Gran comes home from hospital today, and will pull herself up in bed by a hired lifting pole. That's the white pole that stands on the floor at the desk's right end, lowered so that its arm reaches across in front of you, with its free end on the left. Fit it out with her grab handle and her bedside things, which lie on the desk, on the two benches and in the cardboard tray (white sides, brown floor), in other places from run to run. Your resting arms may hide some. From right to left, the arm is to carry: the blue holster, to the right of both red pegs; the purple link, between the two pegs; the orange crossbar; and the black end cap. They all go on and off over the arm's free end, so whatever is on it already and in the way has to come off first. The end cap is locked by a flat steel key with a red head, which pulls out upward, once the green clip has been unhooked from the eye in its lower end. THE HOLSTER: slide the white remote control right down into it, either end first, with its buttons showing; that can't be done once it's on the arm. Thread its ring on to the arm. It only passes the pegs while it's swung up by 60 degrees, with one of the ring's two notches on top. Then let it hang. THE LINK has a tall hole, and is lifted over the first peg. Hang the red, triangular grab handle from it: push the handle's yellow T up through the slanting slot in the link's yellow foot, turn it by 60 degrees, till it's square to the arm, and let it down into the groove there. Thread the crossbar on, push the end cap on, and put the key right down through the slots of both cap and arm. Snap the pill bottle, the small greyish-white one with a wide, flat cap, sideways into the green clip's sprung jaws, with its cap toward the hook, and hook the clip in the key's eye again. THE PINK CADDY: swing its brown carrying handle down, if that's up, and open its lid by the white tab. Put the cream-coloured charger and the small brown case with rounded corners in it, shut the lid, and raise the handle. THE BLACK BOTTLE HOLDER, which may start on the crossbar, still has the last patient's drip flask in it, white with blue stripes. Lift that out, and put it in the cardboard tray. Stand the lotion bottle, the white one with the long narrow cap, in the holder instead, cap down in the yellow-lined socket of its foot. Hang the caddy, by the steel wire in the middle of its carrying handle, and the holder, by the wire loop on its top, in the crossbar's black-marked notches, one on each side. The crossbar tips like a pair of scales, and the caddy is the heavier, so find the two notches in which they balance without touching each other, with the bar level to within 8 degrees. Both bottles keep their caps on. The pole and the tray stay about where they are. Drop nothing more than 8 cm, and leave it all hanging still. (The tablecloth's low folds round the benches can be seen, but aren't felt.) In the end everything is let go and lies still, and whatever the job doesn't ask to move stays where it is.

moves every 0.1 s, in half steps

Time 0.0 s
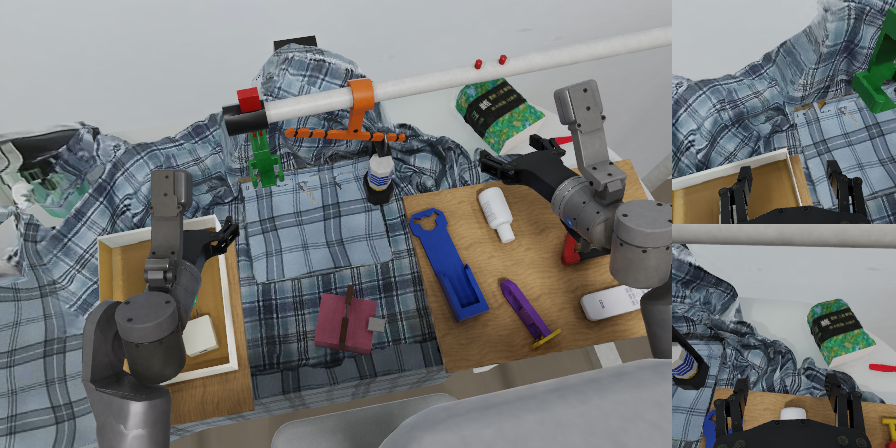C567 R562669354473555579595500533072e612662236 L453680331499562578600501500072e443662205

R471510480496478487460 L498504487500526512484
R443518460493454472460 L499506475501550527485
R436520452493446466460 L488512467499558535490
R438520455493446466460 L495514464498560532500
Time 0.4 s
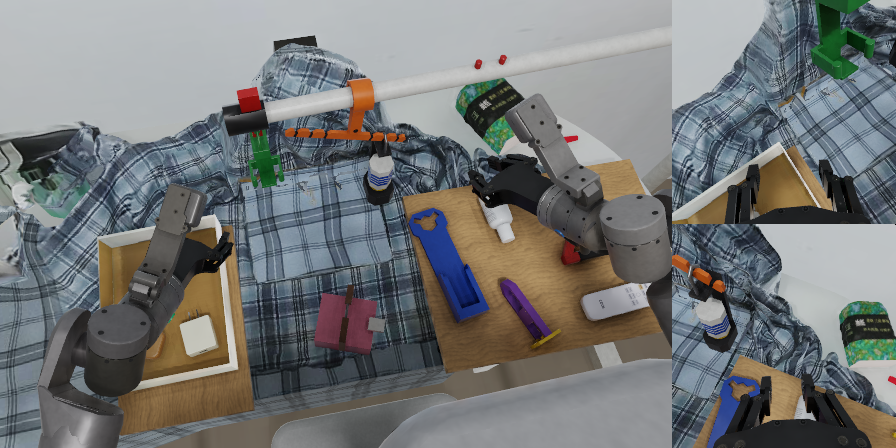C567 R552672347462563568582489556029e623656242 L454681327514562577595515472058e425650201

R438520455493446466472e570422600 L489516465497558534500
R439518457493446466489e553416611 L489516465497558534500
R439518457495446464500 L491516465498560532500e438390512
R439516459495446466500 L488514467498560532500
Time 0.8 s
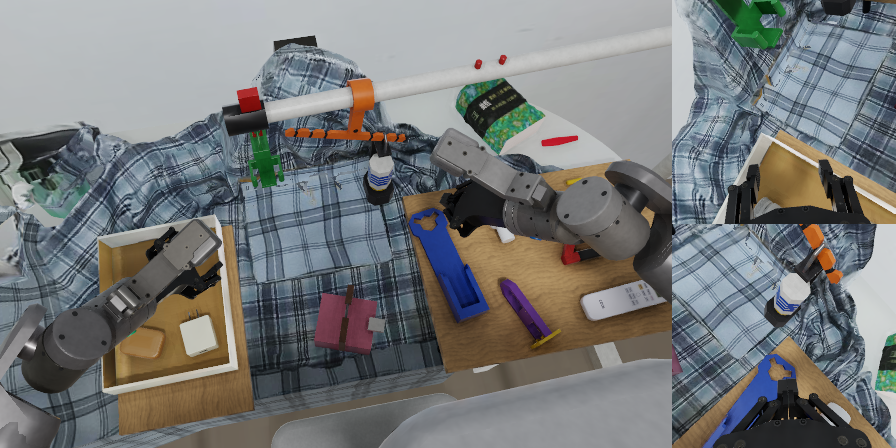C567 R537678335456579543545478587000e632639266 L453683320533568565563536431058e408625201

R437516459495446466500 L488514469500558533500
R440516463495448466500 L490510469500558531500
R436514461494446468500 L490510469500558531500
R436514463496446467500e429414608 L489508471500558531500
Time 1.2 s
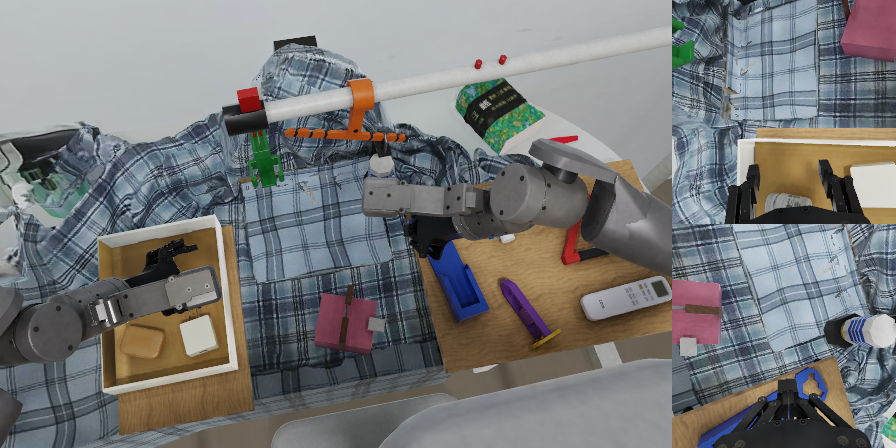C567 R526682326462589523508478597000e626627285 L452685314541576551524545414058e404615204

R436514463496446467500 L491508472500558531500
R438514463495446466500 L493506474500558529500
R438514465494446468500 L495506475500556529500
R438516465496446469500 L495506476502556529500
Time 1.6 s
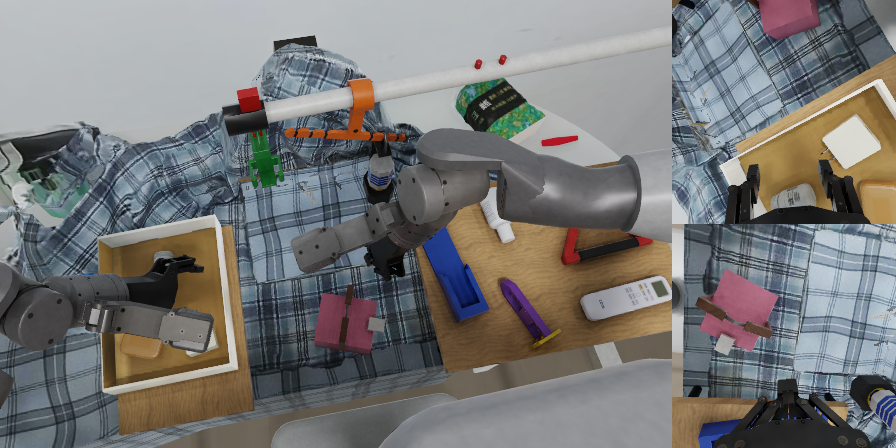C567 R512686316477597505465487593000e605611303 L451688307541586532475544414058e404617208

R438518463496446467500 L497506475502558529500
R436520461495446466500 L495506475500560529500
R463510482498470481500 L497504475500560529500
R487502502503492495500e467468502 L496504477500558529500e498498528
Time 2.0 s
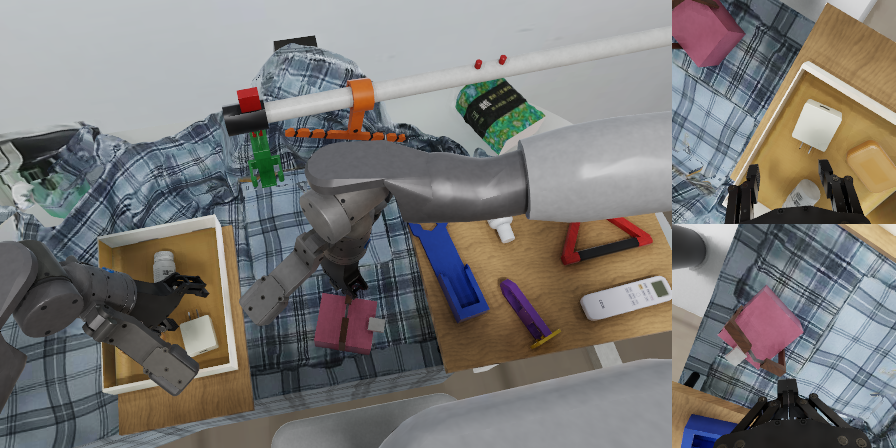C567 R501690308497600496435501576000e580602308 L450690300530594514428532439058e405621213

R503500505e491470502 L499506473500558529500e496490528
R503498505 L495506473500560529500
L499502484501536516500
L504498499501510504500
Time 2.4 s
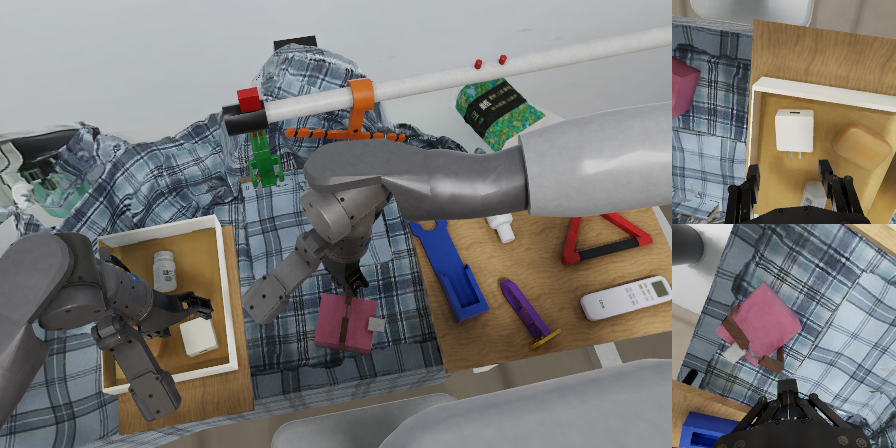C567 R501689309498600498435500576000e579599308 L449691295518598506408519465058e404620217

L500500500
hold
hold
hold
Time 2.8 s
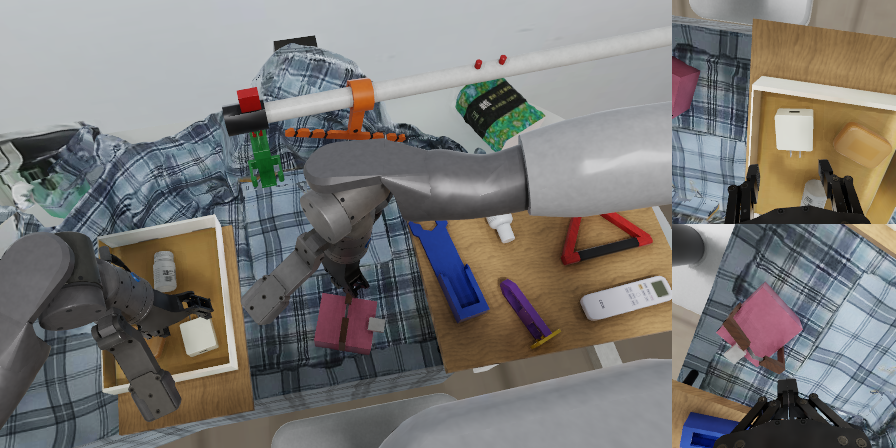C567 R501690309497600498435500576000e578599308 L449691295518598507408519465058e404620217

hold
R493524496
R487548495502496500500
R493560493
R499558494
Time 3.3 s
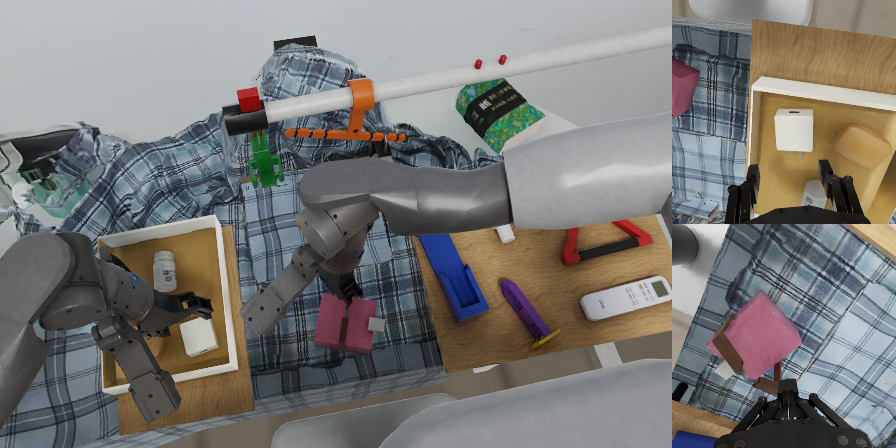C567 R499698308497600499433499575000e577603308 L449691295518598506408519465058e404620217

R517532495
R534508493
R540500496
R541500498
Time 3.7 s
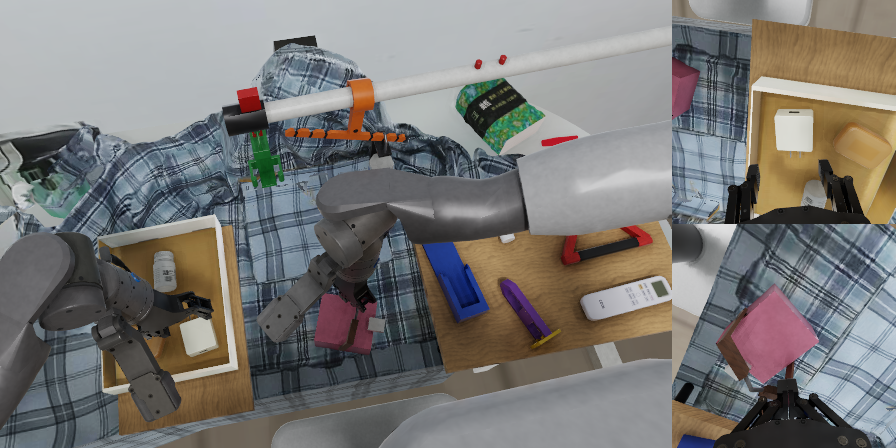C567 R504701307497600498433499574000e580605308 L449691295518598506408519465058e404620217

R541506498
R541510498
R540516496
R538520495
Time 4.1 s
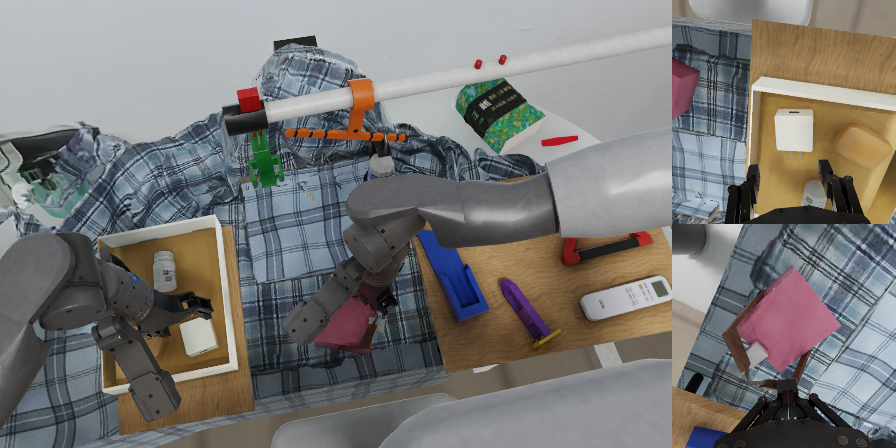C567 R513703306497600499433499574000e588605307 L449691295518598506408519465058e404620217

R536526495
R532528494
R528532493
R525534495
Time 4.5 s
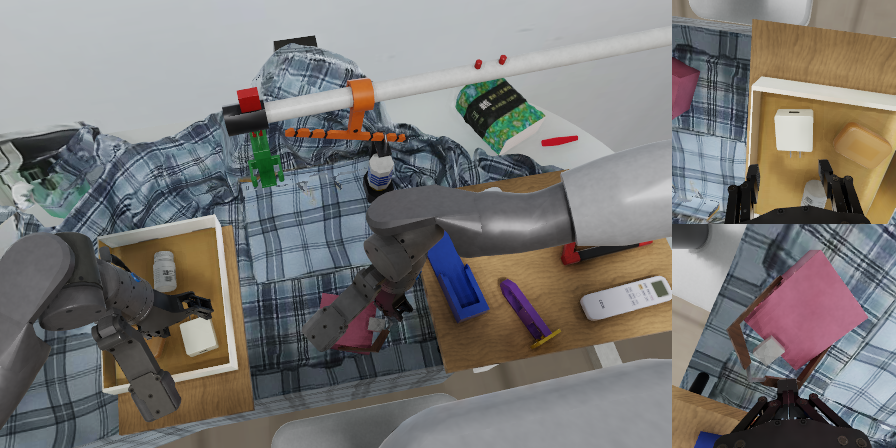C567 R518708305497600499433499575000e592607307 L449691295518598506408519465058e404620217

R517522497
R513520498
R510522500
R513526498
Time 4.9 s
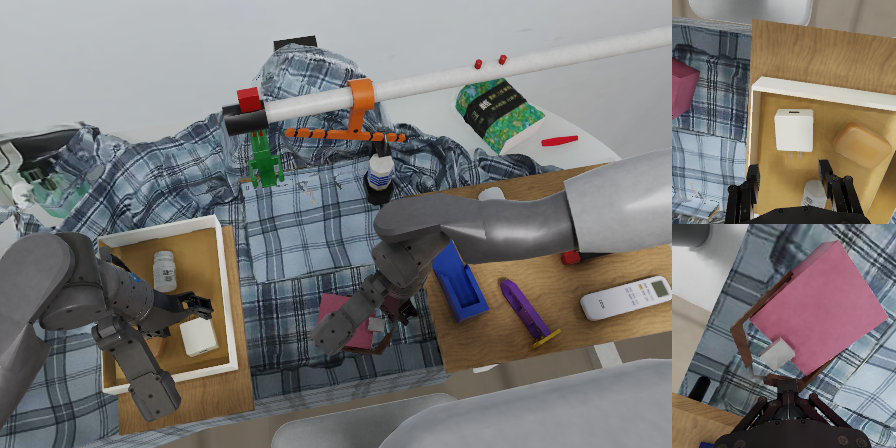C567 R520712305497600499433499574000e593609306 L449691295518598506408519465058e404620217

R508516500
R506514501
R504514503
R504516501
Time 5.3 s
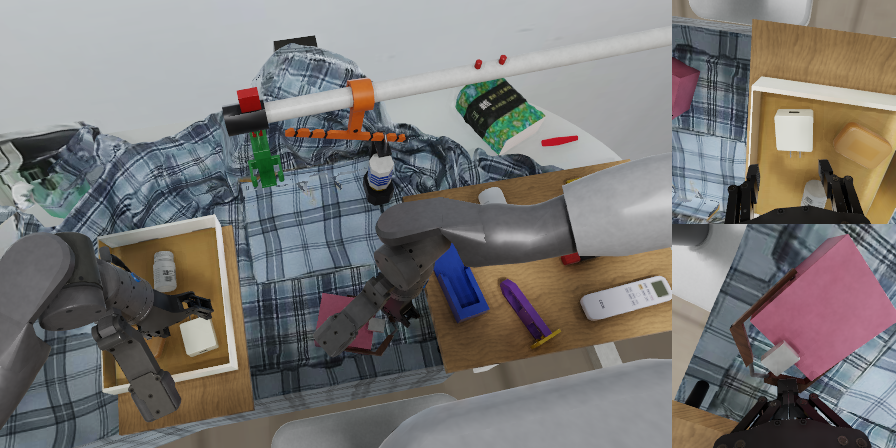C567 R521715305497600498433499575000e594611306 L449691295518598506408519465058e404620217

R504516499
R504518499
R502514498
R502506500
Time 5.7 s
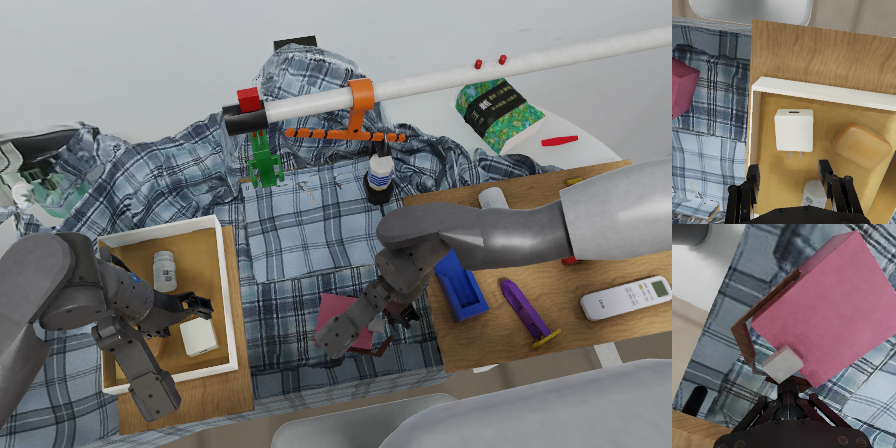C567 R522717305497600498434499575000e594612306 L449691295518598506408519465058e404620217

hold
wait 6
R503472496498504502500
R503444495497508505500
R506448491495524524500
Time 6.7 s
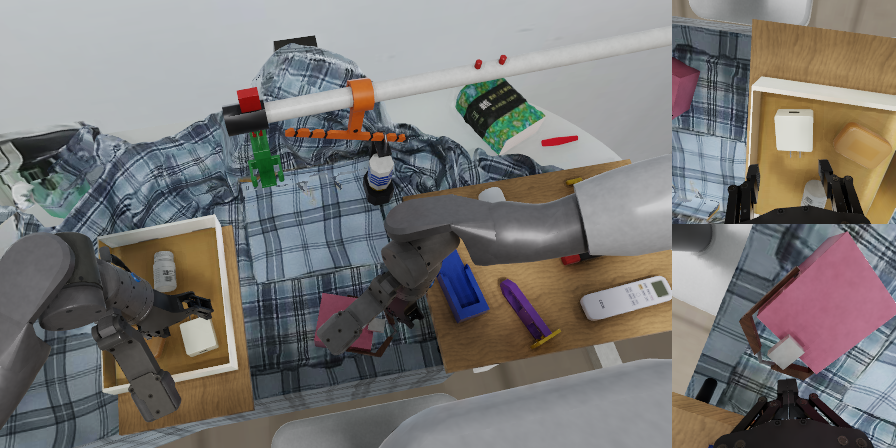C567 R522711304492600497438498578000e599611304 L449691295518598506408519465058e404620217

R513470478493540535500
R521492467488546538500
R515500464486544540500
R514504472486544540500
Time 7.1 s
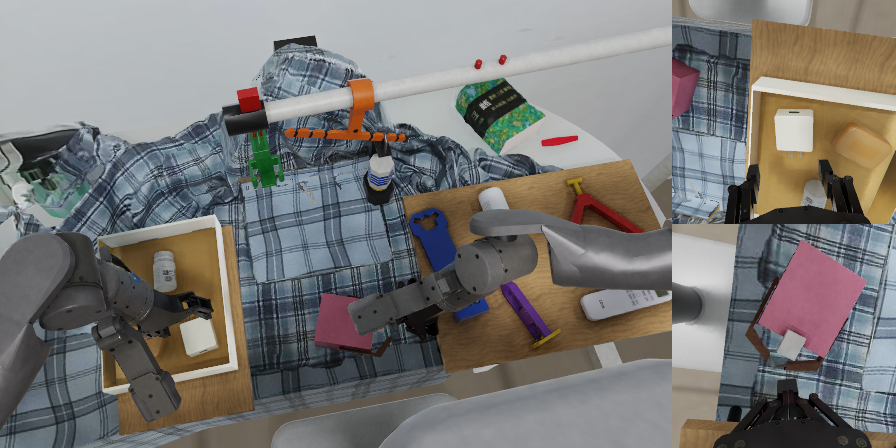C567 R524709300467594497463490592000e621618294 L449691295518598506408519465058e404620217

R513506478488544538500
R509508485488544538500
R507510487486544538500
R505512493486544538500
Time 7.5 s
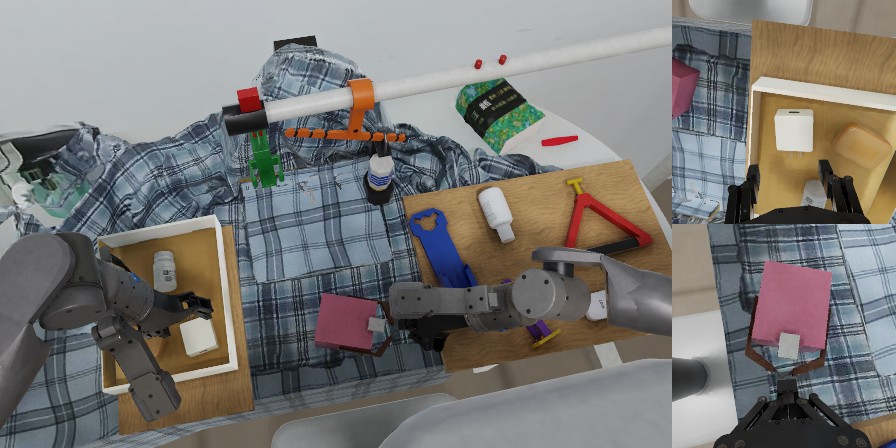C567 R525709298441580505497492600000e636623278 L449691295518598506408519465058e404620217

R505514495486544538500
R507512495492526519500
R509510494496506501500
hold
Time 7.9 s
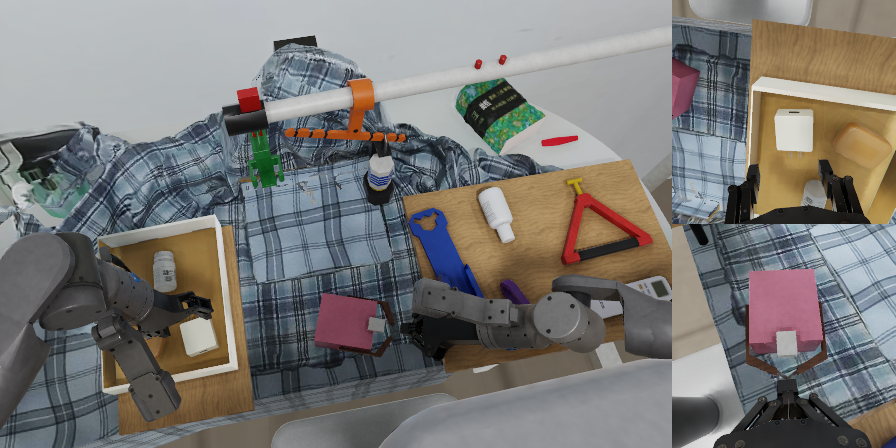C567 R525711297430570513517499599000e640625270 L449691295518598506408519465058e404620217

Re502506492
Re502506492
hold
hold
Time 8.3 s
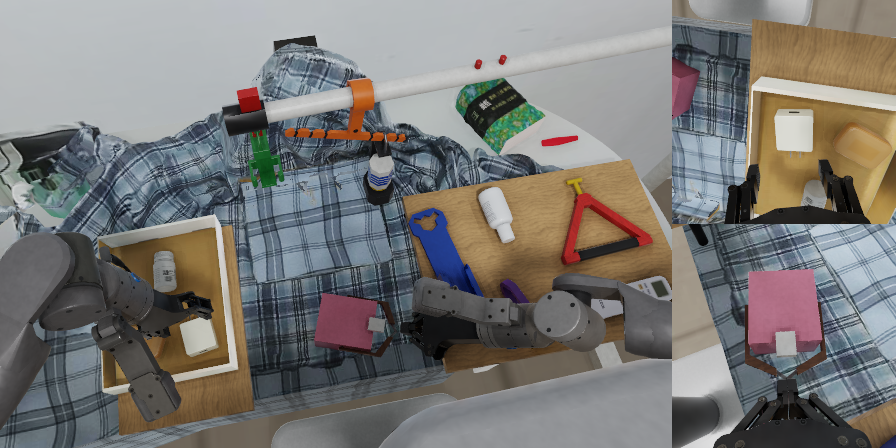C567 R525711297430571513517499599000e640626270 L449691295518598506408519465058e404620217

hold
hold
hold
hold
hold
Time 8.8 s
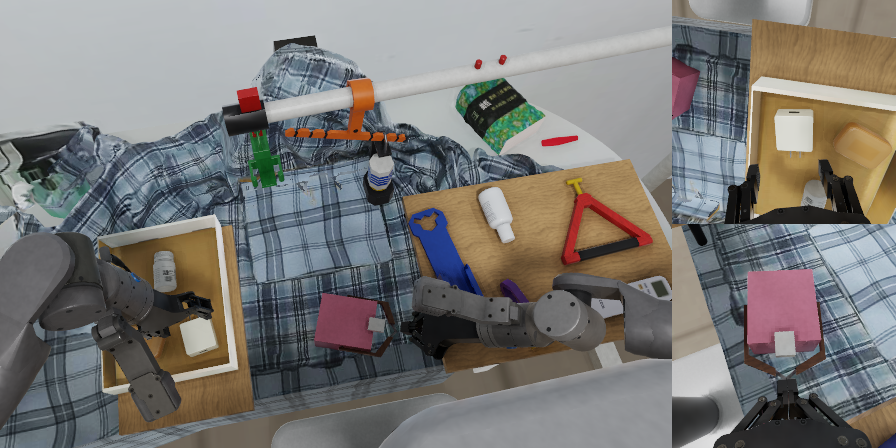C567 R525711297430571513517499599000e640626270 L449691295518598506408519465058e404620217

R483514505502502502500
R465528509
R458532506
R462532505
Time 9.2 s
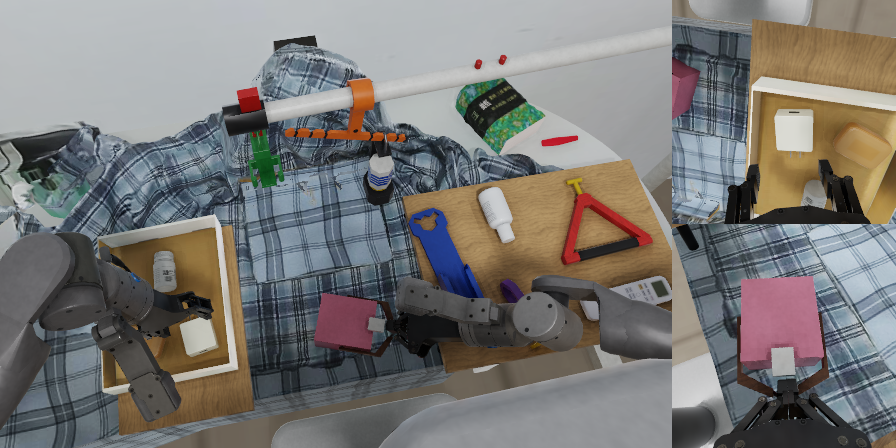C567 R519716299430570514518498598000e636631272 L449691295518598506408519465058e404620217

R479508502
R492480498
R496466501
R495462503
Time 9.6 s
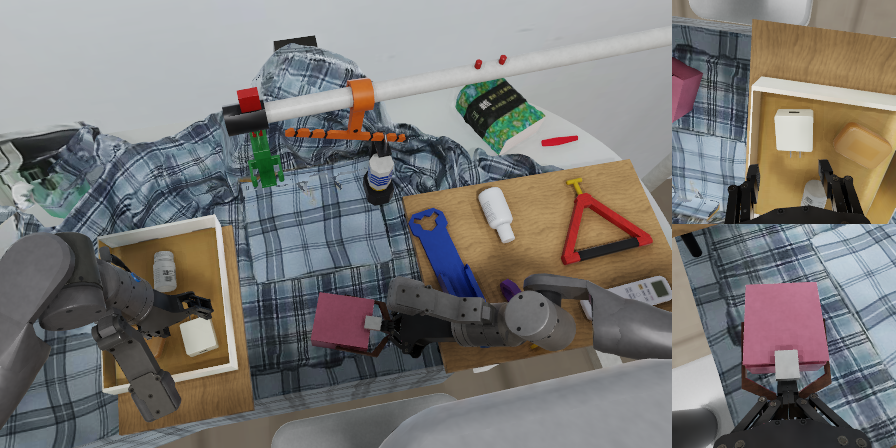C567 R518713298430570513517499598000e635632272 L449691295518598506408519465058e404620217

R493462505
R491462504
R489464506
R489464506
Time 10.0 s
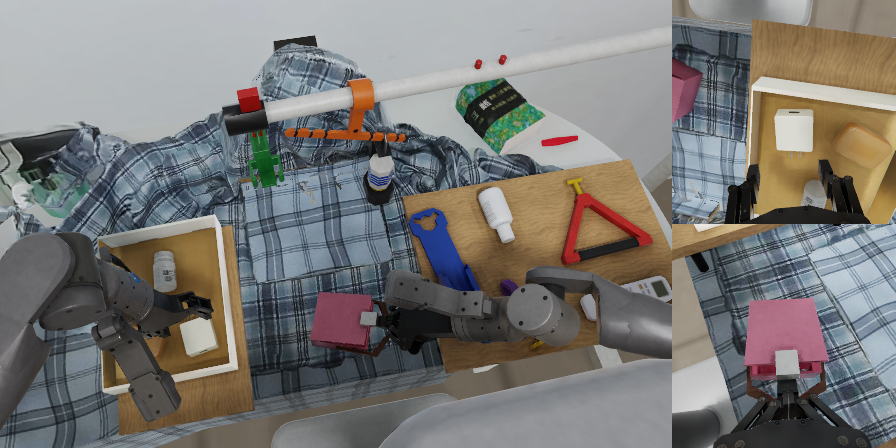C567 R516707299430570513517499598000e635630273 L449691295518598506408519465058e404620217

R487464505
R485466505
R481468504
R476468505e491510502
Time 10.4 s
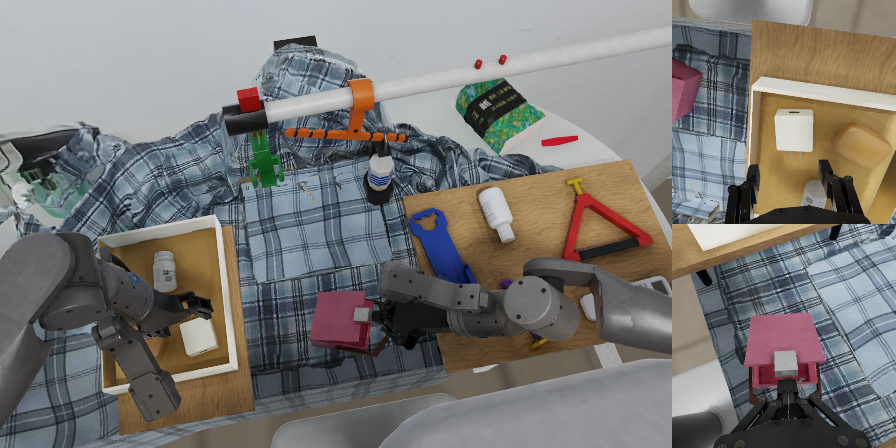C567 R513701300430570514518498598000e635629274 L449691295518598506408519465058e404620217

R475468505e489512504
R473470503
R473472503
R471472504
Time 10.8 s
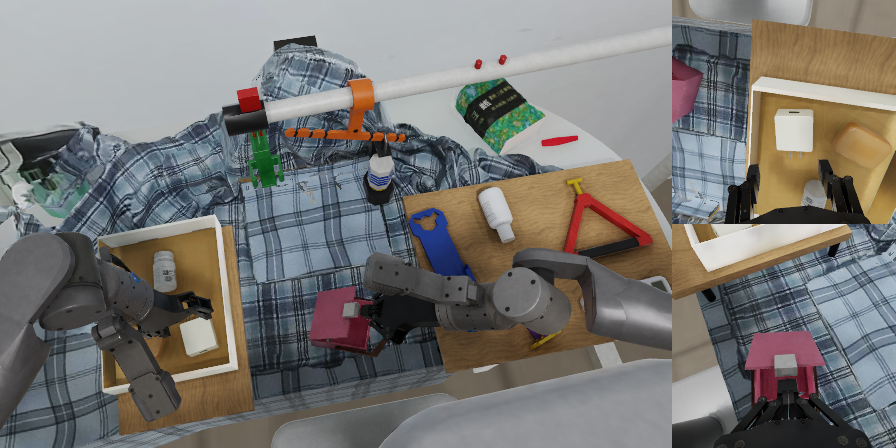C567 R509696300430570514518499598000e633631275 L449691295518598506408519465058e404620217

R468474506
R468476506
R468480506
R468482506
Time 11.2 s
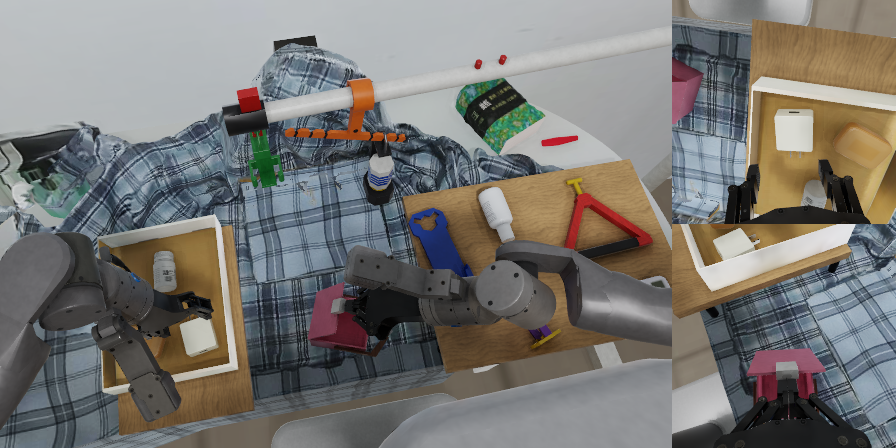C567 R503692301430570514518498598000e628634278 L449691295518598506408519465058e404620217

R466484507
R466486507
R466490507
R464490507
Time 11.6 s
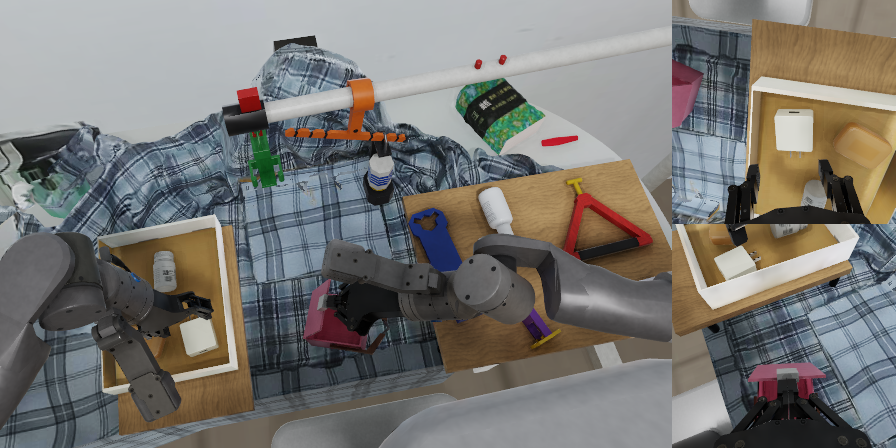C567 R496690302430570514518498598000e622636281 L449691295518598506408519465058e404620217

R466494507
R472496507
R478498506
R487498504
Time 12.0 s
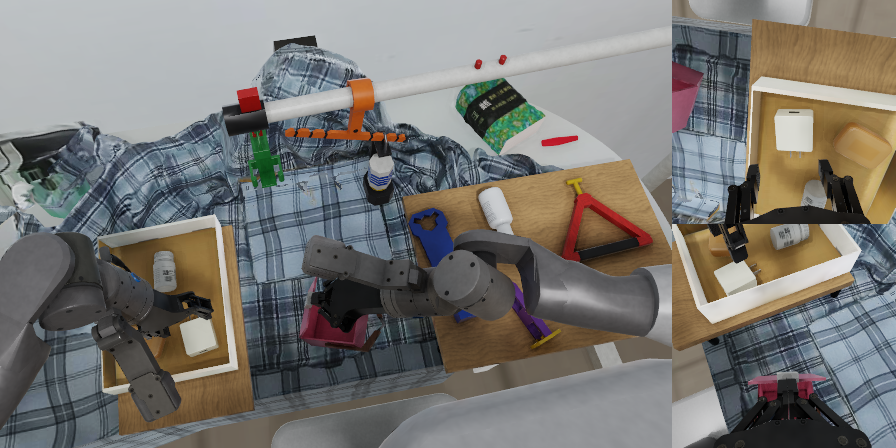C567 R491690303430570514518498598000e617638283 L449691295518598506408519465058e404620217

R489498504
R487498504
R483498505
R483498505
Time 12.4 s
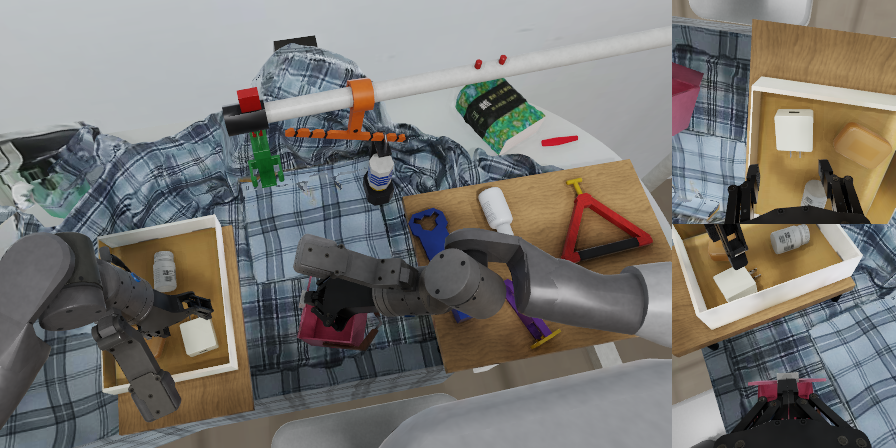C567 R489690303430570514518498598000e615639284 L449691295518598506408519465058e404620217

R487498504
R493498503
hold
hold
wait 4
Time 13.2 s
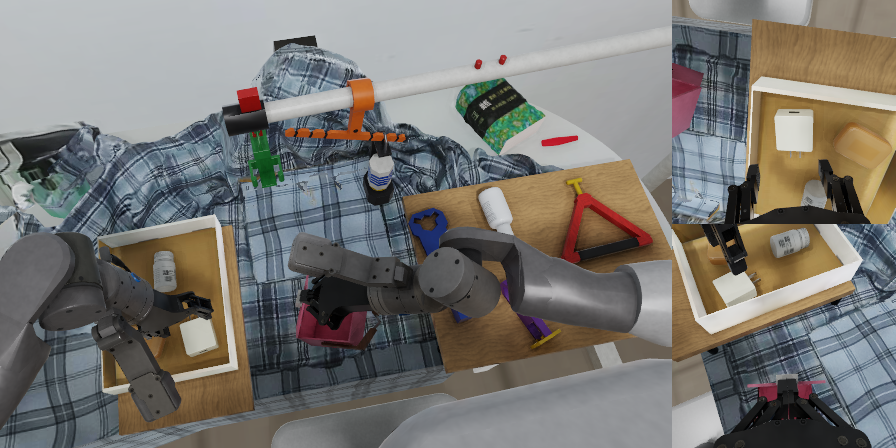C567 R488689304430570514518498598000e614640284 L449691295518598506408519465058e404619216

L530490473495490473460
L560480447490482447460
L557480440489478443460
L557484442489476445474
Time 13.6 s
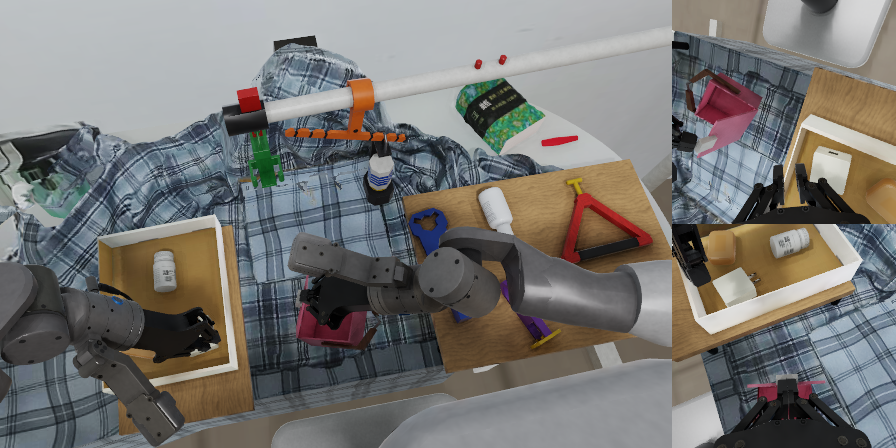C567 R488689304430570514518498598000e614640284 L460687288547588506423545455012e402611209

L553494451486472446488
L553502462484468448500
L548512473482464449500
L546516483481460451500
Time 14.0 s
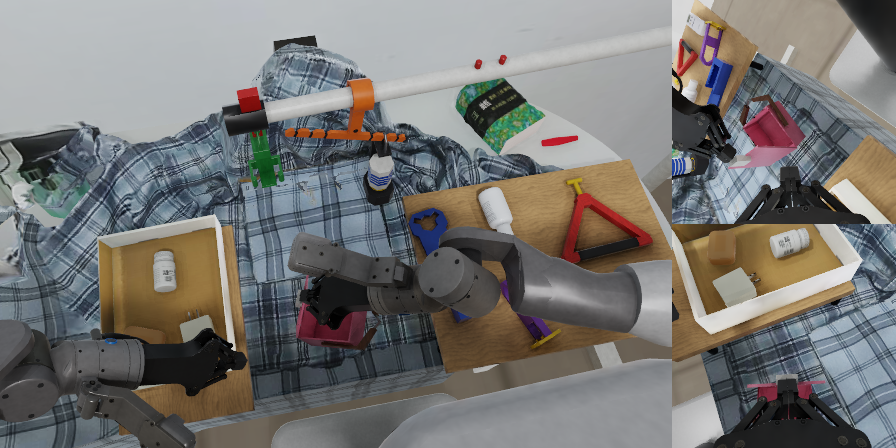C567 R488689304430570514518498598000e614640284 L473685281578560516463565434000e402602205

L547518487482454458500
L550518486481452462500
L552516484479450463500
L551518488476448467500
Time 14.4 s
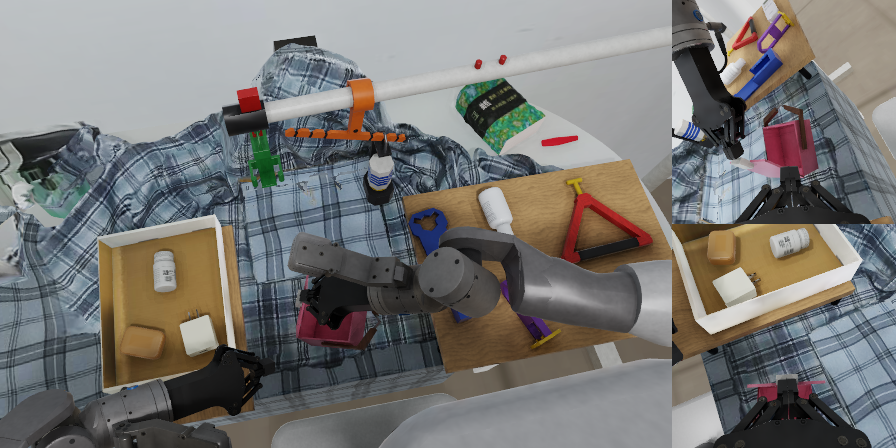C567 R488689304430570514518498598000e614640284 L481687281583542537504562422000e402602204

L552522494477446473500
L551524502476444477500
L550530514475444483500
L548536526474444487500
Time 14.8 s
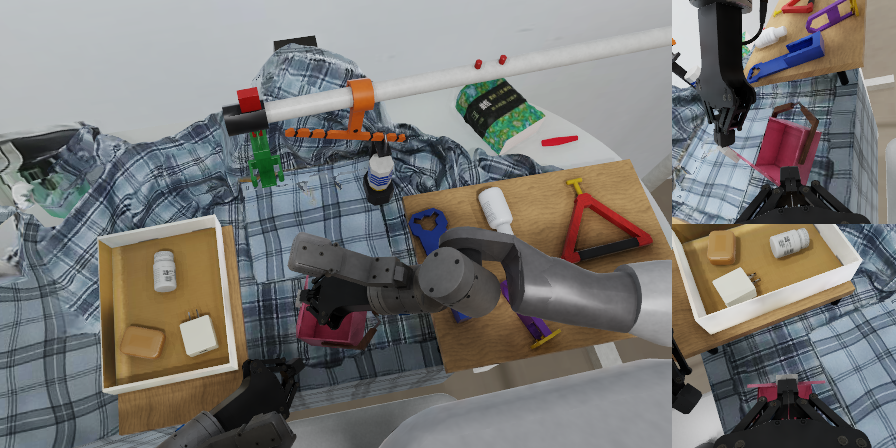C567 R488689304430570514518498598000e614640284 L491694284565539566550543425000e404613202

L548534534474442489500
L548536536473442491500
L535516521485468493500
L520500504495492495500
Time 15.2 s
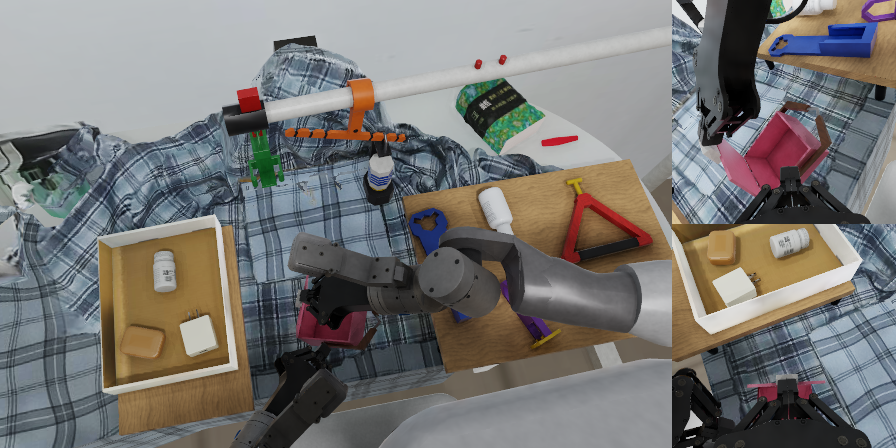C567 R488689304430570514518498598000e614640284 L498699289545547576573530439000e411630198

hold
hold
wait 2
L507510514
L515520527
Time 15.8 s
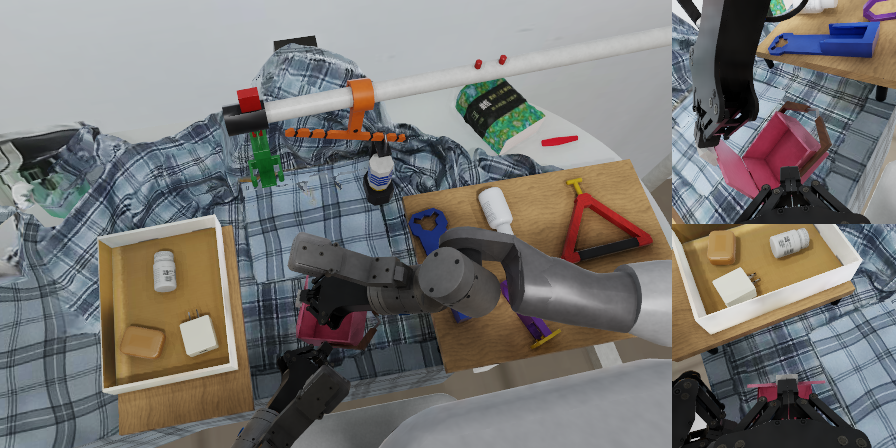C567 R488689304430570514518498598000e614640284 L499701291544547576574529439000e412632198

L518526534
L518528532
L517522518
L516514503
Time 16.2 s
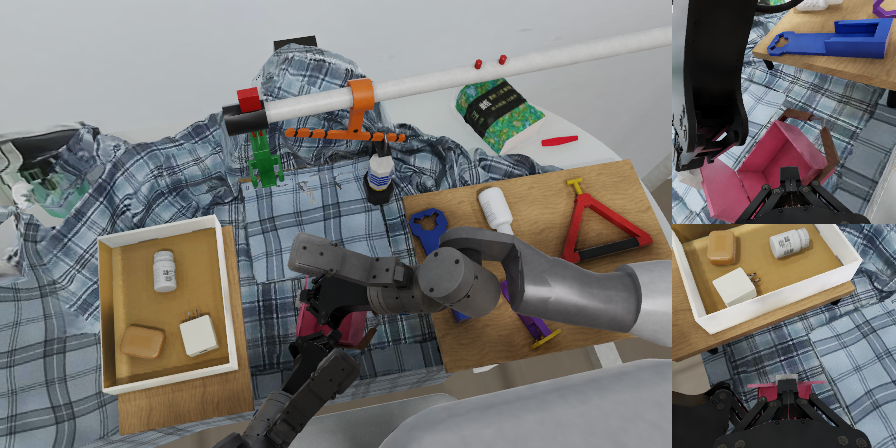C567 R488689304430570514518498598000e614640284 L503705296544547577574530439000e417640200

R498498500 L521514496
R496496499 L525518495
R496496499 L517514495
R498498500 L513514496
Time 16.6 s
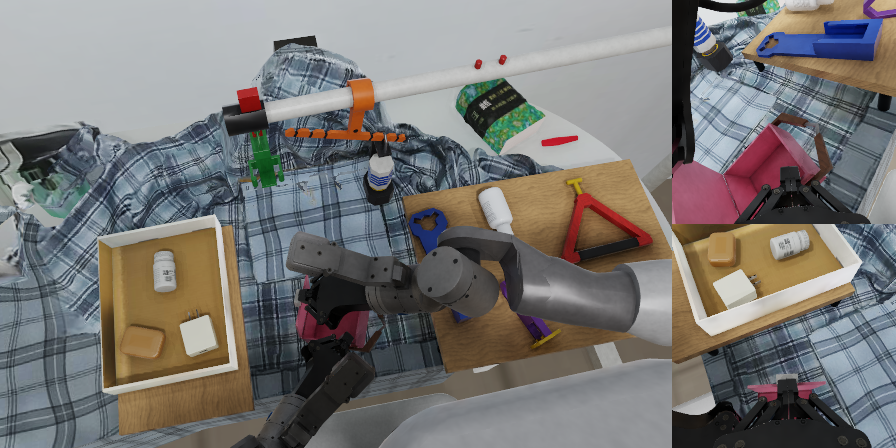C567 R487689304430570514518498598000e613640285 L507707295545547576574529439000e419643200

R498498502 L513514498
L513516496
R498498500 L509510498
L507510497
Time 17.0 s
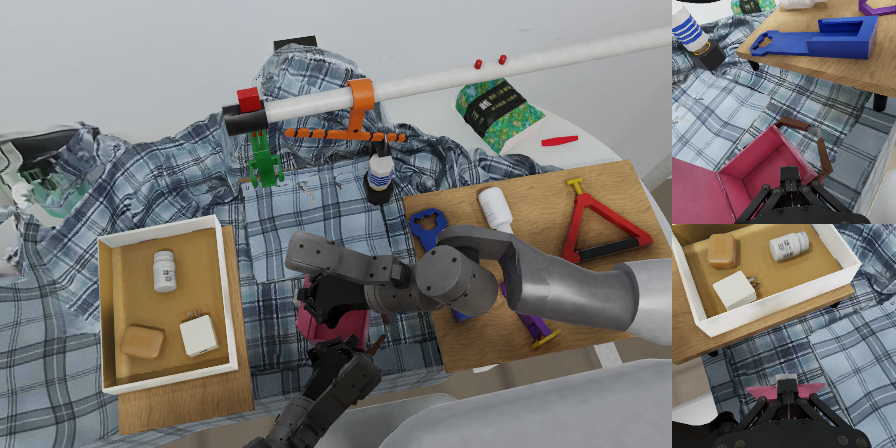C567 R487689304430570514518498598000e613640285 L509709295544547576574529439000e421646200

R498500500 L509512498
L506510499
L506508499
R498500500 L506510499
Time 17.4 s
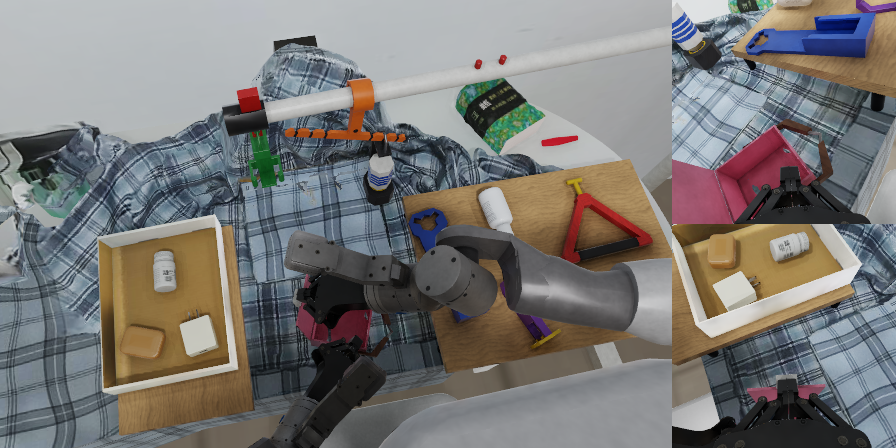C567 R486689304430570514518498598000e613640285 L510711294544547576574529439000e422647200

L506510499
L502504500
hold
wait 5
R523482496500502500540
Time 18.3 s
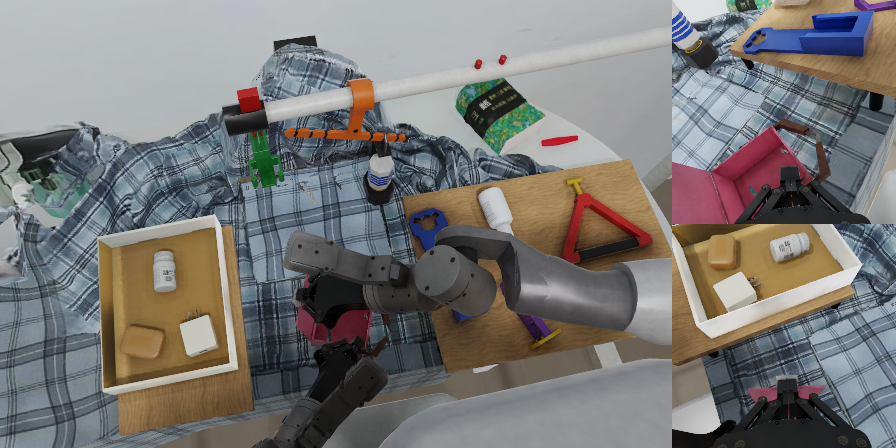C567 R486689304430570514518498598000e613640285 L511712294544547576574530439000e423648200

R549462491500500500540
R578472495500496500540
R598490501500492500533
R608506509502492498521
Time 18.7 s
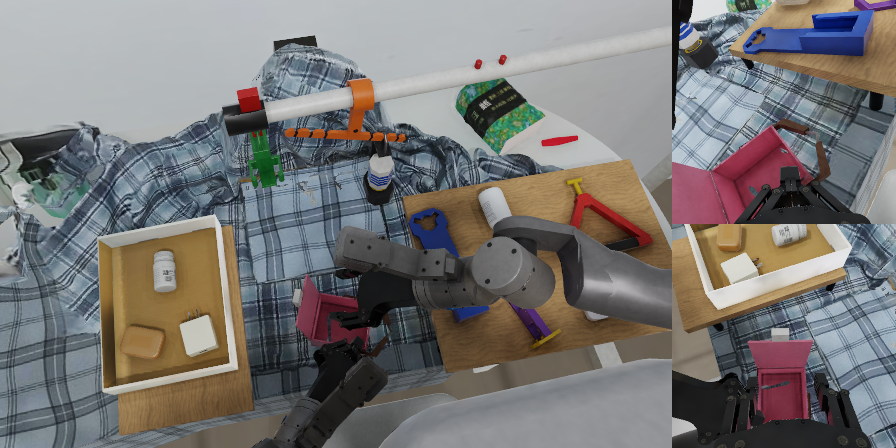C567 R503684303429569511514499599057e628630280 L511712294544547576574530439000e423648200

R613512508500490498510
R615514507500490498500
R614514511500492498500
R613516506498490498500
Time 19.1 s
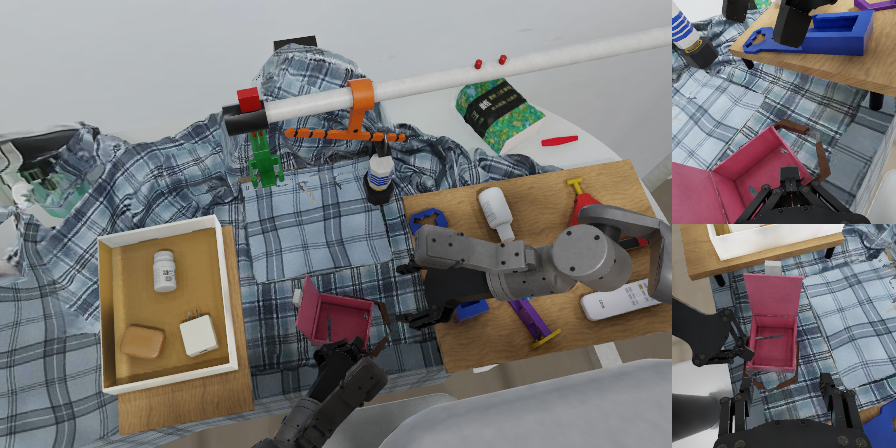C567 R525686304428570505505499600063e643617271 L511712294544547576574530439000e423648200

R614516511500490498500
R616516511500492498500
R616518509498492498500
R617518507499492496500
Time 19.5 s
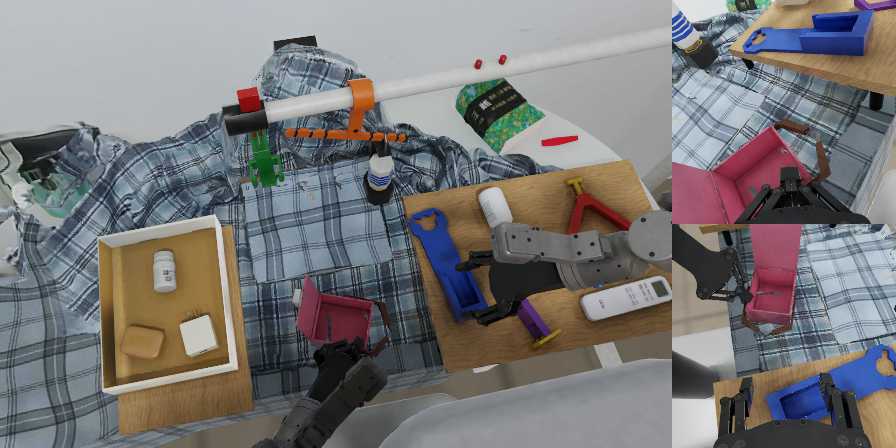C567 R548688305428570499498499600063e651606261 L511712294544547576574530439000e423648200

R617518507501492496500
R615518507500490498500
R615518507498490498500
R615518507498492498500
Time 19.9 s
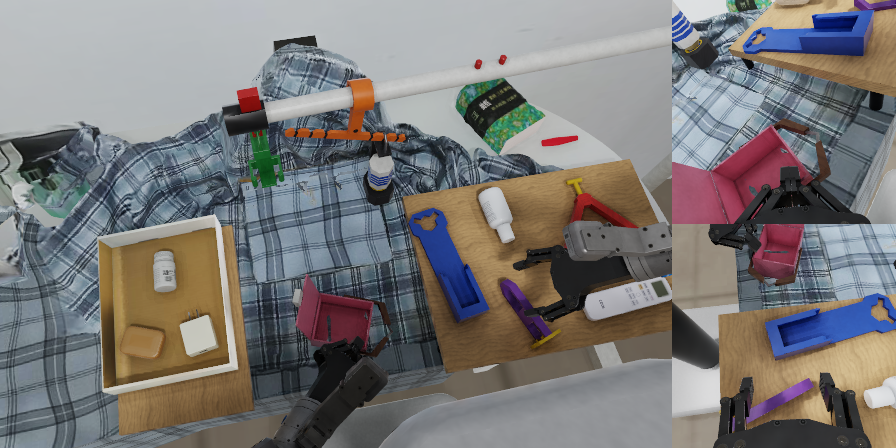C567 R570691307429570493490499599063e653600256 L511712294544547576574530439000e423648200

R615518507498492498500
R617518505498490498500
R615516507500490498500
R615516507498492498500
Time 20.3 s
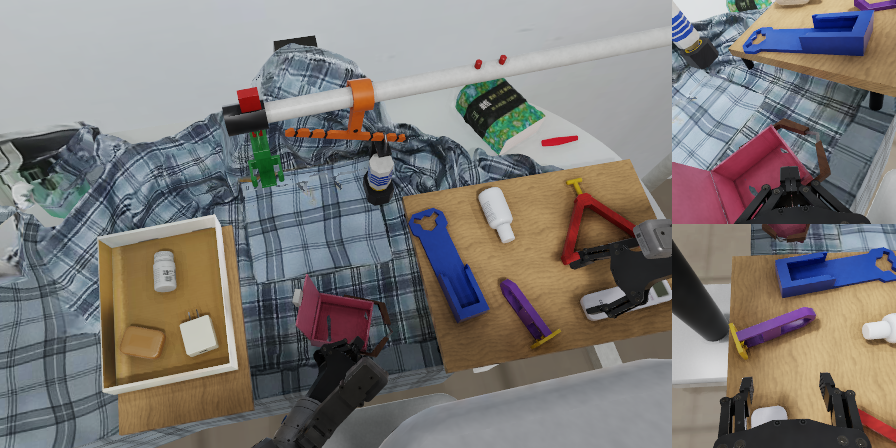C567 R593693308430570488482499598063e654600255 L511712294544547576574530439000e423648200

R615516505498492498500
R613518506500490498500
R611518506498490498500
R567512503
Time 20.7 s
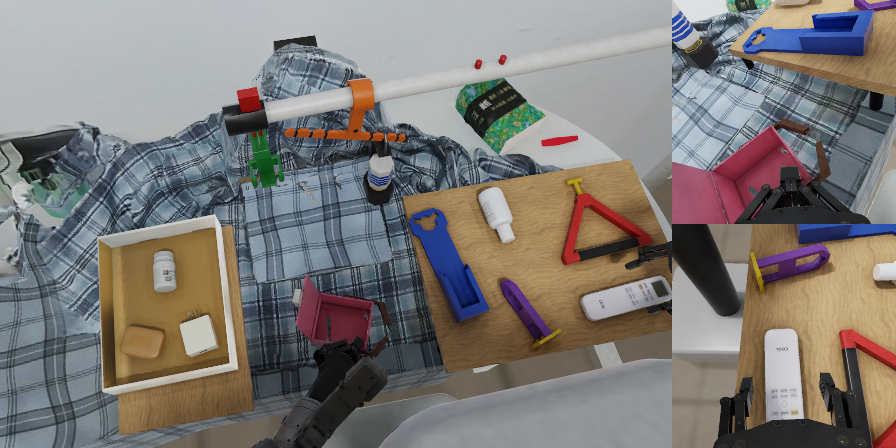C567 R615696309432571482475500597063e653603258 L511712294544547576574530439000e423647200

R522506502
hold
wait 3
L494468491502502502540
L485436483501506504540
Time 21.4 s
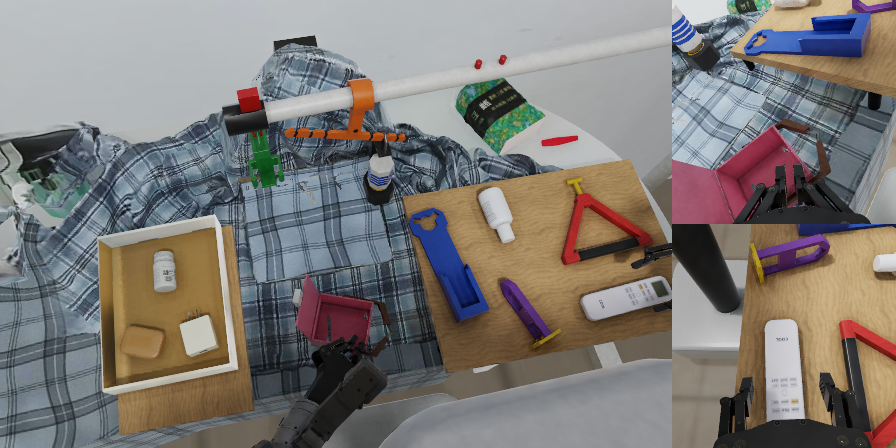C567 R616696309432571482475500597063e652603258 L510708293545547576572531438018e420644200

L476416505502526519540
L470414529502546533528
L462408549507552538515
L461410553509552538507
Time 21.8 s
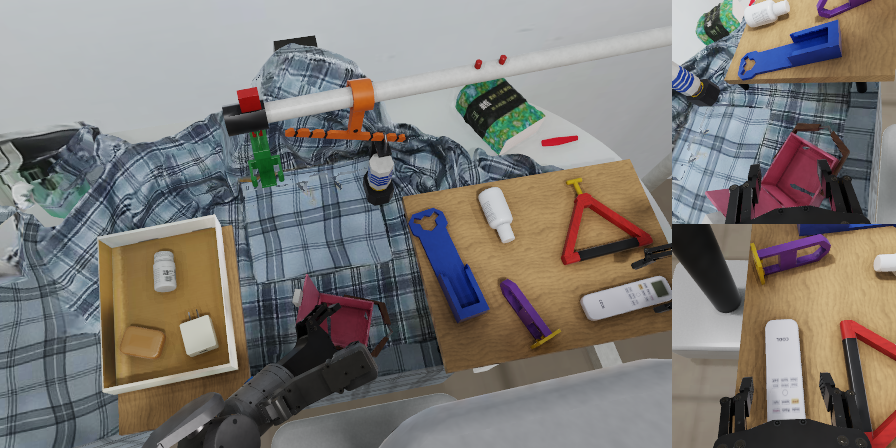C567 R616697309432571482475500597063e652603258 L504693297556559559540543419056e410631208

L457416553509552538500
L453418552509554538500
L444432544509554538500
L435448538508552540500
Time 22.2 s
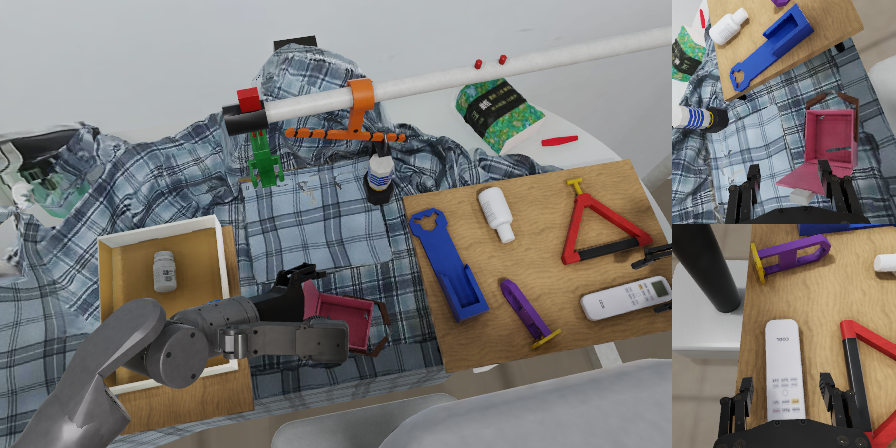C567 R616697309432571482475500597063e652603258 L497681302558572539497550413056e405623217

L424470523508550540500
L418486512507552538500
L403512495505552538500
L395528485505550538500
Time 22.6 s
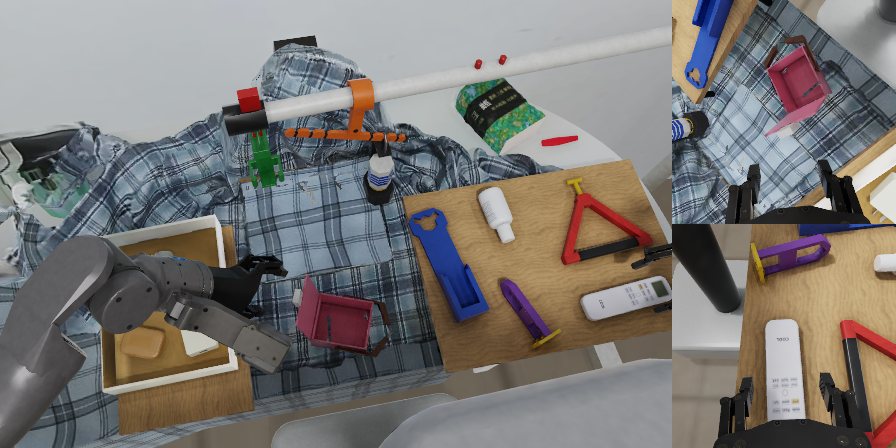C567 R616697309432571482475500597063e652603258 L480679304547586521450546427056e404618221

L389540474502550539500
L391540472503552537500
L391542472501552537500
L392542470500550539500
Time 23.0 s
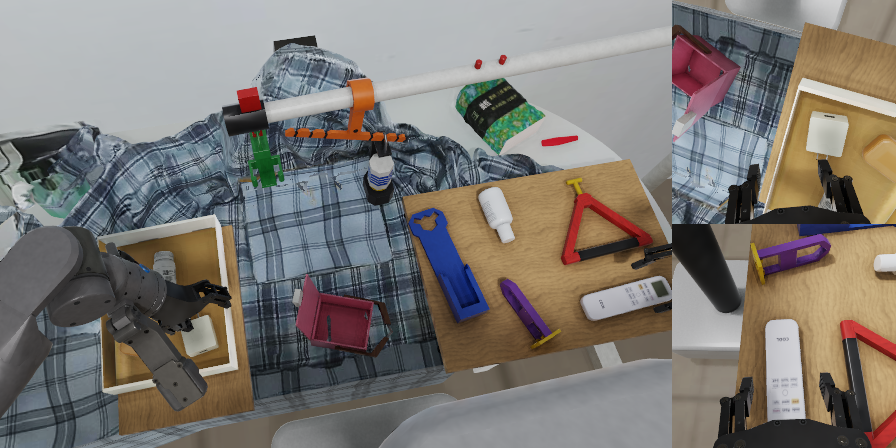C567 R616697309432571482475500597063e652603258 L454689297523597508412525460056e403615220

L438524483502528523500e495482495
L485506493499506504500e496488499
hold
hold
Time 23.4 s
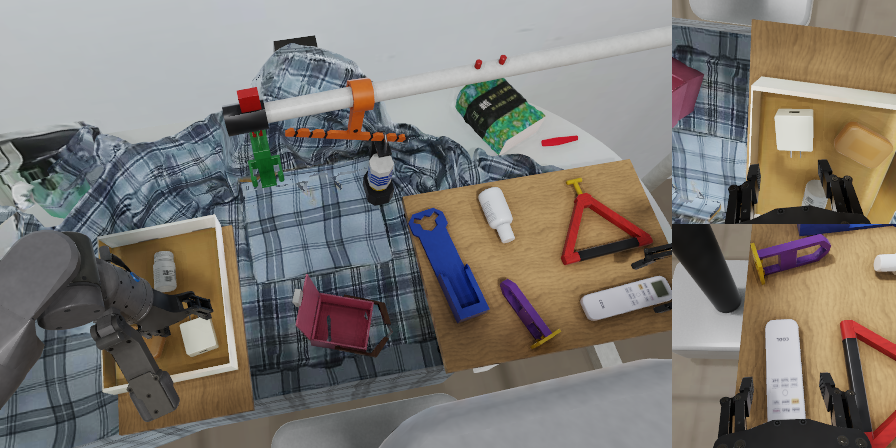C567 R616697309432571482475500597063e652603258 L449691295518598506408519466056e402613219

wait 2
L500526498
L501548496
L504542491
L503534495
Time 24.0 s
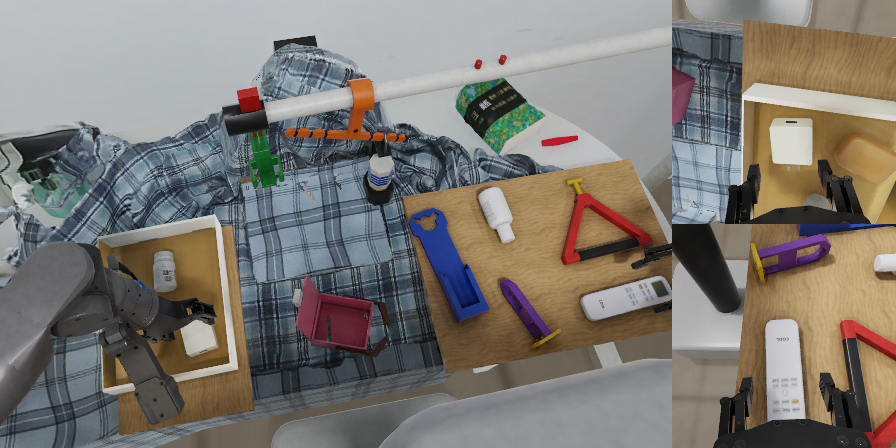C567 R616697309432571482475500597063e652603258 L449697295518598507408519467056e403615219

L502534498
L503530496
L503524496
L502522498
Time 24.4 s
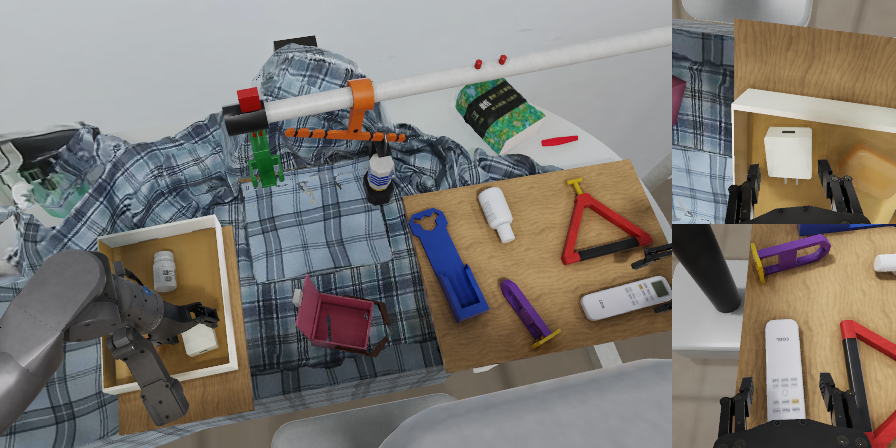C567 R616697309432571482475500597063e652603258 L449702295518598507408519466056e403616220

L502520498
L502518498
L500512498
L496506497496500511500
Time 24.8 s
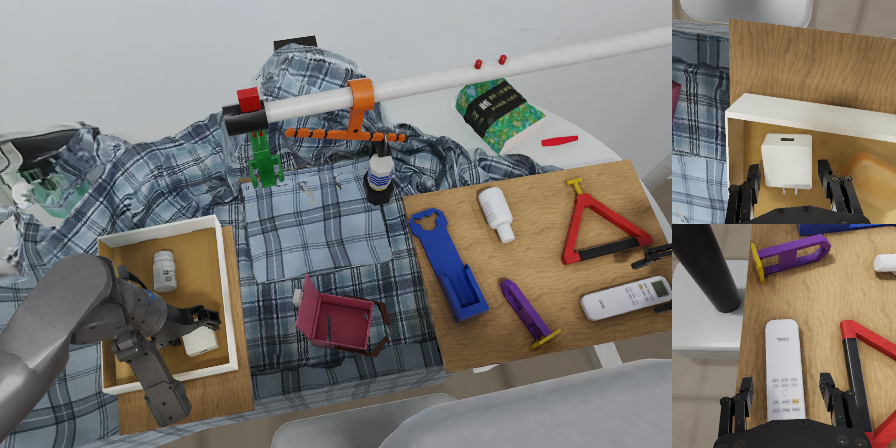C567 R616697309432571482475500597063e652603258 L448705295516599506408517466056e404618221

L491504496492500521500
L498500498491500523500e505506536
L496500499493500523500e504500540
L500498500497502514500
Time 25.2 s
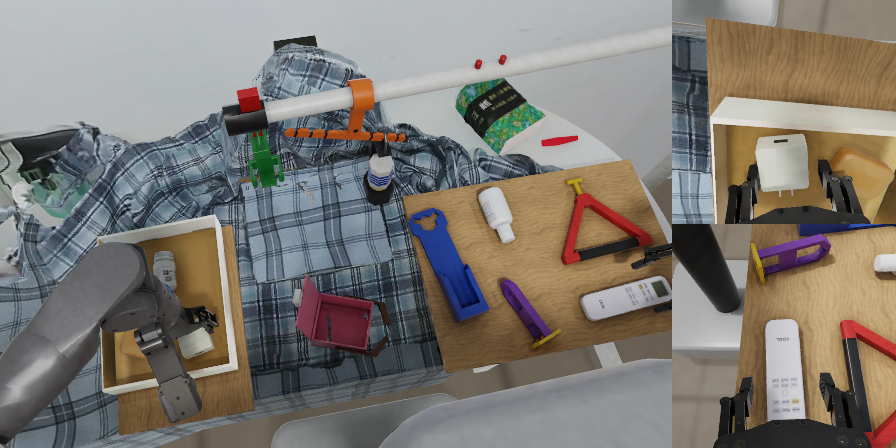C567 R616697309432571482475500597063e652603258 L446706294501600500406501465057e405619226

L504500501
hold
hold
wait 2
L500500500500500500478
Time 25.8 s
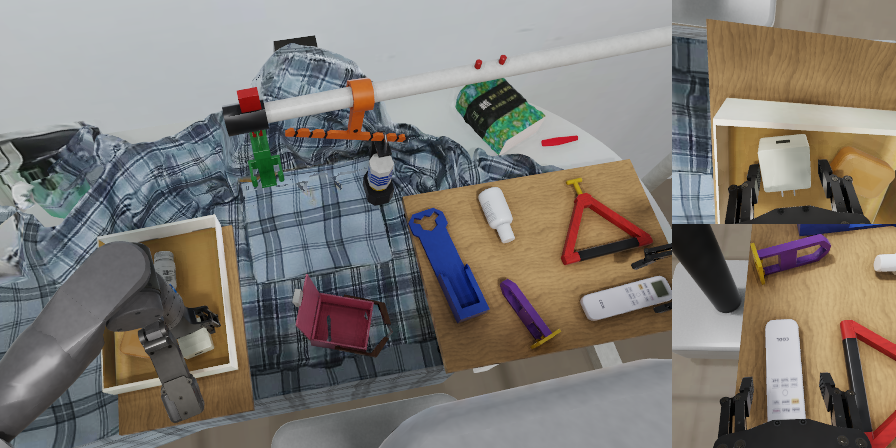C567 R616697309432571482475500597063e652603258 L447706294500600500406500465053e405619227

L500500500500500500478
L500500500500500500486
L500500500500500500490
L500500500500500500490
L500500500500500500490
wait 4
L500466500
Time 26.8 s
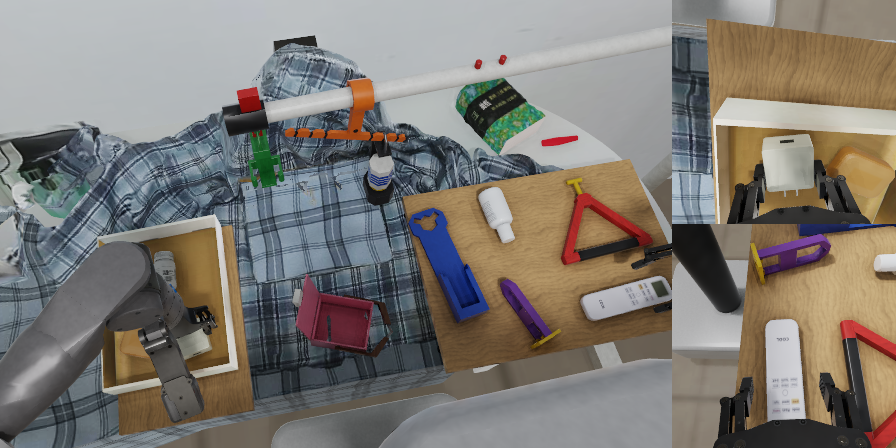C567 R616697309432571482475500597063e652603258 L447705293500600499406500465045e405618228

L502434500
L522414511502504500490
L542412513
L564416517504508501490
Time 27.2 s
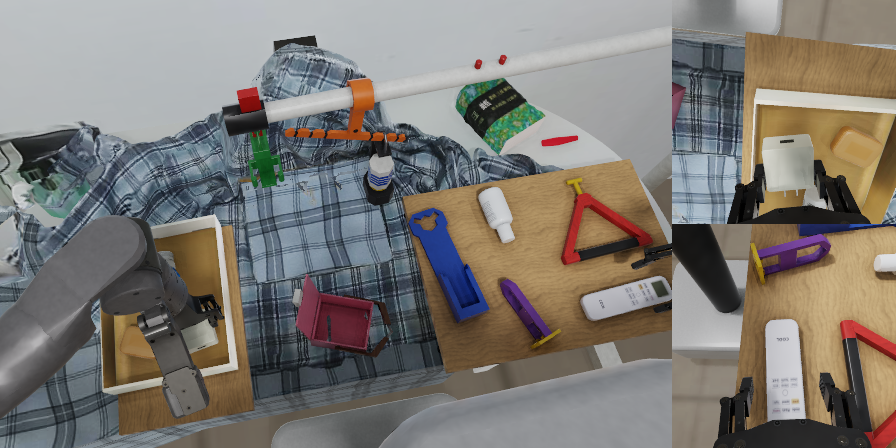C567 R616697309432571482475500597063e652603258 L452692294501600498406501466045e403610231

L579420522504512503490
L594430521502516502490
L595434523504516503490
L604456521502520502490
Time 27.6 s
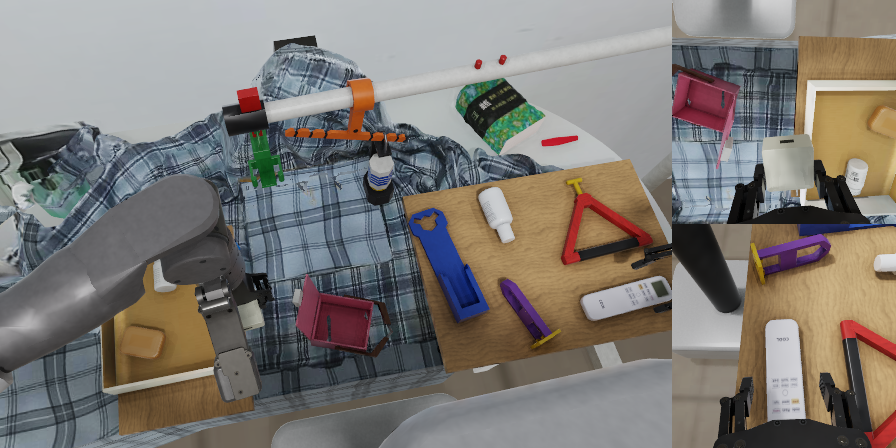C567 R616697309432571482475500597063e652603258 L473676298501600499403500476045e410595250

L610472520502524502490
L613496517502526500490e573466594
L613512517500528500490e584472590
L604538513500530502490
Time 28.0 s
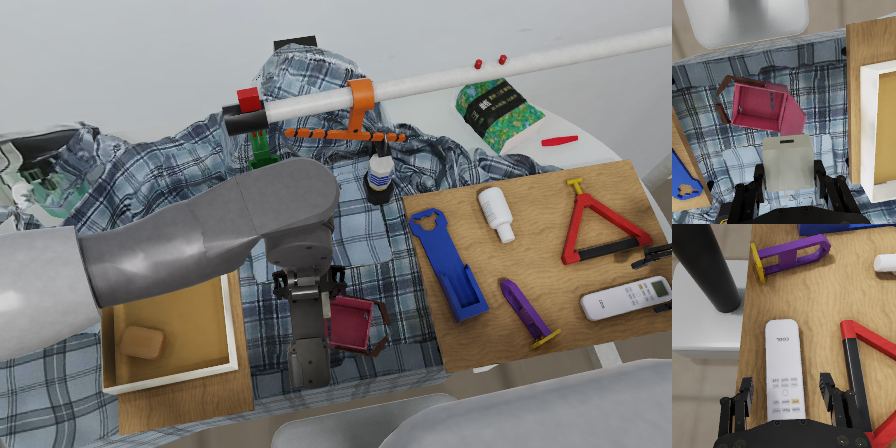C567 R616697309432571482475500597063e652603258 L494676301500600500400500492045e423589267

L598558511500530500490
L559590500498526500490
L524610495498522500490e547522532
L493618486496516501490e529522518
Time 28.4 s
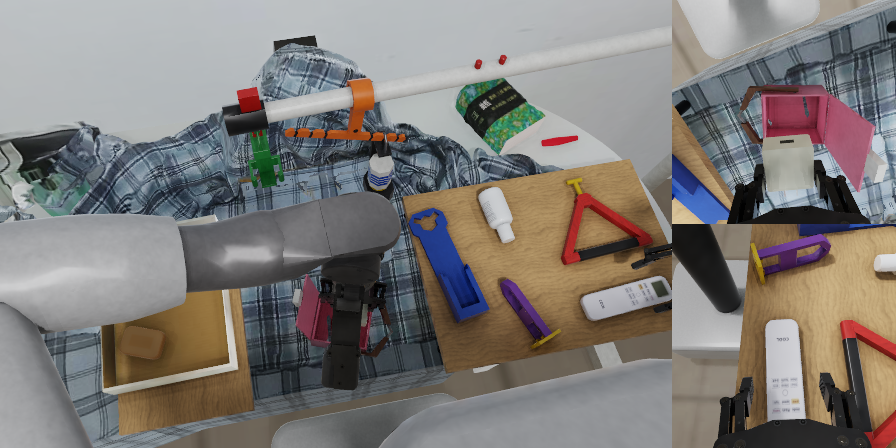C567 R616697309432571482475500597063e652603258 L507692302501600501401501511045e436595277

L473616491497514504490
L482570490496506501490
L494524489
hold
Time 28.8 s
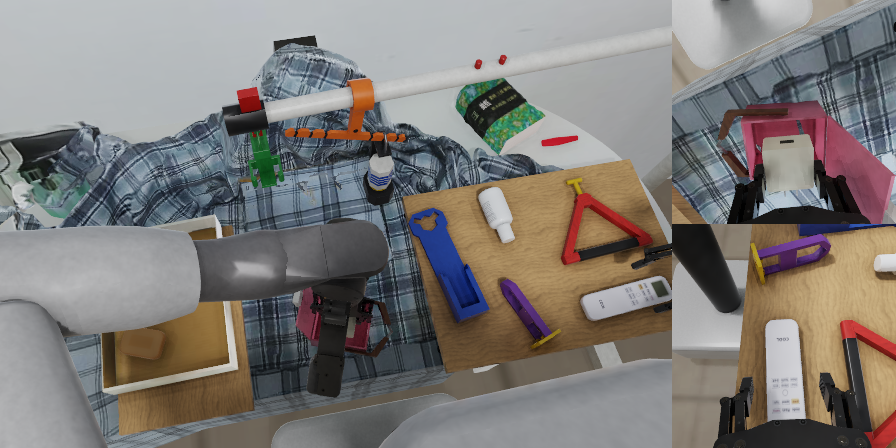C567 R616697309432571482475500597063e652603258 L504707301499600500402499517045e437600279

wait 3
L502514498502500500490
L501528496504502499490
L499534496
L497536495
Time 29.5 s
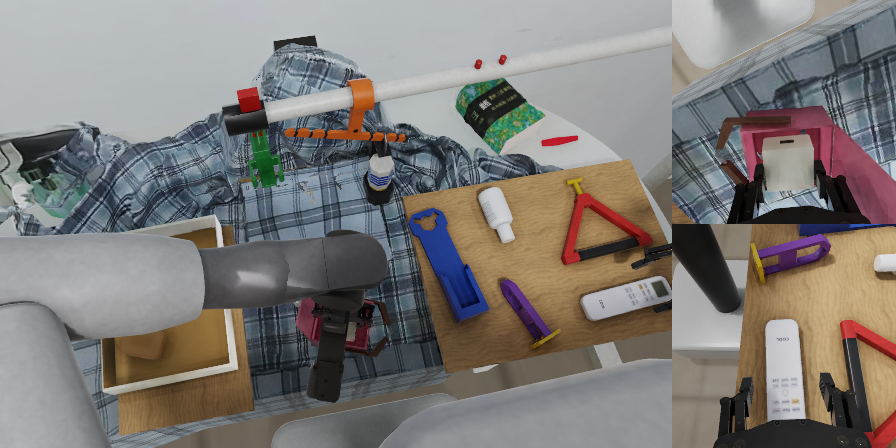C567 R616697309432571482475500597063e652603258 L504712301500600501402500519045e438603279

L498522500
L500518498
L500520502
L498522500
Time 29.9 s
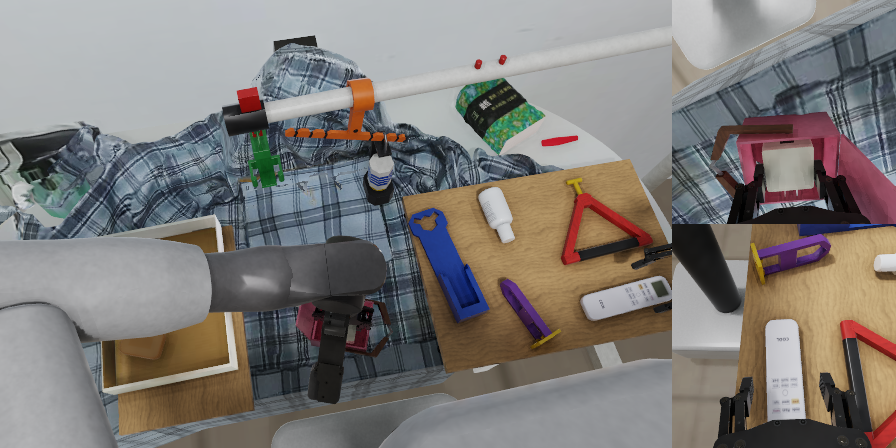C567 R616697309432571482475500597063e652603258 L504715301500600501402500519045e439605279

L498514500
L500512500
L500514502
L500516500
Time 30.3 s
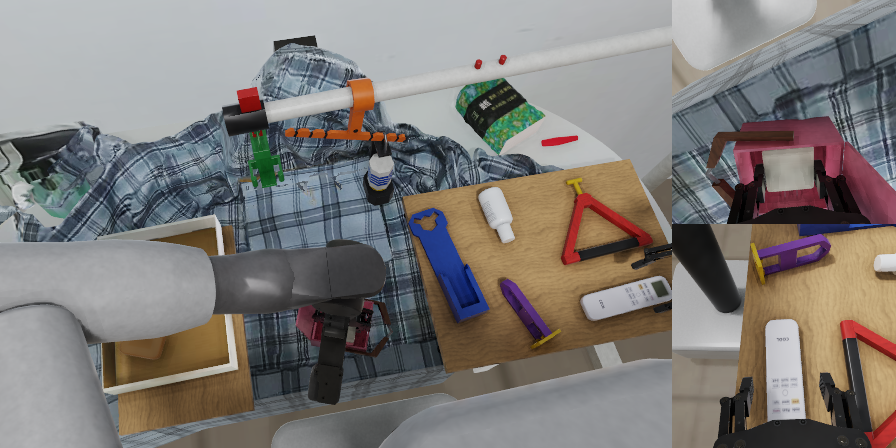C567 R616697309432571482475500597063e652603258 L504718301500600501402500518045e439607279

L500516500
L500512500
L498506502
hold
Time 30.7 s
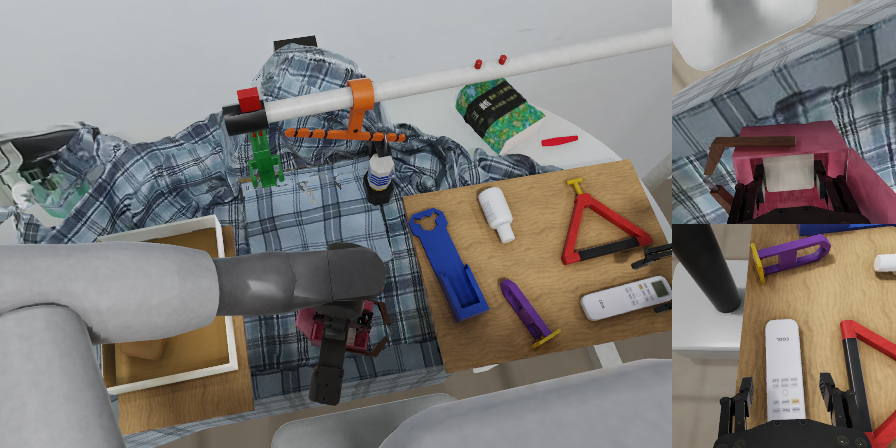C567 R616697309432571482475500597063e652603258 L504720301500600501402500518045e440608279

hold
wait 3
L498502502502500502514
L498502500502500502507
hold
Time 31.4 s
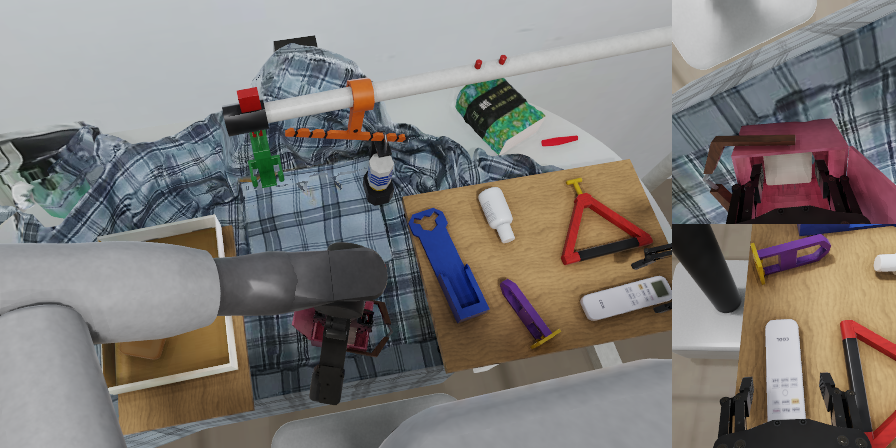C567 R616697309432571482475500597063e652603258 L504720301500600502402500518051e440608279

hold
hold
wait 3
L498476500
L498450500
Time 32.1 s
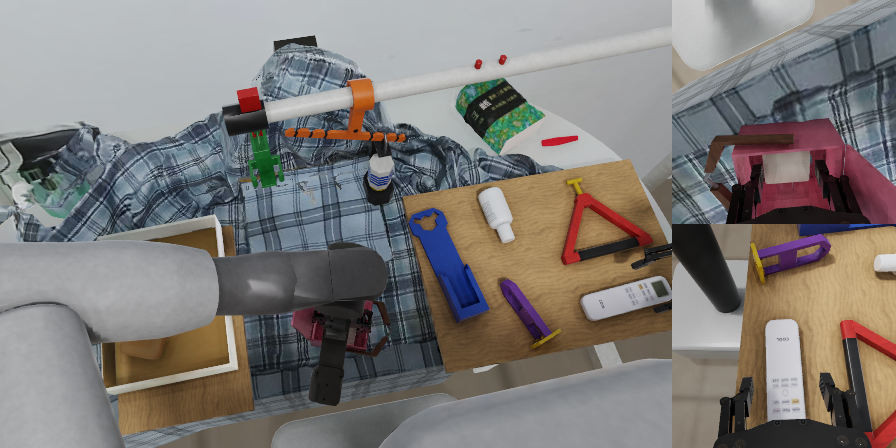C567 R616697309432571482475500597063e652603258 L504718301499600502402499518051e440606279

L502428498500498498500
L505424493500496498500
L513416476500480498500
L518406459500466498500
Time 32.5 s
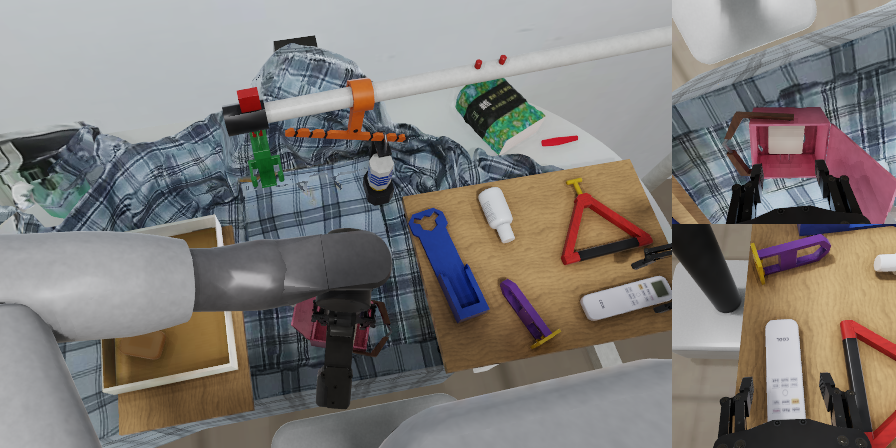C567 R616697309432571482475500597063e652603258 L505702297499600501400499506051e435598277

L499410453500454498500
L476420456500446498500e465440473
L444440466500440498500e448438455
L416454479502440500500
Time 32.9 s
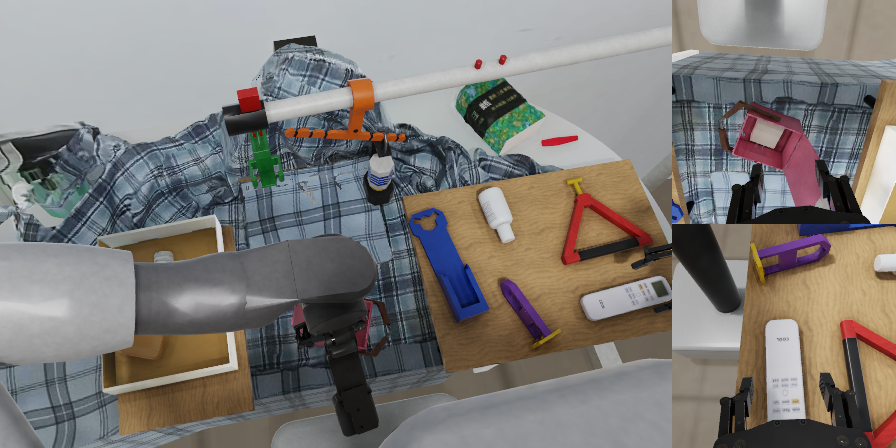C567 R616697309432571482475500597063e652603258 L497688290500600501406500465051e426589269

L402468482500440500500
L397474483500440500500
L393480485498438500500e434478403
L393482487498440500500e443480397
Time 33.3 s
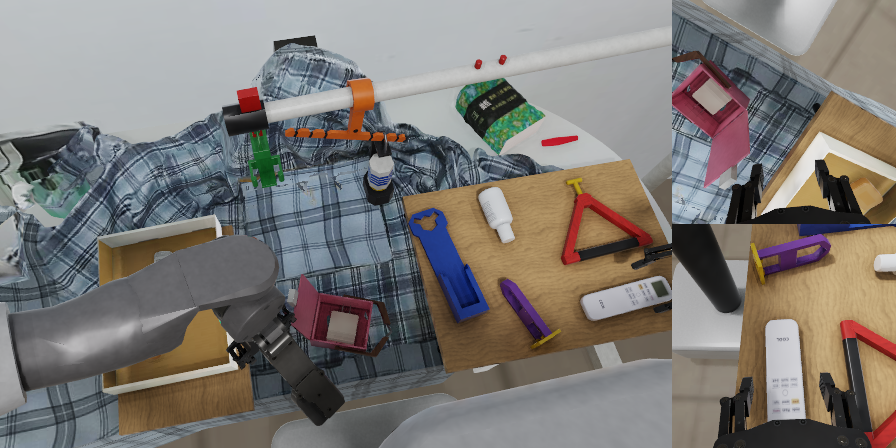C567 R616697309432571482475500597063e652603258 L476683287499600500431500428051e411586251

L391488496500446500500
L393498497500450498500
L393510505500454498500
L394518509500460500500
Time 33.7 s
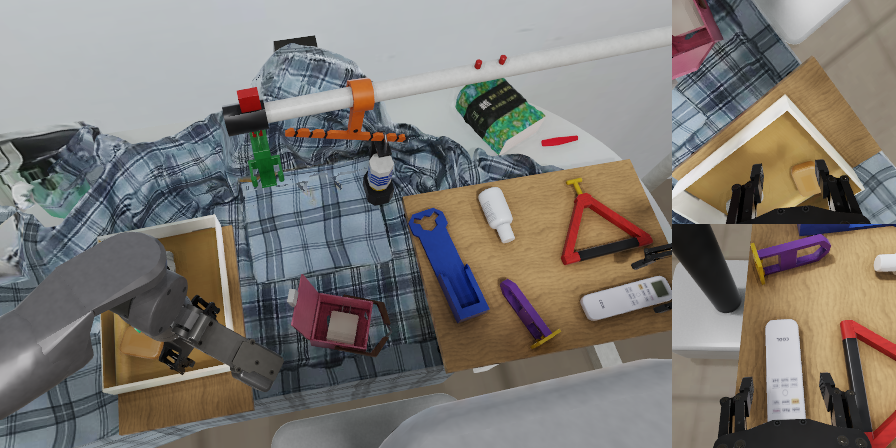C567 R616697309432571482475500597063e652603258 L456683287500600500456500410051e404588233

L395526516498466500500
L396530518498470500500
L396534520500472500500
L398536518500474500500
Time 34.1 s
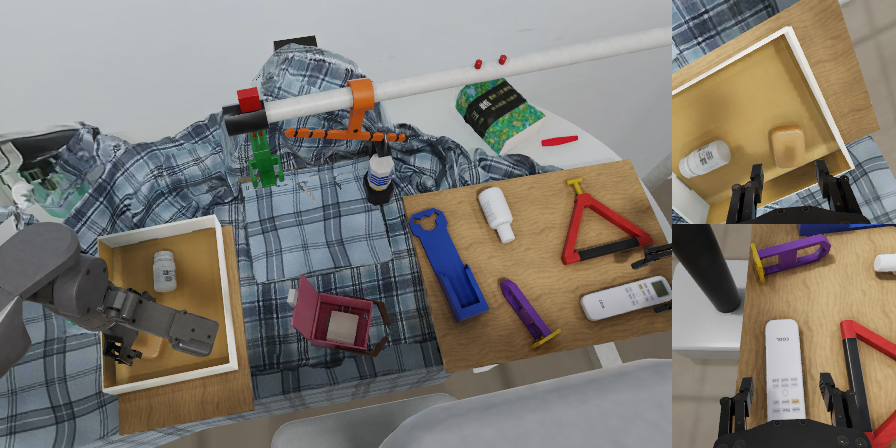C567 R616697309432571482475500597063e652603258 L432690292500600500479500402051e402592224

L439522510500484500500
L484506501498494498500
L504500499
hold
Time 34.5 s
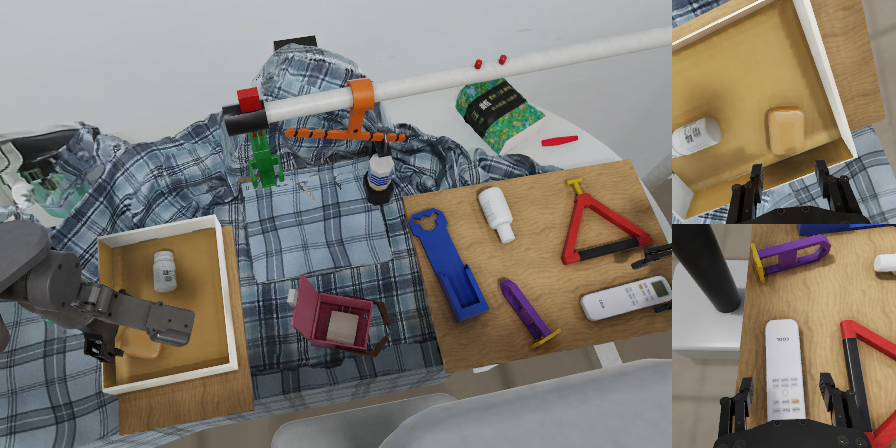C567 R616697309432571482475500597063e652603258 L426692292500600500484500401051e401592223

L504498501
L504498501
hold
hold
hold
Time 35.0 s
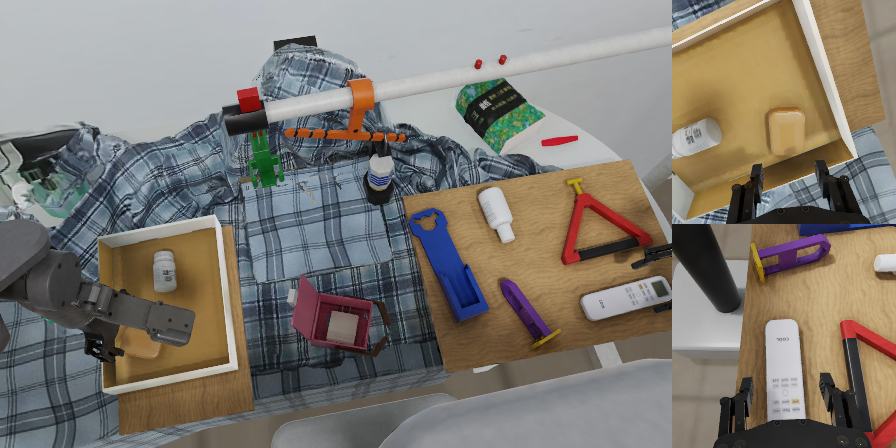C567 R616697309432571482475500597063e652603258 L427692292500600500484500401051e401592224

L502522498500502500514
L505542497500502500514
L502536492500500502509
L499530494
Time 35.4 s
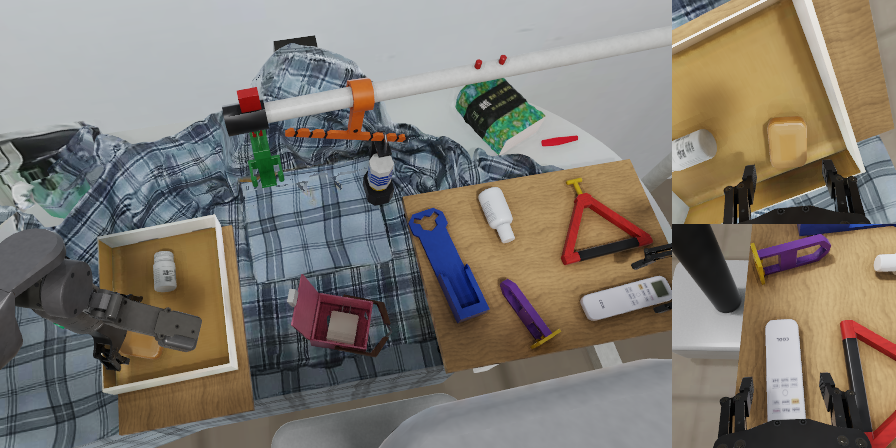C567 R616697309432571482475500597063e652603258 L428698292500600500483500401064e402593226

L498530498
L498530498e499520504
L498520498e498520500
L498516498
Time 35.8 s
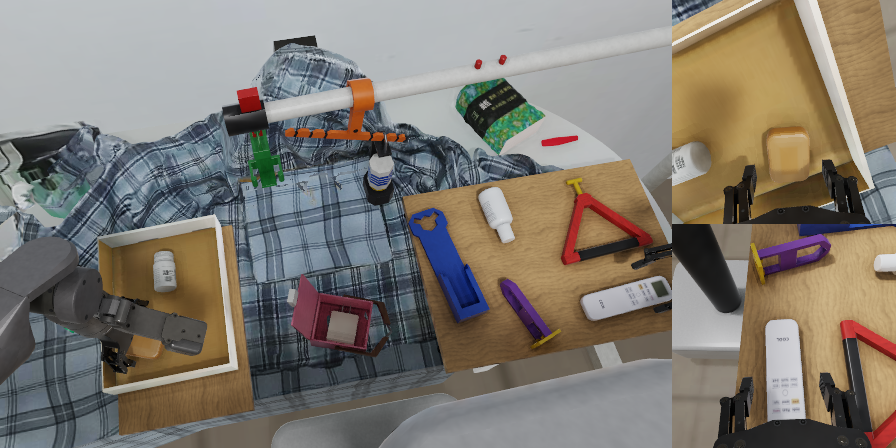C567 R616697309432571482475500597063e652603258 L428703292500600500483500401064e402596227

L496516499
L496516501
L498516500
L498516498
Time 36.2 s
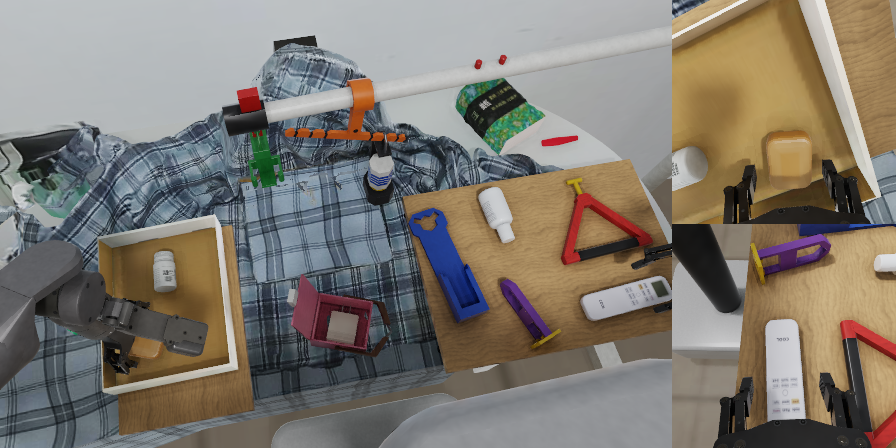C567 R616697309432571482475500597063e652603258 L428705292500600500483500401064e402596228

L498514498
L498510498
L498504500
hold
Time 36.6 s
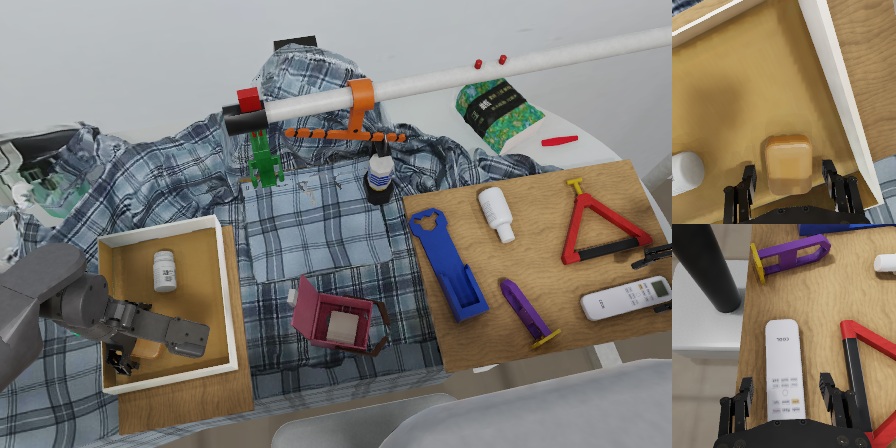C567 R616697309432571482475500597063e652603258 L428707292500600500483500401064e402597229

hold
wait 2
L498502500500500500468
L498500500500500500468
L500500500500500500479
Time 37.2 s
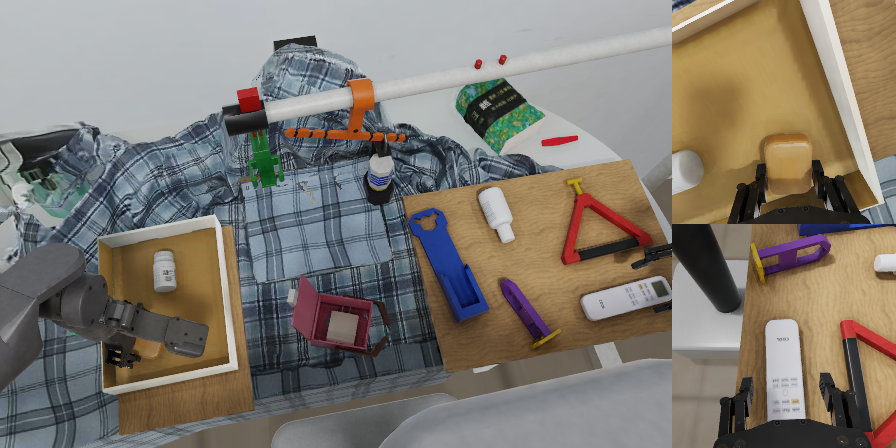C567 R616697309432571482475500597063e652603258 L427707292500600500484500401042e402597229

L500500500500502500491
L500500500500502500491
L500500500500500500491
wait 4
L520476504
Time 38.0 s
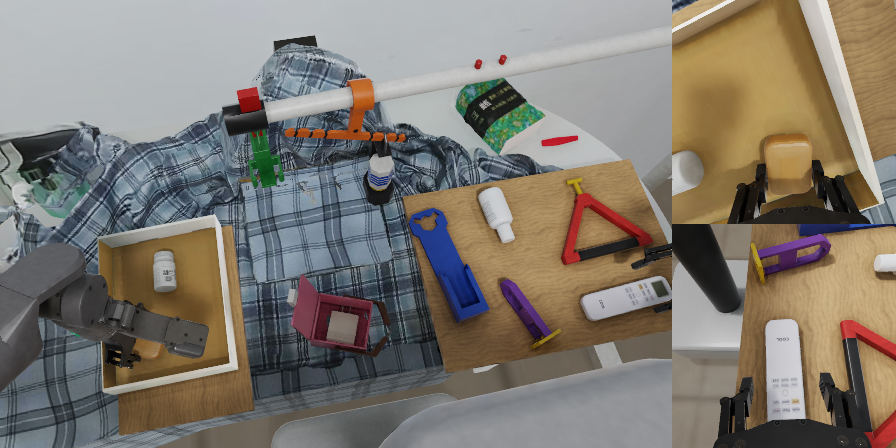C567 R616697309432571482475500597063e652603258 L428706292500600500484500401042e402596229

L542454506
L561442510
L566444507
L585454493
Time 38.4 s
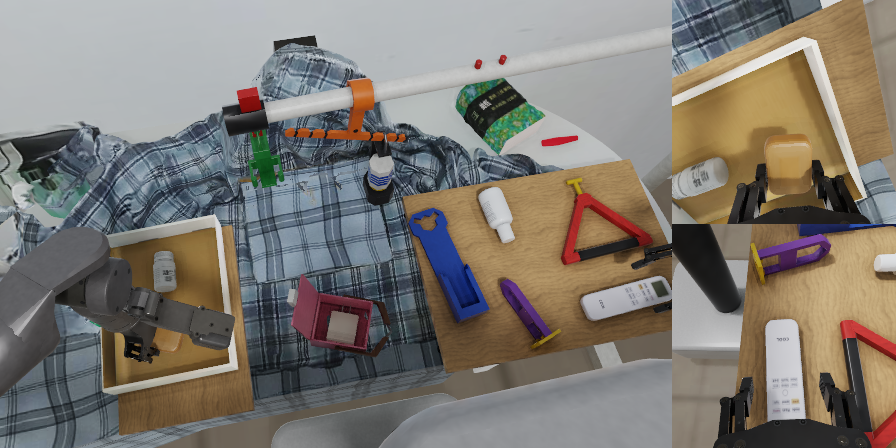C567 R616697309432571482475500597063e652603258 L439696292499600500484500401042e403594231

L600464481
L610470471
L610472471
L610474469
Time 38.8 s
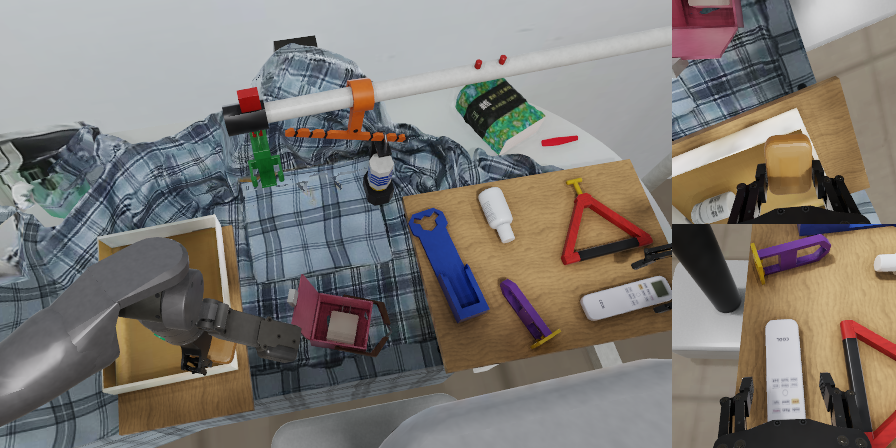C567 R616697309432571482475500597063e652603258 L460690286499600500485500401042e405593240

L610474469
L610474469
L610474469
L613484478
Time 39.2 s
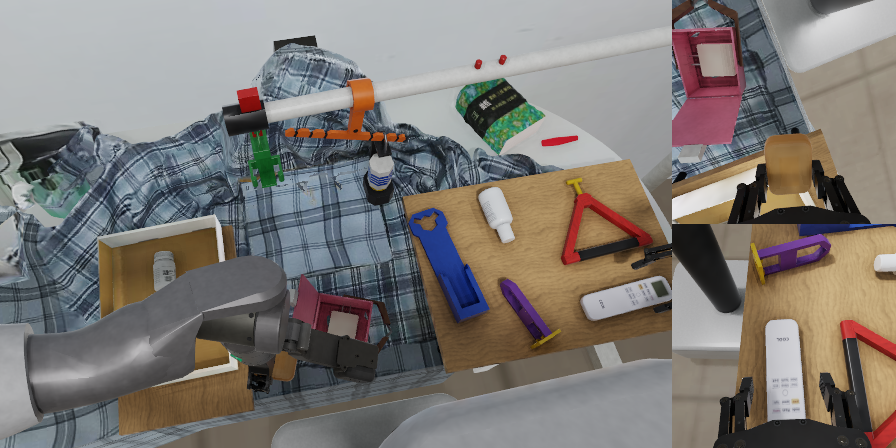C567 R616697309432571482475500597063e652603258 L479686281499600500485500401042e411594253

L615494488502506498490
L596526519
L567550554
L544572564
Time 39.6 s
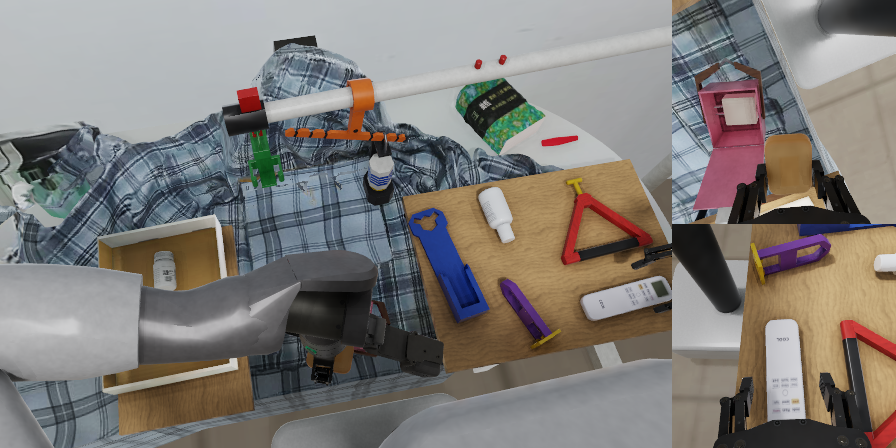C567 R616697309432571482475500597063e652603258 L498690284499600501482501402042e427598271

L530578573e557516542
L517582577e556510538
L512580580
L505550546
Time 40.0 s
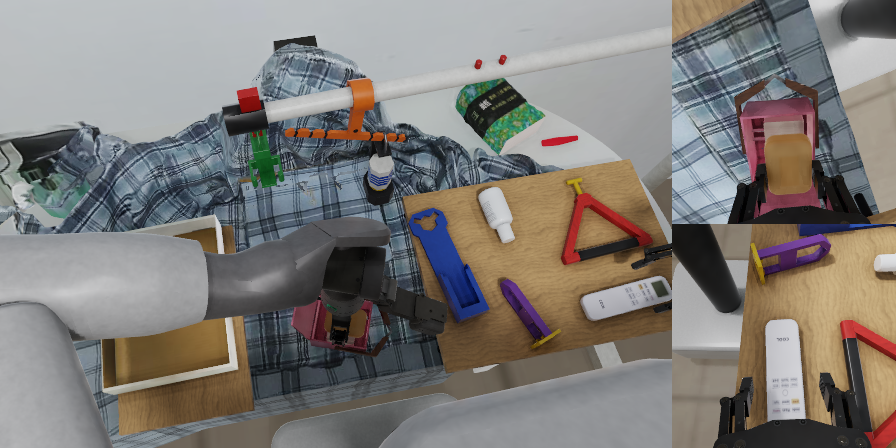C567 R616697309432571482475500597063e652603258 L504707300500600501482501402042e438602279

L500516512
hold
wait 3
L500514502501500504490
L498526502500498508490
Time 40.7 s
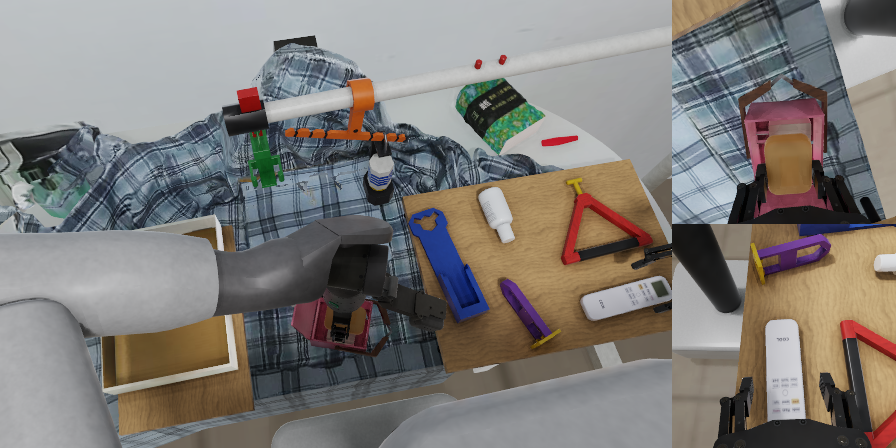C567 R616697309432571482475500597063e652603258 L504710301498600501483501402042e440604280

L496520499
L498518502
L498520502
L500520500e509498504
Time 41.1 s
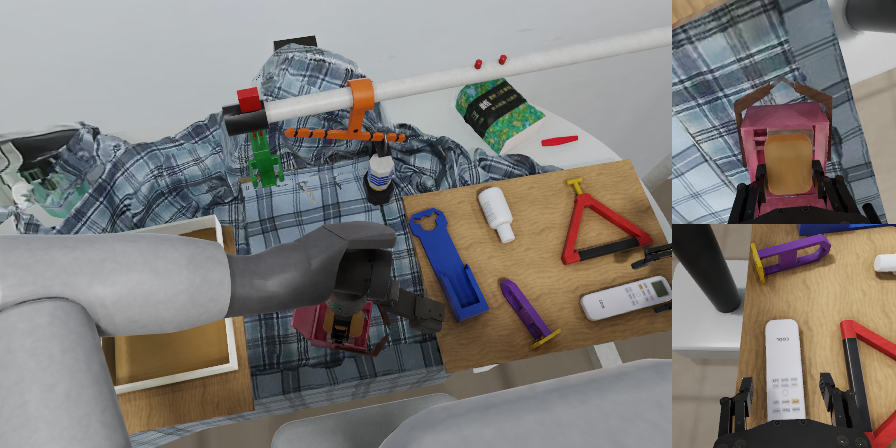C567 R616697309432571482475500597063e652603258 L504714301496600501483500401042e442606281

L500512500e509490506
L497508504
L498512502
L500516500
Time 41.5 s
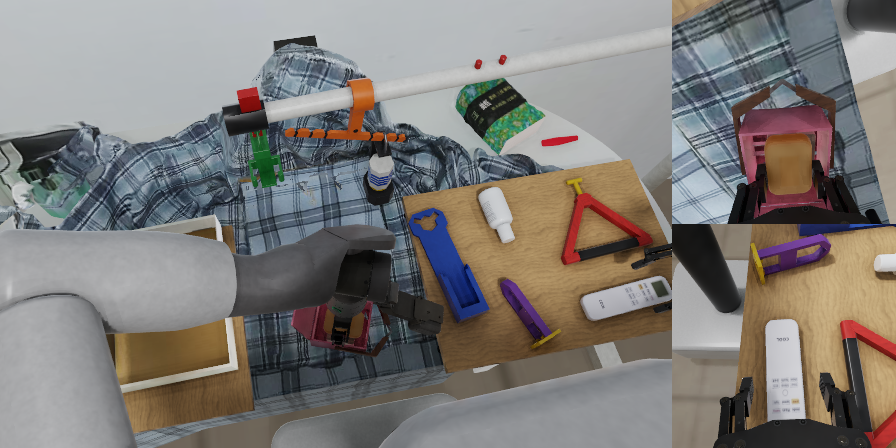C567 R616697309432571482475500597063e652603258 L504716301496600501483500401042e444606281

L500516500
L500512502
L500506502
Le505490503
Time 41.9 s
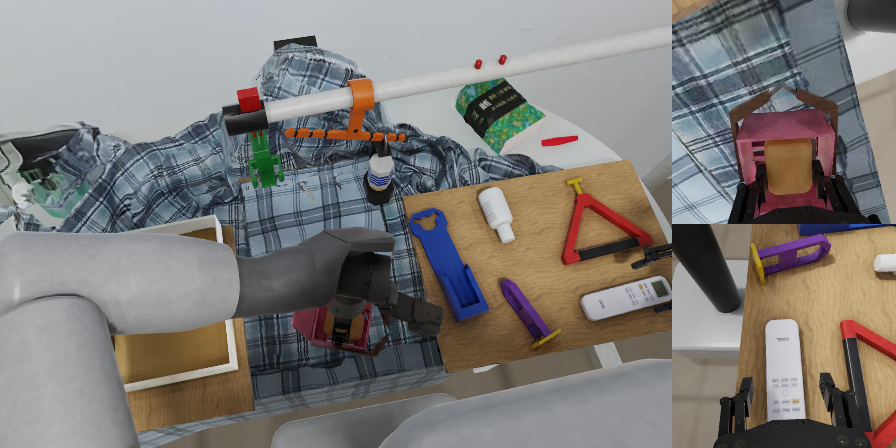C567 R616697309432571482475500597063e652603258 L504718301496600501484500401042e444607282

Le505490503
hold
hold
hold
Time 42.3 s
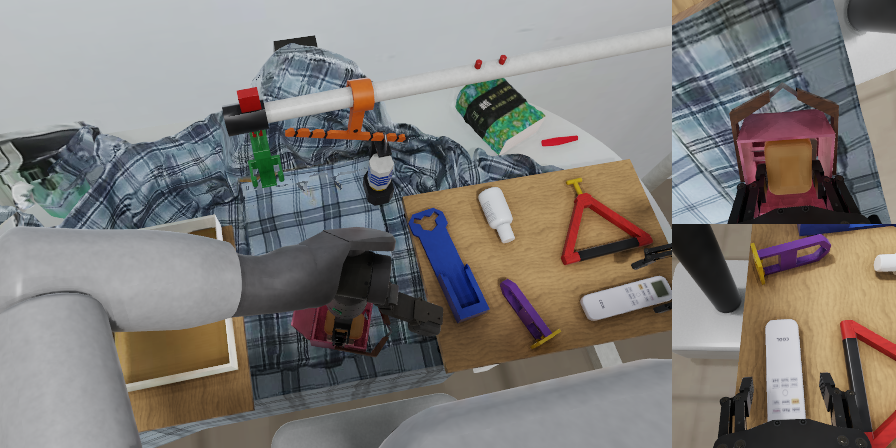C567 R616697309432571482475500597063e652603258 L504718301496600501483500401042e445606282

L498502500500500500514
L498502500500500500507
hold
hold
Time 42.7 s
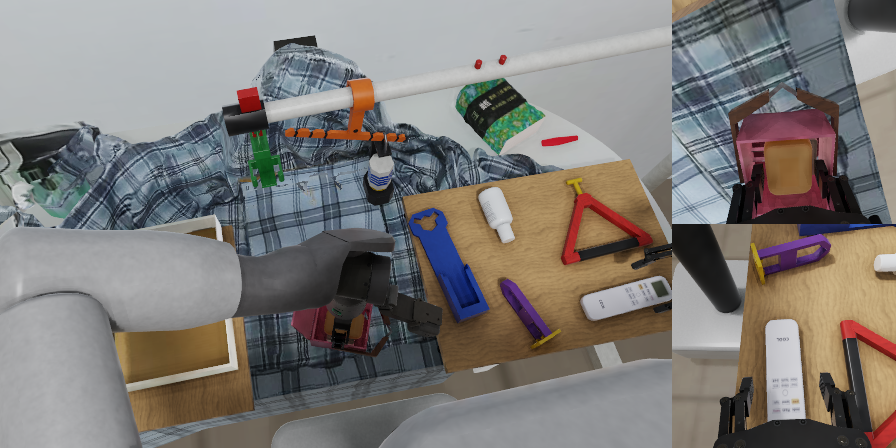C567 R616697309432571482475500597063e652603258 L504718301496600501483500401049e445606282

hold
hold
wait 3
L500470500
L500442500
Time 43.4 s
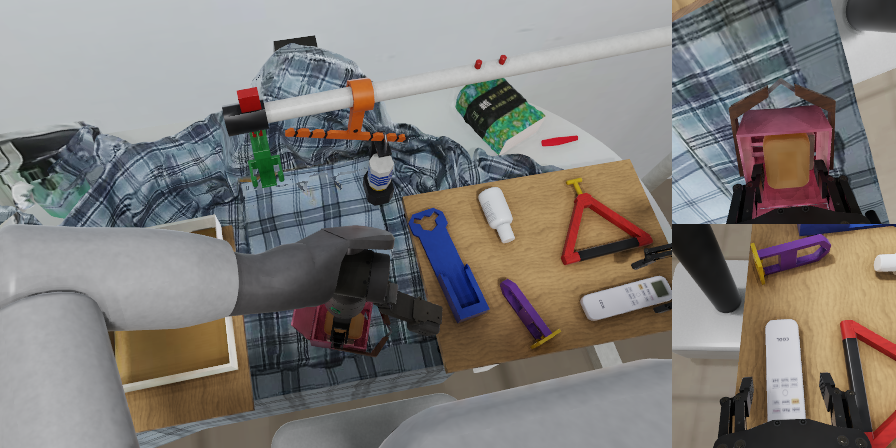C567 R616697309432571482475500597063e652603258 L503716301496600500483500401049e445605282

L499422504501500496500
L495416503501498494500
L478402508497492483500
L465392511493488472500
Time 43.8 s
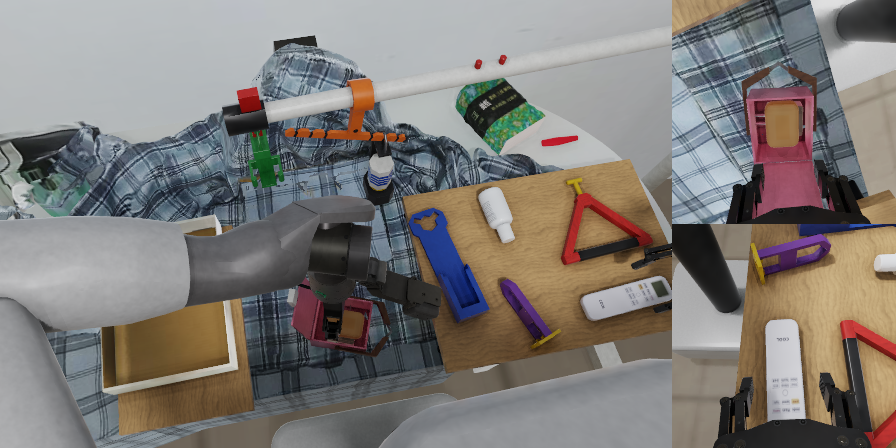C567 R616697309432571482475500597063e652603258 L502700301502600498485499401049e436594278

L445394520497484465500
L436400516498484461500
L410448512500482457500
L391494513505482456500
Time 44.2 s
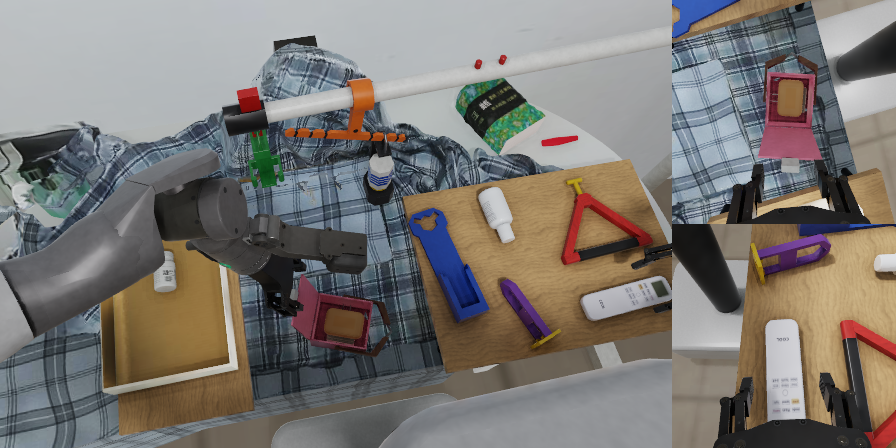C567 R616697309432571482475500597063e652603258 L486682305535594500497501400049e413587255

L427514500501488476500
L472508496499494494500
L503500496
hold
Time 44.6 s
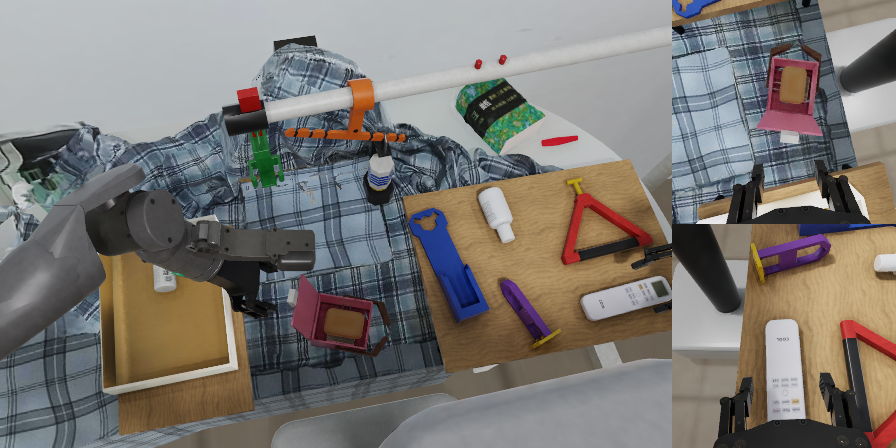C567 R616697309432571482475500597063e652603258 L480683305542591502501501400049e408590245

hold
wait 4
L500504500498502502460
L500508500498502502460
L500512502500500500464
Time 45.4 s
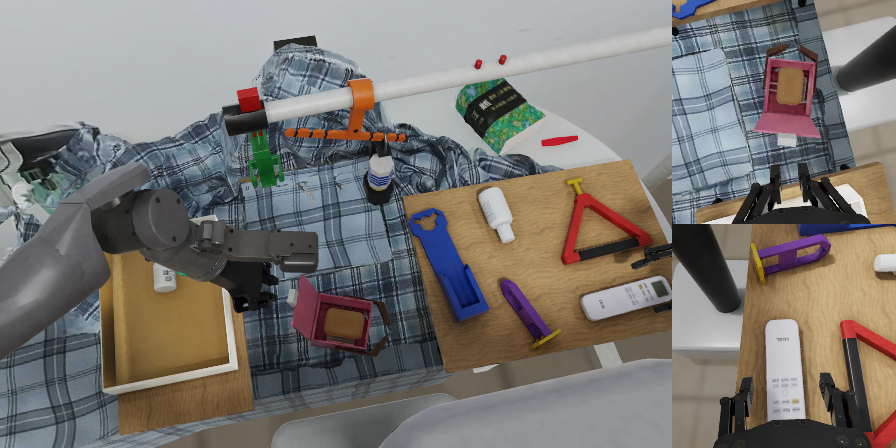C567 R616697309432571482475500597063e652603258 L480684305541591500500500400010e408590247

L500512502500498500483
L498514502
L498514502
L500520502
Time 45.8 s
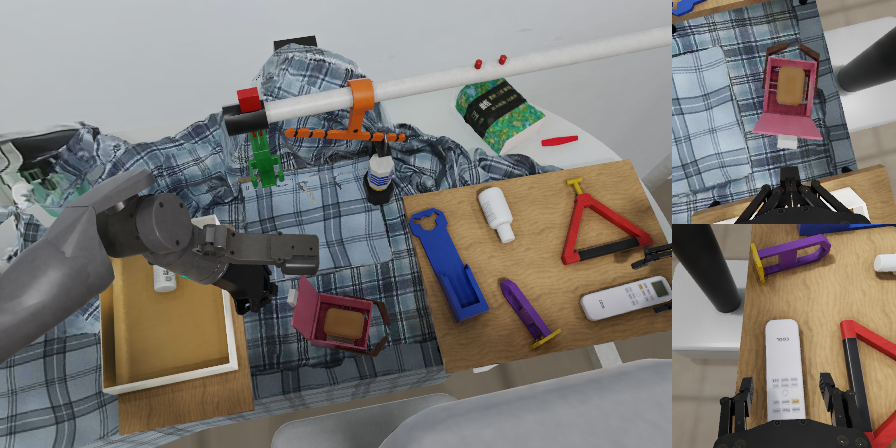C567 R616697309432571482475500597063e652603258 L480686305541591500500500400000e408591248

L504526503
L510536500
L516542499
L532520494500502502500
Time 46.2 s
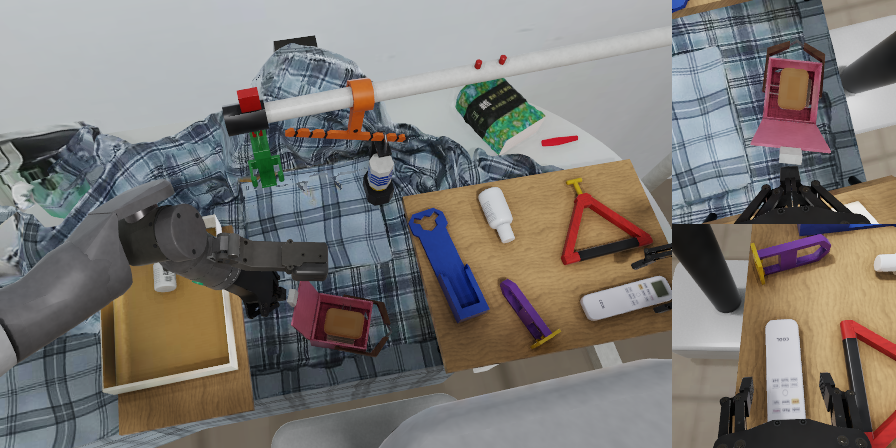C567 R616697309432571482475500597063e652603258 L483692305541591501501500400000e410594250

L547496491
L557488491500500502500
L559492491
L559500489499502504500
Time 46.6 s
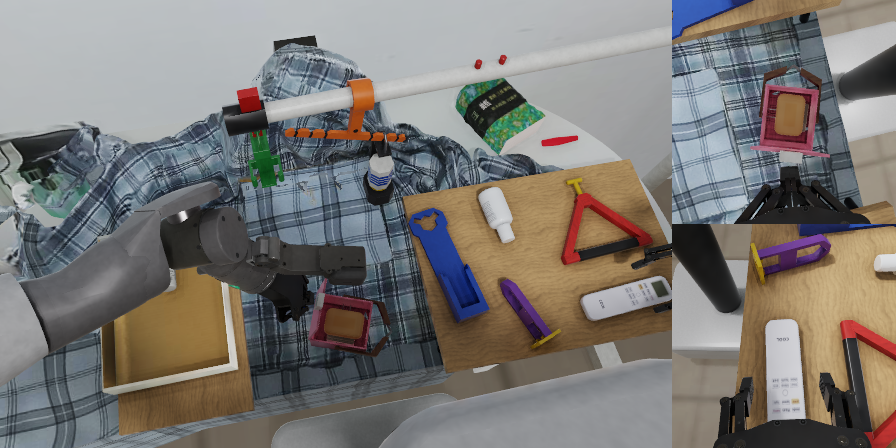C567 R616697309432571482475500597063e652603258 L494691303539592500501500400000e414594257

L557506489
L557514489502500502500e524530531
L553522490e525538529
L553530488500500502500
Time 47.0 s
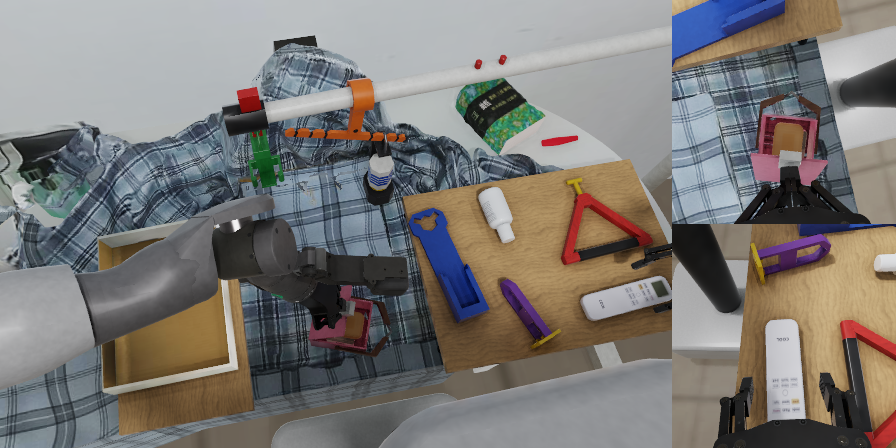C567 R616697309432571482475500597063e652603258 L504694301537593501500501400000e418598263

L549534489
L540540492499500504500
L532544494
L519530498
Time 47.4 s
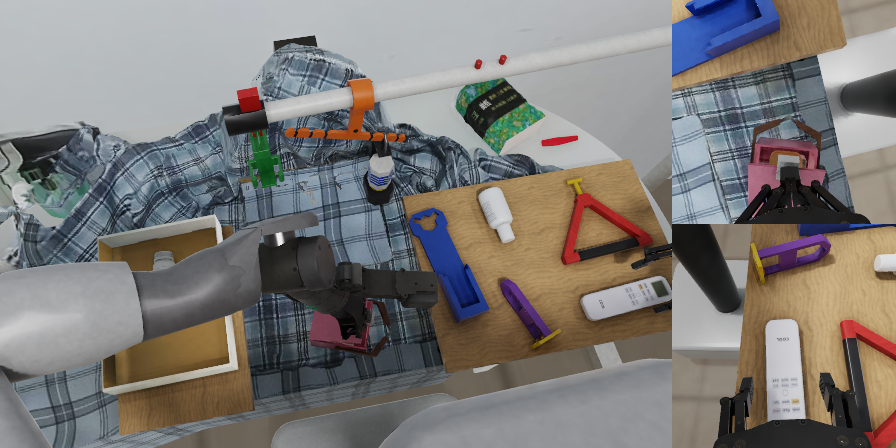C567 R616697309432571482475500597063e652603258 L513702300535594500500501400000e425605269

L511526498
L510528500500498502500
L511530498
L506524499499500504500
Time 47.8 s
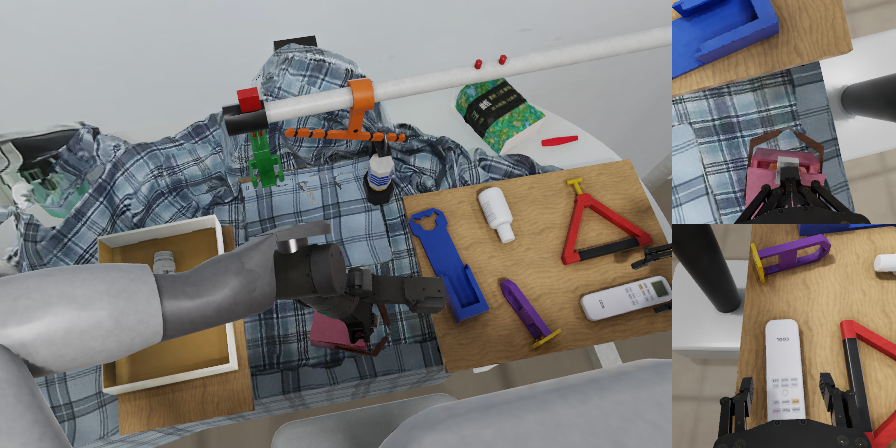C567 R616697309432571482475500597063e652603258 L516707299535594500500500400000e428609271

L502520500
L500518502e504518501
L500518502e502518498
L502516498
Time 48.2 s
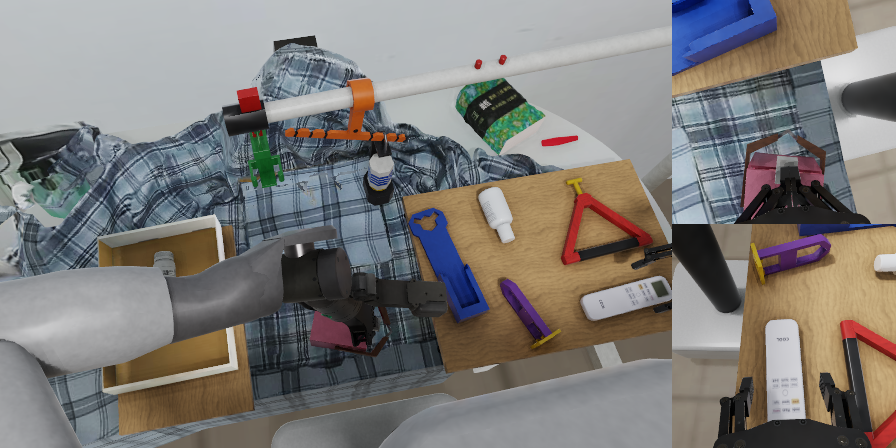C567 R616697309432571482475500597063e652603258 L517710299534594500500500400000e429611272

L502514500
L500512502
L497508504
L497504504
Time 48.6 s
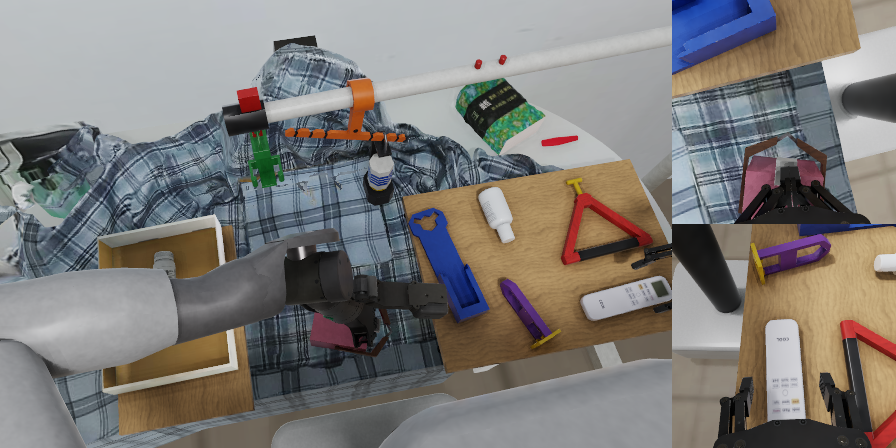C567 R616697309432571482475500597063e652604258 L517712299534594500500500400000e430612272

L497502504
L498502502
L498502502
L498502502
L498502502
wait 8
R480516496
R465528493
R468524487
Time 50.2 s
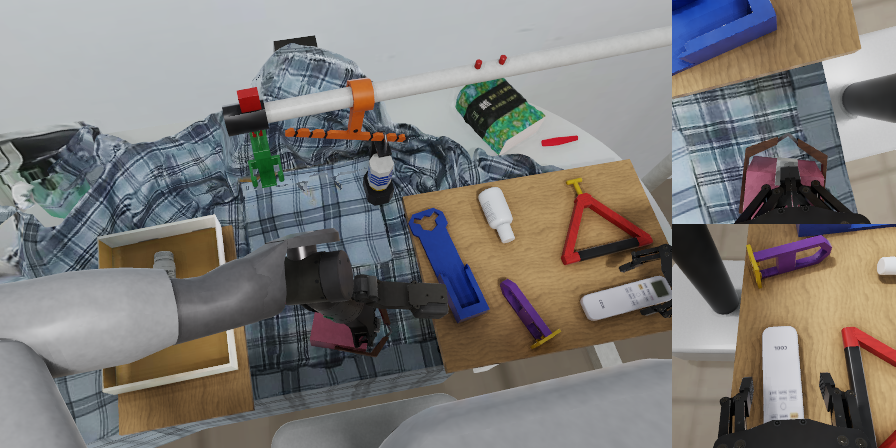C567 R613699309432571483475500597063e652604258 L517712299534594500500500400000e430612272

R475520491
R479522494
R479520492
R487514493
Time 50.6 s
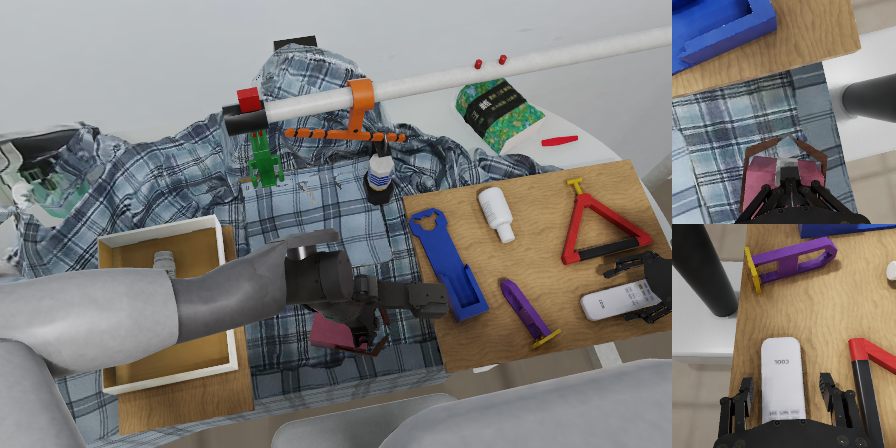C567 R608703308432571482475500597063e652606259 L517712299534594500500500400000e430612272

R489512494
R491512496
R491512496
R491512496
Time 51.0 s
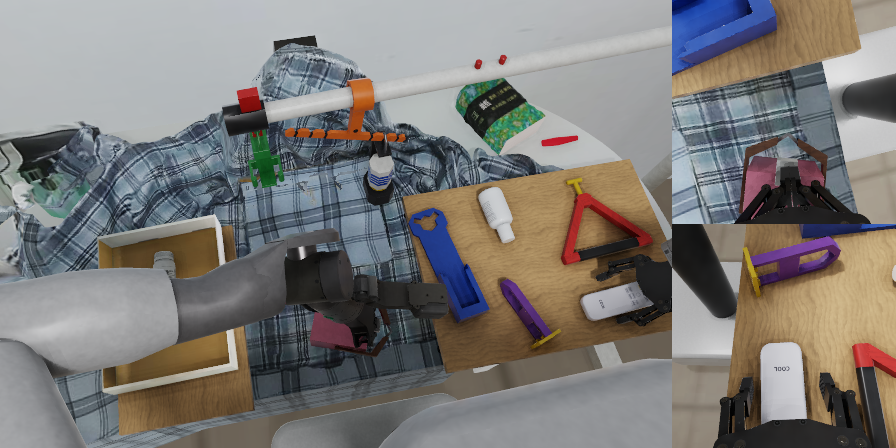C567 R606706307432571482475500597063e651607260 L517712299534594500500500400000e430612272

R489512494
R491508494
R496504497
hold
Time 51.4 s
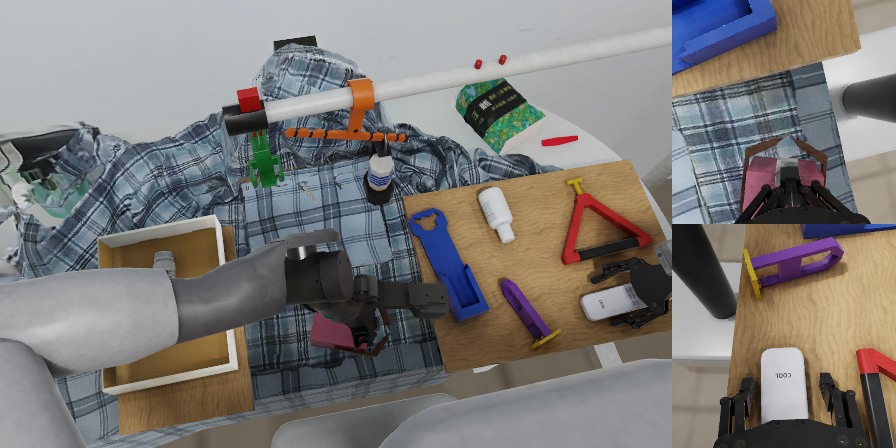C567 R604707307432571482475500597063e651607260 L517712299534594500500500400000e430612272

hold
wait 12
R500500500500500500468
R500500500500500500468
R500500500500500500479
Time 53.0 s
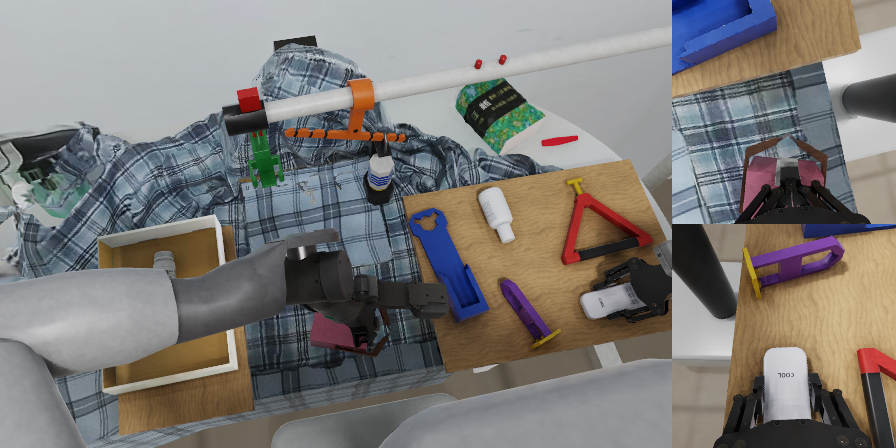C567 R605707306432571482475500597041e651607260 L517712299534594500500500400000e430612272

R500500500500500500491
R500500500500500500491
R500500500500500500491
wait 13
R498468502 L487472504502498500540
R495434503502502500490 L475444505504494499540
R469430534504520503490 L469428520517478487535
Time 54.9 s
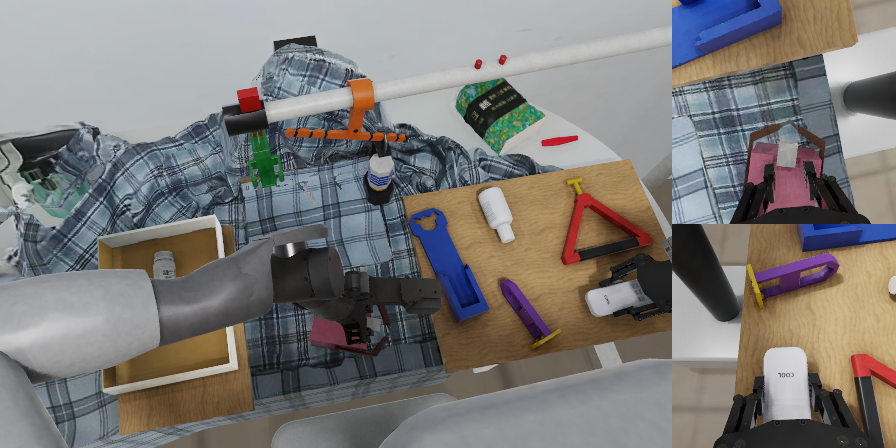C567 R603700307431571484478501598041e653603257 L513706301535594505505504400034e425610268

R442444558502536502490 L469430534529464475515
R421462570503542505490 L465442532530458471500
R415472577503546505490 L469446531531458469500
R411478576501548504490 L469448531533456470500
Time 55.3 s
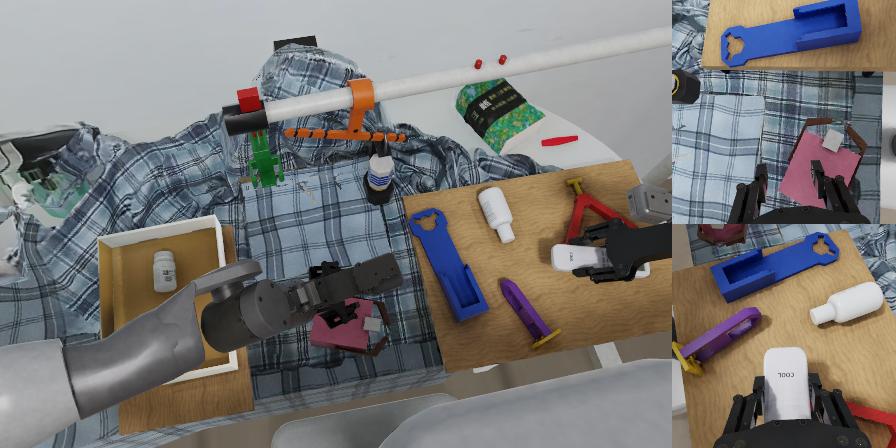C567 R588694323429570509512500599041e653600255 L506693310545580540537524410043e411612249

R409476578503550505490 L468450528532456472500
R404480573503550505490 L468452526530458471500
R399484565501550504490 L467452530532458472500e484526436
R391490556499552504490 L467452530532456472500e494530450
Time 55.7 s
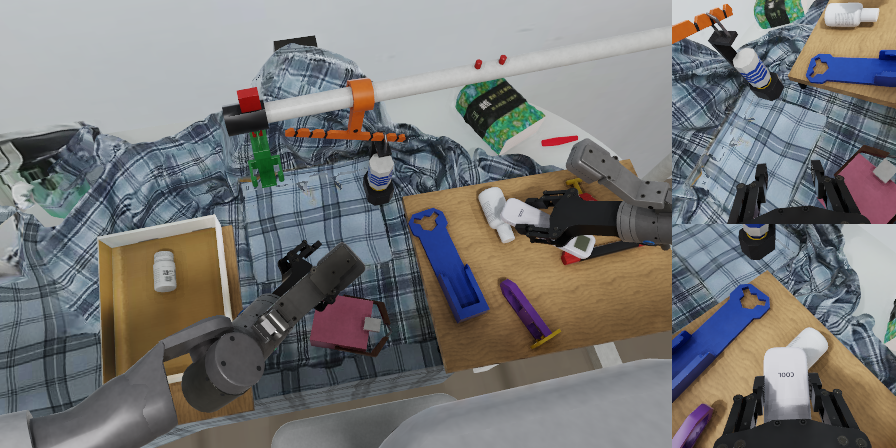C567 R570692339438569538551499586041e651604259 L498683318540556572569533435043e406617235

R386496551499554504490 L470454529531456469500
R382508538500556502490 L469454531533458470500
R380516529500556502490 L467454532532458472500
R377522522498556502490e407636557 L467456532532458472500
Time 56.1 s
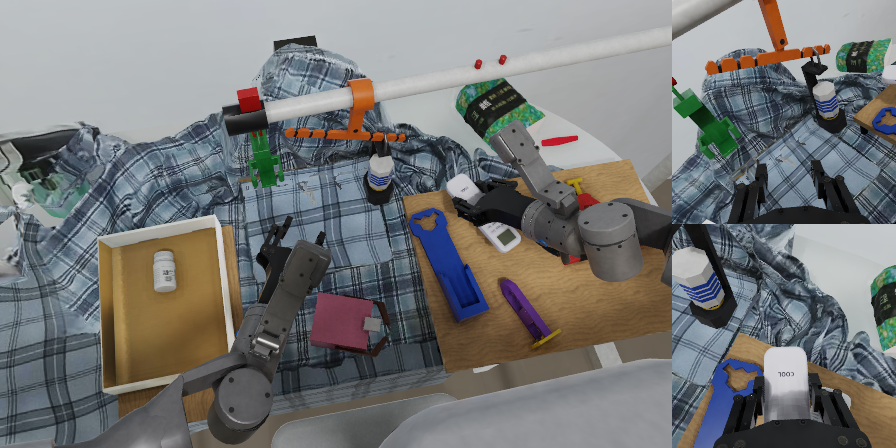C567 R552694348457569559580499560041e644618269 L491673325525532592589530466043e407623232

R378524518495556503490e378648549 L469454534532458472500
R418540504497536505490 L469456534532458472500
R456552495499516504490 L468454536534458472500
R495538497498508498490 L468454536535458470500e560586506
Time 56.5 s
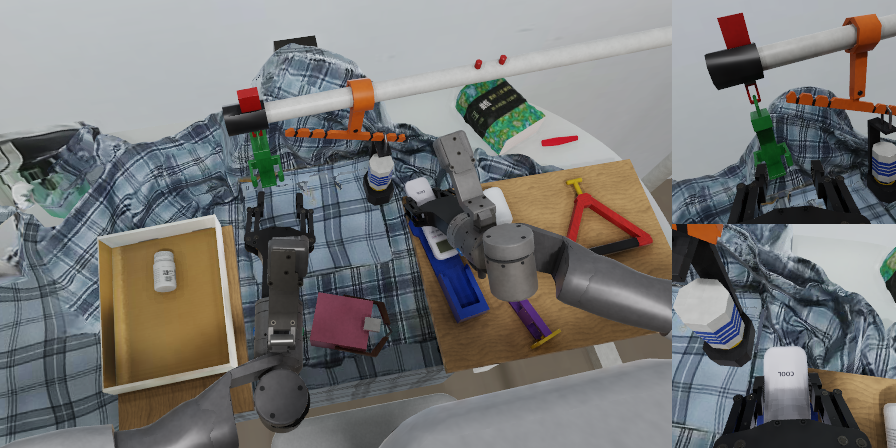C567 R535702350474569567593500535041e626639275 L482661333494501600599512506043e416636237

R496512497 L468454538535458470500e571590500
L477480522518474481500
L495496507503492495500
R500496502 L498496502
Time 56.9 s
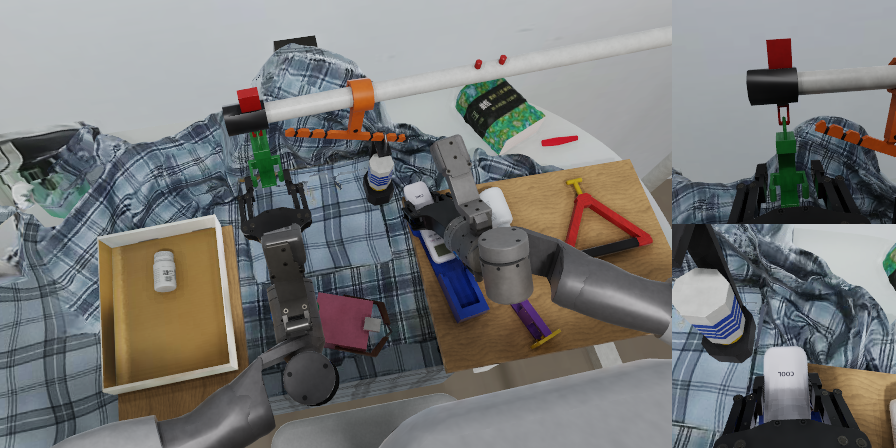C567 R535703349475570567594500535041e625640275 L479658337478491597598501522043e424646237

R500496502 L500496502
hold
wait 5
R505508497
R508516491
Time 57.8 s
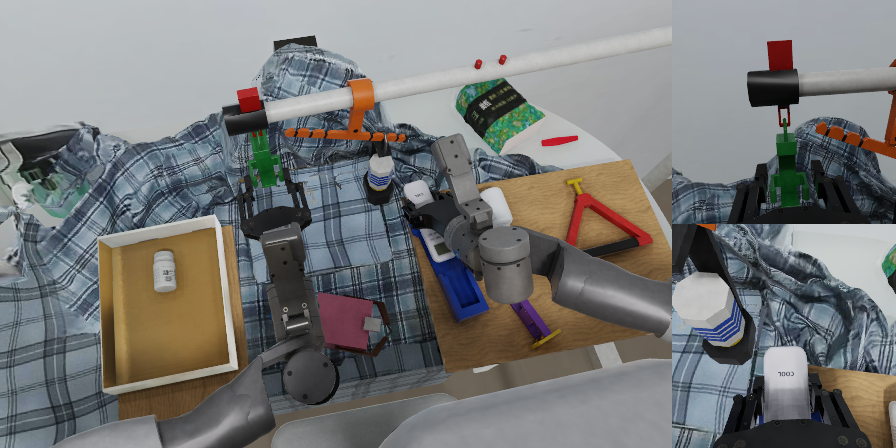C567 R536703349475569567594500535041e625640275 L479657337478491597598500522043e424646238

R512518482
R511514476
R509506473
R509506473
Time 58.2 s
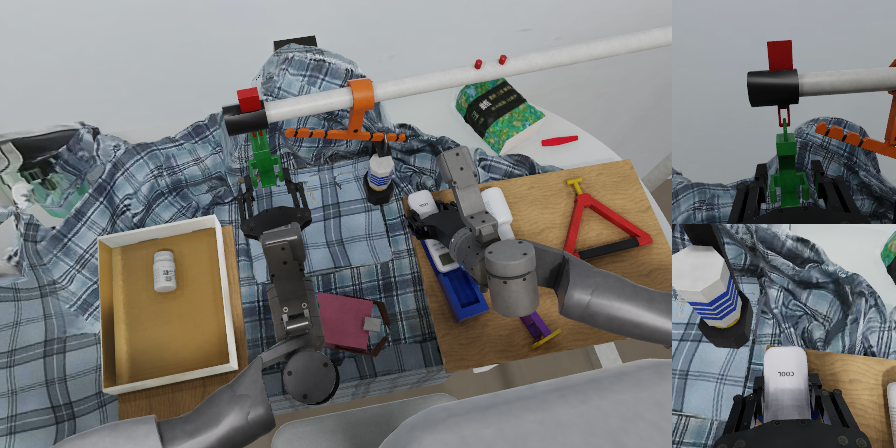C567 R537705345475569567594500535041e628640272 L479657337478491597598500522043e424646238

R510506469
R513506466498498500490
R514506462
R515504458
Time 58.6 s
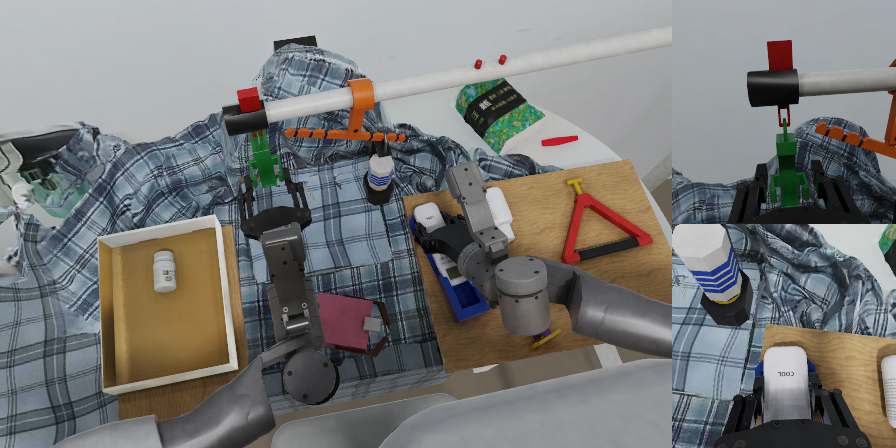C567 R540705340474570567594500535041e631639270 L479657337478491597598500522043e424646238

R515506456
R515506458
R510506471
R507506475496500499490
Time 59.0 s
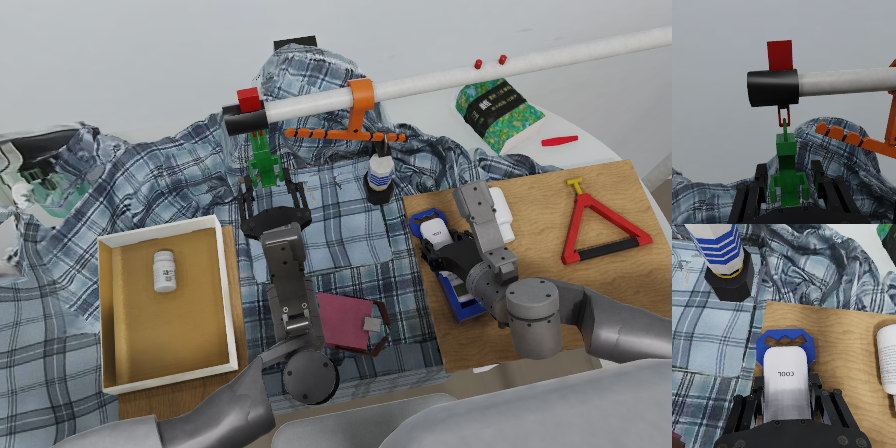C567 R542705333474570567594500535041e634637267 L479657337478491597598500522043e424646238

R509504477
R508504479e507502483
R508504481e507504483
R508504481
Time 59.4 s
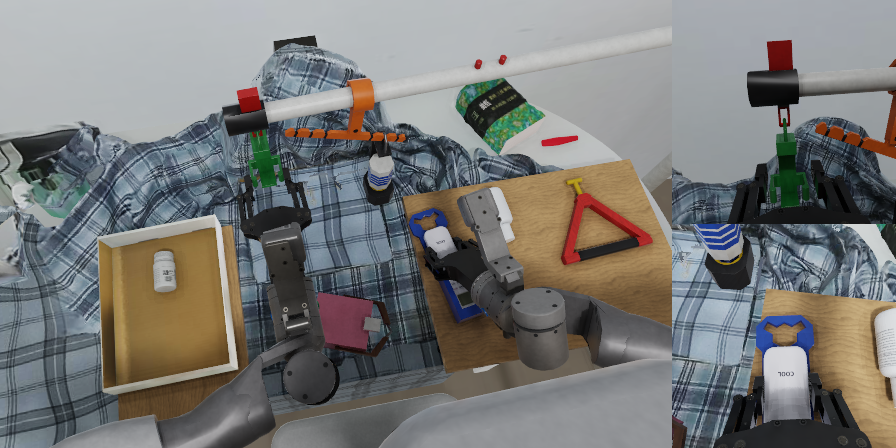C567 R543705329474571566594501535041e635637265 L479657337478491597598500522043e424646238

R506504483
R505504485
R505504487
R504504493
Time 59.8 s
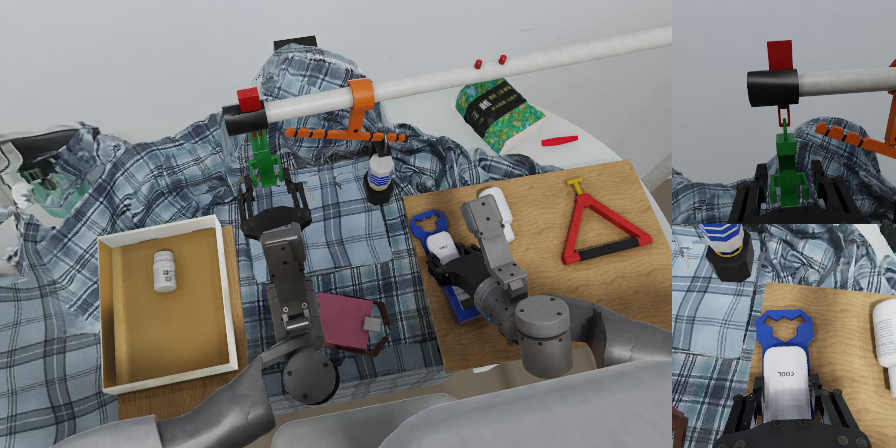C567 R544705327474571566594501535041e636637264 L479657337478491597598500522043e424646238

R503504496
R501504496
R501504496
R501504496
R501502496
R501502496
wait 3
L496496518
L491494533
L490492531e511516486
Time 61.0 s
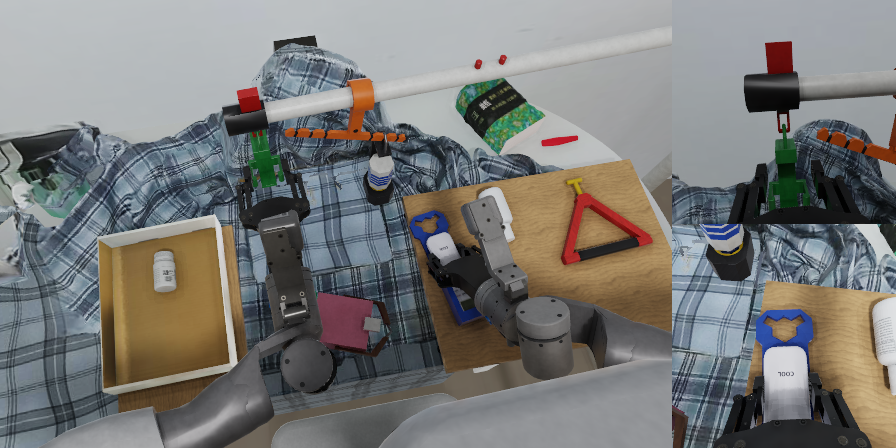C567 R544705327475571566594501535041e636637263 L478656341479491597598500521043e424646238

L493496525e515526476
L490504520
L490500518
L495500513e511516484
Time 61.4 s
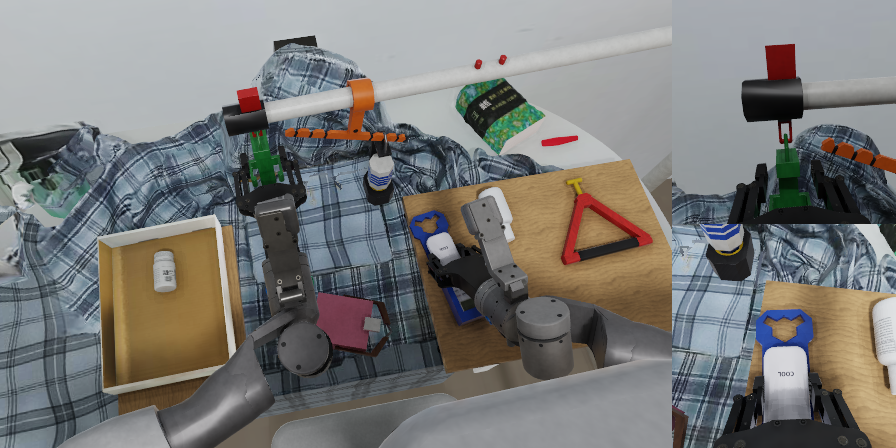C567 R544705327475571566594501535041e636637263 L477656345479491597598500522043e426649236

L496500511e515522478
L492504511
L493502513
L495500515
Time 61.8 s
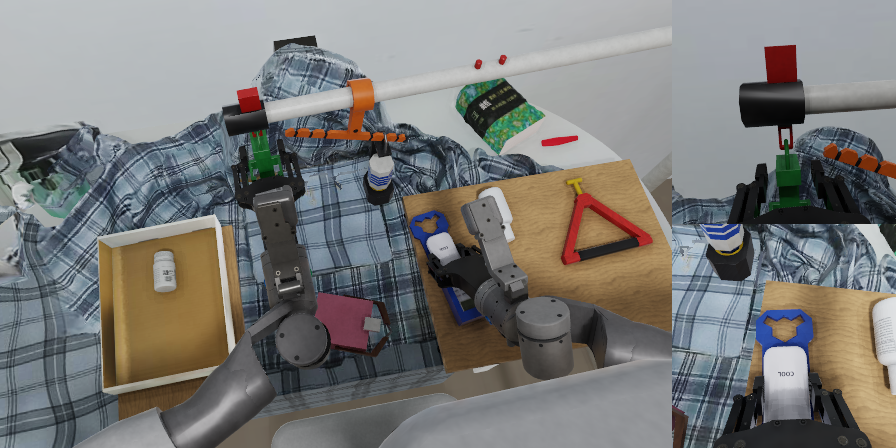C567 R544705327475571566594501535041e636637263 L476656348478491597598500522043e429652234

L495500513e513514488
L497500505e513516484
L496504499
hold
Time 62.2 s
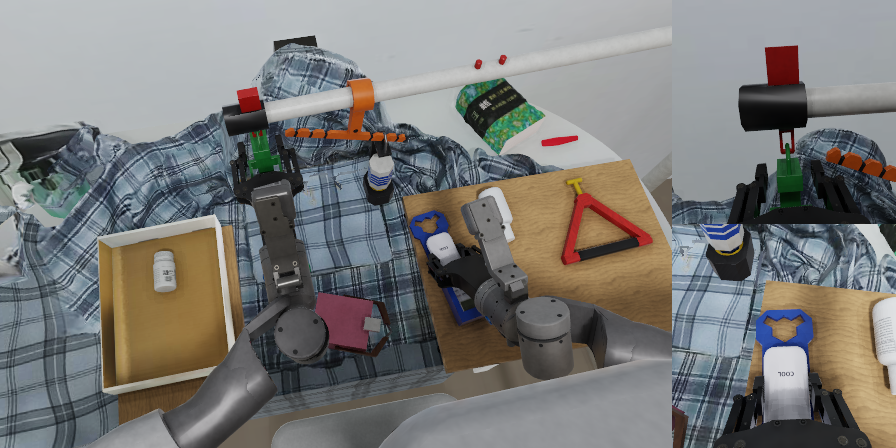C567 R544705327475571566594501535041e636637263 L476656349478491597598500522043e430653233

hold
hold
hold
L500502500500500500469
L500502500500500500469
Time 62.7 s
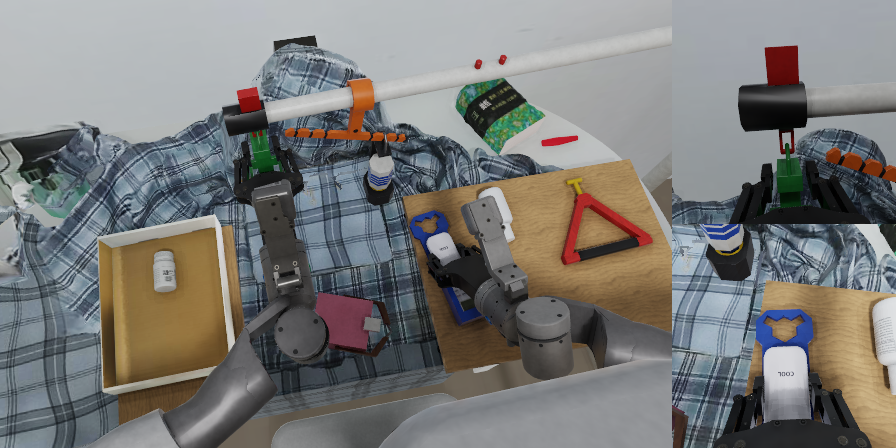C567 R544705327475571566594501535041e636637263 L476656349478491597598500522033e430653233

L500500500500500500479
L500500500500500500491
L500500500500500500491
L500500500500500500491
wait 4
R500500500500500500520 L500496500
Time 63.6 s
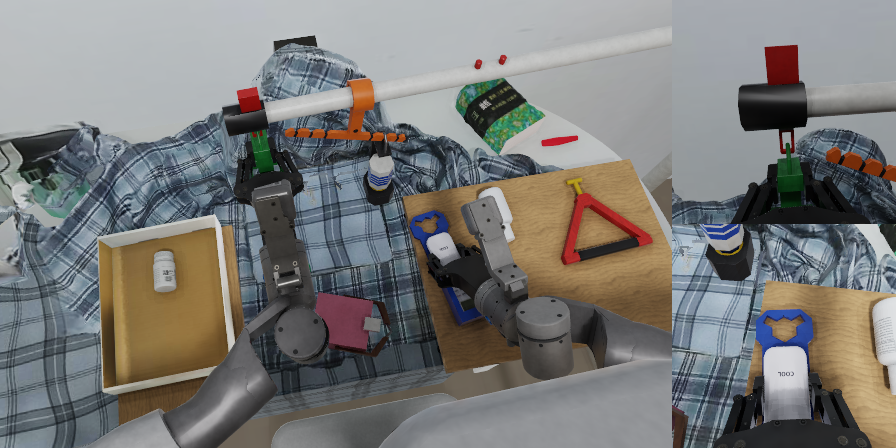C567 R544706326475571566594501535043e636637263 L476656349478491597598500522022e430653233

R500500500500500500520 L500490500
R501496506502500500514 L501488496
R500494510 L500488492e506510483
R506474489 L500490488e509514477
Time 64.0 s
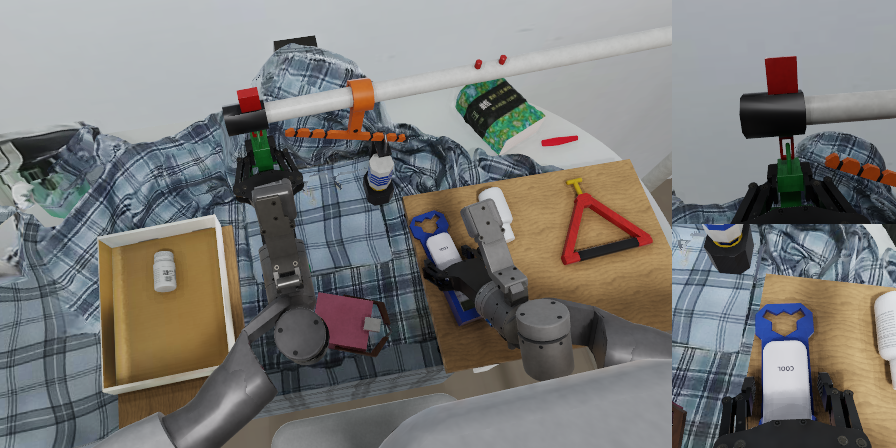C567 R544707326475572565593501536059e636637263 L476654348478491597598501522022e430654232

R512454470 L503494486
R515450458 L505494475
R515450456 L507496463
R507470475 L513516454491510506490e487498453
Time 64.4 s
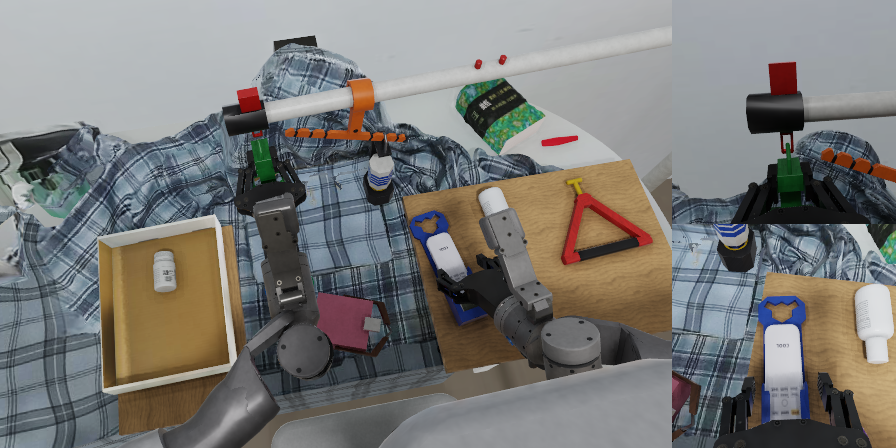C567 R548697319475571566593500536059e642631261 L477652343478491597597500522022e430655228

R500490492 L520532451482520511490e471486443
L515552464470530518490
L518564481462538525490
L515562489462540529490
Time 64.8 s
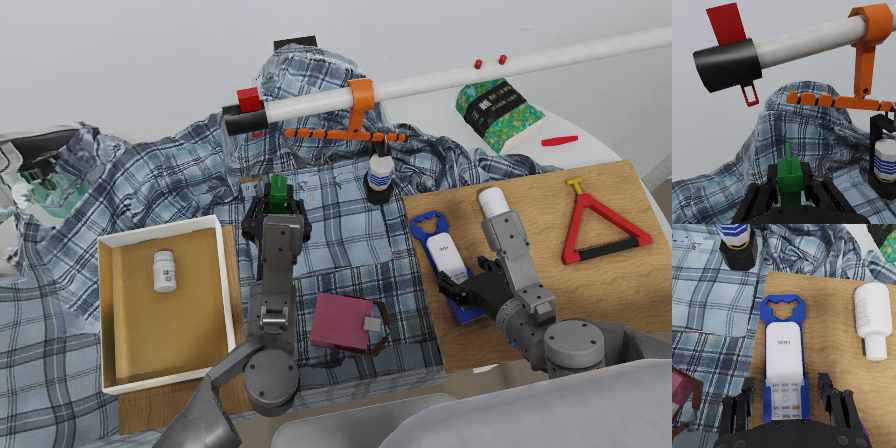C567 R548696317475571566593500536059e642631260 L483666336503515599598517494022e420646220

L514558491462542529490
L514556491462542529490
L512556492462540527490
L514558493462540527490
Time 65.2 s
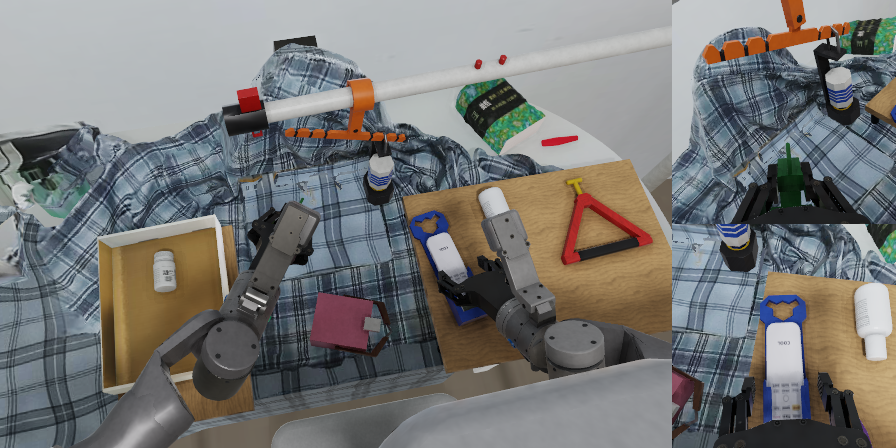C567 R548696317475571566593501536059e642631260 L487680333527546584586529457022e412636224

L511562494462540529490
L511560494462540529490
L513558496462540527490
L513560498462540527490
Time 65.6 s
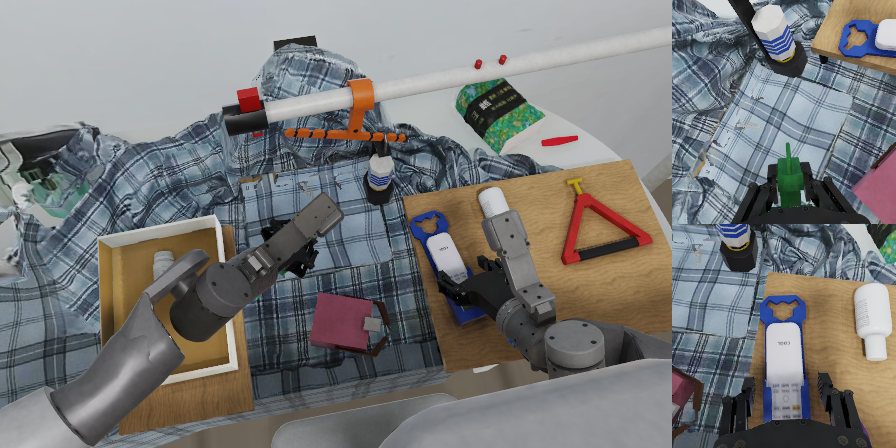C567 R548696317475571566593501536059e642631260 L491694330537574555561525425022e413631237

L513560498462542527490
Re500506492 L513560498462542529490
Re500506490 L511562498462540529490
L511566498464538527490
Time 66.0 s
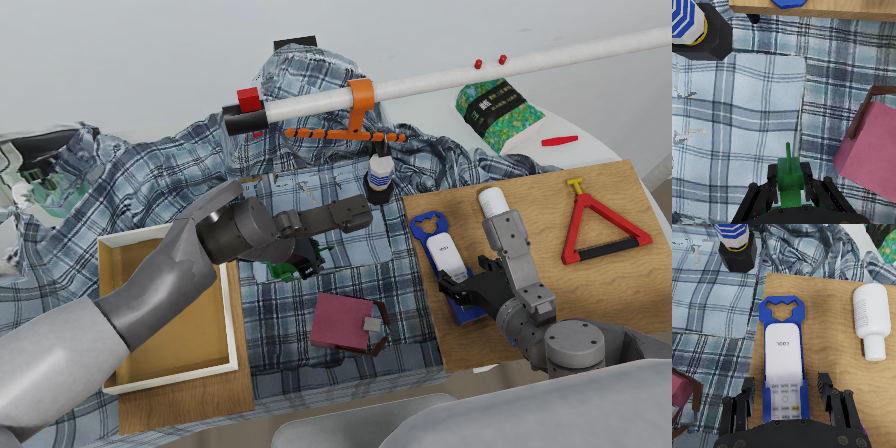C567 R548696318475571566594501535059e642631259 L494706327534591523534511407022e420626255

L508572500466536526490
L504562503483520515490
L496550507497504505490
L494538501
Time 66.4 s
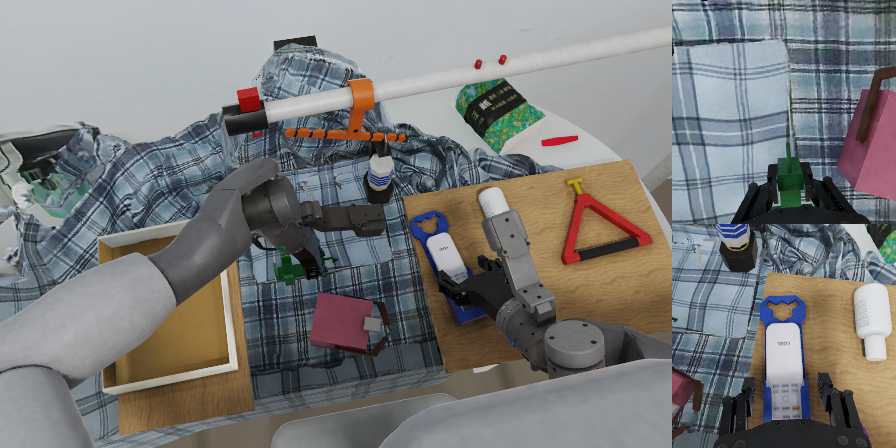C567 R548696318475571566594501535059e642631259 L496719327526596505518500402022e431625268

L498528498
L500514500
L500506500
hold
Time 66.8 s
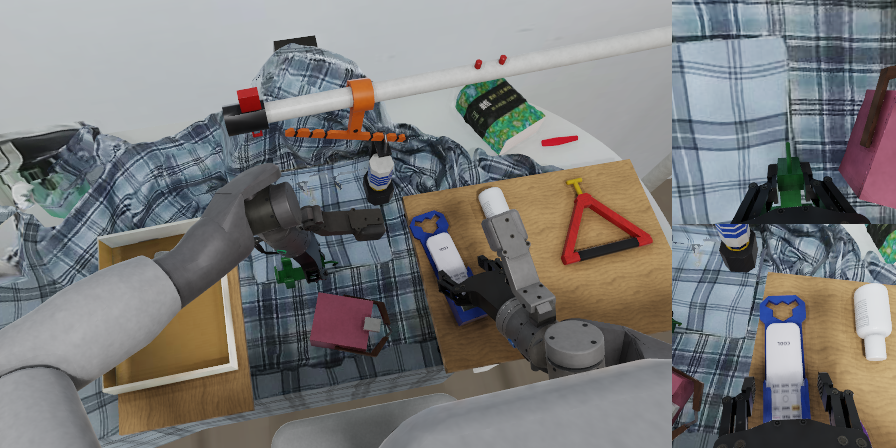C567 R548696318475571566594501535059e642632259 L496722327526596504518499402022e432626268

hold
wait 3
L500500500500500500522
L500500500500500500522
L500500500500500500516
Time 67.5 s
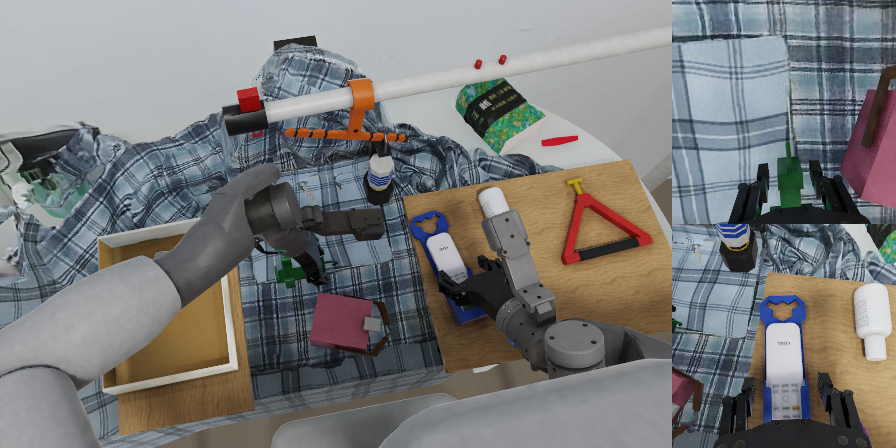C567 R548696318475571566594501535059e642632259 L496722327526596505518500402040e432626268

hold
hold
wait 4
L490468498
L482436496
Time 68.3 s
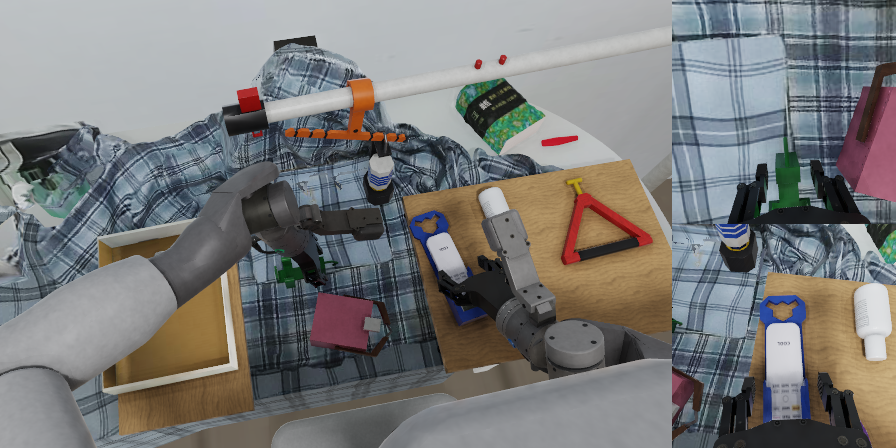C567 R548696318475571566594501535059e642632259 L494718326526597504518499402042e430624267

L468418498502512502500
L458414498504524503500
L431420496507542507500
L415424495508558510500
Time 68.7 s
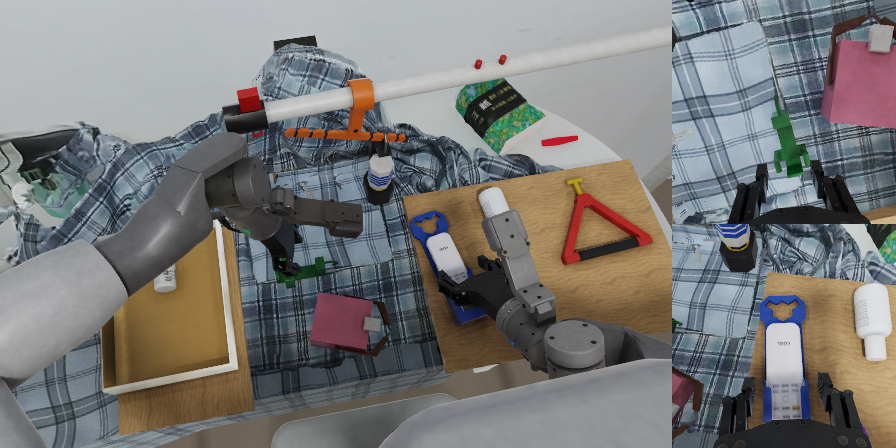C567 R548696318475571566594501535059e642632259 L484702325523597501493503400042e422612265

L407428494506564511500
L407432494508564512500
L409446494508562512500
L410458492506562509500
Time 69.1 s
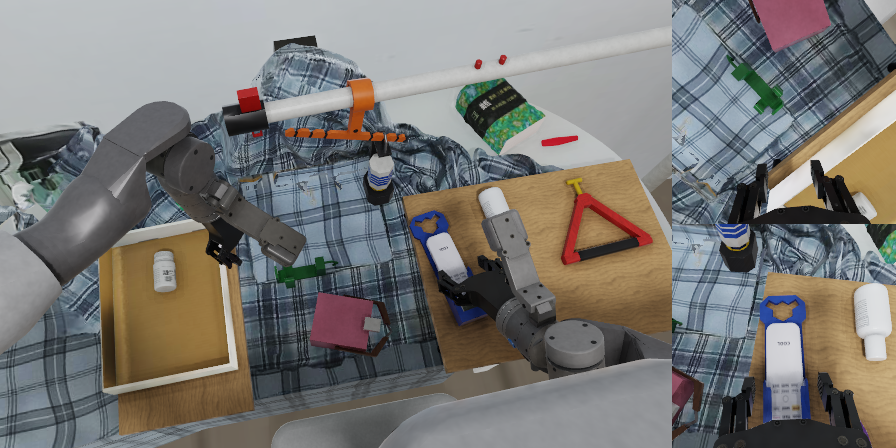C567 R548696318475571566594501535059e642632259 L468691324516599497452505412042e416602260

L409476494506562509500e480454476
L405488495508562512500e482458476
L404502493508562512500
L408512492506560509500
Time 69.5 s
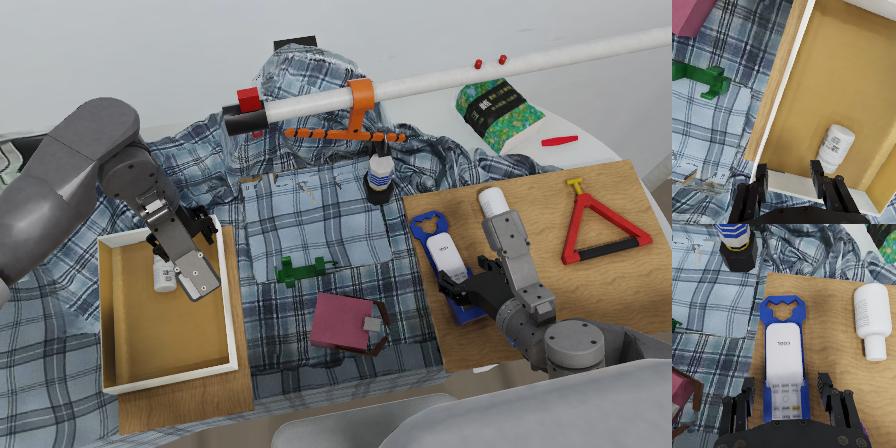C567 R548696318475571566594501535059e642632259 L447689322506600497413504451042e412596254

L410518490506560509500
L410518490506562509500
L449512490503534505500
L489502496
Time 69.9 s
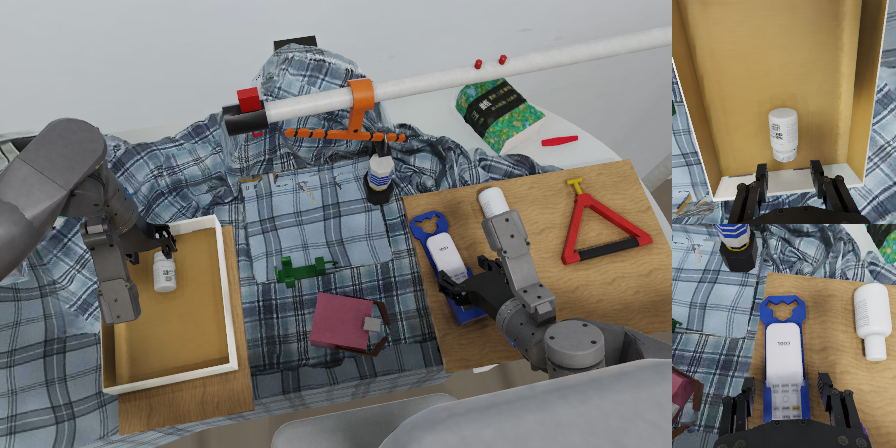C567 R548696318475571566594501535059e642632259 L433692321500600500402500481042e409597249

L504498501e502492502
hold
hold
hold
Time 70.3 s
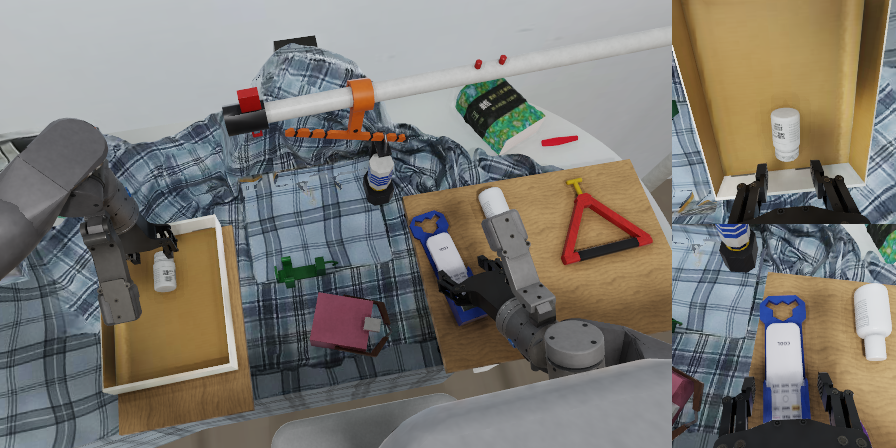C567 R548696318475571566594501535059e642632259 L433692321500600500402500482042e409596249

hold
hold
hold
L500524498500500502513
L501544496500502502513
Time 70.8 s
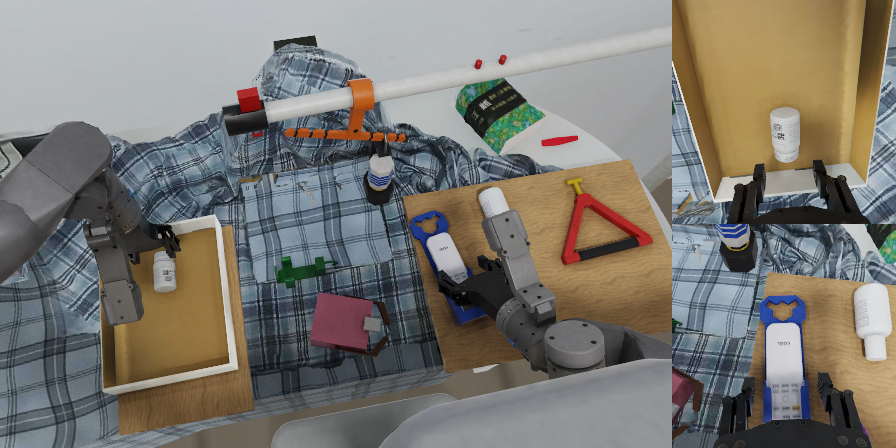C567 R548696318475571566594501535059e642632259 L433693321499600501402500482046e409596250

L502538492498502500508
L499530496
L500530500
L502528498
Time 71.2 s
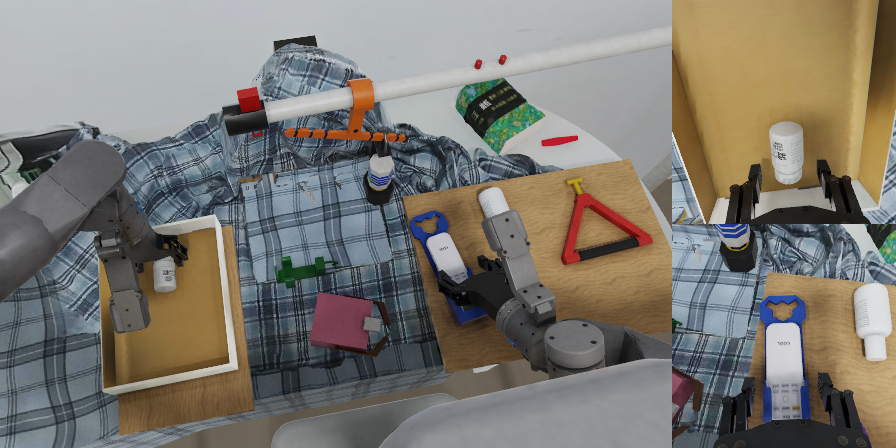C567 R548696318475571566594501535059e642632259 L433701320499600500402499483054e410600251

L500518498
L500514500
L500514502
L500516500
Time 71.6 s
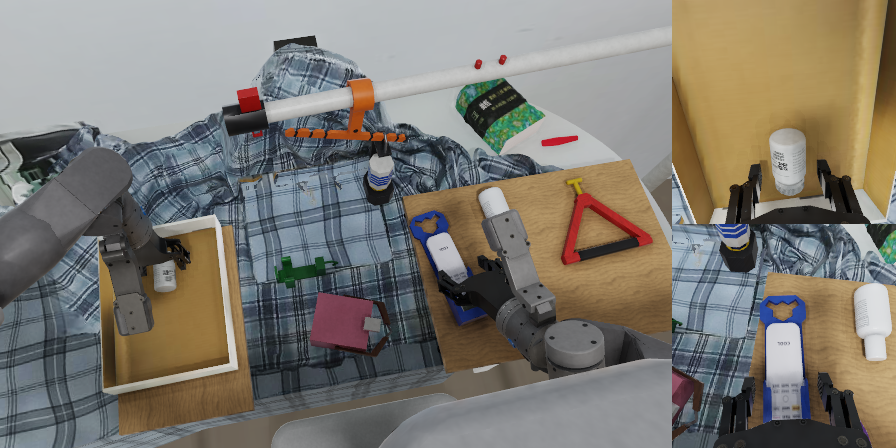C567 R548696318475571566594501535059e642632259 L433704320499600500402499483054e411601252

L500516500
L500516500
L500512500
L500506500e503492505
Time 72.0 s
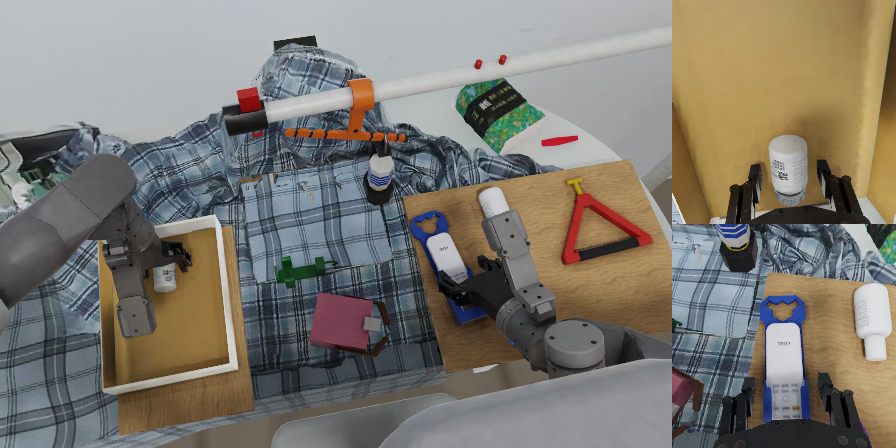C567 R548696318475571566594501535059e642632259 L434707320499600500402500483054e411602252

Le501490504
hold
hold
hold
hold
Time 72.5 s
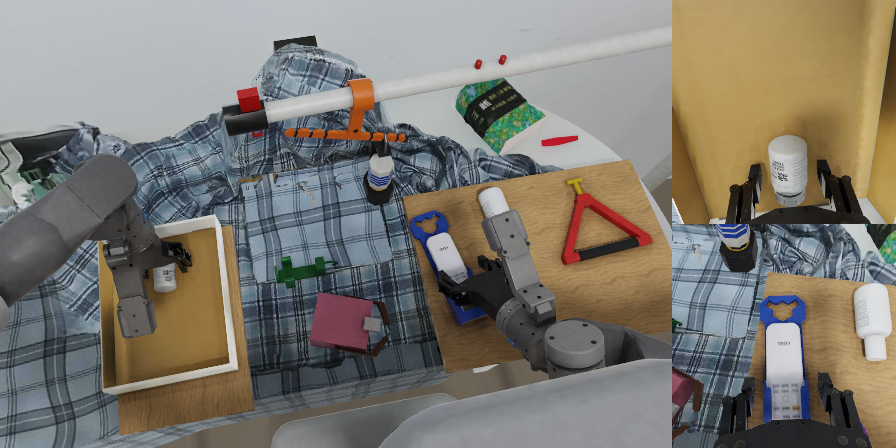C567 R548696318475571566594501535059e642632259 L433707320499600500402499483054e411601253

L502500502500500500469
L500500500500500500469
L500500500500500500479
L500500500500500500491
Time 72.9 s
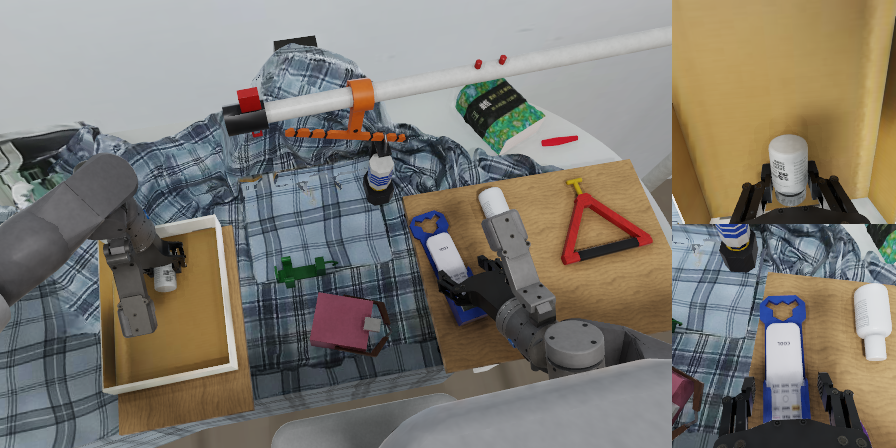C567 R548696318475571566594501535059e642632259 L434707320499600500402499483033e411601253

L500500500502500500491
L500500500502500500491
hold
hold
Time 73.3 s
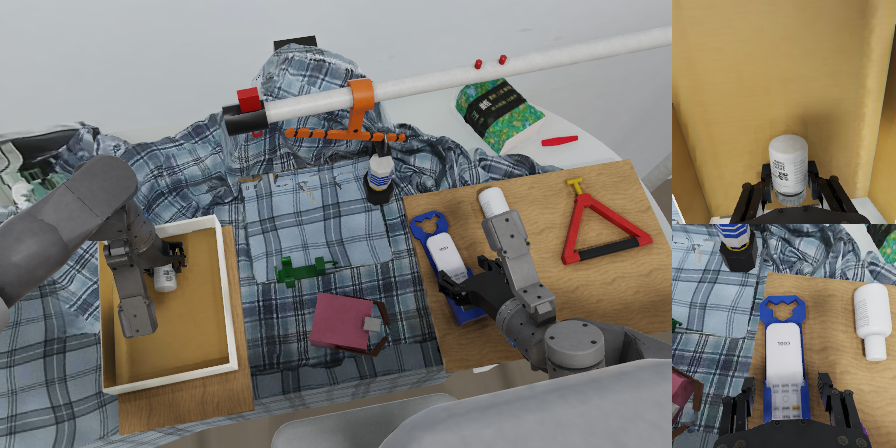C567 R548696318475571566594501535059e642632259 L434707320499600501402500482033e411601253

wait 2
L500470500
L500442500
L524430505500520500490
L547434507500540500490
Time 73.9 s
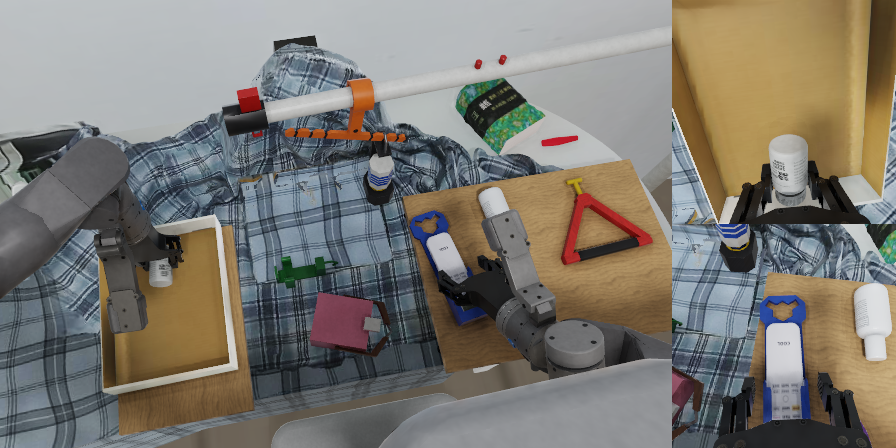C567 R548696318475571566594501535059e642632259 L435698320499600500401499487033e410597251

L567448511500554498490
L575462511500560498490
L578474509500560498490
L580480508500560498490e529466540
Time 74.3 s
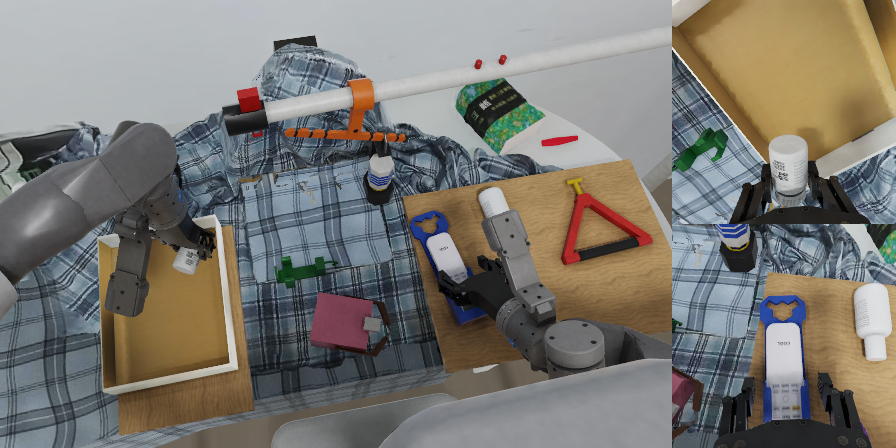C567 R548696318475571566594501535059e642632259 L451690322500600501406500534033e414595257

L578492506500560500490
L572500506500560502490
L575518501498558500490
L577528501498560500490e560464555
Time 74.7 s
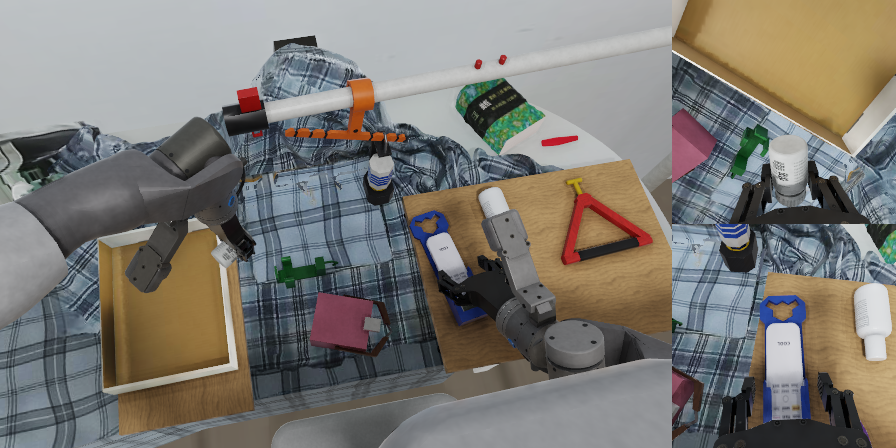C567 R548696318475571566594501535059e642632259 L464690324500600501426499567033e420591264

L577540501498560500490e573460562
L564544509499560504490
L564552507499558504490
L568556506500558502490
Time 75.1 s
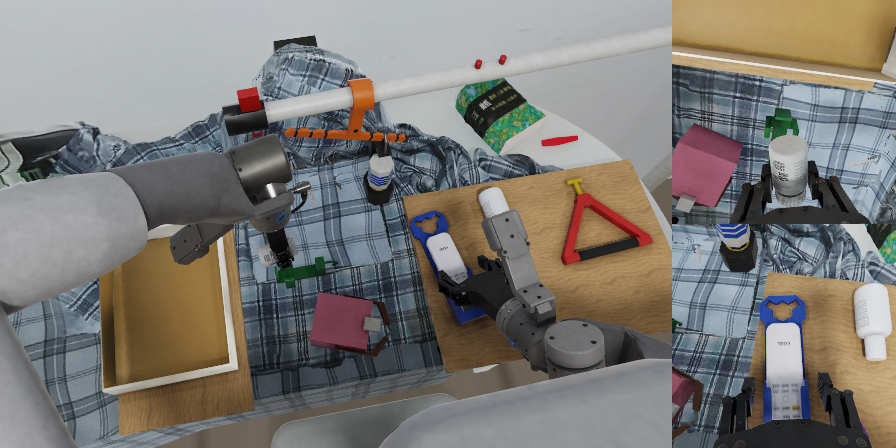C567 R548696318475571566594501535059e642632259 L481701325500600501468499595033e436587277

L547560501498540500490
L524560501500520500490
L506536499500506502490e505536507
L504512499e496522499
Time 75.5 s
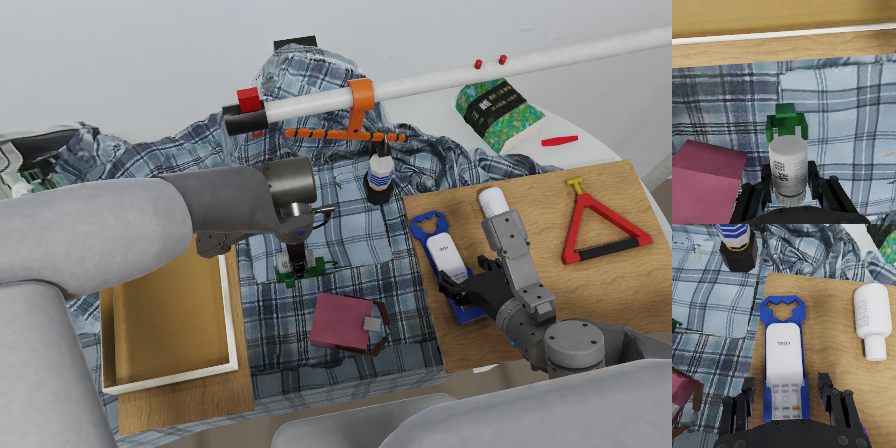C567 R548696318475571566594501535059e642632259 L486710325500600500482500598033e442592281

L504500501
hold
hold
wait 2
L498516502500500498490
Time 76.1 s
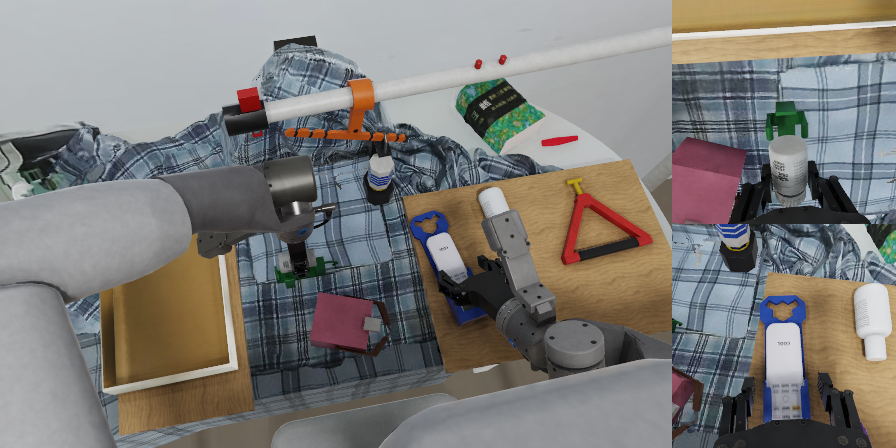C567 R548696318475571566594501535059e642632259 L487710325500600500481500598033e442594281

L494534501503500496490
L494540499
L496536497
L500522500e493528496
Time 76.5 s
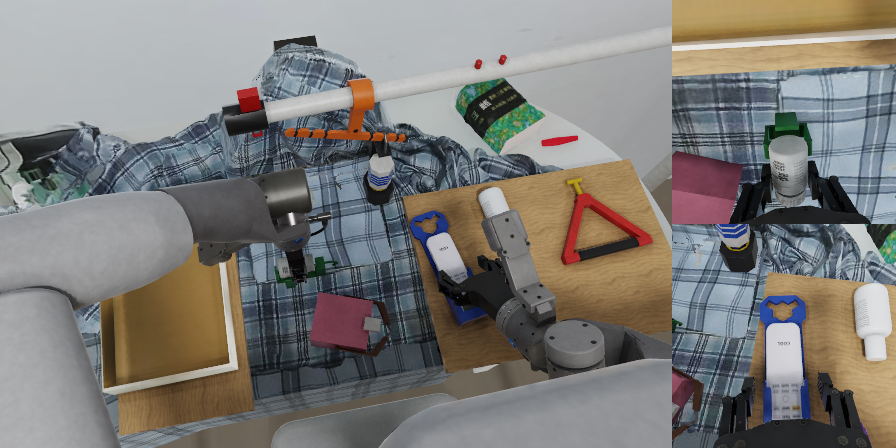C567 R548696318475571566594501535059e642632259 L486717325501600501482499598033e441598281

L500516500e491526494
L502516498
L502518498
L502518498
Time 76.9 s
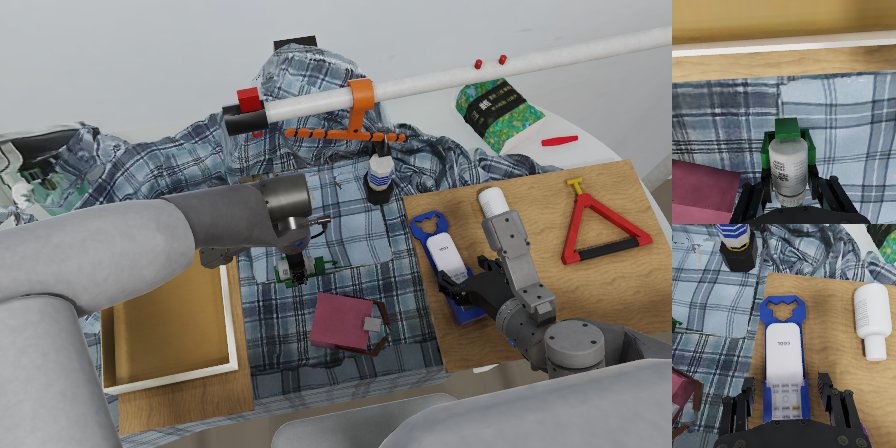C567 R548696318475571566594501535059e642632259 L486720325501600501481499598033e441602280

L502514500
L500514500
L500516500
L500514500
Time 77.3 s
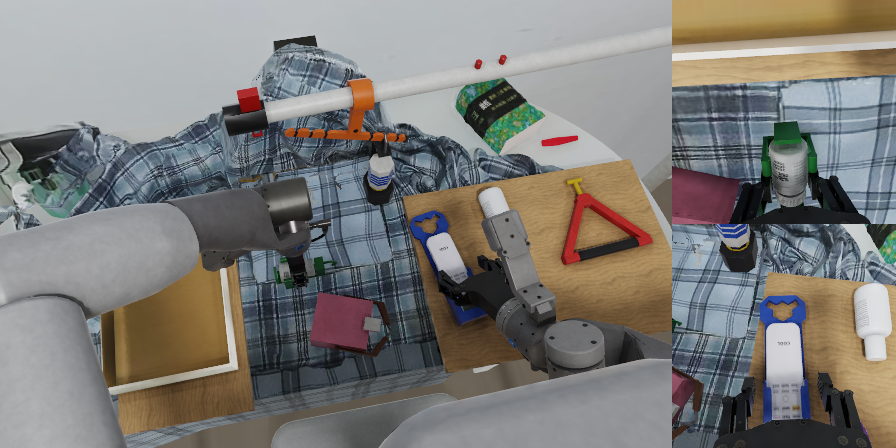C567 R548696318475571566594501535059e642632259 L486722325502600501481499598033e441604280

L502508500
L500504500
hold
L500504500
L500504500
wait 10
L500504500500502498515
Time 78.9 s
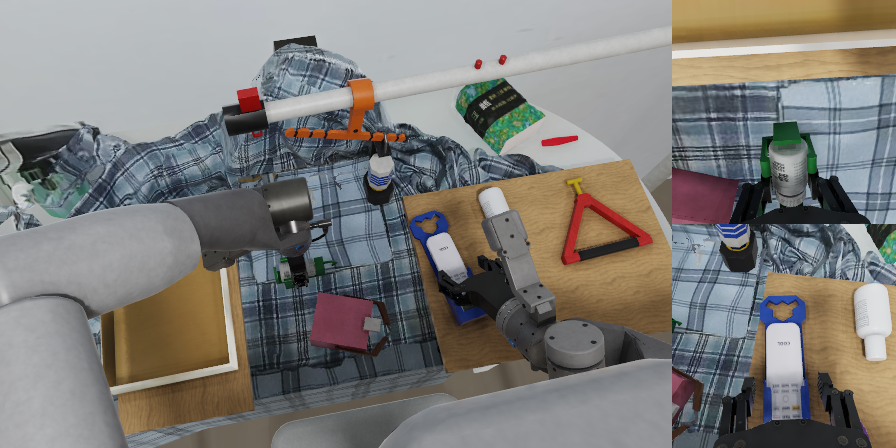C567 R548696318475571566594501535059e642632259 L486723325502600501481499598034e442604281

L500504500500502498515
L498502498500500500511
hold
hold
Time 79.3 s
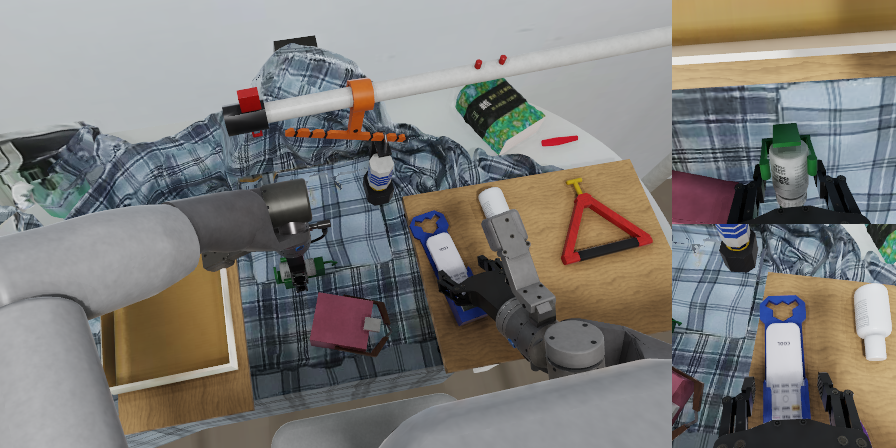C567 R548696318475571566594501535059e642632259 L486723325502600501482499598046e441604280

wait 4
L500468500
L500438500
L512422490493496493500
L527420477487490485500
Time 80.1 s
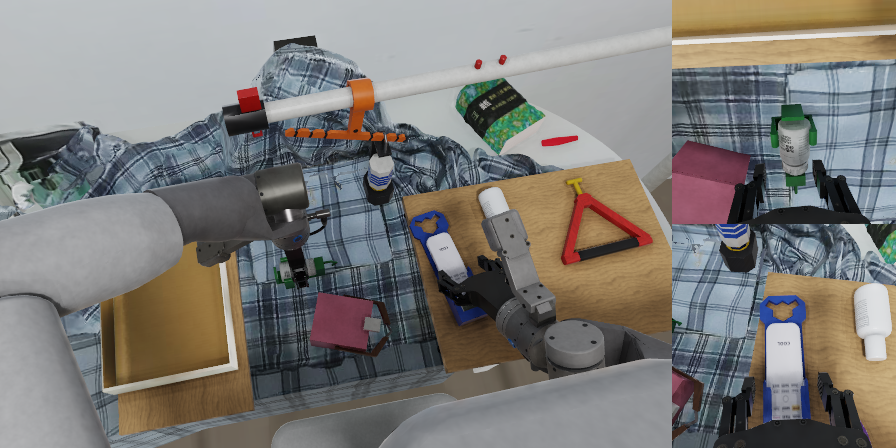C567 R548696318475571566594501535059e642632259 L487711323506600497479504598046e438598279

L549430459477480473500
L571442443469474463500
L576448436465472460500
L577450432465472460500
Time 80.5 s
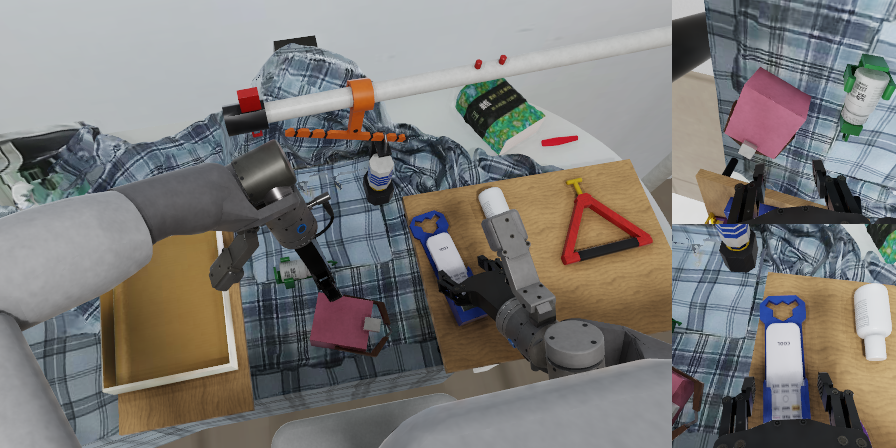C567 R548696318475571566594501535059e642632259 L502699311533592479466532588046e431598275

L575450433463472460500
L575450433462472458500
L567450448463470460500
L563452460461470462500
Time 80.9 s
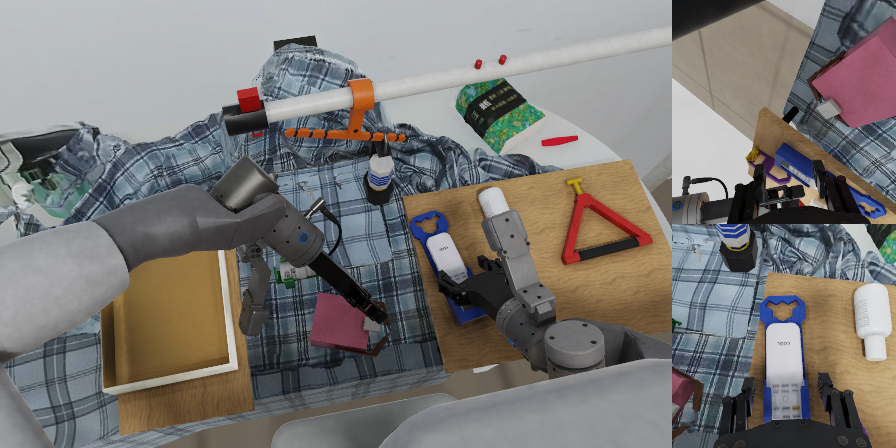C567 R548696318475571566594501535059e642632259 L517688299564569467464565567046e425605269

L556452477461468462500
L548454485461466462500
L541456498460466463500
L540458504460466465500
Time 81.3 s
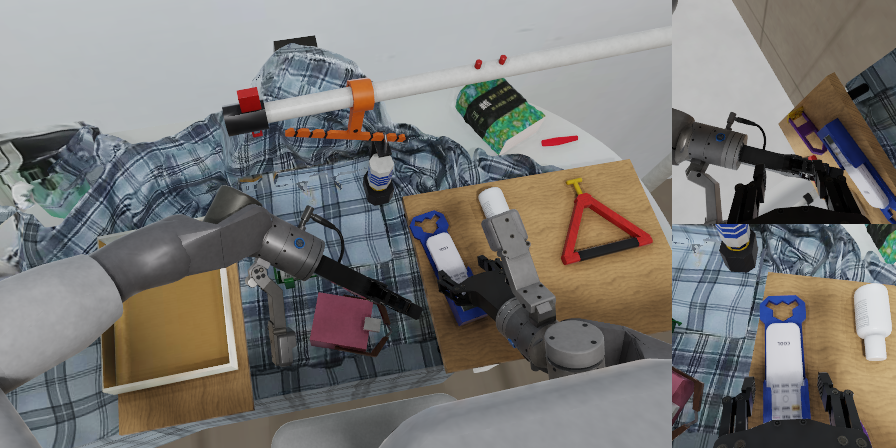C567 R548696318475571566594501535059e642632259 L527678296585542469472587539046e422612265

L534460513460466467500
L527462516460466467500
L522466523458466467500
L518468524458466467500
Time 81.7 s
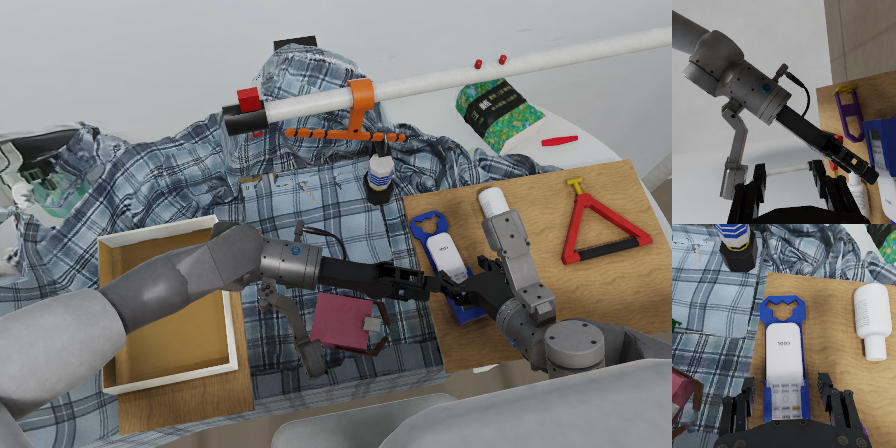C567 R548696318475571566594501535059e642632259 L533667301599507487493600500046e421621260

L511474527457466469500
L507478528457466471500
L502482533457466471500
L495484536455466471500
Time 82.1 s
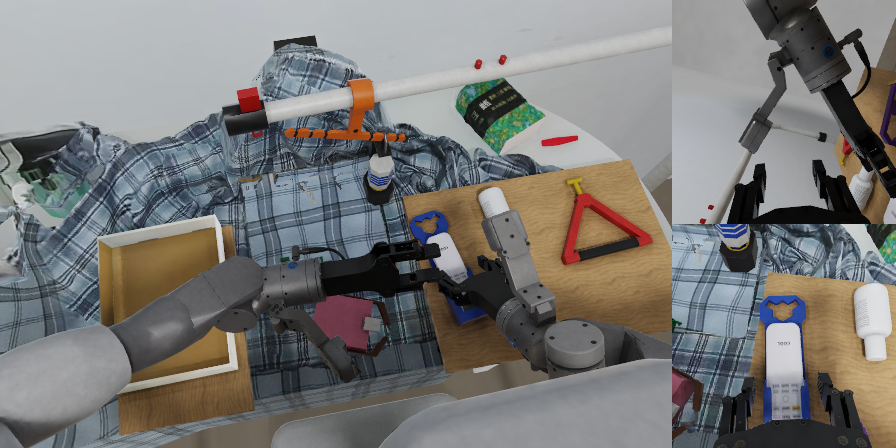C567 R548696318475571566594501535059e642632259 L534662309598485515519593470046e420627255

L488492538455466473500
L486498540455468473500
L483508542455468473500e502534470
L481516543454468474500e504534470
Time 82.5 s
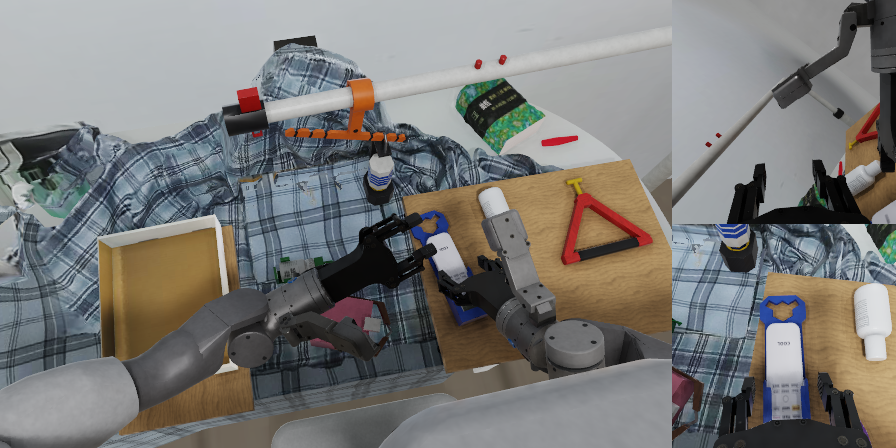C567 R548696318475571566594501535059e642632259 L531661318588477542543576451046e419632250

L473530544452468474500
L471538543453468472500
L468552547452468474500
L466562546452470474500
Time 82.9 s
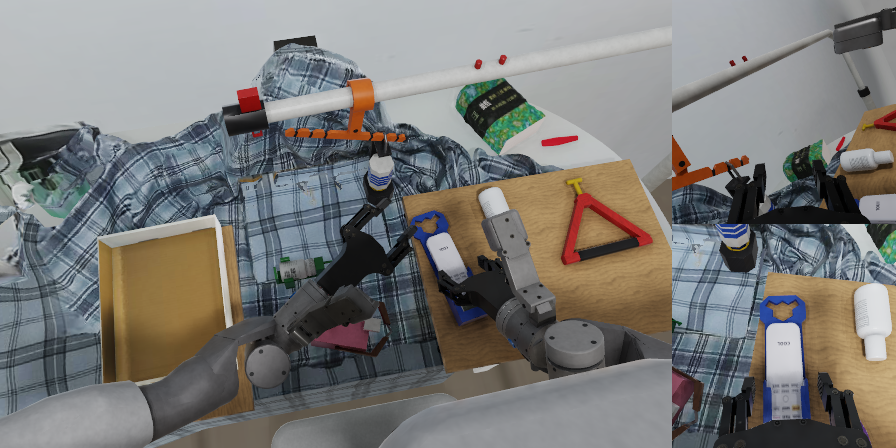C567 R548696318475571566594501535059e642632259 L523671330567483572572540443046e421638247

L462570547452470474500
L462576549452470474500
L461574551452470474500
L461574551452470476500e520528490
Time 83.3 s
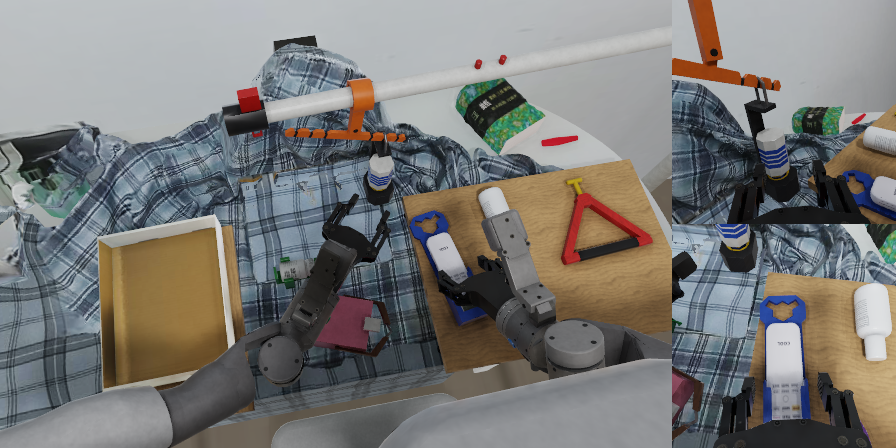C567 R548696318475571566594501535059e642632259 L514687340547502588588505453046e425642246

L480540529474484487500e512520490
L495510507495496497500
hold
hold
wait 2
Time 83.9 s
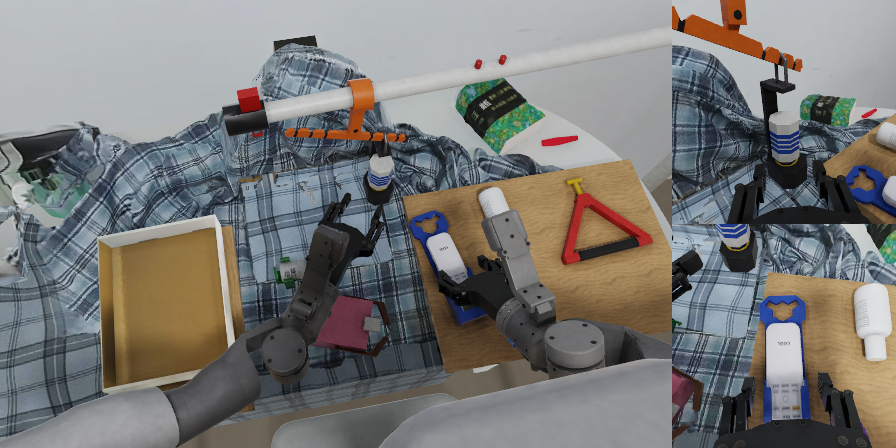C567 R548696318475571566594501535059e641633259 L513690343543506590590499457046e426644245

R474476529513504505475
R447452559529508508475
R435442571535508511485
R433444568533506511500
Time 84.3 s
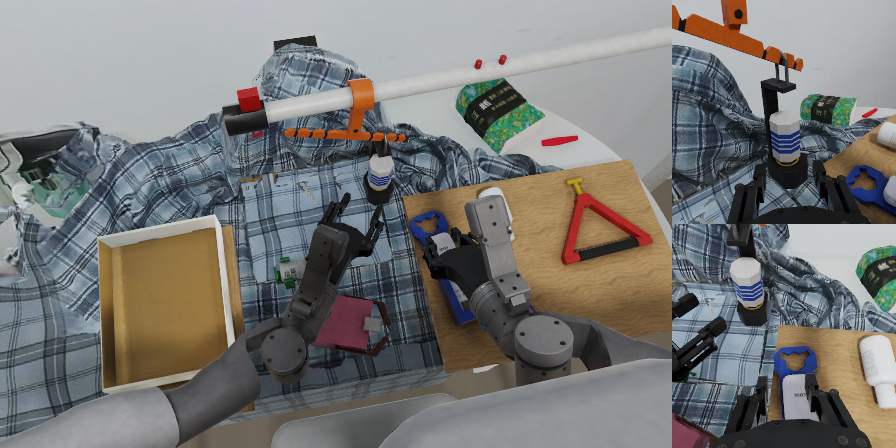C567 R539688327474557578595499532035e635639262 L512690343543506590590499457046e426644245

R435442569533508511500
R435442571533508511500e427560506
R435444571533508511500e424558501
R440450567531510510500
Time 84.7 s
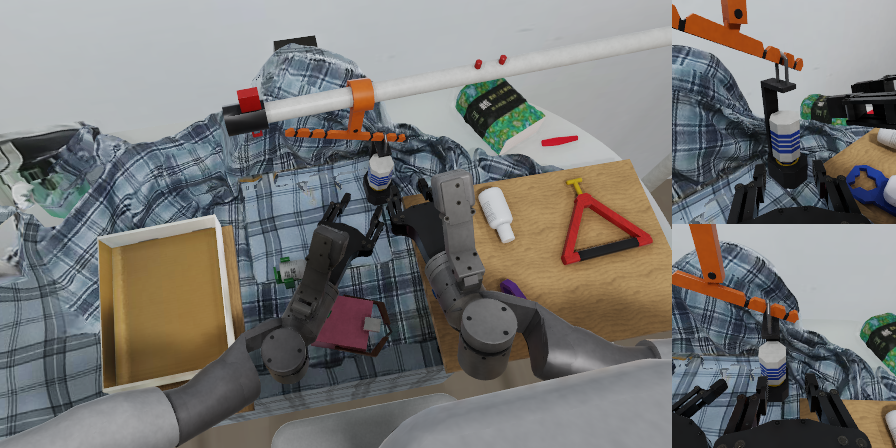C567 R524674343476532592597499525035e620651264 L512690343543506590590499457046e426644245

R463470540517506506500
R487490512
hold
hold
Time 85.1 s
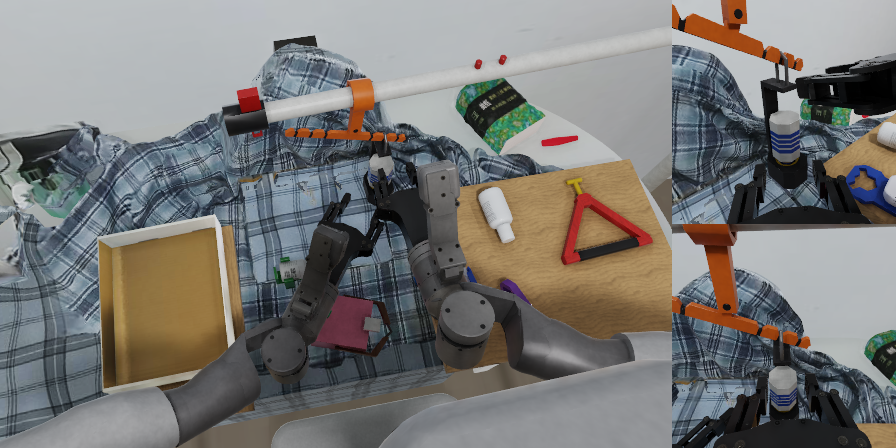C567 R521671347477527594597499524035e615653266 L512690343543506590590499457046e426644245

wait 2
R492506519498502498500
R487512534
R490506531500504498500
R495506525e477516491
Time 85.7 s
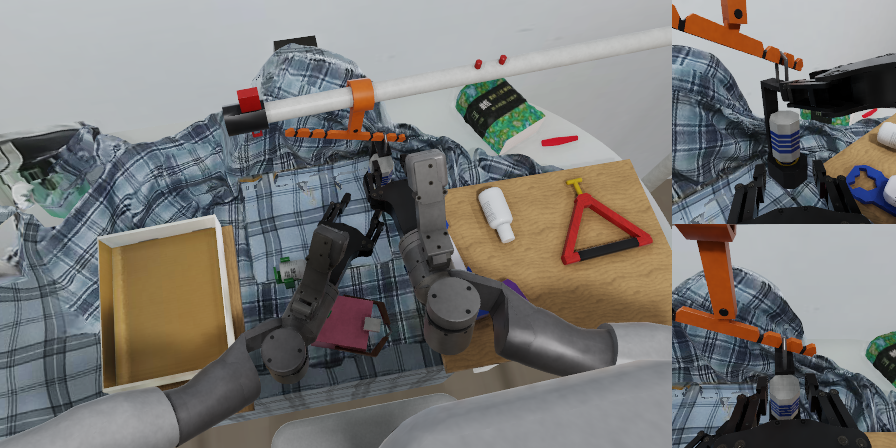C567 R520673351479528594597498522035e611654268 L512690343543506590590499457046e426644245

R493506523e482516486
R498510520
R499504514
R500502512
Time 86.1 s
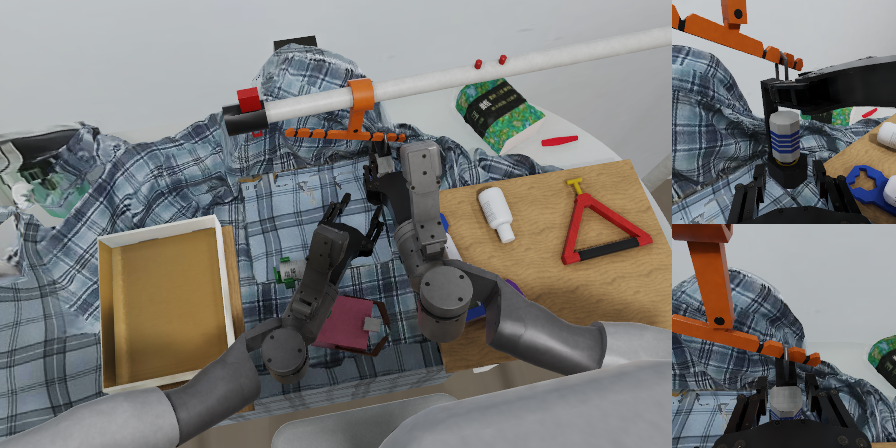C567 R518674355480528594598498522035e608656267 L512690343543506590590499457046e426644245

R497504514
R497504516e489508492
R497502516e490510490
R500506510
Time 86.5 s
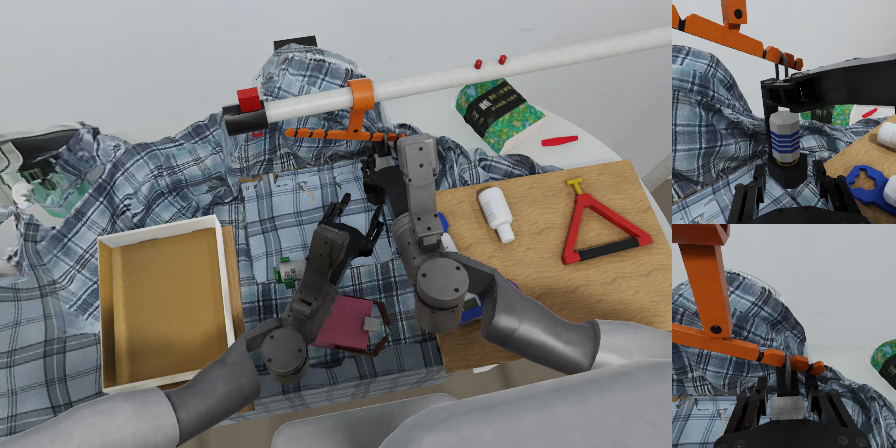C567 R518675358480528594598498522035e607657266 L512690343543506590590499457046e426644245

R501504506
hold
hold
hold
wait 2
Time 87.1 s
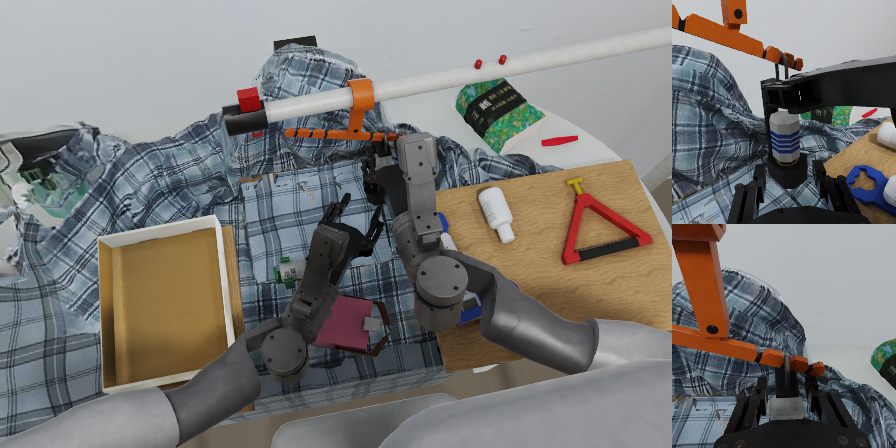C567 R518675358480528594598498522035e606657266 L512690343543506590590499457046e426644245

R500498500500500500474
R500498500500500500474
R500500500500500500484
R500500500500500500490
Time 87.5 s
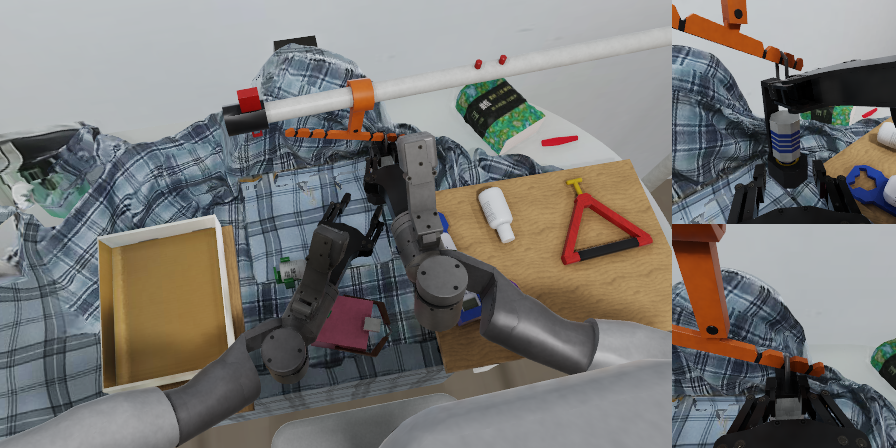C567 R518675358480528594598498522020e606657266 L512690343543506590590499457046e427644245

R500500500500500500490
R500500500500500500490
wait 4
L513502525500502500510
L524504546498502500510
L518498542500502500506
L513498535
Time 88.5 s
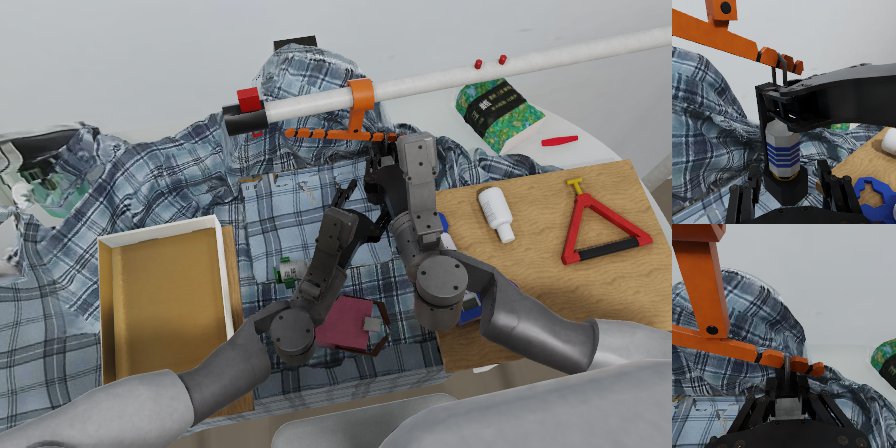C567 R518675358480528594598498522020e606657266 L516691349545507589589498455055e430645249

L512502533
L513498529
L508500522500500502500
L505500517
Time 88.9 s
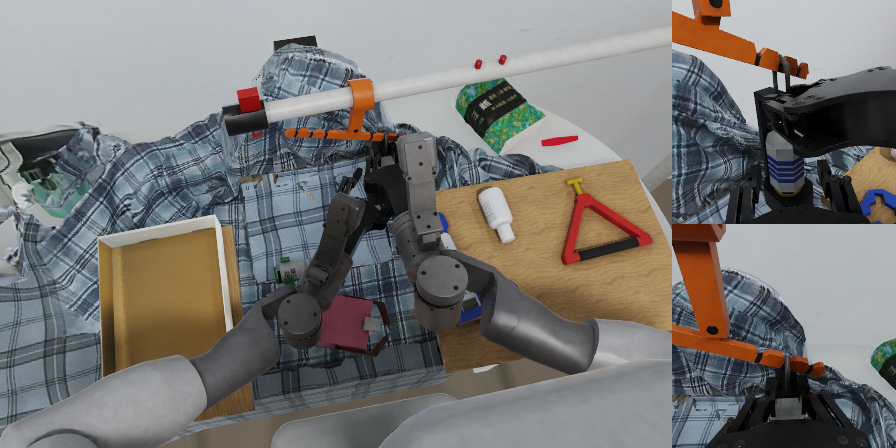C567 R518675358480528594598498522020e606657266 L518692354545508589589499455055e434646252

L505498515
L507498516
L507500516
L505500515
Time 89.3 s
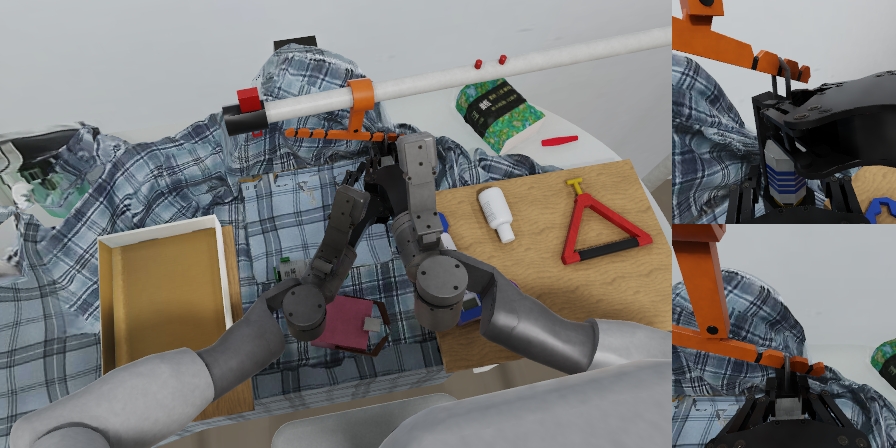C567 R518675358480528594598498522020e606657266 L520692357545508589589499455055e435646254

L504500513
L502498509
L501498504
hold
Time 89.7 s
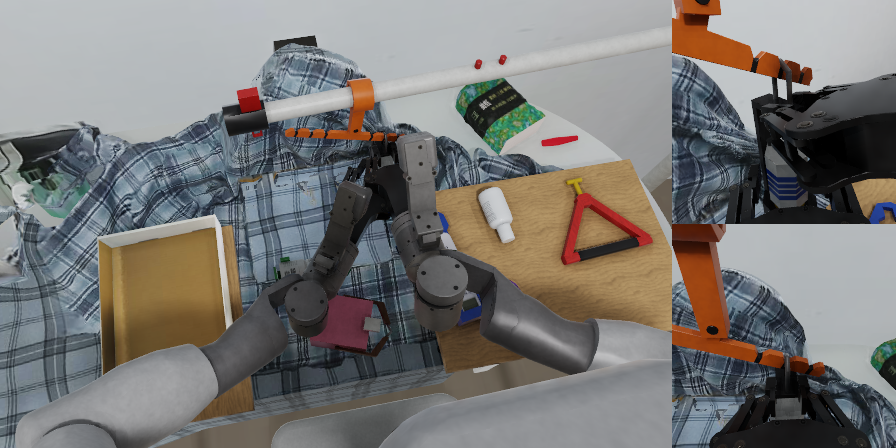C567 R518675358480528594598498522020e606657266 L520692358545508589589499455055e436647255

hold
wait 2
L500500500500500500471
L500500500500500500471
L500500500500500500481
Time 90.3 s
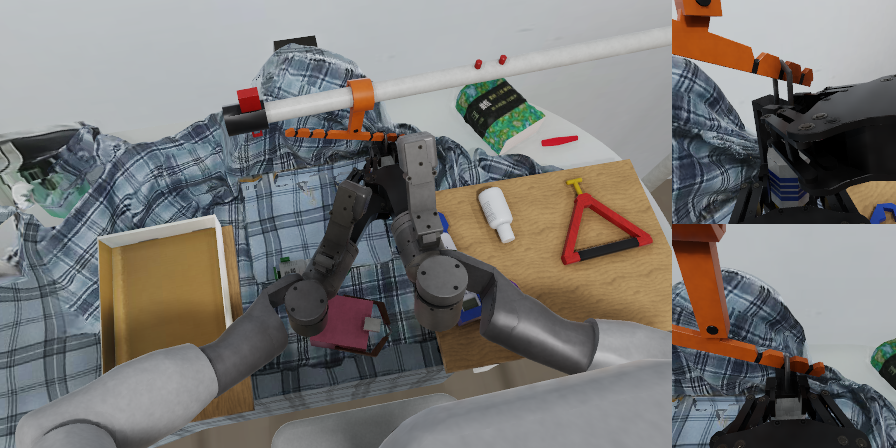C567 R518675358480528594598498522020e606657266 L520692358545508589589499455037e436646255

L500500500500500500490
L500500500500500500490
L500500500500500500490
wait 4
L500490500
L500480500
L498472502
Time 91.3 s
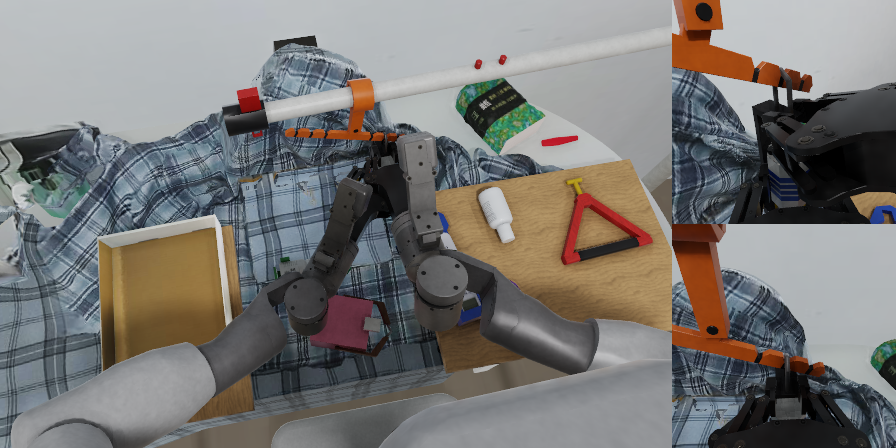C567 R518675358480528594598498522020e606657266 L521690358545508589589499455037e436646255

L498470502
L500470502
L500470502
L500480500
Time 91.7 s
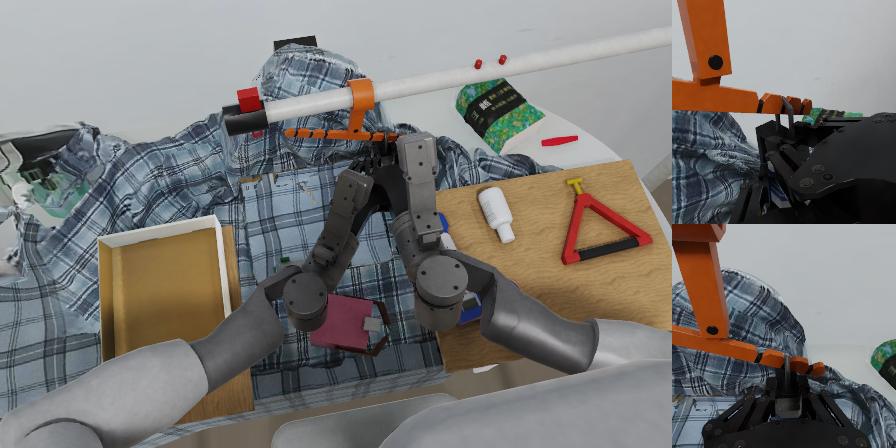C567 R518675358480528594598498522020e606657266 L521685359545508589589499455037e434644255

L498492500
hold
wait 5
L494496489
L489496475
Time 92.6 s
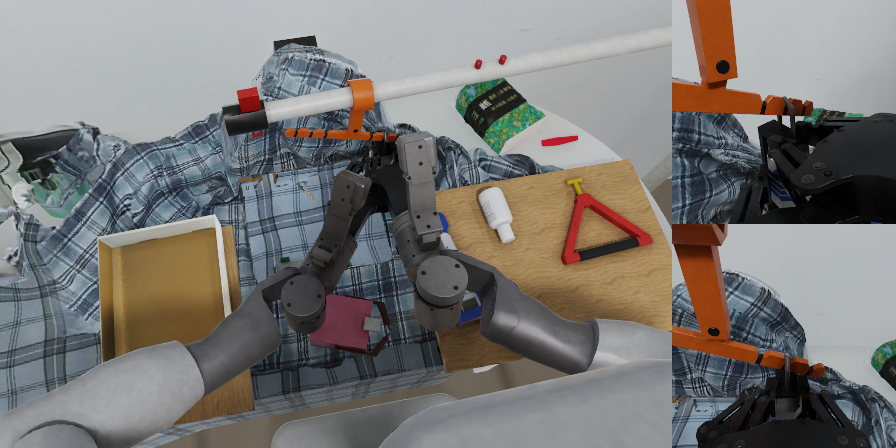C567 R518675358480527594598498522020e606657266 L520684358545508589589499455037e433643254

L486498469
L488500467
L487500465
L487504465
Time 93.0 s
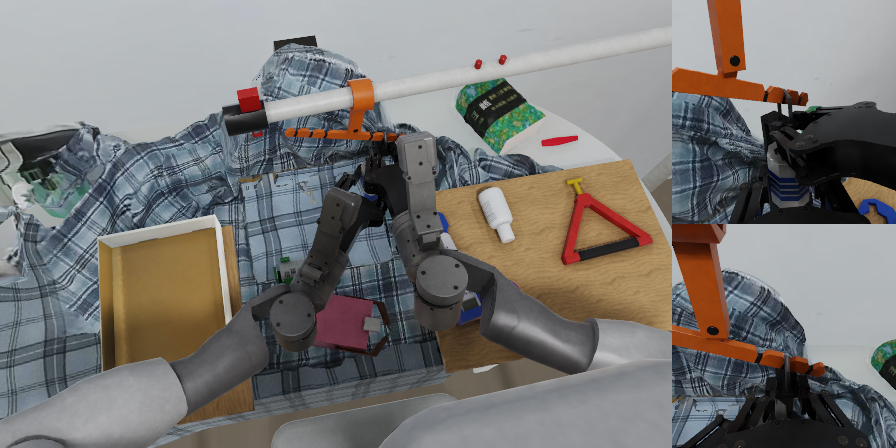C567 R518675358480528594598498522020e606657266 L516683352545507589589499455037e428642250

L491506476
L492508478
L492508480
L492512480
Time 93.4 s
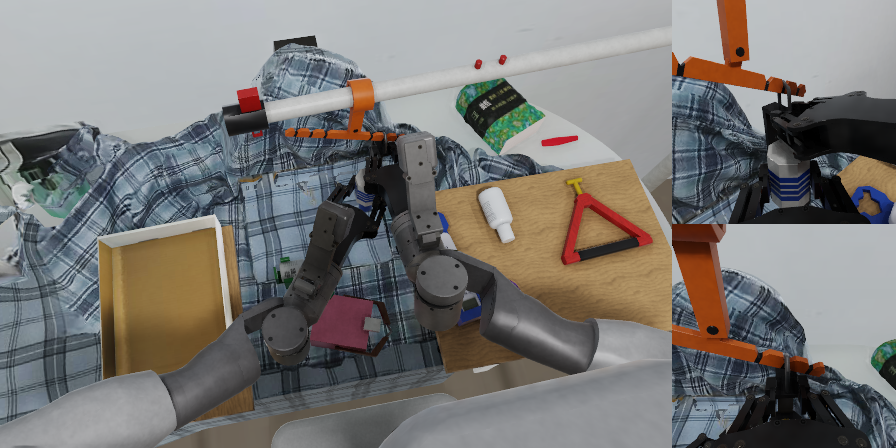C567 R518675358480528594598498522020e606657266 L514684347545507589589499455037e425642247

L495510483
L495508485
L495508485
L495508485
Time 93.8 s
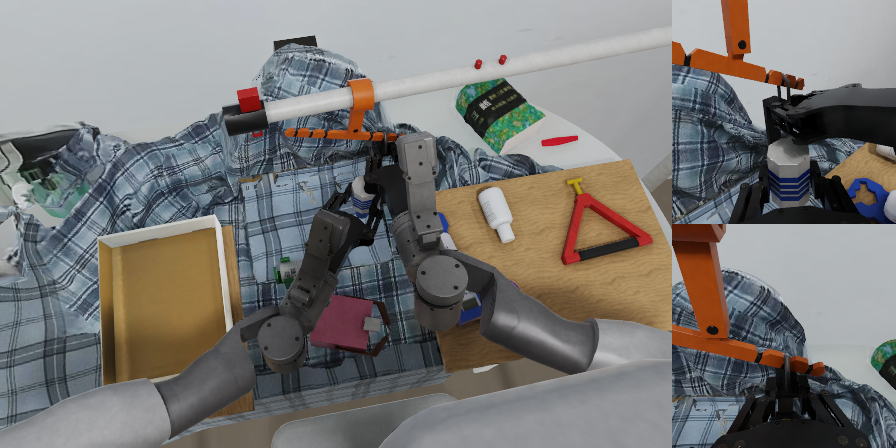C567 R518675358480528594598498522020e606657266 L513685345545507589589499455037e424642246

L496508487
L498506491
L501504496
L500504498
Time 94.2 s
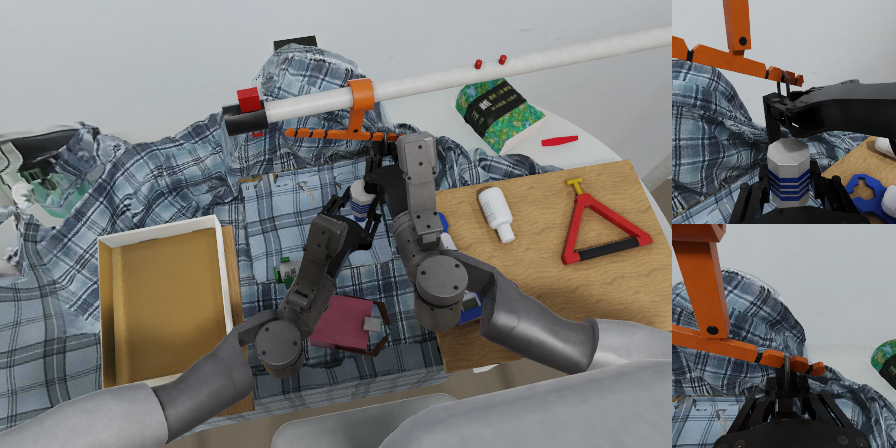C567 R518675358480528594598498522020e606657266 L512685343545507589589499455037e422640245

L500504498
L502504498
L502504498
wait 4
R500498500500500500517 L464496476486512520490
R500500500500500500517 L429490455472522537490
R500500500500500500513 L406474452469524543490
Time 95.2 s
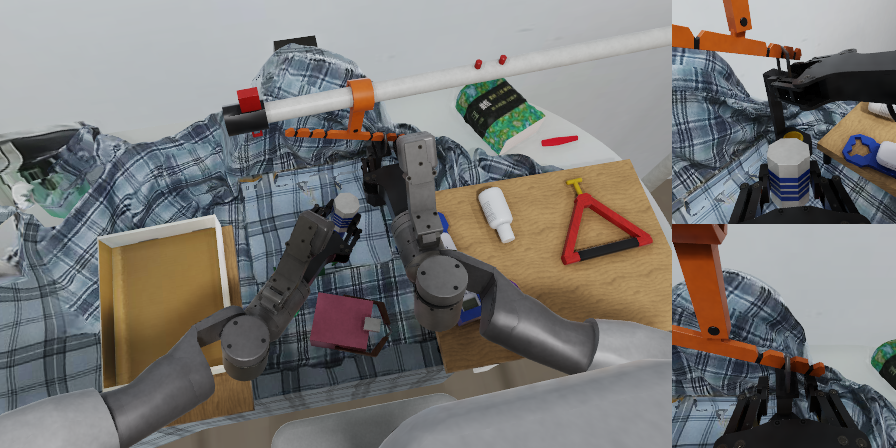C567 R518675358480528594598498522034e606657266 L505687338550524583585506448037e415632241

L412470450469526543490
R508492471 L410472451471524543490
R514482442 L409474453473524544490
R532494431490498498500e537506448 L411480454471524543490
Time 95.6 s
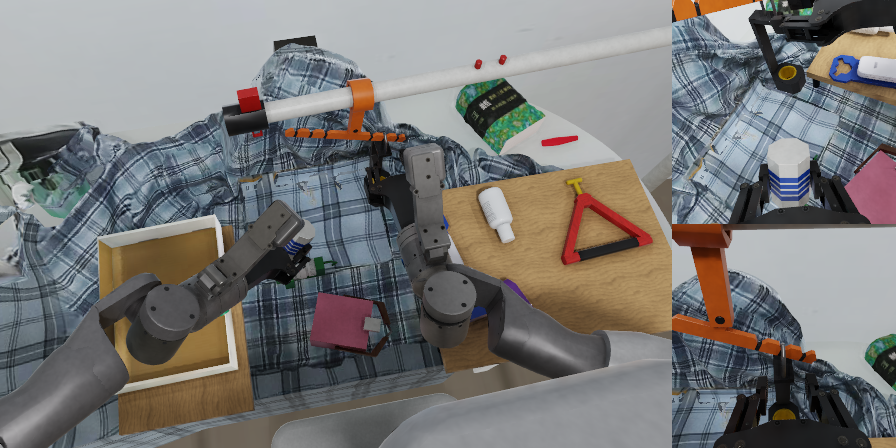C567 R520673351480529594598498522035e610657263 L485685324550563559567516427037e404611230

R552506435480498496500e549502440 L409484455471524543490
R584526460466500495500 L411490456473524544490e493472482
R600538479459500492500 L411496458473524545490e497482495
R611536494459500490500 L413504454469524543490
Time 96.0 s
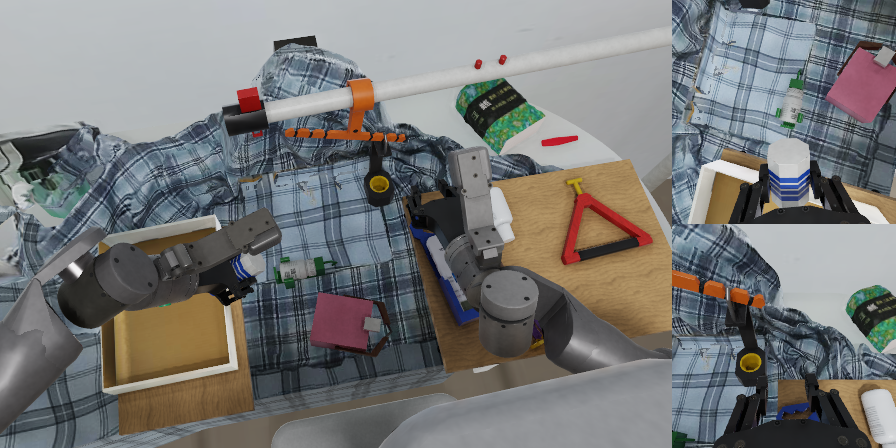C567 R537680343481553582597499523035e622653255 L467685313533588533545516412037e402605228

R609536493459500492500e558466475 L411508456469524543490
R611536494459500490500e549468477 L411514454469524543490
R612538492459500490500 L414516452469524543490
R613536496459500490500 L423528458474520540490
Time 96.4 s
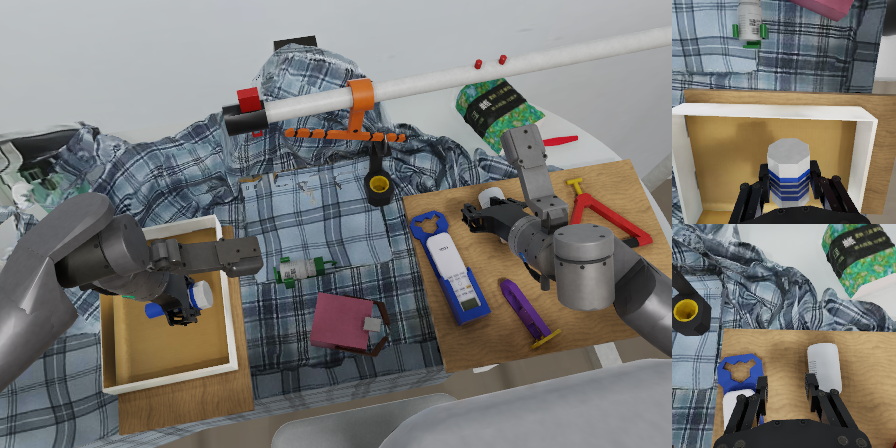C567 R558689340484578560597501525035e633646252 L448689302507599508524506403037e403601233

R613540498457500489500 L434538464477516534490
R571520504477502493500 L464550476484510517490
R526498511 L487554491495504505490
Re512482511 L497552495
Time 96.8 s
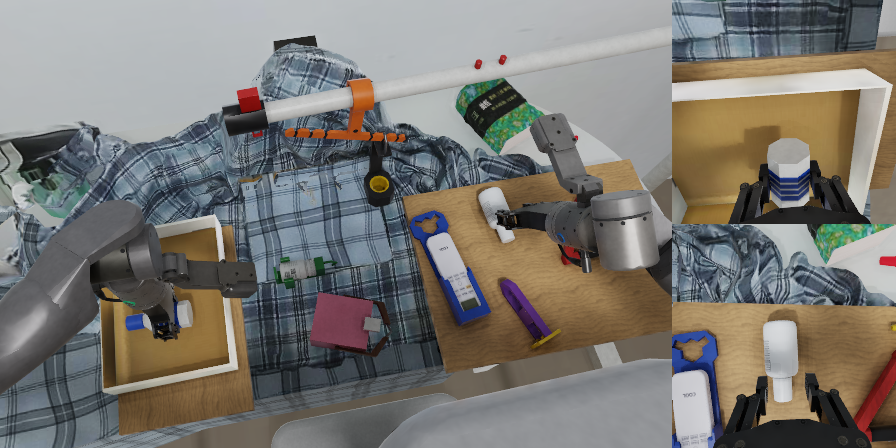C567 R570693340487587548597501525035e637641254 L441699299495600500518501402037e405601239

Re514478513 L501546494
L503532496
L503522496
L502512500
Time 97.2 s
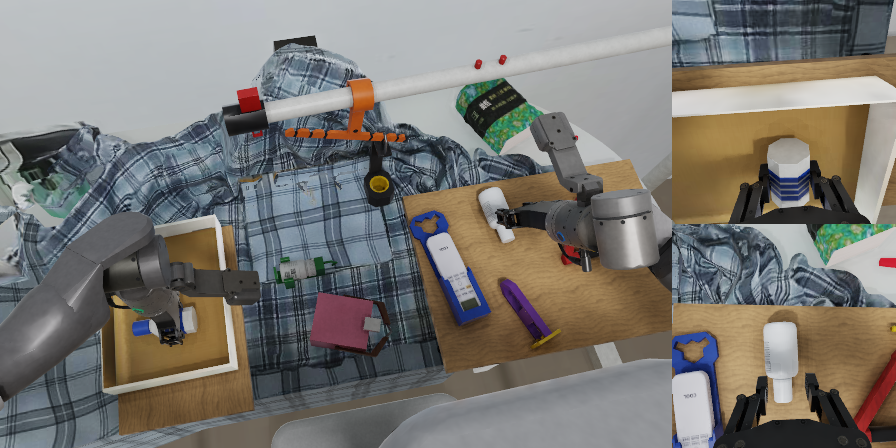C567 R570693340487587548597501525035e638639255 L441705299495600499518500402037e405604240

L500504500
hold
hold
hold
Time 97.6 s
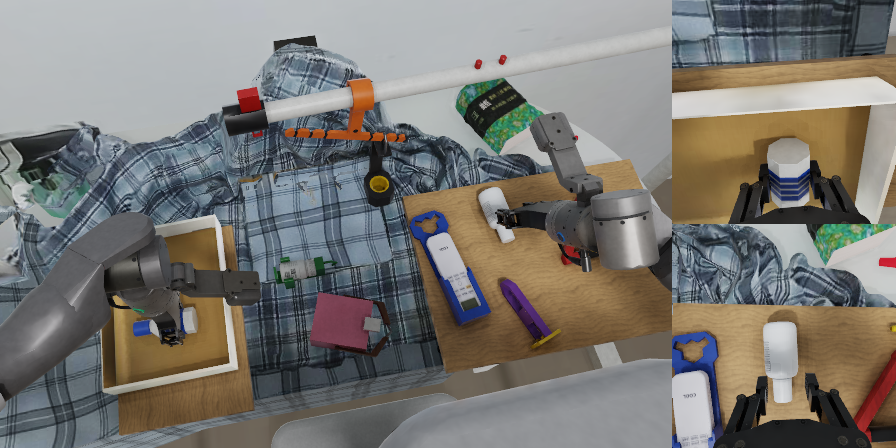C567 R570693340487587548597501525035e638639255 L441705299495600499518500402037e405604240

hold
hold
R497512505502500500526 L500500500500498500522
R494524511502500500526 L500500500500498500522
R494532511500500500516 L500500500500500500516
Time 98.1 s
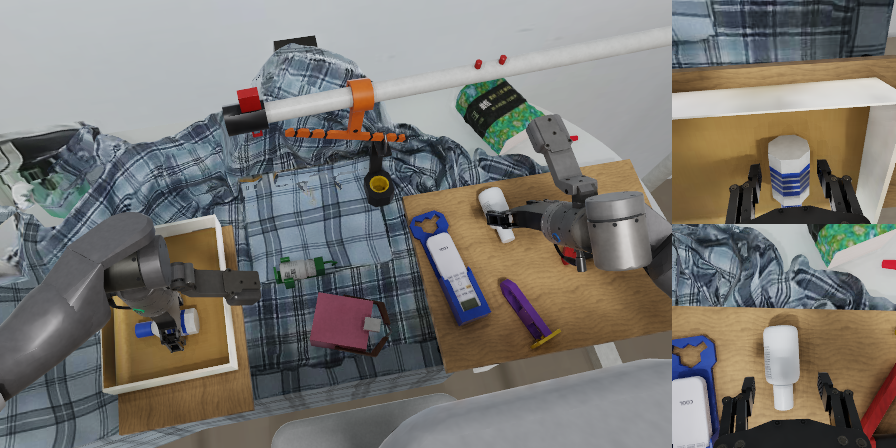C567 R569696341487586549597500525060e637640255 L442705298495600499518500402056e405604240

R493530513
R493532517 L502468500
R492534519 L504438501
R492536519e487506516 L522426515509492496500
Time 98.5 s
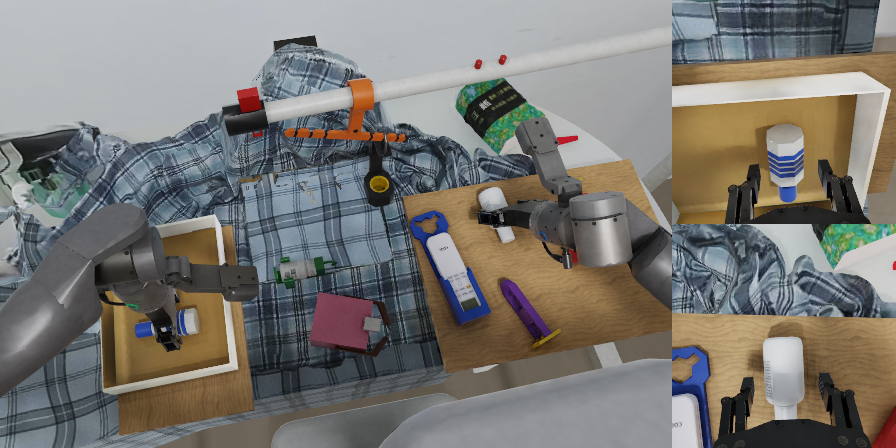C567 R568703345487586549597501525061e635642257 L442698298496600499519500402057e405602239

R492538521e486506518 L540428526516484491500
R497524514 L567450542528472481500
R499508504 L587468554538462475500
L592478549538458475500
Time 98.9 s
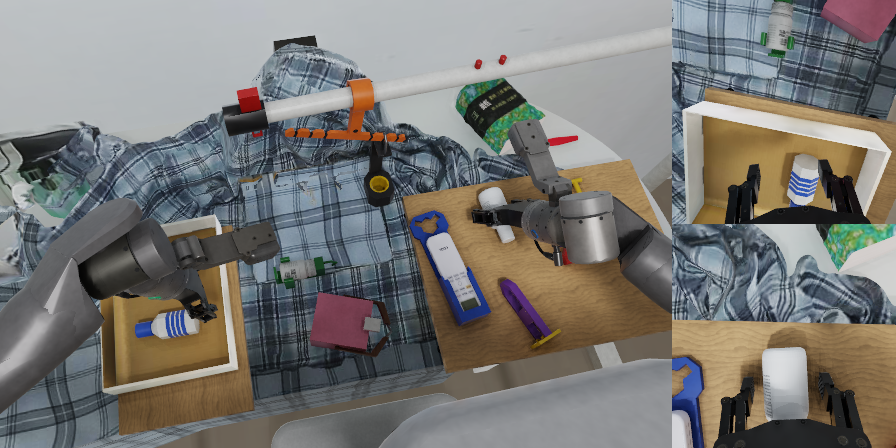C567 R567706347487586549597501525061e633643259 L456688309507597522543517411057e404606235

L595480546538460475500
L597482546538460473500
L601482547538458471500
L606480552541454469500
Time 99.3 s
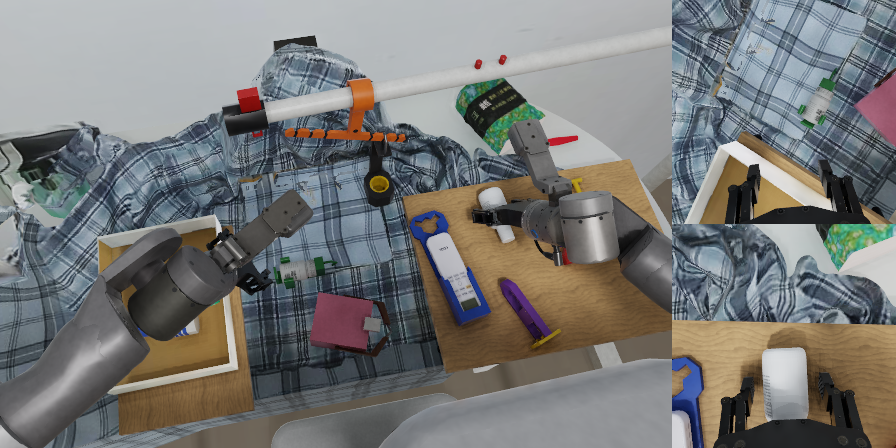C567 R567706347487586549597500525061e633643259 L473684319512586549568529433057e408623235

L612478551543450468500
L616478554546448464500e571602533
L618478550544446464500e585594542
L613482547541450467500e608602540
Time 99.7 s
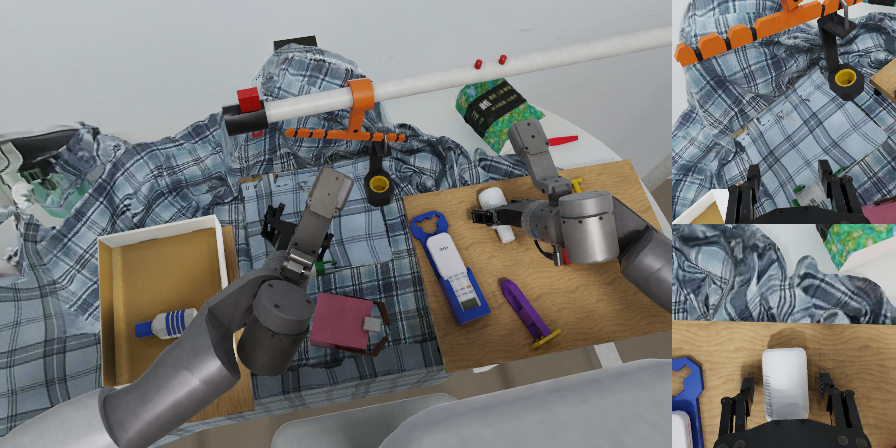C567 R567706347487586549597500525061e633643259 L492677332505563578592528471057e423643240

L612490541535458468500
L602490543535460470500
L602488543536460473500
L602490543536460475500e667566499
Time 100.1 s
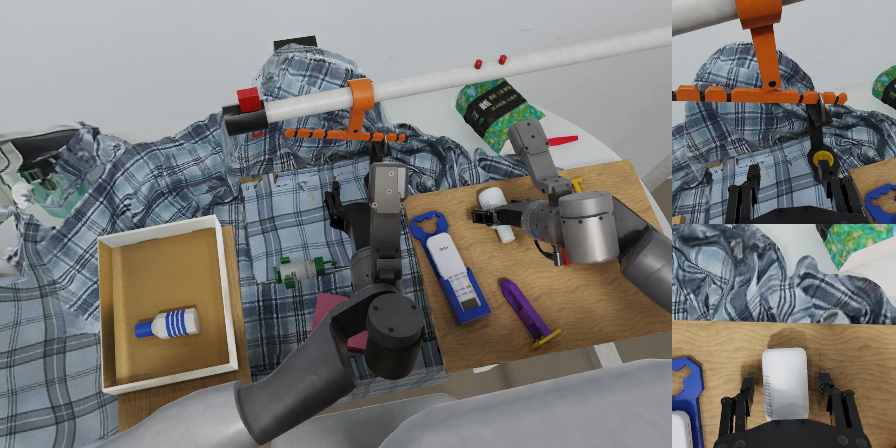C567 R567706347487586549597500525061e633643259 L512672343488537592599511508057e449659245

L599490544534460474500e681550491
L561506522516478483500
L522510504501494496500
hold
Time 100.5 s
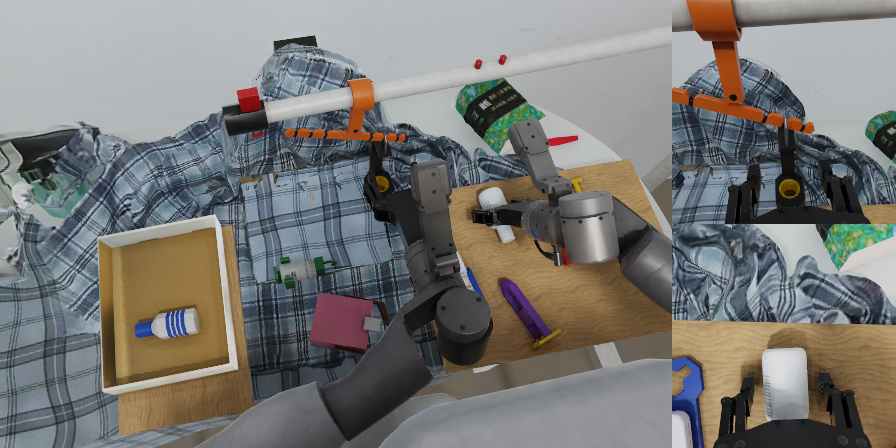C567 R567706347487586549597500525061e633643259 L522672347479528593597500522057e469664245

hold
hold
hold
L498500508500500498478
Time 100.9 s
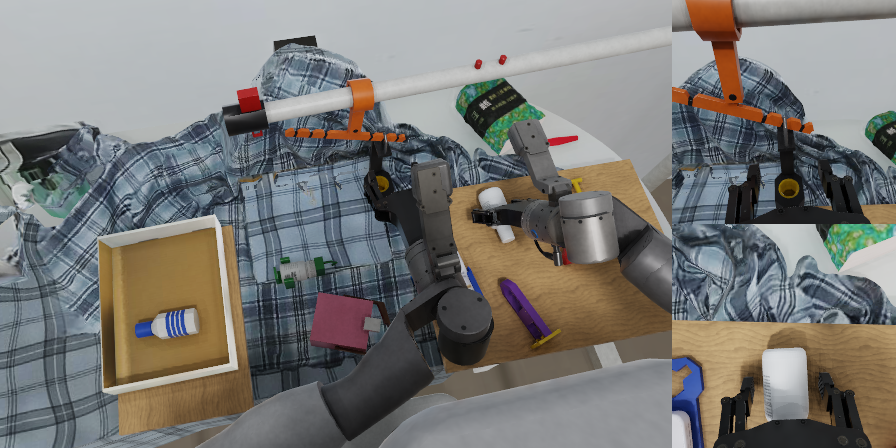C567 R567706347487586549597500525061e633643259 L522672347479529593597500522057e469664245

L494502517500500498478
L493504523498500498485
L493504525e519506487
L494504527e524508484
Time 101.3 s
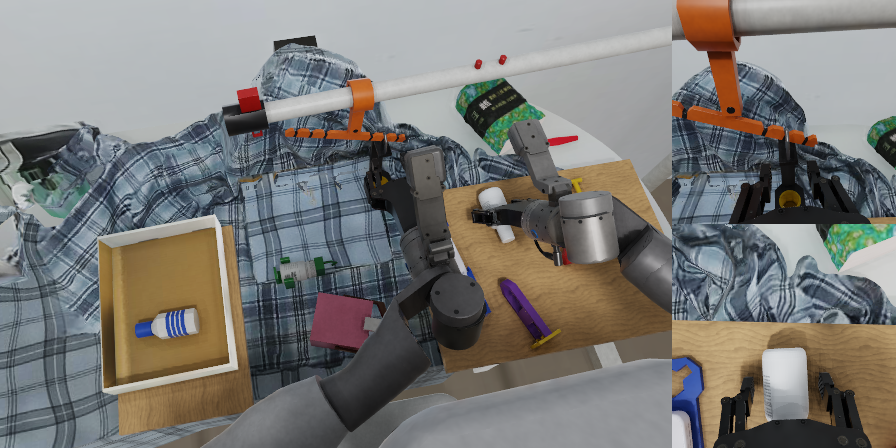C567 R567706347487586549597500525061e633643259 L520672352479529593597499522035e471664245

L494514521
L494510519
L496504518
L499502516
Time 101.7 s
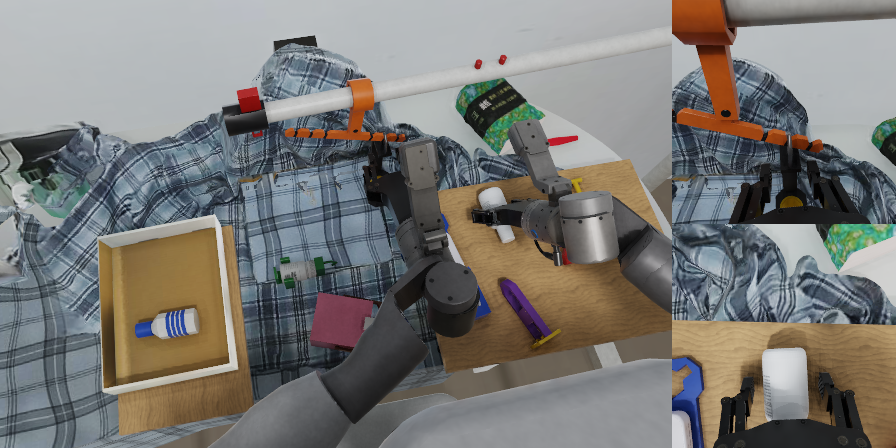C567 R567706347487586549597500525061e633643259 L519674355478530593597500523035e472664244

L499502516
L499502516e509500498
L497504516e509502498
L498506508
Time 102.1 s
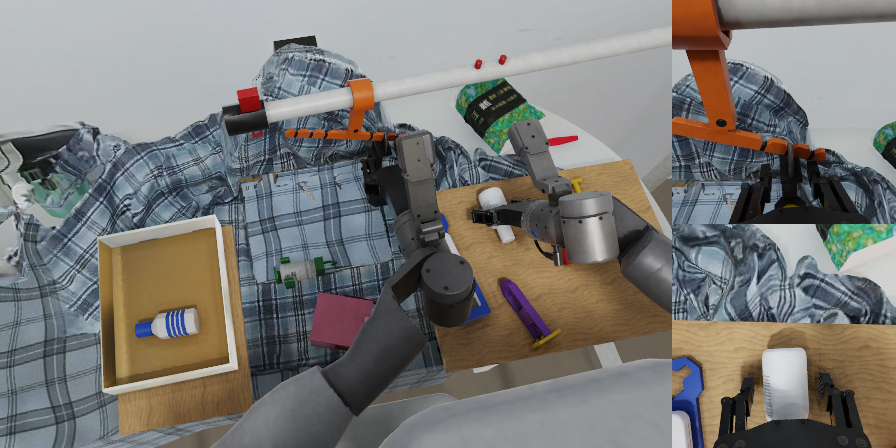C567 R567706347487586549597500525061e633643259 L519675358479530593597499523035e473664245

hold
hold
hold
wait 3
R500500500500500500468 L500498500500500500474
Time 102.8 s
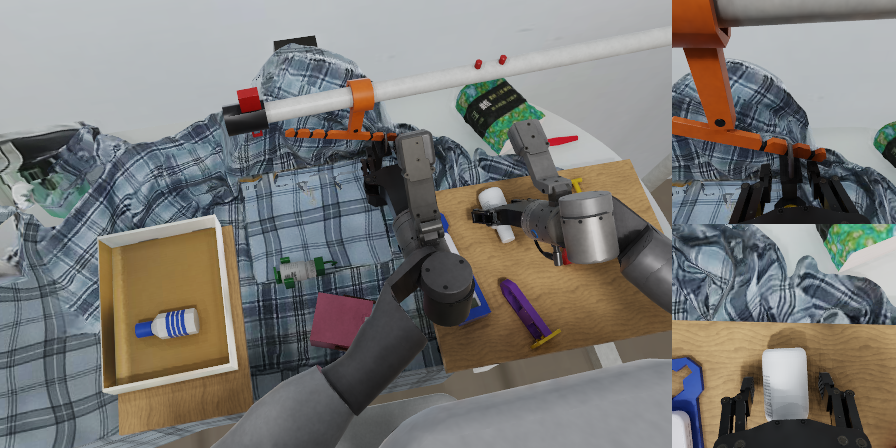C567 R567706347487586549597500525056e633643259 L519675358479530593597499523030e473664245

R500500500500500500468 L500500500500500500474
R500500500500500500479 L500500500500500500484
R500500500500500500489 L500500500500500500490
R500500500500500500489 L500500500500500500490
R500500500500500500489 L500500500500500500490
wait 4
R500476500 L505488503502504500490
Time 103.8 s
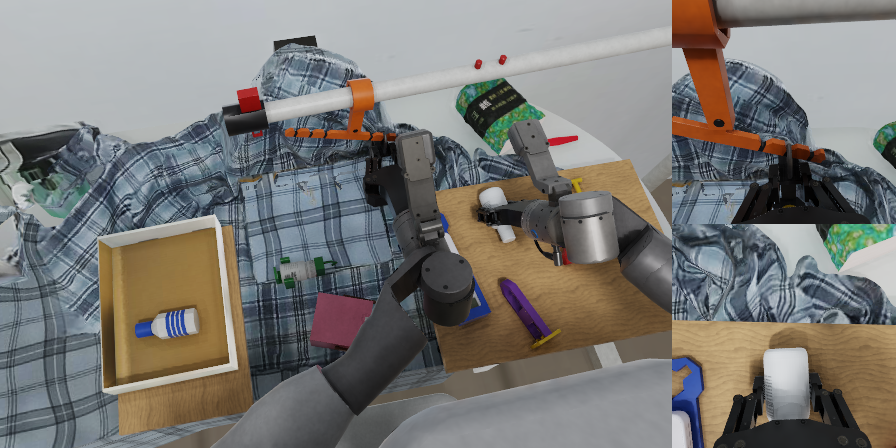C567 R567706347487586549597501525041e633643259 L519675358479529593598499522020e473664245

R500454500 L511478504504508501490
R499440504 L513472505504512501490
R501442504 L513472505502512502490
R502464502 L513472505504510503490
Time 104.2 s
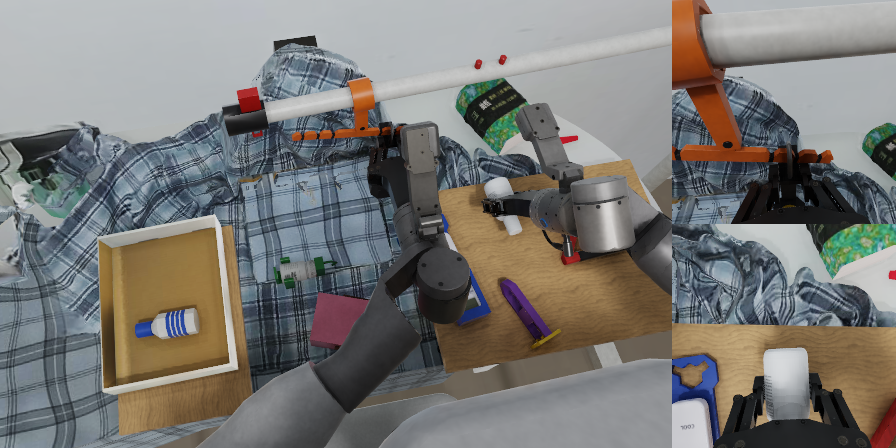C567 R567696347487586549597501525041e634641260 L521670359485527595599500515020e471663246

R502486502 L515472505504510501490
Re508484510 L524484505502510500490
Re510482510 L531492506500510500490
L538498506500508500490
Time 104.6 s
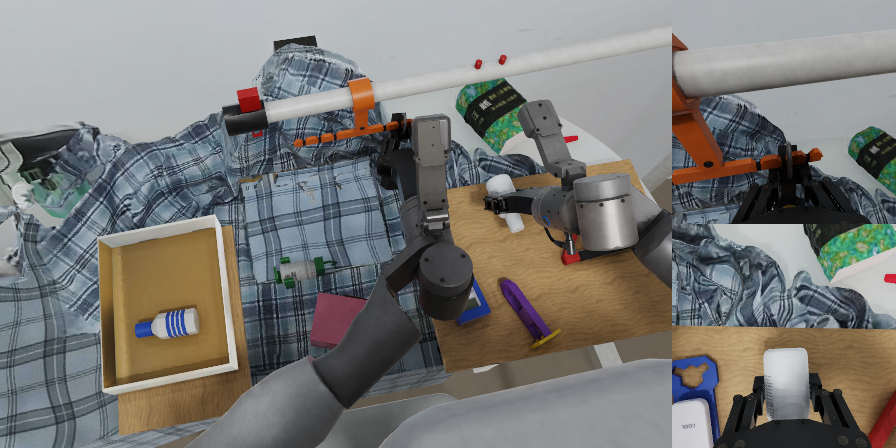C567 R567695347487586549597500525041e636639261 L526667361491526596600500509020e471662248

L536500505500508500490
L534500505500508500490
L527500506
L524500505500504500490e500490520
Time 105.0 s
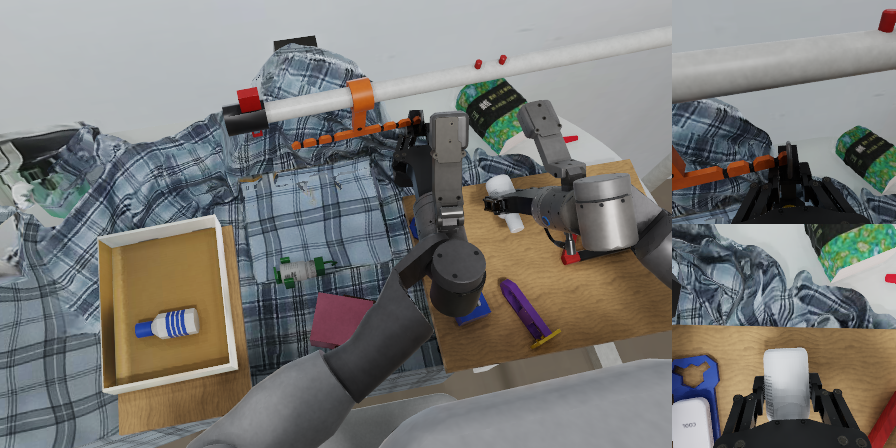C567 R567695347487586549597500525041e636639261 L532667362496526596600499505020e473661250

L516500503e492490519
Re506486509 L507498504502504502490
Re506486509 L512502502
L516502503
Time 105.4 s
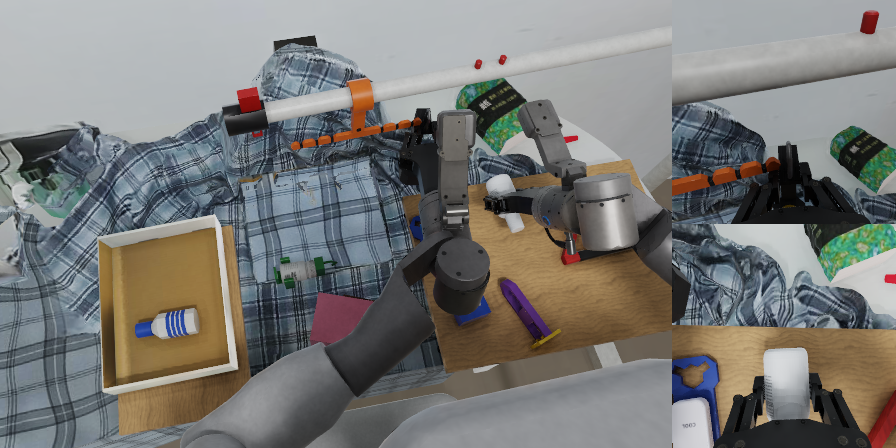C567 R567695347487586549597500525041e637637262 L534667363497526597600500503020e472660253

L518500502500504500490
L516500501e495492513
L508502500e494492511
hold
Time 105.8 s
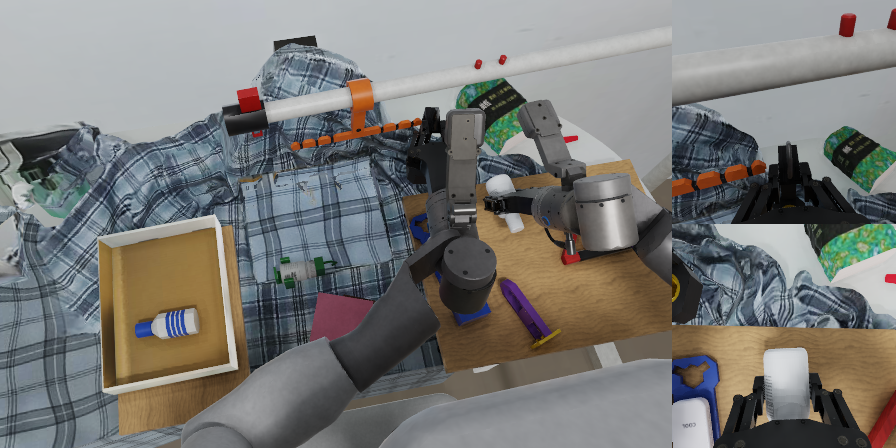C567 R567695347487586549597500525041e637637262 L537667363499526597600500501020e473659255

hold
hold
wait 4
R485474485525490497490 L500502482
R472450468549478491490 L499504463
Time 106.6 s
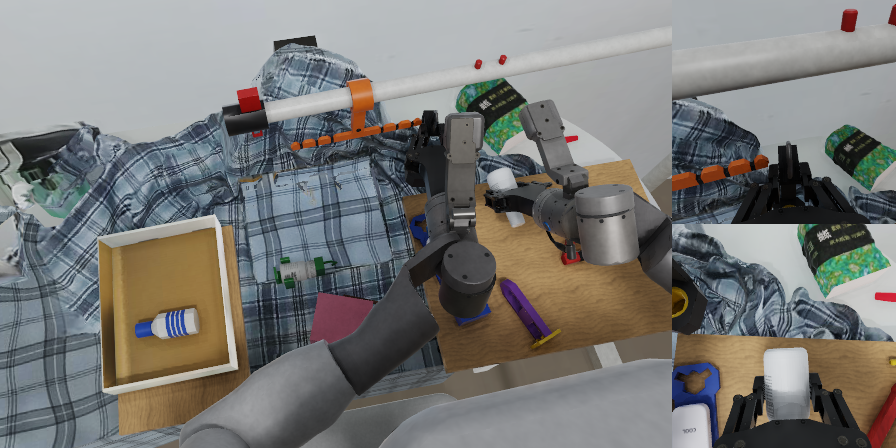C567 R565690347487578561596494528041e639635259 L536667361498526597600500502020e471660253

R461450441551472490490 L502504449498502498490
R461452439553474490490 L502504447
R461452441553474492490 L489496433496512477490
R459456441549472491490 L476488416492520458490
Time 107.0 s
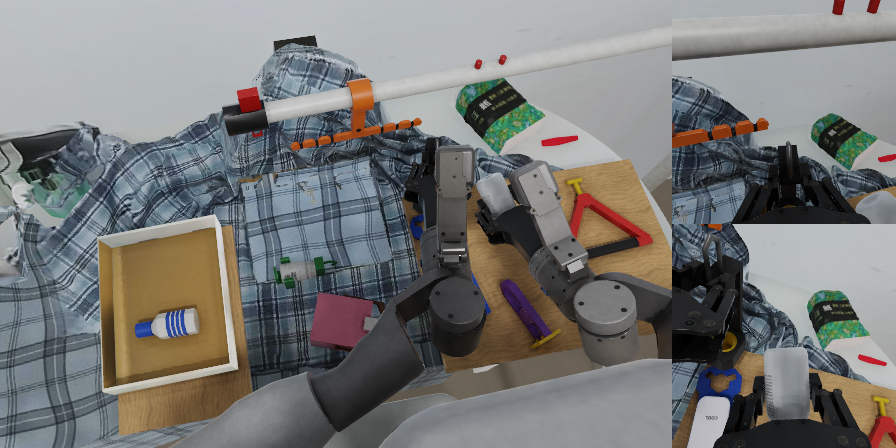C567 R559678339479552583589476538041e645630252 L537667351504527596600493497020e466663247

R455456442551474490490 L457480422490520449490
R449456441553476490490 L457476432491522445490
R432462442547478491490 L446476465493520445490
R419466447542480492490 L441478490492520447490e420482429
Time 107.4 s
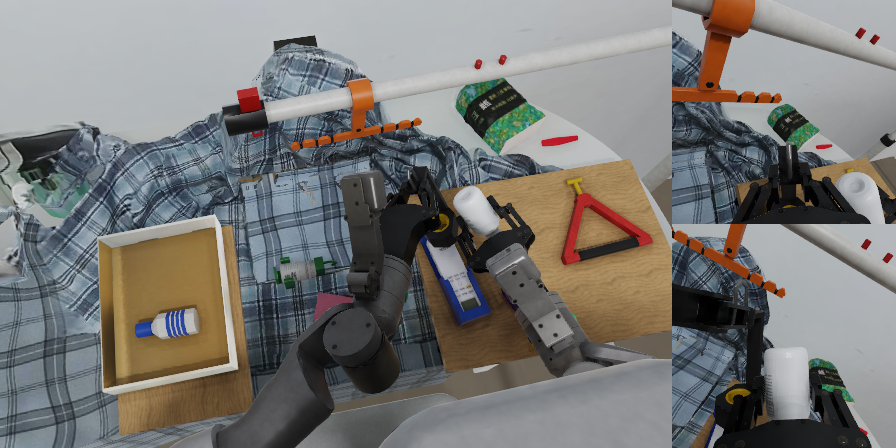C567 R545665327463514592578451539041e644633249 L528664337535527590584449482020e444662229

R405472456531484496490 L432476515492520449490e433476446
R401482464521490496490 L429478527492520449490
R420486494515494499490e443566499 L451488523497508473490
R440492523508496500490e452548505 L475500511
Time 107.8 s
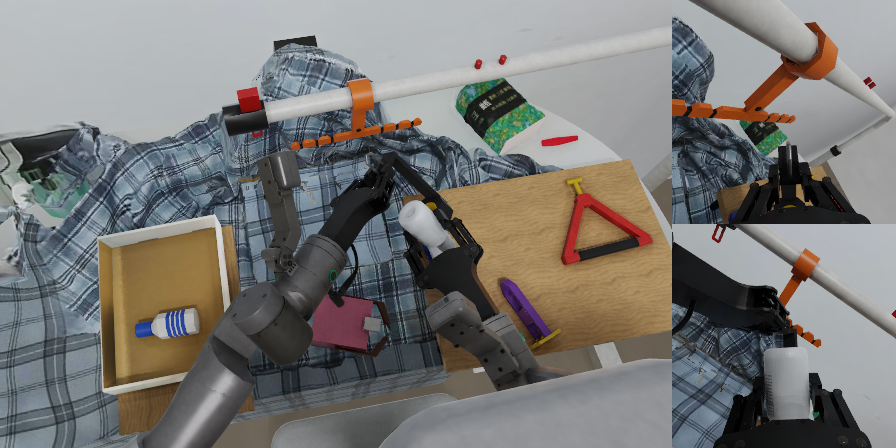C567 R527662322456502590574443537041e635645249 L518660340550519584566428477020e434658222

R473496523
R492496509
hold
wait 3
R499506516
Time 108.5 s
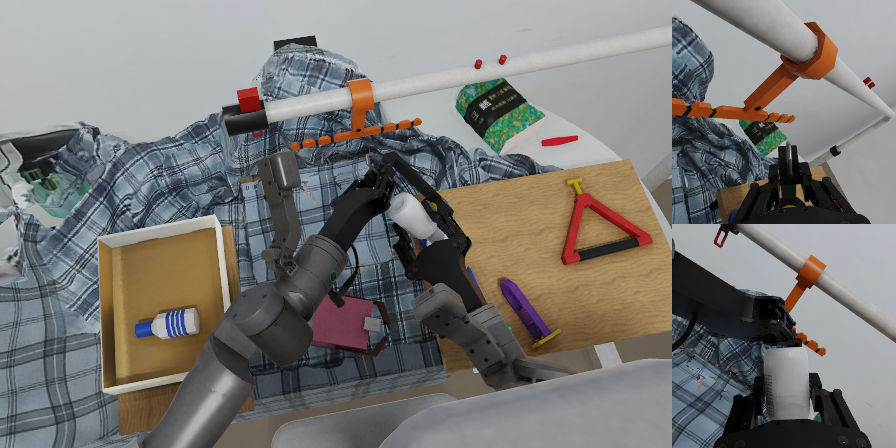C567 R525662325456501590573442536041e632648250 L518660340551519584565428477020e435659222

R496512530498502498490
R494514538
R494512538500500498490
R495514536
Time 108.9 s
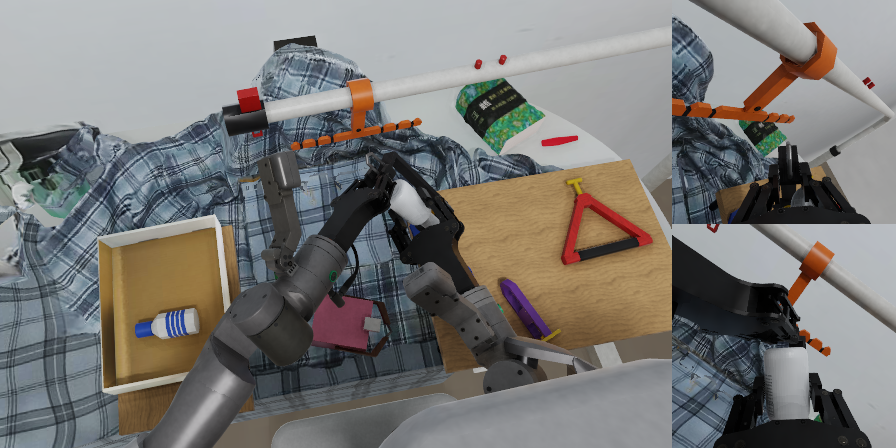C567 R524665332457502590573441536041e630649252 L518660340551518584565428477020e435659222

R497514536
R496512530
R497508526
R496506518
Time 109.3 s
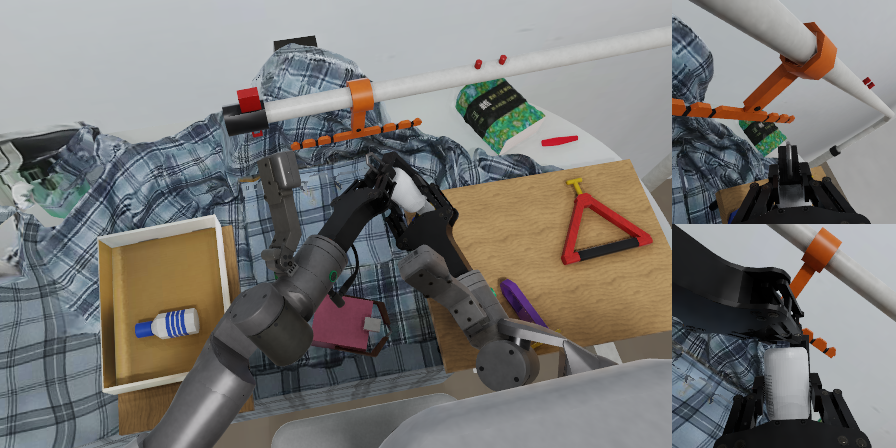C567 R523667337457502590572441536041e628650254 L518660340551518584565428477020e435659222

R499504514
R499500506
hold
R502502498
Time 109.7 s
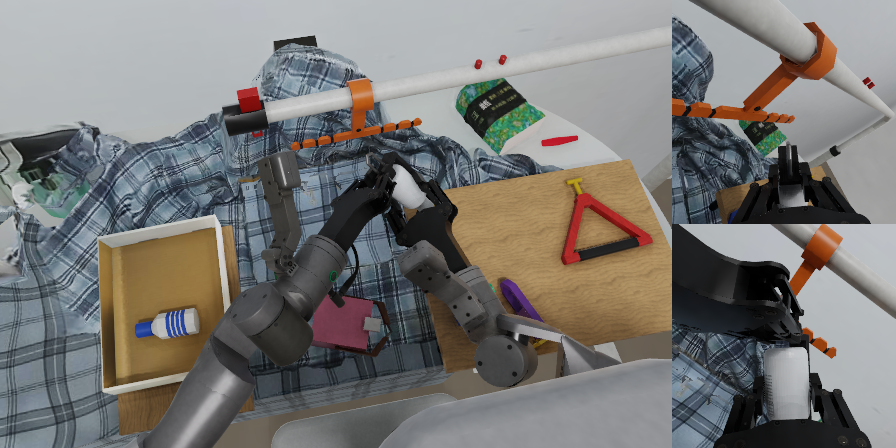C567 R523668338457502590573441536041e627650255 L518660340551518584565428477020e435659222

R507506497
R509510496
R511512496
R513516496
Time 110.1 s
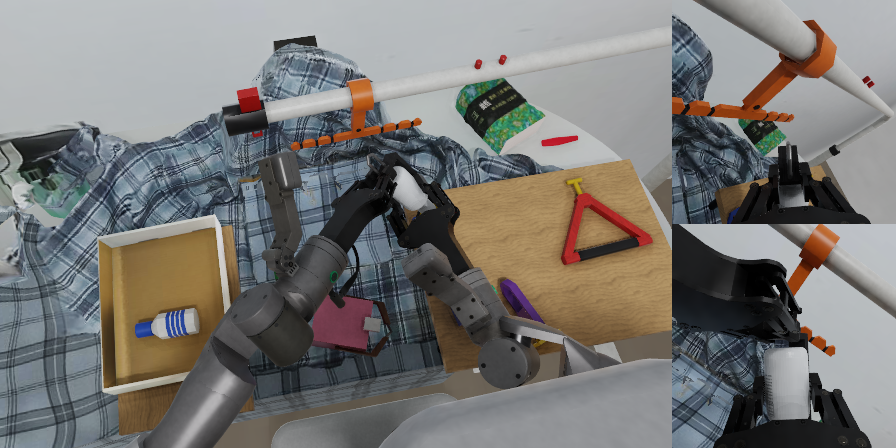C567 R524668338456501590573442536041e628649254 L518660340551519584565428476020e435659222

R515520497
R517520497 L497498504
R519524498 L495498503
R521526496 L495498503
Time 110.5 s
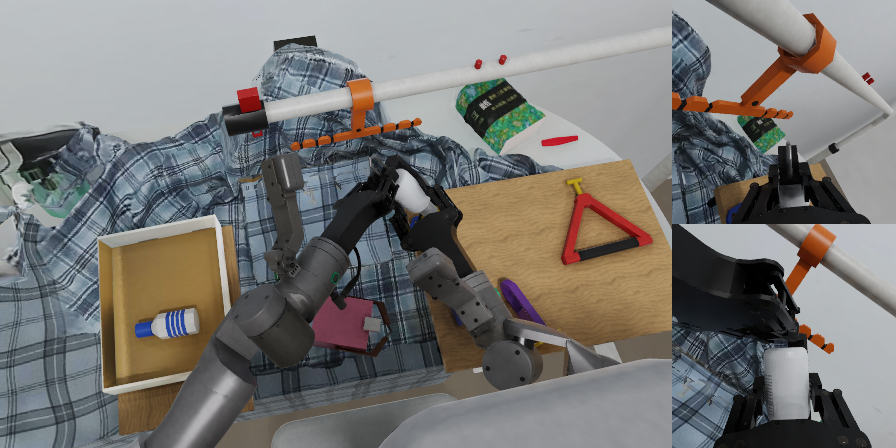C567 R525668337455499589574443536041e629649253 L519661340552519583565428476020e435659222

R523530496497504495490 L493496505
R520528500497504493490 L491494506
R518526502497504493490 L490492508
R516526501497504495490 L488492510
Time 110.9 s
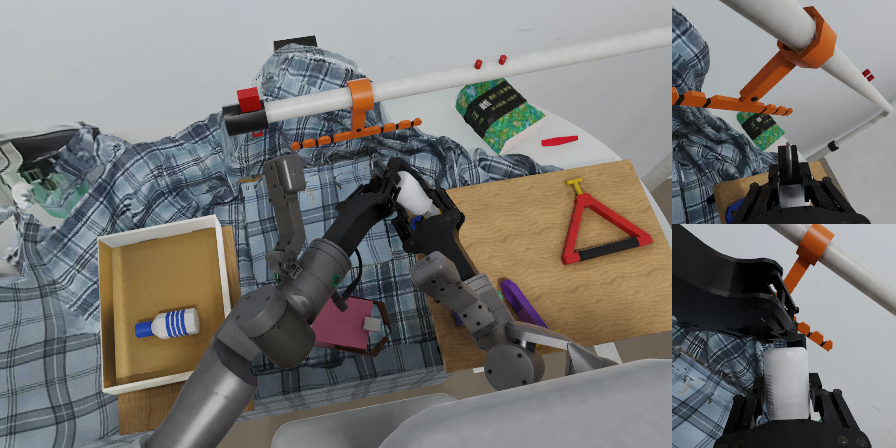C567 R526669336456499590574443536041e629649253 L520661339552520583565428476020e435659222

R516526501495502495490 L488492510
R516526501495502495490 L488492510
R516524503495504495490 L488490510
R514524503497504495490 L488490510
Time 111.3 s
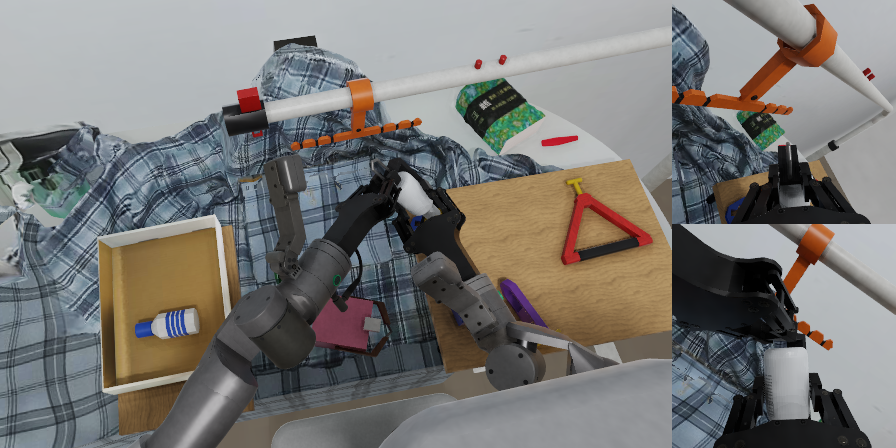C567 R526669336455499589574443536041e630648253 L520662339552520583565428476020e435659222

R514524503497504495490 L488490510
R514524503495504493490 L488490510
R514524501495502495490 L488490510
R514524501497502495490 L488490510
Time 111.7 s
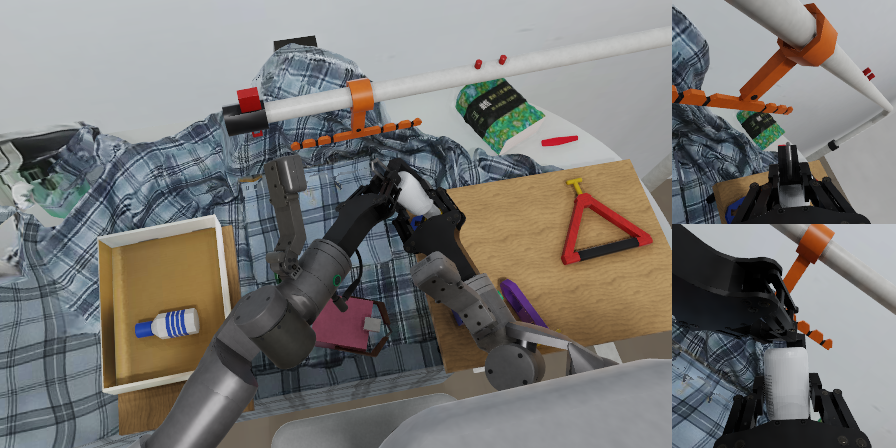C567 R526669336456499590574442536041e630649253 L520662339552520583565428476020e435659222

R514524501497502495490 L488490510
R514524503495504495490 L488490510
R514524503495504495490 L488490510
R514524501495504495490 L488488510
R507516504497502495490 L488488510
R501506504 L488488510
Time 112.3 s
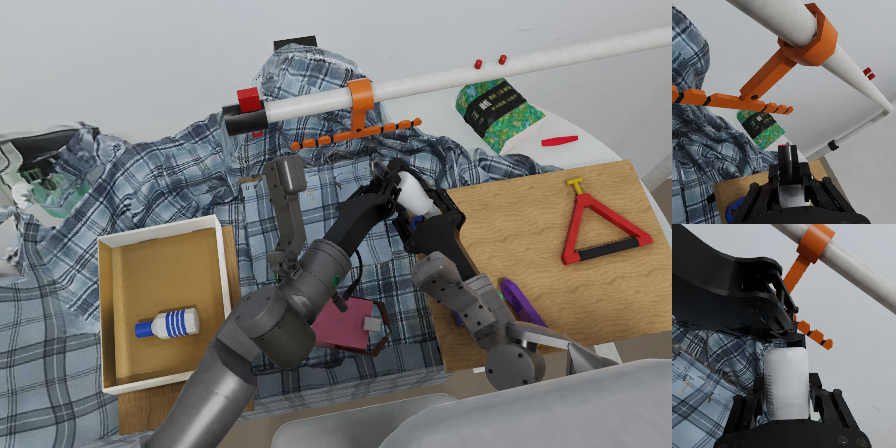C567 R526669336456499590573442536041e629649253 L520662339552520583565428476020e435659222

R495498507498502498490 L488488510
R491492506 L488490510
R487488504500500502490 L490494508
R485484501 L495498503
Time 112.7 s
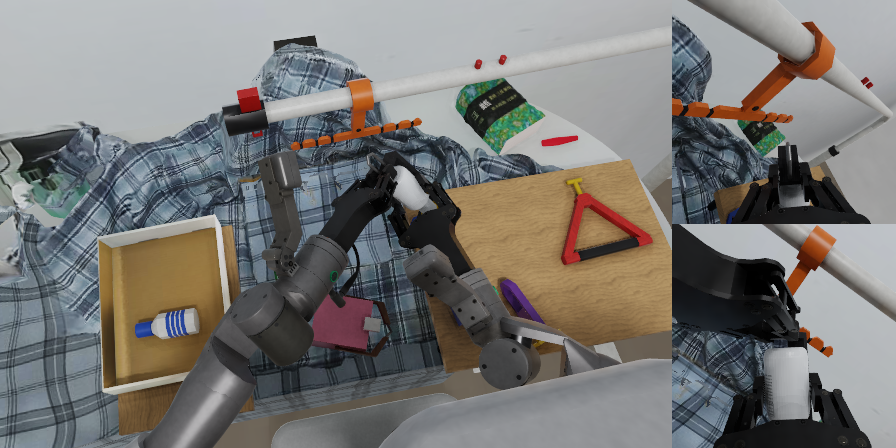C567 R524667338456500590573442535041e628649254 L518660340551518584565428476020e435659222

R490482488
R497480473 L502506498
R502486468 L505506497
R502488472 L505504497
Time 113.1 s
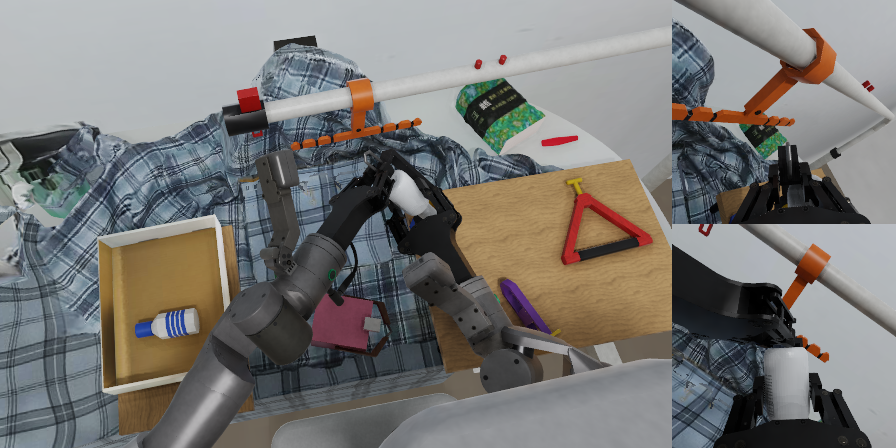C567 R523663333456499590574442535041e629649253 L517660341550518585565428476020e435659222

R500490478 L505504497
R500496488 L503504496
R500498490
R503496486
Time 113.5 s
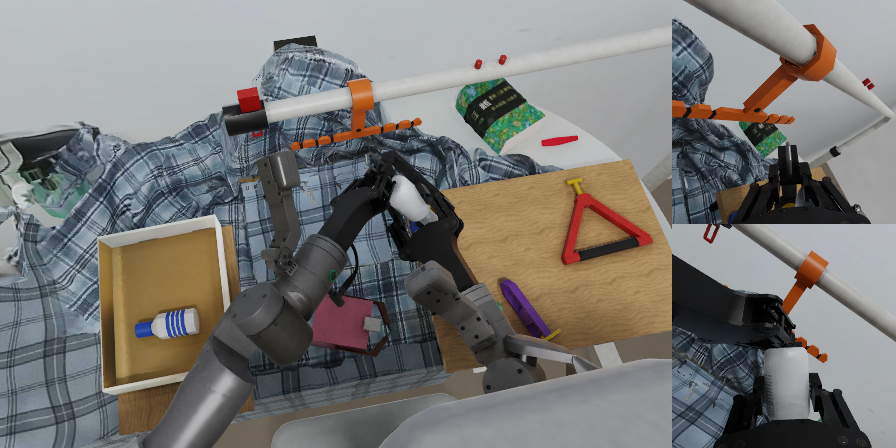C567 R523662331456499590574442535041e630649252 L518660341550518584565428476020e435659222

R503494484
R501496484
R501496484
R502498490
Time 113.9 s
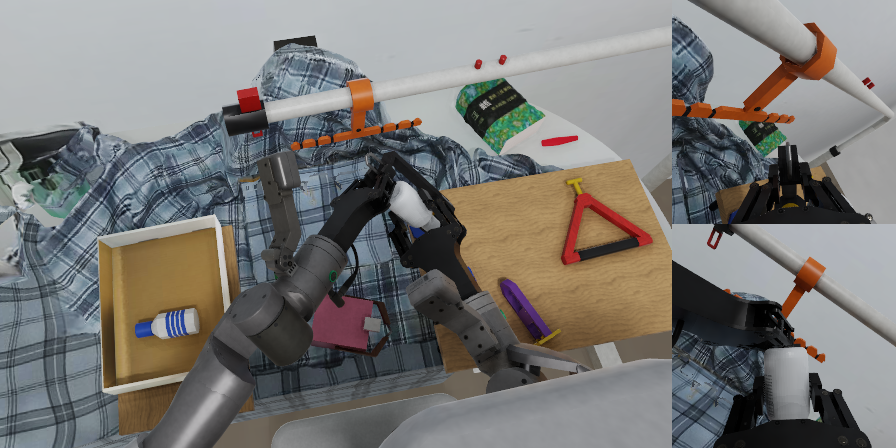C567 R524661328456499590574442535041e630648251 L518660340551518584565428476020e435659222

hold
hold
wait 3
R503508507
R505516515500500498490
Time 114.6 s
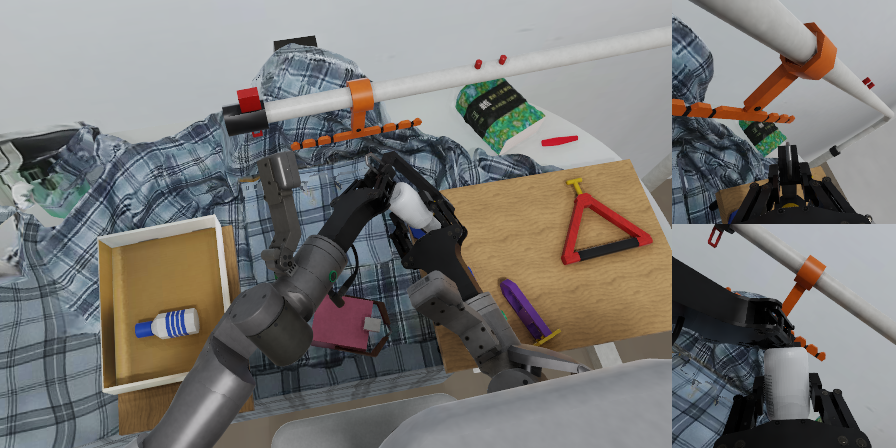C567 R524661328456499590574442536041e631648251 L518660340551518584565428476020e435659222

R508520522
R507516524501502496490
R504518531
R500520541
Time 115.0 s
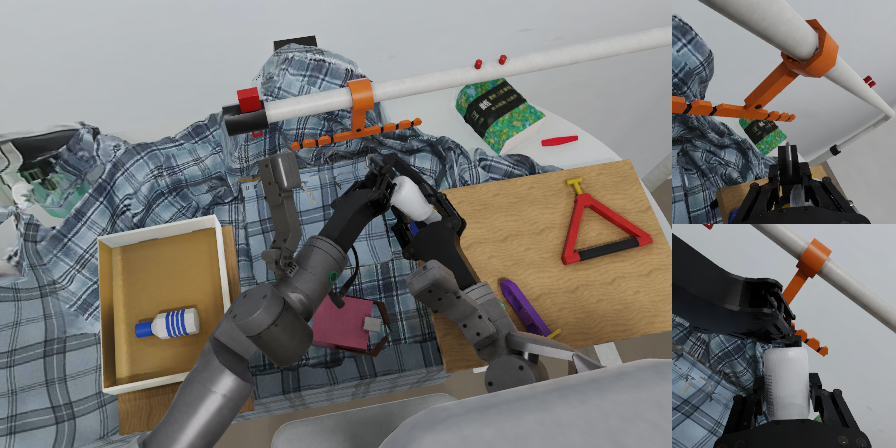C567 R525665333456500590573441535041e630648252 L518661340551519584565428477020e435659222

R498518540
R498516538
R498514528
R500510520
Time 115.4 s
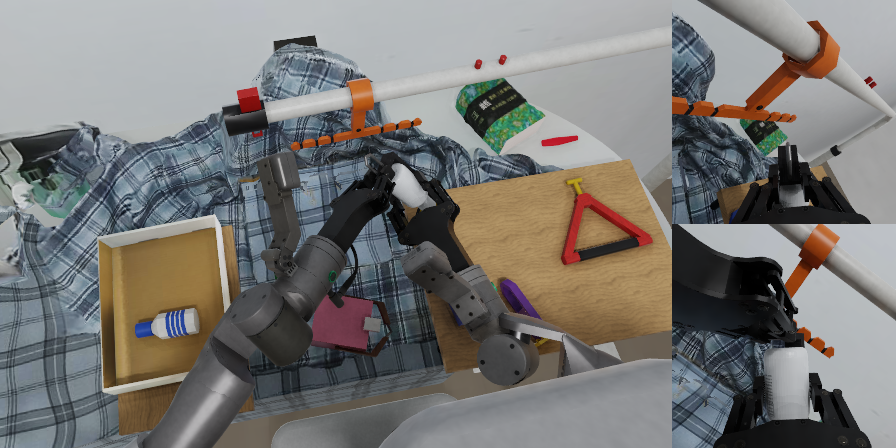C567 R524668339456500590573441535041e628650255 L518661340550519584565428477020e435659222

R501506515
R506506511 L504498499
R511508508 L505498497
R515512507 L505498497
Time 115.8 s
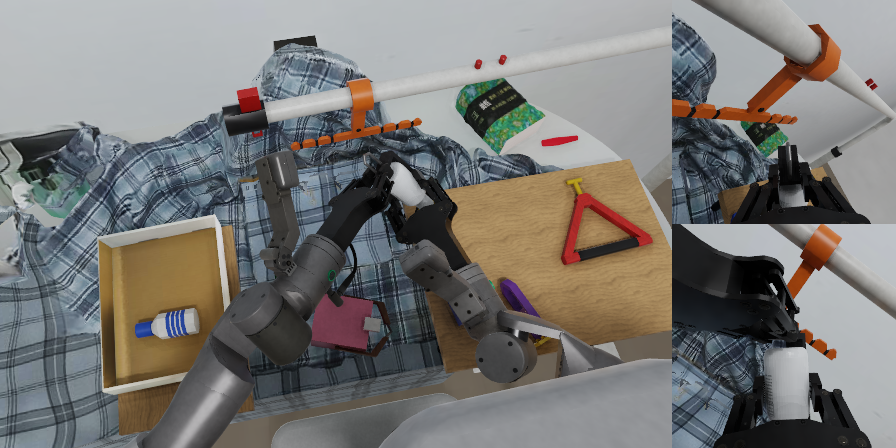C567 R523668339456499590573441536041e627650255 L517661341550519585566428477020e435659222

R517516506 L505498497
R520518504 L505498497
R524522505 L502496498
R525524505 L500494500
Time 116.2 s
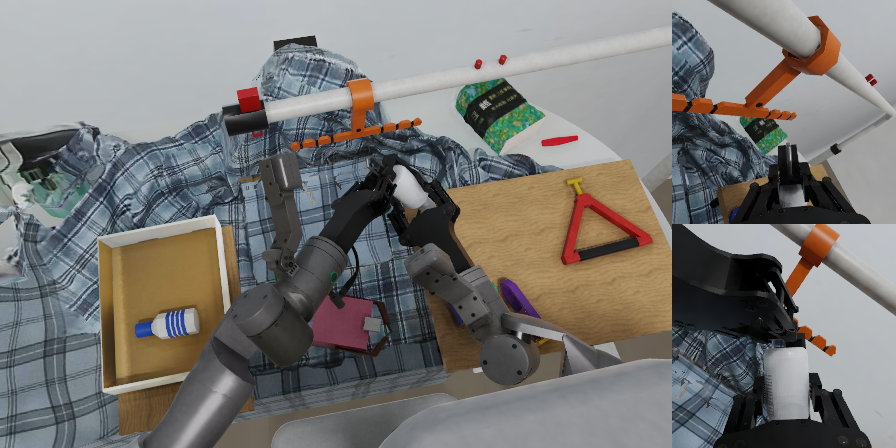C567 R524669339455499589573442536041e628649254 L518661340551519584565428477020e435659222

R525524505 L500494502
R525528505499504496490 L497492504
R528530504499504496490 L495490505
R530532504497504493490 L493490507
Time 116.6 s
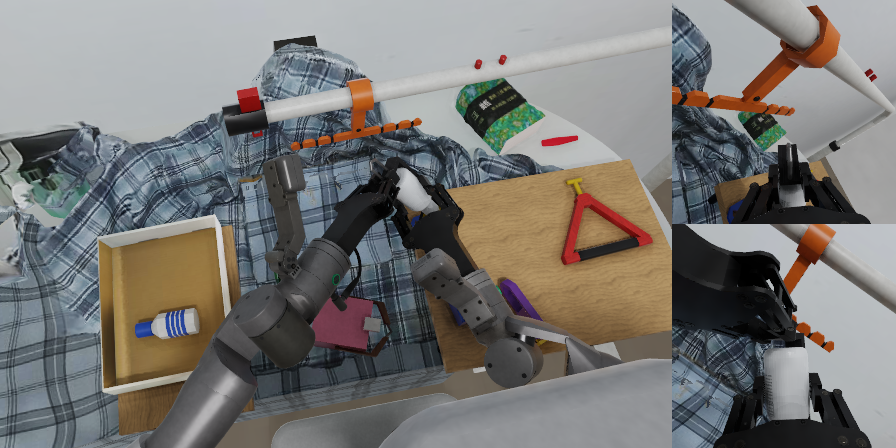C567 R525669338454497589574442536041e629649254 L519662339552520583565428477020e435659222

R527530506497506493490 L490488508
R523528507497506493490 L488486510
R521528508495506493490 L486486509
R521528508495506493490 L485486511
R521528508495506493490 L485486511
R521528508495506493490 L485484511
R521528508495506493490 L485484511
R521528508495506495490 L485484511
R521528508495506495490 L485484511
R521528508495506493490 L485484511
R521528508495506493490 L485484511
R520528510495506495490 L485484511
R520528510495506495490 L485484511
R521526508495506493490 L485484511
R521526508497506493490 L485484511
R513518509497504495490 L485484511
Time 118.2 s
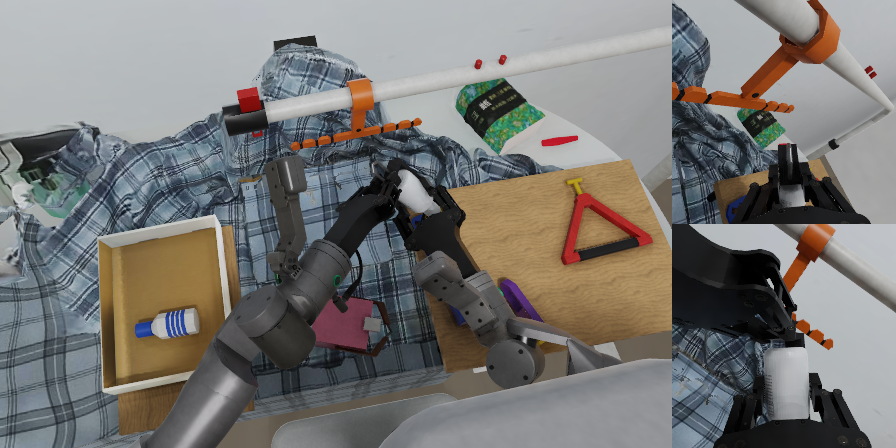C567 R526670338454497589573442536041e629648254 L520662339552520583565428477020e435659222

R504508509 L485484511
R498500510498502498490 L485484511
R492492509 L488486510
R489488506 L490488508
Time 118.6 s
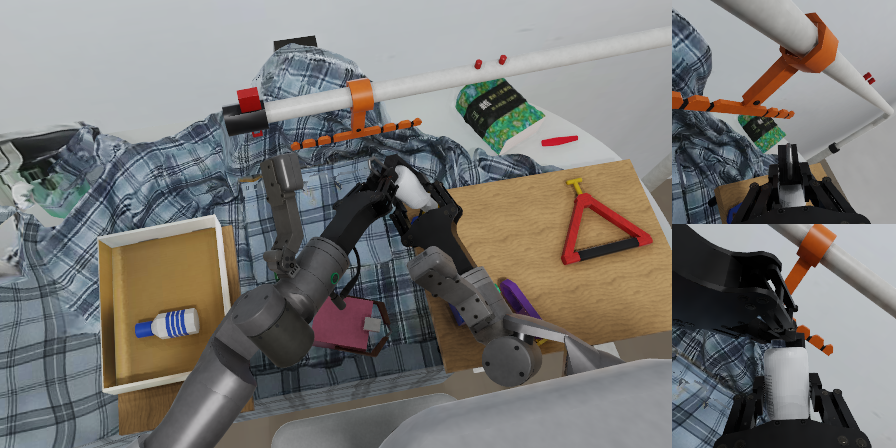C567 R525668339455498589573441535041e629649254 L519661340551519584565428476020e435659222

R485484503500500502490 L495494505
R490484488
R497482475 L502506498
R502486470 L503506496
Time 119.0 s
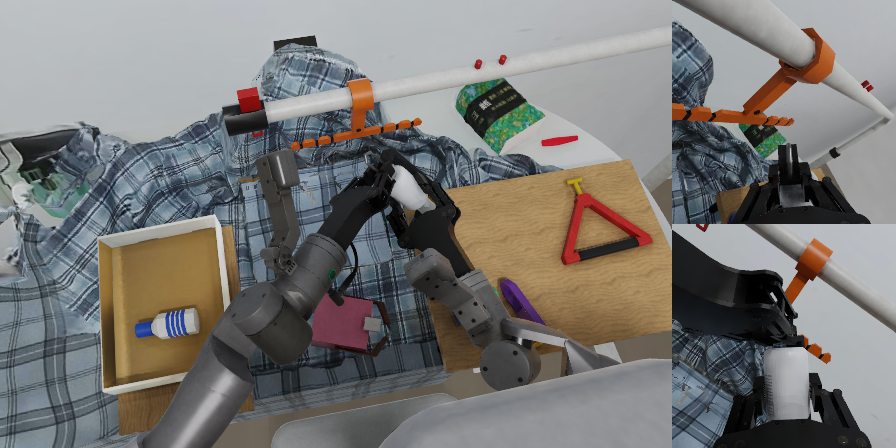C567 R523665336455497589573442535041e629649254 L517659341550518585565428476020e435659222

R503490474 L503506496
R502492478 L503506496
R500494488 L503506496
R500496490 L502504498
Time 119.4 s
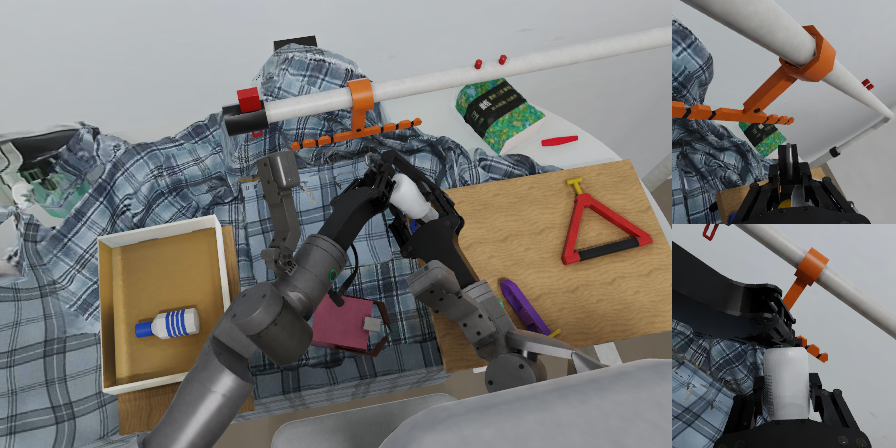C567 R524663332455497589573442535041e630648252 L518660341550518584565428476020e435659222

R500496488
R501494486
R501494486
R501494486
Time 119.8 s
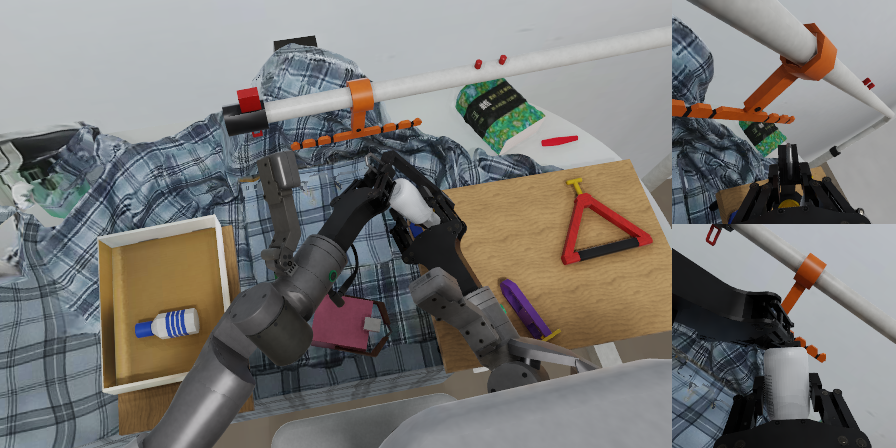C567 R524662330455497589573442535041e631648252 L518660341551518584565428477020e435659222

R500498492
hold
hold
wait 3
R502506502505498495490
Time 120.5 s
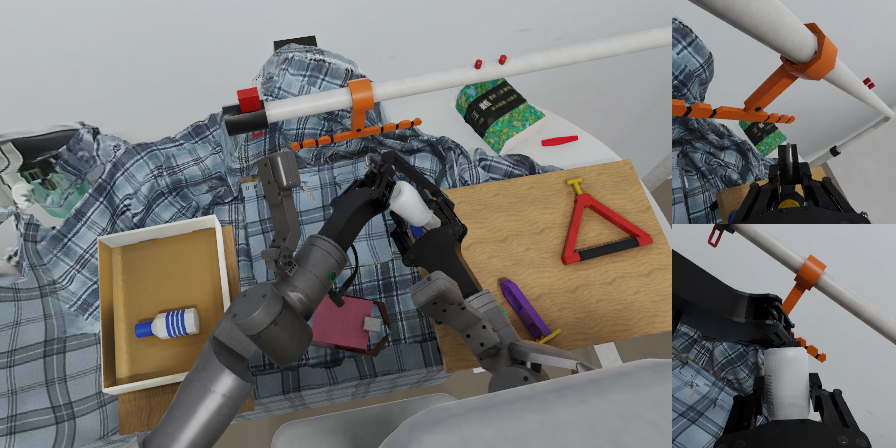C567 R524662329455497589573441535041e631648252 L518660341551518584565428477020e435659222

R501514504508498489490
R498518520505498493490
R496516530
R497506526
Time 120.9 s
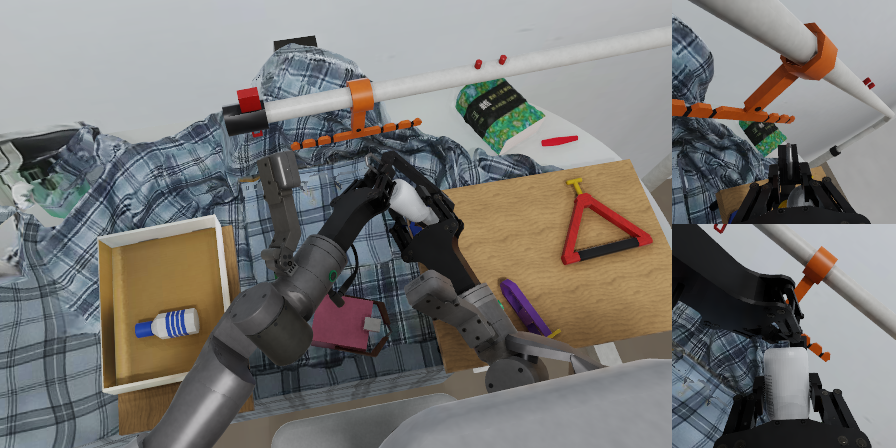C567 R524665332454496588570437534041e630648253 L518660341551518584565428477020e435659222

R498502522
R496504520
R496502520
R496502518
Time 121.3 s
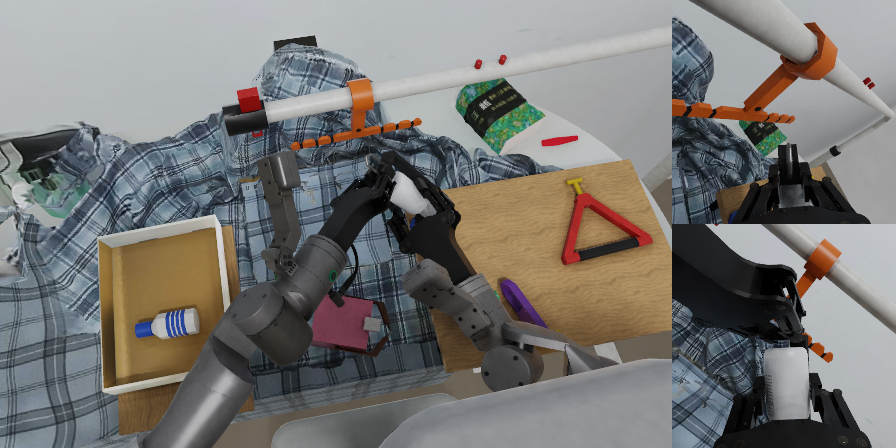C567 R523667336454496589570437534041e629649254 L518660340551518584565428477020e435659222

R497500514
R497500514
R497502516
R497502516
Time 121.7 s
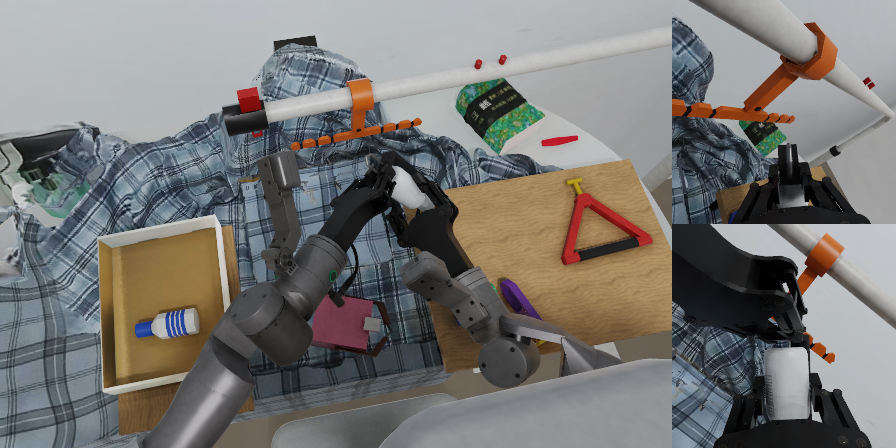C567 R523668338454496589570437534041e628649255 L518660340551518584565428477020e435659222

R498500510
R499496504
R500496502
R500496502
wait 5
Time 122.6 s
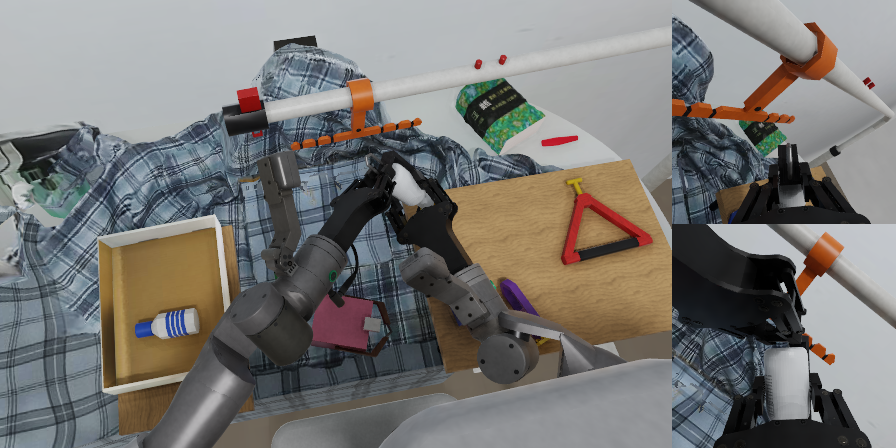C567 R523667339454496589570437534041e628649256 L518660340551518584565428477020e435659222

hold
R498500498
R497502495
R497502495
R499502496
R499502496
R498502498
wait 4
R504506499
R509508498
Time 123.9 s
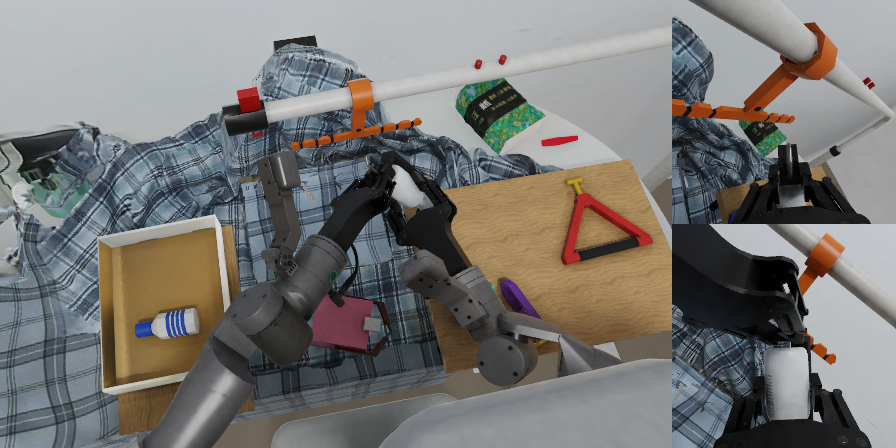C567 R523668338454496589570438534041e628649255 L518660340551518584565428477020e435659222

R509510498
R509510498
R506506499
R504502501
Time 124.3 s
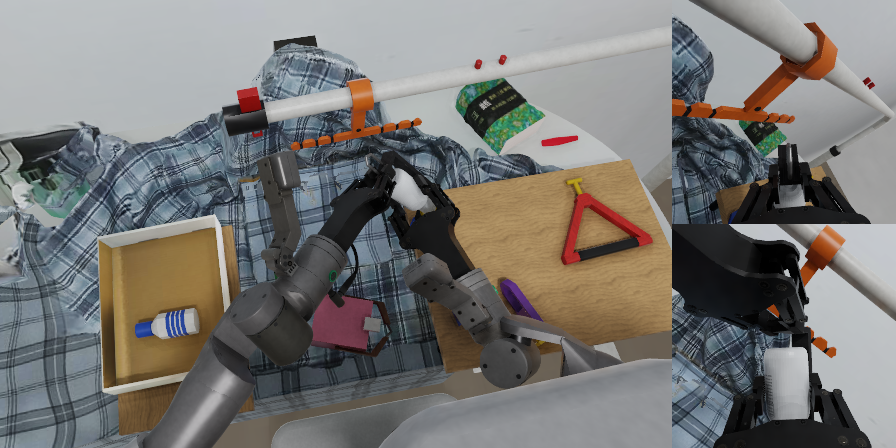C567 R524669338454496589570437534041e628649255 L518660340551518584565428477020e435659222

hold
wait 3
R504506499
R509510498
R511510498
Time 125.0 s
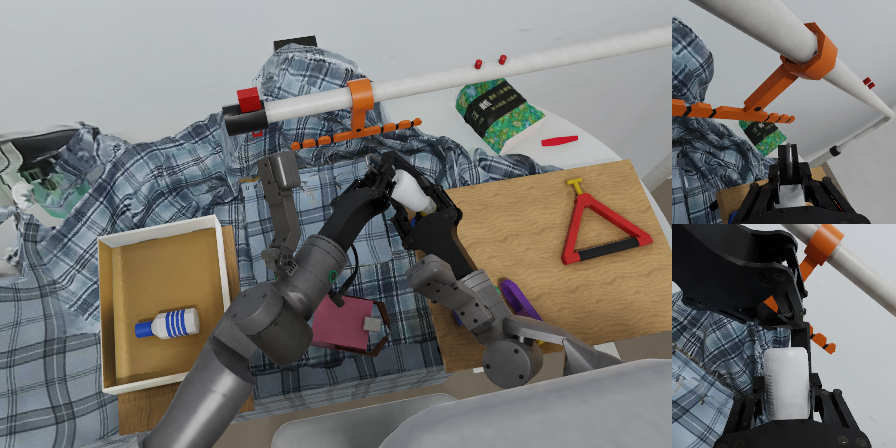C567 R525670338454496588570438534041e629648255 L518660340551518584565428477020e435659222

R509510498
R509510496
R511510496
R507506497
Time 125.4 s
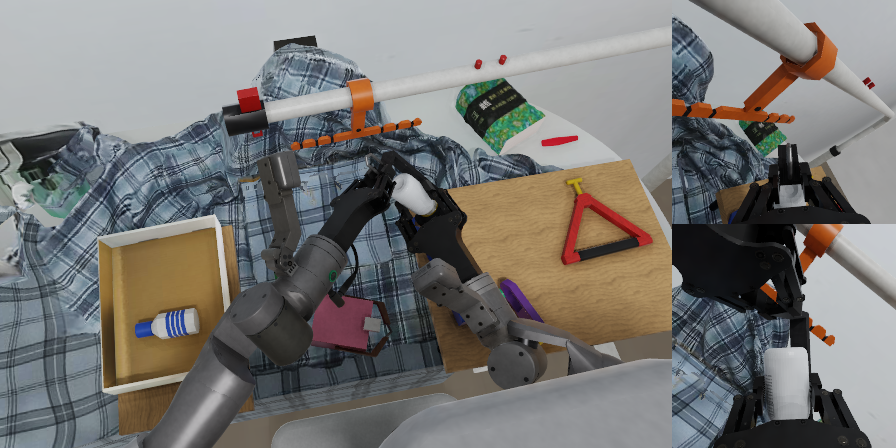C567 R527672337454496588570438534041e630648254 L518660340551518584565428477020e435659222

hold
hold
hold
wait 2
R500500500500500498514
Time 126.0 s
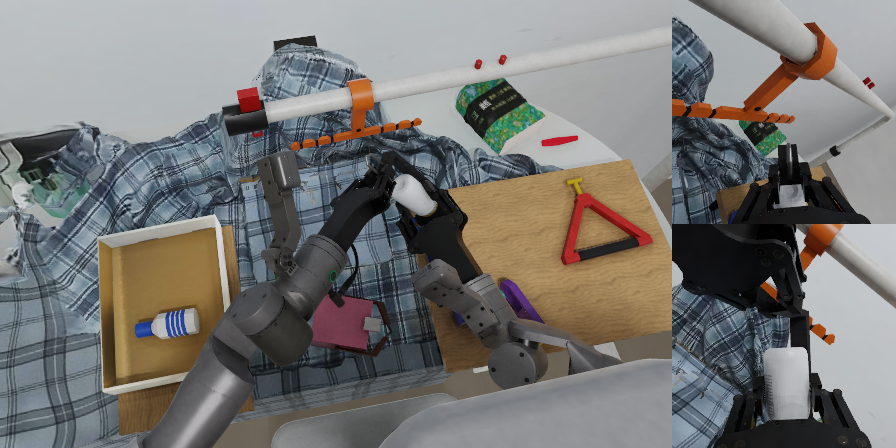C567 R527672337454496588570437534042e630648254 L518660340551518584565428477020e435659222

R500500500500500498514
R500500500500500500511
hold
hold
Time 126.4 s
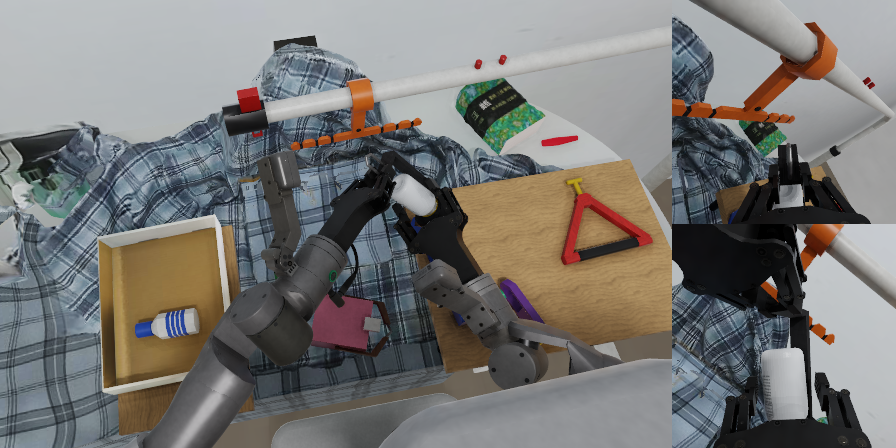C567 R527672337454496588570437534054e630648254 L518660340551518584565428477020e435659222

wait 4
R511502476
R524502452
R531508439
R531506437
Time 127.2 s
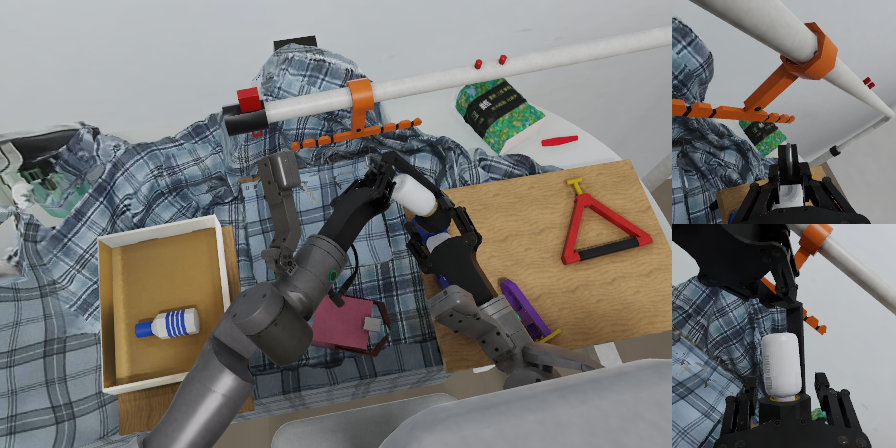C567 R531672330454495589570437533054e634645251 L518660340551518584565428477020e435659222

R518506463 L453500491496488507490
R505506487 L405502483493476515490
L384498481494472519490
L386496479494474519490
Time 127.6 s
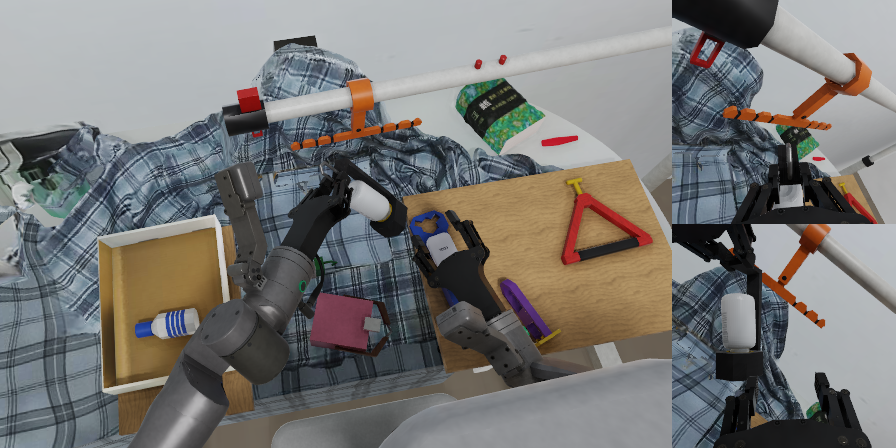C567 R533673325454496588570437534054e636643249 L499661338534527590576435491020e428654215

L386496477493472517490
L386496477493472517490e476476454
L386496477494474519490e480476457
L384498479494472519490
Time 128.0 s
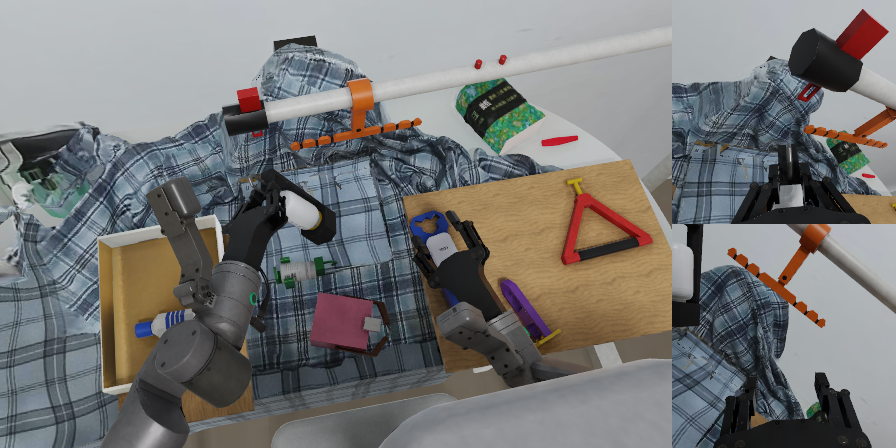C567 R533673325454496588570437534054e636643249 L476661333511535593583446511020e422648207

L384498479492472519490
L386496479492472519490
L386496479494472519490
L386498477494472517490
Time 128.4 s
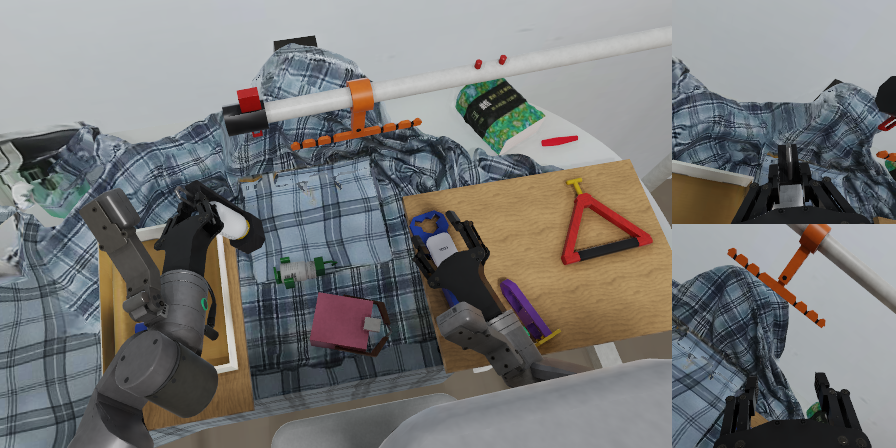C567 R533673325454496588570437534054e636643249 L452661329487541591585458531020e418642202

L384498477494472519490
L384498479492472519490e492482480
L384498479492472519490e497488483
L382498478494472519490
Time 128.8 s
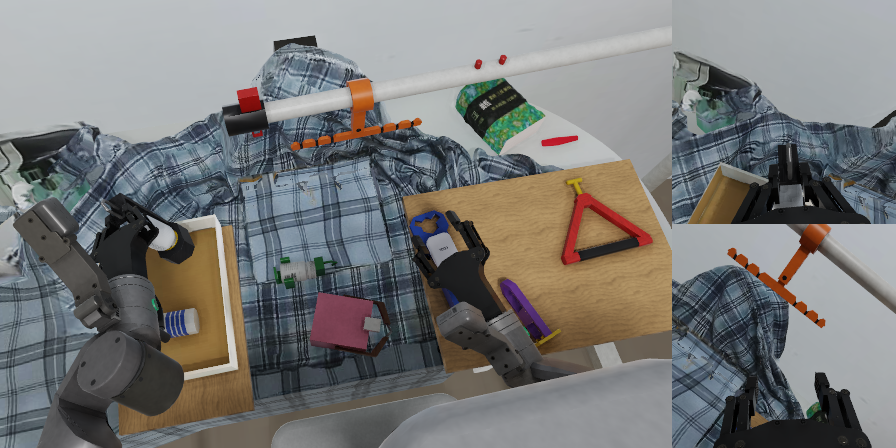C567 R533673325454496588570437534054e636643249 L428661324464542584582471549020e415638199

L382498478494472519490
L380498478492472519490
L382498478492472519490
L382498478492472521490e506512501
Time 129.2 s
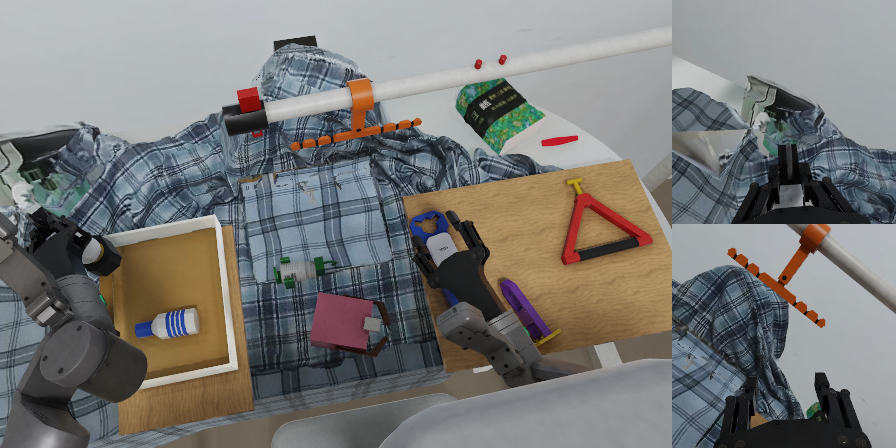C567 R533673325454496588570437534054e636643249 L404661320443540572574485566020e414635198

L383502474492472521490e512520500
L384506471494470517490
L402528458495474515490
L419548447495478513490
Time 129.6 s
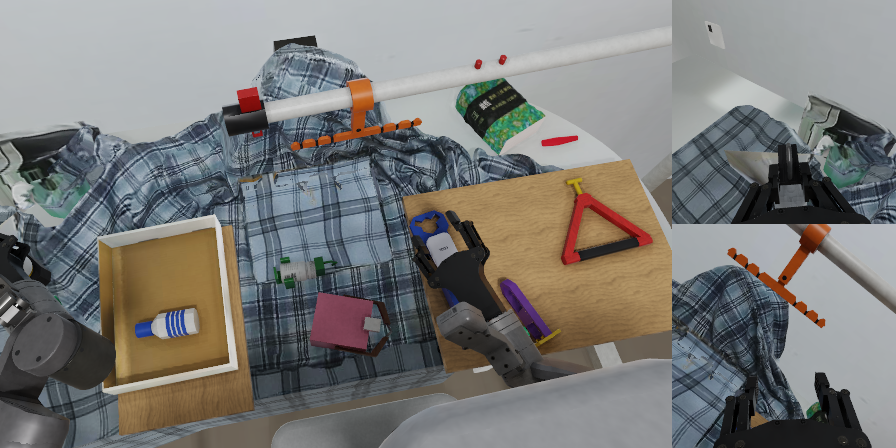C567 R533673325454496588570437534054e636643249 L383664313426534558561496579020e416638196

L456578434495486507490
L486590430497494504490e538520444
L504596431e546524444
L507596434
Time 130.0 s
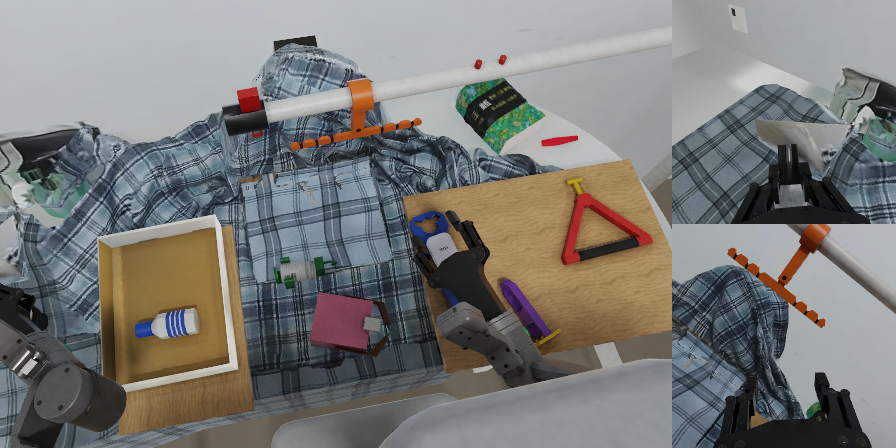C567 R533673325454496588570437534054e636643249 L380681300423533555558499582020e422640188

L504574460
L504560482
L501536496
L500526500
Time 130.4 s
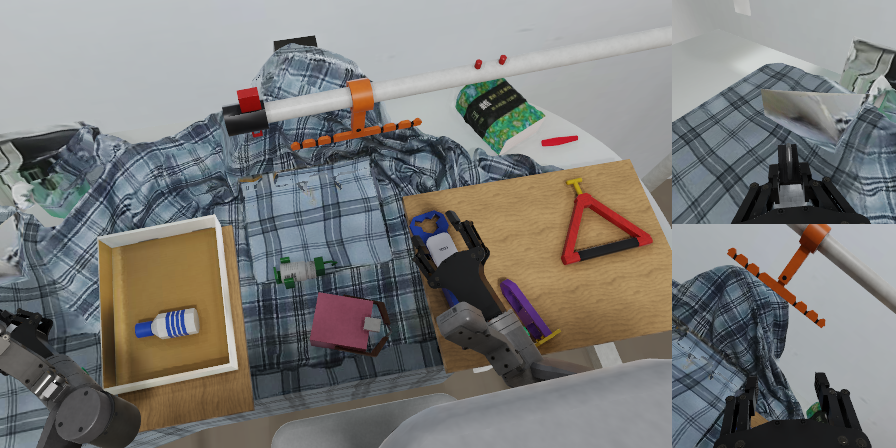C567 R533673325454496588570437534054e636643249 L381692297423534554557499582020e425643186

L498510500
hold
Le509506498
Le509506498
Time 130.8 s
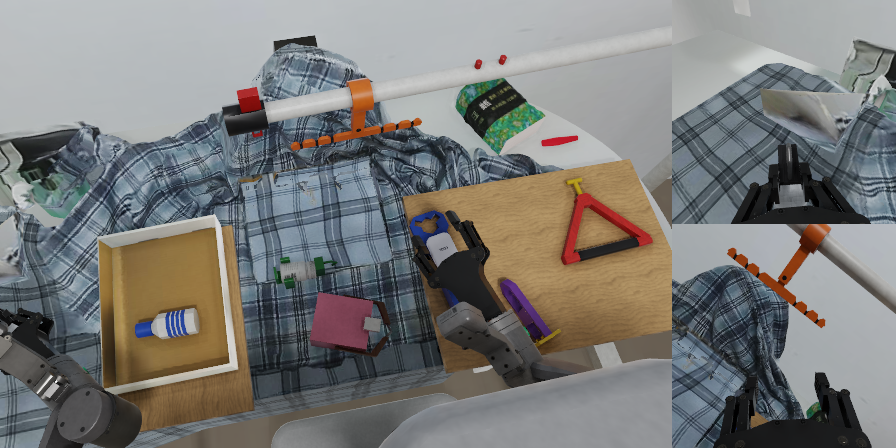C567 R533673325454496588570437534054e636643249 L381692297423533554557499582020e426643186

hold
hold
hold
L500502500498500500522
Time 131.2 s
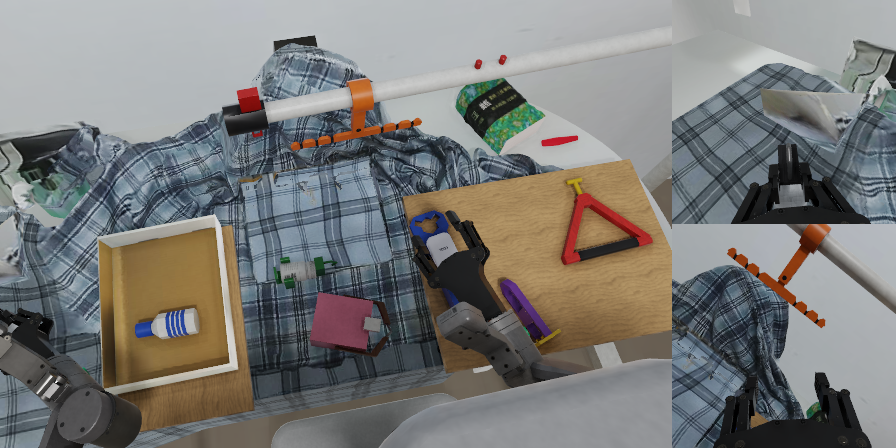C567 R533673325454496588570437534054e636643249 L380693297423533554557499582022e426644186

L500502500498500500522
L500500500500500500516
hold
hold
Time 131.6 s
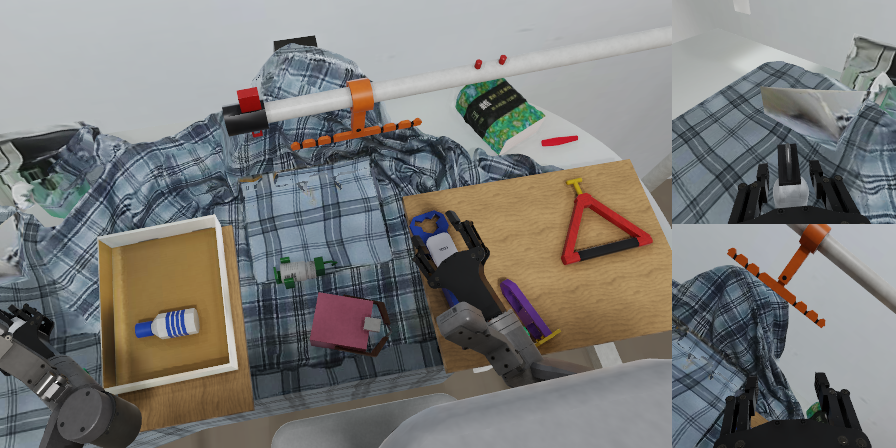C567 R533673325454496588570437534054e636643249 L381693297423534554557500582040e426643185

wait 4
L524488484
L549478467
L573468472504504501500
L581462484505508503500
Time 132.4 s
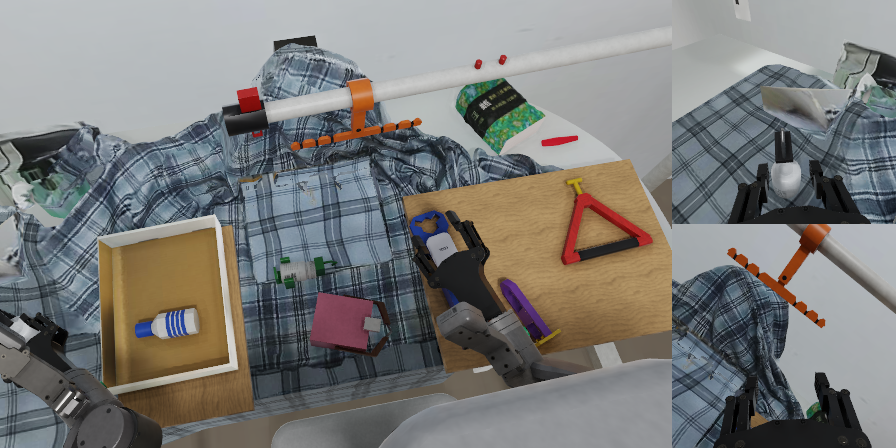C567 R533673325454496588570437534054e636643249 L390687292423531556558500581040e428642181

L589458514507514504500e531514480
L592452539511520506500e536528491
L594448548513520505500
L594446549513522507500
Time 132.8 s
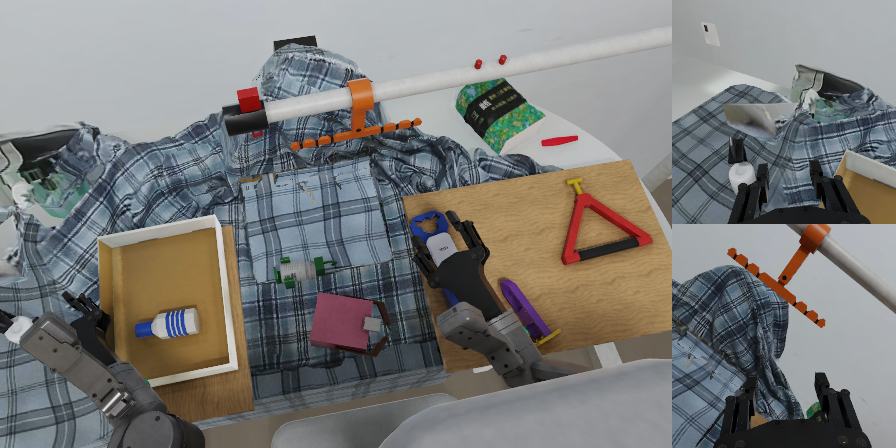C567 R533673325454496588570437534054e636643249 L408676299430522568569497573040e433646179

L594444549515522507500
L594446549513522507500e530532512
L594446549513522507500e536536515
L592446549513520505500
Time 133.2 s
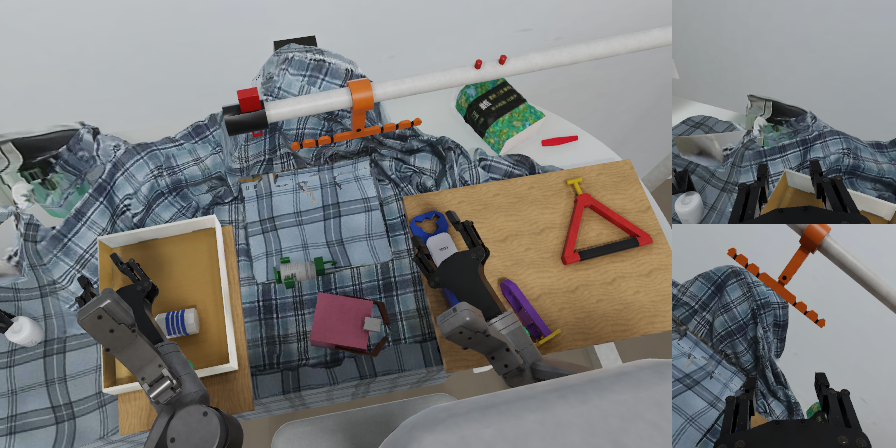C567 R533673325454496588570437534054e636643249 L427665309440511579579496561040e437651183

L594444549513522507500
L596442552515522507500
L594444549515522507500e521530537
L594444549515522509500e522530541
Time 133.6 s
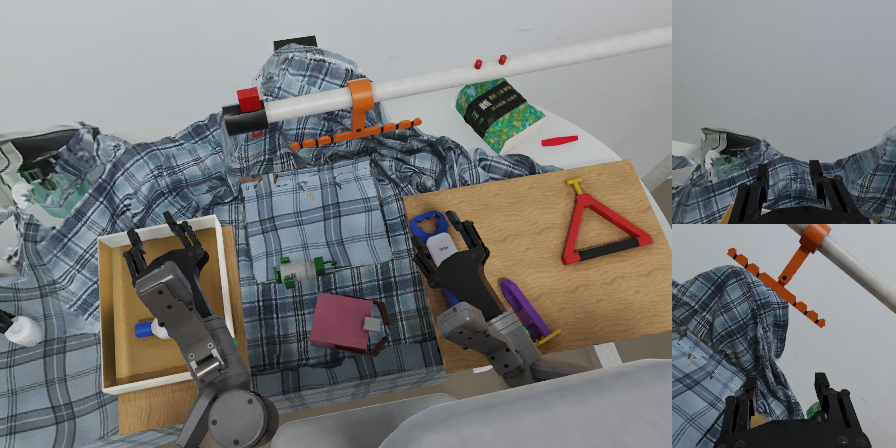C567 R533673325454496588570437534054e636643249 L446653319453498588588495547040e440657191

L592446549513522509500
L594444551513522507500
L592442549513522507500
L592444549513522509500
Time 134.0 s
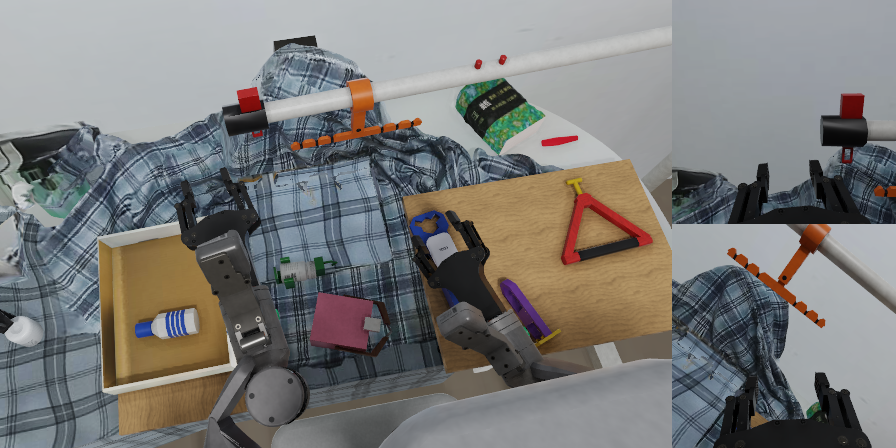C567 R533673325454496588570437534054e636643249 L465641329467487594594497533040e444662201

L592442549515522509500
L594442549515522509500
L555466529507512505500
L516490509
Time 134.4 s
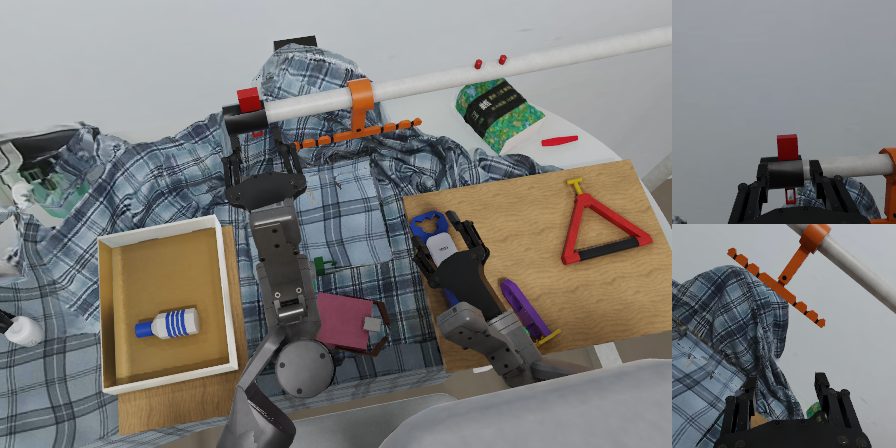C567 R533673325454496588570437534054e636643249 L478632337479479595598500522040e446665211

hold
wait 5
L496498520500500500506
L493494533500500500506
L492490529
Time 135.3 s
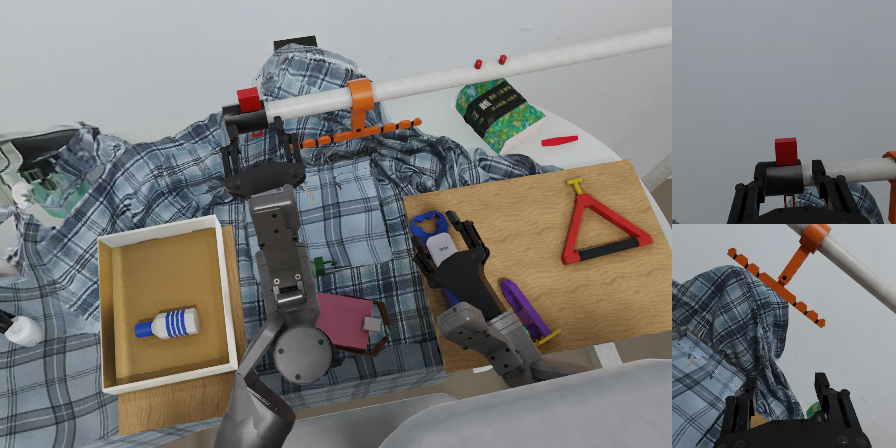C567 R533673325454496588570437534054e636643249 L478632340479480596598500522045e447665214

L493492523
L493494523
L494494521
L495494513
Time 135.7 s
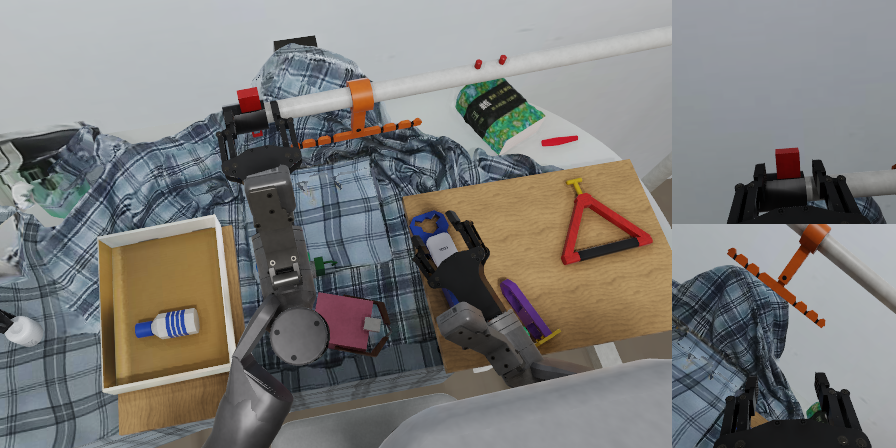C567 R533673325454496588570437534054e636643249 L477631345479479596598500522045e448665218

L498496512
L498496512
L497496514
L495496515
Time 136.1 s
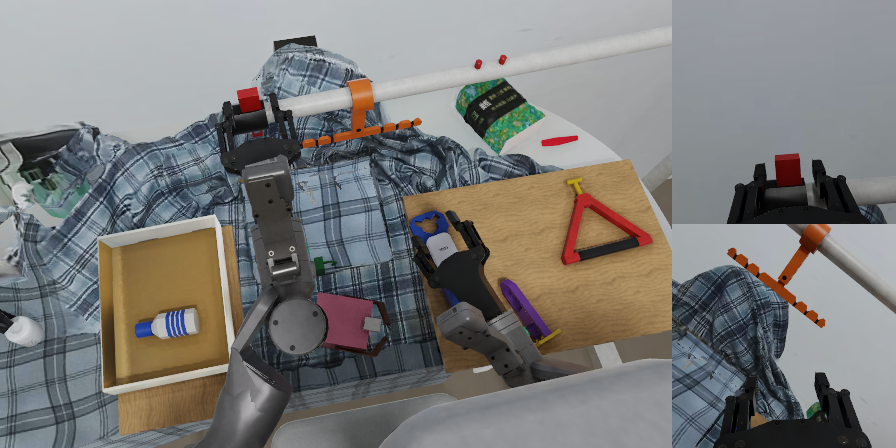C567 R533673325454496588570437534054e636643249 L476631347479479596598500522045e448666220

L495496513
L497496505
hold
hold
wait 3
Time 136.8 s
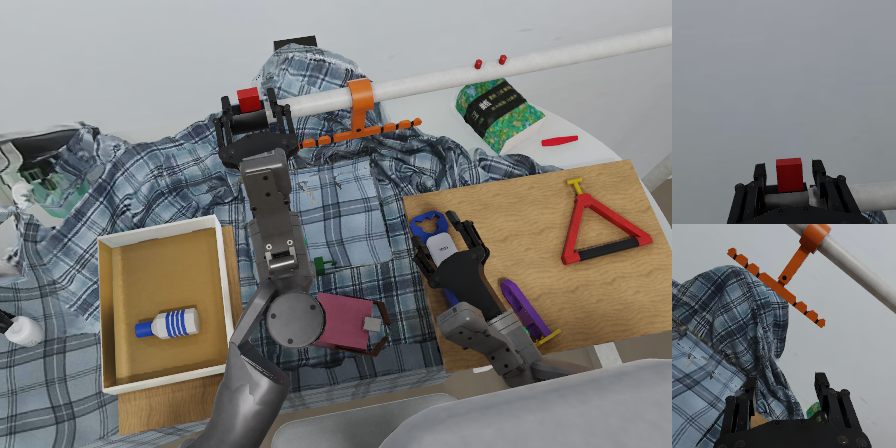C567 R533673325454496588570437534054e636643249 L476630348479479595598500522045e448666221

L502500500500502500468
L502500500500502500468
L498498500500500500479
L500500500500500500491
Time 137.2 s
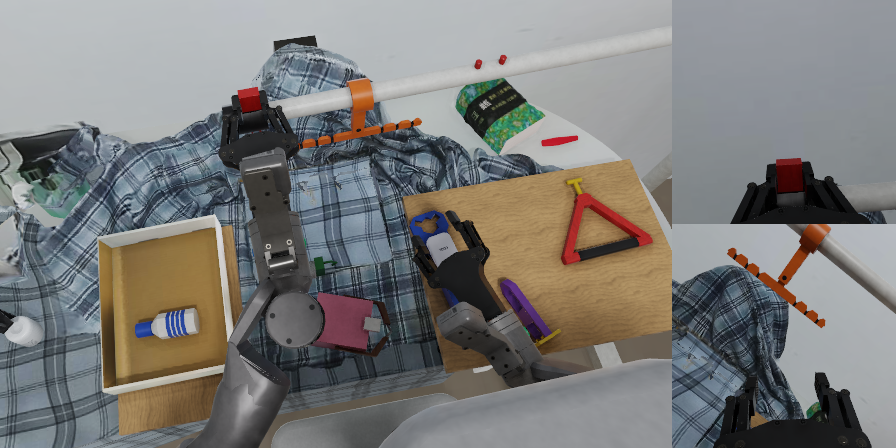C567 R533673325454496588570437534054e636643249 L476630348479480596598500521024e448665221

L500500500500500500491
L500500500500500500491
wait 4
L500474500
L500448500
L498428500
L498428500
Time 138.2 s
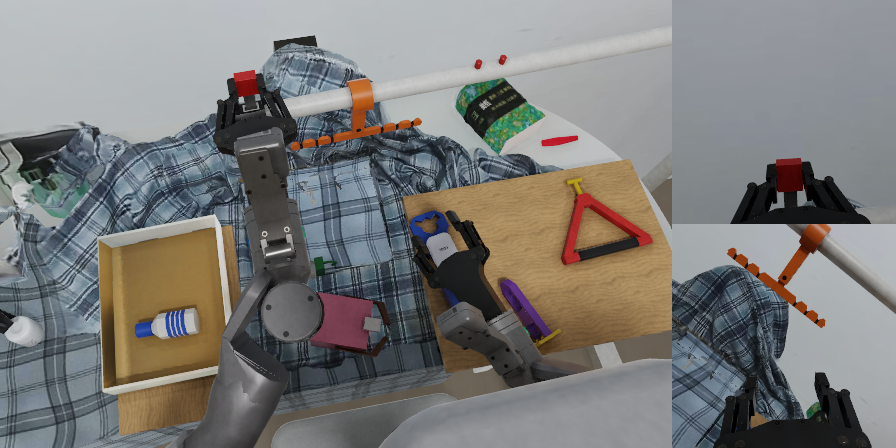C567 R533673325454496588570437534054e636643249 L476621349479481596598501521024e449665224

L498428498
L499428496
L484432480493506503490
L470434467486512507490
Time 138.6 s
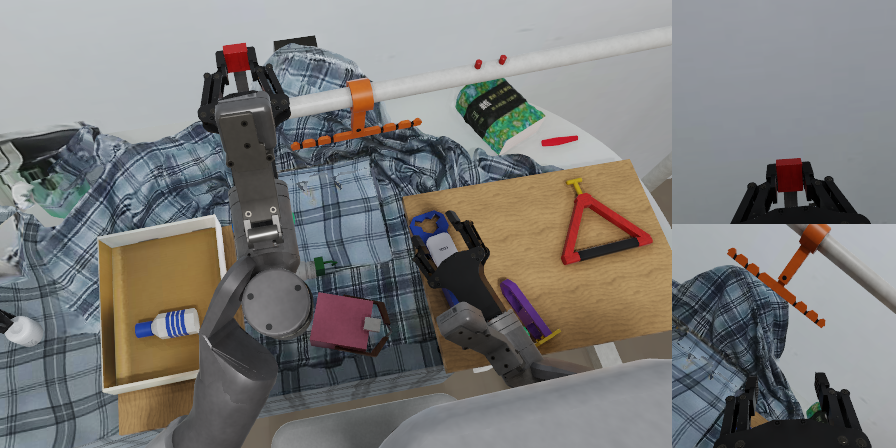C567 R533673325454496588570437534054e636643249 L475609346483485598598503517024e447664230

L453448491474522515490
L447468522461532521490
L437512508463528523490
L439556488465526524490
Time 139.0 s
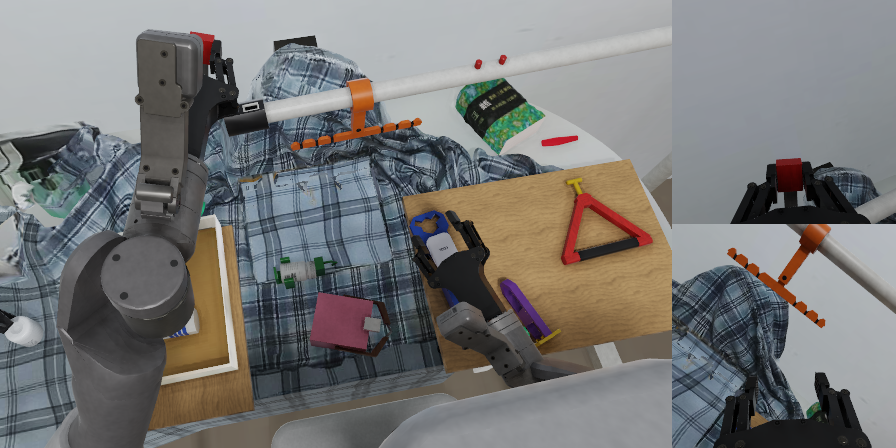C567 R533673325454496588570437534054e636643249 L467610347507512599598518491024e433654232

L451598478461526523490
L452604474463524521490e393410421
L459608471464524519490e405398426
L457610471463524521490
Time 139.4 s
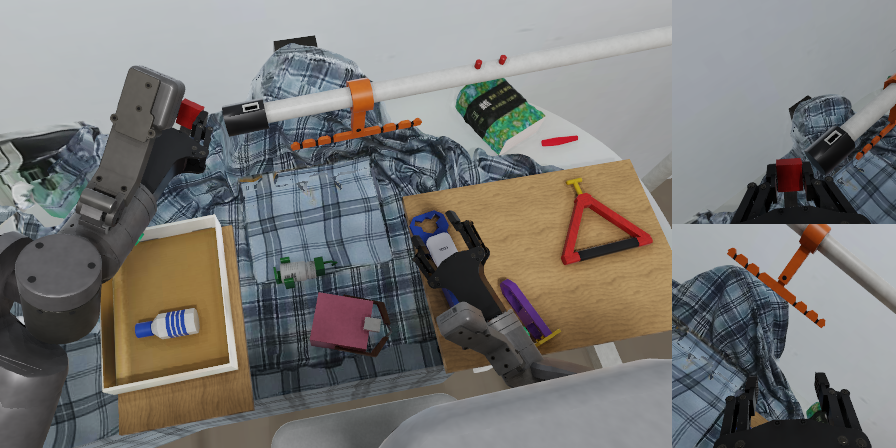C567 R533673325454496588570437534054e636643249 L460631341523539589590526465024e413638219

L461610472464524519490
L459612471464524519490
L461610472464524519490
L461608472464524519490
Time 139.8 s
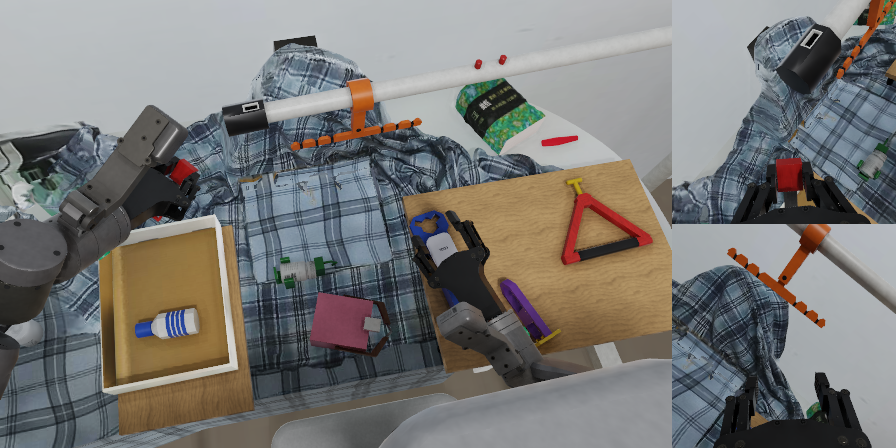C567 R533673325454496588570437534054e636643249 L454651335531562572579525444024e406623215

L465606473464526517490
L465604473464526517490
L465604473464526517490
L469604473466526518490
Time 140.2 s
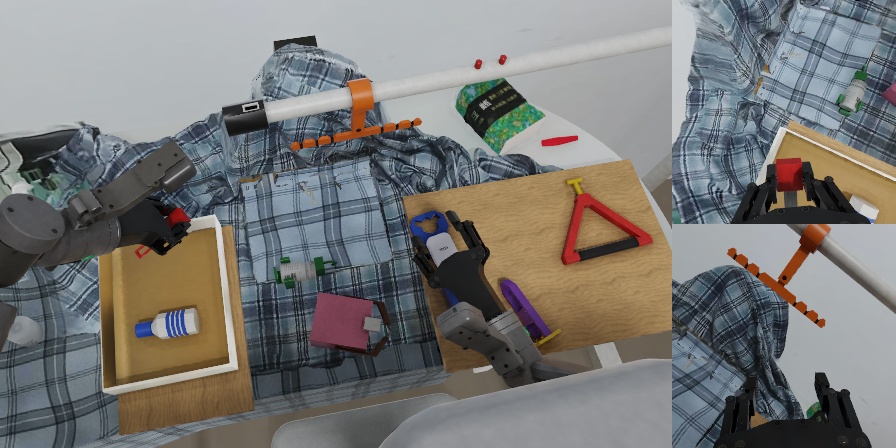C567 R533673325454496588570437534054e636643249 L446676328533584543561516422024e405621223

L471604474466526518490
L471602472464526515490
L476594479469520512490
L479588484475516511490
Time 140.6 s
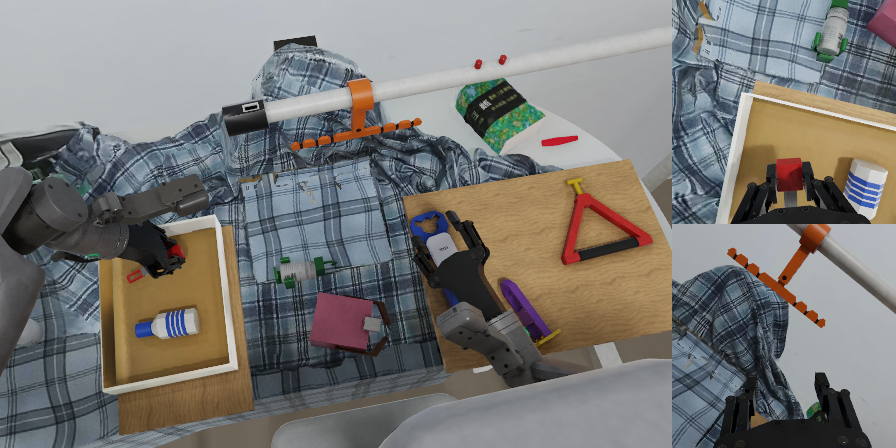C567 R533673325454496588570437534054e636643249 L441695323529594519547504412024e408623232

L490570490487510505490
L496554497e505502515
L498536500e500494508
L496524497
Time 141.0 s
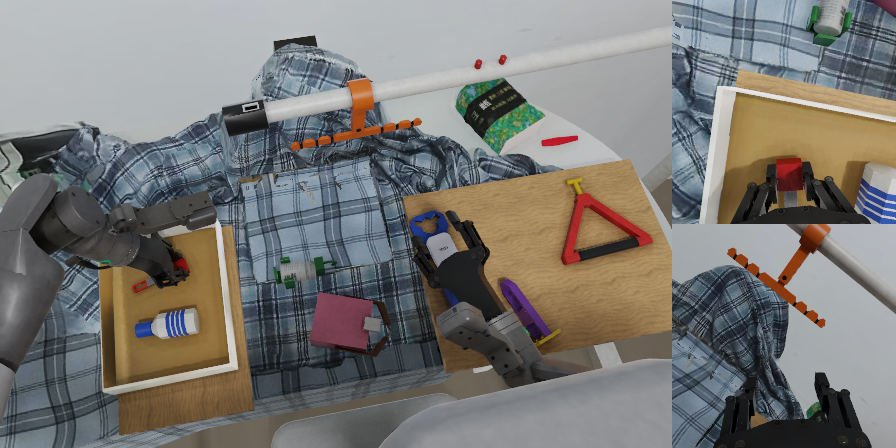C567 R533673325454496588570437534054e636643249 L440706321527595512543499410024e409625237

L498512500
L500504500
hold
hold
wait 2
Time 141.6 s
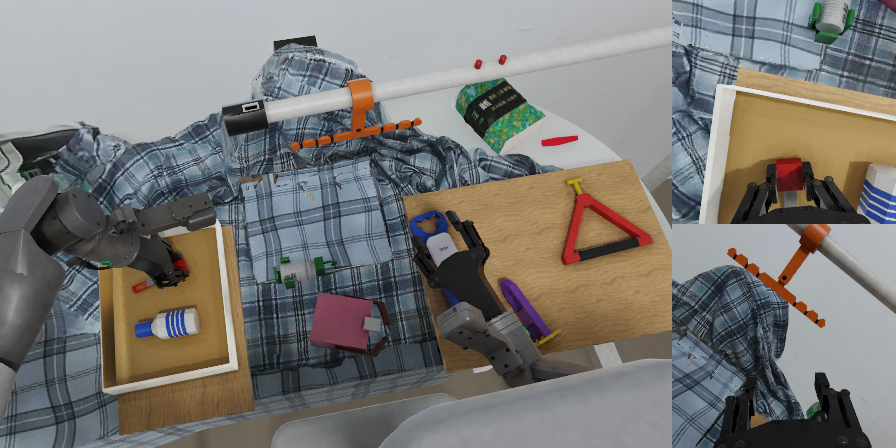C567 R533673325454496588570437534054e636643249 L440707322527595512543500410024e409625237

L502502500500500500522
L502502500500500500522
L500500500500500500516
hold
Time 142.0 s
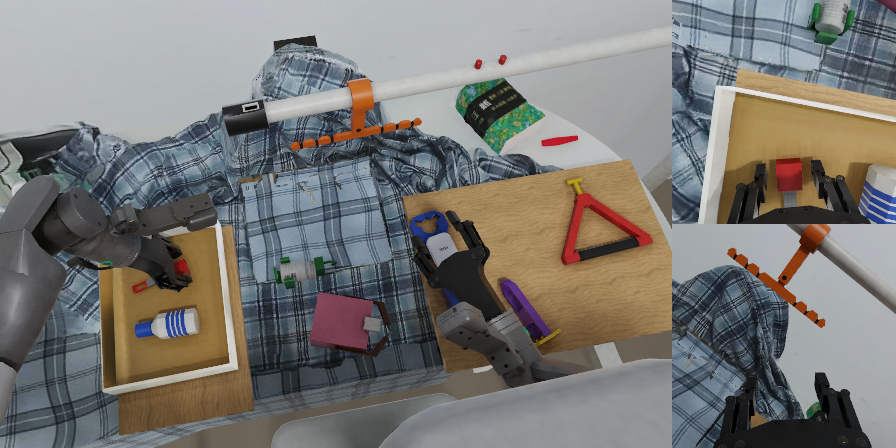C567 R533673325454496588570437534054e636643249 L440708322527595512543500410044e409625237

hold
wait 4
L491468496
L483438493
L489412502511504498500
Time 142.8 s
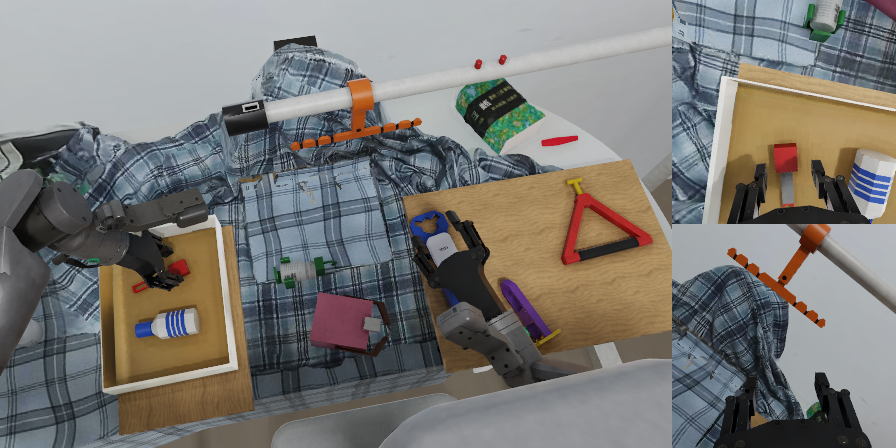C567 R533673325454496588570437534054e636643249 L438702320527596512543499410044e408622235

L504402511519508496500
L526396524533516488500
L544394535542522484500e482464458
L548396536546522485500e486466460
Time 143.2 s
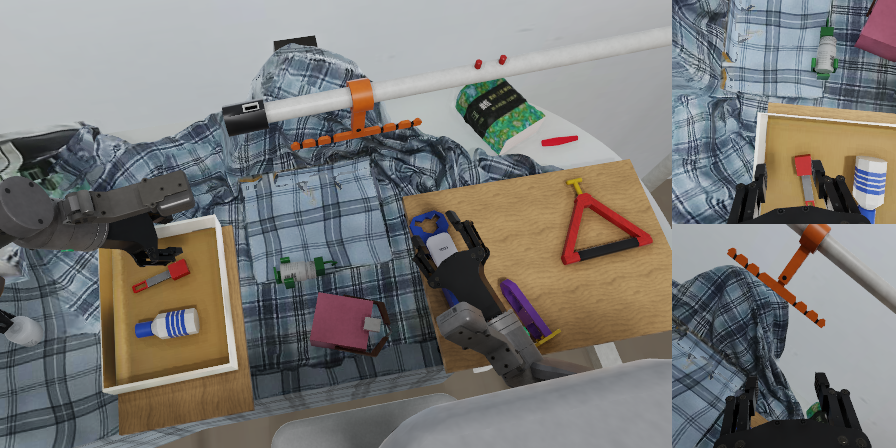C567 R533673325454496588570437534054e636643249 L444679326539587532532519407044e404615227

L548396536546524485500
L548396534546524485500
L548396536546522485500
L550396535546522483500
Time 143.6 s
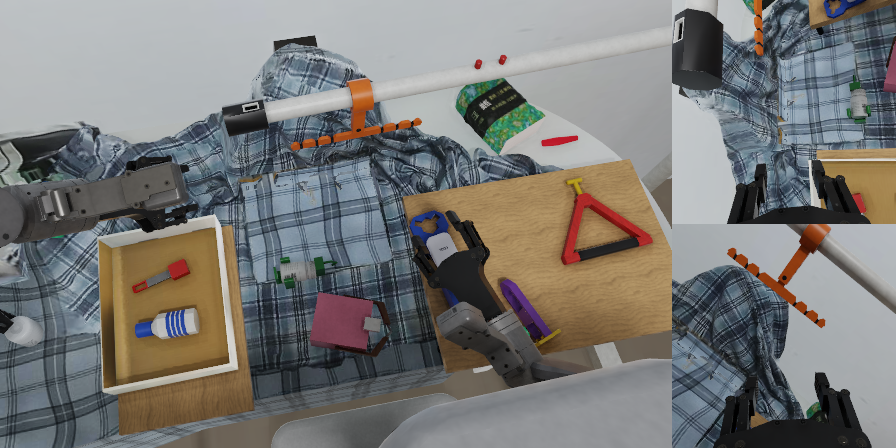C567 R533673325454496588570437534054e636643249 L455657334556566550521547414044e402611222

L550396535546522483500
L548398534544522482500
L548396534544522482500
L528440522526512491500
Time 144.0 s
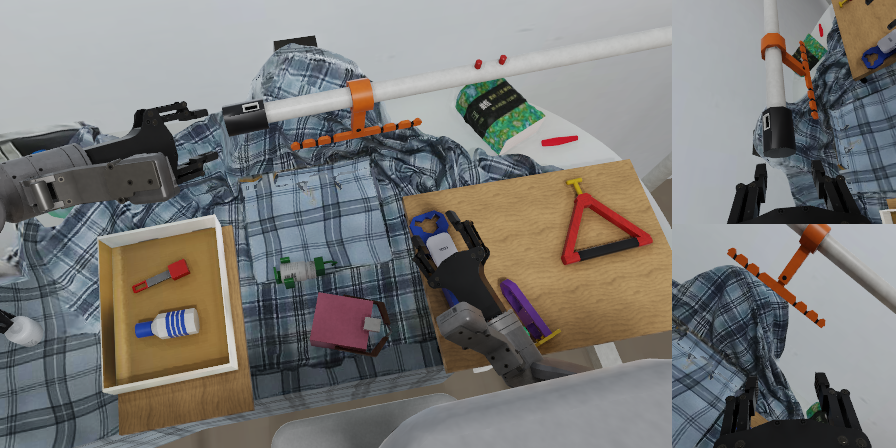C567 R533673325454496588570437534054e636643249 L465637340570542557516569430044e403612222

L507482507509504498500
hold
hold
hold
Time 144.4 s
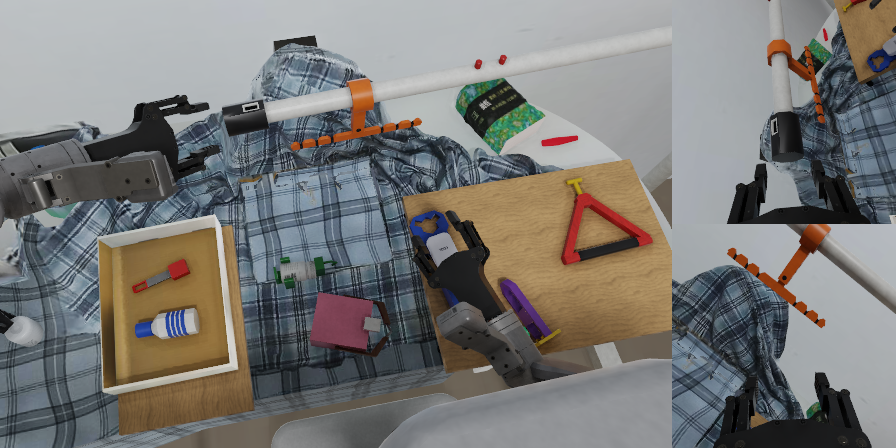C567 R533673325454496588570437534054e636643249 L465636341571540557515571431044e403613223

hold
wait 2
L513506509498500500514
L525514517496498499514
L529516520496498499509
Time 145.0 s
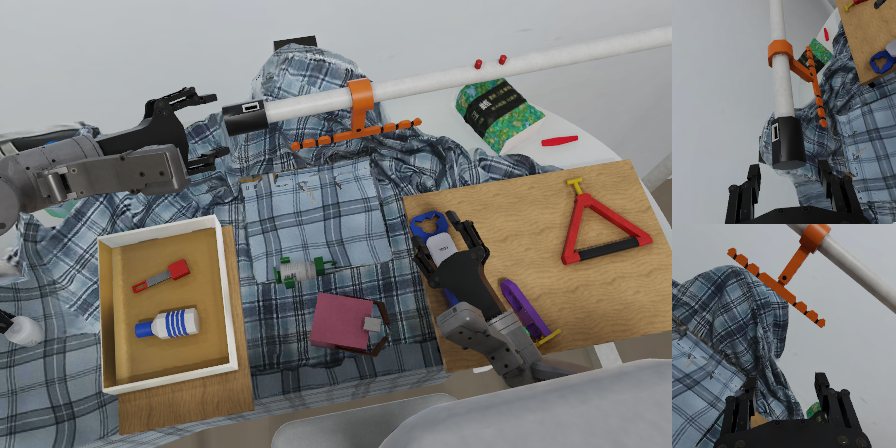C567 R533673325454496588570437534054e636643249 L467637343571541557516570430056e403614225

L525514517
L520510514
L511506508
L507506507
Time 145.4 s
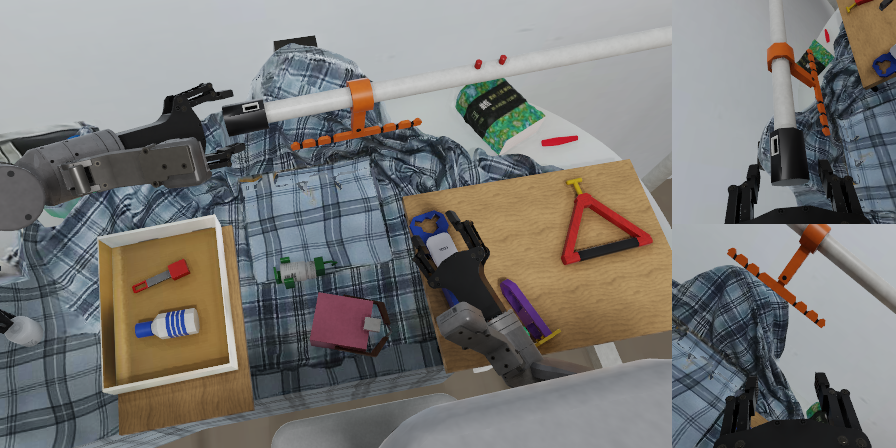C567 R533673325454496588570437534054e636643249 L471639345571541557516570430057e404616229

L507508507
L511508508
L511508508
L511508508
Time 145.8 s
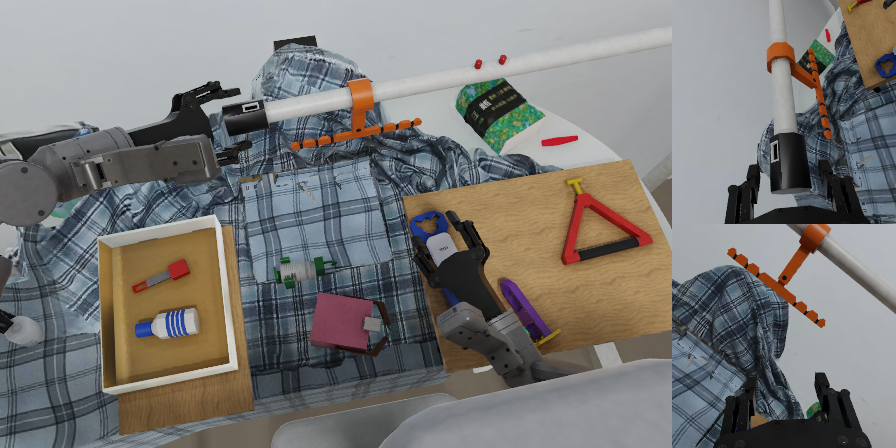C567 R533673325454496588570437534054e636643249 L473640347571541557516570430057e405618231

L509508508
L503504505
hold
hold
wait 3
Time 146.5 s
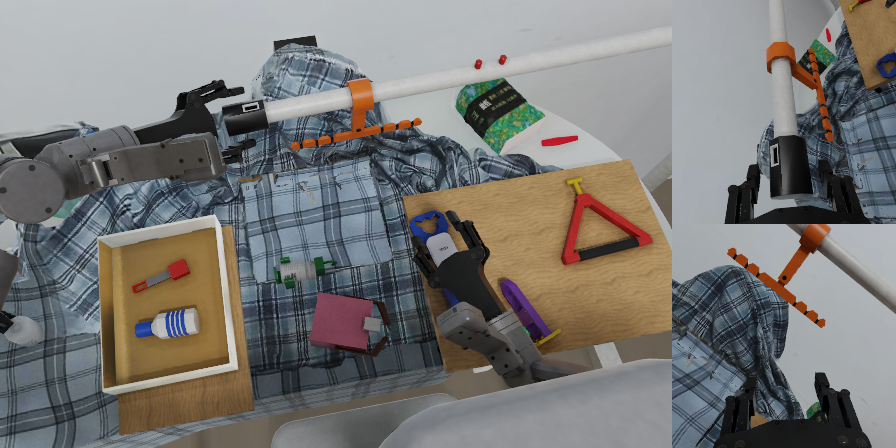C567 R533673325454496588570437534054e636643249 L474641348571541557516569430057e406618232

L500502500498500500468
L500500500498500500468
L502500500500500500479
L502500498500500500490
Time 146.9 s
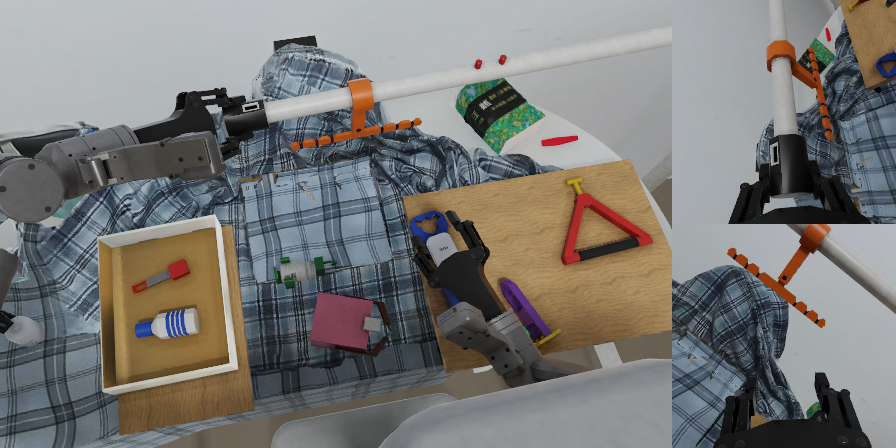C567 R533673325454496588570437534054e636643249 L474641348571541557516569430036e406618232

L502500498500500500490
L502500498500502500490
hold
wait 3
R515518485480508506517 L482500496
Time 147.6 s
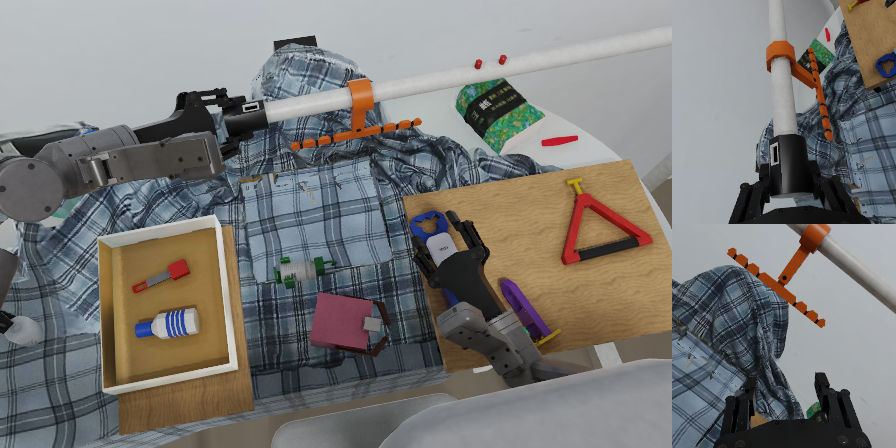C567 R534674325455498589571439535057e637643248 L474641348571541557516569430036e406618232

R531538469458516514517 L465500491
R533544460452518517510 L451502490
R533542460452518517500 L451502490498498500490
R535542460451520519500 L439538490492478490490
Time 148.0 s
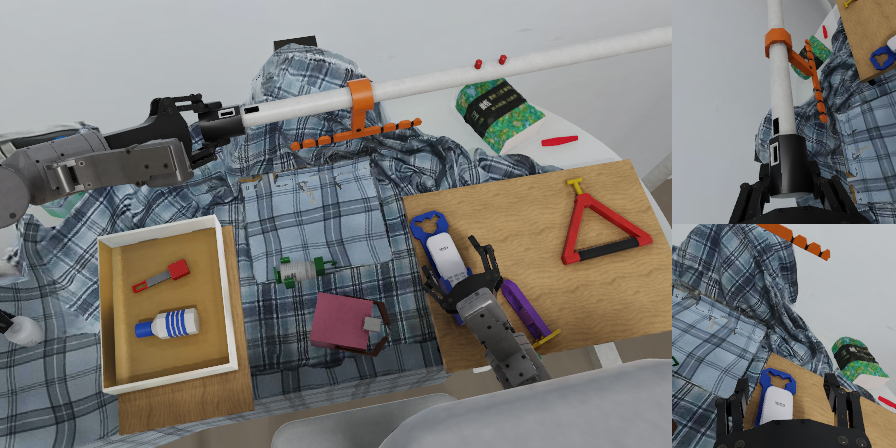C567 R541683317466525590582462542070e639641242 L465641346571540558519568429036e404617228

R535540460451520519500 L426570491487458481490
R534540462452518517500 L467602493480448478490
R534538462452518517500 L515610499478444475490
R536538462452518517500 L559606500481450474490
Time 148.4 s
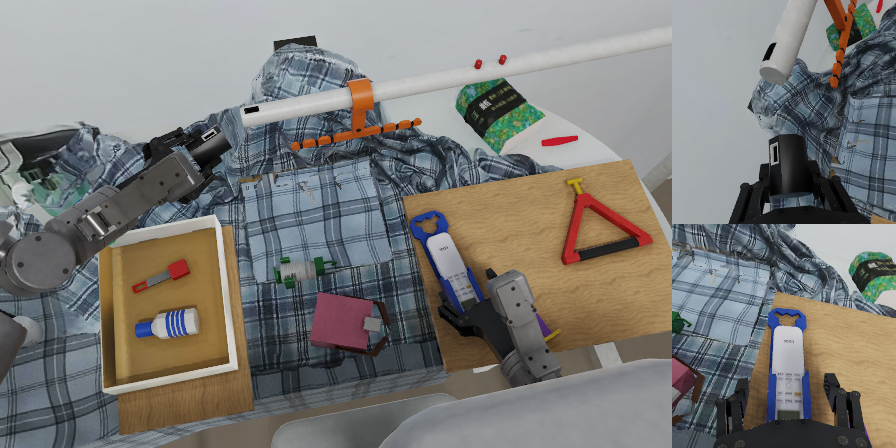C567 R549693309473554580592489539070e643637239 L460660348550538578557554438036e404619221

R536538464454518517500 L575600503481454474490
R520518482476510509500e511486488 L582596506483454474490
R505500497e500500490 L580592508482454476490
L584592509483454474490e584622531
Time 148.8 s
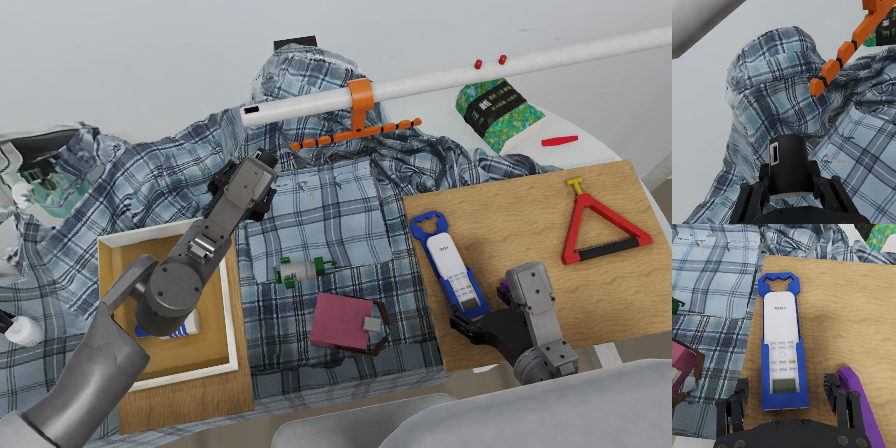C567 R552697306474564572594500534070e645634237 L473677350530540587581537455036e411634226

L582590510485454474490e607626528
L578594509483452474490
L575594511483450474490
L575594513483450474490
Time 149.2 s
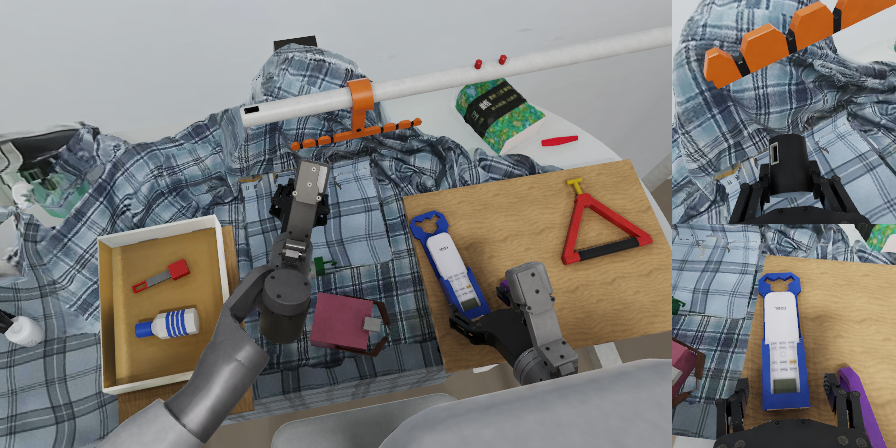C567 R552697305474564572594500534070e645634237 L491697353503547588598515488036e439658232

L575596513483452474490
L565592511484456478490
L556590507485462481490
L528574504492478490490
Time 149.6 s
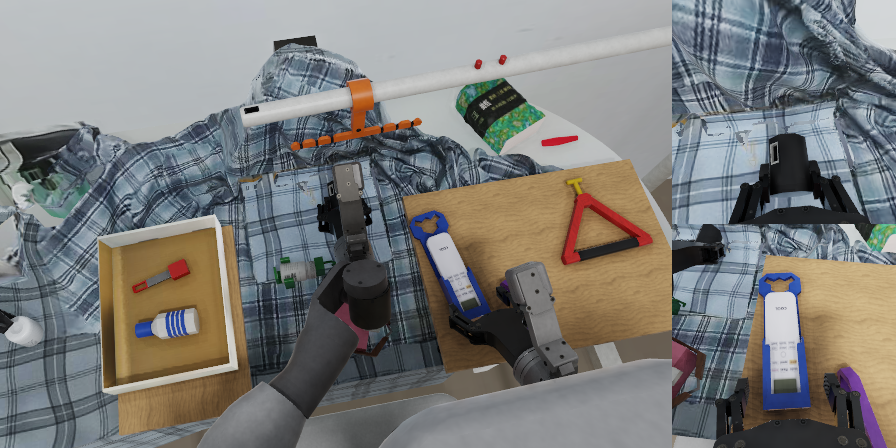C567 R552697305474564572594500534070e645634237 L503713355488556582599500514036e464666237

L506560499494492499490
L492542500
L498526502
L498512502
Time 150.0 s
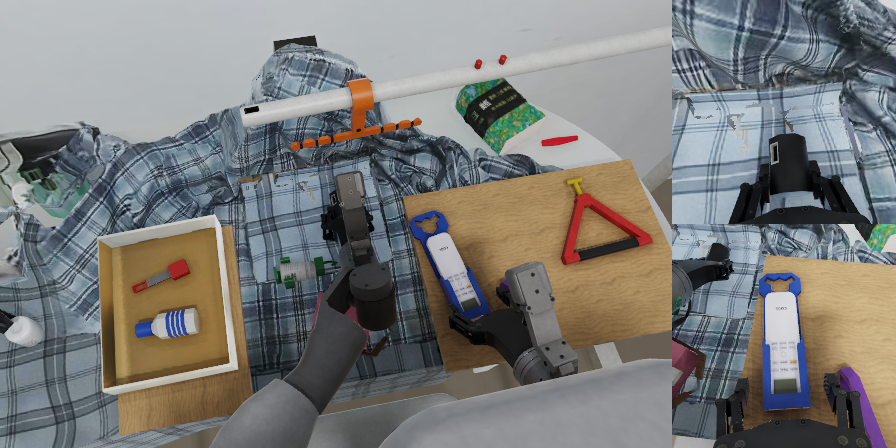C567 R552697305474564572594500534070e645634237 L504722355486558580598500518036e468666239

L498504500e489496506
Le487496505
L491500502
L494500501
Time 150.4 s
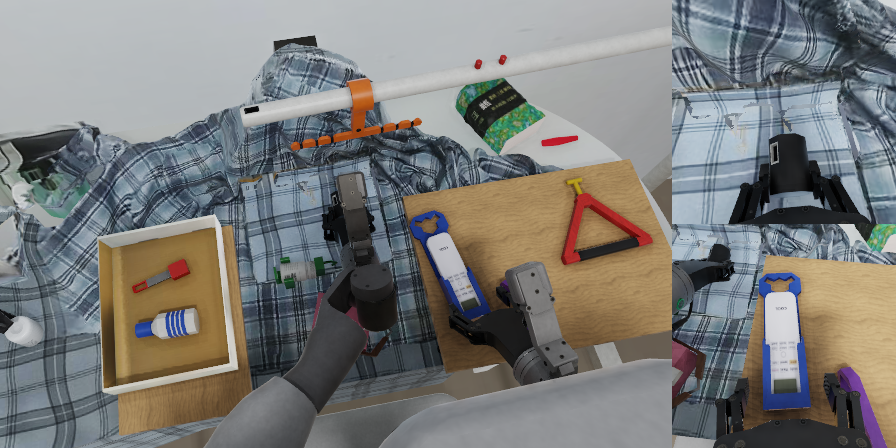C567 R552697305474564572594500534070e645634237 L504722355486558580598500518036e467666240

L494502501
L494502501
L496500501
hold
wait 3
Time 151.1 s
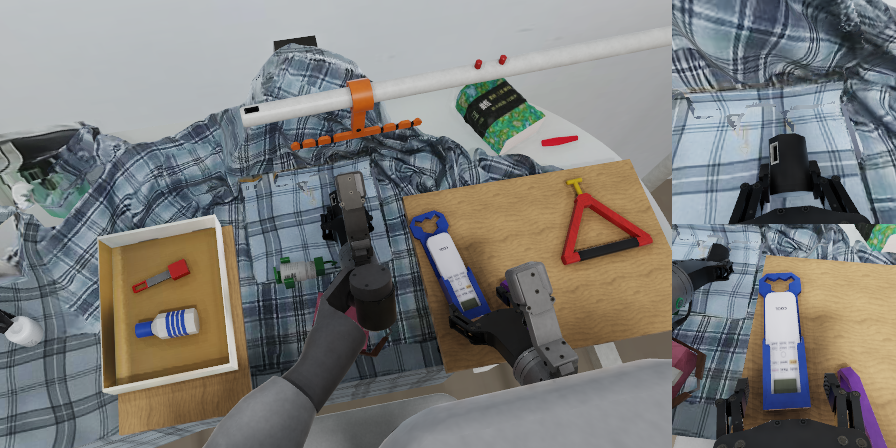C567 R552697305474564572594500534070e645634237 L504722355485558580598500518036e467666240

L500500500500500500522
L500500500500500500522
L500500500500500500516
hold
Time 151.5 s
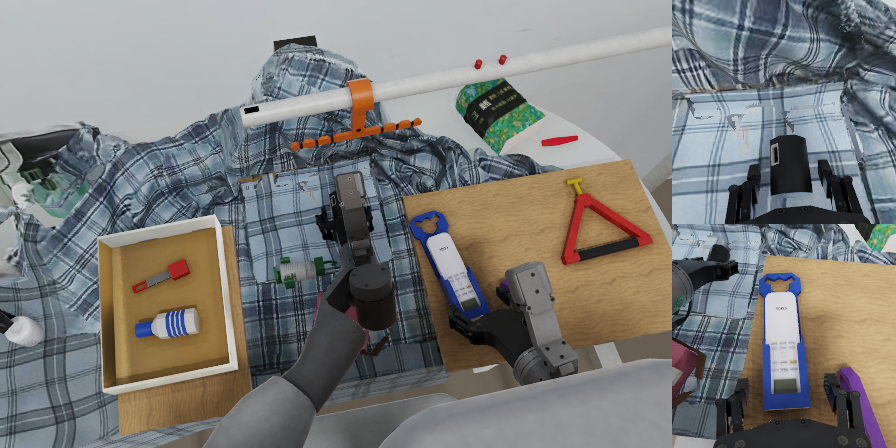C567 R552697305474564572594500534070e645634237 L504722355485558580598500518056e467666239

hold
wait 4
L505484475
L510466451
L517446444506502499500
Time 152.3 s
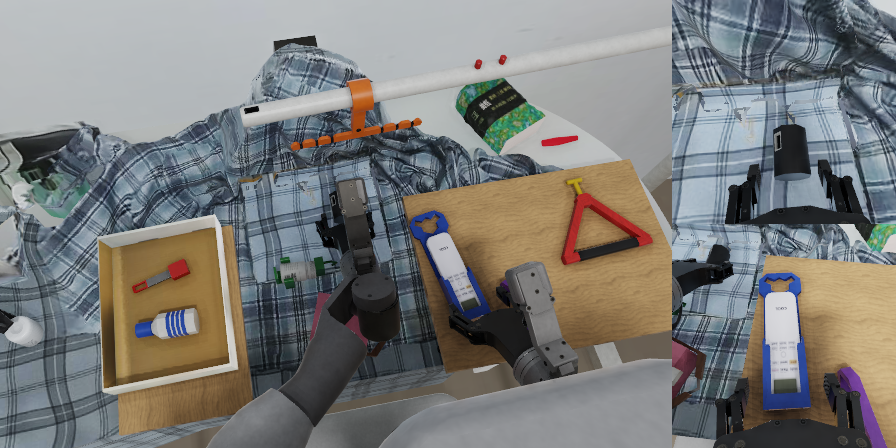C567 R552697305474564572594500534070e645634237 L504717349484557581598500519056e465667236

L516432450512502500500
L516412471524500505500
L516396489533500507500
L519390498538500506500
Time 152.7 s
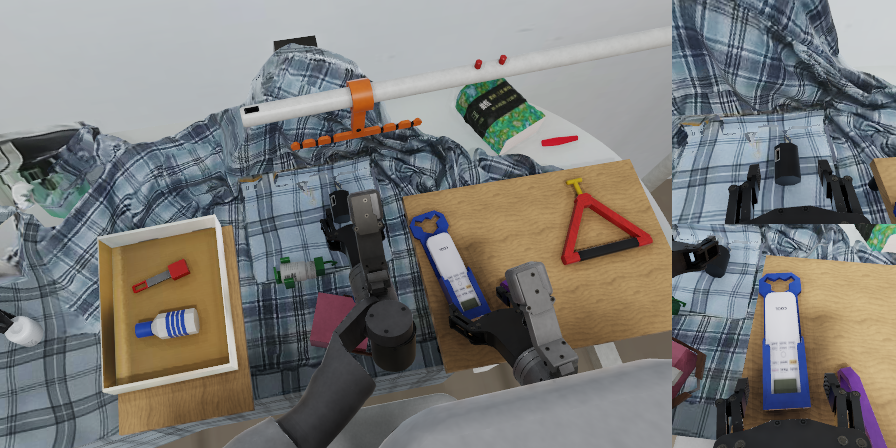C567 R552697305474564572594500534070e645634237 L506701345482543589598501519056e462668230

L515390499537500507500
L516390499535500507500
L514390501537500507500
L514388501537500507500e513504495
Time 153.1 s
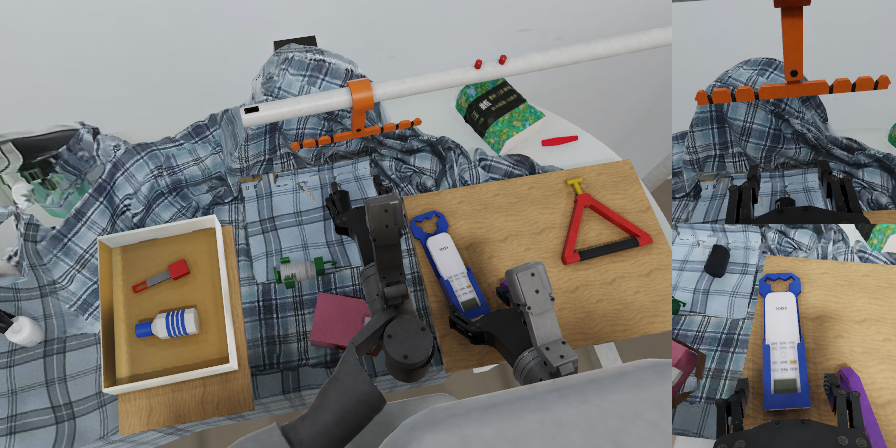C567 R552697305474564572594500534070e645634237 L509675345480512597598501520056e461667231

L514388501537498507500e520504494
L515392499536498503500
L512390500538498506500
L510434500522500504500
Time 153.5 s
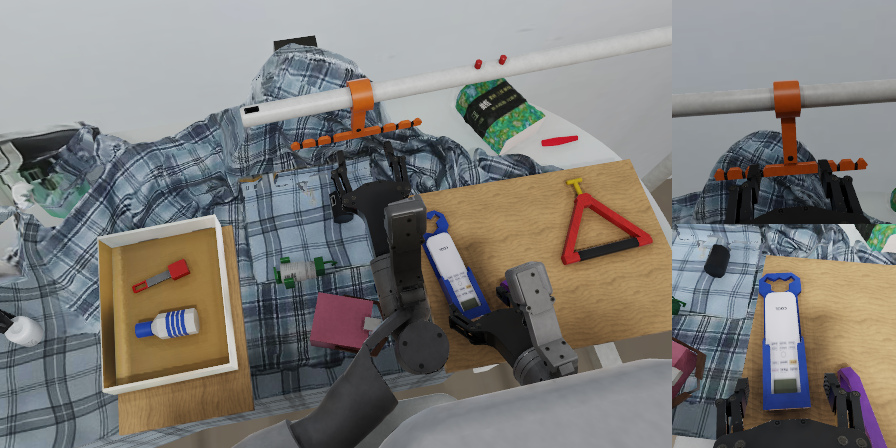C567 R552697305474564572594500534070e645634237 L511653345478486597597500522056e463668232

L506480501e509502496
Le508504489
hold
hold
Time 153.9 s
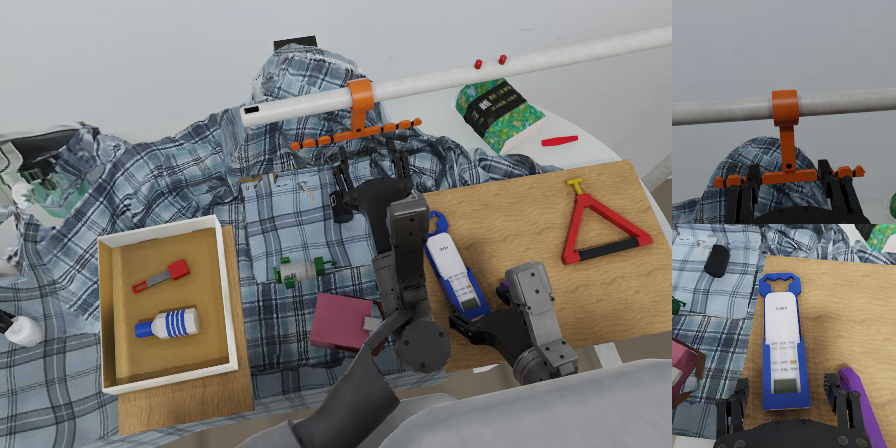C567 R552697305474564572594500534070e645634237 L511652345478485597598500522056e464668231

hold
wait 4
L498500508502500500481
L497498516502500500481
L496496522502500500487
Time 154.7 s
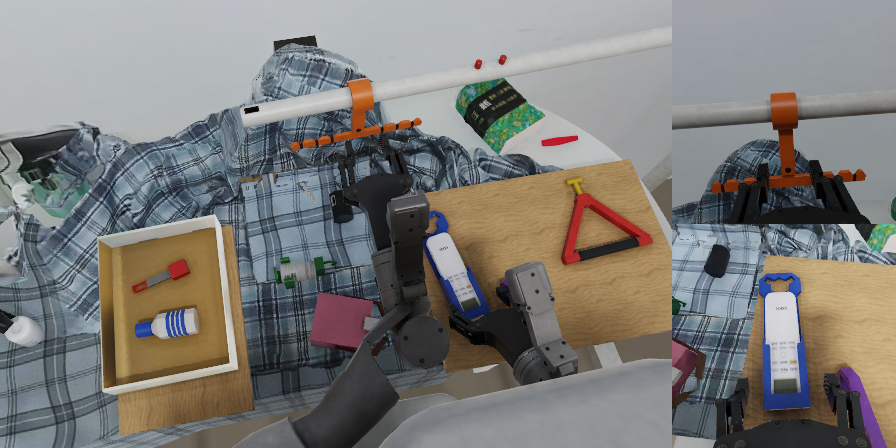C567 R552697305474564572594500534070e645634237 L511652347479485596598501522040e464668232

L495496524
L493496527e509500508
L493496527e509500508
L492496521
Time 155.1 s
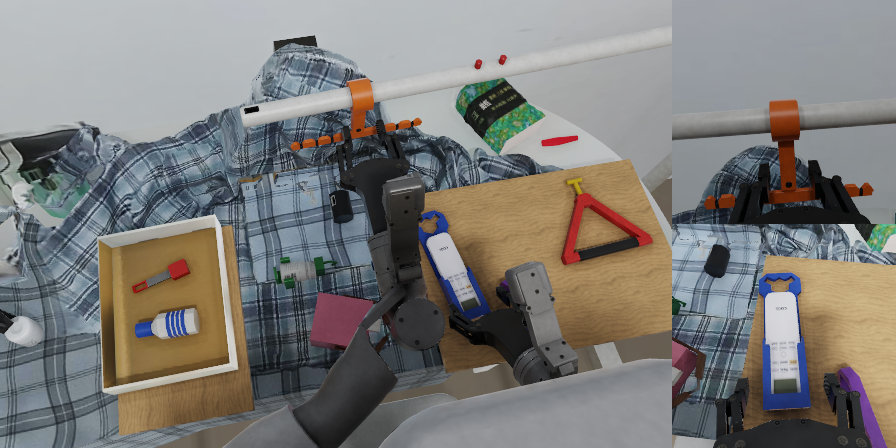C567 R552697305474564572594500534070e645634237 L510651352479484596598500522038e465667234

L494498517
L497498516
L497500516
L495500515
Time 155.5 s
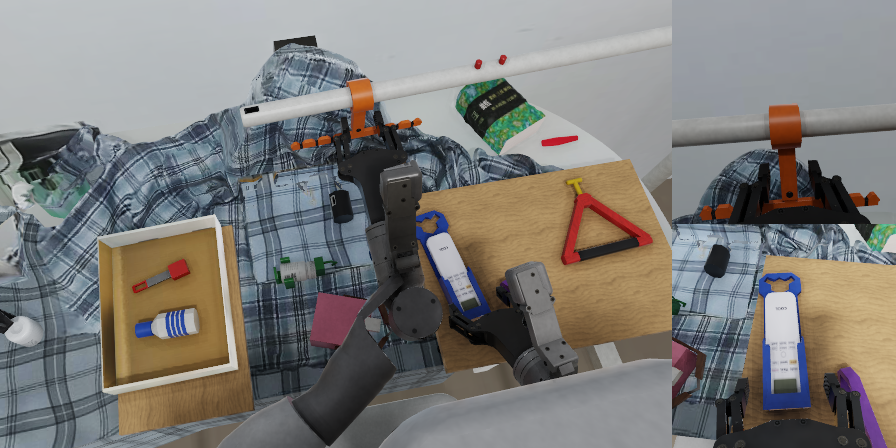C567 R552697305474564572594500534070e645634237 L509650355479484596598501522038e466667236

L495498515
L498498510
L499500506
hold
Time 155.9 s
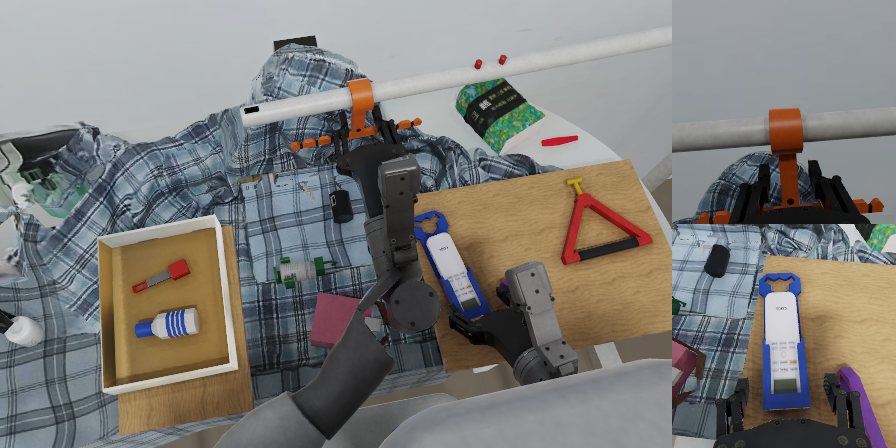C567 R552697305474564572594500534070e645634237 L509650356479484596598501522038e466667237

hold
hold
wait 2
L500500500502500500470
L500500500502500500470
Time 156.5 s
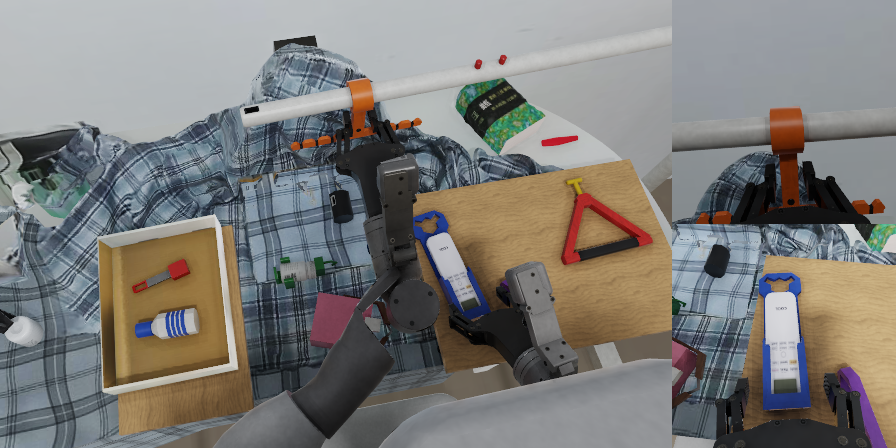C567 R552697305474564572594500534070e645634237 L509650357479484596598500522021e466666237

L500500500500500500481
L500500498500500500493
L500500498500500500493
L500500498500500500493
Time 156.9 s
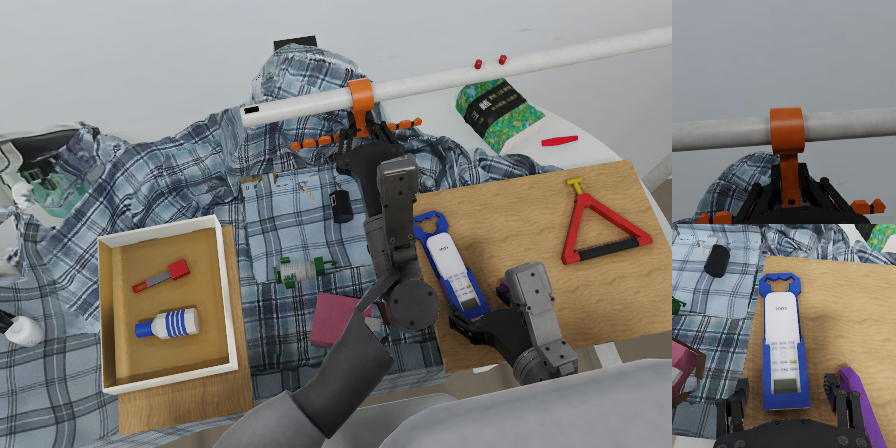C567 R552697305474564572594500534070e645634237 L509650357479484596598500522016e465666237

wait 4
L478500496
L459498492
L439498488
L431498486
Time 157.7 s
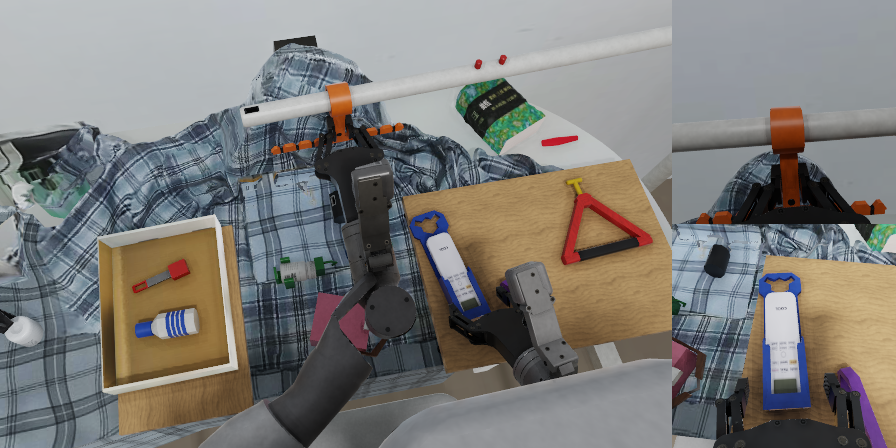C567 R552697305474564572594500534070e645634237 L500650355479484596598500522016e459666234

L426500483
L426500483
L427498485
L427498485
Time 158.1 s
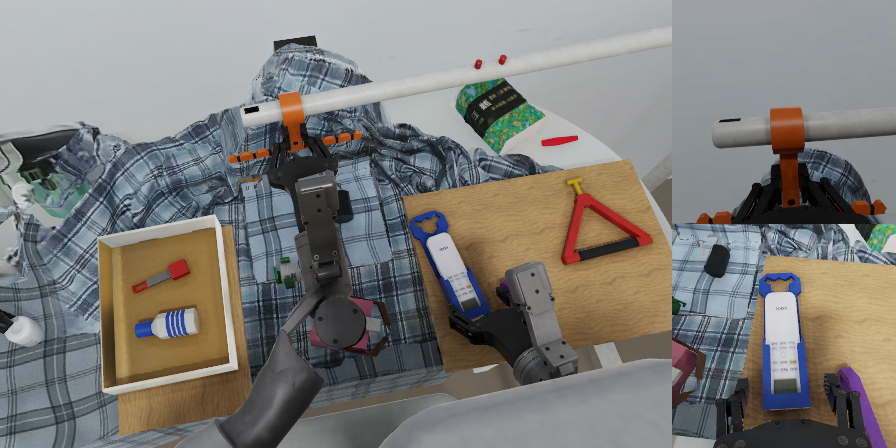C567 R552697305474564572594500534070e645634237 L486650351479484596598500522016e448664227

L426498483
L426500483
L427500485
L425502485498500500490
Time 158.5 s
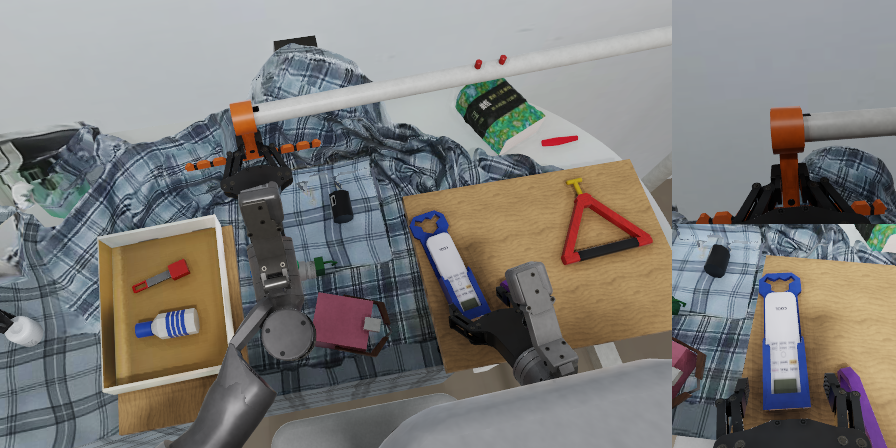C567 R552697305474564572594500534070e645634237 L471650348479484596598500521016e437660221

L444548507473506494490
L464590529447514489490
L499592524444516493490
L522584515449516500490e507504524
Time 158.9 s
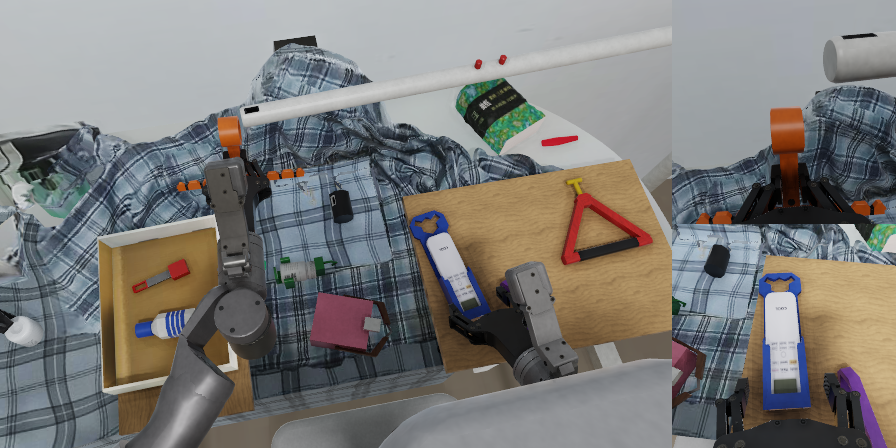C567 R552697305474564572594500534070e645634237 L466667351486516598599501514016e431656219

L564566495461516511490e526516524
L586546477474514517490
L607538464482516519490
L610532461486514520490
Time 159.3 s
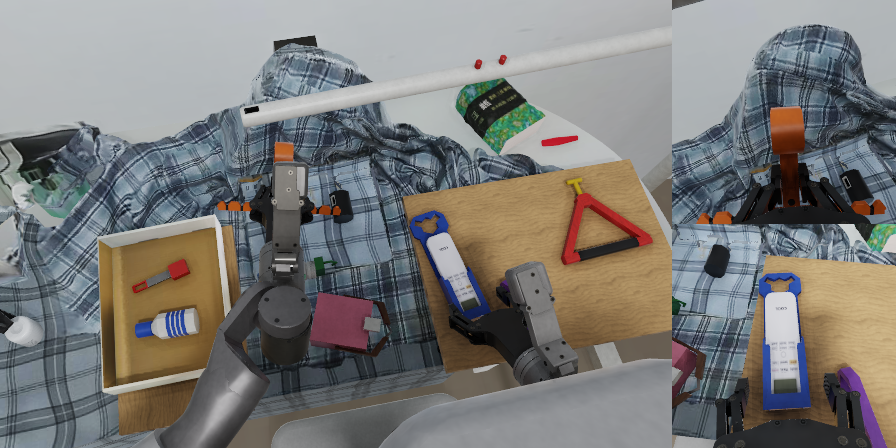C567 R552697305474564572594500534070e645634237 L484680346493539592599516500016e438660225

L598550467473510515490
L589566475459508510490
L539576498449500498490
L501584516442492486490
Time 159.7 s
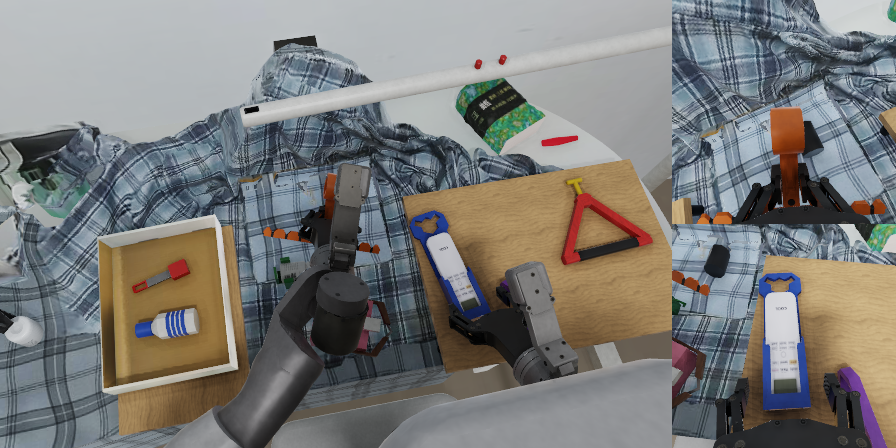C567 R552697305474564572594500534070e645634237 L498693340496562578598519490016e450665231

L461580533440482484490
L454578538440480482490
L452578535447480481490
L457578532453482482490e501450598
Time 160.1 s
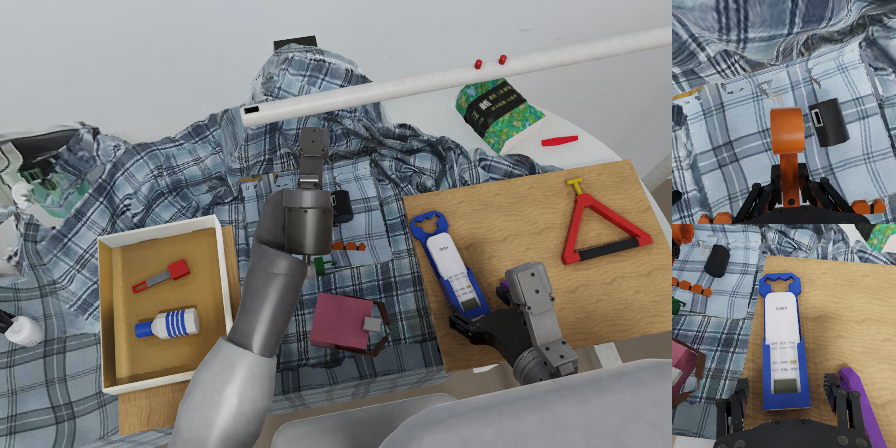C567 R552697305474564572594500534070e645634237 L491713346500592540600501497016e463662247

L471566521473490493490e474458568
L477548514491496502490
L498538502
L498526502
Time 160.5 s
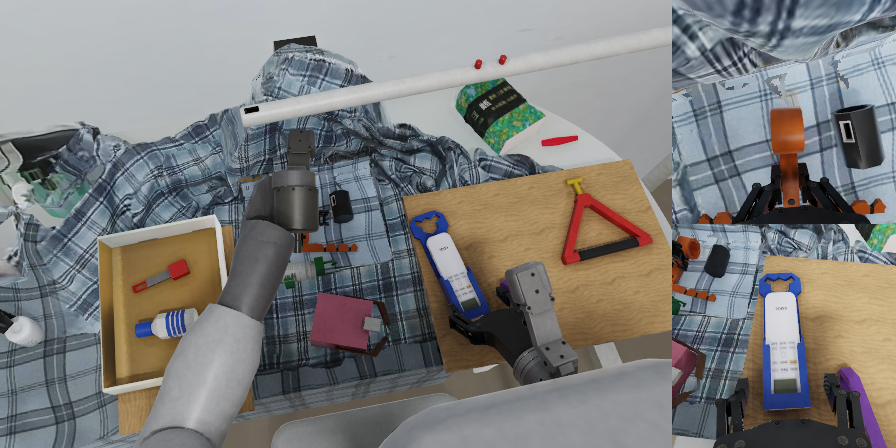C567 R552697305474564572594500534070e645634237 L487723348500595532600500500016e460657255

L500512502e480490508
Le480490506
L494500501
hold
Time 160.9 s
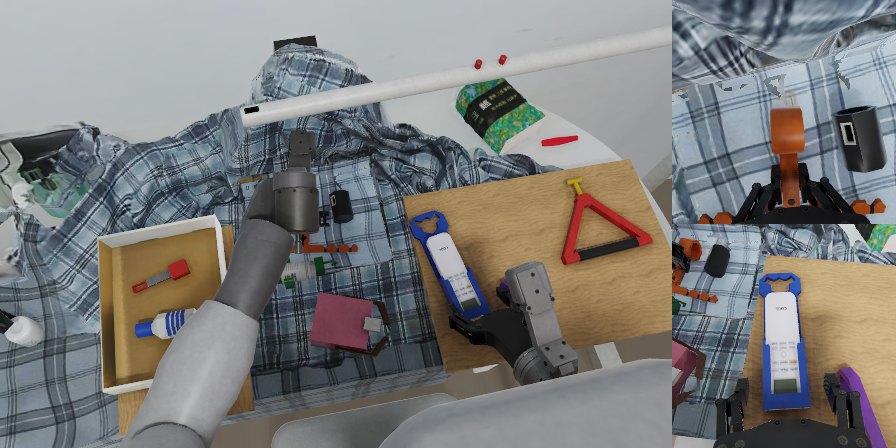C567 R552697305474564572594500534070e645635237 L488724348500595532600500500016e457656256

hold
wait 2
R494516517
R489530533502500498500
R494524531
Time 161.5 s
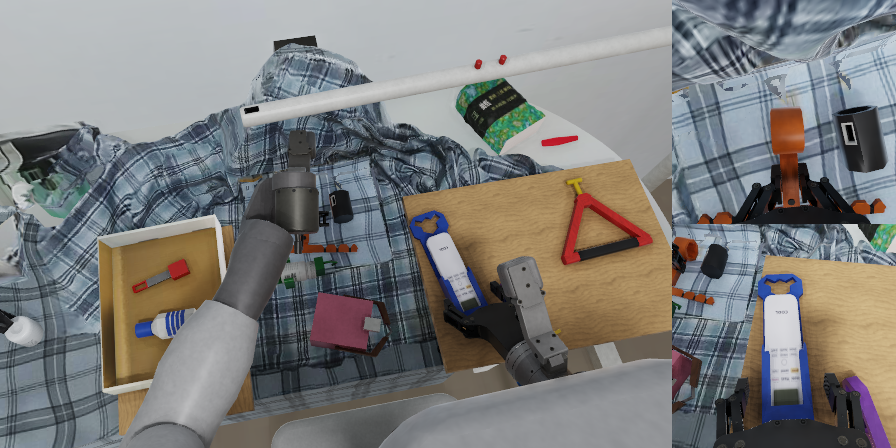C567 R551700309474564573594500534070e643637237 L487724348500595532600500500016e457656256

R493520525
R491518523
R494516521
R495510513
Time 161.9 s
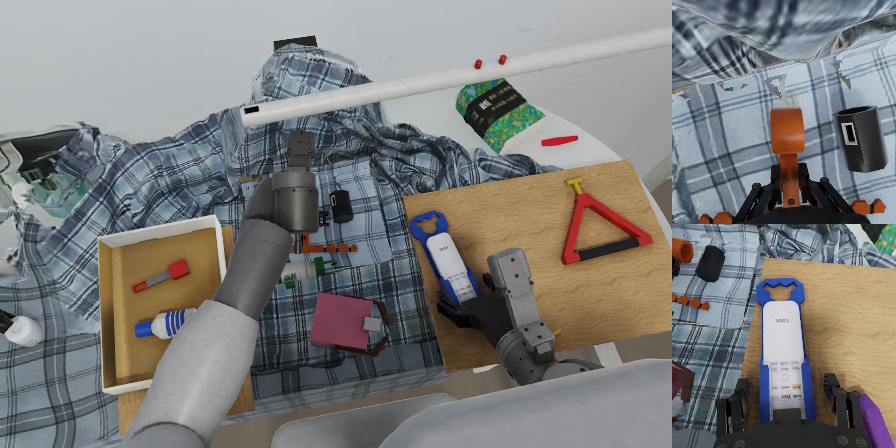C567 R549704313474563573594499534070e640641238 L487724348500595532600500500016e457656256

R498510510
R496510509
R496510511
R496510511
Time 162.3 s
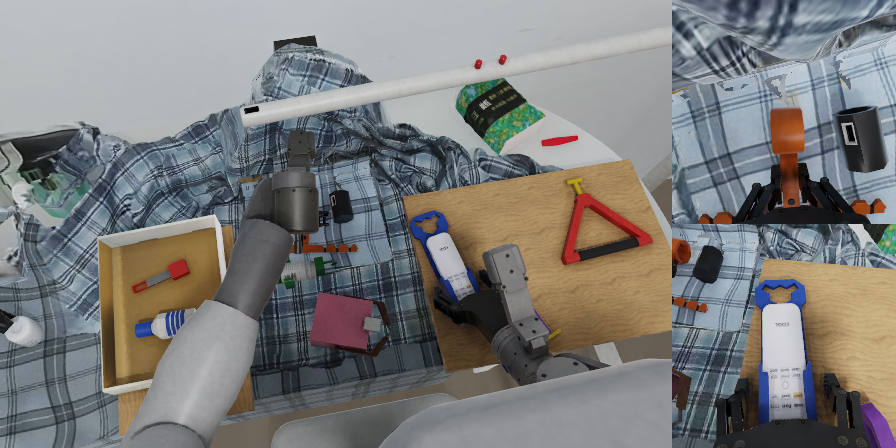C567 R549705315474563573594499534070e639642239 L487724348500595532600500500016e457656256

R498510512
R498508508
R499504504
hold
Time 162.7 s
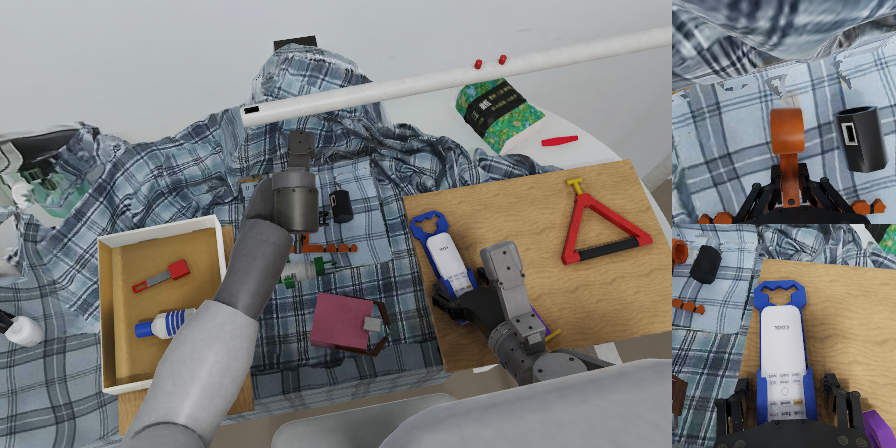C567 R548707316474563573594499534070e638643239 L487724348500595532600500500016e457656256

hold
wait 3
R500500500500500498468
R500500500500500498468
R500498502500500500479
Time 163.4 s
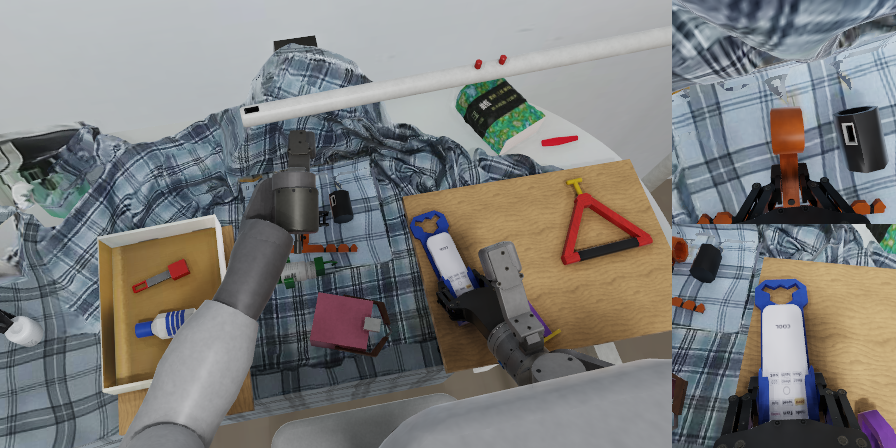C567 R548707316475564573594499534049e638643240 L487724348500595532600500500016e457656256

R500498502500500500491
R500500502502500500491
R500500502502500500491
hold
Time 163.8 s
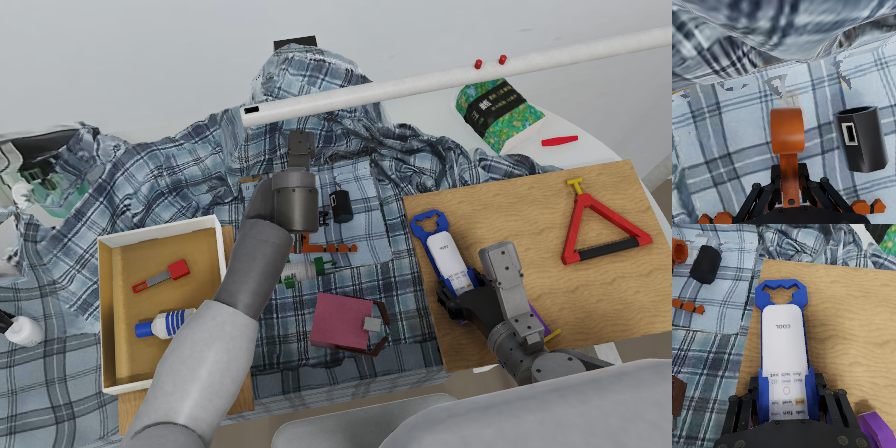C567 R548707317475563573594499534049e638643240 L487724348500595532600500500016e457656256

hold
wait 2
L500500500502500500522
L500500500500500500522
L502500500500500500517
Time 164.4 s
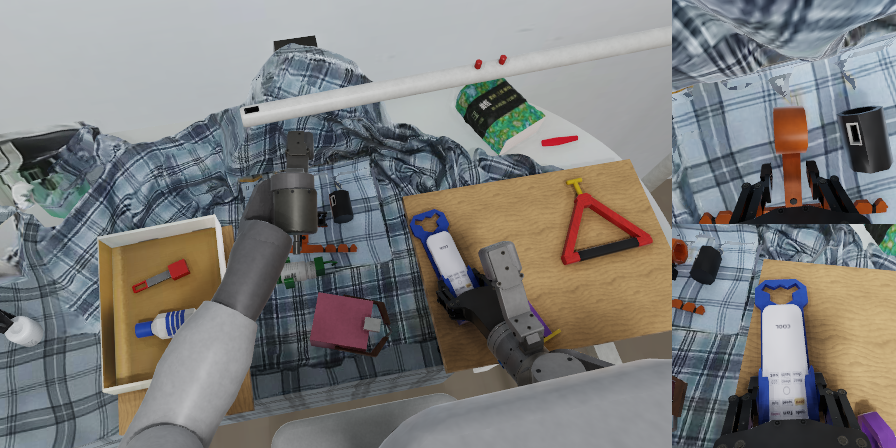C567 R548707317475563573594499534049e638643240 L487724348500595532600500501035e457656256

L506498501
hold
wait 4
L500472490
L500442480
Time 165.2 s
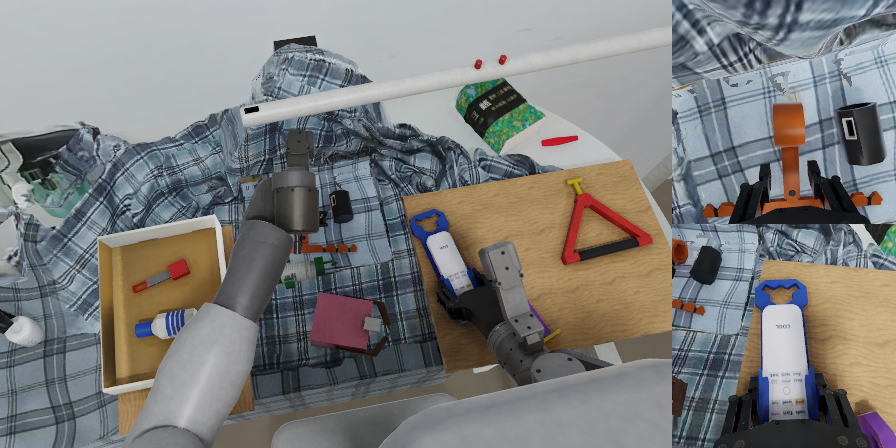C567 R548707317474563573594499534049e638643240 L487720347499595532600501501036e456657254

R500470498 L495426473507504495500
R500440500 L488424469514508493500e435504456
R473426503495498513490 L460426457531516490500e371488423
R444430503493494527490 L438424451543524488500
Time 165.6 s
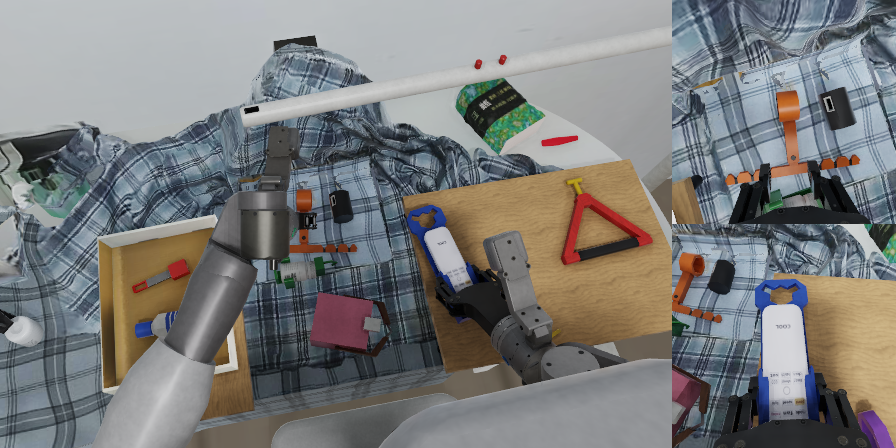C567 R544697315469564570593506535049e639642240 L483704341510588547599493492036e441655242

R419438506490490539490 L435430438546526487500
R405450505487490546490 L433428440546526487500
R401452507486490550490 L429428445546528487500e368372367
R403456507486490550490 L426426454548528485500e395352383
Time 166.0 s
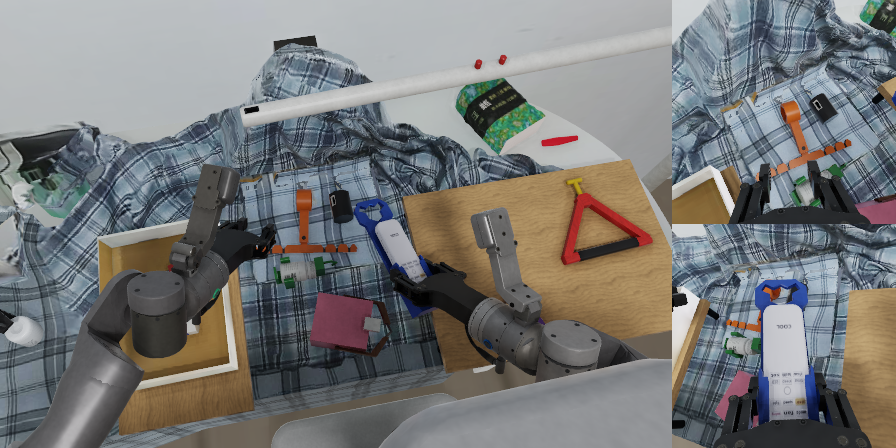C567 R524687314443556560582541540049e635646242 L470686332532562571594487469036e413638216

R405456507488492549490e460540496 L419430467547526487500
R403454507488492551490e450544494 L416434479546526487500
R404450509489492553490 L411436494546526487500
R409448516493494554490 L407438506546524487500
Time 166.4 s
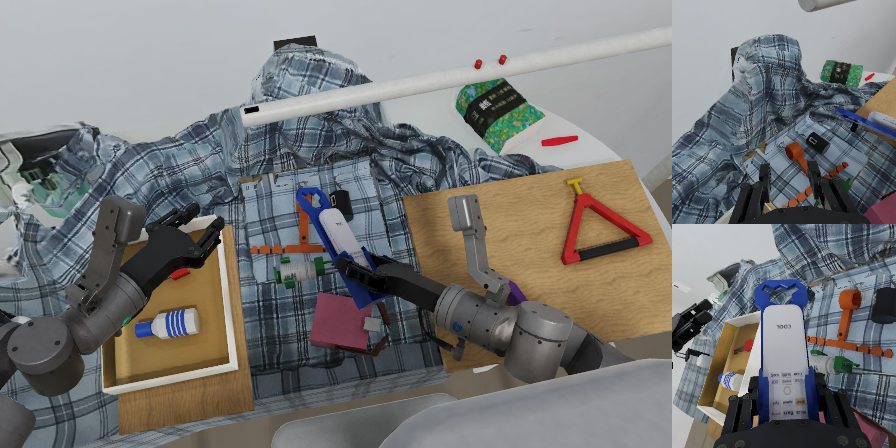C567 R503677315421534551557572540049e626654241 L456669329554528579583491446036e405618205

R411442519499496557490 L408436512546524485500
R413442519501498557490 L409432518546522485500
R418438524505500556490 L440460516528510491500
R421434527509502559490 L473488513509498498500
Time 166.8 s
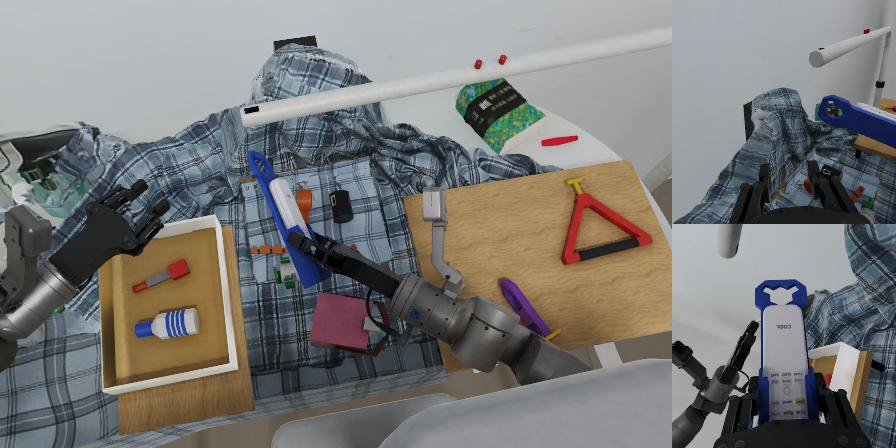C567 R488666319413502550526587542049e613661242 L443659331566504575575500434036e407625206

R425434528511504559490e385536501 L496498501
R425436528511504557490e374528507
R466454528506504540490
R505474525504502523490
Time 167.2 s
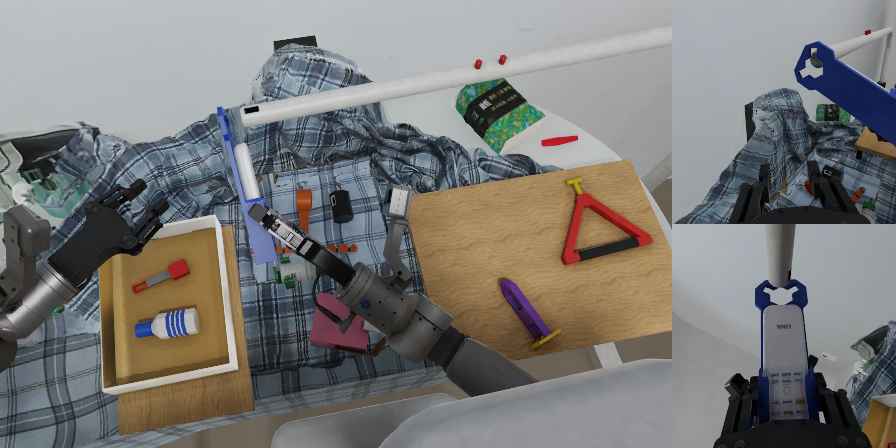C567 R475653323421464550491587548049e592667243 L442659331565503576576500435036e407625206

R515490517502502511490
R504494509
R501494504
R501494504
R501494504
R501496504
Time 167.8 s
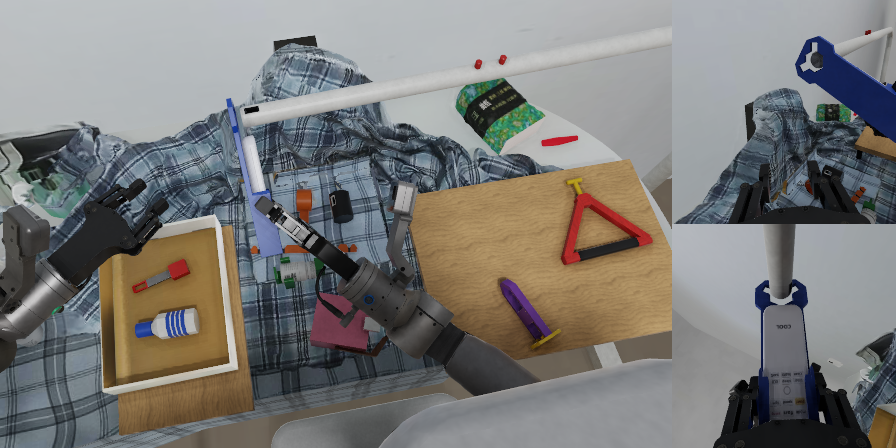C567 R476652325423462550489587549049e591667243 L442659331565503576576500435036e407625206

hold
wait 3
R506500499
R512500500500500498490
R516502501
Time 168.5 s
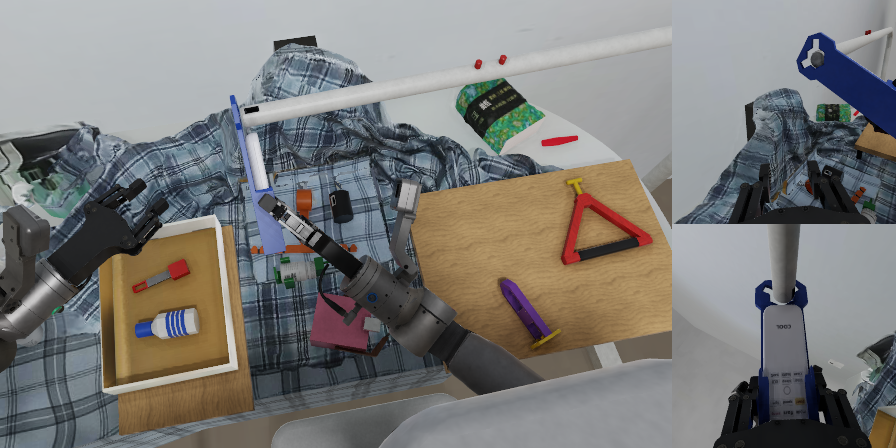C567 R478651325423461550489586549049e592667243 L442659331565503576576500435036e407625206

R516504501
R516504503
R518502504
R518500504
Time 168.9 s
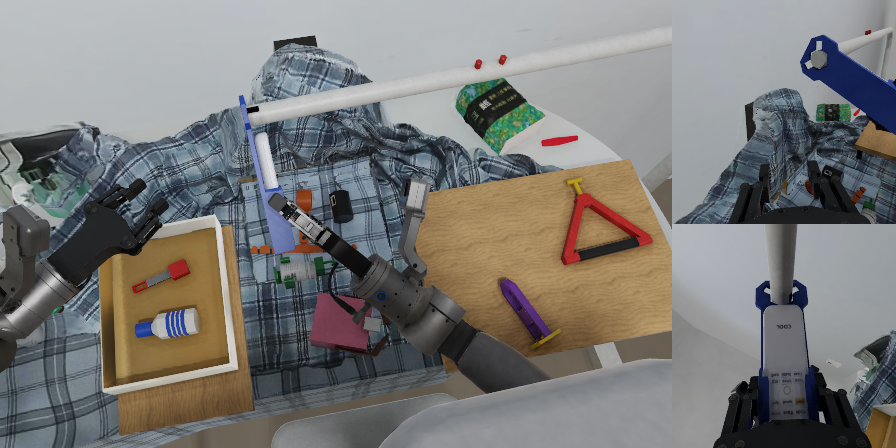C567 R481652326422462550489587549049e595666243 L442659331565503576576500435036e407625206

R516500503
R525500505
R537500507
R549500510
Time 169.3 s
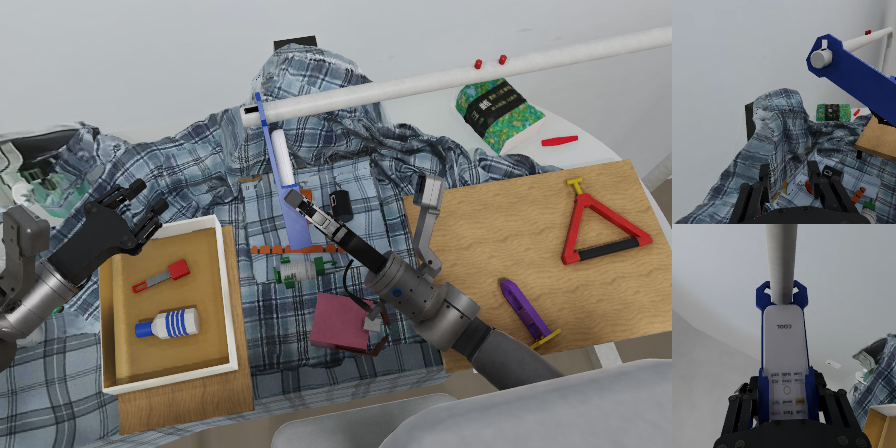C567 R485652327422462550489587549049e598666243 L442659331565503576576500435036e407625206

R555498511498500500490
R565496511495500497490
R571494510491500496490
R547496507494500499490
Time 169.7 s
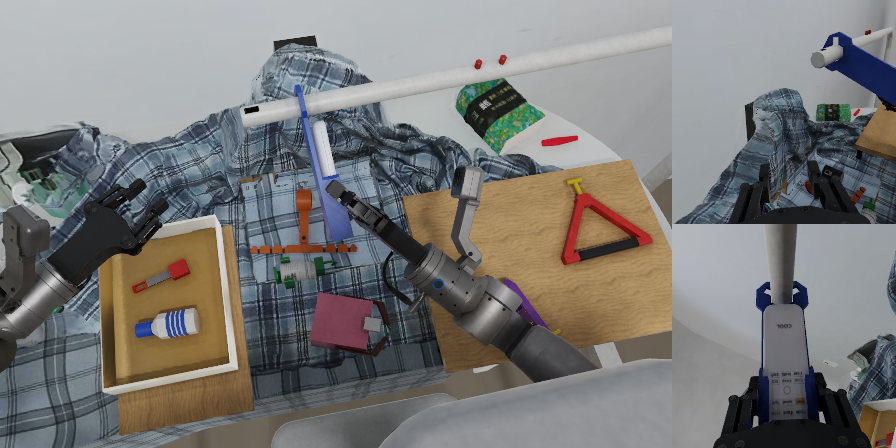C567 R498651329422465552490589545049e608663241 L442659331565503576576500435036e407625206

R547496507494502499490
R562494508491500496490
R550496506495500497490
R547498507
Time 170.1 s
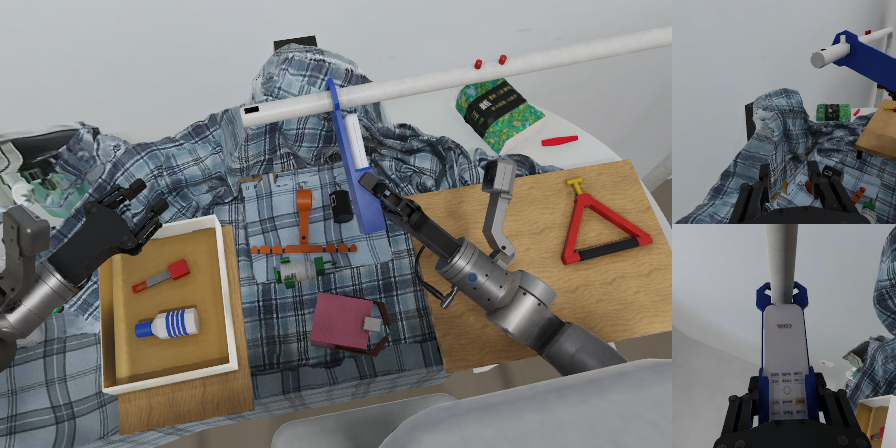C567 R509650331422468553491591541049e616660238 L442659331565503576576500435036e407625206

R561498510496500499490
R547500509
R547502507
R561502510
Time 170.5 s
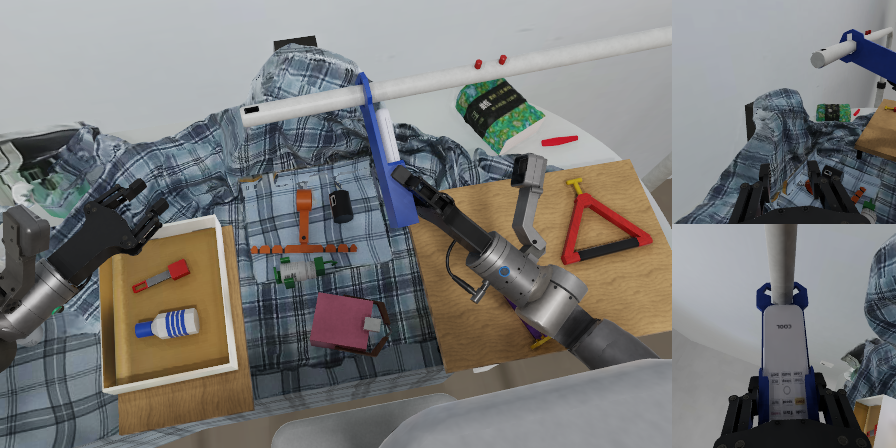C567 R519649333422469554491591539049e622656237 L442659331565503576576500435036e407625206

R547502509
R547502509
R561502512
R547502509e516488491
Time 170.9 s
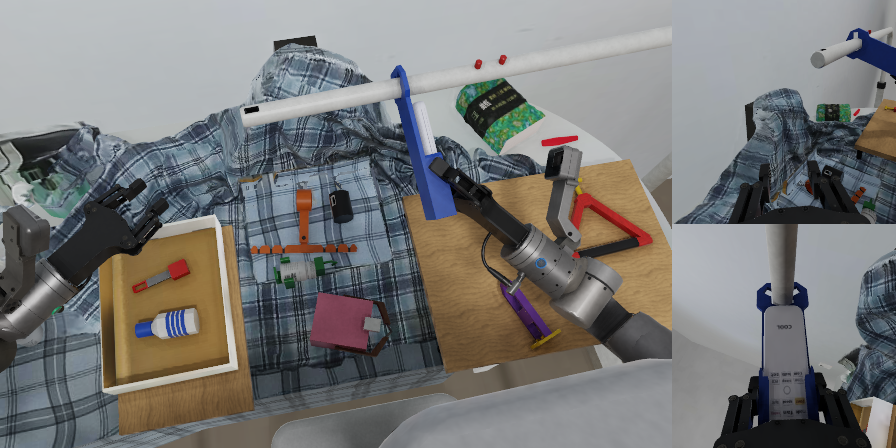C567 R530649336422469554491591540049e628653237 L442659331565503576576500435036e407625206

R543504509502500498490e510492492
R551506512504500501490
R539506510
R531506508504500499490
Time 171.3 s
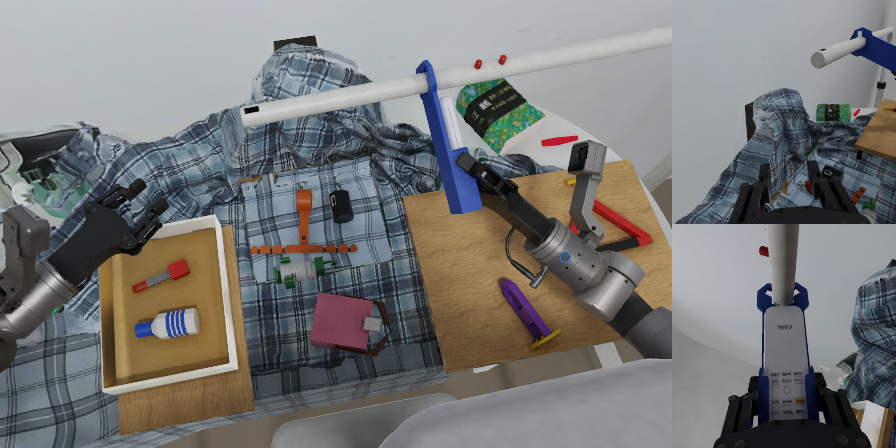C567 R538650338422467553491590542049e630651236 L442659331565503576576500435036e407625206

R533508509506500501490
R533508511508500502490
R517506506
R514506503502500498490
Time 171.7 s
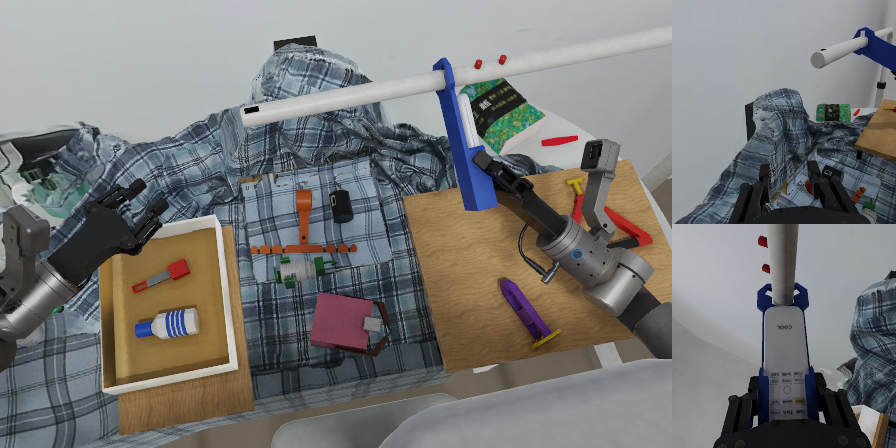C567 R543651340422464552490589545049e630651237 L442659331565503576576500435036e407625206

R516506503504500499490
R517504506
R515504505
R514504503504500501490
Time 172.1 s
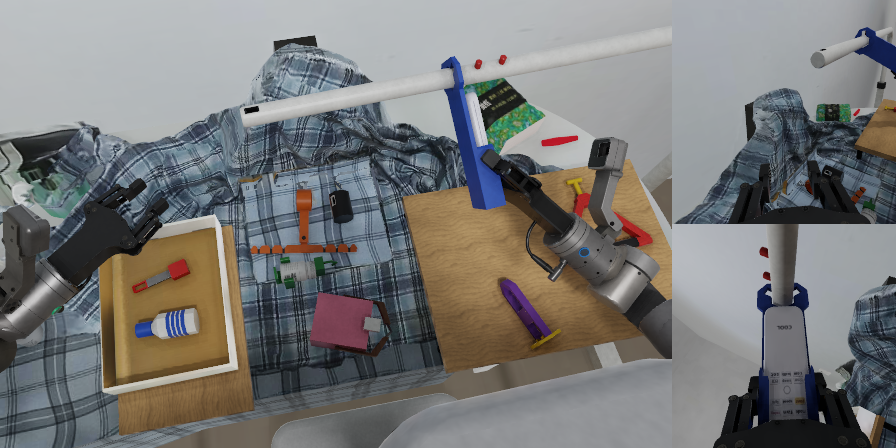C567 R546651341422463551490587547049e631650238 L442659331565503576576500435036e407625206

R514504503
R512504502
R506504501
hold
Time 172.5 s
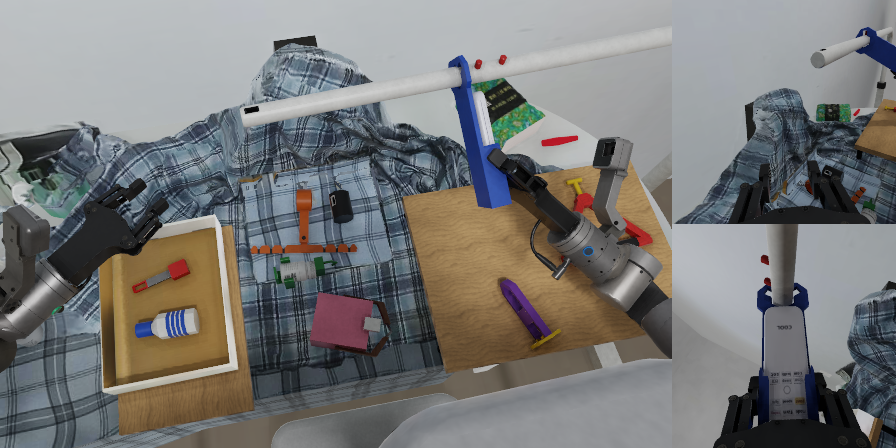C567 R548652341423462551489587549049e631650238 L442659331565503576576500435036e407625206

hold
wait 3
R510502502504504503490
R518502504505510505490
R522500504501508504490
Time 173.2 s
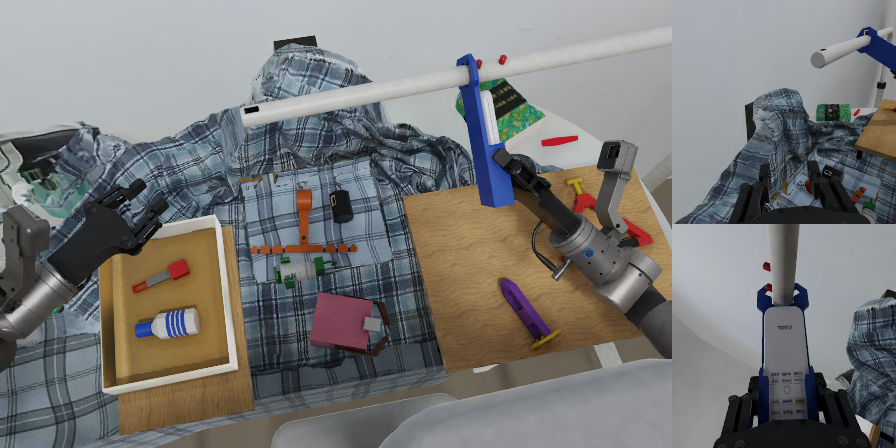C567 R550652342425460553490586550049e630651238 L442659331565503576576500435036e407625206

R522500504
R524500505
R524500505
R525500505
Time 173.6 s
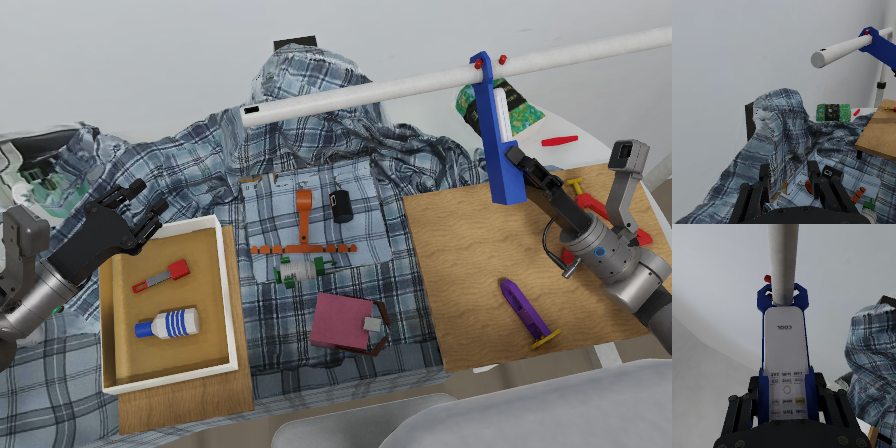C567 R554652343426460553490586550049e631650238 L442659331565503576576500435036e407625206

R525500505
R524500505
R524498505
R525498505
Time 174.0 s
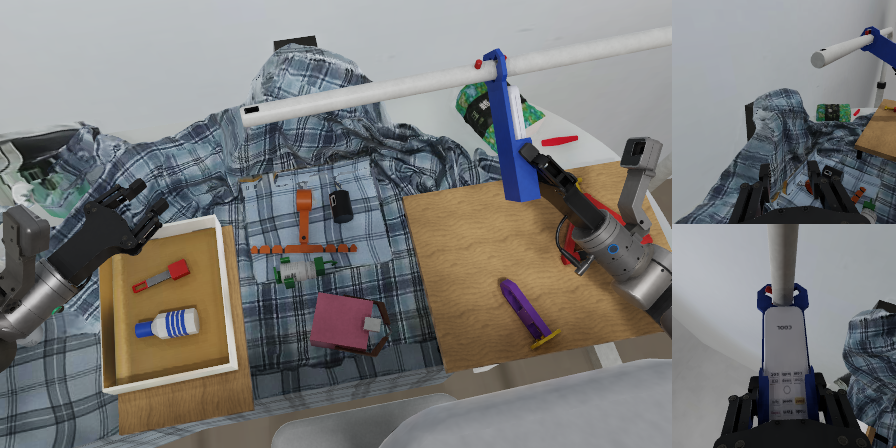C567 R559652344426460553490586550049e633649238 L442659331565503576576500435036e407625206

R525500505
R531500506
R539500508
R527498506
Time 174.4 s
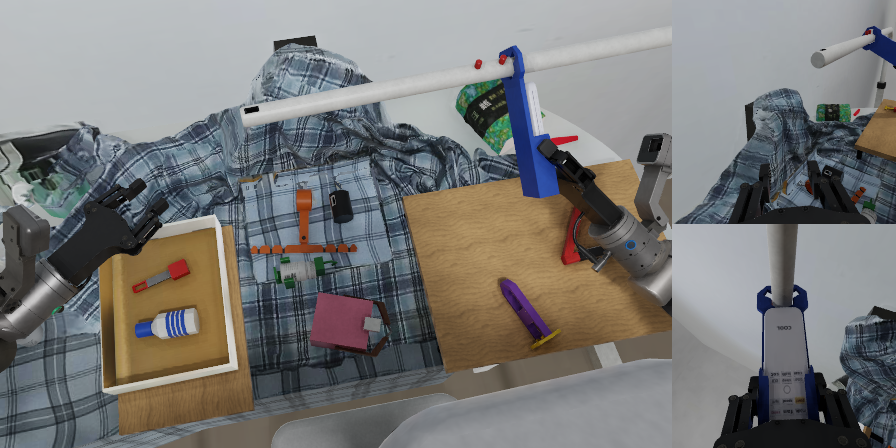C567 R565652345426460554490586550049e634647239 L442659331565503576576500435036e407625206

R524498505
R526500503502500500490
R527500506
R520498504e496504501
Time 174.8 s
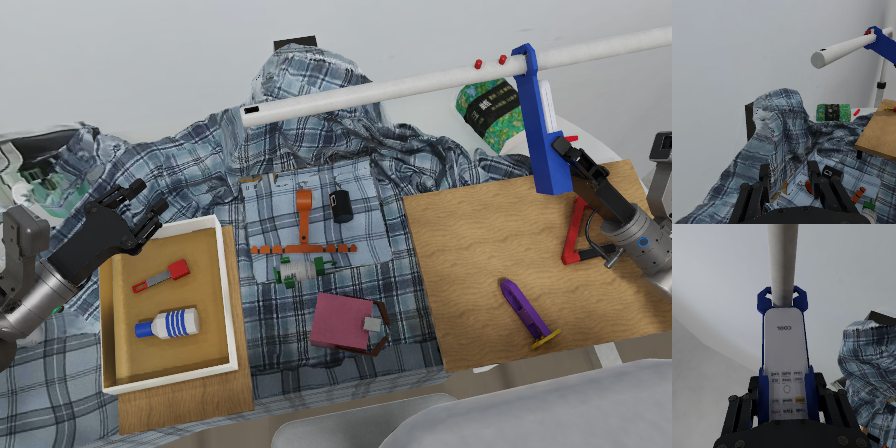C567 R569652346426460553490586551049e635647240 L442659331565503576576500435036e407625206

R509504504508500502490e484516509
R505508505513500505490
R501508506515500507490
R501510506515500505490
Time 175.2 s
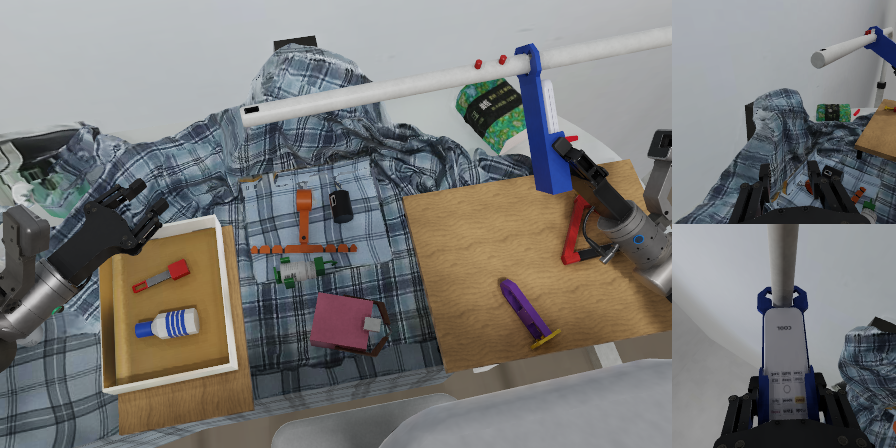C567 R570654348426454549488581558049e631650244 L442659331565503576576500435036e407625206

R501508506515500505490
R500504502509500504490
hold
hold
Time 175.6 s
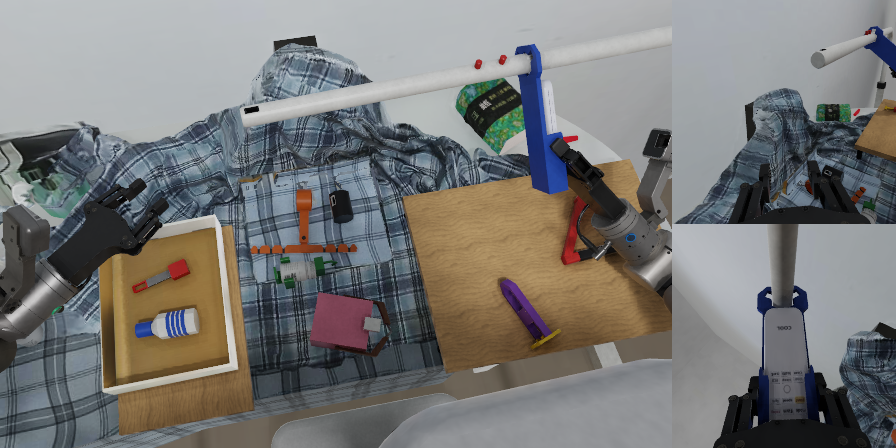C567 R570655348427451547487578562049e628652247 L442659331565503576576500435036e407625206

hold
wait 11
R500498498500500500524
R500498498500500500524
R500500498500500500518
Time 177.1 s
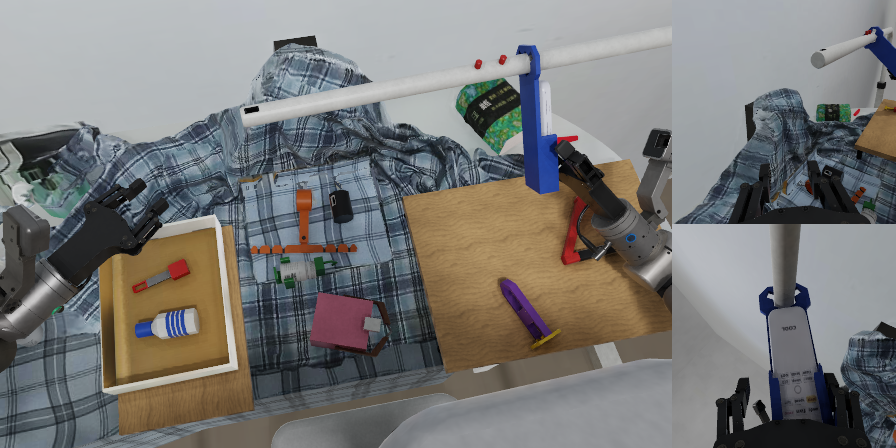C567 R570655348427450547487578562070e628652247 L442659331565503576576500435036e407625206

hold
hold
hold
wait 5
R498512512496500499500
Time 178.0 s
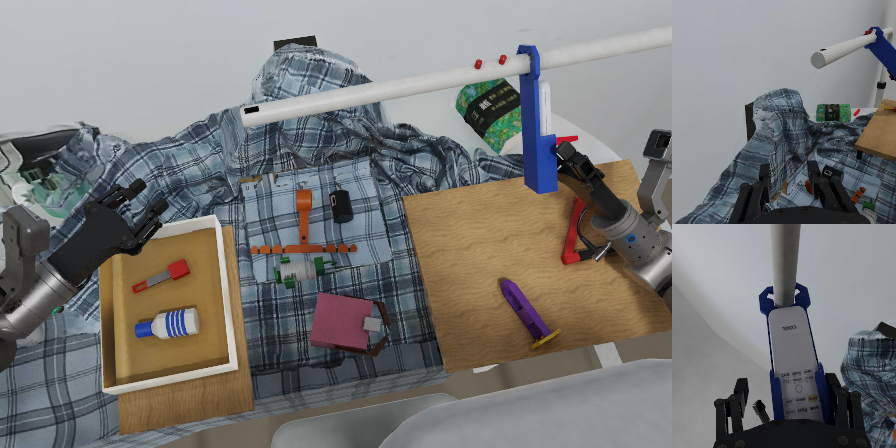C567 R570655348427451547487578561072e628652247 L442659331565503576576500435036e407625206

R496524522492500498500
R492528529486500497500
R490526529482500496500
R507516518486500497500
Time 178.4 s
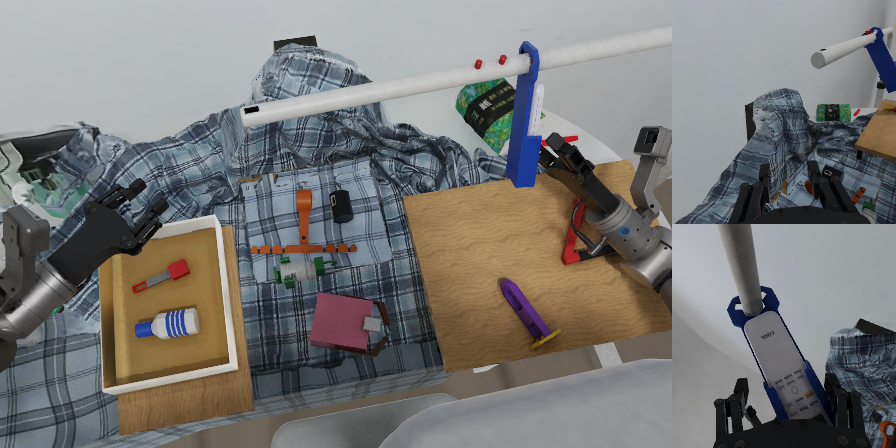C567 R569660353426457552489583554072e627652249 L442659331565503576576500435036e407625206

R521508506490498498500
R539504498495498497500
R549502489497498495500
R556522487497492473500
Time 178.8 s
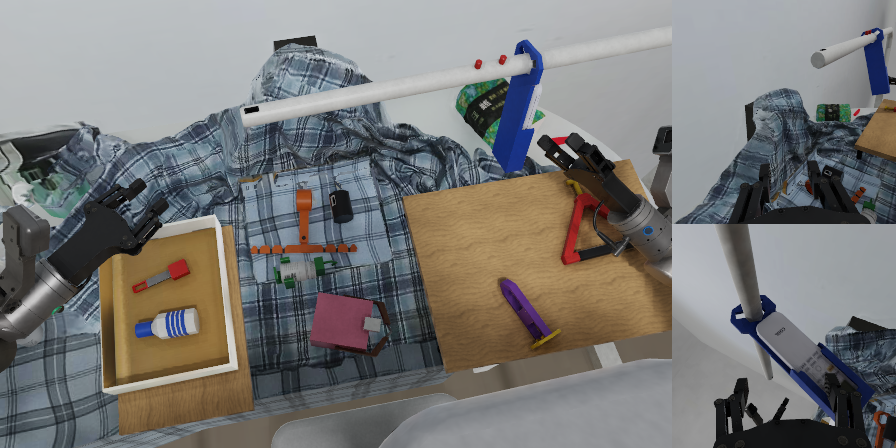C567 R576661353425460552490586551072e630649248 L442659331565503576576500435036e407625206

R556544485497484453500
R556552487497480442500
R547554489496480438500
R547552491496480438500
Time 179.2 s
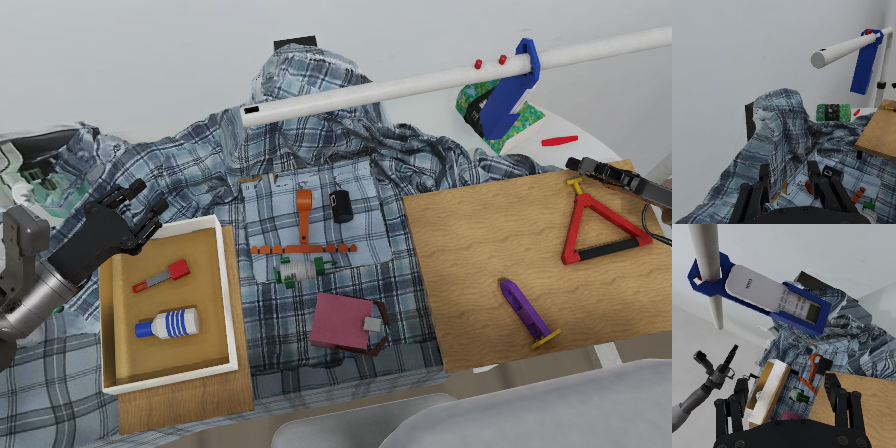C567 R586671350409495542518585549072e641637252 L442659331565503576576500435036e407625206

R545550491496478438500
R547546491496478438500
R546540493498480438500
R544534493498478440500
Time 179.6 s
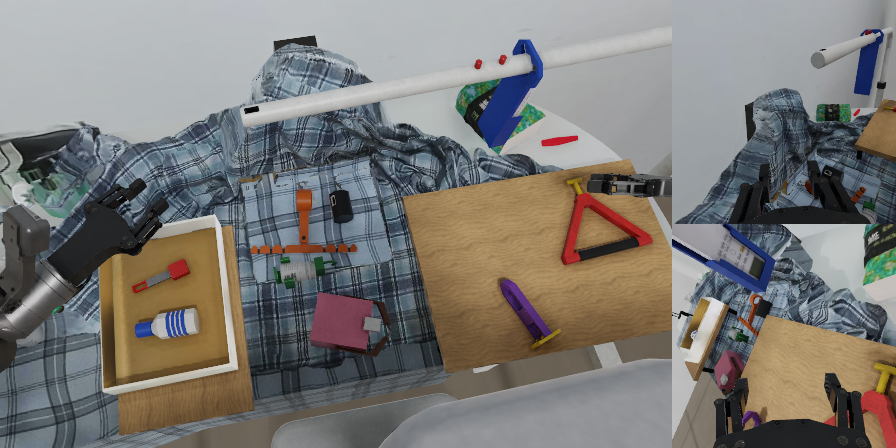C567 R597684346413543525549569553072e647624257 L442659331565503576576500435036e407625206

R543530490496478440500
R542522492498480440500
R543518490498478440500
R543514490498478438500
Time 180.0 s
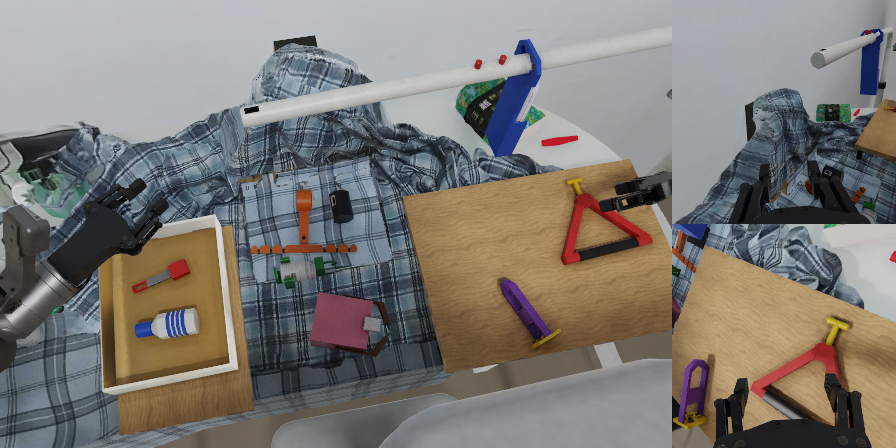C567 R608691344439579511567544560072e649616260 L442659331565503576576500435036e407625206

R540508494500478441500
R540504494498476440500
R540504492498478440500
R536502495497478442500
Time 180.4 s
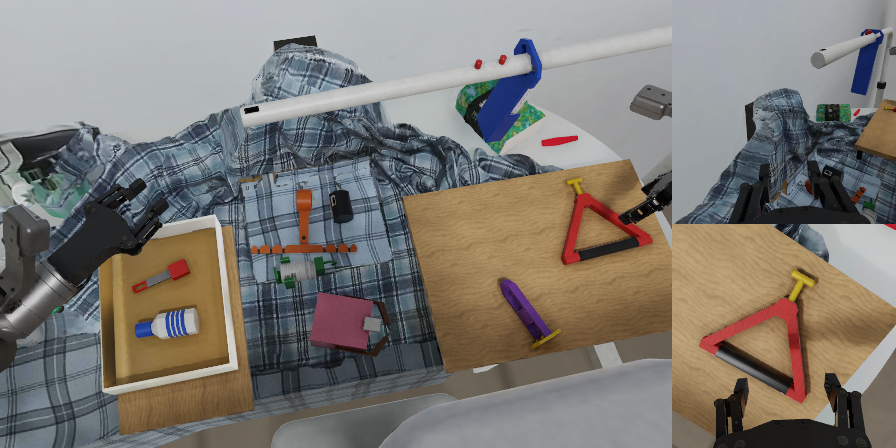C567 R619693341480598502569513571072e648612264 L442659331565503576576500435036e407625206

R536506491497478442500
R513500498500486467500
R494498501499494494500e498488510
Re499490506
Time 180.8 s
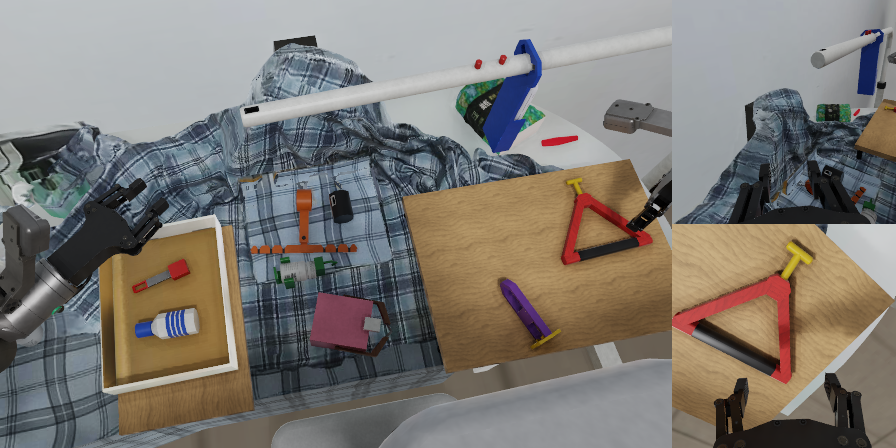C567 R621694340499600500564501576072e647611267 L442659331565503576576500435036e407625206

R505498503
R504498503
hold
hold
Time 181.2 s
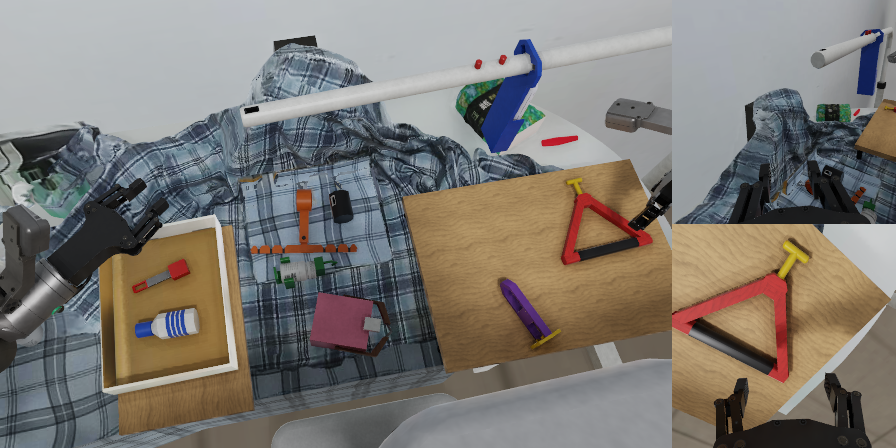C567 R622693341499600500564501576072e647610267 L442659331565503576576500435036e407625206

hold
hold
hold
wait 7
R498508500500500498460
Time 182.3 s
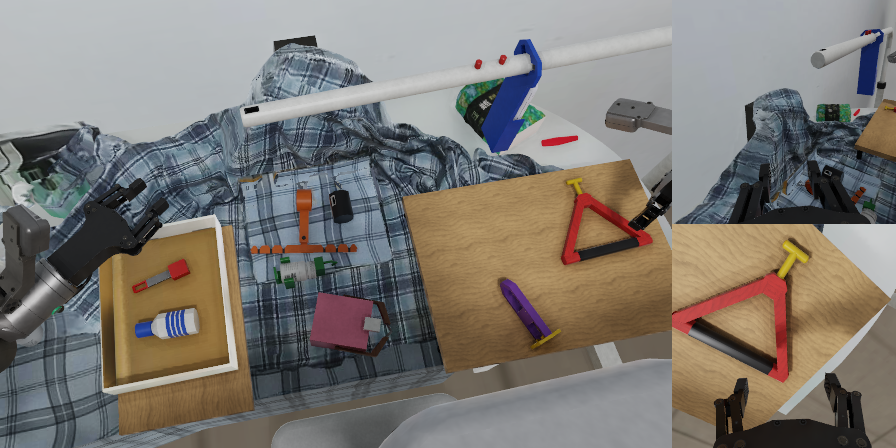C567 R622693341499600500564500576066e647610268 L442659331565503576576500435036e407625206

R498518500500500498460
R495524497500500500469
R496524499500500500489
R496526499
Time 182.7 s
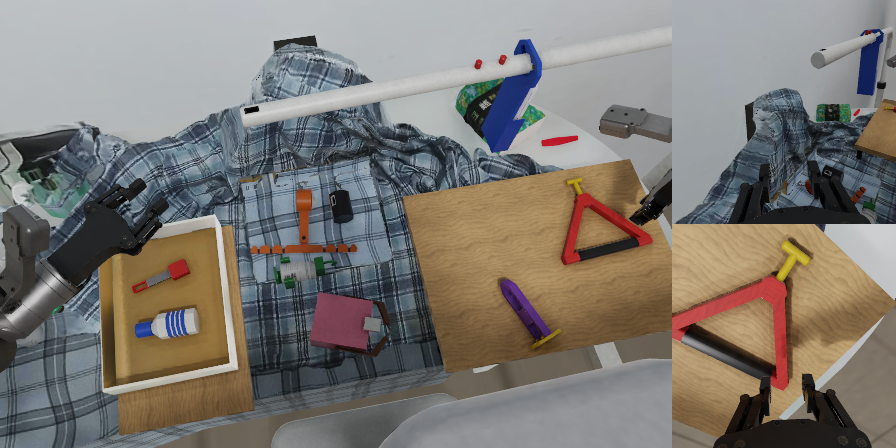C567 R622697341500600501565499576029e647611268 L442659331565503576576500435036e407625206

R494528499e496500507
R496530499e496500509
R502528500
R498524500
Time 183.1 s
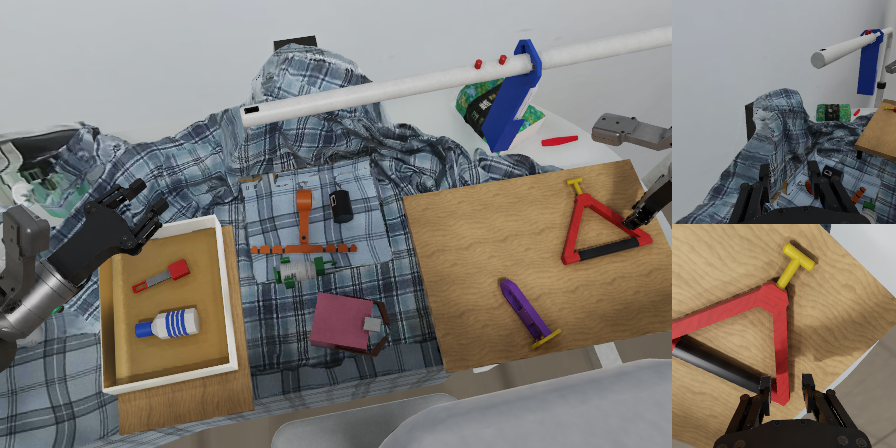C567 R621703341500600501565499576029e646612269 L442659331565503576576500435036e407625206

R496522497
R498518500
R498516500
R498516500
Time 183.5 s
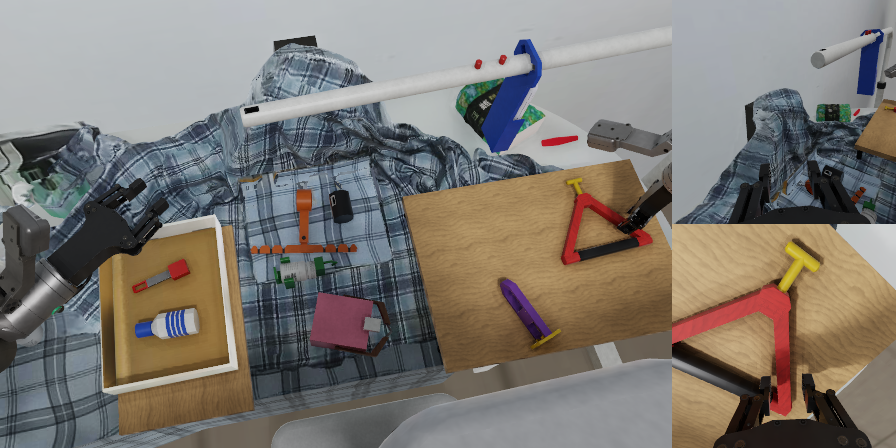C567 R621707341500600500565500576029e645614269 L442659331565503576576500435036e407625206

R496516499
R498514500
R498508500
R498504500
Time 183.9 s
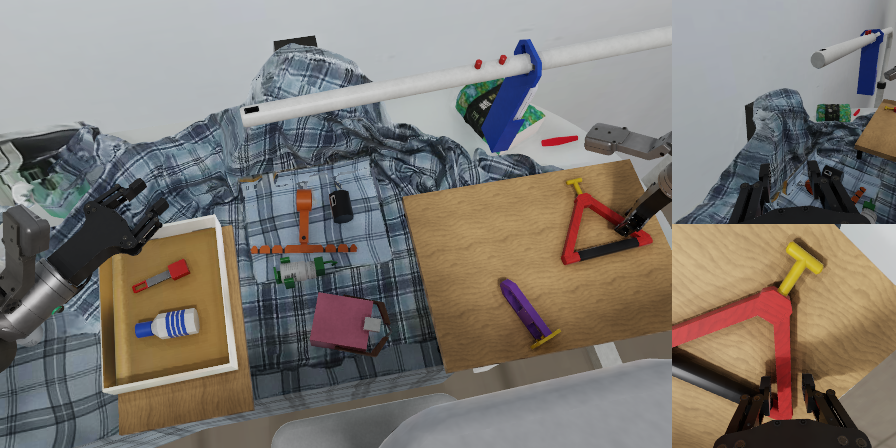C567 R621708341500600500565500576029e645615270 L442659331565503576576500435036e407625206

hold
hold
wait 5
R500500500500498500477
R500500500500498500477
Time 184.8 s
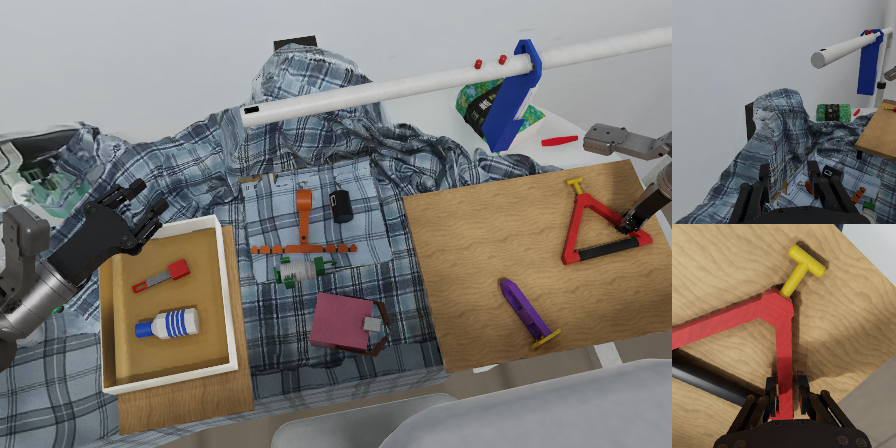C567 R621709341500600500564500577016e645615270 L442659331565503576576500435036e407625206

R500500498500500500487
R500500500500500500495
R500500498500500500495
R500500498500500500495
R502500498
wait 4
R500470500 L538496481489514494496
R500438500 L577490462480526488500
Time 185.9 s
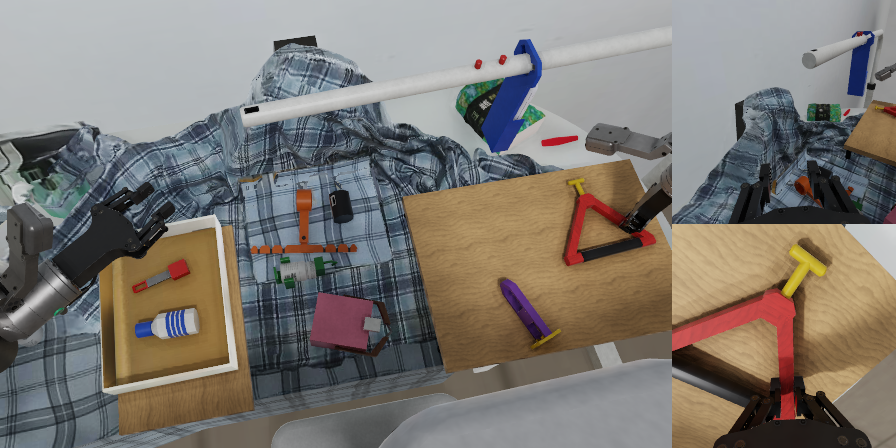C567 R621705340500600500564501577012e646613269 L447658329570505571572494430035e406624207

R487420505505496503490 L595484456476530485500
R475420503507492507490 L595486454477530483500
R440436496514482521490 L593484453477530483500
R409452494524474533490 L593484453476530485500
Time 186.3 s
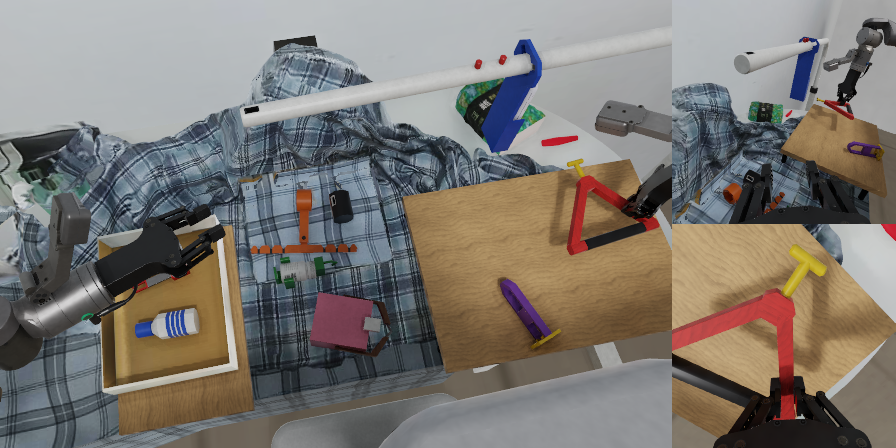C567 R611691340487599507557501582012e649607264 L466656319584508554554473420033e406623208

R399464484524470535490 L595482454478530485500
R400468482522470535490 L595482454477530483500
R398468481524470535490 L595484456477530483500
R398468481524470535490 L595482456477530483500
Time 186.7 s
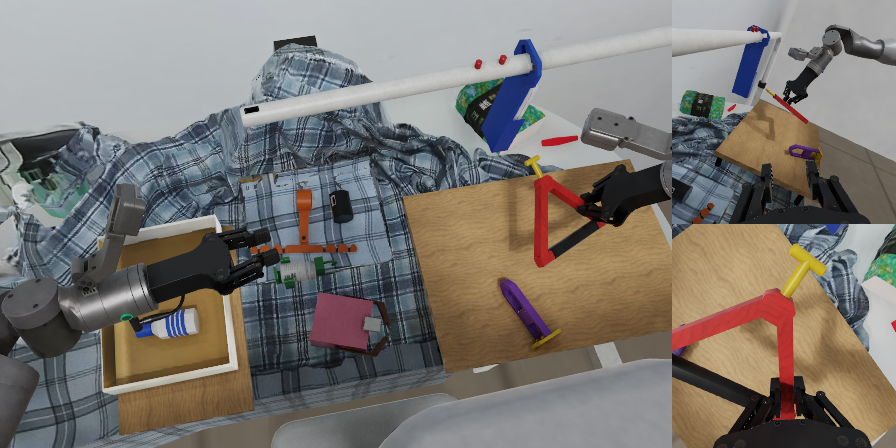C567 R589684337459589518537498593012e653603257 L485653310594505533532453417033e407627211

R398470480523470537490 L595482454477530483500
R398468481523470537490 L593480453479530484500
R400470480522470535490 L555486472488518489500
R396470479523470537490 L518492491497506495500
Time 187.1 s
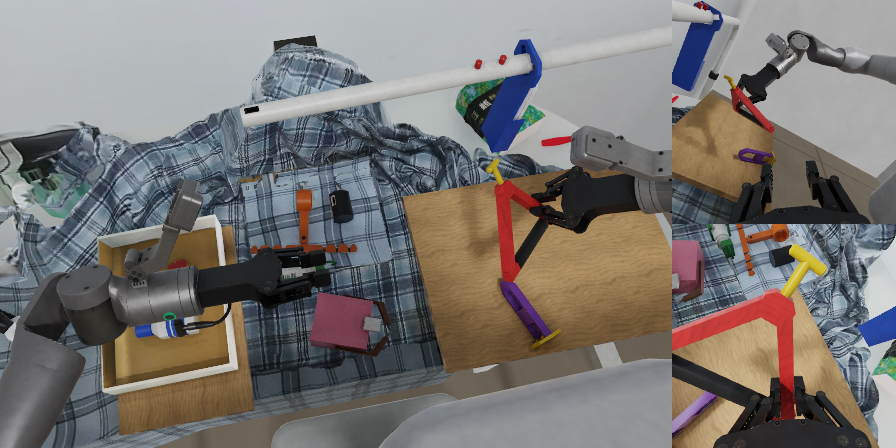C567 R571677334435573521519489598012e653602256 L499651303598500518515442420033e410633216

R392470480523470537490
R392470478521470537490
R393468483523468537490
R395468483523470537490
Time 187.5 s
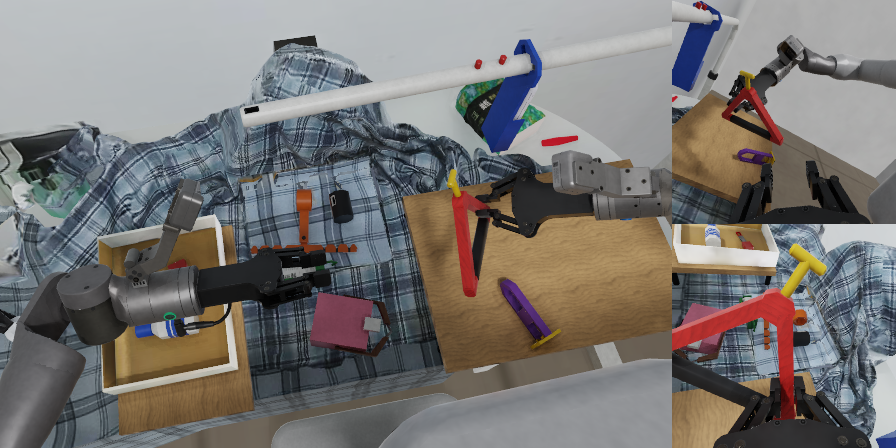C567 R546669330412546513500473596012e649613261 L499650302598500518514442420033e410633216

R393468483523470539490
R393468483523470539490
R393468483521470537490
R393464485523470537490e422590542
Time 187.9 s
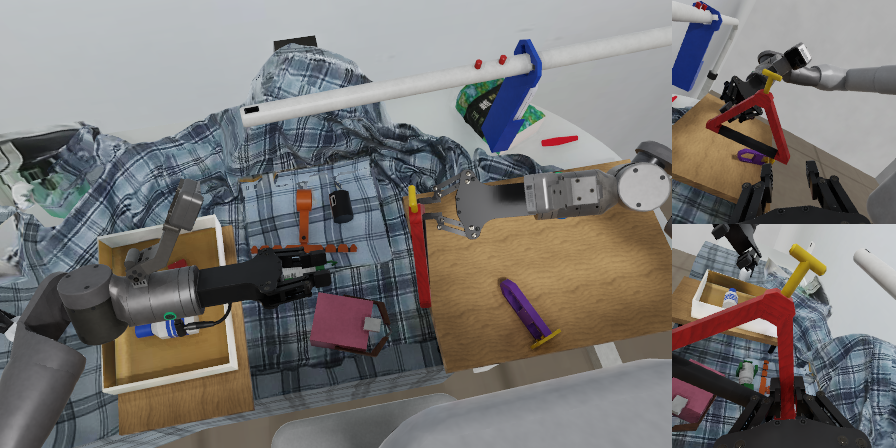C567 R524662326402519497488455589012e639628270 L499650302598500517514441420033e410633216

R393462487525470538490e407588545
R393462487523470539490
R436476495512482523490
R479492504503496507490
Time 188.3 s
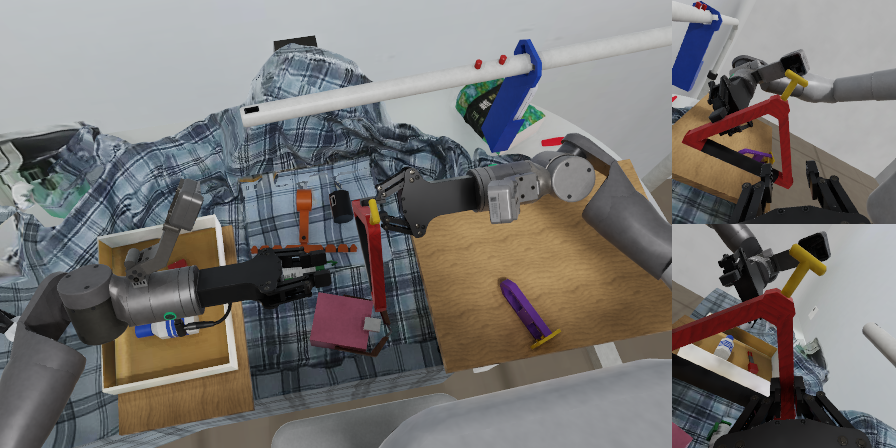C567 R508657323402500482485442580012e623640277 L499650302598500517514441420033e410633216

R499498504
hold
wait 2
L525502507
L546502513
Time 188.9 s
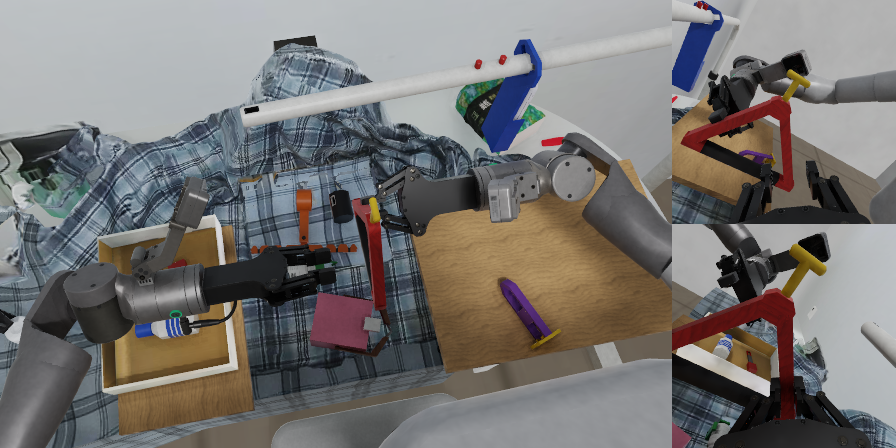C567 R508657323402500482485442580012e623640277 L501651303598500518514441420033e411634217

L541498510
L533498507
L531500506
L530500504500502502500
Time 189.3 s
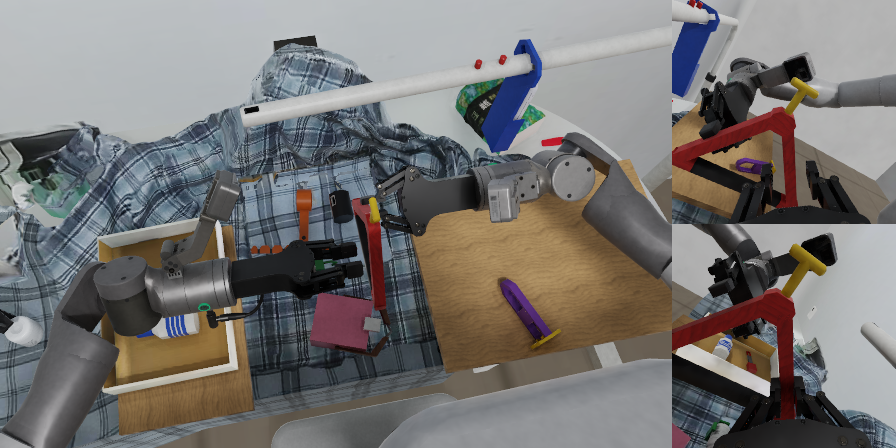C567 R508657323402500482485442580012e623640277 L509651305598499518514441420033e414638220

L520500502
L516498503
L516500503
L516500501
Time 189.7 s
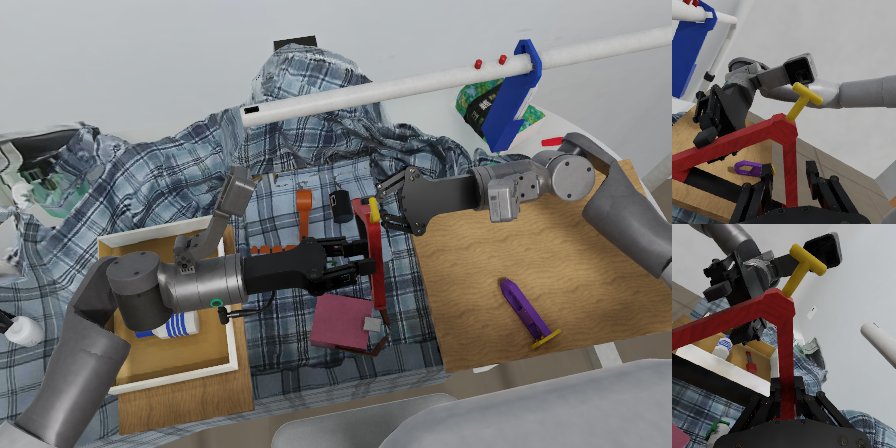C567 R508657323402500482485442580012e623640277 L512651306599500517514441421033e415640222

L516500501
L516500501
L512500500
L506502501
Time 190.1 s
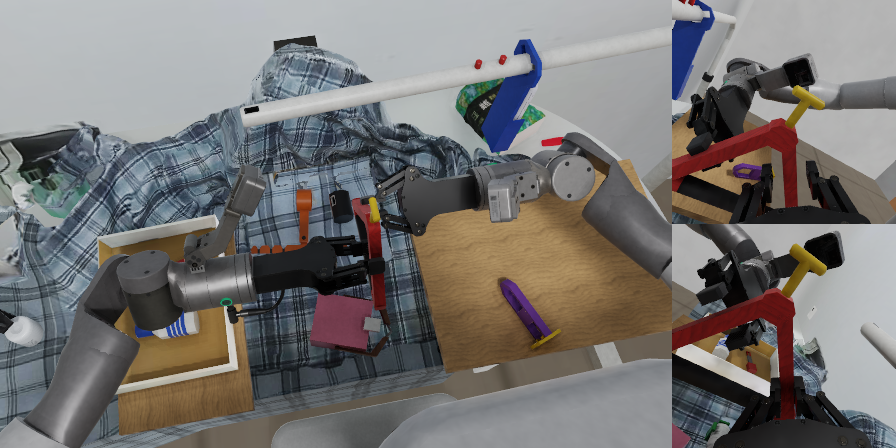C567 R508657323402500482485442580012e623640277 L515650306599500517514441421033e416641223

hold
hold
hold
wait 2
L500500500500500500473
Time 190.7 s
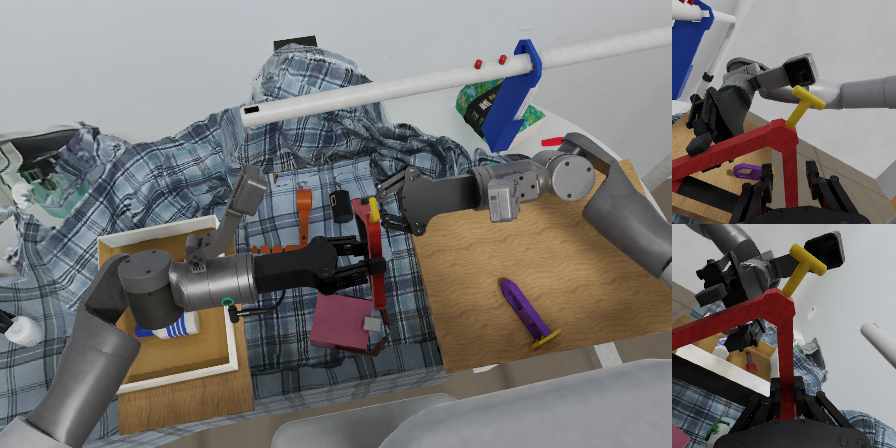C567 R508657323402500482485442580012e623640277 L515651306599500517514441420028e416641223

L500500500500500500473
L500500500500500500484
L500500500500500500494
L500500500500500500494
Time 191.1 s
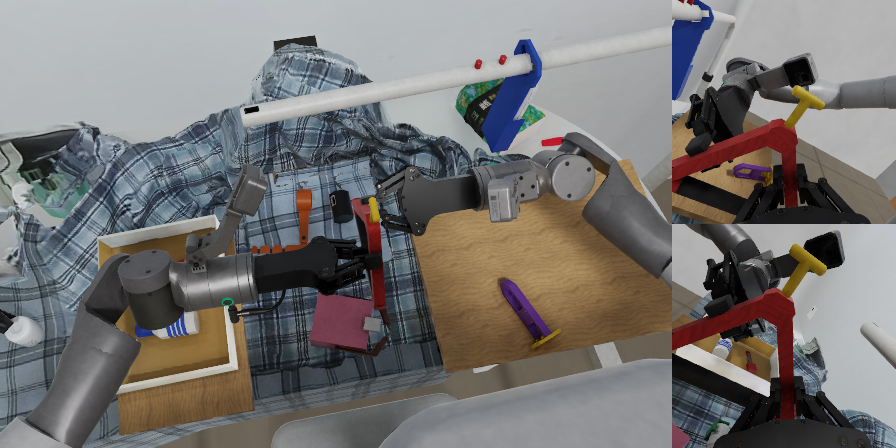C567 R508657324402500482485442580012e623640277 L515651306599500517514441420012e416641223

L500500500500500500495
hold
hold
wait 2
R500500500500500500522
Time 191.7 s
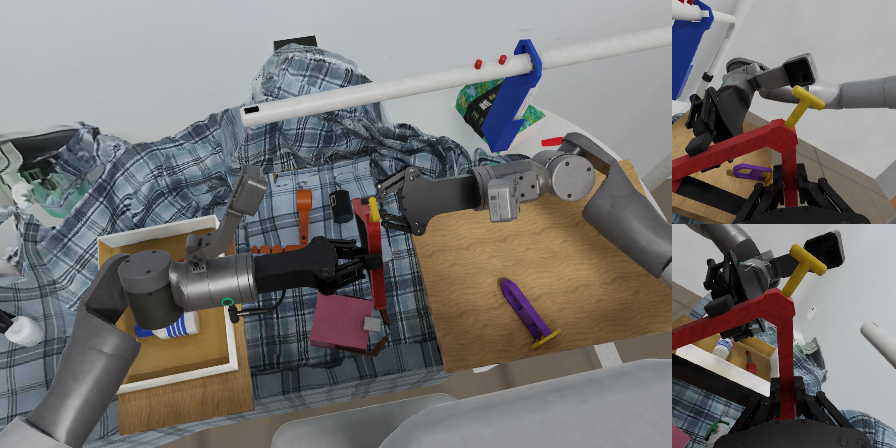C567 R508657324402500482485442580013e623640277 L515651306599500517514441420012e416641223

R500500500500500500522
R500500500500500500517
hold
hold
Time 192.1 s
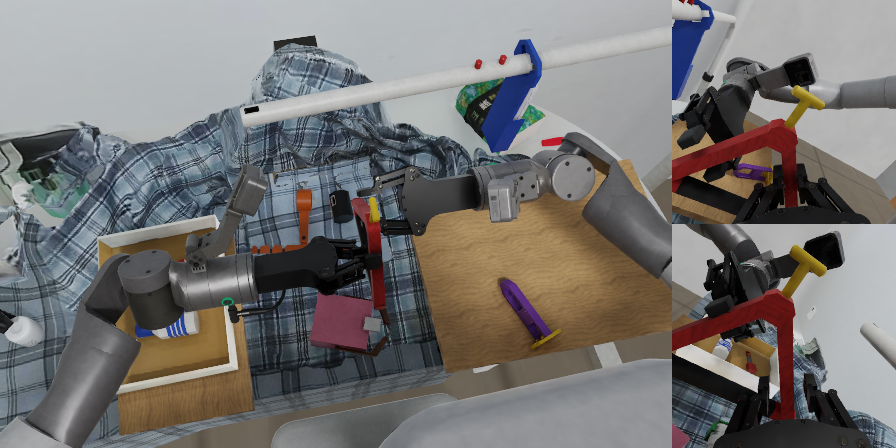C567 R508657324402500482485442580033e623640277 L515651306599500517514441420012e416641223

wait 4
R529500506
R561500510
R575512515490514488500
R569520512480526476500
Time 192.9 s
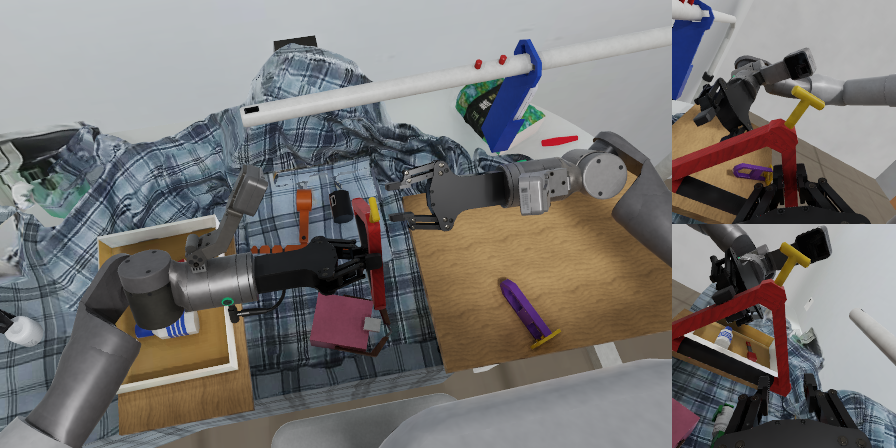C567 R518657326401504488488446584033e631635273 L515651306599500517514441420012e416641222

R547520499472532468500 L488514520500474500490
R528520493468536465500 L474528540500450500490
R517520485468536465500 L468534536500444500490
R517522485467536463500 L471532535500444498490
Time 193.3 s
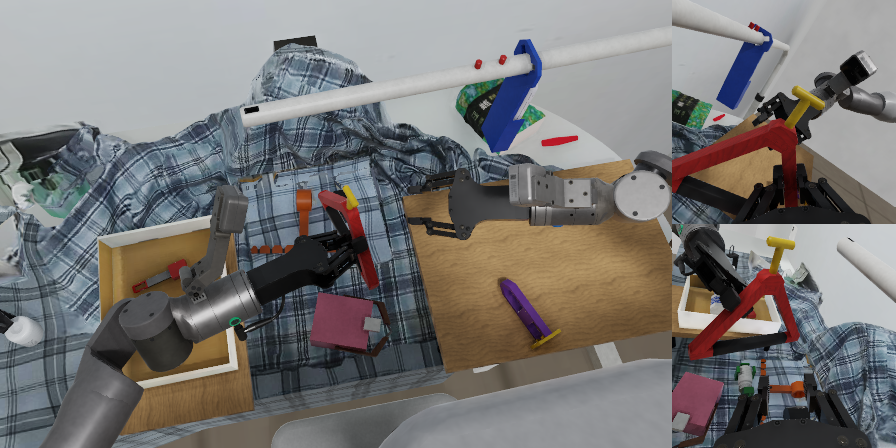C567 R524662326405529512502469595033e643624265 L510656315587501549541442429012e416642212

R520522484467536463500 L471532535498444498490
R522520482468536465500 L470532537498444498490
R529522479468536465500 L470530537501442496490
R533522480469536463500 L472530537501442496490e563554460
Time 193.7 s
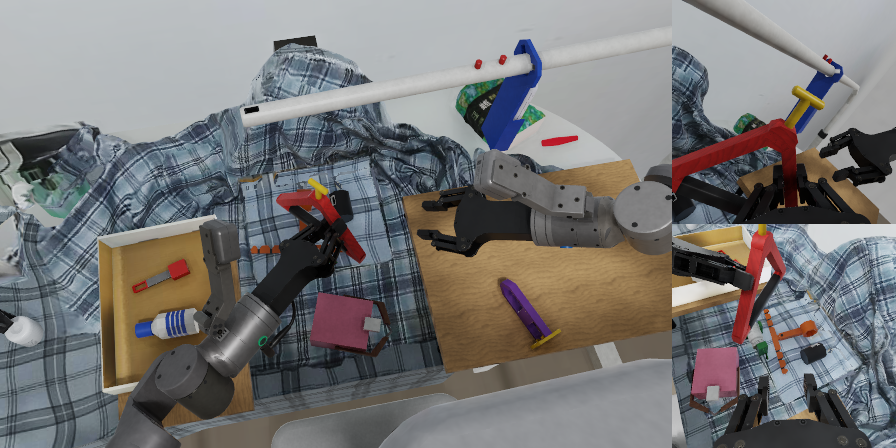C567 R529667324420554524522489597033e648617262 L503662323562500578564443449012e421646203

R544526476469536463500 L474532536499444496490e578562467
R550526473470536465500 L472528537501444496490
R564534466470536465500 L470532539501442496490
R573540462470536465500 L472536539499442496490
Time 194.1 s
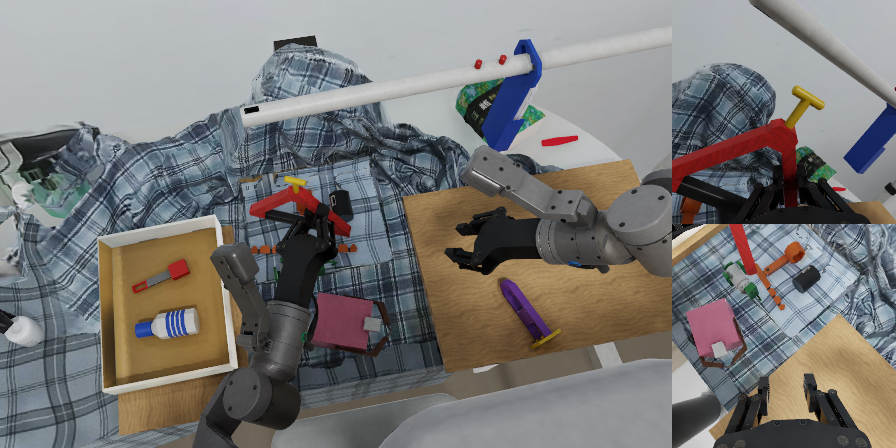C567 R543674318449582527551503586033e647618263 L495670333519499598580442484012e439659199

R584546458469538463500 L487522522499468496490
R587546454466538465500 L501506506499492496490
R593548451465538462500 L498496502
R604554451464540458500e504464523
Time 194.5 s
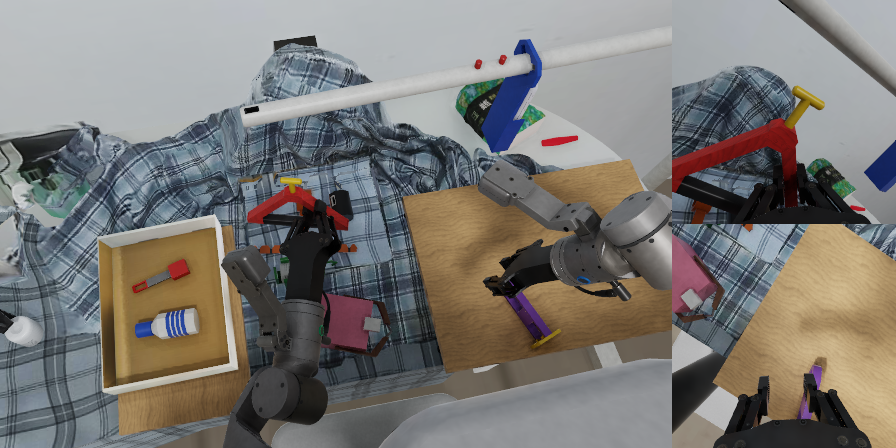C567 R559683309476596516572507569033e646619263 L494672334510500599580441492012e446663199

R611554453464544456500e502458529
R613552457464542456500
R563528480482522476500
R519506498495506493500
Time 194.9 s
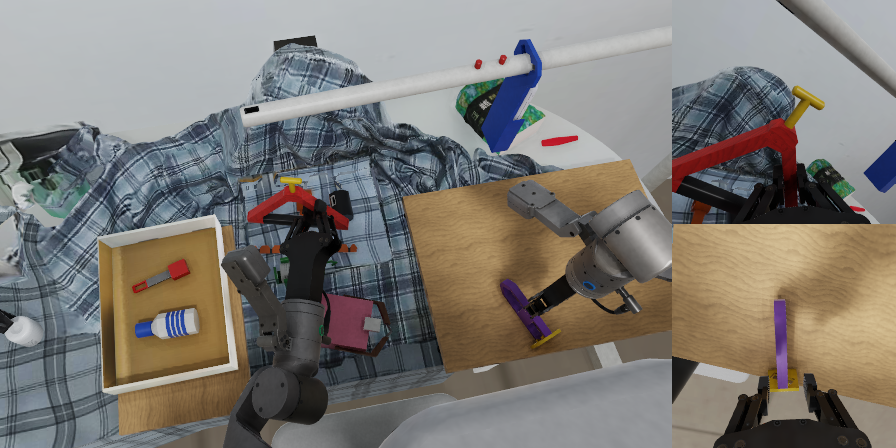C567 R575691302499600501586500551033e646614267 L494672334510500599580441492012e446663199

hold
hold
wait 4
R498524500500500500500
R494544499
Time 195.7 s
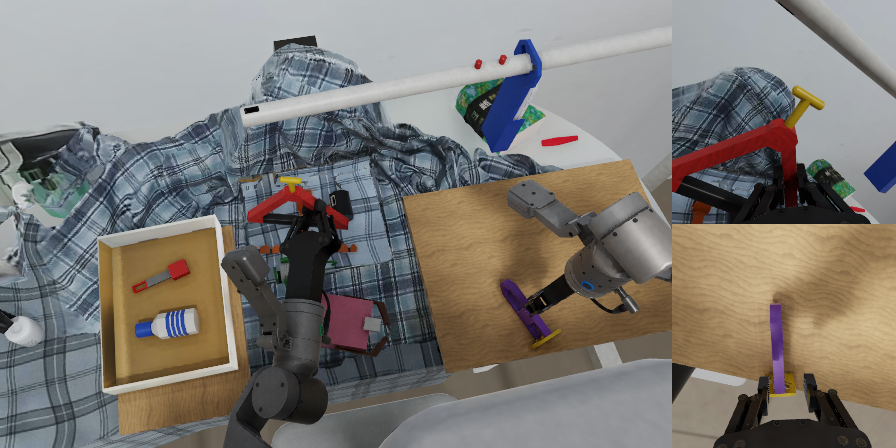C567 R575694303500600502586499550033e646614267 L494672334510500600580441492012e446663199

R493542493
R495534493498498500500e493498513
R496530497e495492515
R500524502
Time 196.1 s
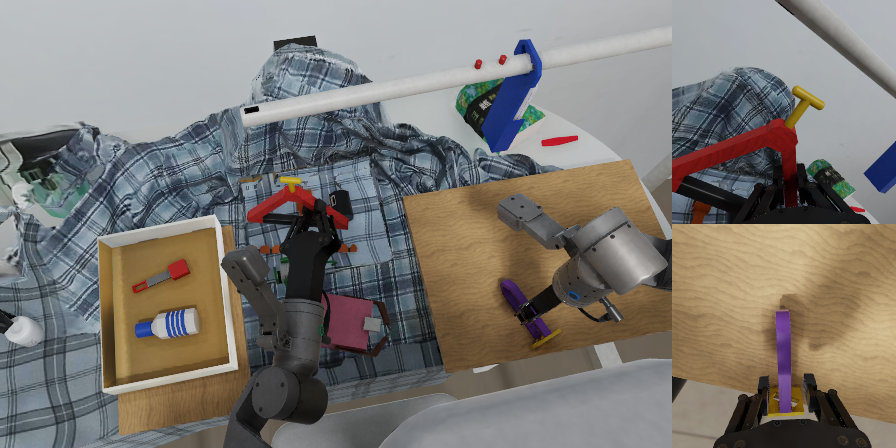C567 R574701302500600502586499551033e645615269 L494672334510500600580441492012e446663199

R500516502
R498516498
R498516498e496490511
R498516498e495488515
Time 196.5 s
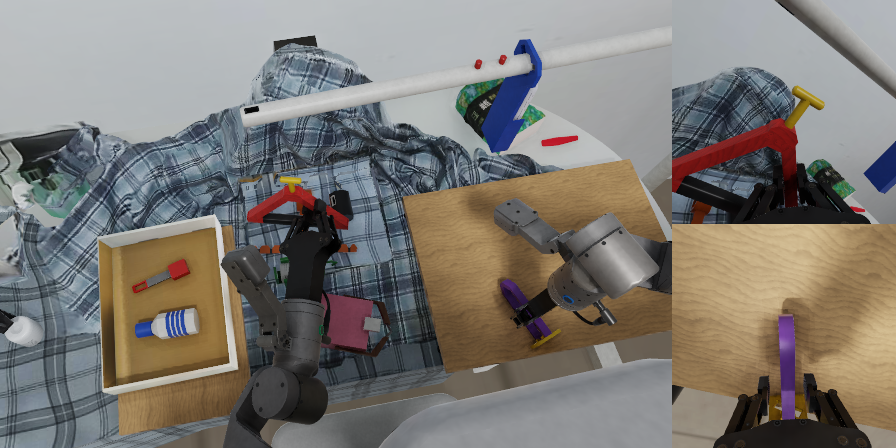C567 R574704301500600501586500551033e644615270 L494672334510500600580441492012e446663199

R501512504
R502514502
R498512500
R498508498
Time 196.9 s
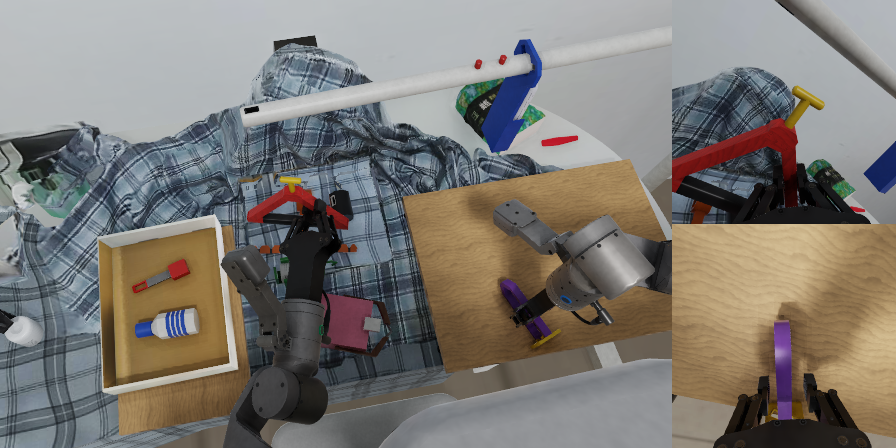C567 R574706302500600502586499551033e644615271 L494672334510500600580441492012e446663199

R498504498
Re499494506
Re499494506
hold
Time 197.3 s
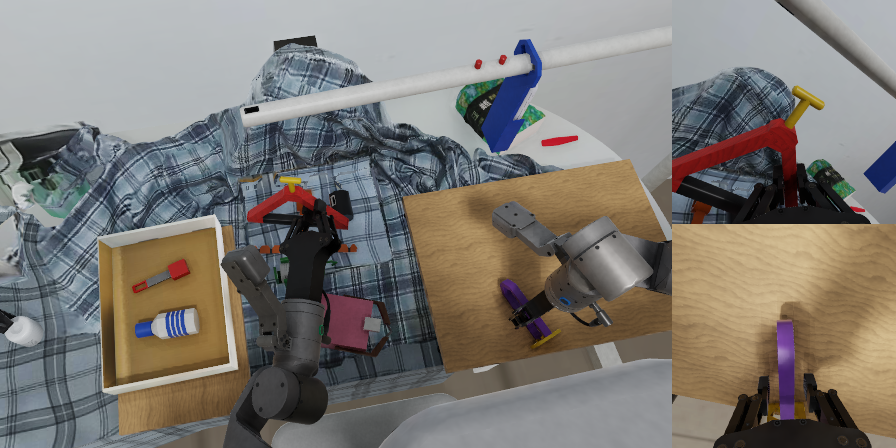C567 R574707301500600501586499551033e644614271 L494672334510500600580441492012e446663199

hold
hold
hold
R500500500500500500473
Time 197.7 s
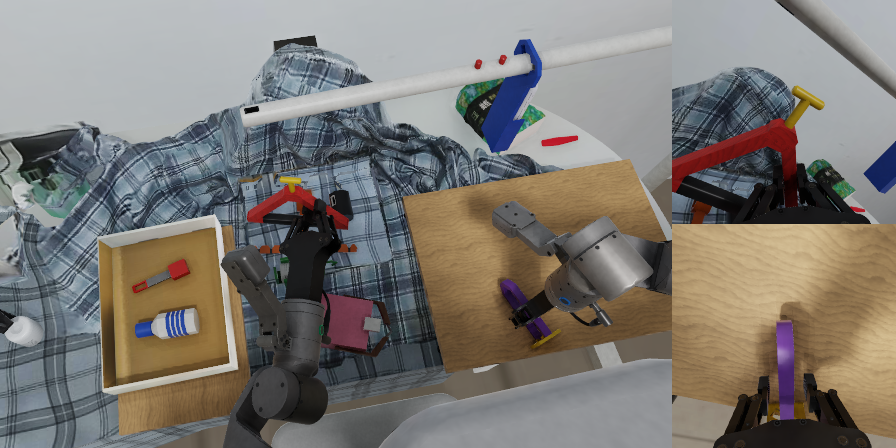C567 R574707302500600501586499551027e644614271 L494672334510500600580441492012e446663199

R500498500500500500473
R500500500500500500484
R500500500500500500495
R500500500500500500495
R500500500500500500495
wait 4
R498466502
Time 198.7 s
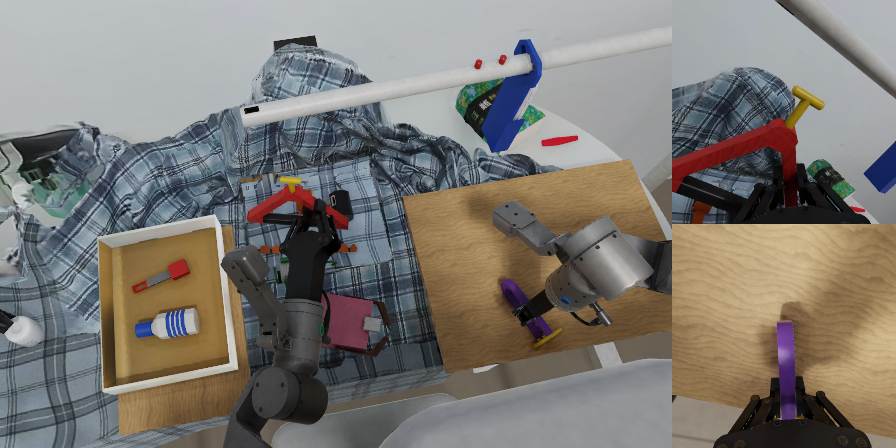C567 R574706301500600501586499551012e644614272 L494672334510500600580441492012e446663199

R498434502
R473418521511494504490
R453416533521488508490
R431418541526484511490e488474528
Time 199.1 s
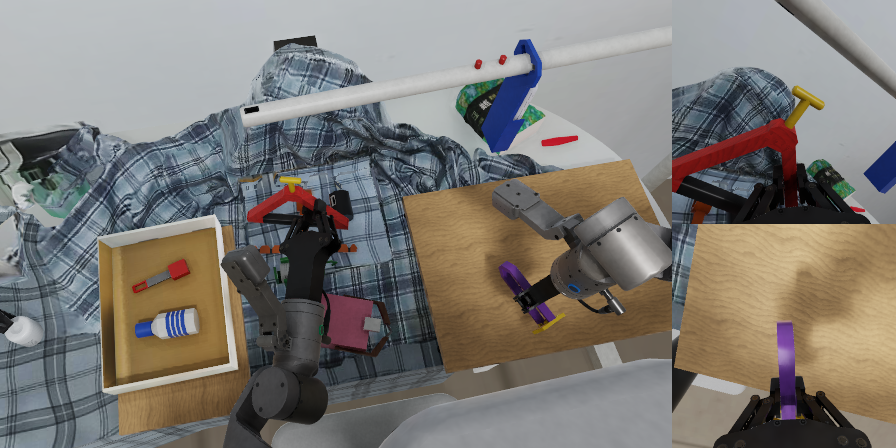C567 R570692304498600507584498554012e645610272 L494672334510500600580441492012e446663199

R419422547530484512490e480476539
R414422550532482513490
R415424548530480512490
R415424548530482514490
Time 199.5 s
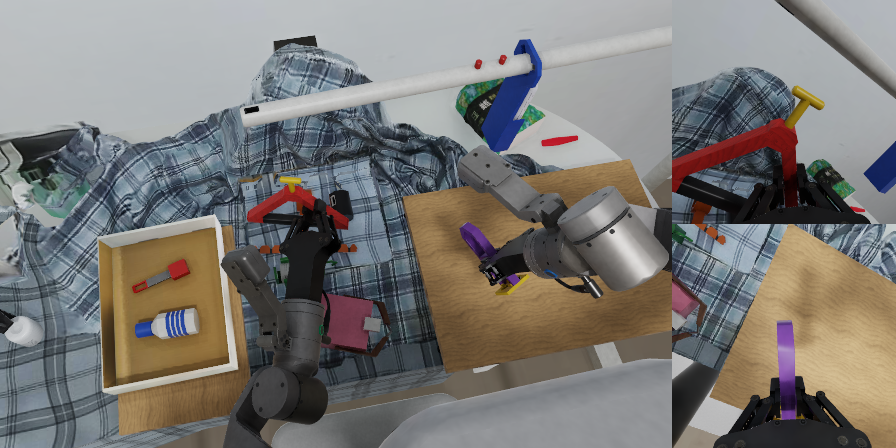C567 R551675315486595529577492564012e639607281 L494672334510500600580441492012e446663199

R415424548530482514490e469478541
R414424544530482514490e467472542
R415422546530482512490
R416424544530482512490
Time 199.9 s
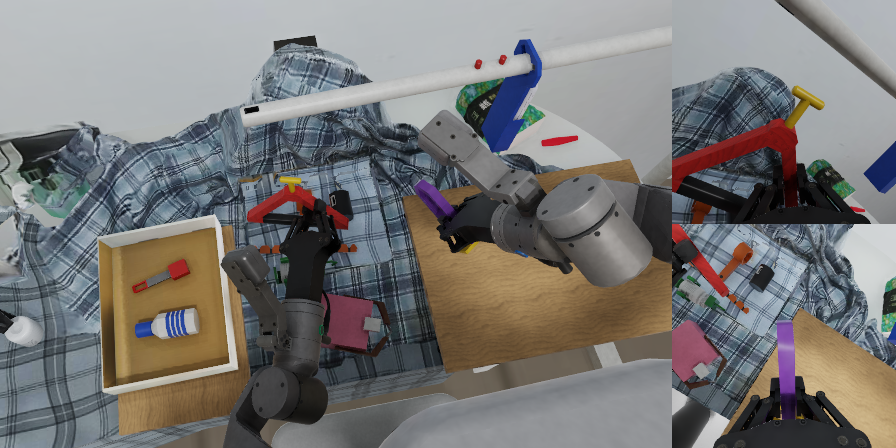C567 R534660324472584546569485571012e633604289 L494672334510500600580441492012e446663199

R415424546530482514490
R413428540531486518490
R409430537534492523490e459502531
R403442523536502532490e451522531
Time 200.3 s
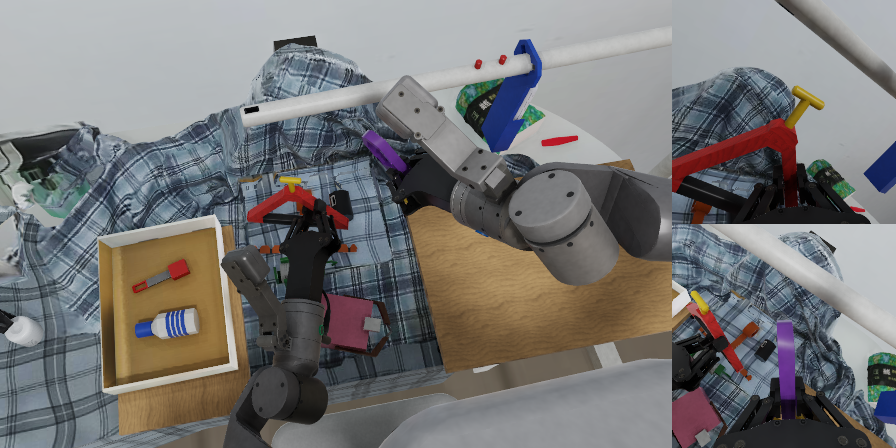C567 R518646333459569560566478571012e626604294 L494672334510500600580441492012e446663199

R403450517541510541490
R407472498536514546490
R415488489531518547490
R419496486529522547490
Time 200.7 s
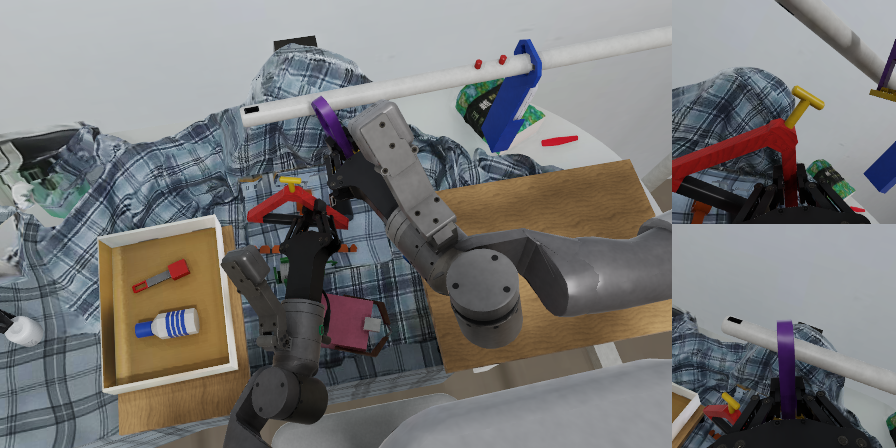C567 R498634337451524584583484553012e609619298 L494672334510500600580441492012e446663199

R421500486527522548490
R436524485519516538490
R457550491509516528490
R476532497505508513490e464552464
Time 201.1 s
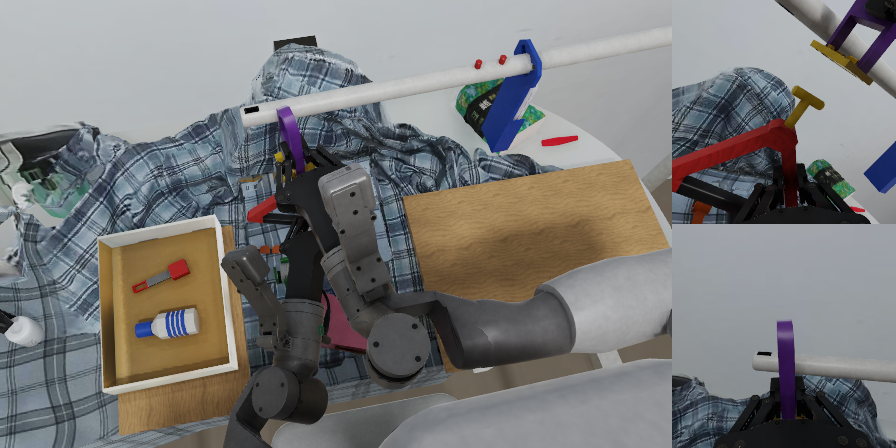C567 R486636335458499591591499542012e593641291 L494672334510500600580441492012e446663199

R493520496
hold
hold
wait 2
L505494505502502500490
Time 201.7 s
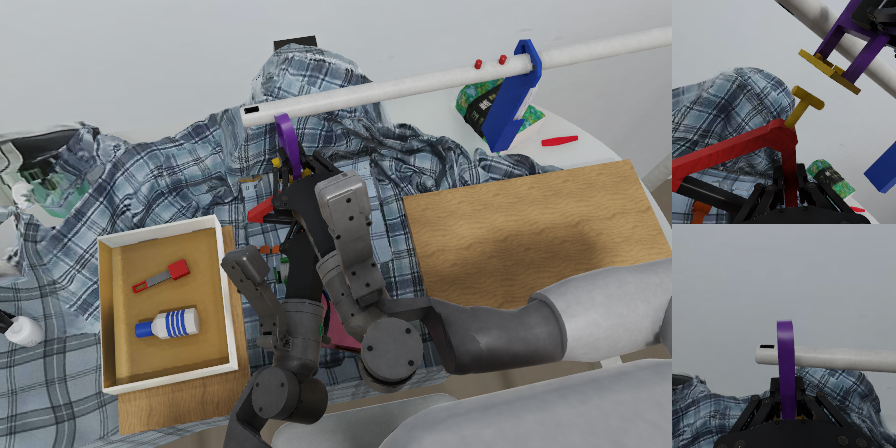C567 R486637335459499591591500541012e592644289 L494671335510499600580441492012e446663200

L508488512502504500490
L506486509
L504486503
L502492500
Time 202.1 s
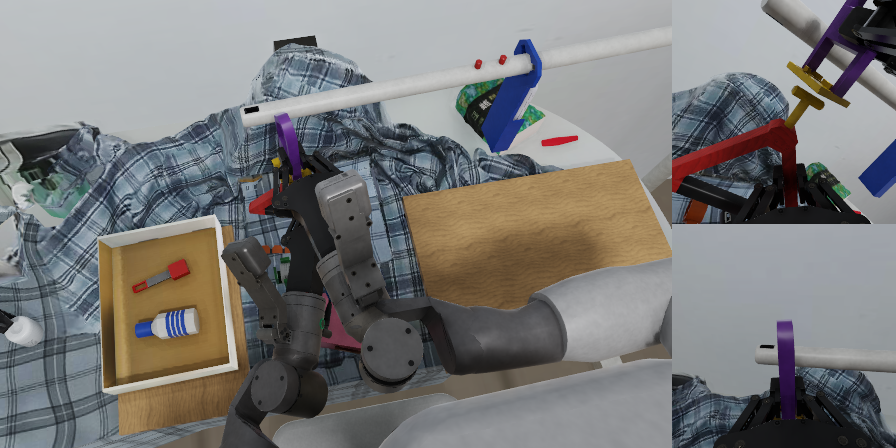C567 R486637335459499591591500541012e592644289 L495668336511498599580441490012e446663201

hold
hold
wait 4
L500496500
L500490500
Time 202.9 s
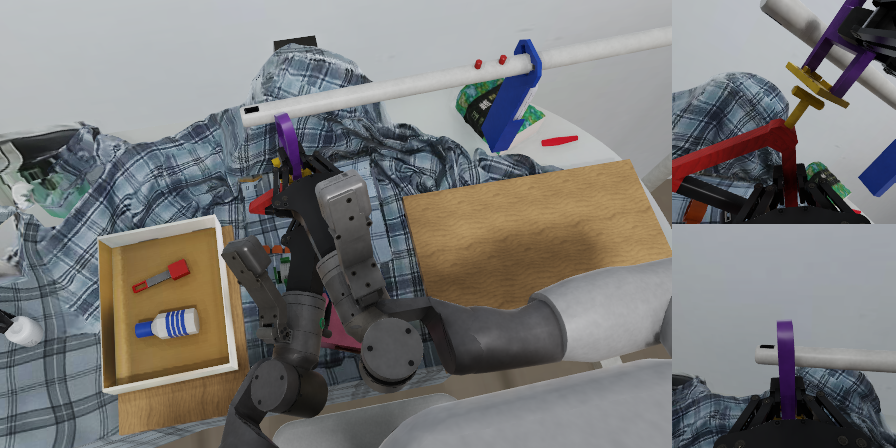C567 R486637335459499591591500541012e592644289 L495668336511499599580441490012e446663201

L500482498
L498482498500502500490
L500480500
L500476500
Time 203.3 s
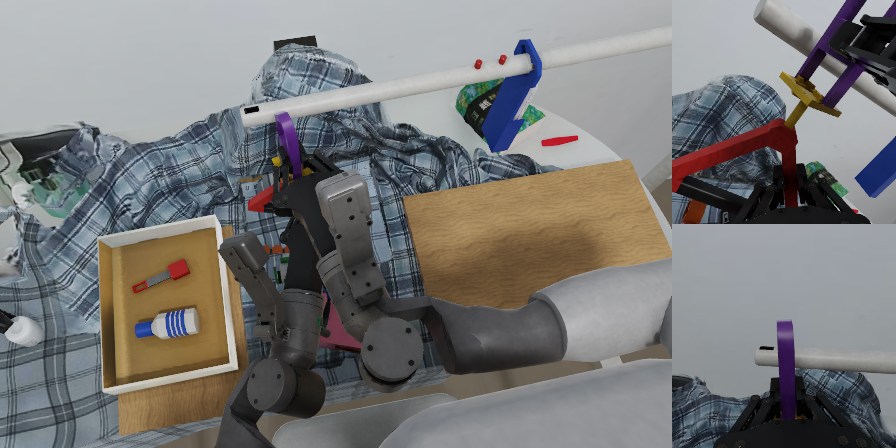C567 R486637335459499591591500541012e592644289 L495665336512500599580441490012e445663201

L500472500
L500470500
L500484500
L500492500
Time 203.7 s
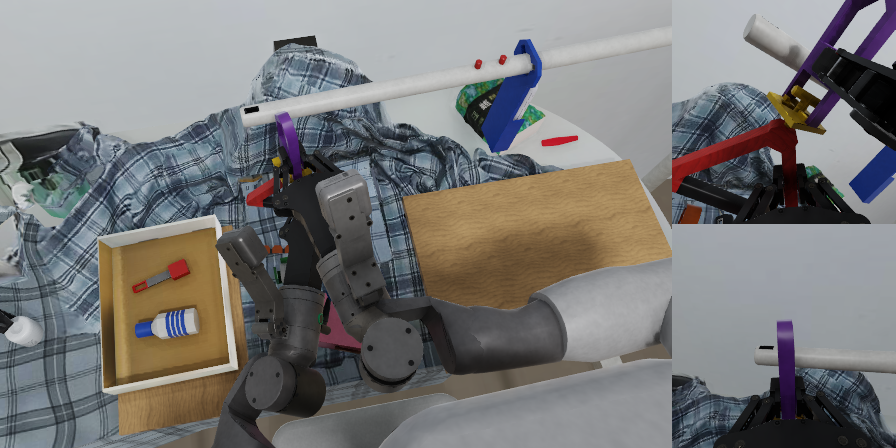C567 R486637335459499591591500541012e593643289 L495661336512499599580441490012e444663201

hold
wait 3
R500502500500490500490
R500502500502480500490
R502500498502478500490e554502484
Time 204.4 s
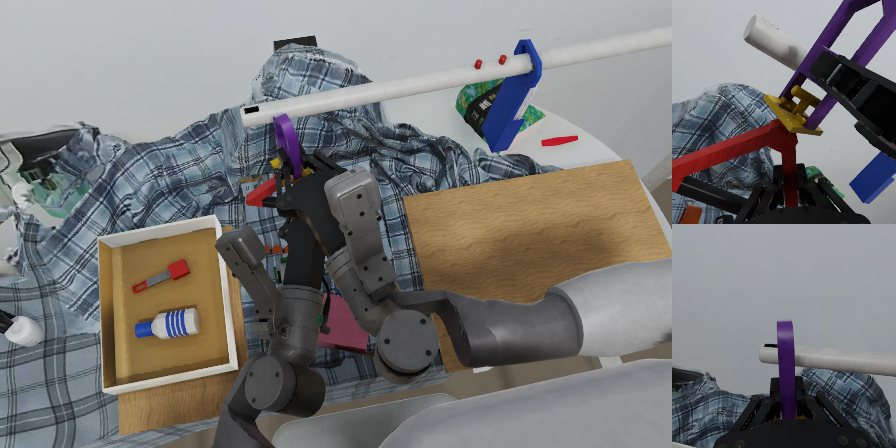C567 R486637335452499588588500548012e597642290 L495661336512499599580441490012e444663201

R502498498502478498490e553504480
R504502501500480500490
R504500501500480500490
R504498501500478500490
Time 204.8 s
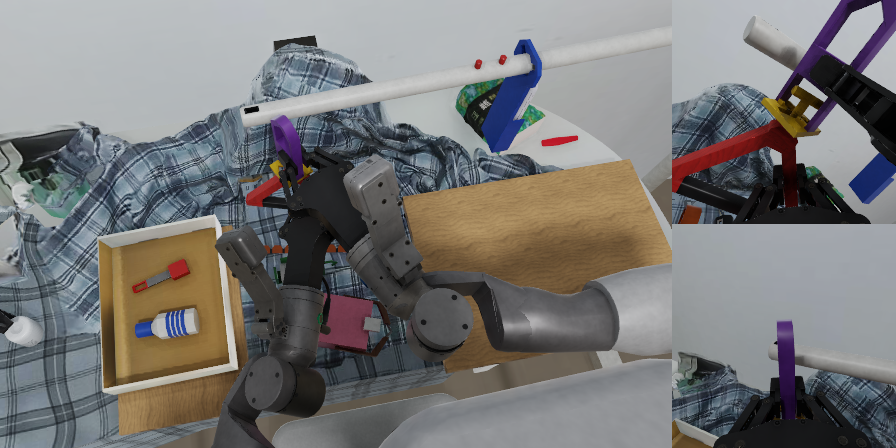C567 R485638335439498579579499561012e607641287 L495661336512499599580441489012e444663201

R502496500500478500490
R502496500500478500490
R502496500500478500490
R502496500500488500490
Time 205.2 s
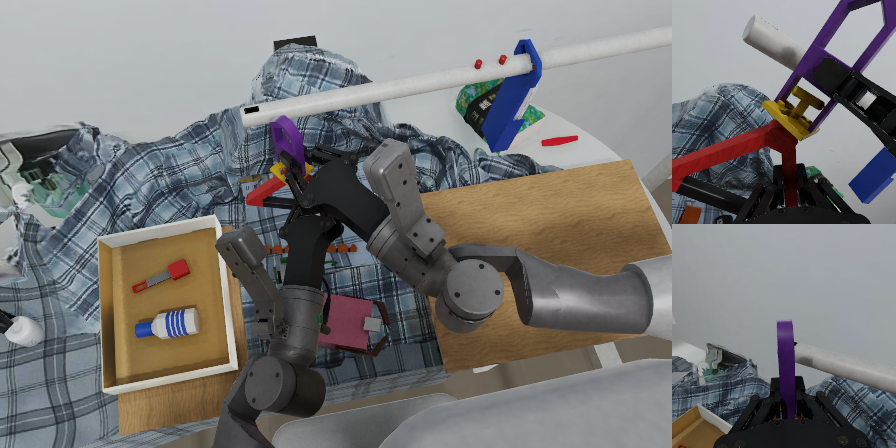C567 R486638334426499567567500574012e615635288 L495661336513499599580441489012e444663201

R502496502
R500496502
R500496500
R500496500
R500496500
R500496500
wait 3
R500498500502494500490
R500496500502488498490
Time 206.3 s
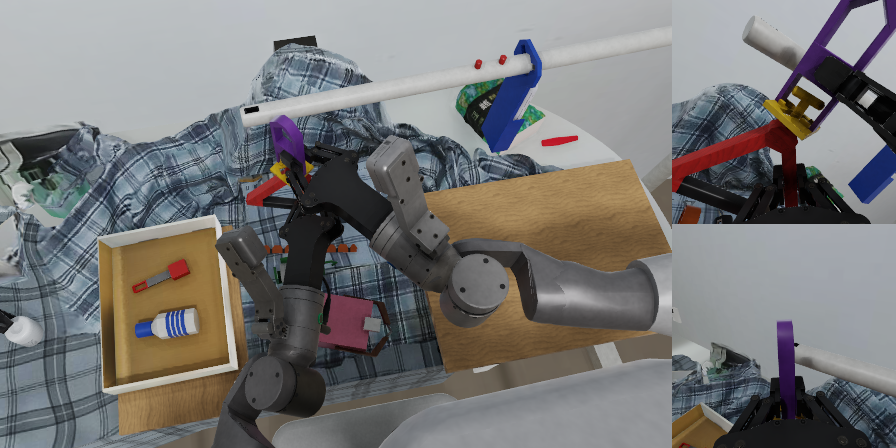C567 R485637334423499564564499577012e617634288 L495661336513499599580441489012e444663201

R502496502502488498490
R502496502502488500490
R502500502500482500490
R502500502500478500490
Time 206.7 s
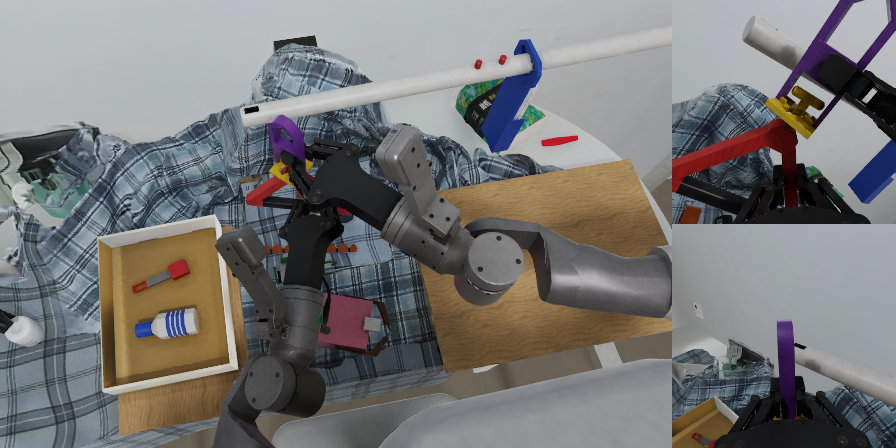C567 R485637334417498556556499583012e620630288 L495661336513499599580441489012e444663201

R502500502500478500490
R502500502500478498490
R502500502500478498490
R504500503500478500490
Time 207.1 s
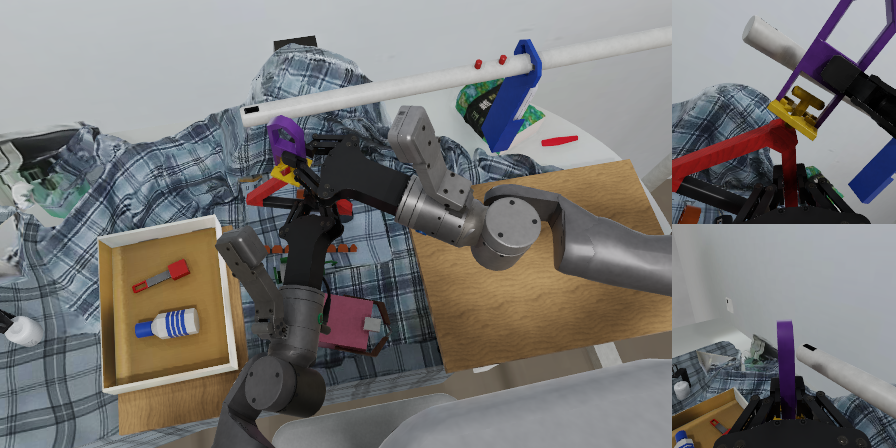C567 R485637334408499539539499592012e624626288 L495661336513499599580441489012e444663201

R502498502500478500490
R502498502500478500490
R502498502502478500490
R501500504502478498490
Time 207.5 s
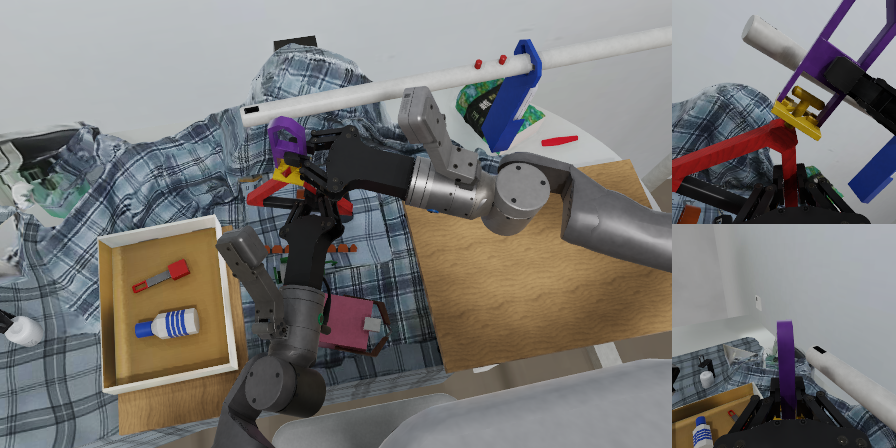C567 R485636333403499523523498597012e624624289 L496661336513499599580441489012e444663201

R501500504500478498490
R501500504500478500490e486504507
R499500504500486500490e489508502
R499500506
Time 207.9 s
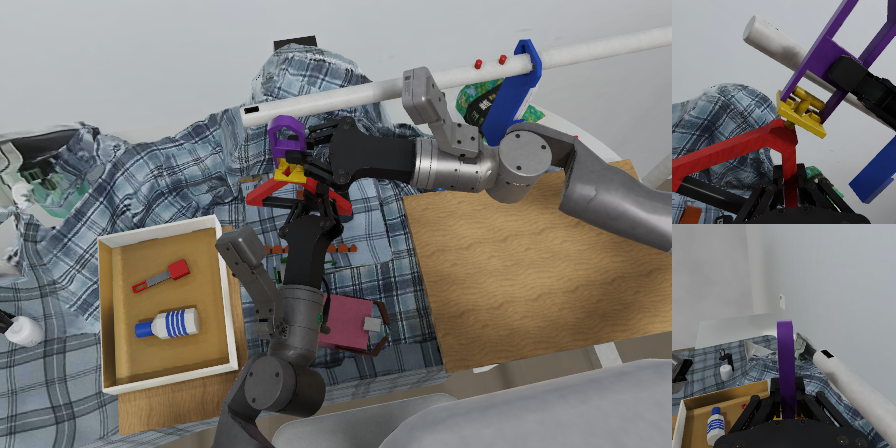C567 R485636333401499510510498599012e622623290 L495661336512499599580441489012e444663201

R500502502
hold
R502504502
R502504502
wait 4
L500504500
L500506500
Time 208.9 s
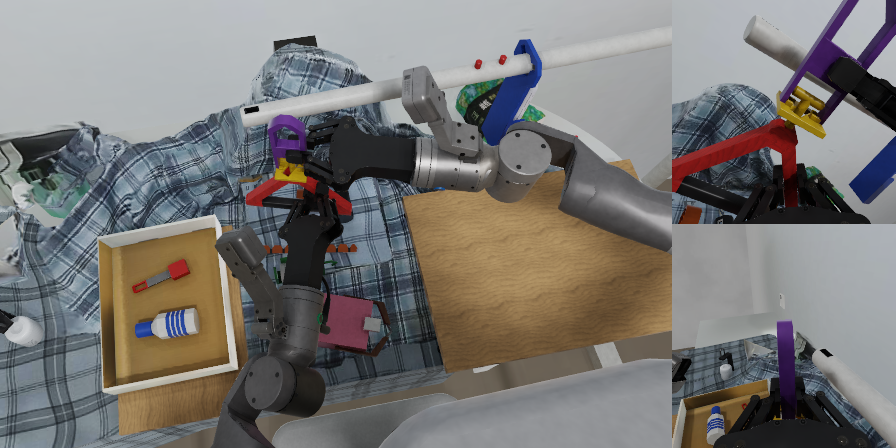C567 R485636333401499510510498599012e622624290 L495661336512499599580441489012e444663201

L500510500500498500490
L500512500
L500510500
L498504500
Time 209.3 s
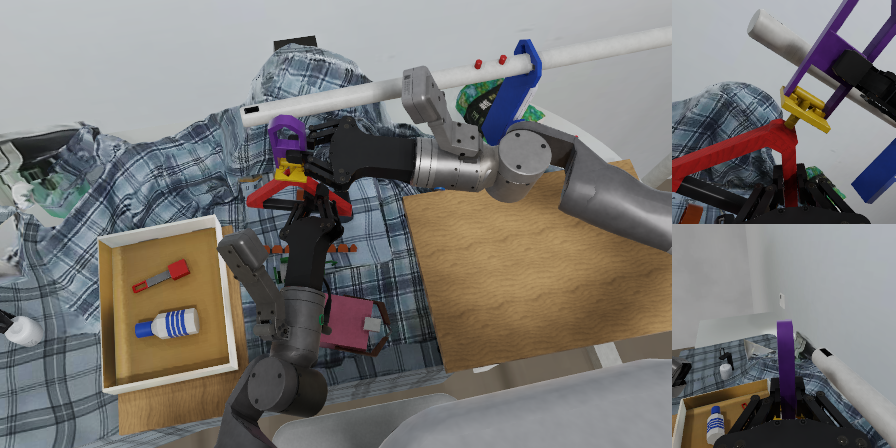C567 R485636334401500510510498599012e622624290 L495663336512499599580441490012e445663201

hold
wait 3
L500500500500500502520
L500500500500500502520
L500502500500500500516
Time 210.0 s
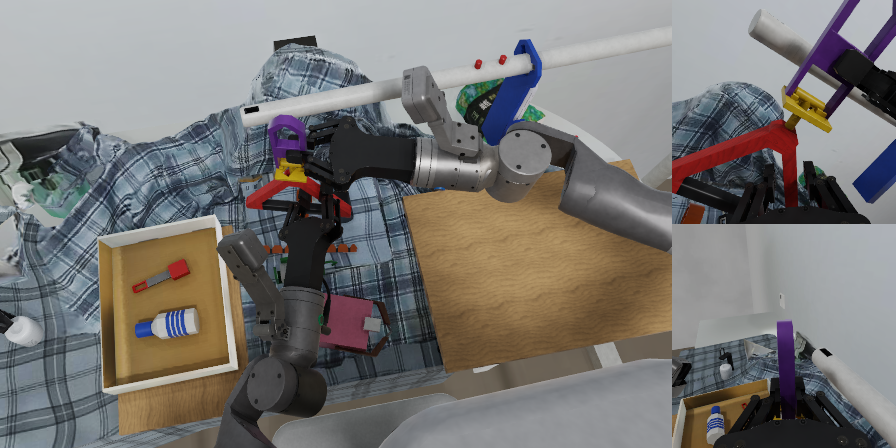C567 R485636334401500510510498599012e622624290 L495663336511499599580441490028e445663201

hold
hold
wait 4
L498500467
L495500436
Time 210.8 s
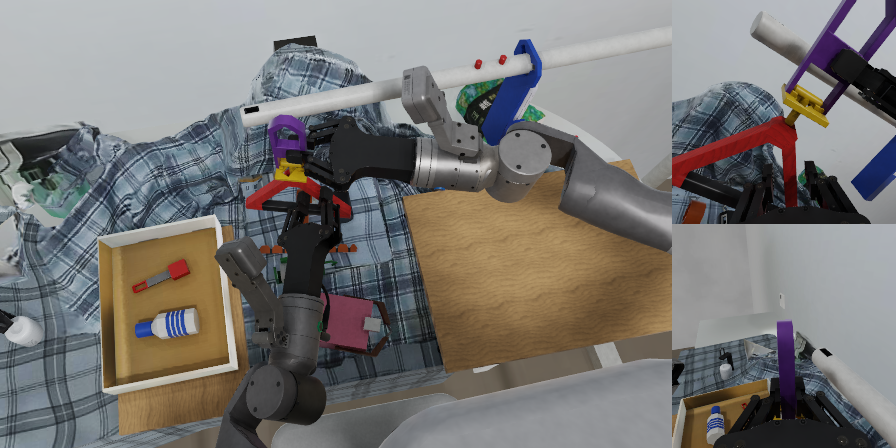C567 R485636334401500510510498599012e622624290 L494663332511498599580441490031e442660198

L466500434502508509500
L441498447505516517500
R461520502500528502490 L408492482510526531500
R423538507500556502490 L394490507513532537500
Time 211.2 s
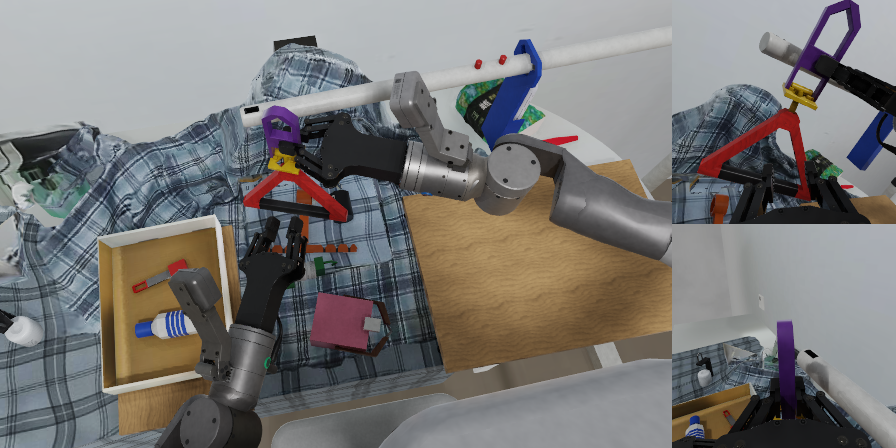C567 R481639337404499527527497596012e618627290 L482662324527496596585453474031e426646192

R407548485496558501490 L377490522514532540500
R414542491495560503490 L379490523513532539500
R432532503495560503490e376588479 L377490524513532539500
R447526510495560503490e368578465 L377490524513532539500e467458532
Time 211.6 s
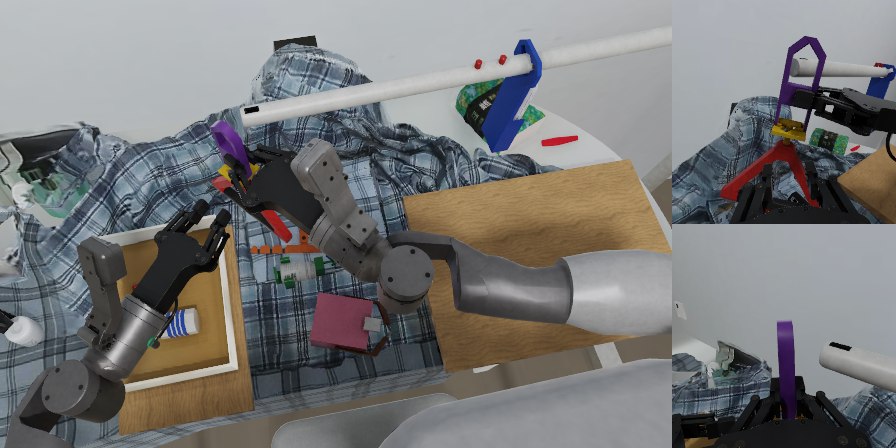C567 R467646339426498567567498574012e596642288 L460660327552497585583480448031e411630198

R472514527495562503490 L374490526514530540500e482484537
R484508531496562501490 L373488525515530538500
R504504531498556502490 L420492521508516522500
R518504524498552502490 L466494516503500507500
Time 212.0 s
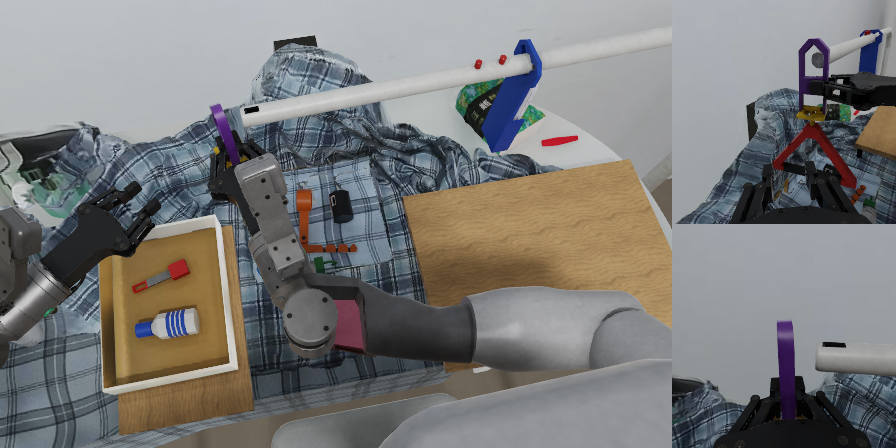C567 R466647346462498593593501538012e573650282 L441658331565503576576500434031e409628205

R515504515498530500490e448516463
R500502502498506500490e484514476
R504508503
hold
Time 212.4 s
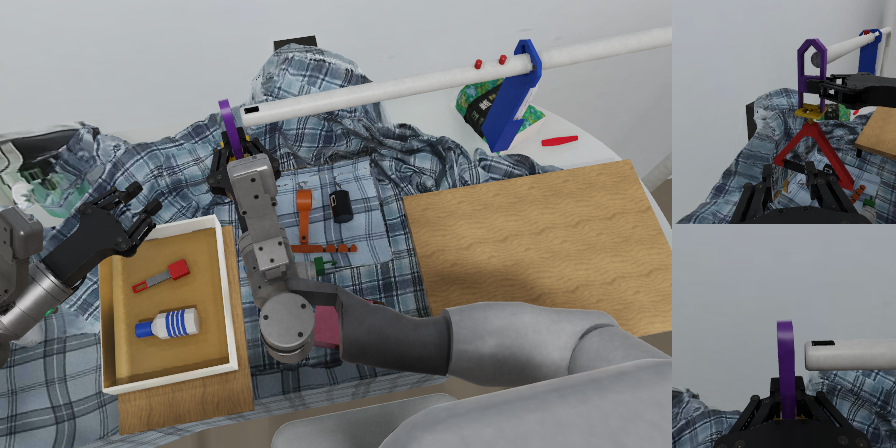C567 R467647347470499595595501530012e568652278 L441659331566503575575500434031e409629205

hold
hold
hold
hold
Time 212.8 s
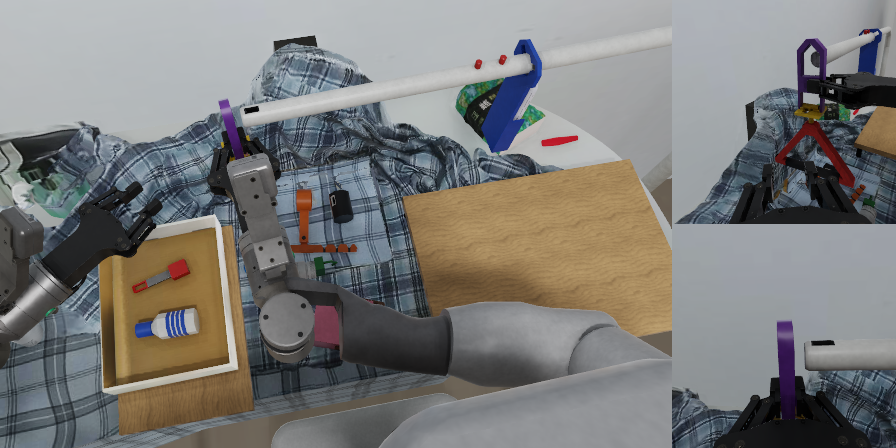C567 R467647347470499595595501530012e568652278 L441659331566503575575500434031e409629205

hold
hold
hold
hold
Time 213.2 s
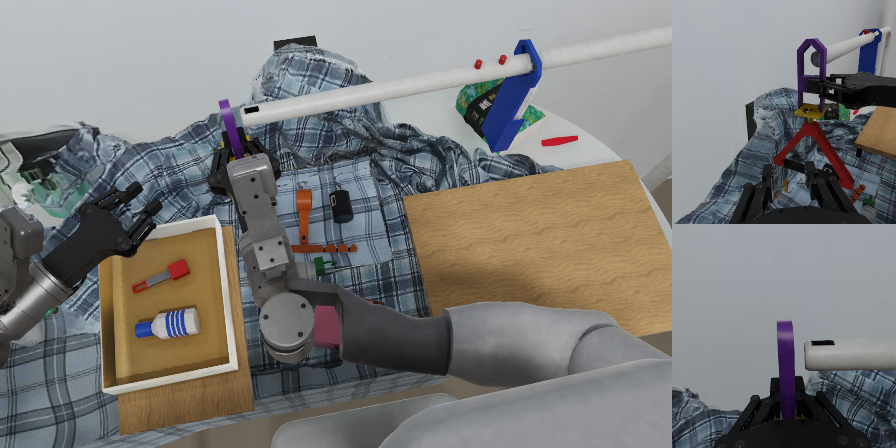C567 R467647347470499595595501530012e568652278 L441659331566503575575500434031e409629205

hold
hold
R506498499
R513498498502502500490
R518498502
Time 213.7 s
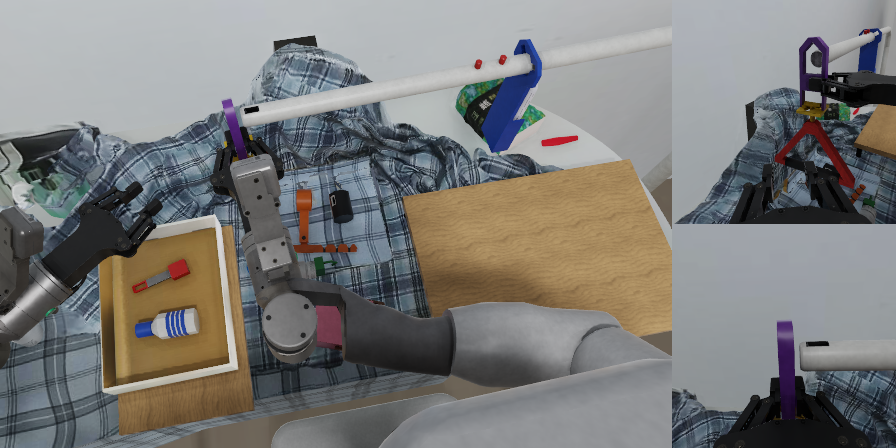C567 R469647347470499595595501530012e569653277 L441659331566503575575500434031e409629205

R518500502e516516483
R520500502e518518479
R522506504
R521502506
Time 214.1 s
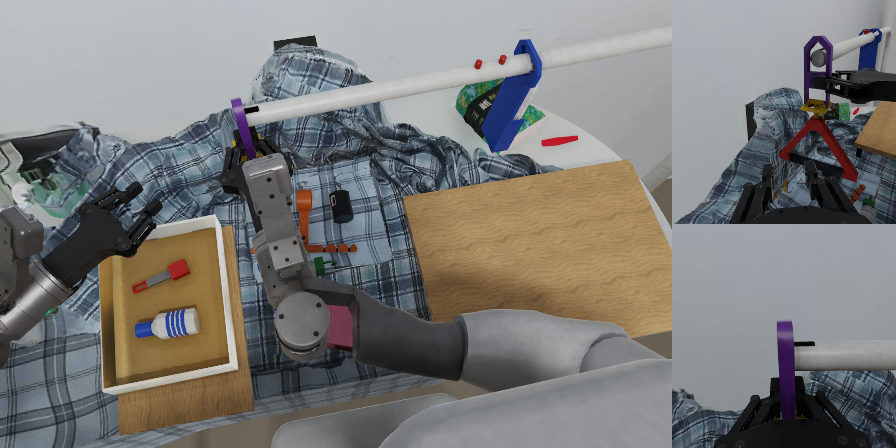C567 R471647347469498595595501531012e571655275 L441659331566503575575500434031e409629205

R527502507
R537502507500506500490e520516482
R545500509500510500490e518520473
R551506510498512500490
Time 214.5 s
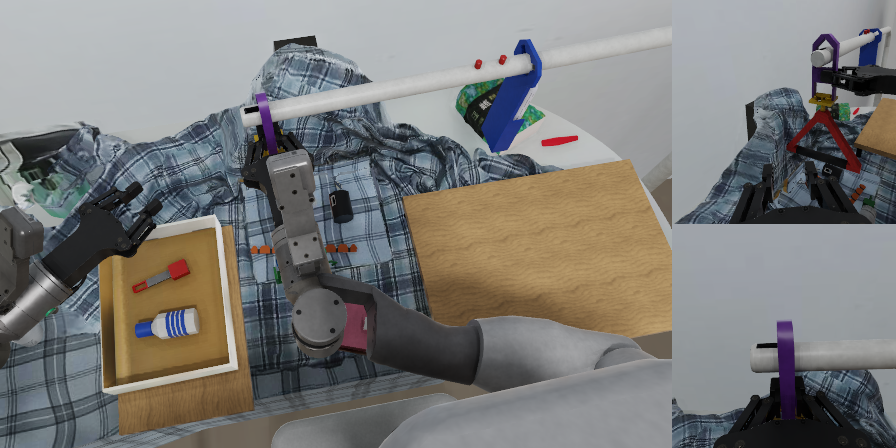C567 R479647349475498597597500525012e576657272 L441659331566503575575500434031e409629205

R551504510498512500490
R559500512500506500490
R568498516e554516476
R549500512e536516471
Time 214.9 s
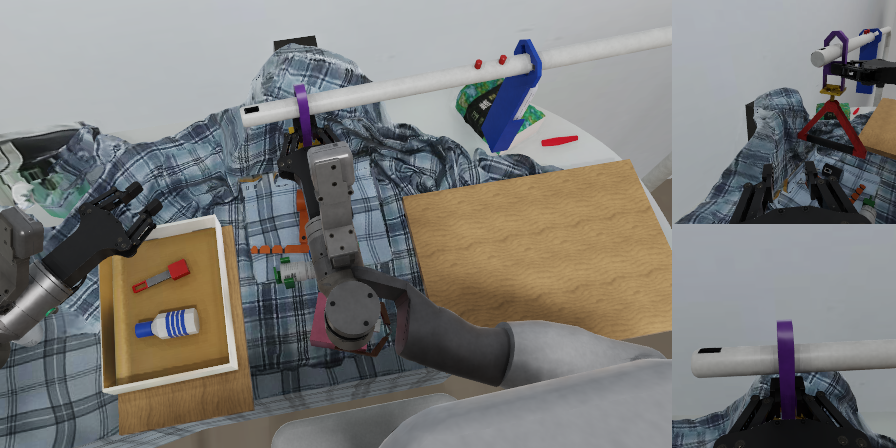C567 R491646352478498598598500522012e584659270 L441659331566503575575500434031e409629205

R551504510
R561500512
R551500510
R547498509e533508476
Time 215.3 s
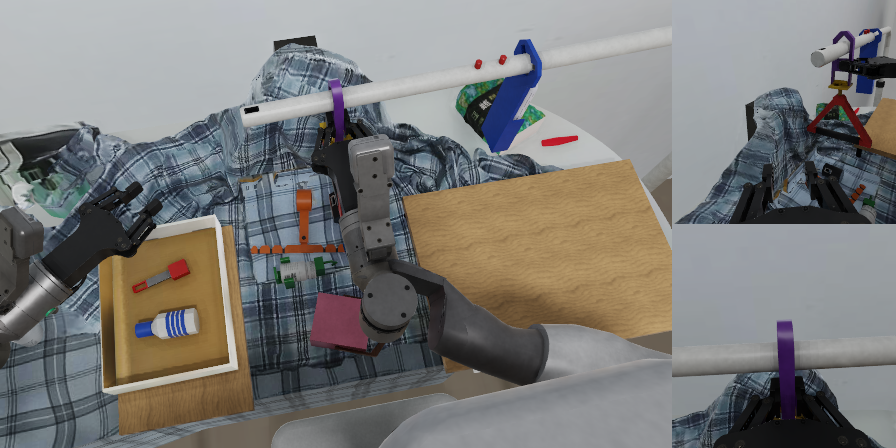C567 R500647354479498598598500521012e591660268 L441659331566503575575500434031e409629205

R559496512e545506470
R551502510
R551502510
R561498512
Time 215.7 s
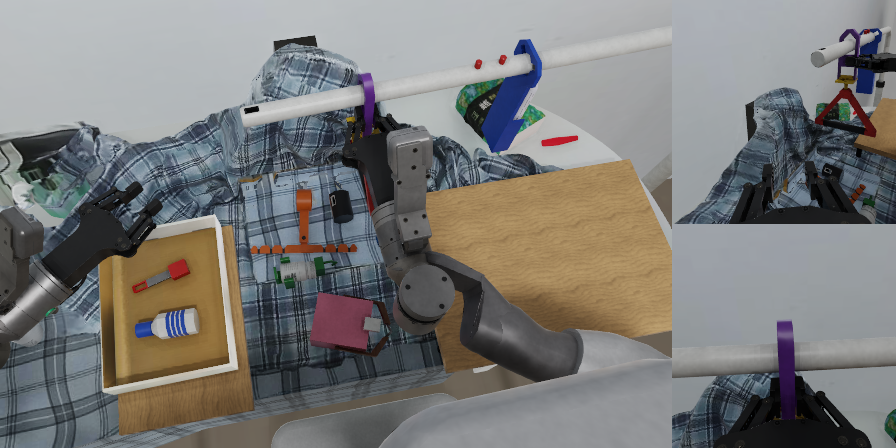C567 R511646356478499598598500522012e600660264 L441659331566503575575500434031e409629205

R551498510
R547496509
R559498512
R549498510e534494482
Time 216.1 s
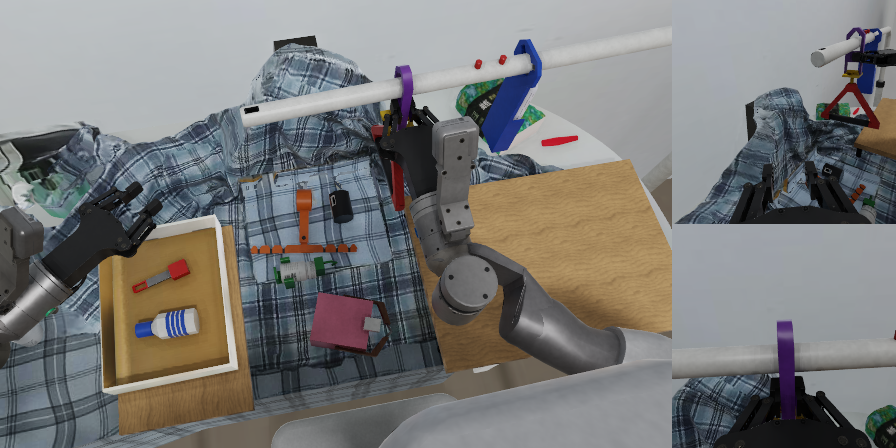C567 R522646359478498598598500522012e610657262 L441659331566503575575500434031e409629205

R545498509e530494482
R549500510
R553498511
R539498508
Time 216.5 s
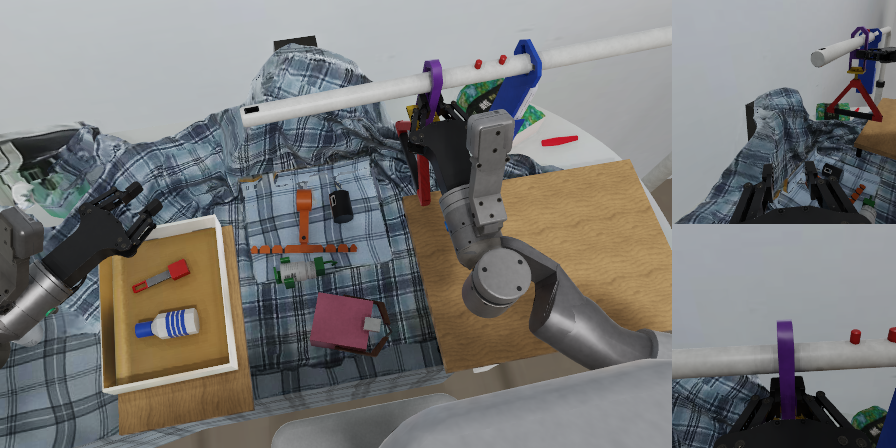C567 R530646361478499598598500522012e616656259 L441659331566503575575500434031e409629205

R531498506
R525498505
R518498504
R514498503
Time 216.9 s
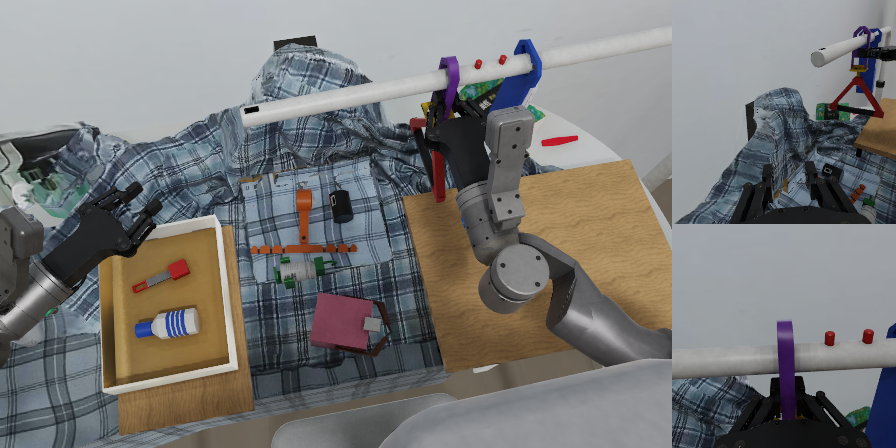C567 R536646362478499598598500522012e621654258 L441659331566503575575500434031e409629205

R514498503
R516498503
R516498503
R516498503
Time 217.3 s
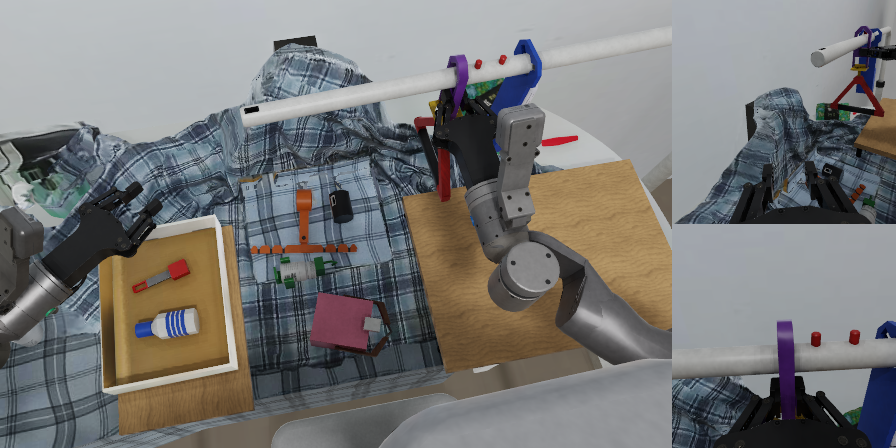C567 R538646363478499598598500522012e622652257 L441659331566503575575500434031e409629205

R512498502
R504498499
hold
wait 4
R507496504504500503490
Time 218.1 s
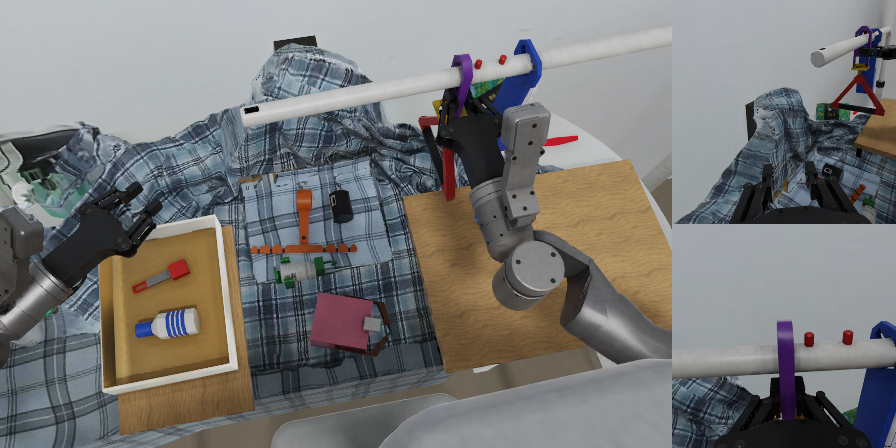C567 R540646363478498598598500522012e624652257 L441659331566503575575500434031e409629205

R515494507505500503490
R523494507
R525500507
R525500507
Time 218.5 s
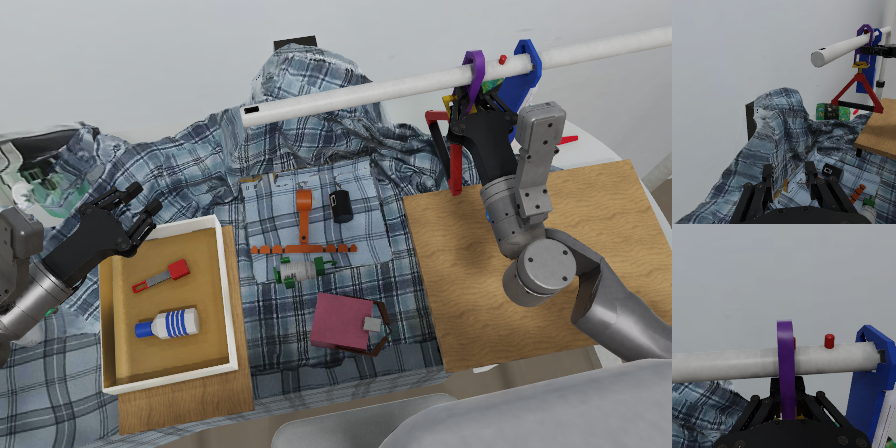C567 R544645364478496598598501522012e626650256 L441659331566503575575500434031e409629205

R525500507
R516500503
R514500503
R514500503
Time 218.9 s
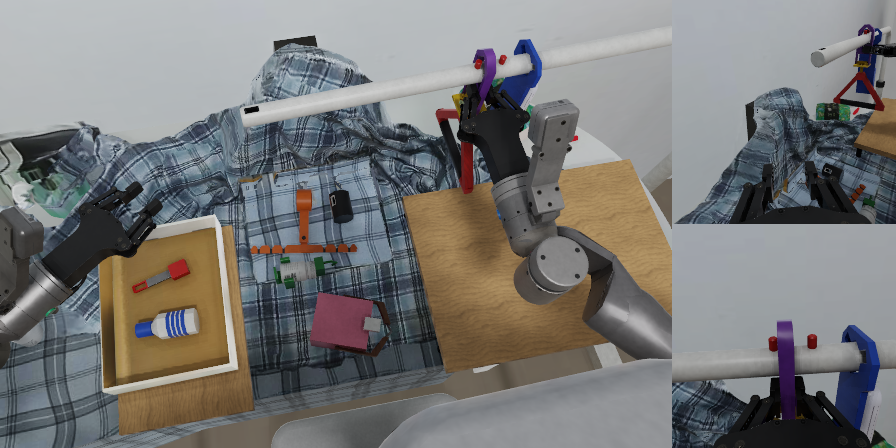C567 R547645365478496598598501522012e629648255 L441659331566503575575500434031e409629205

R518500504
R510504502
R506510501
R502514500
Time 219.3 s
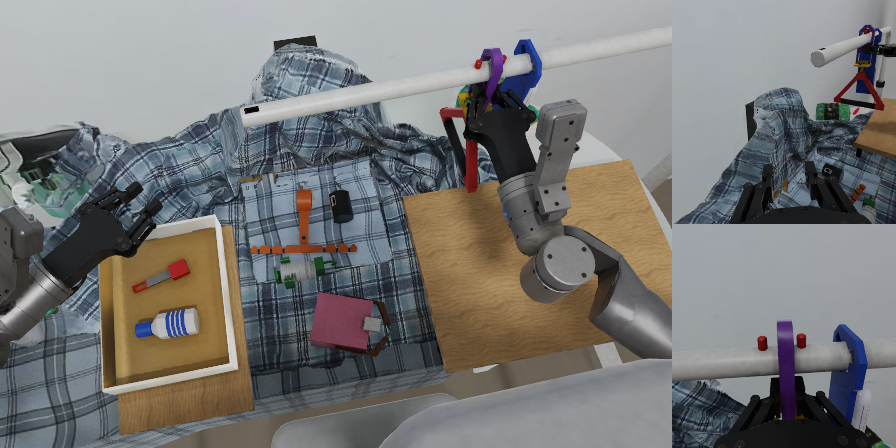C567 R549646365478496598598501522012e630648255 L441659331566503575575500434031e409629205

R500516500
R498510500
R498504500
R500502500
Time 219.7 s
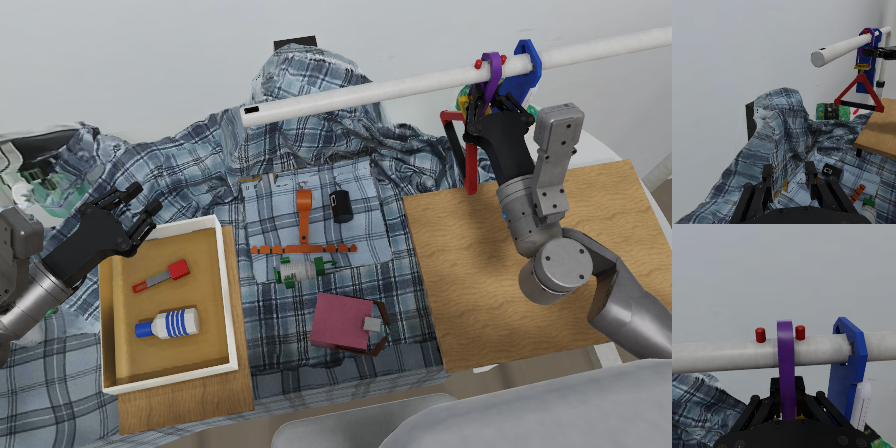C567 R549647365478496598598501522012e630648255 L441659331566503575575500434031e409629205

hold
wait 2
R500502500500500500516 L519544506487492504507
R500500500500500500516 L539590510474484509507
R498500500500500500513 L565602509463482511500
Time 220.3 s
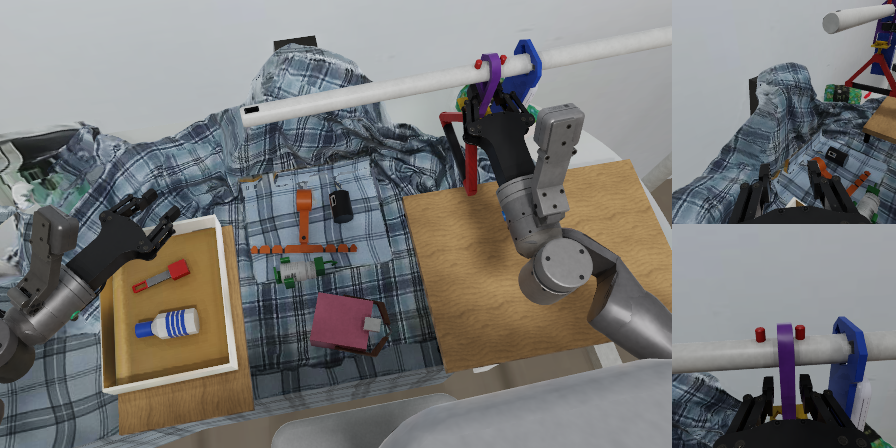C567 R549648365478496598598501522025e630648255 L443668333560513579580498440036e409629205

L575594513458478514500
R505502475 L589578516454476515500
R513502447 L596570517450474516500
R513506433 L600560520450474516500
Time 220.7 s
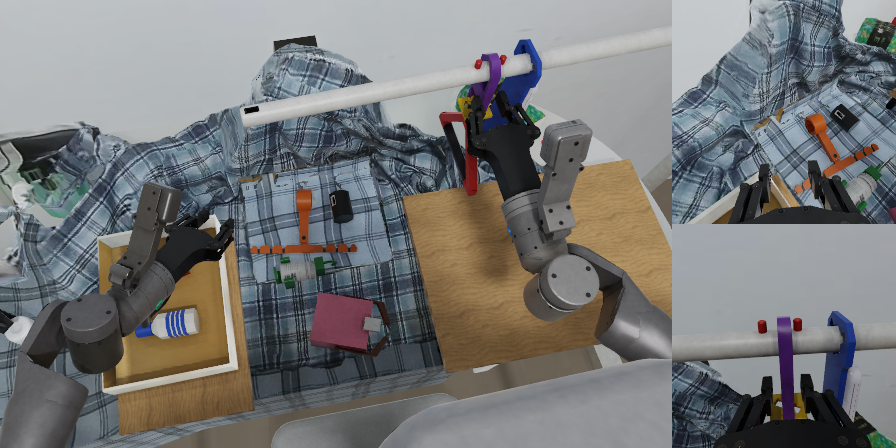C567 R550647360479495598598501521027e632647252 L457689336538550578592490461037e412636209

R514506431 L601552524450474516500
R508506459 L602550529450472516500
R503506486 L604550529450472516500e662606626
L604556529450472514500
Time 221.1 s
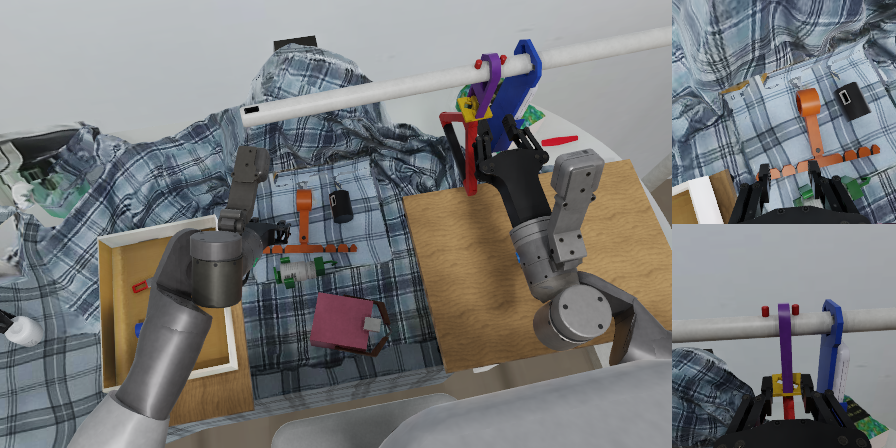C567 R552648352478496598598501522027e636644247 L474703339513581557599494486037e435657230

L604558529448470514500
L570534518468482508500
L531510510487496504500e537494538
L507504504
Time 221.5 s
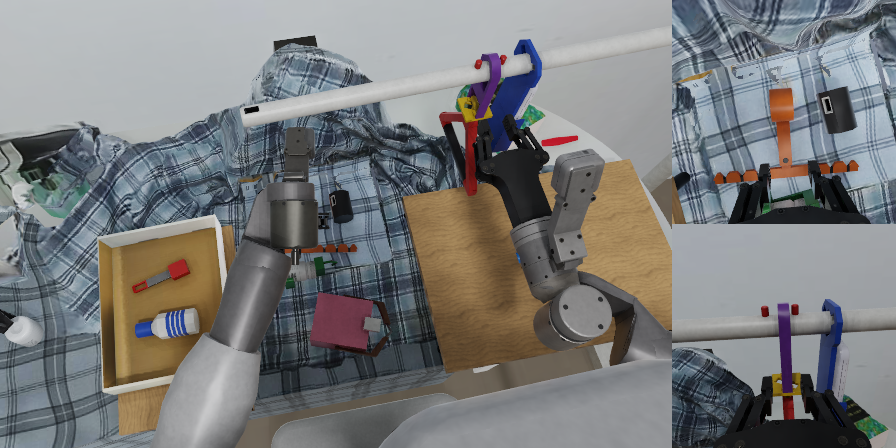C567 R552648352478496598598501522027e636644247 L488710343501592539600500499037e460662247

hold
hold
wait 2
L498522508
L497540516
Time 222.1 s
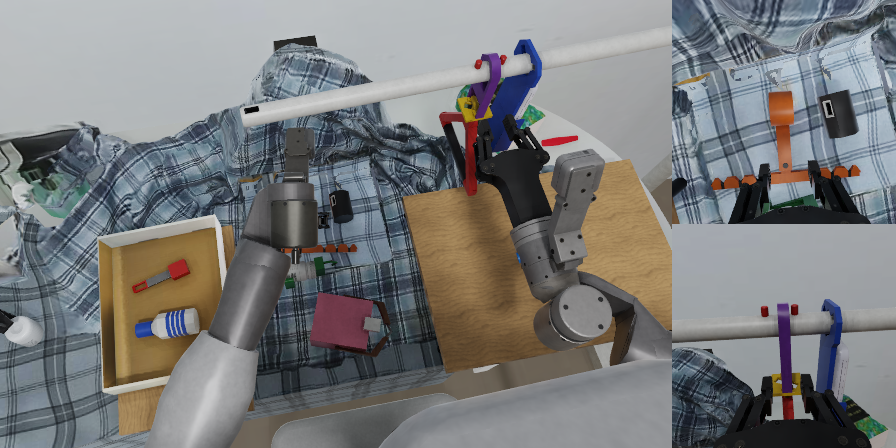C567 R552648352478496598598501522027e636644247 L488713344501592539600499499037e458661248

L496536511
L498528510e465478520
L500526510e463476523
L490524510
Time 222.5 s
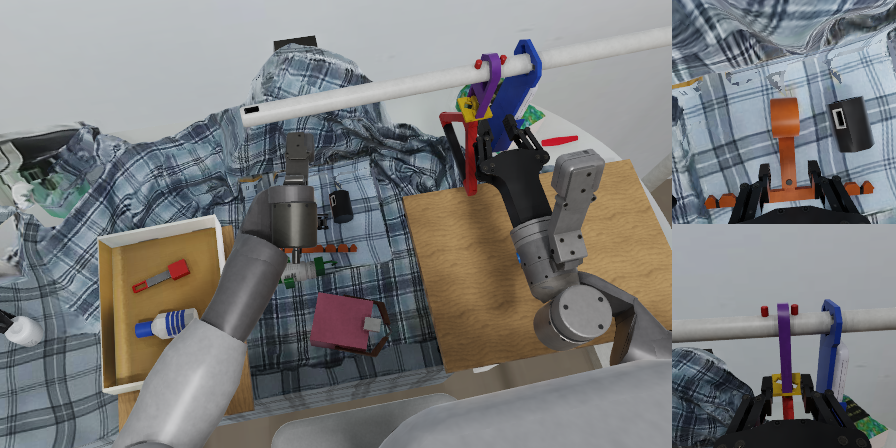C567 R552648352478496598598501522027e636644247 L487719346501592539600499500037e453657251

L499516506
L499514506
L501512506e483486513
L501514506e481484515
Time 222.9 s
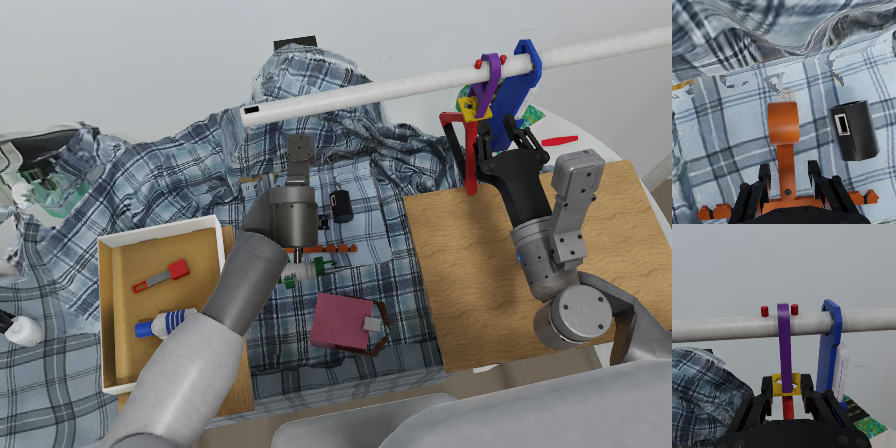C567 R552648352478496598598501522027e636644247 L488722347501592538600499500037e451656253

L495512507
L499514504
L499510504
L502504502
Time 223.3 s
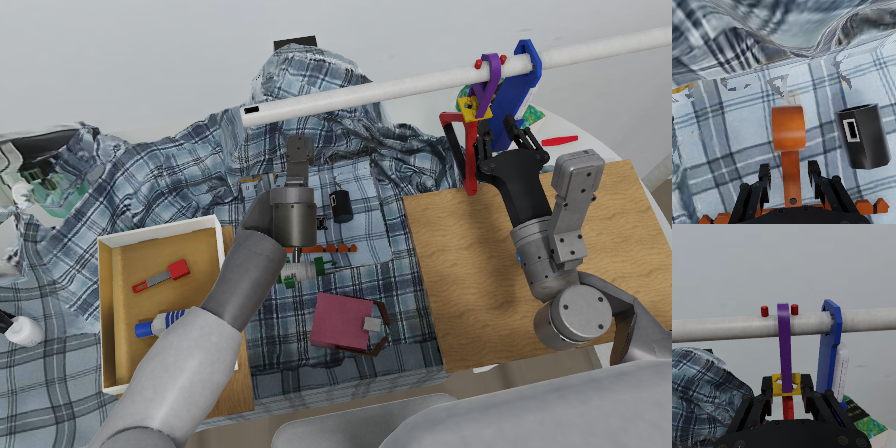C567 R552648352478496598598501522027e636644247 L487724348500592538600500500037e450654255

Le493494505
Le491494504
hold
hold
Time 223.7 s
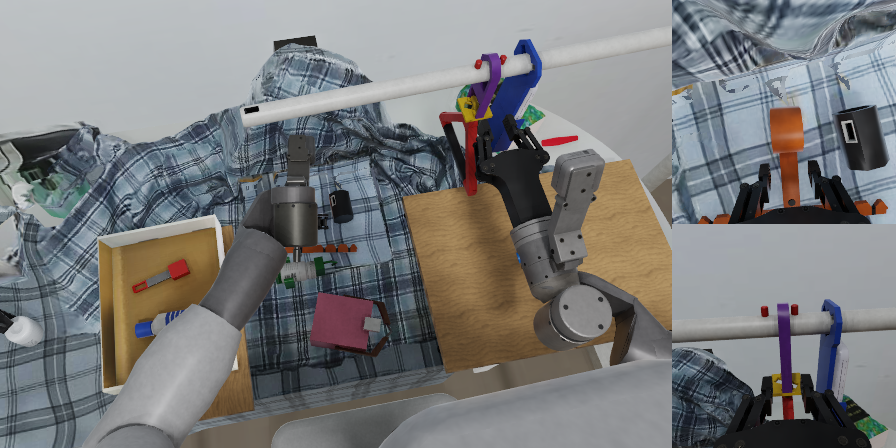C567 R552648352478496598598501522027e636644247 L487724348500592538600500499037e450654255

hold
L500500498500498498470
L500500498500498498470
L500500500500500500481
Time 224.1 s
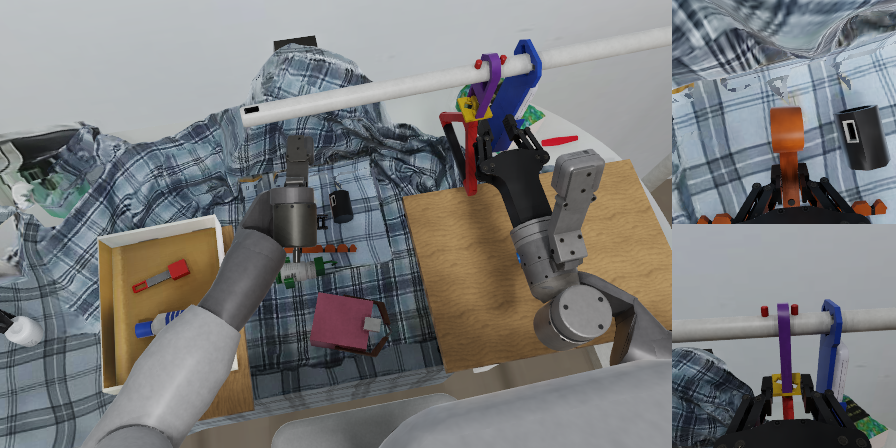C567 R552648352478496598598501522027e636644247 L487724348501592539600499500016e449654255

L502500500500500500493
L502500500500500500493
L502500500500500500493
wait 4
R481502492498472498500 L500470500
R464506485497442495500 L500440498
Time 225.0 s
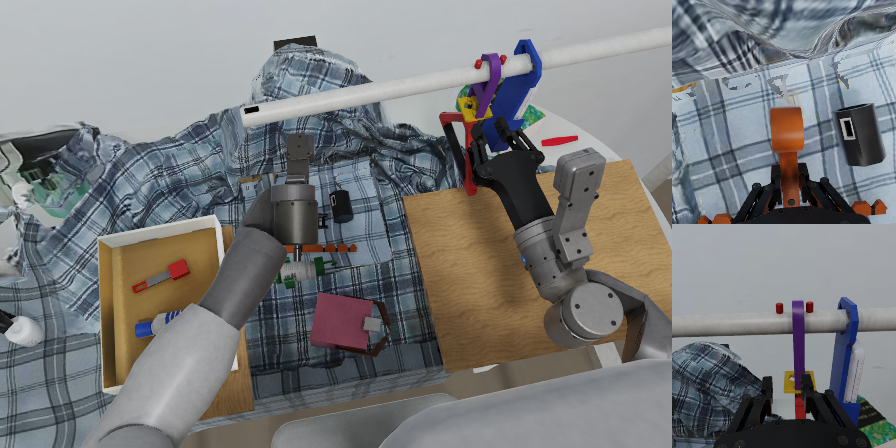C567 R548649350463497593593501537027e640639248 L487720348500593538600500500016e448654254

R471506484499434494500 L509420498523508496490
R473508484499436494500 L514416491542514494490e426500440
R472506486499436494500 L519432475550520494490e416496422
R472504488499436494500 L524440474556524495490
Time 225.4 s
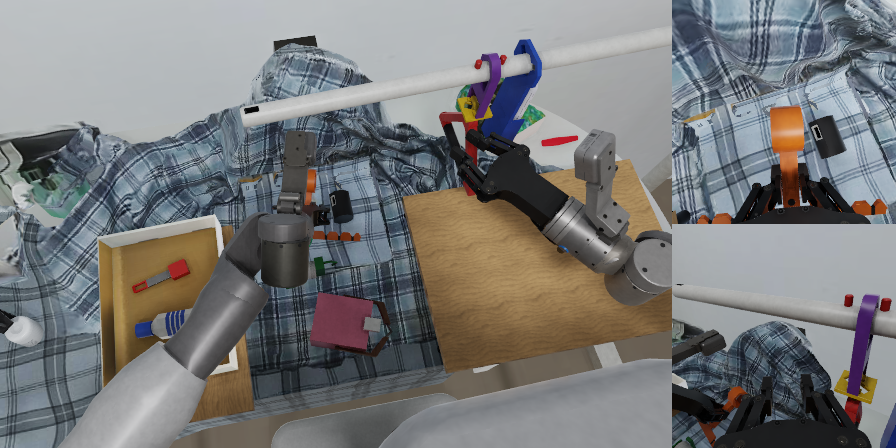C567 R540651344422500563563500578027e647625252 L490704348508576565599498490016e436653243

R475502493499436494500 L519448465554522497490
R473504493499436496500 L511446465556518497490
R485498503500466498500 L482440470555508503490
R497494514 L455438473550498506490
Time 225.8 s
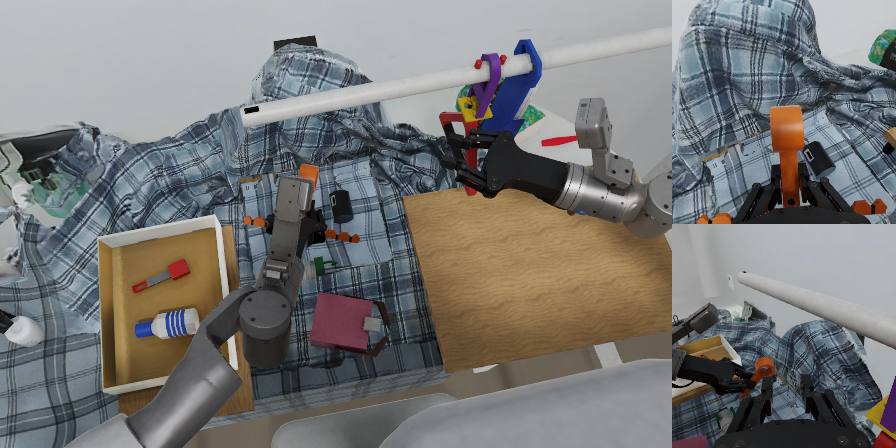C567 R535651343406503534534499594027e644627259 L488690343514542589598505482016e424649228

R499498504 L428444483537484509490
L410456490524476511490
L405454497520472510490
L400456500516470511490e497500473
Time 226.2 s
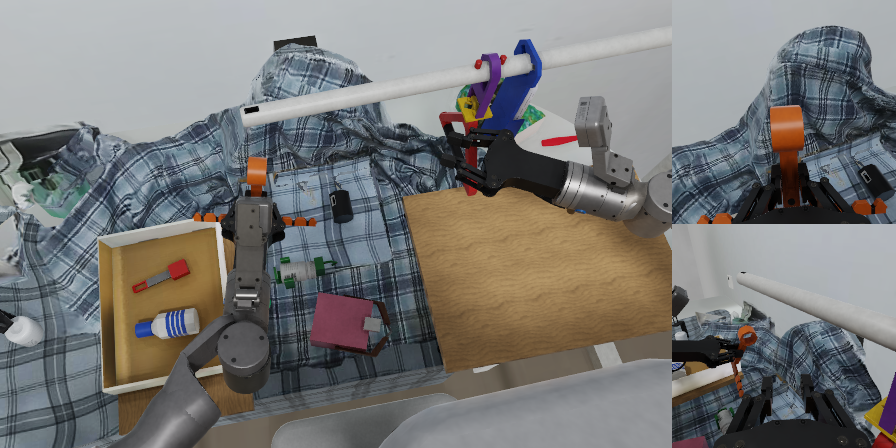C567 R535651343406503534534499594027e644628259 L469680342495525597599514502016e420646221

L405448503518470510490e503504476
L407440504523468507490
L449420508537478499490
L487406514546488493490
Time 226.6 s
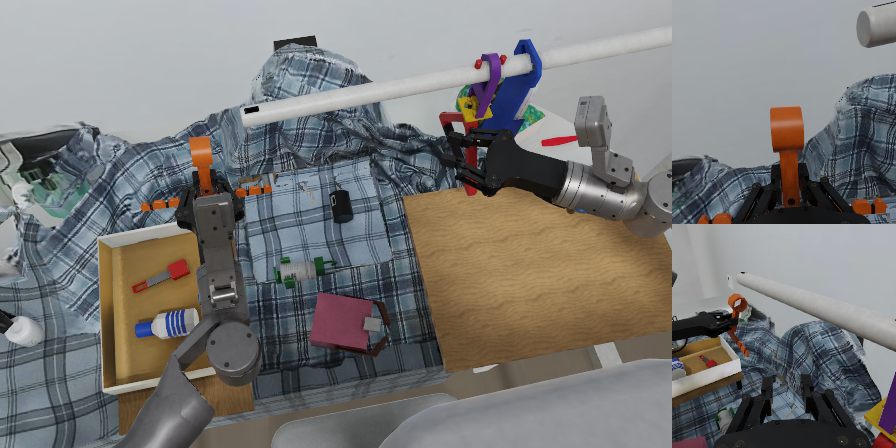C567 R535651343406503534534499594027e644628259 L455664344476502597596513523016e421648219

L527412516545500489490
L550418516541508488490
L555448513526506491490
L553476513513504496490
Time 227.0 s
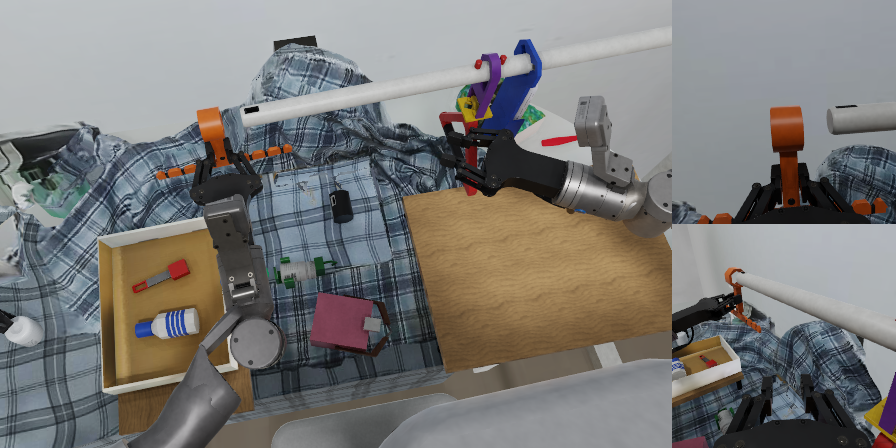C567 R535651343406503534534499594027e644628259 L464650347478480596597501522016e427653222

L531492508
L508496502e511510498
Le507506495
hold
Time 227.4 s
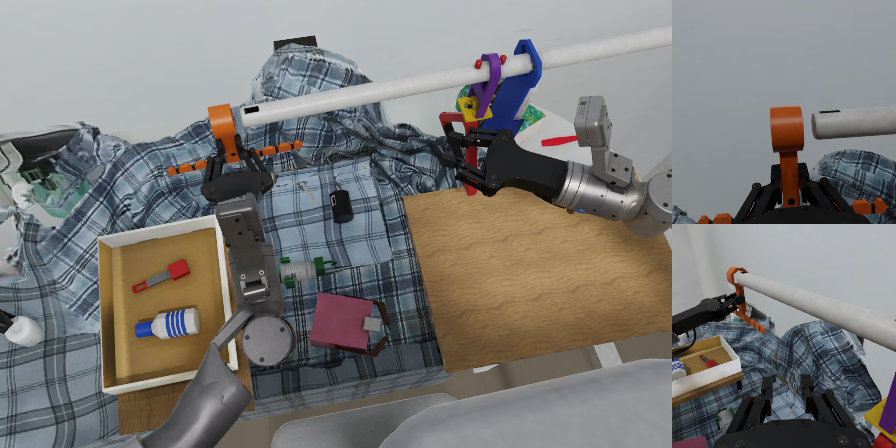C567 R535651343406503534534499594027e644628259 L466650347479479595598500522016e430655223

hold
hold
L508498500
L512498500498500500490
L514500501
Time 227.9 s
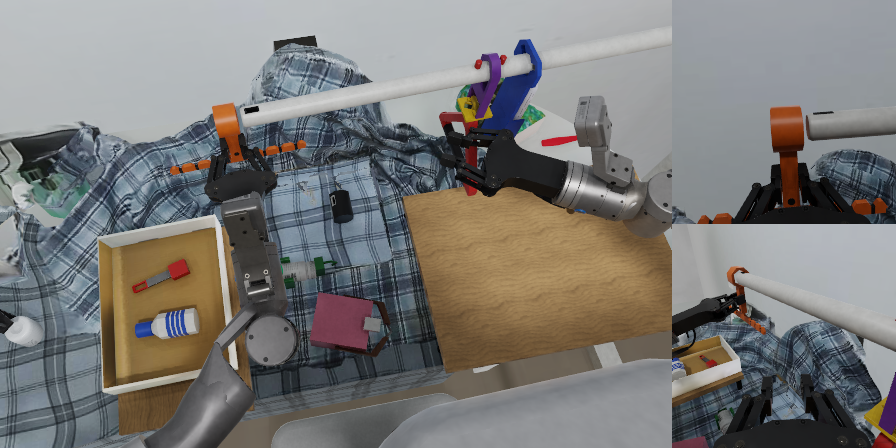C567 R535651343406503534534499594027e644628259 L468650347479479596598500522016e430655223

L514500501
L514500503
L514500503
L514502503
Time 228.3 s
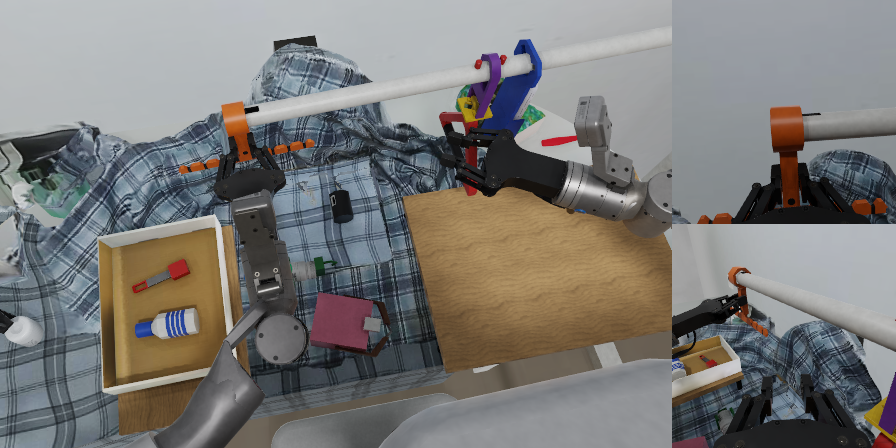C567 R535651343406503534534499594027e644628259 L471650348479480596598500522016e432657224

L514500503
L519500506
L525500507
L535500509
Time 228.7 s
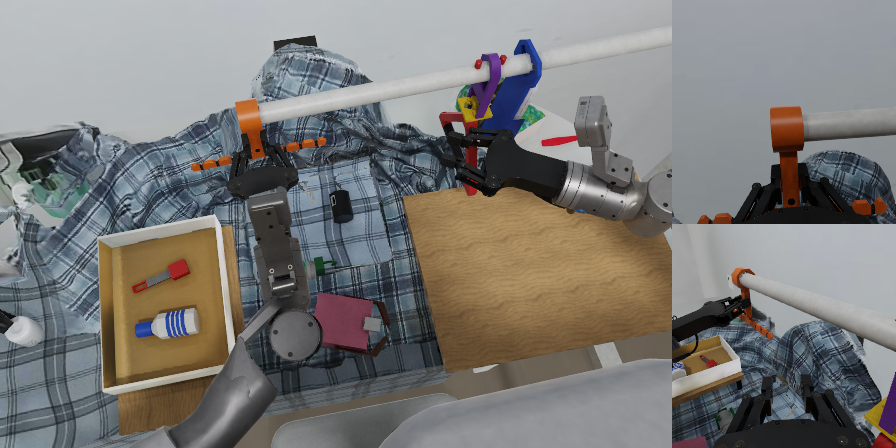C567 R535651343406503534534499594027e644628259 L476650349479480596598500522016e436659227

L539500510
L543500511
L545500511e544520513
L555500513e554522515
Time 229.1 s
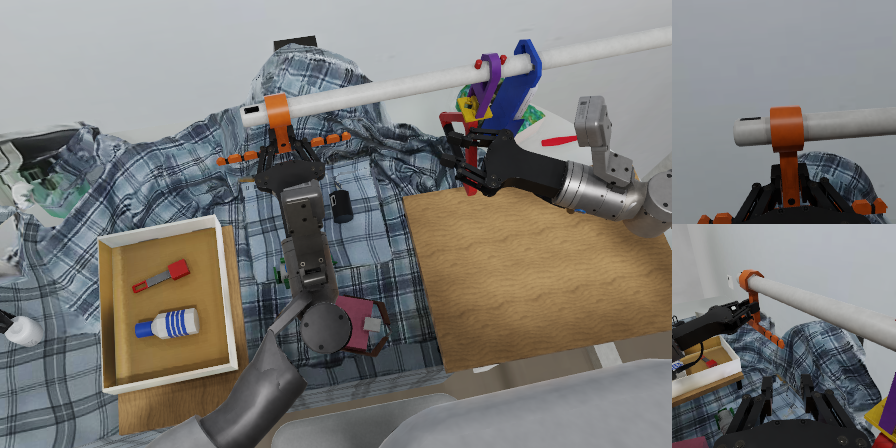C567 R535651343406503534534499594027e644628259 L485650351479480596598500522016e443662230

L562500515
L562500515
L555500513
L539500510
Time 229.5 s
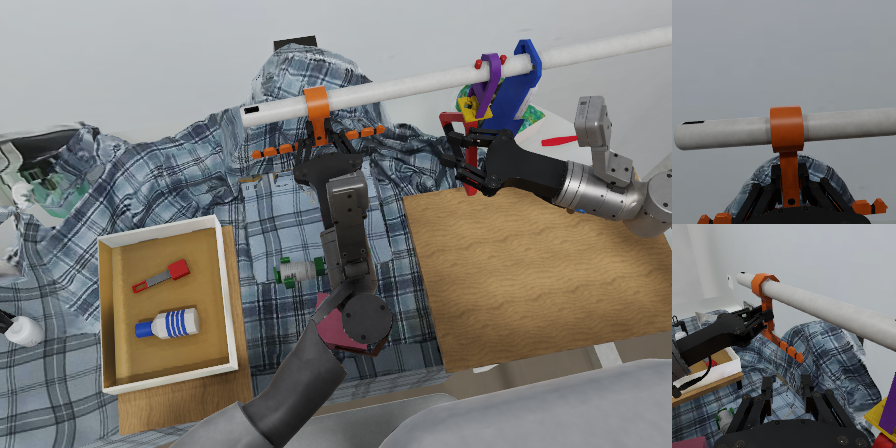C567 R535651343406503534534499594027e644628259 L496650353479480596598500522016e453665234

L533500507e538510504
L529500506e538510502
L525500505
L519500506
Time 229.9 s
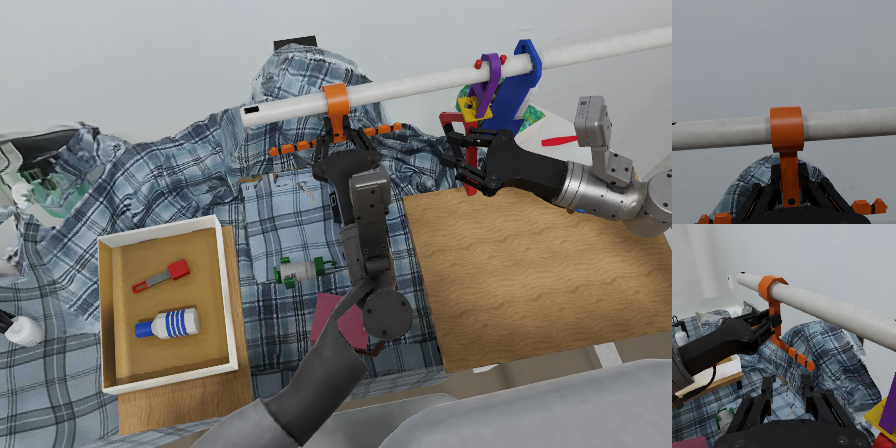C567 R535651343406503534534499594027e644628259 L502650355479480596598500522016e459666235

L511500504
L510500502
L512500502
L516500503
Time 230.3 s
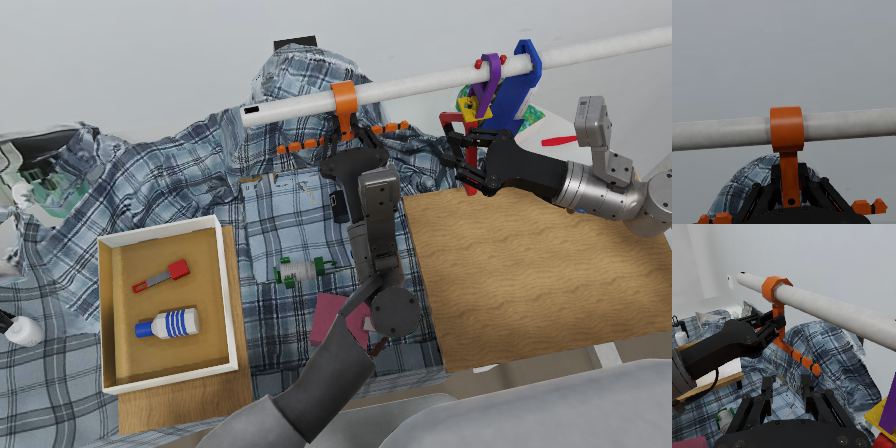C567 R535651343406503534534499594027e644628259 L504650355479480596598500522016e461666236

L516500503
L512500502
L506500501
hold
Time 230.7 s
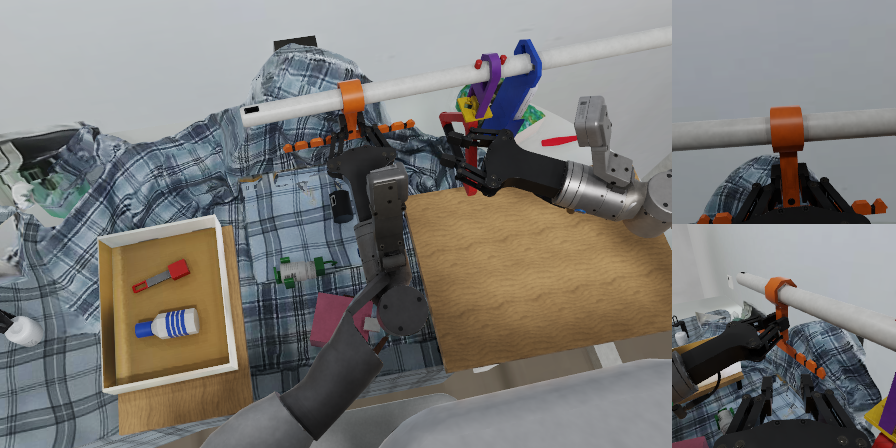C567 R535651343406503534534499594027e644628259 L506650356479480596598500522016e462666237

hold
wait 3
L500500500500500500522
L500500500500500500522
L500500500500500500517
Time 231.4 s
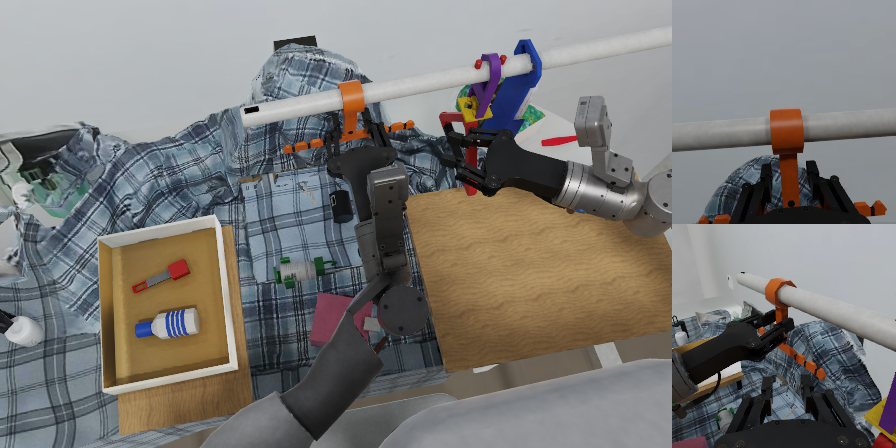C567 R535651343406503534534499594027e644628259 L506649356479480596598500522035e462666237

hold
hold
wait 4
L507506473
L513512444
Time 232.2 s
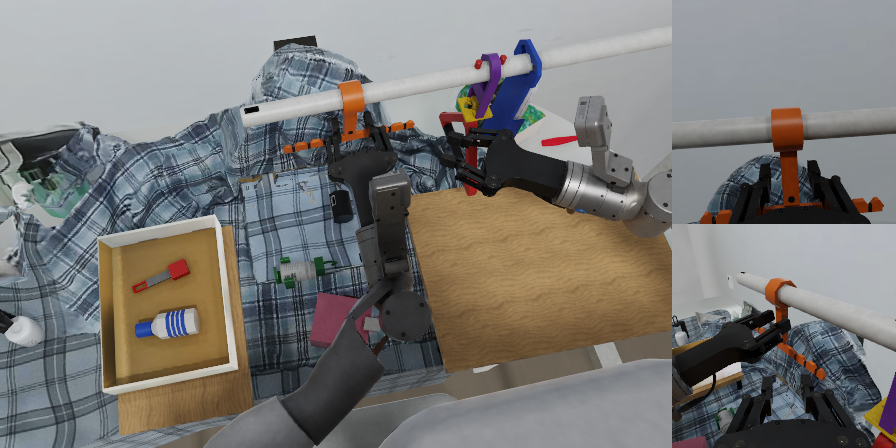C567 R535651343406503534534499594027e644628259 L507650352478479595598500522036e462667235

L515536436492500498500
L512554439487500495500
L505580464473502494500e513512444
L498602487463504493500e518510453
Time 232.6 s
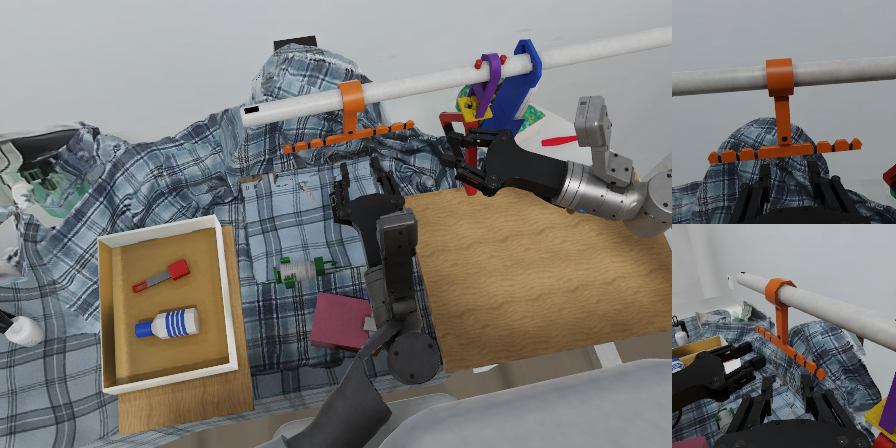C567 R535651343406503534534499594027e644628259 L509660343479490597598501521036e463669227

L490610498459500490500
L492608500461500492500
L493608503461502492500
L491610502459502492500
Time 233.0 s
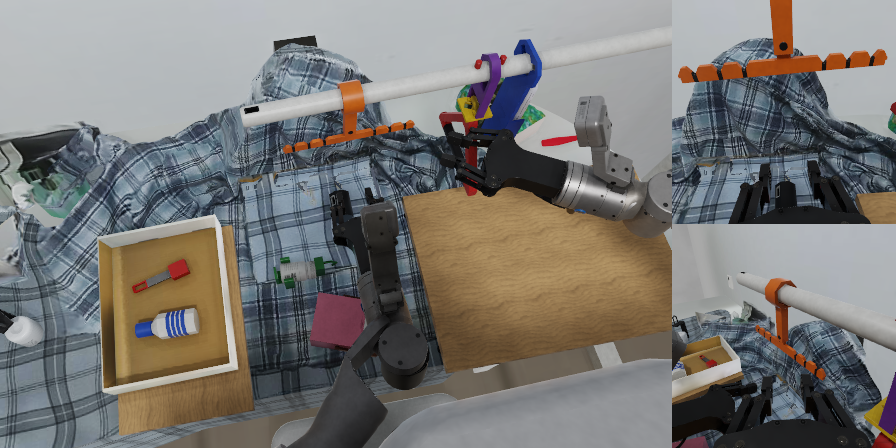C567 R535651343406503534534499594027e644628259 L508686343481524595598500519036e466669223

L489606502459502492500
L489606502461500492500
L489606502461500492500
L491606502461502492500
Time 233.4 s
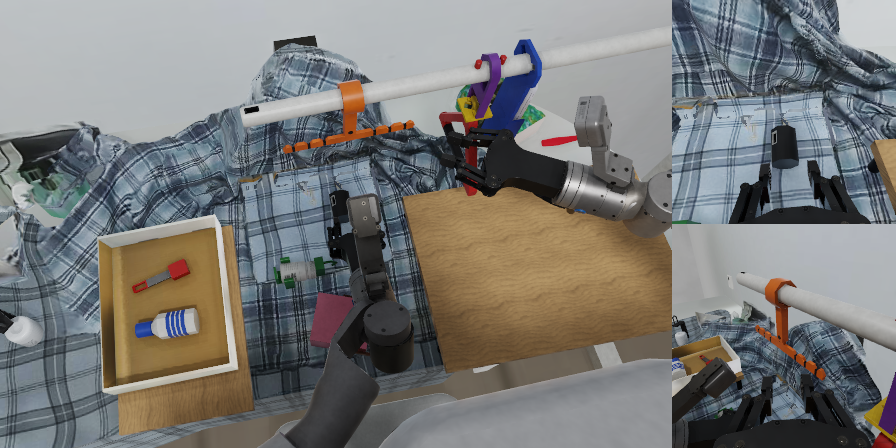C567 R535651343406503534534499594027e644628259 L507706343484549586598500518036e468670224

L493560505478500496500e499496524
L495516503e493498515
hold
hold
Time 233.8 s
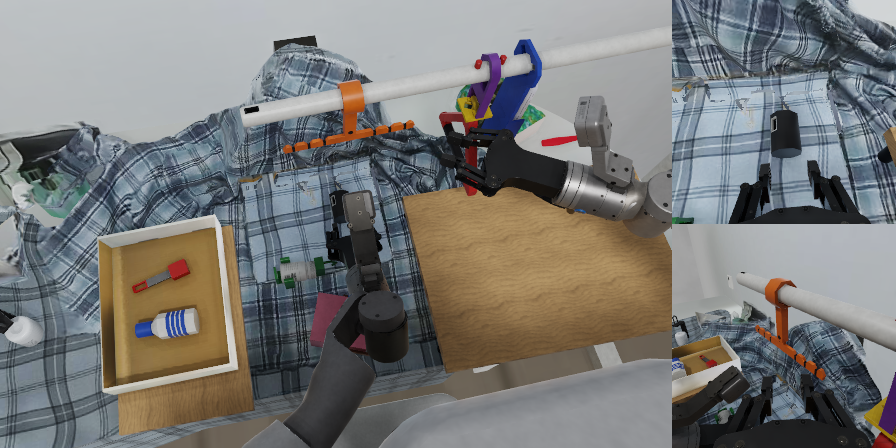C567 R535651343406503534534499594027e644628259 L506713343485557580598500518036e468669227

hold
hold
L496510511500500500522
L493518523500500500522
L494522529500502498513
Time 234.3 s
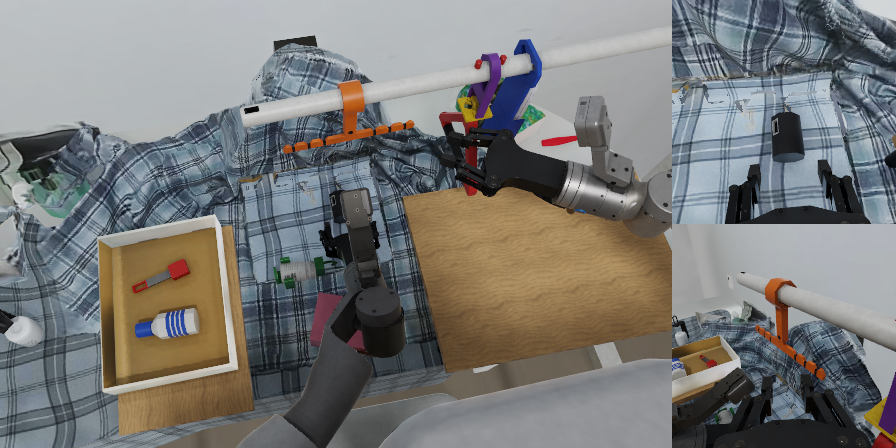C567 R535651343406503534534499594027e644628259 L505715345485558580598500518056e468669228

L496522532
L494520529e493492535
L495516525e491490535
L493510523
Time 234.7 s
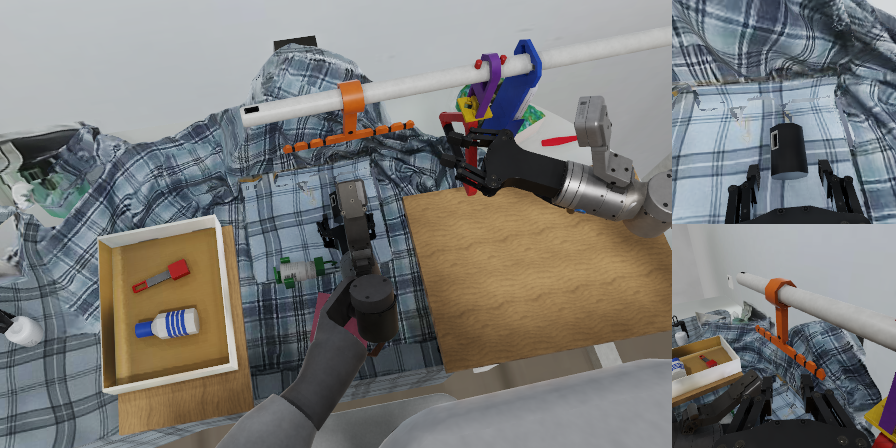C567 R535651343406503534534499594027e644628259 L504720351486557581598499517057e467667235

L498508512
L502506509
L502508511
L502508513e494492521
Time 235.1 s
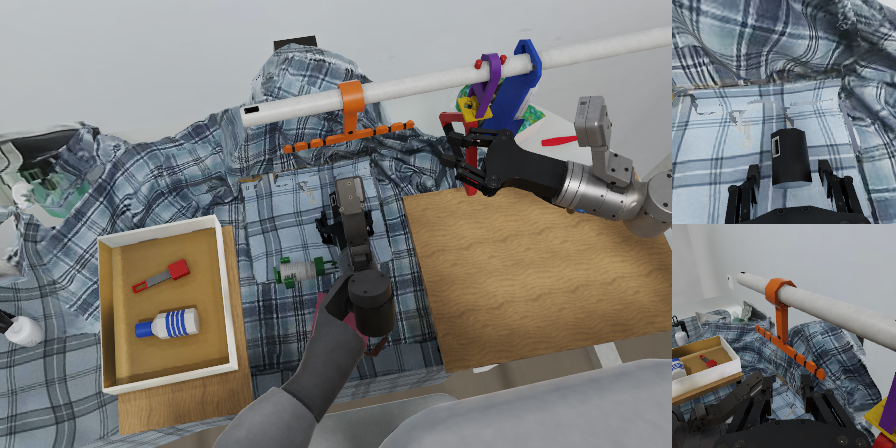C567 R535651343406503534534499594027e644628259 L504722353486558581598499517057e467667237

L500508512e491492523
L497506516
L498506510
L503502505
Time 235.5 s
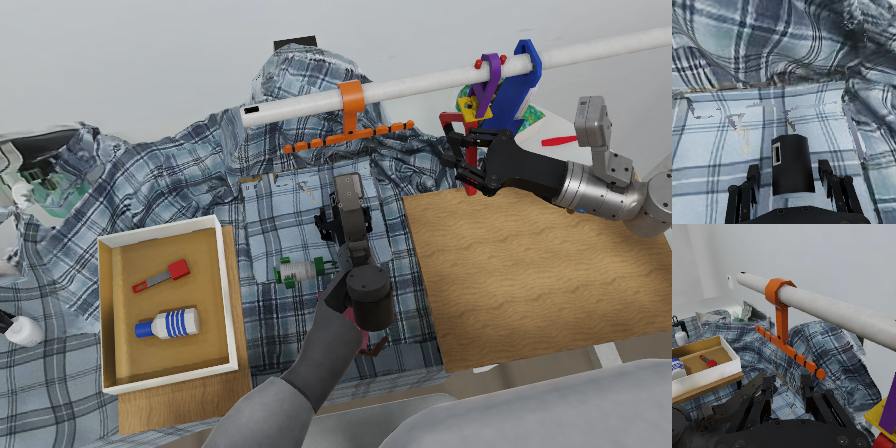C567 R535651343406503534534499594027e644628259 L503723355486557581598500517057e467666240

hold
hold
hold
hold
hold
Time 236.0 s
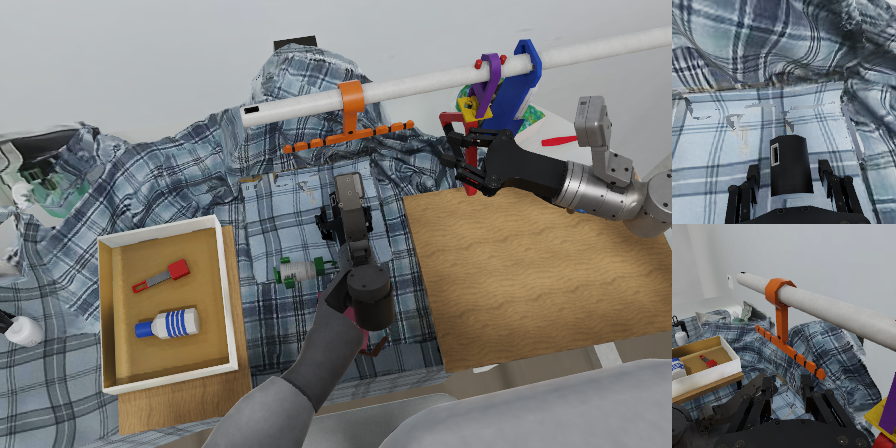C567 R535651343406503534534499594027e644628259 L504723355486557581599499517057e467666240

hold
hold
L500500500500500500468
L500500500500500500468
L500500500500500500479
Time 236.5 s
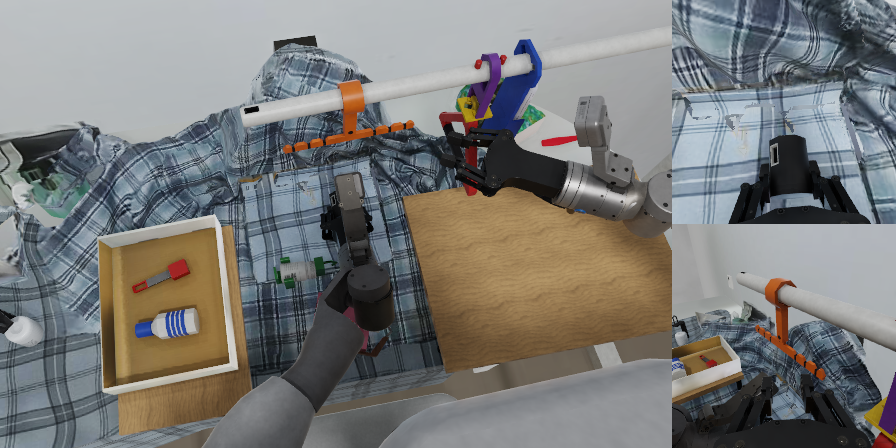C567 R535651343406503534534499594027e644628259 L504723356486557581599499517036e467666240

L500500500500500500491
L500500500500500500491
L500500500500500500491
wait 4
L501470486
L503442474
L481424474505512505490
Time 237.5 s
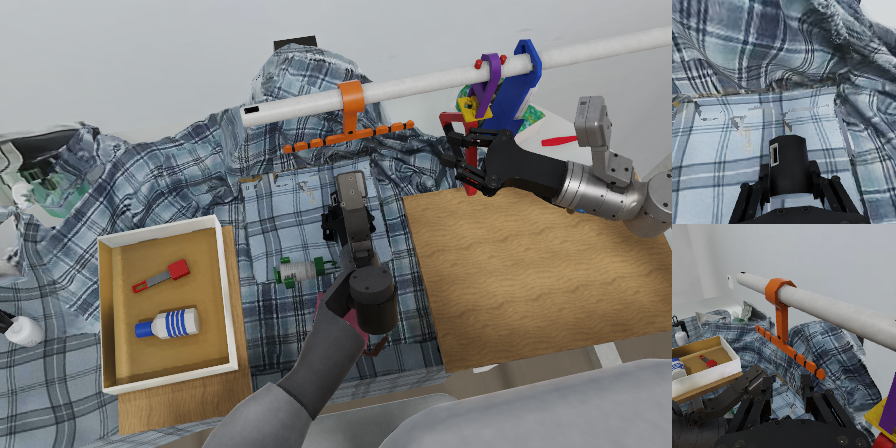C567 R535651343406503534534499594027e644628259 L504715352487557581599500515036e462666237

L458424475508524512490
L425430479513536519490
L414434483516544522490
L397436485517544528490
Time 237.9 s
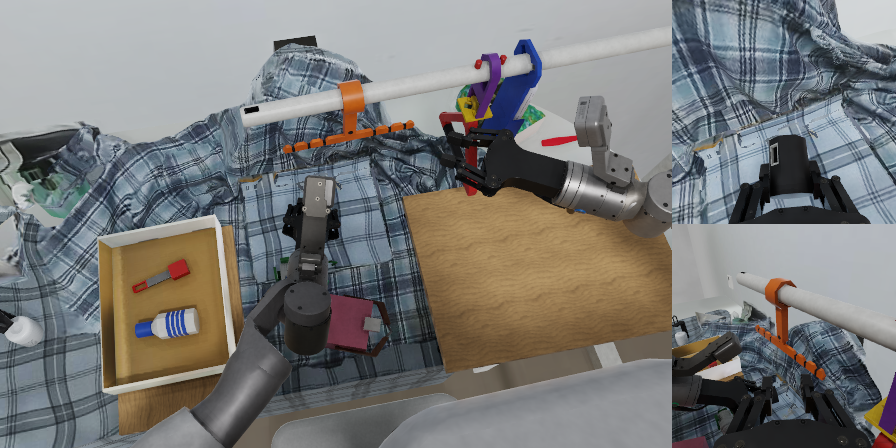C567 R535651343406503534534499594027e644628259 L490702348504549587599512489036e438658229

L401434486517546528490
L403428487517548526490
L405424487519548526490
L416412491519550528490
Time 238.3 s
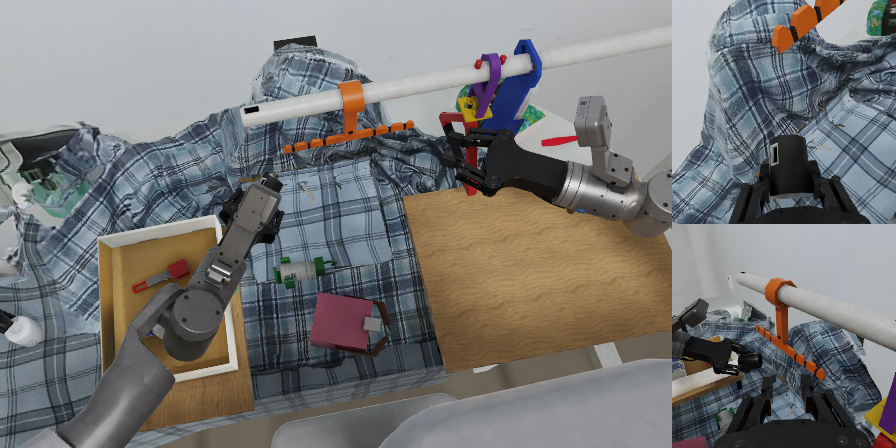C567 R535651343406503534534499594027e644628259 L472688345529541587584532457036e414638222

L430404494518550530490
L447388500521550529490
L459384502521548529490
L466382505521546527490
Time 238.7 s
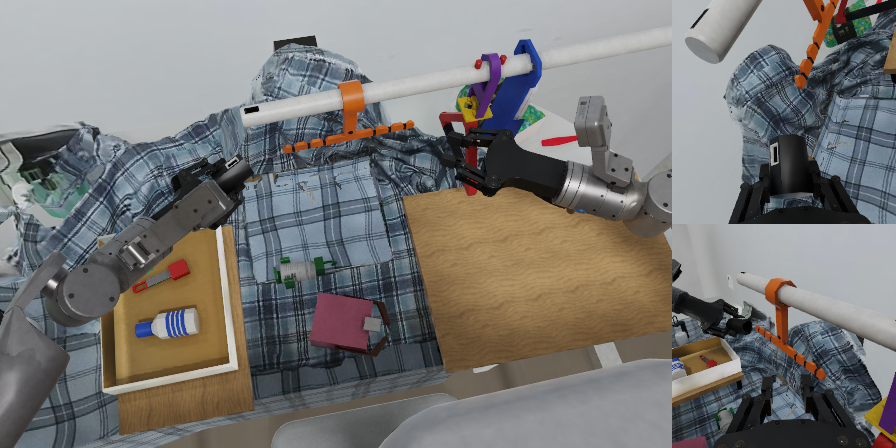C567 R535651343406503534534499594027e644628259 L464666344553538576555553435036e405621219

L472380507519546526490
L476380509519546526490
L477378512522546525490
L499412514515530517490
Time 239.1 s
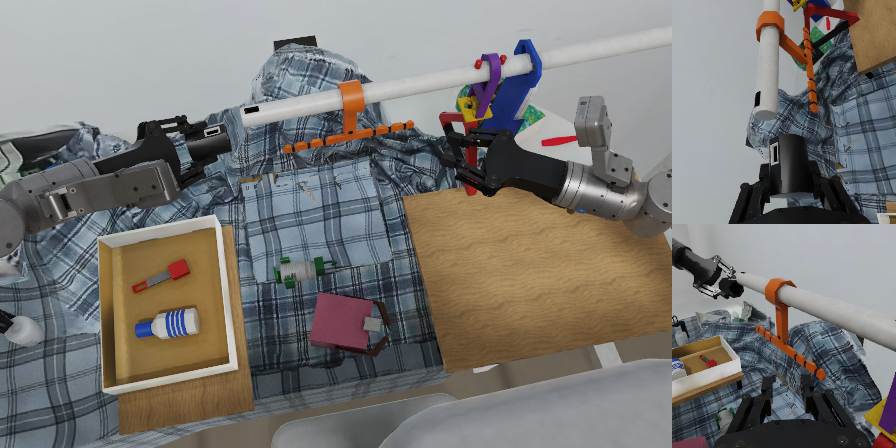C567 R535651343406503534534499594027e644628259 L461645344570540559521568430036e404616223

L521444518510514510490
L523478509504506503490e506516520
L507490505e505514507
hold
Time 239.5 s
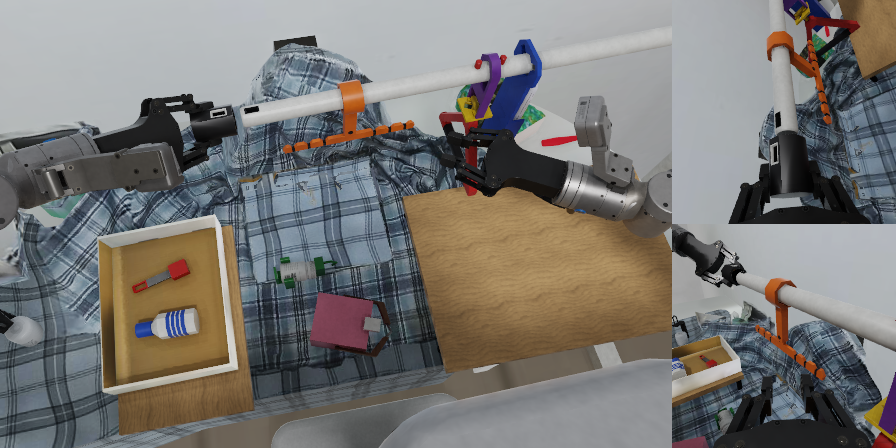C567 R535651343406503534534499594027e644628259 L465640346571540557516570431036e405618227

hold
hold
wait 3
L504502503502500500490
L509504504504498501490
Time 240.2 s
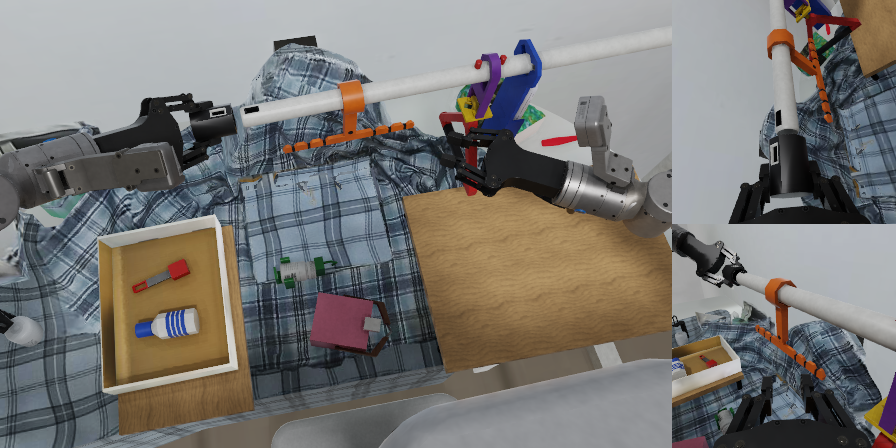C567 R535651343406503534534499594027e644628259 L465640346571540558516571431036e405618227

L515504505
L518504502
L518500502
L518500502
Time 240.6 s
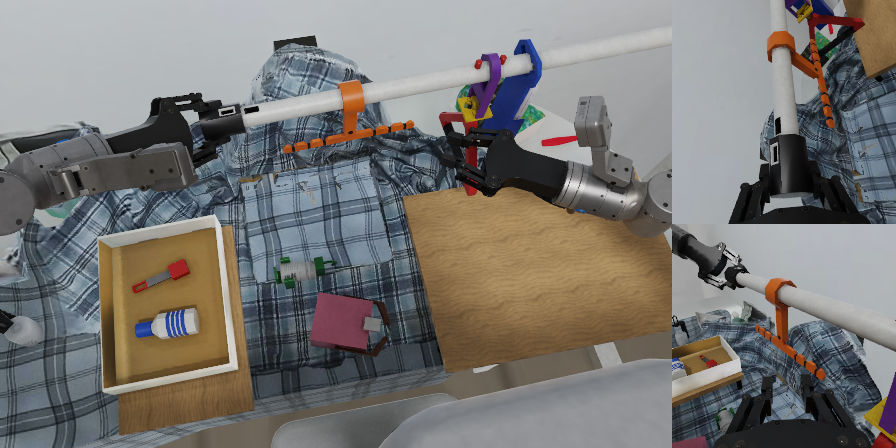C567 R535651343406503534534499594027e644628259 L467641347570540559516571432036e405619228

L520498504
L524500505
L516500503
L512500502
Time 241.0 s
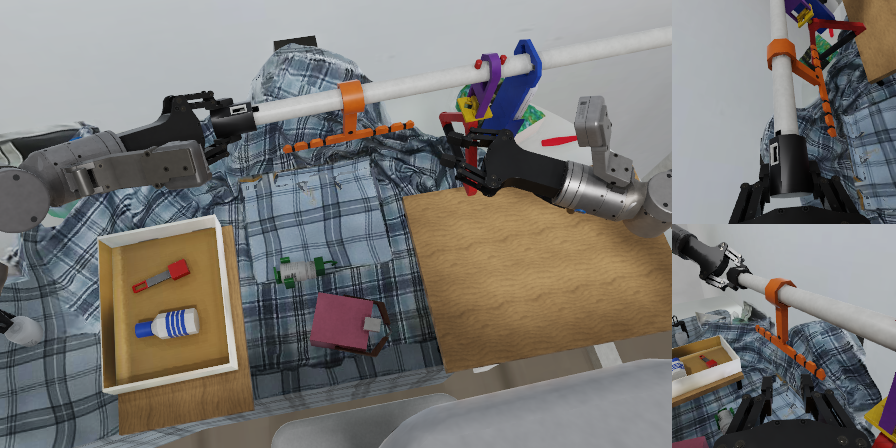C567 R535651343406503534534499594027e644628259 L470641348570540559516571432036e406620229

L514500503
L518500504
L512500502
L512500502
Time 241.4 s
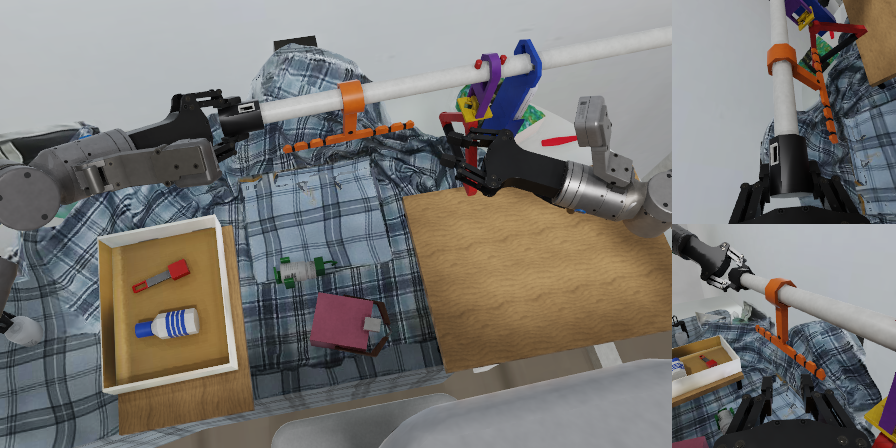C567 R535651343406503534534499594027e644628259 L473641348570540559516571432036e406621230

L514500503
L510500502
hold
hold
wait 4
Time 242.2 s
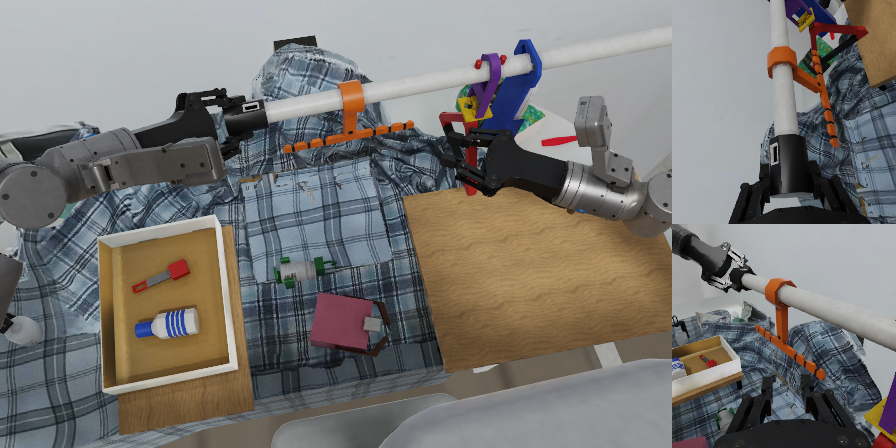C567 R535651343406503534534499594027e644628259 L474641348570540559516571432036e406621231

L502500500500500500522
L502500500500500500522
L502500500500500500516
hold
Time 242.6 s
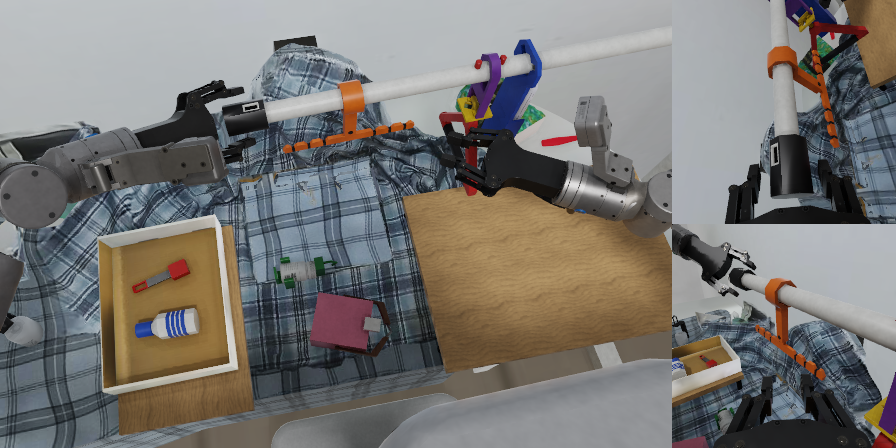C567 R535651343406503534534499594027e644628259 L474641348570540559516571432056e406621231

hold
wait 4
L477486481
L455474462
L436494452491496504500
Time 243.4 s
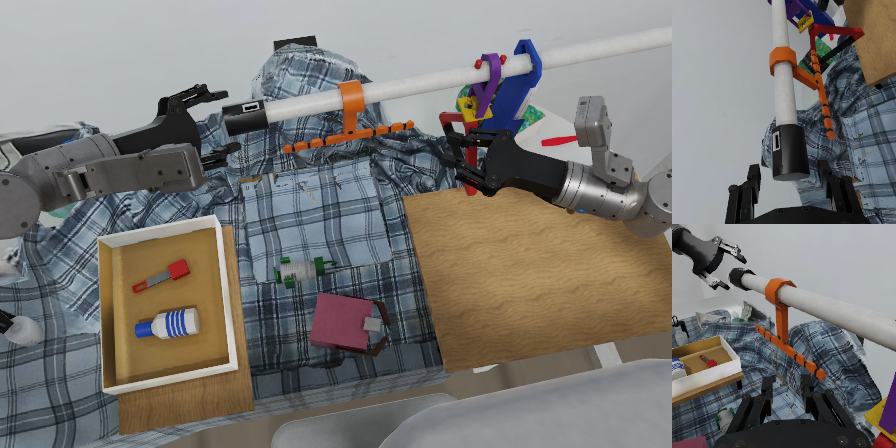C567 R535651343406503534534499594027e644628259 L468638344570541559517571431056e404617226

L433522448480492508500
L438562455467484512500
L442590462458480514500
L451602460453480513500
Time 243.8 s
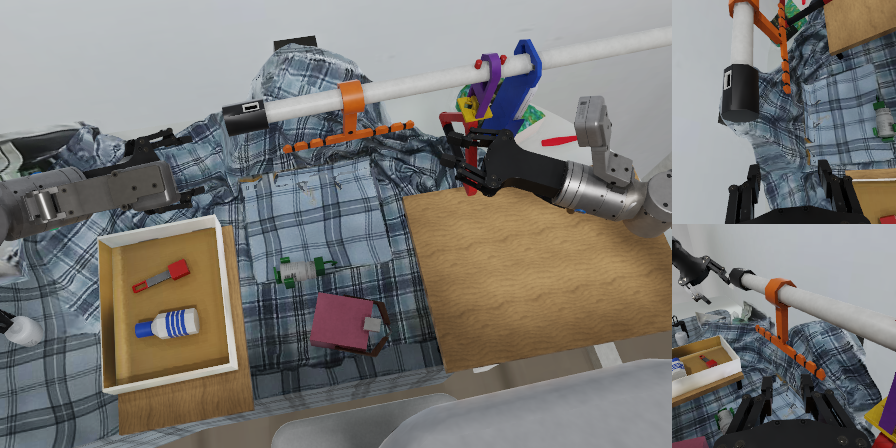C567 R535651343406503534534499594027e644628259 L456652335559560553520553418056e402612220

L449602461454480513500
L448600465454480513500
L450600463454478513500
L452596466454478513500
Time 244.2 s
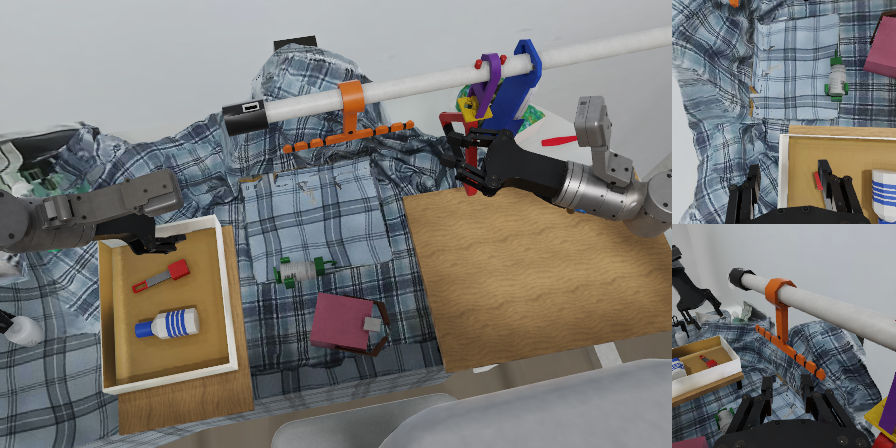C567 R535651343406503534534499594027e644628259 L447670328546579540529529409056e403614222

L450598463454480513500
L450598465454480513500
L450600465454478513500
L473556482474486507500
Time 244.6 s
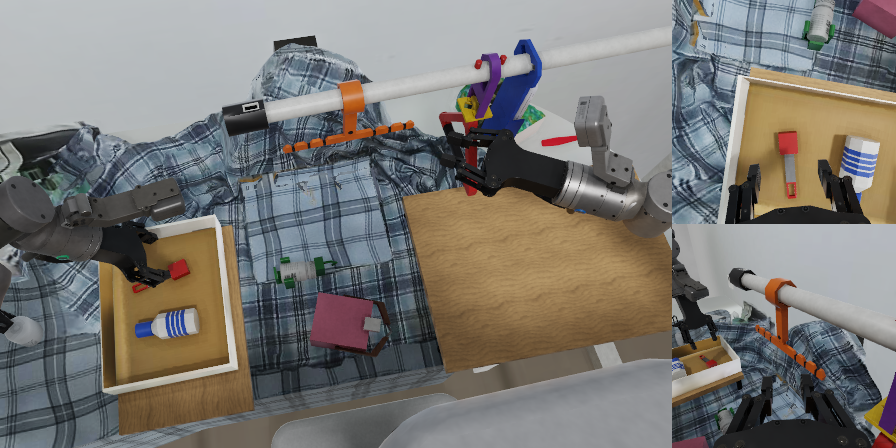C567 R535651343406503534534499594027e644628259 L436691320532593517541502409056e405619230

L493516495494496501500
hold
hold
hold
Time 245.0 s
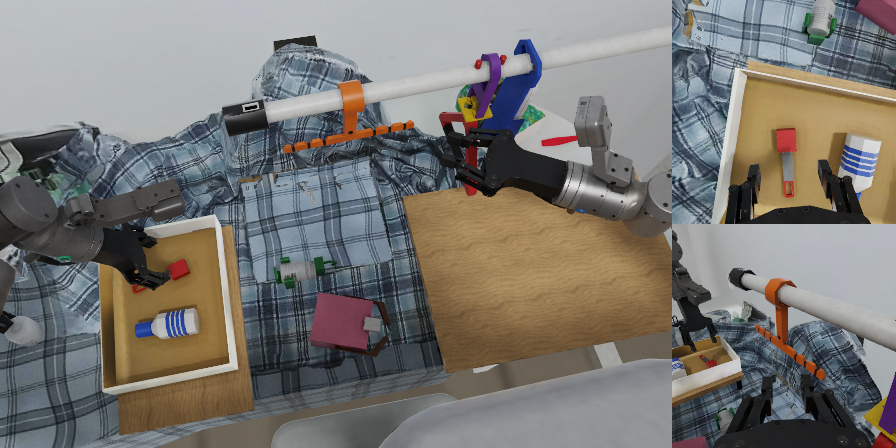C567 R535651343406503534534499594027e644628259 L435693319531594514543500410056e406619232

hold
L507522504500502500489
L513540507498502502490
L514540503498502502493
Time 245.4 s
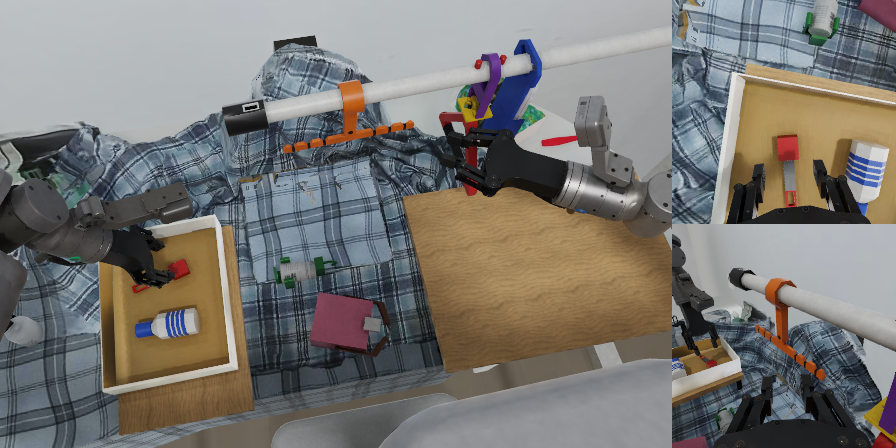C567 R535651343406503534534499594027e644628259 L436697320531594514542500409047e407621233

L512532502
L508530502
L508528502e502496513
L504520501e500490510
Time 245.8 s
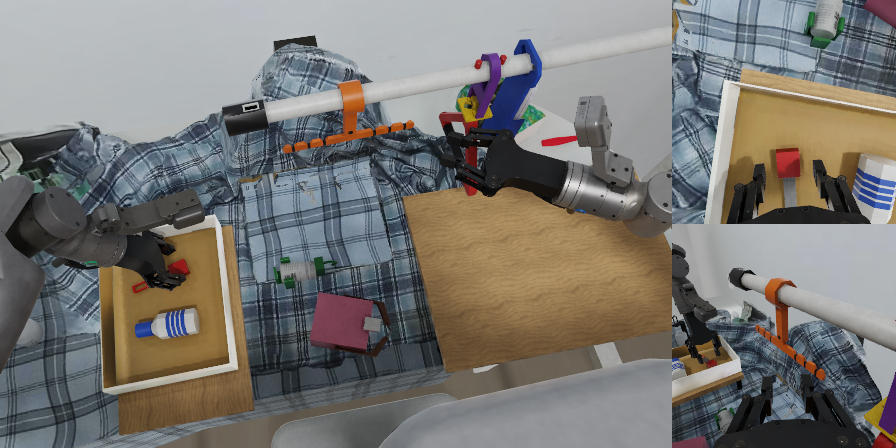C567 R535651343406503534534499594027e644628259 L439703321531594514542500409047e408622234

L502514500
L502514502
L506514501
L506516501
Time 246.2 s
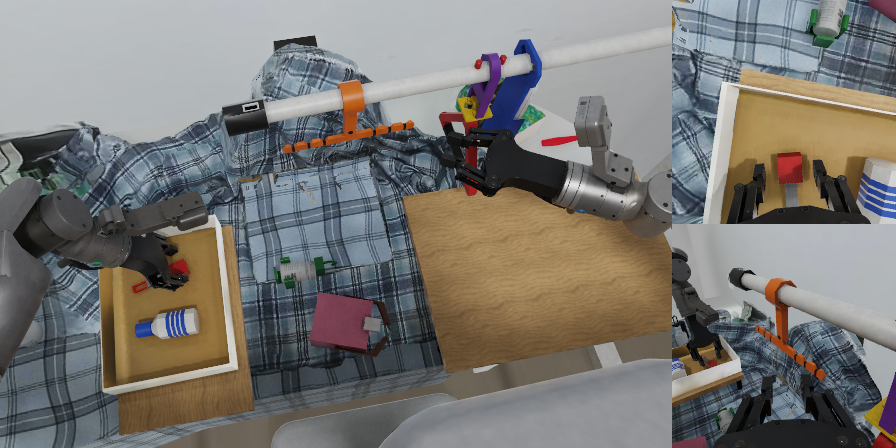C567 R535651343406503534534499594027e644628259 L439705322531594514542500409047e408622236

L506516501
L504514501
L500508498
L498504498e497490504
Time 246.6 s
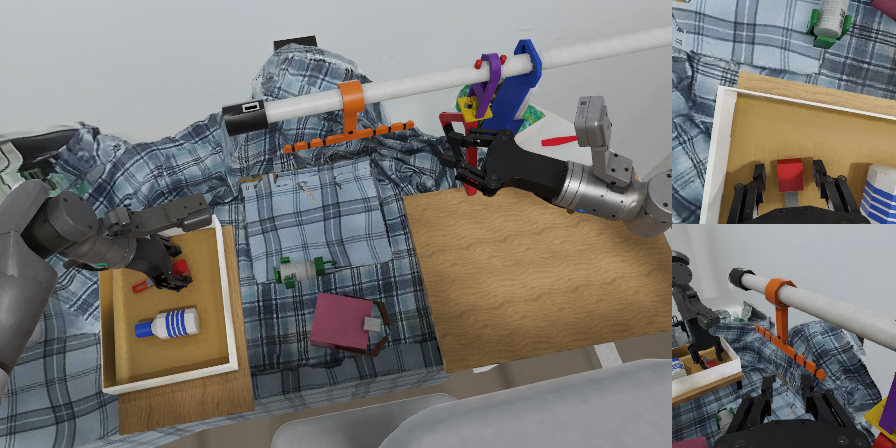C567 R535651343406503534534499594027e644628259 L440707322531594514542499409047e409623236

Le497490504
hold
hold
hold
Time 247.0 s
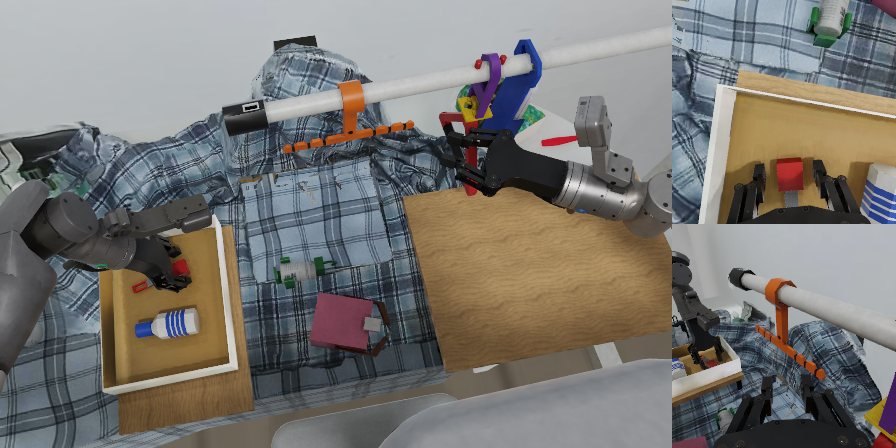C567 R535651343406503534534499594027e644628259 L440708322531594514542500409046e408622236

hold
hold
L500500500500500500467
L500500500500500500467
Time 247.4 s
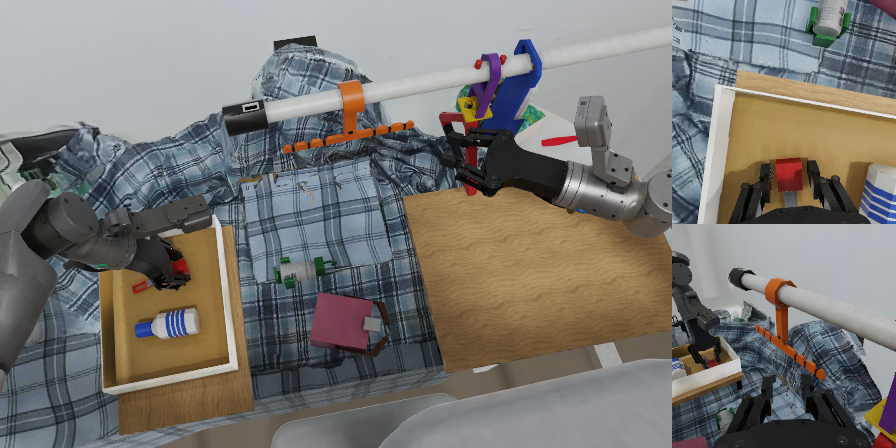C567 R535651343406503534534499594027e644628259 L440708321531594514542500409029e408622237

L500500500500500500479
L500500502500500500491
L500500502500500500491
L500500500500500500491
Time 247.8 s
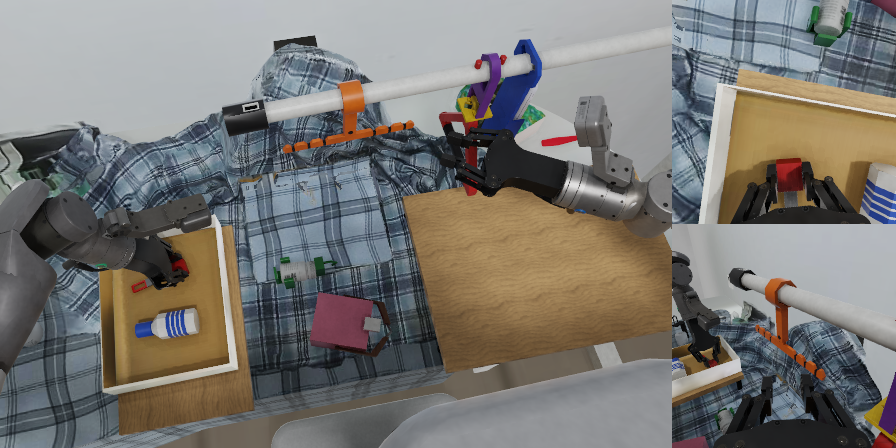C567 R535651343406503534534499594027e644628259 L440708322531594514542500409023e408622237

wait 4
L502466500
L502434500502498498490
L514412511520486490490
L527410516534474484490
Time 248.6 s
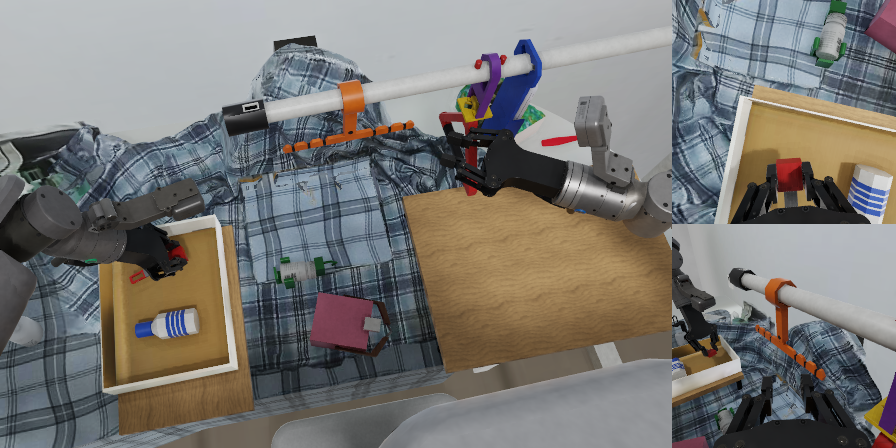C567 R535651343406503534534499594027e644628259 L442697323534592521546503411023e406618232

L535420511540468482490
L541428510547466479490
L542434506547466477490
L544436503545466478490
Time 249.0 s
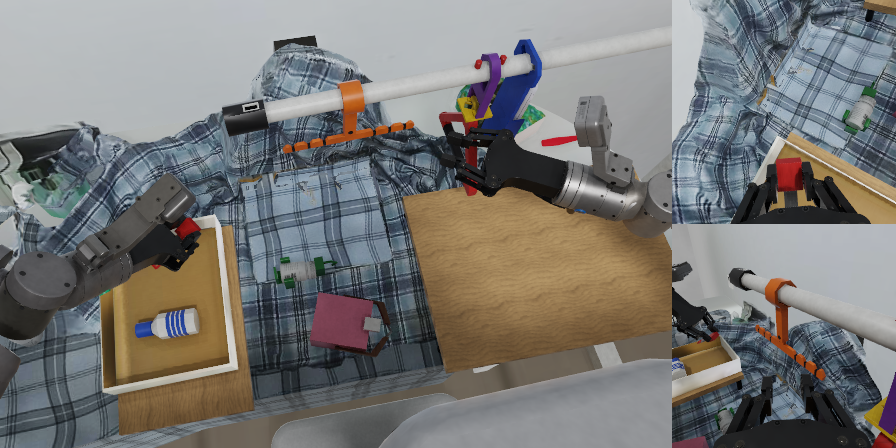C567 R535651343406503534534499594027e644628259 L450678328536568563572523434023e402611214

L544438505545464478490
L548436504546466476490
L548438504546466476490
L550440504546466475490
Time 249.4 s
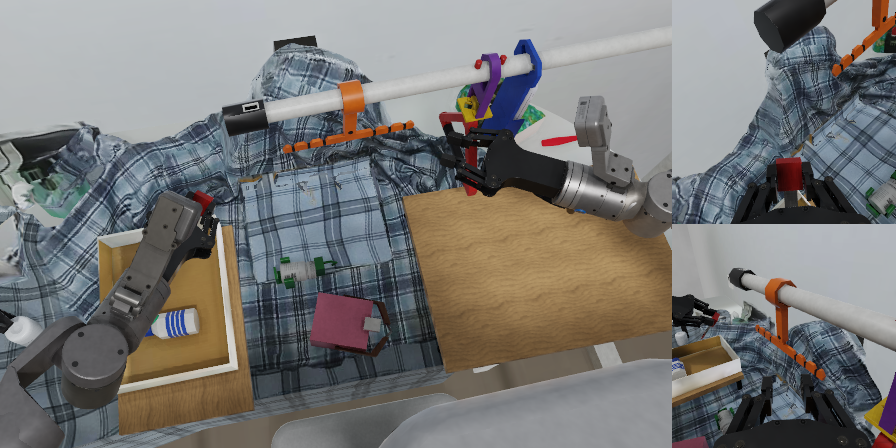C567 R535651343406503534534499594027e644628259 L458662331522534591590528467023e402610209

L554440505546466475490
L554440507544466472490
L554436507546466473490
L551436508546466473490
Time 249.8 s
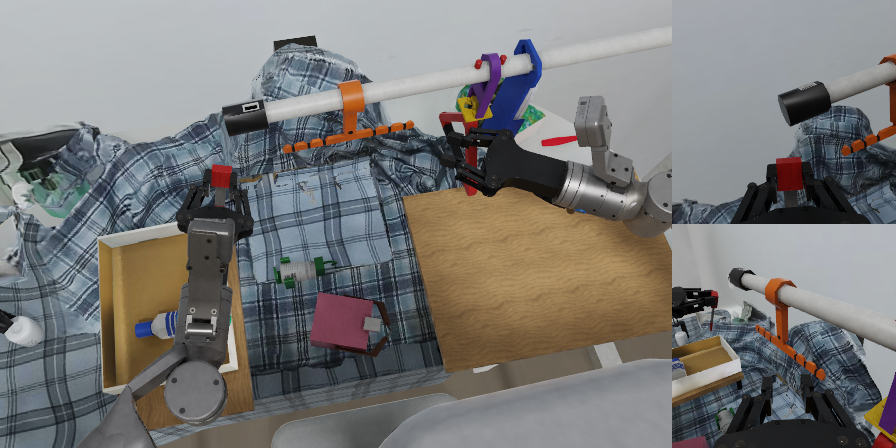C567 R535651343406503534534499594027e644628259 L466649333503501600598520497023e407628214

L549440512546466473490
L546438513546464473490e626644544
L531468508526480483490e585588521
L507500504504494493490
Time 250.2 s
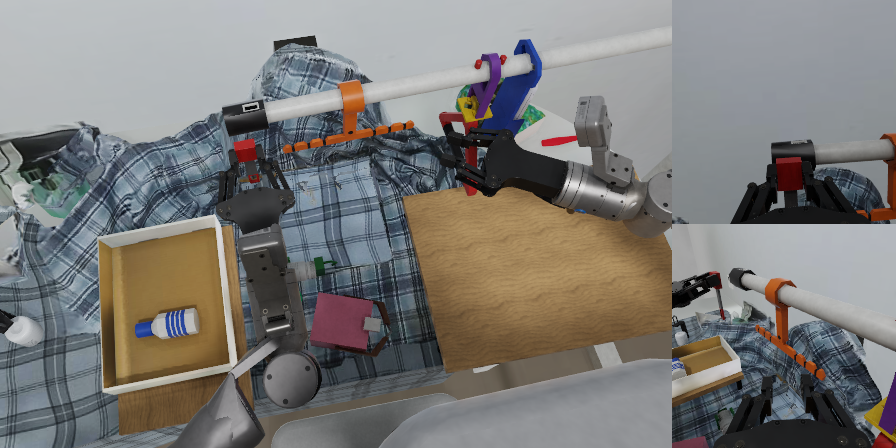C567 R535651343406503534534499594027e644628259 L475637335479474594598500521023e427653222

L494502501
hold
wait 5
L505466505
L510434510
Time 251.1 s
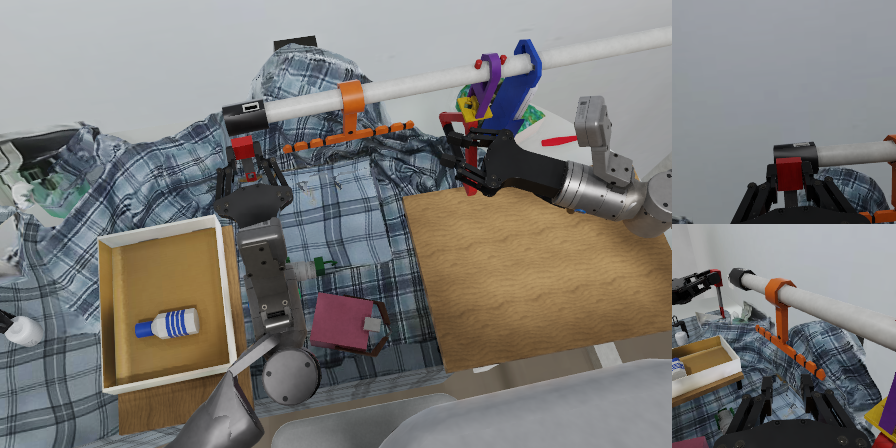C567 R535651343406503534534499594027e644628259 L475634336479475595597501522023e427653223

L514410511e524516515
L515410509e532522515
L510416510
L512416513
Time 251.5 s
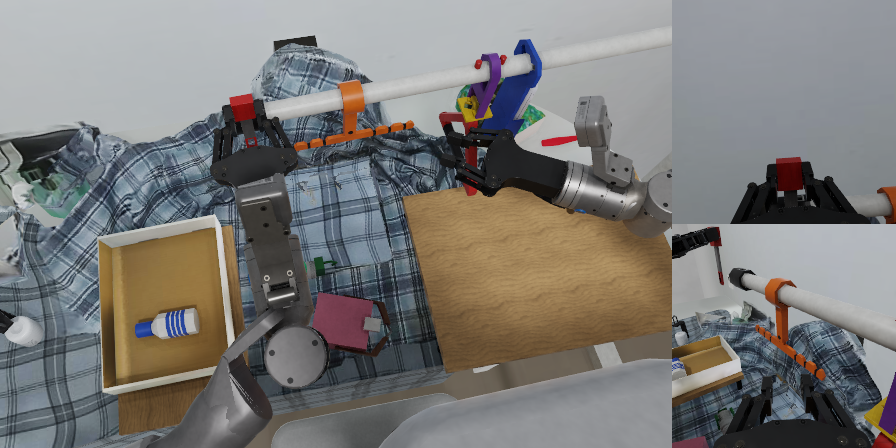C567 R535651343406503534534499594027e644628259 L477618338478475595597501522023e432656227

L505440524
L500468529e527512520
L496490530e525514509
L496496520
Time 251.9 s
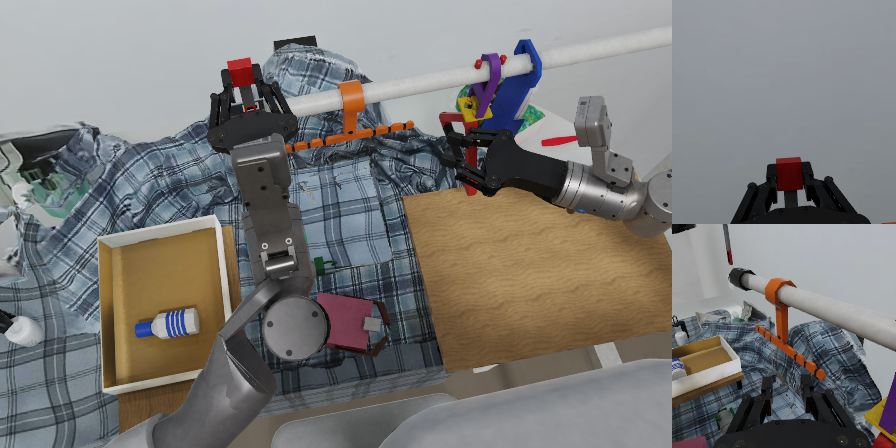C567 R535651343406503534534499594027e644628259 L477611343479474594598500522023e435657232

L497500516
L497502516
L496502518
L499500516
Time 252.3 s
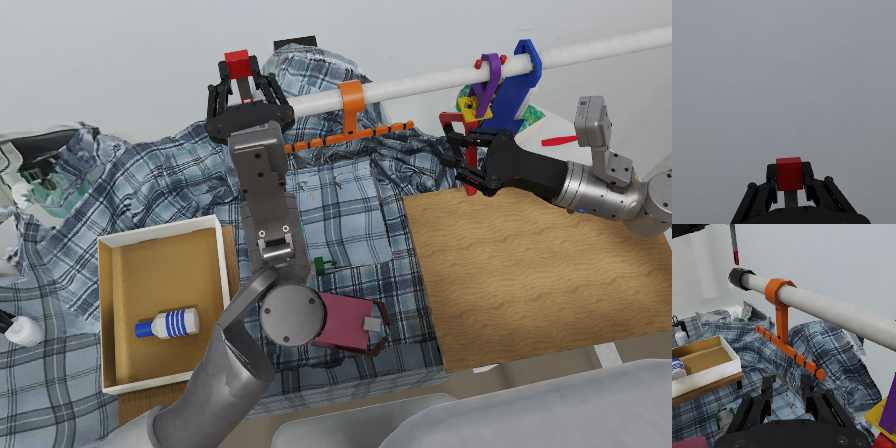C567 R535651343406503534534499594027e644628259 L476612346479474594597500522023e436657233

L499500516
L499502516
L500500510
L501500504
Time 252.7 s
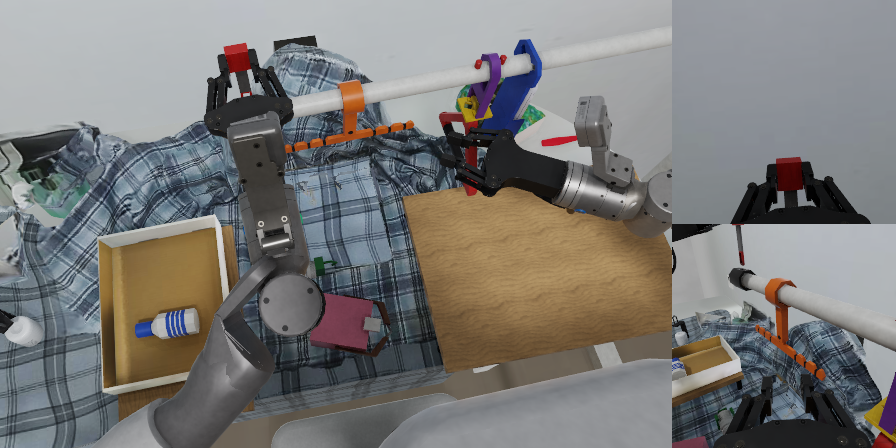C567 R535651343406503534534499594027e644628259 L476612348478474594597500522023e436657234

hold
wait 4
L500504500
L500510500
L500516500
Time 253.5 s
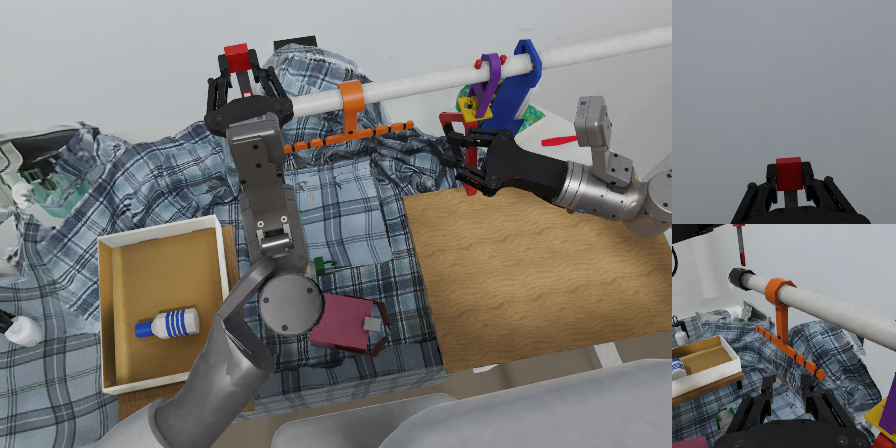C567 R535651343406503534534499594027e644628259 L476613348479474594598500522023e436657234

L500518500
L500518500
L502518498
L502526498
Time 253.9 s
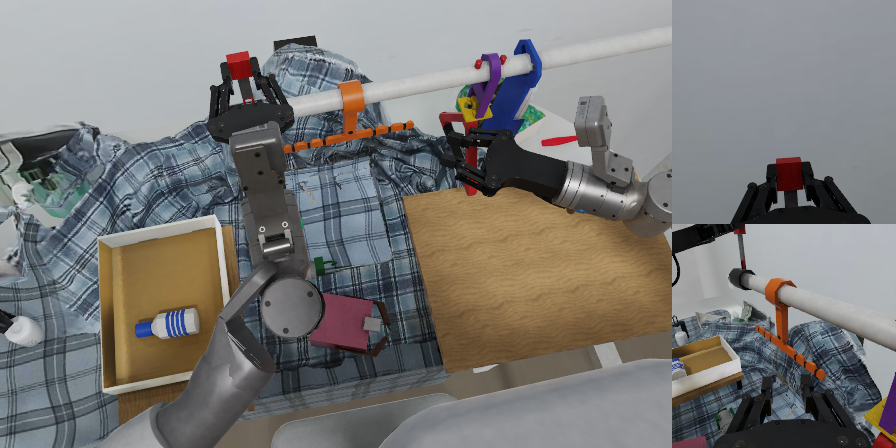C567 R535651343406503534534499594027e644628259 L476616348479474594598499522023e436658233

L500530500
L500534500
L500534500
L500534500
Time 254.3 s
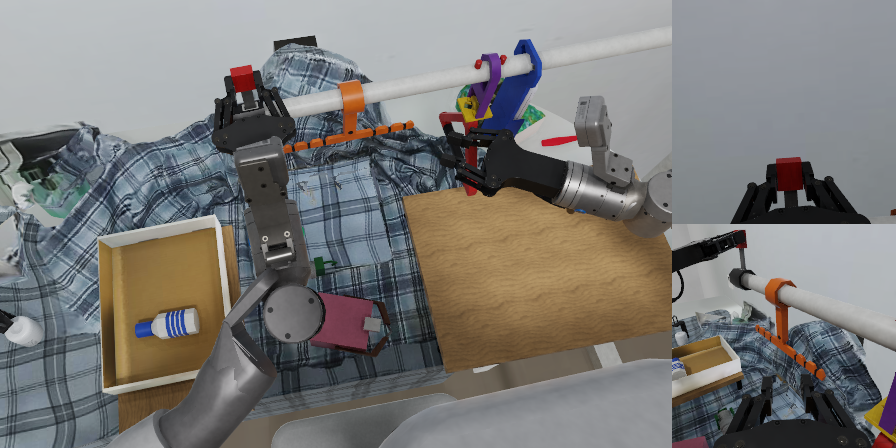C567 R535651343406503534534499594027e644628259 L476621348479474594598499522024e436658231

L500532500
L500524500
L500520500
L500518500
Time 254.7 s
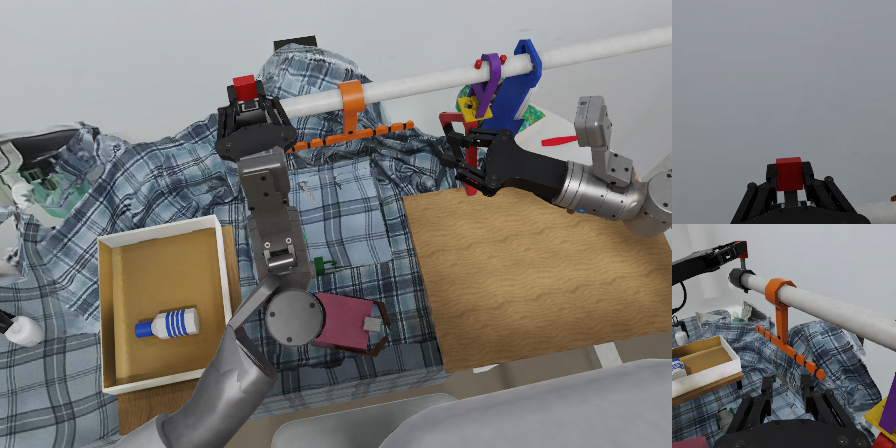C567 R535651343406503534534499594027e644628259 L476625348479474594598499522024e436658229

L500522500
L500518500
L500518500
L500518500
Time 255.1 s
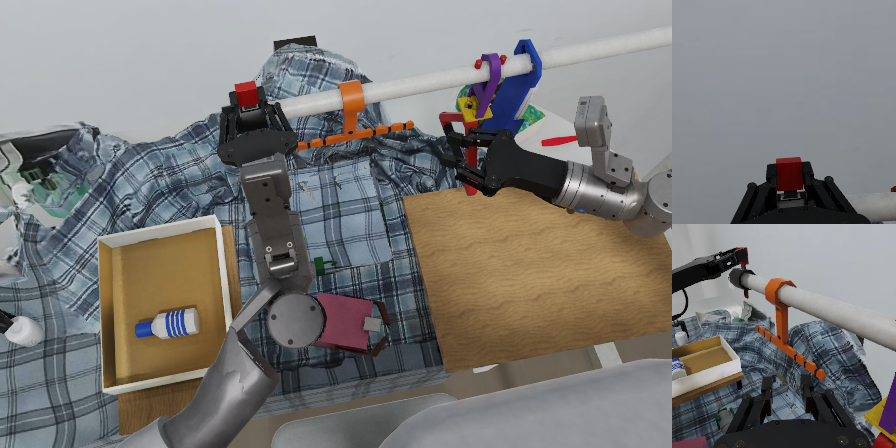C567 R535651343406503534534499594027e644628259 L476628348479474594598499522024e436658229

L500518500
L500512502
L500508502
L500506500
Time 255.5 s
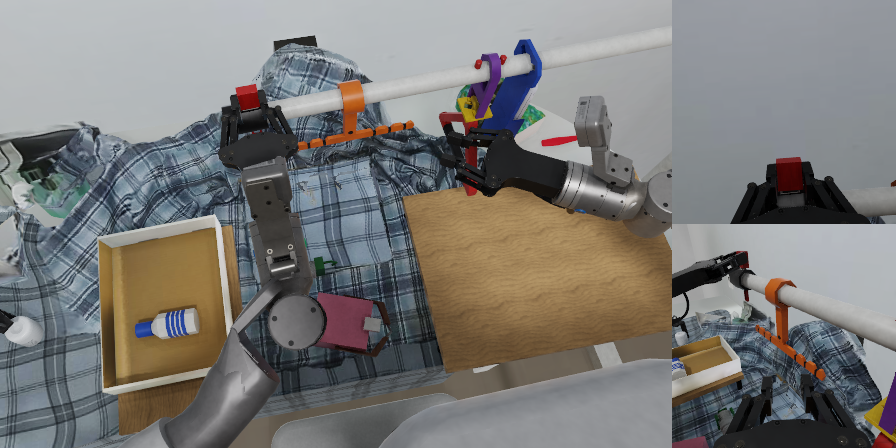C567 R535651343406503534534499594027e644628259 L476629348479474594598499522024e436659228

L500506500
L500506502
L500506502
L500506500
L500506500
L500504502
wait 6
L500504500500500500522
L500504500500500500522
L500500500500500500516
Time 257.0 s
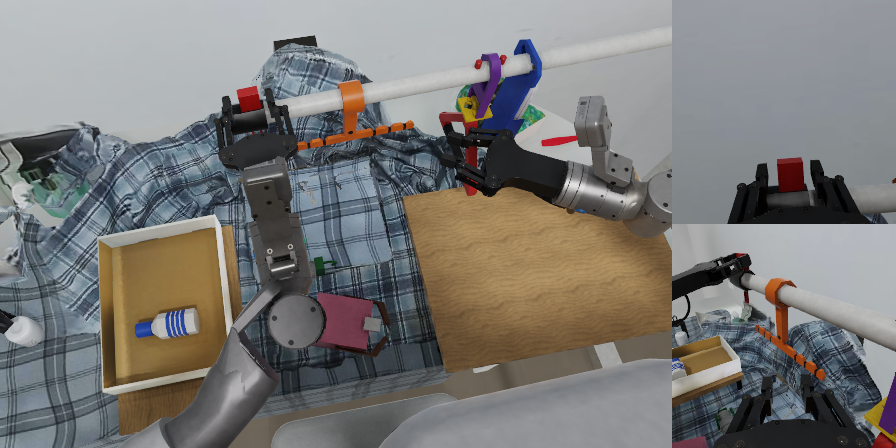C567 R535651343406503534534499594027e644628259 L476630348479474594598500522043e436659228

hold
hold
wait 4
L506508469
L514516440
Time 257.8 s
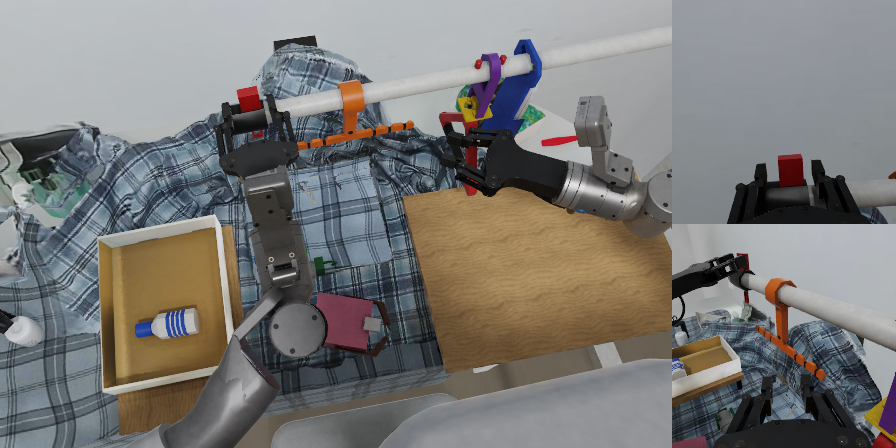C567 R535651343406503534534499594027e644628259 L476631344478474594597500522044e435659225

L500530427496496497500
L482538427493494495500
L449548437487488491500e493498423
L423554448484482489500e498496420
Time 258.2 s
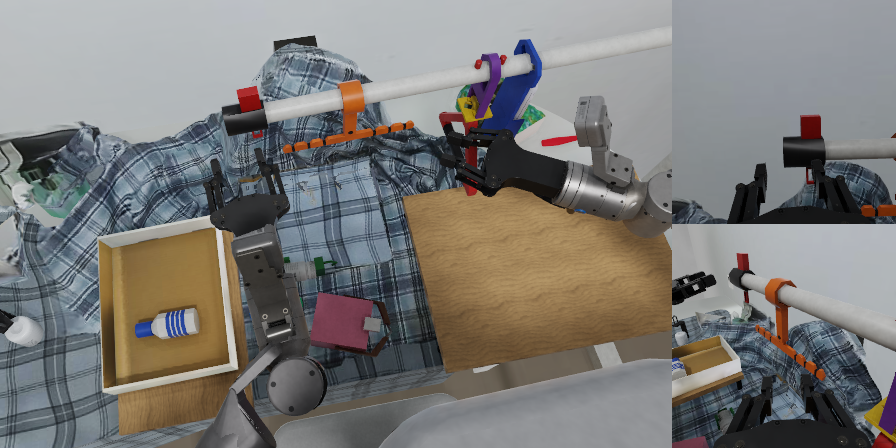C567 R535651343406503534534499594027e644628259 L470639331471481594596497529044e433658213

L408558451482478488500
L406556451480478488500
L408552451482478488500
L408550451484478489500e506484428
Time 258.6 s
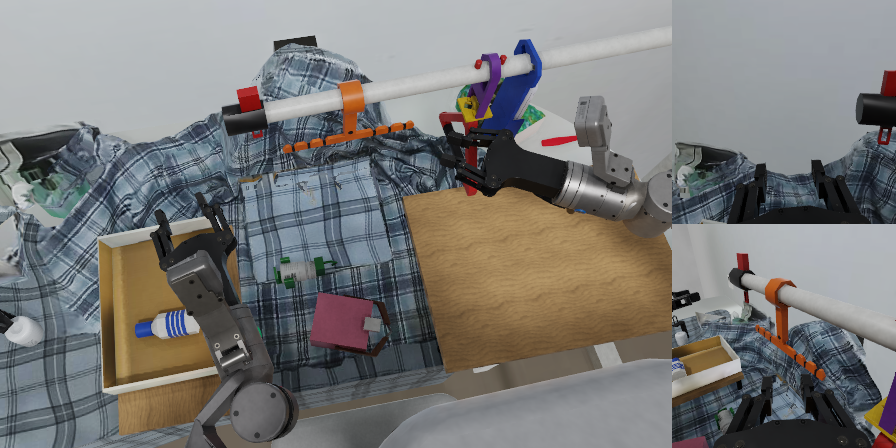C567 R535651343406503534534499594027e644628259 L452650321456496590590494543044e430654201

L408552451482480488500e515486424
L404558448480478486500
L406554451482478488500
L408550451484478491500e509480447
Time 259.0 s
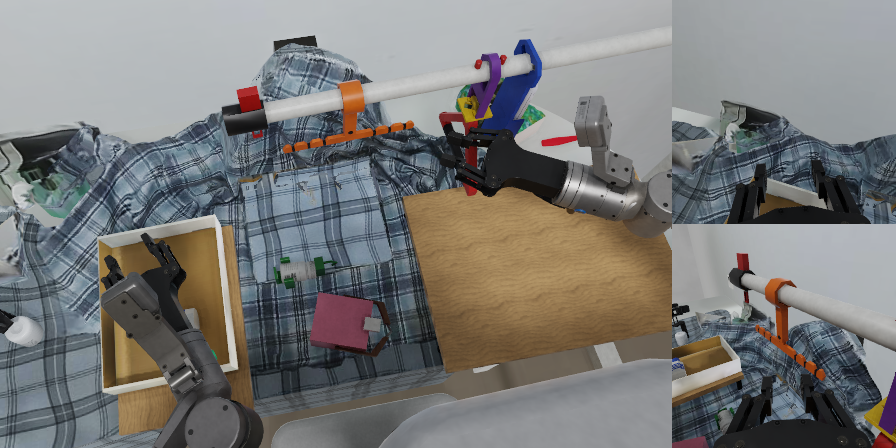C567 R535651343406503534534499594027e644628259 L435661313445511583583492555044e430650190

L408548451484480491500e519484447
L406554449482478488500
L404550448482478490500
L404552448482478490500
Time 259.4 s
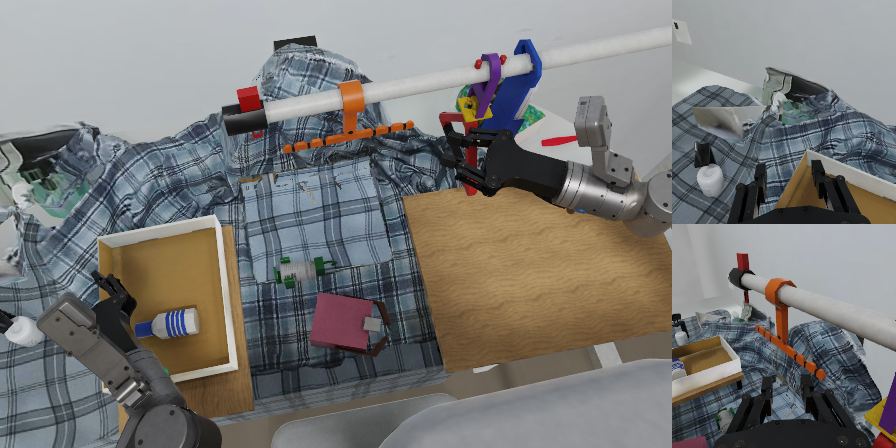C567 R535651343406503534534499594027e644628259 L417672303436527572573493568044e432646181

L404552450482478490500e522496472
L406552451482478490500e527504475
L405552446482478488500
L404550448482478490500
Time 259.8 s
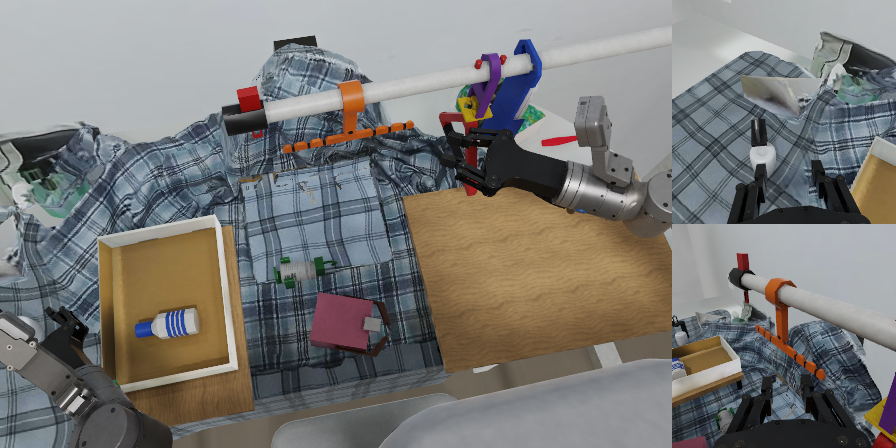C567 R535651343406503534534499594027e644628259 L397685292429543556561497580044e435645177

L439526469491486496500
L477506491e508506500
Le509506498
hold
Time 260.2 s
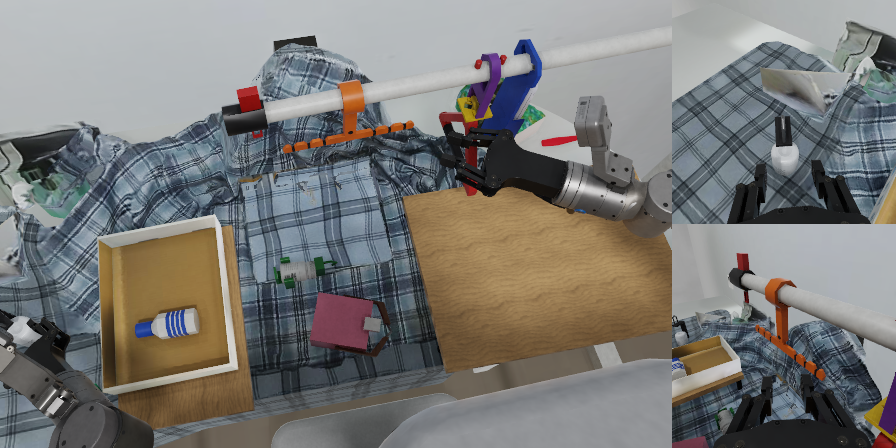C567 R535651343406503534534499594027e644628259 L392687289427545552557498582044e436646176

L496498499
L496498499
hold
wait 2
L482512511500502500496
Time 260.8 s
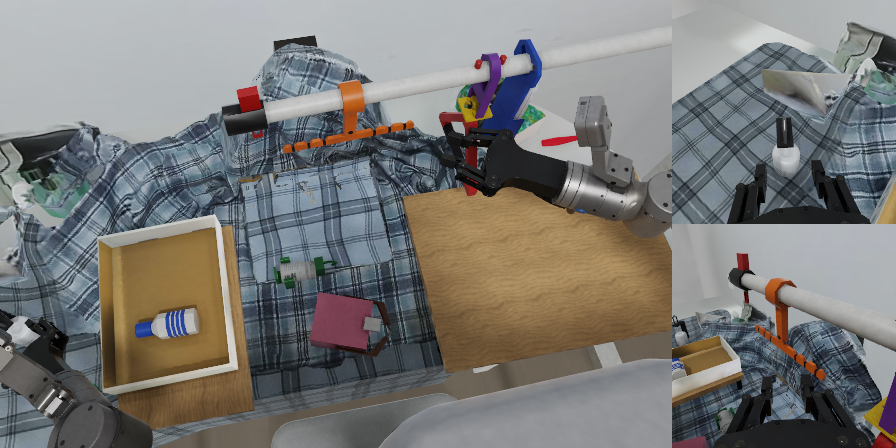C567 R535651343406503534534499594027e644628259 L391687290427545552558499582044e435646177

L468520518
L469516514
L474512515
L478512516
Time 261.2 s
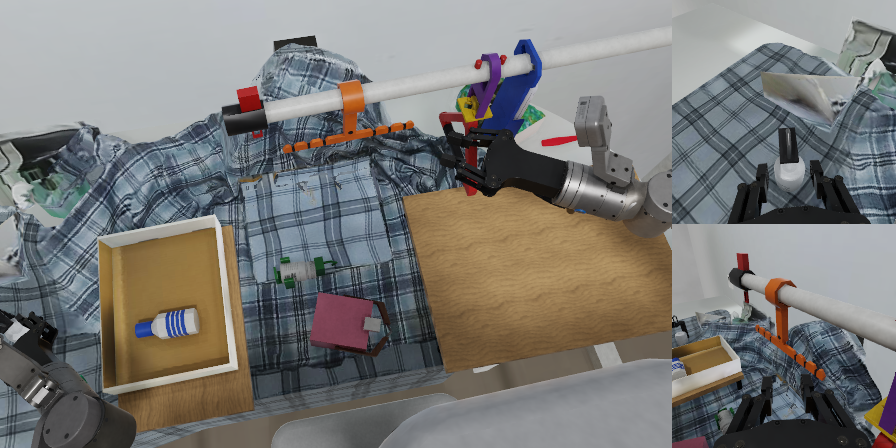C567 R535651343406503534534499594027e644628259 L385690293428545552558499582041e434647180

L483512513
L490508510
L492506509
L492506509
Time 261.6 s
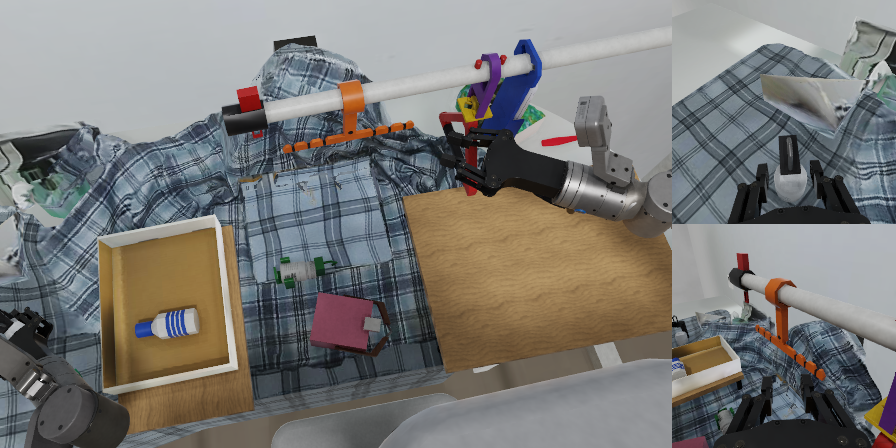C567 R535651343406503534534499594027e644628259 L383692295427545552558499582041e433648182

L490508508
L490508508
L490508508
L495506507
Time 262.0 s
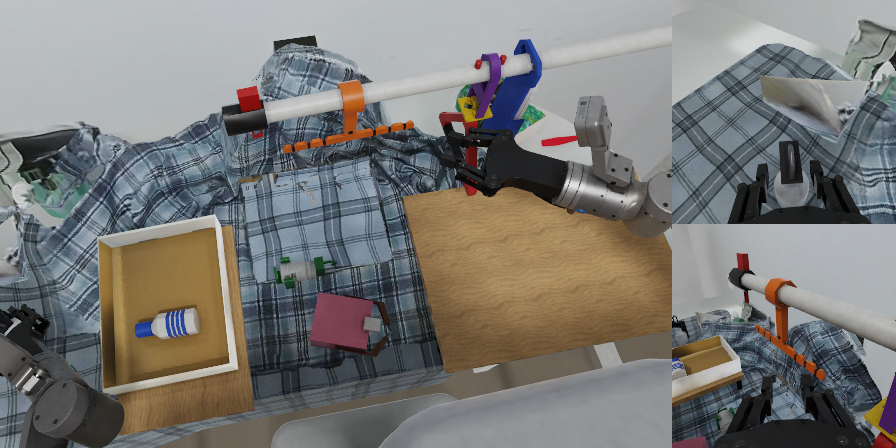C567 R535651343406503534534499594027e644628259 L380693296427545552558499582041e432648183

hold
hold
hold
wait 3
L500500500500500500468
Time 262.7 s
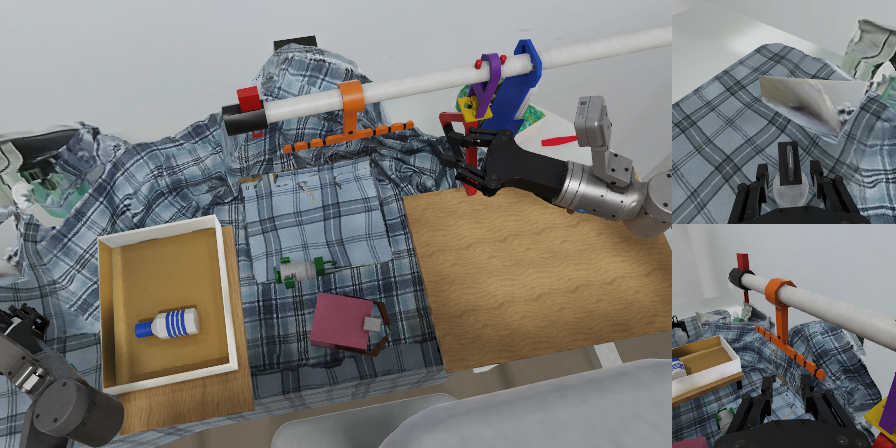C567 R535651343406503534534499594027e644628259 L380694296428545552558499582041e432648184

L500500500500500500468
L500500500500500500480
L500500500500500500490
L500500500500500500490
L500500500500500500490
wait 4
L500466500
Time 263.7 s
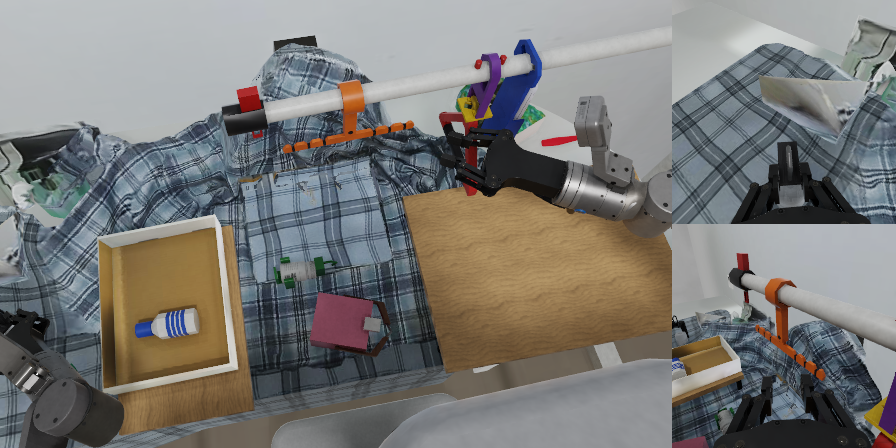C567 R535651343406503534534499594027e644628259 L381693296428546552558499582020e432648184

L500434500
L502410509502502502490
L509410514
L531414541502508502490
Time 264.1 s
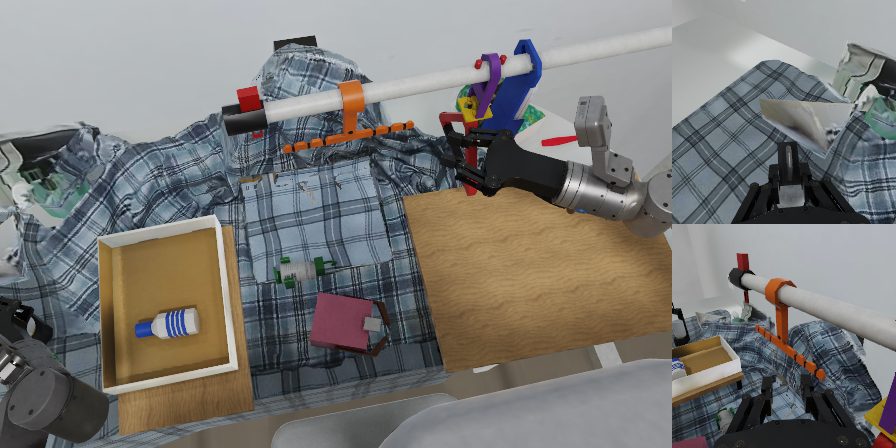C567 R535651343406503534534499594027e644628259 L382680297428546552558499581020e430646183

L550420565502514502490
L566428577502518502490e496528562
L572432578502518502490e506536571
L583442574504518501490
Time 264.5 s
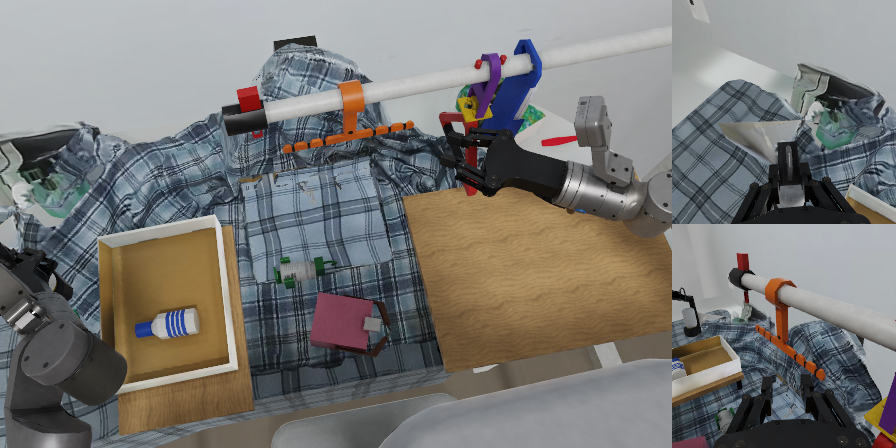C567 R535651343406503534534499594027e644628259 L396665312435546560568500573020e428651196

L592450571504520501490
L602466561502522500490
L607472556502522500490e538538557
L610480551500524500490e551544553
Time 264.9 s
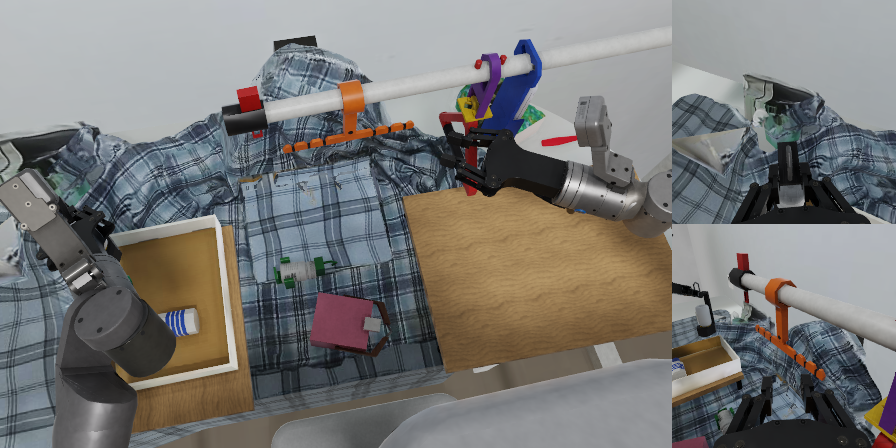C567 R535651343406503534534499594027e644628259 L416660325445546570579500562020e432657208

L613484549502524498490
L609482548502522500490
L611484547500522500490e554530554
L611486545502524500490e566532548
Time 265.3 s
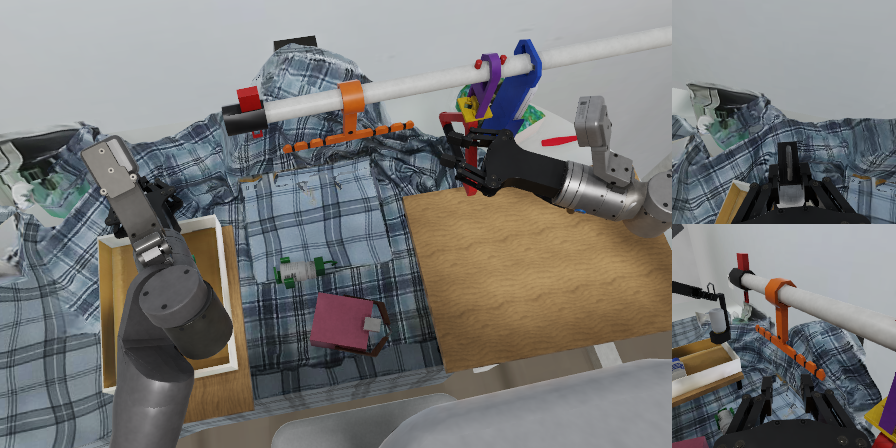C567 R535651343406503534534499594027e644628259 L439657334457545578588500548020e441662218

L616494544502524498490
L614506531500522500490
L616516523500524500490
L613534506500522500490e540516492
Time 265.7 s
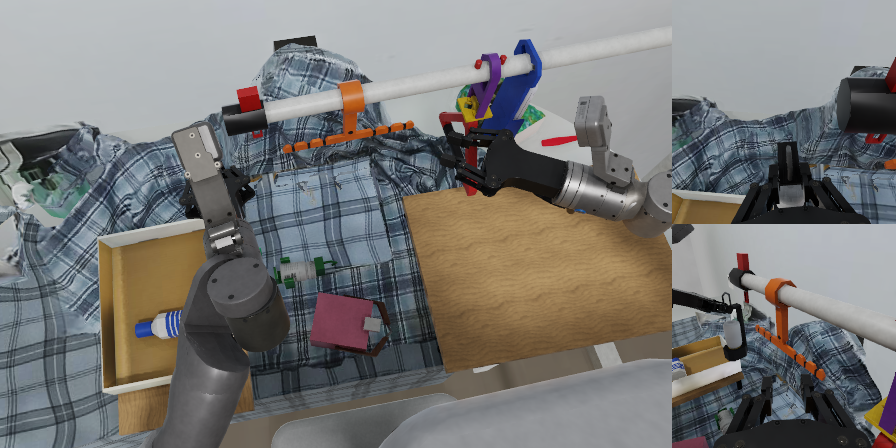C567 R535651343406503534534499594027e644628259 L460659340469545584594500534020e447665224

L606548493500520500490e542516476
L587554505496518499490
L560544524498514500490
L522518545
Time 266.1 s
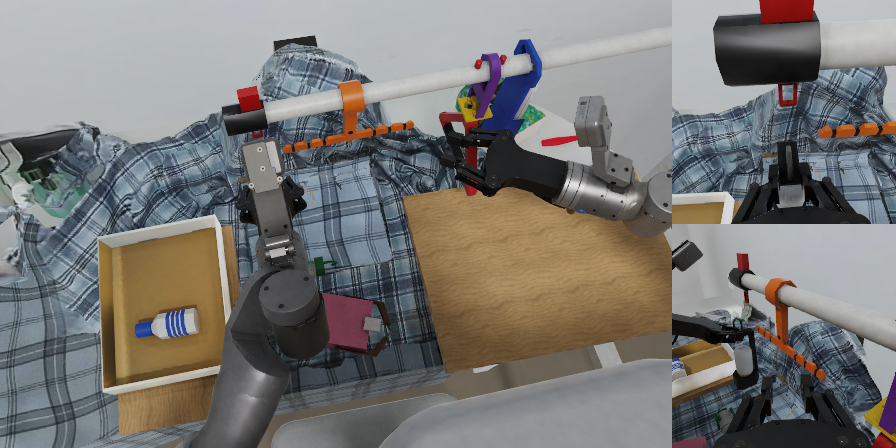C567 R535651343406503534534499594027e644628259 L477668343481546587598500522020e452667223

L497504555
L489494536e513500527
L493494513e513502509
hold
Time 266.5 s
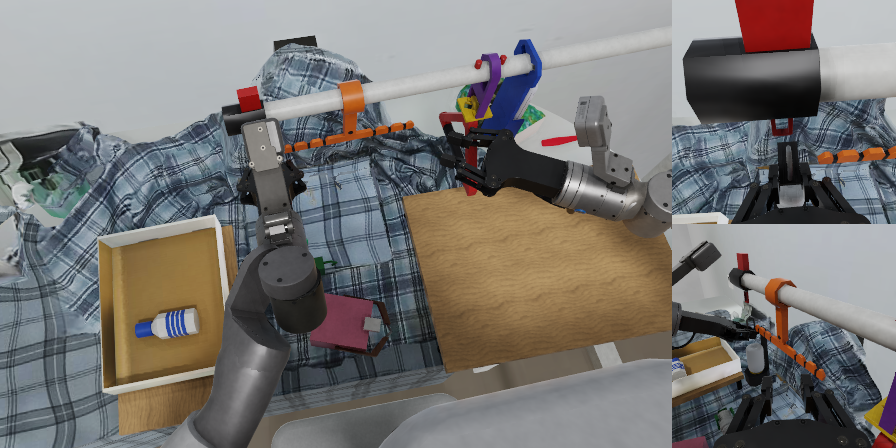C567 R535651343406503534534499594027e644628259 L477668349481545587598499521020e454666228

hold
hold
hold
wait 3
L508498502
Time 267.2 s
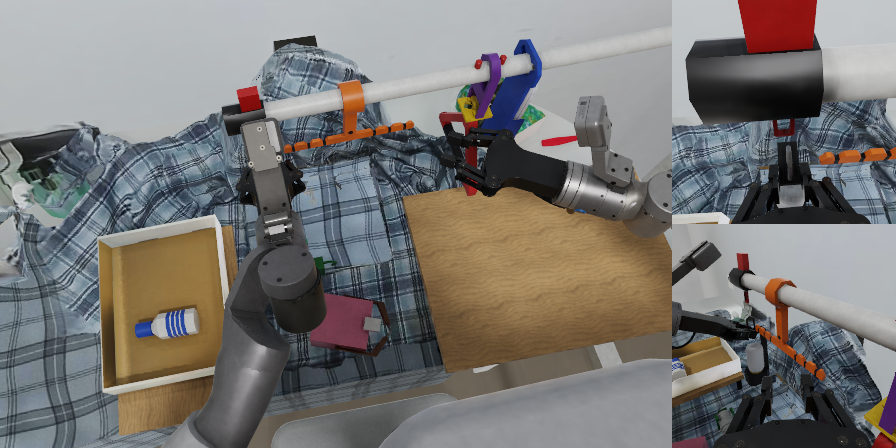C567 R535651343406503534534499594027e644628259 L477668349481545587598500522020e454667228

L516496503500500502490
L524498505
L527498506
L527498506
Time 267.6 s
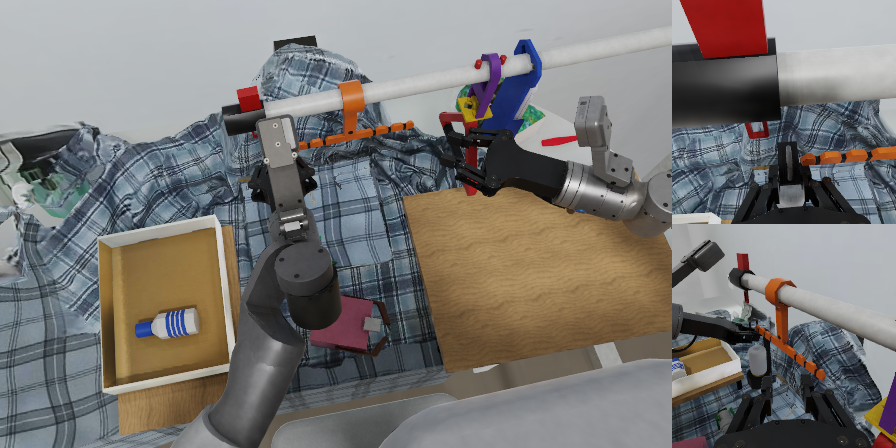C567 R535651343406503534534499594027e644628259 L480668350480546587598501522020e457667229

L527498506
L527500506
L527500506
L527498507
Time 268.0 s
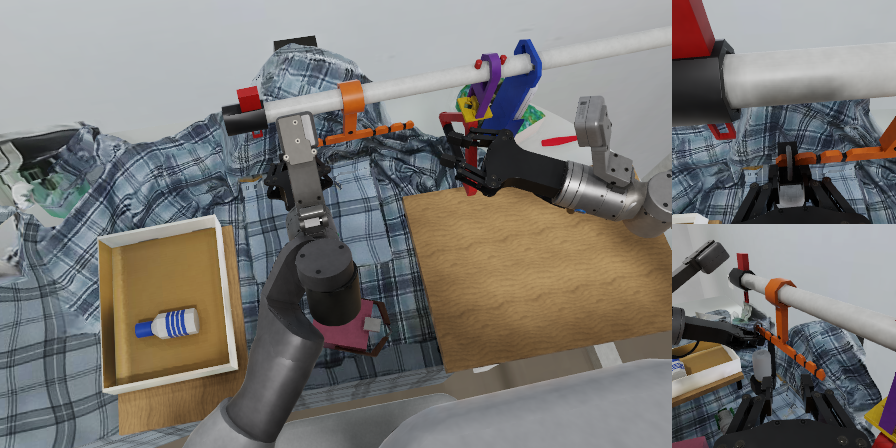C567 R535651343406503534534499594027e644628259 L486668351480546587598501522020e460667232

L527498507
L527498506
L527498506
L518506504
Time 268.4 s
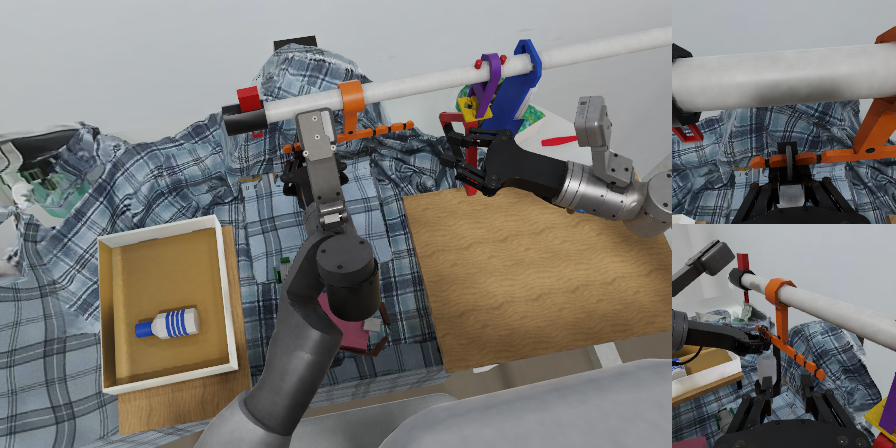C567 R535651343406503534534499594027e644628259 L491668352480546587598501522020e464667234

L505512503
L502518500
L504520501
L504514499
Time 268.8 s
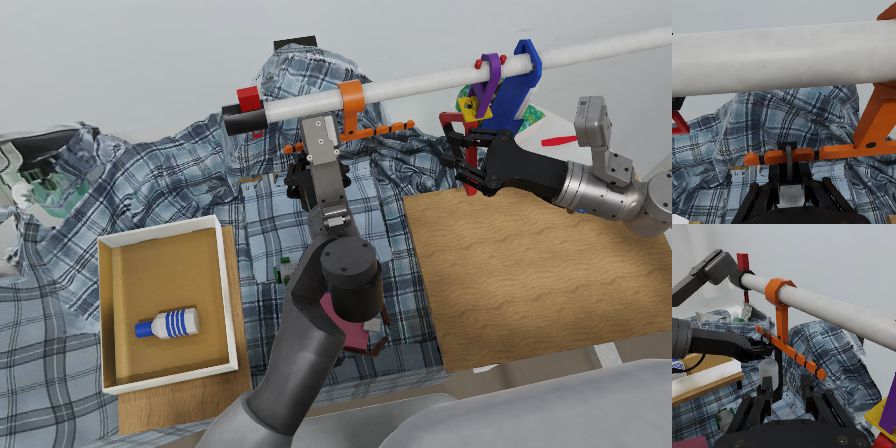C567 R535651343406503534534499594027e644628259 L492671352480545587598501522020e464667233

L504510499
L506512501
L508514502
L508514502
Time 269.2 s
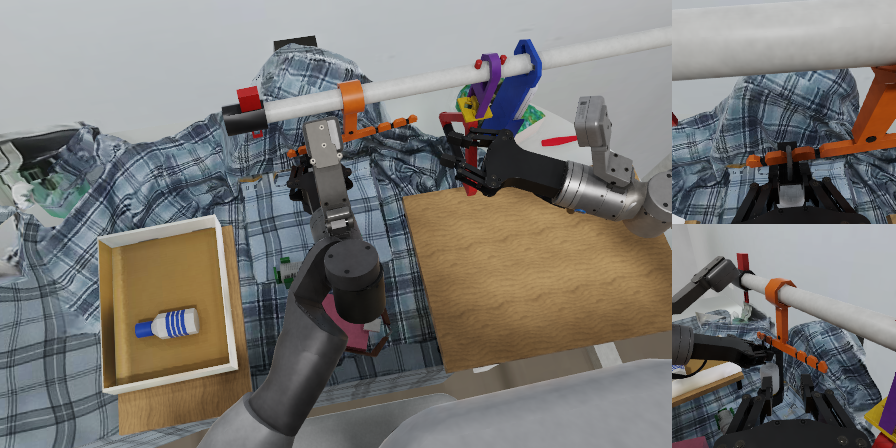C567 R535651343406503534534499594027e644628259 L493673352480545587598501522020e464667233

L510514500
L508510500
L506506499
hold
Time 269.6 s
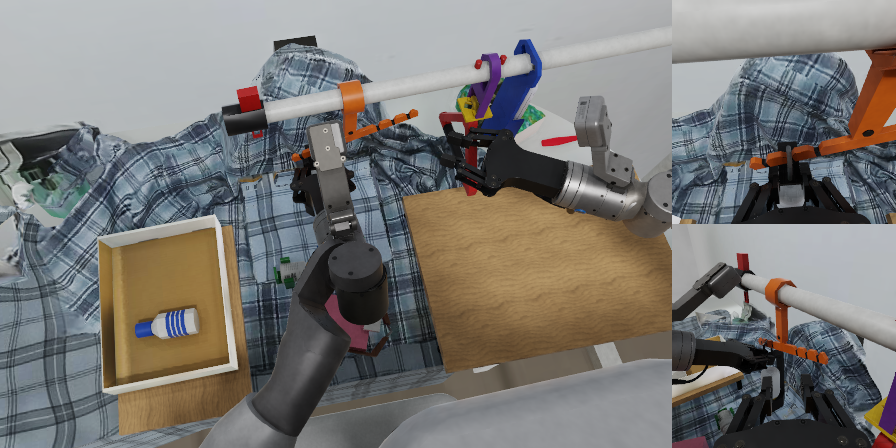C567 R535651343406503534534499594027e644627259 L494675352480545587598501522020e464667233

hold
hold
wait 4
R493534464516492479495 L500500500500498500515
R488568428533482458495 L500500500500498500515
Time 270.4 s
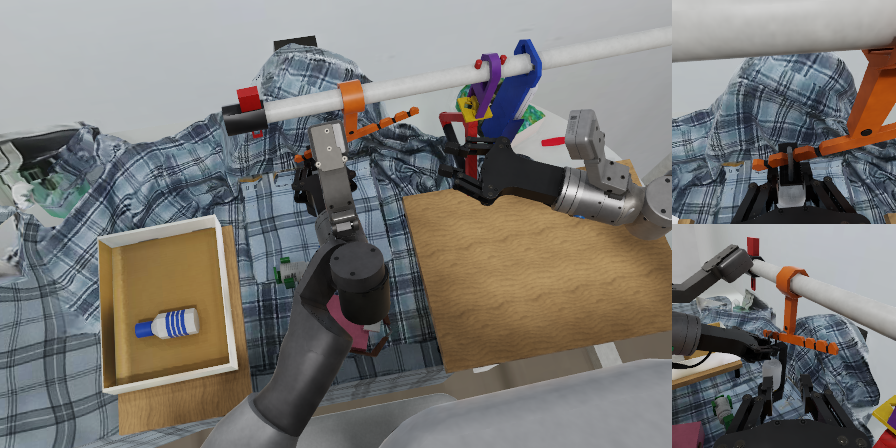C567 R535654341406508532532492595025e645627259 L494675352480545587598501522022e465667233

R489580412536478452500 L498500500498500500512
R489580412536478452500
R488580410537478450500 L503486476
R488580410537478450500 L509474453
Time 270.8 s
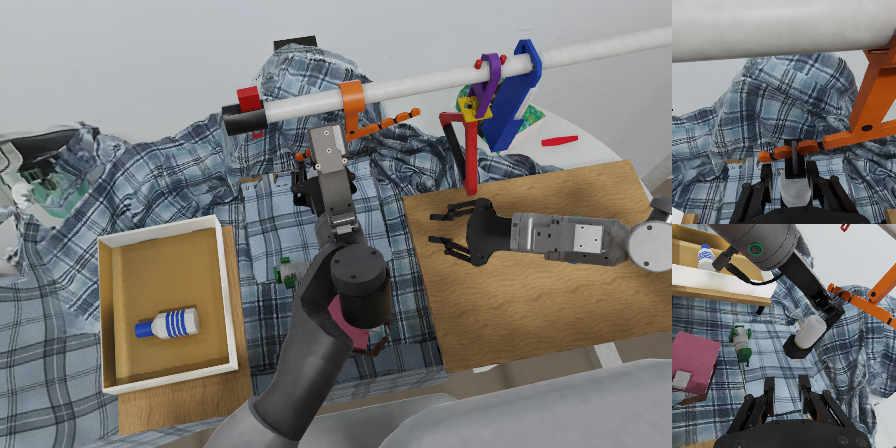C567 R532671323409535524507457590022e648621257 L494674351479546586597501523034e465668232

R488578410536478452500 L506474438502510498500
R488578410536478452500 L493480435502520498500
R486576407536478452500 L458500445504538501500
R484574407536478452500 L433512458506550499500
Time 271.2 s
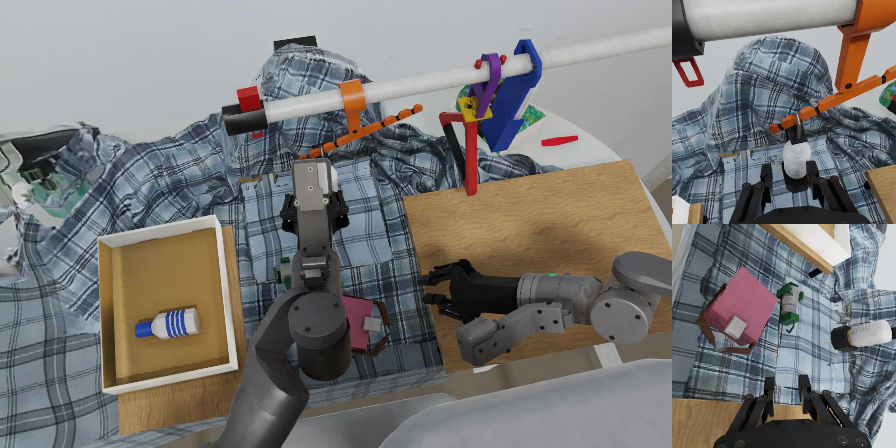C567 R531691305427563526469435569022e648622256 L492671338500543590600498501034e447664219

R480576404534478454500 L409520463507552504500e314398410
R478576404533478456500 L411520464507554504500
R471570429523484468500 L409526463505552503500
R462566456512490480500e451574498 L405528467505552505500
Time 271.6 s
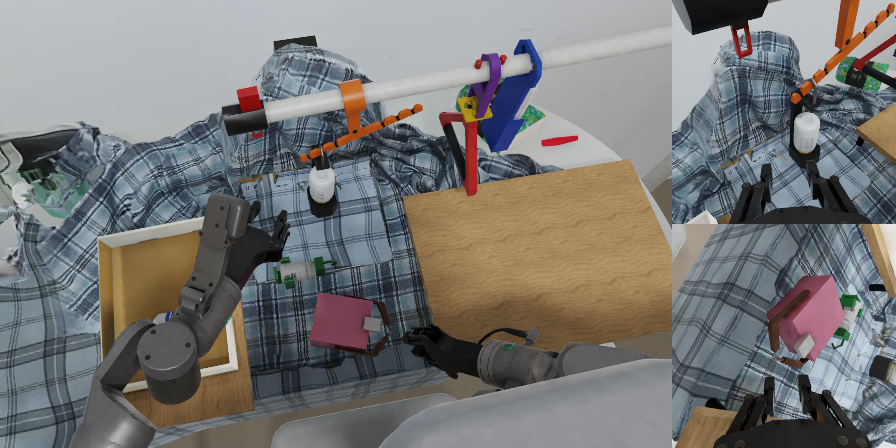C567 R527706290443575533441435548022e642633257 L477674331538537585592498460034e417641205

R478540485506496489500e470546496 L436522481501528504500
R492514488 L466514495
hold
hold
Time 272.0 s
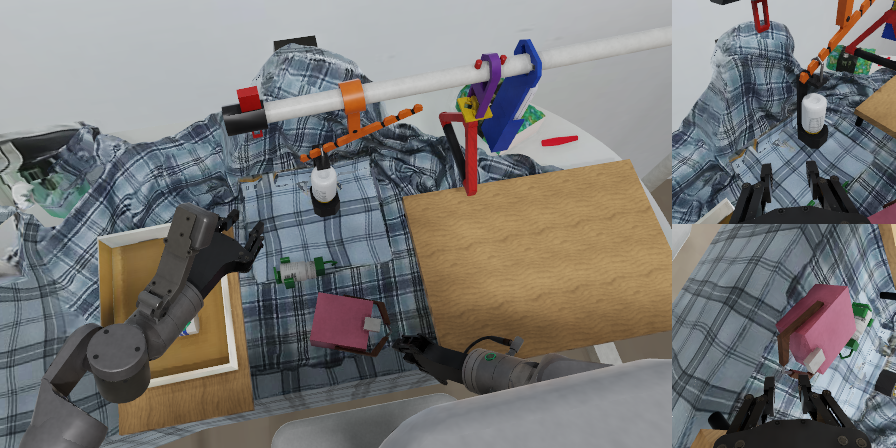C567 R525709289445577534439436547022e638638256 L471676329543538582589500454034e411633203

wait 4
R489512502
R480522506502500502500
R476528507
R478526508
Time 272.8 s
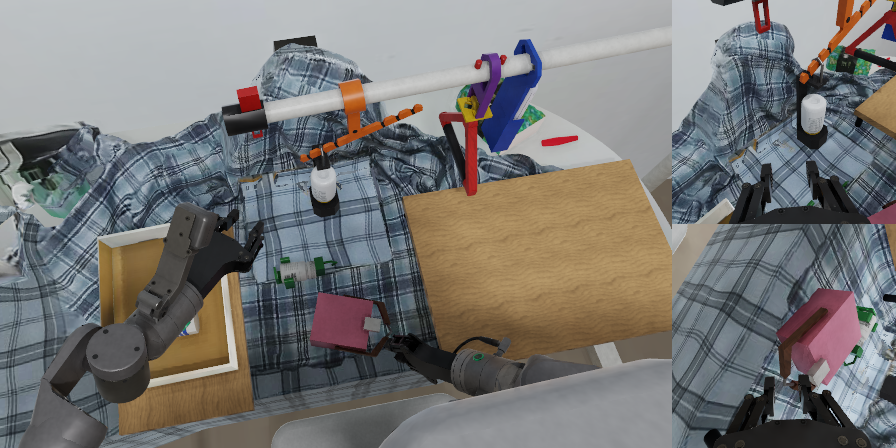C567 R521714290445576534440435547022e635642256 L471676329543538582589500454034e411633203

R485516505
R489512506
R489512506
R489512506
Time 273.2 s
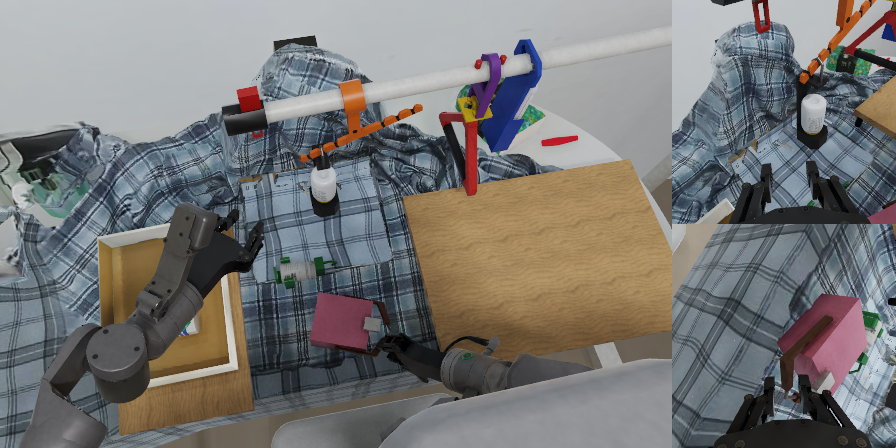C567 R519717291445576534440435547022e633644257 L471676329543538582589500454034e411633203

R491508506
R493508505
R491508506
R491510506
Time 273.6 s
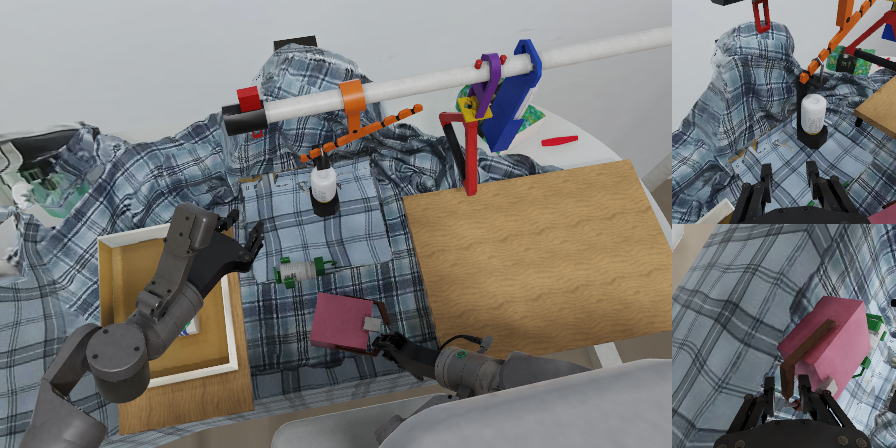C567 R518718291445576534440435547022e631646257 L471676329543538582589500454034e411633203

R491508506
R495504503
hold
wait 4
R500500502500498500495
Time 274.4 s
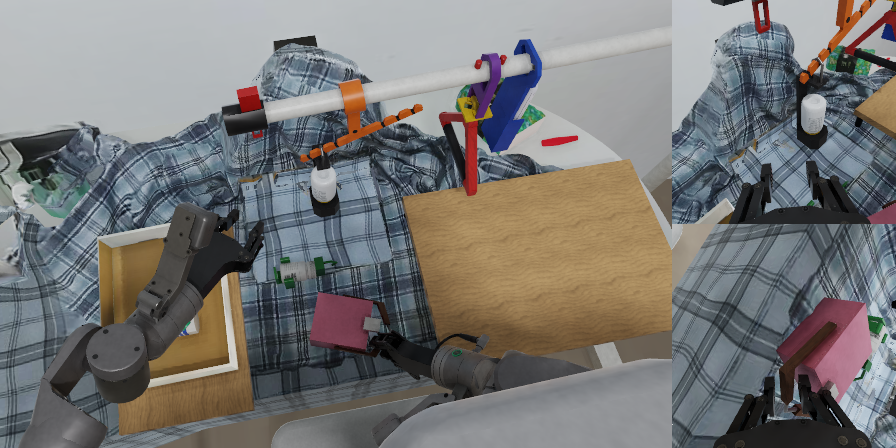C567 R517719292445576534440435547022e630647258 L471676329543538582589500454034e411633203

R500500502500498500495
R500500502500500500495
R502500500500500500495
R502500500500500500495
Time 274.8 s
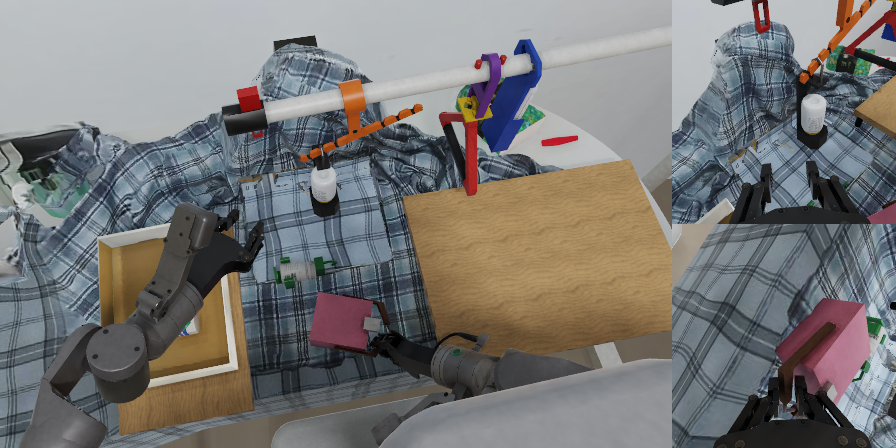C567 R517719292444576534439435546014e630646258 L471676329543538582589500454034e411633203

R500502500500500500495
R500500500500500500495
R500500500500500500495
R498500498500500500495
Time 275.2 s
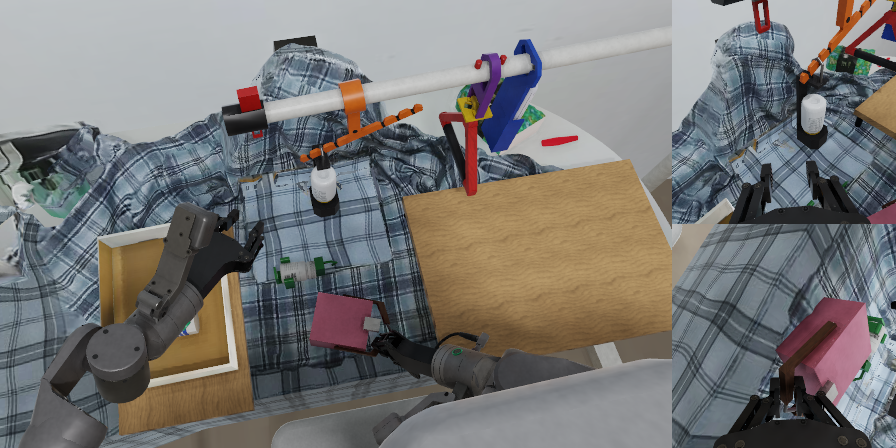C567 R517719292444576534439435546013e630646258 L471676329543538582589500454034e411633203

R500500498500500500509
hold
hold
hold
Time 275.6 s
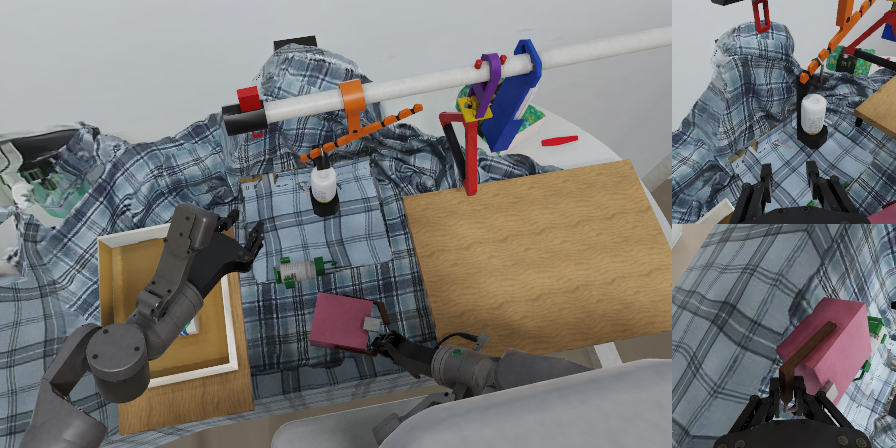C567 R517719292444576534439435546013e630647258 L471676329543538582589500454034e411633203

R500486500502498488500
R500472500505498476500
R491462502507496475500
R485458503509494477500
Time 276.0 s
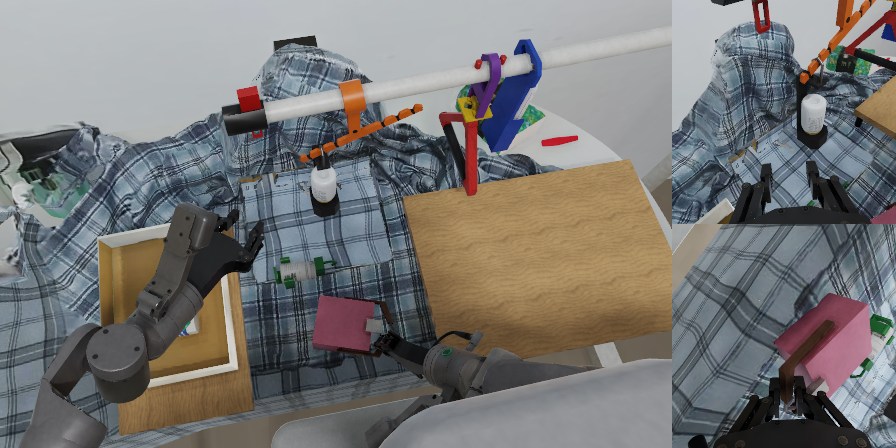C567 R518716292456583535430444544013e626648262 L471676329543538582589500454034e411633203

R480458506509492477500
R478460506507492477500
R474460507507490477500
R472462509507490477500
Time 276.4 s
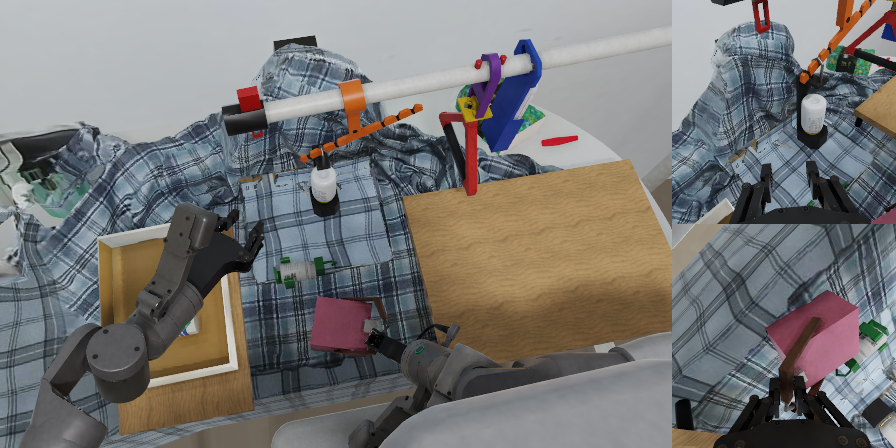C567 R515709291472589536417459538013e614649273 L471676329543538582589500454034e411633203

R480476508505492487500e449472573
R489486512505496497500e480480537
R498496508
R497498504
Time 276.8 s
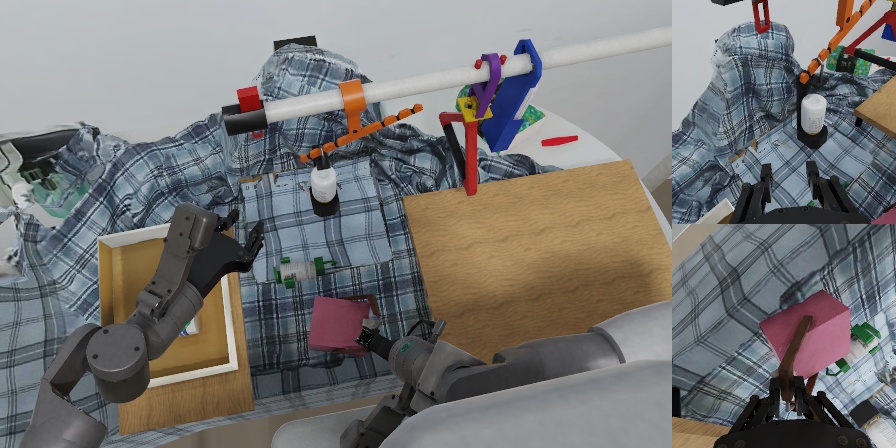C567 R513706292475589537415461535013e609646281 L471676329543538582589500454034e411633203

hold
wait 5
R498502502500494500514
R494502501502490500500
R487494502502488488496
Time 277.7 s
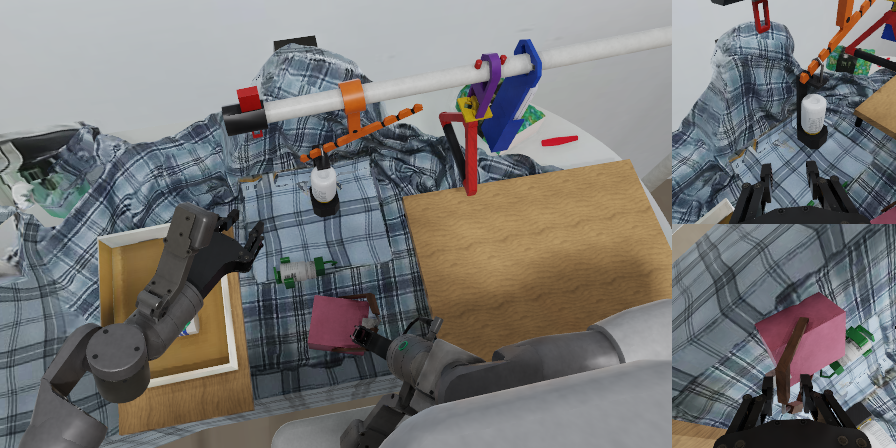C567 R512706293473589537414461531025e609646281 L471676329543538582589500454034e411633203

R482486500502486478490e406392624
R470472516507484475493
R470472527509482473500
R466480518505484475500e390406549
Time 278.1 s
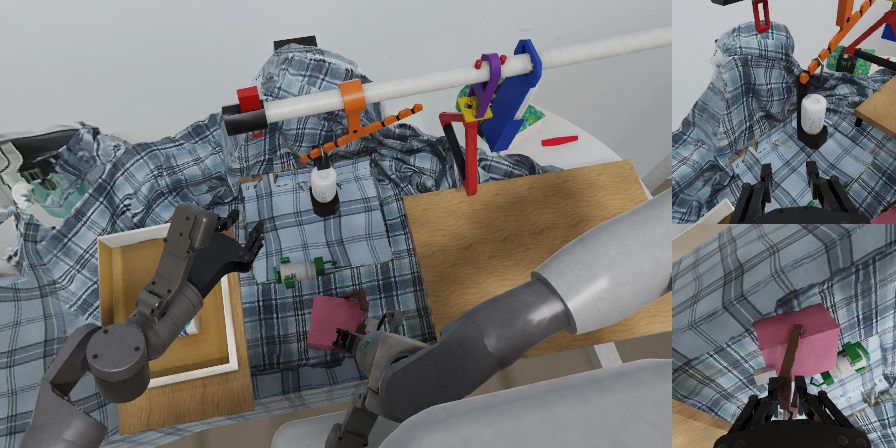C567 R508704292486593534405477523015e588626301 L471676329543538582589500454034e411633203

R471486514502488478500e407424528
R476488516503490484500
R482494511501492486500
R485500503498494487500
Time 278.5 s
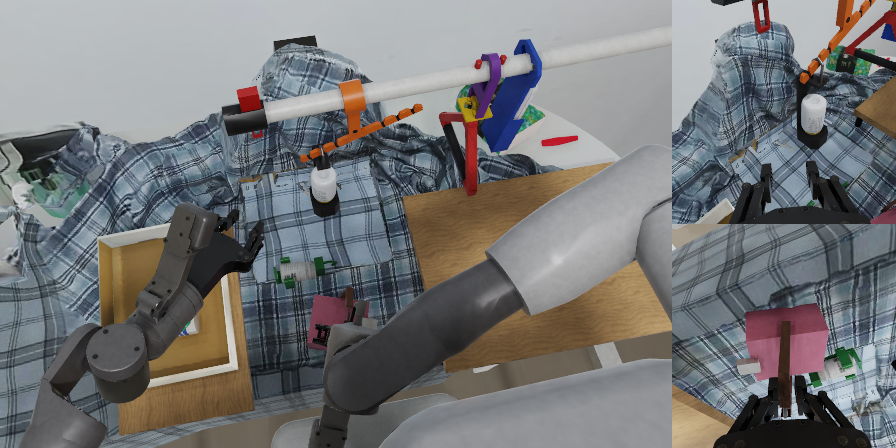C567 R503702294497594533402491515015e573615305 L471676329543538582589500454034e411633203

R485498503498494489500e457464502
R487500502498494489500e455460501
R490496508501494494500
R493498505501496494500
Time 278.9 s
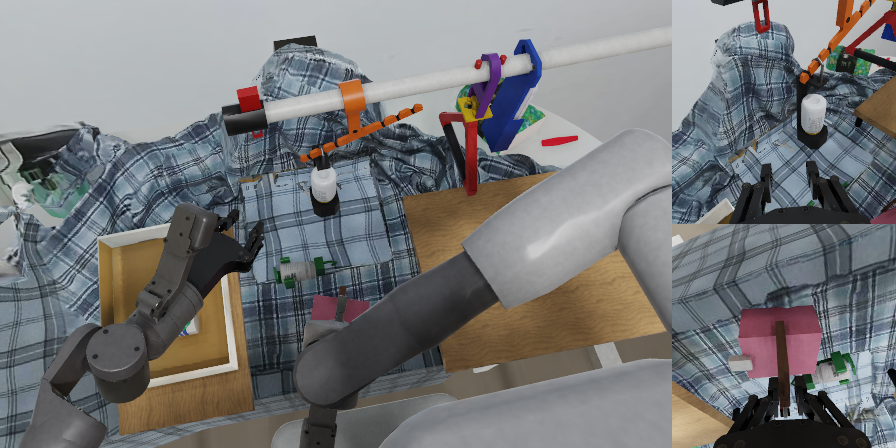C567 R500702294501595532401497512015e566609305 L471676329543538582589500454034e411633203

R496502501499498494500
R498502498e478466500
R504500499e483458503
R505496507
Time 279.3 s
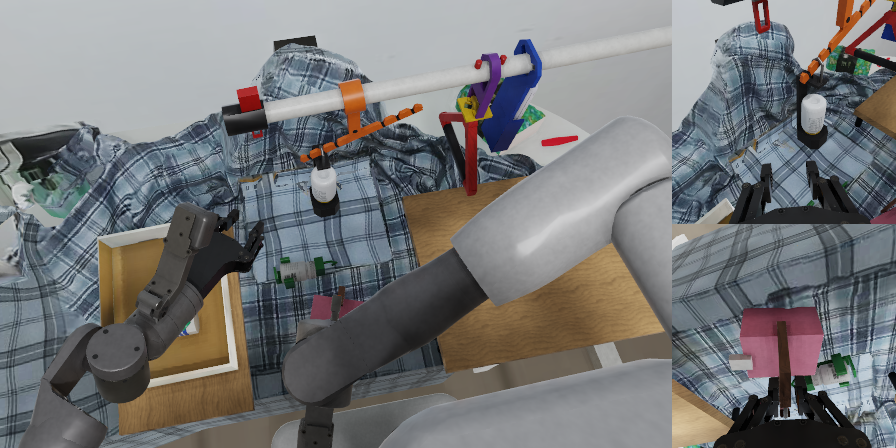C567 R500702294503595532401499511015e563604305 L471676329543538582589500454034e411633203

hold
hold
hold
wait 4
R500500500500500500485
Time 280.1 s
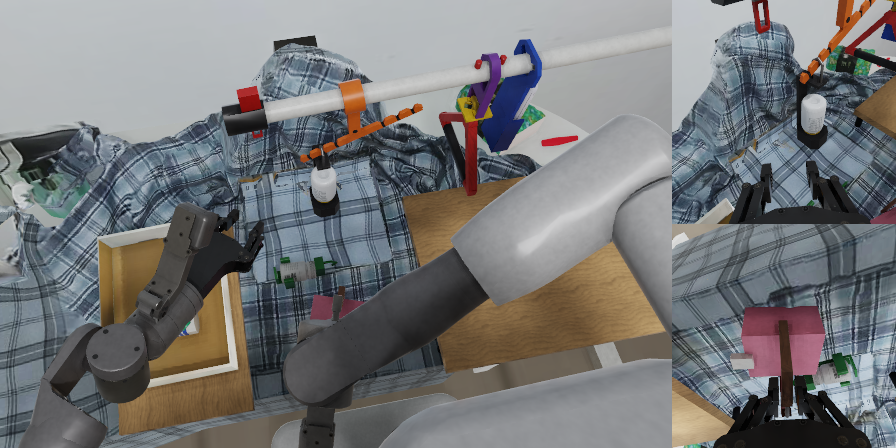C567 R500702294503595532401499511012e563604305 L471676329543538582589500454034e411633203

R500500500500500500485
R500500500500500500491
R500500500500500500491
R500500500500500500491
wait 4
R500490502
R502478502
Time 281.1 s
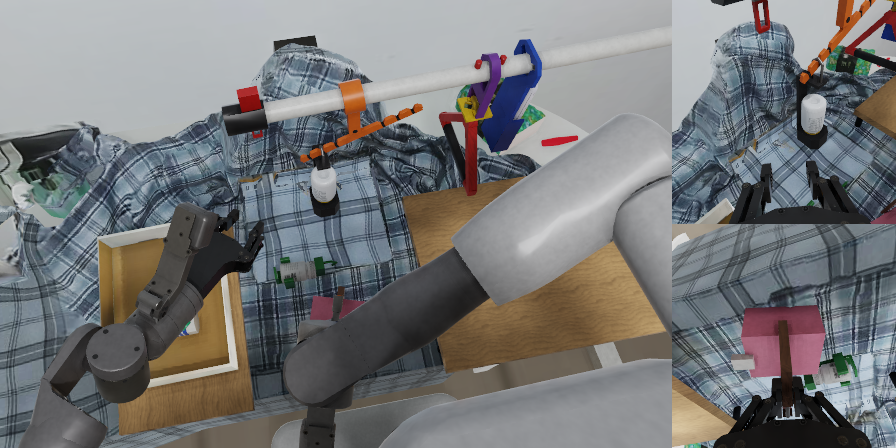C567 R501701294503595532401499511010e563604305 L471676329543538582589500454034e411633203

R512480521500516500491
R520490535500528500491e504470503
R514496529500522500491e496466501
R510496531502516498491
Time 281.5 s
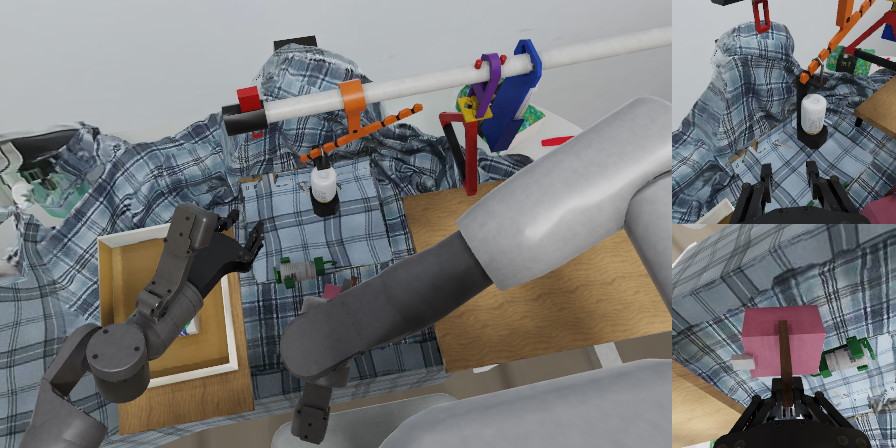C567 R504699298508595530403500525010e563599305 L471676329543538582589500454034e411633203

R511500525500516498491
R514500523500516500491
R511500516500514500491e500484500
R508500512500510500491e492480498
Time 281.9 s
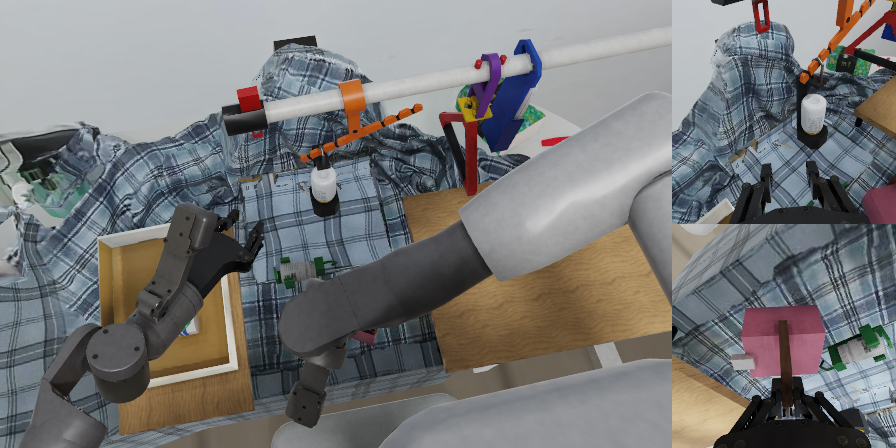C567 R506699301511595528406501535010e564598306 L471676329543538582589500454034e411633203

R503504515
R502510509502504500491
R501514504
R500512502
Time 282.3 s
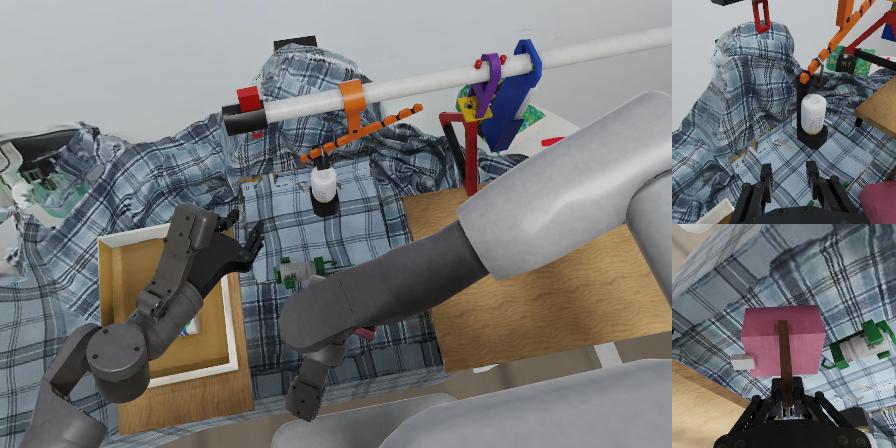C567 R506701303512595529407500537010e563597305 L471676329543538582589500454034e411633203

R500506502e492494498
Re492492498
hold
hold
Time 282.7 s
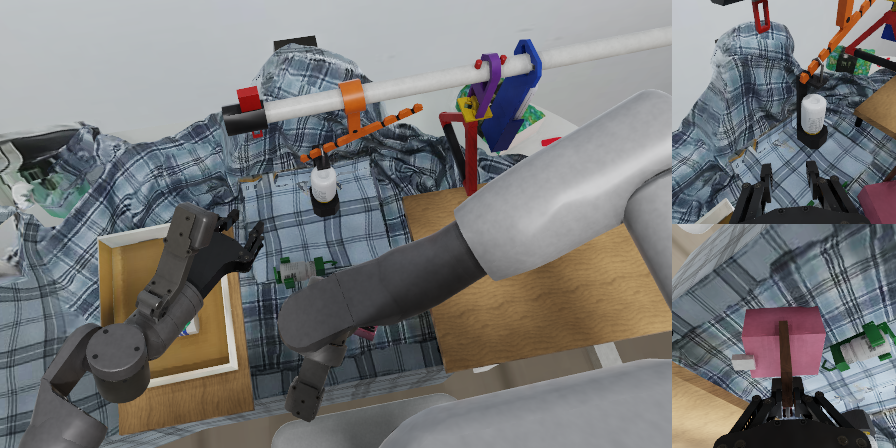C567 R506702303512595529407500537010e563597305 L471676329543538582589500454034e411633203

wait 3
R500500500500500500524
R500500500500500500524
R500500500500500500519
hold
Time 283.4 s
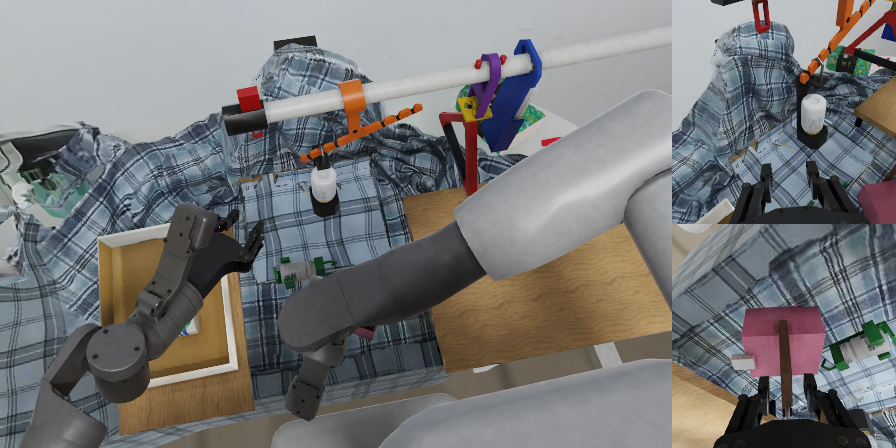C567 R506702303512595529407500537032e563596305 L471676329543538582589500454034e411633203

hold
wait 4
R496472491
R493444482
R505430493498508510500 L526514473500498500500
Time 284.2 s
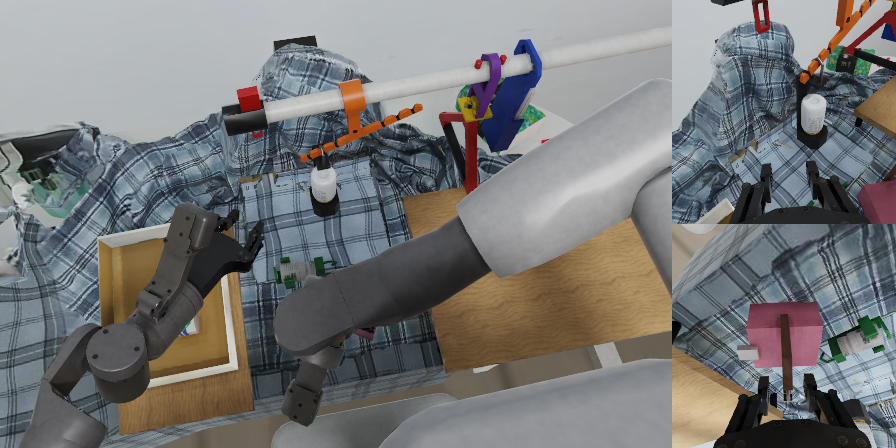C567 R506697301512595529407501537032e562593305 L471676329543538582589500454034e411633203

R524430505494518519500 L550528443498496502500
R555450531487530532500e643478519 L570538424496496499500
R574472548483538542500e689504505 L570536424496496499500
R590480559483544542500 L571538422494496499500
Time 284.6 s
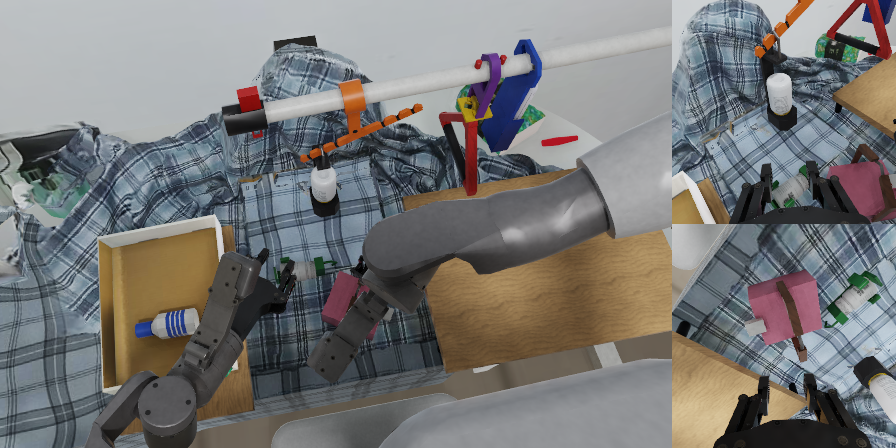C567 R515686306496598521417485554032e589589308 L481683317539539583590501457034e413634197

R590482551482544541500 L568536424496496497500
R588484550481542543500 L568536424496496497500
R589484553481544543500 L568538424494494499500
R591484555481544543500 L568536424494494499500
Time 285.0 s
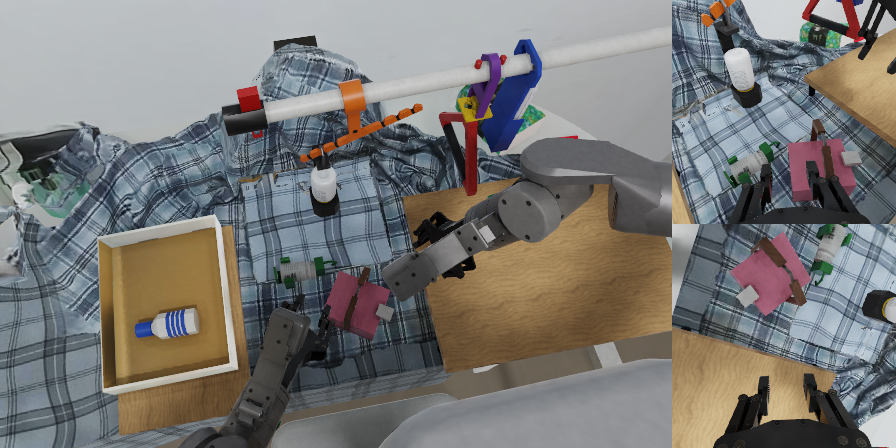C567 R534682318467594512449471581032e629597291 L496691301535541584592501461034e419638190

R591482557483544542500 L569536422495496497500
R594484558483546542500 L542522453
R593484557483544542500 L516510483
R594486560482544539500
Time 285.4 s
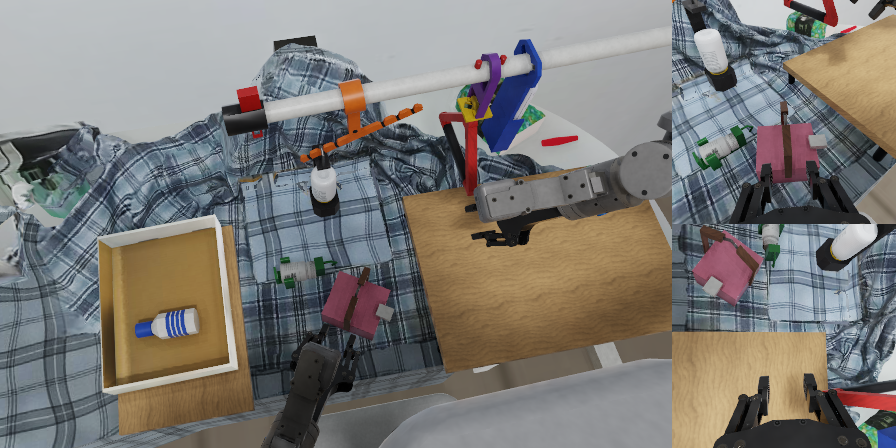C567 R551677329442580514485473595032e647598271 L503694293535543584593499462034e423641186

R593486564482544539500
R592488571484542540500
R591490575484542538500
R581492584485538534500
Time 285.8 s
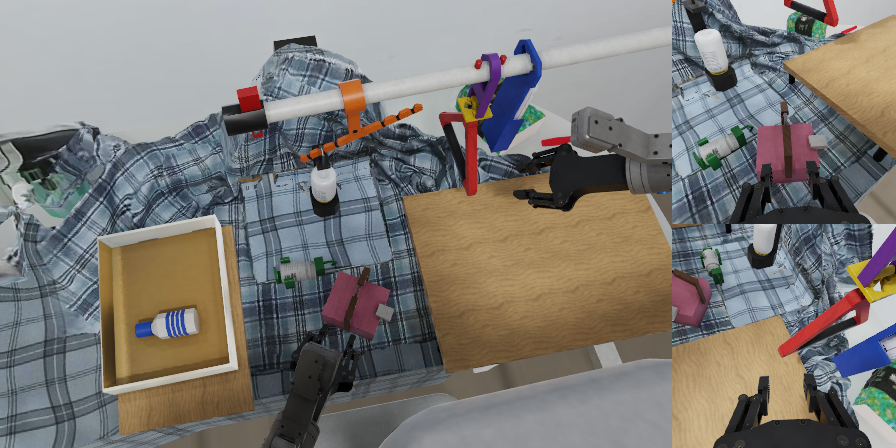C567 R567673344426562525521485597032e650599264 L503694293534543584593499462034e423641186

R570494588486534530500
R556496595489528526500
R548496597489526524500e478536538
R529500559493516513500e485528522
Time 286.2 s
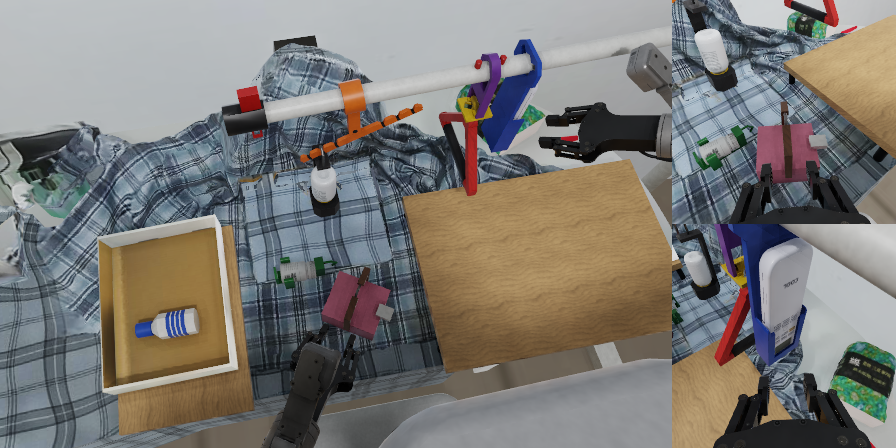C567 R577671362421551535540498592032e648602269 L503694293534543584593499462034e423641186

R511508515497506504500
R501504496
hold
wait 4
L508510520
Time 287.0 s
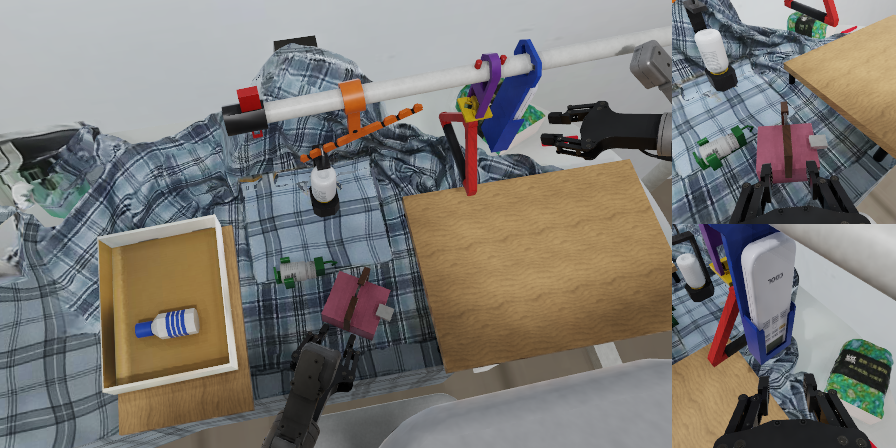C567 R578671364421550537542500591032e648603269 L503695293534543584593499462034e424642186

L515518536500500502500
L514514531
L513510527
L511512525
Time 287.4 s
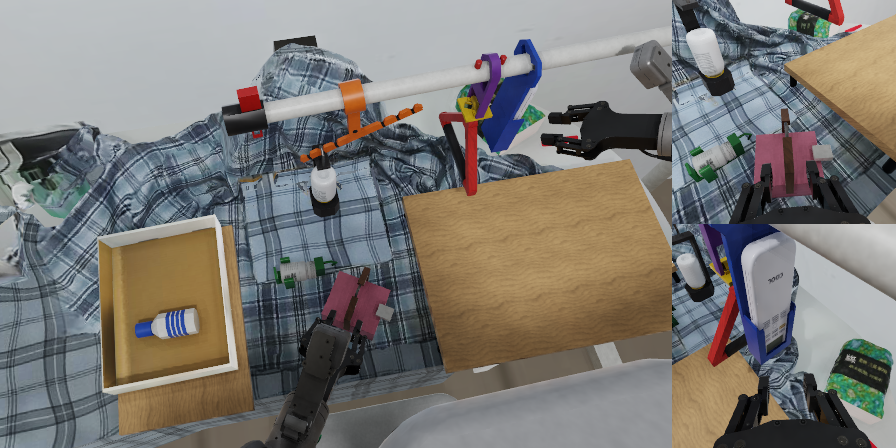C567 R578671364421550537542500591032e648603269 L506698299534543584593500463034e428648189

L510510522
L505508513
L506506511
L506506511
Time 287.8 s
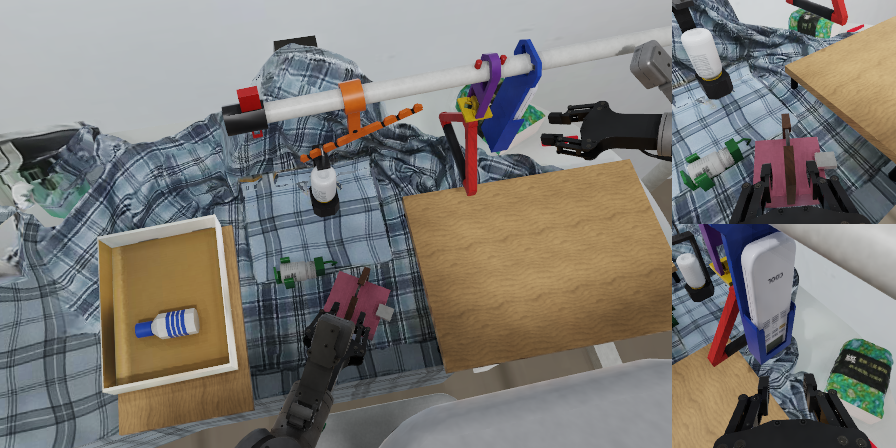C567 R578671364421550537542500591032e648603269 L507699302534543584593500463034e430650191

L505506513
L505508513
L506508511
L504506509
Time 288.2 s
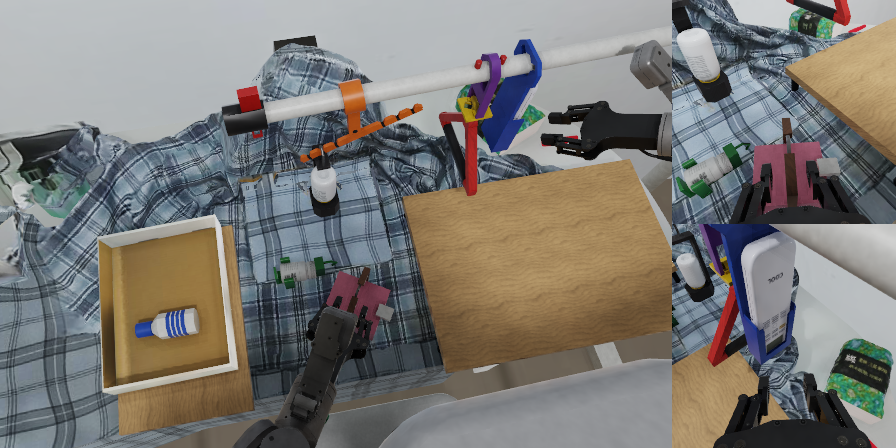C567 R578671364421550537542500591032e648603269 L508700305534543584593500463034e432652192

L503502505
hold
hold
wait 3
L500500498500500500466
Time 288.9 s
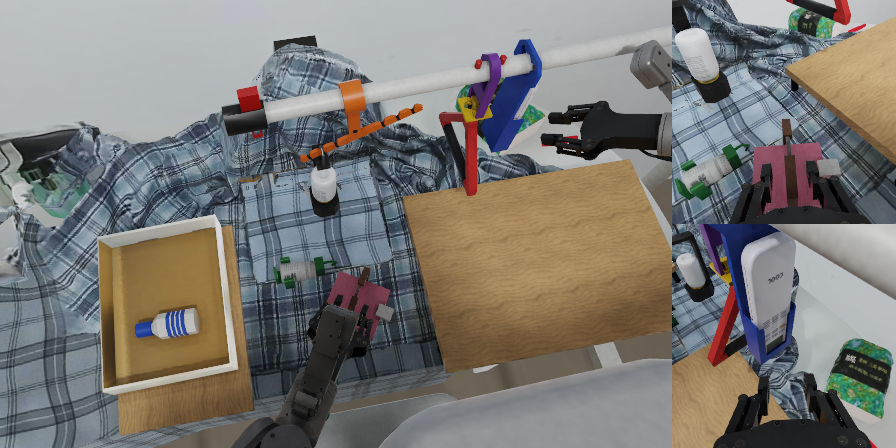C567 R578671364421550537542500591032e648603269 L508701305534543584593500463028e432653193

L500500498500500500466
L500500500500500500479
L500500500502500500491
L500500500500500500491
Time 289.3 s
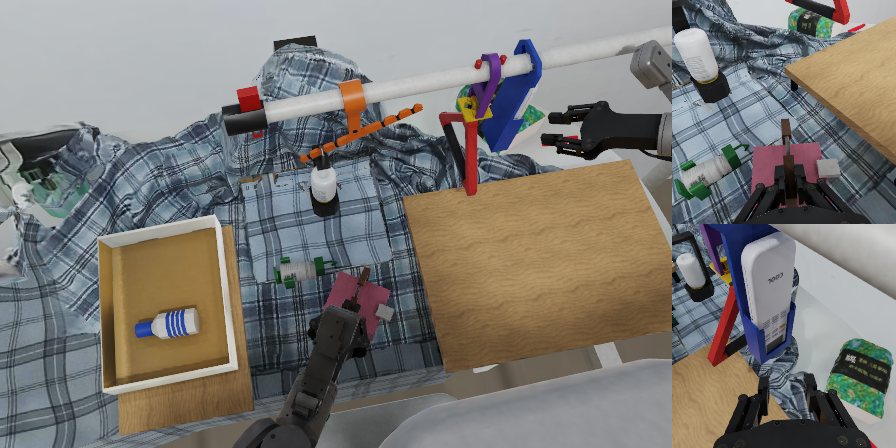C567 R578671364421550537542500591032e648603269 L508701305534543584593500462010e432653193

L500500500500500500491
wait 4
L500480500
L500460500
L499444504
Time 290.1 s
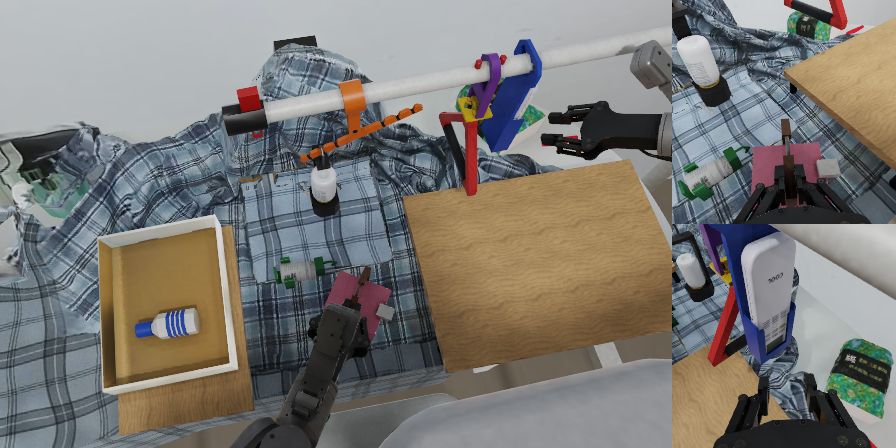C567 R578671364421550537542500591032e648603269 L508696305534544583593500462010e431652193

L499444504
L500464502
L500484502
hold
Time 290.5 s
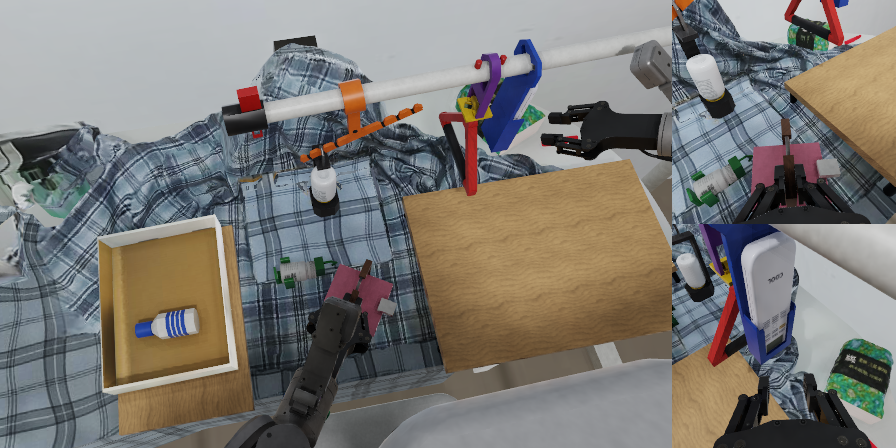C567 R578671364421550537542500591032e648603269 L508691305534543584593500462010e430651193

hold
hold
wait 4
L500484500e500500500
L502456500e496498501
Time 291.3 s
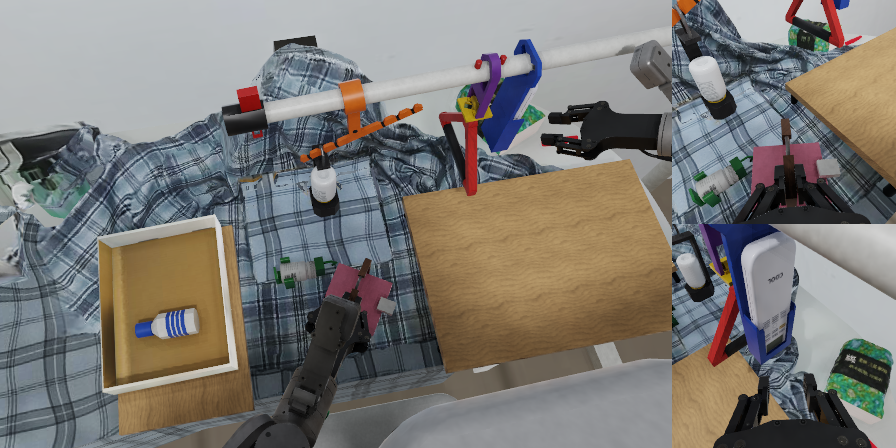C567 R578671364421550537542500591032e648603269 L508690305534543584593500462010e430651193

L502446500e495498503
L502466502e498498502
L500490502
hold
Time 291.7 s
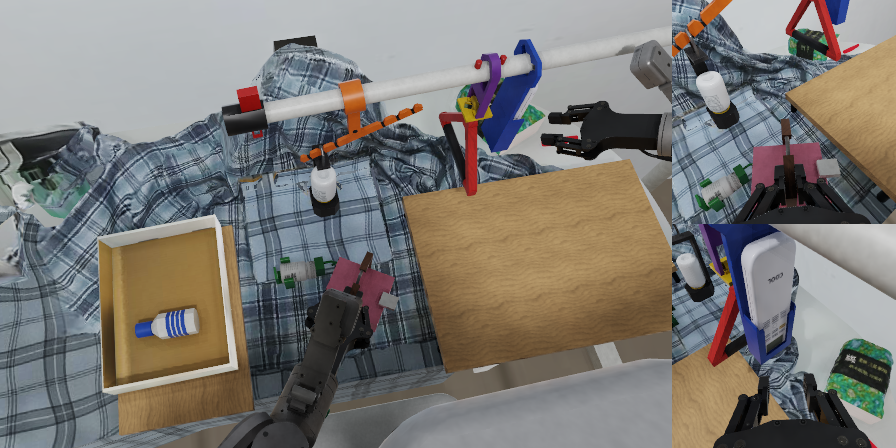C567 R578671364421550537542500591032e648603269 L508683305534543584593500462010e430651193

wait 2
L503498507500498500491e507508504
L508488520500492500491e528526512
L519474538498486498491e556548526
L533456551498486498491e579562542
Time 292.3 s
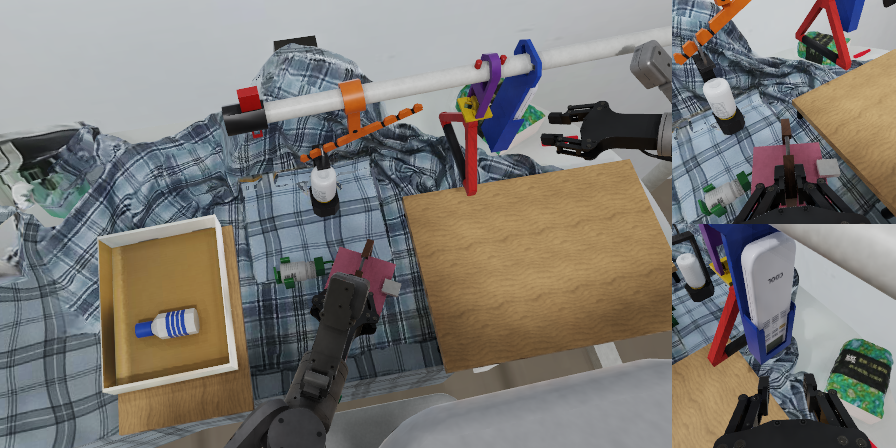C567 R578671364421550537542500591032e648603269 L510680310528544585595500469010e438657197

L543438560499486496491e596566560
L552422557501488496491e606558570
L555410550502492498491e607546577
L555408540504496499491e600530573
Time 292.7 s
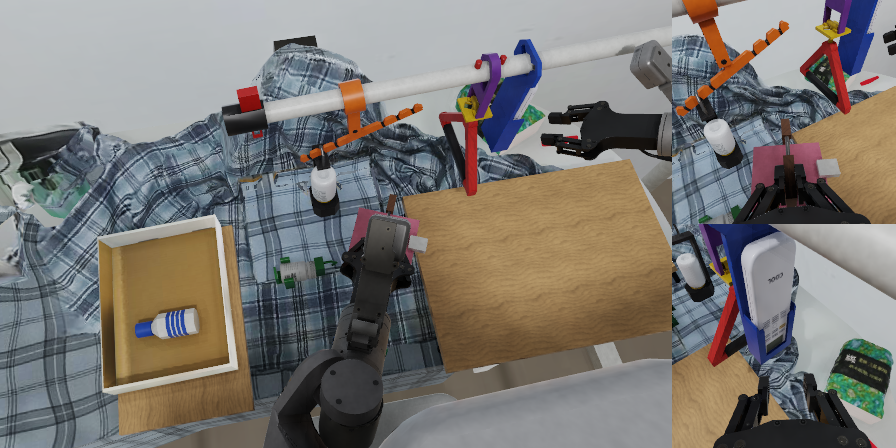C567 R578671364421550537542500591032e648603269 L519665321521545587597500477010e457668209

L545420529506498499491e580516559
L529450516e550508537
L513480507e519502516
L506496501
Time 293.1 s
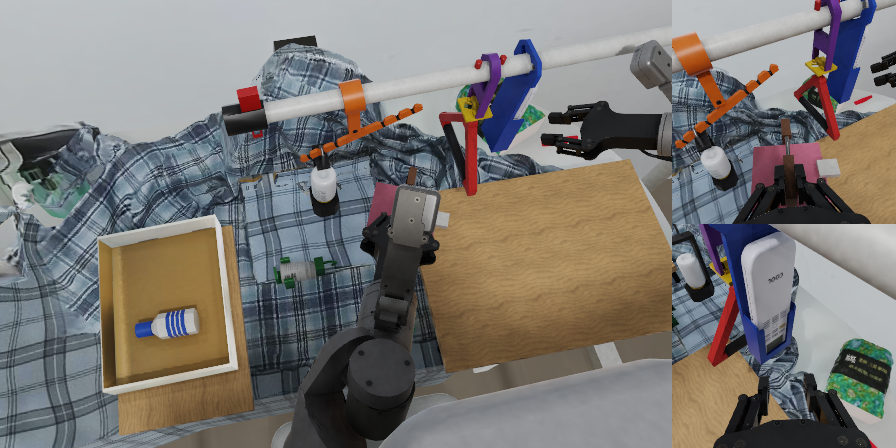C567 R578671364421550537542500591032e648603269 L523656324520542588597500477010e467670216

hold
hold
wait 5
R492494458502496502500 L527488530491510504491
R484486415501492504500 L553474560482520509491
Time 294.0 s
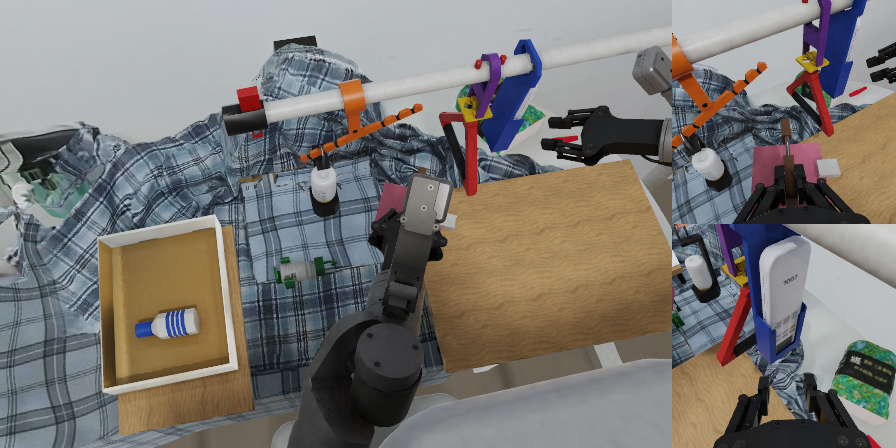C567 R578670361421549536541500591032e649603267 L526657325523547585596501474010e470670220

R455470411502486509500 L547460579500492500491
R424456430505482513500 L525460587521460496491
R409448443507480516500 L526488562511474494491e522482555
R408446449505478515500 L513502556502494498491e485480564
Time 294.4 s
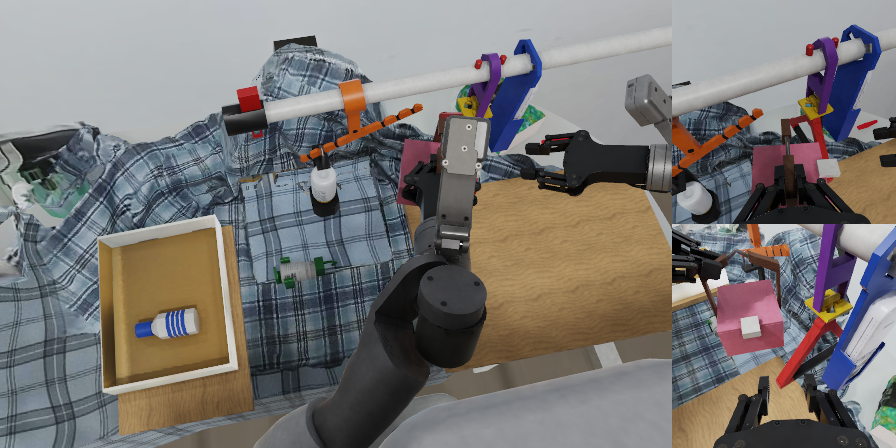C567 R563662344412540526529500596032e652600261 L534651341513543589599499486010e479666239

R445464471504486511500 L487494563
R479486492503496505500 L490498559
L490498559
L491498557e473472556
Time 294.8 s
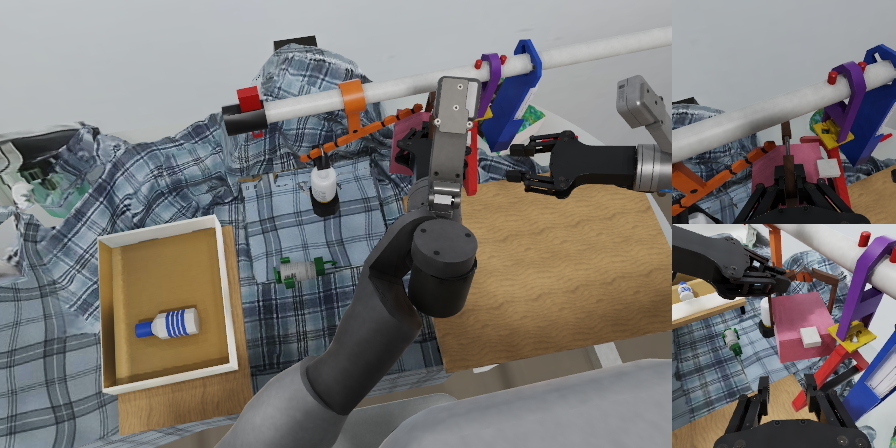C567 R558659342410537524525500597032e651600262 L533651353513543590599499486010e476663247

L493496535e474480540
L489496516
hold
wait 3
L496504501500498502491
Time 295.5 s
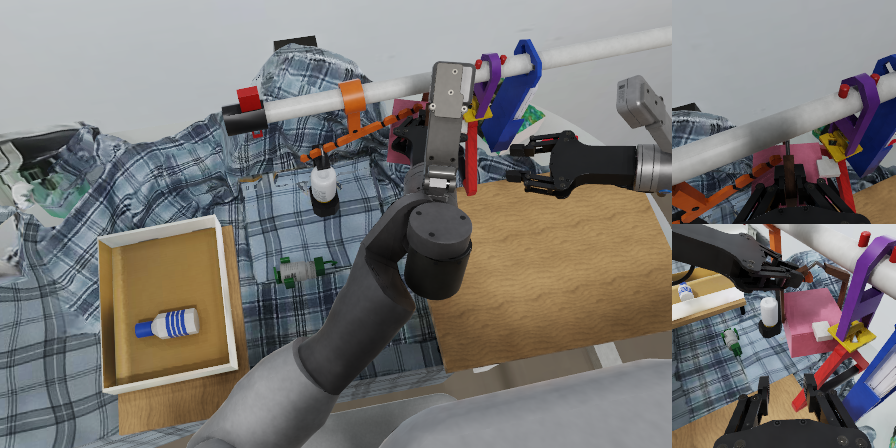C567 R558659342410537524525500597032e651600262 L532651356512542590599500487010e473661252

L493508503498496502491
L486512499498494502491
L478512496498494500491e477498502
L473512493500494500491e469500500
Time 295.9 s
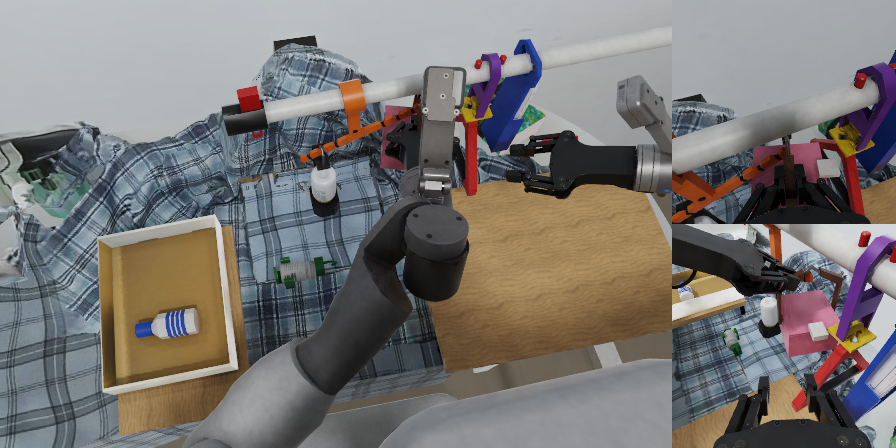C567 R558659342410537524525500597032e651600262 L529653356508544590600500491010e471661251

L473508494502494500491
L477510493500494500491
L475512493500494500491
L473510493500494500491
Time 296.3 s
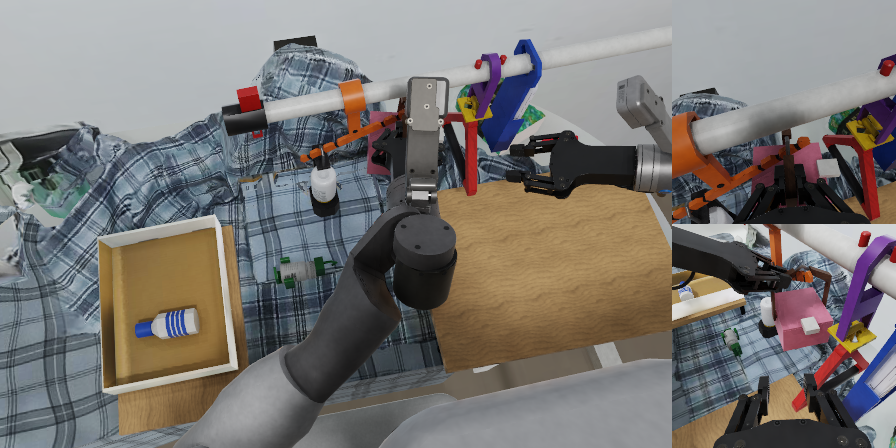C567 R558659342410537524525500597032e651600262 L524655354505543590600501495010e468662250

L473510493500494500491
L475510495500492500491
L473510494500492500491
L473510493500494500491
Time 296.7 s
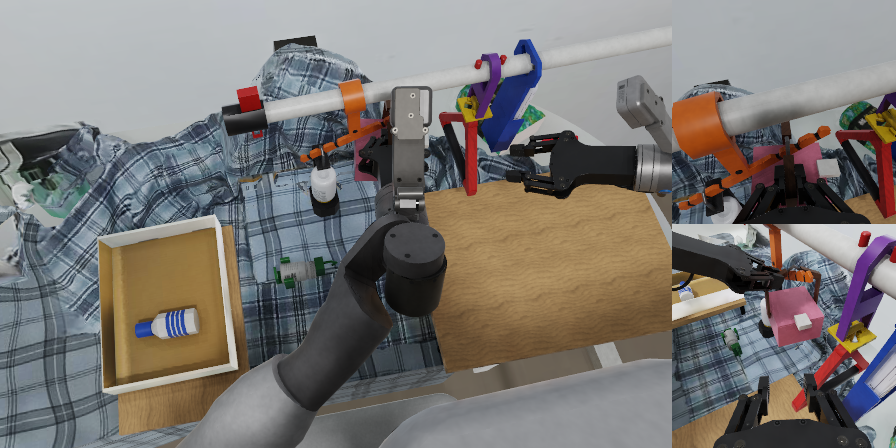C567 R558659342410537524525500597032e651600262 L520657353501543590600501499010e467663247

L473510494500494500491
L486512497500494498491
L498512500500494498491
L504516499500494500491
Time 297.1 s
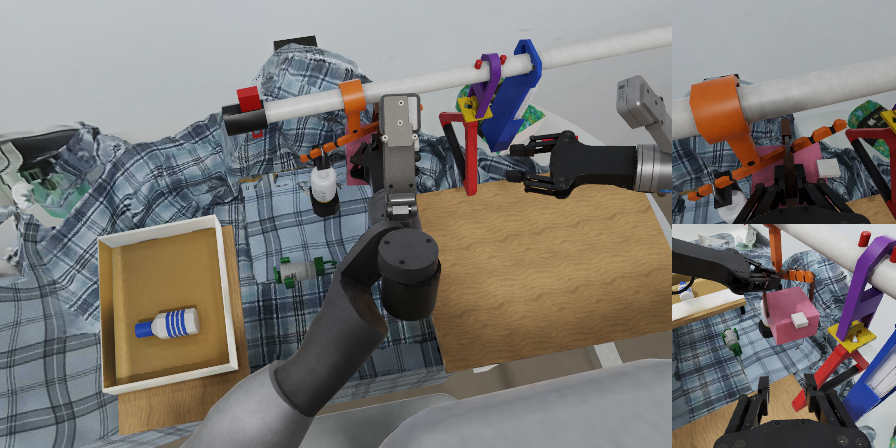C567 R558659342410537524525500597032e651600262 L517660353497543590600500503010e466663245

L506516499
L502516498
L496516497500498500491e506506489
L495518497e503506486
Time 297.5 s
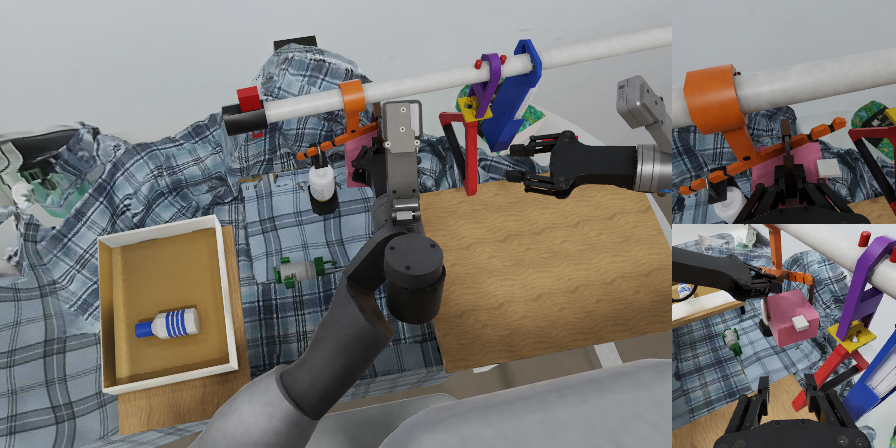C567 R558659342410537524525500597032e651600262 L517662353495542591600501505010e467664244

L499516496
L495512497
L493514496
L493516496
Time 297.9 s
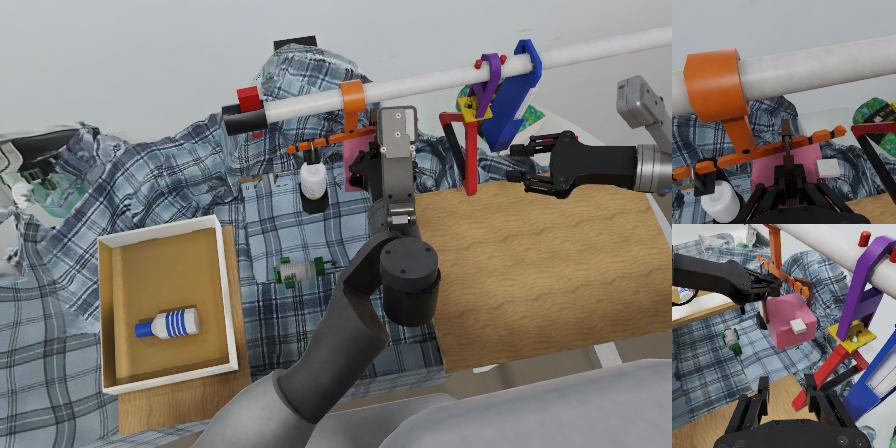C567 R558659342410537524525500597032e651600262 L516664352495542590600500505010e466664243

L495510497
L498506498
hold
hold
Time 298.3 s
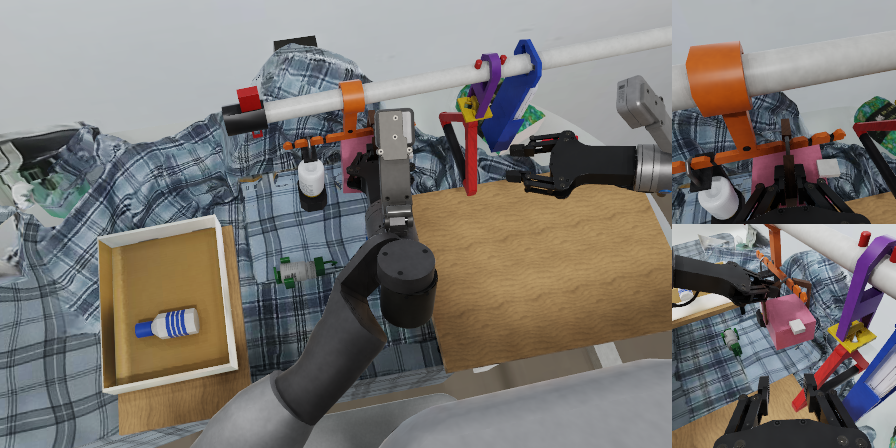C567 R558659342410537524525500597032e651600262 L515665352495543590600500505010e465665242

hold
hold
hold
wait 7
L500500500500500500522
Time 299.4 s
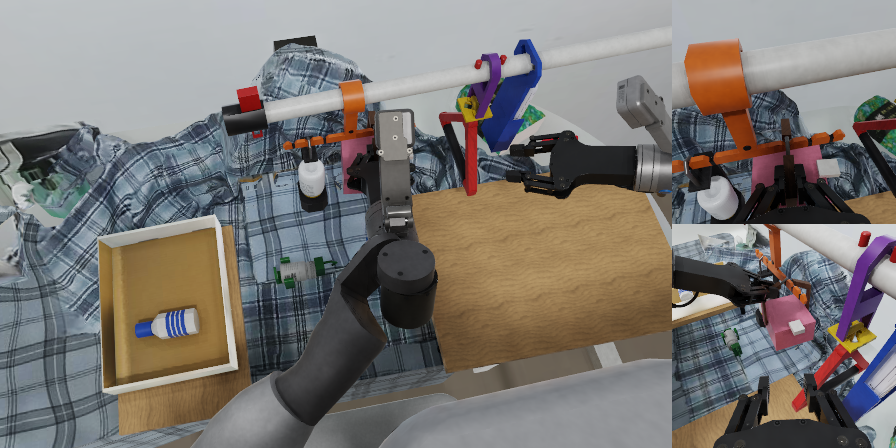C567 R558659342410537524525500597032e651600262 L515665352495543590600500505011e465665242

L500500500500500500522
L500500500500500500518
hold
hold
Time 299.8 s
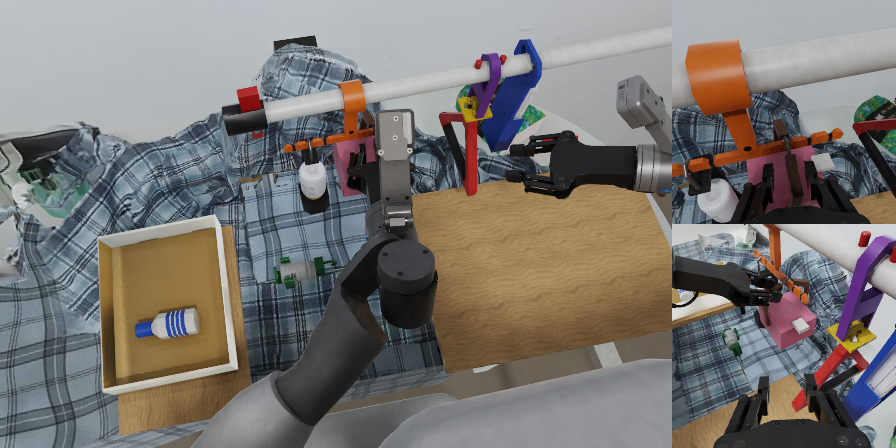C567 R558659342410537524525500597032e651600262 L515665352495543590600500505030e465665242

hold
hold
hold
hold
L502486470
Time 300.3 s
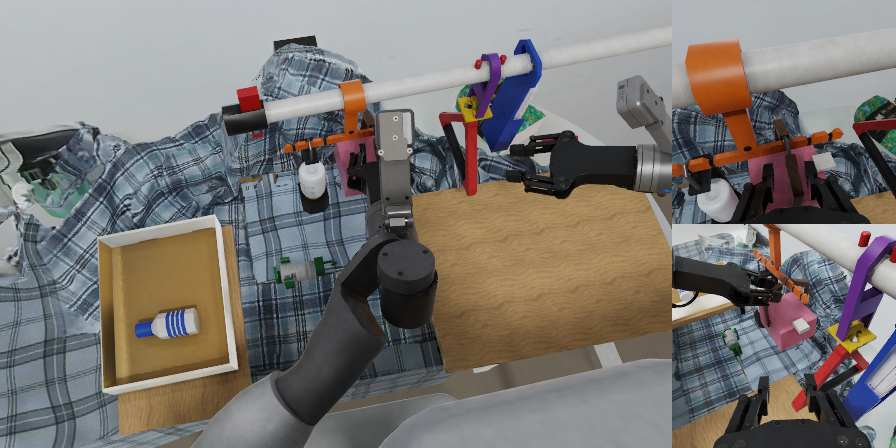C567 R558659342410537524525500597032e651600262 L515665351495543590600500505030e465665242

L504472442
L495492432488516508500
L484518436478532516500
L465540460473542521500e427490485
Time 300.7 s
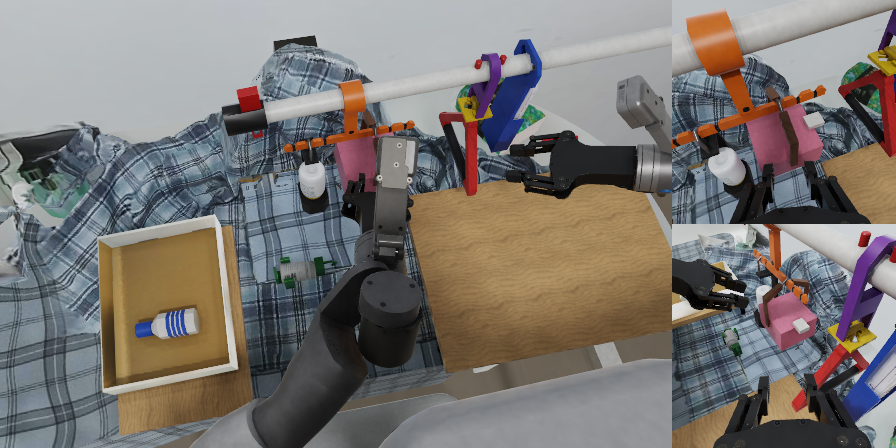C567 R558659342410537524525500597032e651600262 L515667338507553584599508487030e458665237

L462556478471548525500e406470512
L451560488470548527500
L451558490470548529500
L449560492470548529500
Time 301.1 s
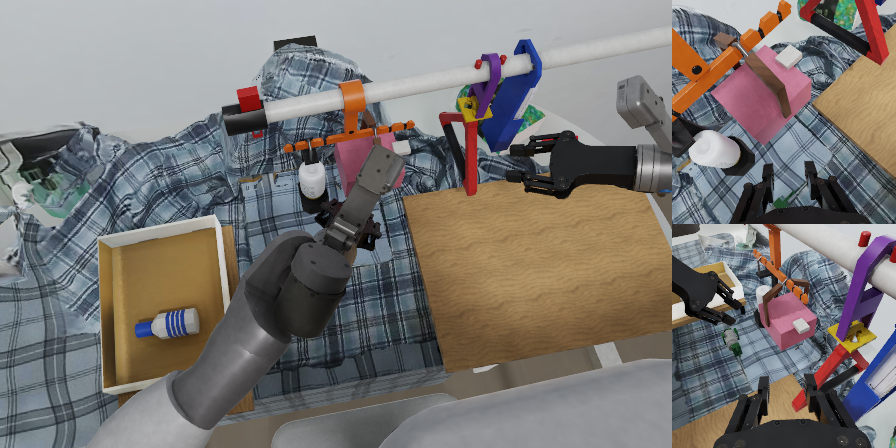C567 R558659342410537524525500597032e651600262 L509680333525574563584516448030e438653243

L451562492471548531500e391364578
L444562495471548531500
L448560496471550531500
L446562495469550531500
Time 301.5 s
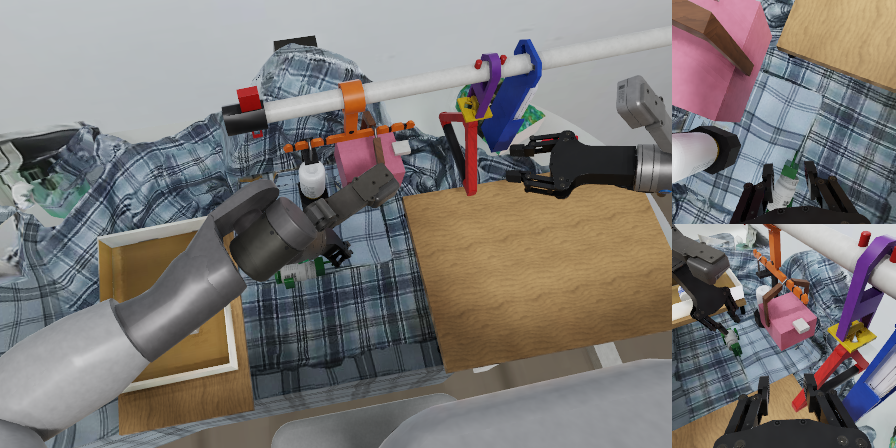C567 R558659342410537524525500597032e651600262 L501695328528590533555513418030e424628258

L446564493469550531500e514370582
L446562495471550531500e541390582
L446562495471552533500
L465536503484528521500
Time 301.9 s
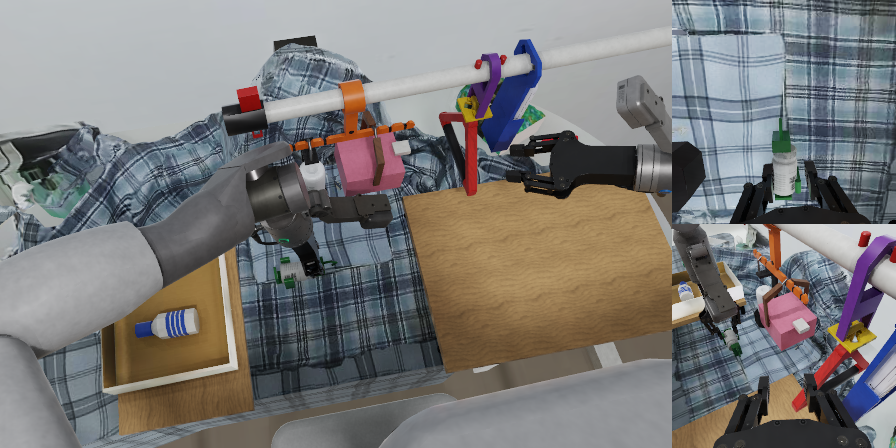C567 R558659342410537524525500597032e651600262 L494707325518598505523501403030e430609272

L486508509498506508500
L497498505
L499498504
L499500504
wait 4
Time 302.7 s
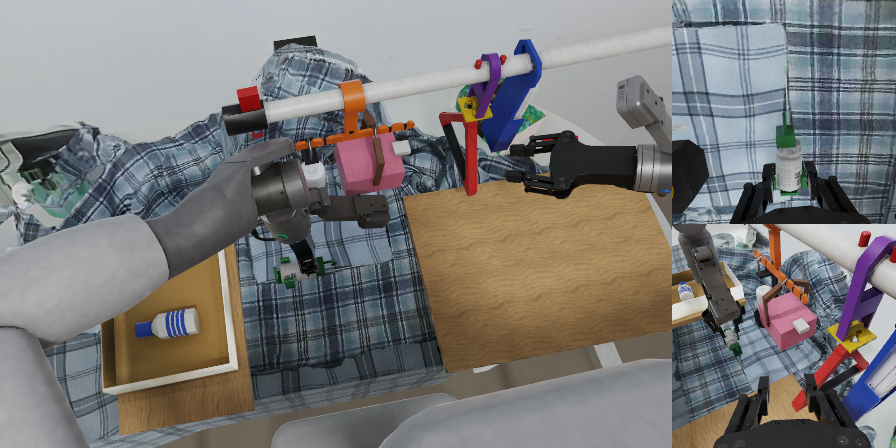C567 R558659342410537524525500597032e651600262 L492708326514599504520501402030e431607274

L509522504498500502513
L517540506498500502513
L516538499498500502508
L508532500
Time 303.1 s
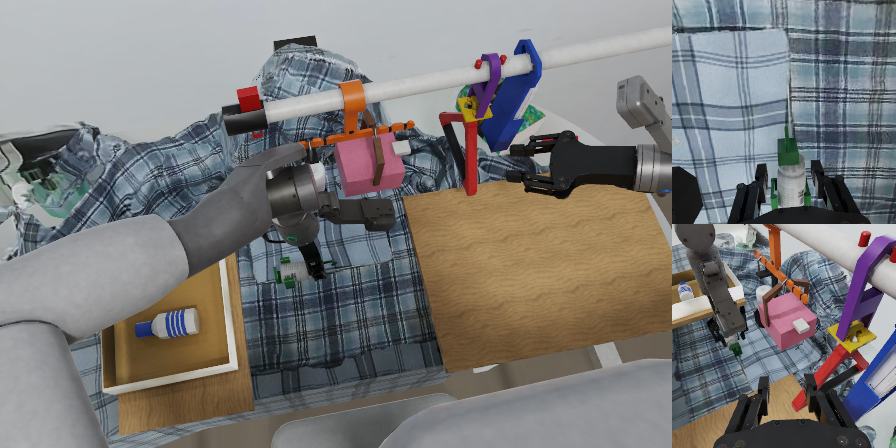C567 R558659342410537524525500597032e651600262 L494714327513599503520500402043e436611276

L508530502
L506528499
L504520499
L502516498
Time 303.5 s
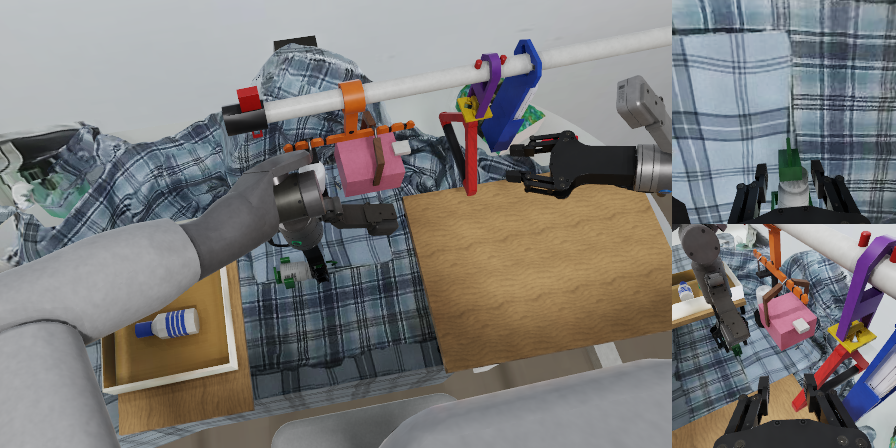C567 R558659342410537524525500597032e651600262 L495718327513599503520500402043e438614277

L502516500
L502516498
L502516498
L502516498
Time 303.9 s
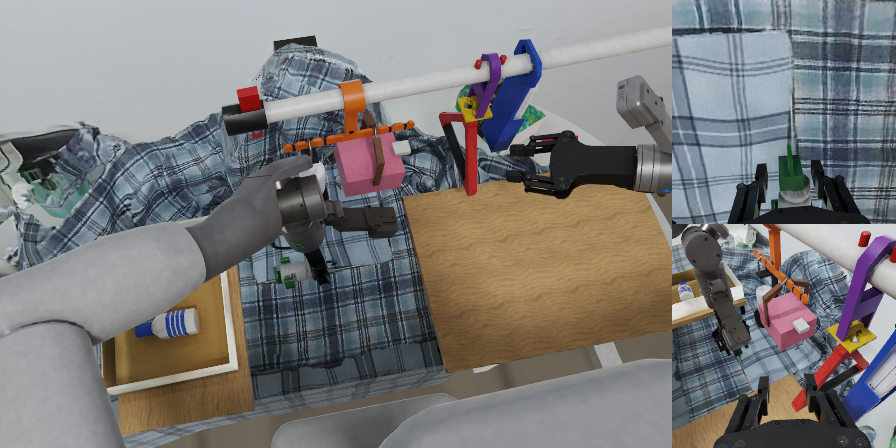C567 R558659342410537524525500597032e651600262 L496721327513599503520500402043e439615277

L502512500
L502506500
L500502498
L500502498
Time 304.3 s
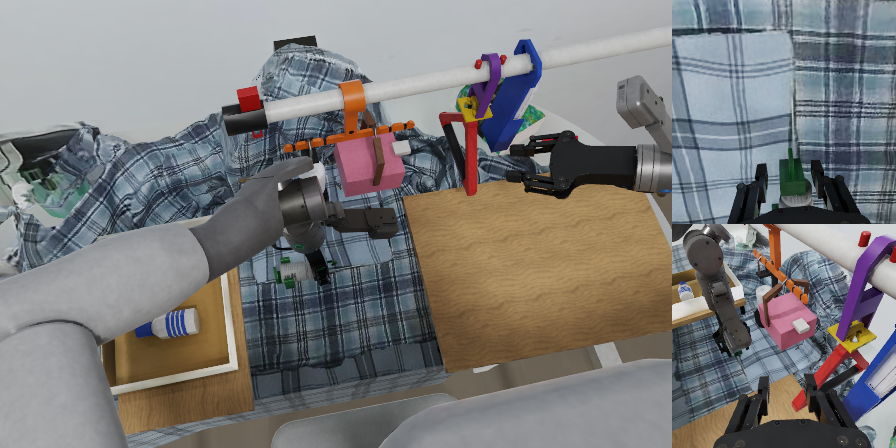C567 R558659342410537524525500597032e651600262 L496722327513599503520500402043e439616277

hold
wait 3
L500500500500500500469
L500500500500500500469
L500500500500500500479
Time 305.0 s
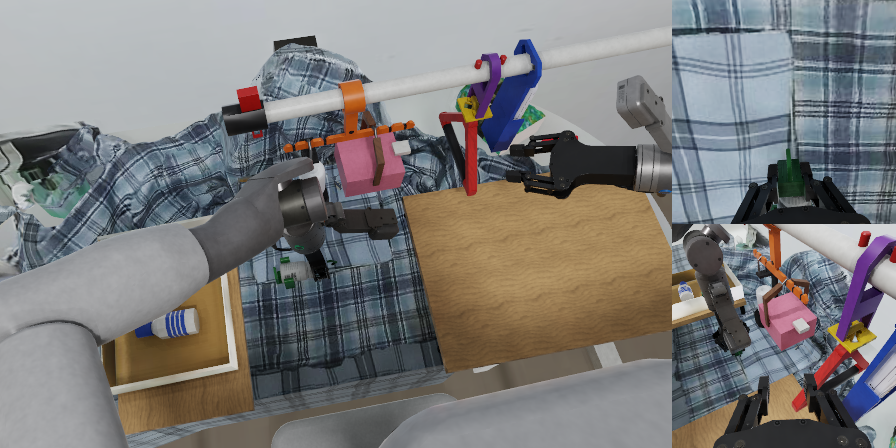C567 R558659342410537524525500597032e651600262 L496722327513599503520500402021e439616277

L500500500500500500491
L500500500500500500491
L500500500500500500491
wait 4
L503474484
L504448470502498498490
L503430474519484487490
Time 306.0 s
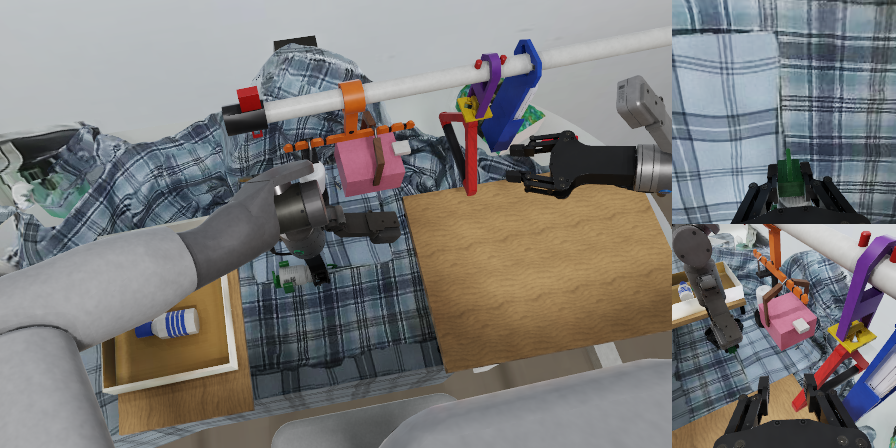C567 R558659342410537524525500597032e651600262 L496716324514599506523503403022e434615273

L498428479533470478490
L495440476536466473490
L496448481536464471490
L493452482536462471490
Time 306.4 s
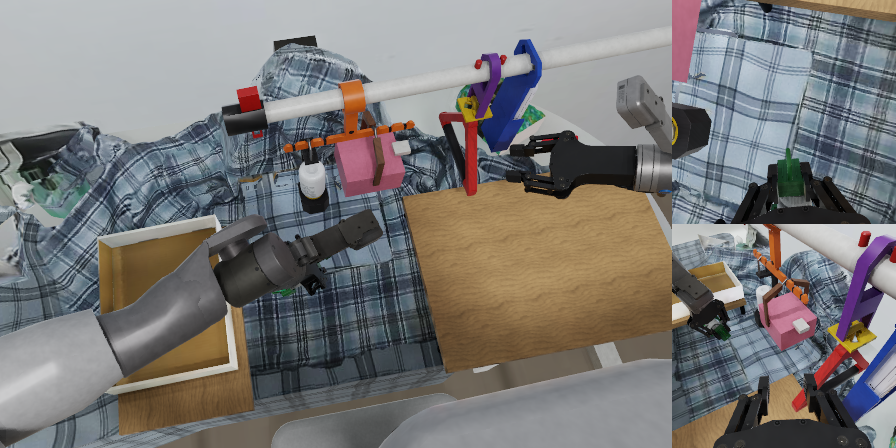C567 R558659342410537524525500597032e651600262 L494704323525589539549523416022e417622253

L493452484538464471490e455528399
L491452484538464473490e465518411
L488452487538464473490
R451496492500492500500 L490450490536464473490
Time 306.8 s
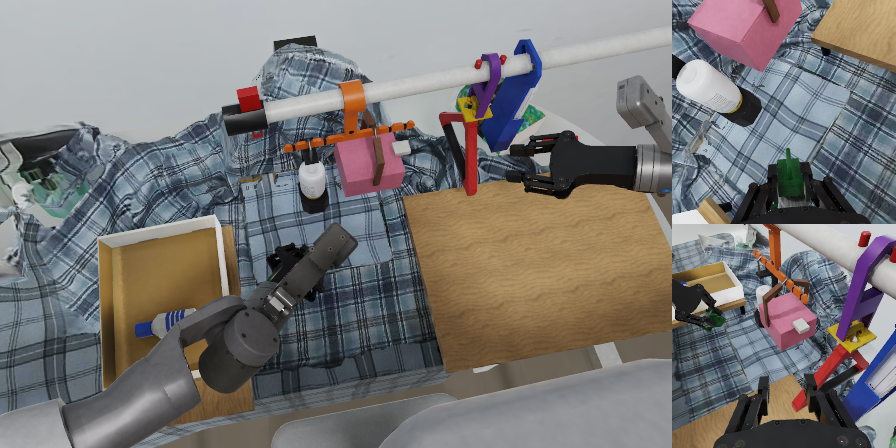C567 R558659342410537524525500597032e651600262 L492694322527569567572532438022e410626237

R401492484500486500500 L485450493536462473490
R374486479500482500500 L485442503538464473490
R376486479500482500500 L482442507536464473490
R376486479502480502500 L480432520538462473490
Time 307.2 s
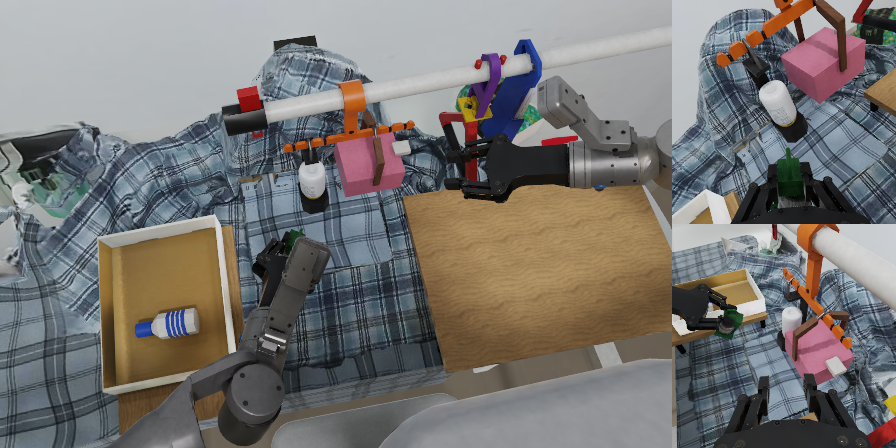C567 R534658337408538513514500599032e645605273 L487679324513538592593528475022e411632229

R376486479502480502500 L480424531538464473490
R377488481500482500500e443540562 L476418540538464473490
R377488481500482500500e435542560 L470414547538462473490
R427492489500490502500 L474414550538464473490e553566511
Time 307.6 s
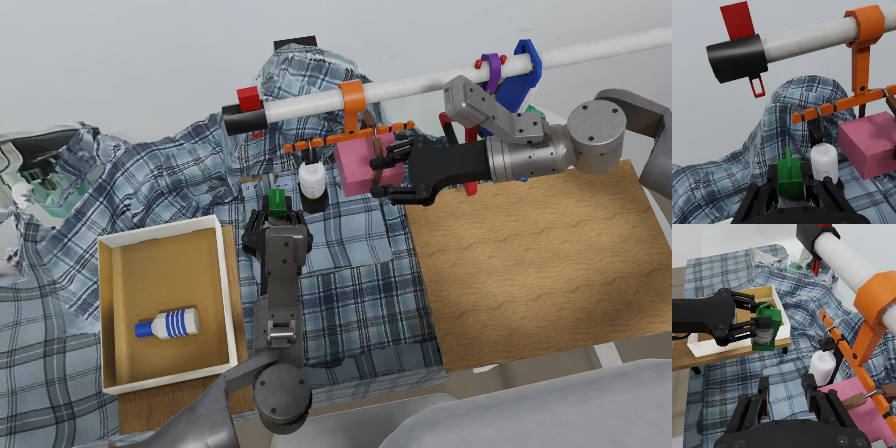C567 R510656333407537501501500600032e634611285 L481661333491509599599512507022e417641231

R476496497 L473416552538466475490e564570509
R501500504 L474454550522476484490
L484482550509490494490
L492492531e518516502
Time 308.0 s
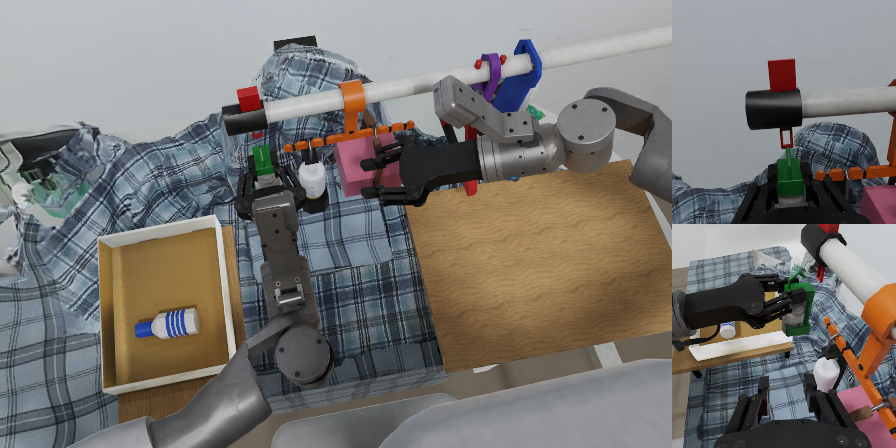C567 R509656333407537501501500600032e633612286 L477653342478497598598501522022e425649234

L496494511e512514492
hold
hold
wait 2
L500498508498500500490
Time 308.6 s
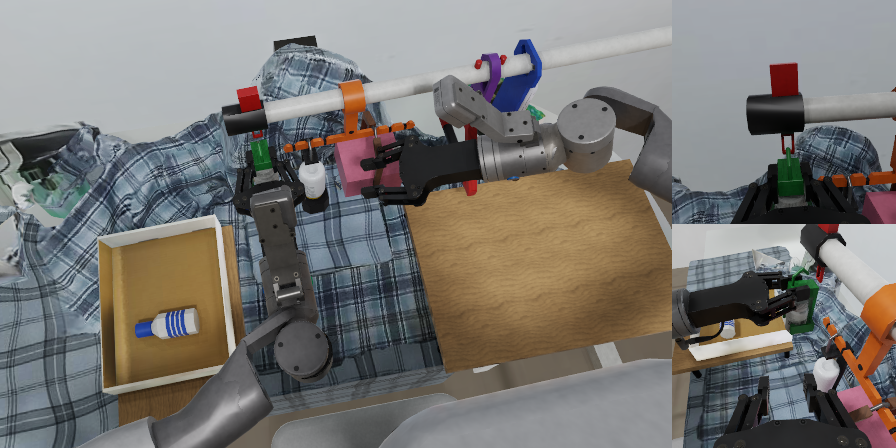C567 R509656333407537501501500600032e633612286 L477652343478497598598500522022e427651233

L499500516494500501490
L496498520
L496496518e518520489
L497502514e524524484
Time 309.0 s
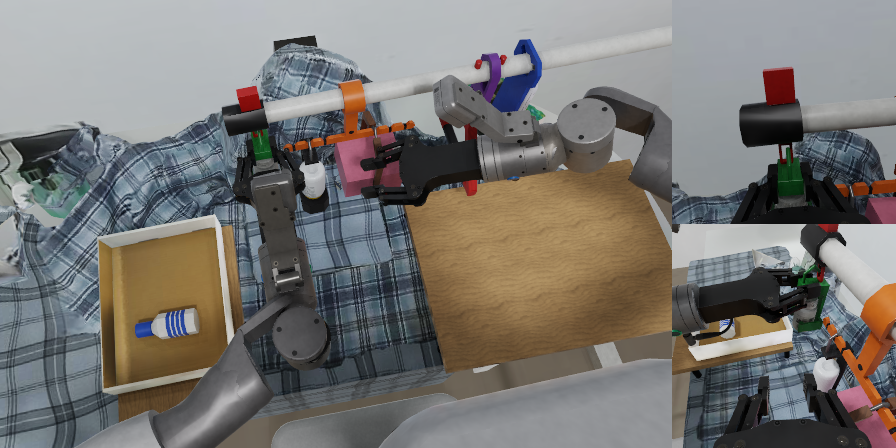C567 R509656333407537501501500600032e633612286 L477652347479498598598501521022e428652233

L494512511
L494512511
L496508511
L498508508e516514491
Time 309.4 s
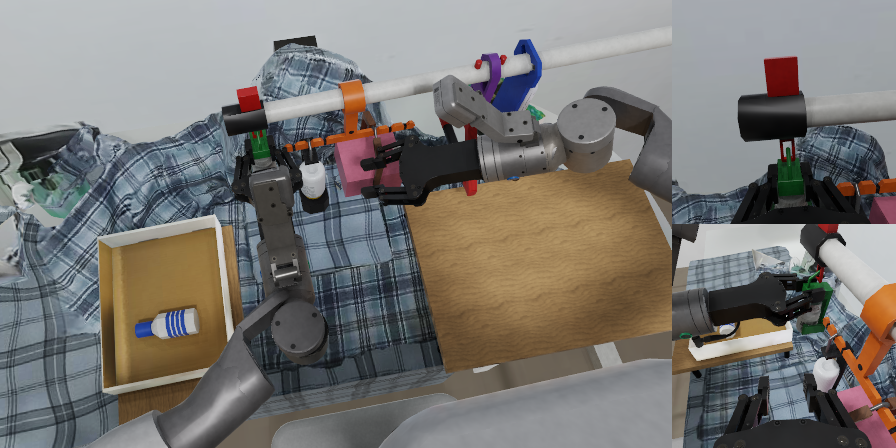C567 R509656333407537501501500600032e633612286 L476654349478499598598502522022e430653232

L499510504e517518487
L498512500
L498504500
hold
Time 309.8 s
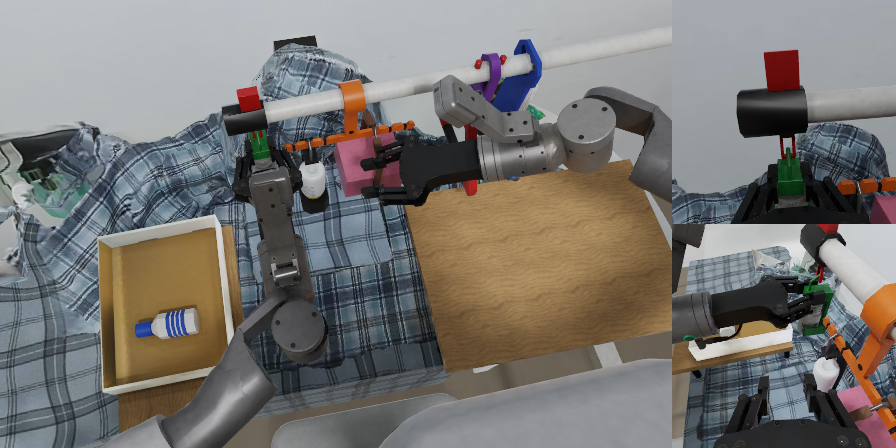C567 R509656333407537501501500600032e633612286 L476655349478499598598501522022e432655230

hold
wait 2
R531500496 L502500500500500498518
R561500492 L500500500500500498518
R578502489 L500500500500500500514
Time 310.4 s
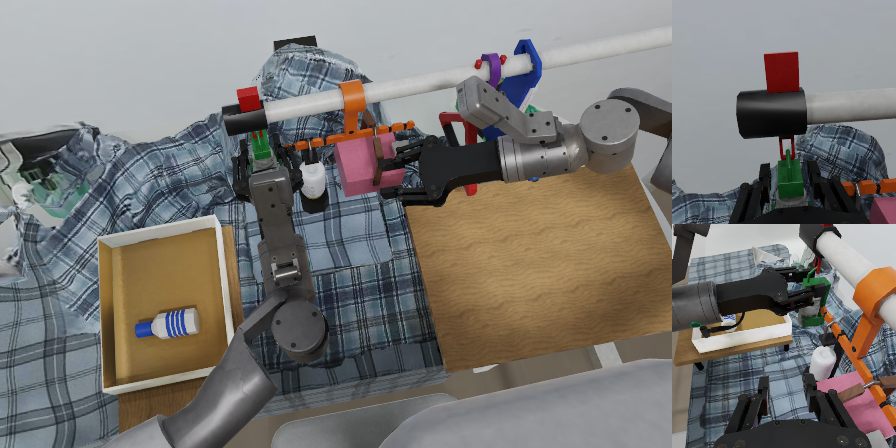C567 R517655333407537501501500600032e637610282 L476655349478499598598500522037e432656230

R576502487
R576504487 L506502469e508512471
R576504487 L513502435e506514448
R547504491 L500508420
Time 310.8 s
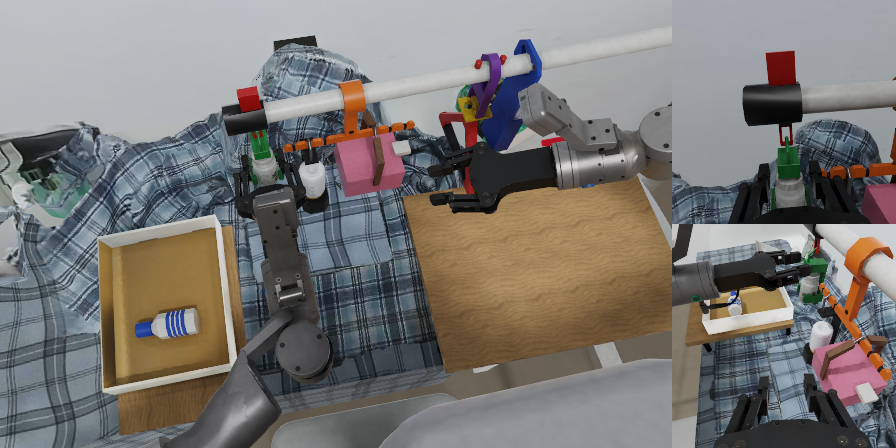C567 R531655331407537501501500600032e644606274 L477655341478498598598501522038e431656223

R515504497 L479506422
R499502496 L451504437
R499502496 L433502450e451456431
R499502496 L419500455e449444431
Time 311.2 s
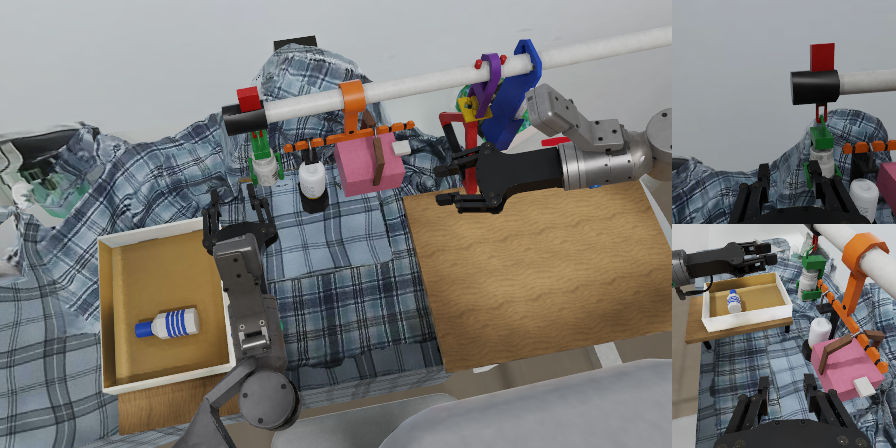C567 R532655331407537501501500600032e645606273 L468655330478498598598501522038e423650212

R499502496 L418502453
L453502472
L487502491
L500500498
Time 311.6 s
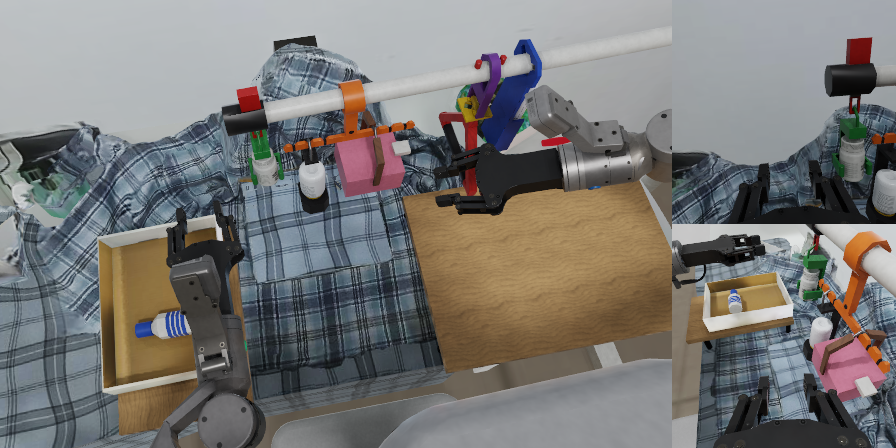C567 R532656331407537501501500600032e645606273 L458655324478499598598501522038e416641205

hold
hold
hold
hold
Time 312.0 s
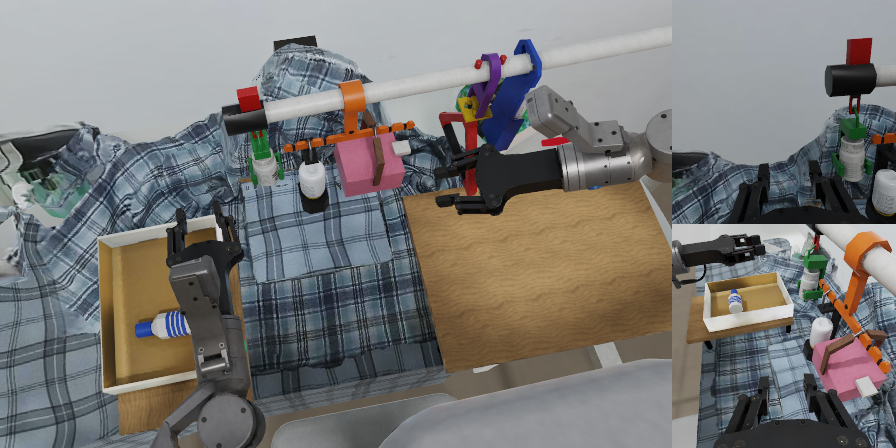C567 R532656330407537501501500600032e645606273 L458655324478499598598501522038e416641205

hold
hold
hold
hold
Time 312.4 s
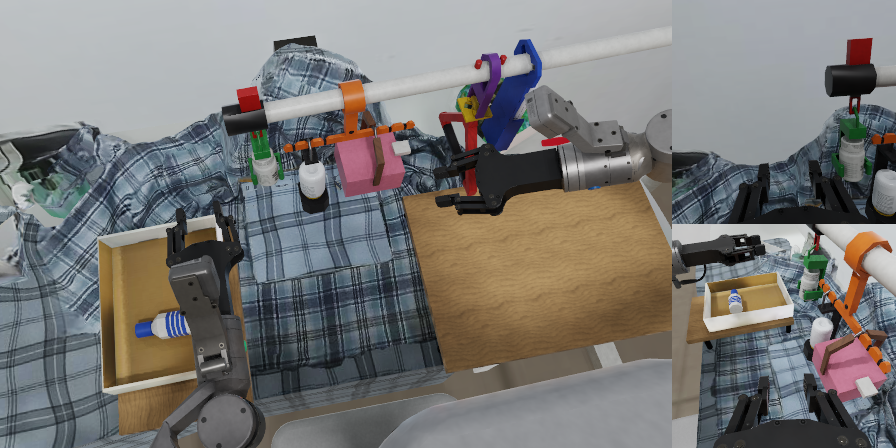C567 R532656330407537501501500600032e645606273 L458655324478499598598501522038e416641205

hold
hold
hold
hold
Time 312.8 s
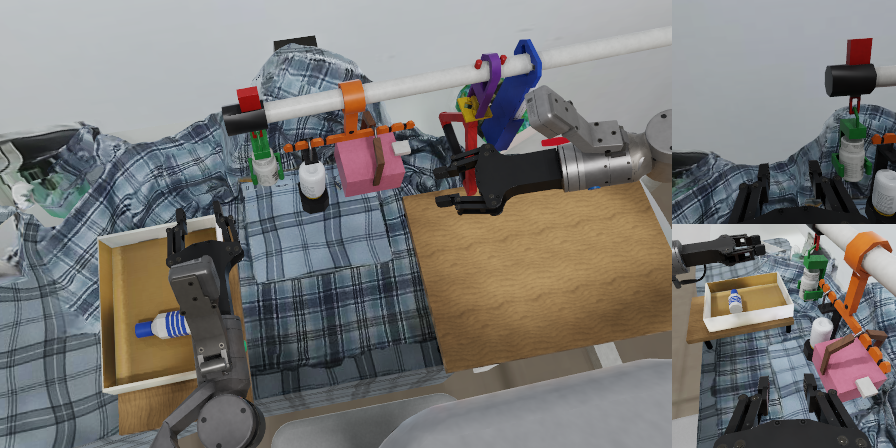C567 R532656330407537501501500600032e645606273 L458655324478499598598501522038e416641205

done
